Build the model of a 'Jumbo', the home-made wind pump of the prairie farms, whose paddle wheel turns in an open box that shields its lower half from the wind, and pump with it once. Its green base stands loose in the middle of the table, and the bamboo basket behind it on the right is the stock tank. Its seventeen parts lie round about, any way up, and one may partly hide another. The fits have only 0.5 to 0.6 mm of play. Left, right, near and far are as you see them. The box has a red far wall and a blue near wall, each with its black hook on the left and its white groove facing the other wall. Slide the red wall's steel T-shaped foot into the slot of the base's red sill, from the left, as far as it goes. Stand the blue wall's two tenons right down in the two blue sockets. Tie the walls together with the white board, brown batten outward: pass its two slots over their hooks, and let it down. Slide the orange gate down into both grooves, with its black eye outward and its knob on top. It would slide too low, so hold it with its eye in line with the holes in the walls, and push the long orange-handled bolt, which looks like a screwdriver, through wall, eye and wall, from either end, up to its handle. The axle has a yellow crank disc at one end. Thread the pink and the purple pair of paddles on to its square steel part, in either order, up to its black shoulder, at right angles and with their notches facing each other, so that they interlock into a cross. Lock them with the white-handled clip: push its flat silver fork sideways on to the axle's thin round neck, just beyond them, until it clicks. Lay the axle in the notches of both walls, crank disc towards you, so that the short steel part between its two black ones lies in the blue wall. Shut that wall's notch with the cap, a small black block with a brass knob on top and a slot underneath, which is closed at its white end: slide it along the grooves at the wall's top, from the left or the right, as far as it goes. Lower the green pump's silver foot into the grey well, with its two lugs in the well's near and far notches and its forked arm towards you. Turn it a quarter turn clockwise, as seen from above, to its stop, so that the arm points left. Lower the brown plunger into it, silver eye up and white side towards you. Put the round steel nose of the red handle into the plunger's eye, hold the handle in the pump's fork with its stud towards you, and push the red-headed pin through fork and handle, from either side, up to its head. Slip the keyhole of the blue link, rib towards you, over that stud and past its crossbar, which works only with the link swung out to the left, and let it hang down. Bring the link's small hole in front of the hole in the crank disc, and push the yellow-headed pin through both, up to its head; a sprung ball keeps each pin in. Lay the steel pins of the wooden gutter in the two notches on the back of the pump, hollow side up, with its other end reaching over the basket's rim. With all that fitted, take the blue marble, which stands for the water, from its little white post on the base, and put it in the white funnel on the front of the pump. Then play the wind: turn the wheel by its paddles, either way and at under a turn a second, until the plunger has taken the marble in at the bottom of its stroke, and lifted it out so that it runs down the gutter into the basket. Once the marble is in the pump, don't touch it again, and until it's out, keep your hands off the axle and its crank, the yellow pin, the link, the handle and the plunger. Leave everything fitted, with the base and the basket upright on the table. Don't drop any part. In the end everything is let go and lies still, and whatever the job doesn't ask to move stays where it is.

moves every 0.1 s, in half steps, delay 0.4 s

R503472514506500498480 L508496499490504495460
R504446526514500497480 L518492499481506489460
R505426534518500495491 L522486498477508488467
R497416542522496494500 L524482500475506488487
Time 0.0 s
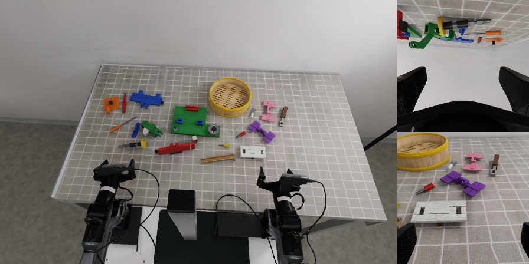C560 R574708329508538592600501492100 L420708338501537593400506499100

R488416547522492494500 L526480504473506486500
R484418549522490494500 L527480506473506486500
R472422552520484496500 L533478512473504488500
R462426555518480497500 L535476517473504488500
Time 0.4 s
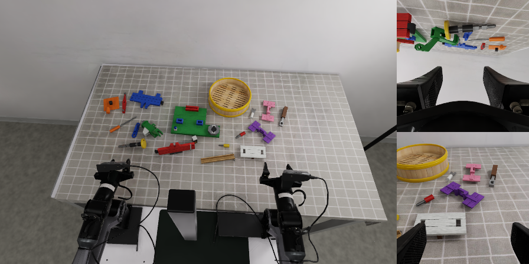C560 R574703331508534594600501491081 L421708338505543590400510501056

R456430557516478497500 L538474519473502490500
R469450540512484497500 L527482514481500493500
R461458539512480499500 L529484518480496498500
R449462542510474499500 L538486523474496500500
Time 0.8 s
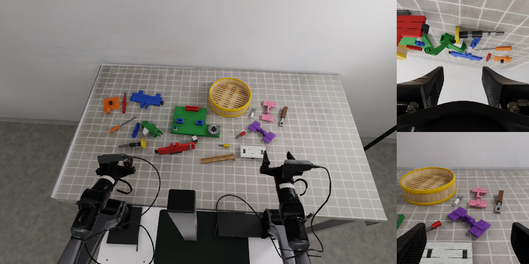C560 R571689340503524597600501497080 L426704339511558581401517502052

R443460544510472501500 L540482527472494500500
R439462541508470503500 L552484530474494504500
R435470537504466506500 L565490531472492506500
R434476535502466506500 L569492533474490506500
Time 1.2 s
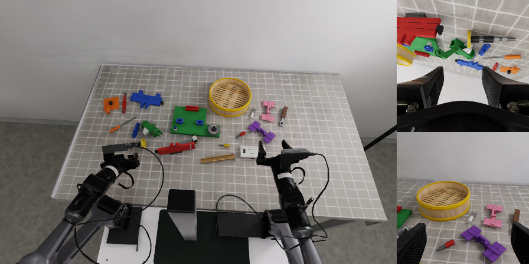C560 R565682347493519598600501507080 L432701342516567572402521501052

R432486529498466506500 L571498533481488509500
R434494523496466506500 L574502528485490511500
R435496521496468506500 L576506526487488513500
R437500519494468506500 L576512524491488515500
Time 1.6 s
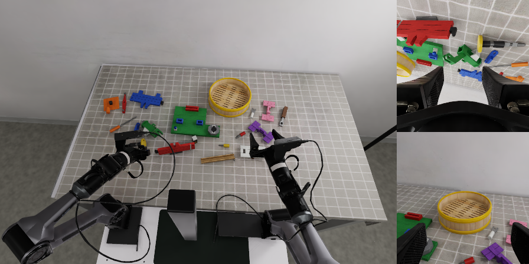C560 R556677354478515597598502521080 L442699347513578561402520495052

R439504515494470504500 L578518520495488514500
R441506513492470507500 L576522518497490514500
R442510508492470507500 L570534521499490512500
R440510505490470507500 L564544525501492512500
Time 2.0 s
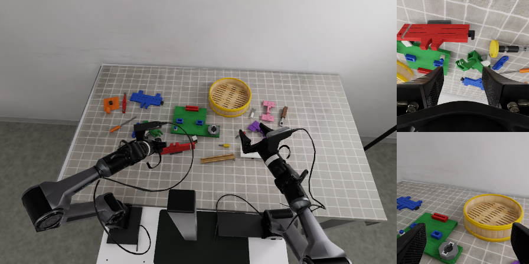C560 R546676358461516591592507538080 L455700351505585552401512489052

R442512502490472507500 L556548524503492510500
R438518499486468507500 L535530517502496506500
R433524495483464507500 L519512511
R431526489479460510500 L508500505
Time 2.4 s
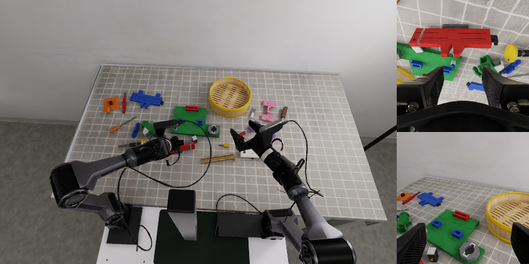C560 R537678360447518583585513551080 L468705355497586550401505484052

R431530483477460510500 L506498504
R436534479475462510500 L506498504
R440534476475462508500 L506498504
R458522481482474505500 L506498502
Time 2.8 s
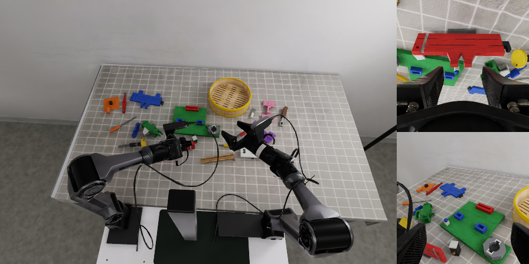C560 R529682361435522573576520561080 L472710357491586550402501481052

R466520480482476505500 L504500502
R470520480484478503500
R470522480482478503500
R477516484488484503500
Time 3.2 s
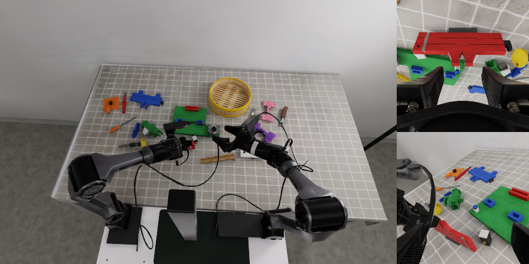C560 R518688358420528553560535572080 L473710357491586550402501481052

R481512483490484503500
R483512485490486503500
R483512485490486503500
R485512485490486503500
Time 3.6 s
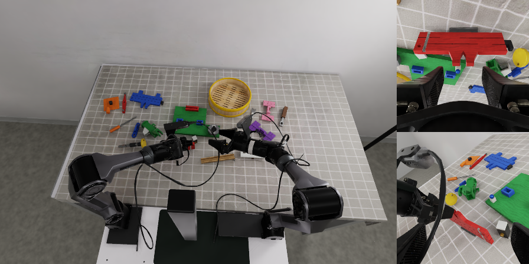C560 R514691356415530543552543574080 L473710357491586551402501481052

R485512485490486501500
R485512485490486501500
R487508489492490501500
R491504491496492500500
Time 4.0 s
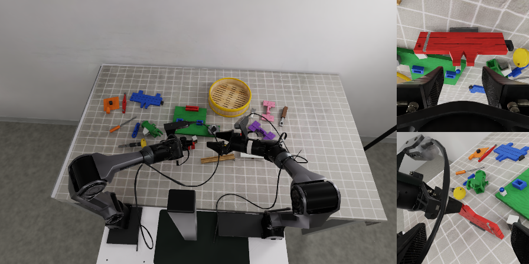C560 R512693354411531535546548574080 L473710357492586551402501481052

R494502494
R496502496
R496502496
R496502496
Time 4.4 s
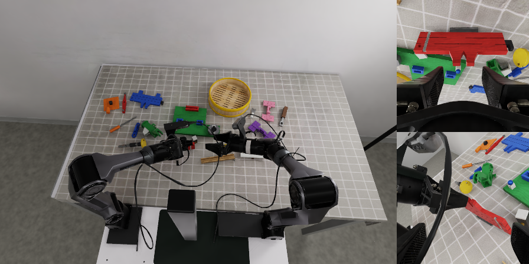C560 R510694353410532529542552574080 L473710357492586551402501481052

R498500496
hold
hold
hold
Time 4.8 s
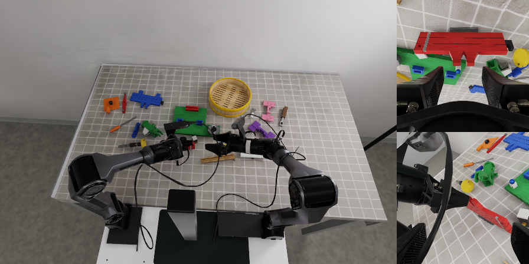C560 R510695352409532528541553574080 L473710357492586551402501481052

hold
L496510506
L495522512500498502500
L493520511
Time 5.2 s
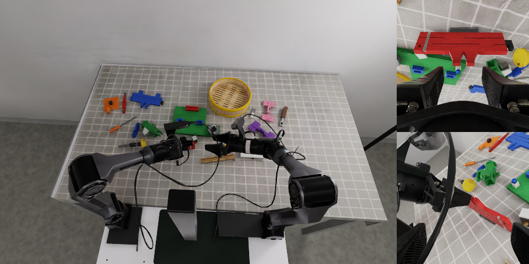C560 R510694352409532526540552575080 L473710357492586551402501481052

L489524511
L487524509
L487526509
L488520505
L488518505
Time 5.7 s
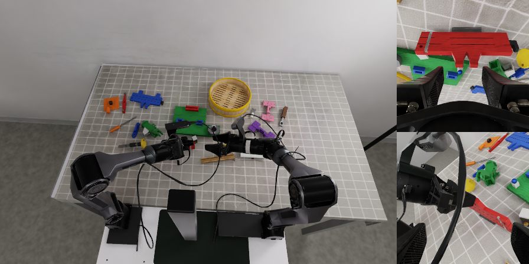C560 R510694352409532526540552575080 L474712359492585551402502482052

L488520505
L488522507
L488524507
L488518503
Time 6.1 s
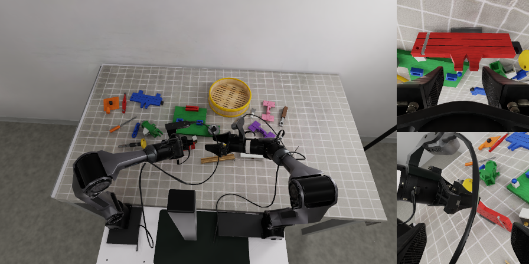C560 R510694352409532526540553575080 L474715360492585551402502481052

L488512501
L490508499
L490508497
L490508497
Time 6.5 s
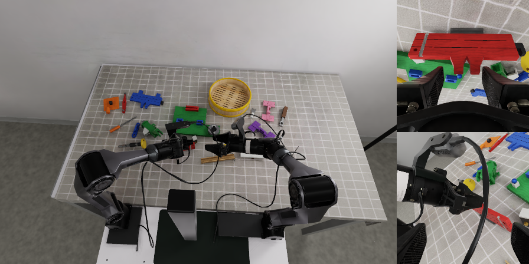C560 R510694352409532526540553575080 L474717362492585551402502481052

L490508497
L492506499
L494504500
hold
hold
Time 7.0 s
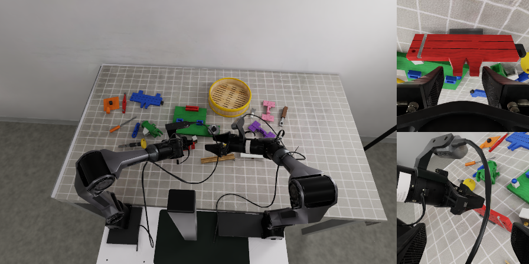C560 R510694352409532526540553575080 L473717362492585551402502481052

L500500500498500500460
L500500500498500500460
L500500500498500500464
L500500498500500500465
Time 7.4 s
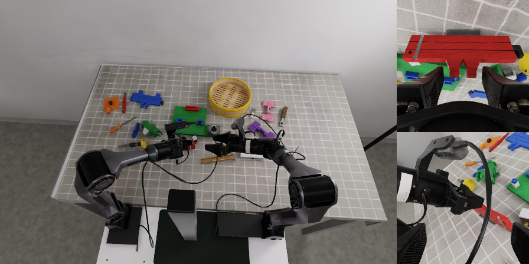C560 R510694352409532526540553575080 L472718362491586551402501481052

L500500498500498500465
L500500498500498500465
hold
hold
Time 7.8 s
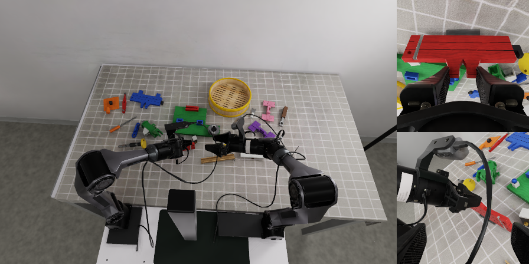C560 R510694352409532526540553575080 L472718362491586551402501481036

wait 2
L502488502
L502476502
L502458502
L502444500502502498490
R492500531501508508500 L505430518502504498490
R484500559503514516500 L513424535502506500490
R482498576506518522500 L513426543500506500490
R484502585508522521500 L514440557498508502490
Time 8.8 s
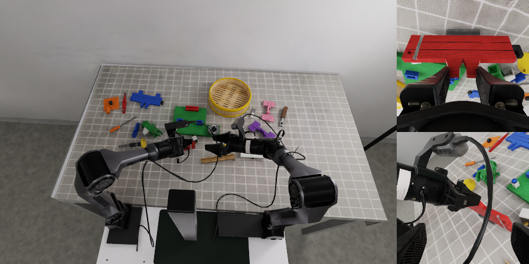C560 R510694352409532526540553575080 L473717362490586550402501479036

R489506587505524520500 L515458567496510502490
R490510585505524518500 L517466571498512502490
R496518583505526514500 L514472575498514500490
R500524582507528512500 L512474579500514500490
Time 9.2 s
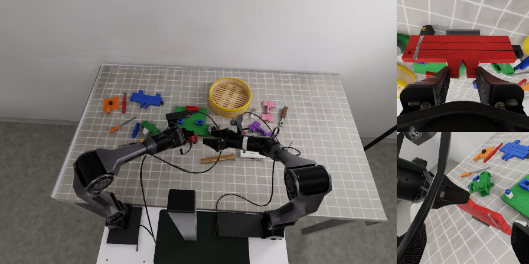C560 R508696360409526532541556572080 L475706367493586550402502482036

R502526578507528510500 L510478577500514500490
R506534576507528508500 L506480580502514500490
R510540573504528506500 L502484582502514500490
R511542569504528504500 L500484580504514500490
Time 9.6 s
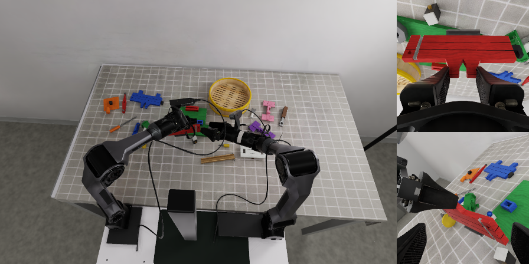C560 R506700374412518545546559567080 L478702379495588548401501487036

R515546565504528500500 L496486581506514500490
R519550563504528498500 L492488581506516498490
R520552559504528498500 L492488581508516497490
R513532537504520498500 L488490583510516497490
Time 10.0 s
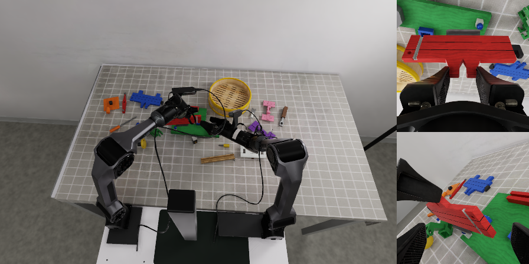C560 R507707386420514558554560560080 L479702392498588547400501493036

R507510517504510500500 L488492583512514497490
R500496506 L488492577512514497490
R500492504 L494488557510510497490
R500494504 L497492542510510497490
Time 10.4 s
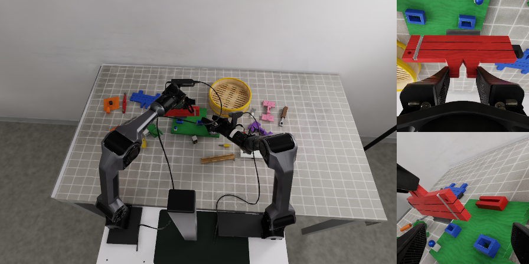C560 R510716395428515568562559552080 L477704403500589546400500499036

R500494502 L499494536510508497490
R500496502 L501494534510508497490
L500492530510506497490
L498488528512504495490
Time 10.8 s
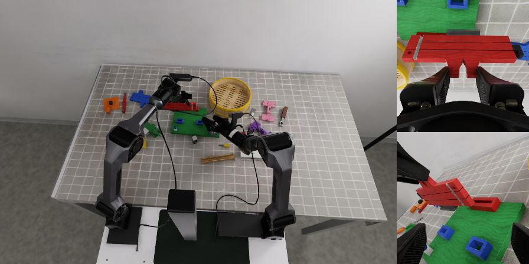C560 R511718397431515571564559550080 L474707415502588547400500504036

L500484526512504495490
L502484524510506495490
L502490522508506497490
L502490522508506497490
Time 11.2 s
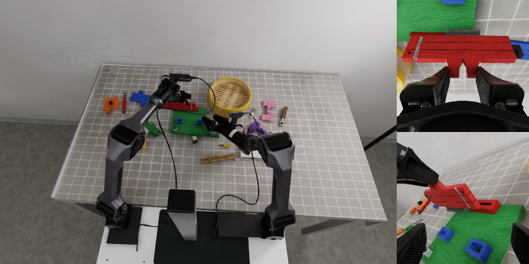C560 R511718397432514571564558550080 L473711418503588547400499507036

L502482520510504497490
L503476518510504497490
L505472516510502497490
L505472514510502497490
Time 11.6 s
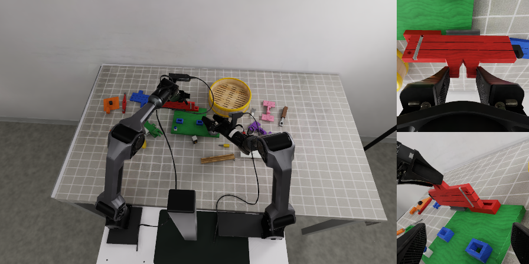C560 R511718397431514571564558550080 L472713421504588548400500508036

L505472512510502497490
L505472512510504497490
L505474510508502497490
L503476508506502498490
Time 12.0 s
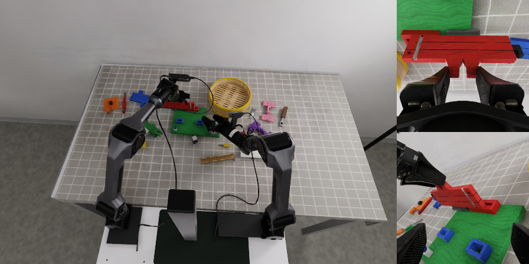C560 R511717397431514571564558550080 L472714422504587548400500508036

L500482504
L500490502
hold
hold
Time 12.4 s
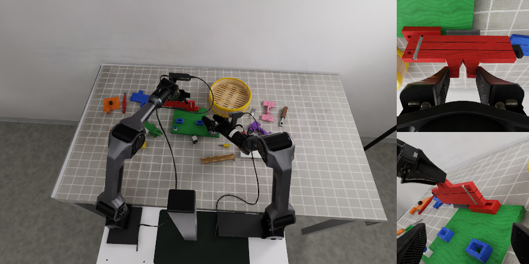C560 R511717397431514571564558550080 L472713423505586550400501509036

hold
hold
L504506498
L506512496
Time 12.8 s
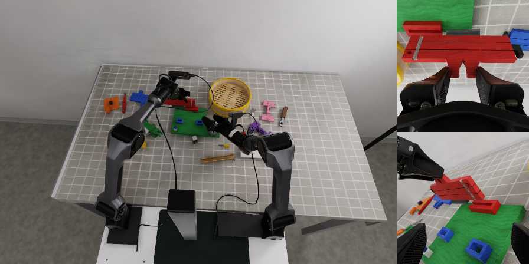C560 R511717397431514571564558550080 L472710423506585552400501510036

L506512496
L506516496
L506518496496498502490
L506522496
L508526495
L506524494
L506520494
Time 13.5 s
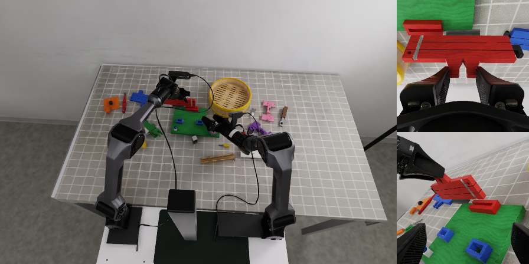C560 R511717397431514571564558550080 L473711424506585552400501510036

L504516496
L504516496
L504516496
L504514496
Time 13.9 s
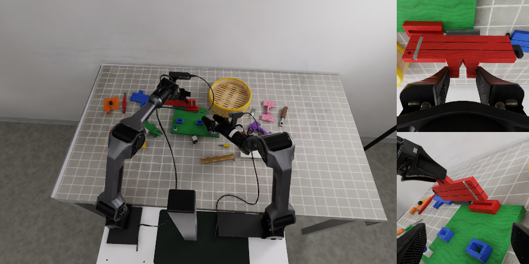C560 R511717397431514571564558550080 L473712424506585552400502509036

L502510496
L500506496
L500504498
hold
hold
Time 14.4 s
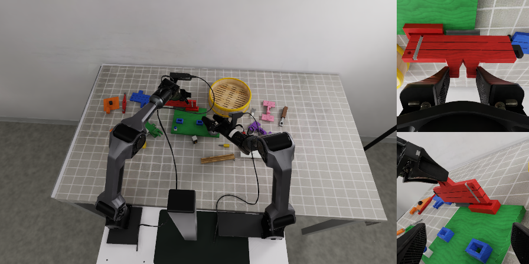C560 R511717397431514571564558550080 L474713423505586551400501509036

hold
L502500500
L504502500498502500490
L504500500
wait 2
L504498498
L504500498
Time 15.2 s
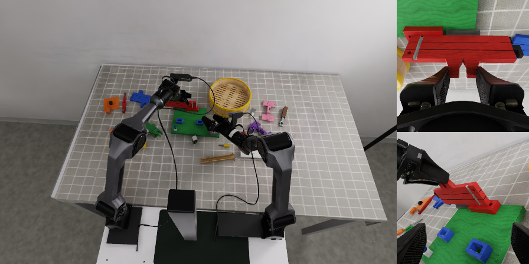C560 R511717397431514571564558550080 L474714423505586551400500509036

L504500496
L504500496
L506500498
L506500498
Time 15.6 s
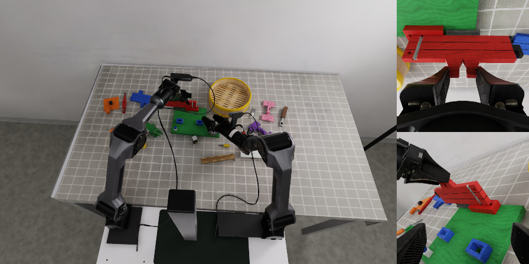C560 R511717397431514571564558550080 L474714424505586551400500509036

L506500498
L504500498
L504500498
L508500497
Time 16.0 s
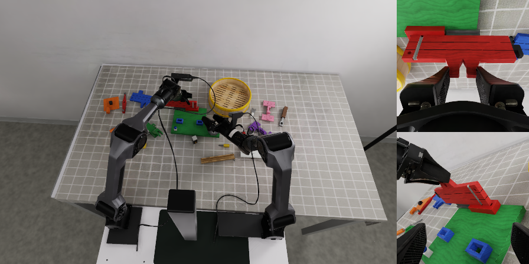C560 R511717397431514571564558550080 L475714423505586551400500510036

L512500497
L516500497
L518500497
L516500497
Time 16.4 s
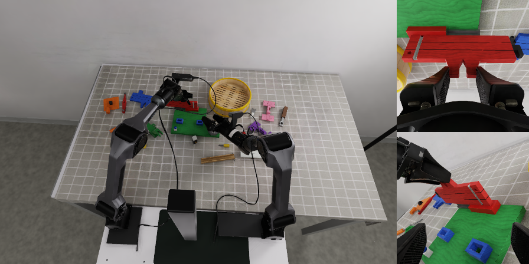C560 R511717397431514571564558550080 L475714423505586551401500510036

L512500497
L512500497
L510500497
L510500497
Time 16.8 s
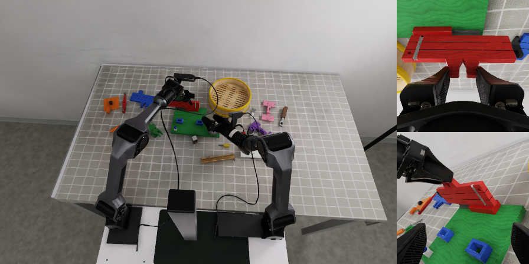C560 R511717397431514571564558550080 L478714423506586550401500511036

L510500497
L510500497
L510500497
L512500497
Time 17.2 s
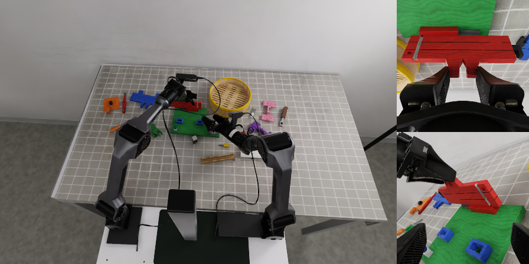C560 R511717397431514571564558550080 L480714423506586550401501511036

L512500497
L512500497
L512500497
L512500497
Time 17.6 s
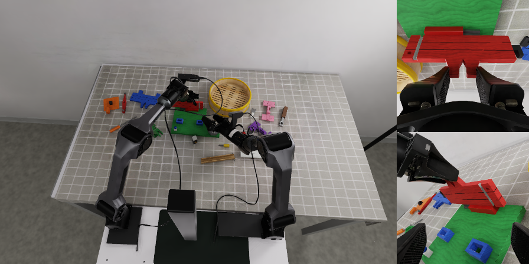C560 R511717397431514571564558550080 L483714422506586550401501511036

L512500495
L514500495
L516500497
L516500497
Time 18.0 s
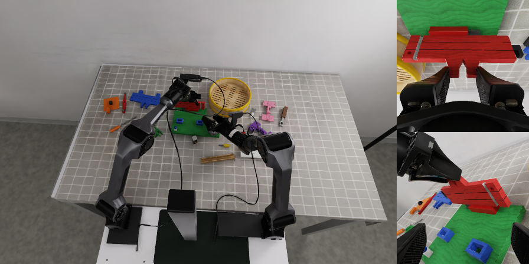C560 R511717397431514571564558550080 L485714422506586550401500511036

L516500495
L516500495
L516500495
L516500495500498500490
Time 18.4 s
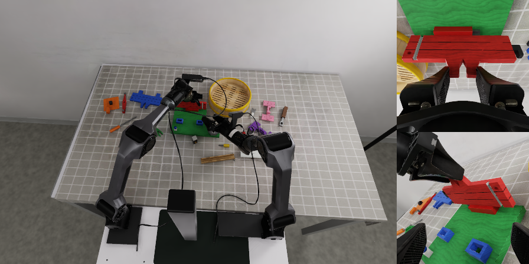C560 R511717397431514571564558550080 L487714422506586550401500510036

L516500495
L512500497
L506500498
L506500498
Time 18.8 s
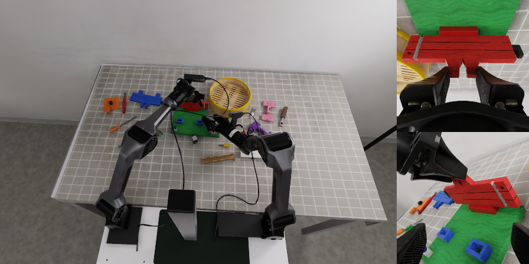C560 R511717397431514571564558550080 L489714422505586550401500510036

L506500498
L506500498
L506500498
L504500498
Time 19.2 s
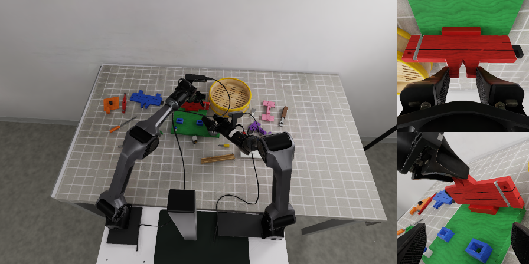C560 R511717397431514571564558550080 L490714422505586550400500510036

L504500498
L504500498
L504500498
L504500498
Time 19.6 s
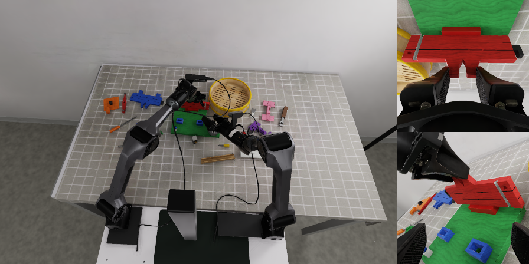C560 R511717397431514571564558550080 L490714422505586550400500509036

L504500498
L504500498
L500498500500498498490
L496498502
L496498502500498498514
L496498502500498498510
L496498502500498498508
L492498505
L488496507
L488498507
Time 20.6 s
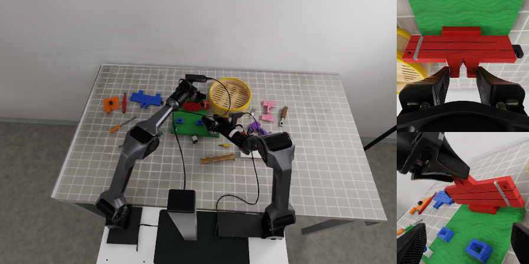C560 R511717397431514571564558550080 L490714421505586550400500509041

L488498507
L488498507
L492498505
L494498502
L496498502
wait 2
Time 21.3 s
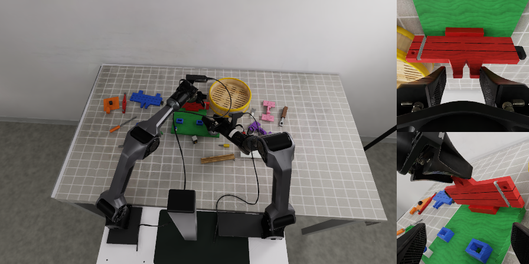C560 R511717397431514571564558550080 L491714421505586550400501508046

hold
hold
R481478509506492494500 L500492494
R459458519511484489500 L501484486500502500500
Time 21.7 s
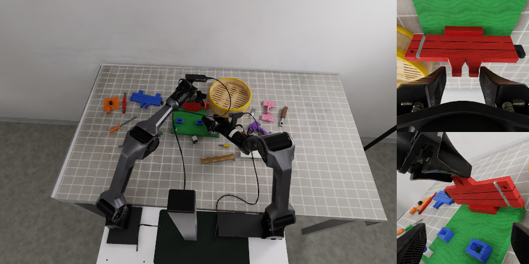C560 R511717397431514571564558550080 L491713421505586550400501508046

R457458517511482487500 L501482486
R447464520513478481500 L498474478
R442474526514476477500 L498466472
R442480530518478475500 L470470480496504504490
R446490530518480473500 L445476492494508504490
R462504523512486477500 L446490500492508505495
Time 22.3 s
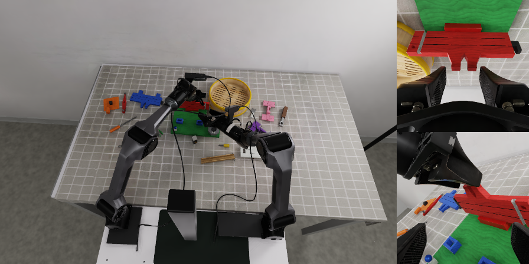C560 R506713400428512568563553557080 L490711421506586551400502508046

R470506522510488477500 L435512517492506505500
R472504524512490477500 L434530527492508505500
R472502526512490477500 L436538529494510502500
R474502528514492475500 L434540535496508502500
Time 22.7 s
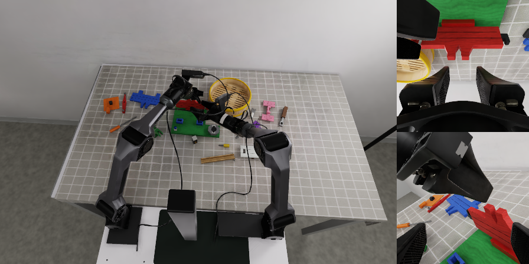C560 R496706406421513559559537571080 L486704419507585551401502512036

R474504530516492475500 L435542537498508500500
R478506532516494475500 L439542537498508500500
R480514532516496477500 L436550535498506500500
R482522533516496477500 L436554535498506502500
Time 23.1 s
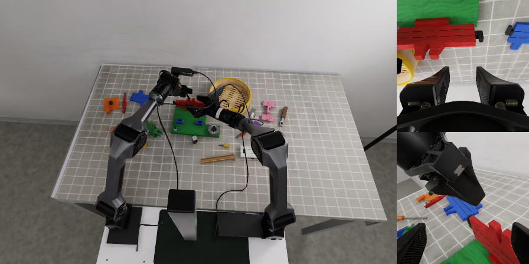C560 R490704410418516555557524578080 L474706424508587549401500515036

R482526533516496477500 L438552533498506502500
R492522525511498481500 L438552533
R499516514505502488500 L440552533498504500500
R502512506501502492500 L446550530500504500500
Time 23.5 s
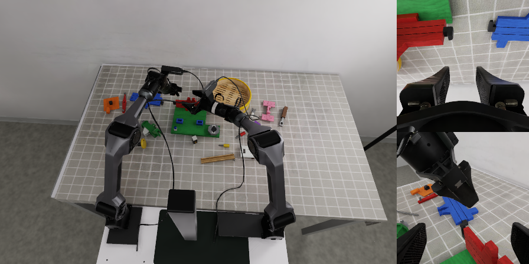C560 R486703415417520553555509583080 L463710430510586549402501519036

R504510506500504494500 L464536523
R504508506 L476534522
R504508506 L483536519
R504506504 L487536519
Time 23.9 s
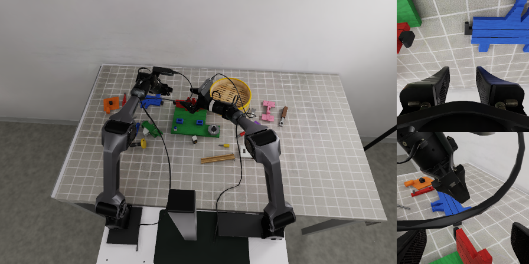C560 R484705418418522552554500584080 L452717436510587549402500521036

R502504502 L491532517
L489526515502500500500
L491522515
L493520513
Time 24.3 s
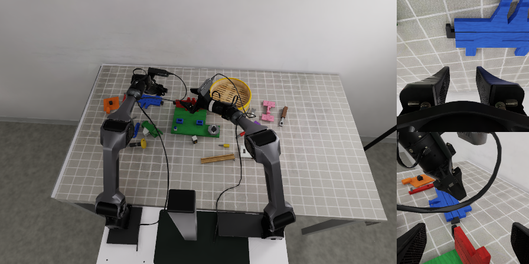C560 R484706419419524553555500584080 L446722439511586549402500522036

L495522510
L493522511
L495518508
L496514506
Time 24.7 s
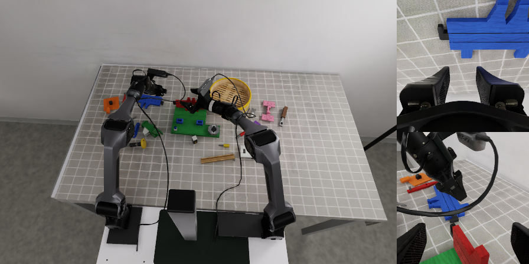C560 R484706419419524554555499583080 L445725441511586550402499522036

L500510504
L502508504
L502508504
L502508502
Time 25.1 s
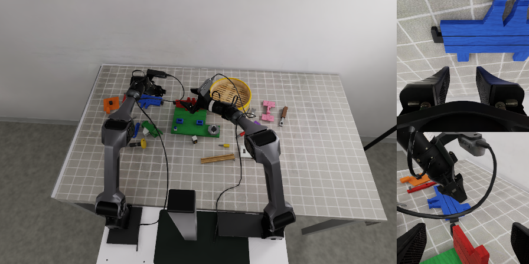C560 R484706419419525554555499583080 L443727443511586550402499522036

L502506502
L502504500
hold
hold
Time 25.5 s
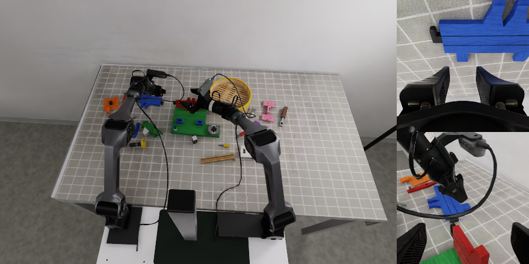C560 R484706419419525554555499583080 L443728443511586550402499522036

hold
L500510504
L501520510
L501526512
L501528512
L501516510
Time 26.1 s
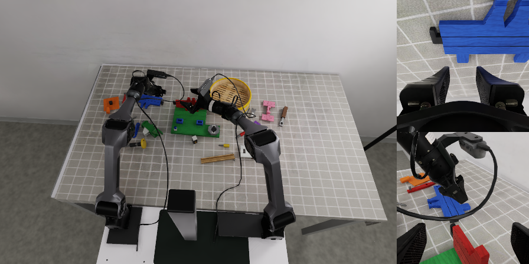C560 R484706419419525554555499583080 L443729443511586550402500522036

L501514510
L501512510
L501514510
L501514510
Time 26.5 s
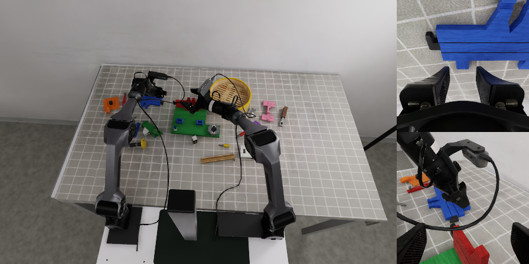C560 R484706419419525554555499583080 L443733445511586549402500522036

L501514508
L501512508
L501510508
L500504506
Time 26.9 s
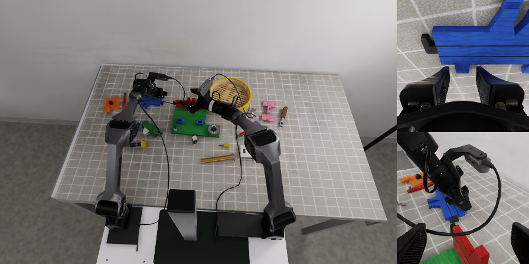C560 R484706419419525554555499583080 L444736446511586550402500522036

hold
hold
hold
hold
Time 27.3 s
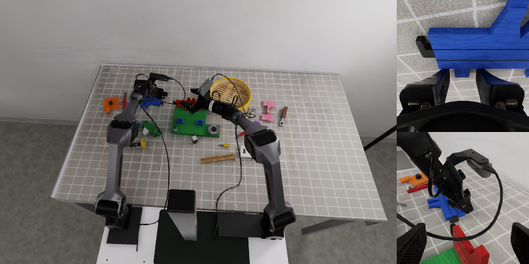C560 R484706419419525554555499583080 L444738447511586550402500522036

L500502498498500500464
L500502498498500500464
L500502496498500500481
L500502496498500500481
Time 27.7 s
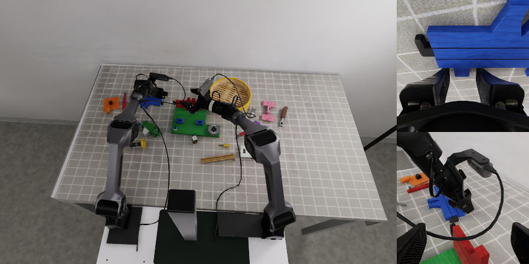C560 R484706419419525554555499583080 L444738448511586550402500522036

L500502496498500500481
hold
hold
hold
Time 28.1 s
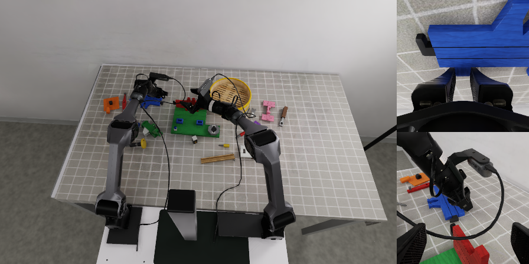C560 R484706419419525554555499583080 L444738448511586550402500522019

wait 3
L500490498
L500478498
L498460500
L498444504
L493424492506500502490
L490410477508502503490
L488408469506504504490
L495418458505508510490
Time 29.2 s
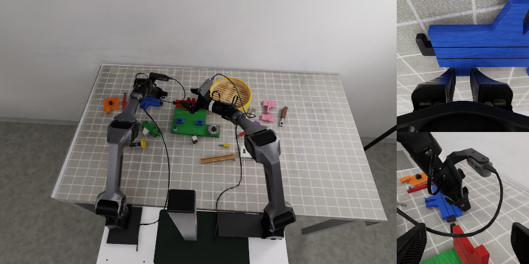C560 R484706419419525554555499583080 L444737446511588547403500523019

L502428450503514514490
L508436443501516516490
L517442439502522520490
L525448434502524522490
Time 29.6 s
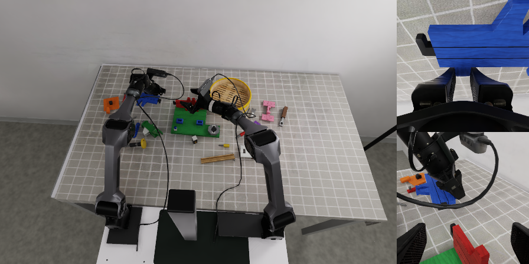C560 R484706419419525554555499583080 L443725441511588546403500523019

L524456446504522520490
L526462444504526524490
L527466438502530528490
L529470434502534530490
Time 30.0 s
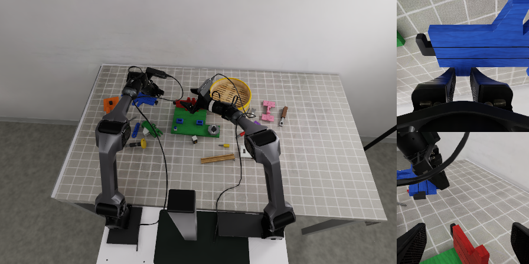C560 R484706419419525554555499583080 L443716431507590544405492532019

L529472436502534532490
L526476440502534532490
L524480444502534532490
L522484446504534532490
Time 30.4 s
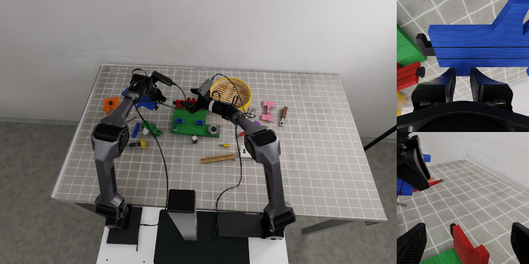C560 R484706419419525554555499583080 L448711419502591541413481545019

L522486450504534532490
L521486454506534532490
L519486456506536532490
R519482517506510498460 L517486461506534530490
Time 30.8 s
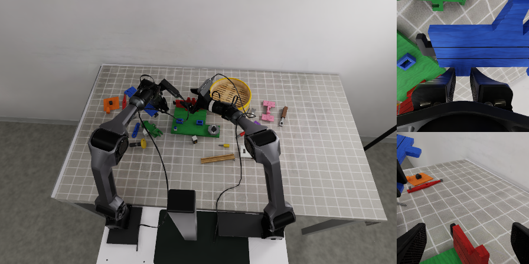C560 R484706419419525554555499583080 L452708408494591540427469561019

R541464533514522495460 L517488465506534528490
R543462535514522495470 L514490477506524522490
R547454535514524493490 L513490481507524519490
R551454532512526493500 L513490481507522519490
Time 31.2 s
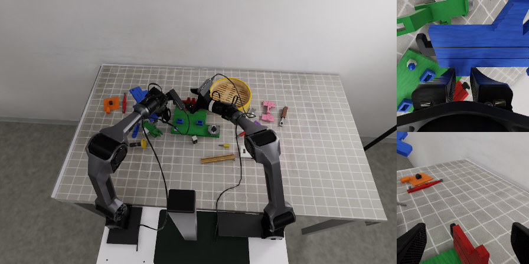C560 R484706419419525554555499583080 L455707400487590542444459572019

R553458532512526493500 L513490481507524519490
R540468525508520495500 L511490491507518514490
R538474521506516496500 L510490495507514510490
R535478517504514496500 L510490495507514510490
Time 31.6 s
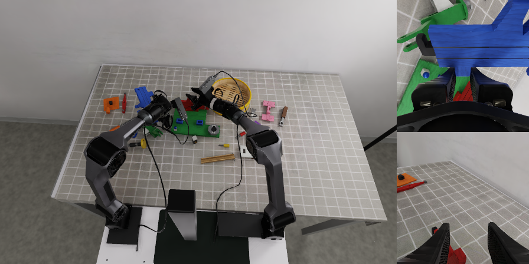C560 R489702423426524563563490577035 L457707393482587545463451579019

R535478515504514496500 L510492495505514510490
R533478514504514498500 L510492495505512508490
R531478514504512498500 L510492497505512508490
R529480512504512498500 L510490497507512508490
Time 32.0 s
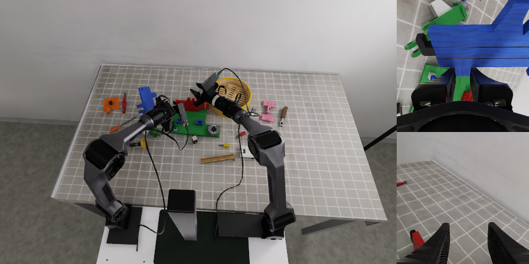C560 R494698426434524571569484570035 L458707391479585548473448581019

R529480512504512498500 L508490499507512508490
R527480512504510498500 L508492499506510506490
R523482510502508500500 L508492499504508504490
R517484507502506502500 L508492501504506502490
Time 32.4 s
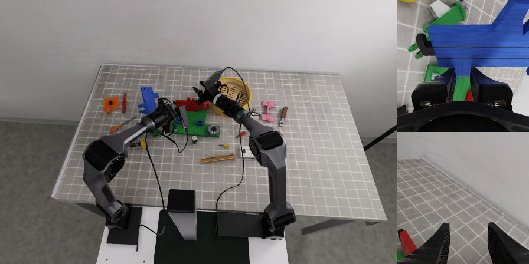C560 R497697427439525575573481566035 L459707389478584549480447582019

R515486507 L508492503504506502490
R512486505 L506492506504504502490
R512486505 L506492506504504500490
R512488505 L506492506504504500490
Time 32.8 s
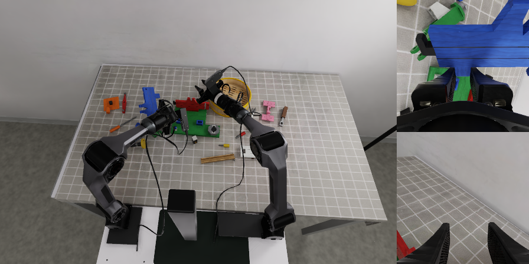C560 R500696428442525577575479563035 L459706388477583550484446582019

R510490503 L504492506
R506494502 L504494504
R502496502 L502496502
L504496502
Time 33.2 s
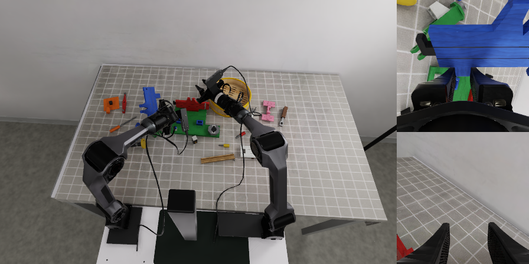C560 R500695429442525578575479562035 L460706388477583551485445582019

hold
R528488504499512492500 L509498491505512510490
R557478510501524484500 L515498481505522518490
R549480508501520486500 L513500483505518516490
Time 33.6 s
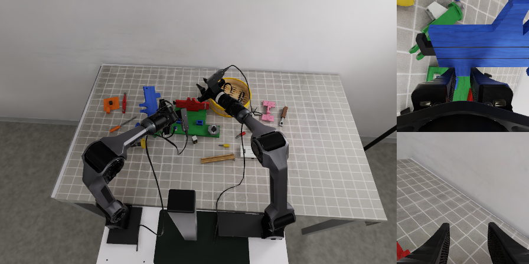C560 R501694429443524579576479562035 L460706388477583552486445582019

R558482502497522482500 L513502481505522518490
R568488495493526481500 L514502477505526520490
R581492482486528475500 L518502473506532524490
R584496472482526473500 L522502472508534525490
R577504454476520474500 L522504474508534525490
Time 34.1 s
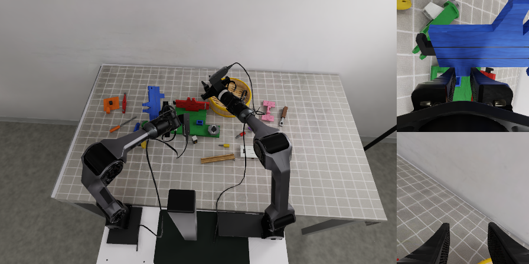C560 R508691430453527584580474554035 L462705386476579556498442581019

R568512441470514472500 L522504474510534525490
R541512455477506482500 L515502485505524518490
R526516446473498486500 L517502485505522518490
R521520434471494486500 L519504481507526519490
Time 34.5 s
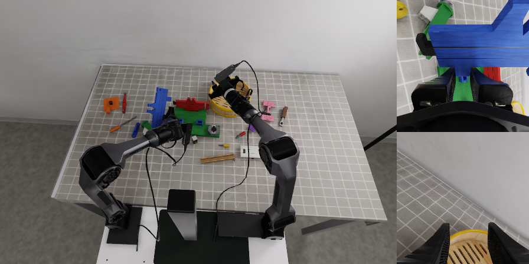C560 R521688427470538588584466543035 L465705381477574563520440578019

R514516445475494488500 L515504483505522516490
R505514437475490492500 L515506483505522516490
R499516428473486492500 L519504481507526516490
R497514438477486494500 L515504483507522514490
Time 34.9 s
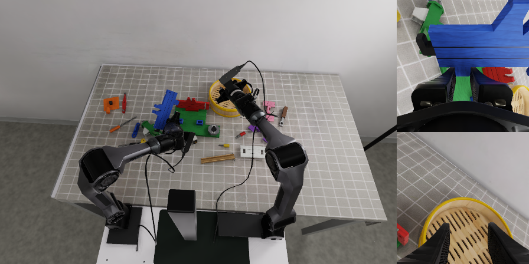C560 R529689418479554582582464545035 L469705378479569570538440570019

R489512435478482496500 L519506481507524516490
R482510427476478498500 L520506478507526517490
R483508437480480500500 L517506481505522514490
R479506433480478502500 L519508481505522514490
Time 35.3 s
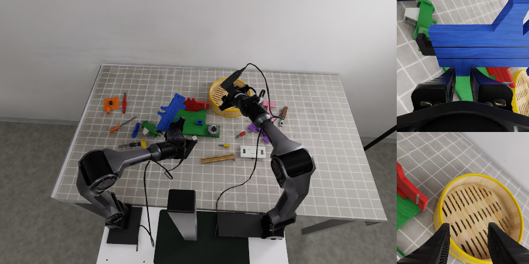C560 R530690409478564573578466553035 L471705375483565574551442563019

R474504428480474502500 L520508478507526516490
R475504438484478501500 L519508481507522516490
R471500434484474503500 L518510479507524516490
R465498428484470505500 L520510474507526516490
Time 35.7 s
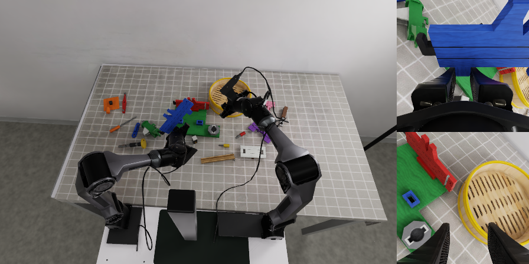C560 R528691396471574561570473566035 L475706372490560579566445551019

R467500438486474505500 L516510479505522514490
R465496434488472507500 L520512476505524514490
R463494429489470509500 L522514472507528516490
R467494438491474509500 L516512477505522514490
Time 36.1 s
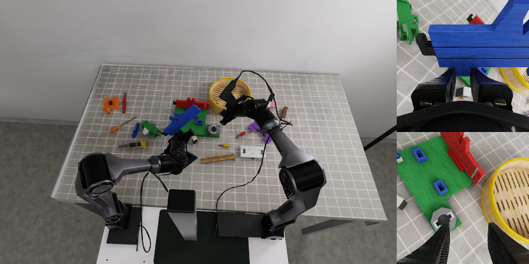C560 R524691386463579549561481577035 L479707368496557582577449539019

R463492435491470509500 L518514473507524514490
R461488429491468511500 L520516468507528514490
R465492440493472509500 L516514475505522512490
R465490440493472511500 L516516475505522512490
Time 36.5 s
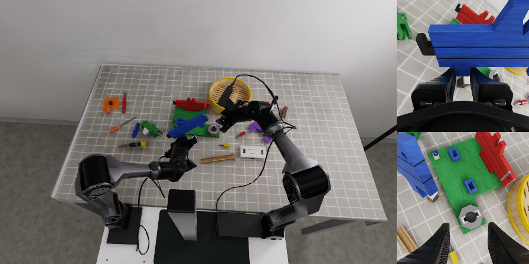C560 R520689375453579538550488586035 L483708364505554584585454525019

R464492443493472511500 L518516473505524512490
R463492441493472511500 L518520473505524514490
R473494458495480508500 L511516481503516510490
R475498466494484506500 L509514485501512508490
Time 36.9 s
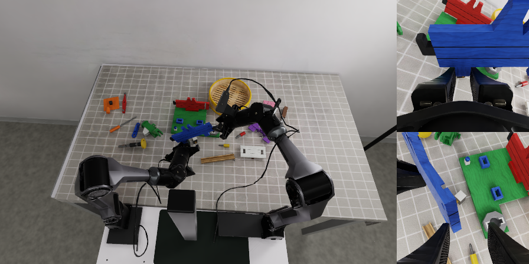C560 R515687366444578528537494593035 L486710359513552585591459511019

R478504470494486504500 L505516488501510508490
R477506468494486504500 L505518488501510508490
R480506469496486504500 L503518490503510508490
R480504473496488504500 L503516492503508508490
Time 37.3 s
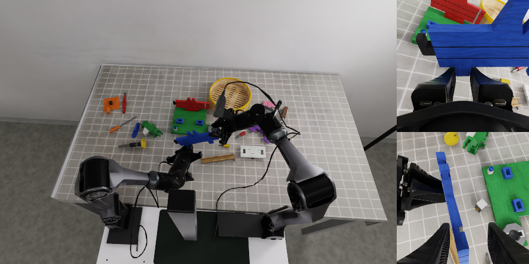C560 R511685359437575518526498597035 L490712355521551584593464499019

R482504475496490504500 L501516492501506508490
R482504477496490502500 L502516494500506506490
R482504477496490502500 L500518494501506508490
R484504479496490502500 L500518494501504508490
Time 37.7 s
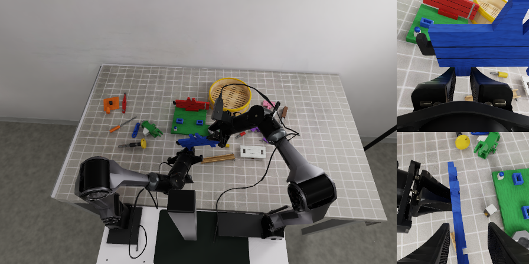C560 R509685355435574515521500598035 L491713353525551583594466493019

R489504485496492502500 L498516496
R491504489496494502500 L494512498
R493504490 L494512500
R495504492 L494510500
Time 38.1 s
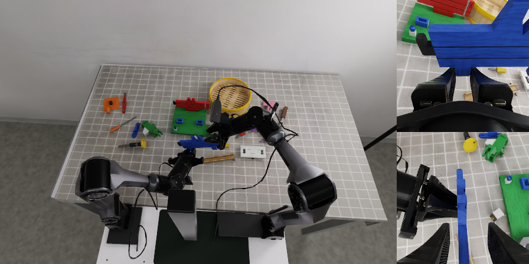C560 R506685353433573511517501599035 L493714352528550582594468488019

R495506492 L494508500
R496506494 L494506500
R496504496 L496502500
R498504498 L496500502
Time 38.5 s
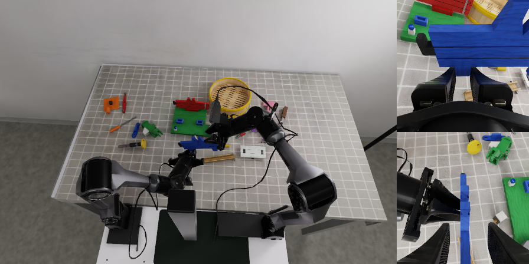C560 R506685352432573510515501599035 L493714351528551582594469487019

R498504500
hold
hold
hold
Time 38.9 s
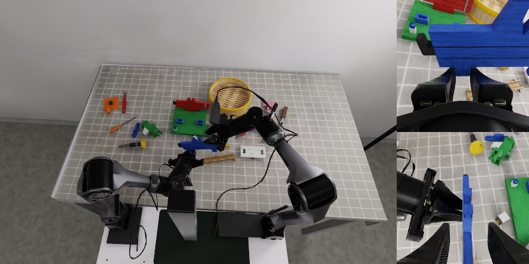C560 R505685351432572508514502599035 L492716351527551581595470487019

hold
hold
hold
hold
R492510503
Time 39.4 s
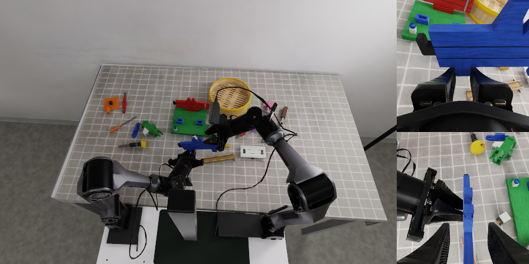C560 R505685351432573508514502599035 L492716351527551582595470487019

R484520503498502498500
R486518503
R487518509
R489518511
R487518511
R491512511
R493508511
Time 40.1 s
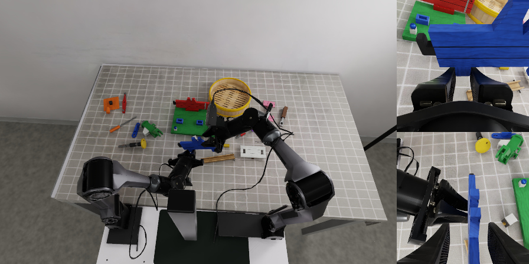C560 R503688350432573505512504599035 L492715351527551582595471487019

R491510511
R489512511
R489514511
R493510509
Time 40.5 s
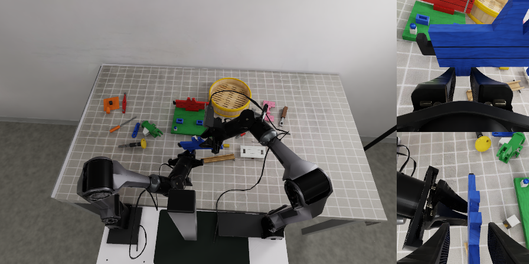C560 R501690350432574505512505599035 L492715351527551582595471487019

R497504508
R499500508
R499500508
R499500508
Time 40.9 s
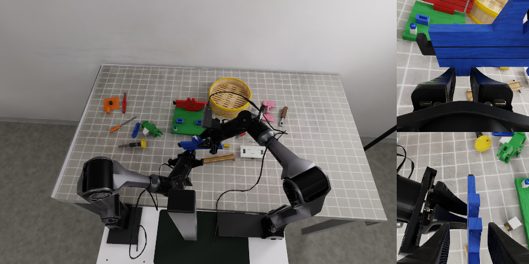C560 R500692350432574505513505599035 L492715351527551582595471487019

R501500508
R501500508
R500500504
hold
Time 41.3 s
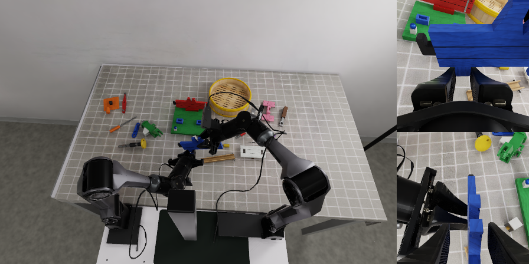C560 R499693351432573505513505599035 L492715351527551582595471487019

R500498502500500500465
R500500500498500500465
R500500500498500500481
R502498500500500500491
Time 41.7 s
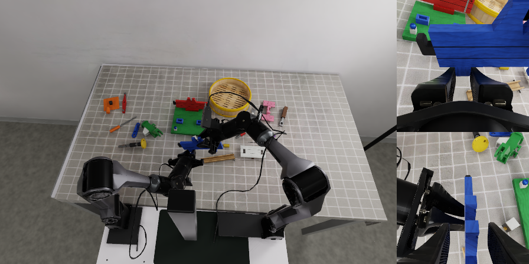C560 R499693351432573507514504599035 L492715351527551582595471487019

R502498500500500500491
R500498500498500500491
hold
hold
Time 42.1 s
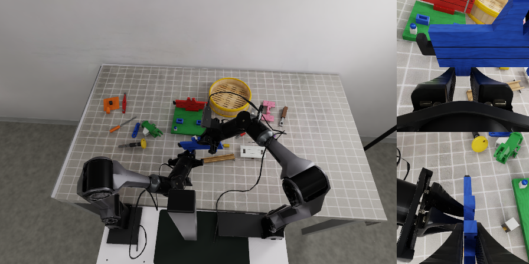C560 R499693352432573507514504599010 L492716351527551582595471488020

hold
hold
L500500500500500500514
L502500500500500500514
L500500500500500500511
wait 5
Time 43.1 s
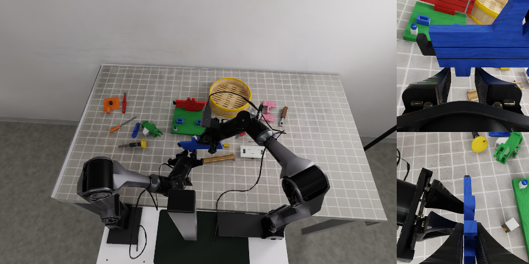C560 R499693352432573507514504599010 L492715352526551582595471488032

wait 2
R490496527502498504491 L497494490
R478494556503498510491 L495488480
R477494564503498512491 L494486478
R477498570503498512491 L487482467
R476498574503496514491 L483478457
R479500566503496512491 L483478459
R481504570503498514491 L468494468492494497500
R481506574503496516491 L452508474483488493500
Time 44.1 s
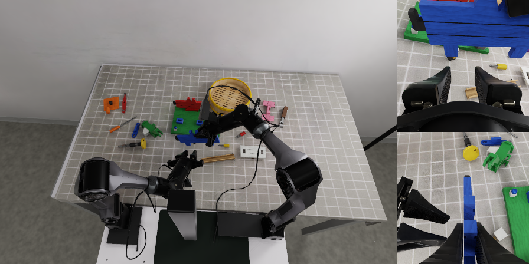C560 R496692360429570507514504599010 L492713349527551582594470488032

R483506567503498514491 L452514478481486493500
R487512569505498514491 L455520483477482492500
R487516573507496516491 L455524487475482492500
R491516565507496514491 L461526491477484492500
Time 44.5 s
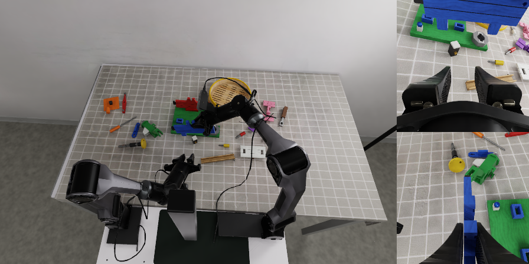C560 R492693372424565507512504599010 L488710343526552581594468490032

R495524565505498514491 L463528491475484490500
R495530567505498514491 L465530489475484488500
R497528560507498514491 L471528488477486490500
R500542552505498512491 L473528486477484488500
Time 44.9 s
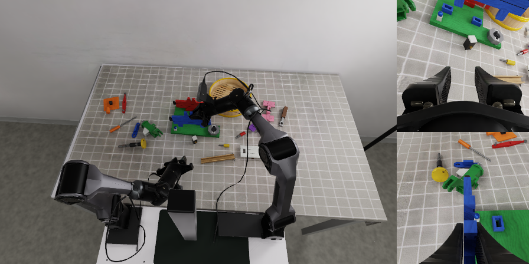C560 R490695383420560508512503599010 L481712341521559578593464502032

R499554546505498510491 L473526486475482486500
R499550536505498508491 L477524486477484486500
R500530520 L477526484475482484500
R501508510 L475528482472480480500
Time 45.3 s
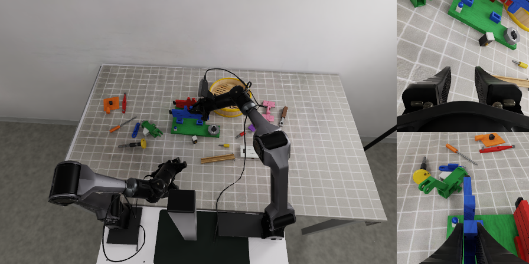C560 R489702395416553509511501599010 L474716340516567572590460517032

R500494506 L476528480472478476500
R500492504 L478526478472476474500
R500494504 L482522477472476472500
R500494502 L486520479474474470500
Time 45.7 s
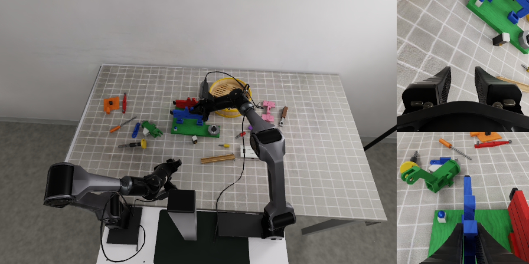C560 R489710400414551508510501599010 L470719339514574566585457530032

R502496502 L493518481476474470500
R502496502 L495516480476476470500
L501510486482482477500
L503506486484482475500
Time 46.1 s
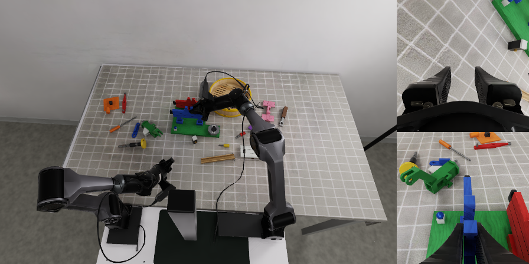C560 R489710400414550509510500599010 L464723337514581556572452551032

L503506488484480473500
L503504490483476467500
L505502490483474465500
L507498491485472463500
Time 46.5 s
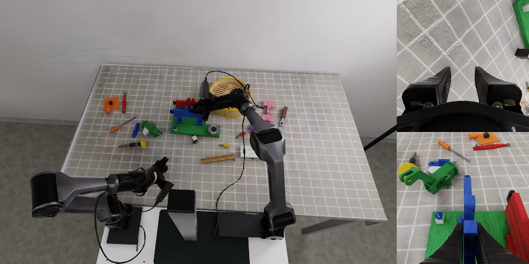C560 R489709401414550509510500599010 L462725335518585549557450565032

L508496495485472463500
L508494499487470463500
L510490501489472463500
L512492501492480473500
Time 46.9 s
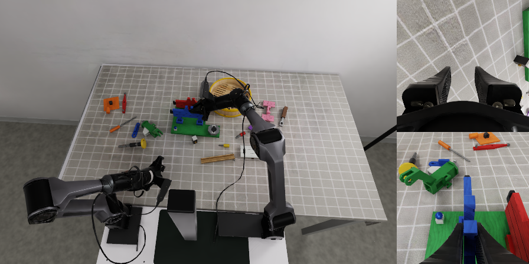C560 R489709401414550509510500599010 L460726334524586545540449576032

L512494499497490482500
L512494499499496488500
L510496499499498492500
L510496501499500492500
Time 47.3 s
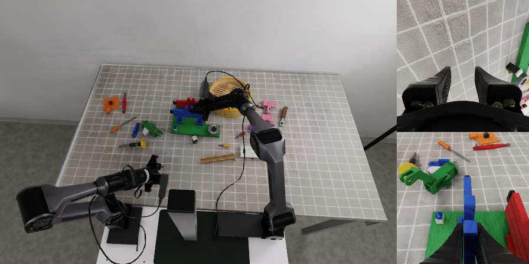C560 R489709401414550509510500599010 L460725334530584544520449583032

L510496501499502492500
L508496499
L506498500
hold
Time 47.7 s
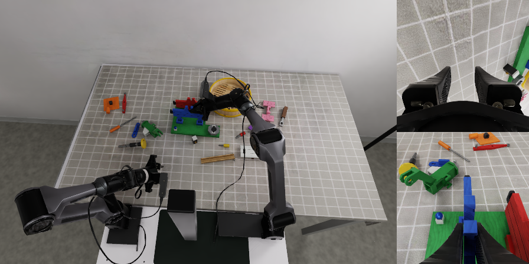C560 R489709401414550509510500599010 L460725334532584544513450585032

hold
hold
R500502500 L498498502499490490500
L496492506496480480500
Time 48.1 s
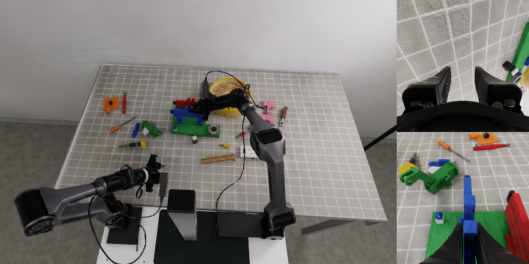C560 R489709401414550509510500599010 L461724334535583544513449585032

L497486512496472472500
L497482514496470470500
L497480516495468466500
L495480518497468466500
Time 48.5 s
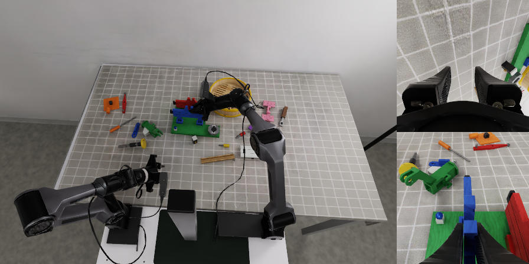C560 R489709401414550509510500599010 L461724334536582544509449586032

L494478521497468466500
L492476523500468468500
L488474525502468468500
L486474527502468468500
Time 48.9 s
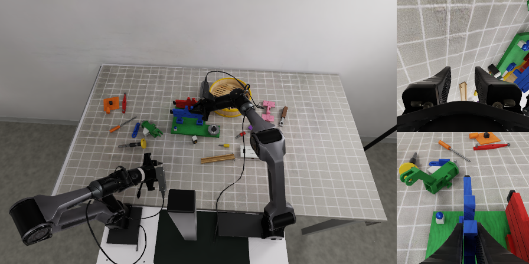C560 R489709401414550509510500599010 L460722336541576549486452586032

L484472525504468468500
L482472525504468468500
L478470528506468467500
L474470528508466469500
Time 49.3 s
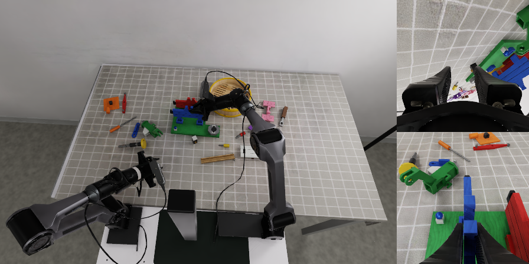C560 R489709401414550509510500599010 L458719339544570556465455583032

L470468528508466469500
L468468528510466469500
L464468527510466471500
L460468527512466471500
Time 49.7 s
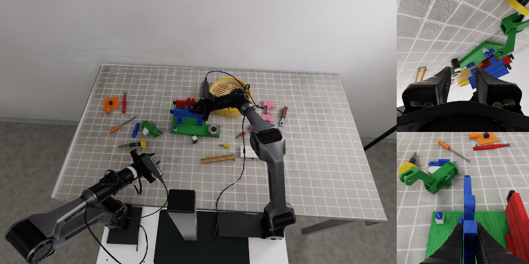C560 R489709401414550509510500599010 L454714344544560567441463572032

L458468523512466473500
L454466524514466473500
L451468520514466475500
L447468518514464477500
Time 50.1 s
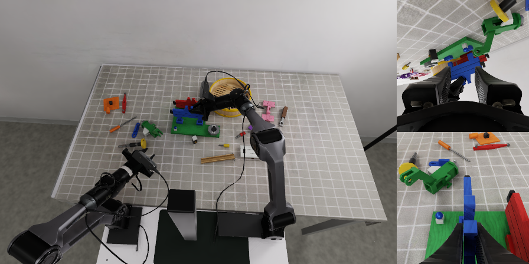C560 R489709401414550509510500599010 L448710349539549578423471557032

L445468516514464477500
L441470513514464479500
L442472508515466481500
L448476506513470483500
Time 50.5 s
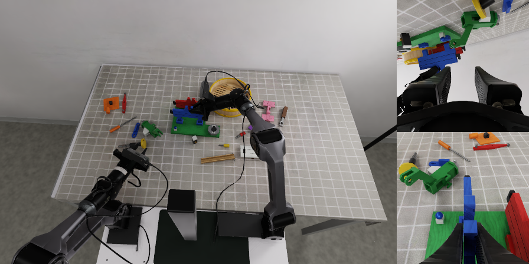C560 R489709401414550509510500599010 L440705352530537588410481538032

L456480505513476485500
L472486504509484491500
L478488502508488493500
L480488500506490494500
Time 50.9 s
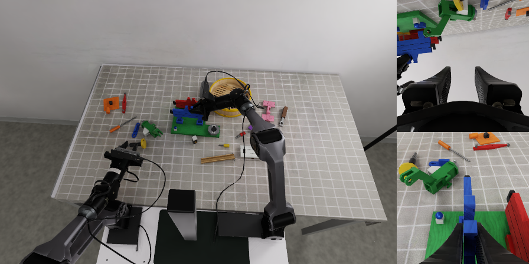C560 R489709401414550509510500599010 L430700354516528595402490519032

L478488500506488496500
L480490500506490496500
L482492499506490496500
L482492499506490496500
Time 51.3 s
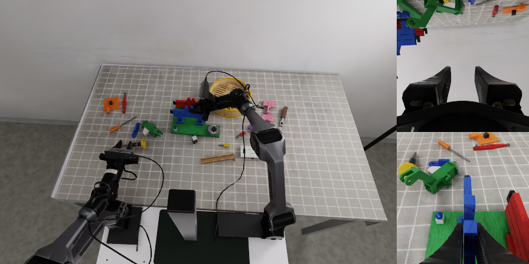C560 R489709401414550509510500599010 L425699354508523597400495509032

L482490499506490496500
L488492501504494498500
L494494500
L498496500
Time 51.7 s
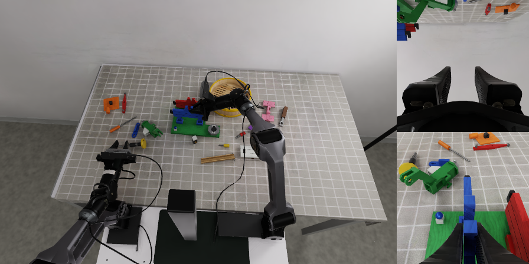C560 R489709401414550509510500599010 L422698354503520598400498503032

L498496500
L500496500
hold
hold
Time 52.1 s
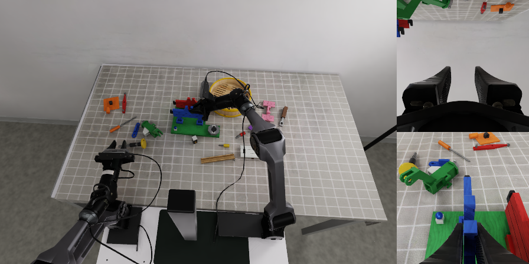C560 R489709401414550509510500599010 L420697354500519598400500500032

hold
hold
R496504498
R494506494498498500490
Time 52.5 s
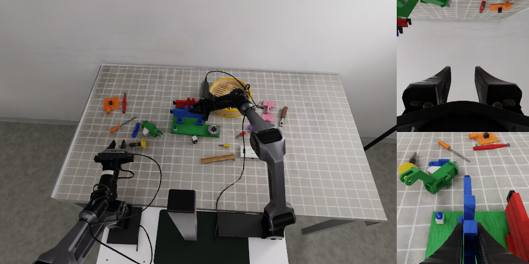C560 R489709401414550509510500599010 L420697354499519598400500499032

R494510494
R496512494
R496512494
R498512496
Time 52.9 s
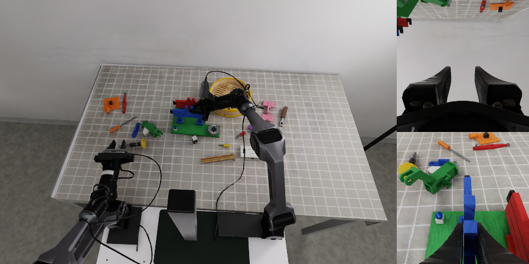C560 R489709401414550509510500599010 L420697354499518598400500499032

R498510498
R496508498
R496508498
R496508498
R498508498
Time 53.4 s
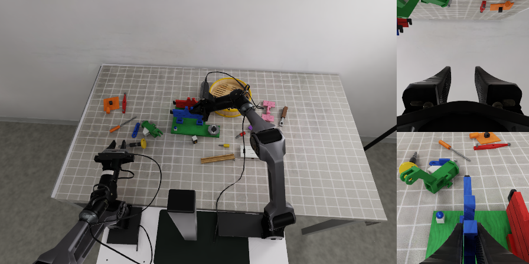C560 R489710400414550509510500599010 L420697354499518598400500499032

R498506498
R498504498
hold
hold
hold
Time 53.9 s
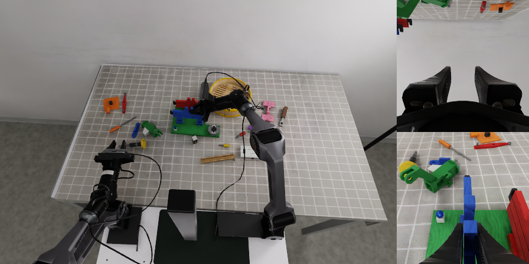C560 R489711400414550509510500600010 L420697354499519598400500499032

hold
hold
R500500500500498498490
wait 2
R502500498
R502504498
R502504498
R500504498
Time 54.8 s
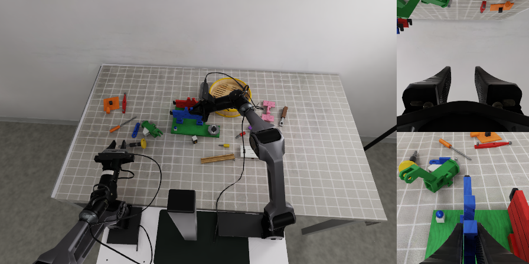C560 R489711400414550508510500600010 L420697354499519598400500499032

R500504498
R500504498
R500506498
R500506498
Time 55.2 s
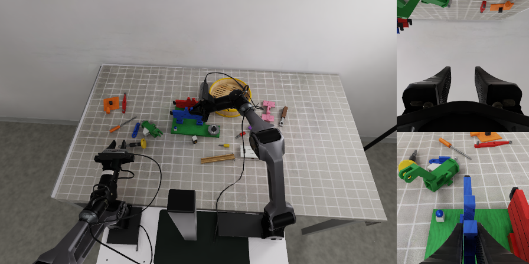C560 R489712400414550508510500600010 L420697354499519598400500499032

R500506498
R500506498
R500508498
R500512498
R500516500
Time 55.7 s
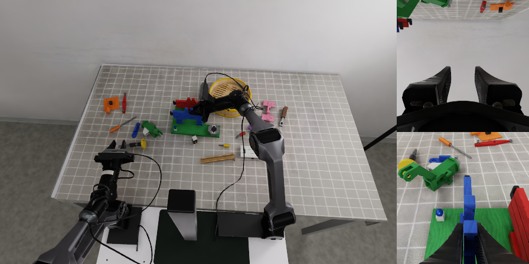C560 R489712400414550508510501600010 L420697354499519598400500499032

R502520500
R502522500
R502526500
R502530500
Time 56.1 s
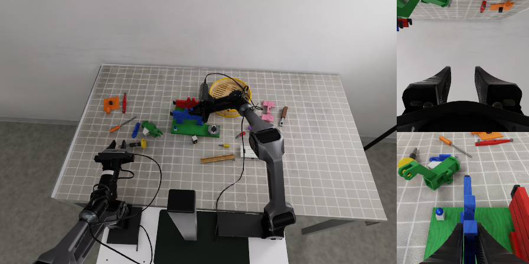C560 R489713400414550508509501600010 L420697354499519598400500499032

R500534500
R500538500
R502542500
R500540500
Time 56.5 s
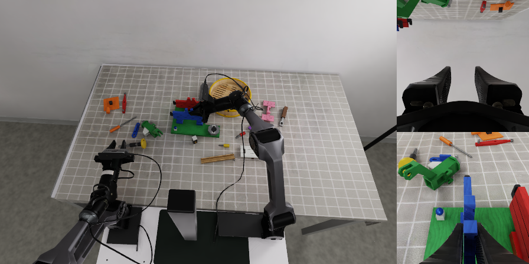C560 R489713400414550508509501600010 L420697354499519598400500499032

R500540498
R500534498
R500526500
R502518500
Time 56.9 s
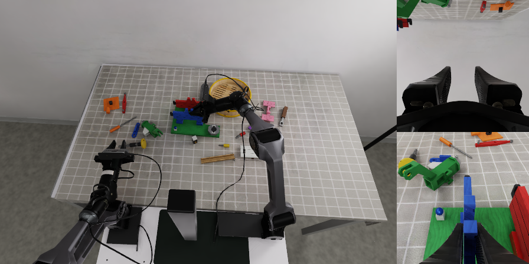C560 R489713400413549508509501600010 L420697354499519598400500499032

R502516500
R502516500
R502514500
R500514500
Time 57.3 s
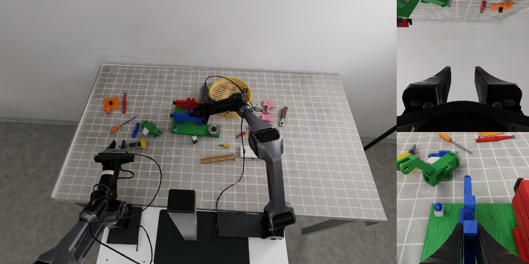C560 R489717400413550507509501600010 L420697354499519598400500499032

R500514498
R500508498
R500502498500500500491
R500498496
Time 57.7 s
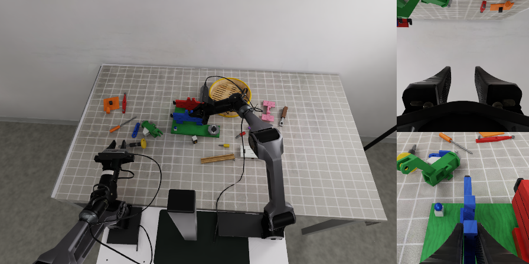C560 R489717400413549507509501600010 L420697354499519598400500499032

R502496496
R498496496502500496491
R494492498502500494491
R498496500496500496491
R500498502492502499491
R504502502494500504491
R506506500496500506491
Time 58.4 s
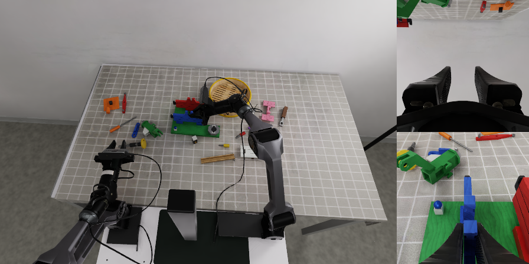C560 R489718400414550508509500600010 L420697354499519598400500499032

R504506498500500506491
R502504494506500506491
R500508496504500500491
R498512498500500494491
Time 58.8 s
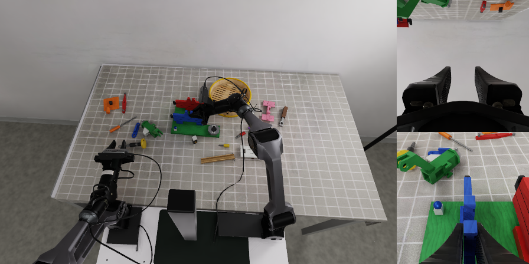C560 R489718400414550507509501600010 L420697354499519598400500499032

R498512498498500494491
R498510498498500494491
R500510498
R500510498
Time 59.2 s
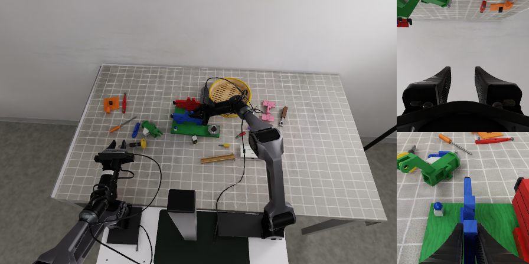C560 R489718400412547509509499600010 L420697354499519598400500499032

R498510498
R498510498
R498508498
R500508496
R500508496
R500508496
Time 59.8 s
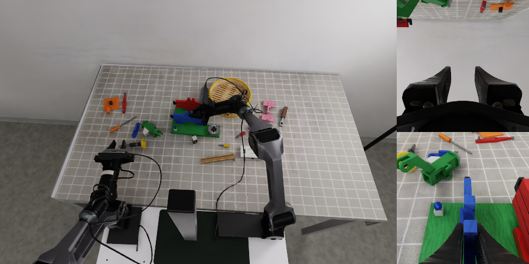C560 R489718400413548508509499600010 L420697354499519598400500499032

R500500498498500500491
R498494498498500502491
R498494498498500502514
R500496498500500502510
R500494498500500502507
R502482502
R504472506502502506500
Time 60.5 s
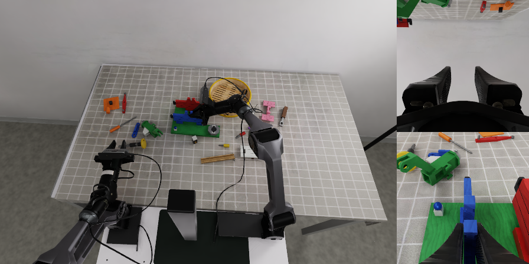C560 R489718400413549508509500600011 L420697354499519598400500499032

R505472508502502506500
R505474508
R502474504
R502476504
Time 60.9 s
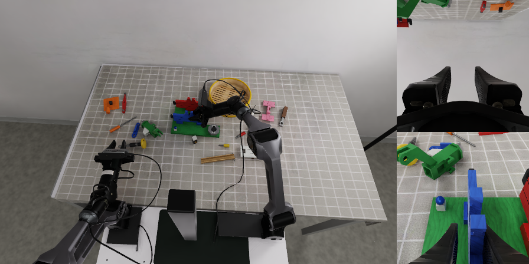C560 R488721399414551507509501600020 L420697354499519598400500499032

R502482504
R500490500
R500496498
hold
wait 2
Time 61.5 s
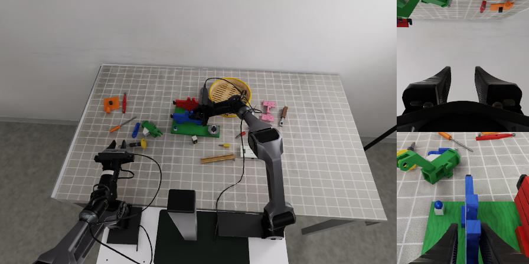C560 R488719400413549508510500600020 L420697354499519598400500499032

hold
R510494501
R522490500
R538482497
R550480494
R562488477497498488540
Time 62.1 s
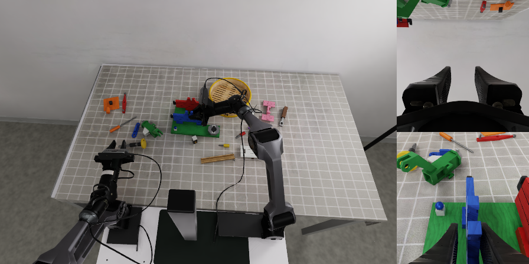C560 R488718399413549508509500600020 L420697354499519598400500499032

R569496461494496476540
R559504459492496477539
R554516450490494469519
R555526438487494463507
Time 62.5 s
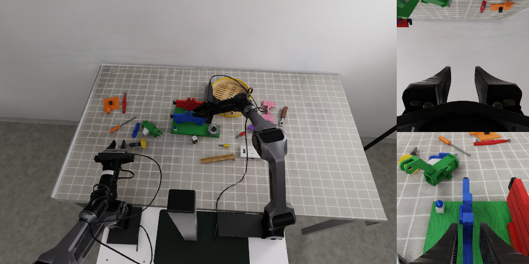C560 R494714400413548509510500600028 L420697354499519598400500499032

R559532429487494457500
R561534427487494455500
R563534431487496455500
R565534433489496455500
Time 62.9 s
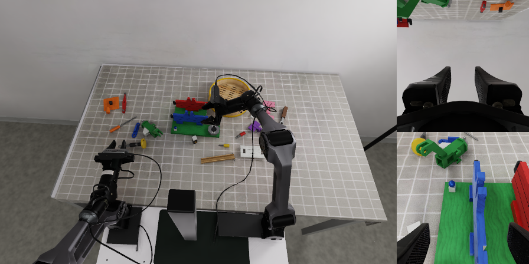C560 R504712393419559506507500600074 L420697354499519598400500499032

R567534437490498453500
R570532439492498452500
R574530444494500452500
R576528448496500452500
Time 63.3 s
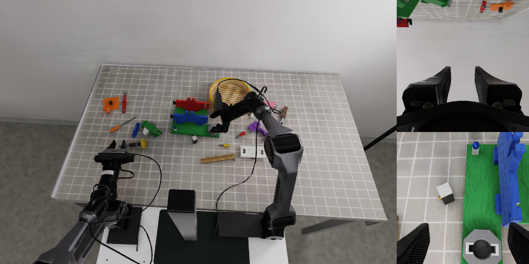C560 R513714384433574500505504600074 L420697354499519598400500499032

R581528452498502452500
R581526456500502452500
R579524462503502456500
R572522470505502460500
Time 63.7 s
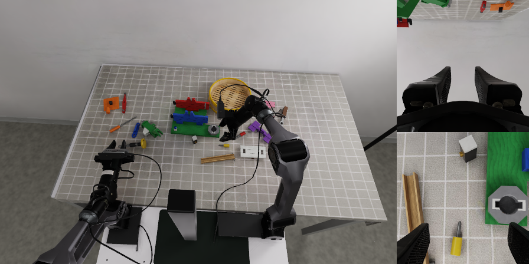C560 R525717373455589497504506600074 L420697354499519598400500499032

R559520480506502467500
R545524489506500473500
R534528495506500479500
R528528498507500483500
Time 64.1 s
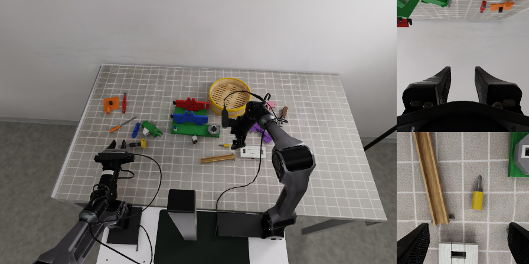C560 R536720366476597495506506600074 L420697354499519598400500499032

R522524498505500486500
R518520501505498488500
R516520501505498490500
R516520501505498490500
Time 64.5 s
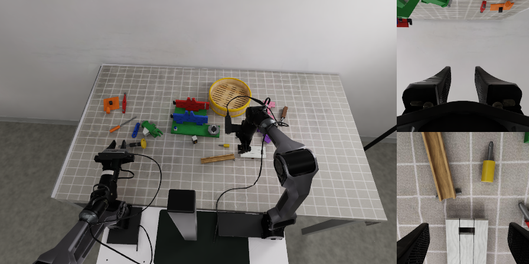C560 R545723362491599496507504600074 L420697354499519598400500499032

R514518501505500490500
R512516501505500492500
R508512503504500494500
R504510504
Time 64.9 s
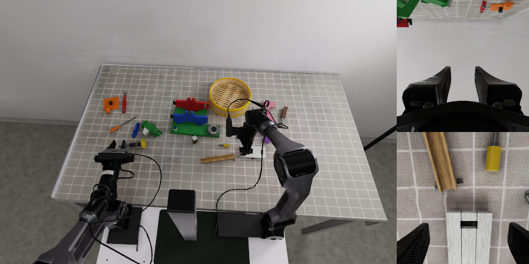C560 R548725361496600497507503600074 L420697354499519598400500499032

R502508506
R502508506
R502508506
R502508506
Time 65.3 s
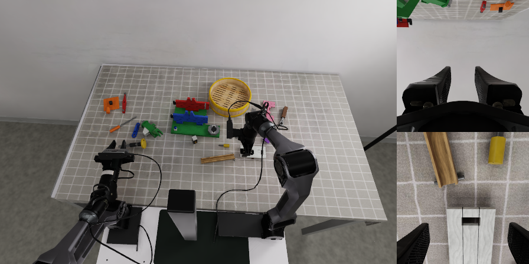C560 R549726360498600498507502600074 L420697354499519598400500499032

R502508504
R502506502
R500506500
R500504498
R500504498
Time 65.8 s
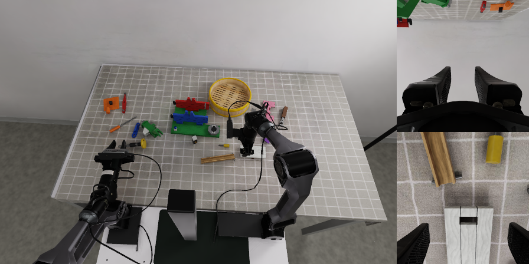C560 R549726361499600499507501600074 L420697354499519598400500499032

R500504498
hold
hold
hold
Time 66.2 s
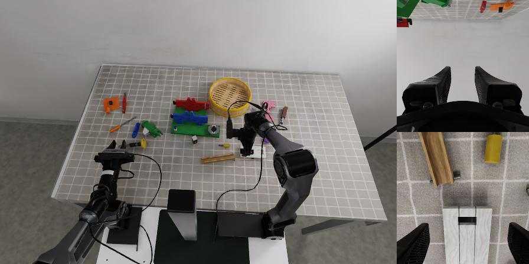C560 R549727361500600500507500600074 L420697354499519598400500499032

hold
R502514500
R502528500
R502526502
R500524502
R500522504
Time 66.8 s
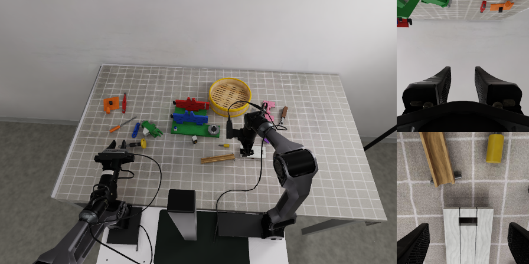C560 R549727361500600499507501600074 L420697354499519598400500499032

R500524502
R500516502
R502514502
R500514502
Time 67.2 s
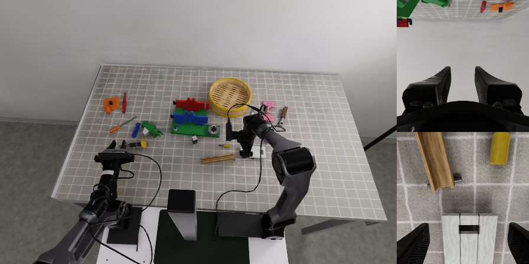C560 R549731361500600499507501600074 L420697354499519598400500499032

R502516502
R502518500
R502514500
R500508502
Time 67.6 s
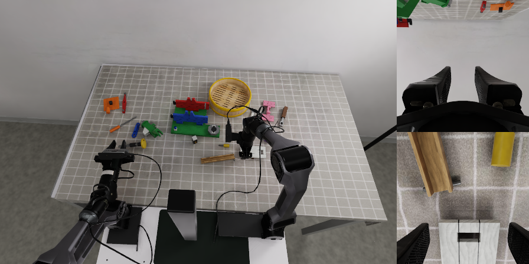C560 R549735361500600499507501600074 L420697354499519598400500499032

hold
hold
hold
R502498502502500500460
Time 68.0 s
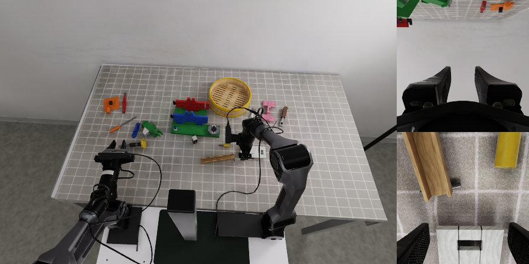C560 R549737361500600499507501600074 L420697354499519598400500499032

R502500502502500500460
R500500500502500500460
R500498500502500500460
R500500500500500500460
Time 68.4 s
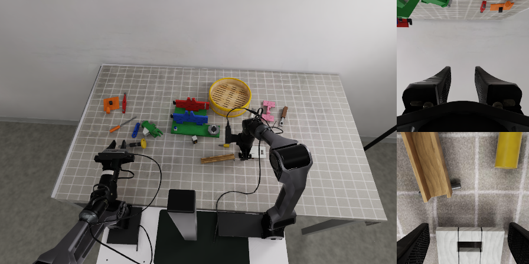C560 R549738361500600499507501600074 L420697354499519598400500499032

R500500500500500500460
hold
hold
hold
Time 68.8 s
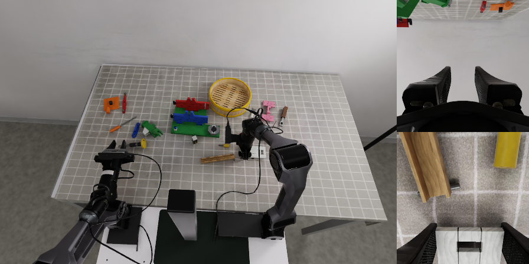C560 R549738361500600499507501600059 L420697354499519598400500499032

hold
R500488500 L521496512489508493513
R500476500 L542492523479514486513
R500460500 L558492528470520480505
R500444502 L564496525466520480500
R476436502501508510490 L562500519466520478500
R452434500500518520490 L561500515466520480500
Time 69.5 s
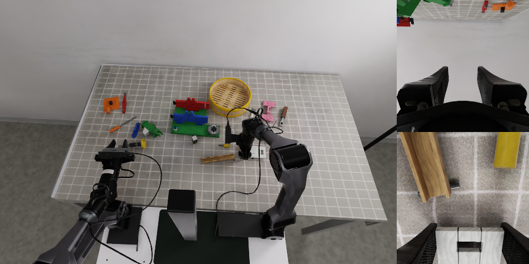C560 R549738361500600500507500600059 L422695355502520598400502501042

R452448500500516520490 L547504508473516486500
R436460499498522524490 L549500506473516486500
R424468502496526528490 L555496506469516484500
R410468503495532535490 L560492503465518483500
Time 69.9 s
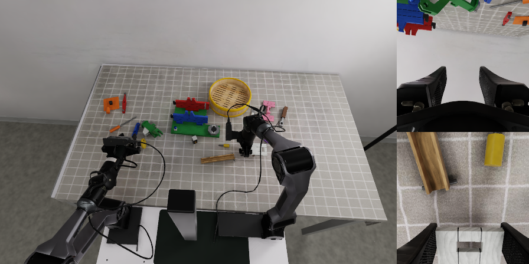C560 R549732362500600501507499600059 L430693359513533594401512510045

R406468505493532537490 L564492499463520485500
R406470507491532537490 L564494495463522487500
R406470507491532537490 L566492493461524487500
R408472509489534537490 L568494493461524487500
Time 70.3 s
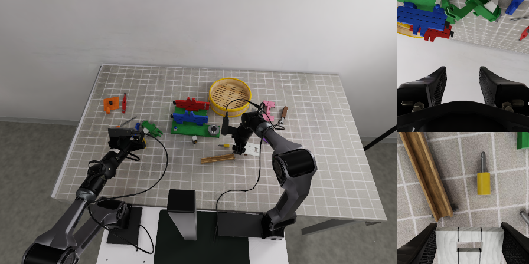C560 R540726362488599502519500598058 L438691361526544586404522517045

R411472513489534537490 L569494491461522487500
R413470515489534537490 L574508498461520489500
R415468516489534537490 L579522508463520491500
R417466516487534535490 L557524506473514494500
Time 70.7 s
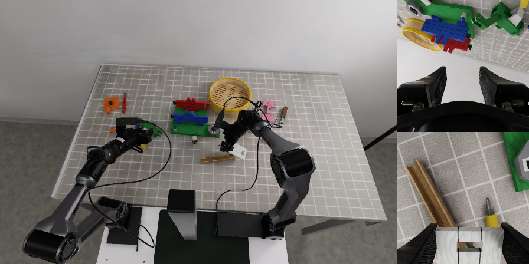C560 R527722363471596502535509593058 L448688362539557573408532523045

R419464518487532535490 L530516502486506497500
R421464518485532535490 L514508497494502498500
R423464518483532535490 L508506495
R427462520482532533490 L506506498
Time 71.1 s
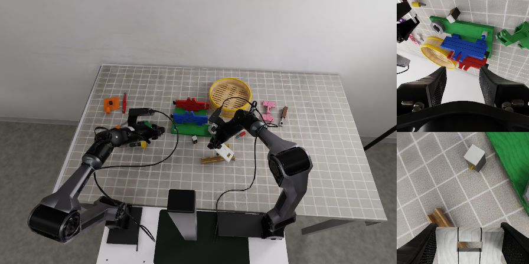C560 R512719364452588504550524583059 L461689363550568553414543527045

R429460519480532534490 L504506498
R433460521480532534490 L502504498
R435460521480532534490 L502504500
R438462523478532532490
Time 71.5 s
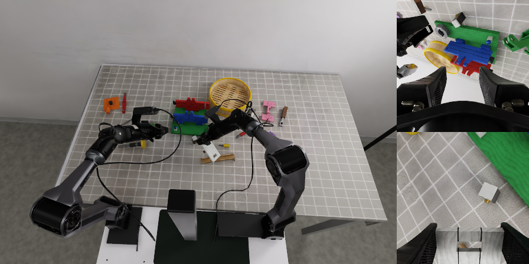C560 R501715366439579507559540570059 L463690363552570550415545526045

R440460523478532532490
R444460522476532532490
R446460522476530532490
R448462524476530532490
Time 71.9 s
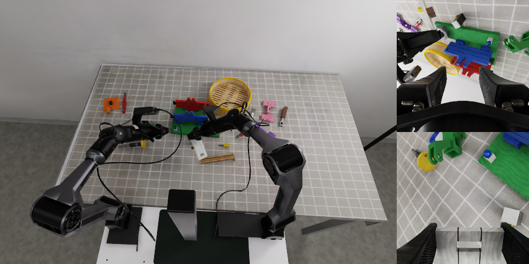C560 R492711369429570511563556554059 L463690363552570549415545526045

R452464524476528530490
R465470517484520523490
R469472516484518521490
R471472514486516521490
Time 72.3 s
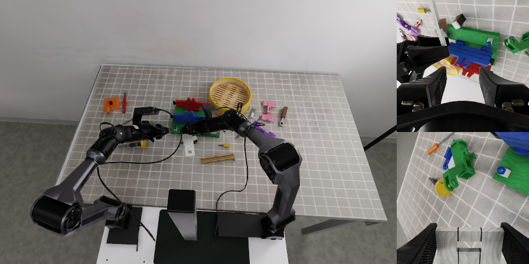C560 R485707372423562515563569536059 L463690363552570549415545526045

R471474514485516519490
R475476512489512517490
R477476512489510515490
R477476512489510515490
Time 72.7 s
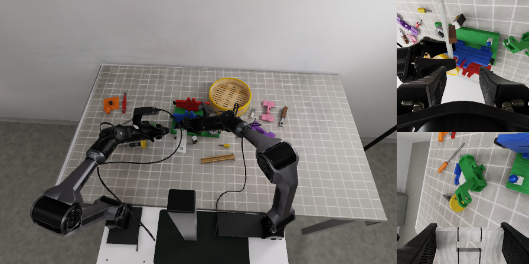C560 R480705375419554521558580518059 L463690363552570549415545526045

R477474512487512517490
R475474512487514517490
R479476510491510515490
R484480507495504512490
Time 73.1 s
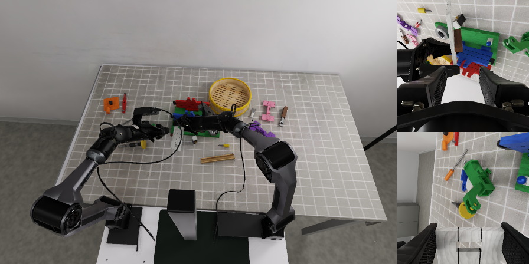C560 R477704376417551523554584509059 L463690363552570549415545526045

R488482505499502508490
R490482505500500506490
R490482505500500506490
R490482503500498506490
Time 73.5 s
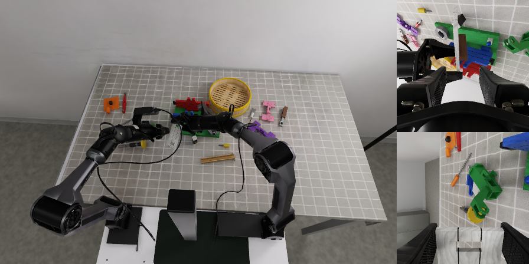C560 R475702378416548526549587499059 L463690363552570549415545526045

R492486501
R494492498
R496496496
R496498496
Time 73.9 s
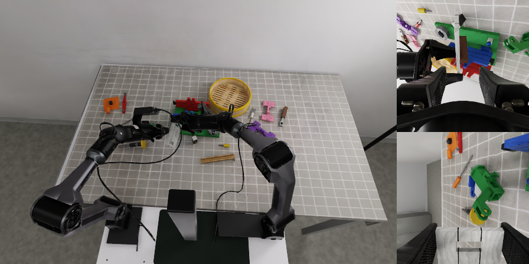C560 R475702378416547527548588499059 L463690363552570549415545526045

R498498496
hold
hold
hold
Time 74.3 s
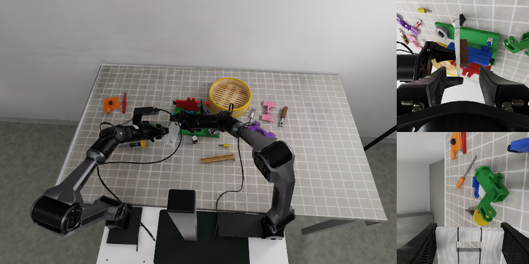C560 R474700379415546527547588499059 L463690363552570549415545526045

L506510506
L513518513
L511516513
L509516513502500498500
L509518513
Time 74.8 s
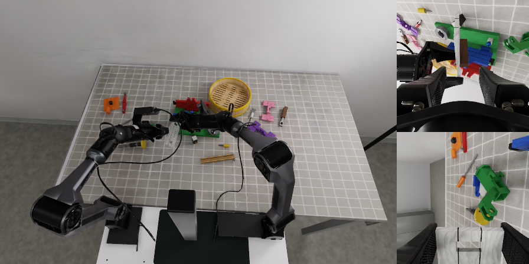C560 R474700378415545526547588499059 L464690363552570549415545526045

L509520513
L505514510
L505512510
L505514510
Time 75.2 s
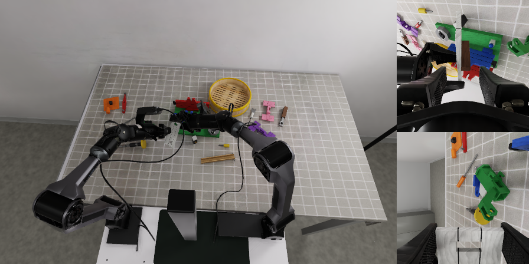C560 R474700378415545526547588499059 L466693365553570548415546526045

L505516512
L505516512
L505514508
L500510506
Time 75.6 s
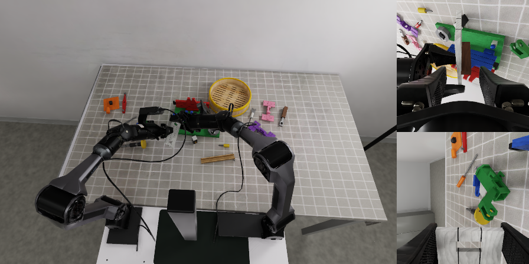C560 R474700378415545526547588499059 L467695366554570548416547526045

L498506502
L498504502
L496504502
L496504502
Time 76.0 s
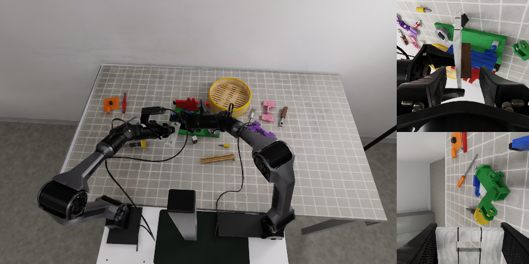C560 R474700378415545526547588499059 L469697367554570548416547526045

L496504500
L498504500
hold
hold
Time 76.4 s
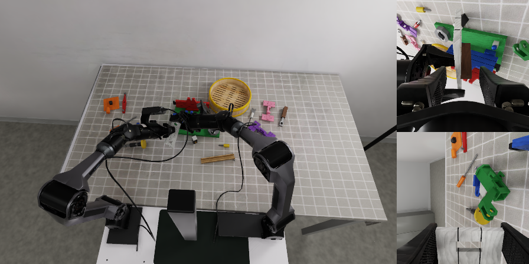C560 R474700378415545526547588499059 L469697368554569548416547526045

L500500500500500500460
L500500500500500500460
L500500500500500500472
L498500500500500500481
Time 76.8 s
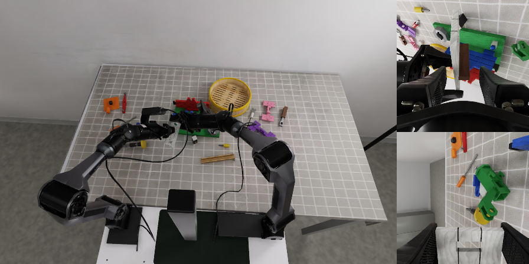C560 R474700378415545526547588499059 L469697368553570548415546526045

L498500500500500500481
L498500500500500500481
hold
hold
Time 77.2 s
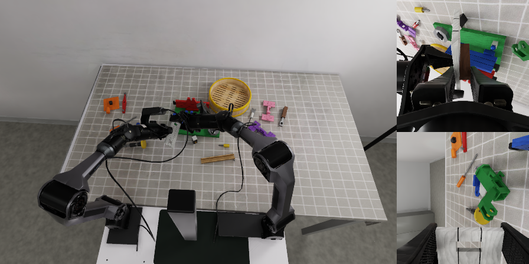C560 R474700378415545526547588499059 L469697368553569548415546526020

hold
hold
R500500500500500500514
R500500502500500500514
R500500500500500500511
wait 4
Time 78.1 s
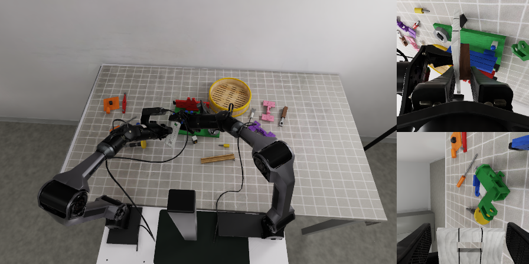C560 R474700378415545526547588499071 L469697368553570548415546527020

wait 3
R514494497
R528488494
R547480486
R563476485
R570478497510496497509 L496492528499500508490
R571482511518492495509 L490484557497500516490
R559490516522490494500 L487482565497498518490
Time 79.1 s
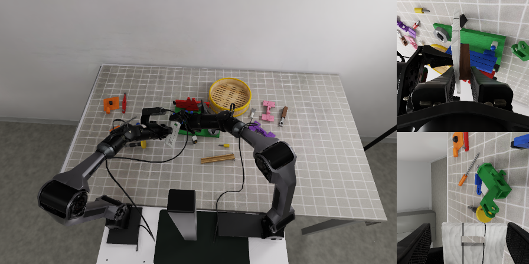C560 R475698377414545526546589499071 L469697367553570548415546527020

R548498524524488494500 L479496570498496524490
R536504531528486494500 L476512574496494526490
R531506536528488494500 L475518572496494526490
R529514542528488494500 L474522576498492526490
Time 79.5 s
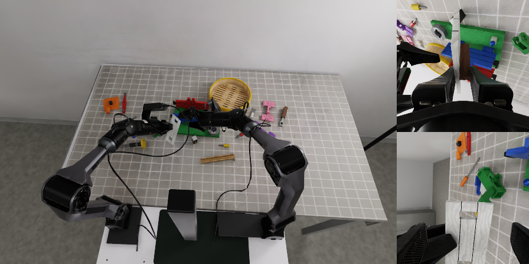C560 R484694377414543527545589503080 L469696371552571547414544526020

R529518544528486494500 L472524578500490526490
R525518542526488494500 L474524574500490524490
R527518542528488494500 L474528574502490524490
R529518544530488494500 L476532576502490526490
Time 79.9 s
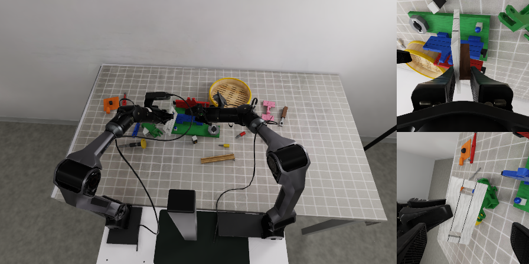C560 R491692382413541527546587519080 L466697383540579547409533523020

R527518540526488494500 L479530570504490522490
R529520542526488494500 L481534568504490522490
R529520542528488494500 L485540569506492522490
R529522538528490494500 L489538565505492520490
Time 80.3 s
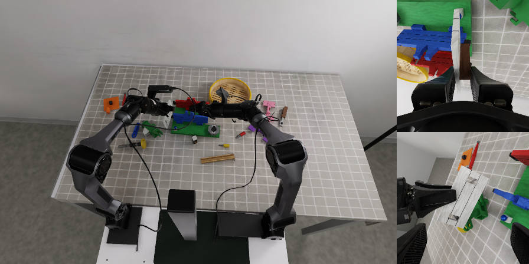C560 R495693389412538528546581537080 L462702396526584548403520517020

R529524536526490494500 L502546552505496516490
R528524532524490496500 L513546539505498510490
R526522530522492496500 L519542533505500508490
R524520526518494497500 L520532529506502506490
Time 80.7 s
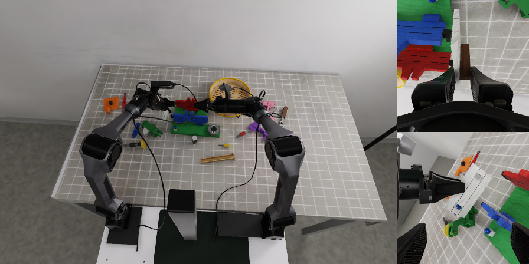C560 R500694396411535528545573552080 L458709407512586549401508511020

R515514519512496497500 L516516525508502503490
R515514517512496499500 L511502519508502501490
R517514517512494499500 L509494515508504499490
R519518519512496499500 L509490511506504500490
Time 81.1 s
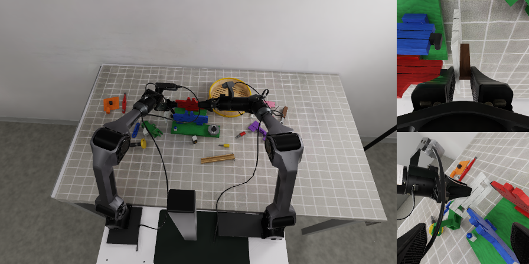C560 R504696401410534528543564563080 L459718412505587548400502508020

R517516519510496499500 L509490511506504500490
R517514517510498497500 L507492510506504500490
R515514517510498499500 L507492510506504500490
R517514515510496499500 L507494508
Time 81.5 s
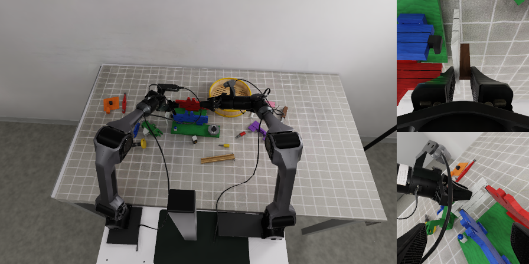C560 R505697403410533528542559569080 L459721413504587549400501508020

R513514511506498500500 L504496506
R509512507 L502498504
R506510506
R504510506
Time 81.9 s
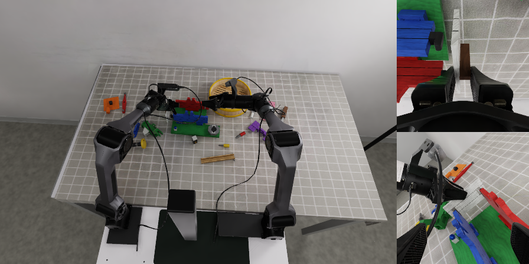C560 R508698406409531528541554574080 L460720414505586550400501508020

R504510506
R504510504
R504508504
R504504502
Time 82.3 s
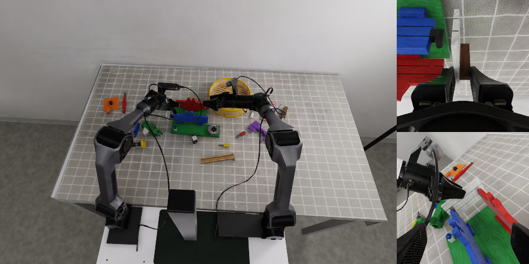C560 R508699406409531528541552575080 L460719415506586551400501509020

hold
hold
hold
hold
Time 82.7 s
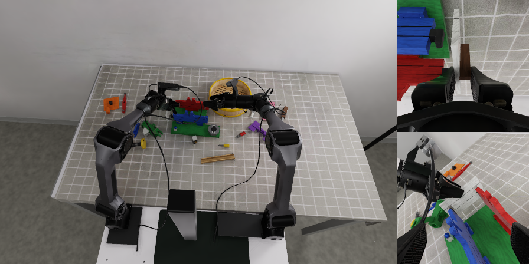C560 R509700407409531528541552575080 L460720415506586551400501509020

L504500498
L508500497
L512500497
L512500497
L508500497
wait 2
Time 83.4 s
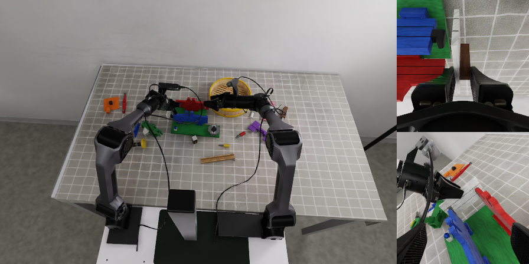C560 R509700407409531528541552575080 L461719415506586551401500510020

L498502498
hold
hold
L498502496
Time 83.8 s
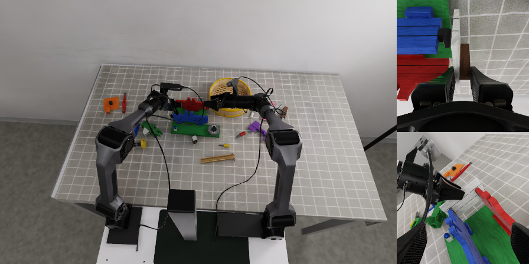C560 R509700407409531528541552575080 L463719415506585552401500511020

L498502496
L498502498
hold
hold
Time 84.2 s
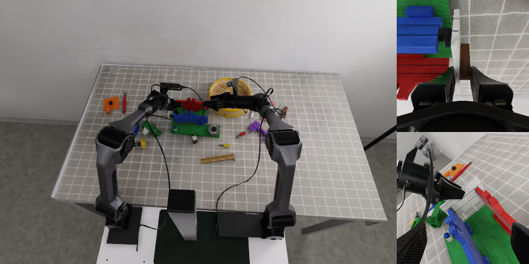C560 R509700407409531528541552575080 L463719415506585552401501510020

hold
hold
L500500498498500502490
hold
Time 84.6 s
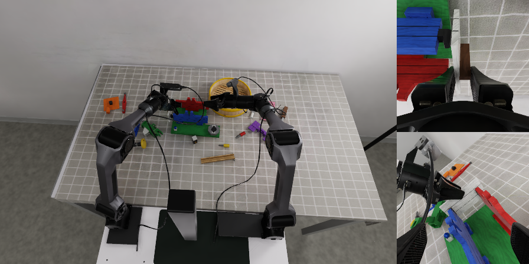C560 R509700407409531528541552575080 L463719415506586551400501510020

hold
hold
L502500500
L504500500
L504500500
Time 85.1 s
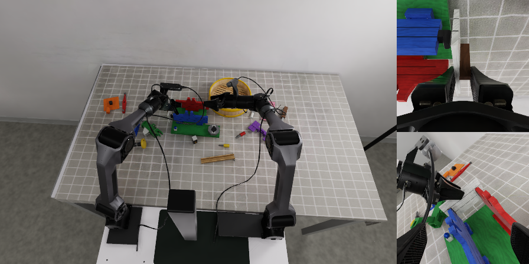C560 R509700407409531528541552575080 L463719414505586551400500510020

L504500500
L504500500
hold
L504500500
L504500500
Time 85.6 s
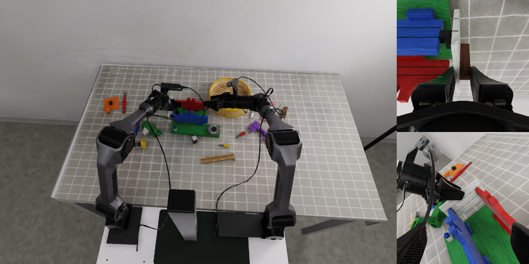C560 R509700407409531528541552575080 L463720414505586551400500510020

L504500500
L506500500
L510500499
L514500497
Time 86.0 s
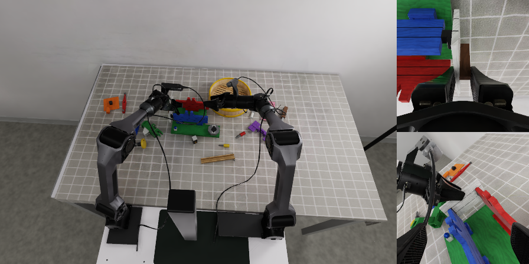C560 R509700407409531528541552575080 L464720414505586551400500510020

L518500497
L522498496
L524498496
L528500496
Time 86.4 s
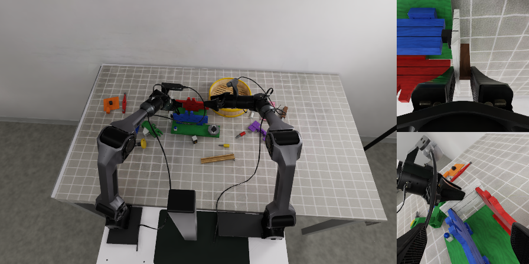C560 R509700407409531528541552575080 L464719415504586551400499509020

L528500496
L526500496
L526500496
L526500496
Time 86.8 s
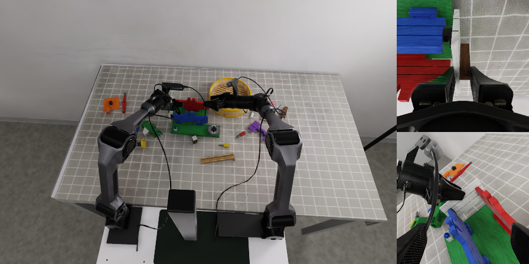C560 R509700407409531528541552575080 L464719415503586550400498508020

L526500496
L526500496
L524500496
L524500496
L500500500500500500490
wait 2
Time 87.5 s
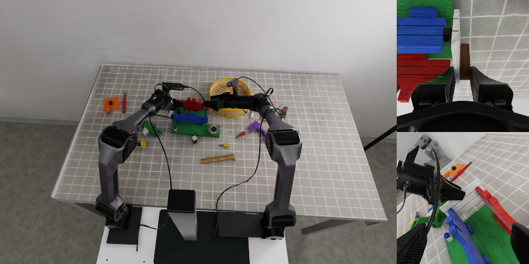C560 R509700407409531528541552575080 L464719415502586550400498507020

hold
L496500500
L490500501502502498490
L488500501
L484500501502502496490
L480500502502502496490
L480500502
L482498501
L482498501
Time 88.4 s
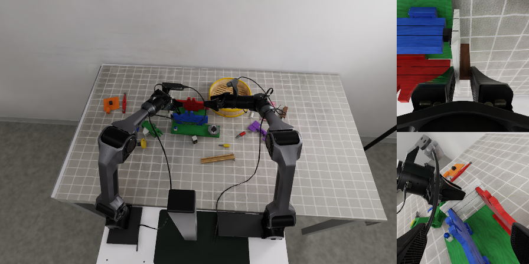C560 R509700407409531528541552575080 L464719415502586551400498508020

L482498501
L482498501
L482498501
L484498501
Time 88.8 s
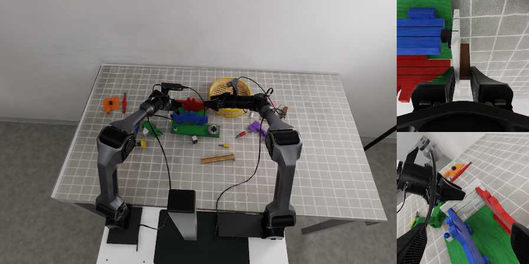C560 R509700407409531528541552575080 L464720415505586551400500510020

L484498503
L488498503
L490498503
L492498501
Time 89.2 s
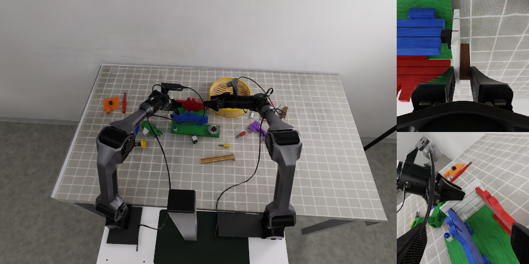C560 R509700407409531528541552575080 L464720414506586551401500510020

L496498500
hold
hold
hold
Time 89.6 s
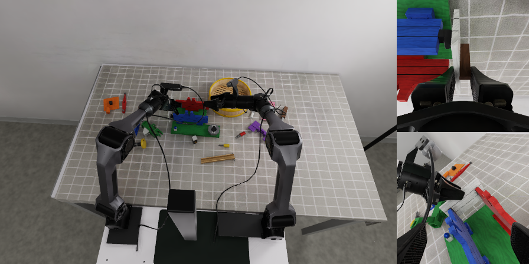C560 R509700407409531528541552575080 L463720415505586551400500510020

L502502500
L506504500
L508504499
L506504500
L506504500
L510504499
L510504499
L510504499
L508504499
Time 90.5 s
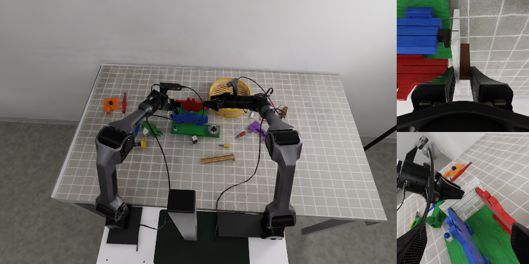C560 R509700407409531528541552575080 L462719415505586551400501509020

L508502497
L508504499
L508506501
L508506503
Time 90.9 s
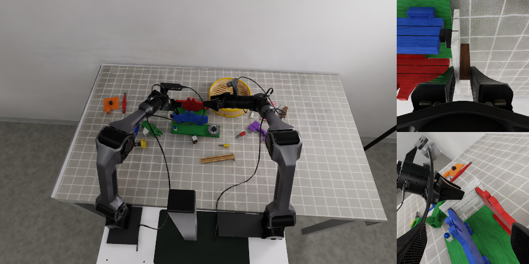C560 R509700407409531528541552575080 L463719414505586551400501509020

L508504503
L508500501
L508496499
L508498497
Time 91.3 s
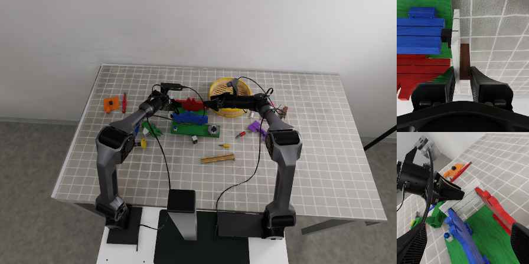C560 R509700407409531528541552575080 L463719414505586551400501509020

L508500495
L508502497
L510506497
L514506497
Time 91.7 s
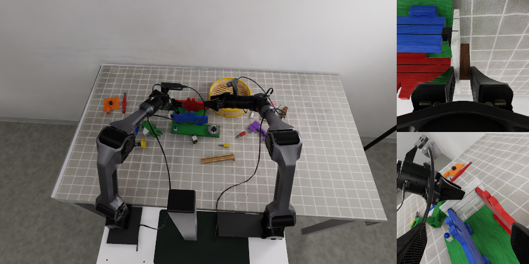C560 R509700407409531528541552575080 L464719415505586551400501509020

L516506497
L520504496
L520504498
L520504500
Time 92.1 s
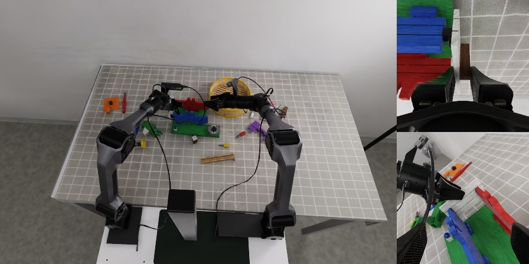C560 R509700407409531528541552575080 L464719415505586551400500509020

L520504500
L514502501
L510504499
L508504499
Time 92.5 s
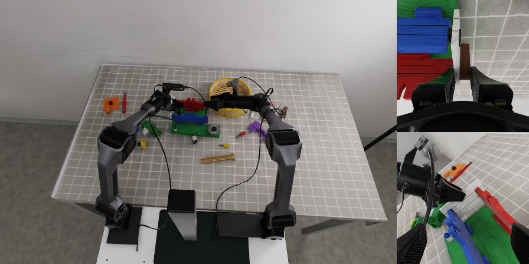C560 R509700407409531528541552575080 L466719414505586551400501509020

L508504499
L508504499
L508504499
L508502499
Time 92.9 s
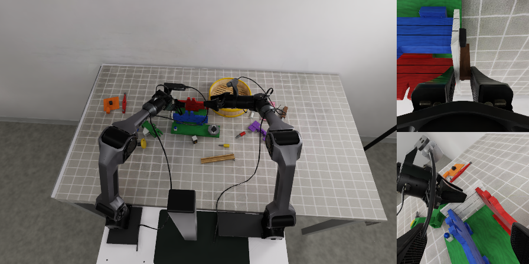C560 R509700407409531528541552575080 L467719414505586551400500509020

L506502500
L506502500
L506502500
L506502500
L506502500
L506500500
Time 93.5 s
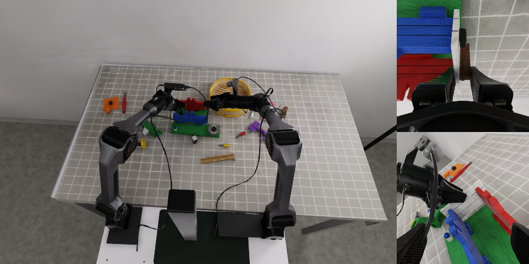C560 R509700407409531528541552575080 L467719414504586551400500509020

L504500500
L504500500
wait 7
L502498498
hold
L500500498
L500504498
L500506498
L500508498
L500508500
L500510498
L500512500
L500512500
L500514498
L500516498
L500518498
L500520498
L500522498
L500520498
L500518498
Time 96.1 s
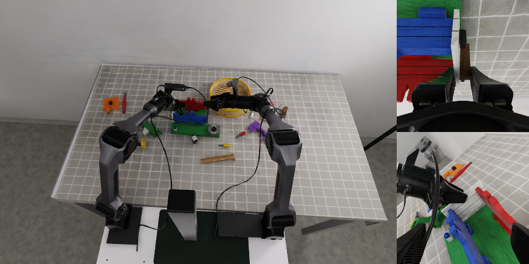C560 R509700407409531528541552575080 L467720414504586551400499509020

L500516498
L500514498
L500514498
L500514498
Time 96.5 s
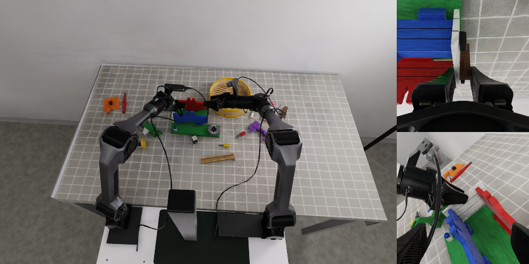C560 R509700407409531528541552575080 L467721414504586552400499509020

L500514498
L500514498
L498512498
L496510498
L496506500496502500490
L496500500
L496500500498500496490
L496500498500500494490
L496502500496500496490
L498504500494500500490
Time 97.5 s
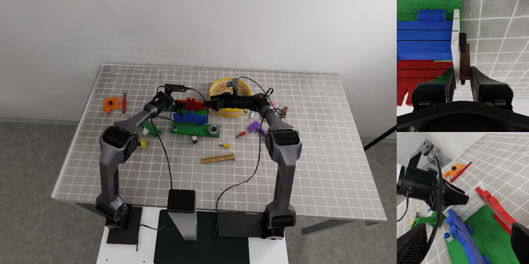C560 R509700407409531528541552575080 L467721414504586551400499509020

L500504498494500504490
L502504498497500508490
L502506496503502508490
L502506496506502506490
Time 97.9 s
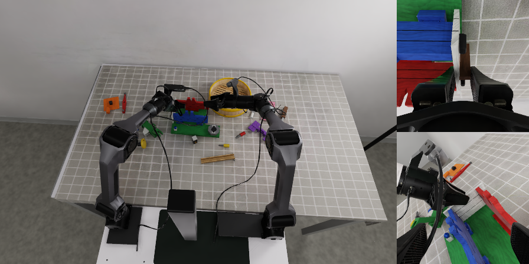C560 R509700407409531528541552575080 L467722415506586550400501509020

L500510498504502500490
L498512500500500496490
L498512500
L498510500
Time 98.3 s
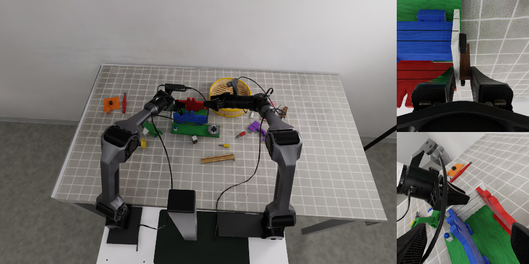C560 R509700407409531528541552575080 L467721415503587550400499509020

L498510500
L498510500
L498510500
L498510500
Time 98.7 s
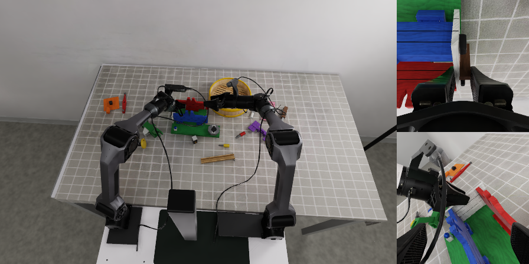C560 R509700407409531528541552575080 L467722415504586551400499509020

L498510500
L498510500
L496508500
L494504502
L494504502498500500514
L494504502498500500510
L494504500500500502507
L484498503
L484500503
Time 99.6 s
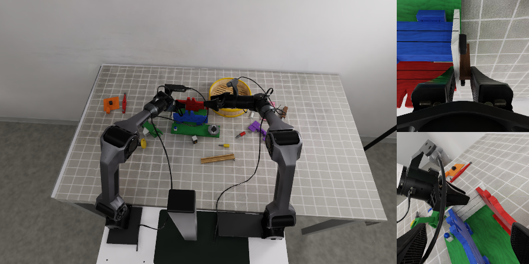C560 R509700407409531528541552575080 L467722415504586551400500508020

L486500503
L486500503
L486500503
L488500501
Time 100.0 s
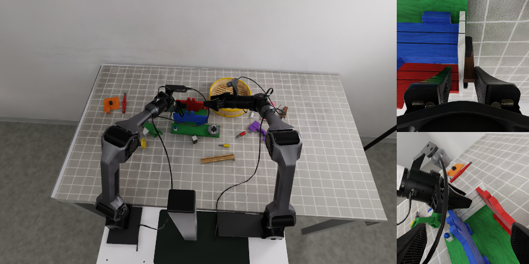C560 R509700407409531528541552575080 L468723414505586550400501508030

L488500501
L488500501
L492498501
L494498498
L496500498
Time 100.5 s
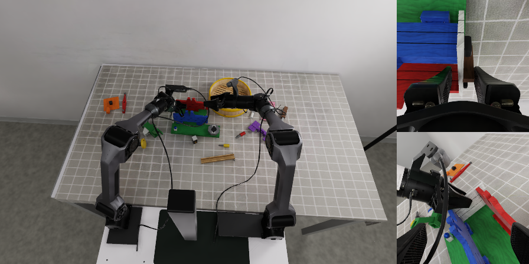C560 R509700407409531528541552575080 L468723415505586551400501508030

L496500498
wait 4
L501486492
L503476486
L502462478
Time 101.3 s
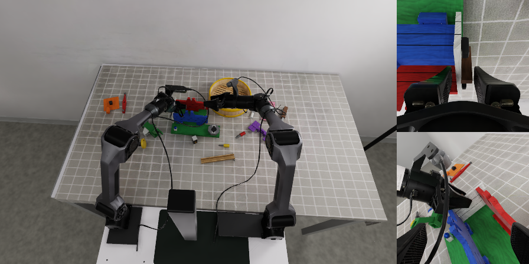C560 R509700407409531528541552575080 L467723414504586551400500509030

L500454472
L476454480498498498500
L453458490496496498500
L448470498496494498500
L434486509496492498500
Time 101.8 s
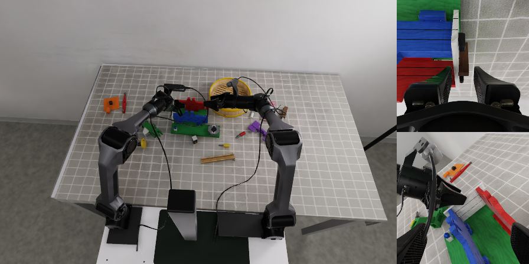C560 R509700407409531528541552575080 L466719413504586551400500508030

L431498519498490498500
L434504523498492498500
L432506523498492498500
L430508525498492498500
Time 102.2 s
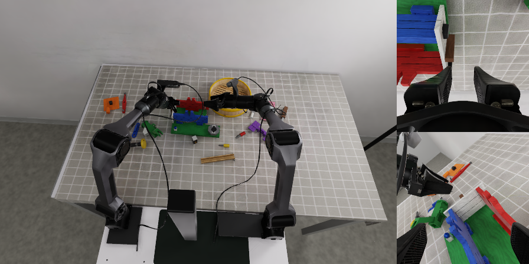C560 R509700407409531528541552575080 L459711412503586551400499506030

L434508527500492496500
L432510529500492496500
L432510531502492496500
L436508531504492498500
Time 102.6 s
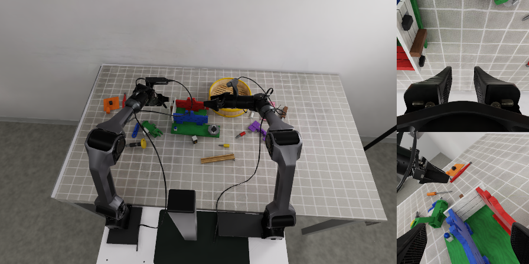C560 R509700407409531528541552575080 L448711414500587550400499501030

L434508531504492498500
L430508531504492498500
L434508529506492496500
L432510527506492496500
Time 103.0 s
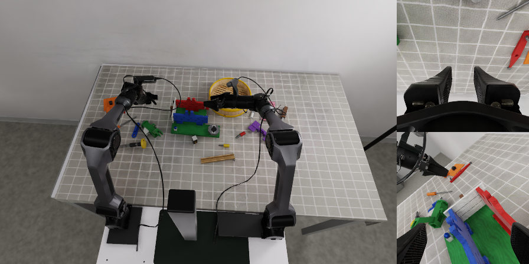C560 R509700407409531528541552575080 L435713417497588548400499496030

L428512528506492498500
L432512527506494498500
L430512525506492498500
L428512524506492498500
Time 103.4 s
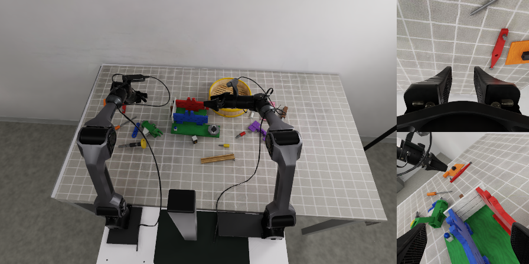C560 R509700407409531528541552575080 L422715420495588548400499491030

L432512523506492498500
L430516523506492500500
L429518521508492499500
L435518521508492499500
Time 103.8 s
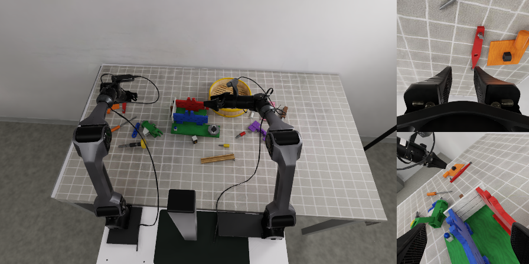C560 R509700407409531528541552575080 L407718422492588548401499486030

L455512519506494498500
L467512521506496498500
L474514522506498498500
L476516522506498500500
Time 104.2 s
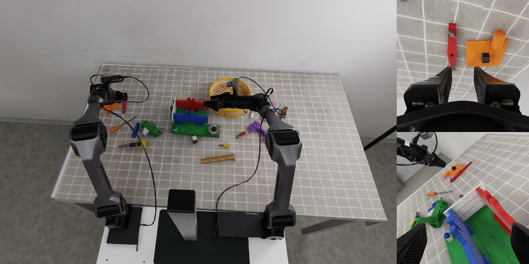C560 R509700407409531528541552575080 L395721424490587548402499481030

L478516522506498500500
L484512521506498500500
L485508519506498500500
L487506519506498498500
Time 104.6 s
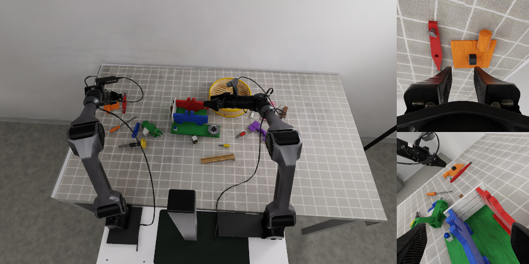C560 R509700407409531528541552575080 L389723424489587548402499479030

L487506519506498498500
L485508519506496498500
L489504517506498500500
L495502516506498500500
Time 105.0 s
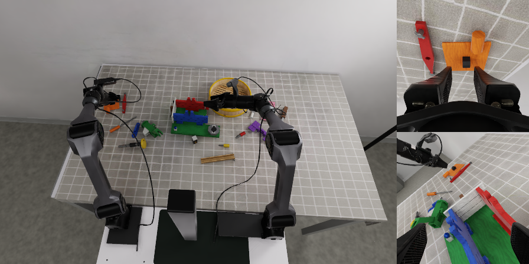C560 R509700407409531528541552575080 L385726426488587548402499478030

L499498516
L499498514
L499498514
L499498514
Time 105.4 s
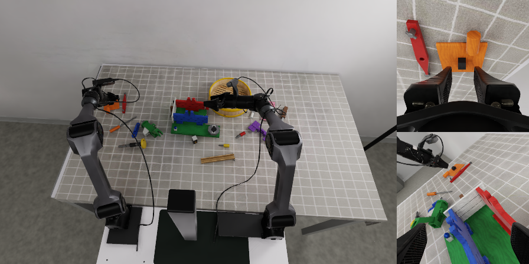C560 R509700407409531528541552575080 L383728426488587548403499477030

L501498512
L502498506
L502498504
hold
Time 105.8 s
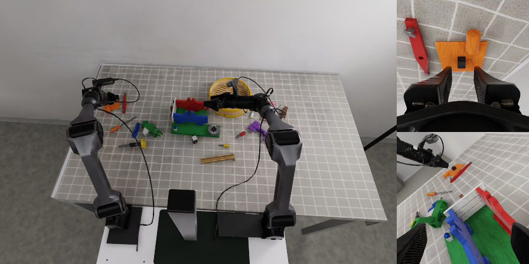C560 R509700407409531528541552575080 L383728427488586549403499477030

hold
hold
hold
L500512506
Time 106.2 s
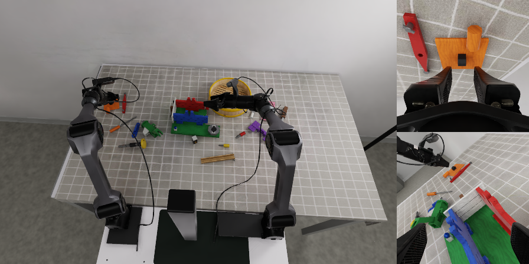C560 R509700407409531528541552575080 L383727428488586550403500477030

L499522514
L501520512
L499520510
L499518512
L499518514
L501512508
L501510508
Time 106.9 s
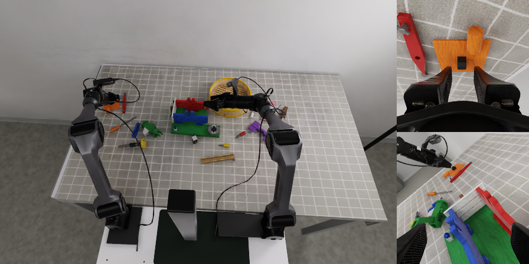C560 R509700407409531528541552575080 L383731429488586550403500477030

L501510508
L501512510
L501514510
L501512508
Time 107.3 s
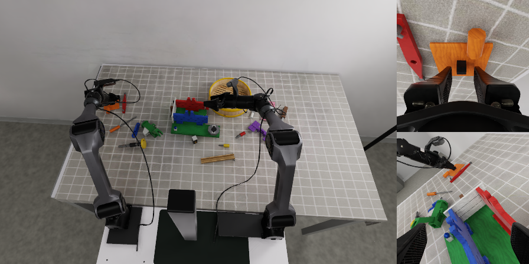C560 R509700407409531528541552575080 L382733431488586550403500477030

L502506506
hold
hold
L502498502
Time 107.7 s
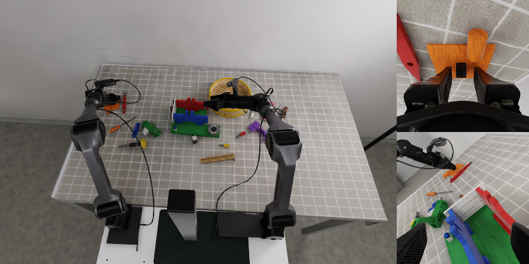C560 R509700407409531528541552575080 L382736432488586550403500477030

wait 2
L502498502500500500470
L500498500500500500470
L500500500500500500486
L500500498498502500487
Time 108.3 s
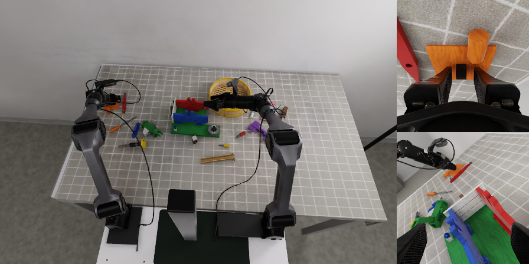C560 R509700407409531528541552575080 L382736433488586550403500476030

L500500498498502500487
hold
hold
hold
hold
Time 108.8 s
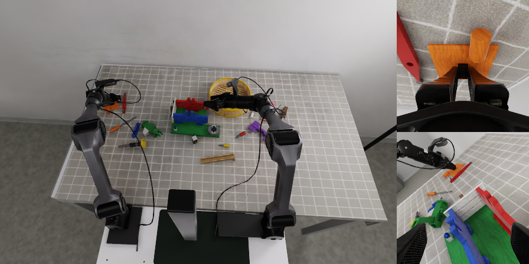C560 R509700407409531528541552575080 L382736433488585551403500476014

hold
hold
hold
R513480483502500496463 L498492500
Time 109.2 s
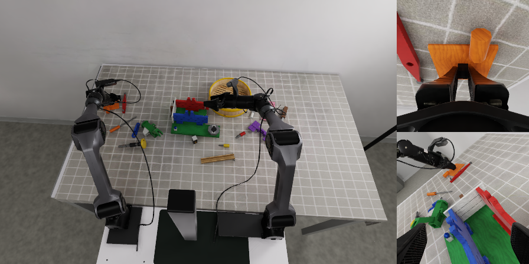C560 R509700407409531528541552575080 L382736433488586550403500477014

R525460464503500492463 L498484500502498500490
R535446453505500490478 L496478500
R525448438507494483500 L496468498
R514458425504490478500 L496456498
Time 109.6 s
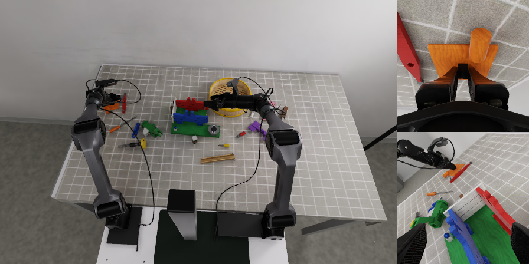C560 R509700407409531528541552575080 L382736433488586550403500477014

R506468419502486476500 L496450500
R502480418502486476500 L512436499504502500490
R498490416502484474500 L528424498504504498490
R494496418502484474500 L536418497504506496490
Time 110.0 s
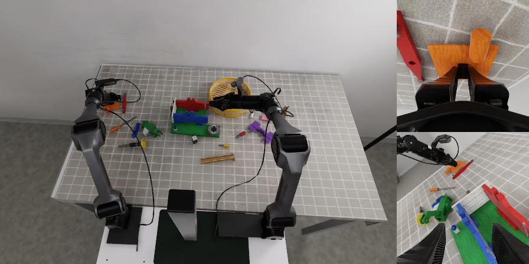C560 R513693401411534529543549576043 L382735433489586549403500477014

R494502422502482474500 L556428496503510492490
R496506424502484472500 L572440493503512490490
R499508428500484474500 L577452490501514488490
R501512430500484474500 L583460488501516488490
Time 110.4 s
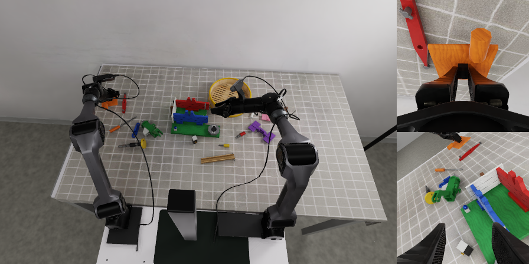C560 R515689388414546523544541580043 L383727432489586550403501477014

R503514434502484472500 L585470484499516486490
R503516436502486472500 L583474482499516486490
R507518439502486472500 L587476479499516486490
R510518441502486472500 L589478477501516486490
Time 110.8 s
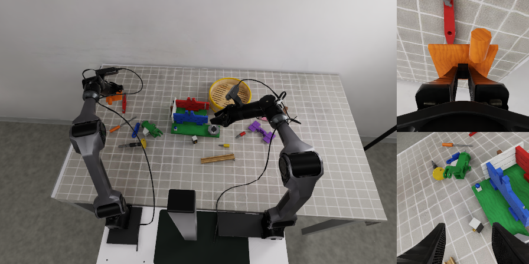C560 R514689375420559515541534585043 L394715432498585552402507484014

R510518445502486474500 L585480478501516486490
R512520447504486474500 L586480475501518486490
R516520449504488472500 L586480475501518484490
R516520451504488472500 L584482474499516486490
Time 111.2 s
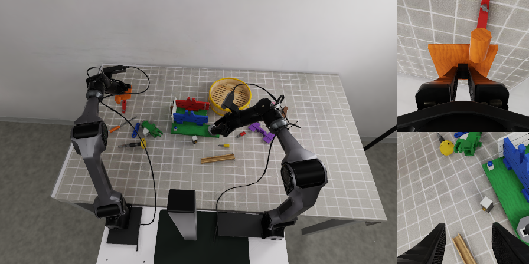C560 R514692365429570509538527589043 L407711430509585552401515493014

R519520456506488471500 L586482469499516484490
R521520458506488471500 L588482467499518484490
R521520462506488473500 L584484468501518484490
R522520466506488473500 L584484466501516484490
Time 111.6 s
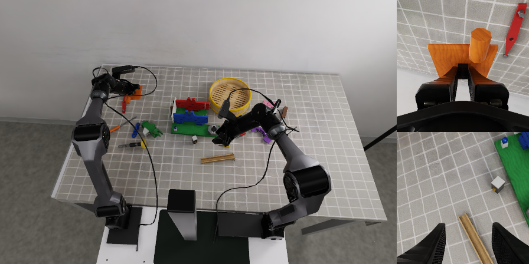C560 R516695356439579504533520592043 L421708427521583552403523502014

R524518468508488471500 L583484462501516484490
R524518470508490471500 L580482464501516486490
R526516474510490471500 L580482464501516486490
R526516476510490473500 L581482460501516484490
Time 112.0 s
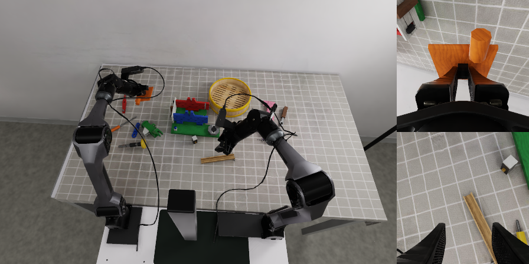C560 R518698350450586502529515595043 L433705424531581550405530510014

R525514480510490473500 L577484458501514484490
R525512484512488473500 L577484456501514484490
R525512488514488473500 L577484454501514482490
R525510490514488475500 L575482456501514484490
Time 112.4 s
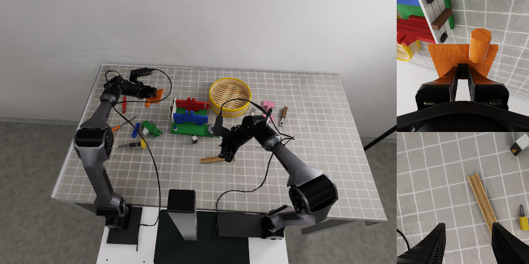C560 R521701344463593502523507597043 L446703419542578547409538518014

R526508494514490475500 L573482454501512484490
R524506496516490475500 L572482450501512482490
R522506498516490477500 L568484451501512484490
R520504502518488477500 L568484449501512482490
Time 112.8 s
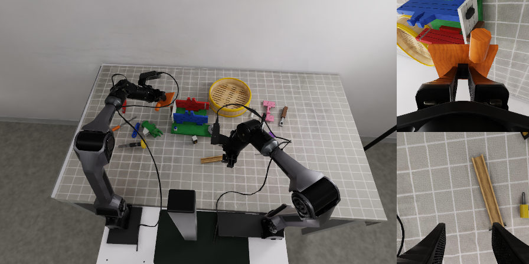C560 R524704341476597504516500599043 L459700412553574542415546526014

R516502505518488479500 L568484447501512482490
R515500507518488479500 L564486447501510482490
R513498509520488478500 L564488445499510484490
R511498511522488478500 L564488441499510482490
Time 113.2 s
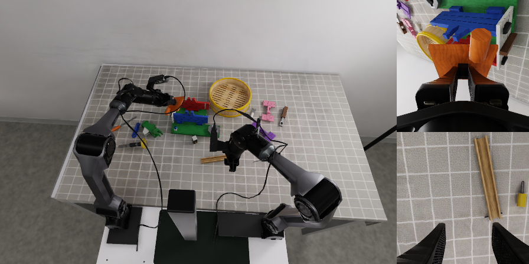C560 R528706339490599510507491599043 L473697403564567536424555533014

R509498513521488480500 L560490441499510484490
R505494516523488482500 L558492439499510482490
R501492518523486482500 L557496435497508482490
R499492518523486482500 L553498436497508484490
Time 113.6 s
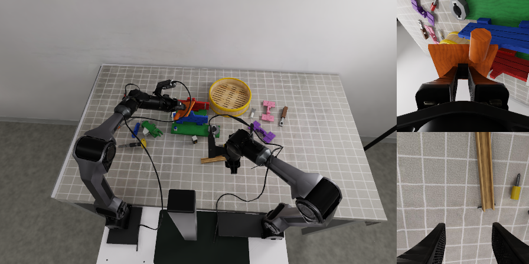C560 R530707339502598518498482598043 L484695394573561531432563538014

R496492520525486484500 L548518440495506486490
R492492521525484484500 L544538443493506490490
R490494521523486484500 L536546451491504493490
R480492524527482484500 L522532468494502496490
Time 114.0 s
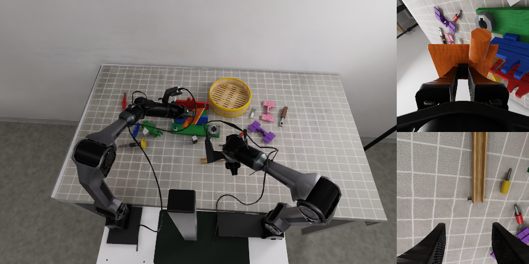C560 R531707340509596527489474596043 L493694385580554525440569540014

R474490526531480484500 L509520485
R464488527535476483500 L502512494
R456486527535474485500 L500512496
R444486524535472487500 L500512496
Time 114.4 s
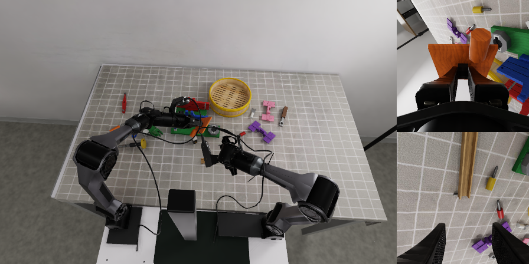C560 R530705342515590540476464590043 L501698375585549520447574540014

R438484523535472489500 L500512494
R427484520535470491500 L500510496
R423484516536468493500 L500506496
R415486512536466495500
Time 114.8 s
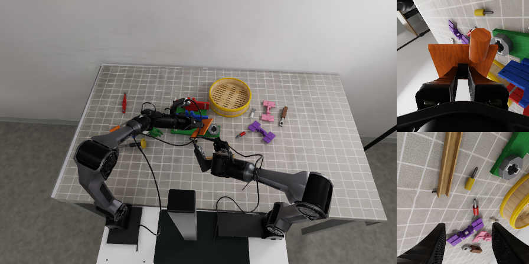C560 R526704344518582554463454581043 L502699375585549520447575540014

R408488509534466497500
R406492509532468498500
R414496508528470498500
R424494508524474500500
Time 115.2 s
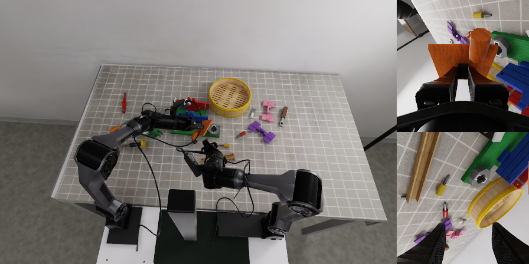C560 R515701347512568573446443562043 L502700374585550520447575539014

R441496516518482501500
R454498524514488501500
R464500527512492501500
R470500526510494503500
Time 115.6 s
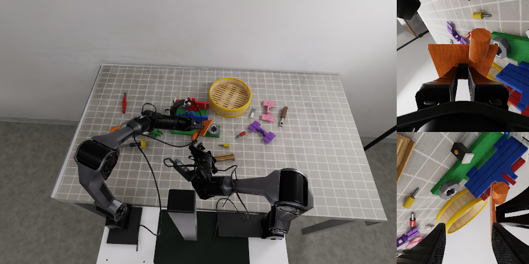C560 R503701348502555583434438543043 L502700374585550520447575539014

R476498524508494503500
R478498522508494503500
R477498520508494503500
R475498520508494503500
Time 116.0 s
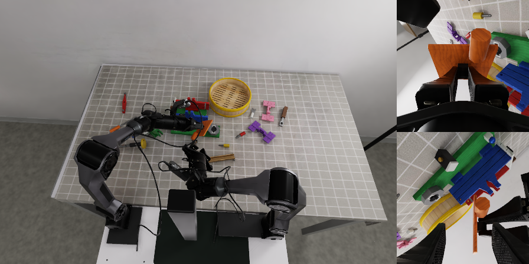C560 R497702351499549587431437535043 L502700374585550520447575539014

R477498518506496502500
R481496511504496504500
R484496507502496504500
R486496505502496504500
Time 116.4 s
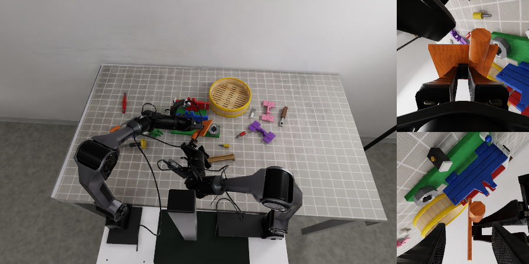C560 R496703354498546589430436532043 L502700374585550520447575539014

R486496505
R486496505
R488496503
R492498503
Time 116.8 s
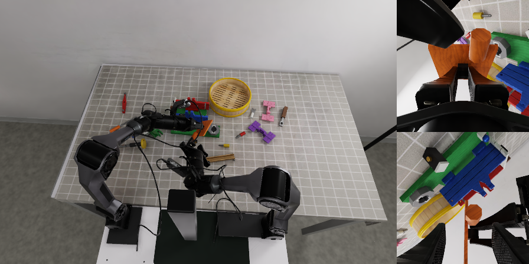C560 R495703355498545589429436531043 L502700374585550520447575539014

R496500500
hold
hold
hold
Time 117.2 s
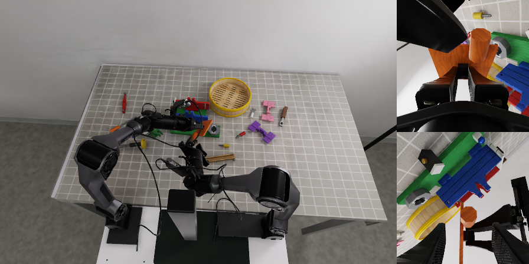C560 R494703356496545589430435529043 L502700374585550520447575539014

R501506512
R500512524
R500514530
R498512528
R498510524
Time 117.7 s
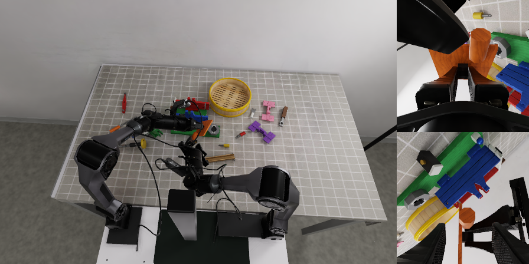C560 R493703356496544589430435529043 L502700374585550520447575539014

R499506514
R499504512
R499504512
R499506516
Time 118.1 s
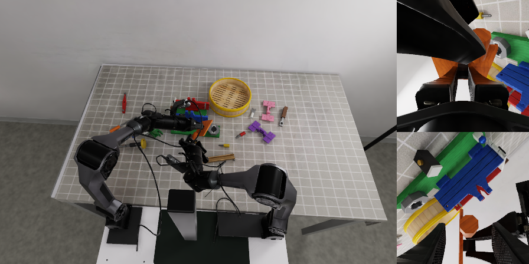C560 R493705361496545589430435529043 L502700374585550520447575539014

R499508516
R501506514
R501502508
hold
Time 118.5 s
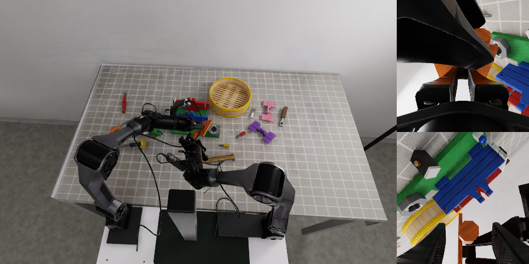C560 R493706363496545589430435529043 L502700374585550520447575539014

hold
hold
R500500500500502502460
R500500500500502502460
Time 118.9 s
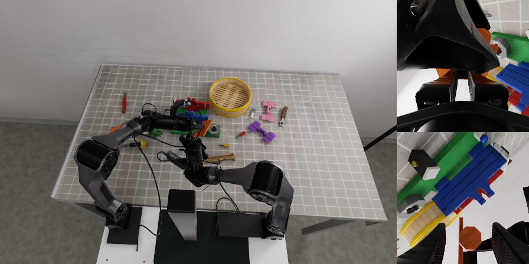C560 R493707365496545589430435529043 L502700374585550520447575539014

R500500500500500502473
R500500500500500500483
R500500500500500500483
R500500500500500500483
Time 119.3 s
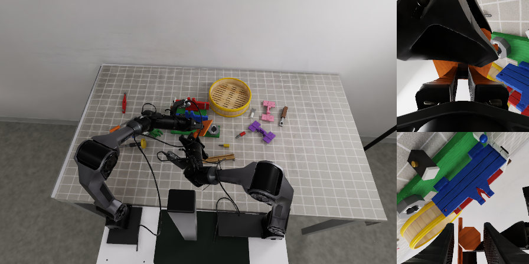C560 R493707365496545589430435529022 L502700374585550520447575539014

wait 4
L500500500500500500514
L500500500500500500514
L500500500500500500510
hold
hold
hold
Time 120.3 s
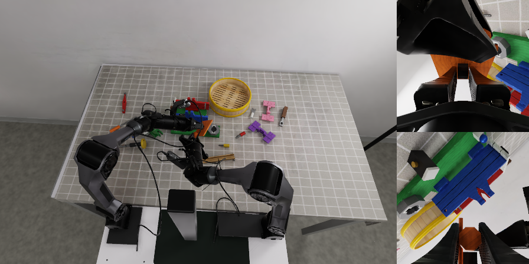C560 R493707365496545589430435529018 L502700374585550520447575539021

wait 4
L486492499
L472486496
L453476492
L441470486
L428476497506502506500
L420486508513504509500
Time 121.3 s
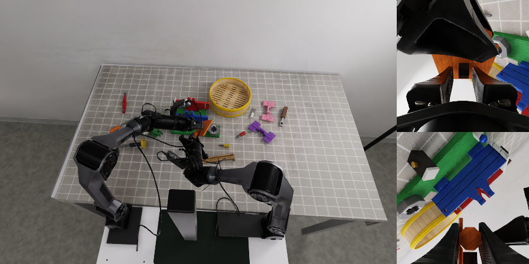C560 R493707365496545589430434529018 L501700374585549520447575539026

L423496516515504511500
L423508522517506515500
L424516528517508519500
L424518530517508519500
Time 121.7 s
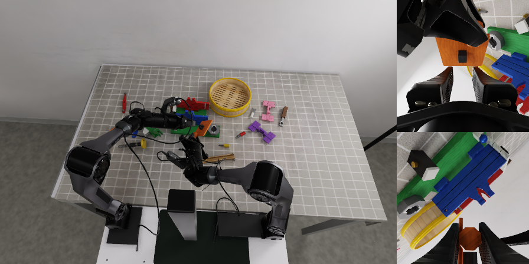C560 R493707365496545589430434529018 L492695374584550522446574540026

R503496508499508508490 L424518534519508519500
R505494516497514516490 L422522534518508521500
R507492519498520520490 L424524534518508521500
R512496521496522524490 L422526530516508521500
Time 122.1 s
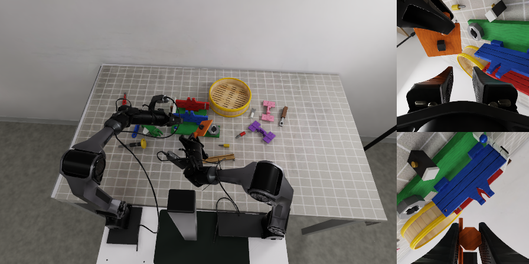C560 R493707365496545589430435529018 L479695378580554526441566547026

R512496521496524526490 L420526528516508521500
R514496521496524524490 L422526526514508521500
R512494521494524525490 L420526524512508521500
R514494521494524525490 L417526522512508521500
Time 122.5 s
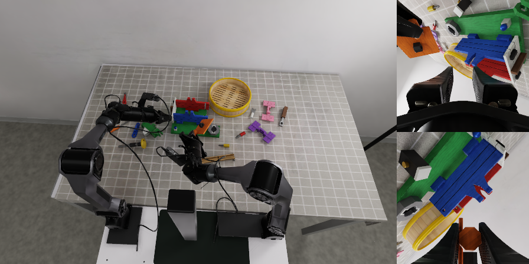C560 R493706367497545589435431532018 L468698383576559529436555553026

R513494519496524524490 L419526520512508521500
R513496519496524526490 L419528518510510521500
R513496519496524526490 L417530514508510521500
R515496519496524524490 L417528512508510521500
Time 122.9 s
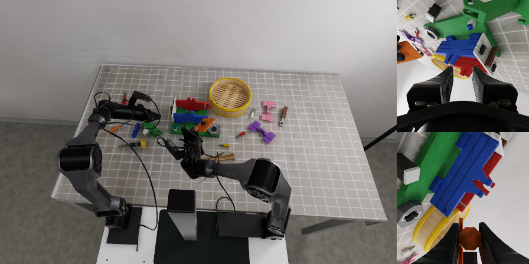C560 R493705371501546589448424540018 L455701387569564533432543559026

R516496521496524524490 L416528508508510521500
R514496521496526526490 L414530506506510522500
R513496519498524524490 L416530504505510520500
R515494517498524524490 L416530500504510520500
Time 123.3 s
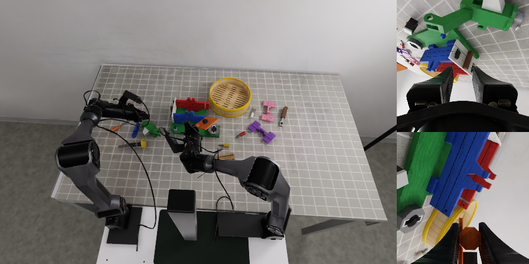C560 R494703375504548587465419547018 L440705391562571535429530564026

R517494519498524524490 L413532497504510520500
R517494519496524524490 L417530496501510518500
R515494519496526526490 L415532492501510518500
R515496517496526526490 L415534490499510518500
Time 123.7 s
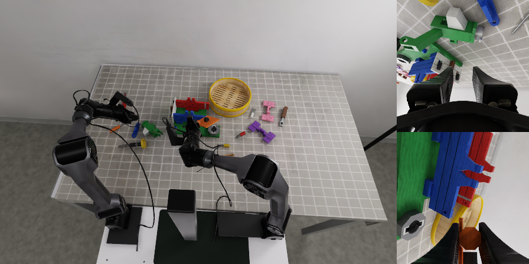C560 R495702379507550586481416551018 L426710392555576536429519568026

R515496517498524524490 L417532488499510518500
R515496517498524524490 L419534486499510518500
R515496517498524526490 L417538484499512518500
R515496517498524526490 L418538482497512518500
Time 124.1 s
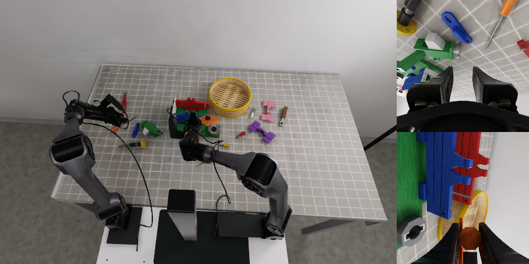C560 R496701382510553584498415553018 L413714392548580535430511571026

R515496517496524526490 L425550484497510516500
R515494519496526528490 L431560485495510516500
R513494515498524524490 L441560490497510514500
R513494517498526528490 L458540497499506510500
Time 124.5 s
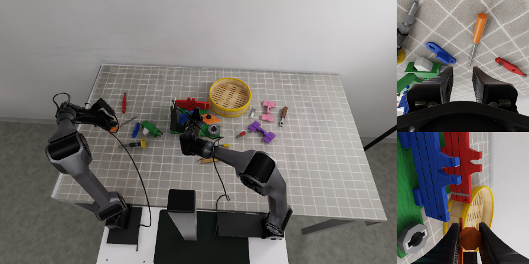C560 R497700385512554583513416553018 L402718390542584534432504573026

R516494521496528532490 L474520500500504506500
R516494525497530536490 L484508501
R518492525497532536490 L486506501
R516492525497532538490 L488506501
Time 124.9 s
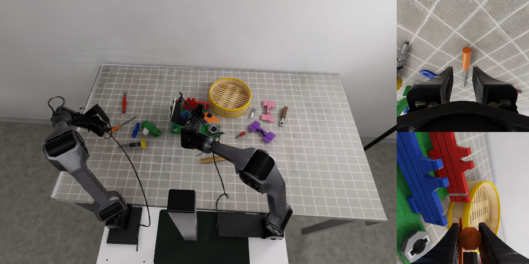C560 R499698389514557581530419551018 L391726388537588530436501577026

R516492525497530538490 L488506501
R516494525499530538490 L490504501
R514494525499530538490 L494502500
R510492525499530538490
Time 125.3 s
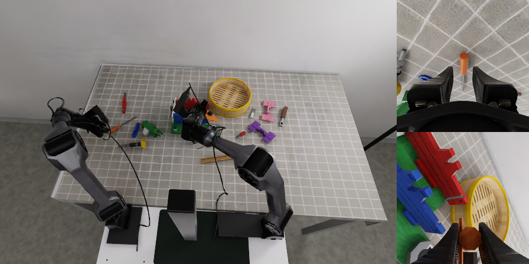C560 R500697394515560579551427546018 L390728388537588530437500578026

R510490525499528540490
R512490525499528540490
R512492525499528540490
R512492525499528540490
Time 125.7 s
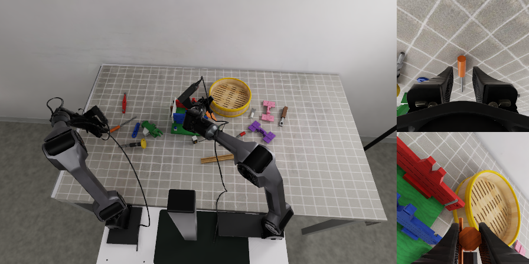C560 R503695399515563576573441534018 L388729388536589530438499578026

R510492525499528540490
R510492525499528540490
R508492527499528540490
R508494527499526540490
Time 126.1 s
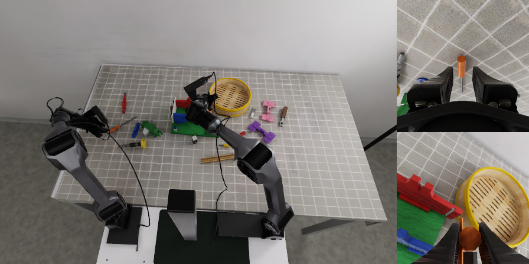C560 R505693404514566574588457522018 L388729388536589530438499578026

R510496525499524538490
R507498517500518528490
R501504514500512522490
R495506512502510520490
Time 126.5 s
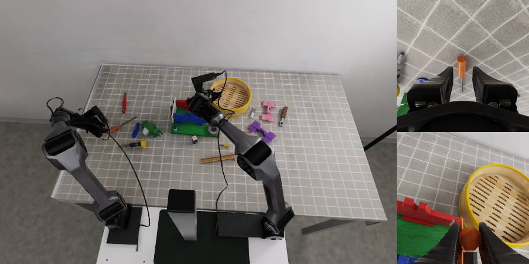C560 R507692408512567573596474509018 L388729388536589530438499578026

R495508512502508520490
R497510512502508520490
R497510512499508518490
R497510510499506516490
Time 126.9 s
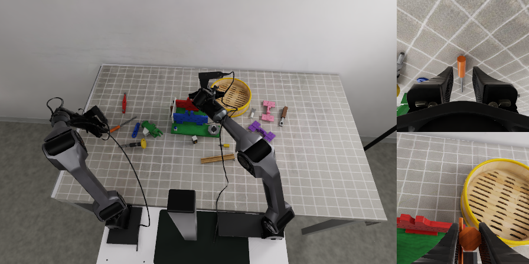C560 R509692412510570571599489497018 L388729388536589530438499578026

R496508504499504510490
R494500502501502508490
R492496501500500506490
R492496501500500506490
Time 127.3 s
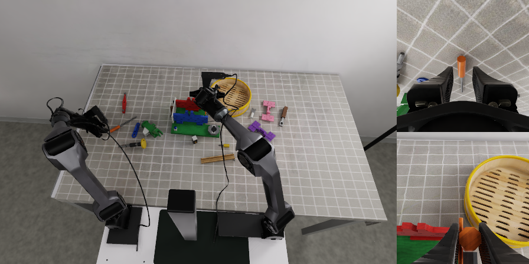C560 R510694414508570571600497492018 L388729388536589530438499578026

R494496500500500506490
R494496500
R496496502
hold
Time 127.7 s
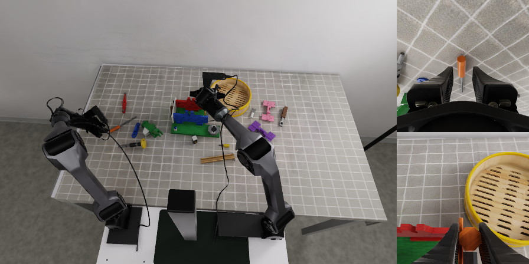C560 R510695415508571570600498490018 L388729388536589530438499578026

hold
hold
hold
R500506500
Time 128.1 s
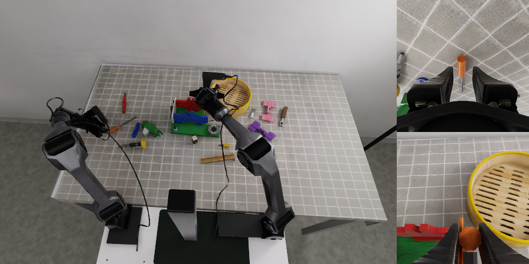C560 R509695415507571570600500490018 L388729388536589530438499578026

R502510500
R502514500498500498490
R504518498
R504514498
R504512498
R504510498
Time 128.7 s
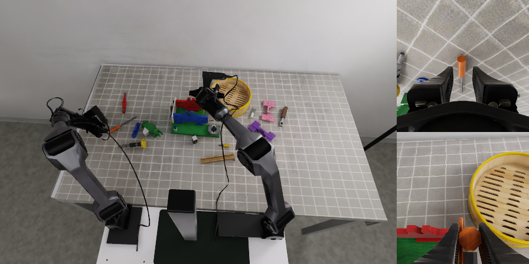C560 R509695415506570571600502490018 L388729388536589530438499578026

R502508498
R504508500
R502506500
R502504500
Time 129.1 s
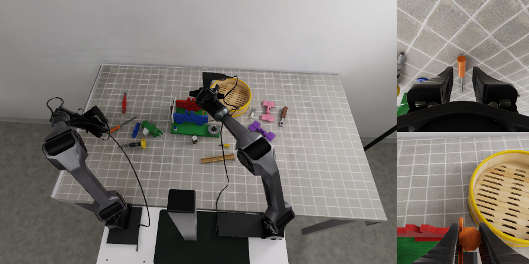C560 R509696415506571570600502490018 L388729388536589530438499578026

hold
hold
hold
hold
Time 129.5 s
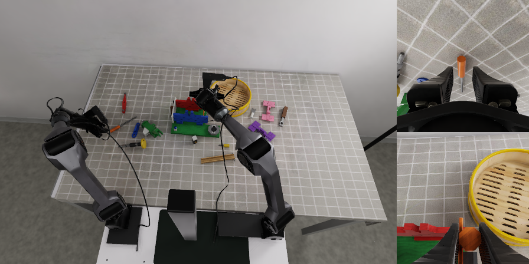C560 R509696415506571570600501490018 L388729388536589530438499578026

R500500498
R500498498500500496490
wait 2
R498496498
R498494498
R496496498
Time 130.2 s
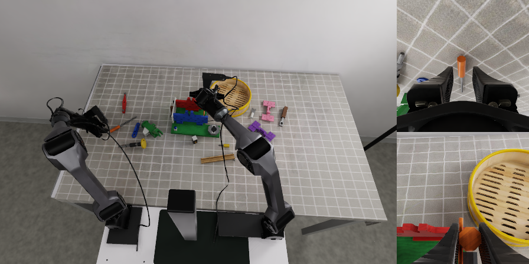C560 R509697415507571570600500490018 L388729388536589530438499578026

R496496498
R496498498
R498500500
hold
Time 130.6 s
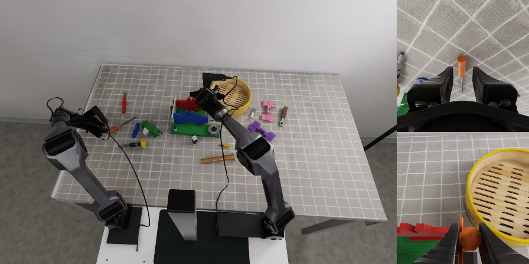C560 R510697415508571570599499489018 L388729388536589530438499578026

hold
hold
R500500500500502502490
R502500500
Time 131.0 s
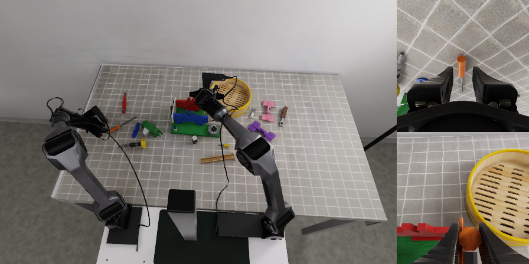C560 R509696415508571570599499490018 L388729388536589530438499578026

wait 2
R502502500
hold
R502504500
R502506500
R500504500
R500502502
R498502502
hold
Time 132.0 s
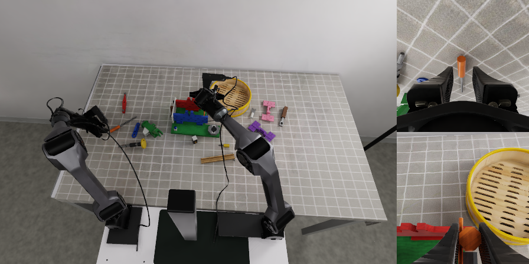C560 R509697414508571570599499489018 L388729388536589530438499578026

R498502502
R498504502
R498510502
R498516502
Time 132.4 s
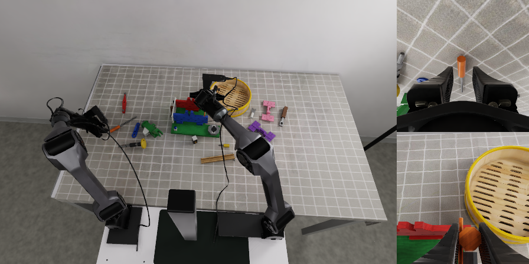C560 R510698414509572569599499489018 L388729388536589530438499578026

R498516502
R496520502
R496526502
R496530502
R496534502
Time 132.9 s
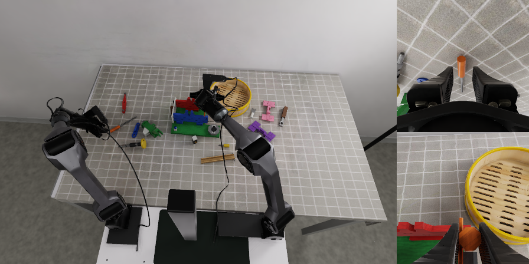C560 R510698414508571570599500489018 L388729388536589530438499578026

R496538502
R496542500
R500500500500500500490
hold
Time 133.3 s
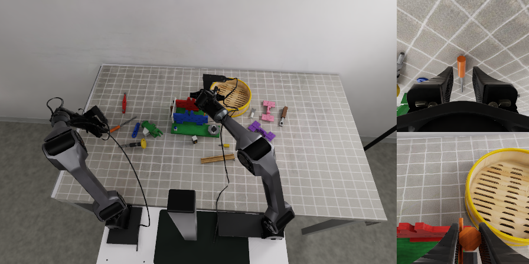C560 R510698414508570571599500489018 L388729388536589530438499578026

R500504500
R500504500
R498502500
R498500502496500500490
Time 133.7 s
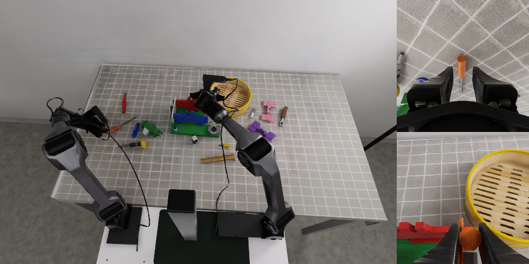C560 R510698415508569572599500488018 L388729388536589530438499578026

R498496502
R496494500494498500490
R498498498494498502490
hold
hold
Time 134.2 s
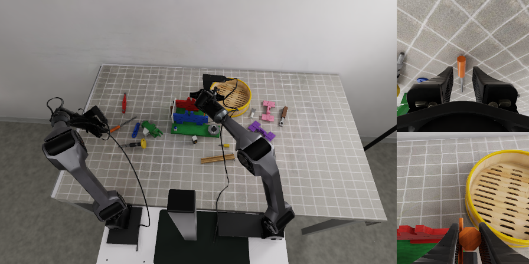C560 R510697415508569572599500488018 L388729388536589530438499578026

hold
hold
hold
hold
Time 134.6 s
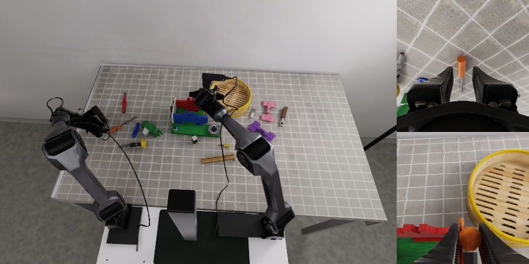C560 R509697415507571571599501489018 L388729388536589530438499578026

hold
hold
R500500500500498498490
R500502500502496498490
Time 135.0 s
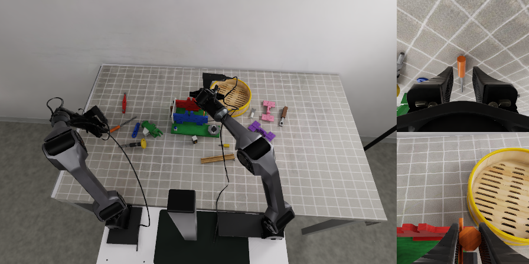C560 R509697415507571570599501489018 L388729388536589530438499578026

hold
hold
R498494502
R498492502
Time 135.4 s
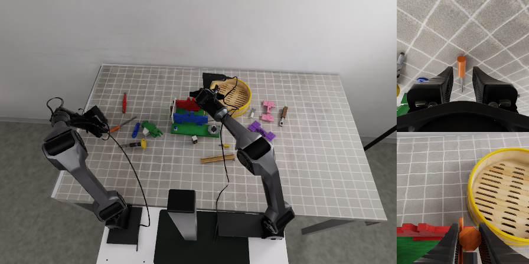C560 R509697415507571570599501490018 L388729388536589530438499578026

R498494502
R500494502
R500494500
R502494500
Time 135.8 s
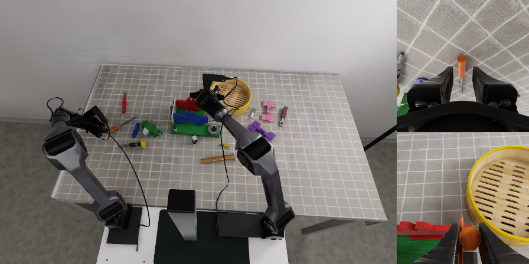C560 R509698414507572569600500490018 L388729388536589530438499578026

R500496500
hold
hold
hold
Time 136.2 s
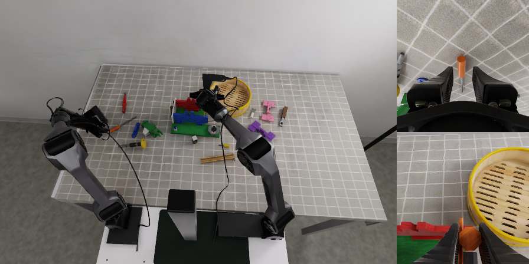C560 R509698415506571570600500491018 L388729388536589530438499578026

hold
R496502498
R496502498
hold
R498504500
R498506500
R498506500
R498506498
R498510498
R496512498
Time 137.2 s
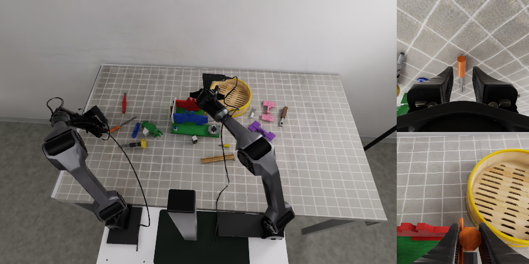C560 R509697415507571570600500491018 L388729388536589530438499578026

R500508500
R504506500500502500490
R504506500
R506506500
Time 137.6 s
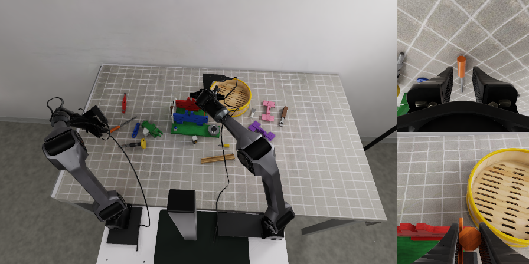C560 R509698415507571570600500491018 L388729388536589530438499578026

R502508498
R496508496
R496508496
R496508496
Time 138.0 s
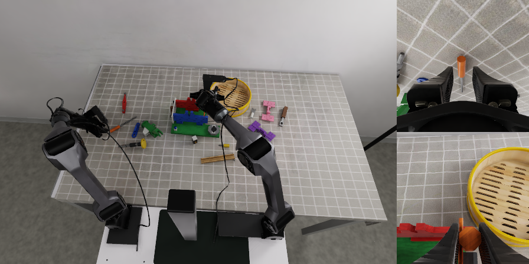C560 R509698415507571571599501490018 L388729388536589530438499578026

R502508498
R506508498
R504514498
R504518500
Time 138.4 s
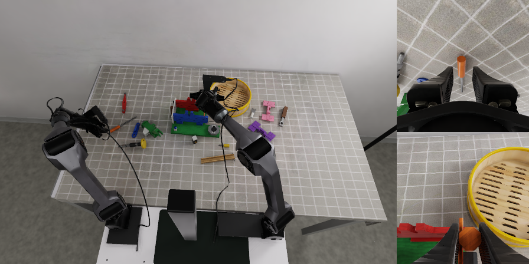C560 R509699415507570571599501490018 L388729388536589530438499578026

R502514500
R502514500
R502516500
R500520500
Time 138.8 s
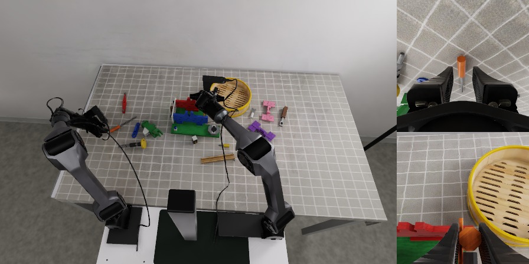C560 R509700415507570571600501490018 L388729388536589530438499578026

R500522500
R500522500
R500524500
R500526500
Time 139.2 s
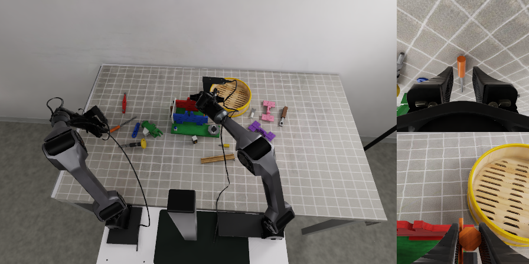C560 R509701415506570571600501490018 L388729388536589530438499578026

R500528500
R500528500
R500530502
R500530502
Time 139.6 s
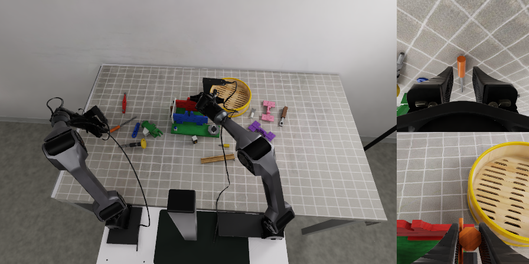C560 R509703415506570571599501490018 L388729388536589530438499578026

R500530500
R500530500
R500530500
R500530500
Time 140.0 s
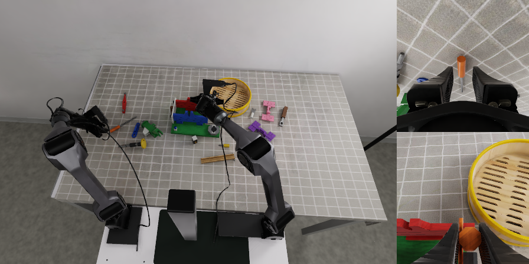C560 R509705415506570571599501490018 L388729388536589530438499578026

R500530500
R500526500
R500520500
R500518500
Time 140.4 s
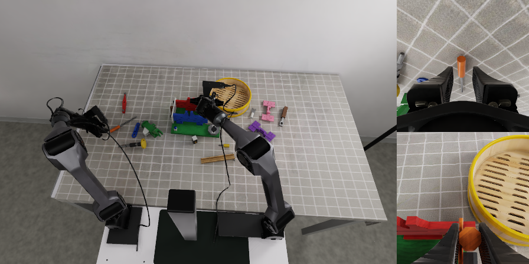C560 R509707415506570571599501490018 L388729388536589530438499578026

R500516500
R500516500
R500514500
R500512500
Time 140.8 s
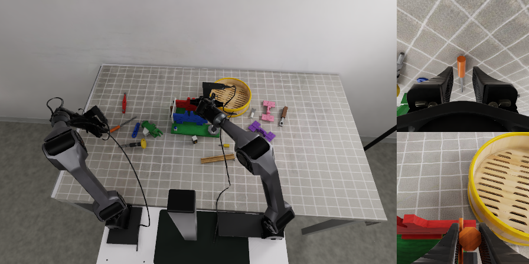C560 R509709415506570571599501490018 L388729388536589530438499578026

R500508500
hold
hold
hold
hold
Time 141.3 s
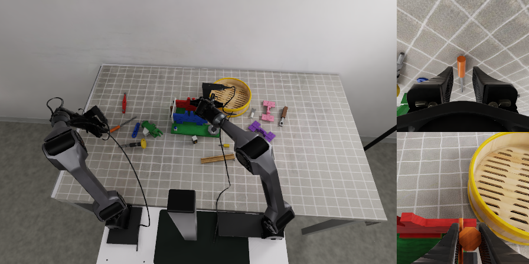C560 R509711415507570571600500490018 L388729388536589530438499578026

L506510504
L513520507
L515528509
L519532507
L518524505
L516522503
L516522505
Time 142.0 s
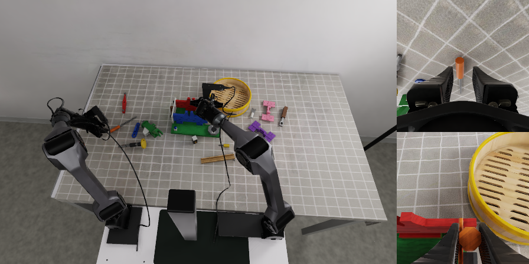C560 R509711415507570571600500490018 L388730388535589530437498578026

L516522505
L516522503
L514522503
L514522503
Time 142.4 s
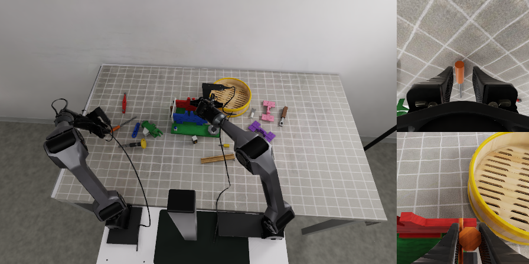C560 R509711415507570571600500490018 L389733389534589530437498578026

L514518503
L514514499
L512508499
L510506497
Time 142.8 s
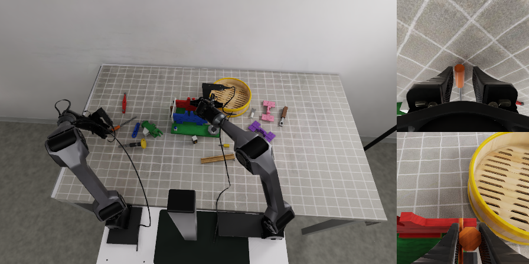C560 R509711415507570571600500490018 L390736390535589530437498578026

L510506497
L510506497
L508506497
L508504497
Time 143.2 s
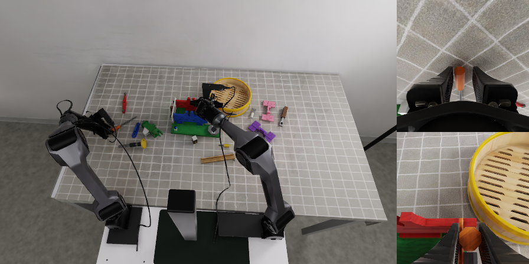C560 R509711415507570571600500490018 L391738391535589530437498578026

L504502500
hold
hold
hold
L500500500500500498474
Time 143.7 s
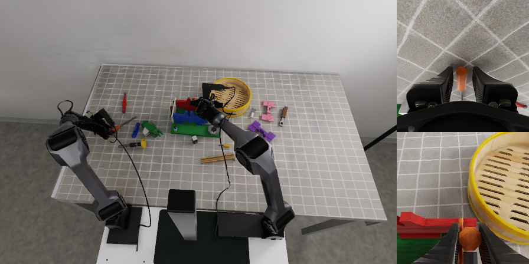C560 R509711415507570571600500490018 L392738391535589530437499578026

L500500500500500500474
L500500500500500500487
L500500500500500500488
L500500500500500500488
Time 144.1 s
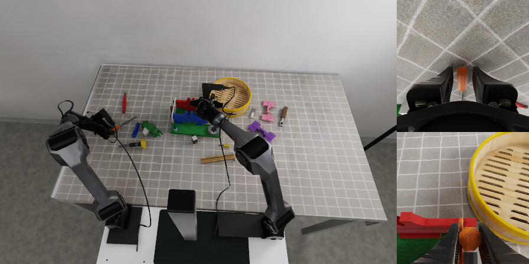C560 R509711415507570571600500490018 L392738391535589530437499578026

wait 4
L498488498
L494476498
L496460498
L496442498
L496408494504496506490
L495382486509490509490
L514368477509482513490
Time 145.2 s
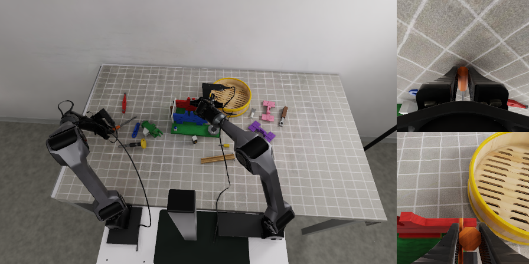C560 R509711415507570571600500490018 L393738390536589529437499578013

L534372467507478514490
L561396457503468510490
L579414454500462506490
L581440458502458502490
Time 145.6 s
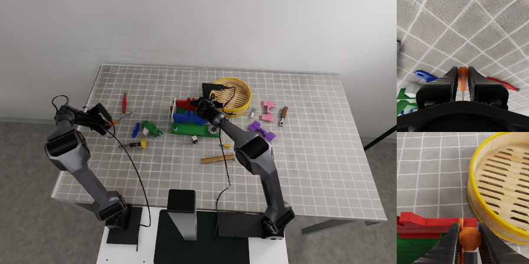C560 R509711415507570571600500490018 L392727390533589532436496577013

L574458466506454500490
L547476480506466500490
L547484486510466497490
L557488488514462495490
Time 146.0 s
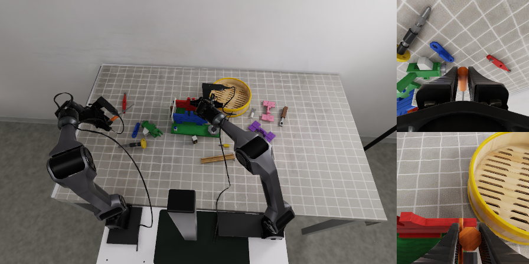C560 R509711415507570571600500490018 L403706383521589539424490564013

L569492491519458489490
L574494494521458482490
L574498500522462478490
L577498504524466474490
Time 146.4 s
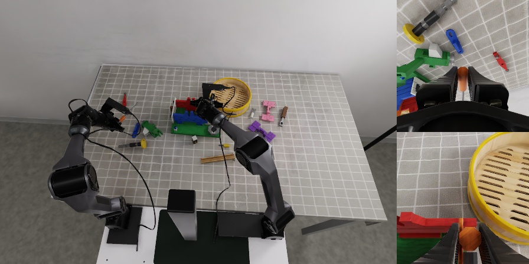C560 R509711415507570571600500490018 L414703378514589544413490548013

L551494508521476480490
L553494510520482478490
L565494509520484474490
L557492508518486477490
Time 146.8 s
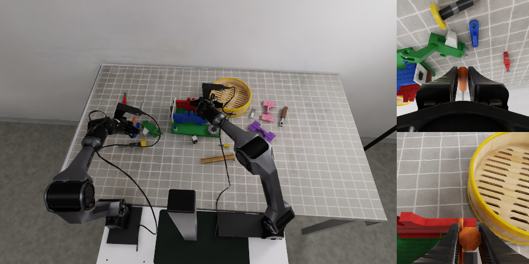C560 R509711415507570571600500490018 L428705376512584554404496528014

L561494505516488473490
L569496505516492471490
L562496503514494473490
L568498501512494469490
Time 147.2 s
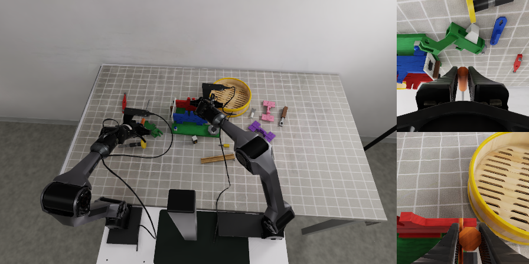C560 R509711415507570571600500490018 L438707376516578561402507517014

L574500496510496467490
L568500497510498469490
L570500495508500469490
L577500490505502465490
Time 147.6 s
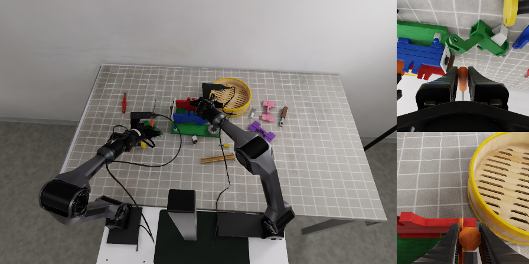C560 R509711415507570571600500490018 L449708375524571566403521513014

L568500491504502468490
L569500487499504466490
L577502480497506466490
L571500481498508470490
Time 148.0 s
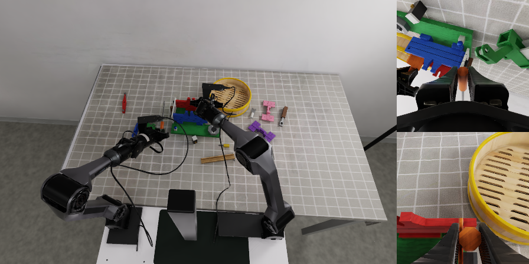C560 R509711415507570571600500490018 L460710373535565567408536513014

L570502477498508468490
L574504472493508464490
L566502475496510470490
L568502471492512471490
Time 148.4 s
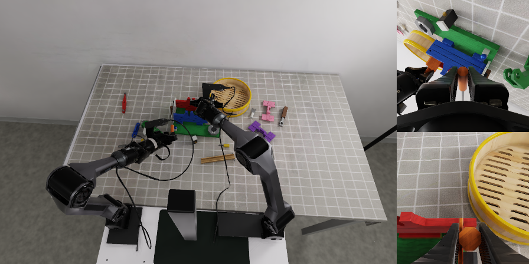C560 R509711415507570571600500490018 L472712370547560565416552513014

L574504466490512469490
L564504471490510473490
L562506471490512473490
L558506474490512475490
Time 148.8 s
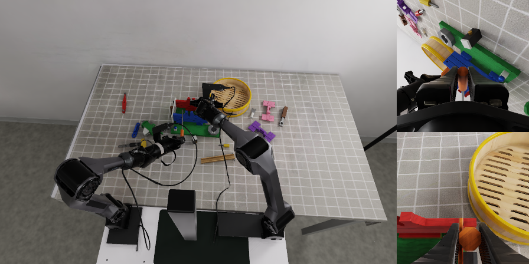C560 R509711415507570571600500490018 L482714366558554561426566512014

L558504474488512475490
L543498481493510481490
L536500493495508484490
L534500503497506486490
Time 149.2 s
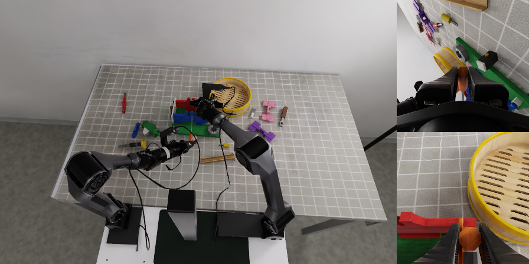C560 R509711415507570571600500490018 L492717361568550554436576510014

L533500508499506486490
L531494510499504486490
L529492508501504488490
L527492510501504488490
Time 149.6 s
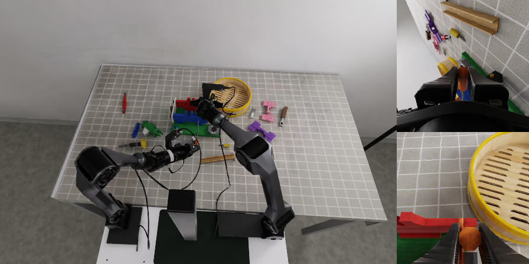C560 R509711415507570571600500490018 L497720358573548548442581506014

L525492508501504488490
L525492508501506488490
L523490508501504490490
L517486507503504492490
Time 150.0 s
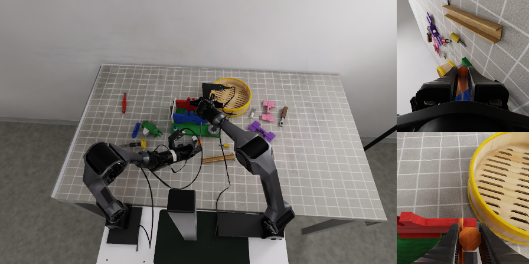C560 R509711415507570571600500490018 L501723358575547546446584504014

L513482507504502494490
L511482507504502494490
L511482507504502494490
L508482505506502494490
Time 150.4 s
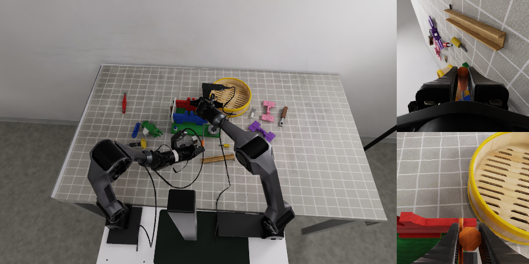C560 R509711415507570571600500490018 L503725358578545544448586503014

L506486504504502496490
L504490504
L502494502
hold
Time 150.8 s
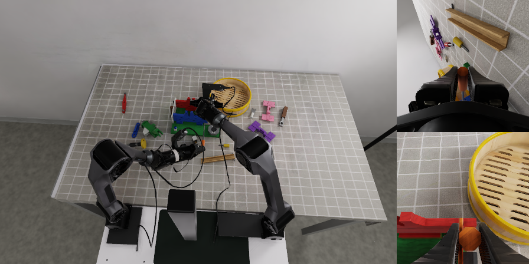C560 R509711415507570571600500490018 L504724359578545543449586503014

hold
hold
R500496500
R498492500500498500490
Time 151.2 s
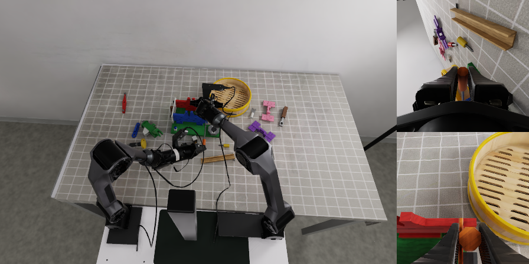C560 R509711415507570571600500490018 L505723359579543543451587504014

R496492500
R496492500
R498494500
R498494500
R498494500
R498494500
R498494500
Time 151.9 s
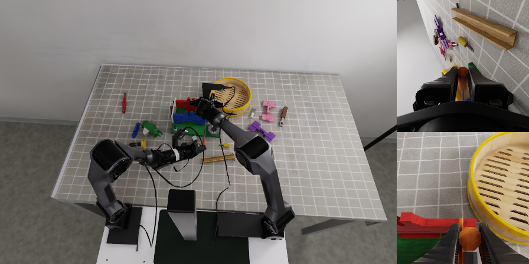C560 R509711415507571571600500490018 L505723359579543543451587505014

R498496500
R498496500
R498496500
hold
L498502506
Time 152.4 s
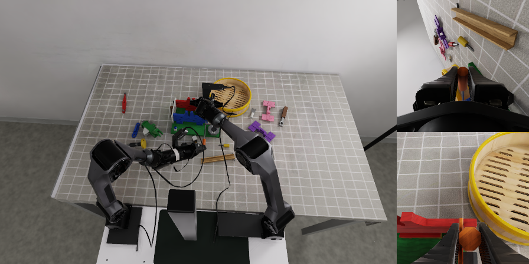C560 R509711415507571570600500491018 L505723359579542543451587505014

L499504510
L501502514
L503504516
L503506510
L500510504
L500510502
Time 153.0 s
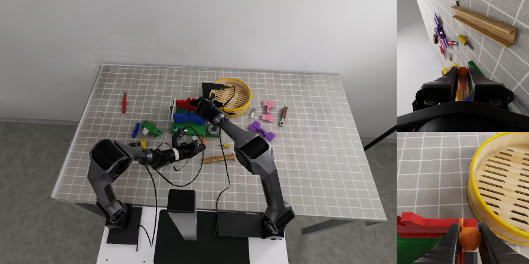C560 R509711415507571570600500491018 L505722360579542544451587505014

L500510502
L500510502
L500510500
L500508500
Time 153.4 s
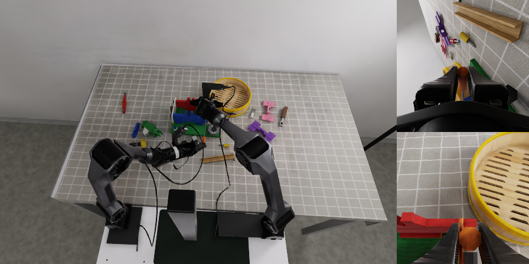C560 R509711415507571570600500491018 L505722362580541544452587505014

L500506500
hold
hold
hold
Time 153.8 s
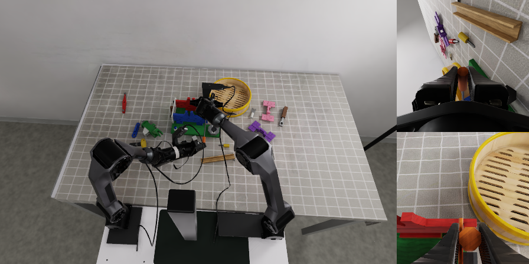C560 R509711415507571570600500491018 L505722362580542544451587505014

hold
L500502498500502502490
hold
hold
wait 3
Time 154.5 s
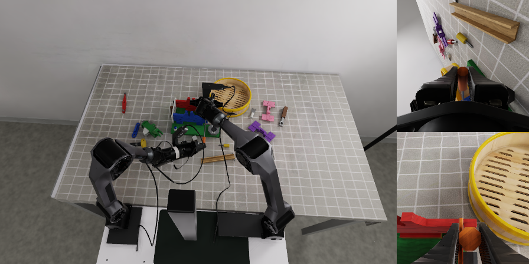C560 R509711415507571570600500491018 L505723362579543543451587505013

hold
L500498502
hold
L500498502
L500498502
L500500502
L498500504
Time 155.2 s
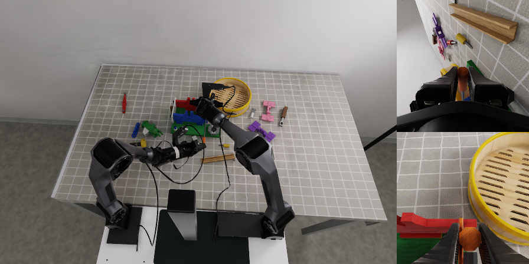C560 R509711415507571570600500491018 L505723362579543543450587505013

L500500504
L500500504
L500500504
L500502504
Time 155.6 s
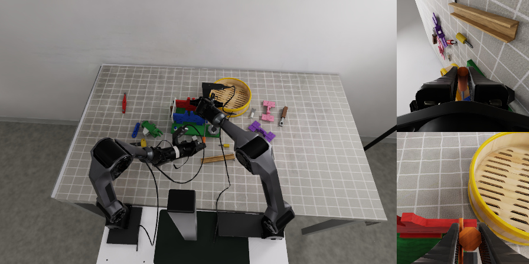C560 R509710415507571570600500491018 L505723362579543543450587505013

L500502504
L500502504
L500504504
L501502510
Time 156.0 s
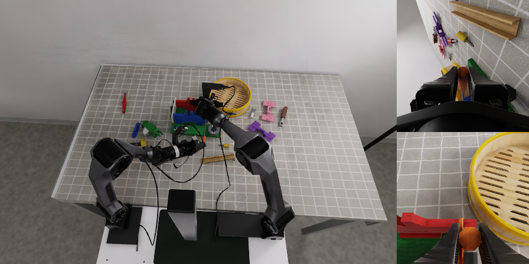C560 R509710415507571570600500491018 L505723363580543543451587505013

L501502514
L501502516
L501502516
L501502516
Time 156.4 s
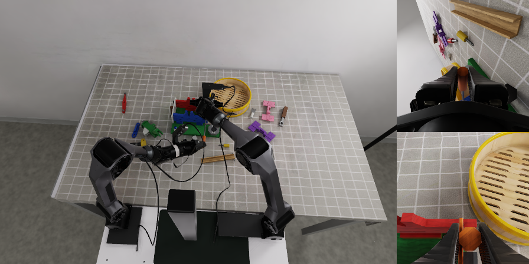C560 R509710415507571570600500491018 L505723364580543543450587505013

L501502518
L501502518
L501502516
L501502516
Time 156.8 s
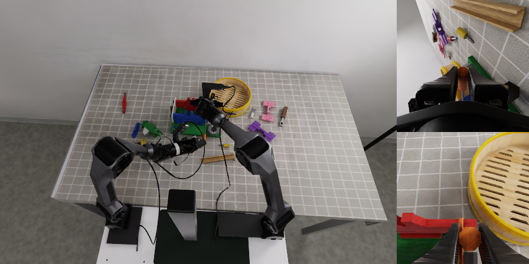C560 R509710415507571570600500491018 L505723366580543543450587505013

L501502516
L501502518
L501502518
L501502512
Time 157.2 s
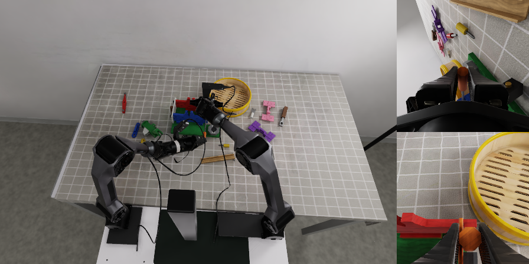C560 R509710415507571570600500491018 L506723368580543543450587505013

L501502508
L500502504
L500502504
L500502504
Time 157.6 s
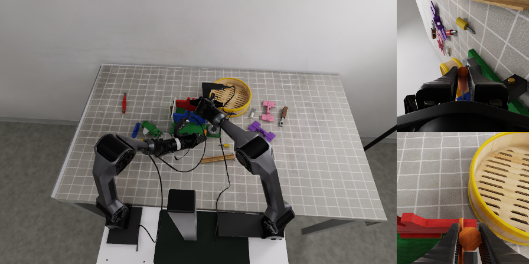C560 R509710415507571570600500491018 L506723372580543543450587505013

L498502506
L498502504
L500502504
hold
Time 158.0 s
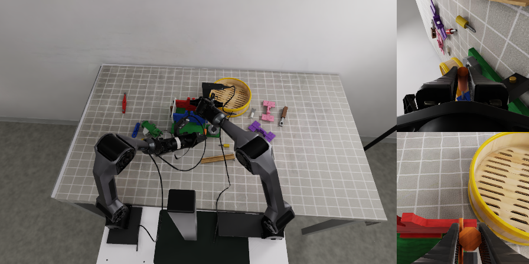C560 R509710415507571570600500491018 L506723372580543543450587505013

hold
L500502504
L500502504
L498502504
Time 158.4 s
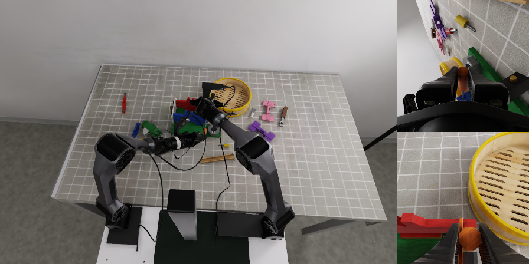C560 R509710415507571570600500490018 L506723373580543542450587506013

L500502506
L501502512
L501502516
L502500520
L500500500500500500490
L500500500
L500502496
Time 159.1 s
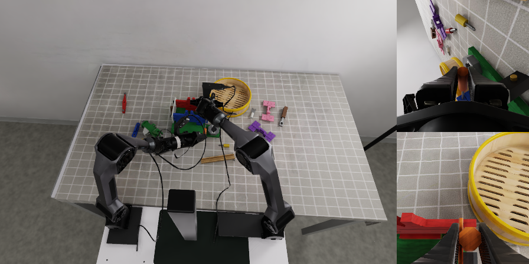C560 R509710415507571570600500490018 L506723374580543542450586506013

L498502496
L499502492
L501504490498500498490
L502506494502500498490
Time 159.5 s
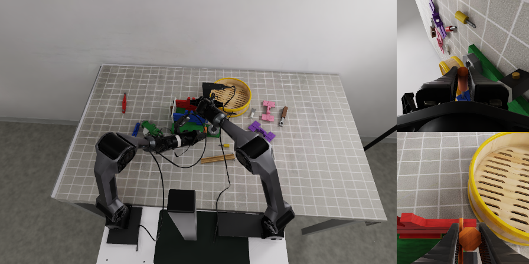C560 R509711415507571570600500490018 L506723375580543542450587506014

L502508496504498500490
L496506500502502500490
L492502501500504500490
L494502498498506498490
L496496500494504498490
L500490502492500499490
L506492502492496499490
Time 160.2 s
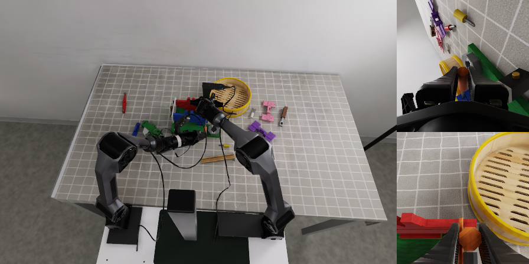C560 R509711415507571570600500490018 L506723375580543543450586507014

L510494501494492500490
L508500505500492500490
L506506506504492500490
L501508510506496500490
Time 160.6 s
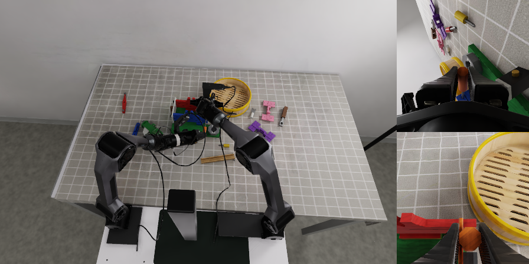C560 R509711415507571570599501490018 L506723376581543540451587507014

L495506510508500497490
L493500509502504498490
L493496509498506498490
L496492506494504498490
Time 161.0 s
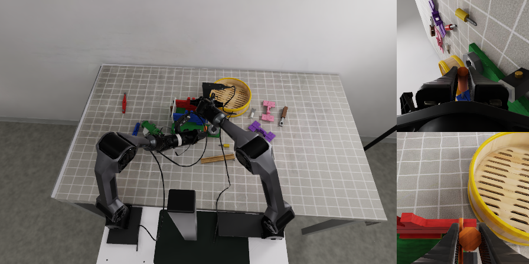C560 R509711415507571570600500490018 L507723376579543543450586506014

L502490502490502499490
L506494504492496499490
L508498505494492500490
L507502508502490500490
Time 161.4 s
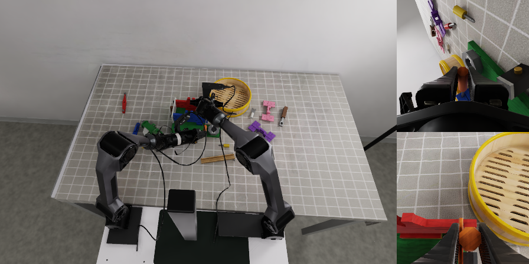C560 R509710415507571571600500491018 L506723378580542541450586508014

L505506508504492500490
L499506510506496500490
L493506513506502498490
L493500511502504498490
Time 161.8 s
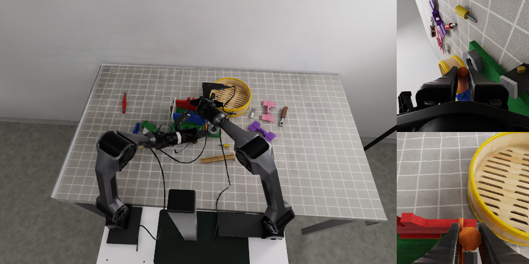C560 R509710415507571570600500490018 L507723378580544540450587506013

L491494511498506498490
L496490506492502499490
L502490504490500499490
L504492502492498501490
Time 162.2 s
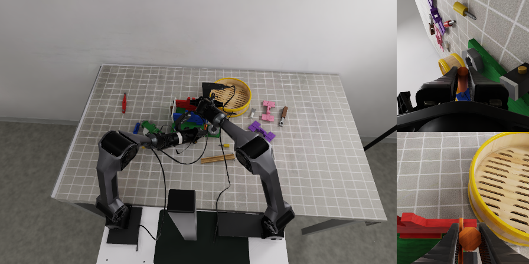C560 R509710415506571571600500491018 L507723379580543543450586507013

L502494502
L500496502
L500496502
hold
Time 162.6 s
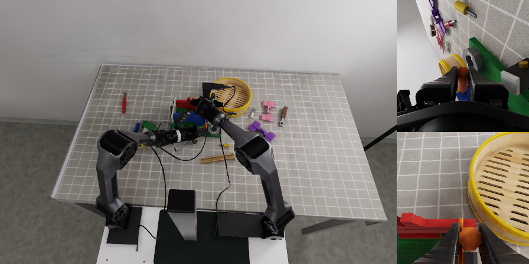C560 R509711415507571570600500490018 L507723380581543540450587506013

hold
hold
hold
hold
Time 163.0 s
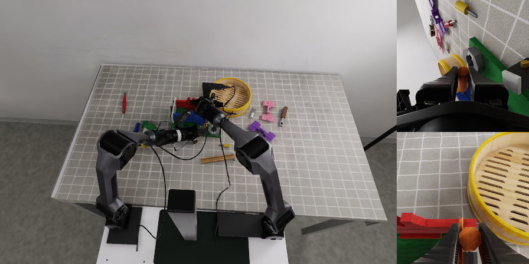C560 R509711415507571570600500490018 L507722380581544539450587505013

L502502504502494498490
L504504504502492500490
L502508506506492500490
L503510508508496497490
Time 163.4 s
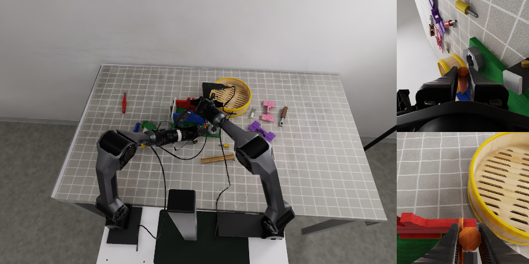C560 R509711415507571570600500490018 L507722380580545539450586504013

L497508510508500497490
L493506513506506498490
L495504512504506498490
L493500511500506498490
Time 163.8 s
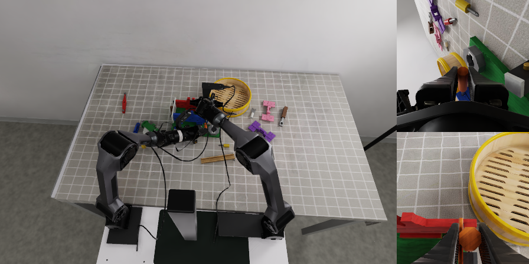C560 R509711415506571571600500491018 L507723381579544543450586504013

L492496507496506498490
L498494504494502498490
L504492502494498498490
L506500504498494500490
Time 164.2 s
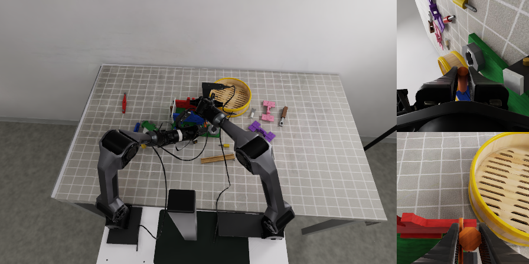C560 R509710415506571571600500491018 L507723382580543542450586507013

L506506506500492500490
L501508510506494500490
L497510512508496497490
L495508512506502498490
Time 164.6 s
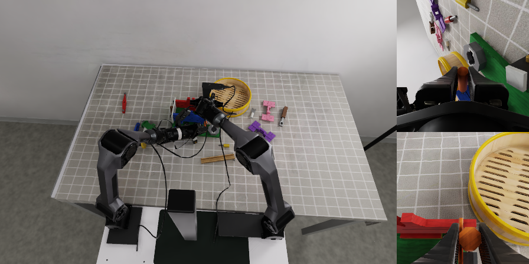C560 R509710415506571571600500491018 L507722383580544540450587505013

L495504514504506498490
L493500515500506498490
L493494515496506498490
L499492514496500498490
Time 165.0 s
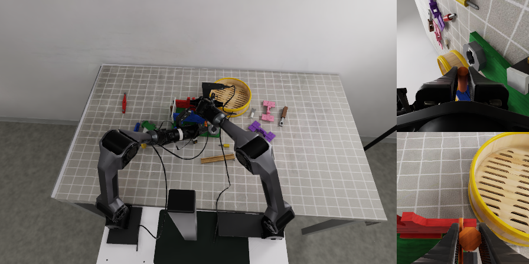C560 R509710415506570571600500491018 L508723383579543543450586506013

L505494510496496500490
L507500508500494502490
L507506510504492502490
L501508514508494499490
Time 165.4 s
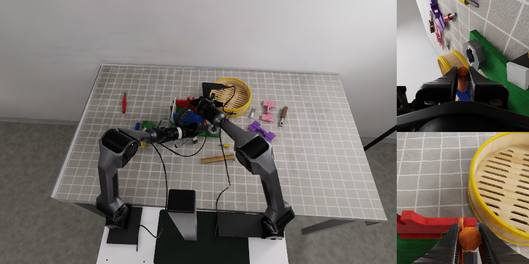C560 R509710415506571571600500491018 L507723384581543540451587506013

L495508516510496497490
L495504514506502498490
L491502517504506498490
L495498516
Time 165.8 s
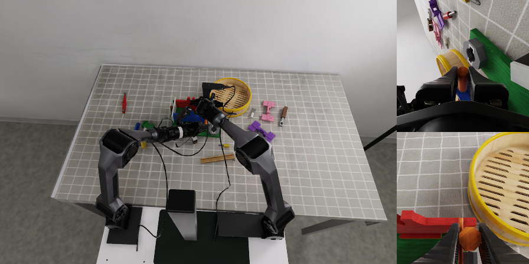C560 R509711415506571571600500491018 L508722385579544541450586504013

L501494514500500498490
L501496508
L500498504
hold
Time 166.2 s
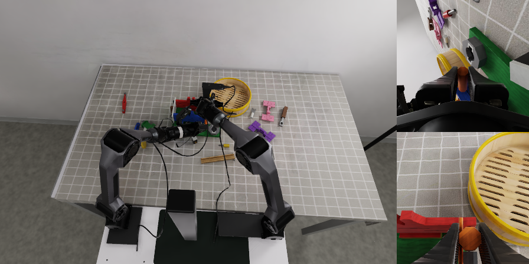C560 R509711415506571570600500491018 L508723386580543542450587506013

hold
hold
hold
hold
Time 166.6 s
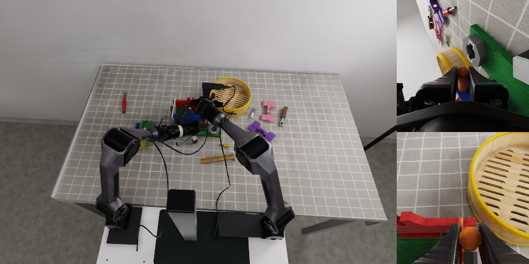C560 R509711415507571570600500491018 L508723387580543542451587505013

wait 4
L498498506
L497502510
L497500510
L499500508
L499500508
L499500508
L499500508
L499500508
L499500508
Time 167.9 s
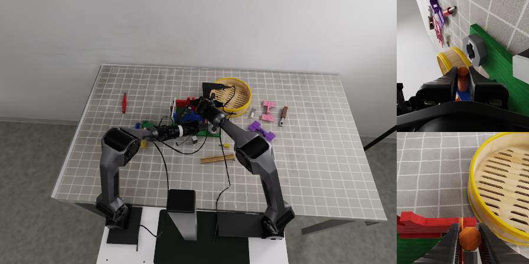C560 R509711415507571570600500490018 L508723388580543542451587505013

L497500508
R500500498500500500514 L497500508500498502514
R500500500500500500510 L496502506500498502511
R500500500500500500507 L496502504500498502508
R502506500 L497508492
R504508500 L501512488
R504508500 L501512488
R504508500 L501512488
R504508500 L501512488
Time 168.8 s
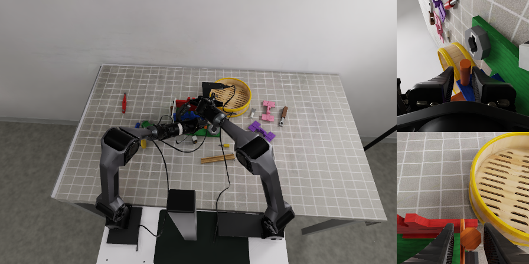C560 R509709415506570571600501491028 L507722390580541544452587505024

R504508500 L501510488
R502506500 L499510490
R502506500 L499508490
R500504502 L499506492
L502504494
L502500496
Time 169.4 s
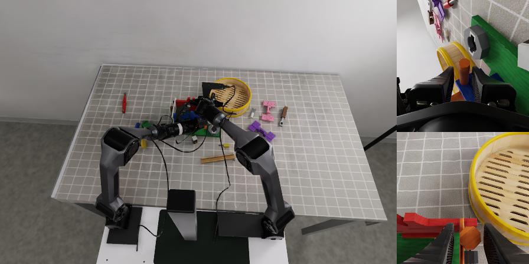C560 R509710415506570571600501491028 L507722390579542544451587505024

hold
hold
hold
hold
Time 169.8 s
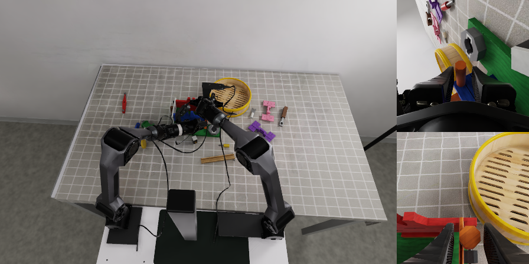C560 R509710415506571571600500491028 L507723389579543543450587504024

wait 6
L492492495
L483488489
L469480482
L456474481
L453452492502494498540
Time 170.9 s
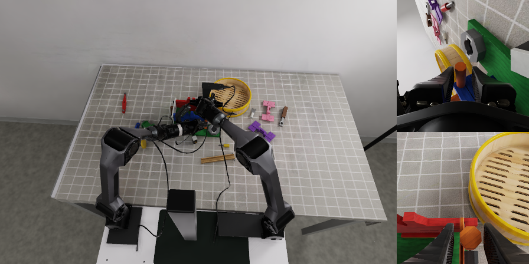C560 R509710415506571571600500491028 L507723389579543543450587505024

L456432501506488496540
L459422509508484497524
L452430524506478502505
L445438536504470502500
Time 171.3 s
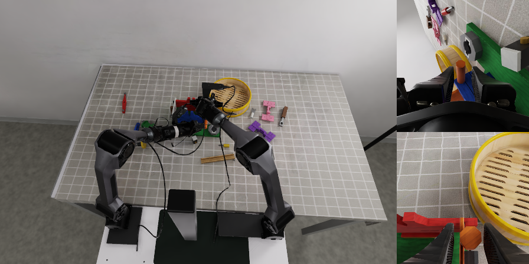C560 R509710415506571571600500491028 L503721385579545542449586505024

L443446542502468504500
L439450547502466504500
L434450551500462502500
L445456546502466500500
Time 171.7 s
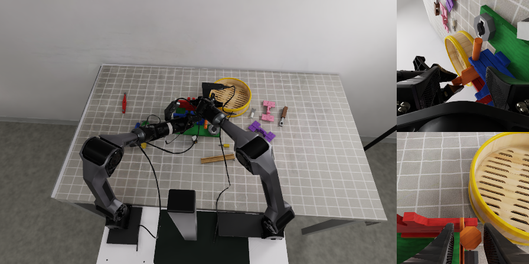C560 R509710415506571571600500491028 L496708386575542551449586505064

L441456549500464500500
L434454549498462500500
L445462540498470500500
L439464539496466498500
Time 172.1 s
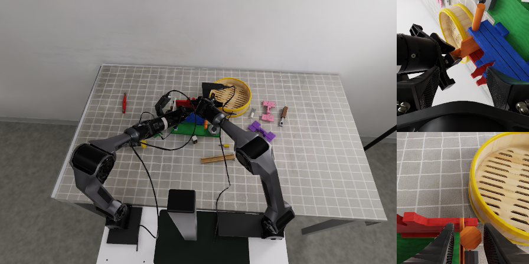C560 R509710415506571571600500491028 L487701392564544564446584496064

L433464539494462498500
L421464538492456499500
L416466534488452497500
R499492490 L418474524484454495500
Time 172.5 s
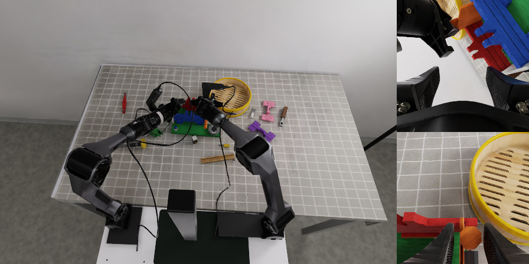C560 R509710415506571571600500491028 L478696398551545573447583485064

R497484482 L419480518482454495500
R500472470 L422488508480458496500
R497458458 L426492502478460496500
R529462458495498492540 L438496497478464496500
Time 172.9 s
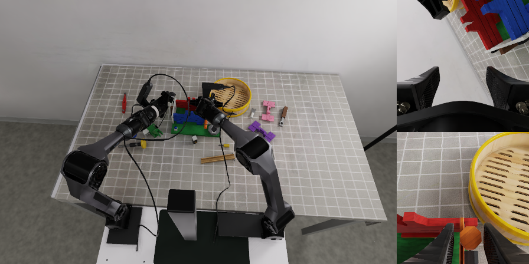C560 R509710415506571571600500491028 L468692402535549580450582472064

R559474461487496485540 L447500492478468496500
R570486467483496481533 L457502491482474495500
R584502474478494480513 L461506489480476496500
R589512477476492478500 L465510485477476494500
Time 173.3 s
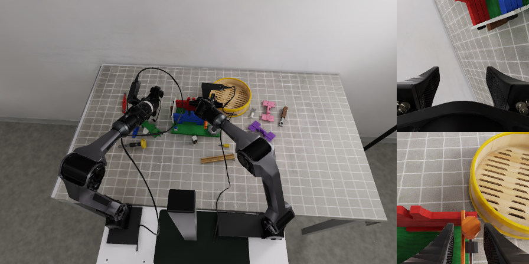C560 R508707412506571571600501491028 L455691403517558579460578451064

R585516482478490480500 L467510484479478494500
R583516482477488482500 L470516480478480496500
R585518480475488484500 L474520478476480496500
R579518478475488486500 L476520478476482496500
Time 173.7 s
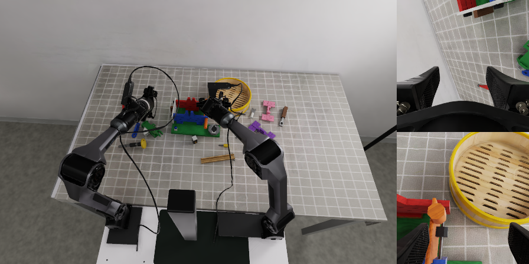C560 R519704407511576565599491494075 L448692400505569572471570435064

R580520474475486486500 L478526476473482494500
R580520470473484488500 L480530473471482494500
R574518470475484490500 L484530473472484496500
R574518468473482492500 L488534469470486496500
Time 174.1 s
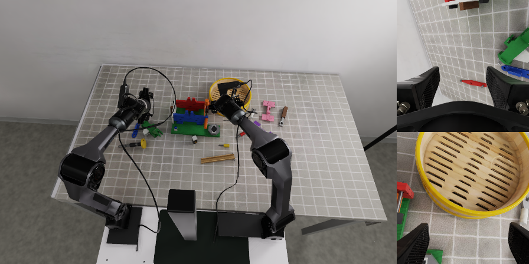C560 R532708405515582555598481502075 L443695396499578563481562424064

R576520464473480494500 L487538467470486496500
R568518465476482496500 L490536469472486496500
R567520463476478500500 L489542465470486498500
R567520459476476502500 L489548461468486498500
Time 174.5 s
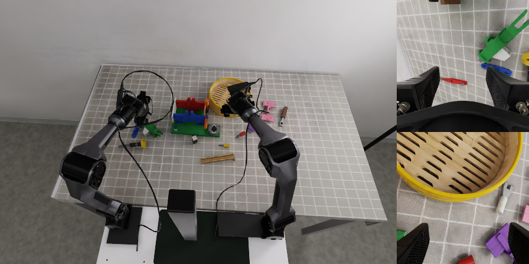C560 R544711402517587546596476511075 L441699392496585552489551415064

R557516462478478504500 L489544467470486498500
R557516460480476505500 L489554461468486498500
R559518455479472508500 L487564455464486501500
R549514460483476507500 L487558459470488500500
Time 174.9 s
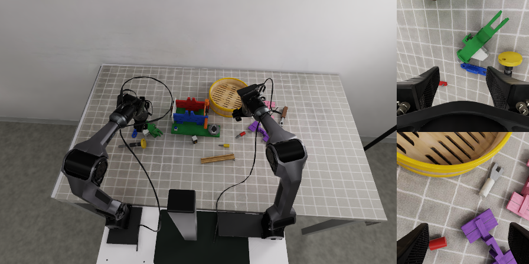C560 R557715397514593534593476526075 L439705385494593535495535407064

R543514461487476509500 L485566455470490502500
R539512461489476513500 L482570453470490504500
R539514461489474515500 L480576449468490506500
R541514461493470517500 L485554465476492506500
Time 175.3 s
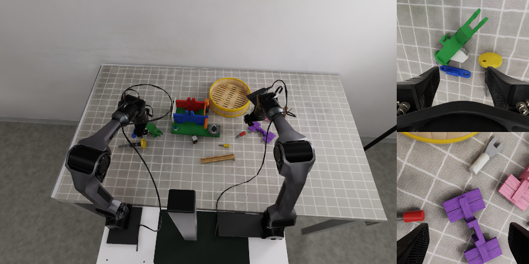C560 R568718392508596525590482541075 L438713379493598520500520402064

R539514459495470516500 L491530481486494503500
R531512464497472516500 L495512490492494501500
R520516474501478514500 L495508492494494500500
R511518481503482512500 L495508492494496500500
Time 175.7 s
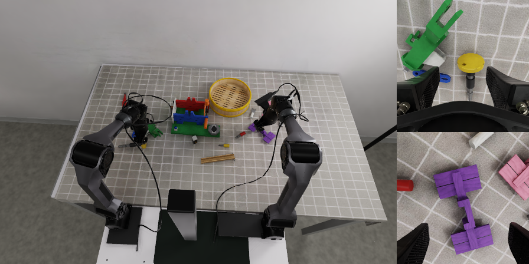C560 R575721388500598520585489551075 L436722372490599507502507400064

R507520485503486510500 L496508494496496500500
R505516492503490508500 L498506496
R506516496502492506500 L498504496
R504520496502494506500 L498502496
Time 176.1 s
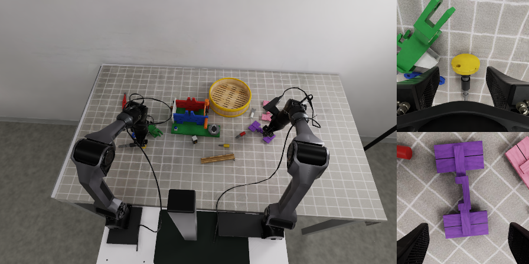C560 R582724383490598517577497563075 L436725371489599503503503400064

R504522494502494506500 L500502498
R506524494500494506500
R504518494500496506500
R500512496
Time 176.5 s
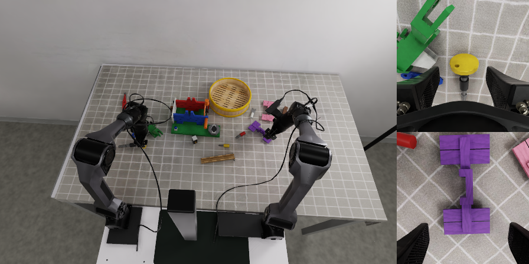C560 R584726381485597518573499569075 L435725370488599501505502400064

R498508496
R496506498
R496508496
R498508496
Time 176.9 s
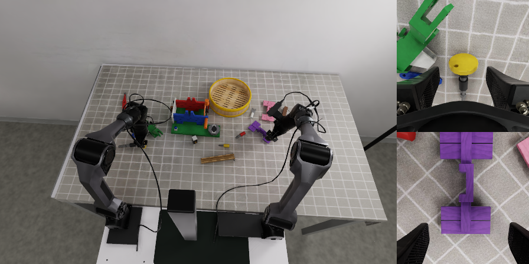C560 R585728380482597518570500571075 L435726370488599501505501400064

R498506498
hold
hold
hold
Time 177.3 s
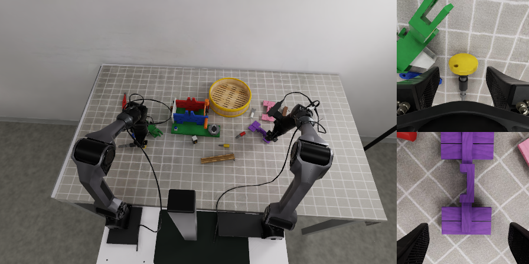C560 R584728380481597518570500571075 L435726370488599501505501400064

hold
L498512502
L496526502
L498524502
L498524506
L497522510
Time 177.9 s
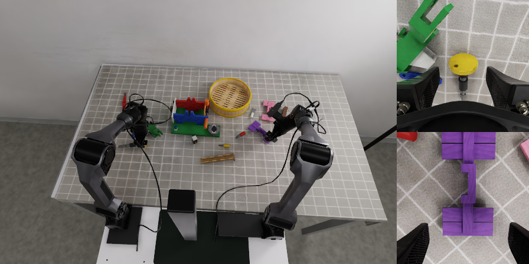C560 R584729380481596518570501571075 L435726370488599501505501400064

L497522510
L497514510
L497512508
L497514508
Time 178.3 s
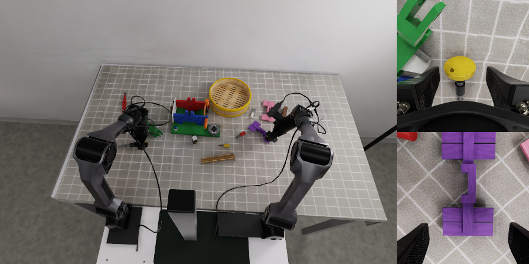C560 R584729380481596518570501571075 L435730369488599498505499400064

L497518508
L497518508
L497514508
L497508508
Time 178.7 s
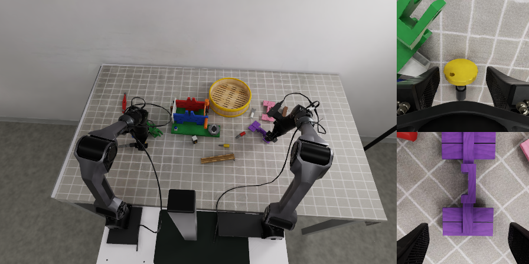C560 R584729380481596518570501571075 L434732369489599499506499400064

L499504508
L499500508
L499500508
L497500508
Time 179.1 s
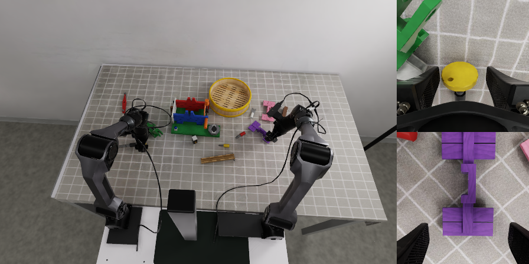C560 R584729380481596518570501571075 L434735369489599498506499400064

L499500508
L499500508
L498500504
hold
L498500502500500500460
L500500502500500500460
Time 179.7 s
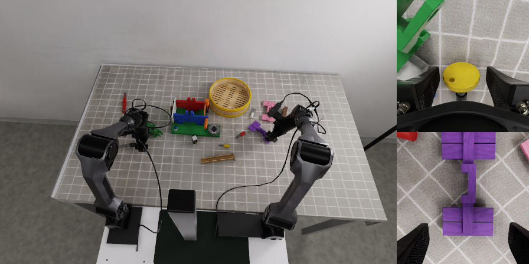C560 R584729380481596518570501571075 L434735369489599499506500400064

L500500500500500500460
L500500500500500500460
L500500500500500500460
L500500500500500500460
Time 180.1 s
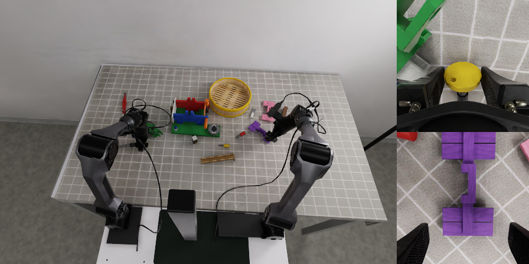C560 R584729380481596518570501571075 L434735370489599500505500400048

hold
hold
hold
hold
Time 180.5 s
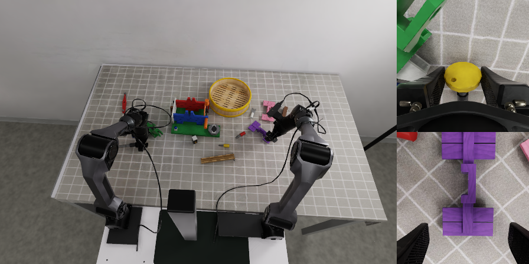C560 R584729380481596518570501571075 L434735370489599500505500400048

R496512502
R492524505
R492522505
R492522507
R490520507
R491520509
R490514507
R492514505
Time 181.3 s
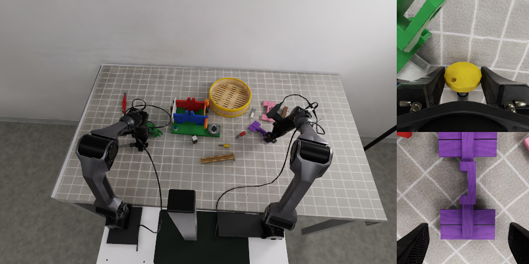C560 R584732380481597518571501570075 L434735370489599500505500400048

R492514505
R490516505
R490516507502500498500
R490512505
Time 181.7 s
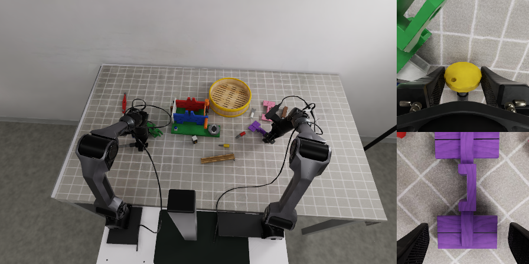C560 R584735381481597518571501570075 L434735370489599500505500400048

R492508505
R496504502
hold
hold
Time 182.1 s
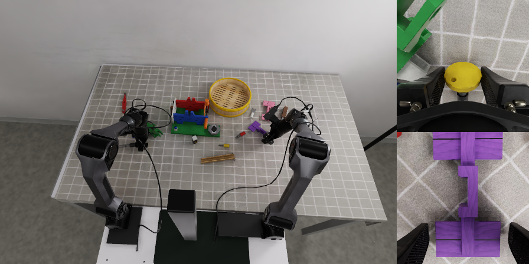C560 R583737381481597518571501570075 L434735370489599500505500400048

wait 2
R498500500500500500460
R498500500500500500460
R500500500500500500460
R500500500500500500460
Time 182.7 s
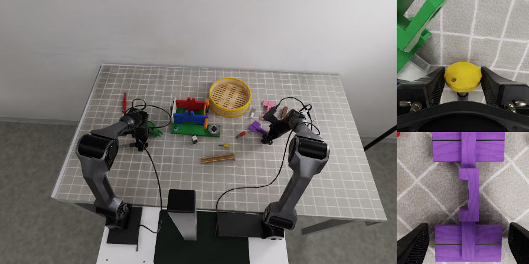C560 R583738382482597518571500570075 L434735370489599500505500400048

R500500500500500500460
R500500500500500500460
hold
hold
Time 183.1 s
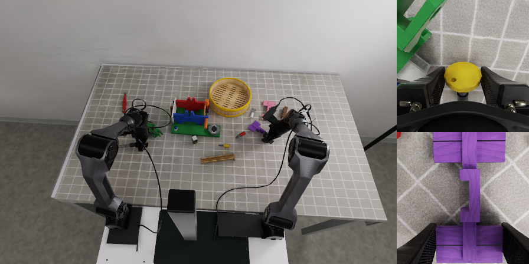C560 R582738382482597518571500570059 L434735370489599500505500400048

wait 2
R502488500 L502488500
R504476500 L504476500
R504460500 L504460502
R504442502 L504444502
R484426505502510506490 L520428498510510495490
R466416507501520514490 L536422495517522491490
R452426506500528520490 L545432489521532490490
R442436508500532526490 L545448481523536490490
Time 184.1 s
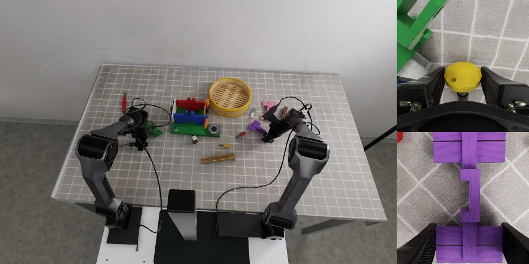C560 R582736382481596518572501570059 L434733370488599500506500400048

R440446509498534528490 L540464477523536490490
R440450509496534528490 L539470483525536490490
R440452507496534528490 L539474487527538490490
R440452507496534528490 L541476487527538490490
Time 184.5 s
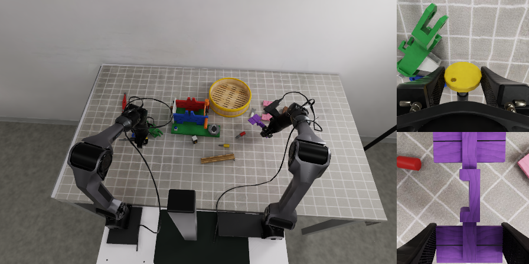C560 R579727383478595520578504563059 L437724370491599508497508400048

R440452507494534531490 L543478489527538490490
R440454503492532531490 L543480491527538492490
R440456501490532531490 L544482493529538492490
R440456499490530531490 L546482495529538492490
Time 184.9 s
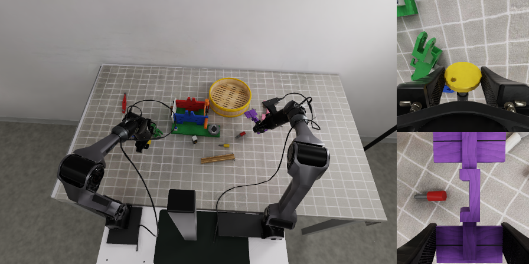C560 R568721385468592524588520543059 L443719365499597522476521405048

R442456498488530533490 L548480494531540492490
R442458496486530533490 L548480496531540492490
R441458494486528533490 L550478496531538492490
R441456494486528531490 L552478498531538492490
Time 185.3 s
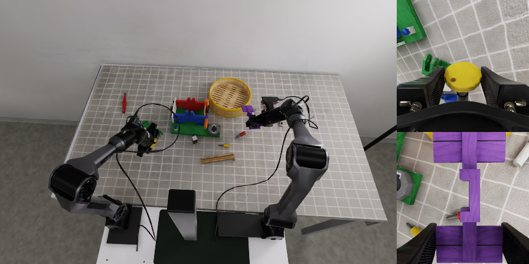C560 R559716386459587528590536523059 L449718363508594534459534416048

R441456492484526531490 L554476496533538489490
R443454492484526531490 L554476496533538489490
R445454492482526533490 L556474496535538489490
R445454492482524533490 L560472495535536489490
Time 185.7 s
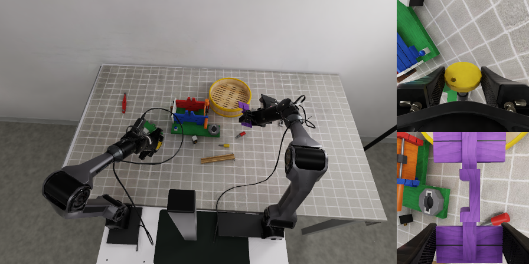C560 R552712387451582530586550506059 L454718361518589542445545429048

R447454490482524533490 L562470495535536489490
R447454488482522533490 L562468495535534487490
R447454488480522534490 L564466495535536489490
R449454490480522532490 L564466493537536489490
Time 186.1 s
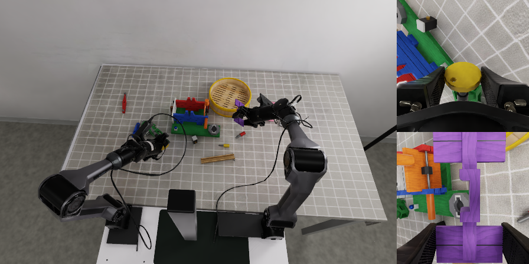C560 R543707387443576531576563486059 L461717359530581550434555449048

R451452488478520532490 L568464491537536489490
R451452486478520534490 L567466489537536487490
R453452486478520534490 L569466487537536487490
R453454484476518534490 L571466485537534485490
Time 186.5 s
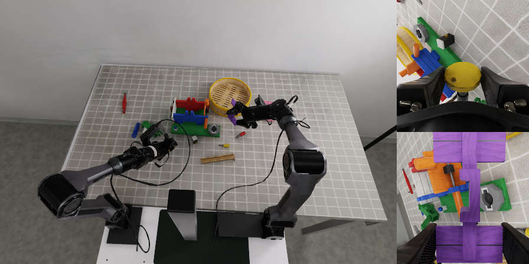C560 R535702386435569532561573468059 L470716358543572555430564470048

R455454483476518532490 L575466484537534485490
R457454483476518532490 L577464482537532485490
R456454479476516532490 L579464482537530483490
R458454481476516532490 L581462482539530481490
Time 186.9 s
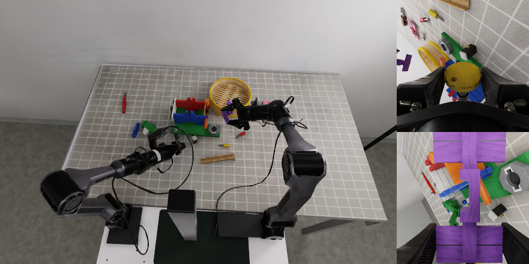C560 R526697385427560533540576449059 L481713355558559556430571499048

R462456479474516530490 L585468486537530479490
R466460480476514528490 L583474486535526479490
R475466484484512521490 L568474491529520482490
R481474483489508517490 L560476499523514484490
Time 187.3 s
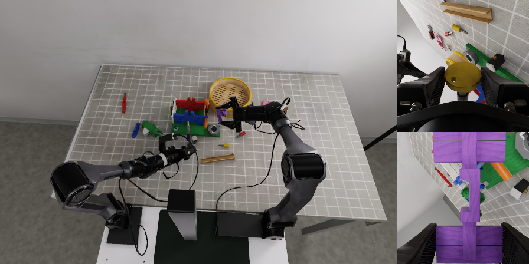C560 R520693382422553533523573435059 L491711352570548553434572521048

R487480483493506513490 L551480506519510485490
R489482483495504510490 L547484508515508487490
R491482485495504508490 L541482507515506487490
R491482487497502508490 L535480507513506489490
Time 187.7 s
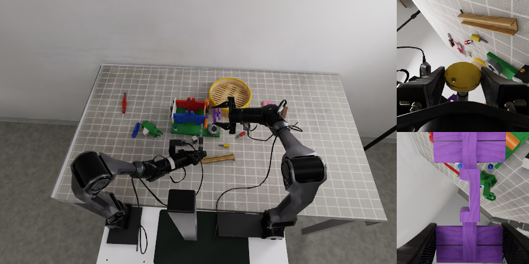C560 R514689379417546532505563423059 L503713349580535548444572541048

R493482488498502506490 L531478506513506489490
R493484488498502506490 L529478506511504489490
R493482488500502506490 L529476506511504489490
R493482488500502506490 L531476506511504489490
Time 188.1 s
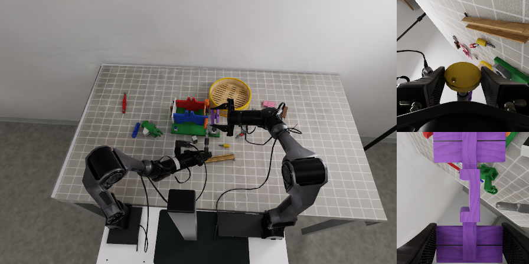C560 R512689377416544532500559419059 L509715349583532546447571546048

R493482490 L527474506511504489490
R495484492 L520472504511504489490
R498484496 L516470503509502489490
R498484496 L514468503509502489490
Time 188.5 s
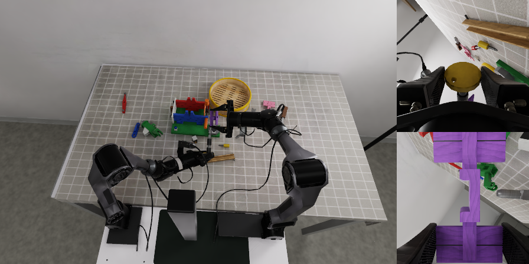C560 R512689376416543532498557418059 L511717350584531545448571548048

R498484496 L514468505509502491490
R498484496 L514470503509502491490
R500486498 L510474503507502491490
R500492498 L506482502506500494490
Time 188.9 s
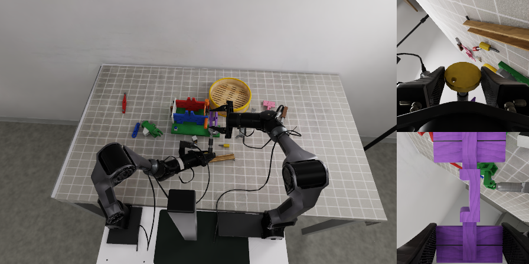C560 R511689375416543533496556417059 L512717350584530545449571549048

R500494498 L502490502
R500496500 L502496500
L500498502
hold
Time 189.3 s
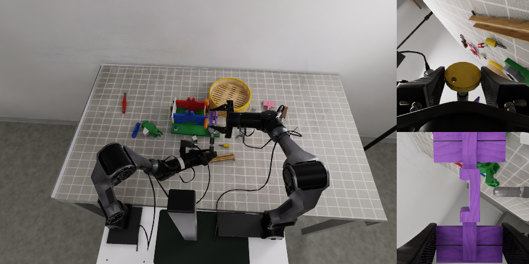C560 R511687375415542533496557418059 L514715350586525545452571552048

hold
hold
hold
hold
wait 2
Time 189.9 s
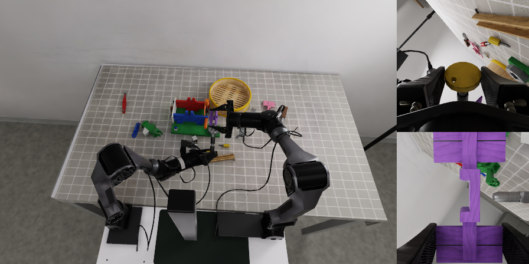C560 R511687374415541533496557418059 L514714350586524545453571553048

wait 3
R500504496498500500490
R502506494498502500490
R501510492
R503512490498506500490
R503510492
R504506498
R502504500
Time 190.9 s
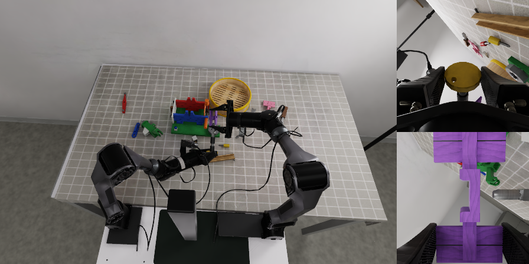C560 R511686374415541533496557418059 L514714350586524545453571553048

R502504500
R502506500
R502506502
R502506502
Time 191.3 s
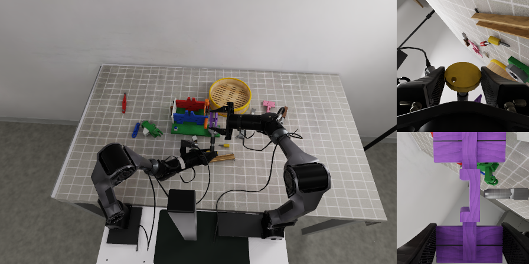C560 R511687373415541534494556418059 L514714350586524545453571553048

hold
hold
hold
hold
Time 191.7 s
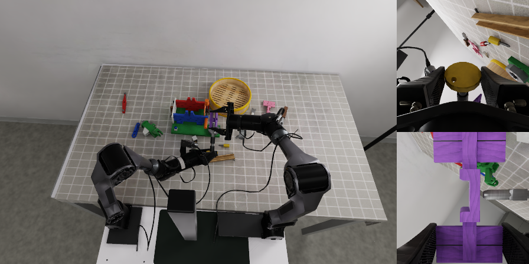C560 R511687373416541534494557418059 L514714350586524545453571553048

R500498498498498500490
hold
R498498498
R498500498
R498500496
R498500496
R498500494
R498500494
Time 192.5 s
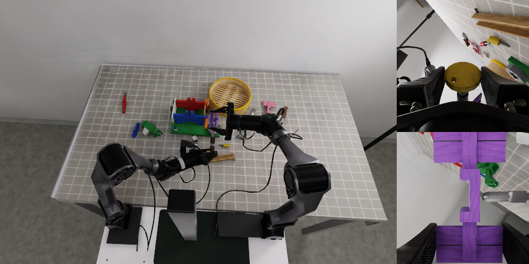C560 R511688373416541535493557418059 L514714350586524545453571553048

R497502492
R497502492
R497504490
R499506490
R499506490
R499506492
R499508490
R497510486
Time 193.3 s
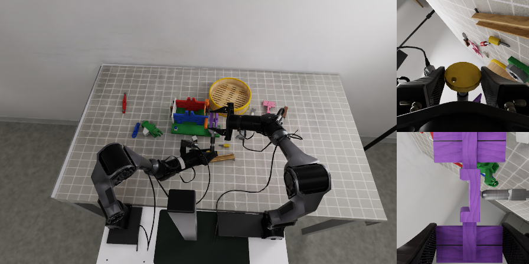C560 R511688373416541535493556418059 L514714350586524545453571553048

R497510484
R497510484
R499510486
R499510486
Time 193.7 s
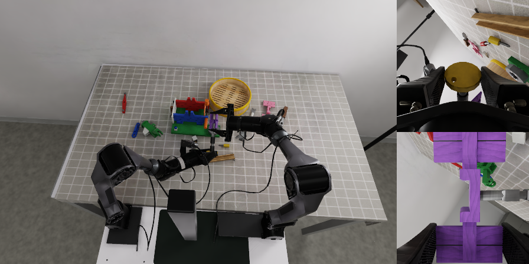C560 R511688372416542535494556417059 L514714350586524545453571553048

R499508490
R500506494
R500504498
R500504498
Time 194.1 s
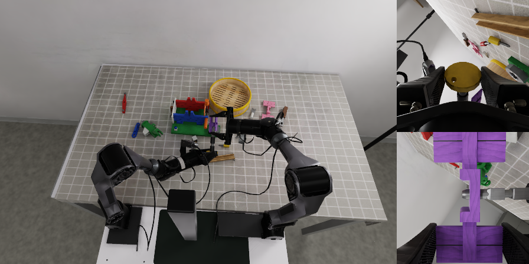C560 R511690369416542534495556417059 L514714350586524545453571553048

R500504496
R500504496
R500504498
R500504498
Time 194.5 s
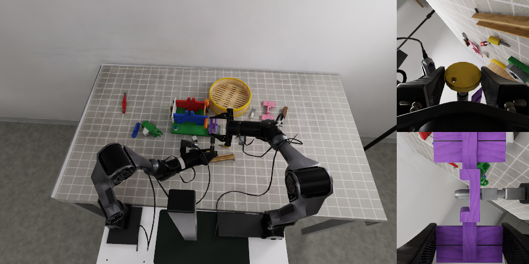C560 R511691368416542534495556417059 L514714350586524545453571553048

R500506494
R499508490
R499510488
R497512484
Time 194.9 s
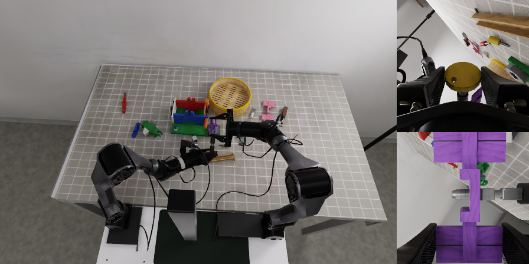C560 R511691367416542534495556417059 L514714350586524545453571553048

R497514484
R497512486
R497510486
R499510486
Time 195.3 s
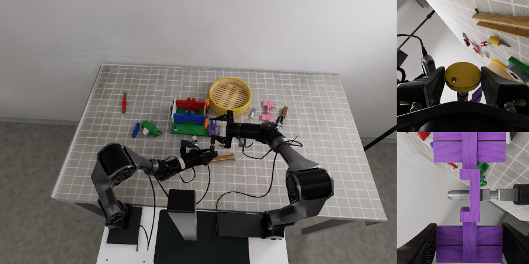C560 R511692366416541534494556418059 L514714350586524545453571553048

R499512484
R499510486
R499510486
R497510486
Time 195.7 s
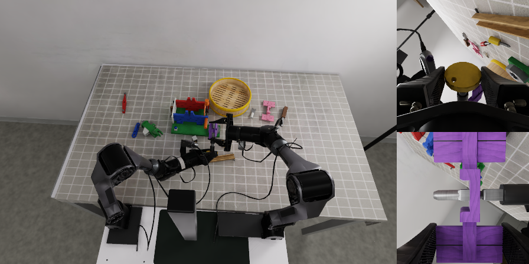C560 R510694364416542534494556417059 L514714350586524545453571552048

R497510486
R497510486
R497508490
R500506494
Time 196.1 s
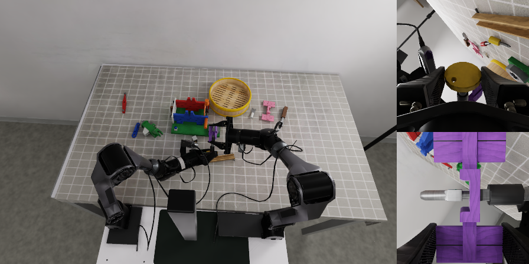C560 R510695362416542534494556417059 L514714350586524545453571552048

R500504496
R498502496
R498504496
R500504496
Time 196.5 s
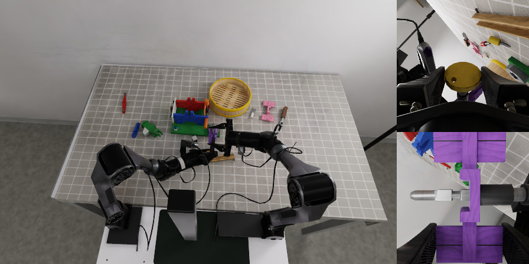C560 R510696360416542534494556418059 L514714350586524545453571552048

R500504496
R498502496
R498502496
R500502496
hold
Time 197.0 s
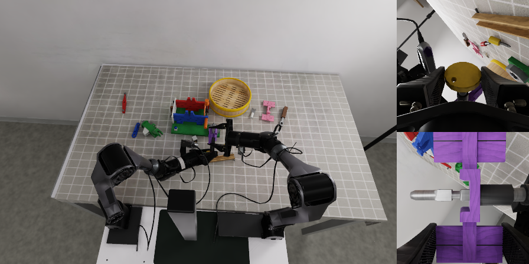C560 R510696360416541535494557418059 L514714350586524545453571552048

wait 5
R498502498500498500514
R498502498500498500510
R500502498500498500508
R502498504
R502498506
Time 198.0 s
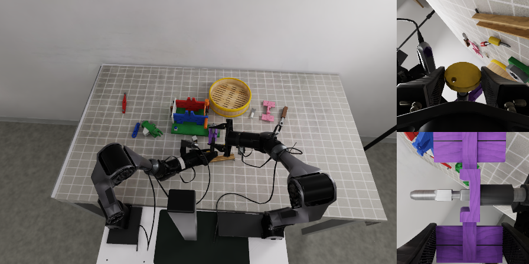C560 R510696360416541535494557418060 L514714350586524545453571553048

R502498506
R500498506
R500498506
R500498506
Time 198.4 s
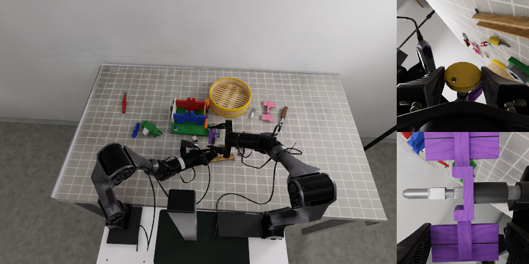C560 R510697359415541533495556417069 L514714350586524545453571553048

R500500504
hold
hold
hold
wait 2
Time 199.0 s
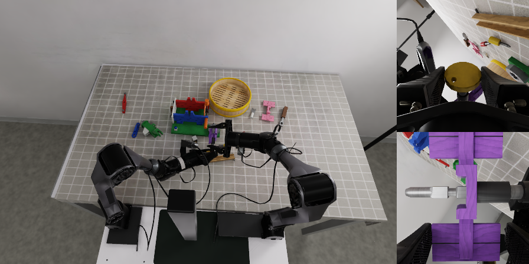C560 R510697359415541533495556418069 L514714350586524545453571553048

hold
R512494499
R522490494500502502500
R537482485
R544474477
R559494480501502488507
R571516487502506476507
R557522490502506478500
R552538498502508474500
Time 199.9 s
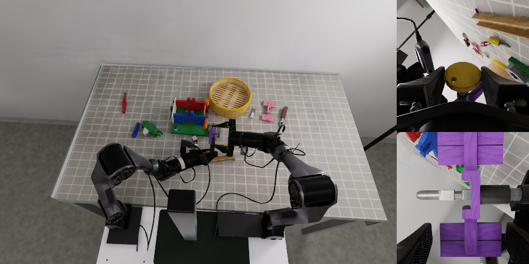C560 R514695359416541535493557418069 L514714350586524545453571553048

R555552506504508468500
R549550508504508470500
R549550510506508469500 L490472499497502492490
R549550512506508469500 L480442498495504484490
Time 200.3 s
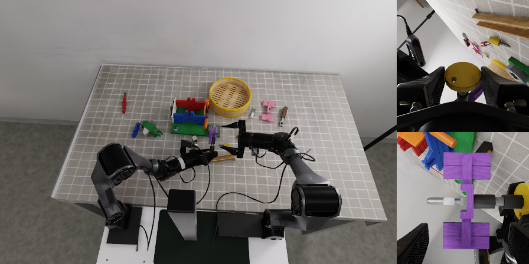C560 R524696358421548537497558418076 L514714350586524545453571553048

R551552512506508467500 L473426494494504478490
R555556514503506466500 L469426484492508479490
R557558514503506464500 L466430478495508480490
R557554514503504466500 L466432476495510480490
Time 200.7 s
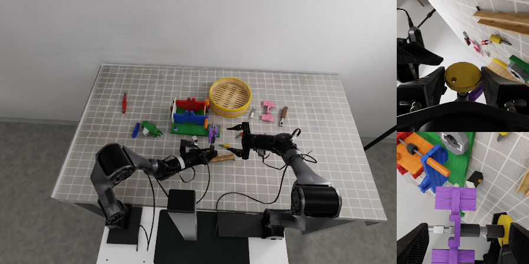C560 R531703359430558541502559419076 L514711351587522545455572553048

R559552514505504465500 L464434471495510482490
R559550512505502465500 L459432467495510482490
R557548512505502465500 L461436467497510482490
R559544512507502463500 L459444461497512486490
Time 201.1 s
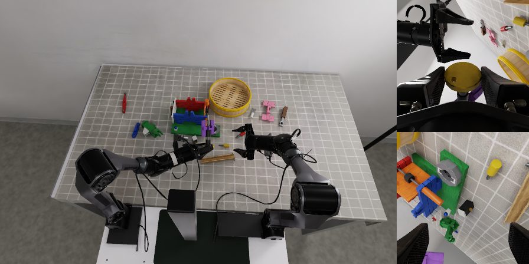C560 R538710362442568544510560421076 L509697350590511542466578552048

R561544511507502463500 L455448457497512486490
R559540512507500465500 L456450453497512488490
R557538512507500465500 L454456447497512490490
R559536514507498463500 L451460441497512490490
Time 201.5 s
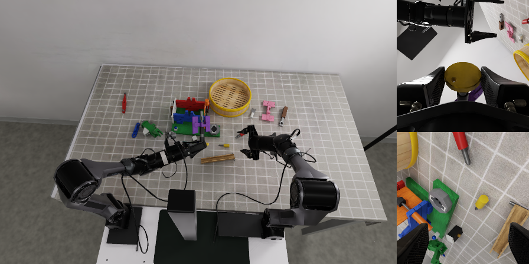C560 R546717364454576547519560422076 L503684345593501538478582553048

R557532512507498465500 L454470443497512492490
R557528514507496465500 L453482437496512496490
R557526514507496463500 L453490431498512500490
R555524514507496465500 L455496431498510502490
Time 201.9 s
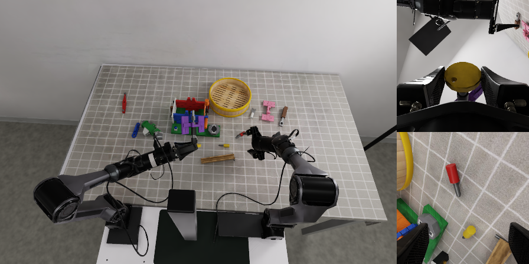C560 R554723366468581549529558424076 L495674338595493532488583555048

R559522518509494461500 L472502454496506502490
R564522521511492457500 L488508479494504502490
R566520525512490453500 L496510496494500502490
R564516527514488453500 L498508502
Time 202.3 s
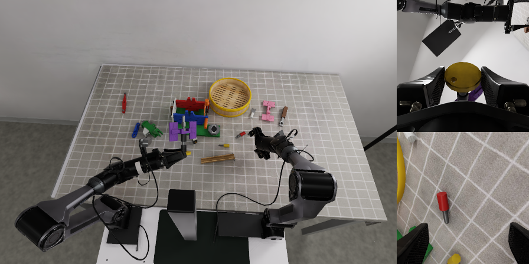C560 R562727369481583552540555427076 L487669328596490526493582557048

R558512530516486453500 L498508502
R554506530516484453500 L498508502
R551502534516482453500 L498508502
R547498535516482453500 L498506504
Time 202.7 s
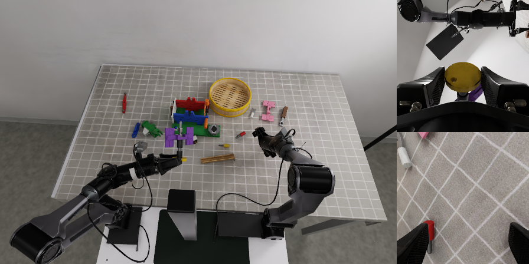C560 R571730373496583555554548431076 L485669323597490523494582557048

R539494539519480454500 L498504504
R535490541521478454500 L500502504
R525486544521476456500
R519484545521476458500
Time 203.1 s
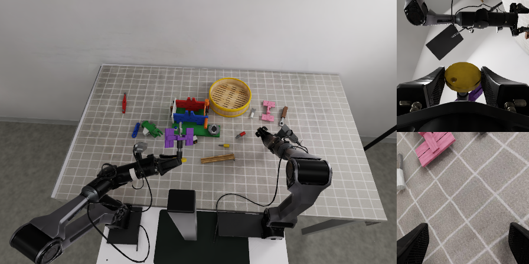C560 R579732377509579561568540438076 L485669323597491523494583556048

R514484547521476458500
R508482550523474458500
R500480556525472460500
R492480559527472462500
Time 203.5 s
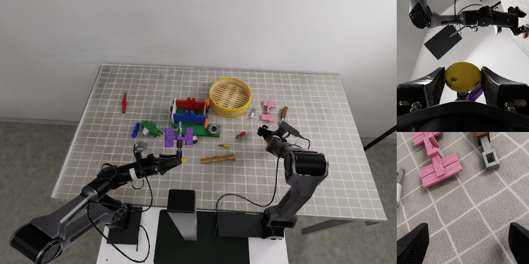C560 R585732384520569570583526450076 L485670324597491524493583555048

R491480545522480474500
R491486537517484481500
R493490535513488485500
R494494533513490487500
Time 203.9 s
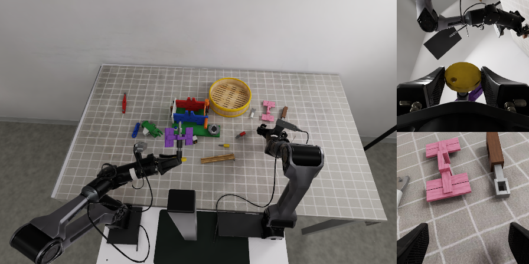C560 R587732391523558578592512464076 L485670324597492525493583555048

R494494529513490489500
R494492527511492489500
R494490525511492489500
R494490525511492491500
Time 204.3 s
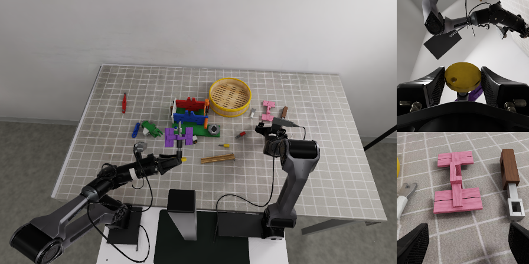C560 R587732395522552583595506471076 L485670324597492525493583555048

R496490524511492491500
R495488518509494491500
R495486514510494493500
R497484510508496495500
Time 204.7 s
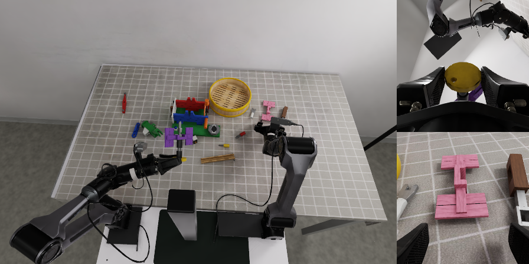C560 R587734399521549585597503474076 L485670324597491525493583555048

R497484508508496495500
R496484506508498497500
R496484506508498497500
R496486504506498498500
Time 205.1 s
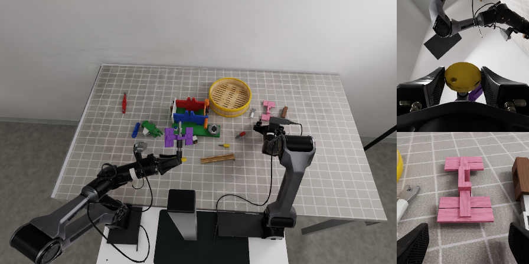C560 R586735401520547586597501476076 L485670324597491525493583555048

R496492502
R498496500
hold
hold
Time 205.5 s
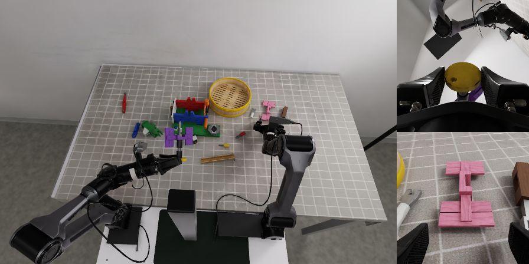C560 R586734402520545587597501477076 L485670324597491525493583555048

hold
hold
R503504510
R506510522
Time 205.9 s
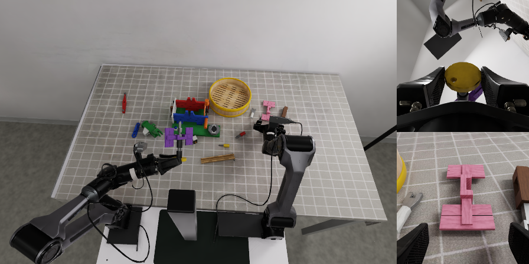C560 R586733402520544588597500477076 L485670324597491525493583555048

R504510522
R504514522
R505516520
R506516522
R505516514
R507516512
R507516512
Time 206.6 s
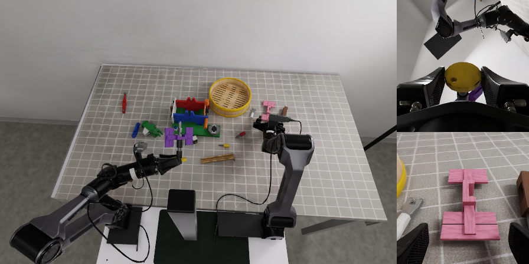C560 R586734405520542588598500478076 L485670324597491525493583555048

R509518515
R507518516
R507516512
R506514506
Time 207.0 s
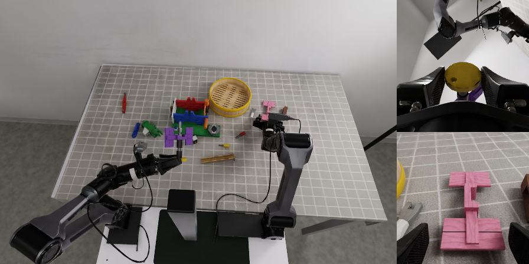C560 R586734408520542589598500478076 L485670324597491525493583555048

R506512502
R506510502
R504512500
R504512500
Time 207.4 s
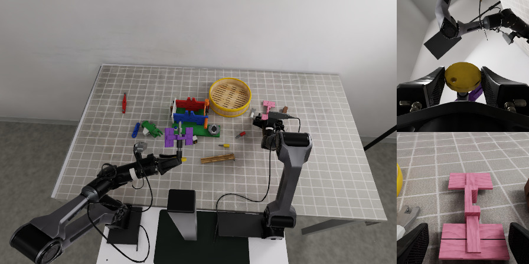C560 R587735410520542589598500478076 L485670324597491525493583555048

R504510500
R502504500
hold
R500500500500500500460
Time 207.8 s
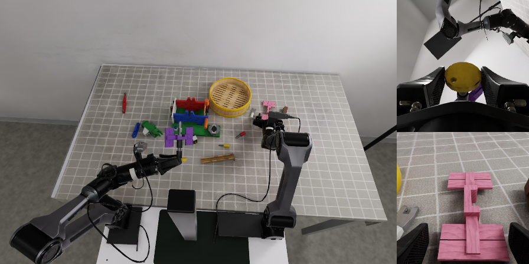C560 R587736411520543588598500478076 L485670324597491525493583555048

R500500500500500500460
R500500500500500500460
R500500500500500500460
R500500500500500500460
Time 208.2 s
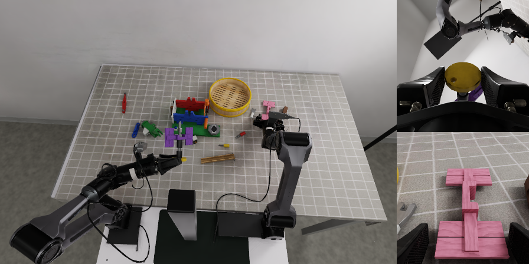C560 R587737410520544588597500478068 L485670324597491525493583555048

R500500502500500500460
R500500502
R500500500
hold
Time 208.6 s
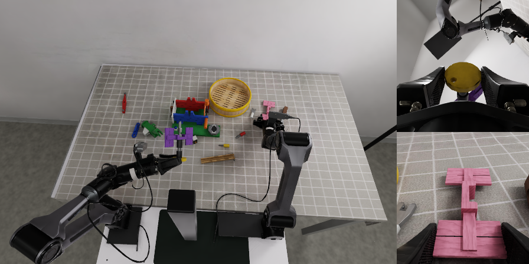C560 R587737410520544588597500478060 L485670324597491525493583555048

hold
R502488498
R502478498
R502462498
R500446498
R492430501503506512490
R484424501500512526490
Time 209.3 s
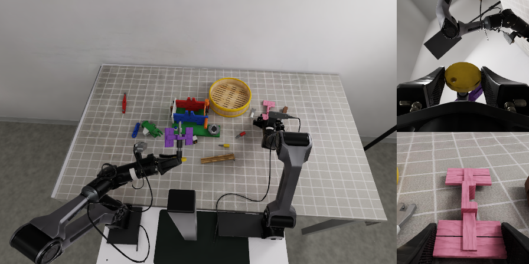C560 R587737410520544587598500478060 L485670324597491525493583555048

R474432502499516538490
R464444503499518544490
R456456499497516546490
R454460497496516548490
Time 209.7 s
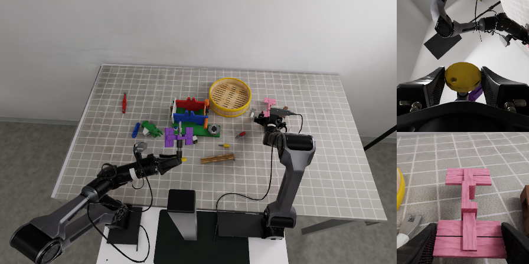C560 R587730410519546587597502477060 L485670324597491525493583555048

R450460498496514548490
R446460498498514548490
R442460496498512548490
R437458495496512548490
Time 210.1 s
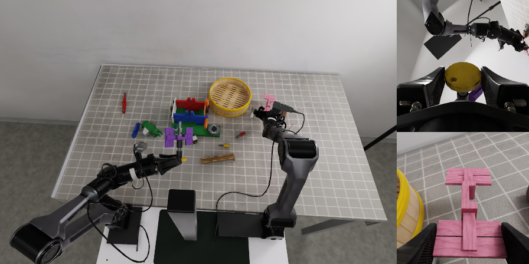C560 R582722411517552584592522468060 L485670324597491525493583555048

R433458493496510548490
R429456491496508548490
R427454489494506549490
R425452488494504549490
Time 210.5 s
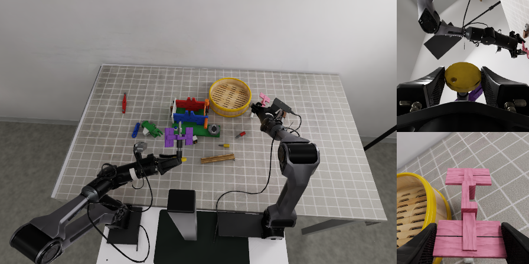C560 R574718410509558581582542461059 L485670324597491525493583555048

R421450486492504551490
R416448482492504549490
R414446480492502549490
R414442476492500549490
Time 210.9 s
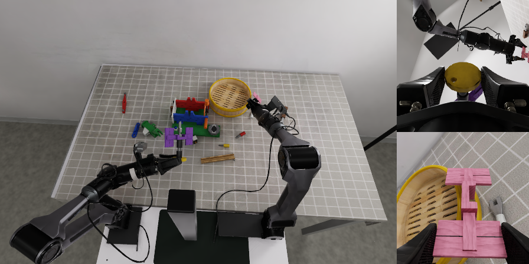C560 R564713409497562578567559455059 L485670324597491525493583555048

R441456482494498533490
R436452481493498535490
R430446475491498539490
R415436468489496545490
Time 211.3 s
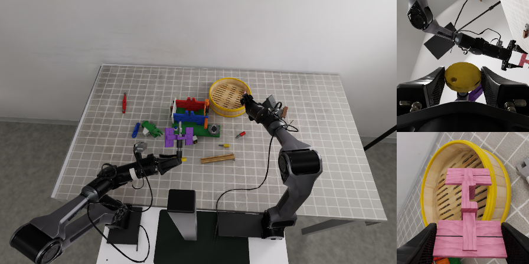C560 R552706406483564575549571450059 L485670324597491525493583555048

R409430463488494549490
R407426459488492549490
R406424453486490547490
R408420449486488547490
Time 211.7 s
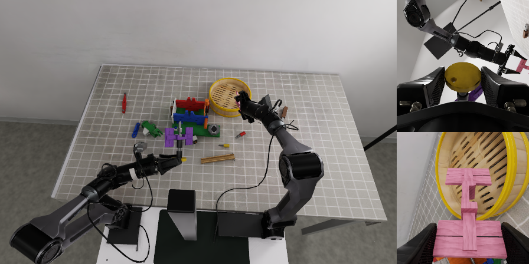C560 R542700404470564571535577446059 L485670324597491525493583555048

R410418445486488547490
R411416439483486545490
R413412434483484545490
R414410426481482546490
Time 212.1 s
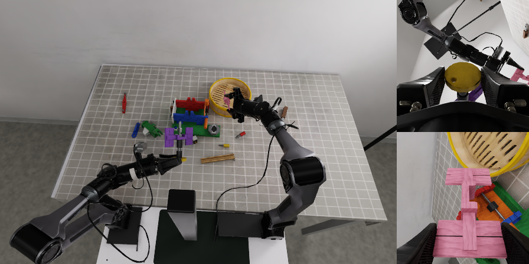C560 R530692399455560566520579442059 L485670324597491525493583555048

R418408422481480544490
R421406416481478544490
R423404412481476542490
R428402403481474542490
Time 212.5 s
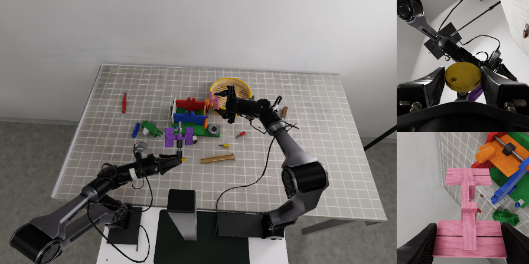C560 R516679389436552556505576435059 L485670324597491525493583555048

R432402399481472540490
R440404392481470538490
R445406386479470538490
R460426401482474529490
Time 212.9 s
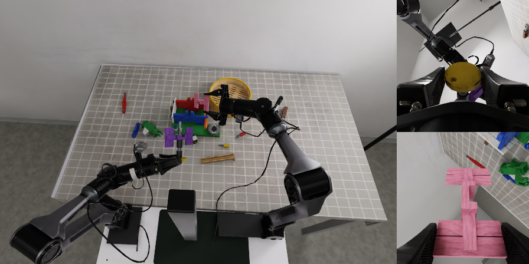C560 R505668380422543546497570429059 L485670324597491525493583555048

R472446420488482521490
R481466439491486515490
R486476451491490513490
R489480457493490511490
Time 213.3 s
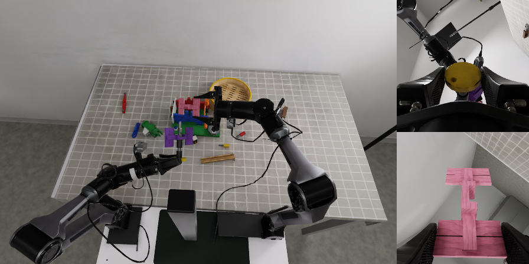C560 R495654363409530528495561421059 L485670324597491525493583555048

R491482461493492509490
R491482463493492509490
R491482465493492509490
R491482465493492509490
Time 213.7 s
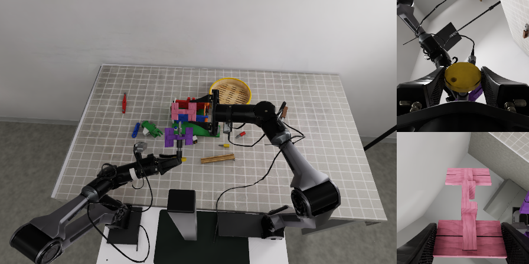C560 R492649356406525522496558419059 L485670324597491525493583555048

R491482467495492508490
R492486473495494508490
R494488478494496506490
R495488480496496506490
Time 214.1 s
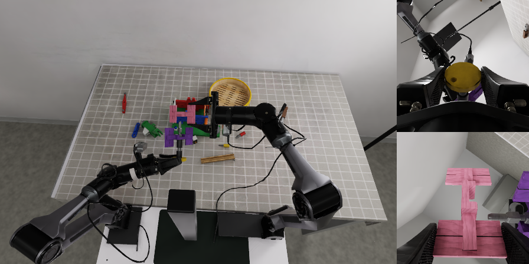C560 R492648353405523520497557418059 L485670324597491525493583555048

R497488482496496506490
R497488482496496504490
R497490486
R497494490
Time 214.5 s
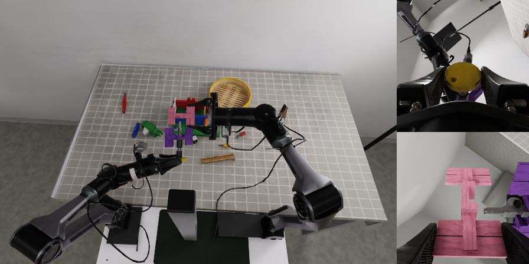C560 R491647351404522518497556417059 L485670324597491525493583555048

R500496496
hold
hold
hold
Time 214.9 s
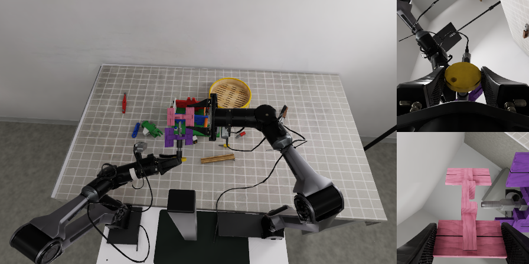C560 R490646349404521516498555416059 L485670324597491525493583555048

hold
R502500498502502500490
R502502494504502500490
R501504492
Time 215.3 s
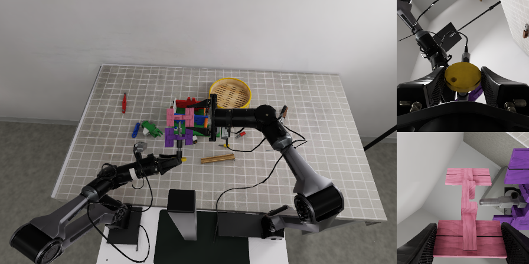C560 R490646348403520516498555416059 L485670324597491525493583555048

R501508492504504500490
R502508496
R500506502
R500504506
R501504508
R501504508
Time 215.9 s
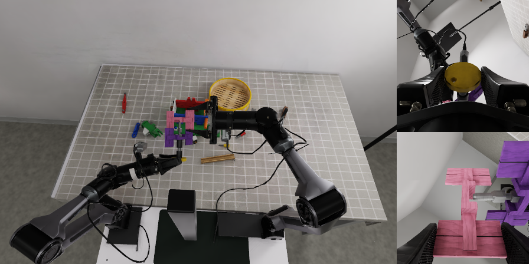C560 R491646346403520515498555416059 L485670324597491525493583555048

R501504508
R500504506
R500502504
hold
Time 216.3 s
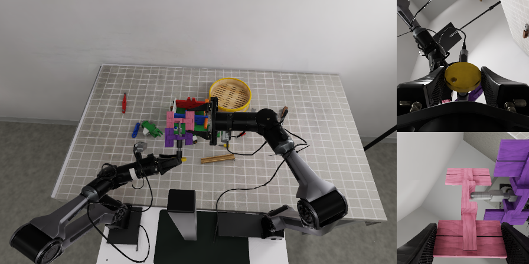C560 R491646345403520516498555417059 L485670324597491525493583555048

hold
hold
R500502500
R498502502
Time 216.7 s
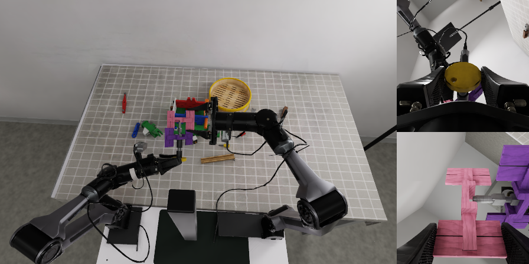C560 R491647346404520517497556417059 L485670324597491525493583555048

R498502500
R500500500
R500502500
R500502498
hold
R500502496
R500502496
R500502496
R500500496
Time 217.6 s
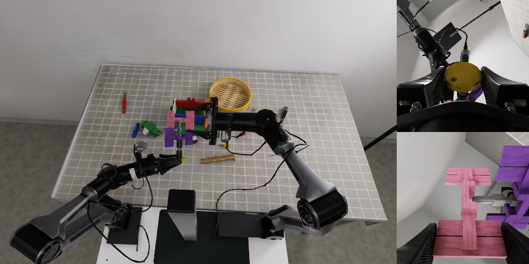C560 R491647346404520517497556417059 L485670324597491525493583555048

R502500494
R502500494
R500500494
R499502492
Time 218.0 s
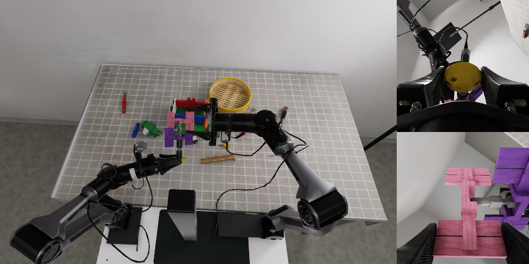C560 R490648346404520517497556417059 L485670324597491525493583555048

R499504490
R501506486
R501508486
R501508486
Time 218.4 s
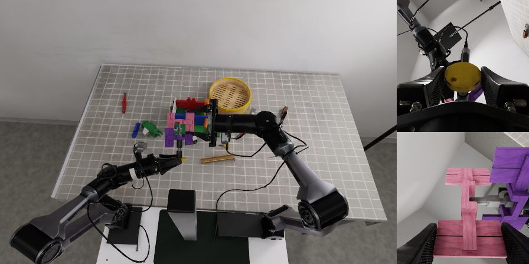C560 R491648345404520517497556417059 L485670324597491525493583555048

R499508486
R499504488
R499502492
R500502494
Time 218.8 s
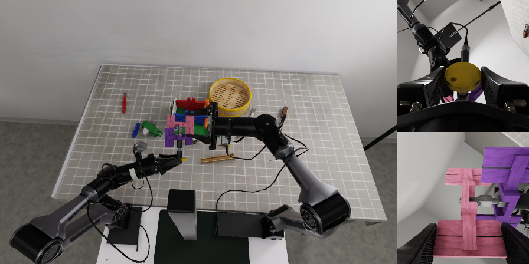C560 R491649343404520517497556417059 L485670324597491525493583555048

R500500496
R500500496
R502500496
R502502496
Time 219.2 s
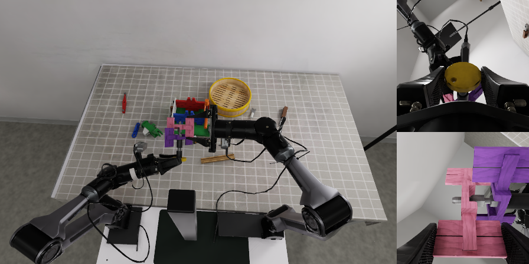C560 R490650341404520517497556417059 L485670324597491525493583555048

R500502494
R499504492
R499506488
R499506490
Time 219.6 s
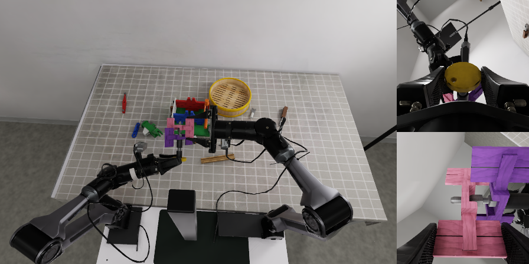C560 R490650341404520517497556417059 L485670324597491525493583555048

R499506488
R499508488
R499506490
R499506488
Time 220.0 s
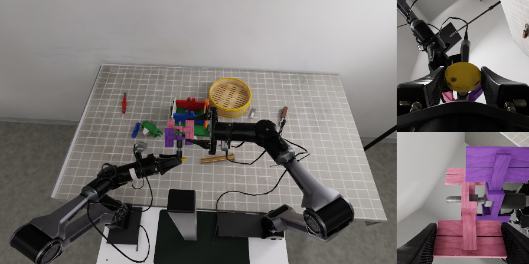C560 R490651340404520518497556417059 L485670324597491525493583555048

R499508486
R499506490
R499506490
R499506488
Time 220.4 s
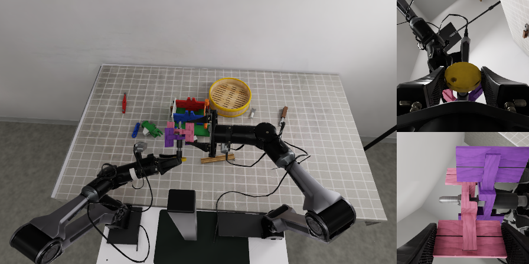C560 R490652338404520517497556417059 L485670324597491525493583555048

R499510484
R499510484
R499506488
R500504494
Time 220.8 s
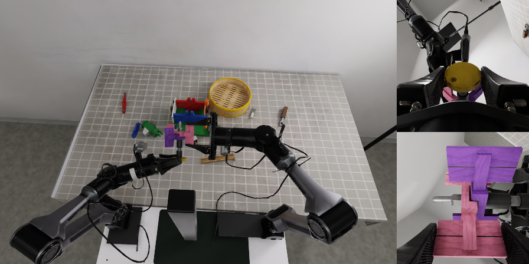C560 R490653337404520518497556417059 L485670324597491525493583555048

hold
hold
hold
R500500498500500500514
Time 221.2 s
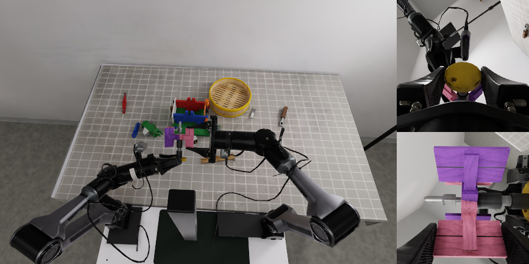C560 R490655335404520518496556418059 L485670324597491525493583555048

R500500498500500500510
R500502498500500500507
R500500500
hold
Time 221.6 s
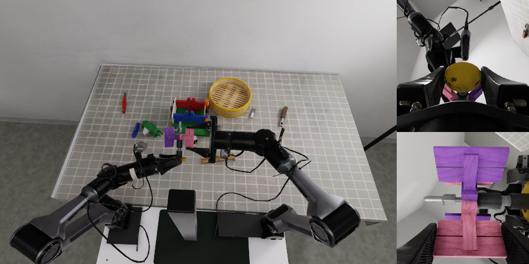C560 R490655335404520518496557418059 L485670324597491525493583555048

hold
hold
hold
hold
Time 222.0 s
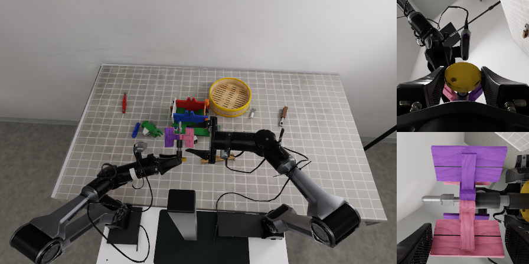C560 R490655334404520518496557418069 L485670324597491525493583555048

hold
R510498499
R522496498
R540494495
R551496488
R553516508499504492460
R549536532501512486460
R544548549503518482476
R538556557506520479495
R533562564508522477500
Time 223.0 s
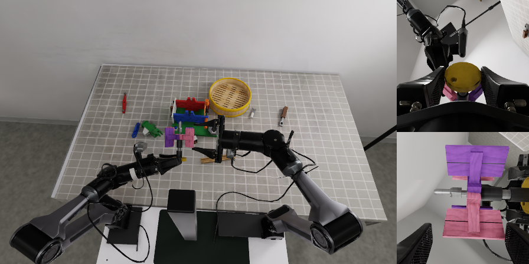C560 R497653335404518520494558419061 L485670324597491525493583555048

R532568572506522475500
R532574574506522473500
R534576574506522471500
R533574570506520471500
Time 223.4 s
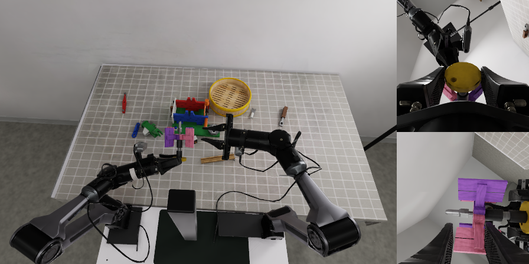C560 R503657340407524527492560420029 L485670324597491525493583555048

R535576568506520471500
R539578565508518469500
R539574559508516471500
R538574555508514469500 L514500525502496498490
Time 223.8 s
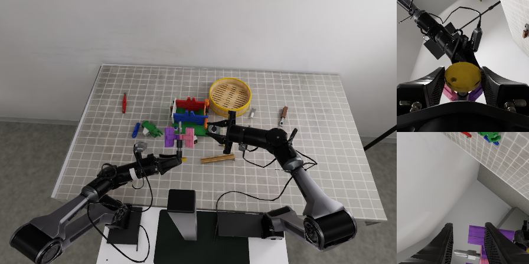C560 R507666350414533539490565424029 L485670324597491525493583555048

R538574553506514469500 L530500552502490498490
R538572551506514469500 L539496567504486498490
R540572547506512467500 L544508573504482502490
R542570545507512465500 L546524573502480506490
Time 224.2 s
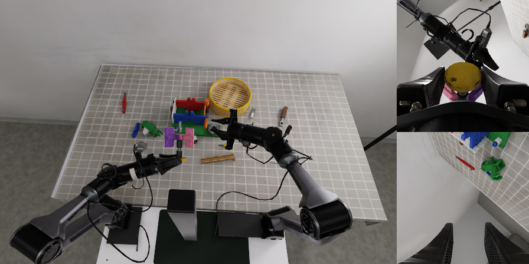C560 R513677361425543550492570429029 L485670324597491525493583556048

R541568541508510467500 L543532565503482510490
R541566539507508465500 L545542559503482514490
R541566537507506465500 L546550553503484516490
R541562535506506467500 L544554547503484518490
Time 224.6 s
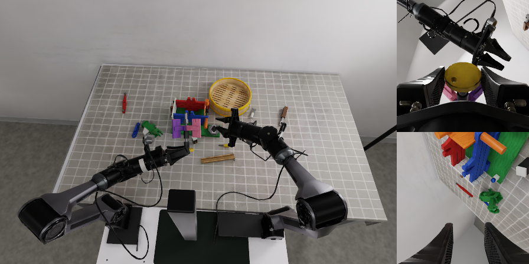C560 R517685368435550557496573432029 L491670332595490529492583556048

R541562533505506465500 L543560539504486520490
R542560531505504463500 L543566535504488522490
R540558529505504465500 L540566529504488522490
R540556527507502465500 L538570523504490524490
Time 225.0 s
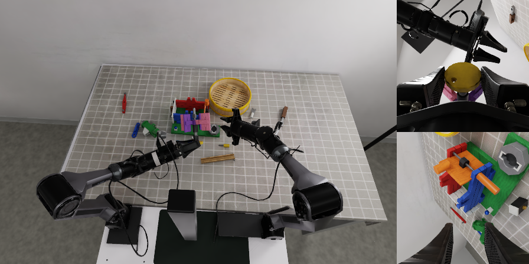C560 R525695375448557564505576436029 L499678344592497539480581555048

R540556525507502463500 L535572517506492526490
R540552525505502465500 L533572514506492526490
R538550523506502467500 L531574508506494526490
R540548523505500465500 L530578504504494528490
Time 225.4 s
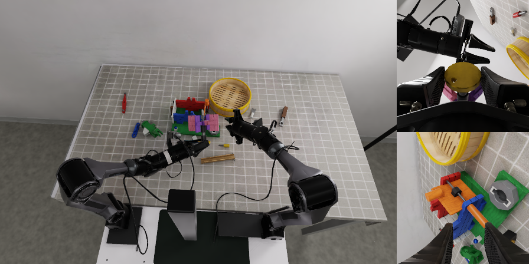C560 R530702379459562567515577438029 L506688349589506545468578553048

R538546521505500465500 L526574502504496528490
R544548523507500459500 L518548499503498518490
R548550522509498455500 L508520499503500508490
R550550524508496449500 L504502498
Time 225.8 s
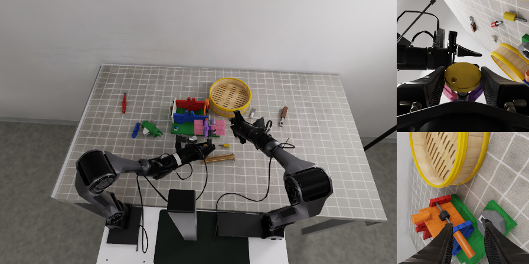C560 R537709384473565571527576441029 L512702352584519550453571553048

R550548524508494449500 L504496498
R548544524508494447500 L504496498
R548542522508494449500 L504496498
R544536521508492449500 L502496498
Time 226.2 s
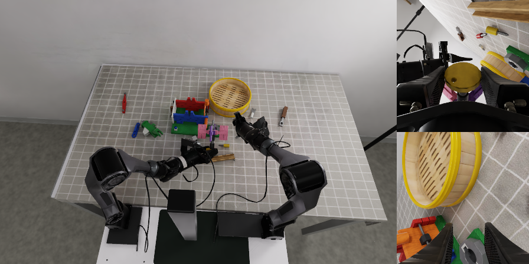C560 R543716388487566574542571443029 L514710352581527552445565552048

R542534521508492449500 L502496498
R538530521508490449500
R534528520508490449500
R530524520508488449500
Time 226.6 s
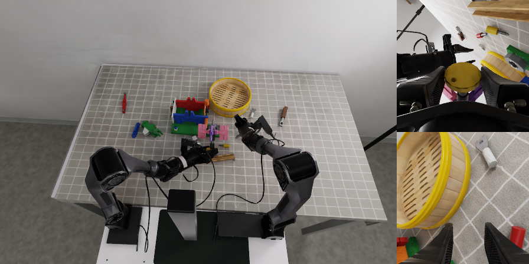C560 R551722391503564577560560447029 L514710352581527552445565552048

R528520522508488451500
R526518522508488451500
R522516522508488451500
R518514525508486451500
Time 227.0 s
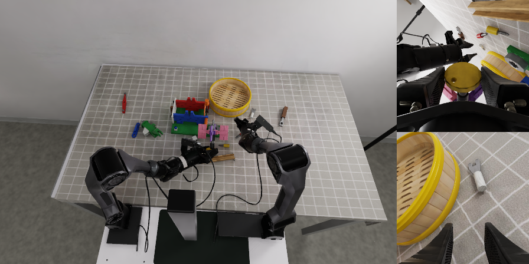C560 R557726395516559580576545452029 L514710352581527552445565552048

R516512529510486451500
R512510531509488461500
R508506529508490471500
R506504526506492479500
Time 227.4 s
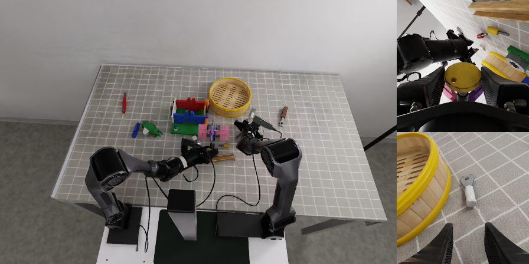C560 R562730397526551582587525457029 L514710352581527552445565553048

R506504524505492482500
R508506523505494484500
R510506523505496484500
R509506519505496486500
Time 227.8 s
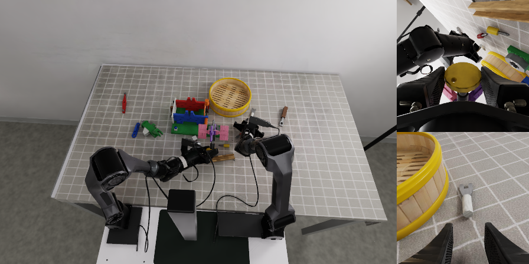C560 R563732400530543585592511463029 L514710352581527552445565553048

R507502514503496490500
R505500510502496494500
R503500508
R501500508
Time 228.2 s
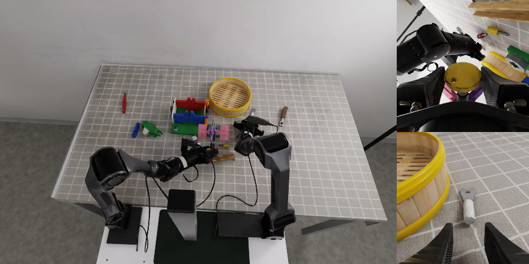C560 R564733403531539587594503465029 L514710352581527552445565553048

R501500508
R500500506
R502502504
hold
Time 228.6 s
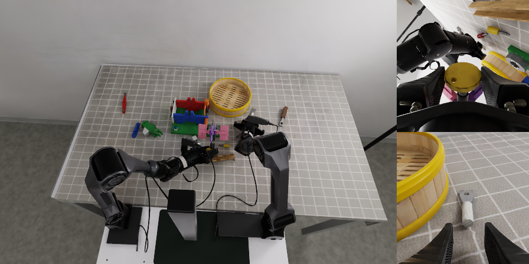C560 R565733404531538587594501466029 L514710352581527552445565553048

hold
hold
hold
R505504512
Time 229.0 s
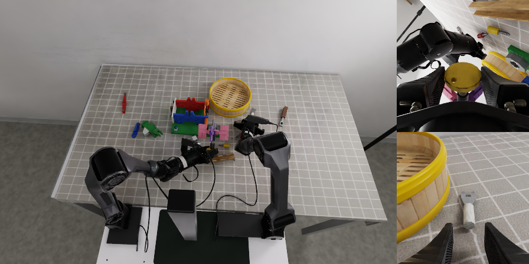C560 R565733405530538587594500467029 L514710352581527552445565553048

R510510523
R507508519
R505510518
R505514518498502500500
R505516520
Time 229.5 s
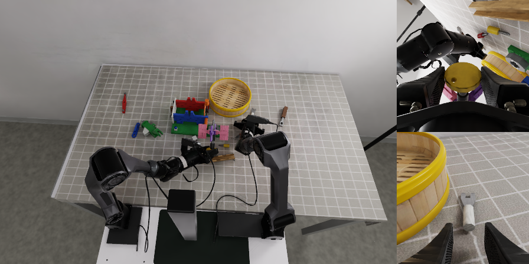C560 R565733406531537588594500467029 L514710352581527552445565553048

R503514512
R503512508
R503514508
R505514512494500502500
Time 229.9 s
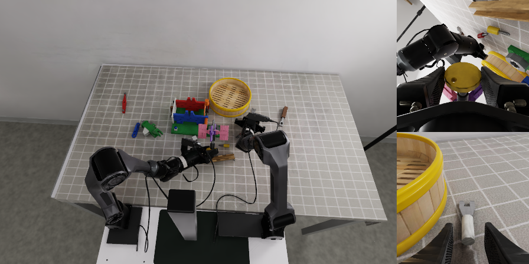C560 R567734410532535588594500466029 L514710352581527552445565553048

R505516512494500502500
R501514510
R498512504
R496510500
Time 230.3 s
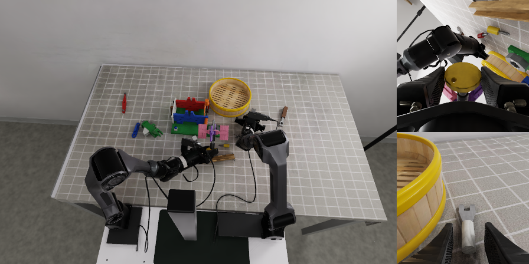C560 R568735412532535588594500465029 L514710352581527552445565553048

R496508500
R496508498
R496508498
R498506498
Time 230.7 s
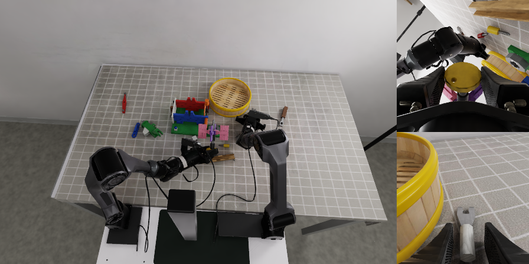C560 R569736414533536588594500465029 L514710352581527552445565553048

R498504498
hold
hold
R500500500500500500471
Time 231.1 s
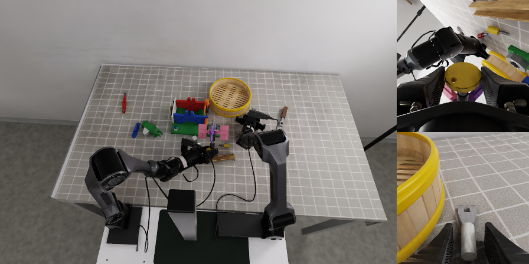C560 R568736414532537587594500465029 L514710352581527552445565553048

R502500500500500500471
R502500500500500500487
R500500500500500500488
R500500500500500500488
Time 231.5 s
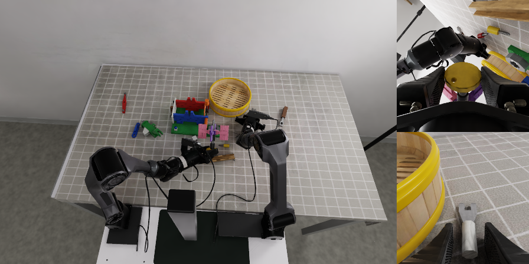C560 R568737414532537587594500465021 L514710352581527552445565553048

R500500500500500500488
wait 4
R500490498
R500480498
R500462498
R500446498
R496414496502498506490
R490390497503494512490
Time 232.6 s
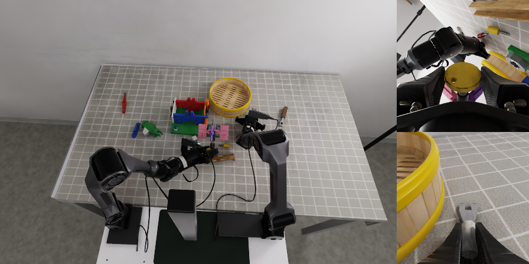C560 R568737414532538587594500466012 L514710352581527552445565553048

R470378496502484522490
R456380497500478528490
R441390492496474530490
R433396491494470531490
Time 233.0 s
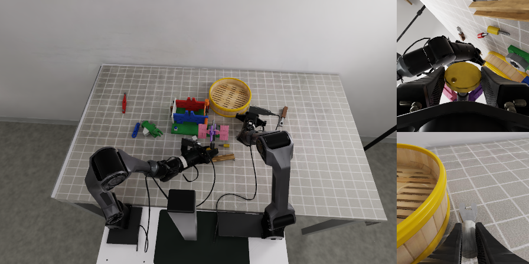C560 R567730414530538588594500467012 L514710352581527552445565553048

R429398483494466529490
R428402475492466529490
R427406463490464525490
R426408453490464523490
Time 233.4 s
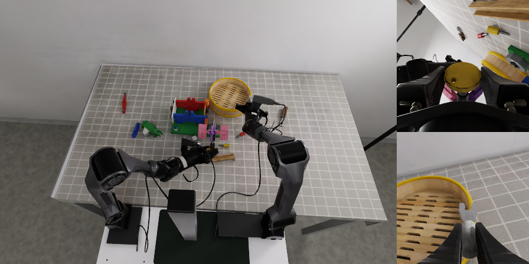C560 R561711414516541590596514477012 L514710352581527552445565553048

R429410441487462519490
R433412431485462517490
R444426426483466513490
R452438425483470511490
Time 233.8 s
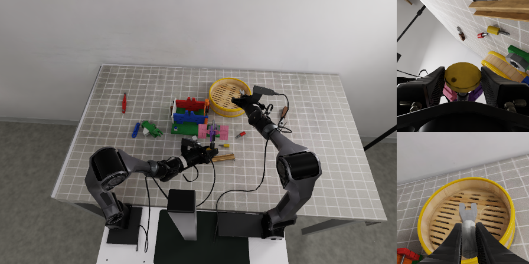C560 R548694410488547587595530497012 L514710352581527552445565553048

R463450431484476507490
R468456428484478505490
R470460422482478503490
R474464424484478503490
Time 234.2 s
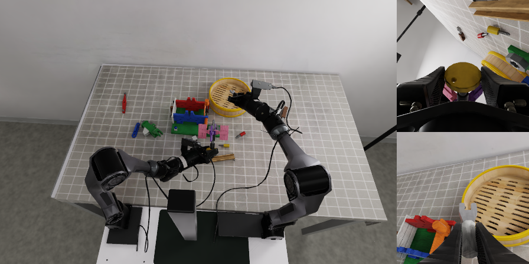C560 R538682401468552579592538512012 L514710352581527552445565553048

R476470420482478501490
R476478416480478500490
R480482421480480500490
R480496419478480498490
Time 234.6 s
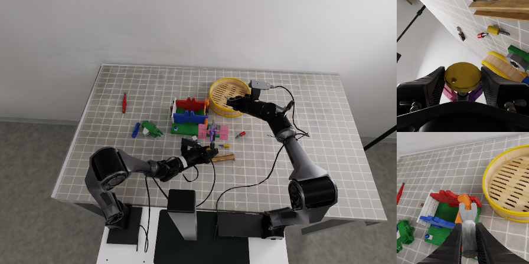C560 R532676388455559567588542522012 L514710352581527552445565553048

R482508421478480496490
R482512427480482496490
R482520445482486497490
R483528459486490497490
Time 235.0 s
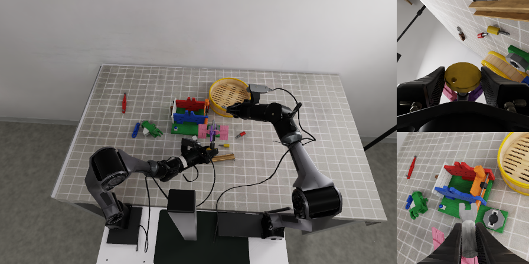C560 R529674377449566555586544527012 L514710352581527552445565553048

R484530469488492499490
R486526475490494499490
R489520481492494501490
R489518483492494501490
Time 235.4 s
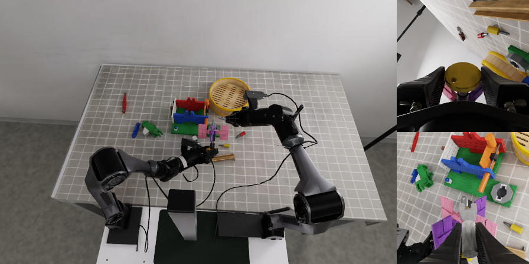C560 R527676365446574541584544530012 L514710352581527552445565553048

R489518485492494501490
R487518485492494501490
R485520485492494501490
R487518485492494501490
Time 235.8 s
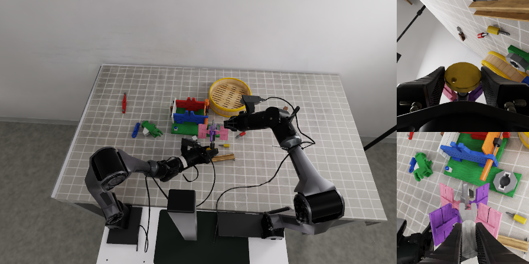C560 R526680362446576536584545530012 L514710352581527552445565553048

R489512489494496500490
R489508491
R489506493
R491506493
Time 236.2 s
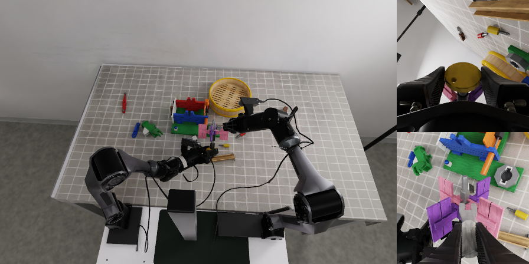C560 R525683361446578533584545531012 L514710352581527552445565553048

R494506494
R496506496
R496502496
R496500496
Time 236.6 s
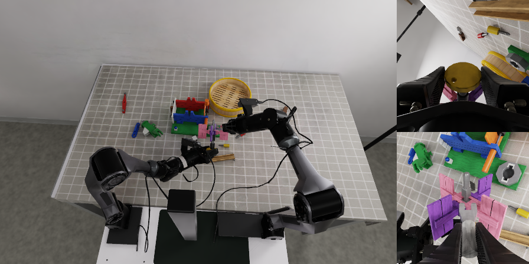C560 R524683360446578532584545531012 L514710352581527552445565553048

hold
hold
hold
hold
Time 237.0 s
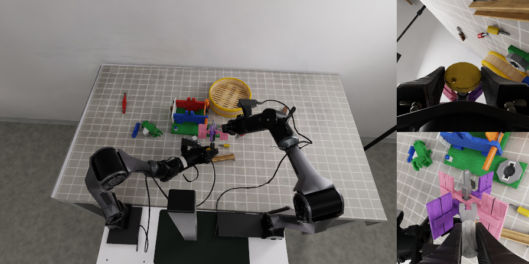C560 R524684360446578531584545531012 L514710352581527552445565553048

R496504504
R493506509500500502490
R495506508
R495506510
R493508515502500502490
R491508517
R491508519
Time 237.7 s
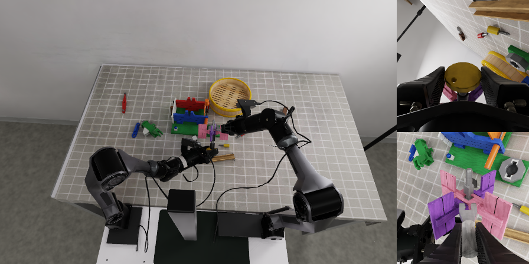C560 R523685360445578529583546531012 L514710352581527552445565553048

R495506512
R496504506
R498502504
R500502502
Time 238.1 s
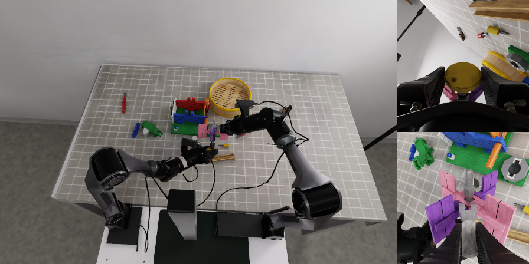C560 R522686361445578528583548530012 L514710352581527552445565553048

R500502502
R498504502
R498504502
R498504502
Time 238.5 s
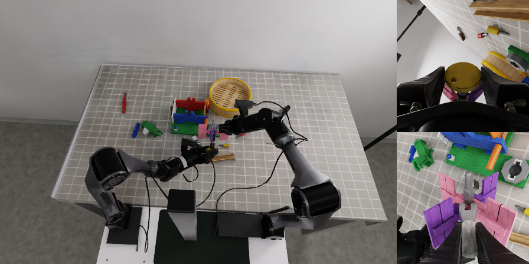C560 R521687361445578529583548530012 L514710352581527552445565553048

R496506502
R496506504
R494508504
R494508506
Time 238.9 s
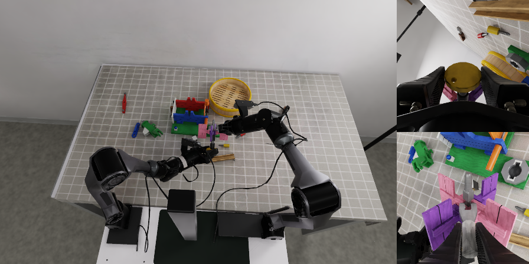C560 R521688362445578529583548530012 L514710352581527552445565553048

R494510506
R494510506
R494510506
R494510506
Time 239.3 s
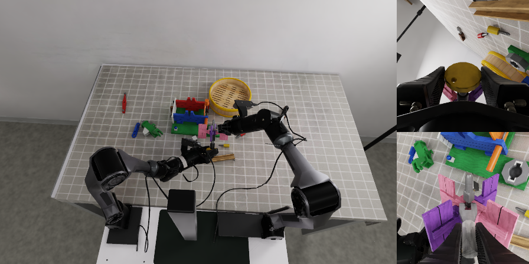C560 R521688362444578530583548530012 L514710352581527552445565553048

R494510506
R492510507
R492510507
R492512507
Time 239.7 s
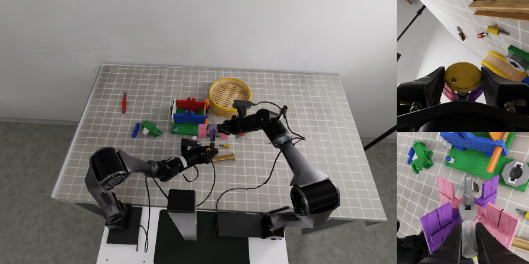C560 R520689363445578530583547530012 L514710352581527552445565553048

R492510507
R494510506
R496508504
R496506502
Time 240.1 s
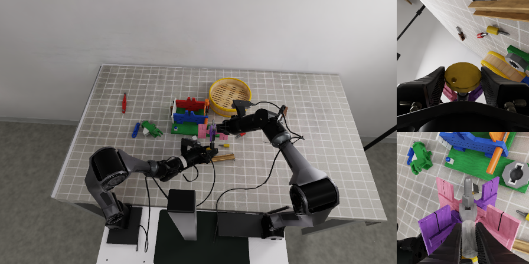C560 R519690363445578530583547530012 L514710352581527552445565552048

R498506502
R498506502
R498506502
R498506502
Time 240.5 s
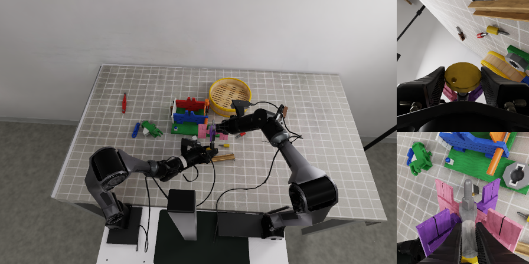C560 R519691364444578530583548530012 L514710352581527552445565552048

R498504502
R498504500
hold
hold
hold
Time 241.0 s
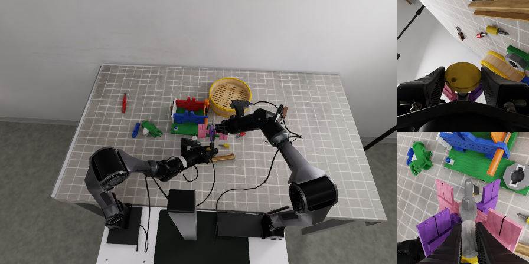C560 R519691364444578530583547531012 L514710352581527552445565552048

hold
hold
hold
R500500500498500500514 L502498498
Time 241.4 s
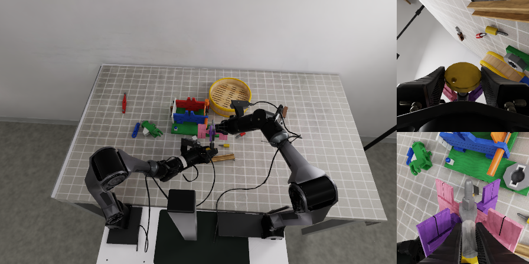C560 R518691364445578530583547531012 L514710352581527552445565552048

R500500500498500500510
R500500500498500500506
R504492500 L496504502
R504490500 L494508504494496502490
R504492500 L494508504496496502490
R502492500 L494508502
R502492500 L496506502
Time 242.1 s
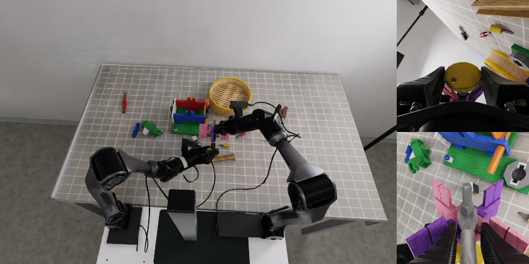C560 R518692364445578529583547531022 L515709351582525551446564555048

R502492502 L496506502
R502492502 L498504500
R502492502
R500494502
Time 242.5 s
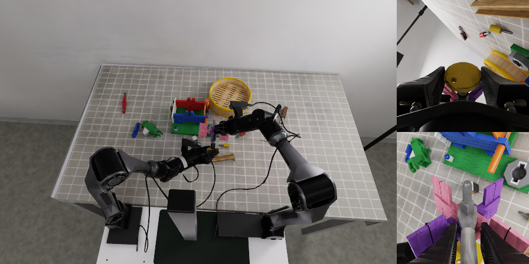C560 R518693364445578528583547531022 L515709351582526551446564554048

hold
hold
hold
hold
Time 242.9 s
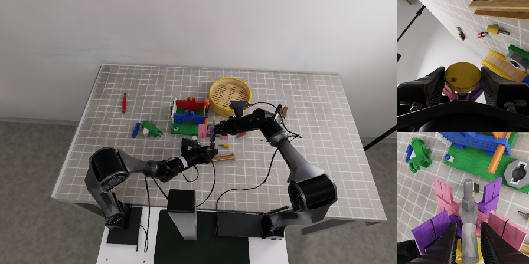C560 R518692364445578528583547531022 L514710352581527552445564553048

R504494498 L473500516500494504490
R510488495 L448500534499486508490
R514484493 L429502543499482512490
R517478491 L419506548497478514490
R521472488 L415508547495478516490
R523472486 L419506544495478516490
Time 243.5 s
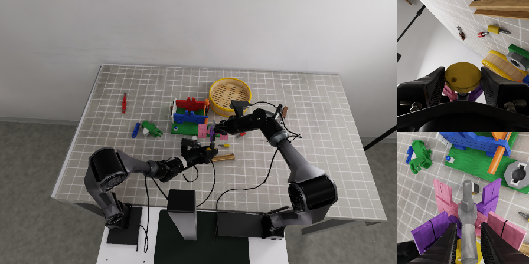C560 R518691364444578529582547531022 L513709352581527553444564553048

R516472497504492502540 L419506540493478517490
R511472509508486503540 L417506538491478519490
R505472518510480505540 L417508536489478517490
R490486529511476509523 L414508533487476517490
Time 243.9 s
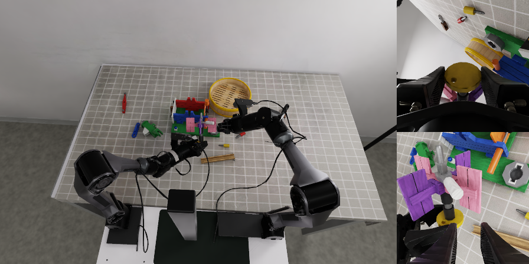C560 R521687362444577529582548531022 L501708360572532561434560545048

R479504540511474511510 L412506531487476517490
R473514542511476511500 L418504528487478515490
R470520552513476511500 L418500524483478513490
R468522561517476513500 L417494522479478514490
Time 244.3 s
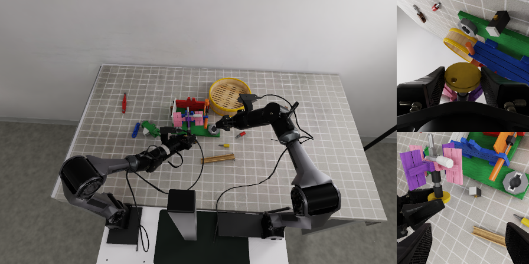C560 R523680364440574530579548538074 L488707367561540568424556535048

R474522556517480511500 L429492519481482511490
R475528562519482513500 L435488515477486508490
R474532574523482514500 L437482511472488504490
R477532570521486512500 L446482506474490502490
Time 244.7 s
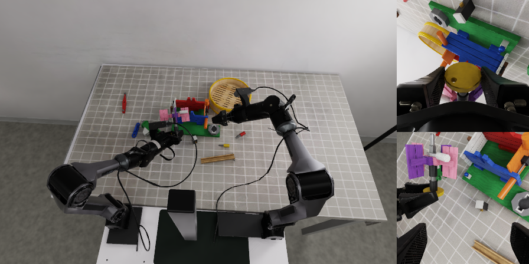C560 R519681371431568526569550552079 L474707371548551572416551520048

R481538572523488512500 L468474506476498498490
R483542573525490512500 L484470507473504494490
R485544573525492512500 L494466506473508492490
R492532551517496507500 L513458513475516486490
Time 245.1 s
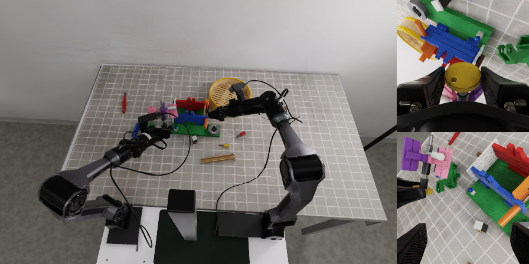C560 R514685381423559524559549564079 L463704373539562568413549505048

R496518528508498503500 L532456522475522482490
R499510512 L551460532478528480490
R500508506 L561466540482530477490
R500510504 L546484529487524483490
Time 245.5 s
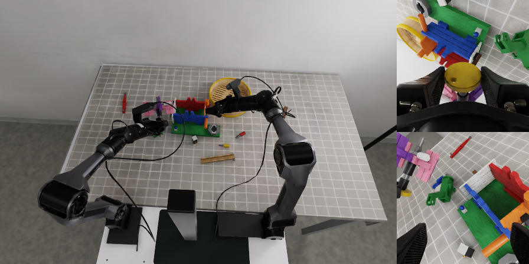C560 R512691391418551526551545573079 L461697375543568559415553501048

R500512504 L550502530489522485490
R500510504 L559516536489522485490
R500506502 L561520538489522485490
L559536534491518487490
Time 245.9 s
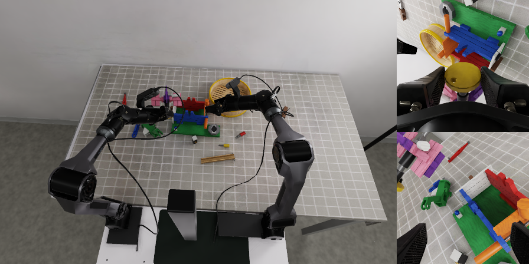C560 R511691394417549528551543575079 L468689381558568546422562508048

L556548528491516489490
L554552524491512491490
L537538517493508492490
L527534510496504496490
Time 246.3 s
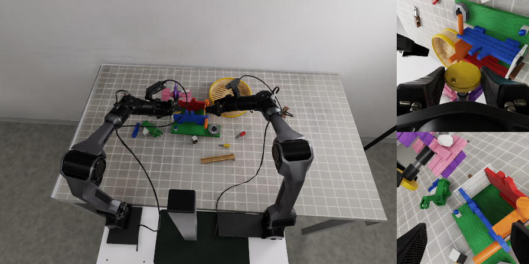C560 R511692394417549527551543575079 L477691388567565537427567513048

L521532506496502498490
L518534505
L516534503
L512530501494502498490
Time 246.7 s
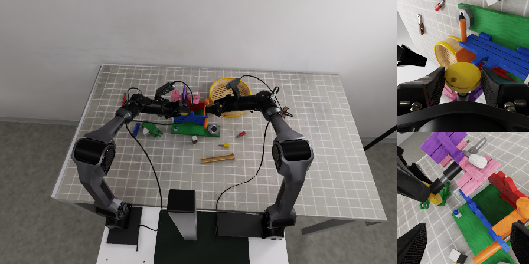C560 R511692394417549527551543575079 L484698391571564530431570515048

L510530499494502498490
L510528497494502498490
L510526497
L510526497494500500490
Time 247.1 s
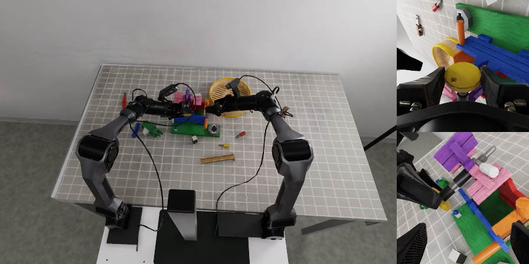C560 R511692394417549527551543575079 L486703392571564530431570516048

L508526495492500501490
L506522494492500499490
L504516494494500498490
L504512494
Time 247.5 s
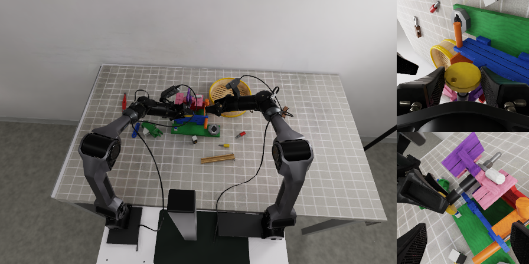C560 R511692394417549527551543575079 L487706393571564529431570516048

L502512494494500498490
L502514494494500498490
L502514494494500498490
L502512494
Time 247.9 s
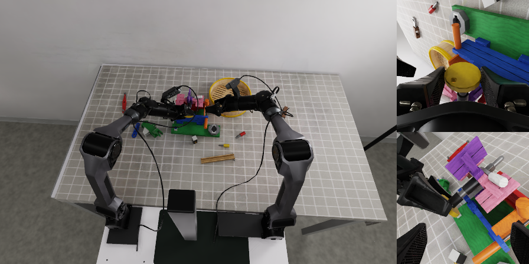C560 R511692394417549527551543575079 L488707393571564529430570515048

L500510494
L500510494
L500510496
L498510498
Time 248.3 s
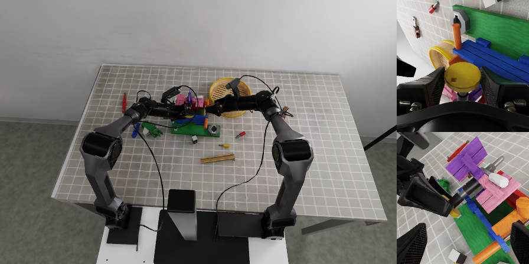C560 R511692394417549527551543575079 L488707393571564529431571515048

L500508498
L498508498
L498508498
L500508498
L500506498
L500506498
L500506498
L500506498
L500506498
L500506498
L500506498
L500504498
L500504498
L500504498
L498510498
L494514498496500500490
L494518498
L496522498494500498490
L496524498494498498490
L494528498494496500490
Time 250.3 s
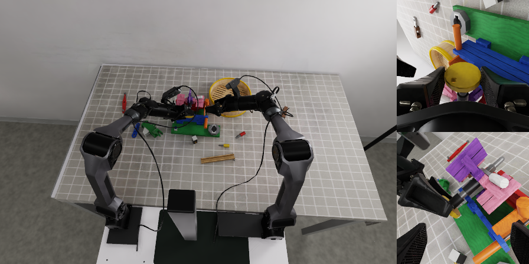C560 R511692394417549527551543575079 L489708393572564529431571515048

L490528499494496500490
L490528501494496502490
L490528501494494502490
L488530503494494502490
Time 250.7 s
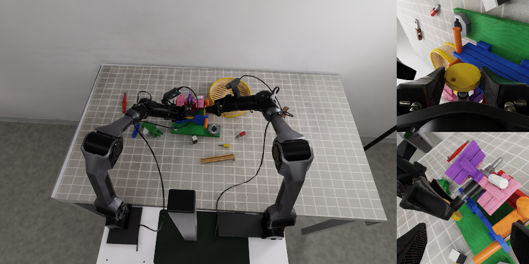C560 R511692394417549527551543575079 L489709392573563527432572516048

L488528503494494502490
L488526505492494503490
L488524507492494503490
L489522509492492503490
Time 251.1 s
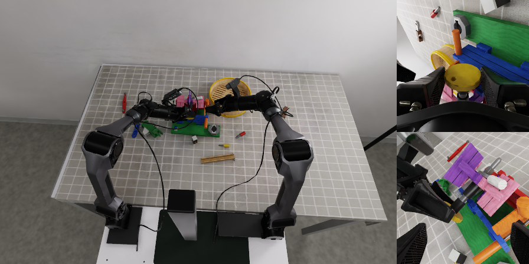C560 R511692394417549527551543575079 L490710392574562526433572517048

L487522511494492502490
L487520513494492502490
L485520515494490502490
L485518517494490502490
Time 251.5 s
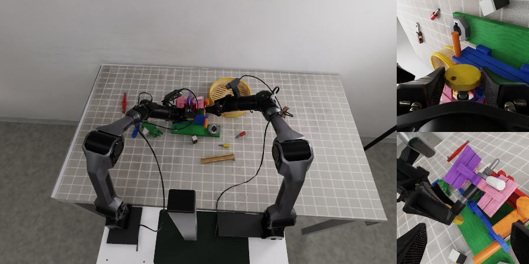C560 R511692394417549527551543575079 L490711392574562525433572517048

L483518513488490503490
L483520509484488503490
L481524509482488505490
L481530509480488505490
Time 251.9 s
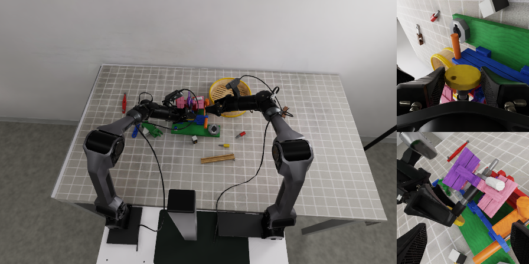C560 R511692394417549527551543575079 L491711391574562524433573517048

L481534511482488505490
L479538510486488505490
L477542512488488505490
L477544512488486505490
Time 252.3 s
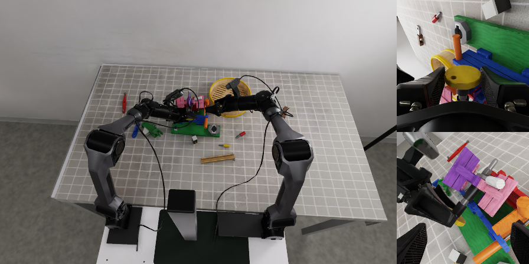C560 R511692394417549527551543575079 L491711391575563522434573515048

L475546512488486505490
L475548512488484505490
L473546514488484505490
L473542516488484505490
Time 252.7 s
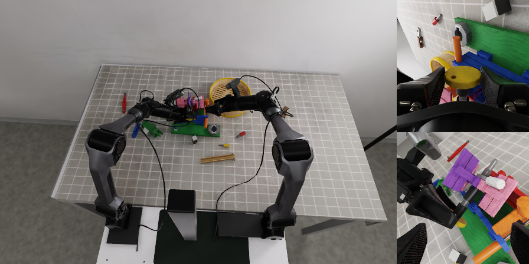C560 R511692394417549527551543575079 L492712391575564519434573515048

L471538516488482505490
L471538516486482505490
L469538516486482505490
L469538516486482505490
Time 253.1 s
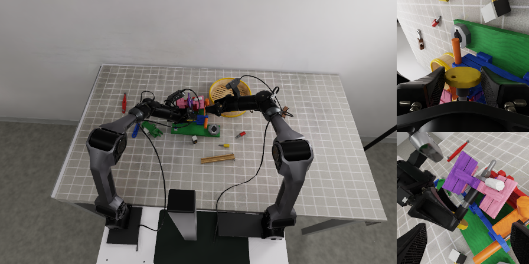C560 R511692394417549527551543574079 L492713391575563519434574516048

L469538514486482505490
L469538514486482505490
R498498502512494493500 L475526510486480507490
R498496504523488486500 L480514504486480507490
R499494508533484481500 L492490495486480505490
R499492510537480479500 L499466488488482505490
R499490510537480479500 L491444485494486502490
R499490510533482481500 L485416483502492498490
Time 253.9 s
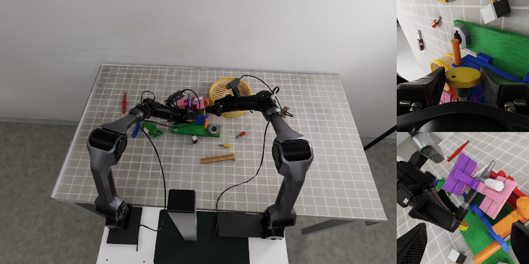C560 R512692394418550527550542576079 L493713391575563518434574515048

R499494508527484484500 L485406485512500497490
R499494508527486484500 L480390475518508497490
R497494508529484482500 L471384464520512498490
R497496508525486484500 L471392464520512498490
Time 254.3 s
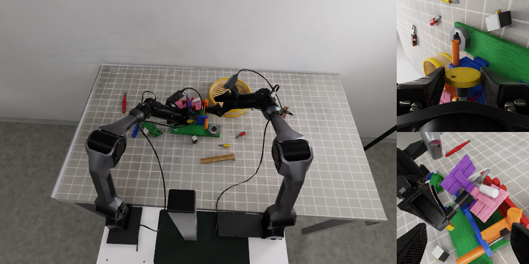C560 R512691396420552529546523586079 L492712389571568519431572501048

R497494510529484482500 L466414474523518506490
R499494512531482480500 L461434489529522512490
R499492514534480477500 L493454509531532514490
R499494514536480477500 L524458526535538513490
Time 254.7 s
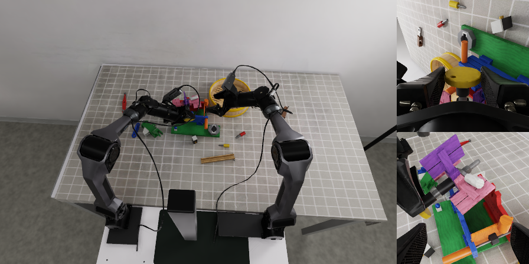C560 R512690397421554530541510591079 L490704385571568519431572503048

R497496514531482480500 L541466539533530508490
R497498512525486484500 L543474535526522502490
R497498510519490489500 L536476531522514498490
R497500508515492491500 L532478528520510498490
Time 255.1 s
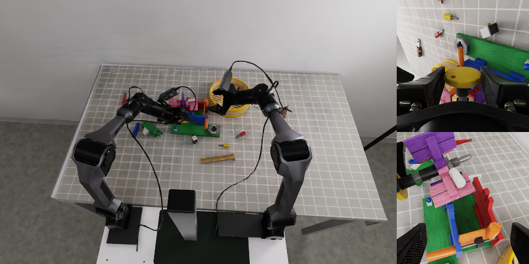C560 R512689398424557532531489594079 L485701381568572513427566514048

R497500508511494491500 L528472526520508496490
R496500506509494491500 L524458526524508496490
R496500506508494493500 L526454524524508494490
R495502508513492491500 L526450520523508492490
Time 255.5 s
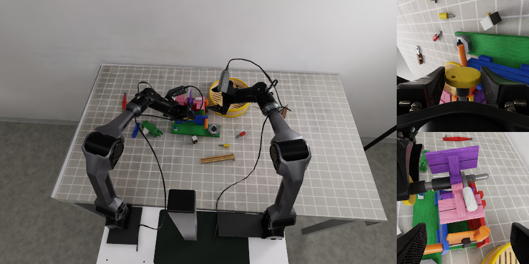C560 R512688400426558534523476594079 L490704386566575509426563523048

R491504513517490489500 L523448516521506492490
R487504515521488486500 L523446512521506492490
R489504515519490487500 L523446512521506492490
R493504509511494491500 L523446512521506492490
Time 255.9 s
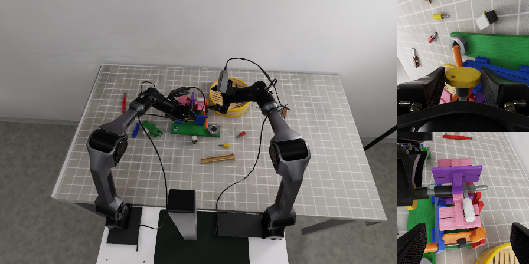C560 R511688400426558534521472594079 L491707387565576508425562524048

R496502506508496493500 L523446512521506492490
R496502504504498496500 L521448512521506492490
R498500504 L521454508517506493490
R498500504 L519456507516506493490
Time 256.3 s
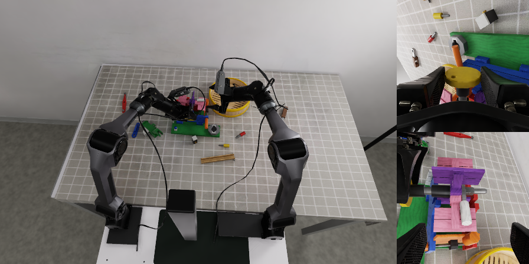C560 R510688402428559535514462592079 L491707388565576508425561524048

L516462503514504493490
L496484504
L483504507
L482514505496496504490
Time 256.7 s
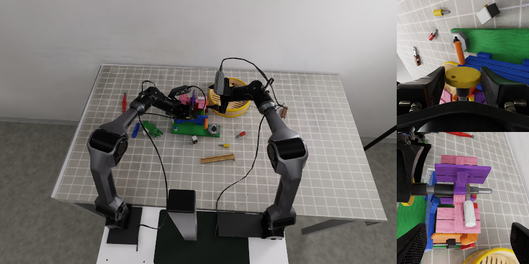C560 R510688402428560536512460591079 L493704389566575510426561529048

L486514503496496504490
L490512501496498502490
L494510498
L496508498
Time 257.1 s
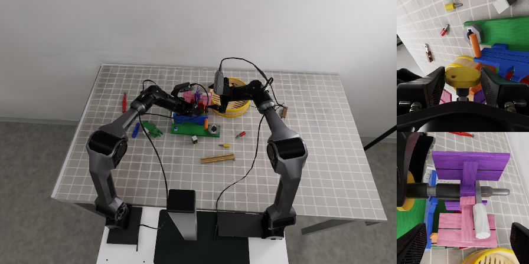C560 R510688403429560536512460591079 L496699388569571513430562535048

L500504498
hold
hold
hold
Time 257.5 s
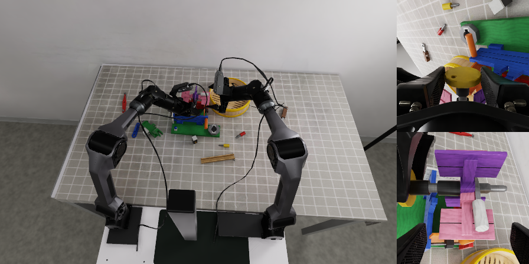C560 R510688403429560536512460591079 L494700389568572513428561533048

R490508503
R483516507496500502500
R479520510
R481520509
R485514509
R488506507496500502500
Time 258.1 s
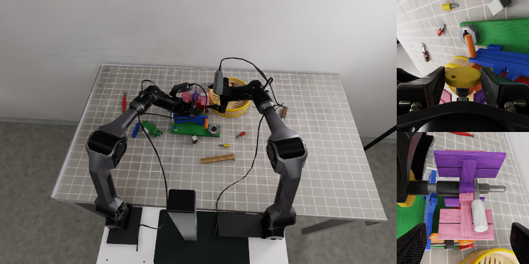C560 R509689403429560536511460591079 L494700389568572513428561533048

R490504505
R488506503
R486510501
R486512503496500502500
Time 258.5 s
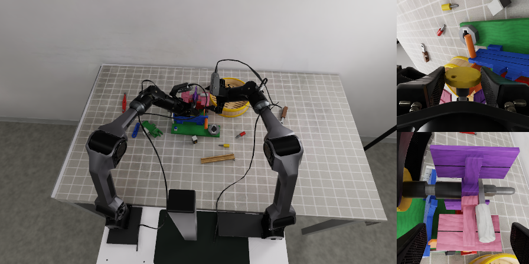C560 R506693404429561535511461591079 L494701389568572513428561533048

R490506503
R496500502
hold
R498496500
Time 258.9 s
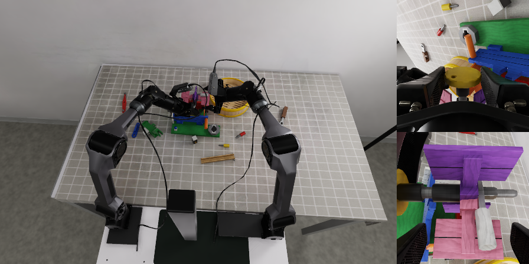C560 R504694405428561534511462592079 L494701389568572513428561533048

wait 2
R498498500498502502460
R498498500498500502460
R498498500500500502460
R500498500500500502460
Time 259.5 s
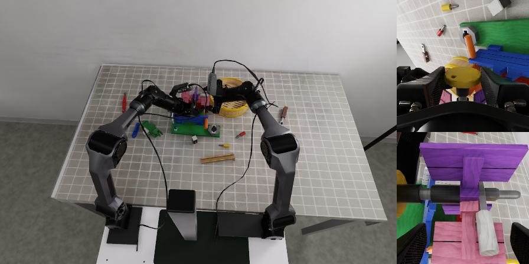C560 R504695406428561533511463592079 L494701389568572513428561533048

R500498500500500500460
R500498498500500500460
hold
hold
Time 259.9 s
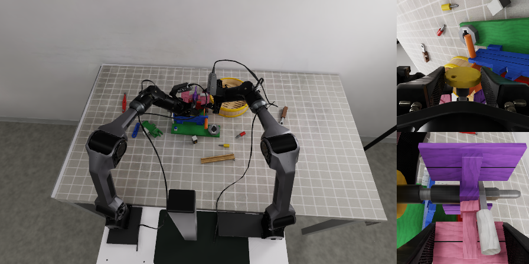C560 R504695406428561533511463592060 L494701389568572513428561533048

hold
hold
L500502500500500500514
L500502500500500500505
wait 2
R500496502
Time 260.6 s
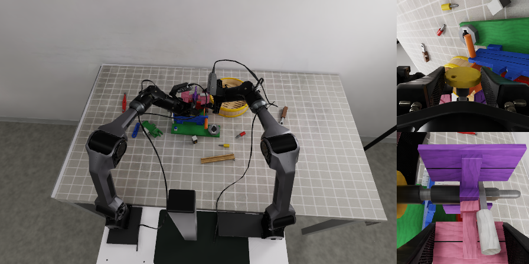C560 R504695406428561533512463592060 L494701389568572513428561533049

R500496502
R500496502
R500496502
R500496502
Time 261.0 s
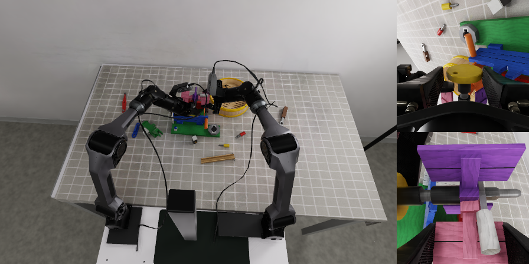C560 R504696405428561533512464592060 L494700389568572513428561534053

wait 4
L498500500508490497500
L498500500517484493500
L498496502527478488500
L502492504531480488500
L502490506533478487500
L502490506533478487500
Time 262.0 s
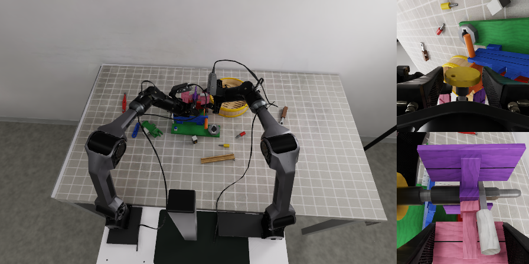C560 R504695406428561533512463592060 L494701389568572516428561532053

L502490504523486492500
L502492504514494497500
L502492502506498500500
L502494500
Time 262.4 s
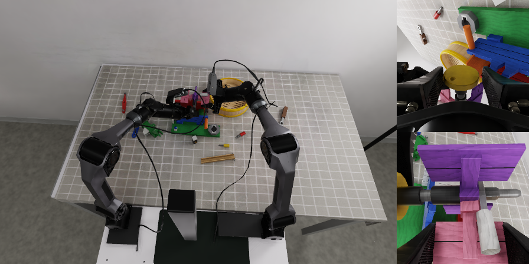C560 R504695406428561533512463592060 L493701389570563535428562532053

L504496498
L504496498
L502498498
hold
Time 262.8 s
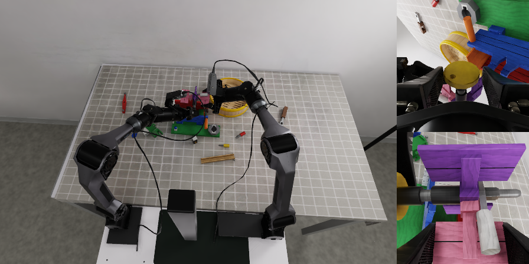C560 R504695406428561533512463592060 L493700390569558543428562532053

hold
hold
hold
L500500500500500500460
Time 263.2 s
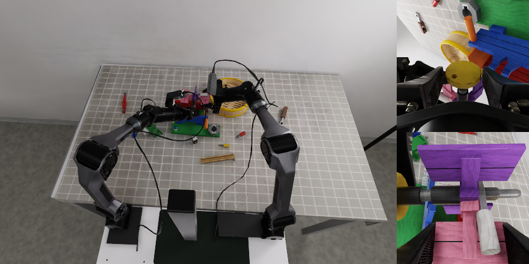C560 R504695406428561533512463592060 L494700390569558543428561533053

L500500500500500500460
L500500500500500500460
L500500500500500500460
L500500500500500500460
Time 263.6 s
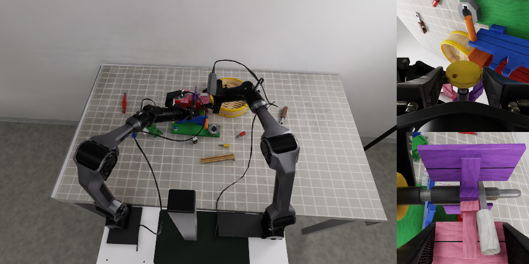C560 R504695406428561533512463592060 L494700390569558543428561533053

hold
hold
hold
hold
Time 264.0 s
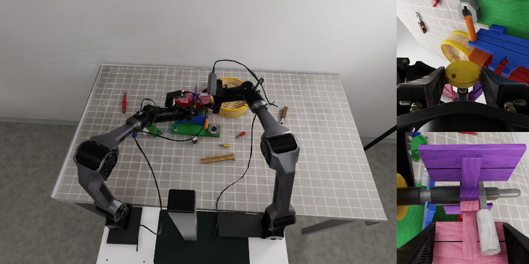C560 R504695406428561533512463592060 L494700390569558543428561533048

R500500498500500500517
R500500498500500500517
R500500500500500500513
L502494502
L502494502
L502494502
L502494504
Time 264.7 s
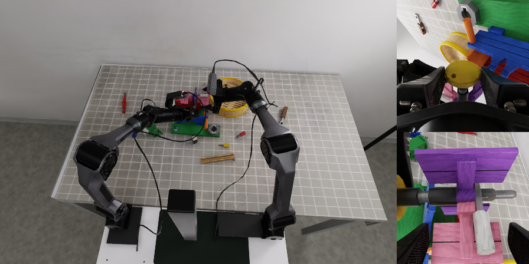C560 R504695406428561533512463592075 L493700389569558543428561533048

L500494504
L500494504
L500494504
L500496502
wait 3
R512496493
R521490490
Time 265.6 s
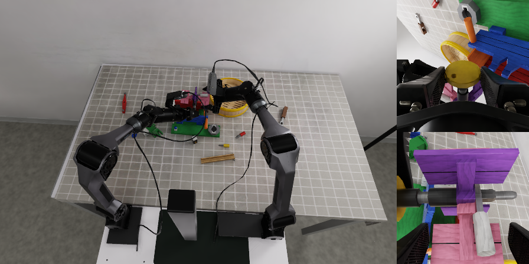C560 R504695406428561534512463592075 L494700389569558543428561533048

R535476483
R545466481
R538472475488504505505
R528482474477510512505
R516496475469516518500
R508504479465518521500
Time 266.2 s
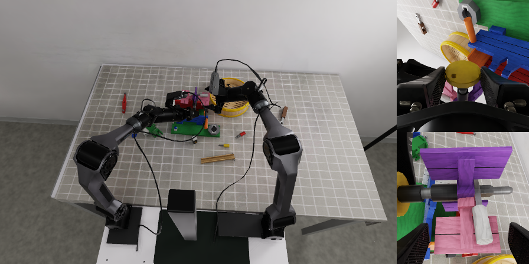C560 R507692405428561534513463592075 L494700389569558543428561533048

R503506484469516518500 L505470508500502494490
R501506486471514516500 L511440513501504490490
R501504488475512514500 L515424515499504486490
R501504488475514516500 L498420502489506487490
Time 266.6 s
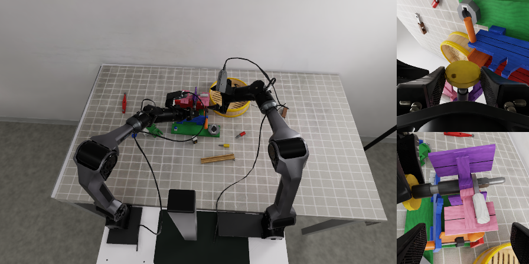C560 R511689401427559533521473594080 L494700389569558543428561533048

R501506488473516516500 L481422491479508488490
R501504490477512514500 L477440488479506492490
R501504490475514514500 L467494488472504498490
R501504488473514516500 L459542493464502505490
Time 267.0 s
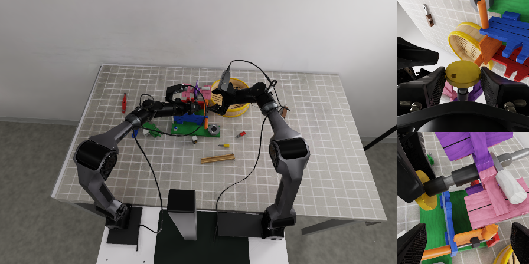C560 R511690399424558531531490595080 L496691392572554543432564534048

R501504490479510512500 L469548492470502506490
R501504492481510511500 L476566498474502506490
R501504492481510511500 L484578501478502506490
R501504490479510512500 L488586501478502506490
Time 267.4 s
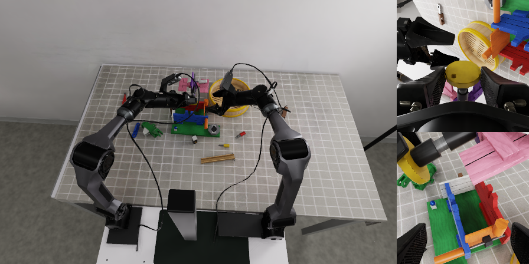C560 R511691398423556530538503593080 L492682392576553537436571530048

R501502492485506509500 L492568497482502503490
R502500494486506507500 L496560494484502503490
R502500494486506507500 L500552494488502503490
R502502494486506507500 L502552496490500503490
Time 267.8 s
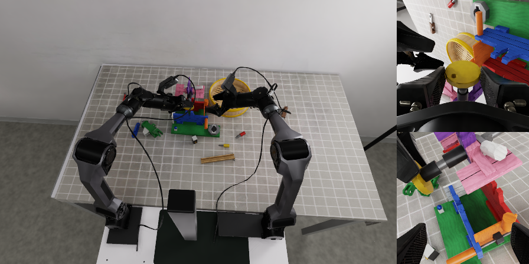C560 R511692397421554529544516588080 L488690392574560529434572521048

R502502494488504507500 L504550494490500503490
R502500494490502507500 L502544496492500501490
R502500494492502505500 L502538498492500501490
R502500494492502505500 L502534496492500501490
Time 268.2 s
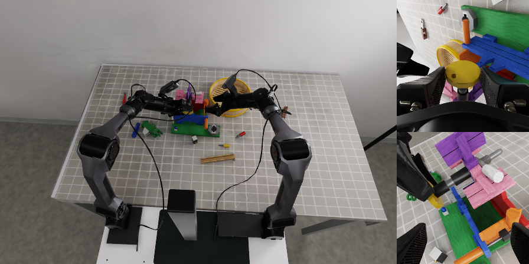C560 R511693396420553529547526584080 L487700393573564525432571516048

R502502494494502504500 L502532496494500500490
R502500496494502502500 L502530496
R502502494484506507500 L502524496
R501504492477512514500 L502518494
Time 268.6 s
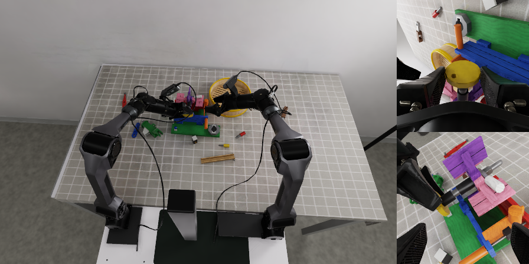C560 R511693396419552529549531582080 L487705393572565523431571514048

R501504492481510511500 L502516494494500500490
R502502494488504507500 L502514494494500500490
L502514494494500500490
L502512494
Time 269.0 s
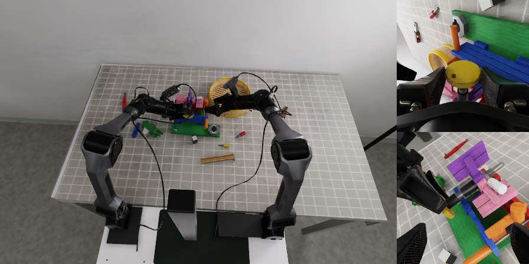C560 R511693396419551528550535580080 L487707393572566523431571514048

L502508494
L502504496
L500502496
hold
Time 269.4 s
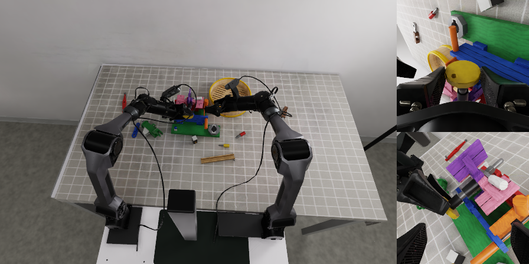C560 R511694395418550528552543574080 L487708393572566522431571513048

hold
hold
hold
L498502502
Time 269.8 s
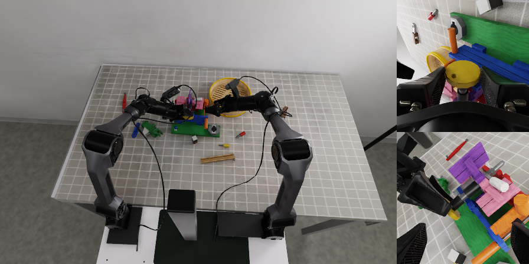C560 R511694394418550527551544574080 L487709393572566522431571512048

L496506504500498498490
L496508504498496498490
L496510504
L498508504
L498508504
L497506508
L497504508
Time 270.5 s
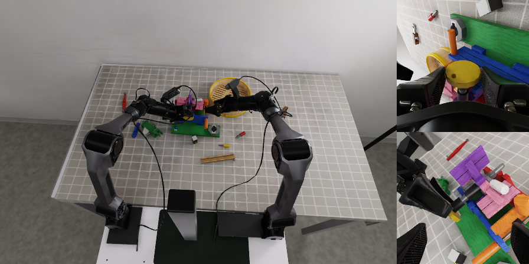C560 R511694394418550527551544574080 L487710392572566521431572511048

L497506508
L497506508
L497506508
L497506508
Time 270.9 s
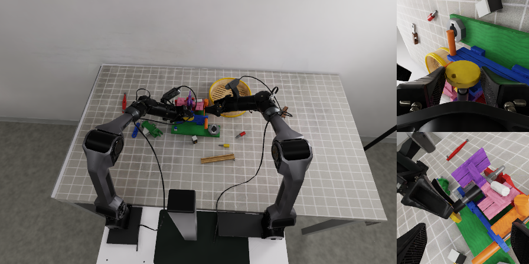C560 R511693395418550527551544574080 L487711392572566521431572510048

L497506508
L496504506
L498504504
L498504504
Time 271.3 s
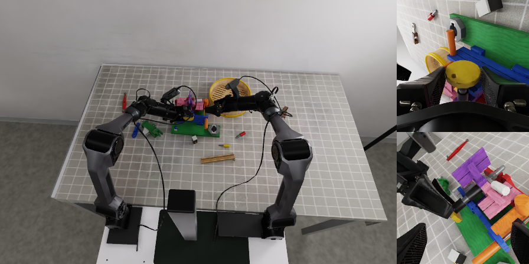C560 R511693395418550527551544574080 L487711392572566521431572510048

L498504504
L498504502
L500500500
hold
hold
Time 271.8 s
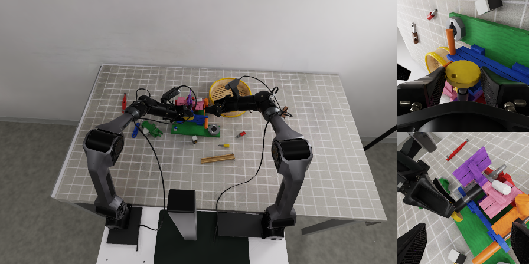C560 R511693395418550527551544574080 L487711393572566521431572511048

hold
L498498502
L500498504
L500498504
L500490504
L500488504
L500490504
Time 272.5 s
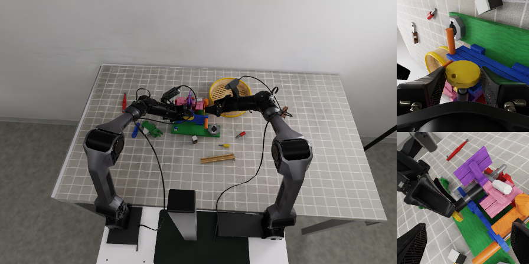C560 R511693395418550527551544574080 L487711393572566521431572511048

L500492502
L500492502
L500494502
L500492502
L500492502
L500492502
L500490502
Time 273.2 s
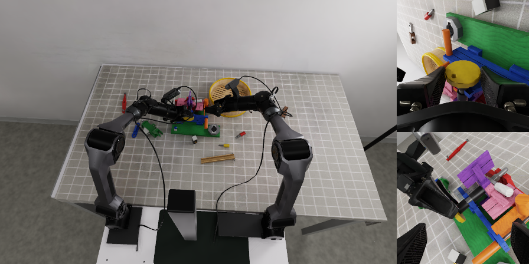C560 R511693395418550527551544574080 L487713394572567520431572509048

L500490502
L500492502
L500492500
L500492500
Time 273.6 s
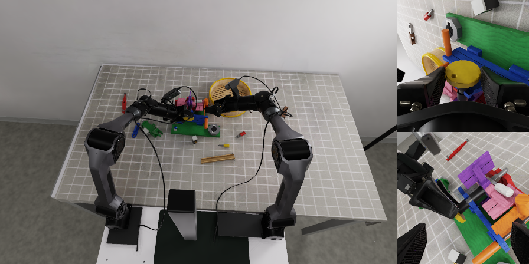C560 R511693395418550527551544574080 L487713394572567520431571510048

L500492500
L498494502
L498494500
L500494500
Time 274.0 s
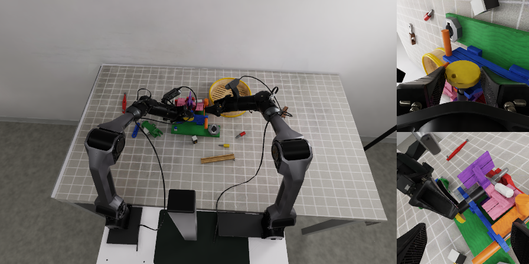C560 R511693395418550527551544574080 L487713394572567520431571510048

L500494500
hold
hold
hold
hold
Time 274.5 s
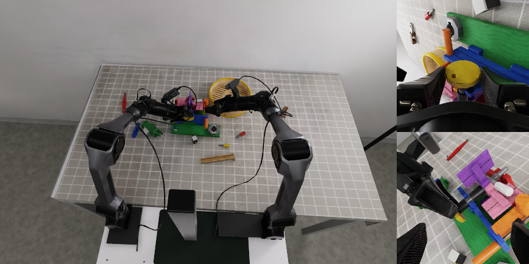C560 R511693395418550527551544574080 L487713394572566521431572510048

hold
L504500498498496500490
L504500498496494500490
L502504498496492500490
L500508500494494500490
L498512502494496500490
L498514500494498500490
L500518500492500501490
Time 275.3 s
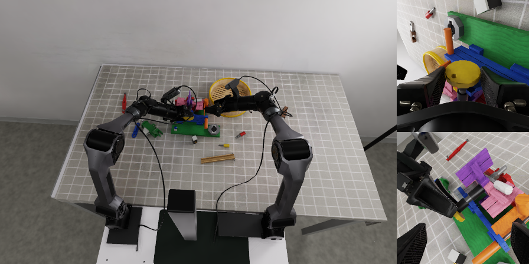C560 R511693395418550527551544574080 L487712394572566522431572509048

L500516500492500503490
L500516500494500502490
L498516500
L498516500
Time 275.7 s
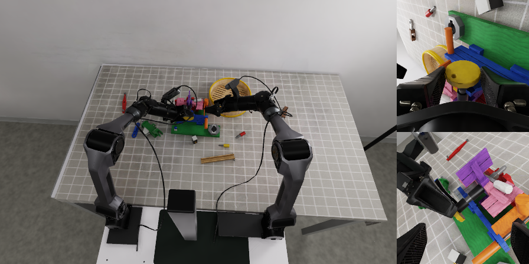C560 R511693395418550527551544574080 L487712393572566522431572507048

L498516500
L498516500
L498516500
L500500500500500500490
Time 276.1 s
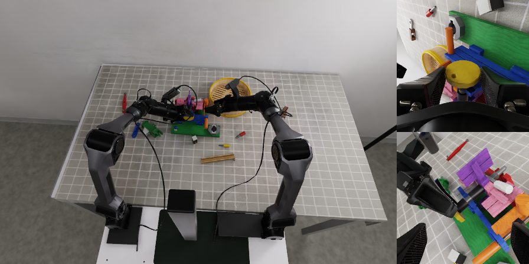C560 R511693395418550527551544574080 L488712393572566522431572505048

L500500500
hold
hold
L500498498
L500496496
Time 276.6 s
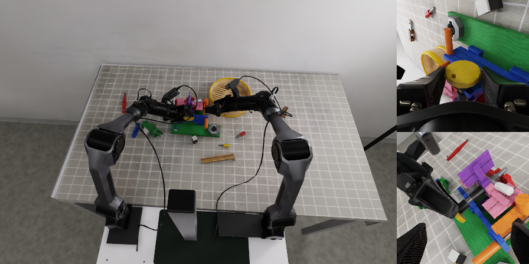C560 R511693395418550527551544574080 L488713394571567521431572505048

L500500498
L498504498
L498504498
L498506498
L498508498
L498510498
L498510498
L496512498
L496514498
L496516498
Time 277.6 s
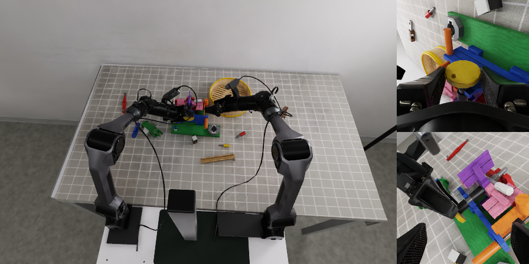C560 R511693395418550527551544574080 L488713394572566521431572506048

L496520498
L496524498
L498528498
L498532498
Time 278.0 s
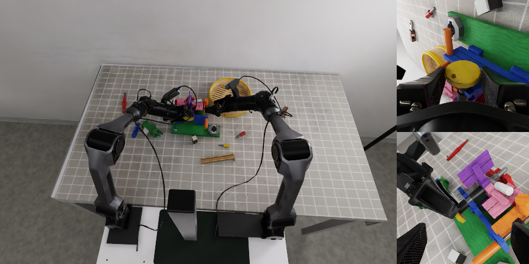C560 R511693395418550527551544574080 L488713394572566521432573507048

L496532498
L500500500500500500490
hold
hold
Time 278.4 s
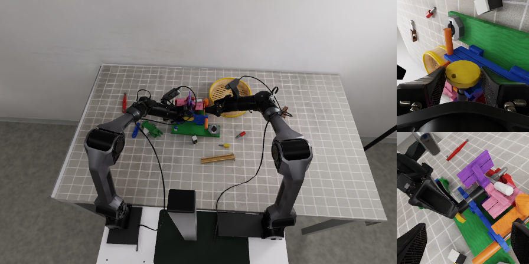C560 R511693395418550527551544574080 L488713394573565522432573508048

hold
L502500496
L502496494
L501496492
L503498490
L501498492
L501498492
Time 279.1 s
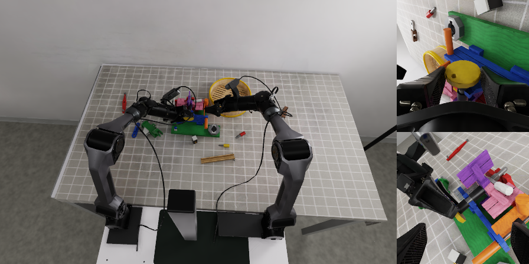C560 R511693395418550527551544574080 L488713394573565522432573508048

L501498492
L501498492
L499498492
L500498494
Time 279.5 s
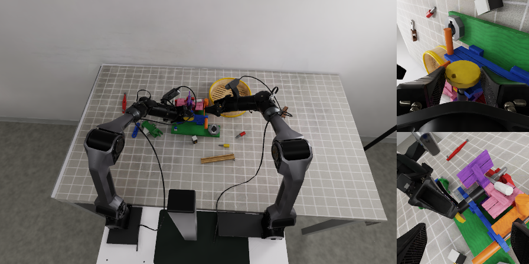C560 R511693395418550527551544574080 L488713393573565522432573507048

L502498496
L502498498
hold
hold
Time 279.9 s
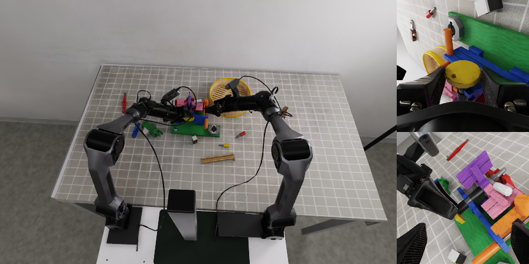C560 R511693395418550527551544574080 L488713393572565522432573507048

hold
L500500500
L498502500502502498490
L500504500
L500508500
L502508502
L502508502
L502508504498500500490
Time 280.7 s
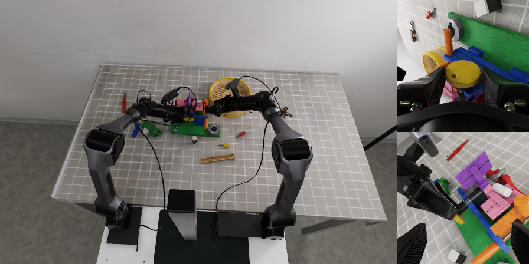C560 R511693395418550527551544574080 L487713393572565522432573507048

L500510504
L500512504496500500490
L500514504
L500516504494500500490
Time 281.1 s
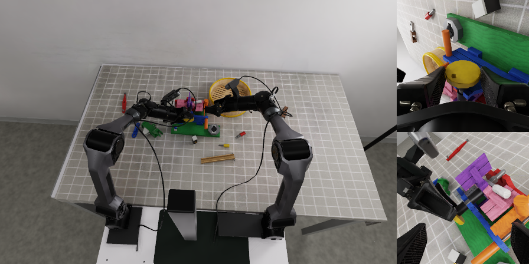C560 R511693395418550527551544574080 L487714392573565522432573509048

L500518504494500500490
L500520504492500501490
L500520502492500501490
L500516502494500500490
L500510502
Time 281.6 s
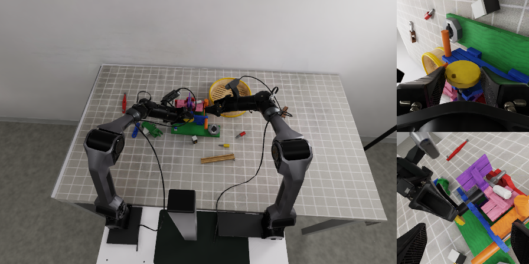C560 R511693395418550527551544574080 L487714393572565522432573508048

L500506504
L500506504
L500506504
L500504502
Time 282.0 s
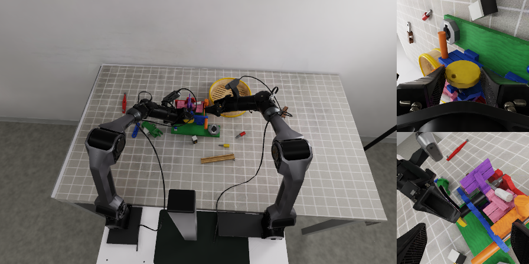C560 R511693395418550527551544574080 L487716392572566521432573506048

hold
hold
hold
hold
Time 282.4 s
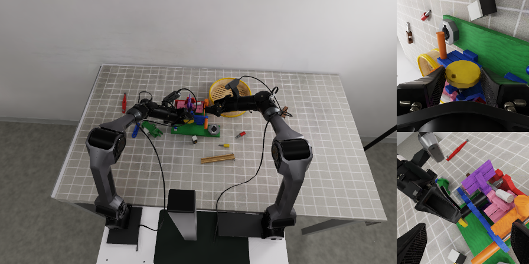C560 R511693395418550527551544574080 L488717393572566520431573505048

hold
L500500500500500500514
L500502500500500500510
L500502500500500500508
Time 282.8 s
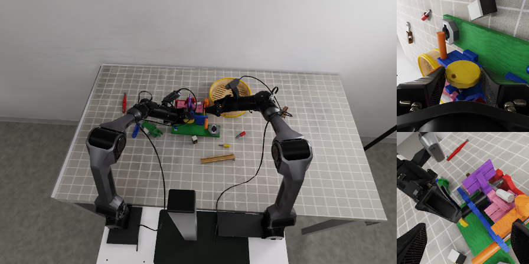C560 R511693395418550527551544574080 L488717393572566520432573505048

hold
hold
hold
hold
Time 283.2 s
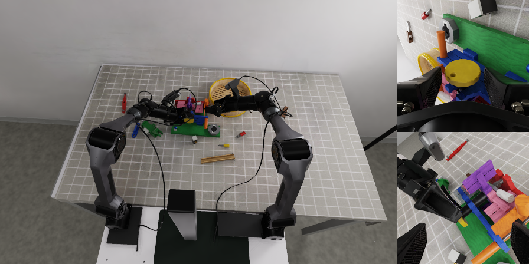C560 R511693395418550527551544574080 L487717393572566520432573505058

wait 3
L492496495
L485490489
L476480480
L468470474
L456436479502500496460
L447408484506500494460
L443418512507500491460
L445442536509500491477
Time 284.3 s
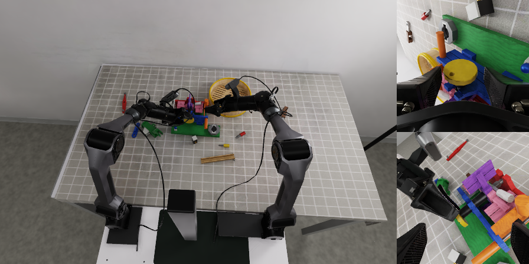C560 R511693395418550527551544574080 L485716392572566521432573504058

L450462550509498491495
L454486560509498491500
L459500565507498491500
L461508569507500491500
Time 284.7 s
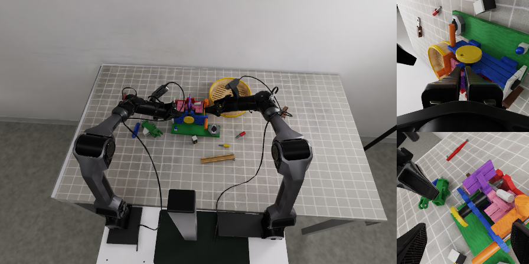C560 R511693395418550527551544574080 L477704392575562523435576506003

L463518569509500491500
L465524567509500491500
L467528565509498491500
L475538562510498493500
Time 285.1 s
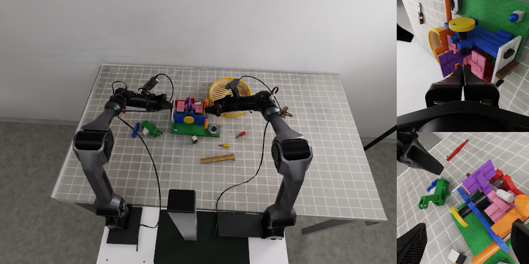C560 R511693395418550527551544574080 L468702403577558528438578509000

L480544558510498493500
L486546553508498493500
L489530539506498496500
L500526526
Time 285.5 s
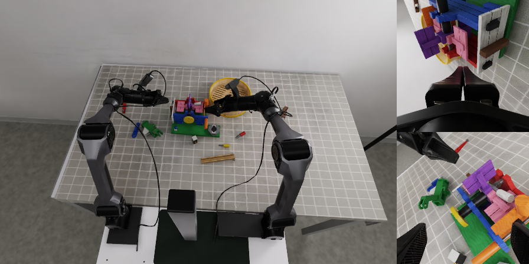C560 R511693395418550527551544574080 L462708414578554531441580511000

L507524519
L511524517
L509522517
L513518515
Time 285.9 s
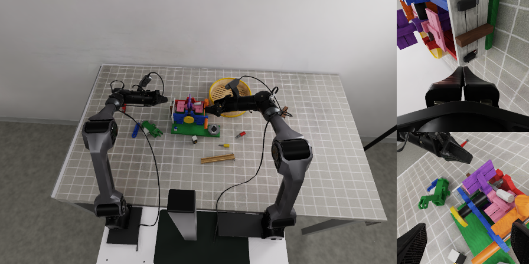C560 R511693395418550527551544574080 L460716421580551533443581513000

L513512513
L511510511
L511510511
L511510511
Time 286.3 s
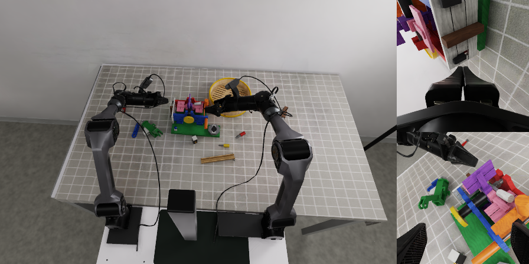C560 R511693395418550527551544574080 L461721424580550534444582512000

L511508509
L507502508
L505498508
L504494506
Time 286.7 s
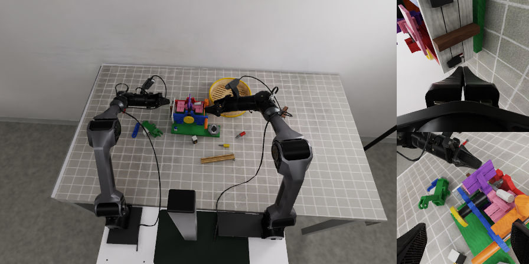C560 R511693395418550527551544574080 L462724425580550534444582512000

L504494506
L504494506
L504494506
L504494504
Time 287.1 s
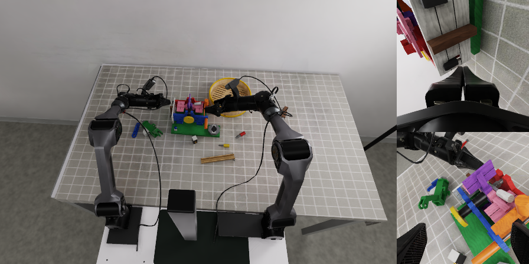C560 R511693395418550527551544574080 L462726425580550534443582513000

L502496502
hold
hold
hold
L506494500
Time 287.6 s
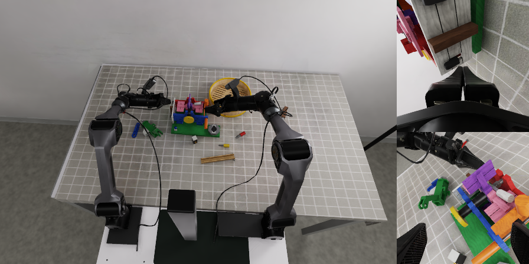C560 R511693395418550527551544574080 L463725425580550534443581513000

L510492499
L512490499
L512492499
L512492497
L508494497
L508494495500500498500
L506498494
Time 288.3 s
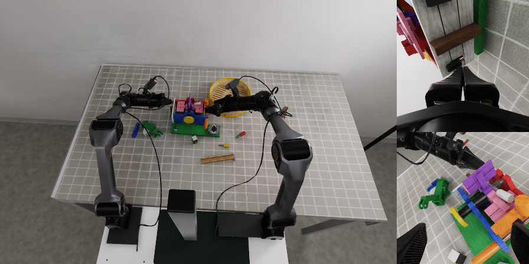C560 R511693395418550527551544574080 L464725425580550534443581514000

L506500494
L503500492
L503500492
L503500492
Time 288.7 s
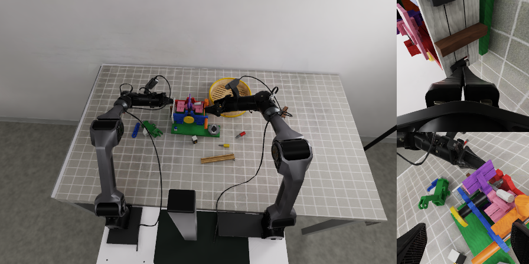C560 R511693395418550527551544574080 L466724426580549535443581514000

L503500492
L503500492
L503500492
L504500494
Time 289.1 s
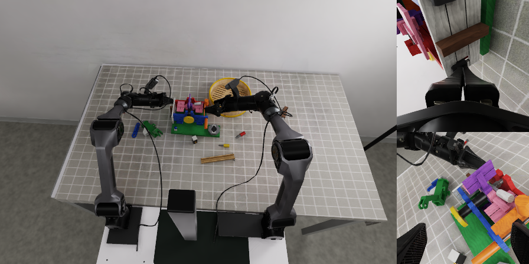C560 R511693395418550527551544574080 L466724426580549535444581514000

L504502496
L502502496
L502502496
L502502496
L502502496
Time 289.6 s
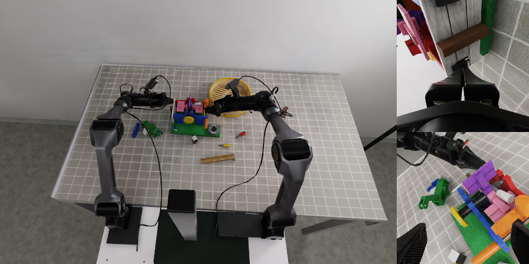C560 R511693395418550527551544574080 L466724425580549535444581514000

L502502496
L502502496
L502502498
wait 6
L504502498
L508502499
L510502501
L512502503
L512502501
L510500501
L508500501
L508500501
L508500501
L508500501
L508500501
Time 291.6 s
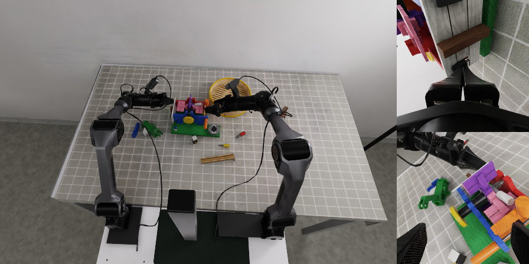C560 R511693395418550527551544574080 L467724425580549535444582514000

L506500502
L506500500
L504502498
L504502498
hold
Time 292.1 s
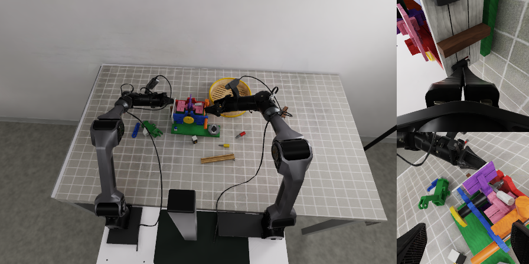C560 R511693395418550527551544574080 L467724426580549535444582513000

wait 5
L492498497
L484496497
L472494496
L458492495
L440472480505508508536
L424452472509512515536
L439446460516520521524
L455450463520520525505
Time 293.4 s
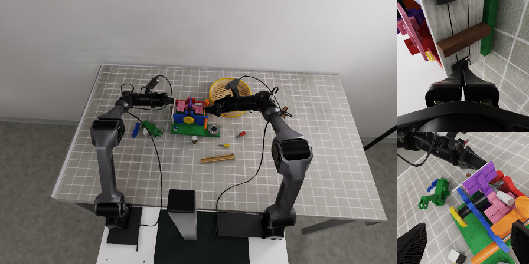C560 R511693395418550527551544574080 L467724426580549535443581514000

L467466466520520529500
L472478470520520529500
L480482471520522529500
L484484471520524529500
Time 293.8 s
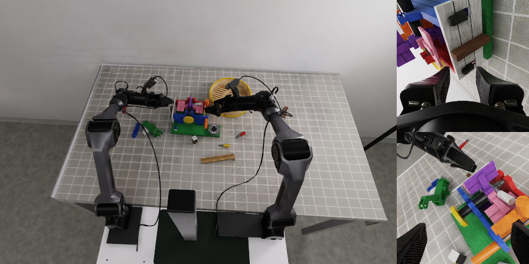C560 R511693395418550527551544574080 L464719419581553527442578522035

L486488471520522529500
L486488473520522527500
L486492475520522527500
L486492477520522527500
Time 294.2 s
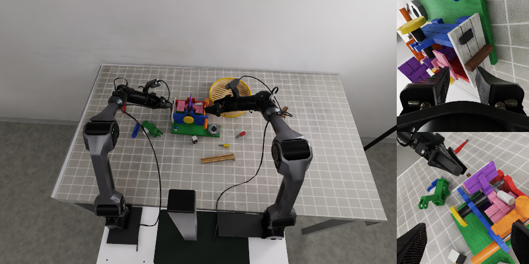C560 R511693395418550527551544574080 L465715410576563517437565542035

L486494479520524527500
L486494479520524527500
L487494481520524525500
L485494483520524525500
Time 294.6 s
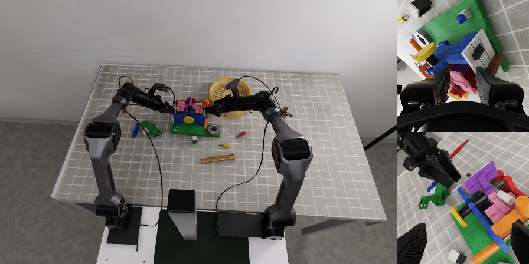C560 R511693395417550527551544574080 L468715403569572509439552560035

L485496485520524525500
L485496485520524525500
L485496487520524523500
L485496491520522523500
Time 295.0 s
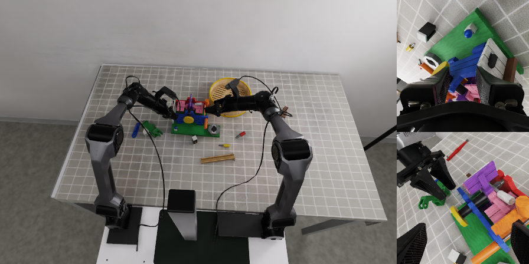C560 R511693395417550527551544574080 L472715396560580502446538575035

L480494502517512515500
L480494505515510513500
L479494508515510513500
L481492507515510513500
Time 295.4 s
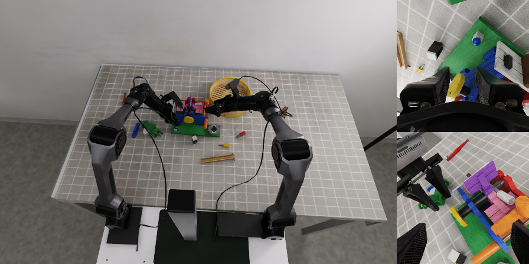C560 R511693395417550527551544574080 L474716389549587498458525587035

L479490512515506509500
L479492514513504509500
L479492514515506509500
L483492511515508511500
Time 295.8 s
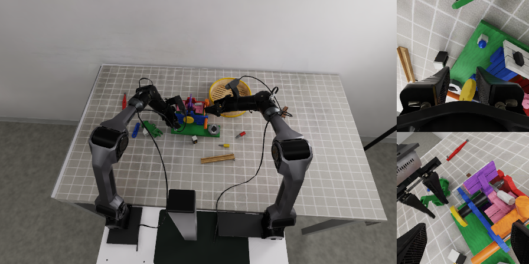C560 R511693395417550527551544574080 L476716386542591497468518593035

L481492511515508509500
L479492518512502505500
L476490522510496503500
L476490526508492501500
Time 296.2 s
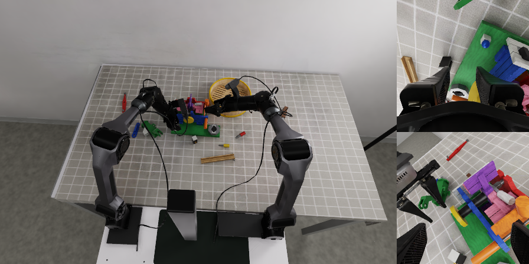C560 R511693395417550527551544574080 L476716384536593497476513596035

L476490526508490499500
L478488526508490497500
L478488526508490497500
L482490523506490500500
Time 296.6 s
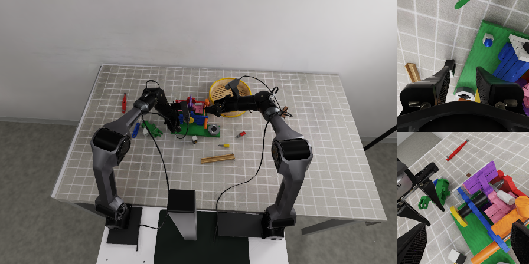C560 R511693395417550527551544574080 L477717382533594497482509598035

L485496519504492500500
L493498513
L497496510
L500498506
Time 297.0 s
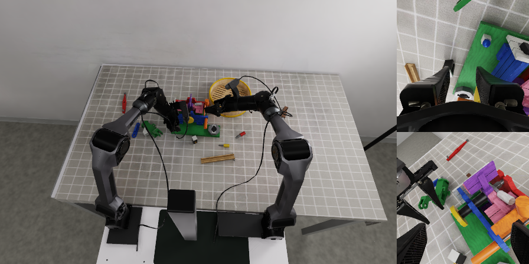C560 R511693395417550527551544574080 L476716383533594498481508598035

hold
hold
L506498494505512508500
L511500485509524513500
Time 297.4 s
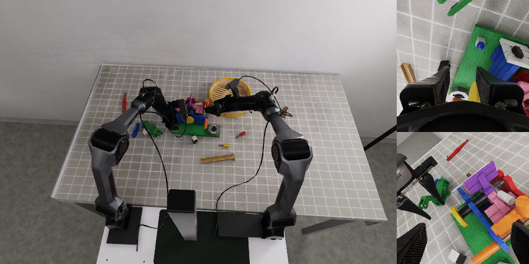C560 R511693395417550527551544574080 L474716384533594500479507598035

L514502479513534519500
L518502475514538521500
L518502475514538521500
L516504475514538523500
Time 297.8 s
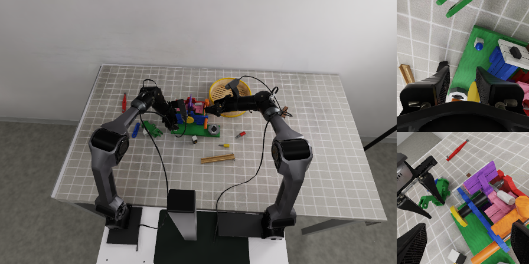C560 R511693395417550527551544574080 L474716385531595501480505598035

L516504475514540523500
L518506477514540523500
L518506477514540521500
L516506477514538523500
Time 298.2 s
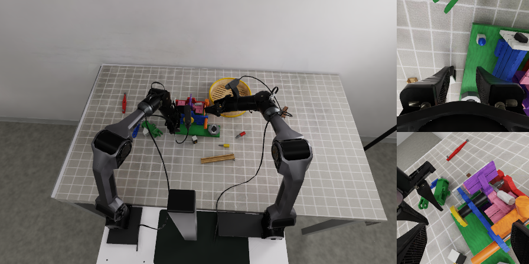C560 R511693395417550527551544574080 L477716382521598504499496600035

L518508479514540523500
L518510479512540523500
L521510480512540523500
L521512480512538523500
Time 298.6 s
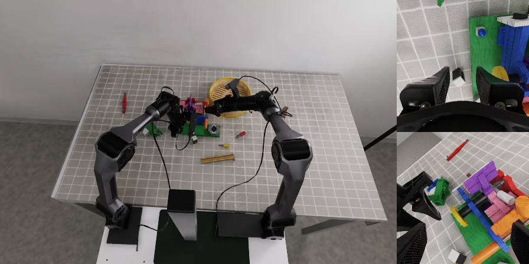C560 R511693395417550527551544574080 L480716379512599508518490598035

L521514480512538523500
L521516482512538525500
L523518482512540525500
L525520482512540525500
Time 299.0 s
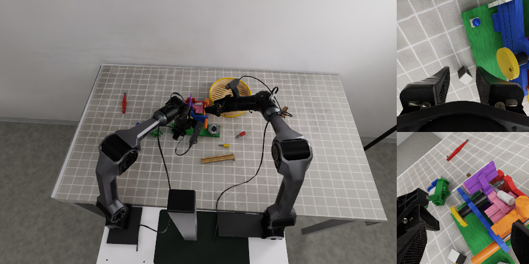C560 R511693395417550527551544574080 L484715376502599516542484590035

L527520482512540525500
L527522482512540525500
L529524482512540525500
L529526484512538527500
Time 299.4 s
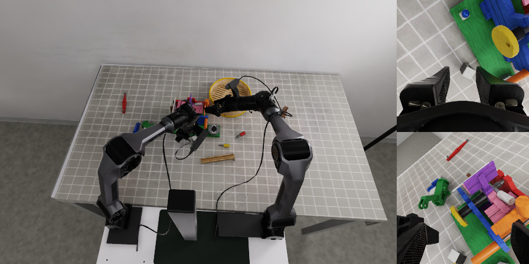C560 R511693395417550527551544574080 L487716374496597524558483580035

L529530484512538527500
L527532486512538527500
L517526491508528521500
L506530496505518518500
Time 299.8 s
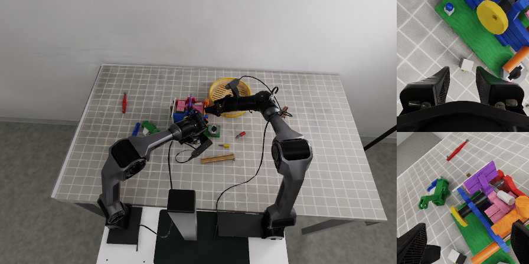C560 R511693395417550527551544574080 L493717371490593534577485562035

L498532498501512516500
L496534498501512514500
L494534496501512514500
L496532496501510514500
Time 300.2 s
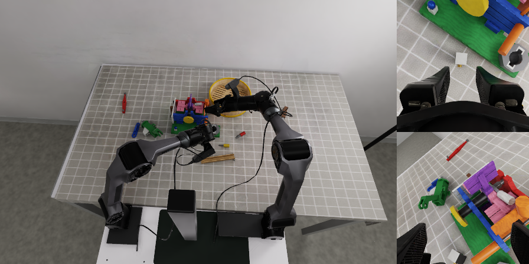C560 R511693395417550527551544574080 L497720370487590543588490547035

L496532496499510514500
L496532496499510514500
L496526496499508510500
L498520494499506508500
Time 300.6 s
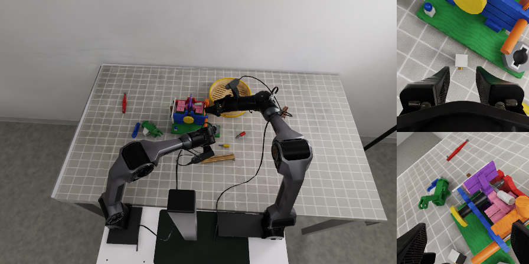C560 R511693395417550527551544574080 L497723371485588545590494543035

L498516494499506508500
L498514494499504508500
L498512494498504506500
L498512494498504506500
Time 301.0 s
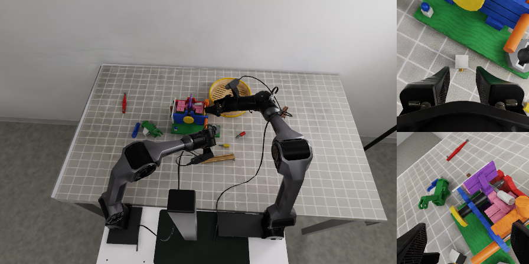C560 R511693395417550527551544574080 L497726371483587546591497541036

L498510494498504504500
L498508496
L498504498
hold
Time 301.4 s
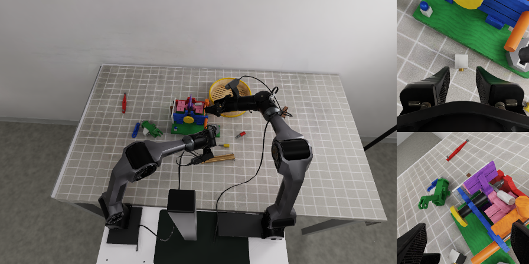C560 R511693395417550527551544574080 L497726371482587546592498540036

hold
hold
L496512506
L493522515
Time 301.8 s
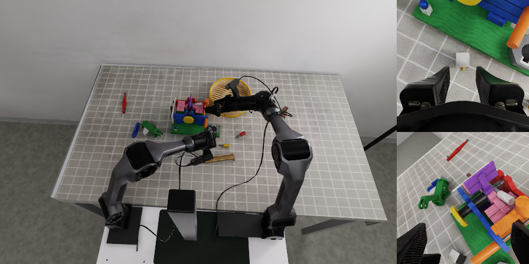C560 R511693395417550527551544574080 L497727371481587545592500539036

L493520515
L491522515
L489520517
L489520517
L491514513
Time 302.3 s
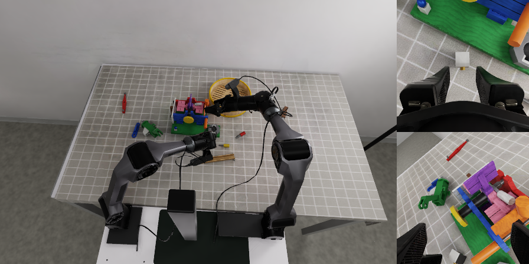C560 R511693395417550527551544574080 L497729371482587545593500537036

L493512513
L493512513
L493514513
L491514513
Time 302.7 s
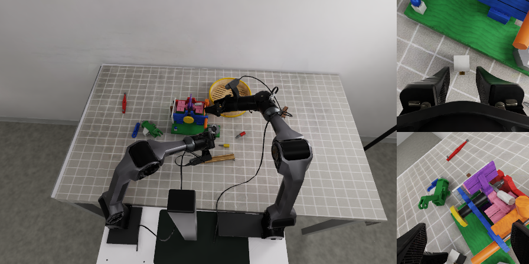C560 R511693395417550527551544574080 L496733372482587546593500536036

L491512513
L493508509
L494504506
L494500504
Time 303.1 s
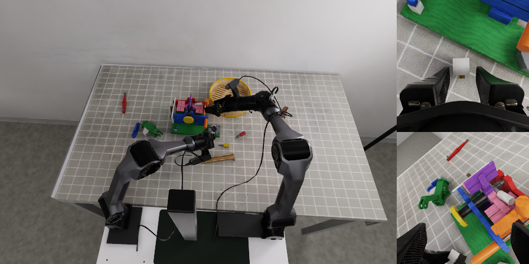C560 R511693395417550527551544574080 L496735374482587546593500536036

L494500504
L494500504
L494500506
L496500504
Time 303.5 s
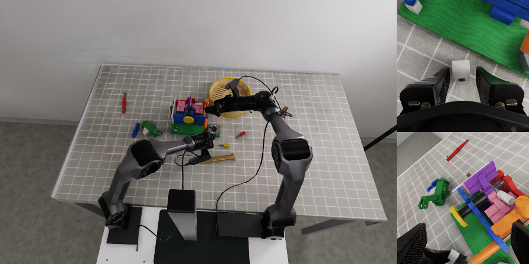C560 R511693395417550527551544574080 L495736375482587546593500536036

L496500502
hold
L500500502500498500464
L500498502500498500464
L500498500500498500480
L500498500500498500481
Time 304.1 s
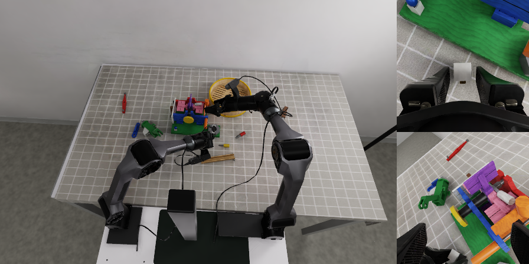C560 R511693395417550527551544574080 L495736375482587545593500538036

L500498500500498500481
L500498500500500500481
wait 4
L502488498
L504476498
L504460498
L504448498
L505422490507498487490
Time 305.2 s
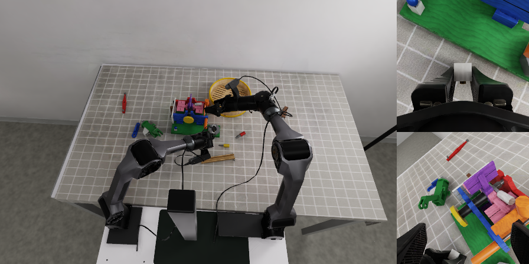C560 R511693395417550527551544574080 L495736375482587545592499538020

L509402483514496477490
L505404490518490469490
L502418500519486464490
L499434512519486462490
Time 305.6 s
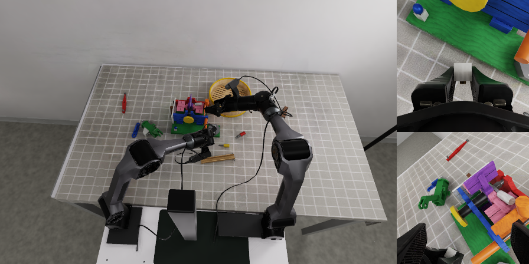C560 R511693395417550527551544574080 L495732375481587545592500539020

L500440520521486462490
L498444524521486460490
L496446524521486458490
L496448524519488456490
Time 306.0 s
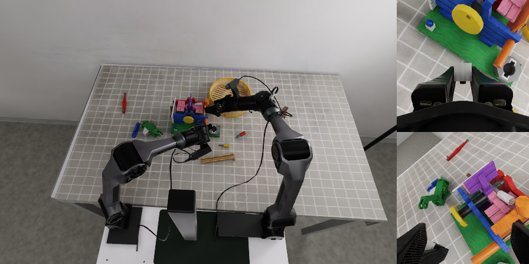C560 R511693395417550527551544574080 L495716375491585553588481544020

L498450524517488457490
L500452524517488457490
L500454522515490455490
L500456520513492455490
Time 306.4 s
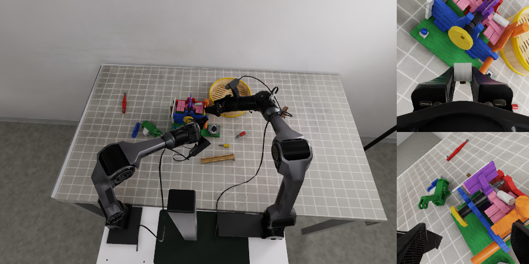C560 R511693395417550527551544574080 L494708378501580560579462549020

L501458518512492453490
L503460514510494453490
L503464512508496451490
L505468508504498452490
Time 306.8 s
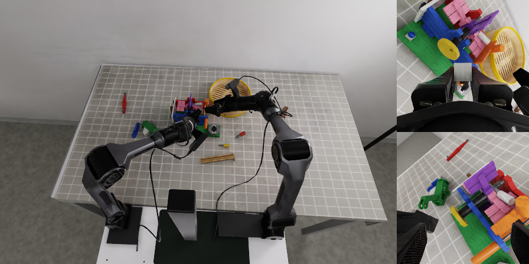C560 R511693395417550527551544574080 L492700383515571568561439551020

L506470506502500450490
L508476499498502450490
L508480495496504450490
L509488489492504452490
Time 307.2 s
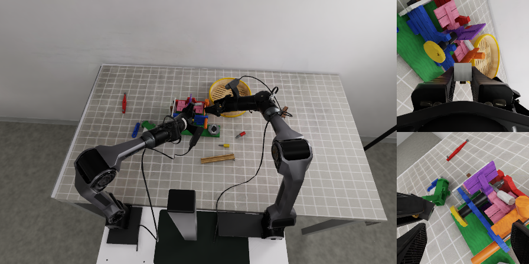C560 R511693395417550527551544574080 L491695386527563573541424550020

L509492485488506453490
L512500479482508453490
L512504475480510453490
L512512469475512458490
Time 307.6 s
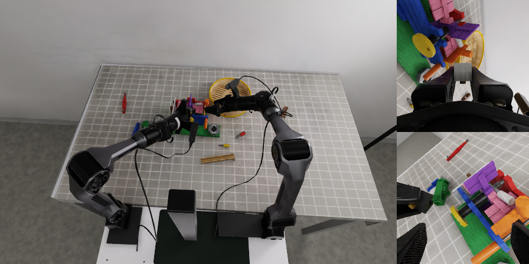C560 R511693395417550527551544574080 L490692387540555573520417552020

L511518465473512460490
L511526461467514462490
L511530457465514465490
L509536455461512467490
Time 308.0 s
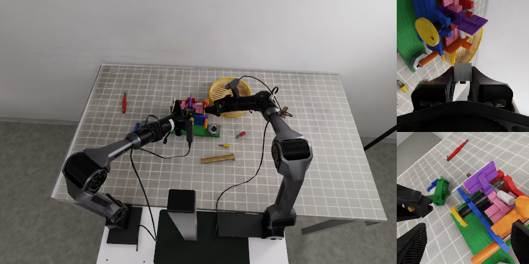C560 R511693395417550527551544574080 L490694386554550568501419559020

L507544453460512471490
L505546454460512473490
L502548452458512475490
L502548452456512475490
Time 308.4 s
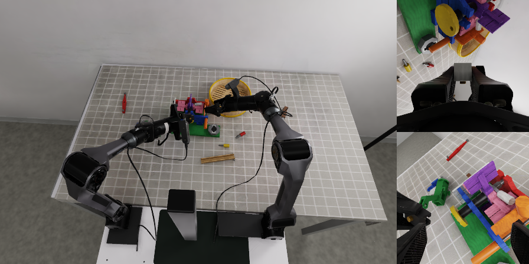C560 R511693395417550527551544574080 L491698382566549557490431572019

L500550450456512477490
L498550450454512477490
L496552450454510479490
L494558450452510480490
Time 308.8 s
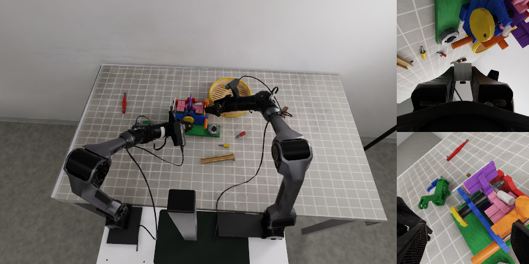C560 R511693395417550527551544574080 L490706376575550543485449585019

L493560454456510481490
L495542462467508486490
L498536470477506490490
L498532476483504491490
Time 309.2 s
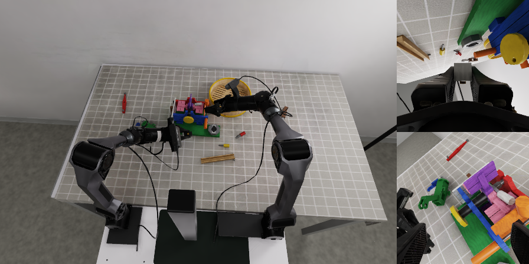C560 R511693395417550527551544574080 L488715371581551528484473595019

L498532478485504491490
L499526482487504493490
L501518484489504493490
L501514486491502493490
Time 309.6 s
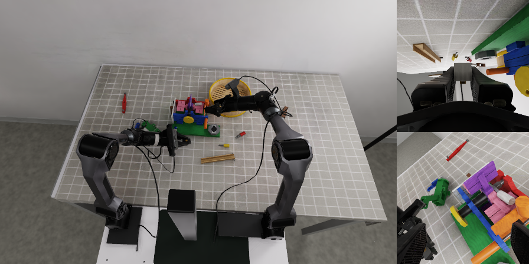C560 R511693395417550527551544574080 L487722367584551519485488598019

L501510486493504492490
L501510486493504492490
L503510486493504492490
L503506488493504492490
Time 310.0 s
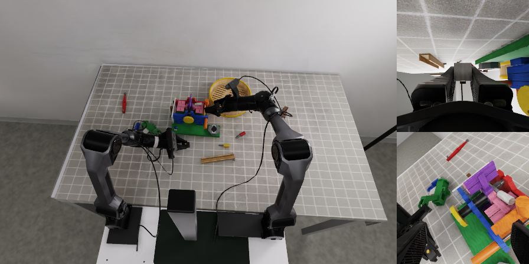C560 R511693395417550527551544574080 L485729366585551514486495599019

L505500488496502494490
L505494490498502494490
L507492489500502494490
L507492489500502494490
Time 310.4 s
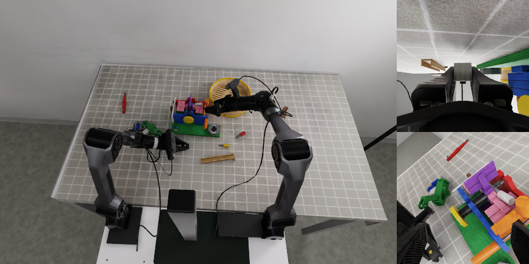C560 R511693395417550527551544574080 L485732365585551513487498599019

L507492489498502494490
L505494492498502494490
L504496494
L502498496
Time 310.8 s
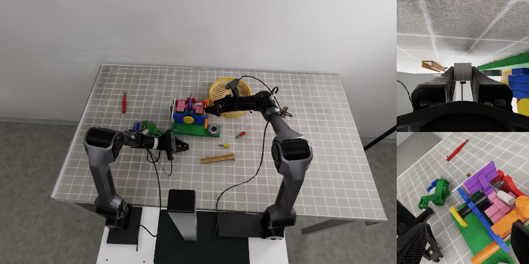C560 R511693395417550527551544574080 L485732365585551512487499599019

hold
hold
hold
hold
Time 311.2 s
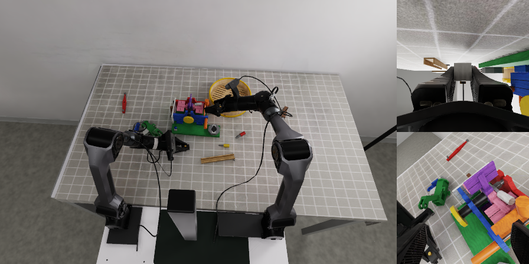C560 R511693395417550527551544574080 L485731365586549511488499599019

L500508500
L500514498500500498490
L500512500
L502512500
L502512502500500498490
L500510502
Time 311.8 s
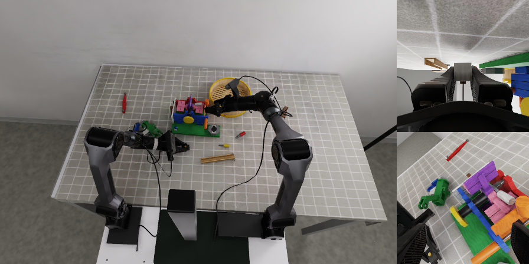C560 R511693395417550527551544574080 L485732364587549511487500599019

L500510502500500496490
L502512502
L500510504
L500504504
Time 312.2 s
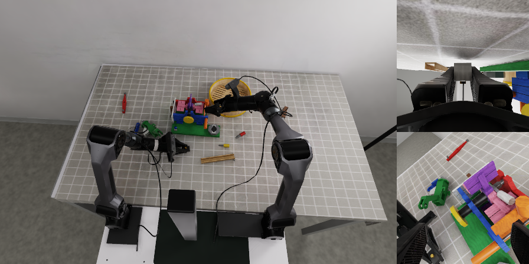C560 R511693395417550527551544574080 L486735364587548511488501599019

hold
hold
hold
hold
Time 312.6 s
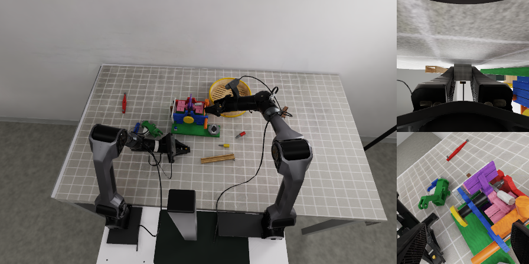C560 R511693395417550527551544574080 L486736364588546510488501599019

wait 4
L498500502502500500516
L498502502502500500516
L498500502502500500512
hold
hold
hold
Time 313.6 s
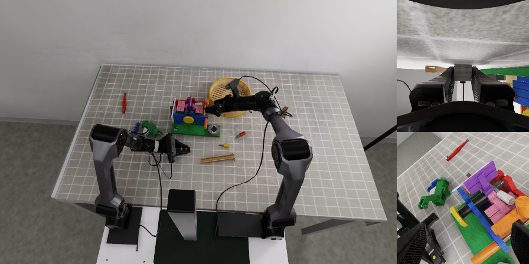C560 R511693395417550527551544574080 L486736364588546510488501599022

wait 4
L490492499
L476484496
L457474491
L444470482
L451440486498494502523
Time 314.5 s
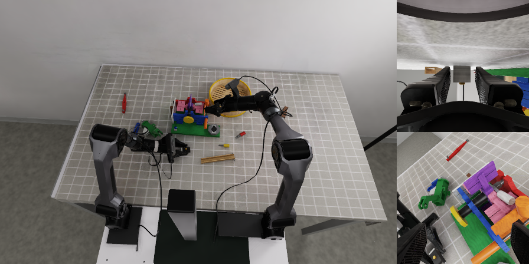C560 R511693395417550527551544574080 L485737364588546511488500599034

L461412491500484506523
L486412503501474512510
L505432512501466518500
L517452519497460518500
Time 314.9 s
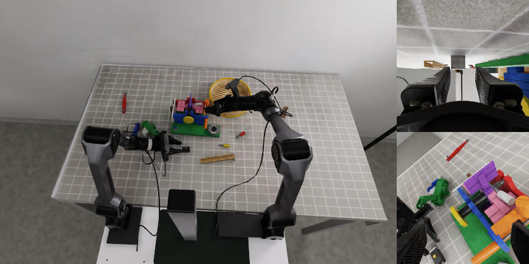C560 R511693395417550527551544574080 L478732365588546514486498599040

L522460526497456516500
L522464528495452512500
L522464528493452509500
L520462525492452503500
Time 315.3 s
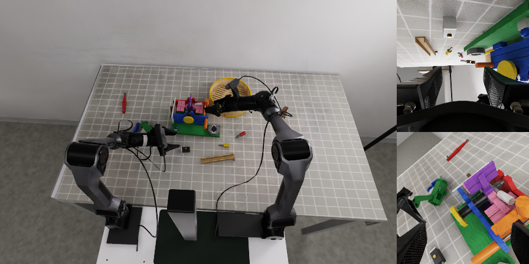C560 R511693395417550527551544574080 L476716367583549527473492596056

L520462523492450501500
L515468515490452499500
L513470509488452497500
L508478501486452495500
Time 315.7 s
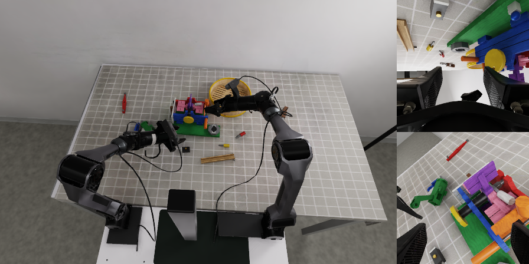C560 R511693395417550527551544574080 L481709371570555545452491587056

L506482498484452495500
L503488490482454495500
L501494486482454495500
L498500480480456498500
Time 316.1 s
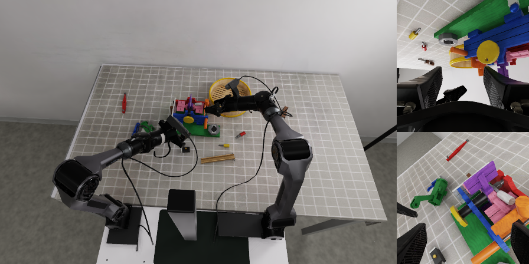C560 R511693395417550527551544574080 L484705372560557556434495575056

L496506476478456498500
L494514470478456500500
L491522467476456502500
L489530465476458506500
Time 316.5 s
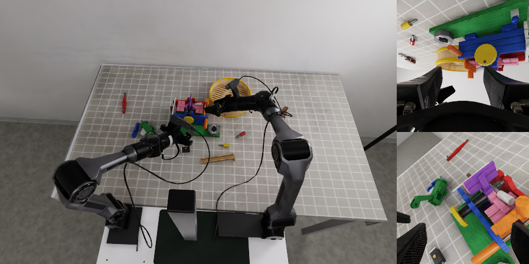C560 R511693395417550527551544574080 L486703371547562563418504557056

L487534463477458508500
L485540463477458512500
L485544463477458514500
L483556467477458516500
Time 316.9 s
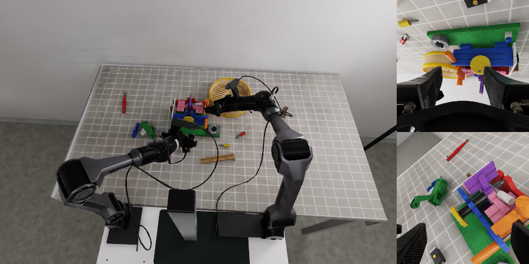C560 R511693395417550527551544574080 L487704365531570565406512533056

L484564473479460518500
L487548483487472513500
L490542495493482511500
L492536503495488508500
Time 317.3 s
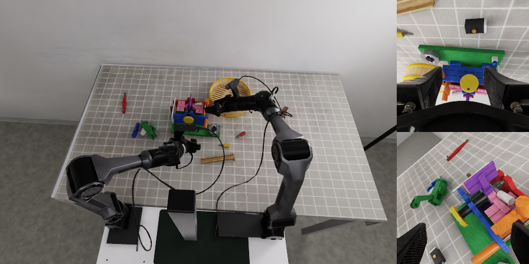C560 R511693395417550527551544574080 L486711359515579559401511510056

L494536506497490508500
L495532508496492506500
L495526508498492506500
L497522508500494504500
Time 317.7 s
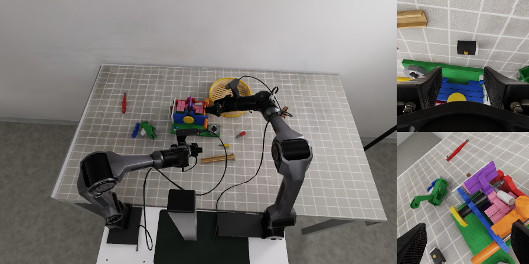C560 R511693395417550527551544574080 L485719356502584554400506495056

L497518508500494504500
L497518510
L499516510500496504500
L499514510
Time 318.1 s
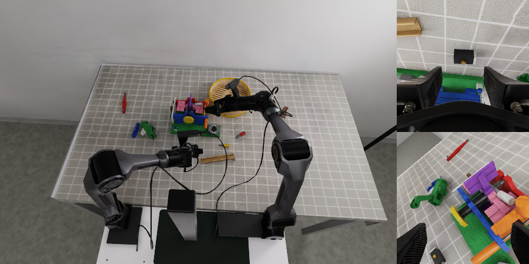C560 R511693395417550527551544574080 L485724357498586551400503492056

L499508508
L498504506
L498502506
L498500506
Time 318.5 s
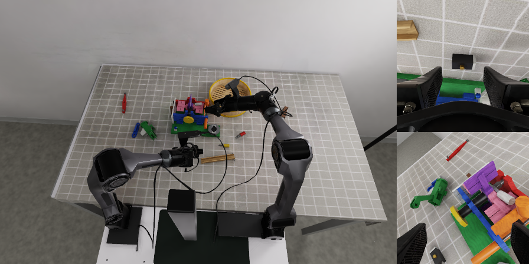C560 R511693395417550527551544574080 L484727357495586550401501489056

L498500504
hold
hold
hold
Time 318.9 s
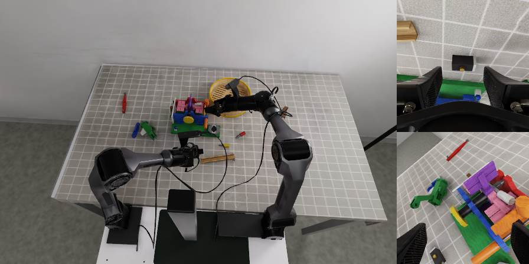C560 R511693395417550527551544574080 L484728358495586550401501488056

hold
L498512506
L497524512
L497522510
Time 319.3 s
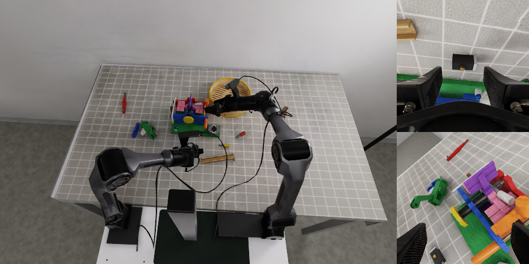C560 R511693395417550527551544574080 L485728358495586551401501488056

L497522508
L495524508
L493526509
L492520505
L492518503
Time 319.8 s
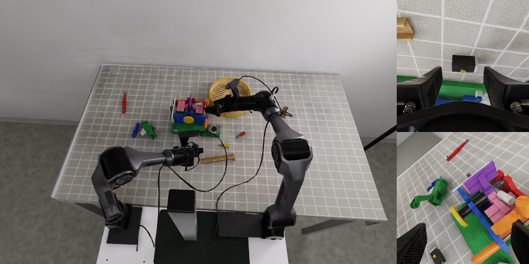C560 R511693395417550527551544574080 L485730360495586551401501488056

L492518501
L490520503
L490522503
L490520503
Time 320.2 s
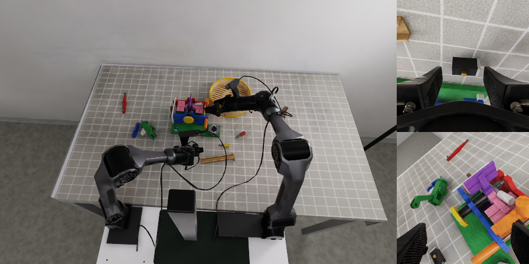C560 R511693395417550527551544574080 L485733362495586551401501488056

L492514499
L492510497
L492508495
L492506495
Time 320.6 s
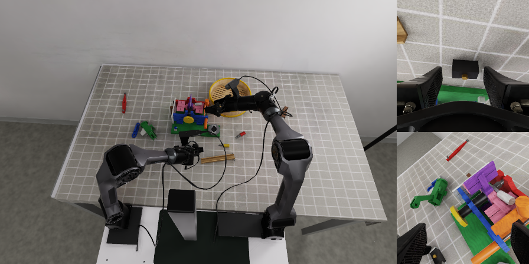C560 R511693395417550527551544574080 L485735363495586551401502488056

L492506495
L492506495
L494506496
L496504498
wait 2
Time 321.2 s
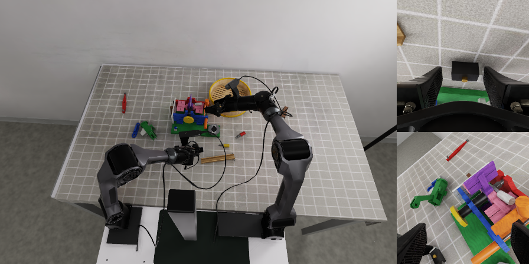C560 R511693395417550527551544574080 L484736363495586551401502488056

L500500498498500500460
L500500498498500502460
L500500500500500500460
L500500500500500500460
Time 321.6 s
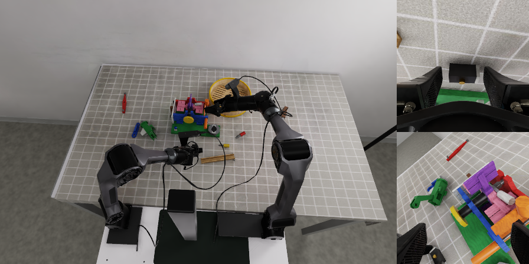C560 R511693395417550527551544574080 L484737363495586551401501488056

L500500500500500500460
L500500500500500500460
hold
hold
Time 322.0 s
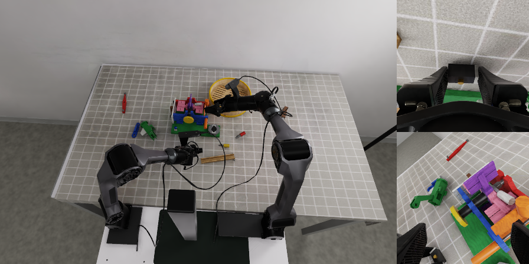C560 R511693395417550527551544574080 L484737363495586551401501489041

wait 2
L502488500
L502476500
L502460500
L502444502
L499422512504498498490
L493410519504498496490
L490406523502496496490
L483414539499498492490
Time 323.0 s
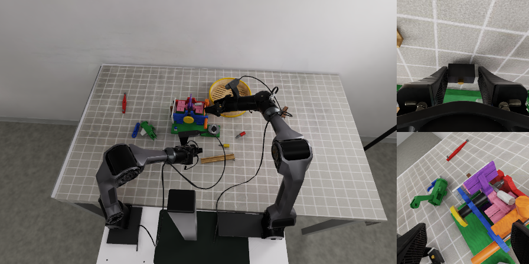C560 R511693395417550527551544574080 L484735362494587549401500489041

L478424552495498490490
L476430560493500490490
R488522499501506492500 L477438566495504488490
R476544500503512484500 L479444572499506486490
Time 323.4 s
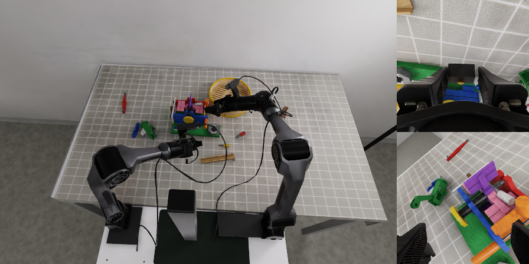C560 R511693395417550527551544574080 L483722365496587550401503488041

R468560498504516478500 L480450574501506486490
R470562496506516473500 L482454578505506484490
R475558494508516473500 L484460581507508483490
R479554494510516473500 L484466583509510483490
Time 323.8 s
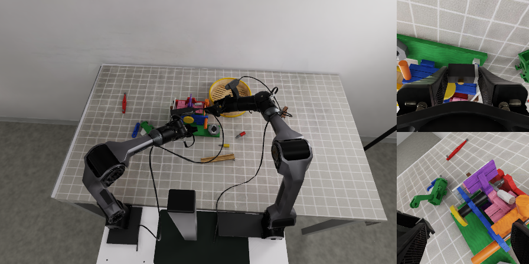C560 R510695394418551528552544573080 L479713375501589546401507487041

R483552491514516471500 L498494582509510485490
R485550487516516471500 L510518579511510485490
R489538489516512475500 L515524563509506489490
R491534487520512474500 L515510539509504491490
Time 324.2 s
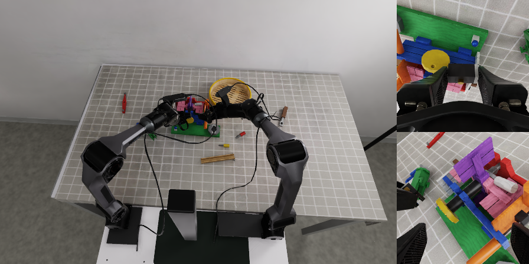C560 R505705393429560536563534570080 L474708388508589545402515489041

R493532484526512472500 L512492523508502493490
R493528481532512470500 L509482515508502495490
R494520478536512469500 L509484511506502498490
R494506476540508471500 L509484509506502498490
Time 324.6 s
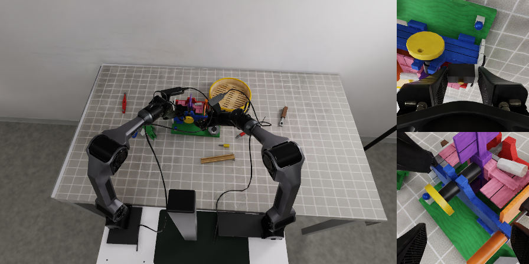C560 R502713391441567545572519567080 L473712398514587547402520492041

R496496474542506473500 L509484509506502498490
R494484472544504477500 L505488508506502498490
R492474473545502483500 L502490506
R490464469547500486500 L502494504
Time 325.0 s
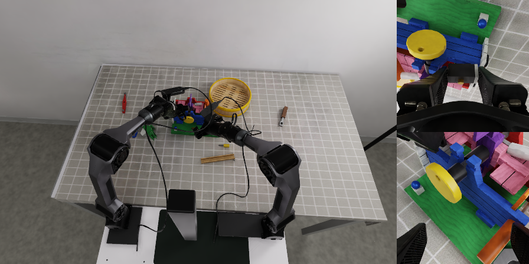C560 R500719387455568558577497563080 L474713399516587547403522493041

R487456467547498488500 L500496500
R485448461548496492500
R485442459548494494500
R485438457548492498500
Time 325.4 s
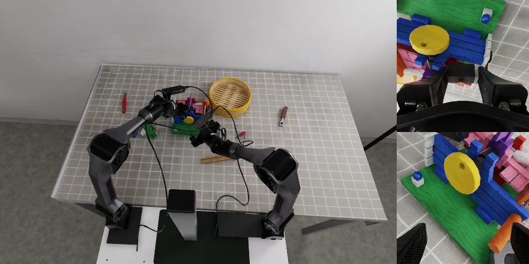C560 R499718381464559573576473559080 L475711400517586549403523494041

R485440459542492501500
R485448465536492503500
R488454469528494504500
R490460473524494504500
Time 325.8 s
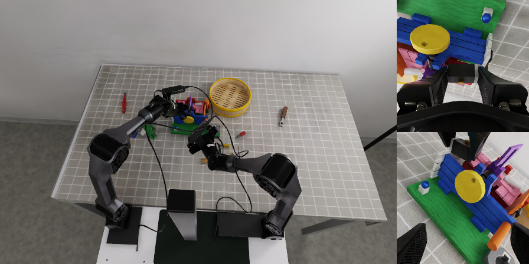C560 R496712374465542584572455553080 L475711401517585549403523494041

R492466477520494504500
R493470481516494503500
R493472483514496503500
R493474483514496503500
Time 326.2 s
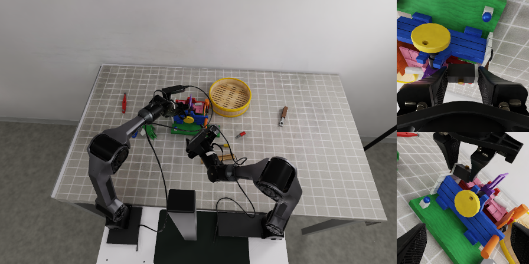C560 R494706369462527588570446547080 L475711401517585550403523494041

R495476482514496503500
R495476482514496503500
R495480486512496503500
R495482490508496503500
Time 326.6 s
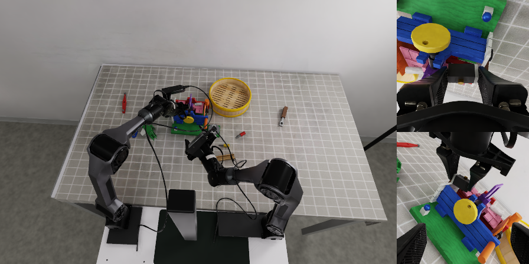C560 R493702366460521589569444545080 L475711401517585550403523495041

R498486494506496504500
R498488494506496502500
R498488496504498502500
R498488496
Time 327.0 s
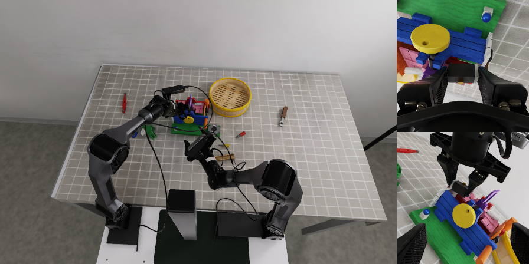C560 R493701364459517590569442543080 L475711400517585549403523494041

R498490496
R498494498
hold
hold
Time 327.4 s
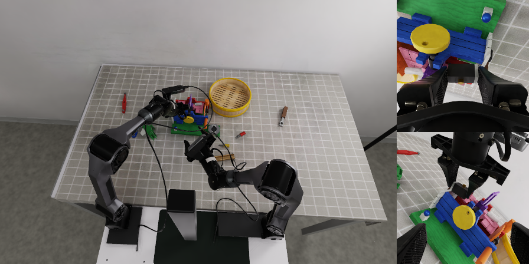C560 R493700364458516589569442543080 L475711400517585549403523494040

hold
hold
L504500496
L507500491500496498490
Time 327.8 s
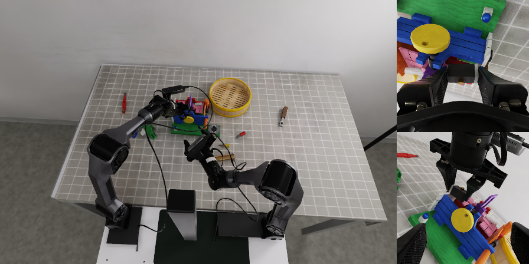C560 R493699364458515589569442542080 L475711400517585549403523494040

L509500489
L513500491
L514500495
L514500497
L516500499
L516500499
L518500501
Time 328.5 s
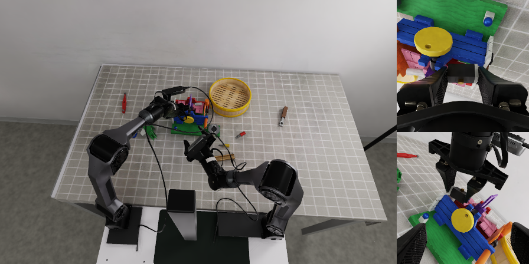C560 R493699364458515589569442542080 L476711399517585549403524493040

L514504501
L510508503
L508510501
L510512501
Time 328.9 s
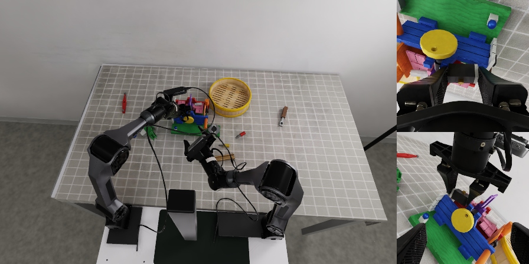C560 R493699364458515589569442542080 L477711398517585550403524493040

L508510505
L507508510
L507506512
L509504511
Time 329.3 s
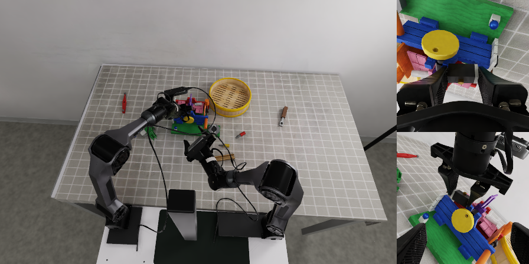C560 R493699364458515589569442542080 L478711398517585550403524492040

L509504511
L509502511
L509502509
L509502507
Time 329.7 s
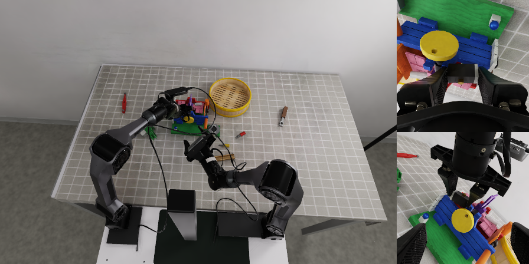C560 R493699364458515589569442542080 L478712399517585550403524492040

L509502507
L507502508
L507502508
L506502506
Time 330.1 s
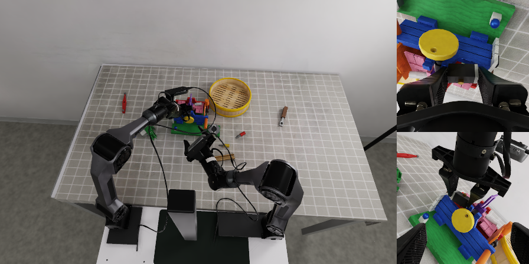C560 R493699364458515589569442542080 L478712400517585550403523492040

L506502506
L506500504
L508500503
L512498501
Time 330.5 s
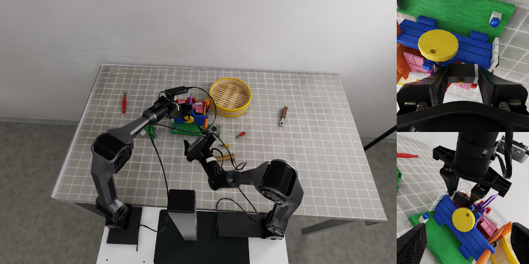C560 R493699364458515589569442542080 L478712400516585549403523492040

L510496499
L510494499
L510492499
L510492499
L510492499
L510492499
L510492499
L510492499
L510492499
L508494499
L508494499
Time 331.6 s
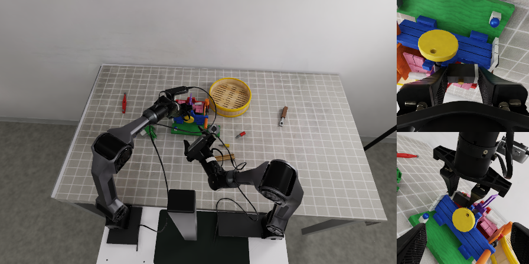C560 R493699364458515589569442542080 L478712400516586549403522492040

L508494501
L506492502
L504492500
L500492500
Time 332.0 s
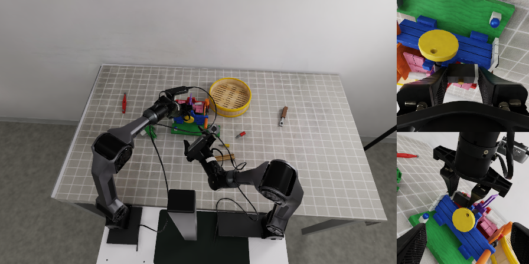C560 R493699364458515589569442542080 L478712400515586549403522492040

L500492500
L500492500
L500492500
L500492500
L500492500
L496496500
L496498500
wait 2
L496504500
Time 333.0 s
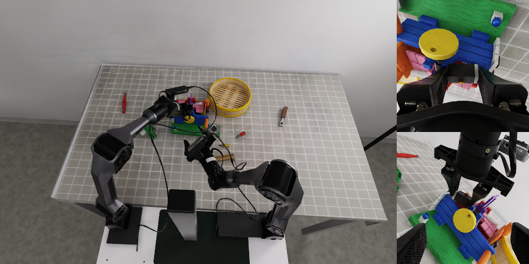C560 R493699364458515589569442542080 L478711400516585549403523492040

L496502500
L496502500
L496502500
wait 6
L498506500
L498508500
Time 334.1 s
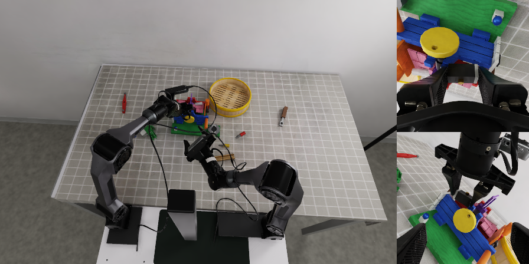C560 R493699364458515589569442542080 L479711400517585550403524493040

L498508502
L498510502
L498510502
L498512502
L498512502
L498514500
L498514502
L498512502
L498512500
L498512500
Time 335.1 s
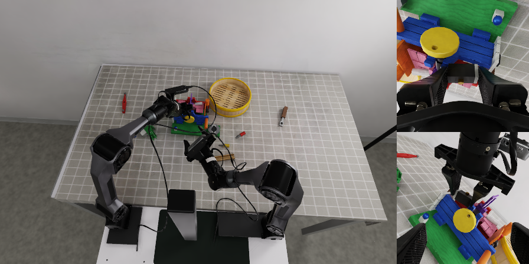C560 R493699364458515589569442542080 L478711400517585550403524493040

L498512500
L500512500
L500510500
L498508500
L498506498
L498506498
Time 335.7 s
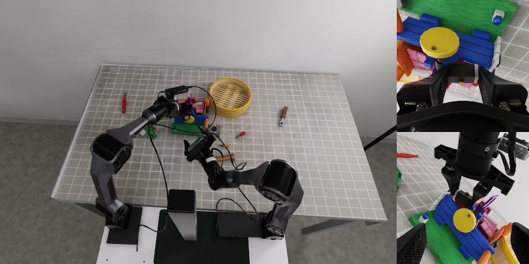C560 R493699364458515589569442542080 L479711400518585550403524493040

L498504498
L498506498
L498504498
L498504498
L498504498
L498504498
L498504498
L498504498
L498504498
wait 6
L502500500498502506490
L504498500499504510490
L504498500497506512490
L506496502497506512490
L506496500499508514490
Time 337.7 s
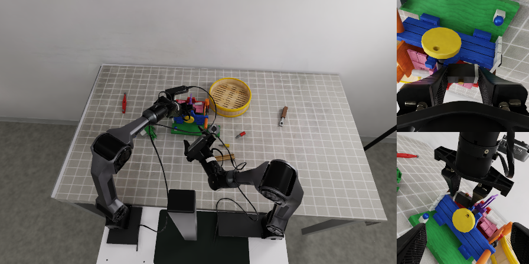C560 R492699364458515589569442542080 L479712401517585550403524493040

L508496499501510516490
L510494499503512516490
L510494499503514516490
L512494499503512514490
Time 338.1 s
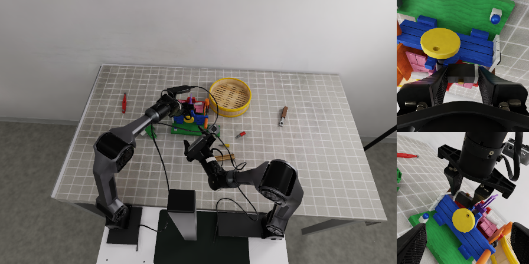C560 R492699364458515589569442542080 L479711401513586549402519494040

L514494499503512512490
L514494497503512512490
L516496497503512512490
L518496497502508506490
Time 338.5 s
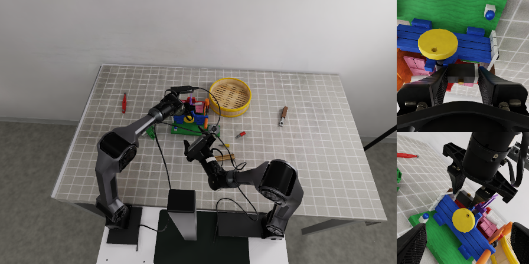C560 R492699364458515589569442542080 L479711401508587549400510498040

L520498496
L522498496
L524498496
L524498496
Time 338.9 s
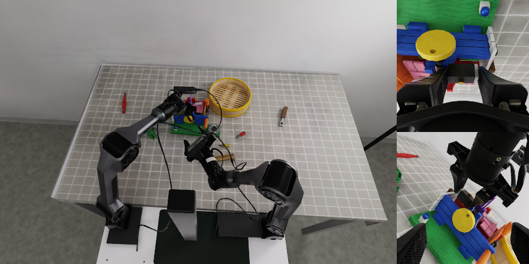C560 R492699364458515589569442542080 L479711401503587550400501504040

L522498496
L522498496
L520498496
L520498496
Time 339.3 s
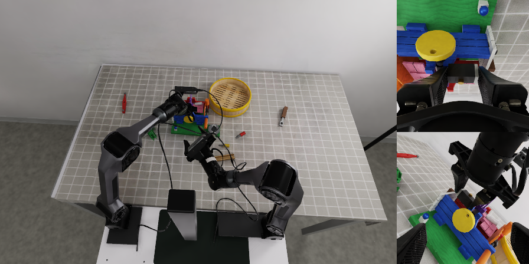C560 R492699364458515589569442542080 L479710401501587550400499504040

L520498496
L518498497
L510498499
L504496500
hold
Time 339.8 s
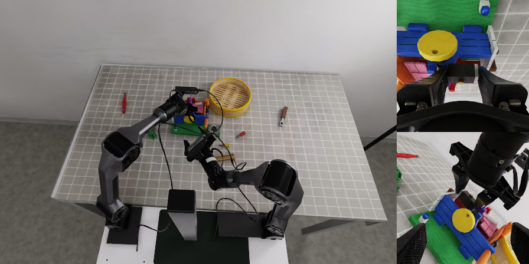C560 R492699364458515589569442542080 L480711401501587550400499505040

hold
hold
hold
hold
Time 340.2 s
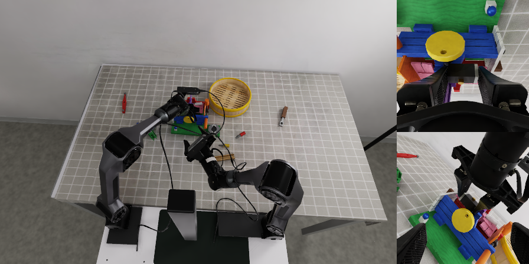C560 R492699364458515589569442542080 L482711401503587550400500506040

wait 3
L504498500
L510498499500500496490
L510498499
L510496499
L508498501
L508496501
L508496501
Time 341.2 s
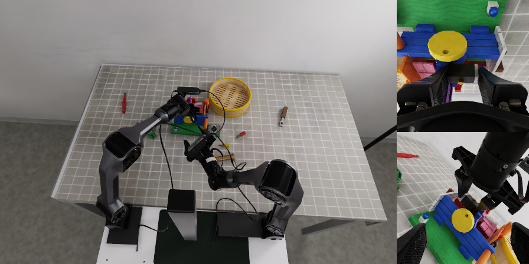C560 R492699364458515589569442542080 L483711401504587550400501506040

L508498499
L506498500
L506496500
L504498500
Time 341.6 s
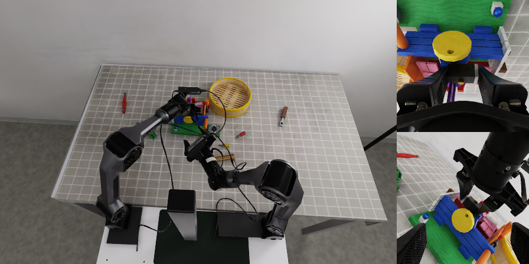C560 R492699364458515589569442542080 L484711401505587549400502506040

hold
hold
hold
L502498498
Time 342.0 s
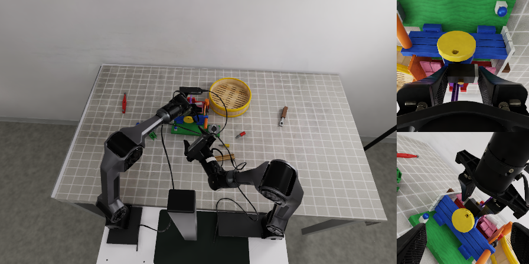C560 R492699364458515589569442542080 L486711401506587550400503507040

L506498498
L508498497
L512498497
L512498497
L512498497
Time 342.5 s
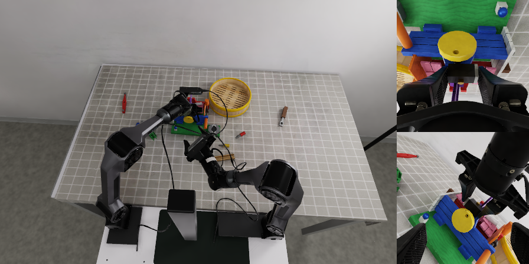C560 R492699364458515589569442542080 L486711400505587549400503506040

L512498497
L512498495
L510498495
L510498497
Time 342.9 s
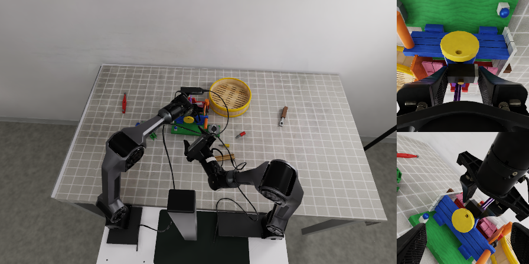C560 R492699364458515589569442542080 L487711400505587549400502506040

L510498497
L508498497
L508498497
L508498497
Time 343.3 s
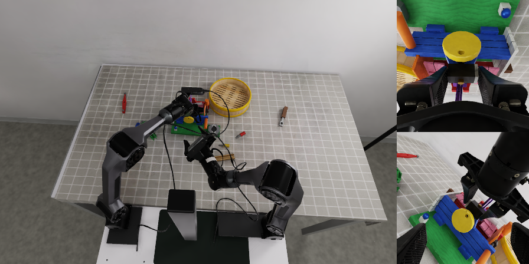C560 R492699364458515589569442542080 L487711400504587549400502505040

L508498497
L508498497
L508498497
L506498498
L506498498
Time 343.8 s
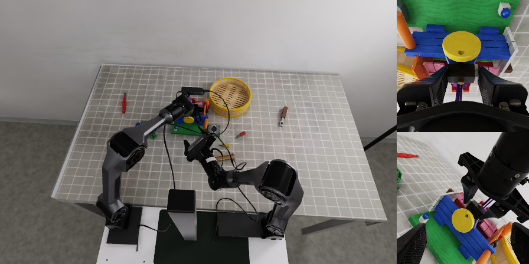C560 R492699364458515589569442542080 L487711400504587549400501505040

L506498500
L506498500
L506498500
L506498500500500500516
L506498500500500500516
L506498500500500500513
L492498505
L492498505
L492498505
L492498503
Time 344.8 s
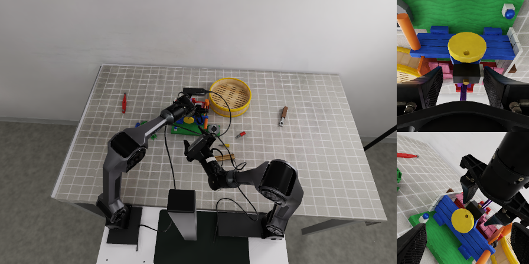C560 R492699364458515589569442542080 L489711399505587549400502507055

L492498503
L494500502
L492498503
L494498502
L494500502
L494500502
L494500502
L494500502
L494500502
L496500500
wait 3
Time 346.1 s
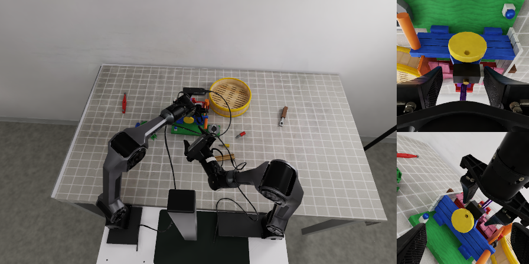C560 R492699364458515589569442542080 L489711400505587549400502506056

R527490508499502508500 L496494496
R554478518495504516500 L495488492
R572472527492506523500 L495484490
R580476524490506525500 L495476486
R582480518490506523500 L496472480
R579482514490504521500 L500468478
R579486506490506521500 L495452466502504500479
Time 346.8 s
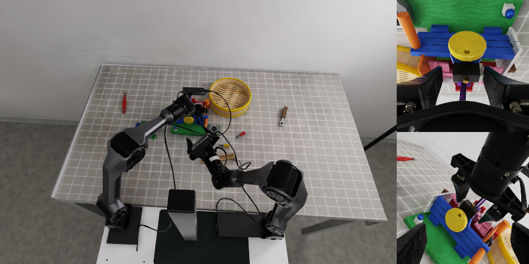C560 R496697364458513590572444542080 L489710399505587549400502506056

R582488500490506521500 L487440457504508502479
R582492498490506521500 L482436451504508502491
R582496492489508519500 L474440446505514508500
R581500484489508519500 L470446444505518514500
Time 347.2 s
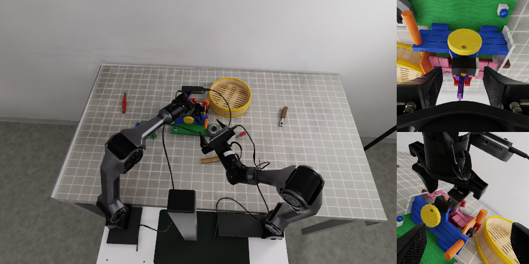C560 R511691368460511591581459541080 L488705397504587550400502505050

R581502482489510517500 L468450446505520516500
R580508476487510517500 L468458454505522520500
R580514470487512517500 L467468462506524524500
R578518468487512517500 L469476466506524524500
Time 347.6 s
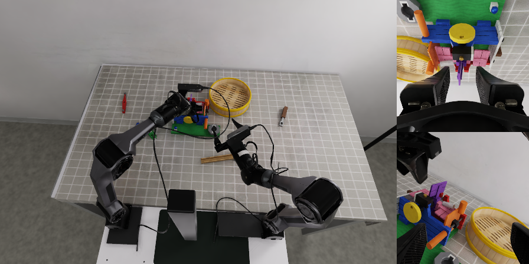C560 R525689368463511592588471539080 L486693391507585553400503509035

R574524464487514515500 L470484472506524526500
R571528461487516515500 L472490474506524526500
R569530459487516513500 L474494478504522526500
R567538455485518513500 L474496480504522526500
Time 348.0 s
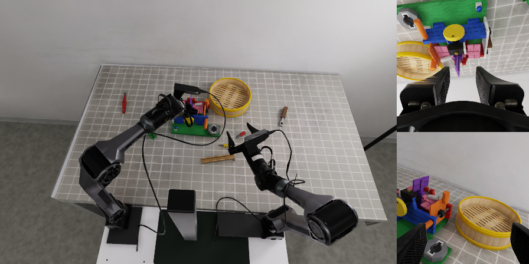C560 R539689363468512594593483534080 L481685384507583555402495521035

R563542453485520513500 L475498484504522528500
R560546451485520511500 L475500484504522528500
R542534469488514507500 L475504486504526530500
R519520485492506505500 L473506484505528534500
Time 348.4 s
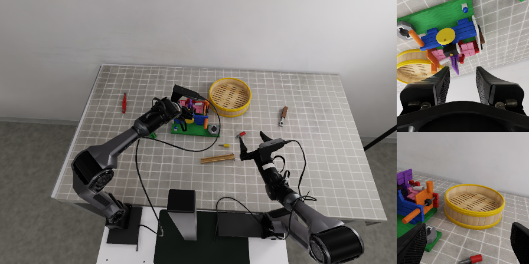C560 R551692357476515596596493526080 L477682380505582557407483532035

R506508496 L471510486505530538500
R504506500 L471512488505530538500
R504506500 L471514490503530540500
R504504500 L473516492503530540500
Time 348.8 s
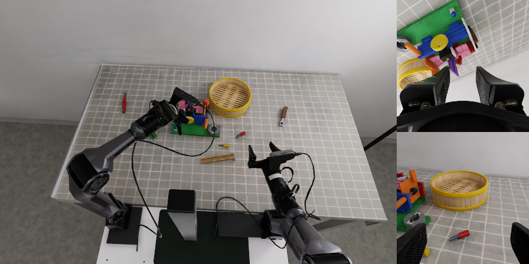C560 R560697350484519597599500516080 L474681379502581559413472541035

R504504500 L475518494503530540500
R504504500 L475520494501530540500
L475520494501530538500
L478522496501530538500
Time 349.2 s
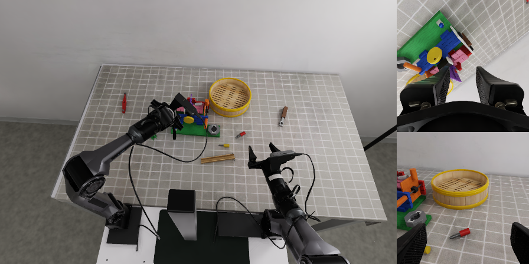C560 R560698350483520597599501517080 L470682377496579561430454555035

L480522496501530538500
L482524497501532538500
L484526497499532538500
L484528499499530538500
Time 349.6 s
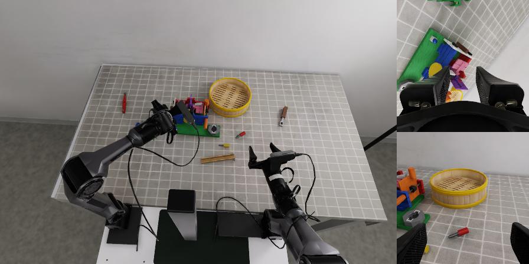C560 R560698350484520597599501516080 L466685376490577563450442564035

L484530499499530538500
L484532499497530538500
L484534499495532540500
L484534499495532540500
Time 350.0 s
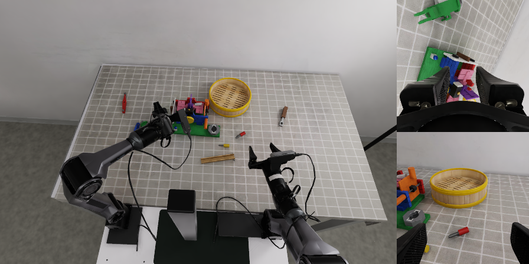C560 R560698350484520597599501516080 L463688376485576564470435570035

L484538497495532540500
L484540497493530539500
L484542497493530539500
L482544499491530541500
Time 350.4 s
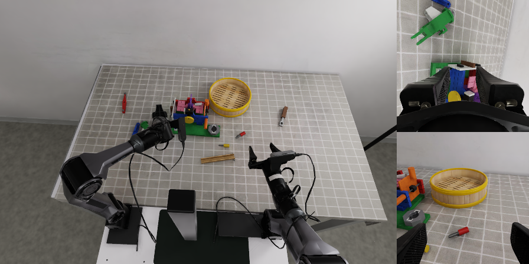C560 R560698350484520597599501516080 L459693376479573565497433574035

L480546498491530541500
L480548498491530541500
L478548498489530539500
L478550498489528539500
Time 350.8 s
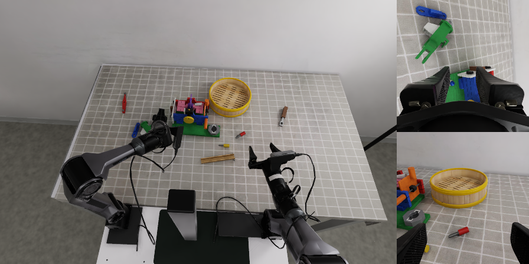C560 R560698350484520597599501516080 L456698375475571566521437575035

L478552496487530539500
L476554496487528539500
L474556496485528539500
L474554496485526535500
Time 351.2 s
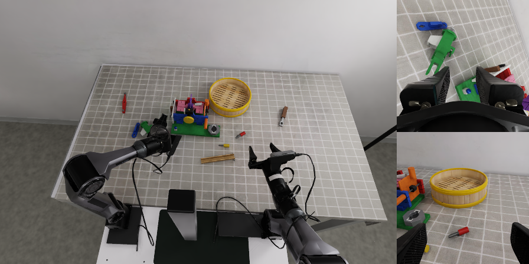C560 R560698350484520597599501516080 L453703375472569567542446573035

L480542496488522527500
L484538499490516521500
L486534503491512517500
L486534505491510517500
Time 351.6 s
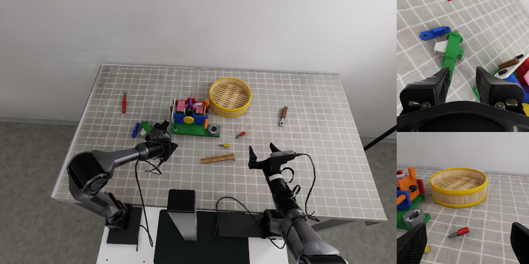C560 R560698350484520597599501516080 L451711374470568567561460568035

L486530503493510515500
L486532501491510513500
L486532499491508513500
L488528501493508513500
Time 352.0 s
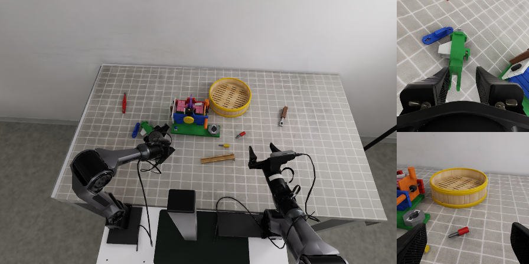C560 R560698350484520597599501516080 L448716375468567567571471564035

L488526499493508513500
L490522499495506510500
L490516497495504508500
L492514495496504506500
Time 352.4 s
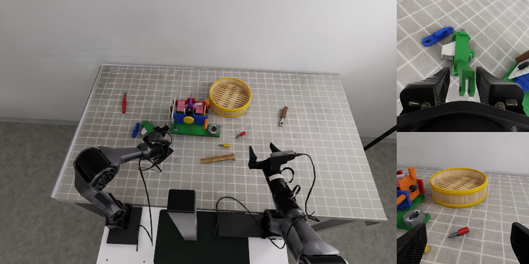C560 R560698350484520597599501516080 L447719376468568566574475562035

L492512495496502506500
L492512495496502506500
L492512495496502506500
L492510495496502504500
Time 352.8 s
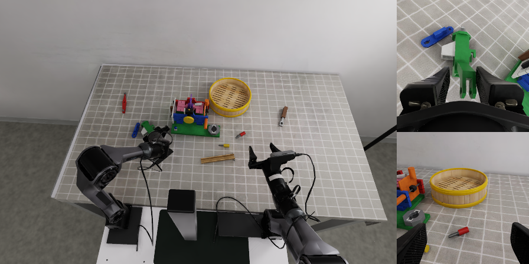C560 R560698350484520597599501516080 L447721377468568566576478561035

L494506496
L498504498
hold
hold
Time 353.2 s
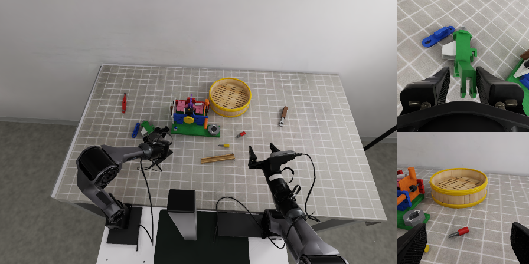C560 R560698350484520597599501516080 L446722376467568566577479560035

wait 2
L497508508
L491518517
L490522521500502500500
L492520521
L493516517502502498500
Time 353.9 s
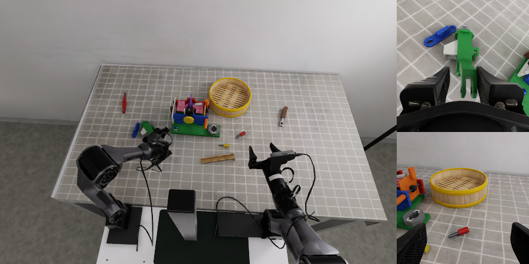C560 R560698350484520597599501516080 L446723376467568565578481560035

L495510510
L497508510
L497508510502500500500
L495510512
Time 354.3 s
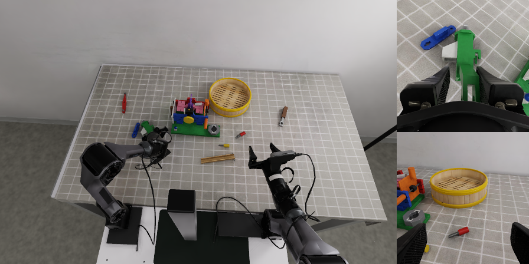C560 R560698350484520597599501516080 L444726379467568565579482559035

L495510512502502498500
L497508510
L498504506
hold
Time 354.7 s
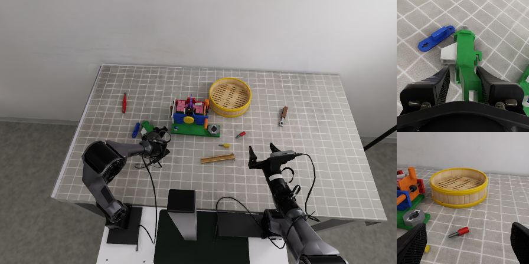C560 R560698350484520597599501516080 L443728381468568566579482558035

hold
hold
L498500500500498500465
L498500500500498500465
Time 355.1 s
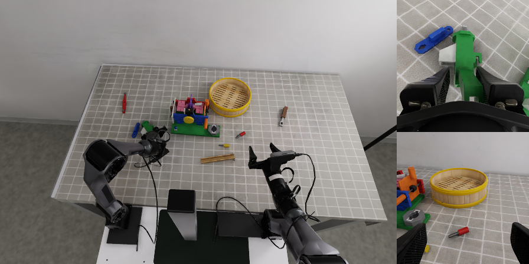C560 R560698350484520597599501516080 L443729382469568566580481557035

L500500500500498500481
L500500500500500500482
L500500500500500500482
L500500500500500500482
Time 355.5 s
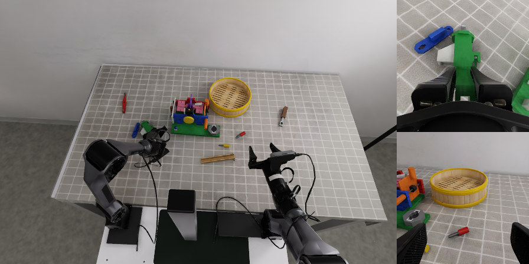C560 R560698350484520597599501516080 L443729382469568566580481557019

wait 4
R510472495508504495500 L502492500
R519444489514508493500 L502484500
R523430486515510491500 L502478500
R516424503515504487500 L502466502
R508422521515500483500 L504454504
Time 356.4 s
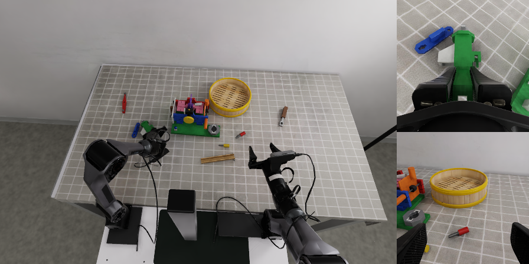C560 R560698349484520597599501516080 L442729382469568566580481557018

R502426528515496481500 L505448508
R491438539509488481500 L505426508512498495490
R482454548503482482500 L507408508517496493490
R474460554501478484500 L509396507519494491490
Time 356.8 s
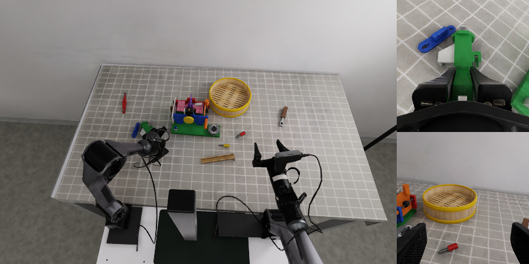C560 R563686348489511599599493512080 L442728381469570565580482558018

R464476559499472484500 L517394509523488484490
R461490565495468484500 L525396508524484476490
R467498547493474490500 L521422506519486481490
R465510545489472493500 L525430506518484475490
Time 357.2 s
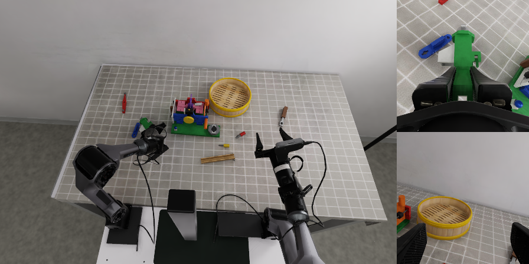C560 R563676355485508599597481516080 L443719381470568567578477558018

R463524547486468495500 L529430506518482471490
R460538551482464495500 L535424507519478464490
R455546547480462498500 L539426507519478462490
R457556539478462500500 L539432507519478460490
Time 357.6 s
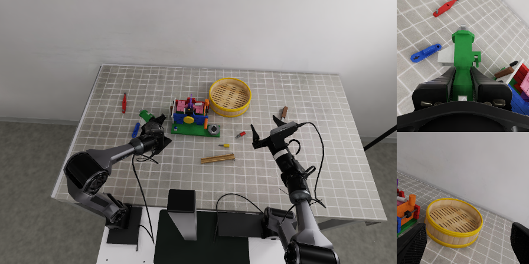C560 R558674364472513595591473531080 L446707383472564571571464560018

R458558533478462502500 L541438507517478461490
R458562525476464502500 L541440507517478459490
R457566519476464504500 L542444505517476459490
R457570511474464504500 L542450505515476459490
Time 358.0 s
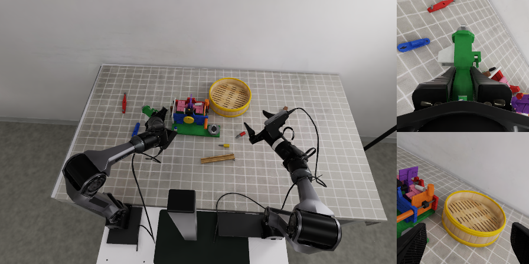C560 R552682372455526586583476550080 L452698384475563573556448564018

R456572507474464506500 L544454505513478459490
R456574501474464506500 L544456505511478459490
R454576495475464508500 L546458503511478459490
R465550493483474507500 L546460503511478457490
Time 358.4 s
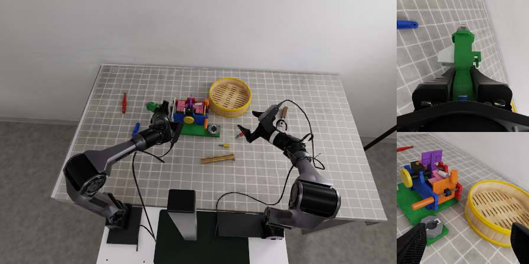C560 R547693377440536571571484568080 L459691385479562576535433565018

R477522494490486505500 L546462503511478457490
R486504497496492504500 L548462500509478457490
R488498499498496504500 L548464500509478457490
R490500499 L550466500507478457490
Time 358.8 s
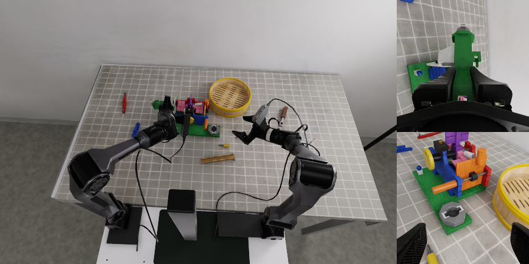C560 R541706378428544554558496581080 L466686386483563576511424564018

R490500499 L550468500507478457490
R492500499 L550470498507478457490
R496498500 L550470498507478455490
L550472496505478456490
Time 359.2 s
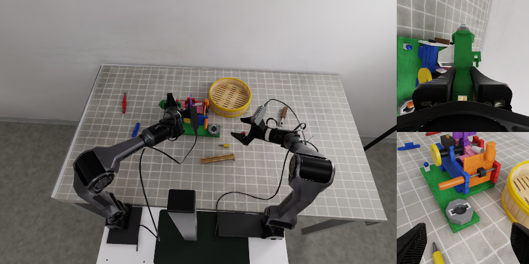C560 R540707377426545550556499583080 L473683386488563577486422562018

L552472496505478456490
L552476496505478456490
L552476496503478456490
L552480494503478456490
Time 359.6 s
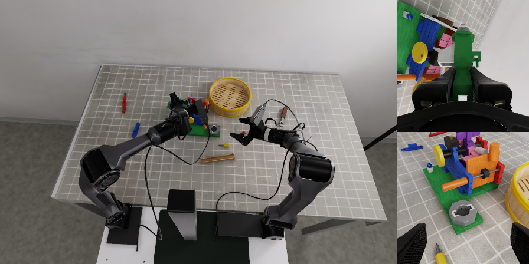C560 R539707377425544549554500584080 L481681386492564577461427557018

L554480494503478456490
L554484494501478456490
L554486494501478456490
L554488492499476456490
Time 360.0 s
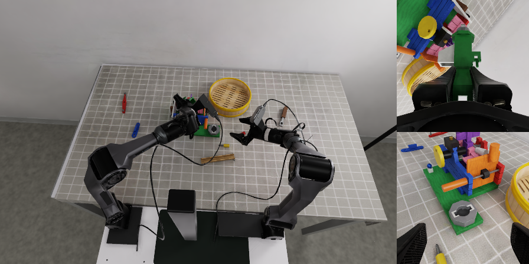C560 R539707377425544549554500584080 L488681386496565576442437551018

L556490492499476456490
L558496492499476456490
L556500492499476458490
L558508492497476458490
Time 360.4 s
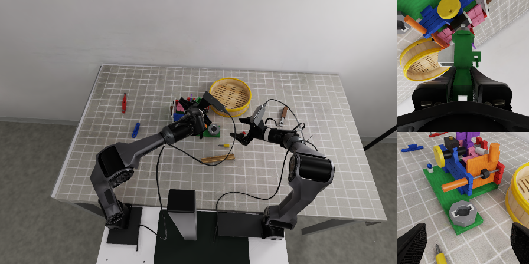C560 R539707377425544549554500584080 L497682385501566575421454541018

L558514492497476458490
L556530494497476460490
L554538496497478462490
L548528498498484468490
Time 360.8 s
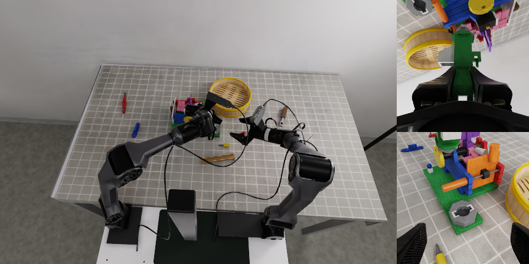C560 R539707377425544549554500584080 L505685384504568574408473529018

L534522501500490478490
L524514502503494486490
L518510503503498490490
L514510501503500492490
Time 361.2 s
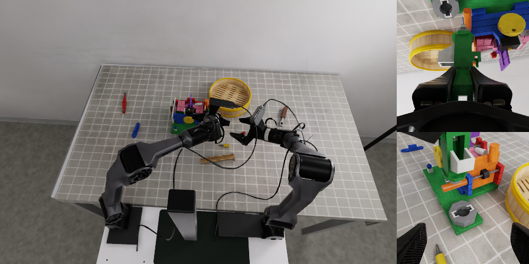C560 R539707377425544549554500584080 L512694383504570571402489516018

L512508501504500494490
L512502503504500496490
L512498503504502496490
L510498503504502496490
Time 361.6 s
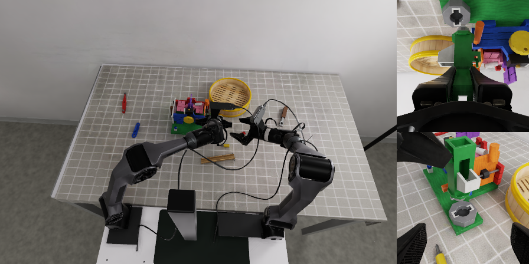C560 R539707377425544549554500584080 L515701383504571570400497509018

L510496503504502494490
L510496503504502494490
L508492503504502496490
L508486503506502496490
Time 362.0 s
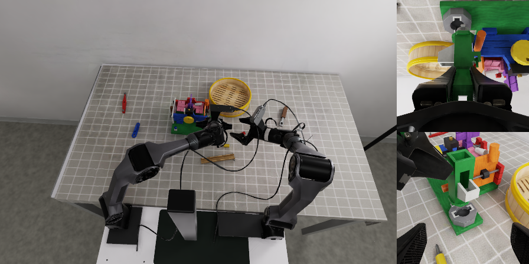C560 R539707377425544549554500584080 L515705383504572569400498508018

L506482504506502496490
L508482503506502496490
L508480503506504498490
L508480503506504498490
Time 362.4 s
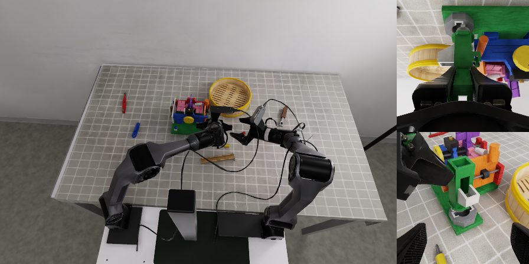C560 R539707377425544549554500584080 L515708383504572569400499507018

L508482501504504498490
L506484502
L506486500
L504488500
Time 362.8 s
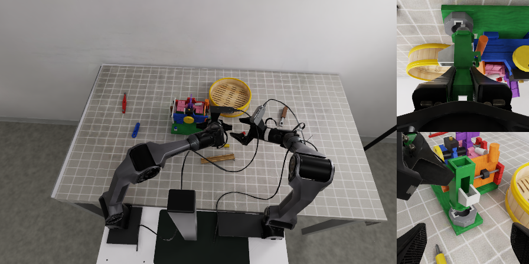C560 R539707377425544549554500584080 L515708384504572570400499507018

L504490500
L502492500
L502496500
hold
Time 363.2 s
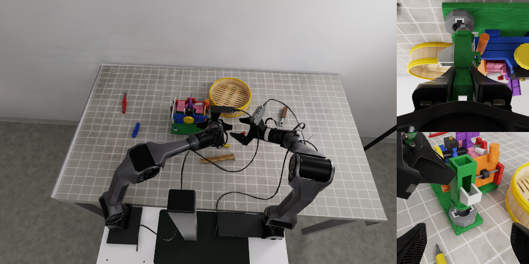C560 R539707377425544549554500584080 L516707384505571570400499508018

hold
hold
hold
L502504498500500498490
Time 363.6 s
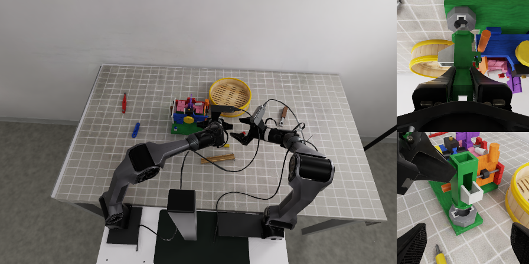C560 R539707377425544549554500584080 L516706384506571571400500508018

L504508494502502498490
L504512494
L501518492502502498490
L500516496
L498512498
L498506498
L496506498
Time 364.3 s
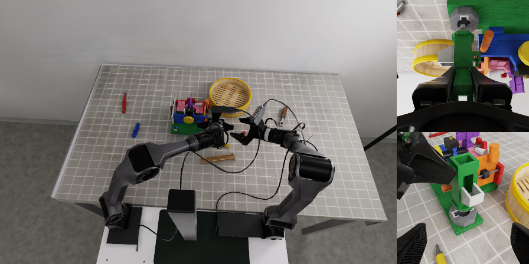C560 R539707377425544549554500584080 L517706383507570571400501510018

L496508498
L496508498
L496506498
L498504498
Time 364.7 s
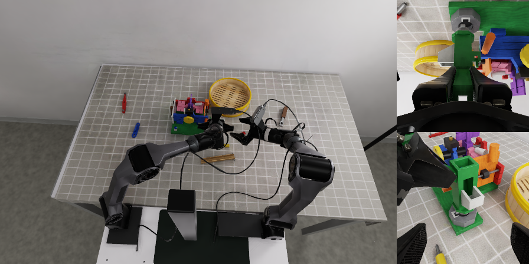C560 R539707377425544549554500584080 L518707383508569572401501510018

hold
hold
hold
L496500502
L492500507502498500490
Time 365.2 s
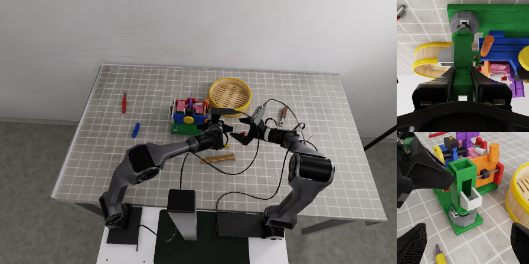C560 R539707377425544549554500584080 L517708383508570571400501510018

L494500506
L494500506
L496500504
L496500504
L496500504
L496500504
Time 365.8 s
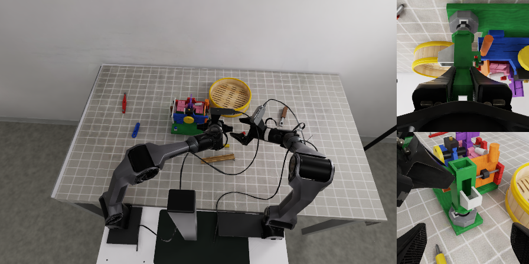C560 R539707377425544549554500584080 L517707383508569572400501509018

L496500504
L496500502
hold
L498504502
L500506500
L500506500
L500504498
L500508498
L500510500
L500510500
L500510500
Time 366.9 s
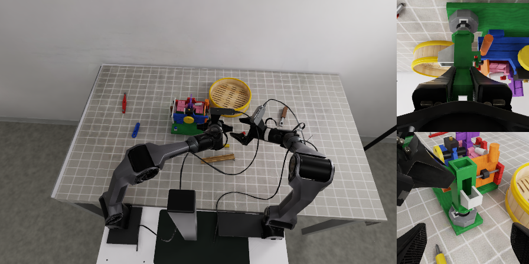C560 R539707377425544549554500584080 L517707383508569572400501509018

L500510500
L500512500
L500512500
L500512500
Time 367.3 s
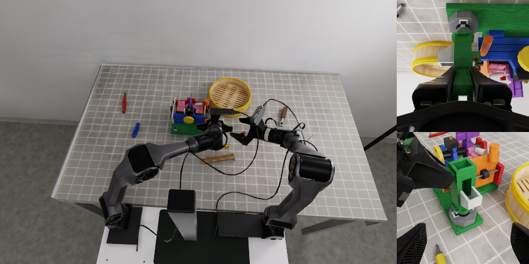C560 R539707377425544549554500584080 L517708383508569572400502509018

L500512500
L500512500
L500518500
L500522500
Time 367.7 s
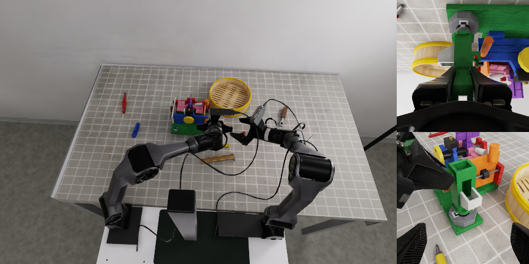C560 R539707377425544549554500584080 L517708383508569572400502509018

L500524500
L500524500
L502526500
L502530500
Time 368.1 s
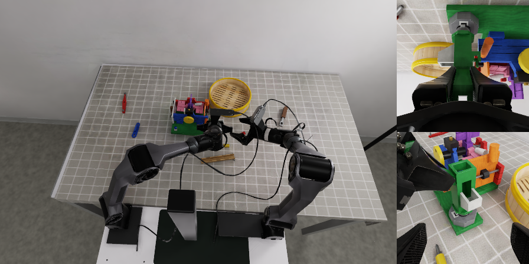C560 R539707377425544549554500584080 L517709383508569572400502509018

L502524500
L502516500
L502512500
L502510500
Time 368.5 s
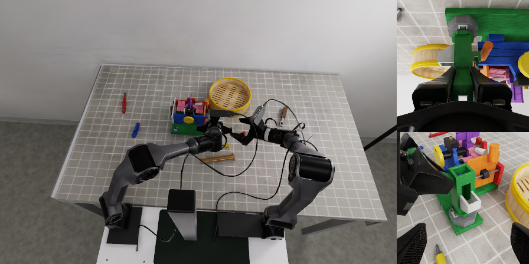C560 R539707377425544549554500584080 L516711383508568572400502509018

L502510500
L502510500
L502508500
L502506500
L502506500
L500506500
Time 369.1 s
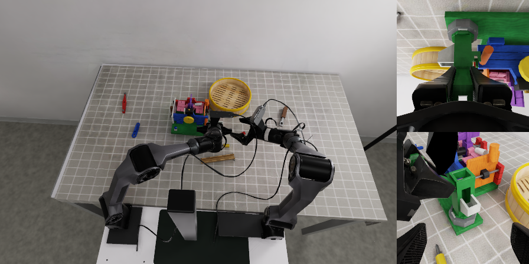C560 R539707377425544549554500584080 L516712383508569572400501509018

L502506500
L502506500
L500506500
L500506500
L500506500
L500500500
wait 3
L498500500498512502490
L496498500498522502490
L494498500498532502490
L494498500500534500490
L494498500500534500490
L494498500500534500490
L494498500500534500490
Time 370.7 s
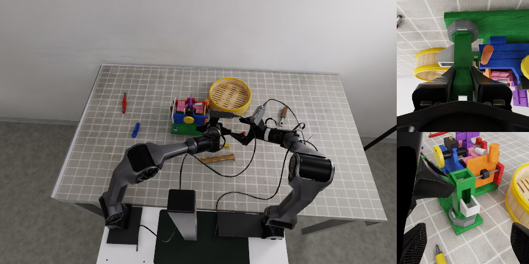C560 R539707377425544549554500584080 L516713383512569571401500516018

L494498500500534500490
L494498500500536500490
L494498502500536498490
L494496502500536498490
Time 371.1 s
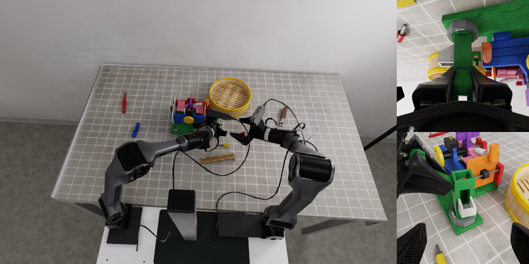C560 R539707377425544549554500584080 L515713384525569568406500535018

L494496502502534498490
L496496504502534500490
L494496504502532500490
L494498504502534500490
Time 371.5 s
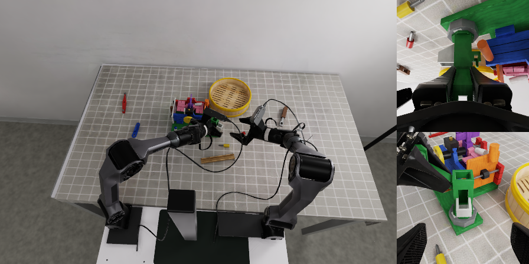C560 R539707377425544549554500584080 L514713384537569562414500551018

L494500504500534500490
L496500502500524500490
L498500500500514500490
hold
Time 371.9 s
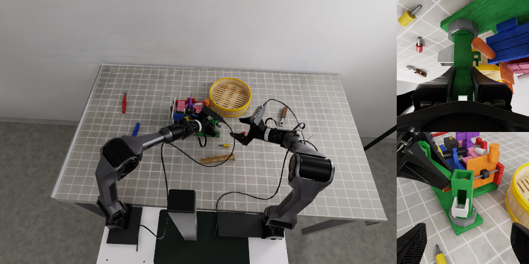C560 R539707377425544549554500584080 L513713385549569553427500568018

hold
hold
hold
L500500498500500500514
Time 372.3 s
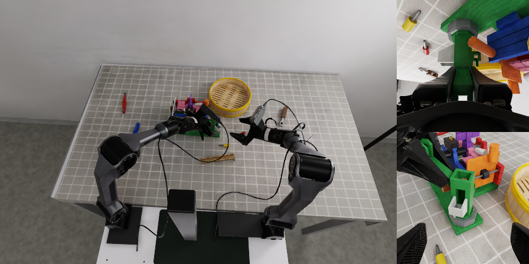C560 R539707377425544549554500584080 L513713385556569546436500577018

L502500498500500500510
L502498498500500500507
L502494498
L502492498
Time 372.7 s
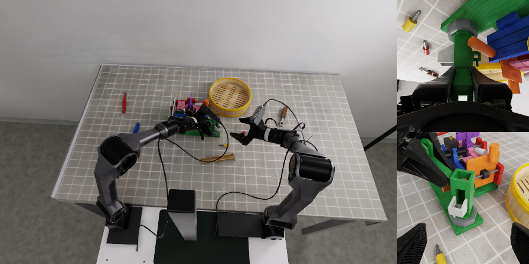C560 R539707377425544549554500584080 L513713386556569546436500577018

L502492498
L500492498
L500492500
L500492500
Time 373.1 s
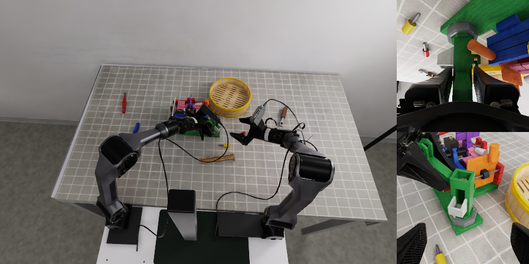C560 R539707377425544549554500584080 L513714386555570546436500577028

L500496500
hold
hold
hold
R475500514506512502464 L494490494
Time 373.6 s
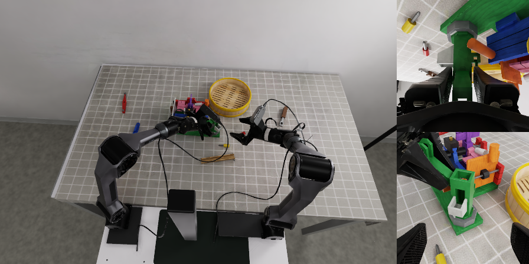C560 R539707377425544549554500584080 L513713386555569546436500577028

R450500528510526505464 L487484489
R440518527506538502479 L476474480
R445532520500542496500 L468470472
R455544515493536490500 L455466461498498500500
R463552515489528489500 L446464454498498498500
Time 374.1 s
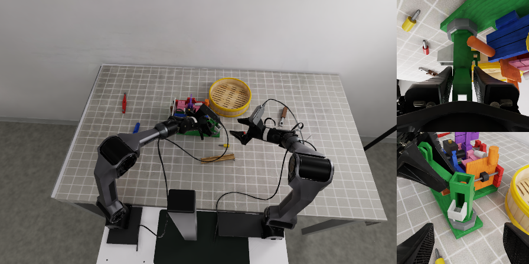C560 R538707378425543550555500583065 L513712386556569546436500577028

R469556512487522489500 L446466454500496496500
R482544505489514493500 L442470454502494496500
R494524502494506494500 L438472455506492494500
R500508502 L437474459507490491500
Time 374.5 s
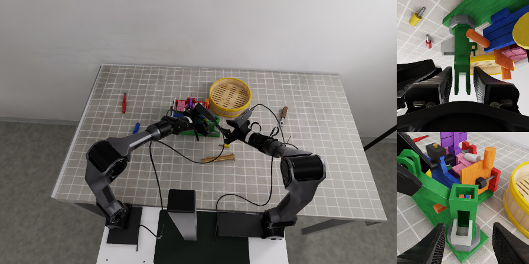C560 R525712382437543565572500569045 L507704381556567548436499576028

R502504502 L433476465511486489500
R502504500 L429478467511484487500
R502504500 L430482471511484487500
R502504500 L426486474513482487500
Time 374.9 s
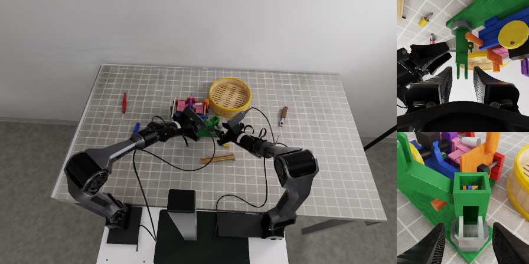C560 R522718383443548567577501564045 L497698373557564551433500574028

L422488476515480487500
L424492478515480487500
L420494482515478489500
L418498482513476487500
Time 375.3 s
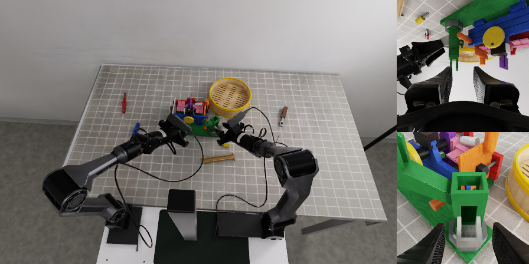C560 R522718383444548567577501564045 L485694367557557560427500569028

L421500484513478487500
L421504486513476489500
L419506486513474489500
L425506488513476491500
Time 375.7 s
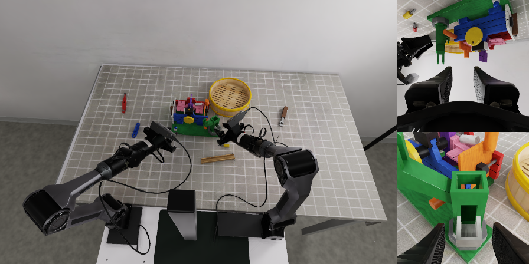C560 R522718383444549567577501564045 L472692362553547571420499560028

L423508488514476493500
L419508488514472493500
L431508491512476493500
L429510489512474495500
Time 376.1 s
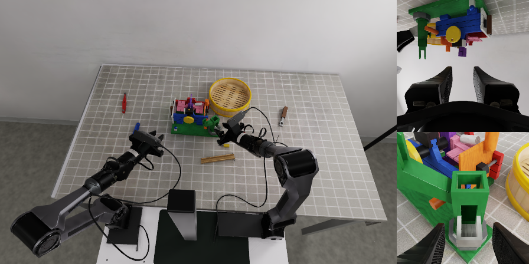C560 R522718383444549567577501564045 L460692360546539580413500550028

L423512490512472495500
L433512491510476497500
L437510491510474497500
L441510492508476499500
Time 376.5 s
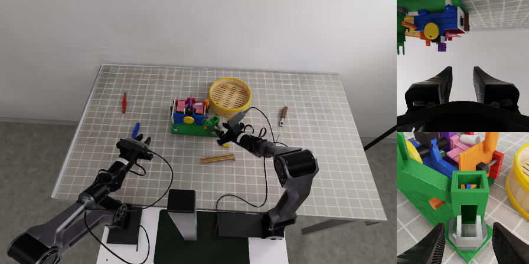C560 R522718383444549567577501564045 L446693357534529589407501536028

L441510492506476500500
L458508495504482500500
L464508499502484500500
L468508500502486500500
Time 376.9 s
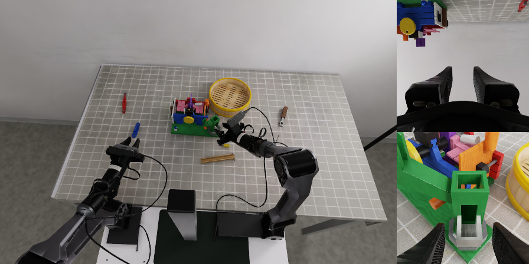C560 R522718383444549567577501564045 L434694355521522595402501521028

L470508500502486500500
L476508500500488500500
L478508502500490502500
L480508502500490502500
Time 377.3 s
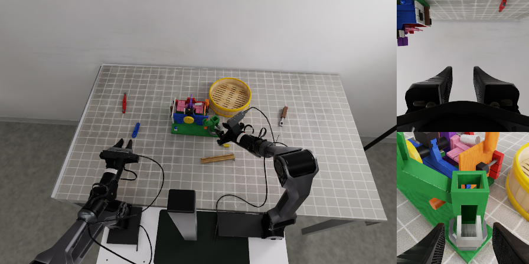C560 R522718383444549567577501564045 L427695354511520597401501511028

L478510502500490502500
L478512502498490502500
L484512501496494502500
L492512501
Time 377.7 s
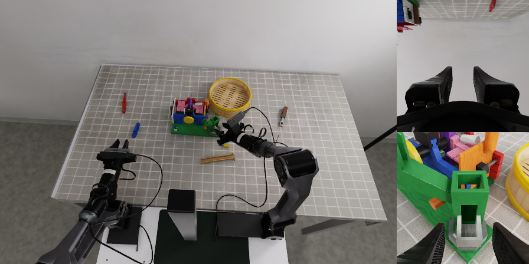C560 R522718383444549567577501564045 L424695354505518598400501505028

L498512500
L500512500
L500512500
L500514500
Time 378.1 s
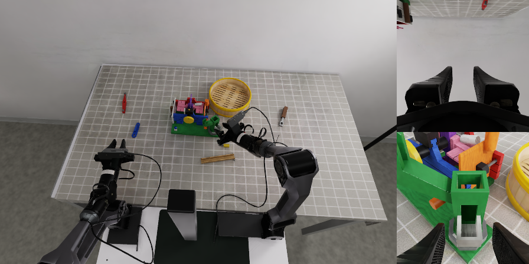C560 R522718383444549567577501564044 L420695354500517599400501500028

L500514500
L500510500
L500504500
hold
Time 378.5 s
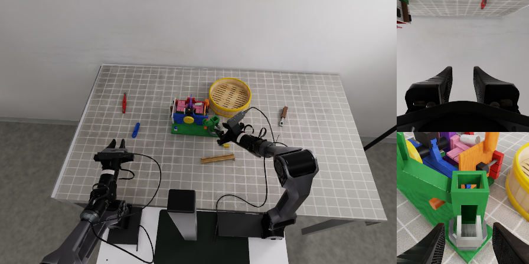C560 R522718383444549567577501564044 L420695354500517599400500500028

hold
hold
hold
hold
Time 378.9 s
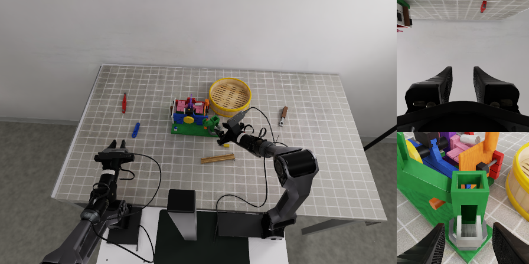C560 R522718383444549567577501564044 L420697354500519598400500500028

R493506509
R485512517
R487510515
R487510515502502498500
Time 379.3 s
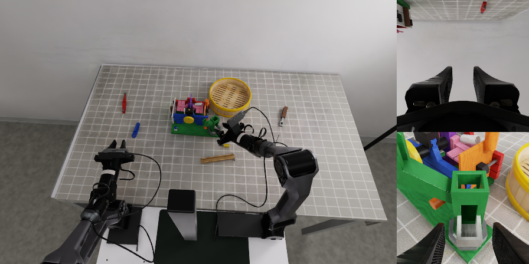C560 R522718383444549567577501564044 L420697354500519598400500500028

R489508515
R487510517
R493506511
R493506511
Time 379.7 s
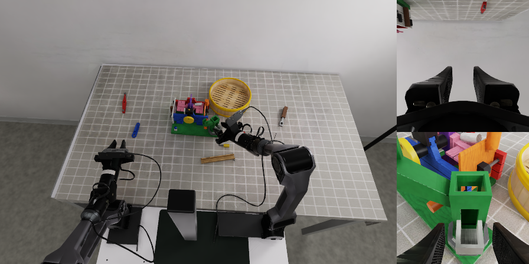C560 R521720385444549566577501564044 L420697354500519598400500500028

R493506511
R491508513
R491508513
R493506511
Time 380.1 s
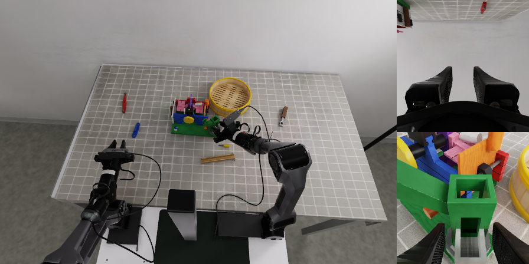C560 R519722387444549567577500564044 L420697354500519598400500500028

R494502506
hold
hold
hold
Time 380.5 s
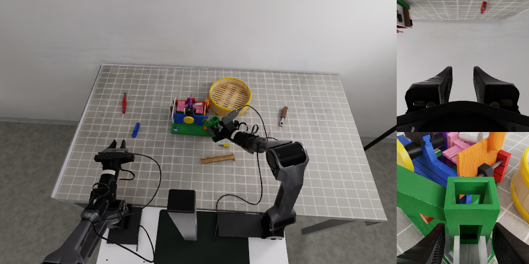C560 R518723389444549567577500564044 L420697354500519598400500500028

R500500500500502500460
R500500500500502500460
R500500500500502500469
R500500500500500500469
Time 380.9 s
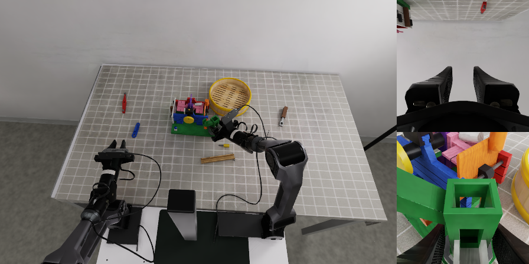C560 R517723390445549567577500564044 L420697354500519598400500500028

R500500500500500500469
hold
hold
hold
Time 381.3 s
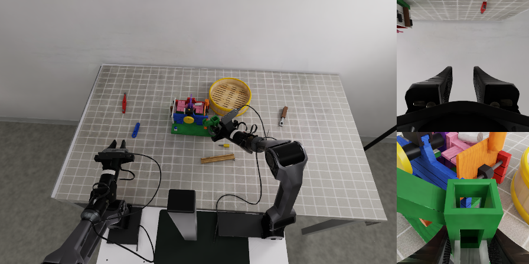C560 R517723390445549567577500563032 L420697354500519598400500500028

hold
R500498500500512500490
R500498500500522500490
R500498500500532500490
R502498500500534500490
R502498500500534500490
R500498502500534502490
R500498502500536502490
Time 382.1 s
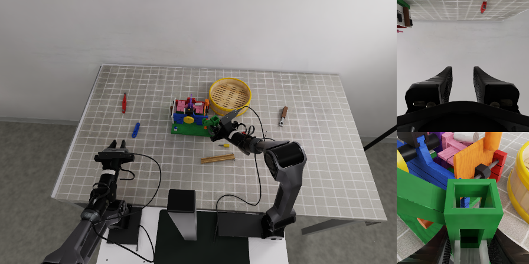C560 R517723390449549570581500559032 L420697354500519598400500500028

R502498502500536502490
R500498502502534502490
R502498502502534500490
R502498502502536500490
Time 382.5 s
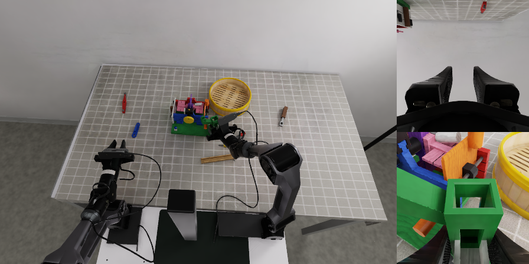C560 R517723390465550580592500540032 L420697354500519598400500500028

R500498502500536500490
R502498502500536502490
R502498500502534502490
R502498500502534500490
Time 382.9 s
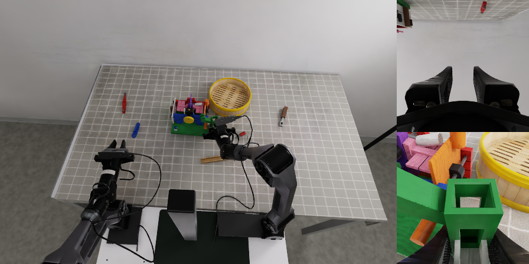C560 R517723390482550585598500521032 L420697354500519598400500500028

R500498500502534500490
R500498502500524500490
R500498502500512500490
hold
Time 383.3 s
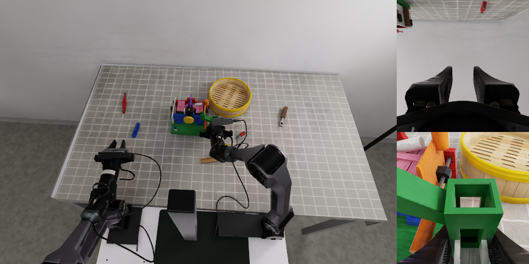C560 R518723390499550587600500501032 L420697354500519598400500500028

hold
hold
R500498502502504502514
R500498502502502502510
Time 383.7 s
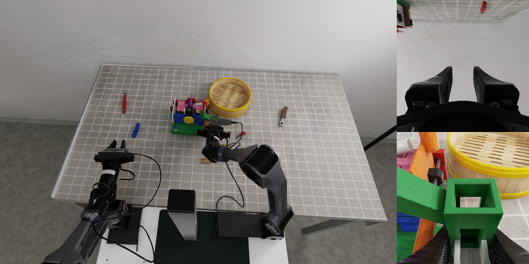C560 R518723390509550586599499490032 L420697354500519598400500500028

R500498500502502502508
R504496500
R502496500
hold
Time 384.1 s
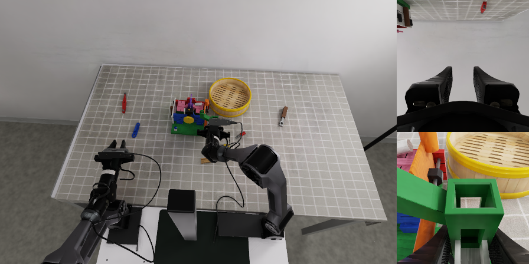C560 R517723390510550586599499490033 L420697354500519598400500500028

hold
hold
hold
hold
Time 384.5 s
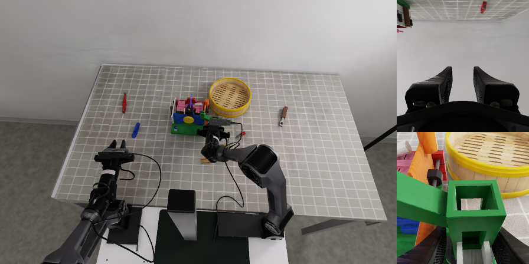C560 R517723390510550586599501488042 L420697354500519598400500500028

R501494488
R500488478
R497478464
R497470456
R495434462505498508492
R494402474507494514492
R486382499512490523500
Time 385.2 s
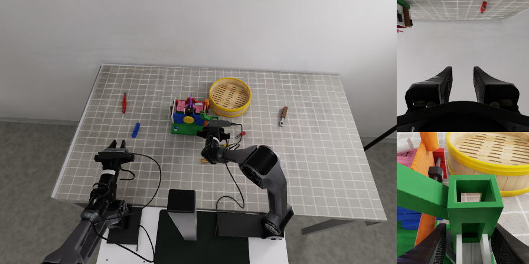C560 R517723388510549586599500489042 L420697354500519598400500500028

R477378518512484529500
R469386534513478533500
R465384547515476535500
R466382555515472533500
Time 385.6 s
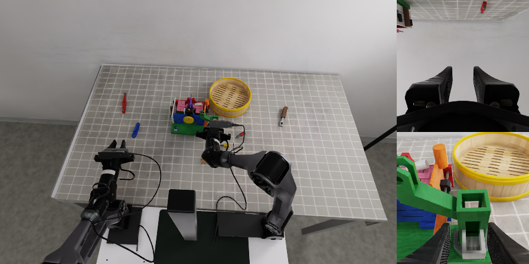C560 R516710383506546589600505491035 L420697354500519598400500500028

R468380559514470531500
R481382564514468527500
R491386567514466521500
R511408563507470514500
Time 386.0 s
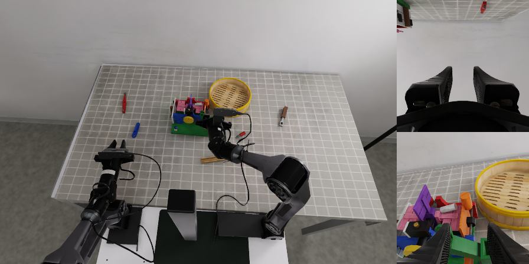C560 R512692388489538592597522502034 L420697354500519598400500500028

R526430558500472504500
R534452550496476498500
R546480545489482493500
R557504542483488489500
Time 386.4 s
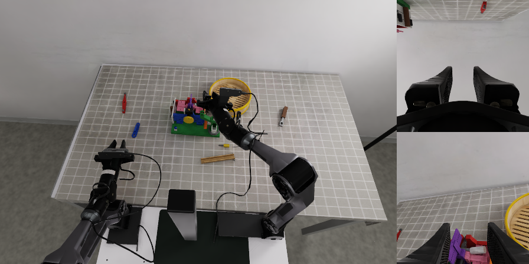C560 R509676399472529592592534517034 L420697354500519598400500500028

R563516537481492487500
R571524533479498488500
R574530526477500486500
R574532522477502488500
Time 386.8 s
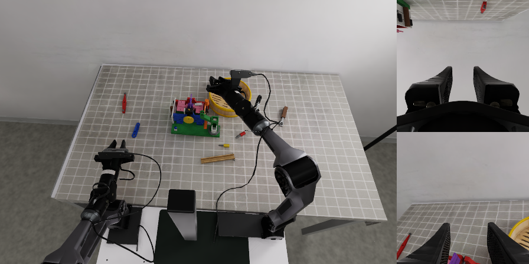C560 R517665409460529587589535529034 L420697354500519598400500500028

R576536518477504488500
R579538516477506488500
R577538514477508490500
R579538510477510490500
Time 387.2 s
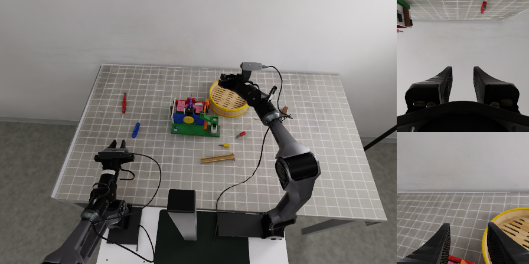C560 R527668414461539584591533527034 L420697354500519598400500500028

R581540508477512490500
R581538506477512492500
R583540504477514492500
R582540500477514492500
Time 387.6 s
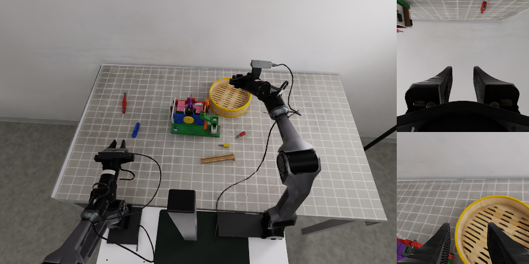C560 R541674418469552579594528519034 L420697354500519598400500500028

R580540498479514492500
R582540496477514494500
R584542494477516494500
R582542492477516494500
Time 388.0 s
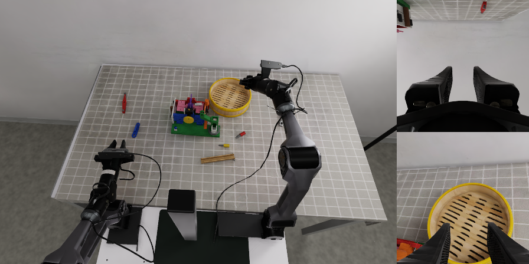C560 R552680419476561575596525510034 L420697354500519598400500500028

R581544490479518494500
R581544488479518494500
R579542486479518494500
R579544484477518494500
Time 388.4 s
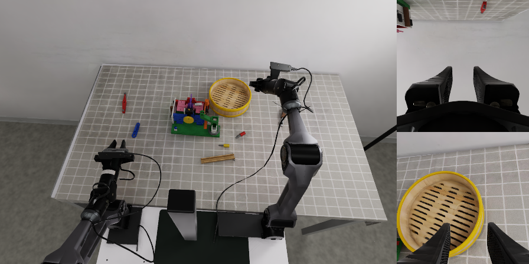C560 R567687418487571569598520498034 L420697354500519598400500500028

R579548482478518496500
R577548482480518496500
R575552480480518496500
R573554478480518496500
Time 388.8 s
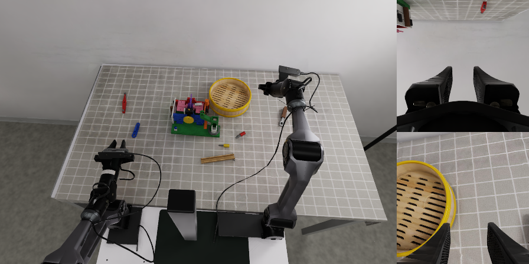C560 R578694417495578563598515489034 L420697354500519598400500500028

R569554479480518498500
R565560479480516498500
R559564480482516497500
R553564480482514497500
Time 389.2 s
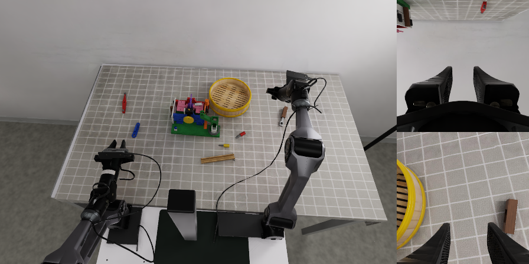C560 R591703414504585553597509477034 L420697354500519598400500500028

R539548483486510499500
R527544486490508501500
R519540489492506501500
R515540491492506503500
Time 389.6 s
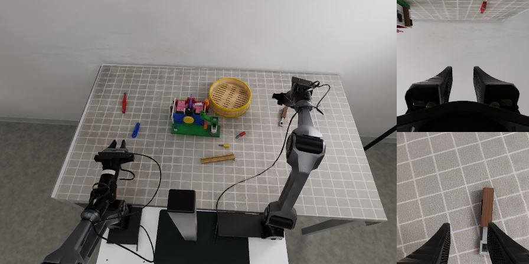C560 R601712412510589544595504469034 L420697354500519598400500500028

R514538493494504502500
R514532495496504500500
R514526495
R514522495496504500500
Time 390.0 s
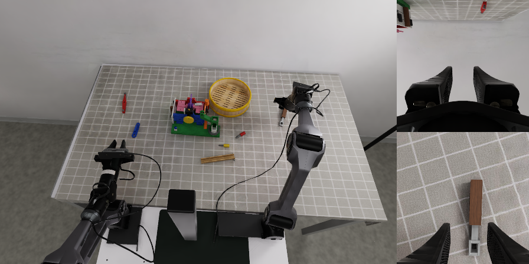C560 R604719410512591539594502466034 L420697354500519598400500500028

R514522495496504502500
R514522495496504502500
R512518497
R510512497
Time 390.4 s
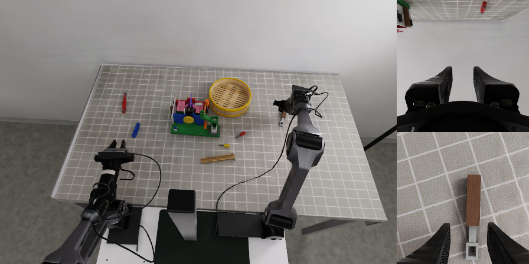C560 R605724409513592537594501465034 L420697354500519598400500500028

R508506497
R508504497
R508504495
R508504495
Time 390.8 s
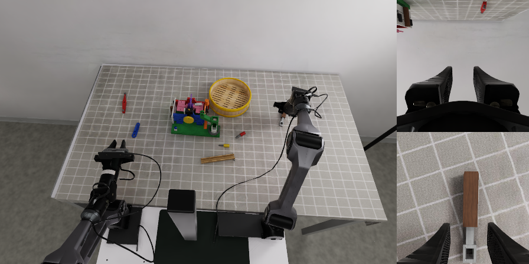C560 R606727409513593535594501465034 L420697354500519598400500500028

R506504498
R502504498
hold
hold
hold
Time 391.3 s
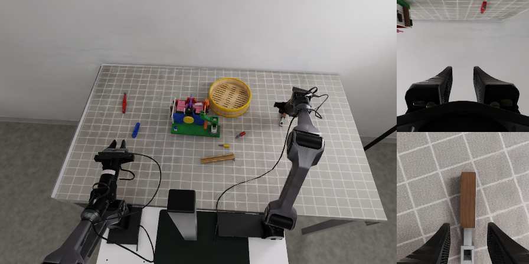C560 R607727409513593535593501464034 L420697354500519598400500500028

R498512506
R499524512
R501530516
R501524518
R501516518
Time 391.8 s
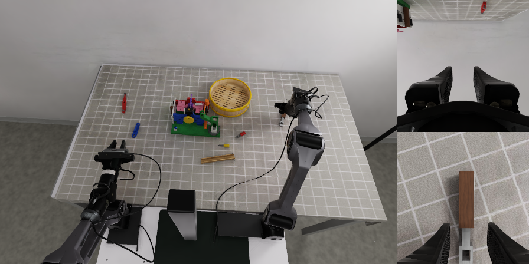C560 R607728409513593535593501464034 L420697354500519598400500500028

R499504516
R499504514
R499504514
R499508516
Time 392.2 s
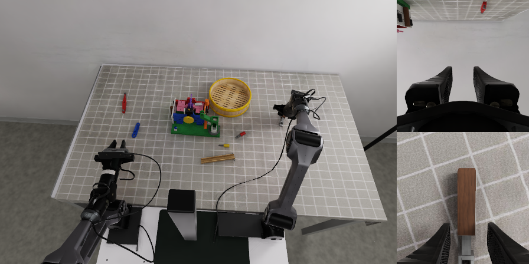C560 R607733409512594533593501464034 L420697354500519598400500500028

R499508516
R499506514502500500500
R499500512
R497496510
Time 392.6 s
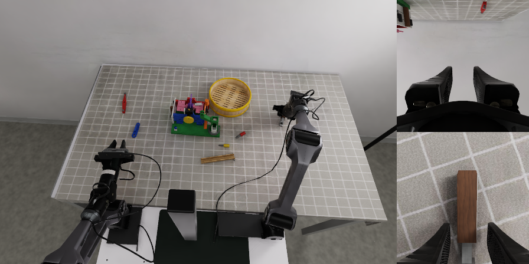C560 R608735410512593533593501464034 L420697354500519598400500500028

R497494508
R497494508
R497494508
R496494506
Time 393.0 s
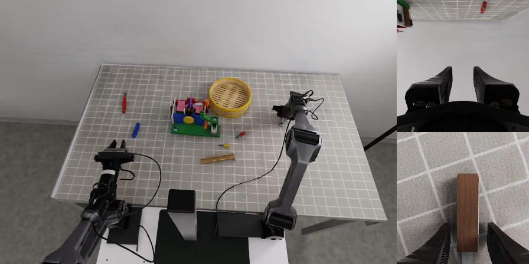C560 R608738411512594533593501463034 L420697354500519598400500500028

R496494504
R496496504
R498496502
hold
hold
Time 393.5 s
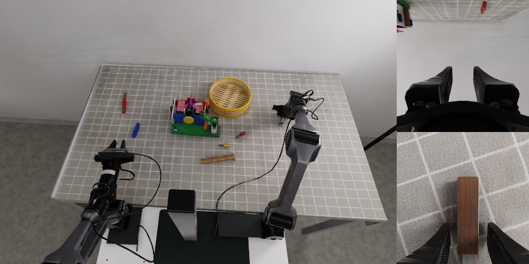C560 R608738412512593534593501463034 L420697354500519598400500500028

R498500500500500500466
R498500500500500500466
R500500500500500500482
R500500500500500500483
R500500500500500500483
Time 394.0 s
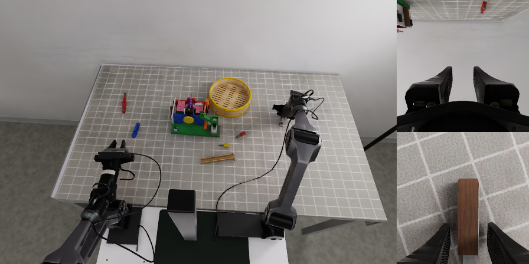C560 R608737412513593534593501463034 L420697354500519598400500500028

R500500500500500500483
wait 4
R500490498 L527490512496510494508
R502480498 L552478522491520489508
R502478498 L556478524489520489500
R502464498 L564480521485522487500
R502452498 L570480521481524487500
R502452498 L563482517483522491500
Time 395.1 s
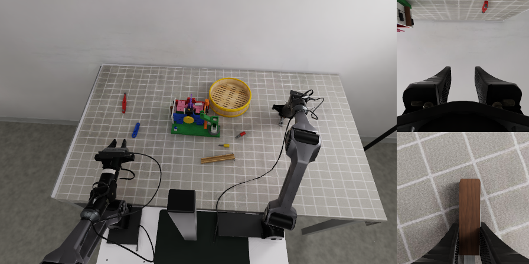C560 R608737412512593534593501463018 L421696355501519598400500501032

R480444498502504506490 L563484513483522493500
R460434495503508512490 L565484511481522493500
R447430494503512518490 L567482511481522493500
R431438493504514524490 L573478509477522494500
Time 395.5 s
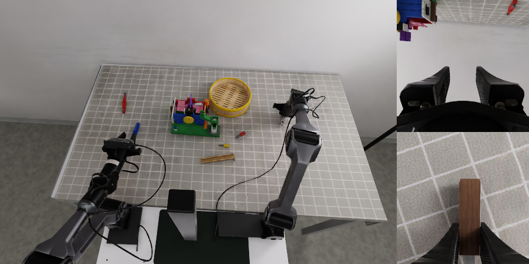C560 R608733412512593534593501463018 L432691360517526595402509515036

R423450492504516528490 L581476506475524494500
R429462491504516526490 L574478502478520496500
R429470487502516526490 L574478498476518498500
R429476483500516528490 L576476496474516502500
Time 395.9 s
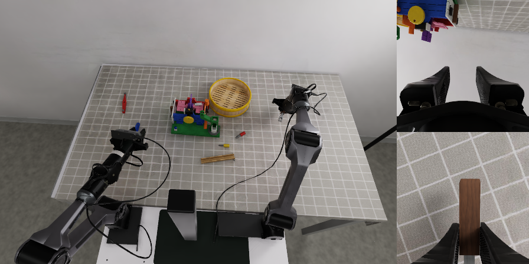C560 R603725412509593535591507459018 L443686362529533590404514526036

R429476483498516528490 L574474498474514502500
R426476481498516528490 L572472497476510504500
R426476480498516528490 L576472492474510506500
R428478479498514526490 L574474492474508506500
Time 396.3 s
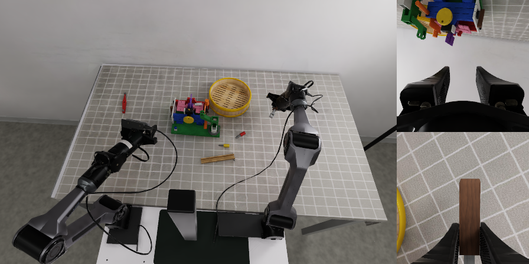C560 R593719412500593537586519452018 L454682363541541582409520535036

R428478479496516526490 L571472491477504508500
R428478479496516528490 L573472490479500508500
R430478479494516529490 L571472491479498510500
R430478477494516529490 L572484501483494509500
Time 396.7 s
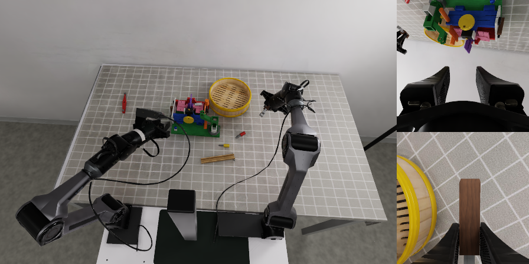C560 R581716410490592538577531444018 L467677364545553571411524539036

R426476476492516531490 L577498506485492509500
R434478475494514527490 L567506509486490507500
R430478471492514529490 L538508505492494505500
R423476468490516533490 L514504501
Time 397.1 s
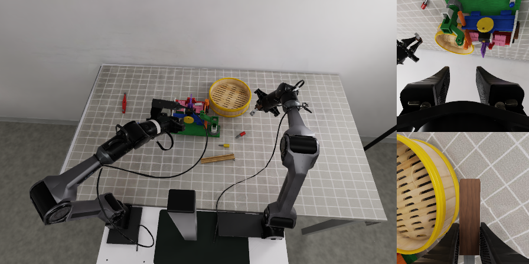C560 R569713408479590538565542436018 L482670363544564563411526536036

R440480476492514527490 L504502498
R438478475490516527490 L502500496
R432476471488518529490 L502502496
R444478474490514525490 L502502496
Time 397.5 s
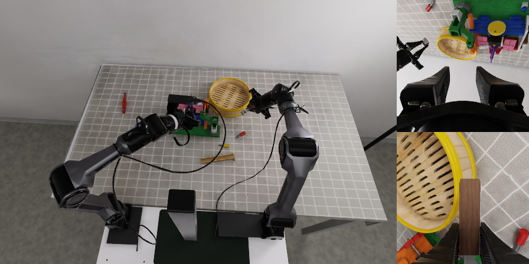C560 R557710404469588537552548429018 L491671365540569560408526531036

R440476472490514527490
R435474467488516529490
R450480474490512523490
R446476472488514525490
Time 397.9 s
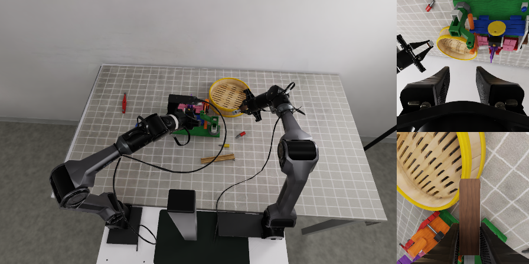C560 R547707400459584535537550422018 L491671365539569560408525531036

R439474468486516529490
R431472459480520534490
R425470458479522536490
R429468457477522536490
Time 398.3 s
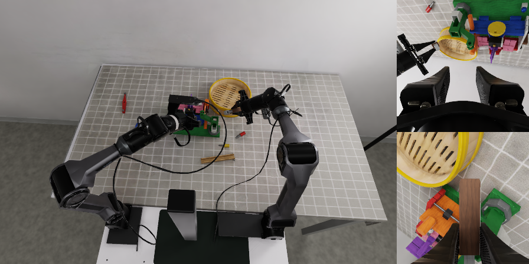C560 R538704396451581533524549416018 L491671364539570560408525531036

R431468457476522534490
R434468455474520534490
R438470455472520534490
R440470454472520534490
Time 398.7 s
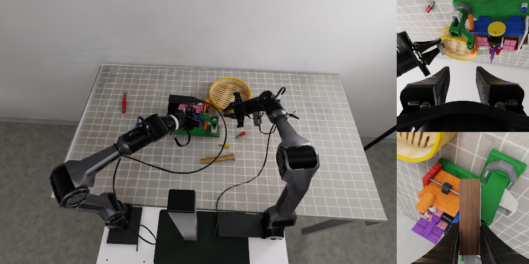C560 R527701389441575530507542410018 L492671364539570560408525531036

R442472454470520532490
R446472454470518532490
R448472454468518530490
R452474453468518530490
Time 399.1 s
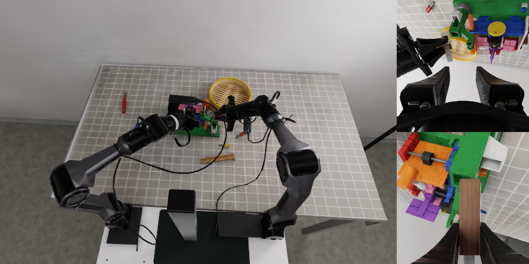C560 R517697383433569528492530405018 L492671364539570560408525531036

R454474453468518528490
R470480468477512520490
R474484472479512518490
R476486474479510518490
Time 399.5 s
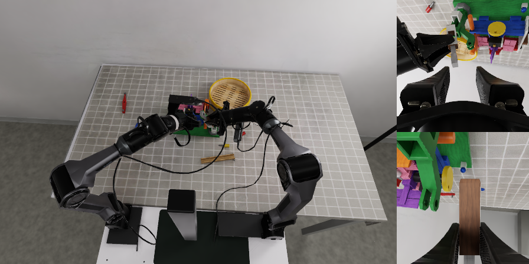C560 R508694376425561524479512403018 L492671364539570560408525531036

R476488472479510518490
R482488479485508513490
R485492481487506511490
R487494483487506511490
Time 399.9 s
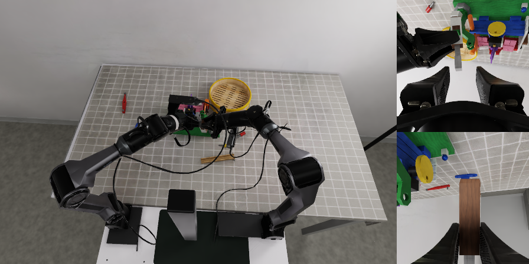C560 R501691369419555522469494405018 L492671364539570560408525531036

R489496483485506511490
R489496481485506509490
R487496481487506509490
R487496483487506509490
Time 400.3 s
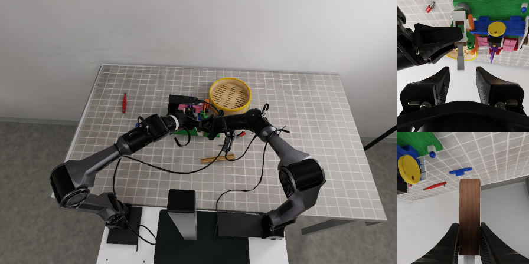C560 R499690366417551521466484407018 L492671364539570560408525531036

R491496489490504507490
R495494492494502506490
R500494494
R500494494
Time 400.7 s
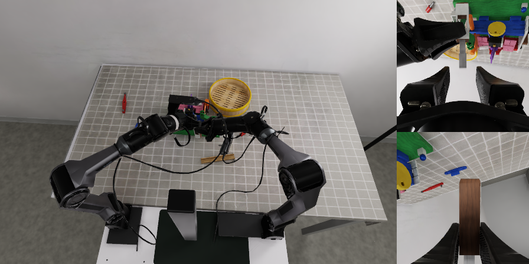C560 R497691364416550520464476410018 L492671364539570560408525531036

R500494496
R500494496
R500496496
R500498496
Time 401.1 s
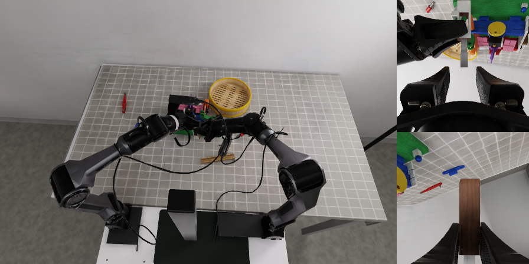C560 R496691363415549520463472411018 L492671364539570560408525531036

R500498496
hold
hold
hold
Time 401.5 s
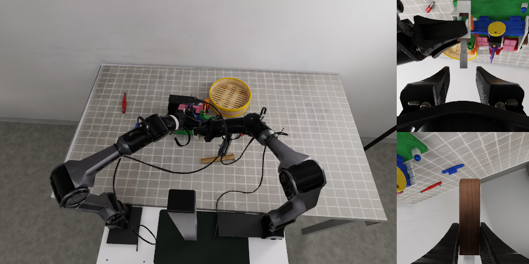C560 R496690363415548520463472412018 L492671364539570560408525531036

hold
hold
hold
L505510510
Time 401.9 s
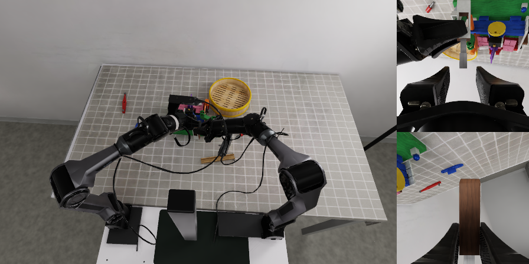C560 R496690363414548520463472411018 L492671364539570560408525531036

L507518519
L507516517
L509516519502500500500
L509516517
L509518519
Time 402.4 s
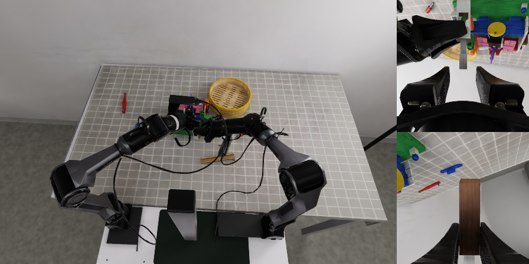C560 R496690363414548520464472411018 L492672364539570560408525531036

L505512516
L505512514
L505512514
L507514514502502502500
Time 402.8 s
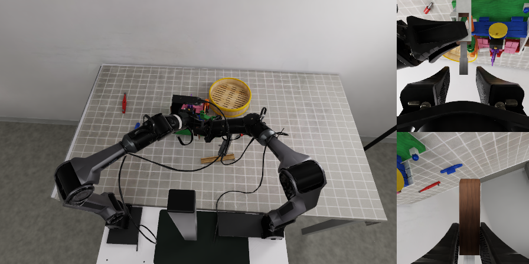C560 R496690363414548520464472411018 L494674367538570560408524531036

L505516516
L505512514
L503506510
L500502506
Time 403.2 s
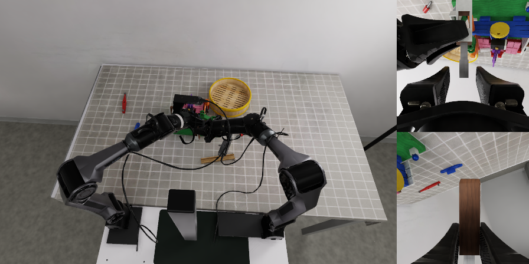C560 R496690363414548520464472411018 L495676369538570560408524531036

L500500506
L500500506
L498500506
L500502504
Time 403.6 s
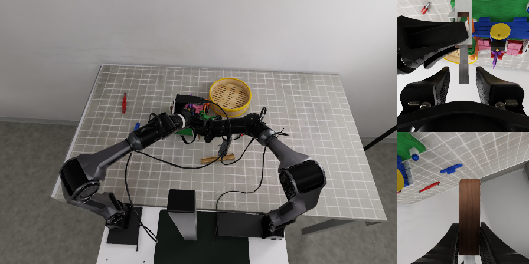C560 R496690363414548520464472411018 L495678370538571560408523531036

hold
hold
L498502500500500500464
L498500500500500500464
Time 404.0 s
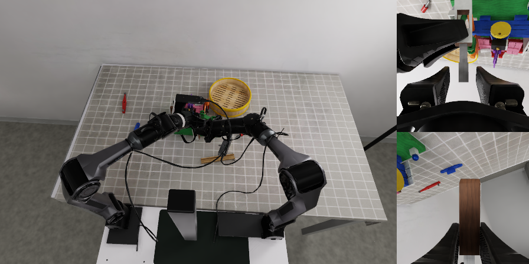C560 R496690363414548520464472411018 L495677370538570560408524531036

L500500500500500500480
L500500500500500500489
L500500500500500500489
L500500500500500500489
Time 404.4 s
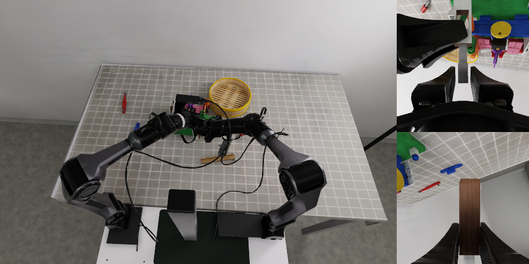C560 R496690363414548520464472411018 L495678371538570560408523532016

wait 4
R500500500500500500514
R500500500500502500514
R500500500500500500511
hold
hold
hold
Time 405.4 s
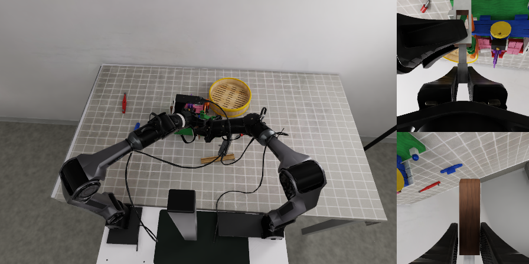C560 R496690363414548520464472411020 L495678371538570560408523532012

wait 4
R512496499
R526490496
R545478491
R559472484500500498500
R571494485505502486540
R577520490510506475540
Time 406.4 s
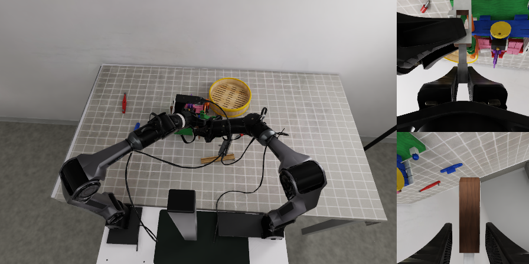C560 R497689363414547520464472411031 L495678371538570560408523532012

R562528495510506475533
R560540501512506471514
R565550511517508465500
R569554515519510462500 L520494523506494506490
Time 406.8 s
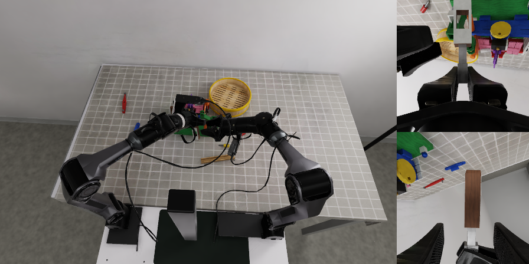C560 R504685362415547522463473411047 L495678371538570560408523532012

R567552515519508462500 L537488543513488513490
R557540514518506469500 L542486549515486515490
R559538516520506468500 L546484551519482515490
R563540515521506464500 L548484555523478514490
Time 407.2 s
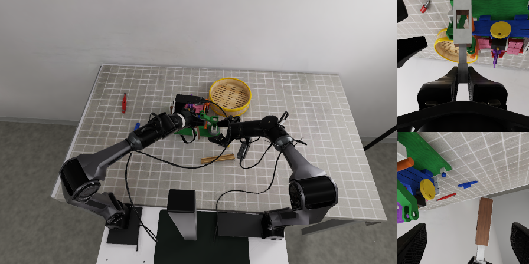C560 R515692360424559527457486411080 L496678371538570561408523531012

R553532514518504471500 L537486543519480511490
R557530516520504468500 L539486541523478508490
R563532515521502464500 L546486545529476506490
R571532517525502458500 L551506542531474506490
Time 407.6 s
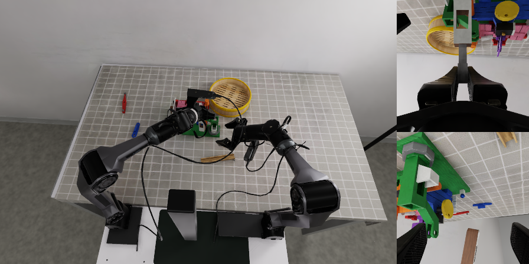C560 R524699362436569534454501411080 L503677380528566569404512527012

R576530518527500458500 L551530538528476504490
R555518516520500468500 L530526524518482503490
R553514516520498468500 L511510511510488499490
R557512516523498464500 L498490502506494498490
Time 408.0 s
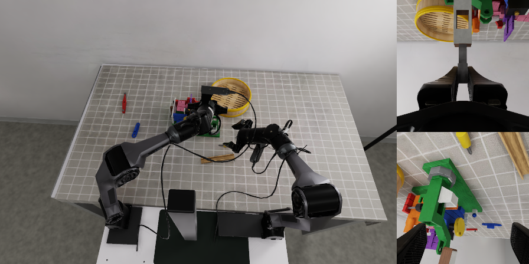C560 R532704363448575541454516412080 L512676388516557581402504517012

R565512517527496460500 L494482498504494498490
R567510517529494458500 L496484496
R566504519529492458500 L496486496
R564500519531490458500 L496490496
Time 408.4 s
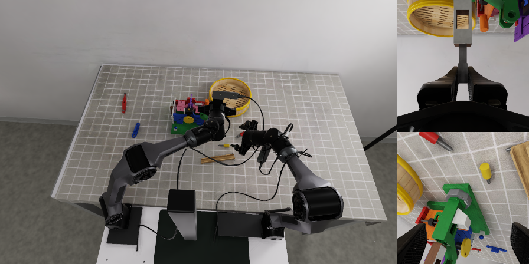C560 R541708364461578548460532414080 L518682392510550586401500511012

R558494520531488458500 L498496498
R554492518531488458500
R550486518531486460500
R546482519531486460500
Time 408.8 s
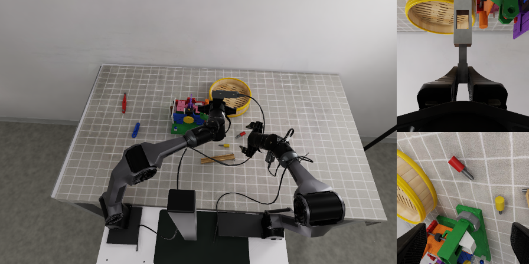C560 R550711366475579557471550418080 L518681392508549587400501509012

R540478519531484460500
R533476518531482462500
R525472516531482464500
R521470514531480464500
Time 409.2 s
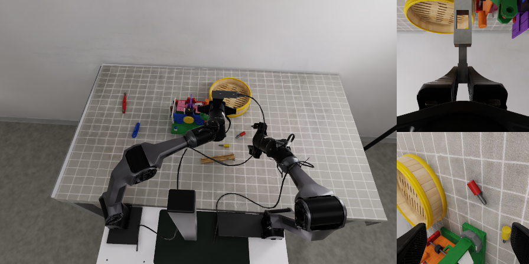C560 R558711367486574566489565424080 L517680392508548587400501509012

R515468515533478463500
R511466513533478463500
R505464512533476463500
R501462510533474463500
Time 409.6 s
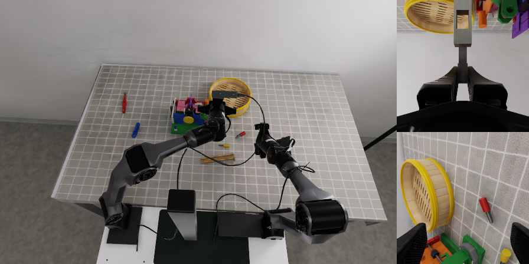C560 R562709369493567574509574434080 L517680392508548587400501509012

R492462507533474465500
R486462505534472467500
R480462502532470468500
R474460498532470470500
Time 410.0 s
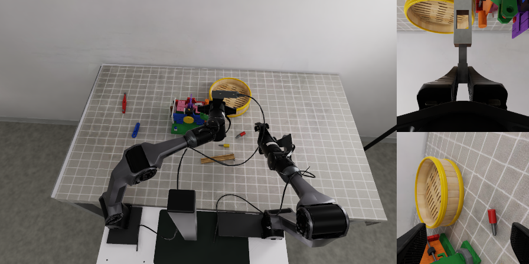C560 R564706370495557582529579447080 L517680392508548587400501509012

R469462494532468470500
R465462491534468471500
R459464487534466473500
R455464483532466474500
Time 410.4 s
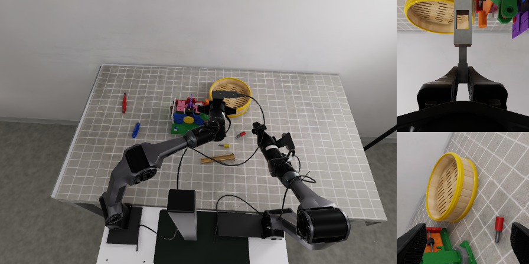C560 R563703370492547588547580461080 L517680392508548587400501509012

R450464480532464475500
R446466474532462477500
R444468470531464480500
R448470470529466482500
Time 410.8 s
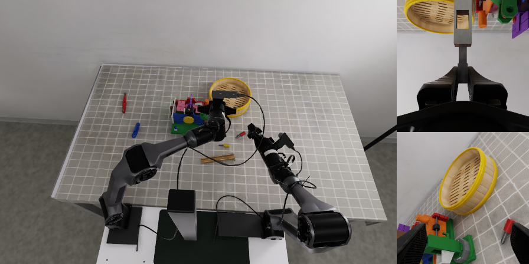C560 R557699367482535592564575484080 L517680392508548587400501509012

R456474473525472486500
R460478477521474488500
R466480478517480493500
R471482482516482493500
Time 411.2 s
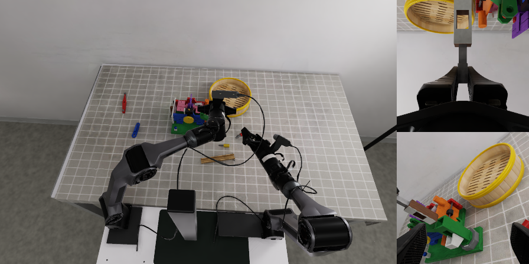C560 R550696364470526592573568505080 L517680392508548587400501509012

R475484482514484495500
R475484482514484495500
R475484482514484495500
R477484484514486495500
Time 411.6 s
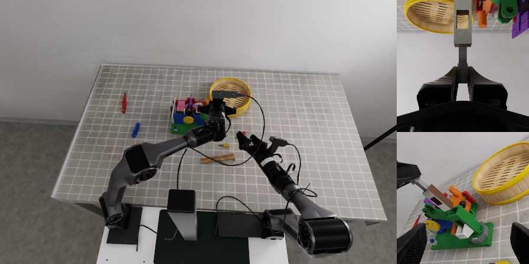C560 R546694361462521590575563517080 L517680392508548587400501509012

R481484487512488497500
R485486491510492497500
R487486493508492499500
R490488495508494499500
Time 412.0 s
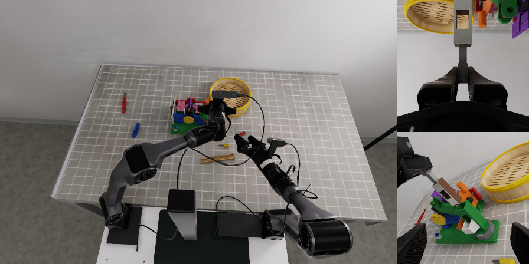C560 R543694358456518588576560525080 L517680392508548587400501509012

R490488495506494500500
R490488495506494500500
R492490497506496500500
R494494496
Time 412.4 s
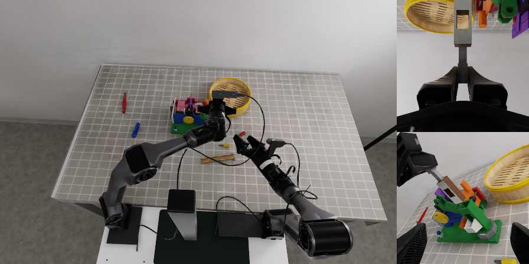C560 R542693358455517587576559528080 L517680392508548587400501509012

R498496498
hold
hold
hold
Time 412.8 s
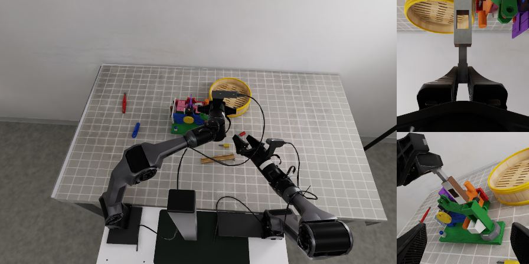C560 R541692357453515587576558530080 L517680392508548587400501509012

L498502502500502500490
L496506504500506500490
L496510506498508500490
L498516506498508502490
L498516506498506502490
L498514504
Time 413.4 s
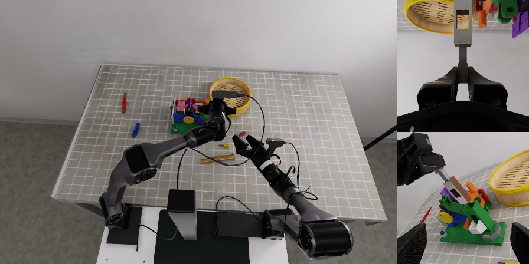C560 R541692357453515587576557531080 L517680392508548587400501509012

L498510502
L498508502
L498506502
L498506502
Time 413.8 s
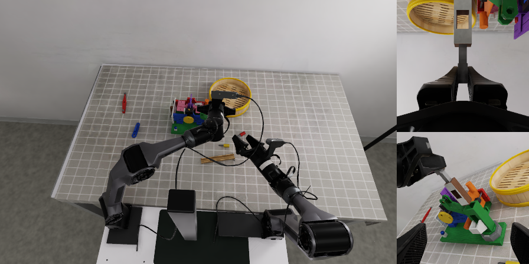C560 R541692357453515587576557531080 L517681392511549587401501512012

L498504502
hold
hold
hold
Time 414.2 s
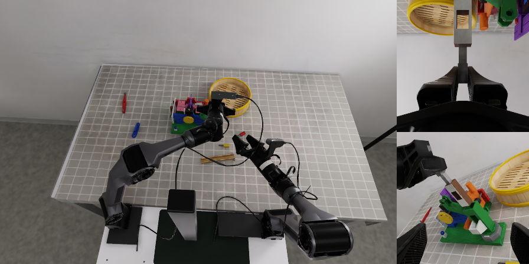C560 R541692357453515587576558531080 L517682392511549586401501512012

hold
L502502502
L504504502
L504504500
L504504500
L504506500
L504508500
L502510502
L502512502
L502514500
L502514500
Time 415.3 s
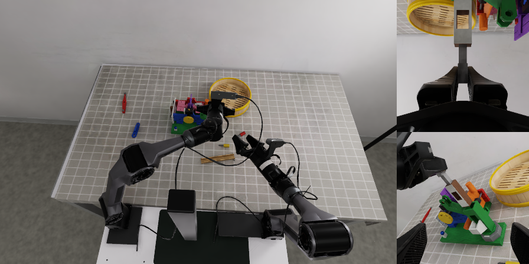C560 R541692357453515587576558531080 L517682392511549586401500513012

L502514500
L502512500
L502514500
L502512500
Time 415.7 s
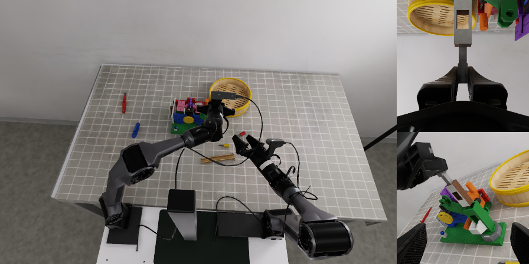C560 R541692357453515587576558531080 L517682392512549587401500513012

L502518500
L502524500
L502524500
L504526502
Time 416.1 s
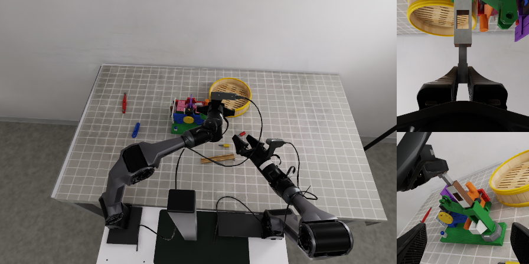C560 R541692357453515587576558531080 L517683392512549587401500513012

L502526502
L502528500
L502532500
L502538500
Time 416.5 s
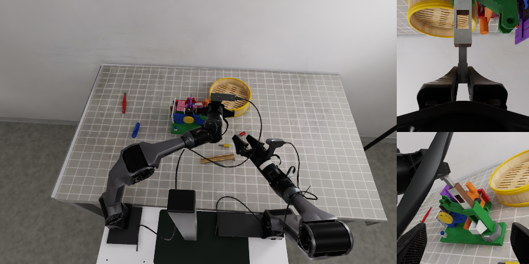C560 R541692357453515587576558531080 L517684392512548587401501513012

L502542500
L502546500494500502490
L504550500494502504490
L504552500494502504490
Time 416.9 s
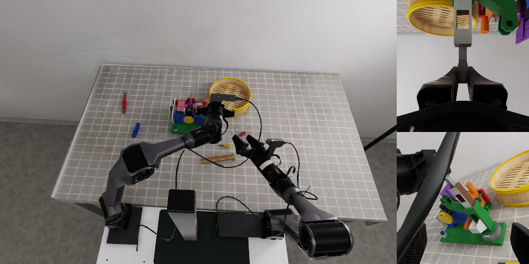C560 R541692357453515587576558531080 L517685393512547587401501513012

L504556500494500504490
L504562500492500505490
L500500500500500500490
L500500500
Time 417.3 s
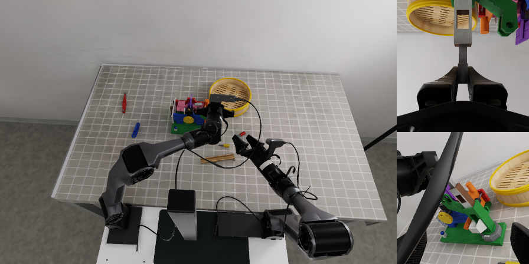C560 R541692357453515587576558531080 L517685393512546588401502513012

L500506500
L500506500
L502508500
L502510500496500502490
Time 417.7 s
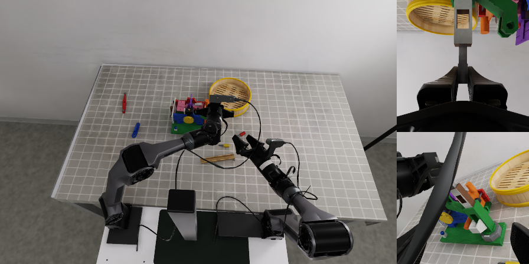C560 R541692357453515587576558531080 L517685393512545588401503513012

L502512502
L504512502494502502490
L504514502494500502490
L504516502494500504490
L504520502494500502490
L504524500
L504526500
L504530500
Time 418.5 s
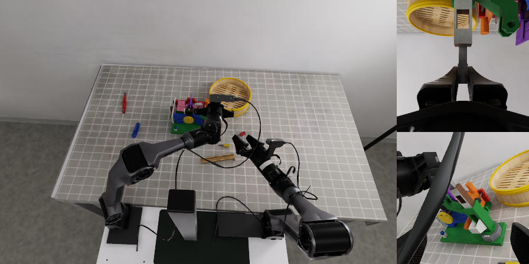C560 R541692357453515587576558531080 L517685393513546588401502513012

L504534500
L504536500
L504542500
L504548500496502504490
L504550500496502504490
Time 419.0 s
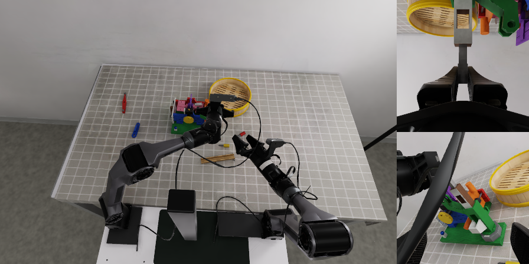C560 R541692357453515587576558531080 L517685393513547587401502513012

L504556500494502504490
L506562500492500507490
L506564498492500507490
L506570498492500507490
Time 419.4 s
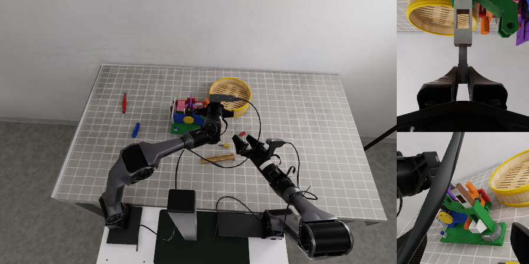C560 R541692357453515587576558531080 L517685393513546588401503513012

L506576498492502507490
L506576498490502507490
L506580498491502509490
L506586498489502509490
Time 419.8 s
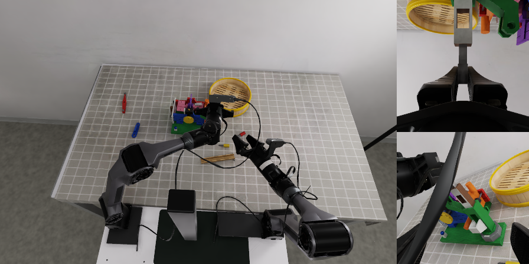C560 R541692357453515587576558531080 L517685393513544589401504513012

L506588498488502507490
L506592496487500509490
L500500500500500500490
hold
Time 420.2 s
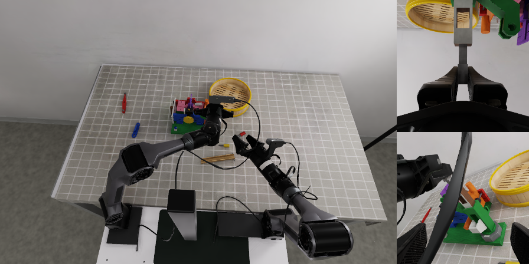C560 R541692357453515587576558531080 L517686393514543589401504513012

L500510500
L500510500
L504510496
L506510494496500502490
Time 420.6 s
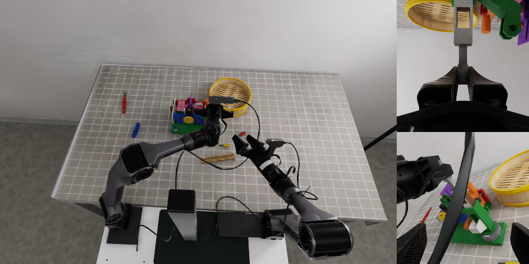C560 R541692357453515587576558531080 L517686394514542590401504513012

L505510492
L505510492496500504490
L506512494
L506514494
L506516494
L506518494
L506520494
L506522494
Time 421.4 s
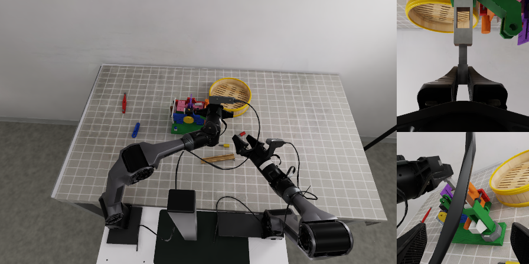C560 R541692357453515587576558531080 L517686394514542590401503514012

L506524494
L506526494
L504528494
L504530494
L504532494
L504534494
L504534494494498502490
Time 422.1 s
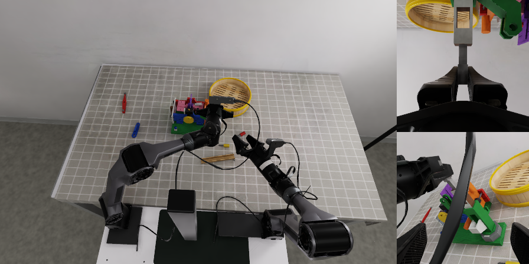C560 R541692357453515587576558531080 L517686394514542590401503514012

L504534496494500502490
L504534496494500504490
L504534494494500504490
L504534494494500504490
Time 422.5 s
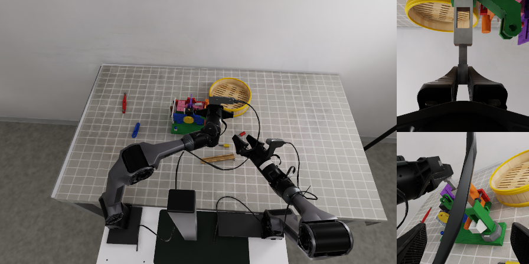C560 R541692357453515587576558531080 L517686394514541590401504514012

L504532496494500502490
L504530496
L504528496
L504530494494496504490
L505530492494494506490
L507526491494492506490
L508516493494492504490
L504508496496494502490
L504506494
L502510494
L502514494
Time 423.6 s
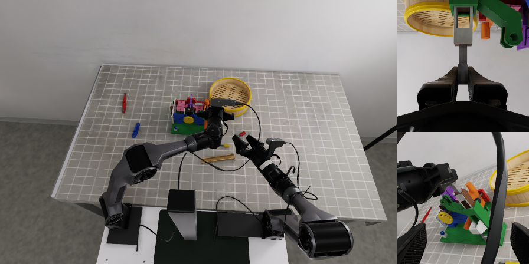C560 R541692357453515587576558531080 L518689393511543590401501512012

L502516494
L502520494
L502522494
L502522494
L502520494
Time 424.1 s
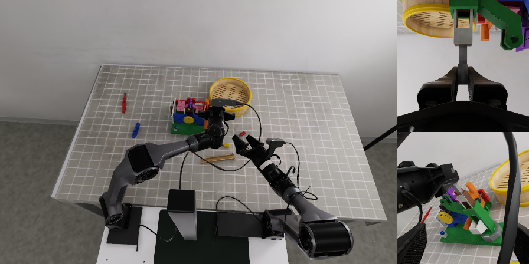C560 R541692357453515587576558531080 L518690393509543590401500510012

L500514494
L500512494
L502510494
L502510494
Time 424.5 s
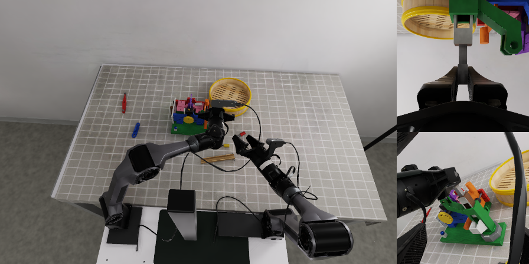C560 R541692357453515587576558531080 L518692393509543590400501509012

L502510494
L502508494
L502508494
L502508496
L502508496
L502506496
L502506496
L502506494
L504506494500502500490
L502508494
L500510496502500498490
L498510496
L498508498
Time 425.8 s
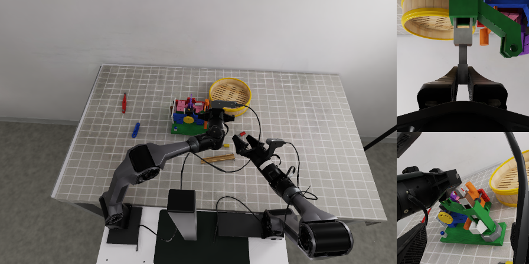C560 R541692357453515587576558531080 L518693393508543590400500509012

L498496502
L498484506506500496490
L501482508508500495490
L501482508508502495490
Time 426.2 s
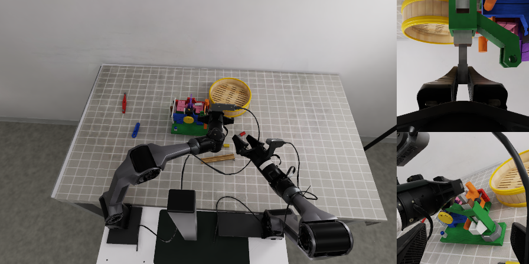C560 R541692357453515587576558531080 L517696392508544590400500509012

L501484508508502497490
L499484508506500498490
L499486508506500498490
L499482508506500498490
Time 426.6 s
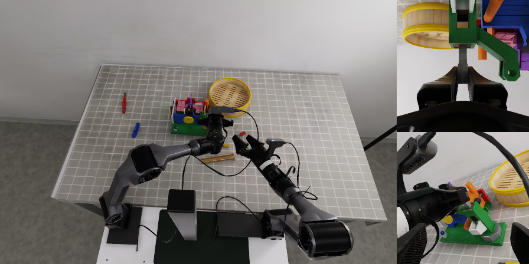C560 R541692357453515587576558531080 L517700392508545589400500509012

L499484508506500498490
L499488508506500498490
L499486508506500498490
L499486508506502498490
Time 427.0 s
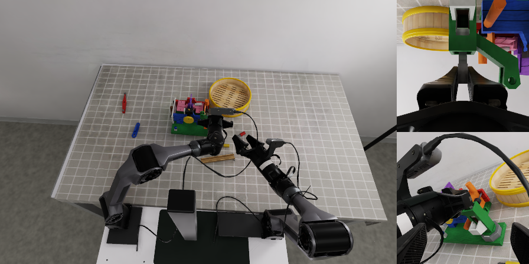C560 R541692357453515587576558531080 L517702392508545589400500509012

L499488508506502498490
L499486508506500498490
L499490508
L499496508
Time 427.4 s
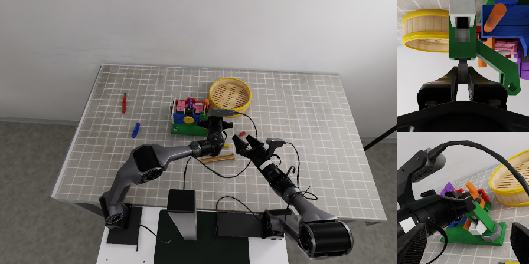C560 R541692357453515587576558531080 L517704392508545589400500509012

L499496508
L501502508
L501508508
L499508508
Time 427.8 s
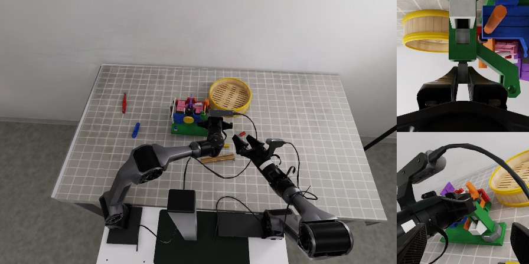C560 R541692357453515587576558531080 L517705392508544589400500509012

L499508508
L499508508
L501508508
L501508508
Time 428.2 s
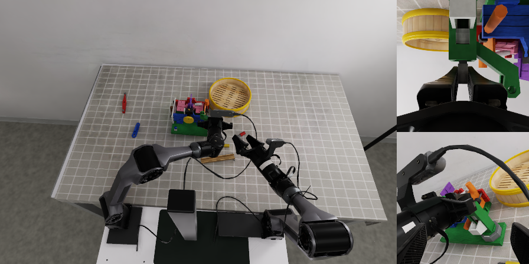C560 R541692357453515587576558531080 L517705392508543590400501509012

L499508508
L501508508
L501508508
L499508508
L498508506
L498508504
L498508504500500500514
L498508506498500500510
L498508506498500500507
L501484510
L501484510
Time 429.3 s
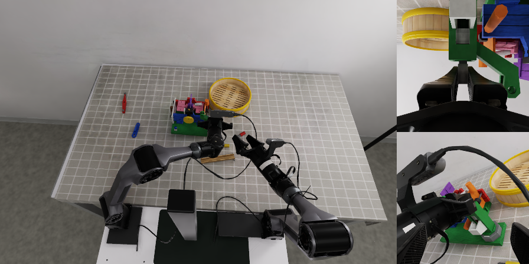C560 R541692357453515587576558531080 L517705392508542590400501509013

L501484510
L501486508
L501486508
L500486506
L500488504
L500488504
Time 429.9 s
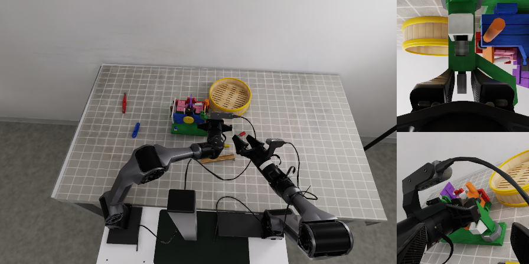C560 R541692357453515587576558531080 L517708391508544590400500509022

L498488504
L498490504
L498490502
L498492502
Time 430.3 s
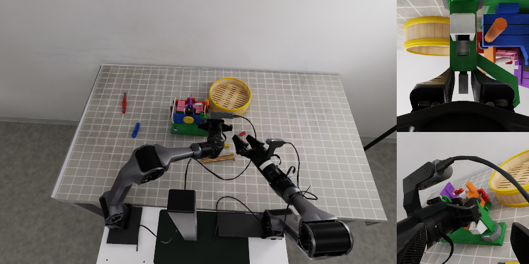C560 R541692357453515587576558531080 L518708391509544589400500510022

L498492500
L498494500
L498494500
L498494500
L498494500
L498496500
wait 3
L499494488
L498488476
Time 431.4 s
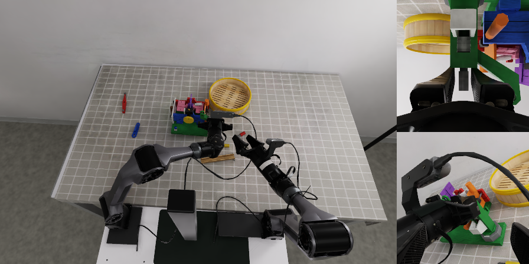C560 R541692357453515587576558531080 L518707392509544590400501510022

L495482462
L498484446
R505504512499502490460 L488466451498500500509
R510506525500504480460 L477448464496500500509
R515506533502504474467 L470438476496500502505
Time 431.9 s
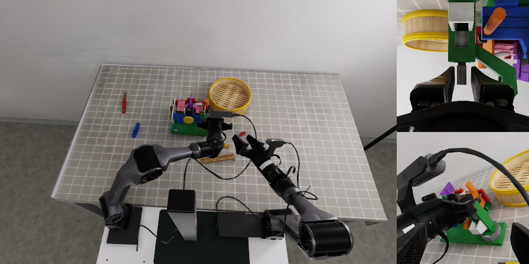C560 R541692357453515587576558531080 L517704391508542590400501509022

R515506537502504472486 L451452492491502509500
R517508537502504470495 L436470503485502511500
R517510537502504470500 L429484511481502513500
R517512537500504470500 L425502520477504512500
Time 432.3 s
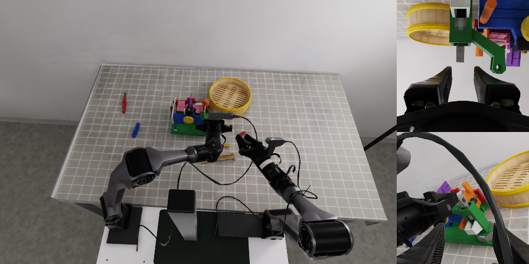C560 R542692358455517587579552531040 L515696384509542590400503509030

R517512537500504470500 L427516520475508512500
R517512535500504470500 L429524519475510510500
R517512535498502470500 L433530519477512508500
R517512535498502470500 L435534521476512504500
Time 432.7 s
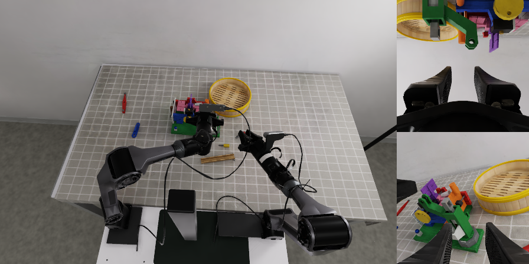C560 R544693364459523588587538530031 L504688385506548588400498507031

R515510533498502470500 L437536521478512504500
R514512531498500468500 L437538521480512500500
R514512531496500470500 L437538521484512497500
R514514531496500470500 L441536520486512495500
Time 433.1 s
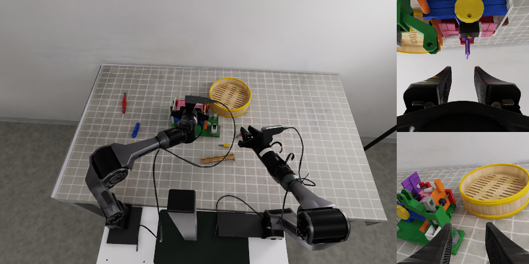C560 R547695369465529589593523529031 L490690390504558581401493510031

R514514531496500470500 L442534522489512493500
R514514531496498470500 L442532524493510490500
R514512529494498470500 L442530524495508490500
R514514527494498470500 L440528525499506488500
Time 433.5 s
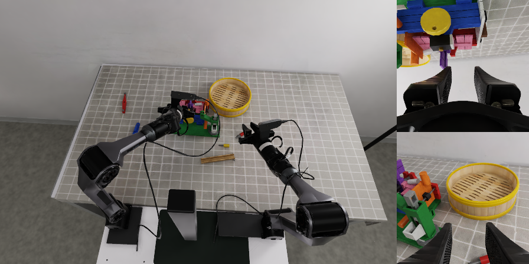C560 R549696373471535589596506529031 L476695394505567574401493513031

R512514527494496470500 L438526527503504488500
R512514527494496470500 L440522529507504487500
R512514525492496473500 L440520529509500489500
R512514525492494471500 L438520529511498489500
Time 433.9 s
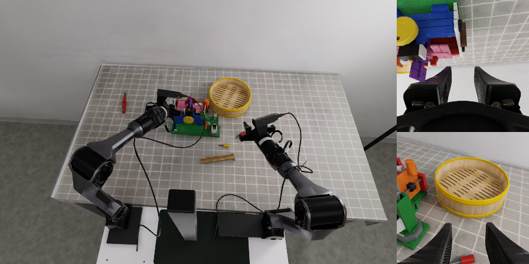C560 R551697377476541588595493530031 L465699398508570571401496516031

R512516523492494473500 L436520529511498489500
R510516523492494471500 L434520527513496491500
R510516521492492469500 L432522527514494493500
R510516521490492471500 L432526527514492493500
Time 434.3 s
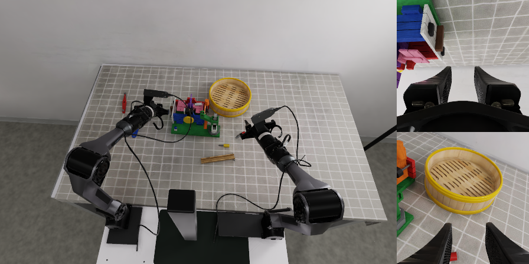C560 R554699381482548586591476533031 L450704402511568572401500515031

R510516521490492473500 L432528525514490495500
R507516519490492475500 L430530523514490499500
R507514517490492475500 L433528521514490499500
R505512514493492481500 L453520516512492499500
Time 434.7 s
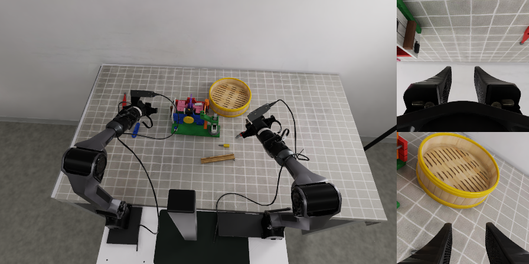C560 R556701384487554583585463538031 L437706406510563577401503510031

R505510512493494483500 L461518515512492499500
R503510512493494484500 L465518513510492499500
R503508512493494486500 L467518513508492499500
R503508510495494488500 L469516510508492499500
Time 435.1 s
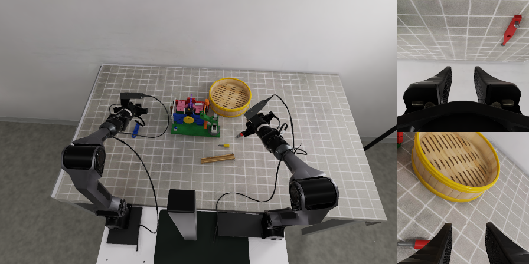C560 R557703387491560580578454543031 L425711409505559580400502505031

R503508508495496492500 L475514508508494499500
R503508508496498494500 L479514508506496500500
R503506508496498494500 L483512507506496500500
R503506508496498494500 L484512507506496498500
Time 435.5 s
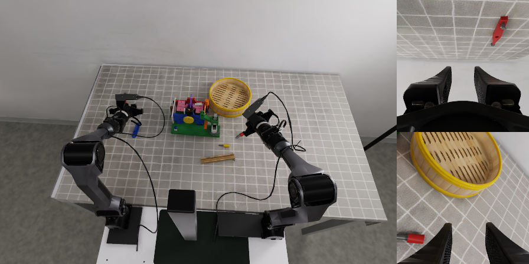C560 R558704388493563577572449548031 L419713411502556583400502501031

R503506508496498496500 L484512507506496500500
R501506508496500496500 L484512507506496500500
R500506506 L490508505
R502504506 L494506504
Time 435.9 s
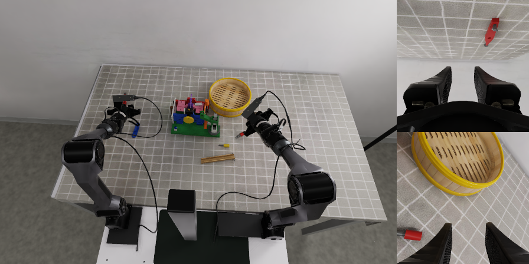C560 R558705388494564576569447550031 L416714411500555583400501499031

R500504506 L496504504
R500504506 L496504504
R500502504 L498504502
L498506502
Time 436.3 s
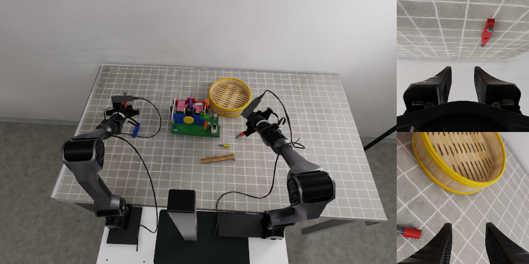C560 R558705389495566575567447552031 L414715412498554584400500498031

L498504502
hold
hold
R502504504497494492500 L477518508502496502500
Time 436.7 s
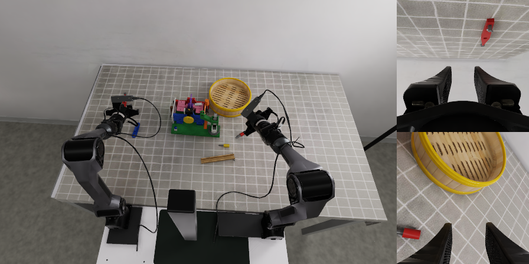C560 R558705389495566575567447552031 L414716412498553585400501497031

R505508508493490484500 L453536514504492504500
R505512508490488479500 L439544515506488504500
R505514508486488477500 L447556518506490504500
R504514506486486477500 L459564521504492504500
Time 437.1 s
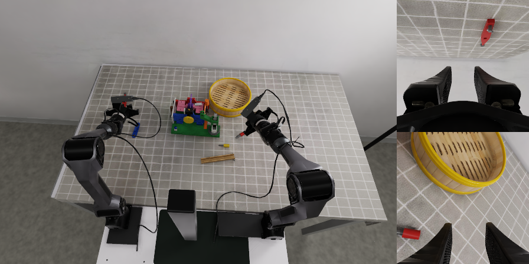C560 R558706390495566575567447552031 L413716412498552585400501496031

R504514506486484477500 L470566522504496504500
R502516506484480475500 L481536519
R502520504480478473500 L491506517
R500522502478476472500 L499488514
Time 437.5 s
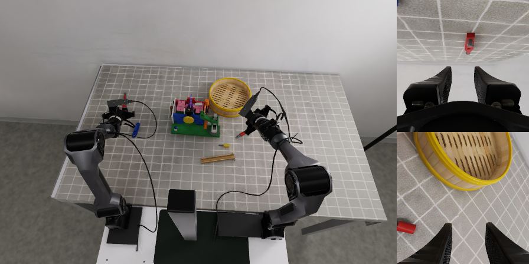C560 R559707391498571571558443559031 L404725414492551586400500491031

R500522500476474472500 L501486512
R498522500476472474500 L501488510
R496522498476472476500 L501490508
R494522494474470476500 L501492508
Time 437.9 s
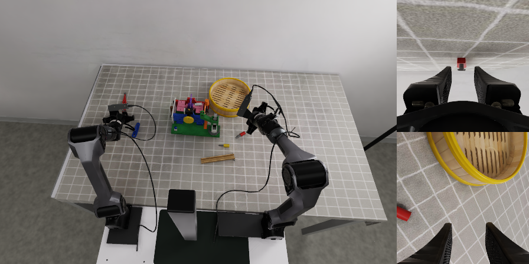C560 R559710393502577564541441570031 L401734416490551586401499489031

R493522492474470478500 L500494504
R491522491474468480500 L500496502
R491522491473468482500
R489522489473468484500
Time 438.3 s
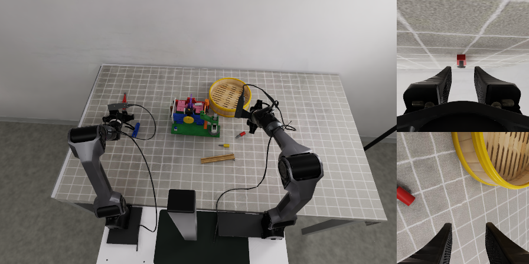C560 R560713393506584554520446582031 L401733416490549586401499489031

R489522487473466484500
R487522485473466486500
R487522483471464488500
R487522481471464490500
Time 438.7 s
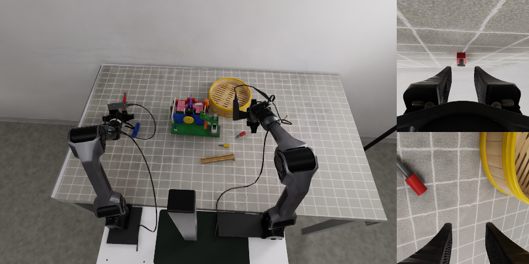C560 R559716393508589544502456590031 L401732417490549587401499489031

R486524479471464490500
R484526479471464492500
R484526477469464494500
R489518481478476498500
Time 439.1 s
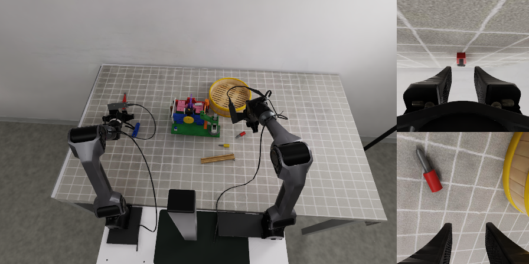C560 R557720392509595531478472594031 L401732417490549587401499489031

R491518483484482499500
R493518484488488499500
R493520486488488501500
R493520484486488501500
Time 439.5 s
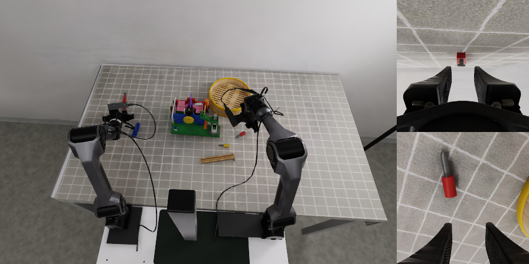C560 R556723390509598519460487590031 L401732417490549587401499489031

R493518486486488501500
R495518486488490501500
R495514486490492501500
R495508488492494503500
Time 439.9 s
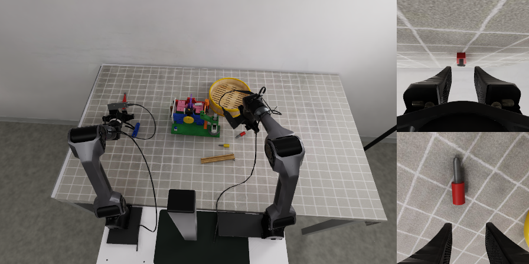C560 R555726388510599513453493588031 L401732417490549587401499489031

R495504490494496502500
R495502492
R495502492
R495502492
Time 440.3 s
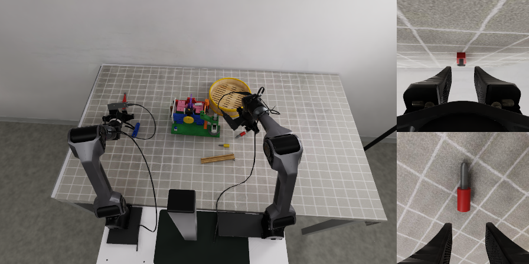C560 R555729387510599509449497586031 L401732417490549587401499489031

R498502494
R498502496
hold
hold
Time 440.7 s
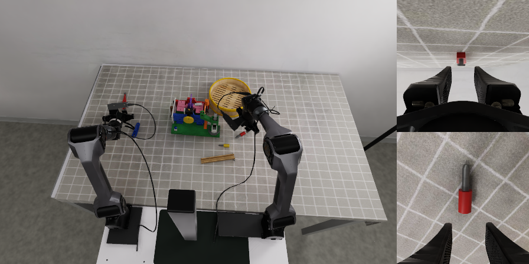C560 R555729387510599508448498586031 L401732417490549587401499489031

hold
hold
R504514500500502500500
R506528500500504500500
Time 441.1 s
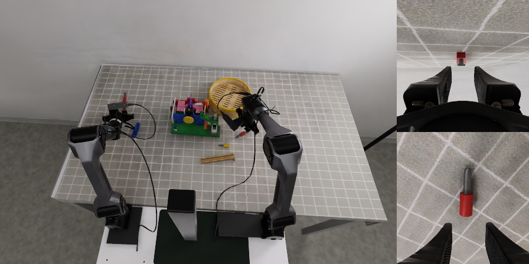C560 R554729387509599507448499585031 L401732417490549587401499489031

R504526502
R504528504
R504526506502504502500
R504526506502506502500
R504520506502506502500
R504516506504504502500
R504516506504504502500
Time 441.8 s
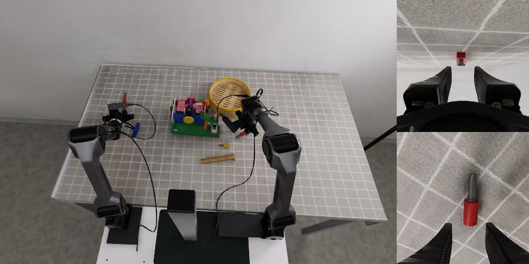C560 R554733386509599505448501585031 L401732417490549587401499489031

R504520506504504502500
R504522506
R504518506
R504512506
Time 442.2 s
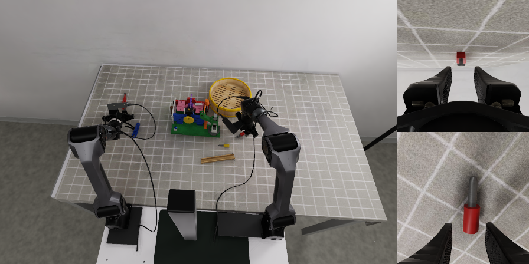C560 R555736386509600505448501586031 L401732417490549587401499489031

R504506504
R504504504
R504504504
R504504504
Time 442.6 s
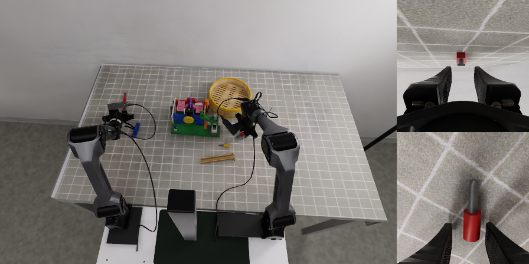C560 R555739386509600505448500586031 L401732417490549587401499489031

R502502504
hold
hold
R500500500500502500469
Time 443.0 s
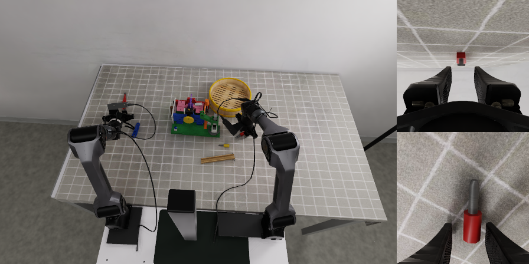C560 R555739386508600505449500586031 L401732417490549587401499489031

R500500500500502500469
R500500500500500500485
R502500500498500500486
R500500500498500500486
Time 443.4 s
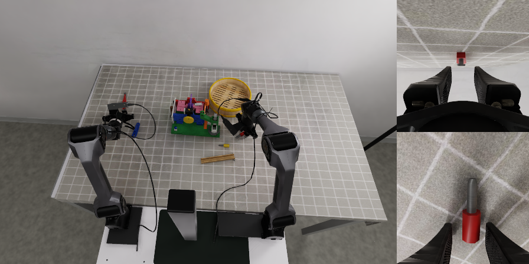C560 R555739386508599506450499587031 L401732417490549587401499489031

R500500500500500500486
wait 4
R504494496
R506488494500504500490
R509486489
R511482489500506500490
R515480483500520500490
R516480479500534500490
R518484473500542500490
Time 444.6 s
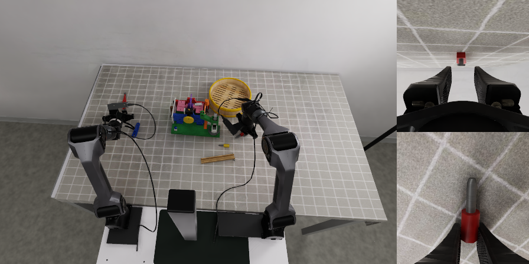C560 R556739386508600506451499587015 L401732417490549587401499489031

R520484472500546500490
R522484472500546500490
R522484472500548500490
R516486477500548500490
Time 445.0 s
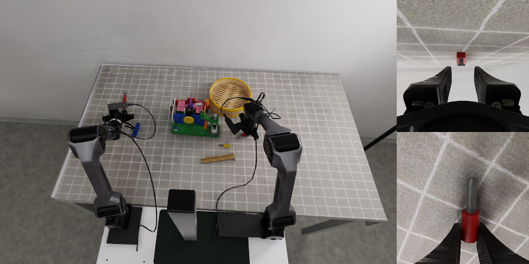C560 R558738384508600505461499592015 L401732417490549587401499489031

R511490481500550500490
R509492485500550500490
R507492485500550500490
R509492485498550500490
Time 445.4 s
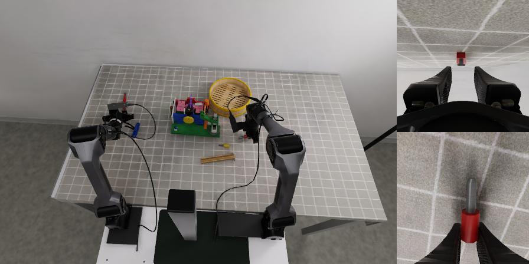C560 R561737381509600503487498599015 L401732417490549587401499489031

R507492483498550500490
R507492483498550500490
R505492486500550500490
R505494486500550500490
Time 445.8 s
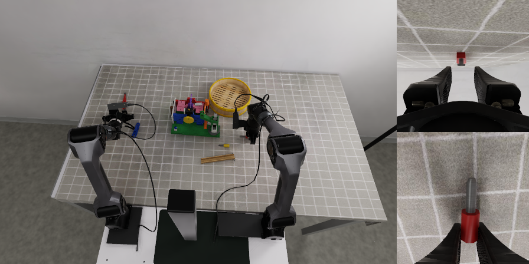C560 R562737379510600501514498599015 L401732417490549587401499489031

R505494486498552500490
R503496486498552502490
R501500488498550502490
R499502492500550500490
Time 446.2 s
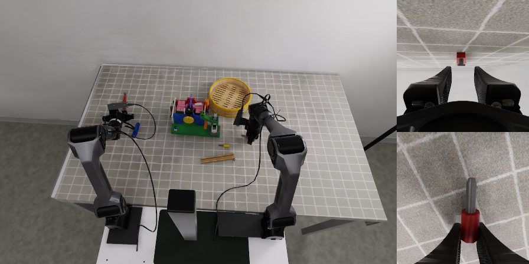C560 R563737378510599498540498591014 L401732417490549587401499489031

R499506492498550500490
R499508492498534500490
R500508494498518500490
R502508496498506500490
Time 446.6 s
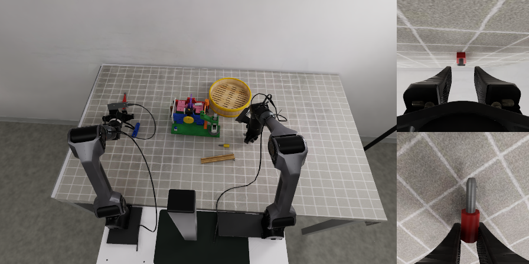C560 R563737377509600495562498579014 L401732417490549587401499489031

R502508496
R500506496
R500504498
hold
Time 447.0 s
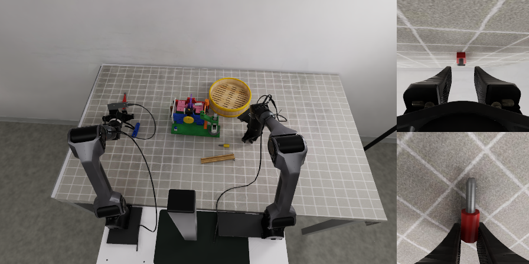C560 R563738376508599494577498564014 L401732417490549587401499489031

R500502496
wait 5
R500500498
R500498500
R500498502500500500514
R500498502502500500514
R500498502502500500511
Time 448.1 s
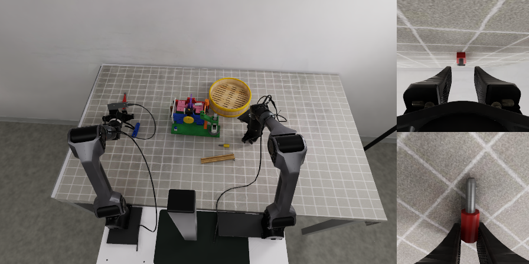C560 R564739376508599493577499564014 L401732417490549587401499489031

R500496506
R500496504
R500496504
R500496504
R500496504
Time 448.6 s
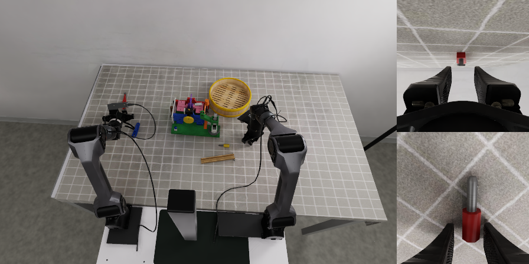C560 R564739375508599492577499563028 L401732417490549587401499489031

R500496504
R500498504
R500498504
hold
R500498504
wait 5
R498492500
R496482500
R494470500
R494460500
R517460513510504495500
R540464529521508490500
R540476527519508491500
R557486532523508486500
R567492533527510482500
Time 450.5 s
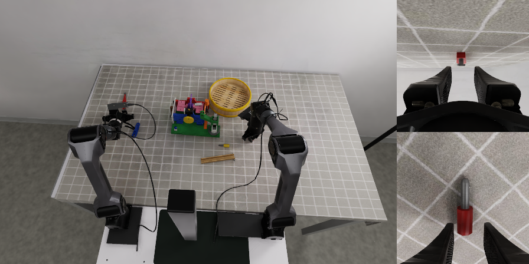C560 R563735378507600495578497563028 L401732417490549587401499489031

R554496526523508486500
R560494530525508486500
R567492533529508484500
R554494526523506486500
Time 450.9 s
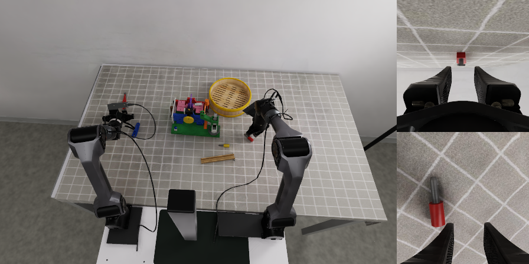C560 R570730382512599506580486558028 L401732417490549587401499489031

R558492528529504488500
R565490531533502487500
R571486535541500487500
R569484535543498489500
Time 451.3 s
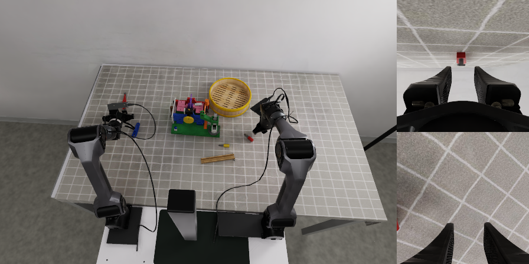C560 R580730388521596520582472550028 L401732417490549587401499489031

R555484532544494493500
R542484527544488499500
R519488517542482505500
R503490510539478511500
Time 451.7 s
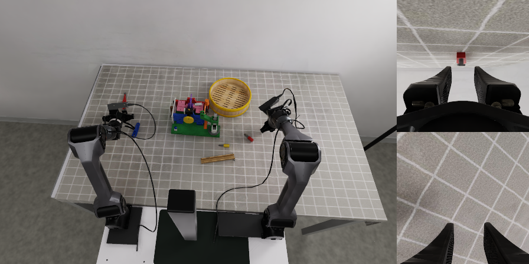C560 R591728392527589537581458542028 L401732417490549587401499489031

R478496498534474520500
R463502489528472524500
R448506476520470531500
R437508467515470533500
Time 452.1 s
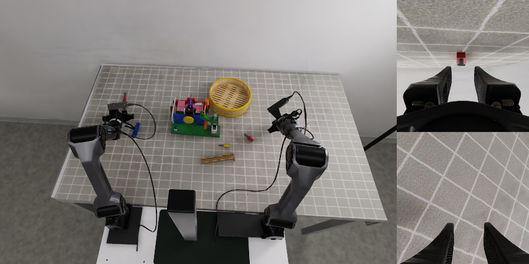C560 R598726396526579556579449534028 L401732417490549587401499489031

R429512457509470535500
R424512452507470538500
R422512446503472538500
R419510442499474540500
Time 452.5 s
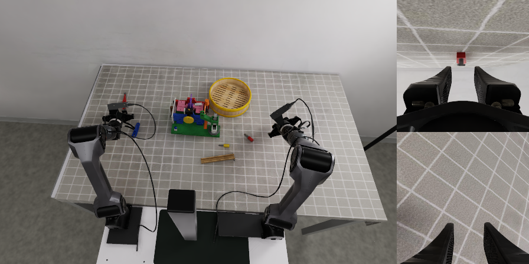C560 R594727394506569572581454537028 L401732417490549587401499489031

R443506458498482526500
R449506460498484524500
R453508459496486524500
R451508458496484524500
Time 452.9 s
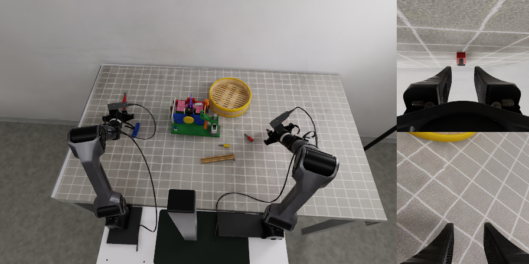C560 R583728386481565573583470548028 L401732417490549587401499489031

R461508467495488518500
R466510472495490516500
R468514474493492515500
R470516474493490515500
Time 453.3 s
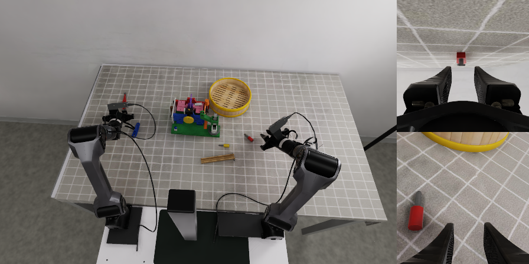C560 R575729380467562571582482554028 L401732417490549587401499489031

R472518476493492513500
R474518478493492513500
R474518478493492513500
R474518478493492513500
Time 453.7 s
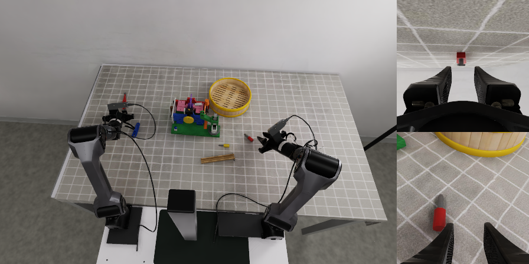C560 R571729377459560569581488558028 L401732417490549587401499489031

R476518476493492513500
R481516481493494509500
R485512485494496506500
R487512487494498504500
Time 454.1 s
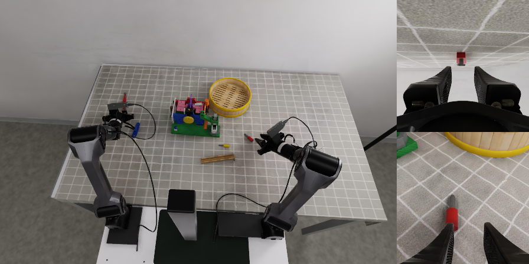C560 R569729376455559567579493560028 L401732417490549587401499489031

R487512487496498504500
R489510489496498504500
R489510489496498504500
R491508493
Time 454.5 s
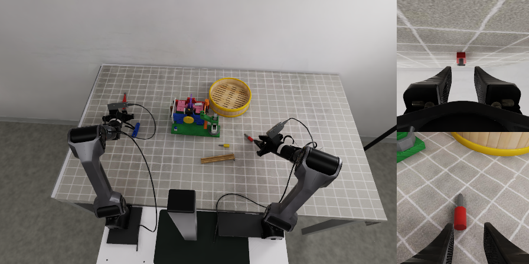C560 R567730374451558565578496562028 L401732417490549587401499489031

R494504494
R496502498
hold
hold
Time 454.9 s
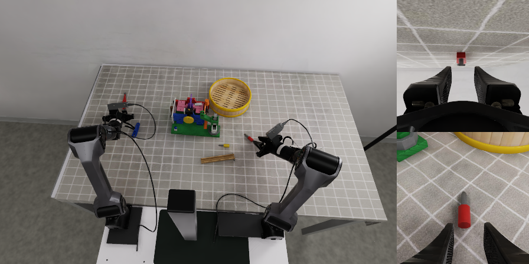C560 R566731373450559564578498562028 L401732417490549587401499489031

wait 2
R493508511
R485514519500498498500
R489510519
R494510523500500496500
R498512524500502494500
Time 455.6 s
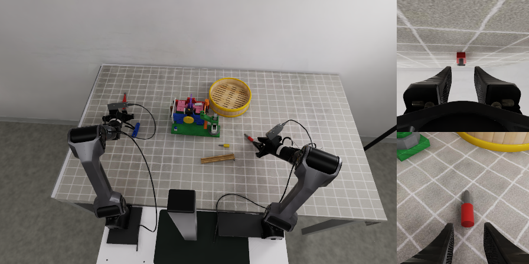C560 R566732373450559564578499562028 L401732417490549587401499489031

R498514524498504494500
R501510518500504494500
R501510516500504494500
R501510518
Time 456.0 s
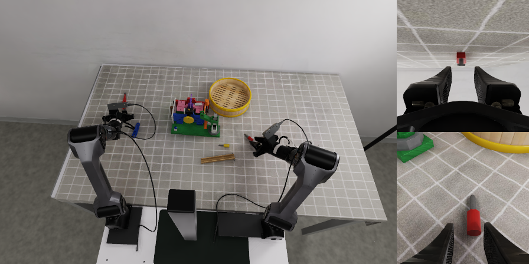C560 R563734375448559562577500564028 L401732417490549587401499489031

R499510518
R500510520
R501508518
R505506514
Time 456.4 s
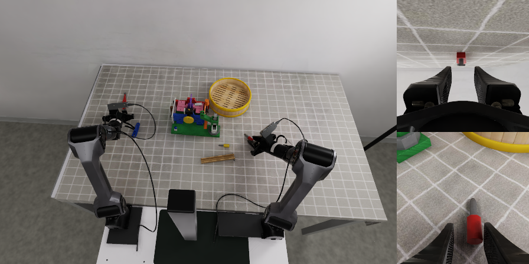C560 R561735376449559562577500563028 L401732417490549587401499489031

R507504510
R509502509
R509500507
R509500507
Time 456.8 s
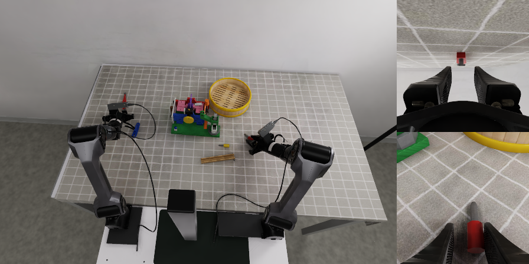C560 R560737378449560562577500563028 L401732417490549587401499489031

R506500506
R504500504
hold
hold
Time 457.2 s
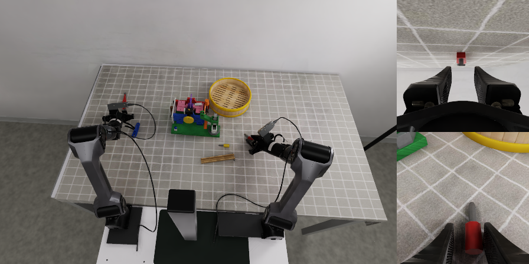C560 R560737379450560562578499563028 L401732417490549587401499489031

R500500502498500500472
R500500500498500500472
R498500500498500500486
R498500498500498500486
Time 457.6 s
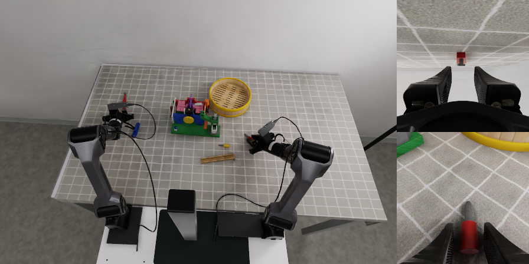C560 R561738379451561563578498563028 L401732417490549587401499489031

R498500498500498500486
hold
hold
hold
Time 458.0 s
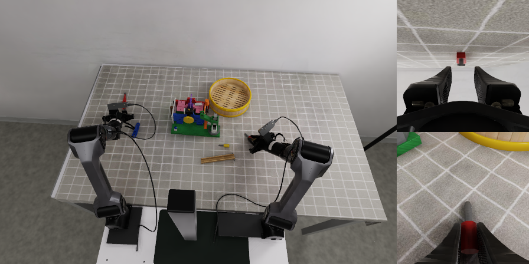C560 R561738380451561563579499562014 L401732417490549587401499489031

hold
L503504510
L503508518498500498500
L504512526
L502520526
L502522526
L502520526
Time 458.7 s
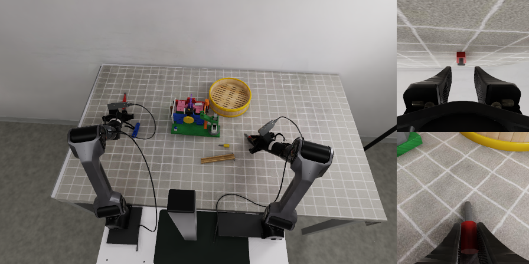C560 R561738380451561562578499562014 L401732418490549587401499489031

L504516520
L505514516
L505514516
L505516518
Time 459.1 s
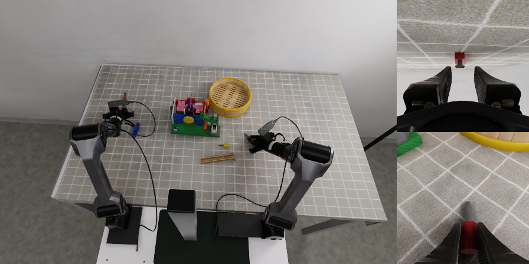C560 R561738380451561562578499562014 L400733421490549587401499489031

L505514514500498500500
L505514508
L504512504
L504508506
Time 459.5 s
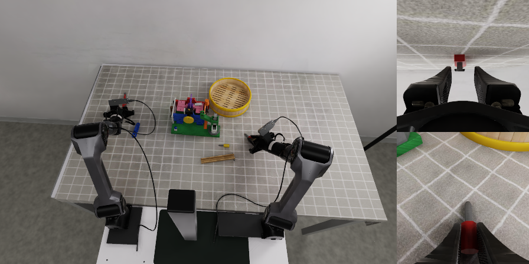C560 R561738380451561562578499562014 L400734424490549587401499489031

L504508506
L504508506
L504508506
L504506506
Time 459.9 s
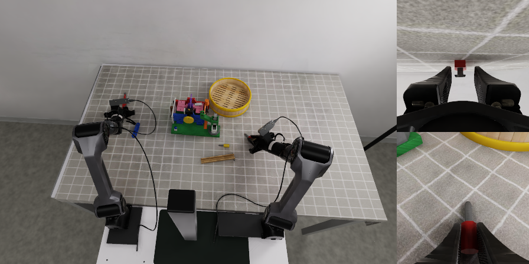C560 R561738380451561562578499562014 L400736425489550586401499488031

L504502506
L504500506
L504502506
L504502506
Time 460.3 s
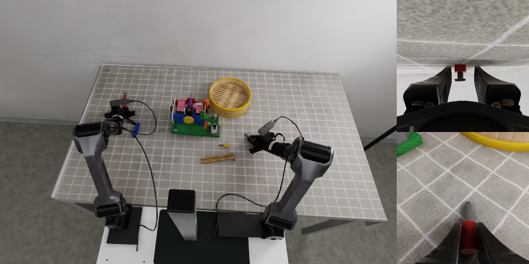C560 R561738380451561562578499562014 L400737425489550586401499488031

L504500506
L502500504
hold
hold
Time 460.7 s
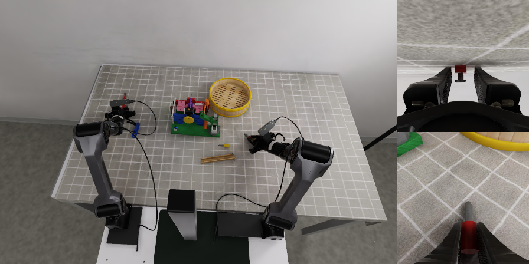C560 R561738380451561562578499562014 L400738425489550586401499488031

L500500500500500500469
L500500500500500500469
L500500500500500500485
L500500500500500500485
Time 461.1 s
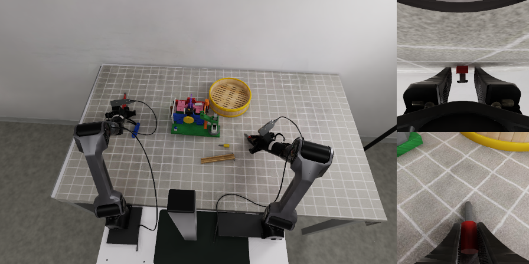C560 R561738380451561562578499562015 L400738426489549586401499488031

L500500500500500500485
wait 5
R500488500 L498488500
R502478500 L496476500
R502462500 L496460500
R504450502 L496446498
R489424513510506501490 L516426503503510508490
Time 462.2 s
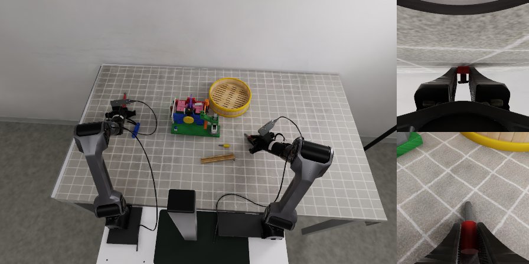C560 R561737380451561562578499563015 L400738426489549586401499488015

R476404524516510505490 L537414507505520516490
R464406529521512508490 L547422508508526521490
R458416531519514513490 L549436506508526523490
R462430529517514513490 L542452503508524521490
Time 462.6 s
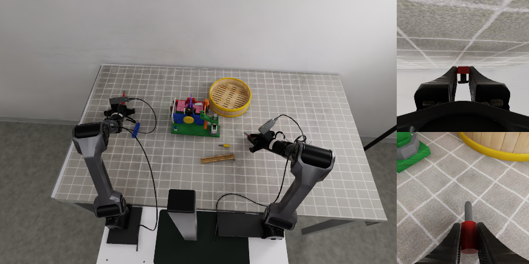C560 R559731379449560562577500563015 L401732426489549587401498488015

R460436527515516517490 L540458501506522522490
R456436525515516519490 L540460501508522521490
R458438523515516519490 L540460501508522521490
R455436521516516521490 L542460499508524521490
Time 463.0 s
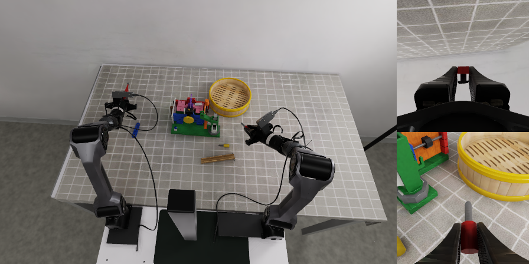C560 R552717383448550570580498560015 L407720428496543590401489501015

R455434519514516523490 L546458499510524521490
R461440517512514521490 L542460499509522519490
R457440513510516523490 L546458499512524521490
R453436512510516527490 L550456496514526523490
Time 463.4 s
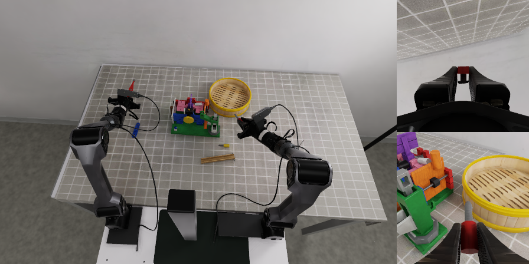C560 R543707387448538577583503555015 L414715428502540592403477512015

R465448509508514521490 L542460497511520519490
R464448505504516524490 L548460494514522521490
R456444501504518530490 L554458492516526523490
R450446496501520534490 L561454489518530527490
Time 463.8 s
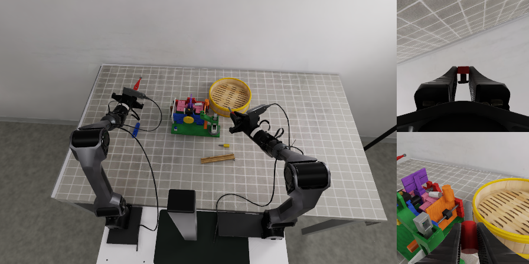C560 R534698389449526582586512550015 L421710429510537592409466523015

R451450492497520536490 L565452485518532529490
R455460485493520537490 L567456483518532529490
R456470481487520537490 L567458481518532529490
R458486477482520533490 L566462477518532529490
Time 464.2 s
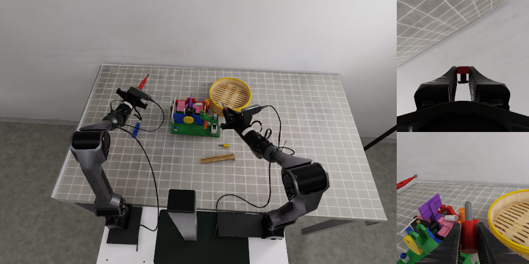C560 R526691389452516586586525544015 L429705428518532593417454532015

R458496473478518532490 L564462475518530529490
R459512467474518530490 L564464473520530529490
R459522463472516528490 L564466471520530529490
R459534459468514525490 L564468467520532527490
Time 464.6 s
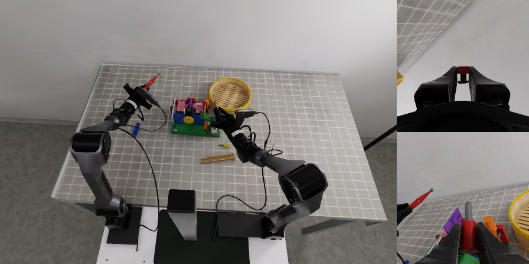C560 R517686385458512590583545533015 L440698427530527592432438540015

R457544459465514521490 L564470465518532527490
R460562471465514515490 L561474463518530527490
R461580483465514511490 L559476463520530525490
R473564492474508504490 L542480473515520517490
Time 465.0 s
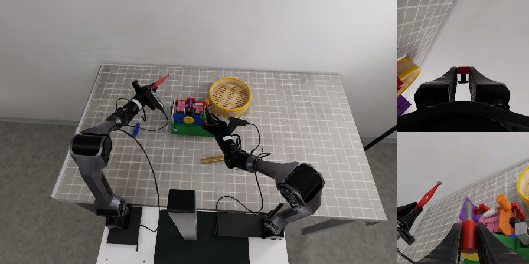C560 R510688379464517592576563518015 L450693423542523588451424543015

R484536497484504501490 L542482469515522517490
R490514499494500500490 L547482464518524521490
R490506499 L555484456520528525490
R492504499 L557484454522530524490
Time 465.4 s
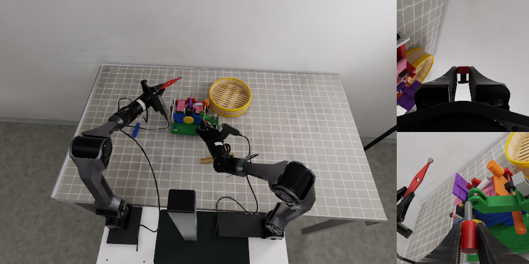C560 R504698375470530591570571499015 L460689418553521582469414541015

R492502499 L554488450522530524490
R492502499 L554490448520530525490
R492502499 L552494446520532525490
R494502498 L550496446522532522490
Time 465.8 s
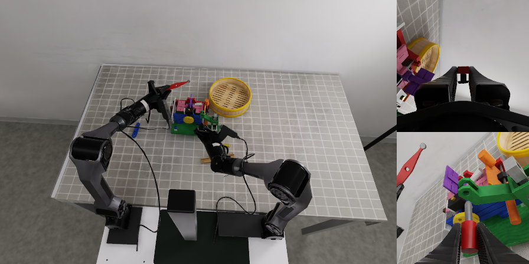C560 R503700375472534590570572495015 L468686414562519576485408535015

R498502498 L548498444522532522490
L548500444522530522490
L544504443522530522490
L536508447519528519490
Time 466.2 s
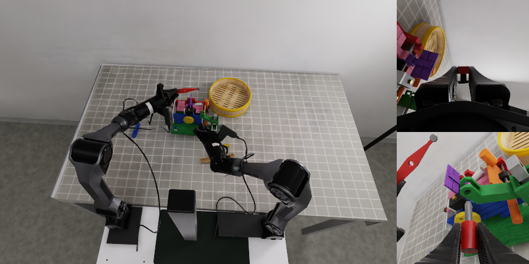C560 R503700375471534590570572495015 L478685406572519567503403525015

L527510458513522515490
L520514466509516511490
L514518473507512510490
L510518477505510508490
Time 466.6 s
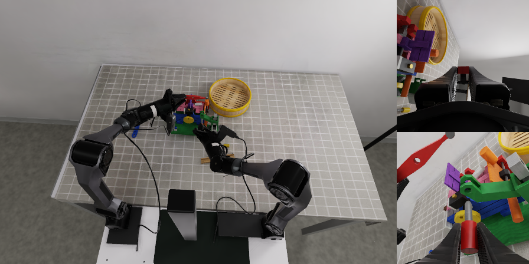C560 R502701375471534589570571496015 L486684398581520555518402510015

L508518479503510508490
L509520481503508508490
L507522483500508506490
L507524483500508506490
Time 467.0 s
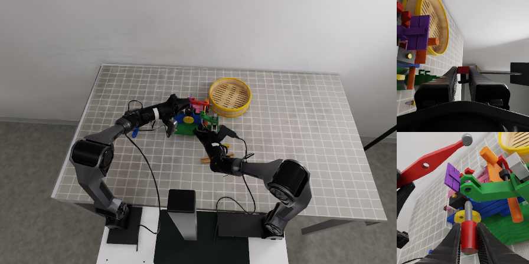C560 R502701375471534589570571496015 L489686394584522549524403501015

L505524486498506506490
L503520488498504504490
L501518492
L500516494
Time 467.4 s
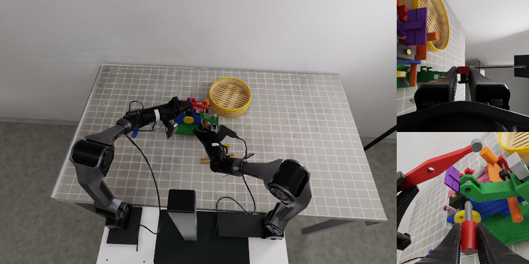C560 R502701375471534589570571496015 L491687391586523545527404497015

L500514494
L498512494
L498512494
L498508496
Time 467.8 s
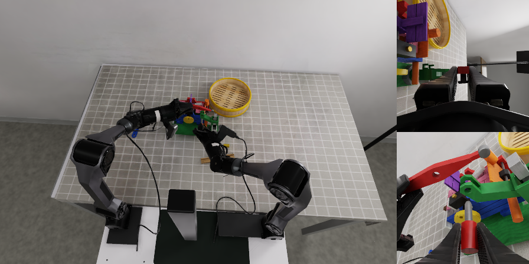C560 R502701375471534589570571496015 L492688390587524544529404495015

L500504498
hold
hold
L500504500
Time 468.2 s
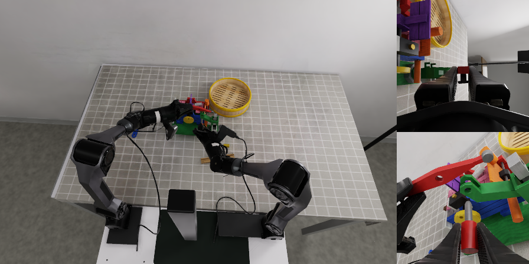C560 R502701375471534589570571496015 L491690390587525543529404496015

L500508500496498498490
L502510498496500496490
L502510498496500494490
L502506498
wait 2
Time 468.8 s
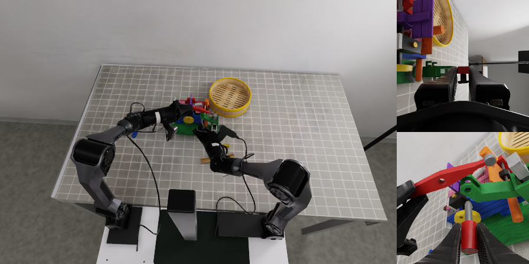C560 R502701375471534589570571496015 L491691389587525543529404498015

hold
hold
hold
hold
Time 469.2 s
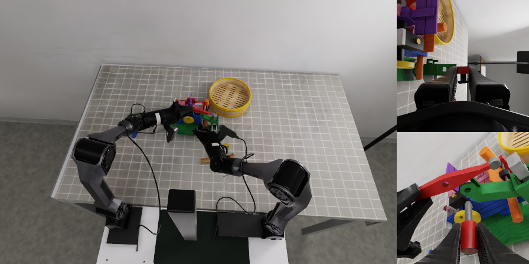C560 R502701375471534589570571496015 L492692389587524542527404499015

hold
L498502502
hold
L498502504
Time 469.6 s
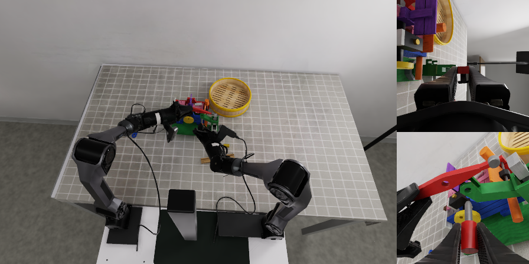C560 R502701375471534589570571496015 L492692389587524542527404499015

L496500506
L496498506
L496496506
L500496502
L502496498
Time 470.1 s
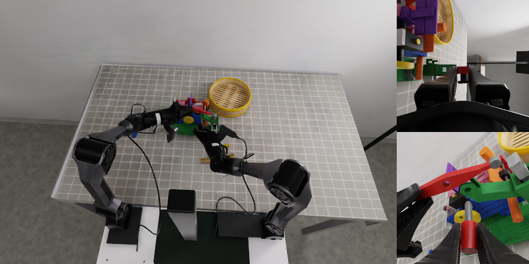C560 R502701375471534589570571496015 L492692389587524542527404499015

L502500498
L498502500
L496502504
L496502506
L497502508
L497504510500498502490
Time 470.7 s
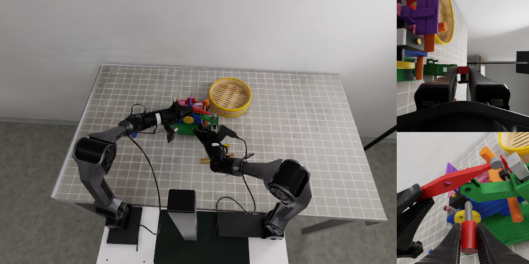C560 R502701375471534589570571496015 L492692389587524542527404499015

L497504510
L497504510
L498506506
L500506502
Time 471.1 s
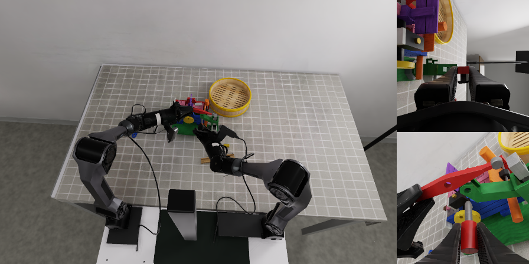C560 R502701375471534589570571496015 L492692389588523542526403499015

L498512504
L496516504
L496520504
L496522502
L498518502
L498514502
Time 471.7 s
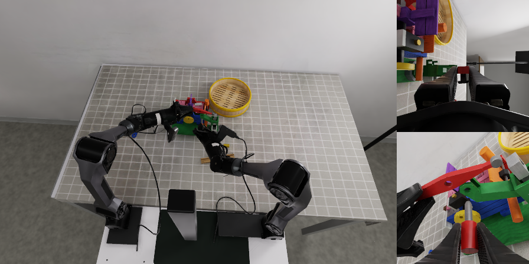C560 R502701375471534589570571496015 L492693389588523542526403499015

L498514502
L498514502
L498508500
L498504500
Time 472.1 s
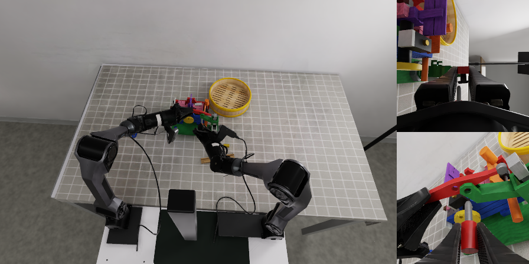C560 R502701375471534589570571496015 L492696390587524543527404499015

hold
hold
hold
L500500502500498500490
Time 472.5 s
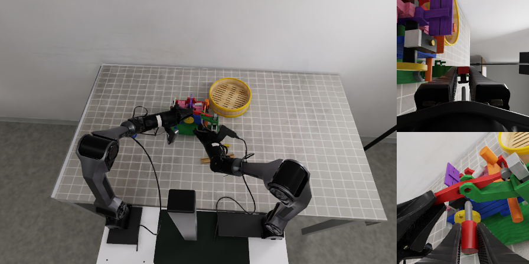C560 R502701375471534589570571496015 L492698390587524543527404499015

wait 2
L502500500
L504500502
L506500502
L506502502
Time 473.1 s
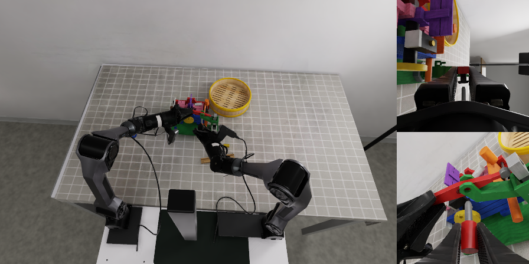C560 R502701375471534589570571496015 L492698390587524543527404499015

L506502502
L506502502
L506502504
L506502504
L506502504
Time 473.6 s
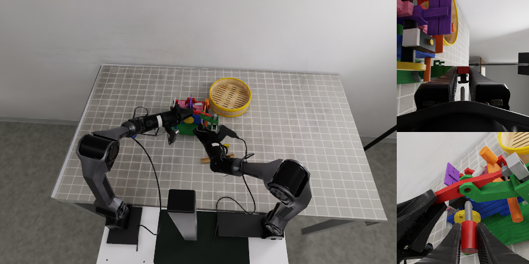C560 R502701375471534589570571496015 L492697390587524543527404499015

L506500504
L506500504
L508500503
L508500503
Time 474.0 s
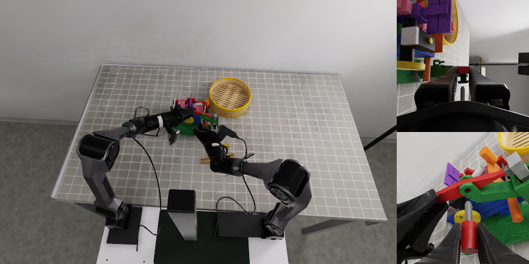C560 R502701375471534589570571496015 L493698389587524543526404500015

L510500503
L508500503
L506500504
L506498504
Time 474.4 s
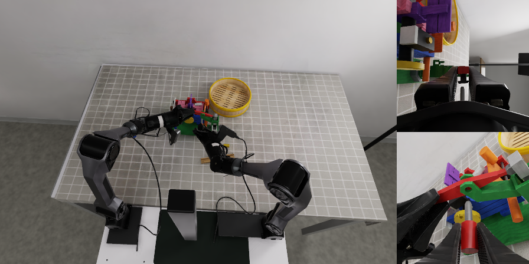C560 R502701375471534589570571496015 L494698389587524544526404500015

L506498504
L504498502
hold
hold
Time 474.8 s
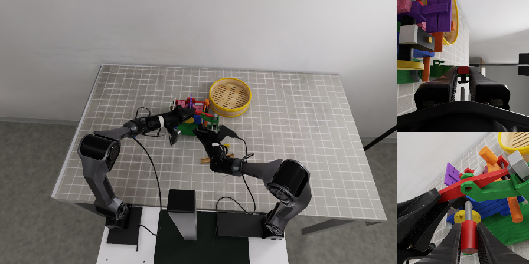C560 R502701375471534589570571496015 L494698389587524544527404500015

hold
hold
R500500506
R503500512498498500490
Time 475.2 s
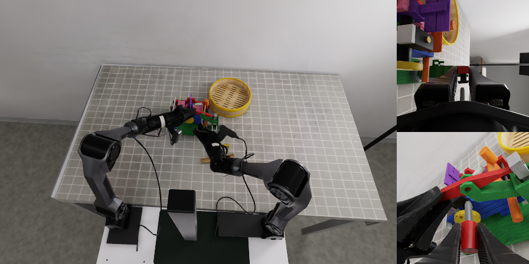C560 R502701375471534589570571496015 L495698389587524544527404500015

R503500516
R501496518
R497492518500496502490
R495492518
R495492514
R495494510
R496496506
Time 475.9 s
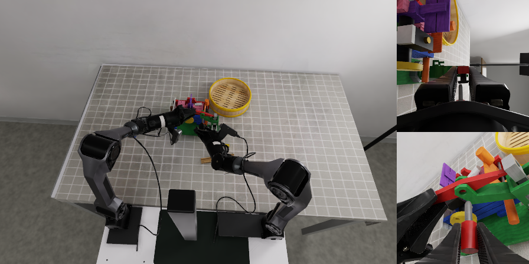C560 R503702376471536589570571494015 L495698390587524544527404500015

R496496506
R496496506
R496496504
R496498504
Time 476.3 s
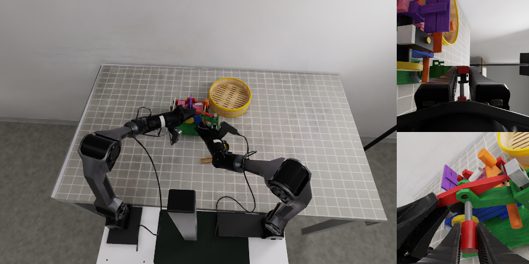C560 R503701377469536588570571495015 L495698390587524544527404500015

R496500502
hold
hold
hold
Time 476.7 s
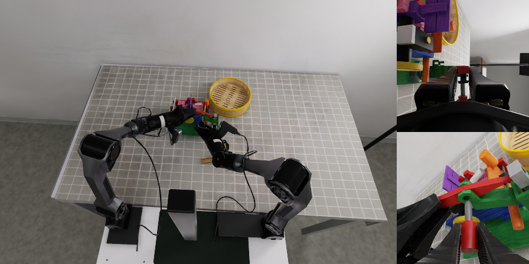C560 R503701378469536588570572496015 L495698390587524544527404500015

hold
hold
hold
R500500502498500500490
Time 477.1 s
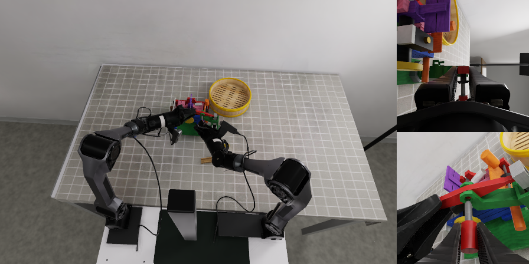C560 R503700378469535588570572496015 L495698390587524544527404500015

hold
R500502504496500500490
R502504504
R502502506
R502502506
R502502506
R502502506
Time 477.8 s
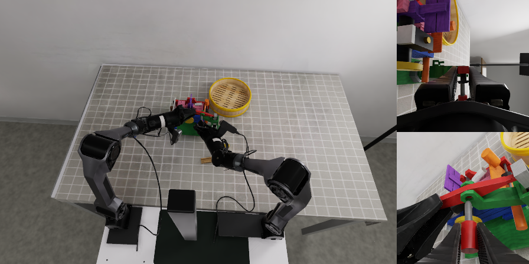C560 R502700378468536588569572495015 L495698390587524544527404500015

R502502506
R502502506
R503500508
R503500508
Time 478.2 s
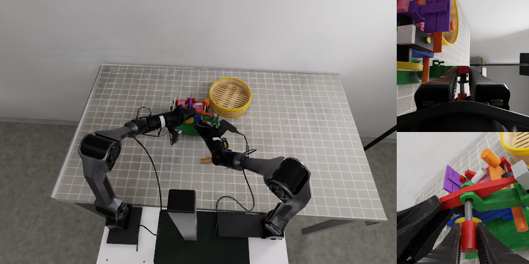C560 R502701379468537587569572495015 L495698390587524544527404500015

R503502508
R500502506
R500502504
hold
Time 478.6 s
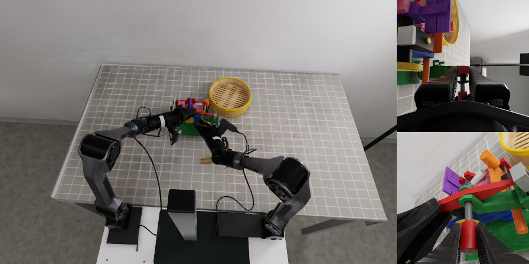C560 R503701380469537588569572494015 L495698390586525544527404500015

hold
hold
R500502502500498498490
R500502504
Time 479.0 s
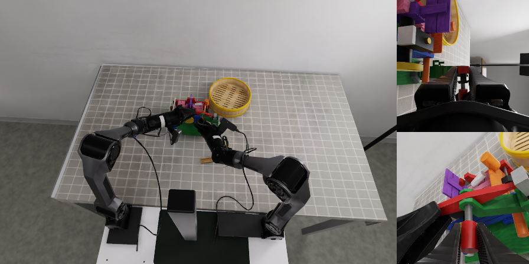C560 R503700381469537588569572494015 L495698390586525544527404500015

R500502506
R500502506498500498490
R500502506
R500502506
R500502506
R500502504
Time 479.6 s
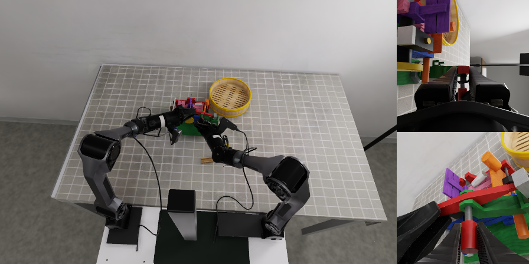C560 R503701381468537587570571495015 L495698390586525544527404500015

R500502506
R501502508
R501502508
R501502508
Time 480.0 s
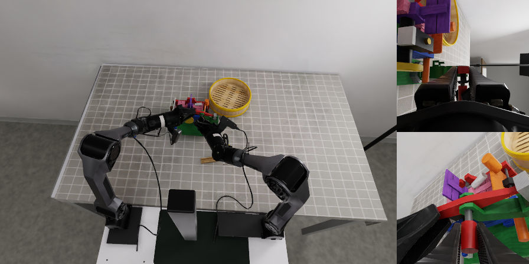C560 R503701383468538587570571495015 L495698390586525544527404500015

R501502508
R501502508
R500500500
hold
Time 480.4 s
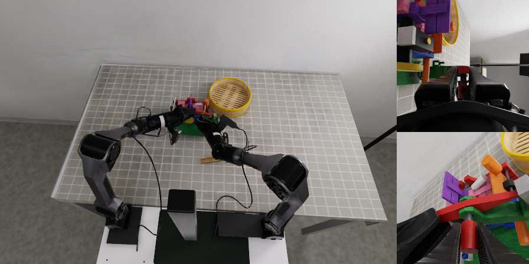C560 R503701384468538587570571494015 L495698390586525544527404500015

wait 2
L500500502
L498500504500498500490
L498500504500498500514
L498500504500498500510
L498500504500498500507
L498500506
L496500506
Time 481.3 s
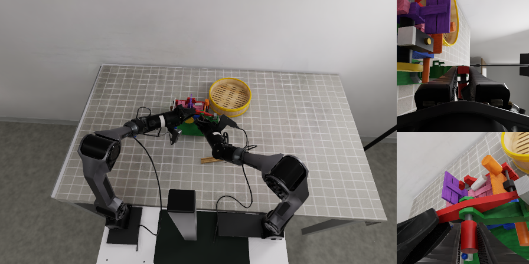C560 R503701384468538587570571495015 L495698390586525544527404500016

L496500504
L498502504
L498502504
L498502502
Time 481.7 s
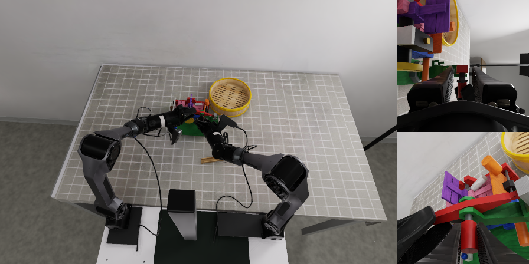C560 R503701384468538587570571495015 L495698390586524544527404500025

L498504502
L498504502
L498504502
hold
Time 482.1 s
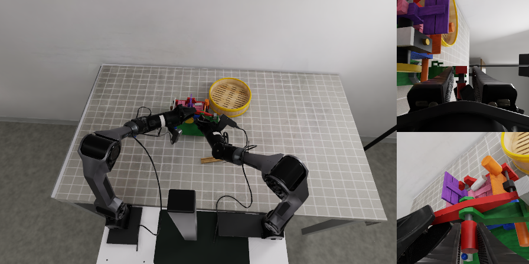C560 R503701384469538587570571494015 L495698390586524544527404500025

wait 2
R500500502
R500500502500502500490
R498500504498504498490
R498502506
R500502506
R503502508
R501502508
R501502510
R500500500
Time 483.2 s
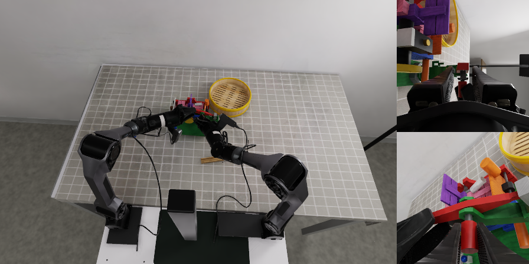C560 R503700385470539587570571493015 L495698390586524545527404500025

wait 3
R502500500502502500490
R502500498
R504500500504506500490
R506498502506508500490
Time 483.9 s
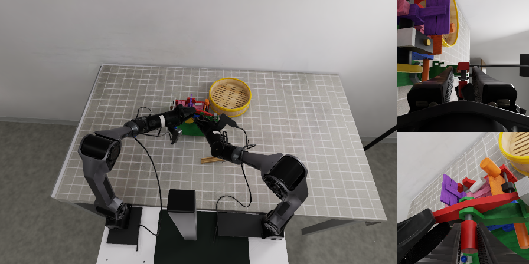C560 R503700385470539587570571492014 L495698390586524545527404500025

R506498506508506499490
R509498507506502500490
R507498508504504500490
R504496506500504500490
R505494508
R507494510500500502490
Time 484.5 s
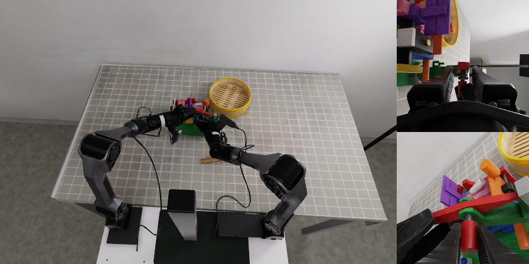C560 R503701385472538588571570492015 L495698390586524545527404500025

R509496509
R509498509504500500490
R507498508
R505498508502502500490
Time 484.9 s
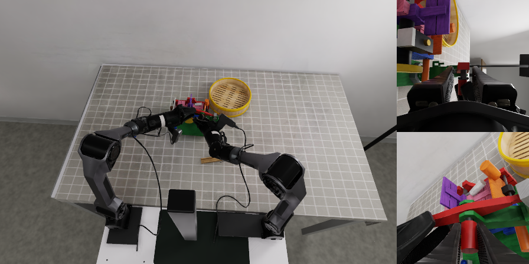C560 R503701386473538589571570492015 L495698390586524545527404500025

R506496506
R508496505
R506496506
R506496506
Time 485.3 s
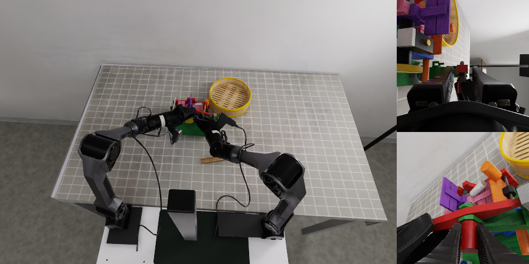C560 R503701387472538588571570493015 L495698390586524545527404500025

R506496504
R504496504
R504498504
R504498504
R504498502
R504498502
R504498502
R504498502
R504498502
R504498502
R504498502
R502498502
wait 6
R500498500
R500500498500500502490
R500500498500498502514
R500500498500498500510
R498500498500498498506
R487506489498494498500
R483508487496492498500
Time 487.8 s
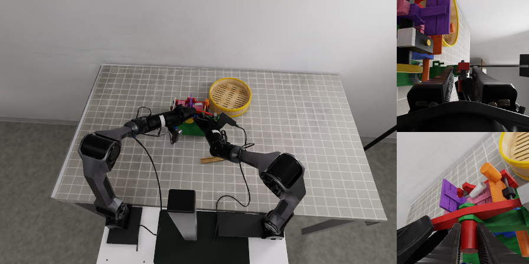C560 R503701387472537589571570493015 L495698390586524545527404500025

R485508487496492498500
R485508489496494498500
R487506489496494498500
R489504491
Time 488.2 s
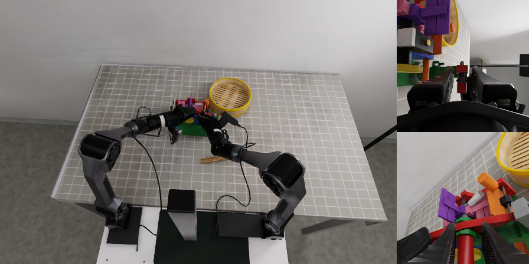C560 R505700389474535590570571492024 L495698390586524545527404500025

R496502496
hold
hold
hold
R503494490 L488496495
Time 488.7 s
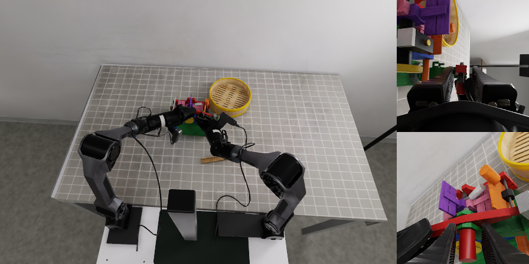C560 R504701388472537589571570493024 L495698390586524545527404500025

R506488479 L477492490
R511482463 L462490479
R517478455 L453486467
R508482451504492494500 L441486484494492498500
R501484456507482483500 L432486505490480497500
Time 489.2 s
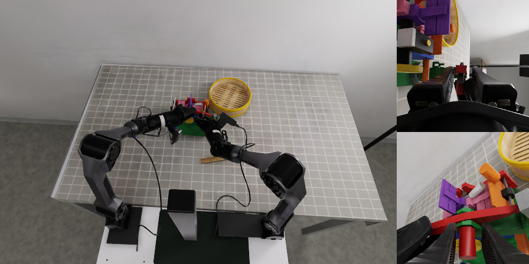C560 R504701387472538588571570493024 L495698390586524545527404500025

R498488472507484485500 L448490508492480497500
R488494479506478479500 L450498522490474497500
R481500481506474475500 L445500536488468497500
R477504482506468471500 L437502545484462497500
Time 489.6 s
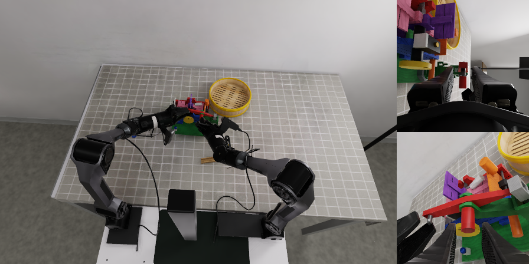C560 R505698379470538587572569495024 L485696389584525548528404502025

R477504484506466469500 L432502549482458495500
R477506484508466467500 L431502547481458493500
R481506485510466467500 L431498547483458493500
R483506489510468469500 L431496543483458491500
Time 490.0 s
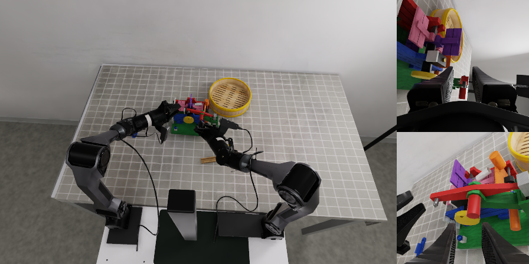C560 R503697375463540584580560506024 L477695394576527559526404510025

R485504491510468469500 L431496541485458491500
R487506491510468469500 L431498537483458489500
R487508491510468469500 L430498533483460489500
R489508493510468469500 L430500529483460489500
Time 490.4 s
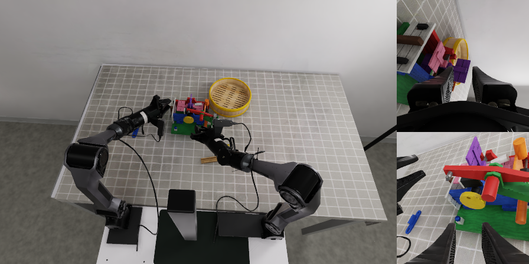C560 R499700371455545577586545524024 L466697402561532572519405526025

R491508493510468469500 L432500525483460487500
R495510492510468469500 L433502521483460487500
R497512492510468467500 L433502517483460485500
R500514494510470467500 L435504513483460485500
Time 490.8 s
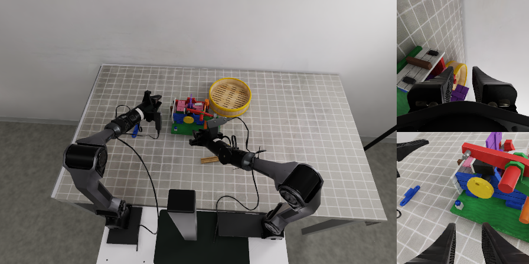C560 R496703368449551569586528542024 L455698409545538581508408539025

R502514496510470469500 L438506509483462485500
R502508500506480479500 L456502505489474489500
R504510502507482481500 L462500501491476491500
R506512502505482482500 L466502501491478491500
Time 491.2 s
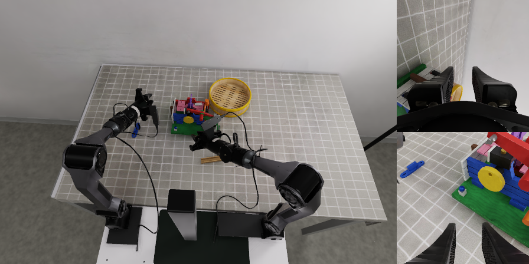C560 R495705366446558561580511559024 L444700412529545585493413548025

R506512502505482482500 L466502501491478491500
R504510504503488488500 L474498500493484492500
R504508504501492490500 L478498500493486492500
R504508504501494490500 L482498497493486492500
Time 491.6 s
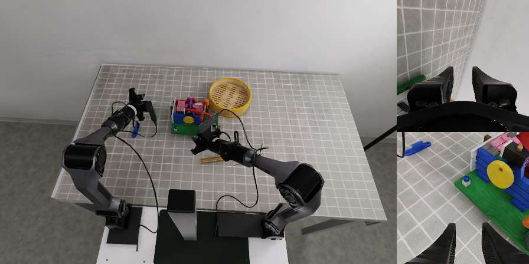C560 R495707364446563556572499570024 L436703413518550585479418553025

R506510506501492490500 L482498497496488494500
R506510506501492490500 L480500498496488496500
R506510506501492490500 L480498498496488494500
R504510506499494492500 L482498499496488496500
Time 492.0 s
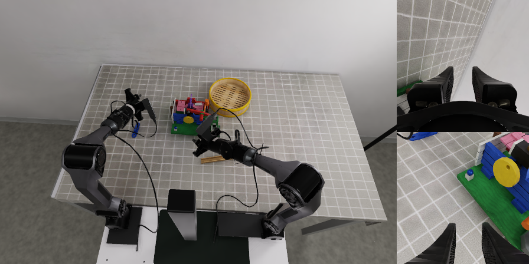C560 R496708363447566553565492576024 L433704413512553584471421554025

R502508506500498494500 L488496499498492496500
R503506508 L494494500
R501504508 L496494500
R499504508 L498494500
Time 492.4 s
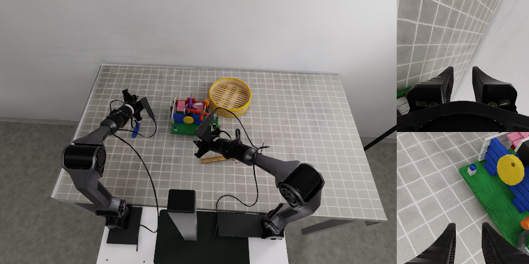C560 R497709362448568551559486579024 L430705413508556582465424555025

R499502508 L498494500
R500502506 L498494500
R500502504 L498494500
L498494500
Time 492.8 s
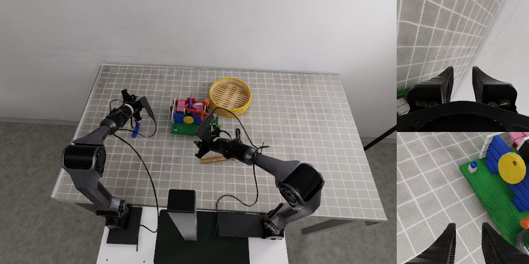C560 R497710362449570550557484580024 L429705413506557582463426555025

L500496500
hold
R508506497501488490500 L486506495494490496500
R514514493504478478500 L471512490487478491500
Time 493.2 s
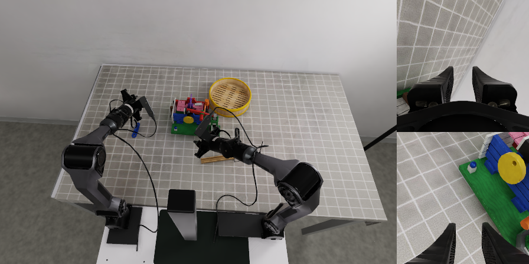C560 R497710363449570550558485580024 L428705413506557582462426555025

R519520489506470469500 L463520485481468483500
R521524486504468468500 L461524483478464480500
R527524488503466466500 L464526479478464478500
R529524490503466466500 L468528476478466480500
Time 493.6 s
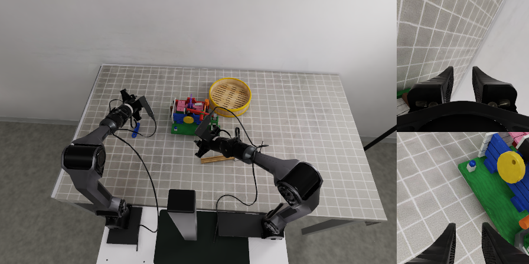C560 R498710363449570550557484581024 L428705413506558582462426555025

R531524490503466466500 L474530474476468480500
R533524489503466466500 L478530474476468478500
R537522489503466466500 L482532471476468476500
R539520491503466466500 L486536469476466476500
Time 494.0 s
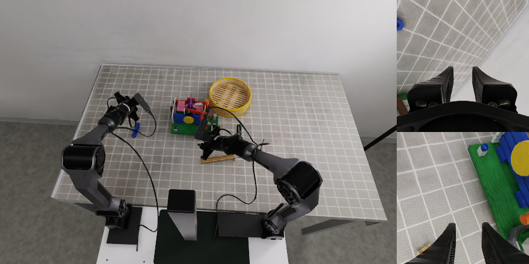C560 R501714362454577543540475588024 L421707410496566575445436553025

R543520491501466464500 L491538467474468476500
R546520493499466464500 L495540464474468476500
R548518492499466464500 L499538464474470476500
R550518492497466464500 L503538464474470474500
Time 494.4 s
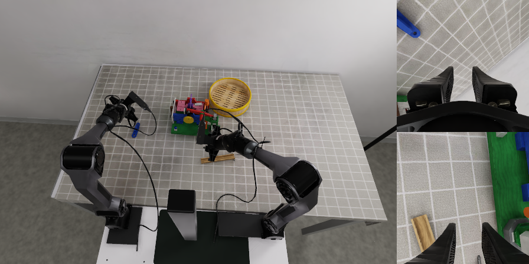C560 R507718360463585536515467593024 L417711405491576565427451548025

R554516492497466464500 L507538463472470474500
R556514494495466464500 L511536461472470474500
R558512494495468464500 L517536461472472474500
R560510493493468462500 L521538462472472474500
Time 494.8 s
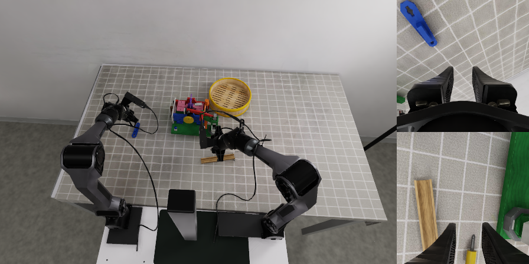C560 R514720360474592531491466594024 L415715400491585553414467539025

R564508493493468462500 L524548468472474474500
R566504493491468463500 L526558472470474474500
R564502493489472465500 L519546481479484482500
R556500494490474469500 L513530487487492489500
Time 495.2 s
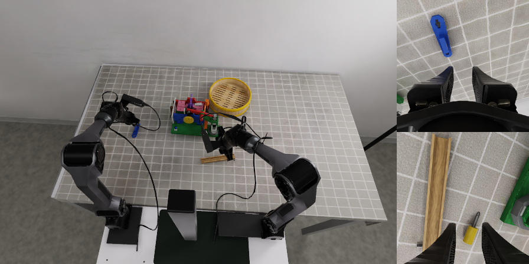C560 R523722359487596526469472591024 L417719394496592539405484527025

R548500494492478473500 L508516493494498496500
R540500495492482479500 L504512496
R534500495493486483500 L504510496
R528500494493490484500 L504510496
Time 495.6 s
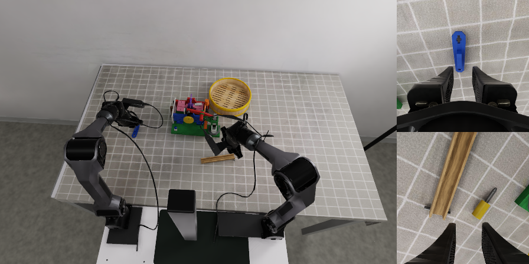C560 R533722359502598521450482585024 L420726390502596527401498516025

R524500494493490486500 L504508498
R524500494493490488500 L502506498
R524500494493490488500
R522500494493492488500
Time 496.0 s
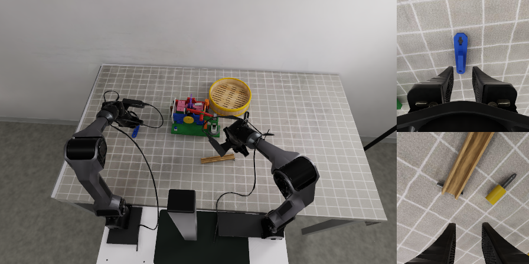C560 R539722359511598519442491581024 L420726390503596526401499515025

R516500493495494490500
R510502493496496494500
R506502494
R504502494
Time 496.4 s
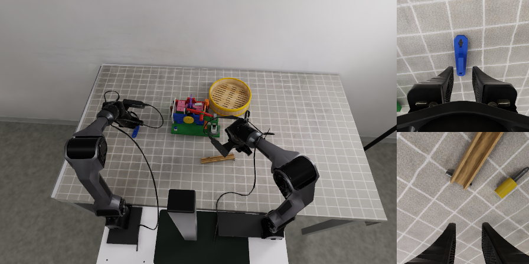C560 R542721359516597518438496578024 L420727390503597525401499515025

R504502494
R504502494
R504502494
R502502496
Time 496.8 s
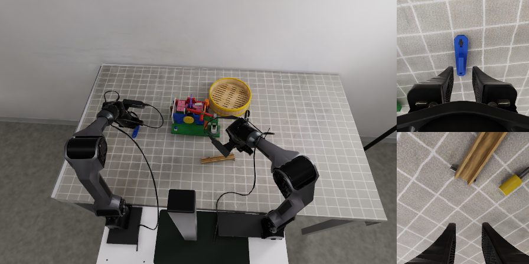C560 R543721359518597517437498577024 L420727390503597525401499515025

hold
hold
hold
L502514502
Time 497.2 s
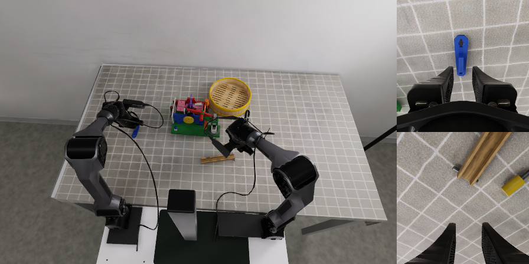C560 R544721359518597516436499577024 L420727390503597525401499515025

L504528506
L504524506
L505524508
L505524510
L505524510
L504518506
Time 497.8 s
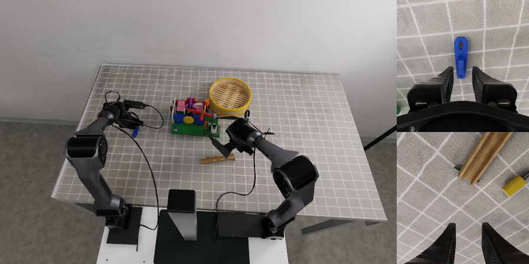C560 R544721359518597516436499577024 L420729390503597524401499515025

L504514506
L506516506
L507518508
L506520506
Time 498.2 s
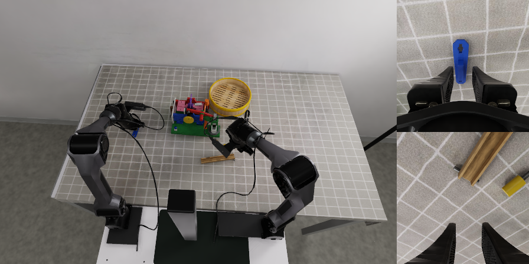C560 R544721359518597516436499577024 L420733391503597524401499515025

L504516506
L504510504
L504504504
L504502504
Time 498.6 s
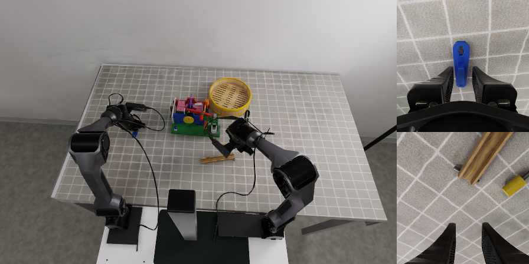C560 R544721359518597516436499577024 L421736391503597524401499515025

L504502504
L504502504
hold
hold
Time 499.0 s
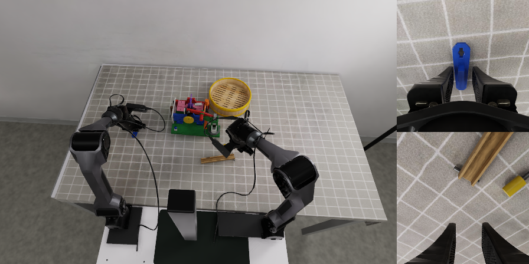C560 R544721359518597516436499577024 L421737392503597524401499515025

L500500500502500500475
L500500500502500500475
L500500500502500500490
L500498500500500500494
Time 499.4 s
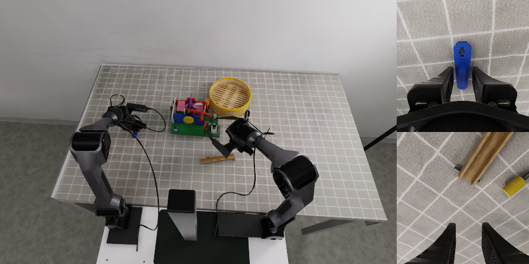C560 R544721359518597516436499577024 L421737392503597525401499516025

L500500500500500500494
L500500500500500500494
hold
hold
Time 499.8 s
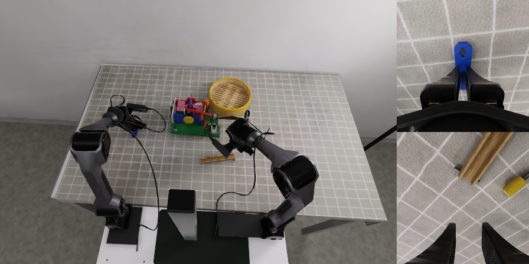C560 R544721359518597516436499577024 L421737392503597526401499516007

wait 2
R502500504509510507500 L498488500
R504498506517522515500 L496478500
R505496512524532522500 L496460500
R502488520530534528500 L496444500
R500484520528532526500 L506424500
R499484518524528524500 L514412497
R497484516522526522500 L520410495502502500494
R499484516522524522500 L535418489
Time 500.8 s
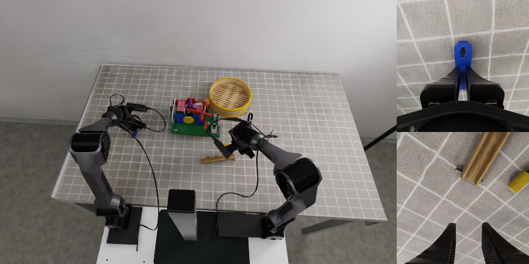C560 R546723358516597519445492583024 L421735391503597525401499516007

R499482516522524522500 L547426484
R499482516522524522500 L553434482498504502494
R497482516522524522500 L561446481
R497480514522524522500 L567454479
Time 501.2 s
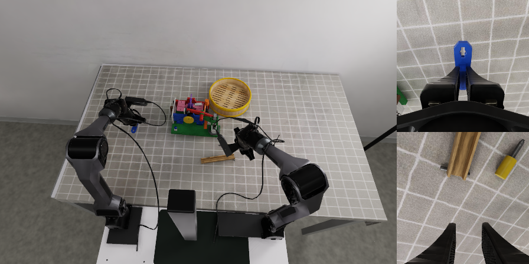C560 R547722359510596526458480588024 L424724391505596526401501515007

R499480514522524522500 L569460479500502502494
R499478516522524522500 L570466477
R499478516522524524500 L570470477500502502494
R499478516520522523500 L570474477
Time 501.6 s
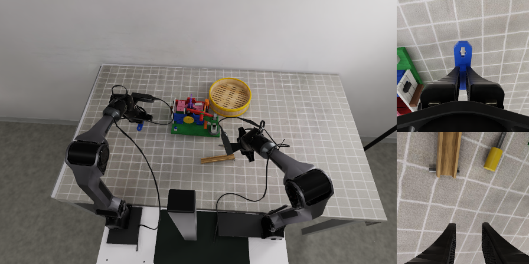C560 R548722360504594534473468591024 L435714388506597525402501518007

R501476514520522525500 L570480475500502502494
R501476514522522524500 L572486472
R499476514522522524500 L568490473
R499474514522522524500 L568498471500500502494
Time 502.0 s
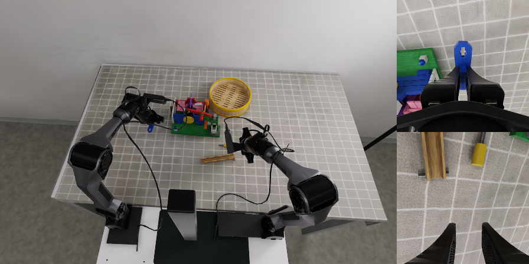C560 R549721360500591541489459591024 L448711384506597524402501520007

R499474514520522525500 L568504469500502502494
R501474512520522525500 L566508471
R501472512520520525500 L566514471502502504494
R501472512522522526500 L566520471
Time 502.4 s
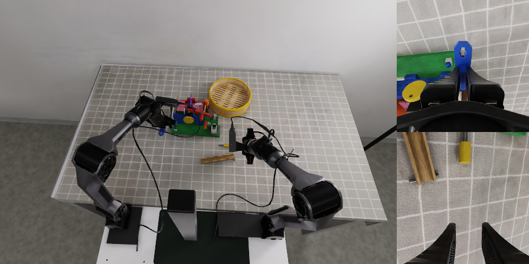C560 R550720360496588547504453588024 L461710379507597524402501521007

R501470512522520526500 L564524473504502502494
R501470512522520526500 L560536475
R501468512522520526500 L556548476504502500494
R501470510520520527500 L550552478
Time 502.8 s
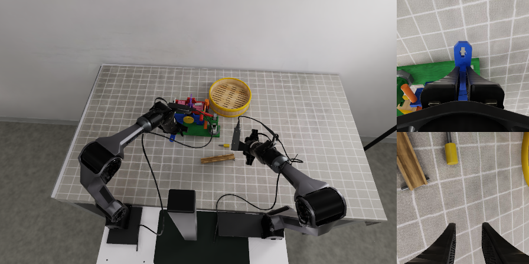C560 R551718360493584554519448583024 L473713373506597523403501523007

R503468508520520527500 L539562485
R503468508520518527500 L527572492502502502494
R503468508520518527500 L520574496
R503466508522520530500 L510548501
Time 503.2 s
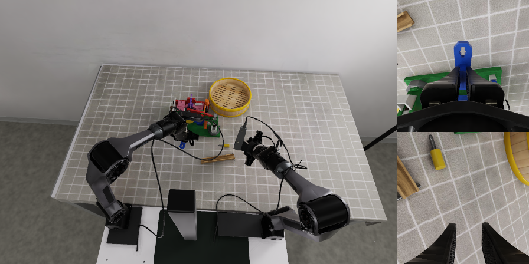C560 R552717360490579561535446576024 L484719367507597524403501524007

R504462506525524536500 L504520504
R506460504527526540500 L502502506
R506458504527526540500 L500498506
R506456502527526540500 L498498506
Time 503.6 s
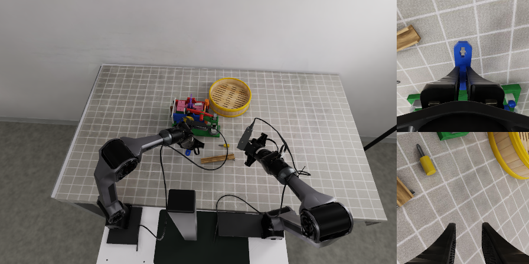C560 R553715359487573567548446569024 L489731365507597524403501525007

R508456501527524542500 L498498506
R510456497527524542500 L500498504
R508456495527522542500
R508454493527520542500
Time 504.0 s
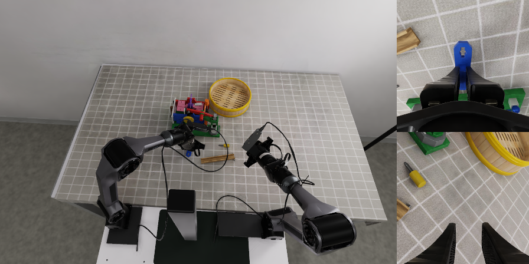C560 R554712358485564575567450556024 L489733365507597524403501525007

R508454493527518542500
R507452491529518542500
R505452490529516542500
R505454488527514538500
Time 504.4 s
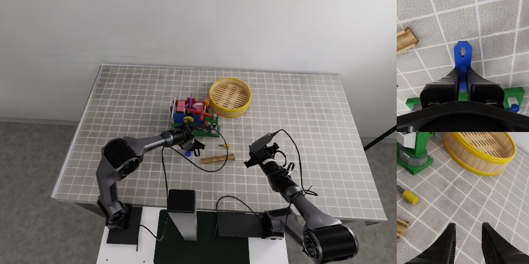C560 R557709356484553583584462540024 L489733365506597525403500525007

R507456489525514536500
R505460492522510530500
R505462492522508526500
R503464492522508526500
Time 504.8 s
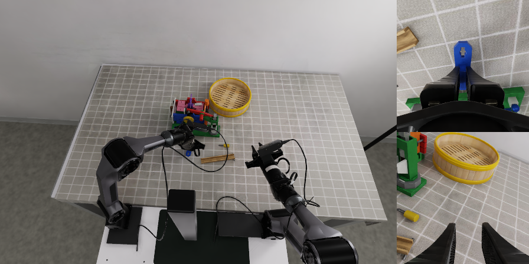C560 R558705353483540590593477527024 L489733365506597525403500525007

R501464492522506524500
R501464492520504523500
R502466496517504517500
R498472498513500509500
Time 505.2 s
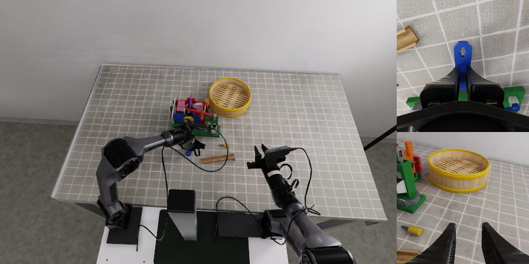C560 R560703351484531594598491519024 L489733365506597525403500525007

R496476500512498501500
R496476502510498503500
R496478502510498501500
R496478502510498501500
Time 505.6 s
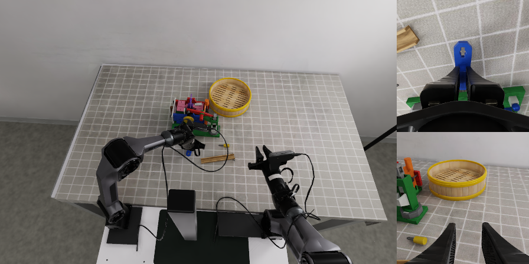C560 R561701349485525596599500515024 L489733365506597525403500525007

R496480502508498501500
R496486502
R498492502
R500496502
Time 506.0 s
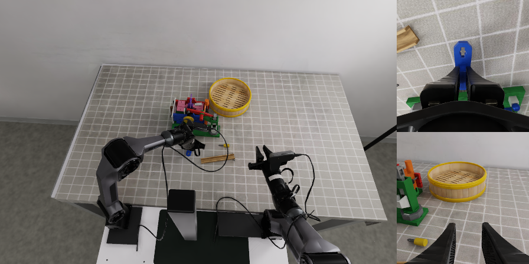C560 R561700349485523596599501515024 L489733365506597525403500525007

R500496502
hold
hold
hold
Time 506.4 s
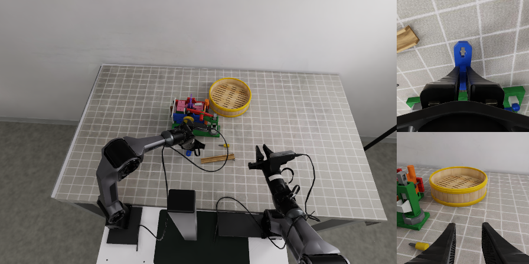C560 R560699349484521597599501516024 L489733365506597525403500525007

hold
hold
hold
L498506502
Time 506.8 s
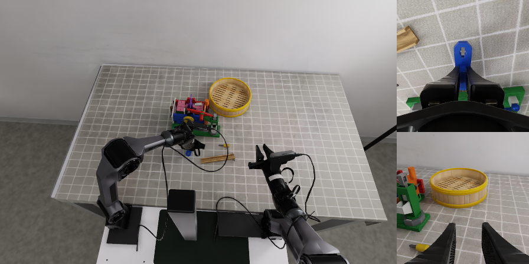C560 R560698350484520597599501516024 L489733365506597525403500525007

L498514502
L498512502
L498514502
L498516502500500498493
L498516502
L496520502
L498522502
L496518502
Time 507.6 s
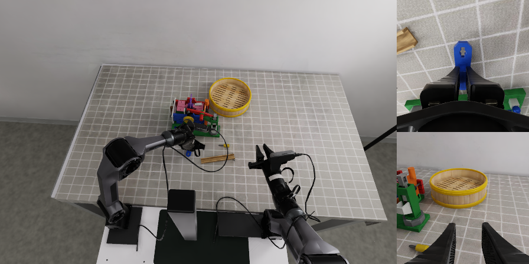C560 R560698350484520597599501516024 L489734365506597524403499525007

L496514502
L496508502
L496506500
L496506502
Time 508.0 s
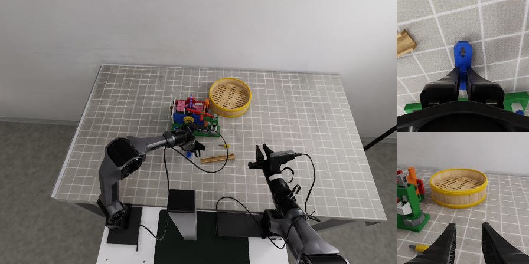C560 R560698350484520597599501516024 L490736365506597524403500526007

L496506502
L496504502
L498502500
L498502500
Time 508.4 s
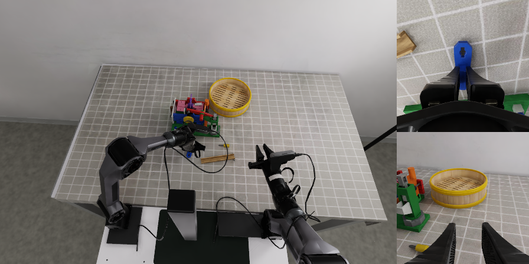C560 R560698350484520597599501516024 L490737365506597524403500526007

L498502500498500500516
L498502500498500500516
L498500498498500500511
hold
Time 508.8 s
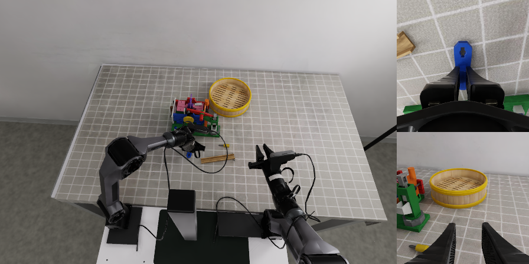C560 R560698350484520597599501516024 L490737365507597524403500526007

hold
hold
hold
hold
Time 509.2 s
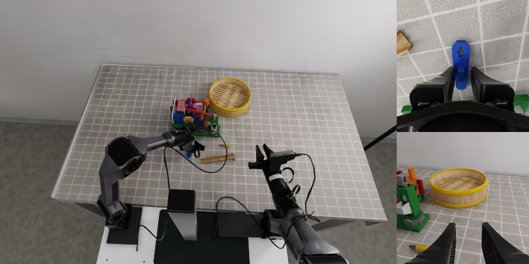C560 R560698350484520597599501516024 L489737366507597524403500525022

hold
hold
R491500515495496488500 L500484496
R484500529492490475500 L501468492
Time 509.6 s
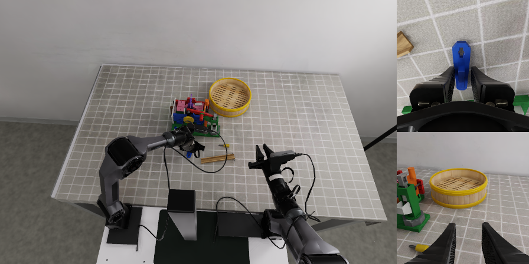C560 R560698350484520597599501516024 L489738365507597524403500526022

R477500538489484465500 L499444488
R475508538485484461500 L501426486
R474514534483482463500 L491416489507502489500
R474516528485482463500 L479412492511504481500
R480518522488486473500 L476426496510506479500
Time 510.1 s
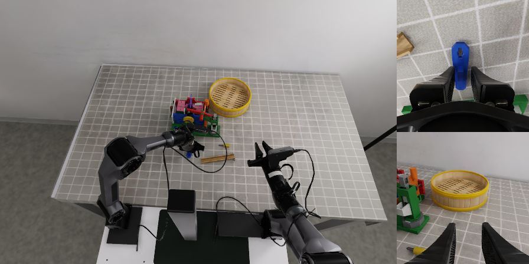C560 R559696353483521596598493519024 L488736365506597523403500525022

R474518522488484469500 L464436503516506475500
R470516526485482467500 L458438507522506468500
R466516531485480463500 L451440510529504466500
R466518531485478463500 L449440512533502465500
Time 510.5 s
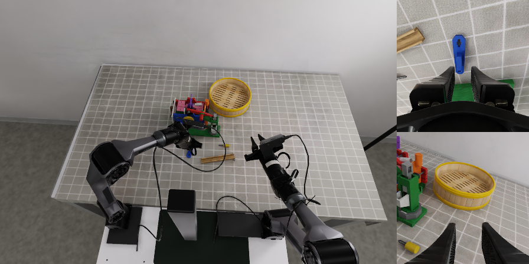C560 R555695359479530593593476529024 L486723362511596526404504526022

R464520527487478463500 L445446514538500469500
R464522525487476463500 L443448514540498473500
R462520523489474461500 L439452513544494477500
R461520521487476463500 L435452513545492481500
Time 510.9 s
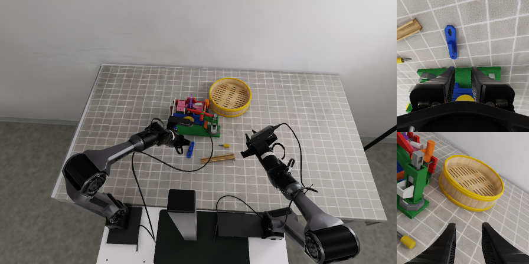C560 R550696364476540589583461540024 L477714362526590535406516530022

R459522519487474461500 L431456511545488485500
R459524517487472461500 L427458510547486488500
R459524515489472461500 L424462504548484492500
R457524513489472463500 L422464502546482495500
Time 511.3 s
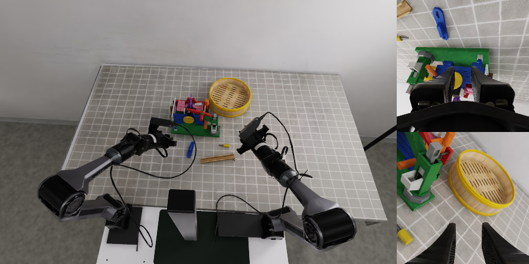C560 R544698369474549583569449552024 L466707363537577553408523532022

R457524511489470463500 L420468498544480499500
R457524509489470463500 L417470496544478503500
R456526507489470465500 L417472490543476507500
R454528505487472467500 L417474486543474509500
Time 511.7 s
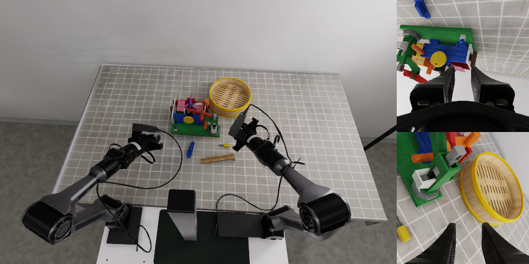C560 R537700372473559577549440563024 L453702363536560572407521529022

R454528503487470467500 L416478482541472511500
R454526499487470467500 L414482478539470511500
R454528497489470467500 L414484474535468513500
R456528495490470469500 L414486470533466514500
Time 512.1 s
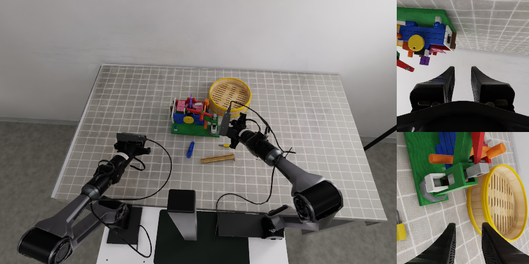C560 R530701375473566570524434571024 L439700360525544586403513521022

R469524494490480477500 L440484480525476510500
R471524492492476475500 L469486490514488505500
R465524493490474475500 L488486499508494501500
R457526491490468469500 L494488502506496500500
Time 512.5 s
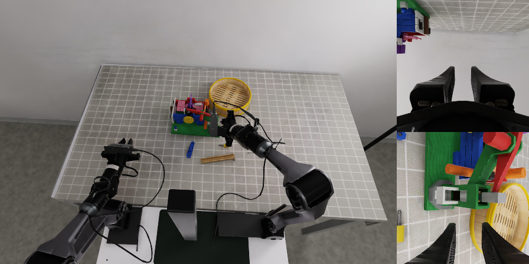C560 R524703377474573564503435576024 L427699356510528595401505509022

R455528489490468469500 L496488502506498500500
R455530483488468469500 L496488502506498500500
R456532481488468469500 L498492500
R458532481488466469500 L500496500
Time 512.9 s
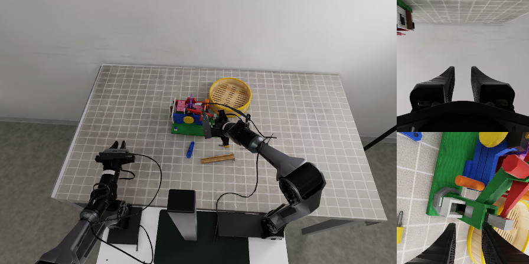C560 R517706377477579557481438577024 L421698354500521598400500500022

R458532479488464469500
R458532477488464469500
R458532475488464469500
R460534471488466469500
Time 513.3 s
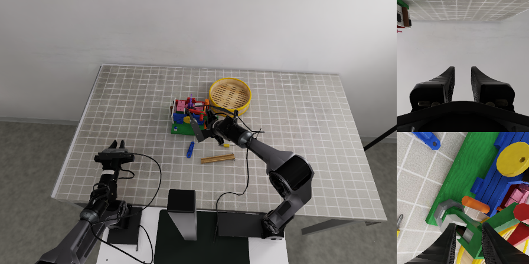C560 R510709376480584550459446574024 L420697354499519598400501499022

R462534471488466469500
R464536469488464469500
R466534469488464469500
R467536466486464469500
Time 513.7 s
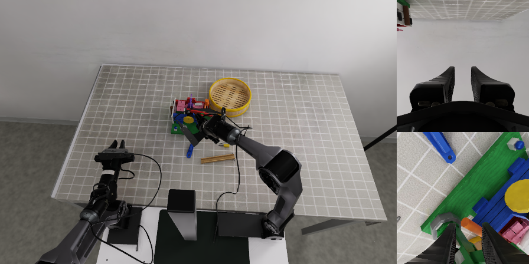C560 R503712375485589543437457565024 L420697354500518598400501499022

R467538464486464469500
R471540464486464469500
R475538464486468473500
R484532469488474477500
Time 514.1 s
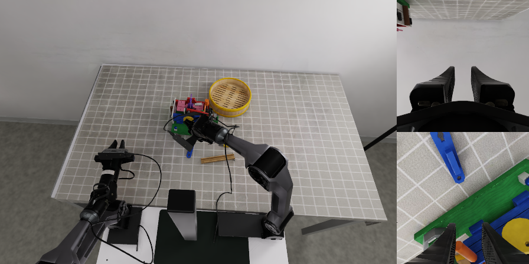C560 R497715372490592538422469555024 L420697354499518598400501499022

R492532475491482481500
R498530478491486485500
R500530480491488485500
R501528484491488487500
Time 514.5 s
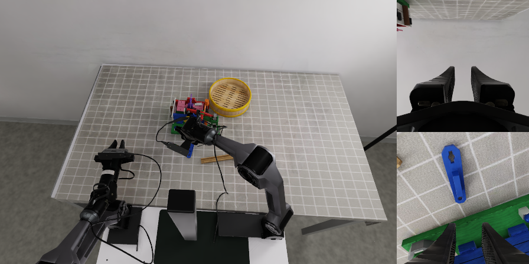C560 R491720368496595532410483540024 L420697354499518598400501499022

R501528482493490486500
R501526482493490486500
R499526482493490486500
R501520484493492488500
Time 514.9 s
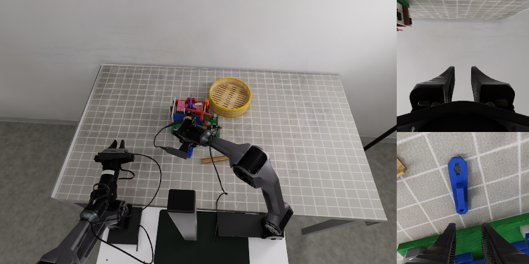C560 R489724366501596528406491532024 L420697354499518598400501499022

R503514486495494492500
R505510488496496494500
R505510490496496494500
R505510488496496494500
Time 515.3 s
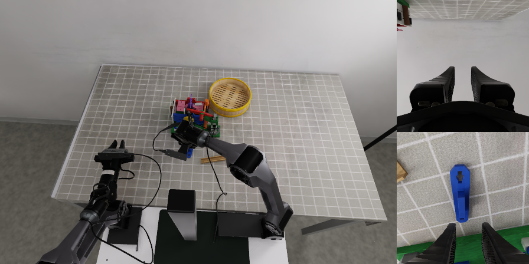C560 R488726365503596526404496528024 L420697354499518598400501499022

R505510488496498494500
R505510490496498494500
R505508492
R504506494
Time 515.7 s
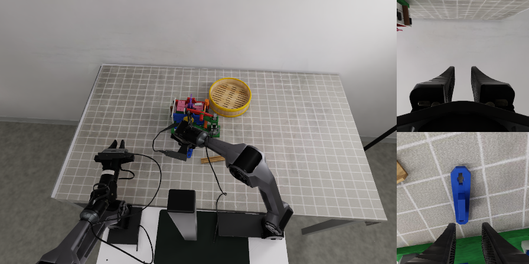C560 R488727365504597526404496527024 L420697354499518598400501499022

R500502496
R500502498
hold
hold
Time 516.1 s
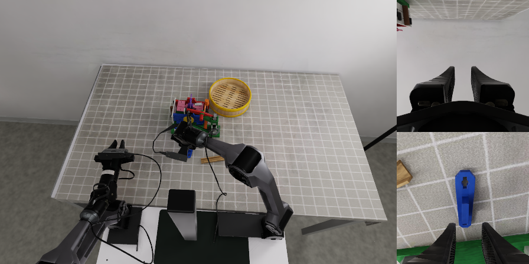C560 R489728364505597525404499526024 L420697354499518598400501499022

hold
R502514504
R505526508
R505524508
R501526510
R501524514
R501524514
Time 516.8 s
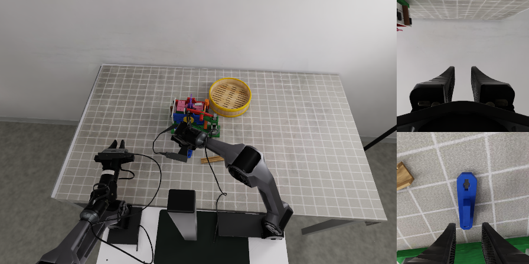C560 R489729363507597524403500526024 L420697354499518598400501499022

R501516514
R499514514
R501512514
R501516514
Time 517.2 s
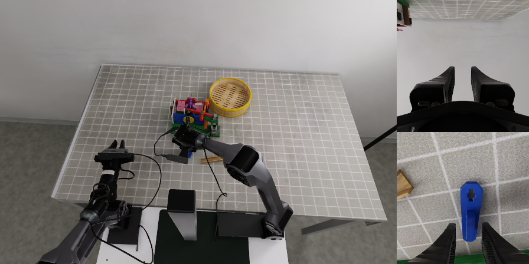C560 R490733363508597522403502525024 L420697354499518598400501499022

R503518514
R501514514
R501508514
R501504514
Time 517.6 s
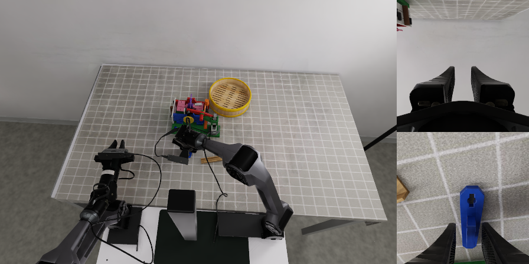C560 R490736363507597522403501525024 L420697354499518598400501499022

R501502514
R501502514
R501502512
R501502512
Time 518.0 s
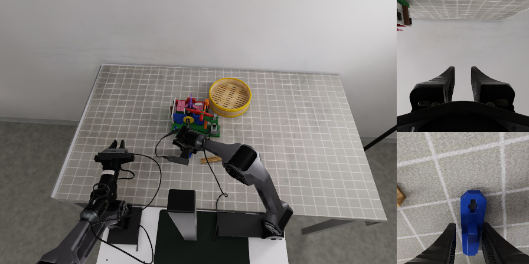C560 R490738363507597522403501525024 L420697354499518598400501499022

R503500510
R502500506
hold
hold
R500498500500500500476
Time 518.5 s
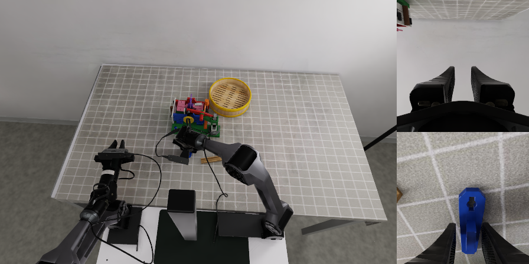C560 R490738364507597523403501525024 L420697354499518598400501499022

R498498500500500500476
R500500500500500500481
R500500500500500500481
R500500500500500500481
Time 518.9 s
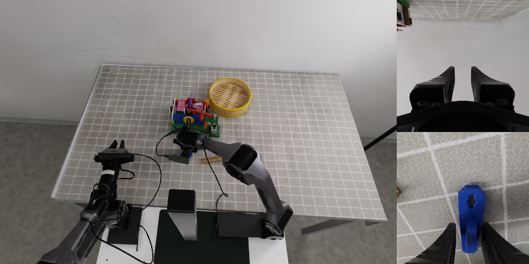C560 R490738365506597523403500526024 L420697354499518598400501499022

hold
hold
hold
hold
R500500500500500500514
R500498500500500500505
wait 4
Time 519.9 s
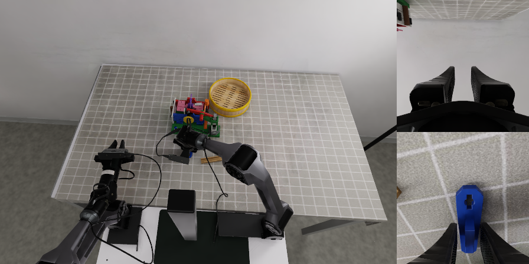C560 R490738365506597523403500526024 L420697354499518598400501499022

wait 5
R496478494
R493456488
R493440484
R493430481
R493450481
R495472484
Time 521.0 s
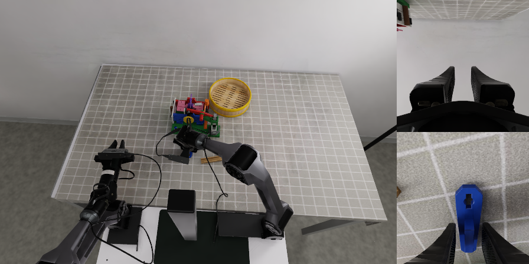C560 R490737365507597524403500526024 L420697354499518598400501499022

R495488488
R495492490
R495492490
R495492490
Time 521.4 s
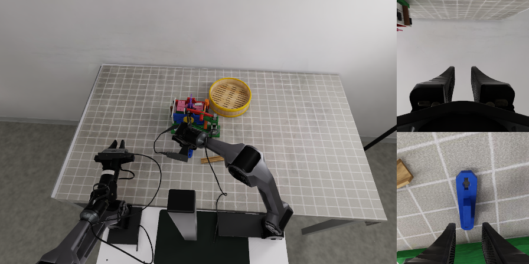C560 R490729364507597525404500527024 L420697354499518598400501499022

R495492490
R496494494
R498496498
hold
hold
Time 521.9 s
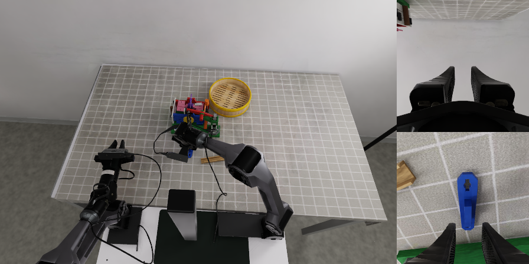C560 R490729363507597524404500527024 L420697354499518598400501499022

hold
R502512504
R505526508498498500500
R507534510
R507540512
R507540512
R505538510
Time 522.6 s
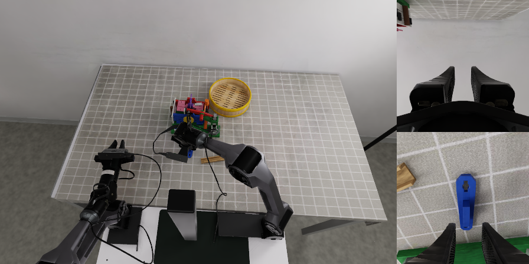C560 R489728363506597524403500526024 L420697354499518598400501499022

R505536508
R507536508500498498500
R507536508
R507532508
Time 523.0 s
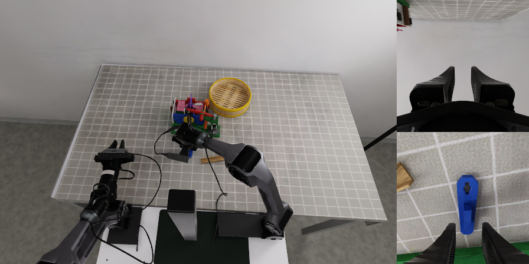C560 R490730364506597524403500525024 L420697354499518598400501499022

R507528508
R507526508
R507528508
R507526508
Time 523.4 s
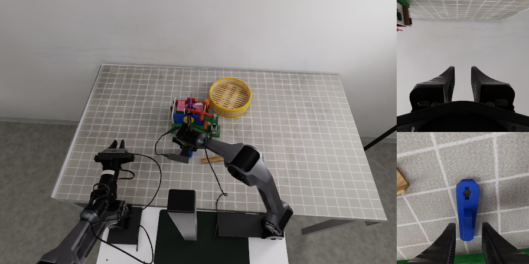C560 R490733364506597523403500525024 L420697354499518598400501499022

R507522508
R506520506
R506518506
R506518506
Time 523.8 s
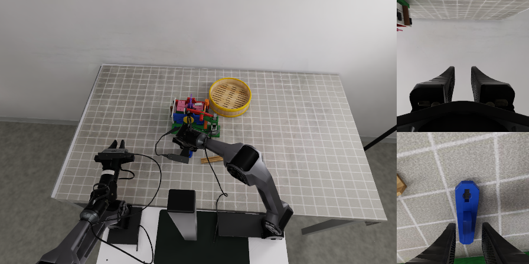C560 R490735364505597523403499524024 L420697354499518598400501499022

R506516506
R504510504
R502504504
hold
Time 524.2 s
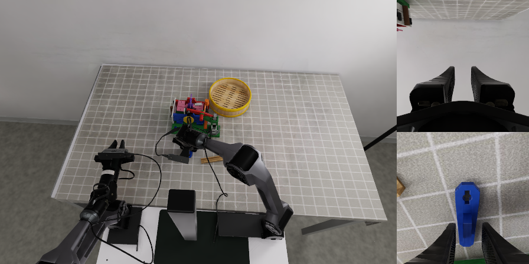C560 R490736364506597523403500525024 L420697354499518598400501499022

hold
hold
hold
R500500500500500502476
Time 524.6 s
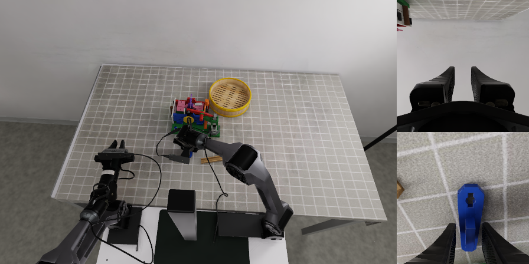C560 R491737365506597523403501524024 L420697354499518598400501499022

R500500500500500502476
R500500500500500500491
R500500498500500500493
R500500498500500500493
R500500498500500500493
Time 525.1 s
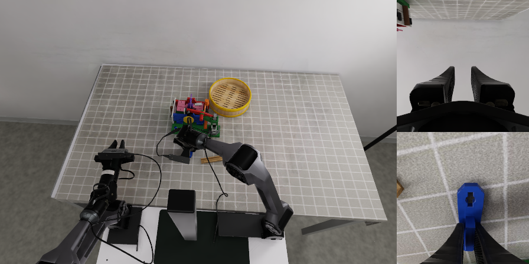C560 R491738365506597523403500524008 L420697354499518598400501499022

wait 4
R500488500
R500478498
R500460498
R498444498
R479436494499508514493
R461436489500516526493
R448450482499524534493
R442460480497528538493
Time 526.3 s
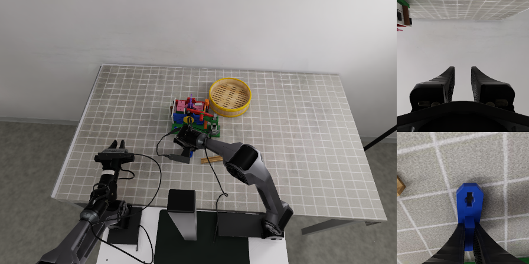C560 R491737365506597523403500524007 L420697354499518598400501499022

R438470479497530540493
R440474478495530540493
R442476478493530539493
R442474480493532539493
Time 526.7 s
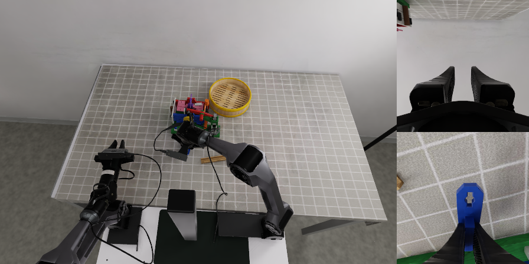C560 R487729364498597523406491532007 L420697354499518598400501499022

R444472480491532539493
R444472480491532539493
R446470482491532539493
R449468484491532539493
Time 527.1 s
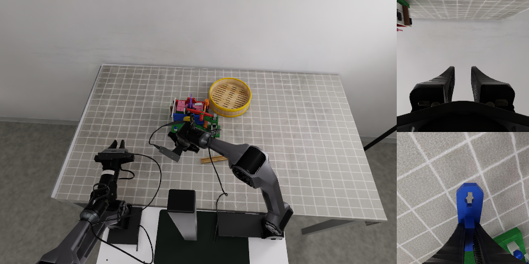C560 R480727362485596523414476545007 L420697354499518598400501499022

R451468486489532537493
R453466488489532537493
R455464489487532537493
R455464489487534537493
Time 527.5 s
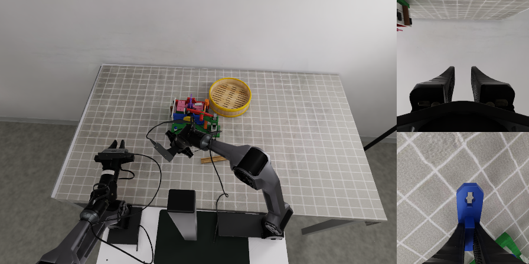C560 R472725359471593522431463562007 L420697354499518598400501499022

R457462491487534537493
R459462493487534537493
R462460495485532535493
R464460497485532535493
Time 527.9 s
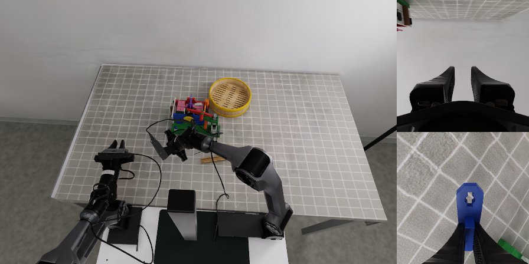C560 R467723357459588523450457575007 L420697354499518598400501499022

R466460497485534535493
R468460496485534535493
R470458498485534535493
R472458502485534535493
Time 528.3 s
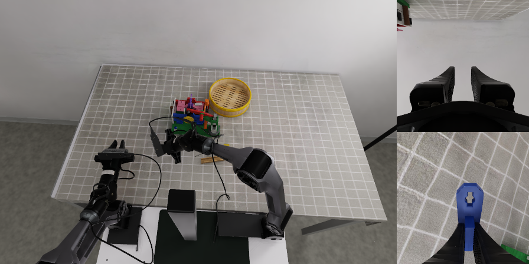C560 R462720356450583525472457586007 L420697354499518598400501499022

R474458504485534537493
R476456504485534537493
R482462503490522527493
R486468501495512516493
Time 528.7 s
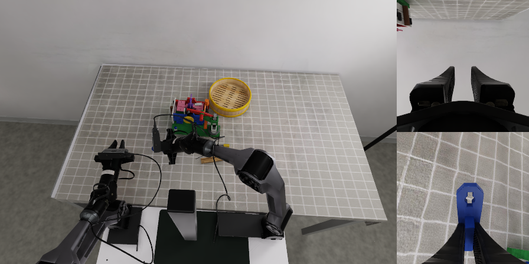C560 R459718356443577528495462592008 L420697354499518598400501499022

R488474501499504510493
R490476501499502508493
R490476501501502508493
R490476501500502506493
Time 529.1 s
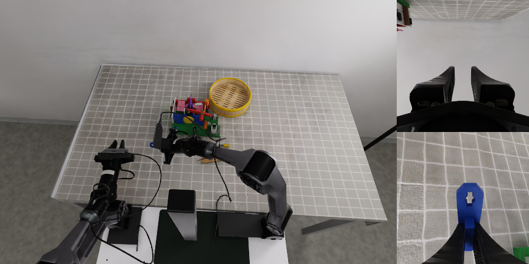C560 R457715357437571533514469594008 L420697354499518598400501499022

R492478501502502506493
R492482501
R494488502
R496494502
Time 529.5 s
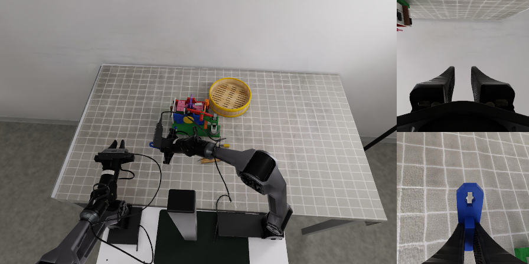C560 R456714357436570532516471594008 L420697354499518598400501499022

hold
hold
R498496502495510508493
R496490504489520517493
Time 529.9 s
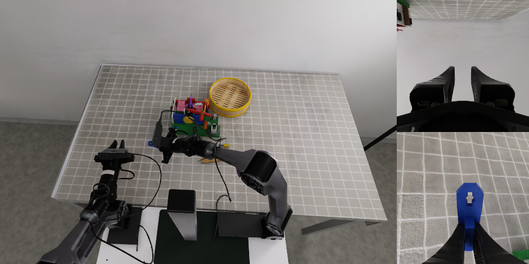C560 R455712357435568533518471594008 L420697354499518598400501499022

R496486506484526523493
R498488506480530526493
R503490508480532528493
R505492508478532528493
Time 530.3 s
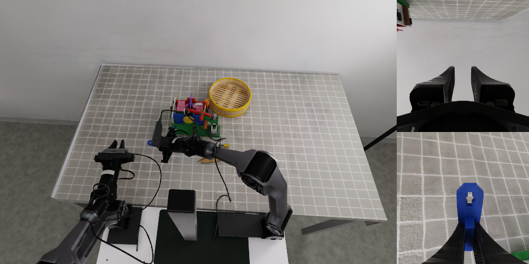C560 R455711357434567535520472594008 L420697354499518598400501499022

R507492510478532528493
R507492510478532528493
R511492511480532528493
R513492513480532528493
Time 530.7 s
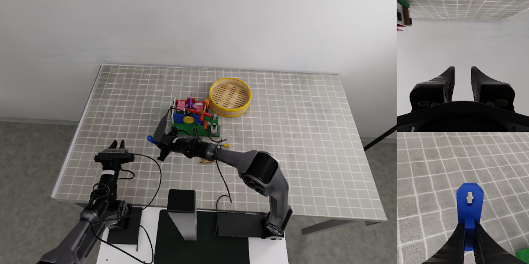C560 R454708359431560540539483591008 L420697354499518598400501499022

R515492515480532528493
R517494515480532528493
R519494515480532528493
R521496516480532528493
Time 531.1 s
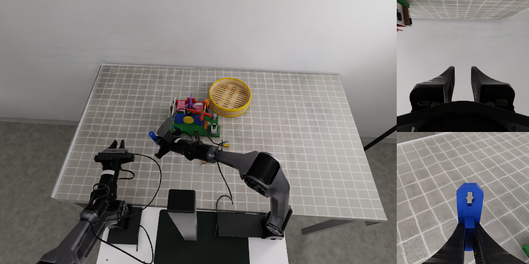C560 R455705361430554547555499583008 L420697354499518598400501499022

R523496516480532528493
R525498518480534528493
R529498518480532528493
R531500518482532527493
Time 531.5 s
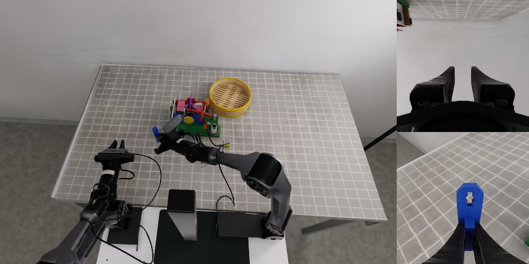C560 R457703363431548554567515573008 L420697354499518598400501499022

R533500518482532527493
R536500519484534527493
R538502519484534527493
R540504519484534527493
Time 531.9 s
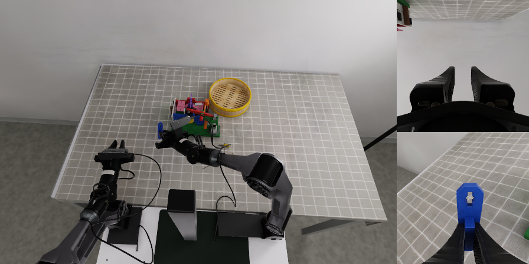C560 R460701367434543562575533558008 L420697354499518598400501499022

R542504521484532527493
R544504521484532527493
R548506522486534527493
R552508526486536525493
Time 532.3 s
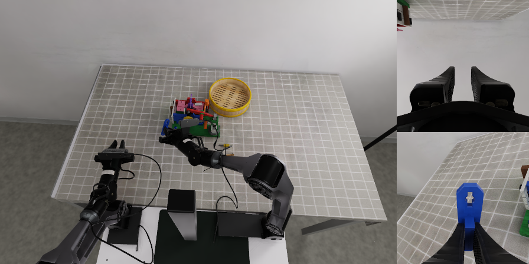C560 R465700370440537571577551538008 L420697354499518598400501499022

R554510526488534525493
R552510524488532523493
R542512519491524517493
R536512519493520513493
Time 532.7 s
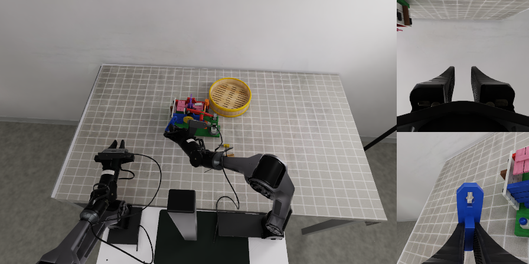C560 R471699374448533579573566520008 L420697354499518598400501499022

R532514520495516508493
R530516520494514506493
R528518520494512504493
R525520518494512502493
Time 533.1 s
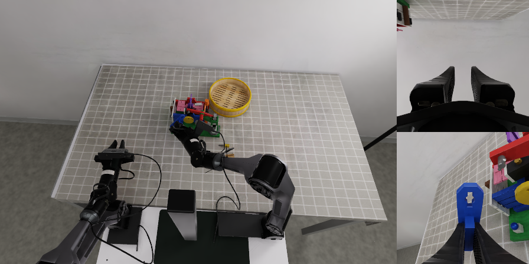C560 R477698377456531584565576506008 L420697354499518598400501499022

R523522518494512502493
R521522518494512502493
R517522515496508500493
R513522511496506498493
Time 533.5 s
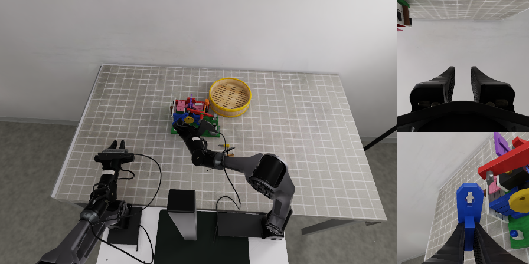C560 R480698379460529587561579501008 L420697354499518598400501499022

R511520507
R508520505
R508520505
R508520505
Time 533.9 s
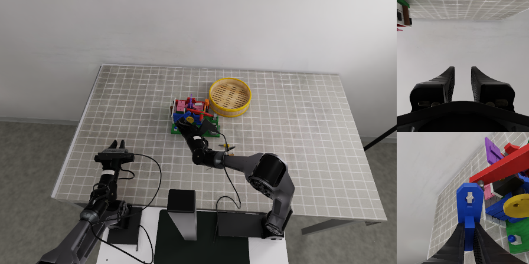C560 R482698381463529588558581498008 L420697354499518598400501499022

R506518506
R504512504
R502506502
hold
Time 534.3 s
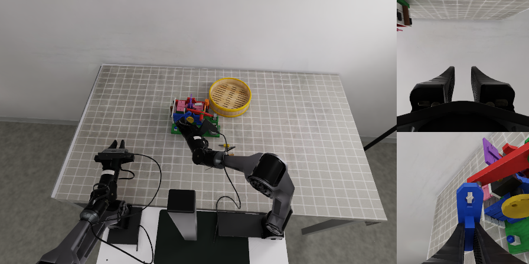C560 R482699381463530588558581497008 L420697354499518598400501499022

hold
hold
R500500502
R498500506504500498493
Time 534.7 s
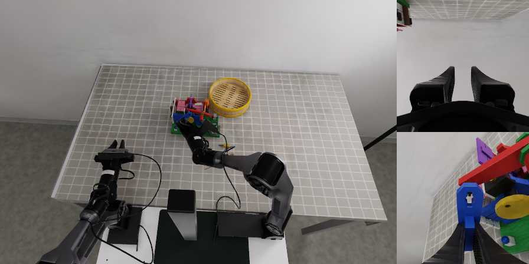C560 R483700382464531588559580496008 L420697354499518598400501499022

R499500510504502498493
R499498510
R497496510
R497496508
R497498508
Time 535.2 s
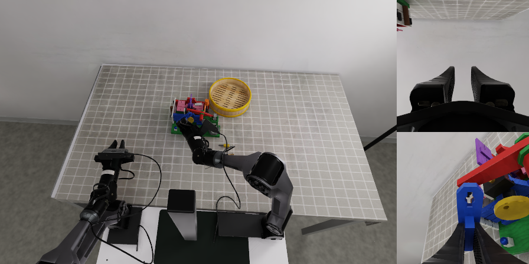C560 R483701382465531588560580496008 L420697354499518598400501499022

R496498506
R496498504
R496496502
R494496500
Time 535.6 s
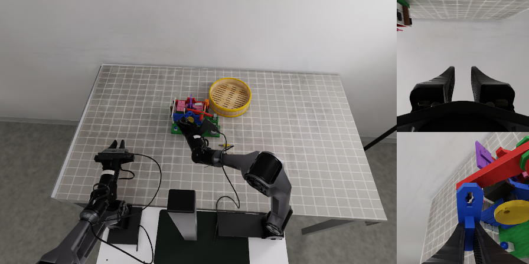C560 R483701384466530589560580496008 L420697354499518598400501499022

R494496500
R496498500
R496500498
hold
hold
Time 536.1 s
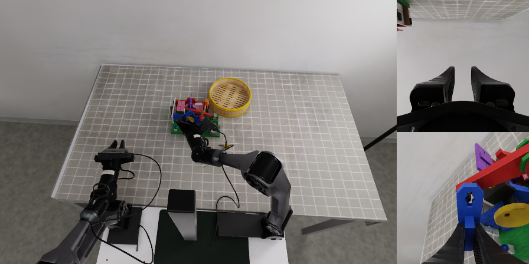C560 R483701385467530589560580495008 L420697354499518598400501499022

hold
R496502498
R494502496500500502493
R494502498
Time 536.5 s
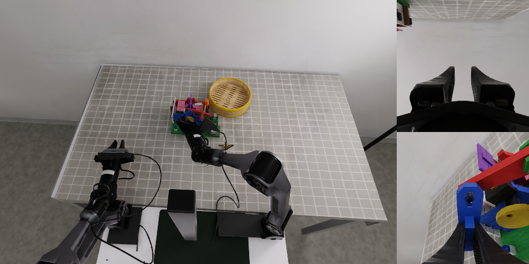C560 R483701385466530589560580496008 L420697354499518598400501499022

R496500500498502504493
R496500500
R496500498
R496500498
R494500496
R496502496
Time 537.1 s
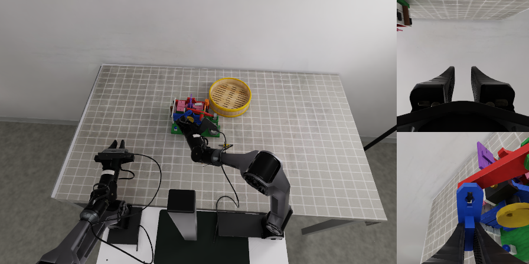C560 R483701385466530589560580496008 L420697354499518598400501499022

R496504496
R498502496
R498500496
R498500496
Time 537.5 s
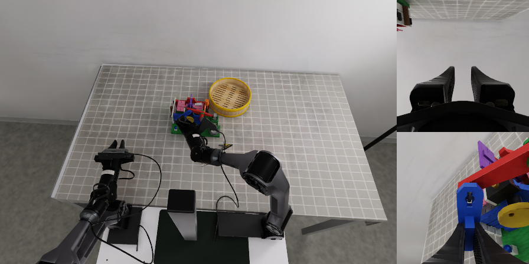C560 R482701385466530589560580496008 L420697354499518598400501499022

R498500496
R498500496
hold
hold
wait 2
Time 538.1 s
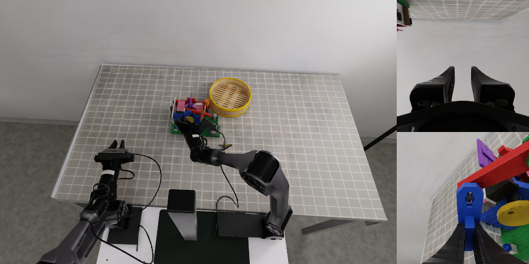C560 R482702385466530589560580496008 L420697354499518598400501499022

hold
R498500500506504498493
R496502502512510495493
R496504504516514493493
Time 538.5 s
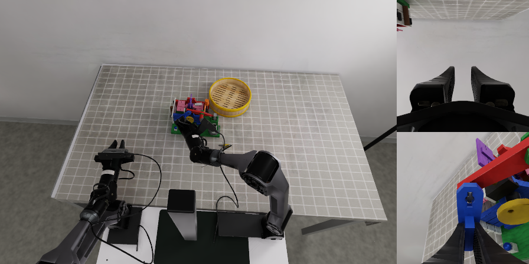C560 R482702385466530589559581495008 L420697354499518598400501499022

R496502504515516491493
R496500504514516493493
R496498504514514495493
R496498504512514497493
R496498506512512497493
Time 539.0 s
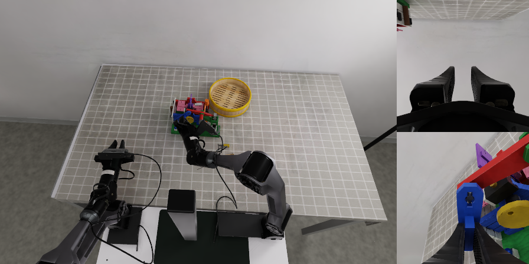C560 R482702385471526592560580496008 L420697354499518598400501499022

R498498506512512495493
R498500504512512495493
R498498504508510495493
R500498506506506496493
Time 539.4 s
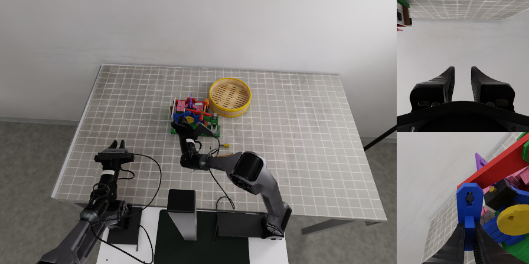C560 R481703386482519597560580496008 L420697354499518598400501499022

R500498506
R500498506
R500498506
R501498508
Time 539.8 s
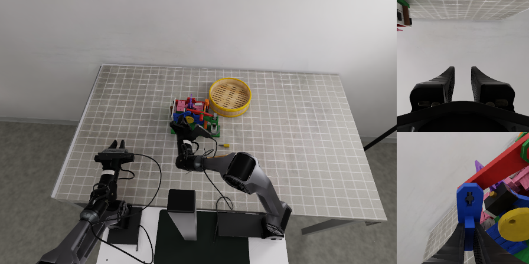C560 R481703387489514598561579496008 L420697354499518598400501499022

R501500510
R501498510
R501498512
R501498512
R501498510
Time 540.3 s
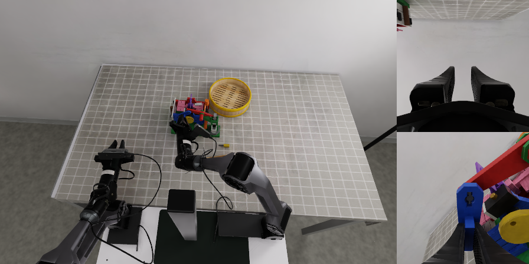C560 R481702388490513599561579496008 L420697354499518598400501499022

R501500508
R498500506
R500502506
R498500504
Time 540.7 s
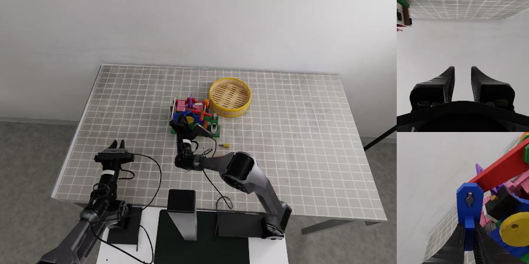C560 R481702389491513599561579496008 L420697354499518598400501499022

R496500502
hold
hold
hold
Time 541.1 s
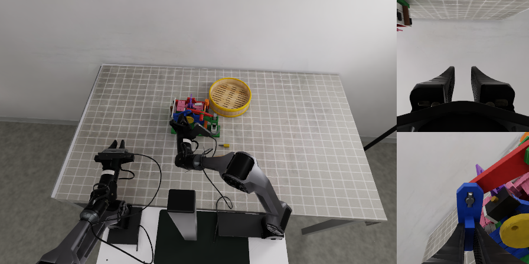C560 R482702389490513599561579496008 L420697354499518598400501499022

R500502500499500488493
R502504498498500478493
R506506494496498468493
R509506491493496464493
R511504487489494465493
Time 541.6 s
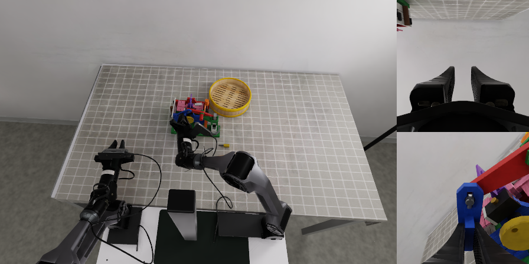C560 R482702390490513599563578496008 L420697354499518598400501499022

R511504485487492465493
R511502487491496463493
R511502489493498462493
R511502491495500462493
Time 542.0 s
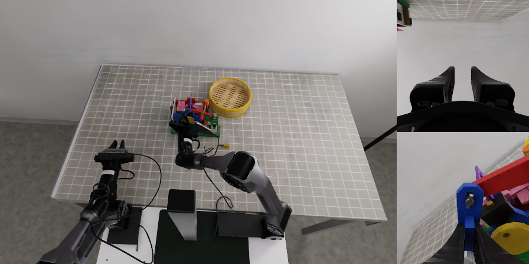C560 R483704389491516598575565496008 L420697354499518598400501499022

R511500491495502464493
R512498493495504464493
R514496493497504464493
R513496491497506462493
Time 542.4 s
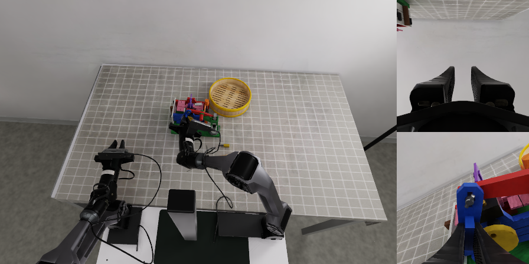C560 R484705388492523597589546496008 L420697354499518598400501499022

R513496491499506462493
R513498491497506462493
R513502491497504462493
R509500491498504474493
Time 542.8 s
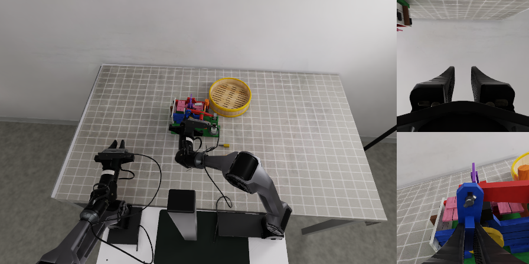C560 R486705388497526596596526496008 L420697354499518598400501499022

R505500492499504486493
R503500492
R501500492
R501500492
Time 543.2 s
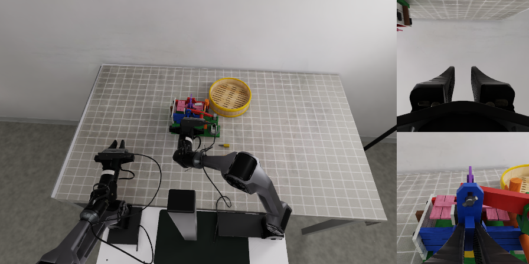C560 R488705388503527596600507495008 L420697354499518598400501499022

R501500492
R502500494
hold
hold
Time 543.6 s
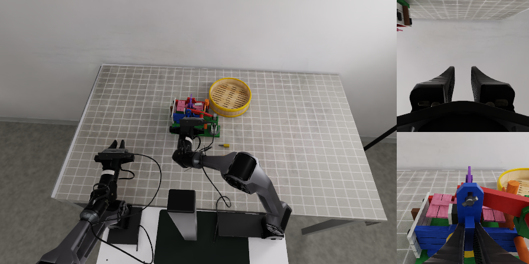C560 R488705388505527596600500494008 L420697354499518598400501499022

hold
hold
hold
R502500500500500500514
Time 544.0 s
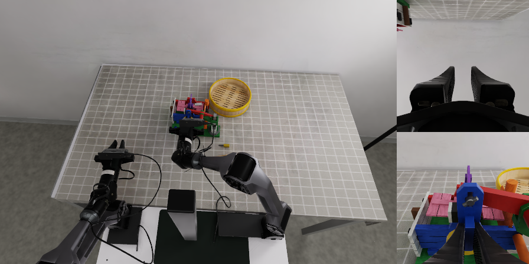C560 R488705387506527596600500493008 L420697354499518598400501499022

R502500500500500500510
R502500502500500500506
R504500502
R504500504
R504500502
R504500502
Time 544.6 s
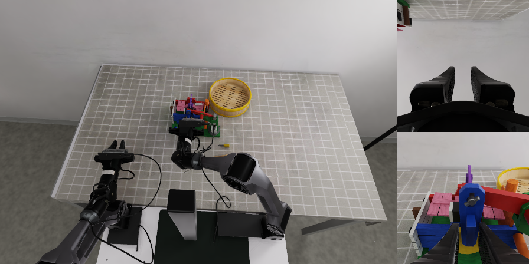C560 R488705387506527596600500494018 L420697354499518598400501499022

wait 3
R501498490
R500494478
R499488462
R496480446
R501442454501498514514
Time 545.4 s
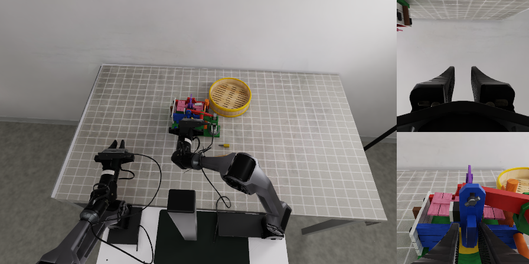C560 R488705387506527596600500494017 L420697354499518598400501499022

R506408467500496522514
R514402497499494534506
R515416515497492538500
R516442529493490541500
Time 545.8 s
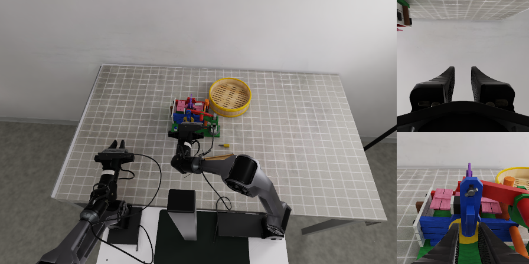C560 R487704382506527596600499494017 L420697354499518598400501499022

R519456535491490543500
R519464537491490545500
R519468537493488545500
R519472537491488545500
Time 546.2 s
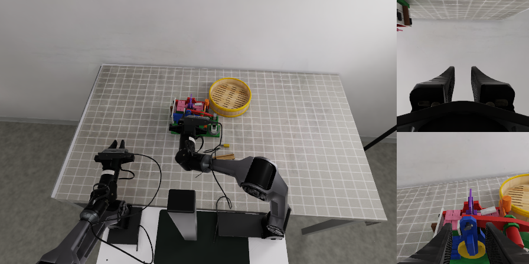C560 R489688381498527596598518497031 L420697354499518598400501499022

R519474535491488543500
R523478532489490543500
R524482528487490543500
R528490524485490541500
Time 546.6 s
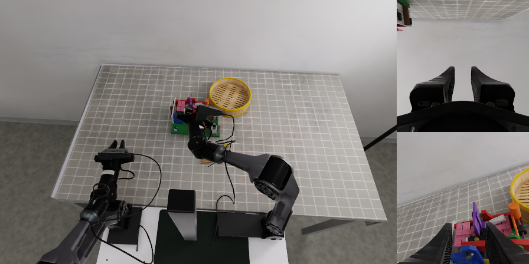C560 R494682387488530595591542498031 L420697354499518598400501499022

R530494522483490541500
R531500518479490540500
R533504514477490540500
R535508507475492538500
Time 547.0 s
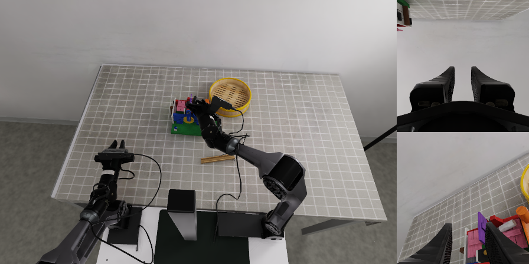C560 R500679394478531592578563497031 L420697354499518598400501499022

R536512503475494536500
R536518497472494534500
R538522495471496534500
R537526489468496532500
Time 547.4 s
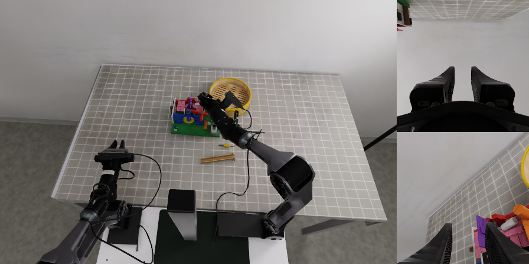C560 R507680398468536588562578490031 L420697354499518598400501499022

R539528487466498531500
R537528481464500531500
R536530477464502531500
R536534473464502527500
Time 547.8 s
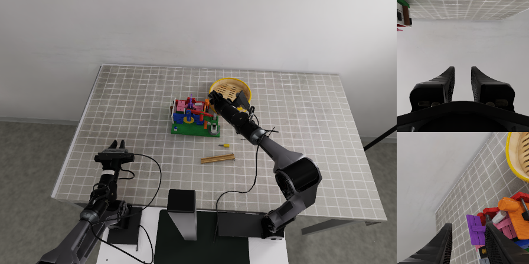C560 R515684399461543581547585477031 L420697354499518598400501499022

R536534471464502527500
R534536469464502525500
R534536467462502525500
R531536464462504523500
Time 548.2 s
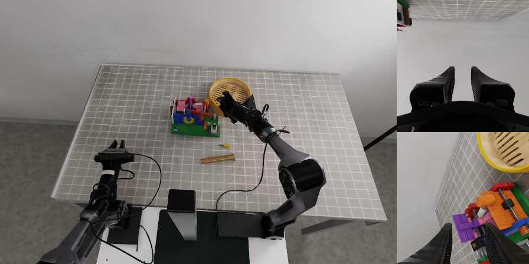C560 R522689397456550575533586461031 L420697354499518598400501499022

R531538462460506523500
R529542460460506523500
R527542458460506523500
R525544456459506521500
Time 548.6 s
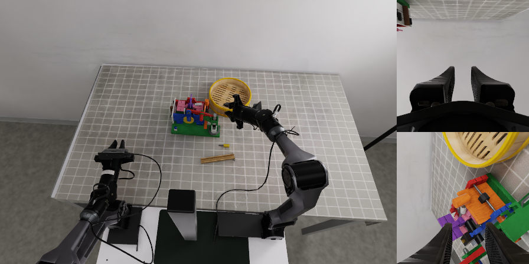C560 R530696393451559564517579441031 L420697354499518598400501499022

R523546456457506521500
R521546456457506521500
R519546454456506523500
R516546453456506523500
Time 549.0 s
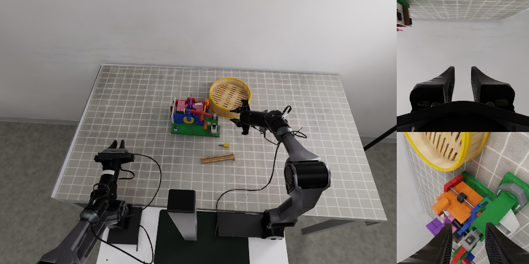C560 R536702387447565554505567425031 L420697354499518598400501499022

R514546451456508523500
R510546451456506523500
R507548453456506523500
R501552454456504523500
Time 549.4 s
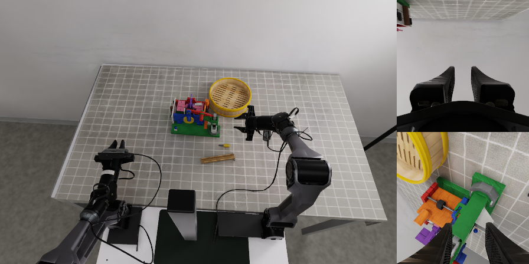C560 R540708382443569544495551414031 L420697354499518598400501499022

R497554456458504523500
R493538466469502518500
R488534475479500514500
R483530483483498511500
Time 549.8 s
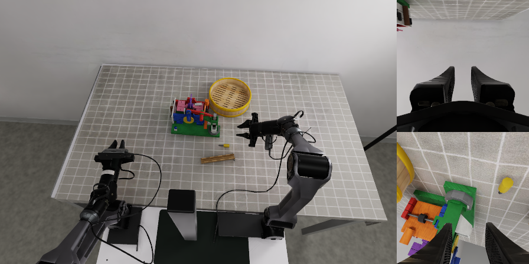C560 R544716375436571530485527405031 L420697354499518598400501499022

R481532485485498511500
R481526487487498513500
R481520487491498513500
R481516489493498511500
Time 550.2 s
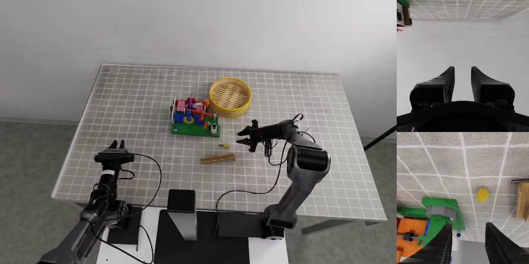C560 R544724370432570520482511402031 L420697354499518598400501499022

R481514489493498511500
R481514489491498509500
R481514489491496509500
R481510491493496509500
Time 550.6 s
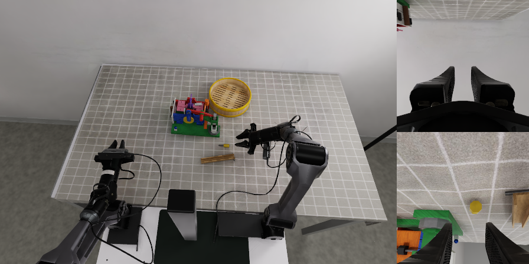C560 R543728369430570517481505402031 L420697354499518598400501499022

R485504493495498508500
R486498495497498508500
R486494495499498508500
R486494495499498508500
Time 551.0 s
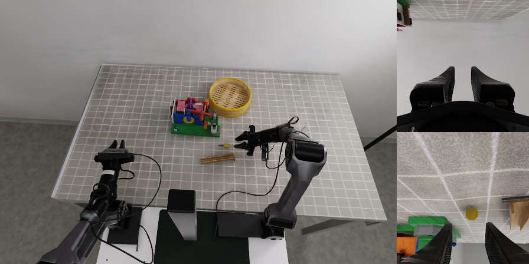C560 R542731368429569514482502402031 L420697354499518598400501499022

R486496495499498508500
R490498495498498506500
R494500496
R496500496
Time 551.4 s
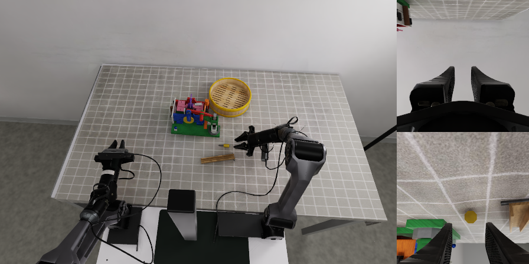C560 R542732368429569514482501402031 L420697354499518598400501499022

hold
hold
hold
hold
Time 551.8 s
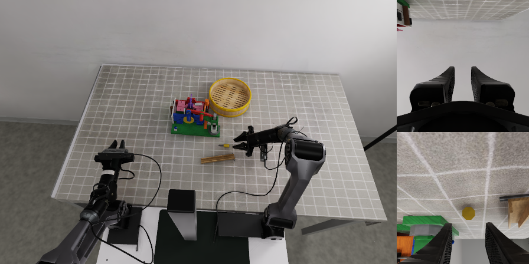C560 R541731368427567513483500402031 L420697354499518598400501499022

R492508503
R482518505
R484516505
R486518507
R489520509
R489520511
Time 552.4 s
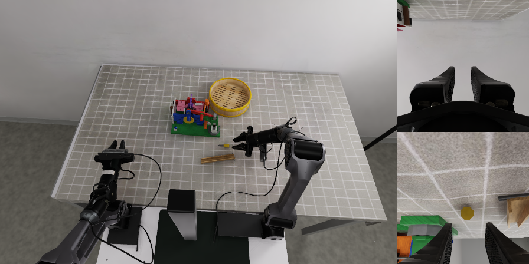C560 R540732367426566513483500401031 L420697354499518598400501499022

R495516508
R497514508
R497514510
R495516510
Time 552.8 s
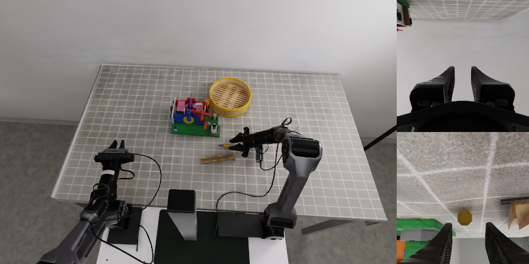C560 R536734367425565511484499401031 L420697354499518598400501499022

R493516511
R495514510
R501510510
R505506510
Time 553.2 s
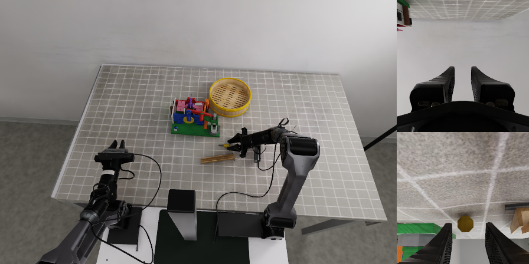C560 R534736368425565511484499401031 L420697354499518598400501499022

R507504508
R507504510
R507504508
R505504508
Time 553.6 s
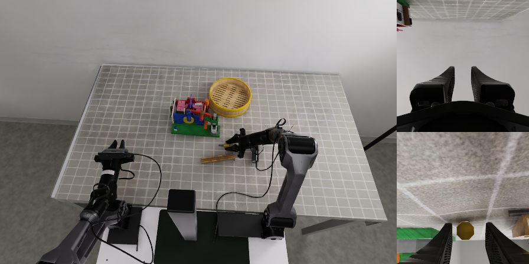C560 R532737368425565511484498401031 L420697354499518598400501499022

R502502506
R502500504
hold
R500498502500500500469
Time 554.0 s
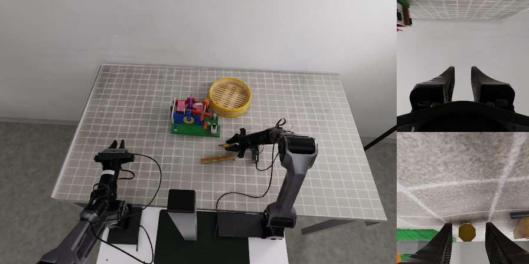C560 R533738368426566512483499401031 L420697354499518598400501499022

R500498502500500500469
R500500502500500500485
R500500500500500500486
R500500500500500500486
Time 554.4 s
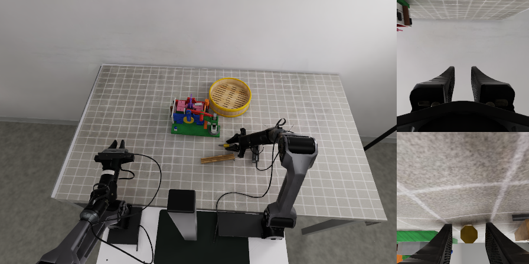C560 R533738369427567512483499401023 L420697354499518598400501499022

R500500500500500500486
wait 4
R500490498
R500478498
R500462498
R500446498
R506422496508490495490
R511406491516482493490
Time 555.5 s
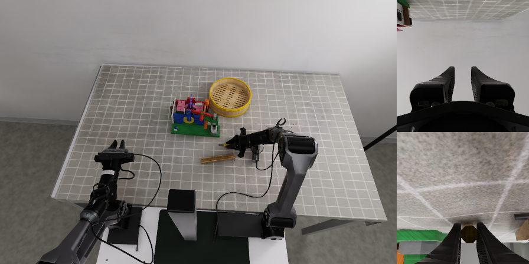C560 R533738369427567513483500401014 L420697354499518598400501499022

R506418479519472489490
R502438470521466484490
R497458466519462483490
R493468464519460481490
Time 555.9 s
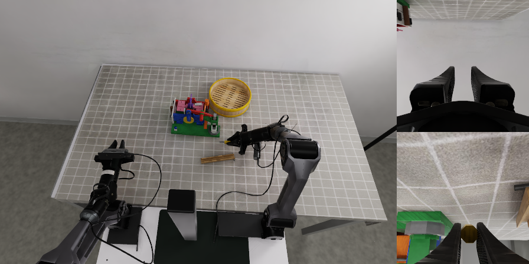C560 R534730370428568514484503401014 L420697354499518598400501499022

R493476464519460481490
R495480466519460481490
R495484466519458481490
R498486468519458481490
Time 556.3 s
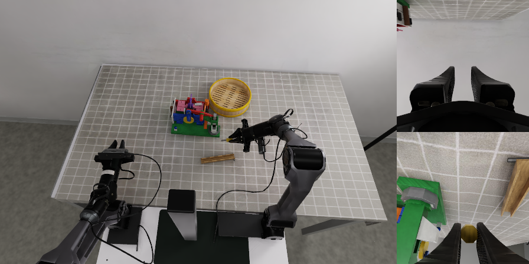C560 R534720367432572510501514401014 L420697354499518598400501499022

R500488468519458481490
R500488470519458481490
R502490472517458481490
R502492474517458481490
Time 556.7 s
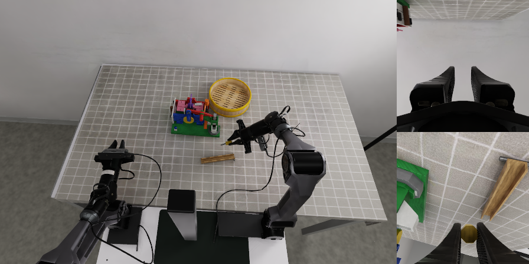C560 R533718363438579503523522405014 L420697354499518598400501499022

R504494476517458481490
R504492476517458481490
R506492477517458481490
R506492479517456481490
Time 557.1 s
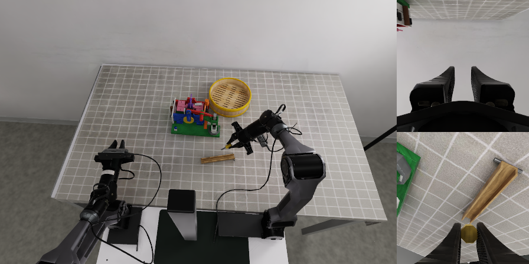C560 R533718359447584498546527415014 L420697354499518598400501499022

R509494481517456481490
R511494483517456481490
R511494485517458481490
R511494487517458481490
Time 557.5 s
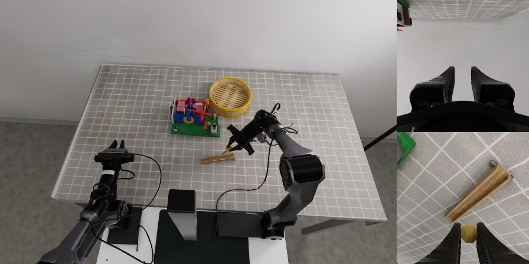C560 R532718355456590494566528430014 L420697354499518598400501499022

R511494489517458481490
R511492489517458481490
R511492491515458481490
R512492493515456481490
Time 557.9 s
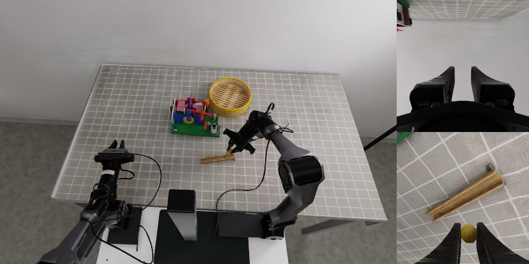C560 R533718353466594492582525449014 L420697354499518598400501499022

R512492495515456481490
R512490497515456481490
R510490499515458481490
R510490501515458481490
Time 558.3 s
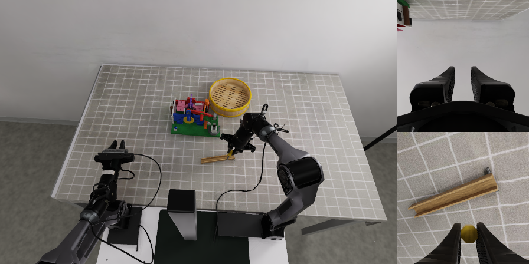C560 R534718352476597493592521468014 L420697354499518598400501499022

R510488503515458481490
R510488503515456481490
R510488505514456479490
R511486507514458479490
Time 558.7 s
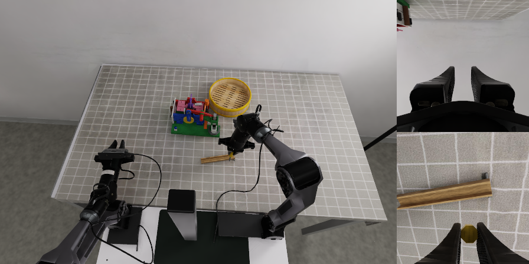C560 R534719351488599496599512494015 L420697354499518598400501499022

R509486509514458479490
R507486510513458481490
R507488508509470487490
R506490506507484491490
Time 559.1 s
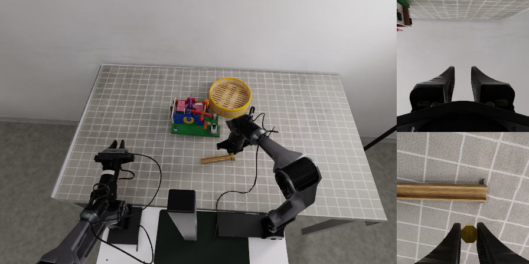C560 R535718351498600500598501518015 L420697354499518598400501499022

R506490504506494496490
R506490504
R506490504
R506490504
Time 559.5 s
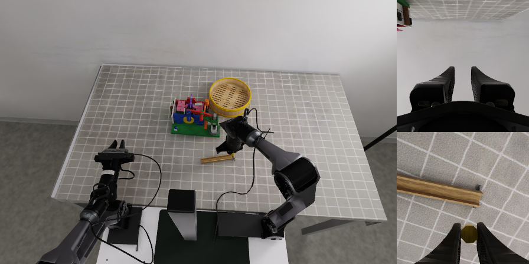C560 R535718352506600506593492536015 L420697354499518598400501499022

R506492502
R504496500
hold
hold
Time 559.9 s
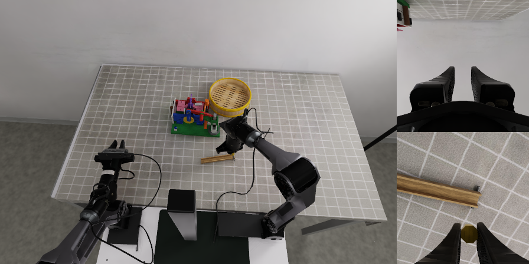C560 R535718352507600507592491538015 L420697354499518598400501499022

hold
R500500500502486494490
R498498504505474488490
R497496508507464481490
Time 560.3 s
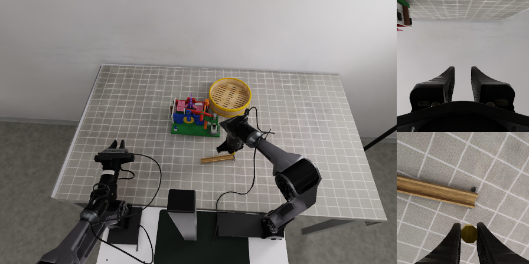C560 R535717353507599508592490538015 L420697354499518598400501499022

R497496510508460479490
R495496512508460479490
R493496515509460481490
R493496515508460479490
R491496517508460479490
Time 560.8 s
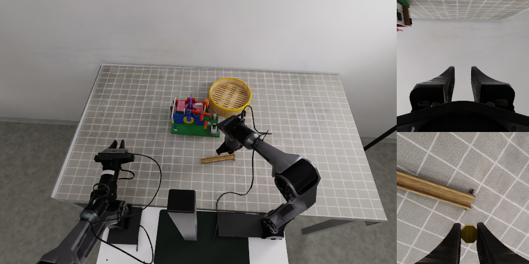C560 R535716353512598513585483550015 L420697354499518598400501499022

R487498517508460479490
R487498517506460479490
R483498517506460477490
R483498519506460477490
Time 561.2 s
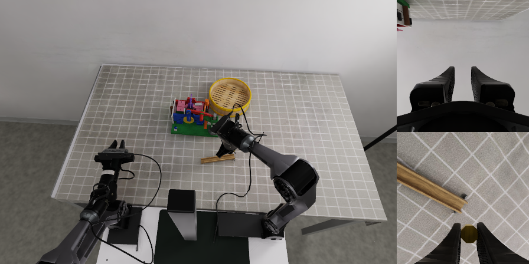C560 R534714355519596522569471566015 L420697354499518598400501499022

R479498520508460477490
R477496520508460477490
R475496520508460479490
R473496520508460477490
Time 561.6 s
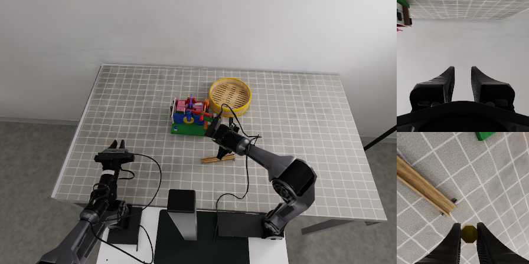C560 R532713357524592531549461578015 L420697354499518598400501499022

R471496518508460477490
R469498518508460477490
R467496519508460477490
R465498519508460477490
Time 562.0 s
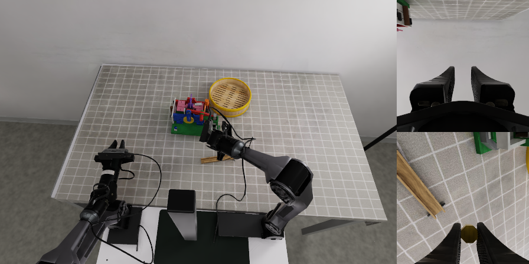C560 R529711359527587541526453584015 L420697354499518598400501499022

R463498517508460477490
R461498517508460477490
R459498515508460477490
R457500515510460477490
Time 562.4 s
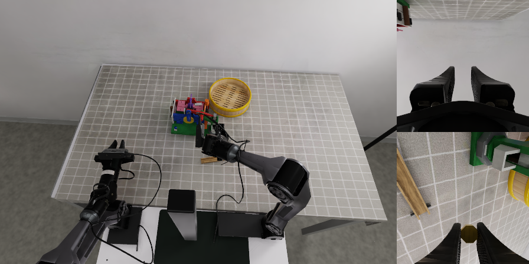C560 R526710361528582550504447585015 L420697354499518598400501499022

R455500513510460475490
R455502513508460475490
R455502511508460473490
R453502510508460473490
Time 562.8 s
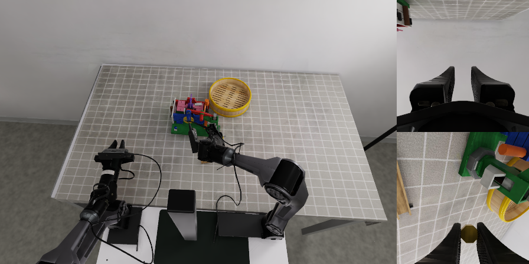C560 R521708363527576560479444580015 L420697354499518598400501499022

R448504508510462475490
R446504508510462475490
R446506508510462475490
R446506508510462473490
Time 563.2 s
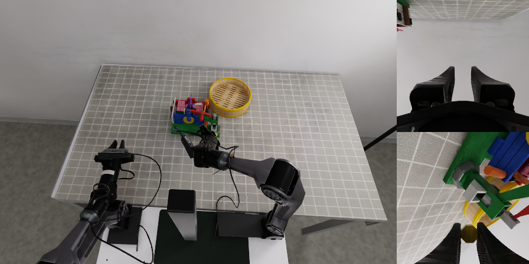C560 R515706365522569569455444570015 L420697354499518598400501499022

R444508506510462473490
R442510506510462473490
R440512509510462473490
R440514509510462473490
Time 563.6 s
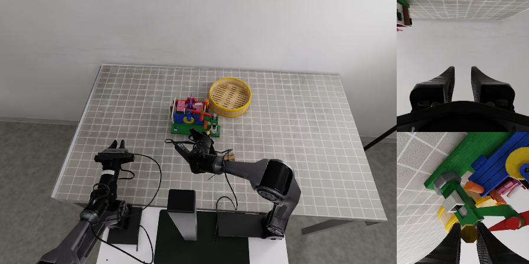C560 R506705366515561578432449553015 L420697354499518598400501499022

R439518513510462473490
R439520517510464473490
R455518513507474481490
R469520518505482486490
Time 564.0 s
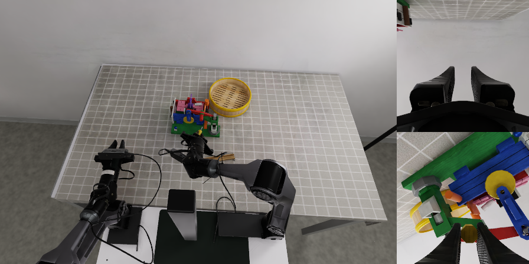C560 R498706367507554584416458534015 L420697354499518598400501499022

R478520522503488490490
R482522525501490492490
R488522527500492494490
R490520525500494494490
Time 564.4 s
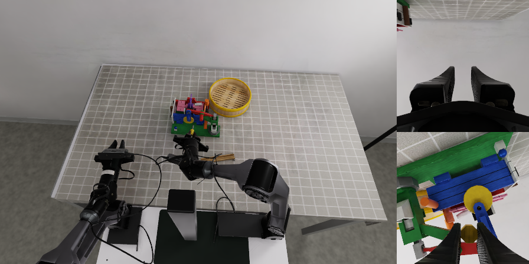C560 R491708369499549587407468517015 L420697354499518598400501499022

R492518523500494494490
R492518521500494494490
R491518519500494494490
R491516517500496496490
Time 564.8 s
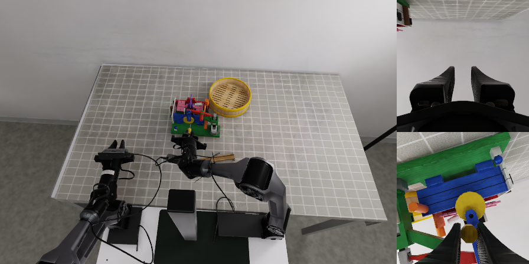C560 R488710372496548588405471512015 L420697354499518598400501499022

R493514513
R495510510
R497510508
R496508506
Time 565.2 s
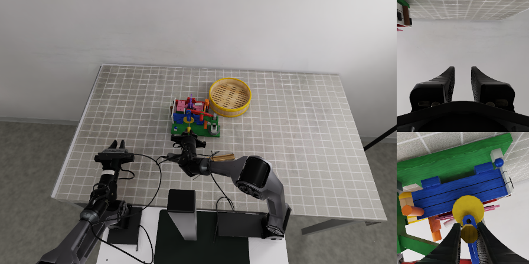C560 R487712374495548588404473509015 L420697354499518598400501499022

R498510506
R498510506
R498508504
R498504502
hold
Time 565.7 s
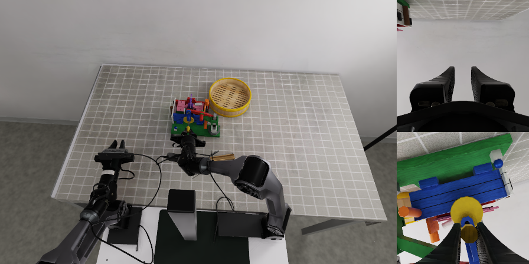C560 R487712375495548588404474509015 L420697354499518598400501499022

hold
hold
hold
R500500504
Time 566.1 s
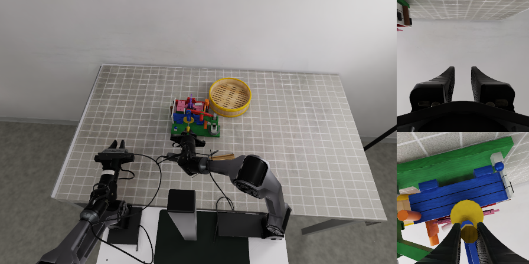C560 R487714376495548587404474509015 L420697354499518598400501499022

R501502508
R501502510
R501502510
R501502508
R501500508
R500500506
R500500506
R500500506
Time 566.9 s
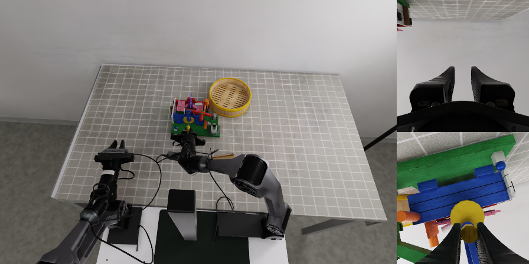C560 R487714377495548587404474509015 L420697354499518598400501499022

R500500506
R500500506
R498500506
R498500506
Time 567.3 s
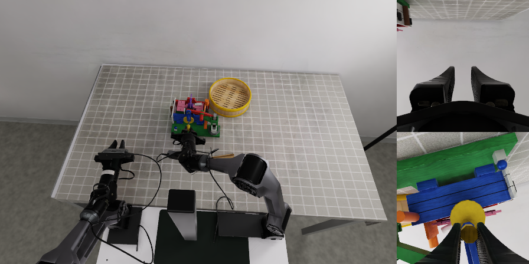C560 R487714378495548587404474509015 L420697354499518598400501499022

R500498506
hold
hold
hold
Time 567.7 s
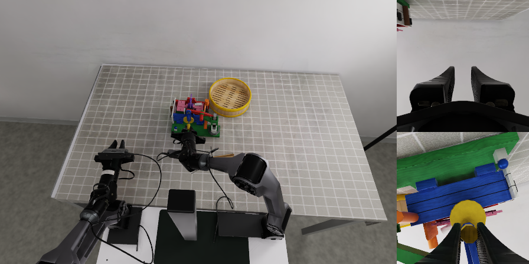C560 R487714379495548587404474509015 L420697354499518598400501499022

hold
R498498500
R496498498502498500490
R496498498
R496498498
R496500498
R496500498
R498500500
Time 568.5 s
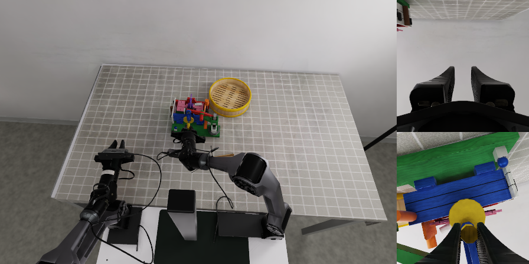C560 R487714380494548588404474508015 L420697354499518598400501499022

R498500502
R498498504
R498498506
R500498506
R500500506
R500498506
R501498508
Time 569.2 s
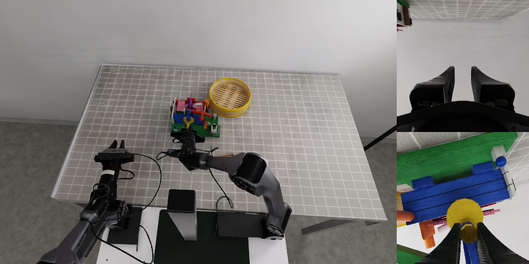C560 R486714381494548588404474507015 L420697354499518598400501499022

R502500506
R500498506
R500498506
R500498504
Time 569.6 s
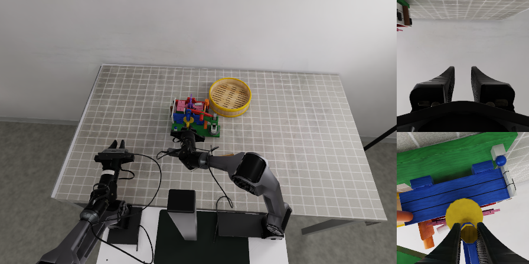C560 R486714381494548588404474507015 L420697354499518598400501499022

hold
hold
hold
R500498502
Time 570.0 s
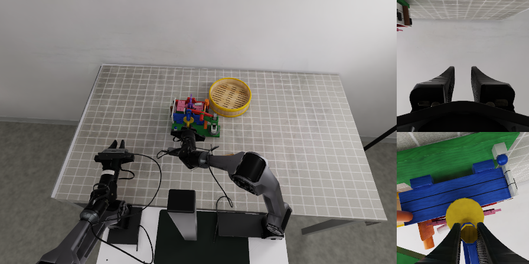C560 R487714382494548588404474507015 L420697354499518598400501499022

R500498504
R500498506
R500498506
R500498506
R500498506
R500498506
R500498506
R501496508
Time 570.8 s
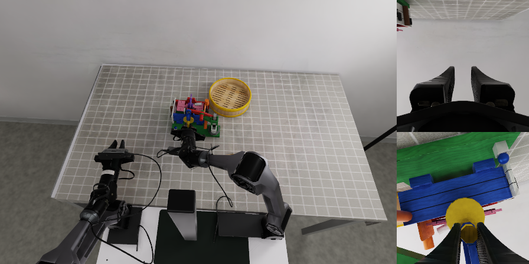C560 R487714383494548588404474508015 L420697354499518598400501499022

R501496510
R501496510
R501496508
R501498508
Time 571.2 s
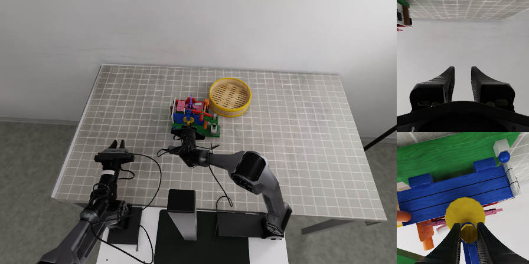C560 R487714384494548588404474508015 L420697354499518598400501499022

R501496508
R500498506
R502498506
R502498504
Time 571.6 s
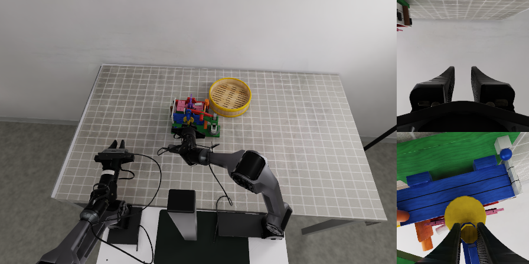C560 R487714385494548588404474508015 L420697354499518598400501499022

R502498504
R502498506
R502498506
R502498504
R502500504
R502500504
R500500502
R498500498
R500500498502500500514
R500500498502500500510
R500500498500500500507
R498504494
R495504492
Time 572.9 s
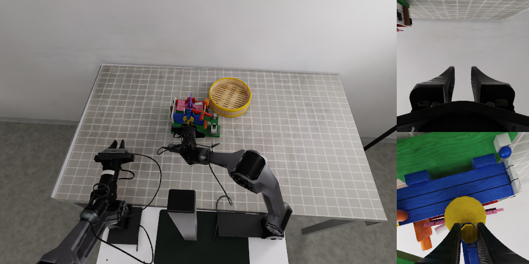C560 R487713386494548588404474507016 L420697354499518598400501499022

R495506492
R497506492
R500506494
R500504494
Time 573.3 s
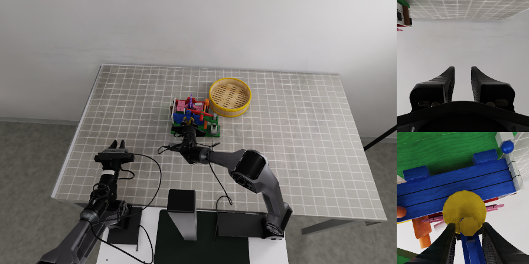C560 R487713387494547588404475507025 L420697354499518598400501499022

R500502496
hold
hold
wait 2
R501496488
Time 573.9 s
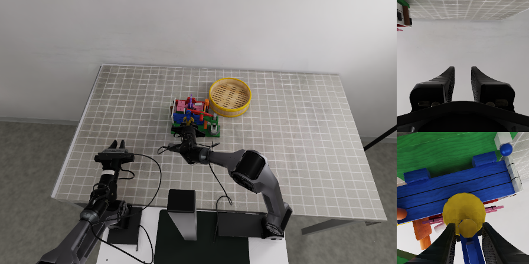C560 R487713386494547588404474507025 L420697354499518598400501499022

R502490478
R505478462
R509466455
R539470463498512500488
R568482473490522499488
R567490485490522497495
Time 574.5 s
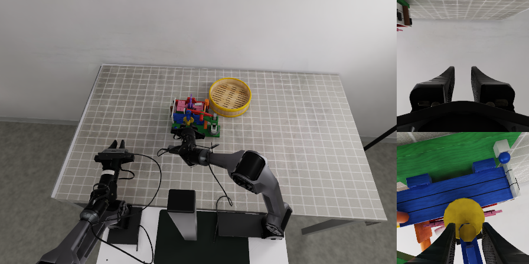C560 R486714384493549587403475507025 L420697354499518598400501499022

R574500492488526497500
R584510500484530497500
R572506503486524497500
R576510500484526497500
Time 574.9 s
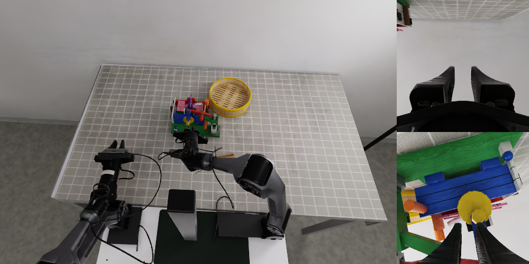C560 R491711377498552586404475513013 L420697354499518598400501499022

R580514498480528498500
R564510499486522497500
R568514495482524499500
R573518490478526500500
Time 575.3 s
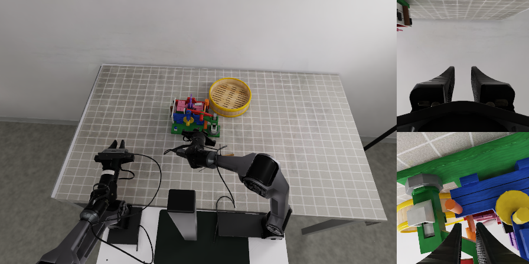C560 R502713376510559580407478528013 L420697354499518598400501499022

R581522484474530502500
R585524480472532502500
R578524474470532504500
R572524470470530506500
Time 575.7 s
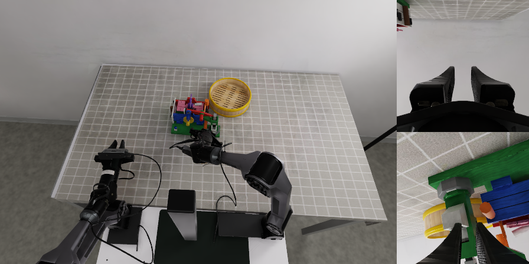C560 R510716375519566573410481540013 L420697354499518598400501499022

R566522467469528508500
R560522465469528510500
R553520464469528512500
R547520462469528512500
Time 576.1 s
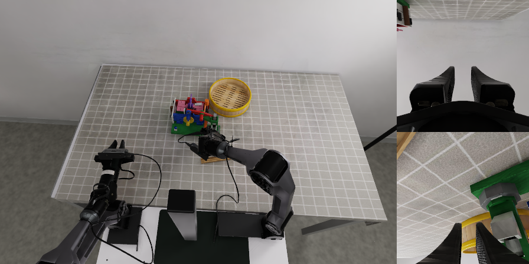C560 R524722372530578555421488560013 L420697354499518598400501499022

R539518461471526516500
R533516459471524518500
R525512460471524520500
R519510460472524522500
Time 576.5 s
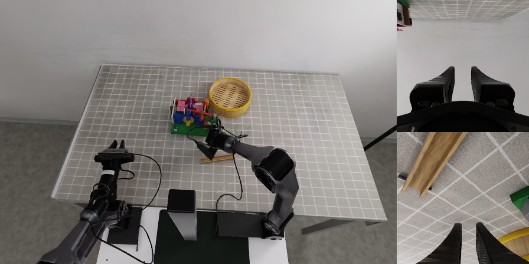C560 R532726366532588535432495573013 L420697354499518598400501499022

R513506463474524524500
R507504465474522526500
R502502468476522528500
R496500470478522530500
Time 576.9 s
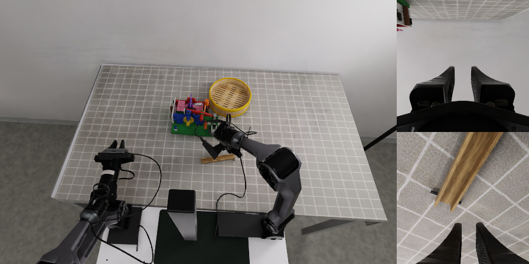C560 R537729360526595516444501583013 L420697354499518598400501499022

R490496477480522532500
R488492479480520534500
R485488485485520535500
R481486489487520537500
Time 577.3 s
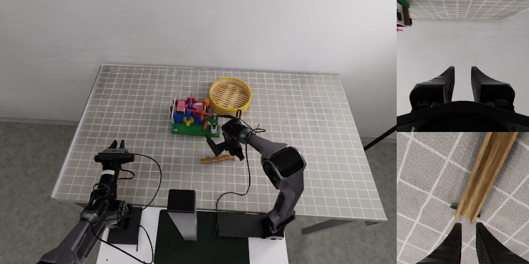C560 R538731355513599500456506589013 L420697354499518598400501499022

R478484496489520537500
R474482502491520539500
R473480508493520539500
R475482510495520537500
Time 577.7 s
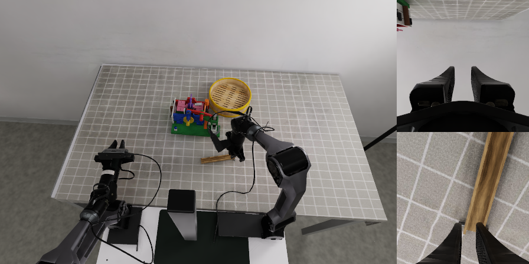C560 R536731353497599490465508593013 L420697354499518598400501499022

R483486509498514526500
R485494509500510520500
R487500509501508516500
R487504511501508514500
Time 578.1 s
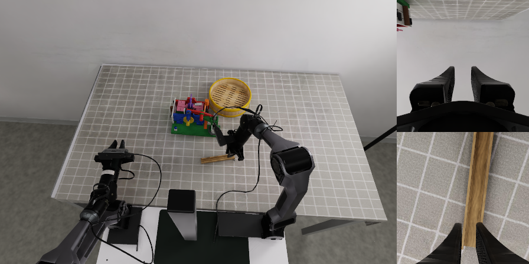C560 R531728353472595486477508597013 L420697354499518598400501499022

R487506513503508512500
R487508515503510512500
R491510513501508510500
R497508510501506508500
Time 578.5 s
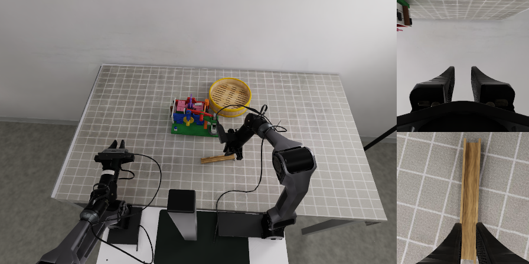C560 R528727354461591487482507598013 L420697354499518598400501499022

R501506508
R502504506
R502504506
R504504506
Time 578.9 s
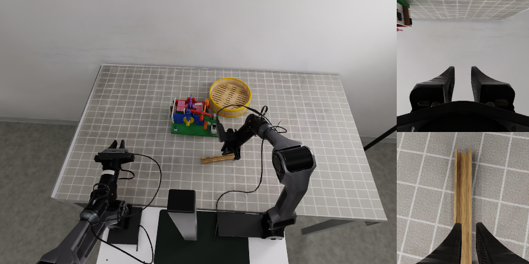C560 R526728355455589488485505599013 L420697354499518598400501499022

R504504506
R502504504
hold
hold
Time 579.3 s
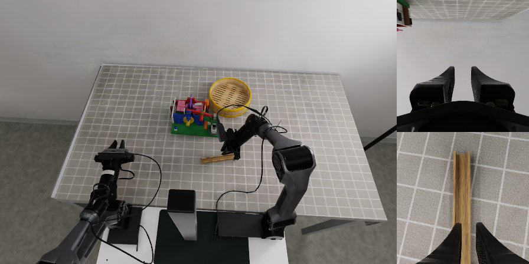C560 R526728355454588489486505599013 L420697354499518598400501499022

hold
hold
R494512498
R488522497
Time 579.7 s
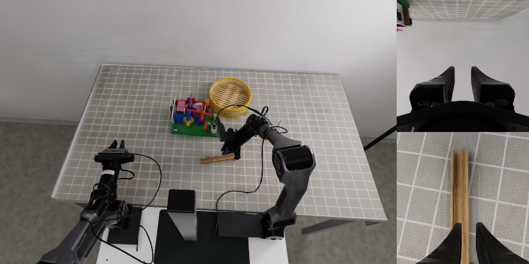C560 R526728356454588489486505599013 L420697354499518598400501499022

R488520497
R486520495
R484520495
R484520495
R488514495
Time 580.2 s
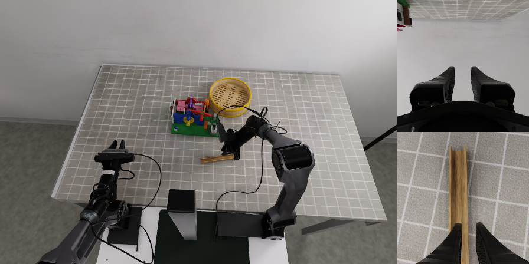C560 R526730356454588490487505599013 L420697354499518598400501499022

R490510495
R490512495
R488514495502496500500
R488516495
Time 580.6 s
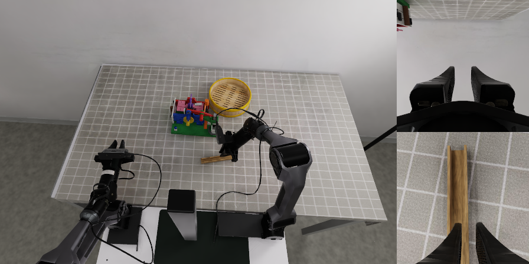C560 R524734356454588490488505599013 L420697354499518598400501499022

R488512497
R490506497
R494502496
R494500496
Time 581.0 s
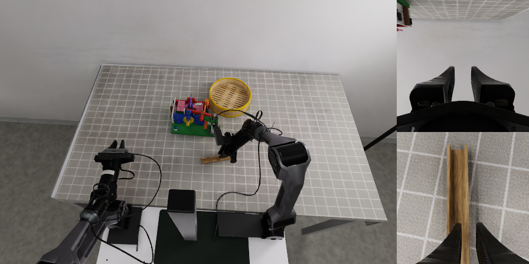C560 R523736355454588490487505599013 L420697354499518598400501499022

R496500496
R496500496
R496500496
hold
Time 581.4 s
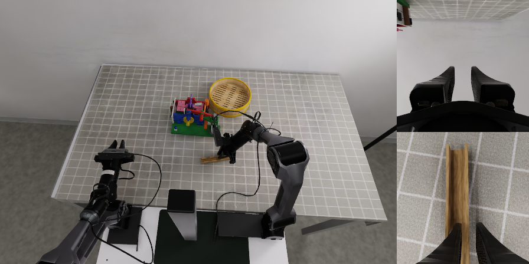C560 R523737355454588490487504599013 L420697354499518598400501499022

hold
hold
R500500502500500500487
R500500500500500500487
hold
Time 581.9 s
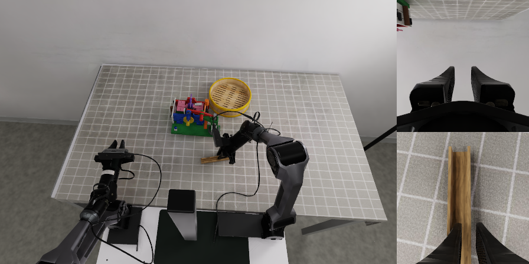C560 R522737355454588490486504599013 L420697354499518598400501499022

hold
hold
hold
hold
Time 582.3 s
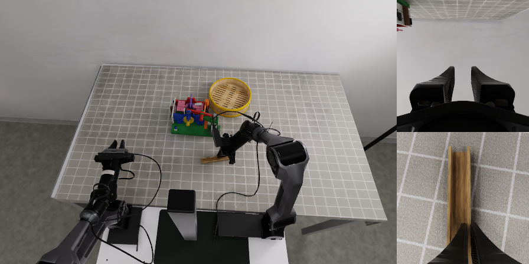C560 R522737355454588490486504599003 L420697354499518598400501499022

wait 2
R502488500
R502478502
R502462502
R502444500
R505412518508504501498
R509388533516510501498
R510372549520518500498
R512370557520522498498
R513374561518530497498
R513376563516534497498
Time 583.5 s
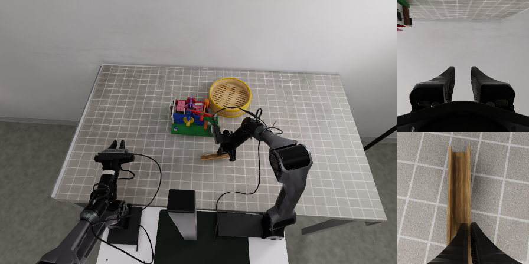C560 R521729356453588492487502599002 L420697354499518598400501499022

R511384563514540497498
R511390563512542499498
R511398559510544501498
R508404558508544503498
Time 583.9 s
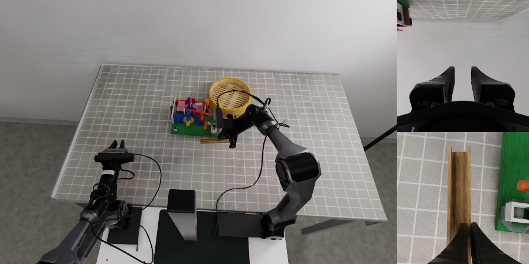C560 R521711365453588506497491600002 L420697354499518598400501499022

R508414554506546506498
R506424554506546506498
R506438552503546508498
R506444552503546508498
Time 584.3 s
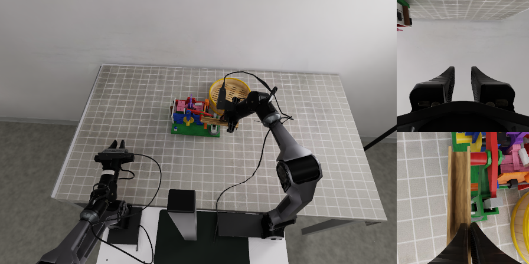C560 R522694377456587523520484597002 L420697354499518598400501499022

R506450550501546510498
R504452548501546512498
R503458546501546512498
R503462544501546514498
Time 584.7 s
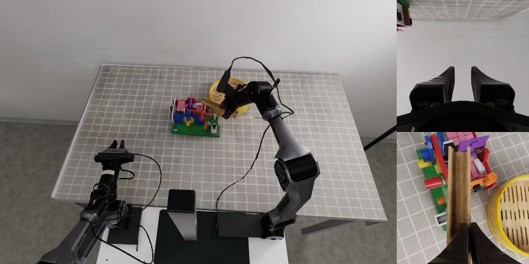C560 R522680387460583538546482587002 L420697354499518598400501499022

R503468544501544514498
R503472544501544516498
R503480544499544516498
R503486542499546516498
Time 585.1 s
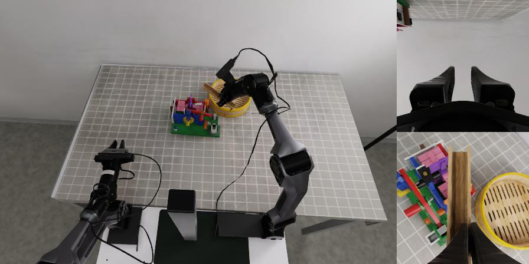C560 R521673395465581548567486573002 L420697354499518598400501499022

R501494542499546516498
R501500542497544518498
R501508542497544518498
R501516542497544518498
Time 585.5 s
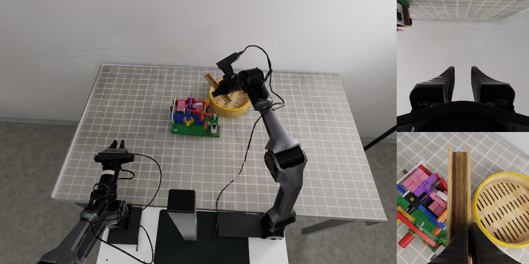C560 R520671402470579554583494555002 L420697354499518598400501499022

R499532540497544514498
R497544542495544514498
R499556536495540510498
R502562530494536506498
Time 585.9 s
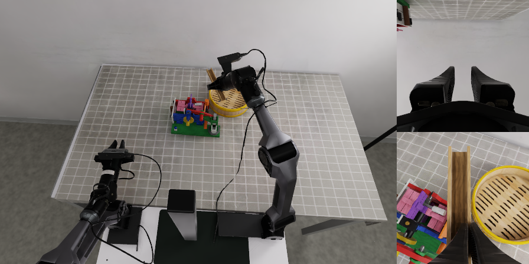C560 R519673407475579557593503536002 L420697354499518598400501499022

R504560524494530504498
R507566516494522500498
R511570509492518499498
R511566507492516497498
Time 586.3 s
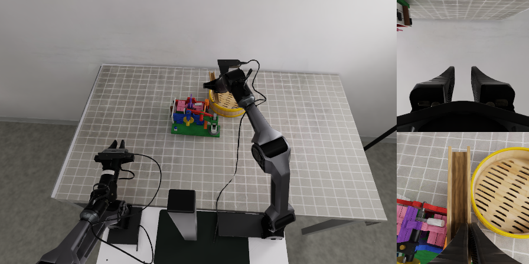C560 R518683412483581556598512513003 L420697354499518598400501499022

R509544507496512498498
R510534505498508496498
R510526503500506496498
R512524503500504496498
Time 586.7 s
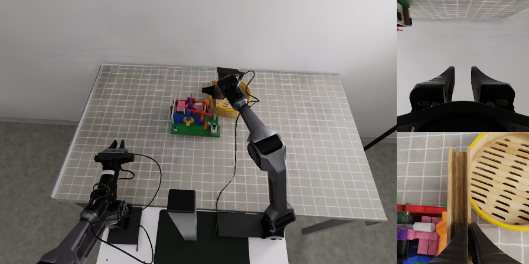C560 R518696413489585551599513499003 L420697354499518598400501499022

R510522503
R510518505502504498498
R511512507
R511506507502504498498
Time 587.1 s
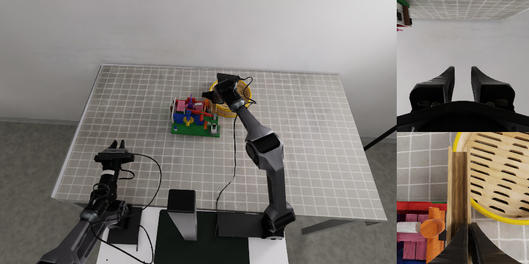C560 R519706412493588546599511493003 L420697354499518598400501499022

R513506507
R513506507502504496498
R513506507
R511502509
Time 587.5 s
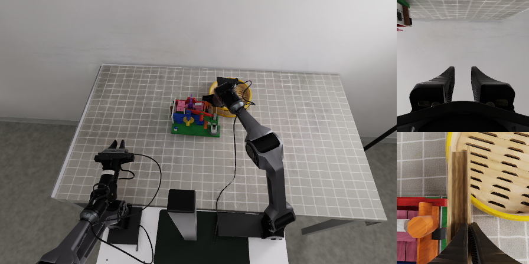C560 R520711411494589544599510492003 L420697354499518598400501499022

R511496509
R509494509
R509492509
R509492509
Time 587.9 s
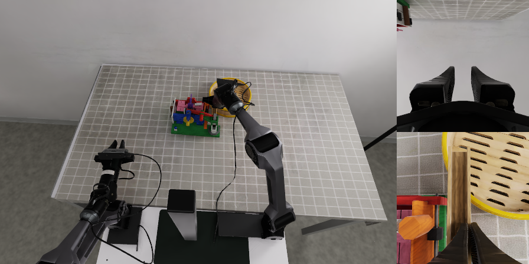C560 R520713411495590543599509491003 L420697354499518598400501499022

R509492509
R509492507
R504494506
R502496504
R500496502
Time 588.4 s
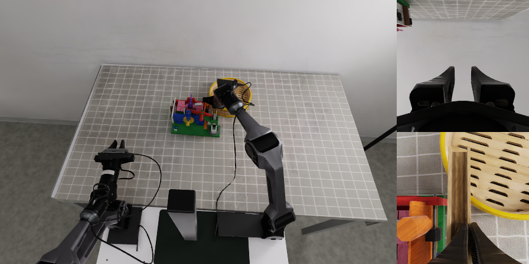C560 R521714411496590543599509491003 L420697354499518598400501499022

R500496500
hold
hold
R500500500
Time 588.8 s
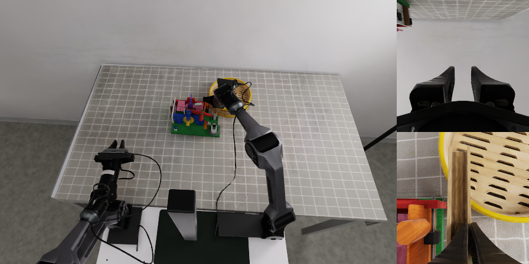C560 R521713411497590544599508491003 L420697354499518598400501499022

R500502498500500504498
R498506498
R498508498502502504498
R498506498502502506498
R498504498502502506498
R500502500
R500502500
R502502500
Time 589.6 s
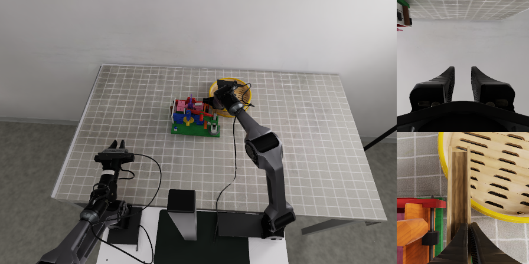C560 R521715411496589545599509491003 L420697354499518598400501499022

R502500500
R502500500
R502500498
R502502498
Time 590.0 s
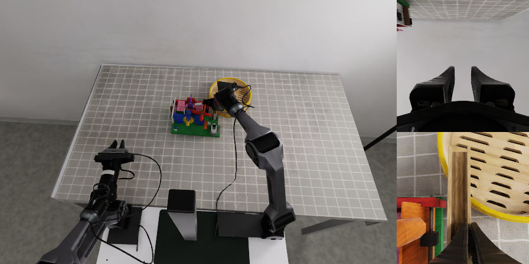C560 R521717411495589545599510491003 L420697354499518598400501499022

R502502498
hold
R504500498
R506502498
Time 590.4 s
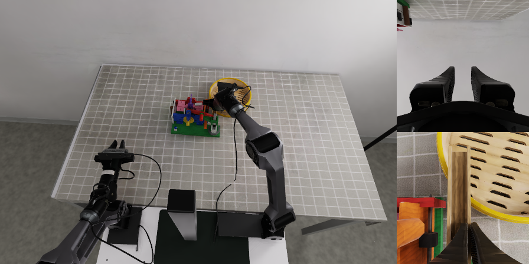C560 R521718411495589546599511491003 L420697354499518598400501499022

R506502498
R508502497
R508502497
R508502497
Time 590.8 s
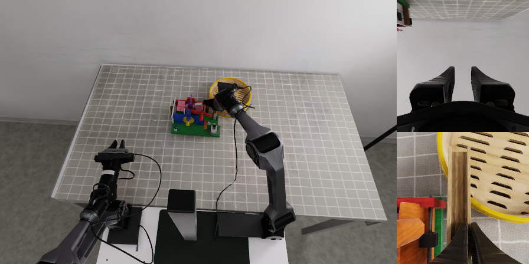C560 R521718411495589546599511491003 L420697354499518598400501499022

R508502495
R504504496498500498498
R500506496498500494498
R498504498497500492498
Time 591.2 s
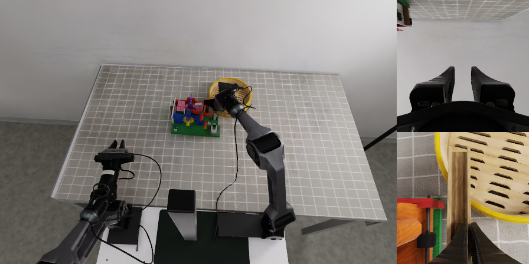C560 R522718411495588546599511490003 L420697354499518598400501499022

R500504498497500490498
R498504498497498490498
R498506498497498490498
R498508498495498490498
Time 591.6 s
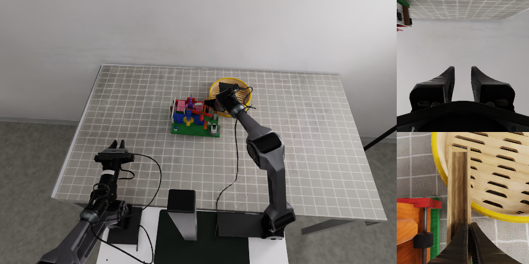C560 R522718411496588546599511489003 L420697354499518598400501499022

R498510500493500490498
R498510500493500490498
R500510500493500490498
R498508500496498494498
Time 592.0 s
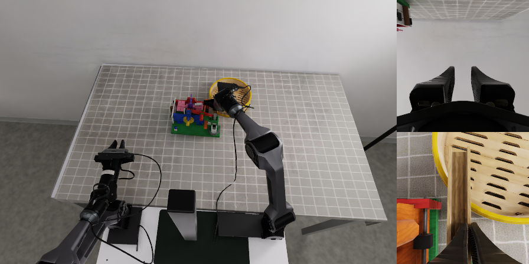C560 R522718411498589546599507490003 L420697354499518598400501499022

R498508500
R498506500
R498506500
R498504500
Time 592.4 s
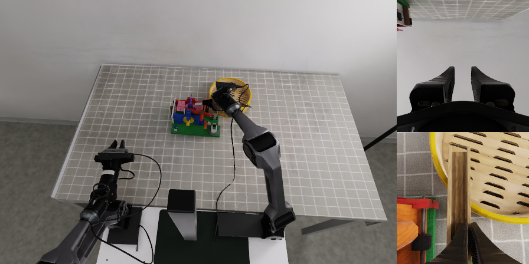C560 R522718411502590544599502490003 L420697354499518598400501499022

hold
hold
hold
R500500500500500500514
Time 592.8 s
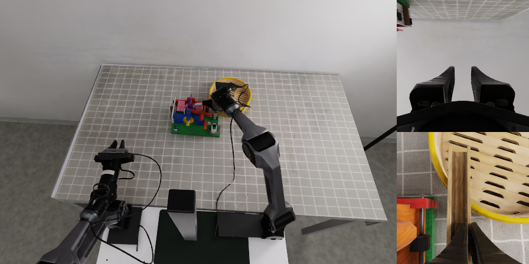C560 R522719411503590543599502490003 L420697354499518598400501499022

R500500500500500500510
R500500500500500500505
hold
hold
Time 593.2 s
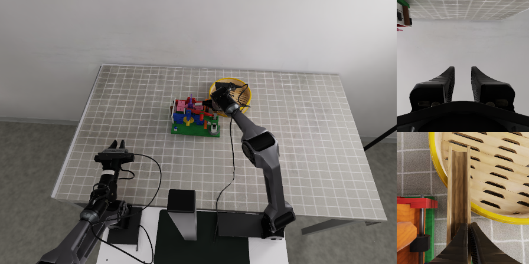C560 R522719411503590543600501491005 L420697354499518598400501499022

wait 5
R500492496 L522500522496504494506
R501484492 L541500543493508486506
R501480490 L548494553493508484500
R501466482 L552494556495506486500
R500456478 L559502558495504486500
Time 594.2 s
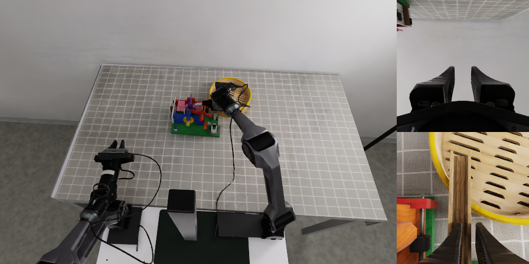C560 R522719412503590543600501491012 L420697354500519598400501500024

R500454476 L554506550495502488500
R513452461494502506540 L556512546495500490500
R528448446489504513540 L561520543496502494500
R530452444485504517540 L557520540496502496500
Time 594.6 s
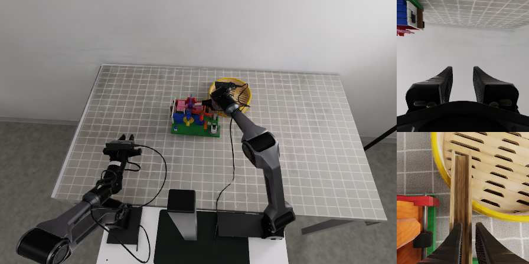C560 R522718411503590543600501491012 L427698361506524597400507505028

R536460443484506521533 L559526536
R536470441482506525519 L565528533498500498500
R532478445482504525506 L558528528498500500500
R526480446484504527500 L560532524500500502500
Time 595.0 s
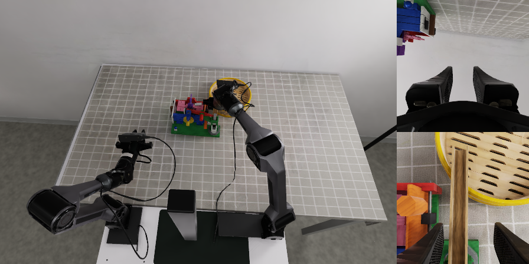C560 R523709405500591541599504491054 L439703370510530595401511507028

R524478446486504531500 L562538521500500504500
R520480450488504529500 L559534518
R516476453492506531500 L559538516502500506500
R515472455494506533500 L559544516503500508500
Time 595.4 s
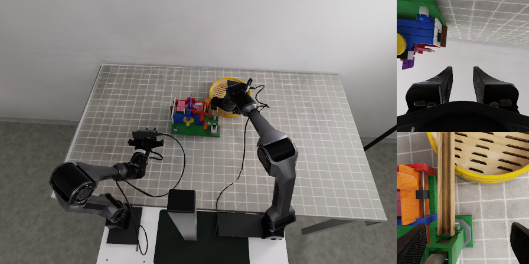C560 R528705398491593535598514487079 L448708374511533594401511507028

R511472461496506530500 L555540514505500508500
R509470465498508532500 L552542522504498506500
R509468463501510536500 L550546530504498506500
R508470469500510532500 L542540531504498504500
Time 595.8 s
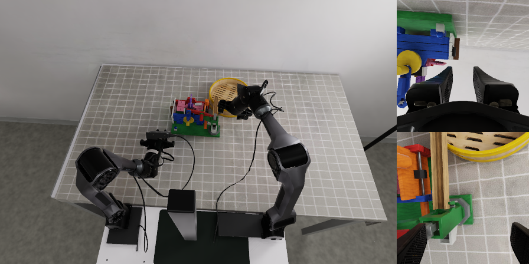C560 R532702390479594528595527483080 L458715377511535593401507509028

R508464469505512534500 L525522518
R510460469507514538500 L511506507
R506466477506510530500 L504498504
R507466483506512528500 L504496502
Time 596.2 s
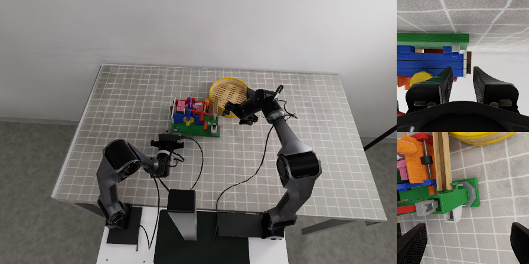C560 R535698382463589526588543478080 L468725381509535593400501509028

R507468485508512525500 L504496502
R509468483508514525500 L504496502
R505474490507510519500 L502496502
R504476494507510517500
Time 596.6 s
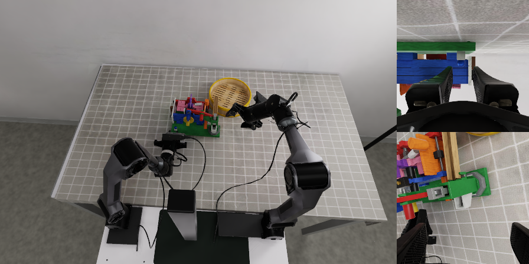C560 R536694377451582530578557473080 L469728382509535593400500509028

R506478494507510517500
R506476494507510517500
R508476493507510517500
R508476493509510515500
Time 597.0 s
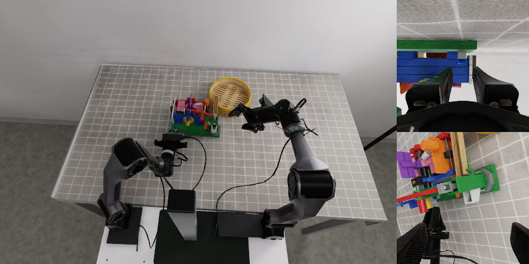C560 R538691375444575535570565471080 L470727383508534594400501509028

R506478496507510514500
R504482500507506510500
R502488502505504508500
R502490502504504506500
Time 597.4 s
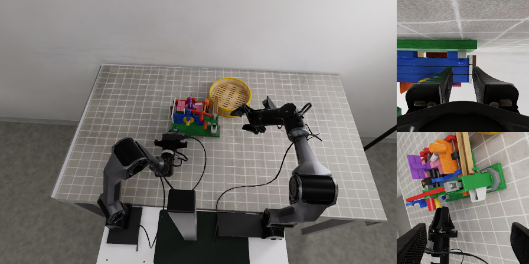C560 R538689373440571538564570469080 L470727383508533594400501509028

R500492500
R500492500
R500492500
R502494500
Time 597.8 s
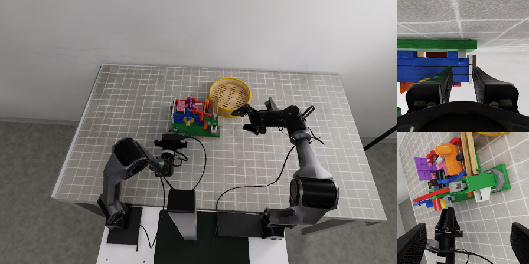C560 R539687373438567541560574469080 L470727383508533594400501509028

R502498500
hold
hold
hold
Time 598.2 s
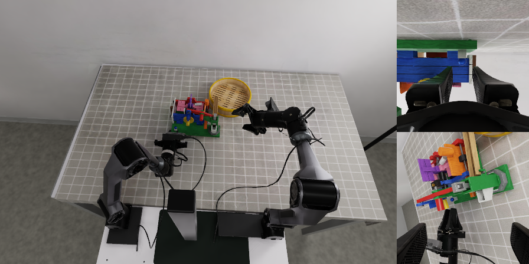C560 R539686373438566543558575470080 L470727383508533594400501509028

hold
L530494500502500502472
L558488498506500502472
L568486497506500504487
L571490491
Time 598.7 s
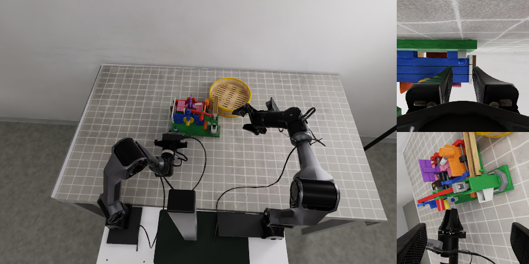C560 R539686373438565543558576470080 L470727383508533594400501509028

L573492486
L567494485
L569498483
L567500483
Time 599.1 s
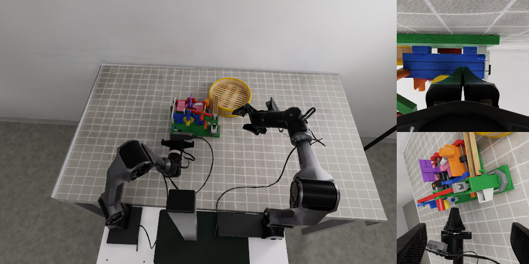C560 R539686373438565543558576470080 L479725382509531595400502509000

L563502483494502502500
L545502487494502502500
L536506499494502502500
L531508508494502502500
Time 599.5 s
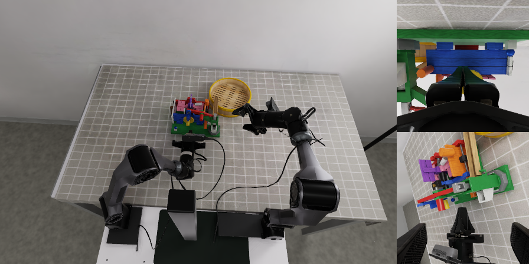C560 R539686373438565543558576470080 L491723380508529595400501508000

L529510510494502502500
L525508510494502502500
L521508508494502502500
L519508509
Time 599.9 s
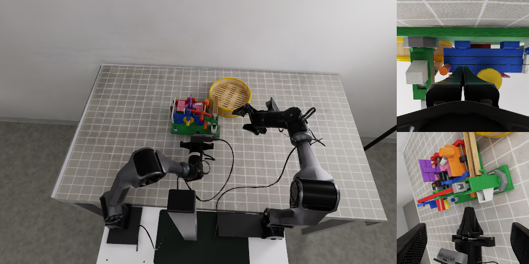C560 R539686373438565543558576470080 L499722379507530595400501508000

L517508509
L517508509
L515508509
L508508505
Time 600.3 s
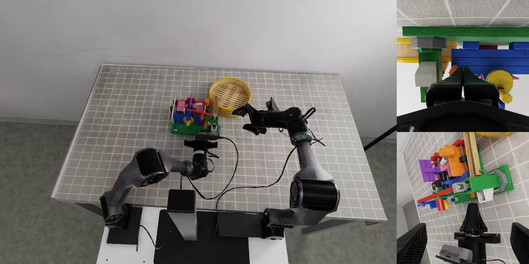C560 R539686373438565543558576470080 L503723381507531595400501507000

L504508504
L502506502
L502506502
L502506502
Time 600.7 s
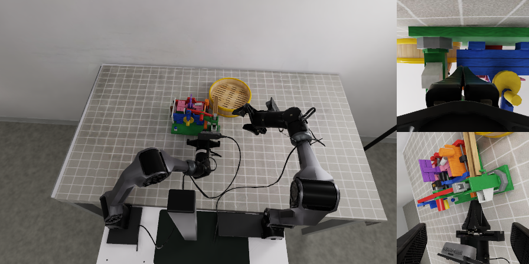C560 R539686373438565543558576470080 L505723382508531595400501508000

L502506502
L502504502
hold
hold
hold
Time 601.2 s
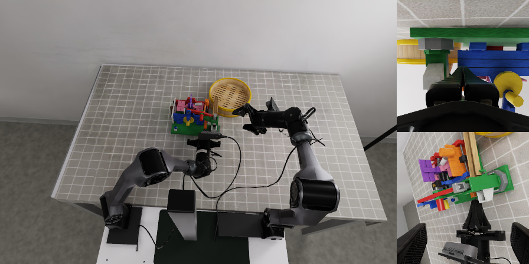C560 R539686373438565543558576470080 L506723382508532594400500508000

hold
L500498502
L500498506
L501498508
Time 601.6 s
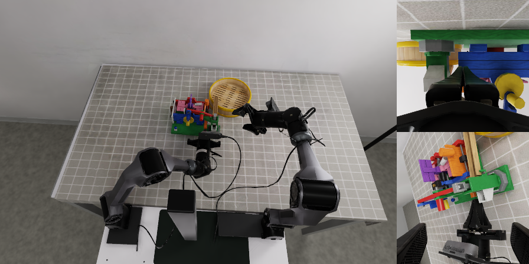C560 R539686373438565543558576470080 L506724382508533594400500509000

L501498508
L502500506
L502500506
L503500508
L503500508
L503500510
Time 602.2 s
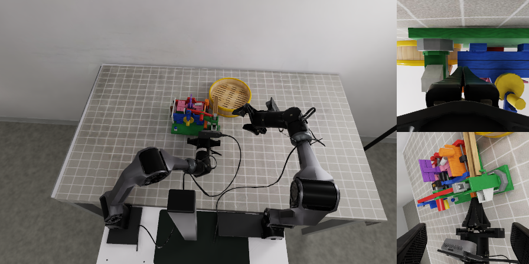C560 R539686373438565543558576470080 L506723383508533594400500508000

L501500510
L501500510
L500500500
hold
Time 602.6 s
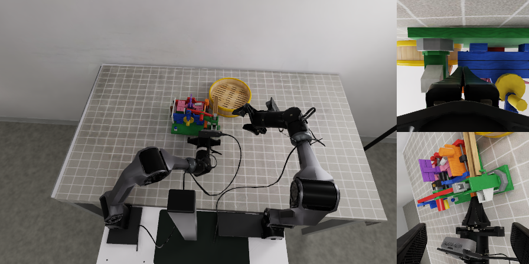C560 R539686373438565543558576470080 L506724384508534594400500508000

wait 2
L500500494
L501498488
L498498480
L496498474
L467496464502498500528
L441492458506498500528
L435490463506498500518
L430488481508498499500
L426486500508500497500
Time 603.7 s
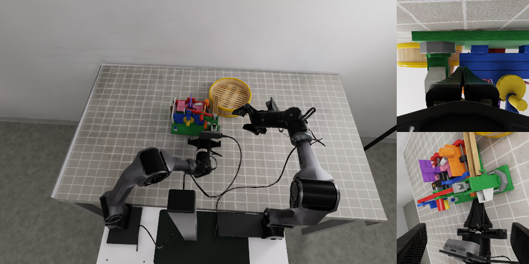C560 R539686373438565543558576470080 L507724382509534594400500509000

L417488510508500497500
L439488511508498497500
L439492511506500498500
L433496513
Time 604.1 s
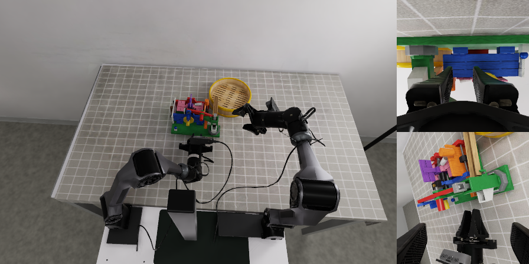C560 R539686373438565543558576470080 L496725377508533594400498509027

L427498514
L443496510
L461498515502500496500
L469502520
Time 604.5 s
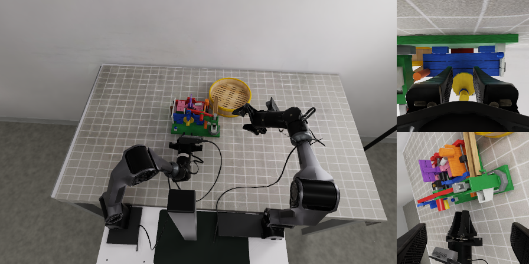C560 R539686373438565543558576470080 L486725378508532595400498509027

L475504520500500498500
L477508516
L481512511
L483514507
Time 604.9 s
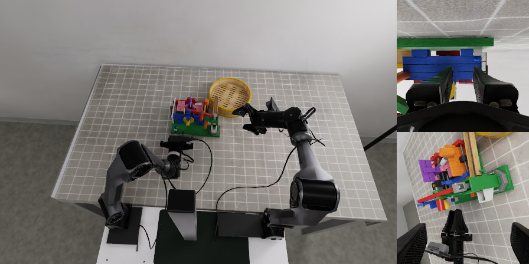C560 R539686373438565543558576470080 L476726381508532594400499509027

L484516507496500500500
L484514507
L484514505
L488514503
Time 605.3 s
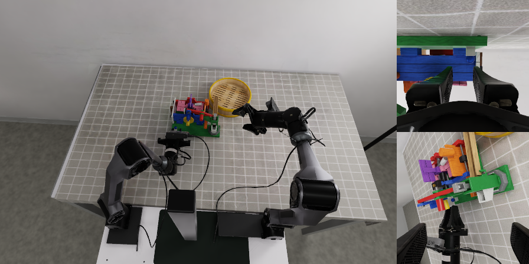C560 R539686373438565543558576470080 L473726385508531595400500509027

L492512499
L494508496
L496506494
L494506494
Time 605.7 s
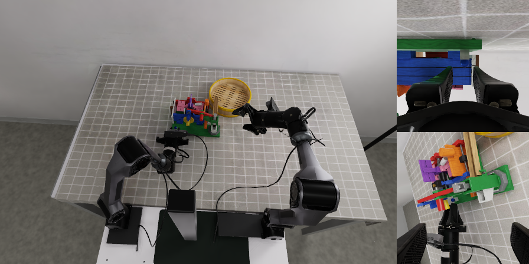C560 R539686373438565543558576470080 L471727387508532595400500509027

L496504496
L498502498
hold
hold
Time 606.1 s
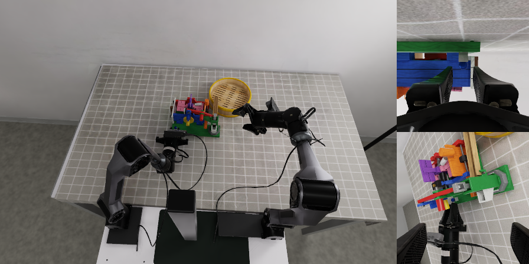C560 R539686373438565543558576470080 L471728387509532594400500509027

L501502508
L501504514
L503504514
L507502517
L507500519
L507500519
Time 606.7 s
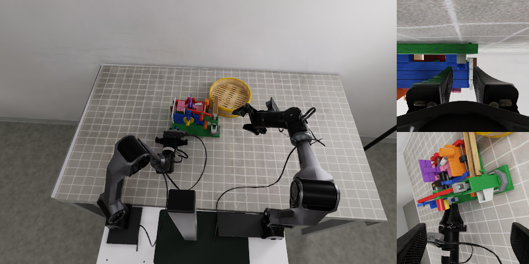C560 R539686373438565543558576470080 L470729387508533594400500509027

L507500519
L507500519
L507498516
L507496510
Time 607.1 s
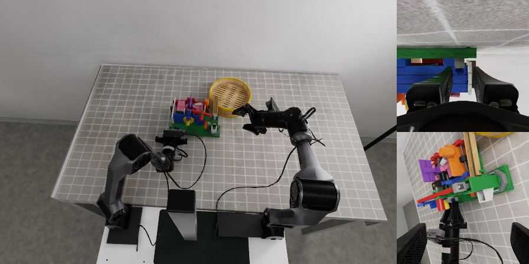C560 R539686373438565543558576470080 L470730389508533594400499509027

L509496507
L508496505
L506496506
L506494506
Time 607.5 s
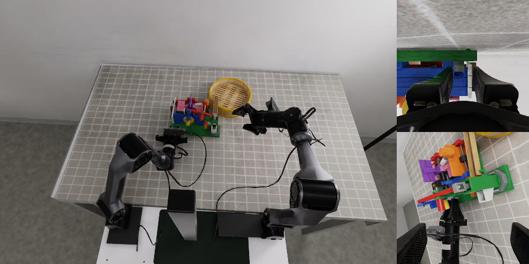C560 R539686373438565543558576470080 L470731391508533594400500509027

L504496506
L504496504
hold
hold
hold
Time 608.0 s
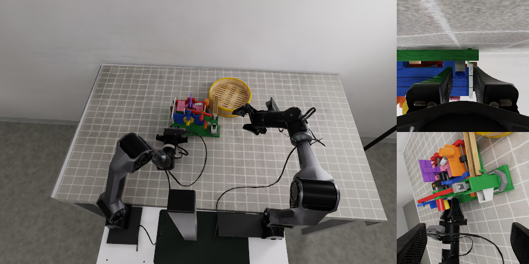C560 R539686373438565543558576470080 L470731391508533594400500509027

hold
L500500500498500500472
L500500500498500500472
L498500500500500500488
L498500500500498500489
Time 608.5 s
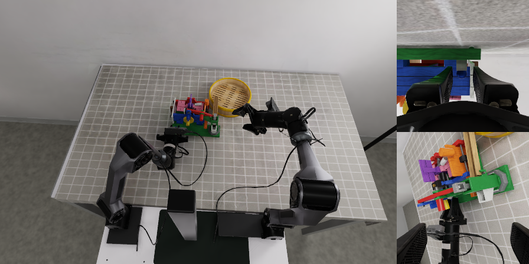C560 R539686373438565543558576470080 L471731392508533594400500509027

L496500498500498500489
hold
hold
hold
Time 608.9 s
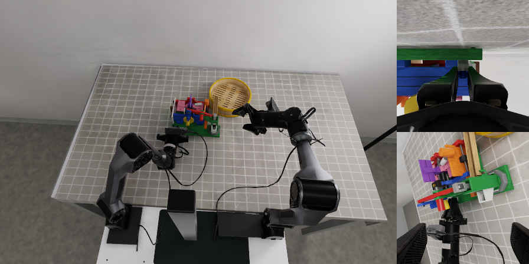C560 R539686373438565543558576470080 L471731392509533594400500509012

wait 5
L498496500
L496490500
L498486500
L500486498
L502492498
hold
hold
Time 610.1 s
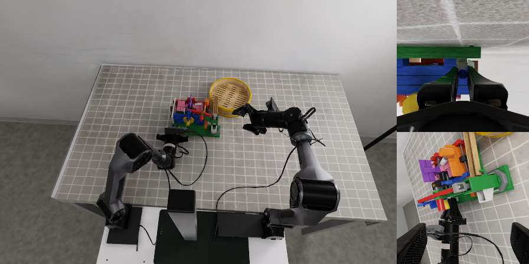C560 R539686373438565543558576470080 L471730392508533594400500508012

hold
L502496494
L501494490
L501488486
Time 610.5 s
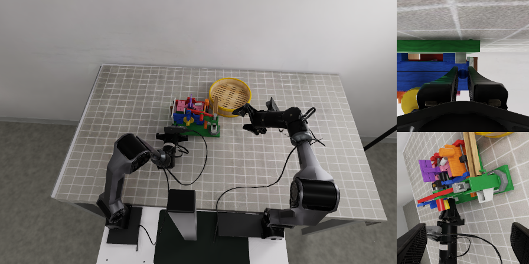C560 R539686373438565543558576470080 L470728392508533594400500508012

L501486482
L506446475502504498490
L508410469504506496490
L518384471508506495490
L528378474512506495490
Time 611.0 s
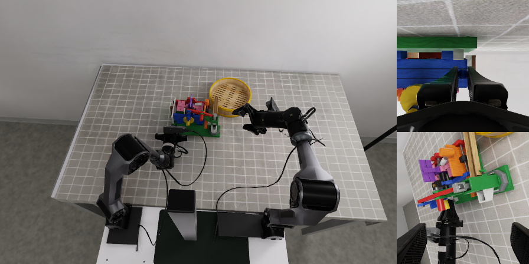C560 R539686373438565543558576470080 L469727391507533594400500508012

L547386478512506497490
L565386485512506495490
L587398487510504495490
L599410488506502496490
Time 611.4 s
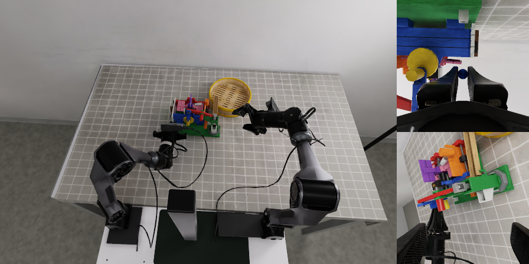C560 R539686373438565543558576470080 L470714387510530595400503509012

L599440486
L593466487498498500490
L587484489
L583506490494496504490
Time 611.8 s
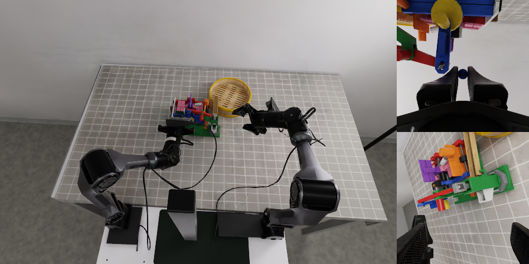C560 R539686373438565543558576470080 L481694384513523596401505512012

L581522490494496504490
L577532490494496504490
L568548495494498504490
L558558500494498504490
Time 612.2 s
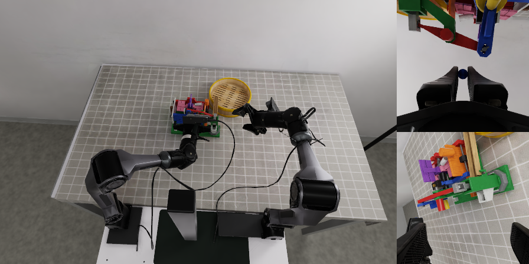C560 R539686373438565543558576470080 L497688382513525596401506512012

L550560502496496504490
L536540501
L524534504500498502490
L517530509
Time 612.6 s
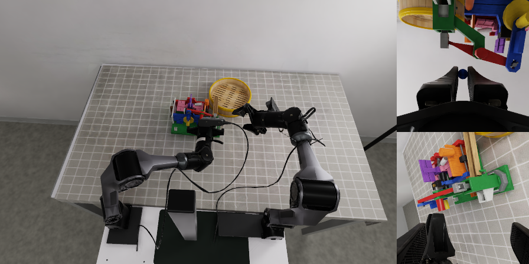C560 R539686373438565543558576470080 L508693380511529595401505510012

L513530511500498500490
L511526511
L513518509
L513516509
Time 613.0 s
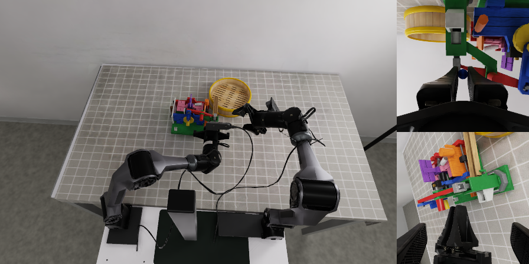C560 R539686373438565543558576470080 L514704381509533594400502509012

L511512511
L511510511502500500490
L511510511
L513510509
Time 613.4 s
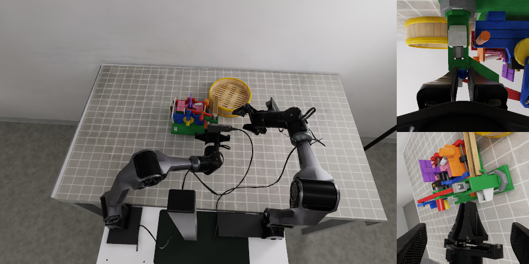C560 R539686373438565543558576470080 L515709381508534594400501508012

L511508507
L508502505
L508498505
L510496505
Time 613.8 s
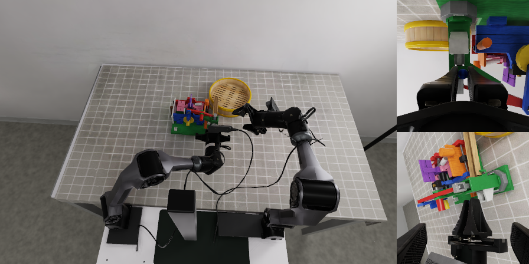C560 R539686373438565543558576470080 L515711382507534594400501507012

L508496505
L508496505
L508496503
L506498502
hold
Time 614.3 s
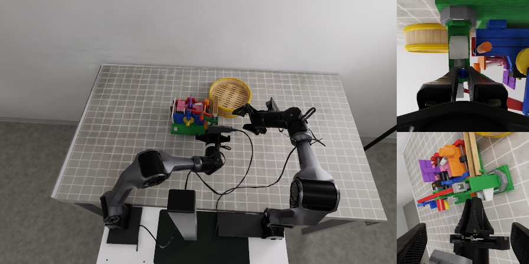C560 R539686373438565543558576470080 L515713382507534594400500507012

hold
hold
L500504500
L500506502
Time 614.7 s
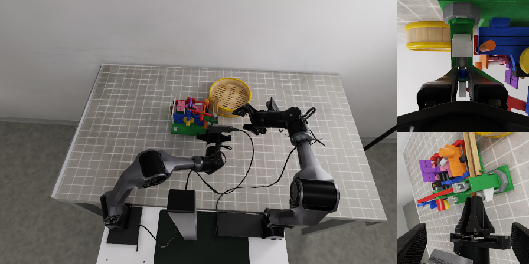C560 R539686373438565543558576470080 L516712383507533594400501508012

L500510504
L502514504
L502514504
L502512504
L502508502
L500504502
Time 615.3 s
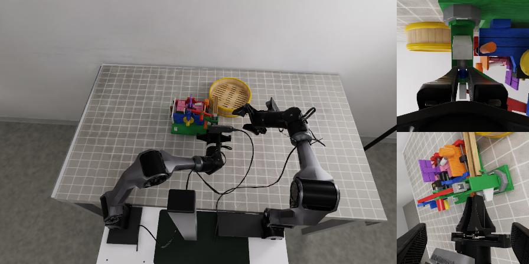C560 R539686373438565543558576470080 L516713383508533594400501508012

hold
hold
hold
L500500500498500500514
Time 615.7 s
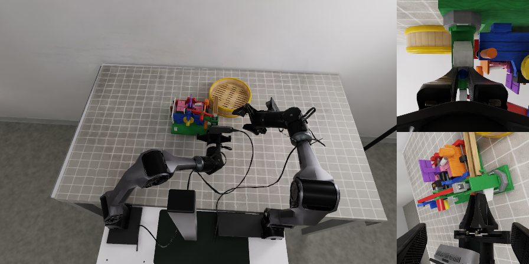C560 R539686373438565543558576470080 L517715384507533594400501508012

L500500500498500500507
hold
hold
hold
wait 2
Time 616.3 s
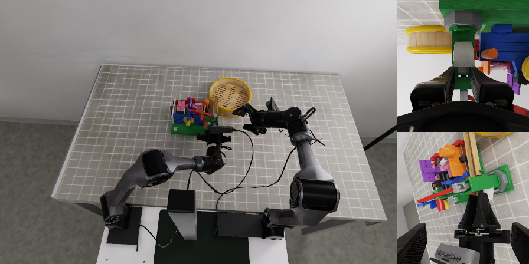C560 R539686373438565543558576470080 L517715384508533594400501508020

hold
hold
hold
hold
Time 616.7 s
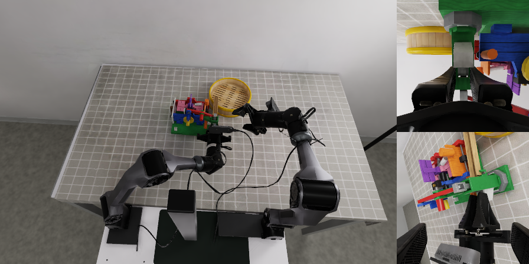C560 R539686373438565543558576470080 L517715384508534594400500508019

L501494488
L500490476
L495484460
L494482444
L492446450502502496481
L493410464501504488481
L499392492500508476495
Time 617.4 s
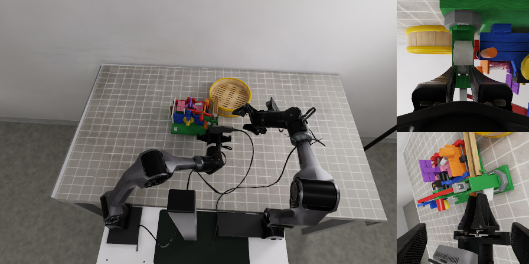C560 R539686373438565543558576470080 L517714383508534594400502508019

L507398512498510468500
L516418525493514464500
L519428535491516463500
L523432538493518460500
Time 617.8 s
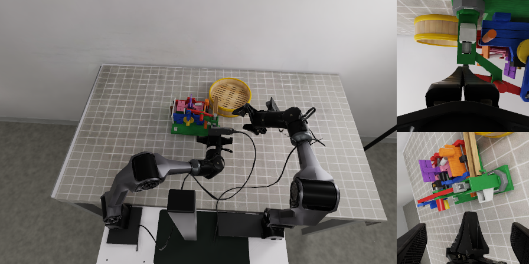C560 R539686373438565543558576470080 L517703376512533594401508510000

L525432540493518458500
L523432542493520460500
L521430543493520460500
L517430543493522460500
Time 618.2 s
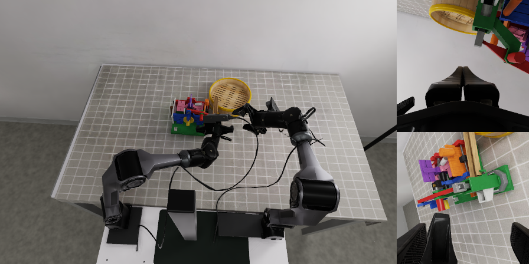C560 R539686373438565543558576470080 L519689380525533591405528516000

L515432541493524462500
L507434540491526465500
L503434540489526465500
L495440538487528467500
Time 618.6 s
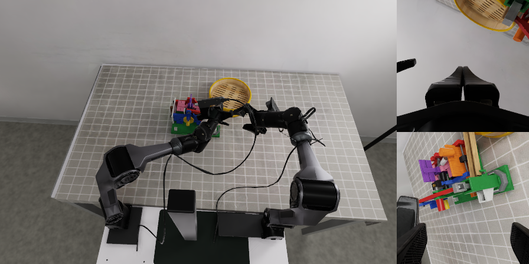C560 R539686373438565543558576470080 L522678388540530587416550522000

L489444537486530469500
L476460534480532473500
L466472531476532478500
L454492524471532484500
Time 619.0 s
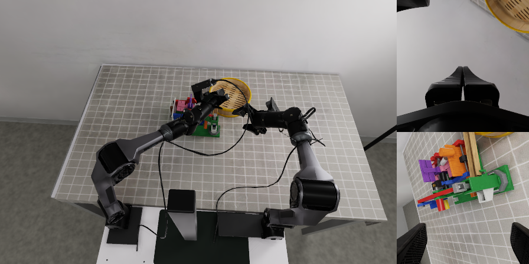C560 R539686373438565543558576470080 L522669396554525580430566528000

L447508520467530490500
L441530514463528495500
L437546511462526499500
L458542503472518502500
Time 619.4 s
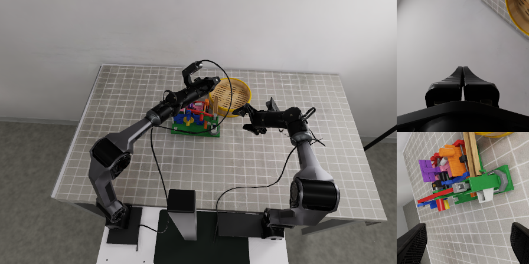C560 R539686373438565543558576470080 L517660404572521566449581530000

L458548501472516504500
L454556499470514504500
L460552497472514504500
L456562499472510504500
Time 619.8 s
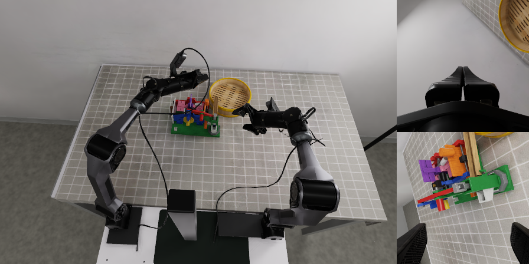C560 R539686373438565543558576470080 L506663408581529551456587521000

L454568497470510504500
L456570495470510504500
L458580495470510504500
L463588495472510504500
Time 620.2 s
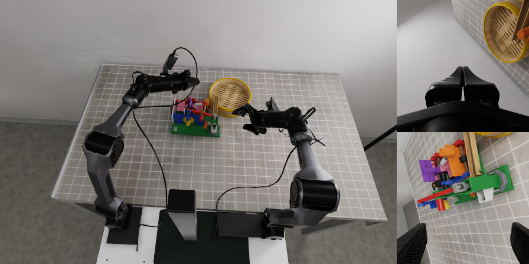C560 R539686373438565543558576470080 L498670408583537541455589511000

L467592492472510504500
L475598492476508504500
L485602491480508504500
L491600491484508503500
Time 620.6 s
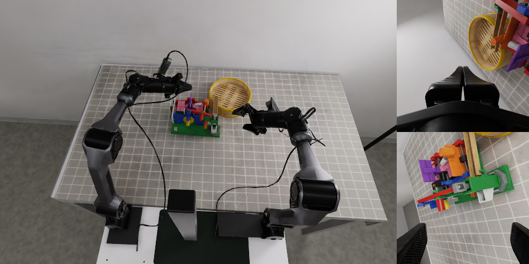C560 R539686373438565543558576470080 L490679408584543531454589500000

L495580492488504501500
L498562494492502501500
L512538495
L524522496
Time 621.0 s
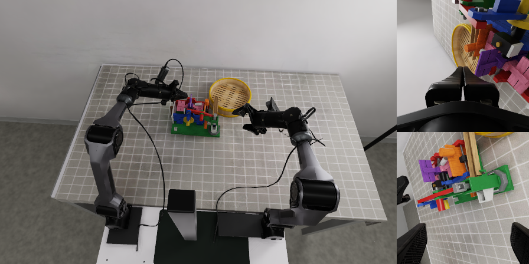C560 R539686373438565543558576470080 L486692408584548524452587493000

L534516497
L542514495
L534514495
L530516498
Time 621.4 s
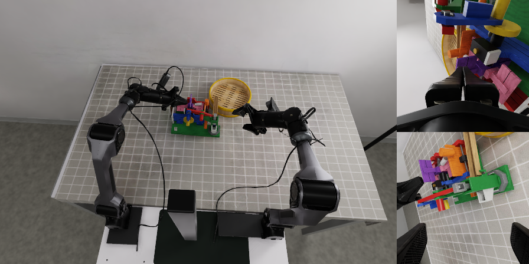C560 R539686373438565543558576470080 L485702407584550520451587490000

L526516500
L528516500
L524514498
L520514498
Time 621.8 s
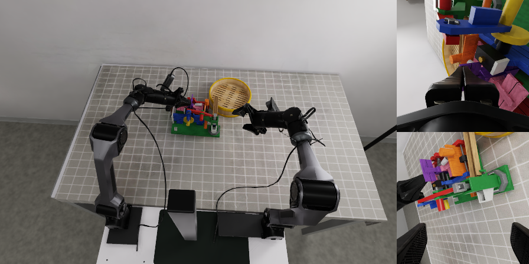C560 R539686373438565543558576470080 L490703406584550520451586491000

L520516500
L522518500
L522520498
L516516499
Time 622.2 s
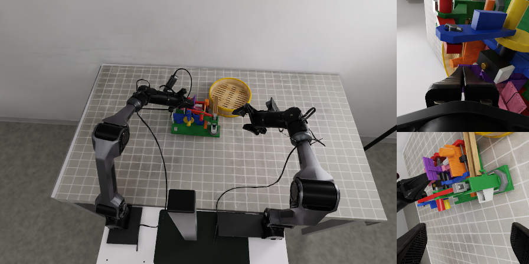C560 R539686373438565543558576470080 L493704406584550520451586490000

L512512499
L508512499
L508512499
L508512499
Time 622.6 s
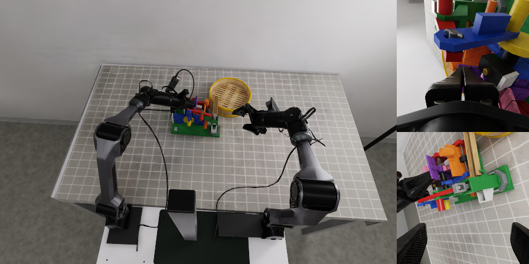C560 R539686373438565543558576470080 L495705406584550520451586490000

L508512499
L506510498
L504506498
L500504498
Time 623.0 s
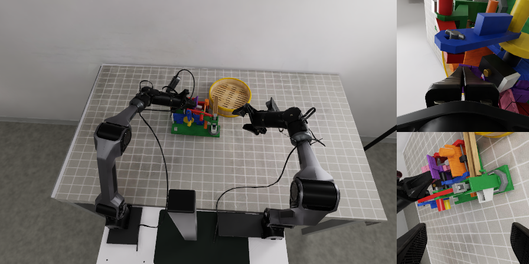C560 R539686373438565543558576470080 L495705406584550520451587489000

L500504498
hold
hold
hold
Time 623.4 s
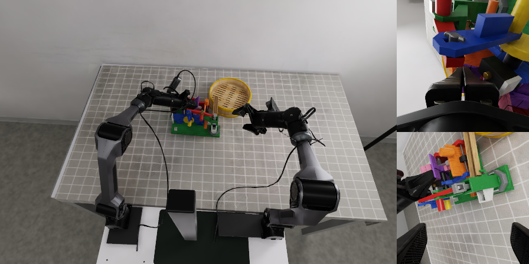C560 R539686373438565543558576470080 L496706406584550520451587489000

hold
hold
hold
hold
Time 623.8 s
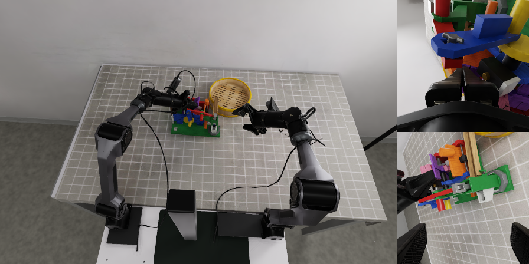C560 R539686373438565543558576470080 L496706406584550520451587489000

L498488500
L496478500
L496460500
L496442500
L468436502506502498500
L440442505506504498500
L434456507506502500500
L425482510
L424502508
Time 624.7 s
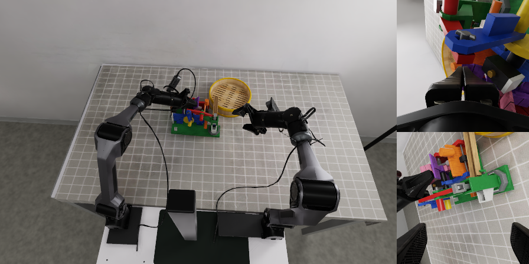C560 R539686373438565543558576470080 L496703406584551520451586487000

L420518502
L444514498
L458530497498504498500
L464550497
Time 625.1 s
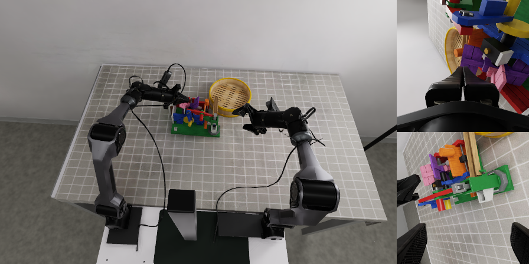C560 R539686373438565543558576470080 L487699408584550521452587488000

L467562494496504498500
L486550495
L510532495
L518504499
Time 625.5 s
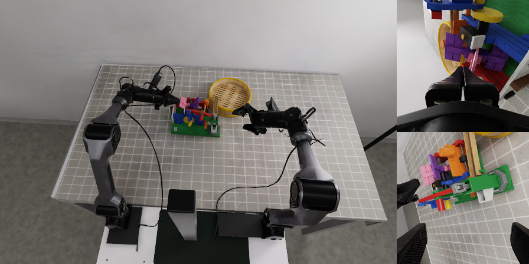C560 R539686373438565543558576470080 L477702409584550522451586490000

L520486498
L520472498
L522460500
L528454502
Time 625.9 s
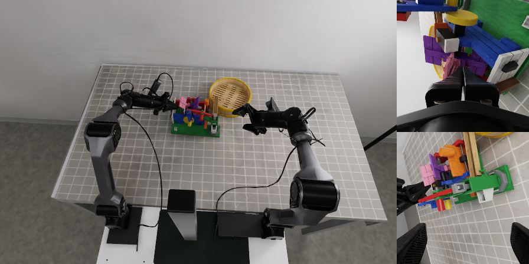C560 R539686373438565543558576470080 L475712407584551520451586489000

L532452502
L536458499
L538462499
L542470501
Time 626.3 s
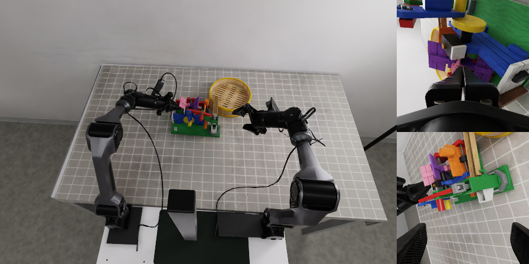C560 R539686373438565543558576470080 L479711407584550519451586487000

L544476501
L530480502
L524486502
L522490504
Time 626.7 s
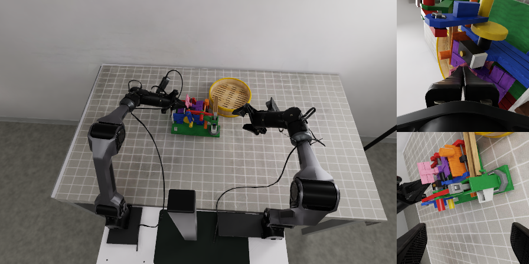C560 R539686373438565543558576470080 L485707406584550519451586487000

L524492504
L520492504
L516494505
L514496505
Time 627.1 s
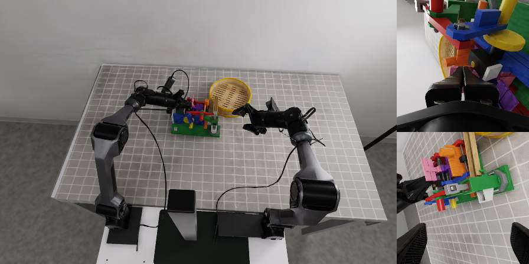C560 R539686373438565543558576470080 L490706405584551519451586488000

L517496507
L516498505
L514496505
L508494505
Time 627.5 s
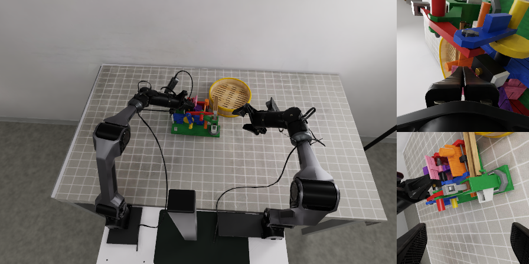C560 R539686373438565543558576470080 L493706405584551519450586489000

L504492506
L502492506
L502490506
L502490506
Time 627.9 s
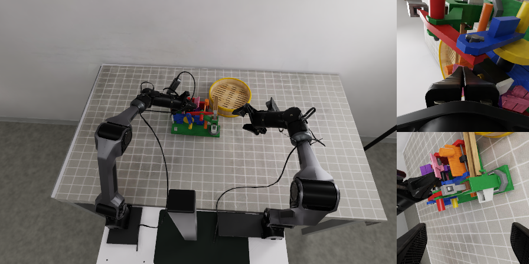C560 R539686373438565543558576470080 L496708405584551519450586488000

L502492504
L500494504
L500496502
hold
hold
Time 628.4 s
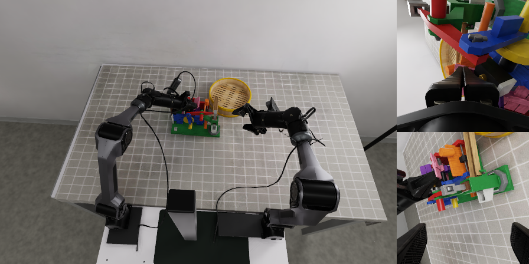C560 R539686373438565543558576470080 L496707405584551519451586489000

hold
L498488500
L494478500
L494460500
L494448498
L468448498
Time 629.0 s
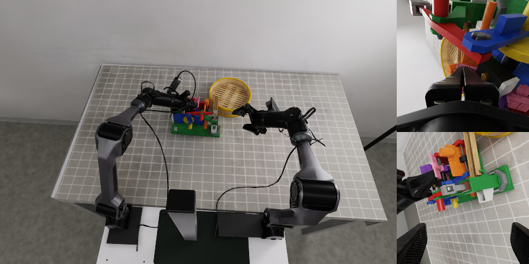C560 R539686373438565543558576470080 L496707406584550520451586489000

L440456499504504500500
L434468499
L424494502
L424516498
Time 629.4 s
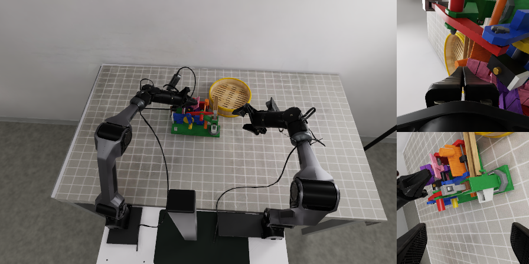C560 R539686373438565543558576470080 L496702407584550521451587488000

L419532496
L431552493498504500500
L445568492
L459574491494504500500
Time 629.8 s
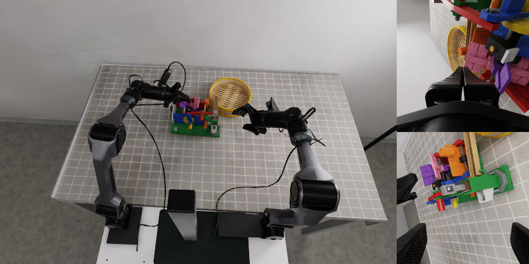C560 R539686373438565543558576470080 L486697408584549522452587489000

L489560489496504500500
L513542487
L521514486
L521496490
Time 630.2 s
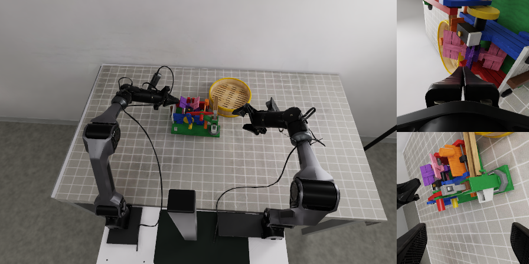C560 R539686373438565543558576470080 L475705409584550522451587490000

L521484490
L521474492
L526466494
L530464494
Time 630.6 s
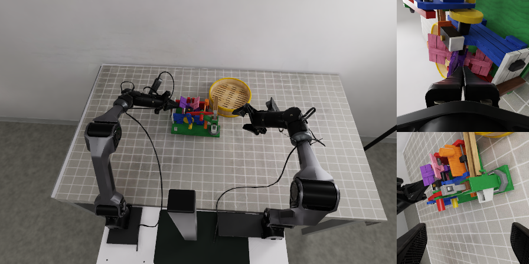C560 R539686373438565543558576470080 L475711408584550521451587489000

L532470494
L530478494
L524482494
L514488495
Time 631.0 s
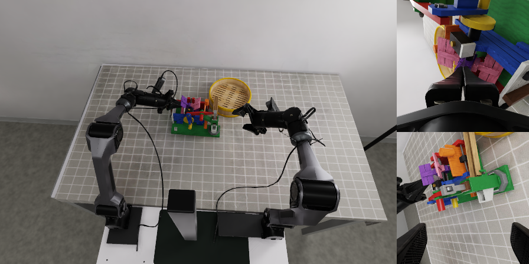C560 R539686373438565543558576470080 L480708408585550520452587488000

L512490497
L512492497
L516492497
L518494497
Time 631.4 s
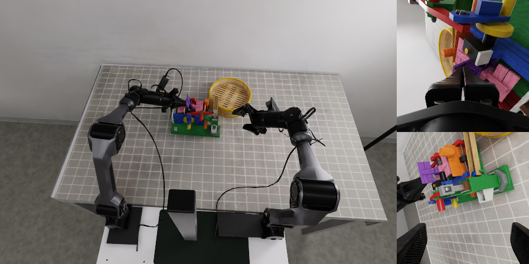C560 R539686373438565543558576470080 L485705407585550520452587488000

L518494497
L510494497
L504496498
hold
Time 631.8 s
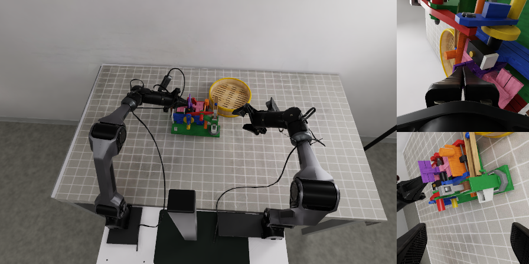C560 R539686373438565543558576470080 L487705407584550520452587488000

hold
hold
hold
hold
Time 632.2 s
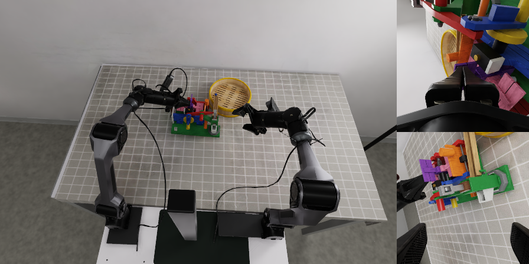C560 R539686373438565543558576470080 L489704407584550520452587488000

hold
hold
hold
hold
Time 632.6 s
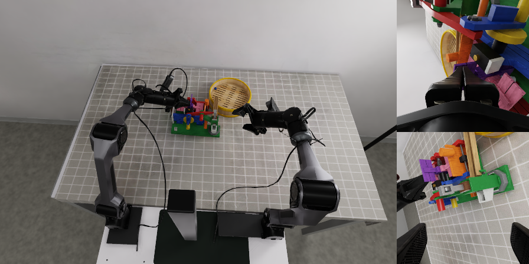C560 R539686373438565543558576470080 L489704407584550520451587489000

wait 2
L494492500
L486482501
L478470502
L472462500
L451458492504494506540
L435458485509486513540
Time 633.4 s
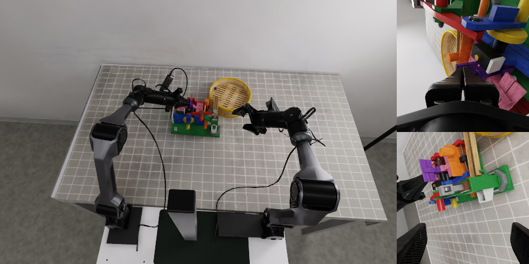C560 R539686373438565543558576470080 L489703407584550520451587489000

L447474484507488514528
L445492484509484517508
L438506481514480523500
L430510473518478529500
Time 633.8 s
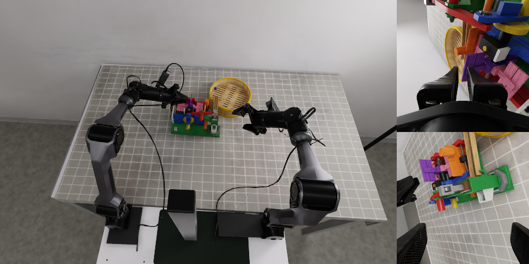C560 R539686373438565543558576470080 L484696406583551523450586491022

L426508472520476531500
L425510470522478530500
L425514466523478532500
L423516462525480532500
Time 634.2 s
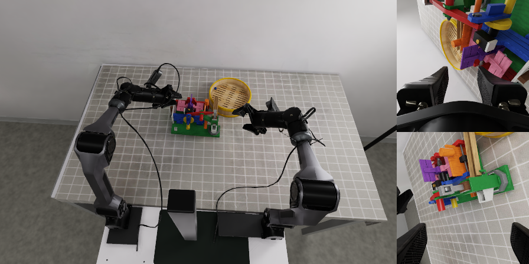C560 R539686373438565543558576470080 L475692402575557534442581493040

L423516460525480532500
L423516458525482532500
L423516458525482532500
L422516454527484534500
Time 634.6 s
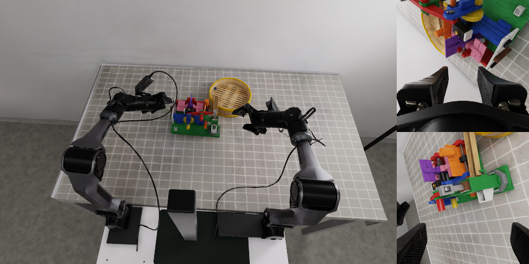C560 R539686373438565543558576470080 L464691396560563550430571495040

L424516454527484534500
L426516451527486534500
L428516449526488532500
L432516447528488532500
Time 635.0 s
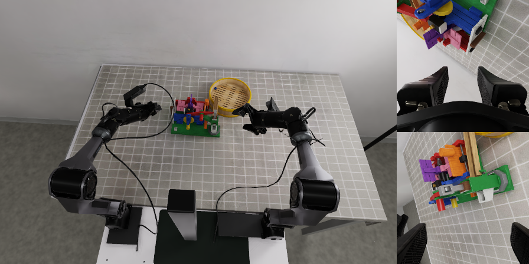C560 R539686373438565543558576470080 L452692389543563565419559497040

L434516447528488532500
L436514447528488532500
L440514446530490532500
L444516444530492532500
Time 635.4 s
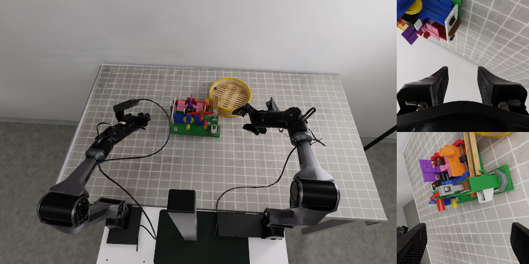C560 R539686373438565543558576470080 L441693380527557577410544499040

L448516444530494532500
L463512463520496521500
L472510468517496519500
L474510468517496517500
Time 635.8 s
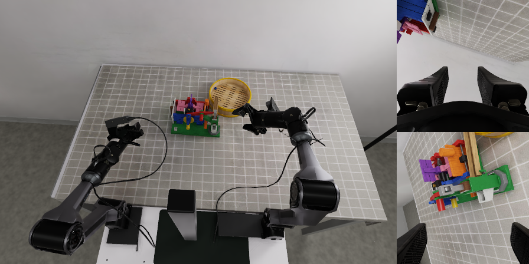C560 R539686373438565543558576470080 L432694371515548587405531499040

L471512466519496519500
L478512478513496515500
L483510481511498513500
L485508481511498509500
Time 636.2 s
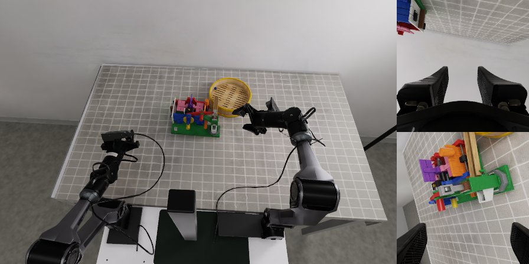C560 R539686373438565543558576470080 L426695363507535593401516501040

L485512481509498509500
L487512483509496509500
L487512483507496508500
L487510483509496507500
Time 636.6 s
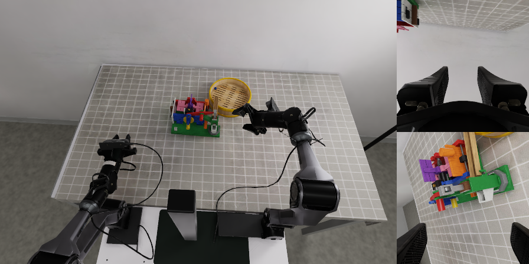C560 R539686373438565543558576470080 L423695359504526596400508501040

L487512483507498508500
L491510489504498506500
L494508494
L494508498
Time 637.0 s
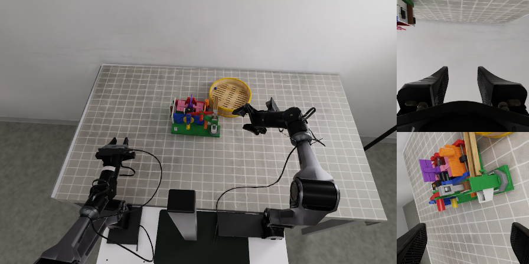C560 R539686373438565543558576470080 L421696356501521598400503501040

L494508498
L494508498
L494510498
L496508498
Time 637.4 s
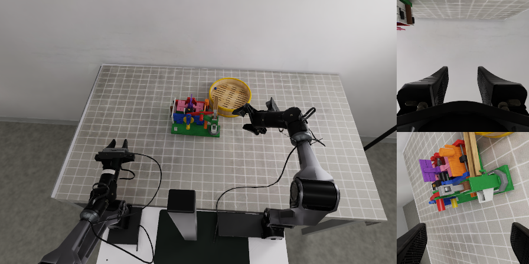C560 R539686373438565543558576470080 L421696354501518598400501501040

L498506498
L500506500
hold
hold
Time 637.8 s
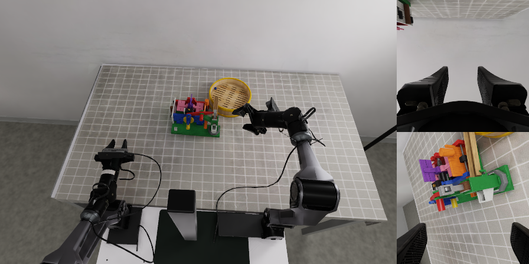C560 R539686373438565543558576470080 L420696354500518598400501500040

hold
hold
hold
hold
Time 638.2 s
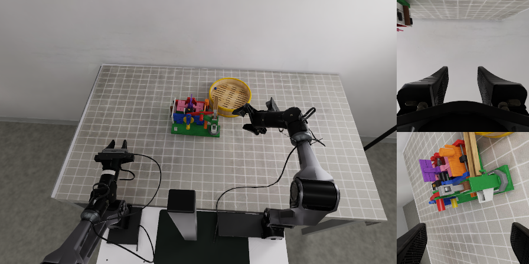C560 R539686373438565543558576470080 L420697354500518598400501500040

hold
hold
hold
hold
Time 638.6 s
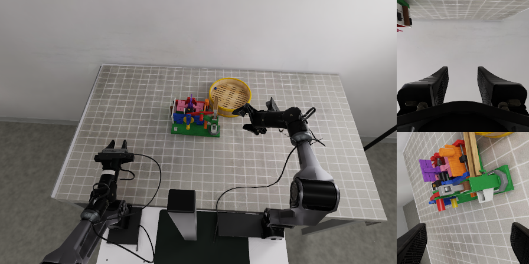C560 R539686373438565543558576470080 L420697354500518598400500500040

hold
hold
hold
hold
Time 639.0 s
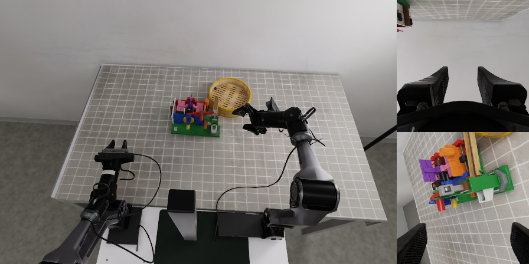C560 R539686373438565543558576470080 L420697354500518598400500500040

done
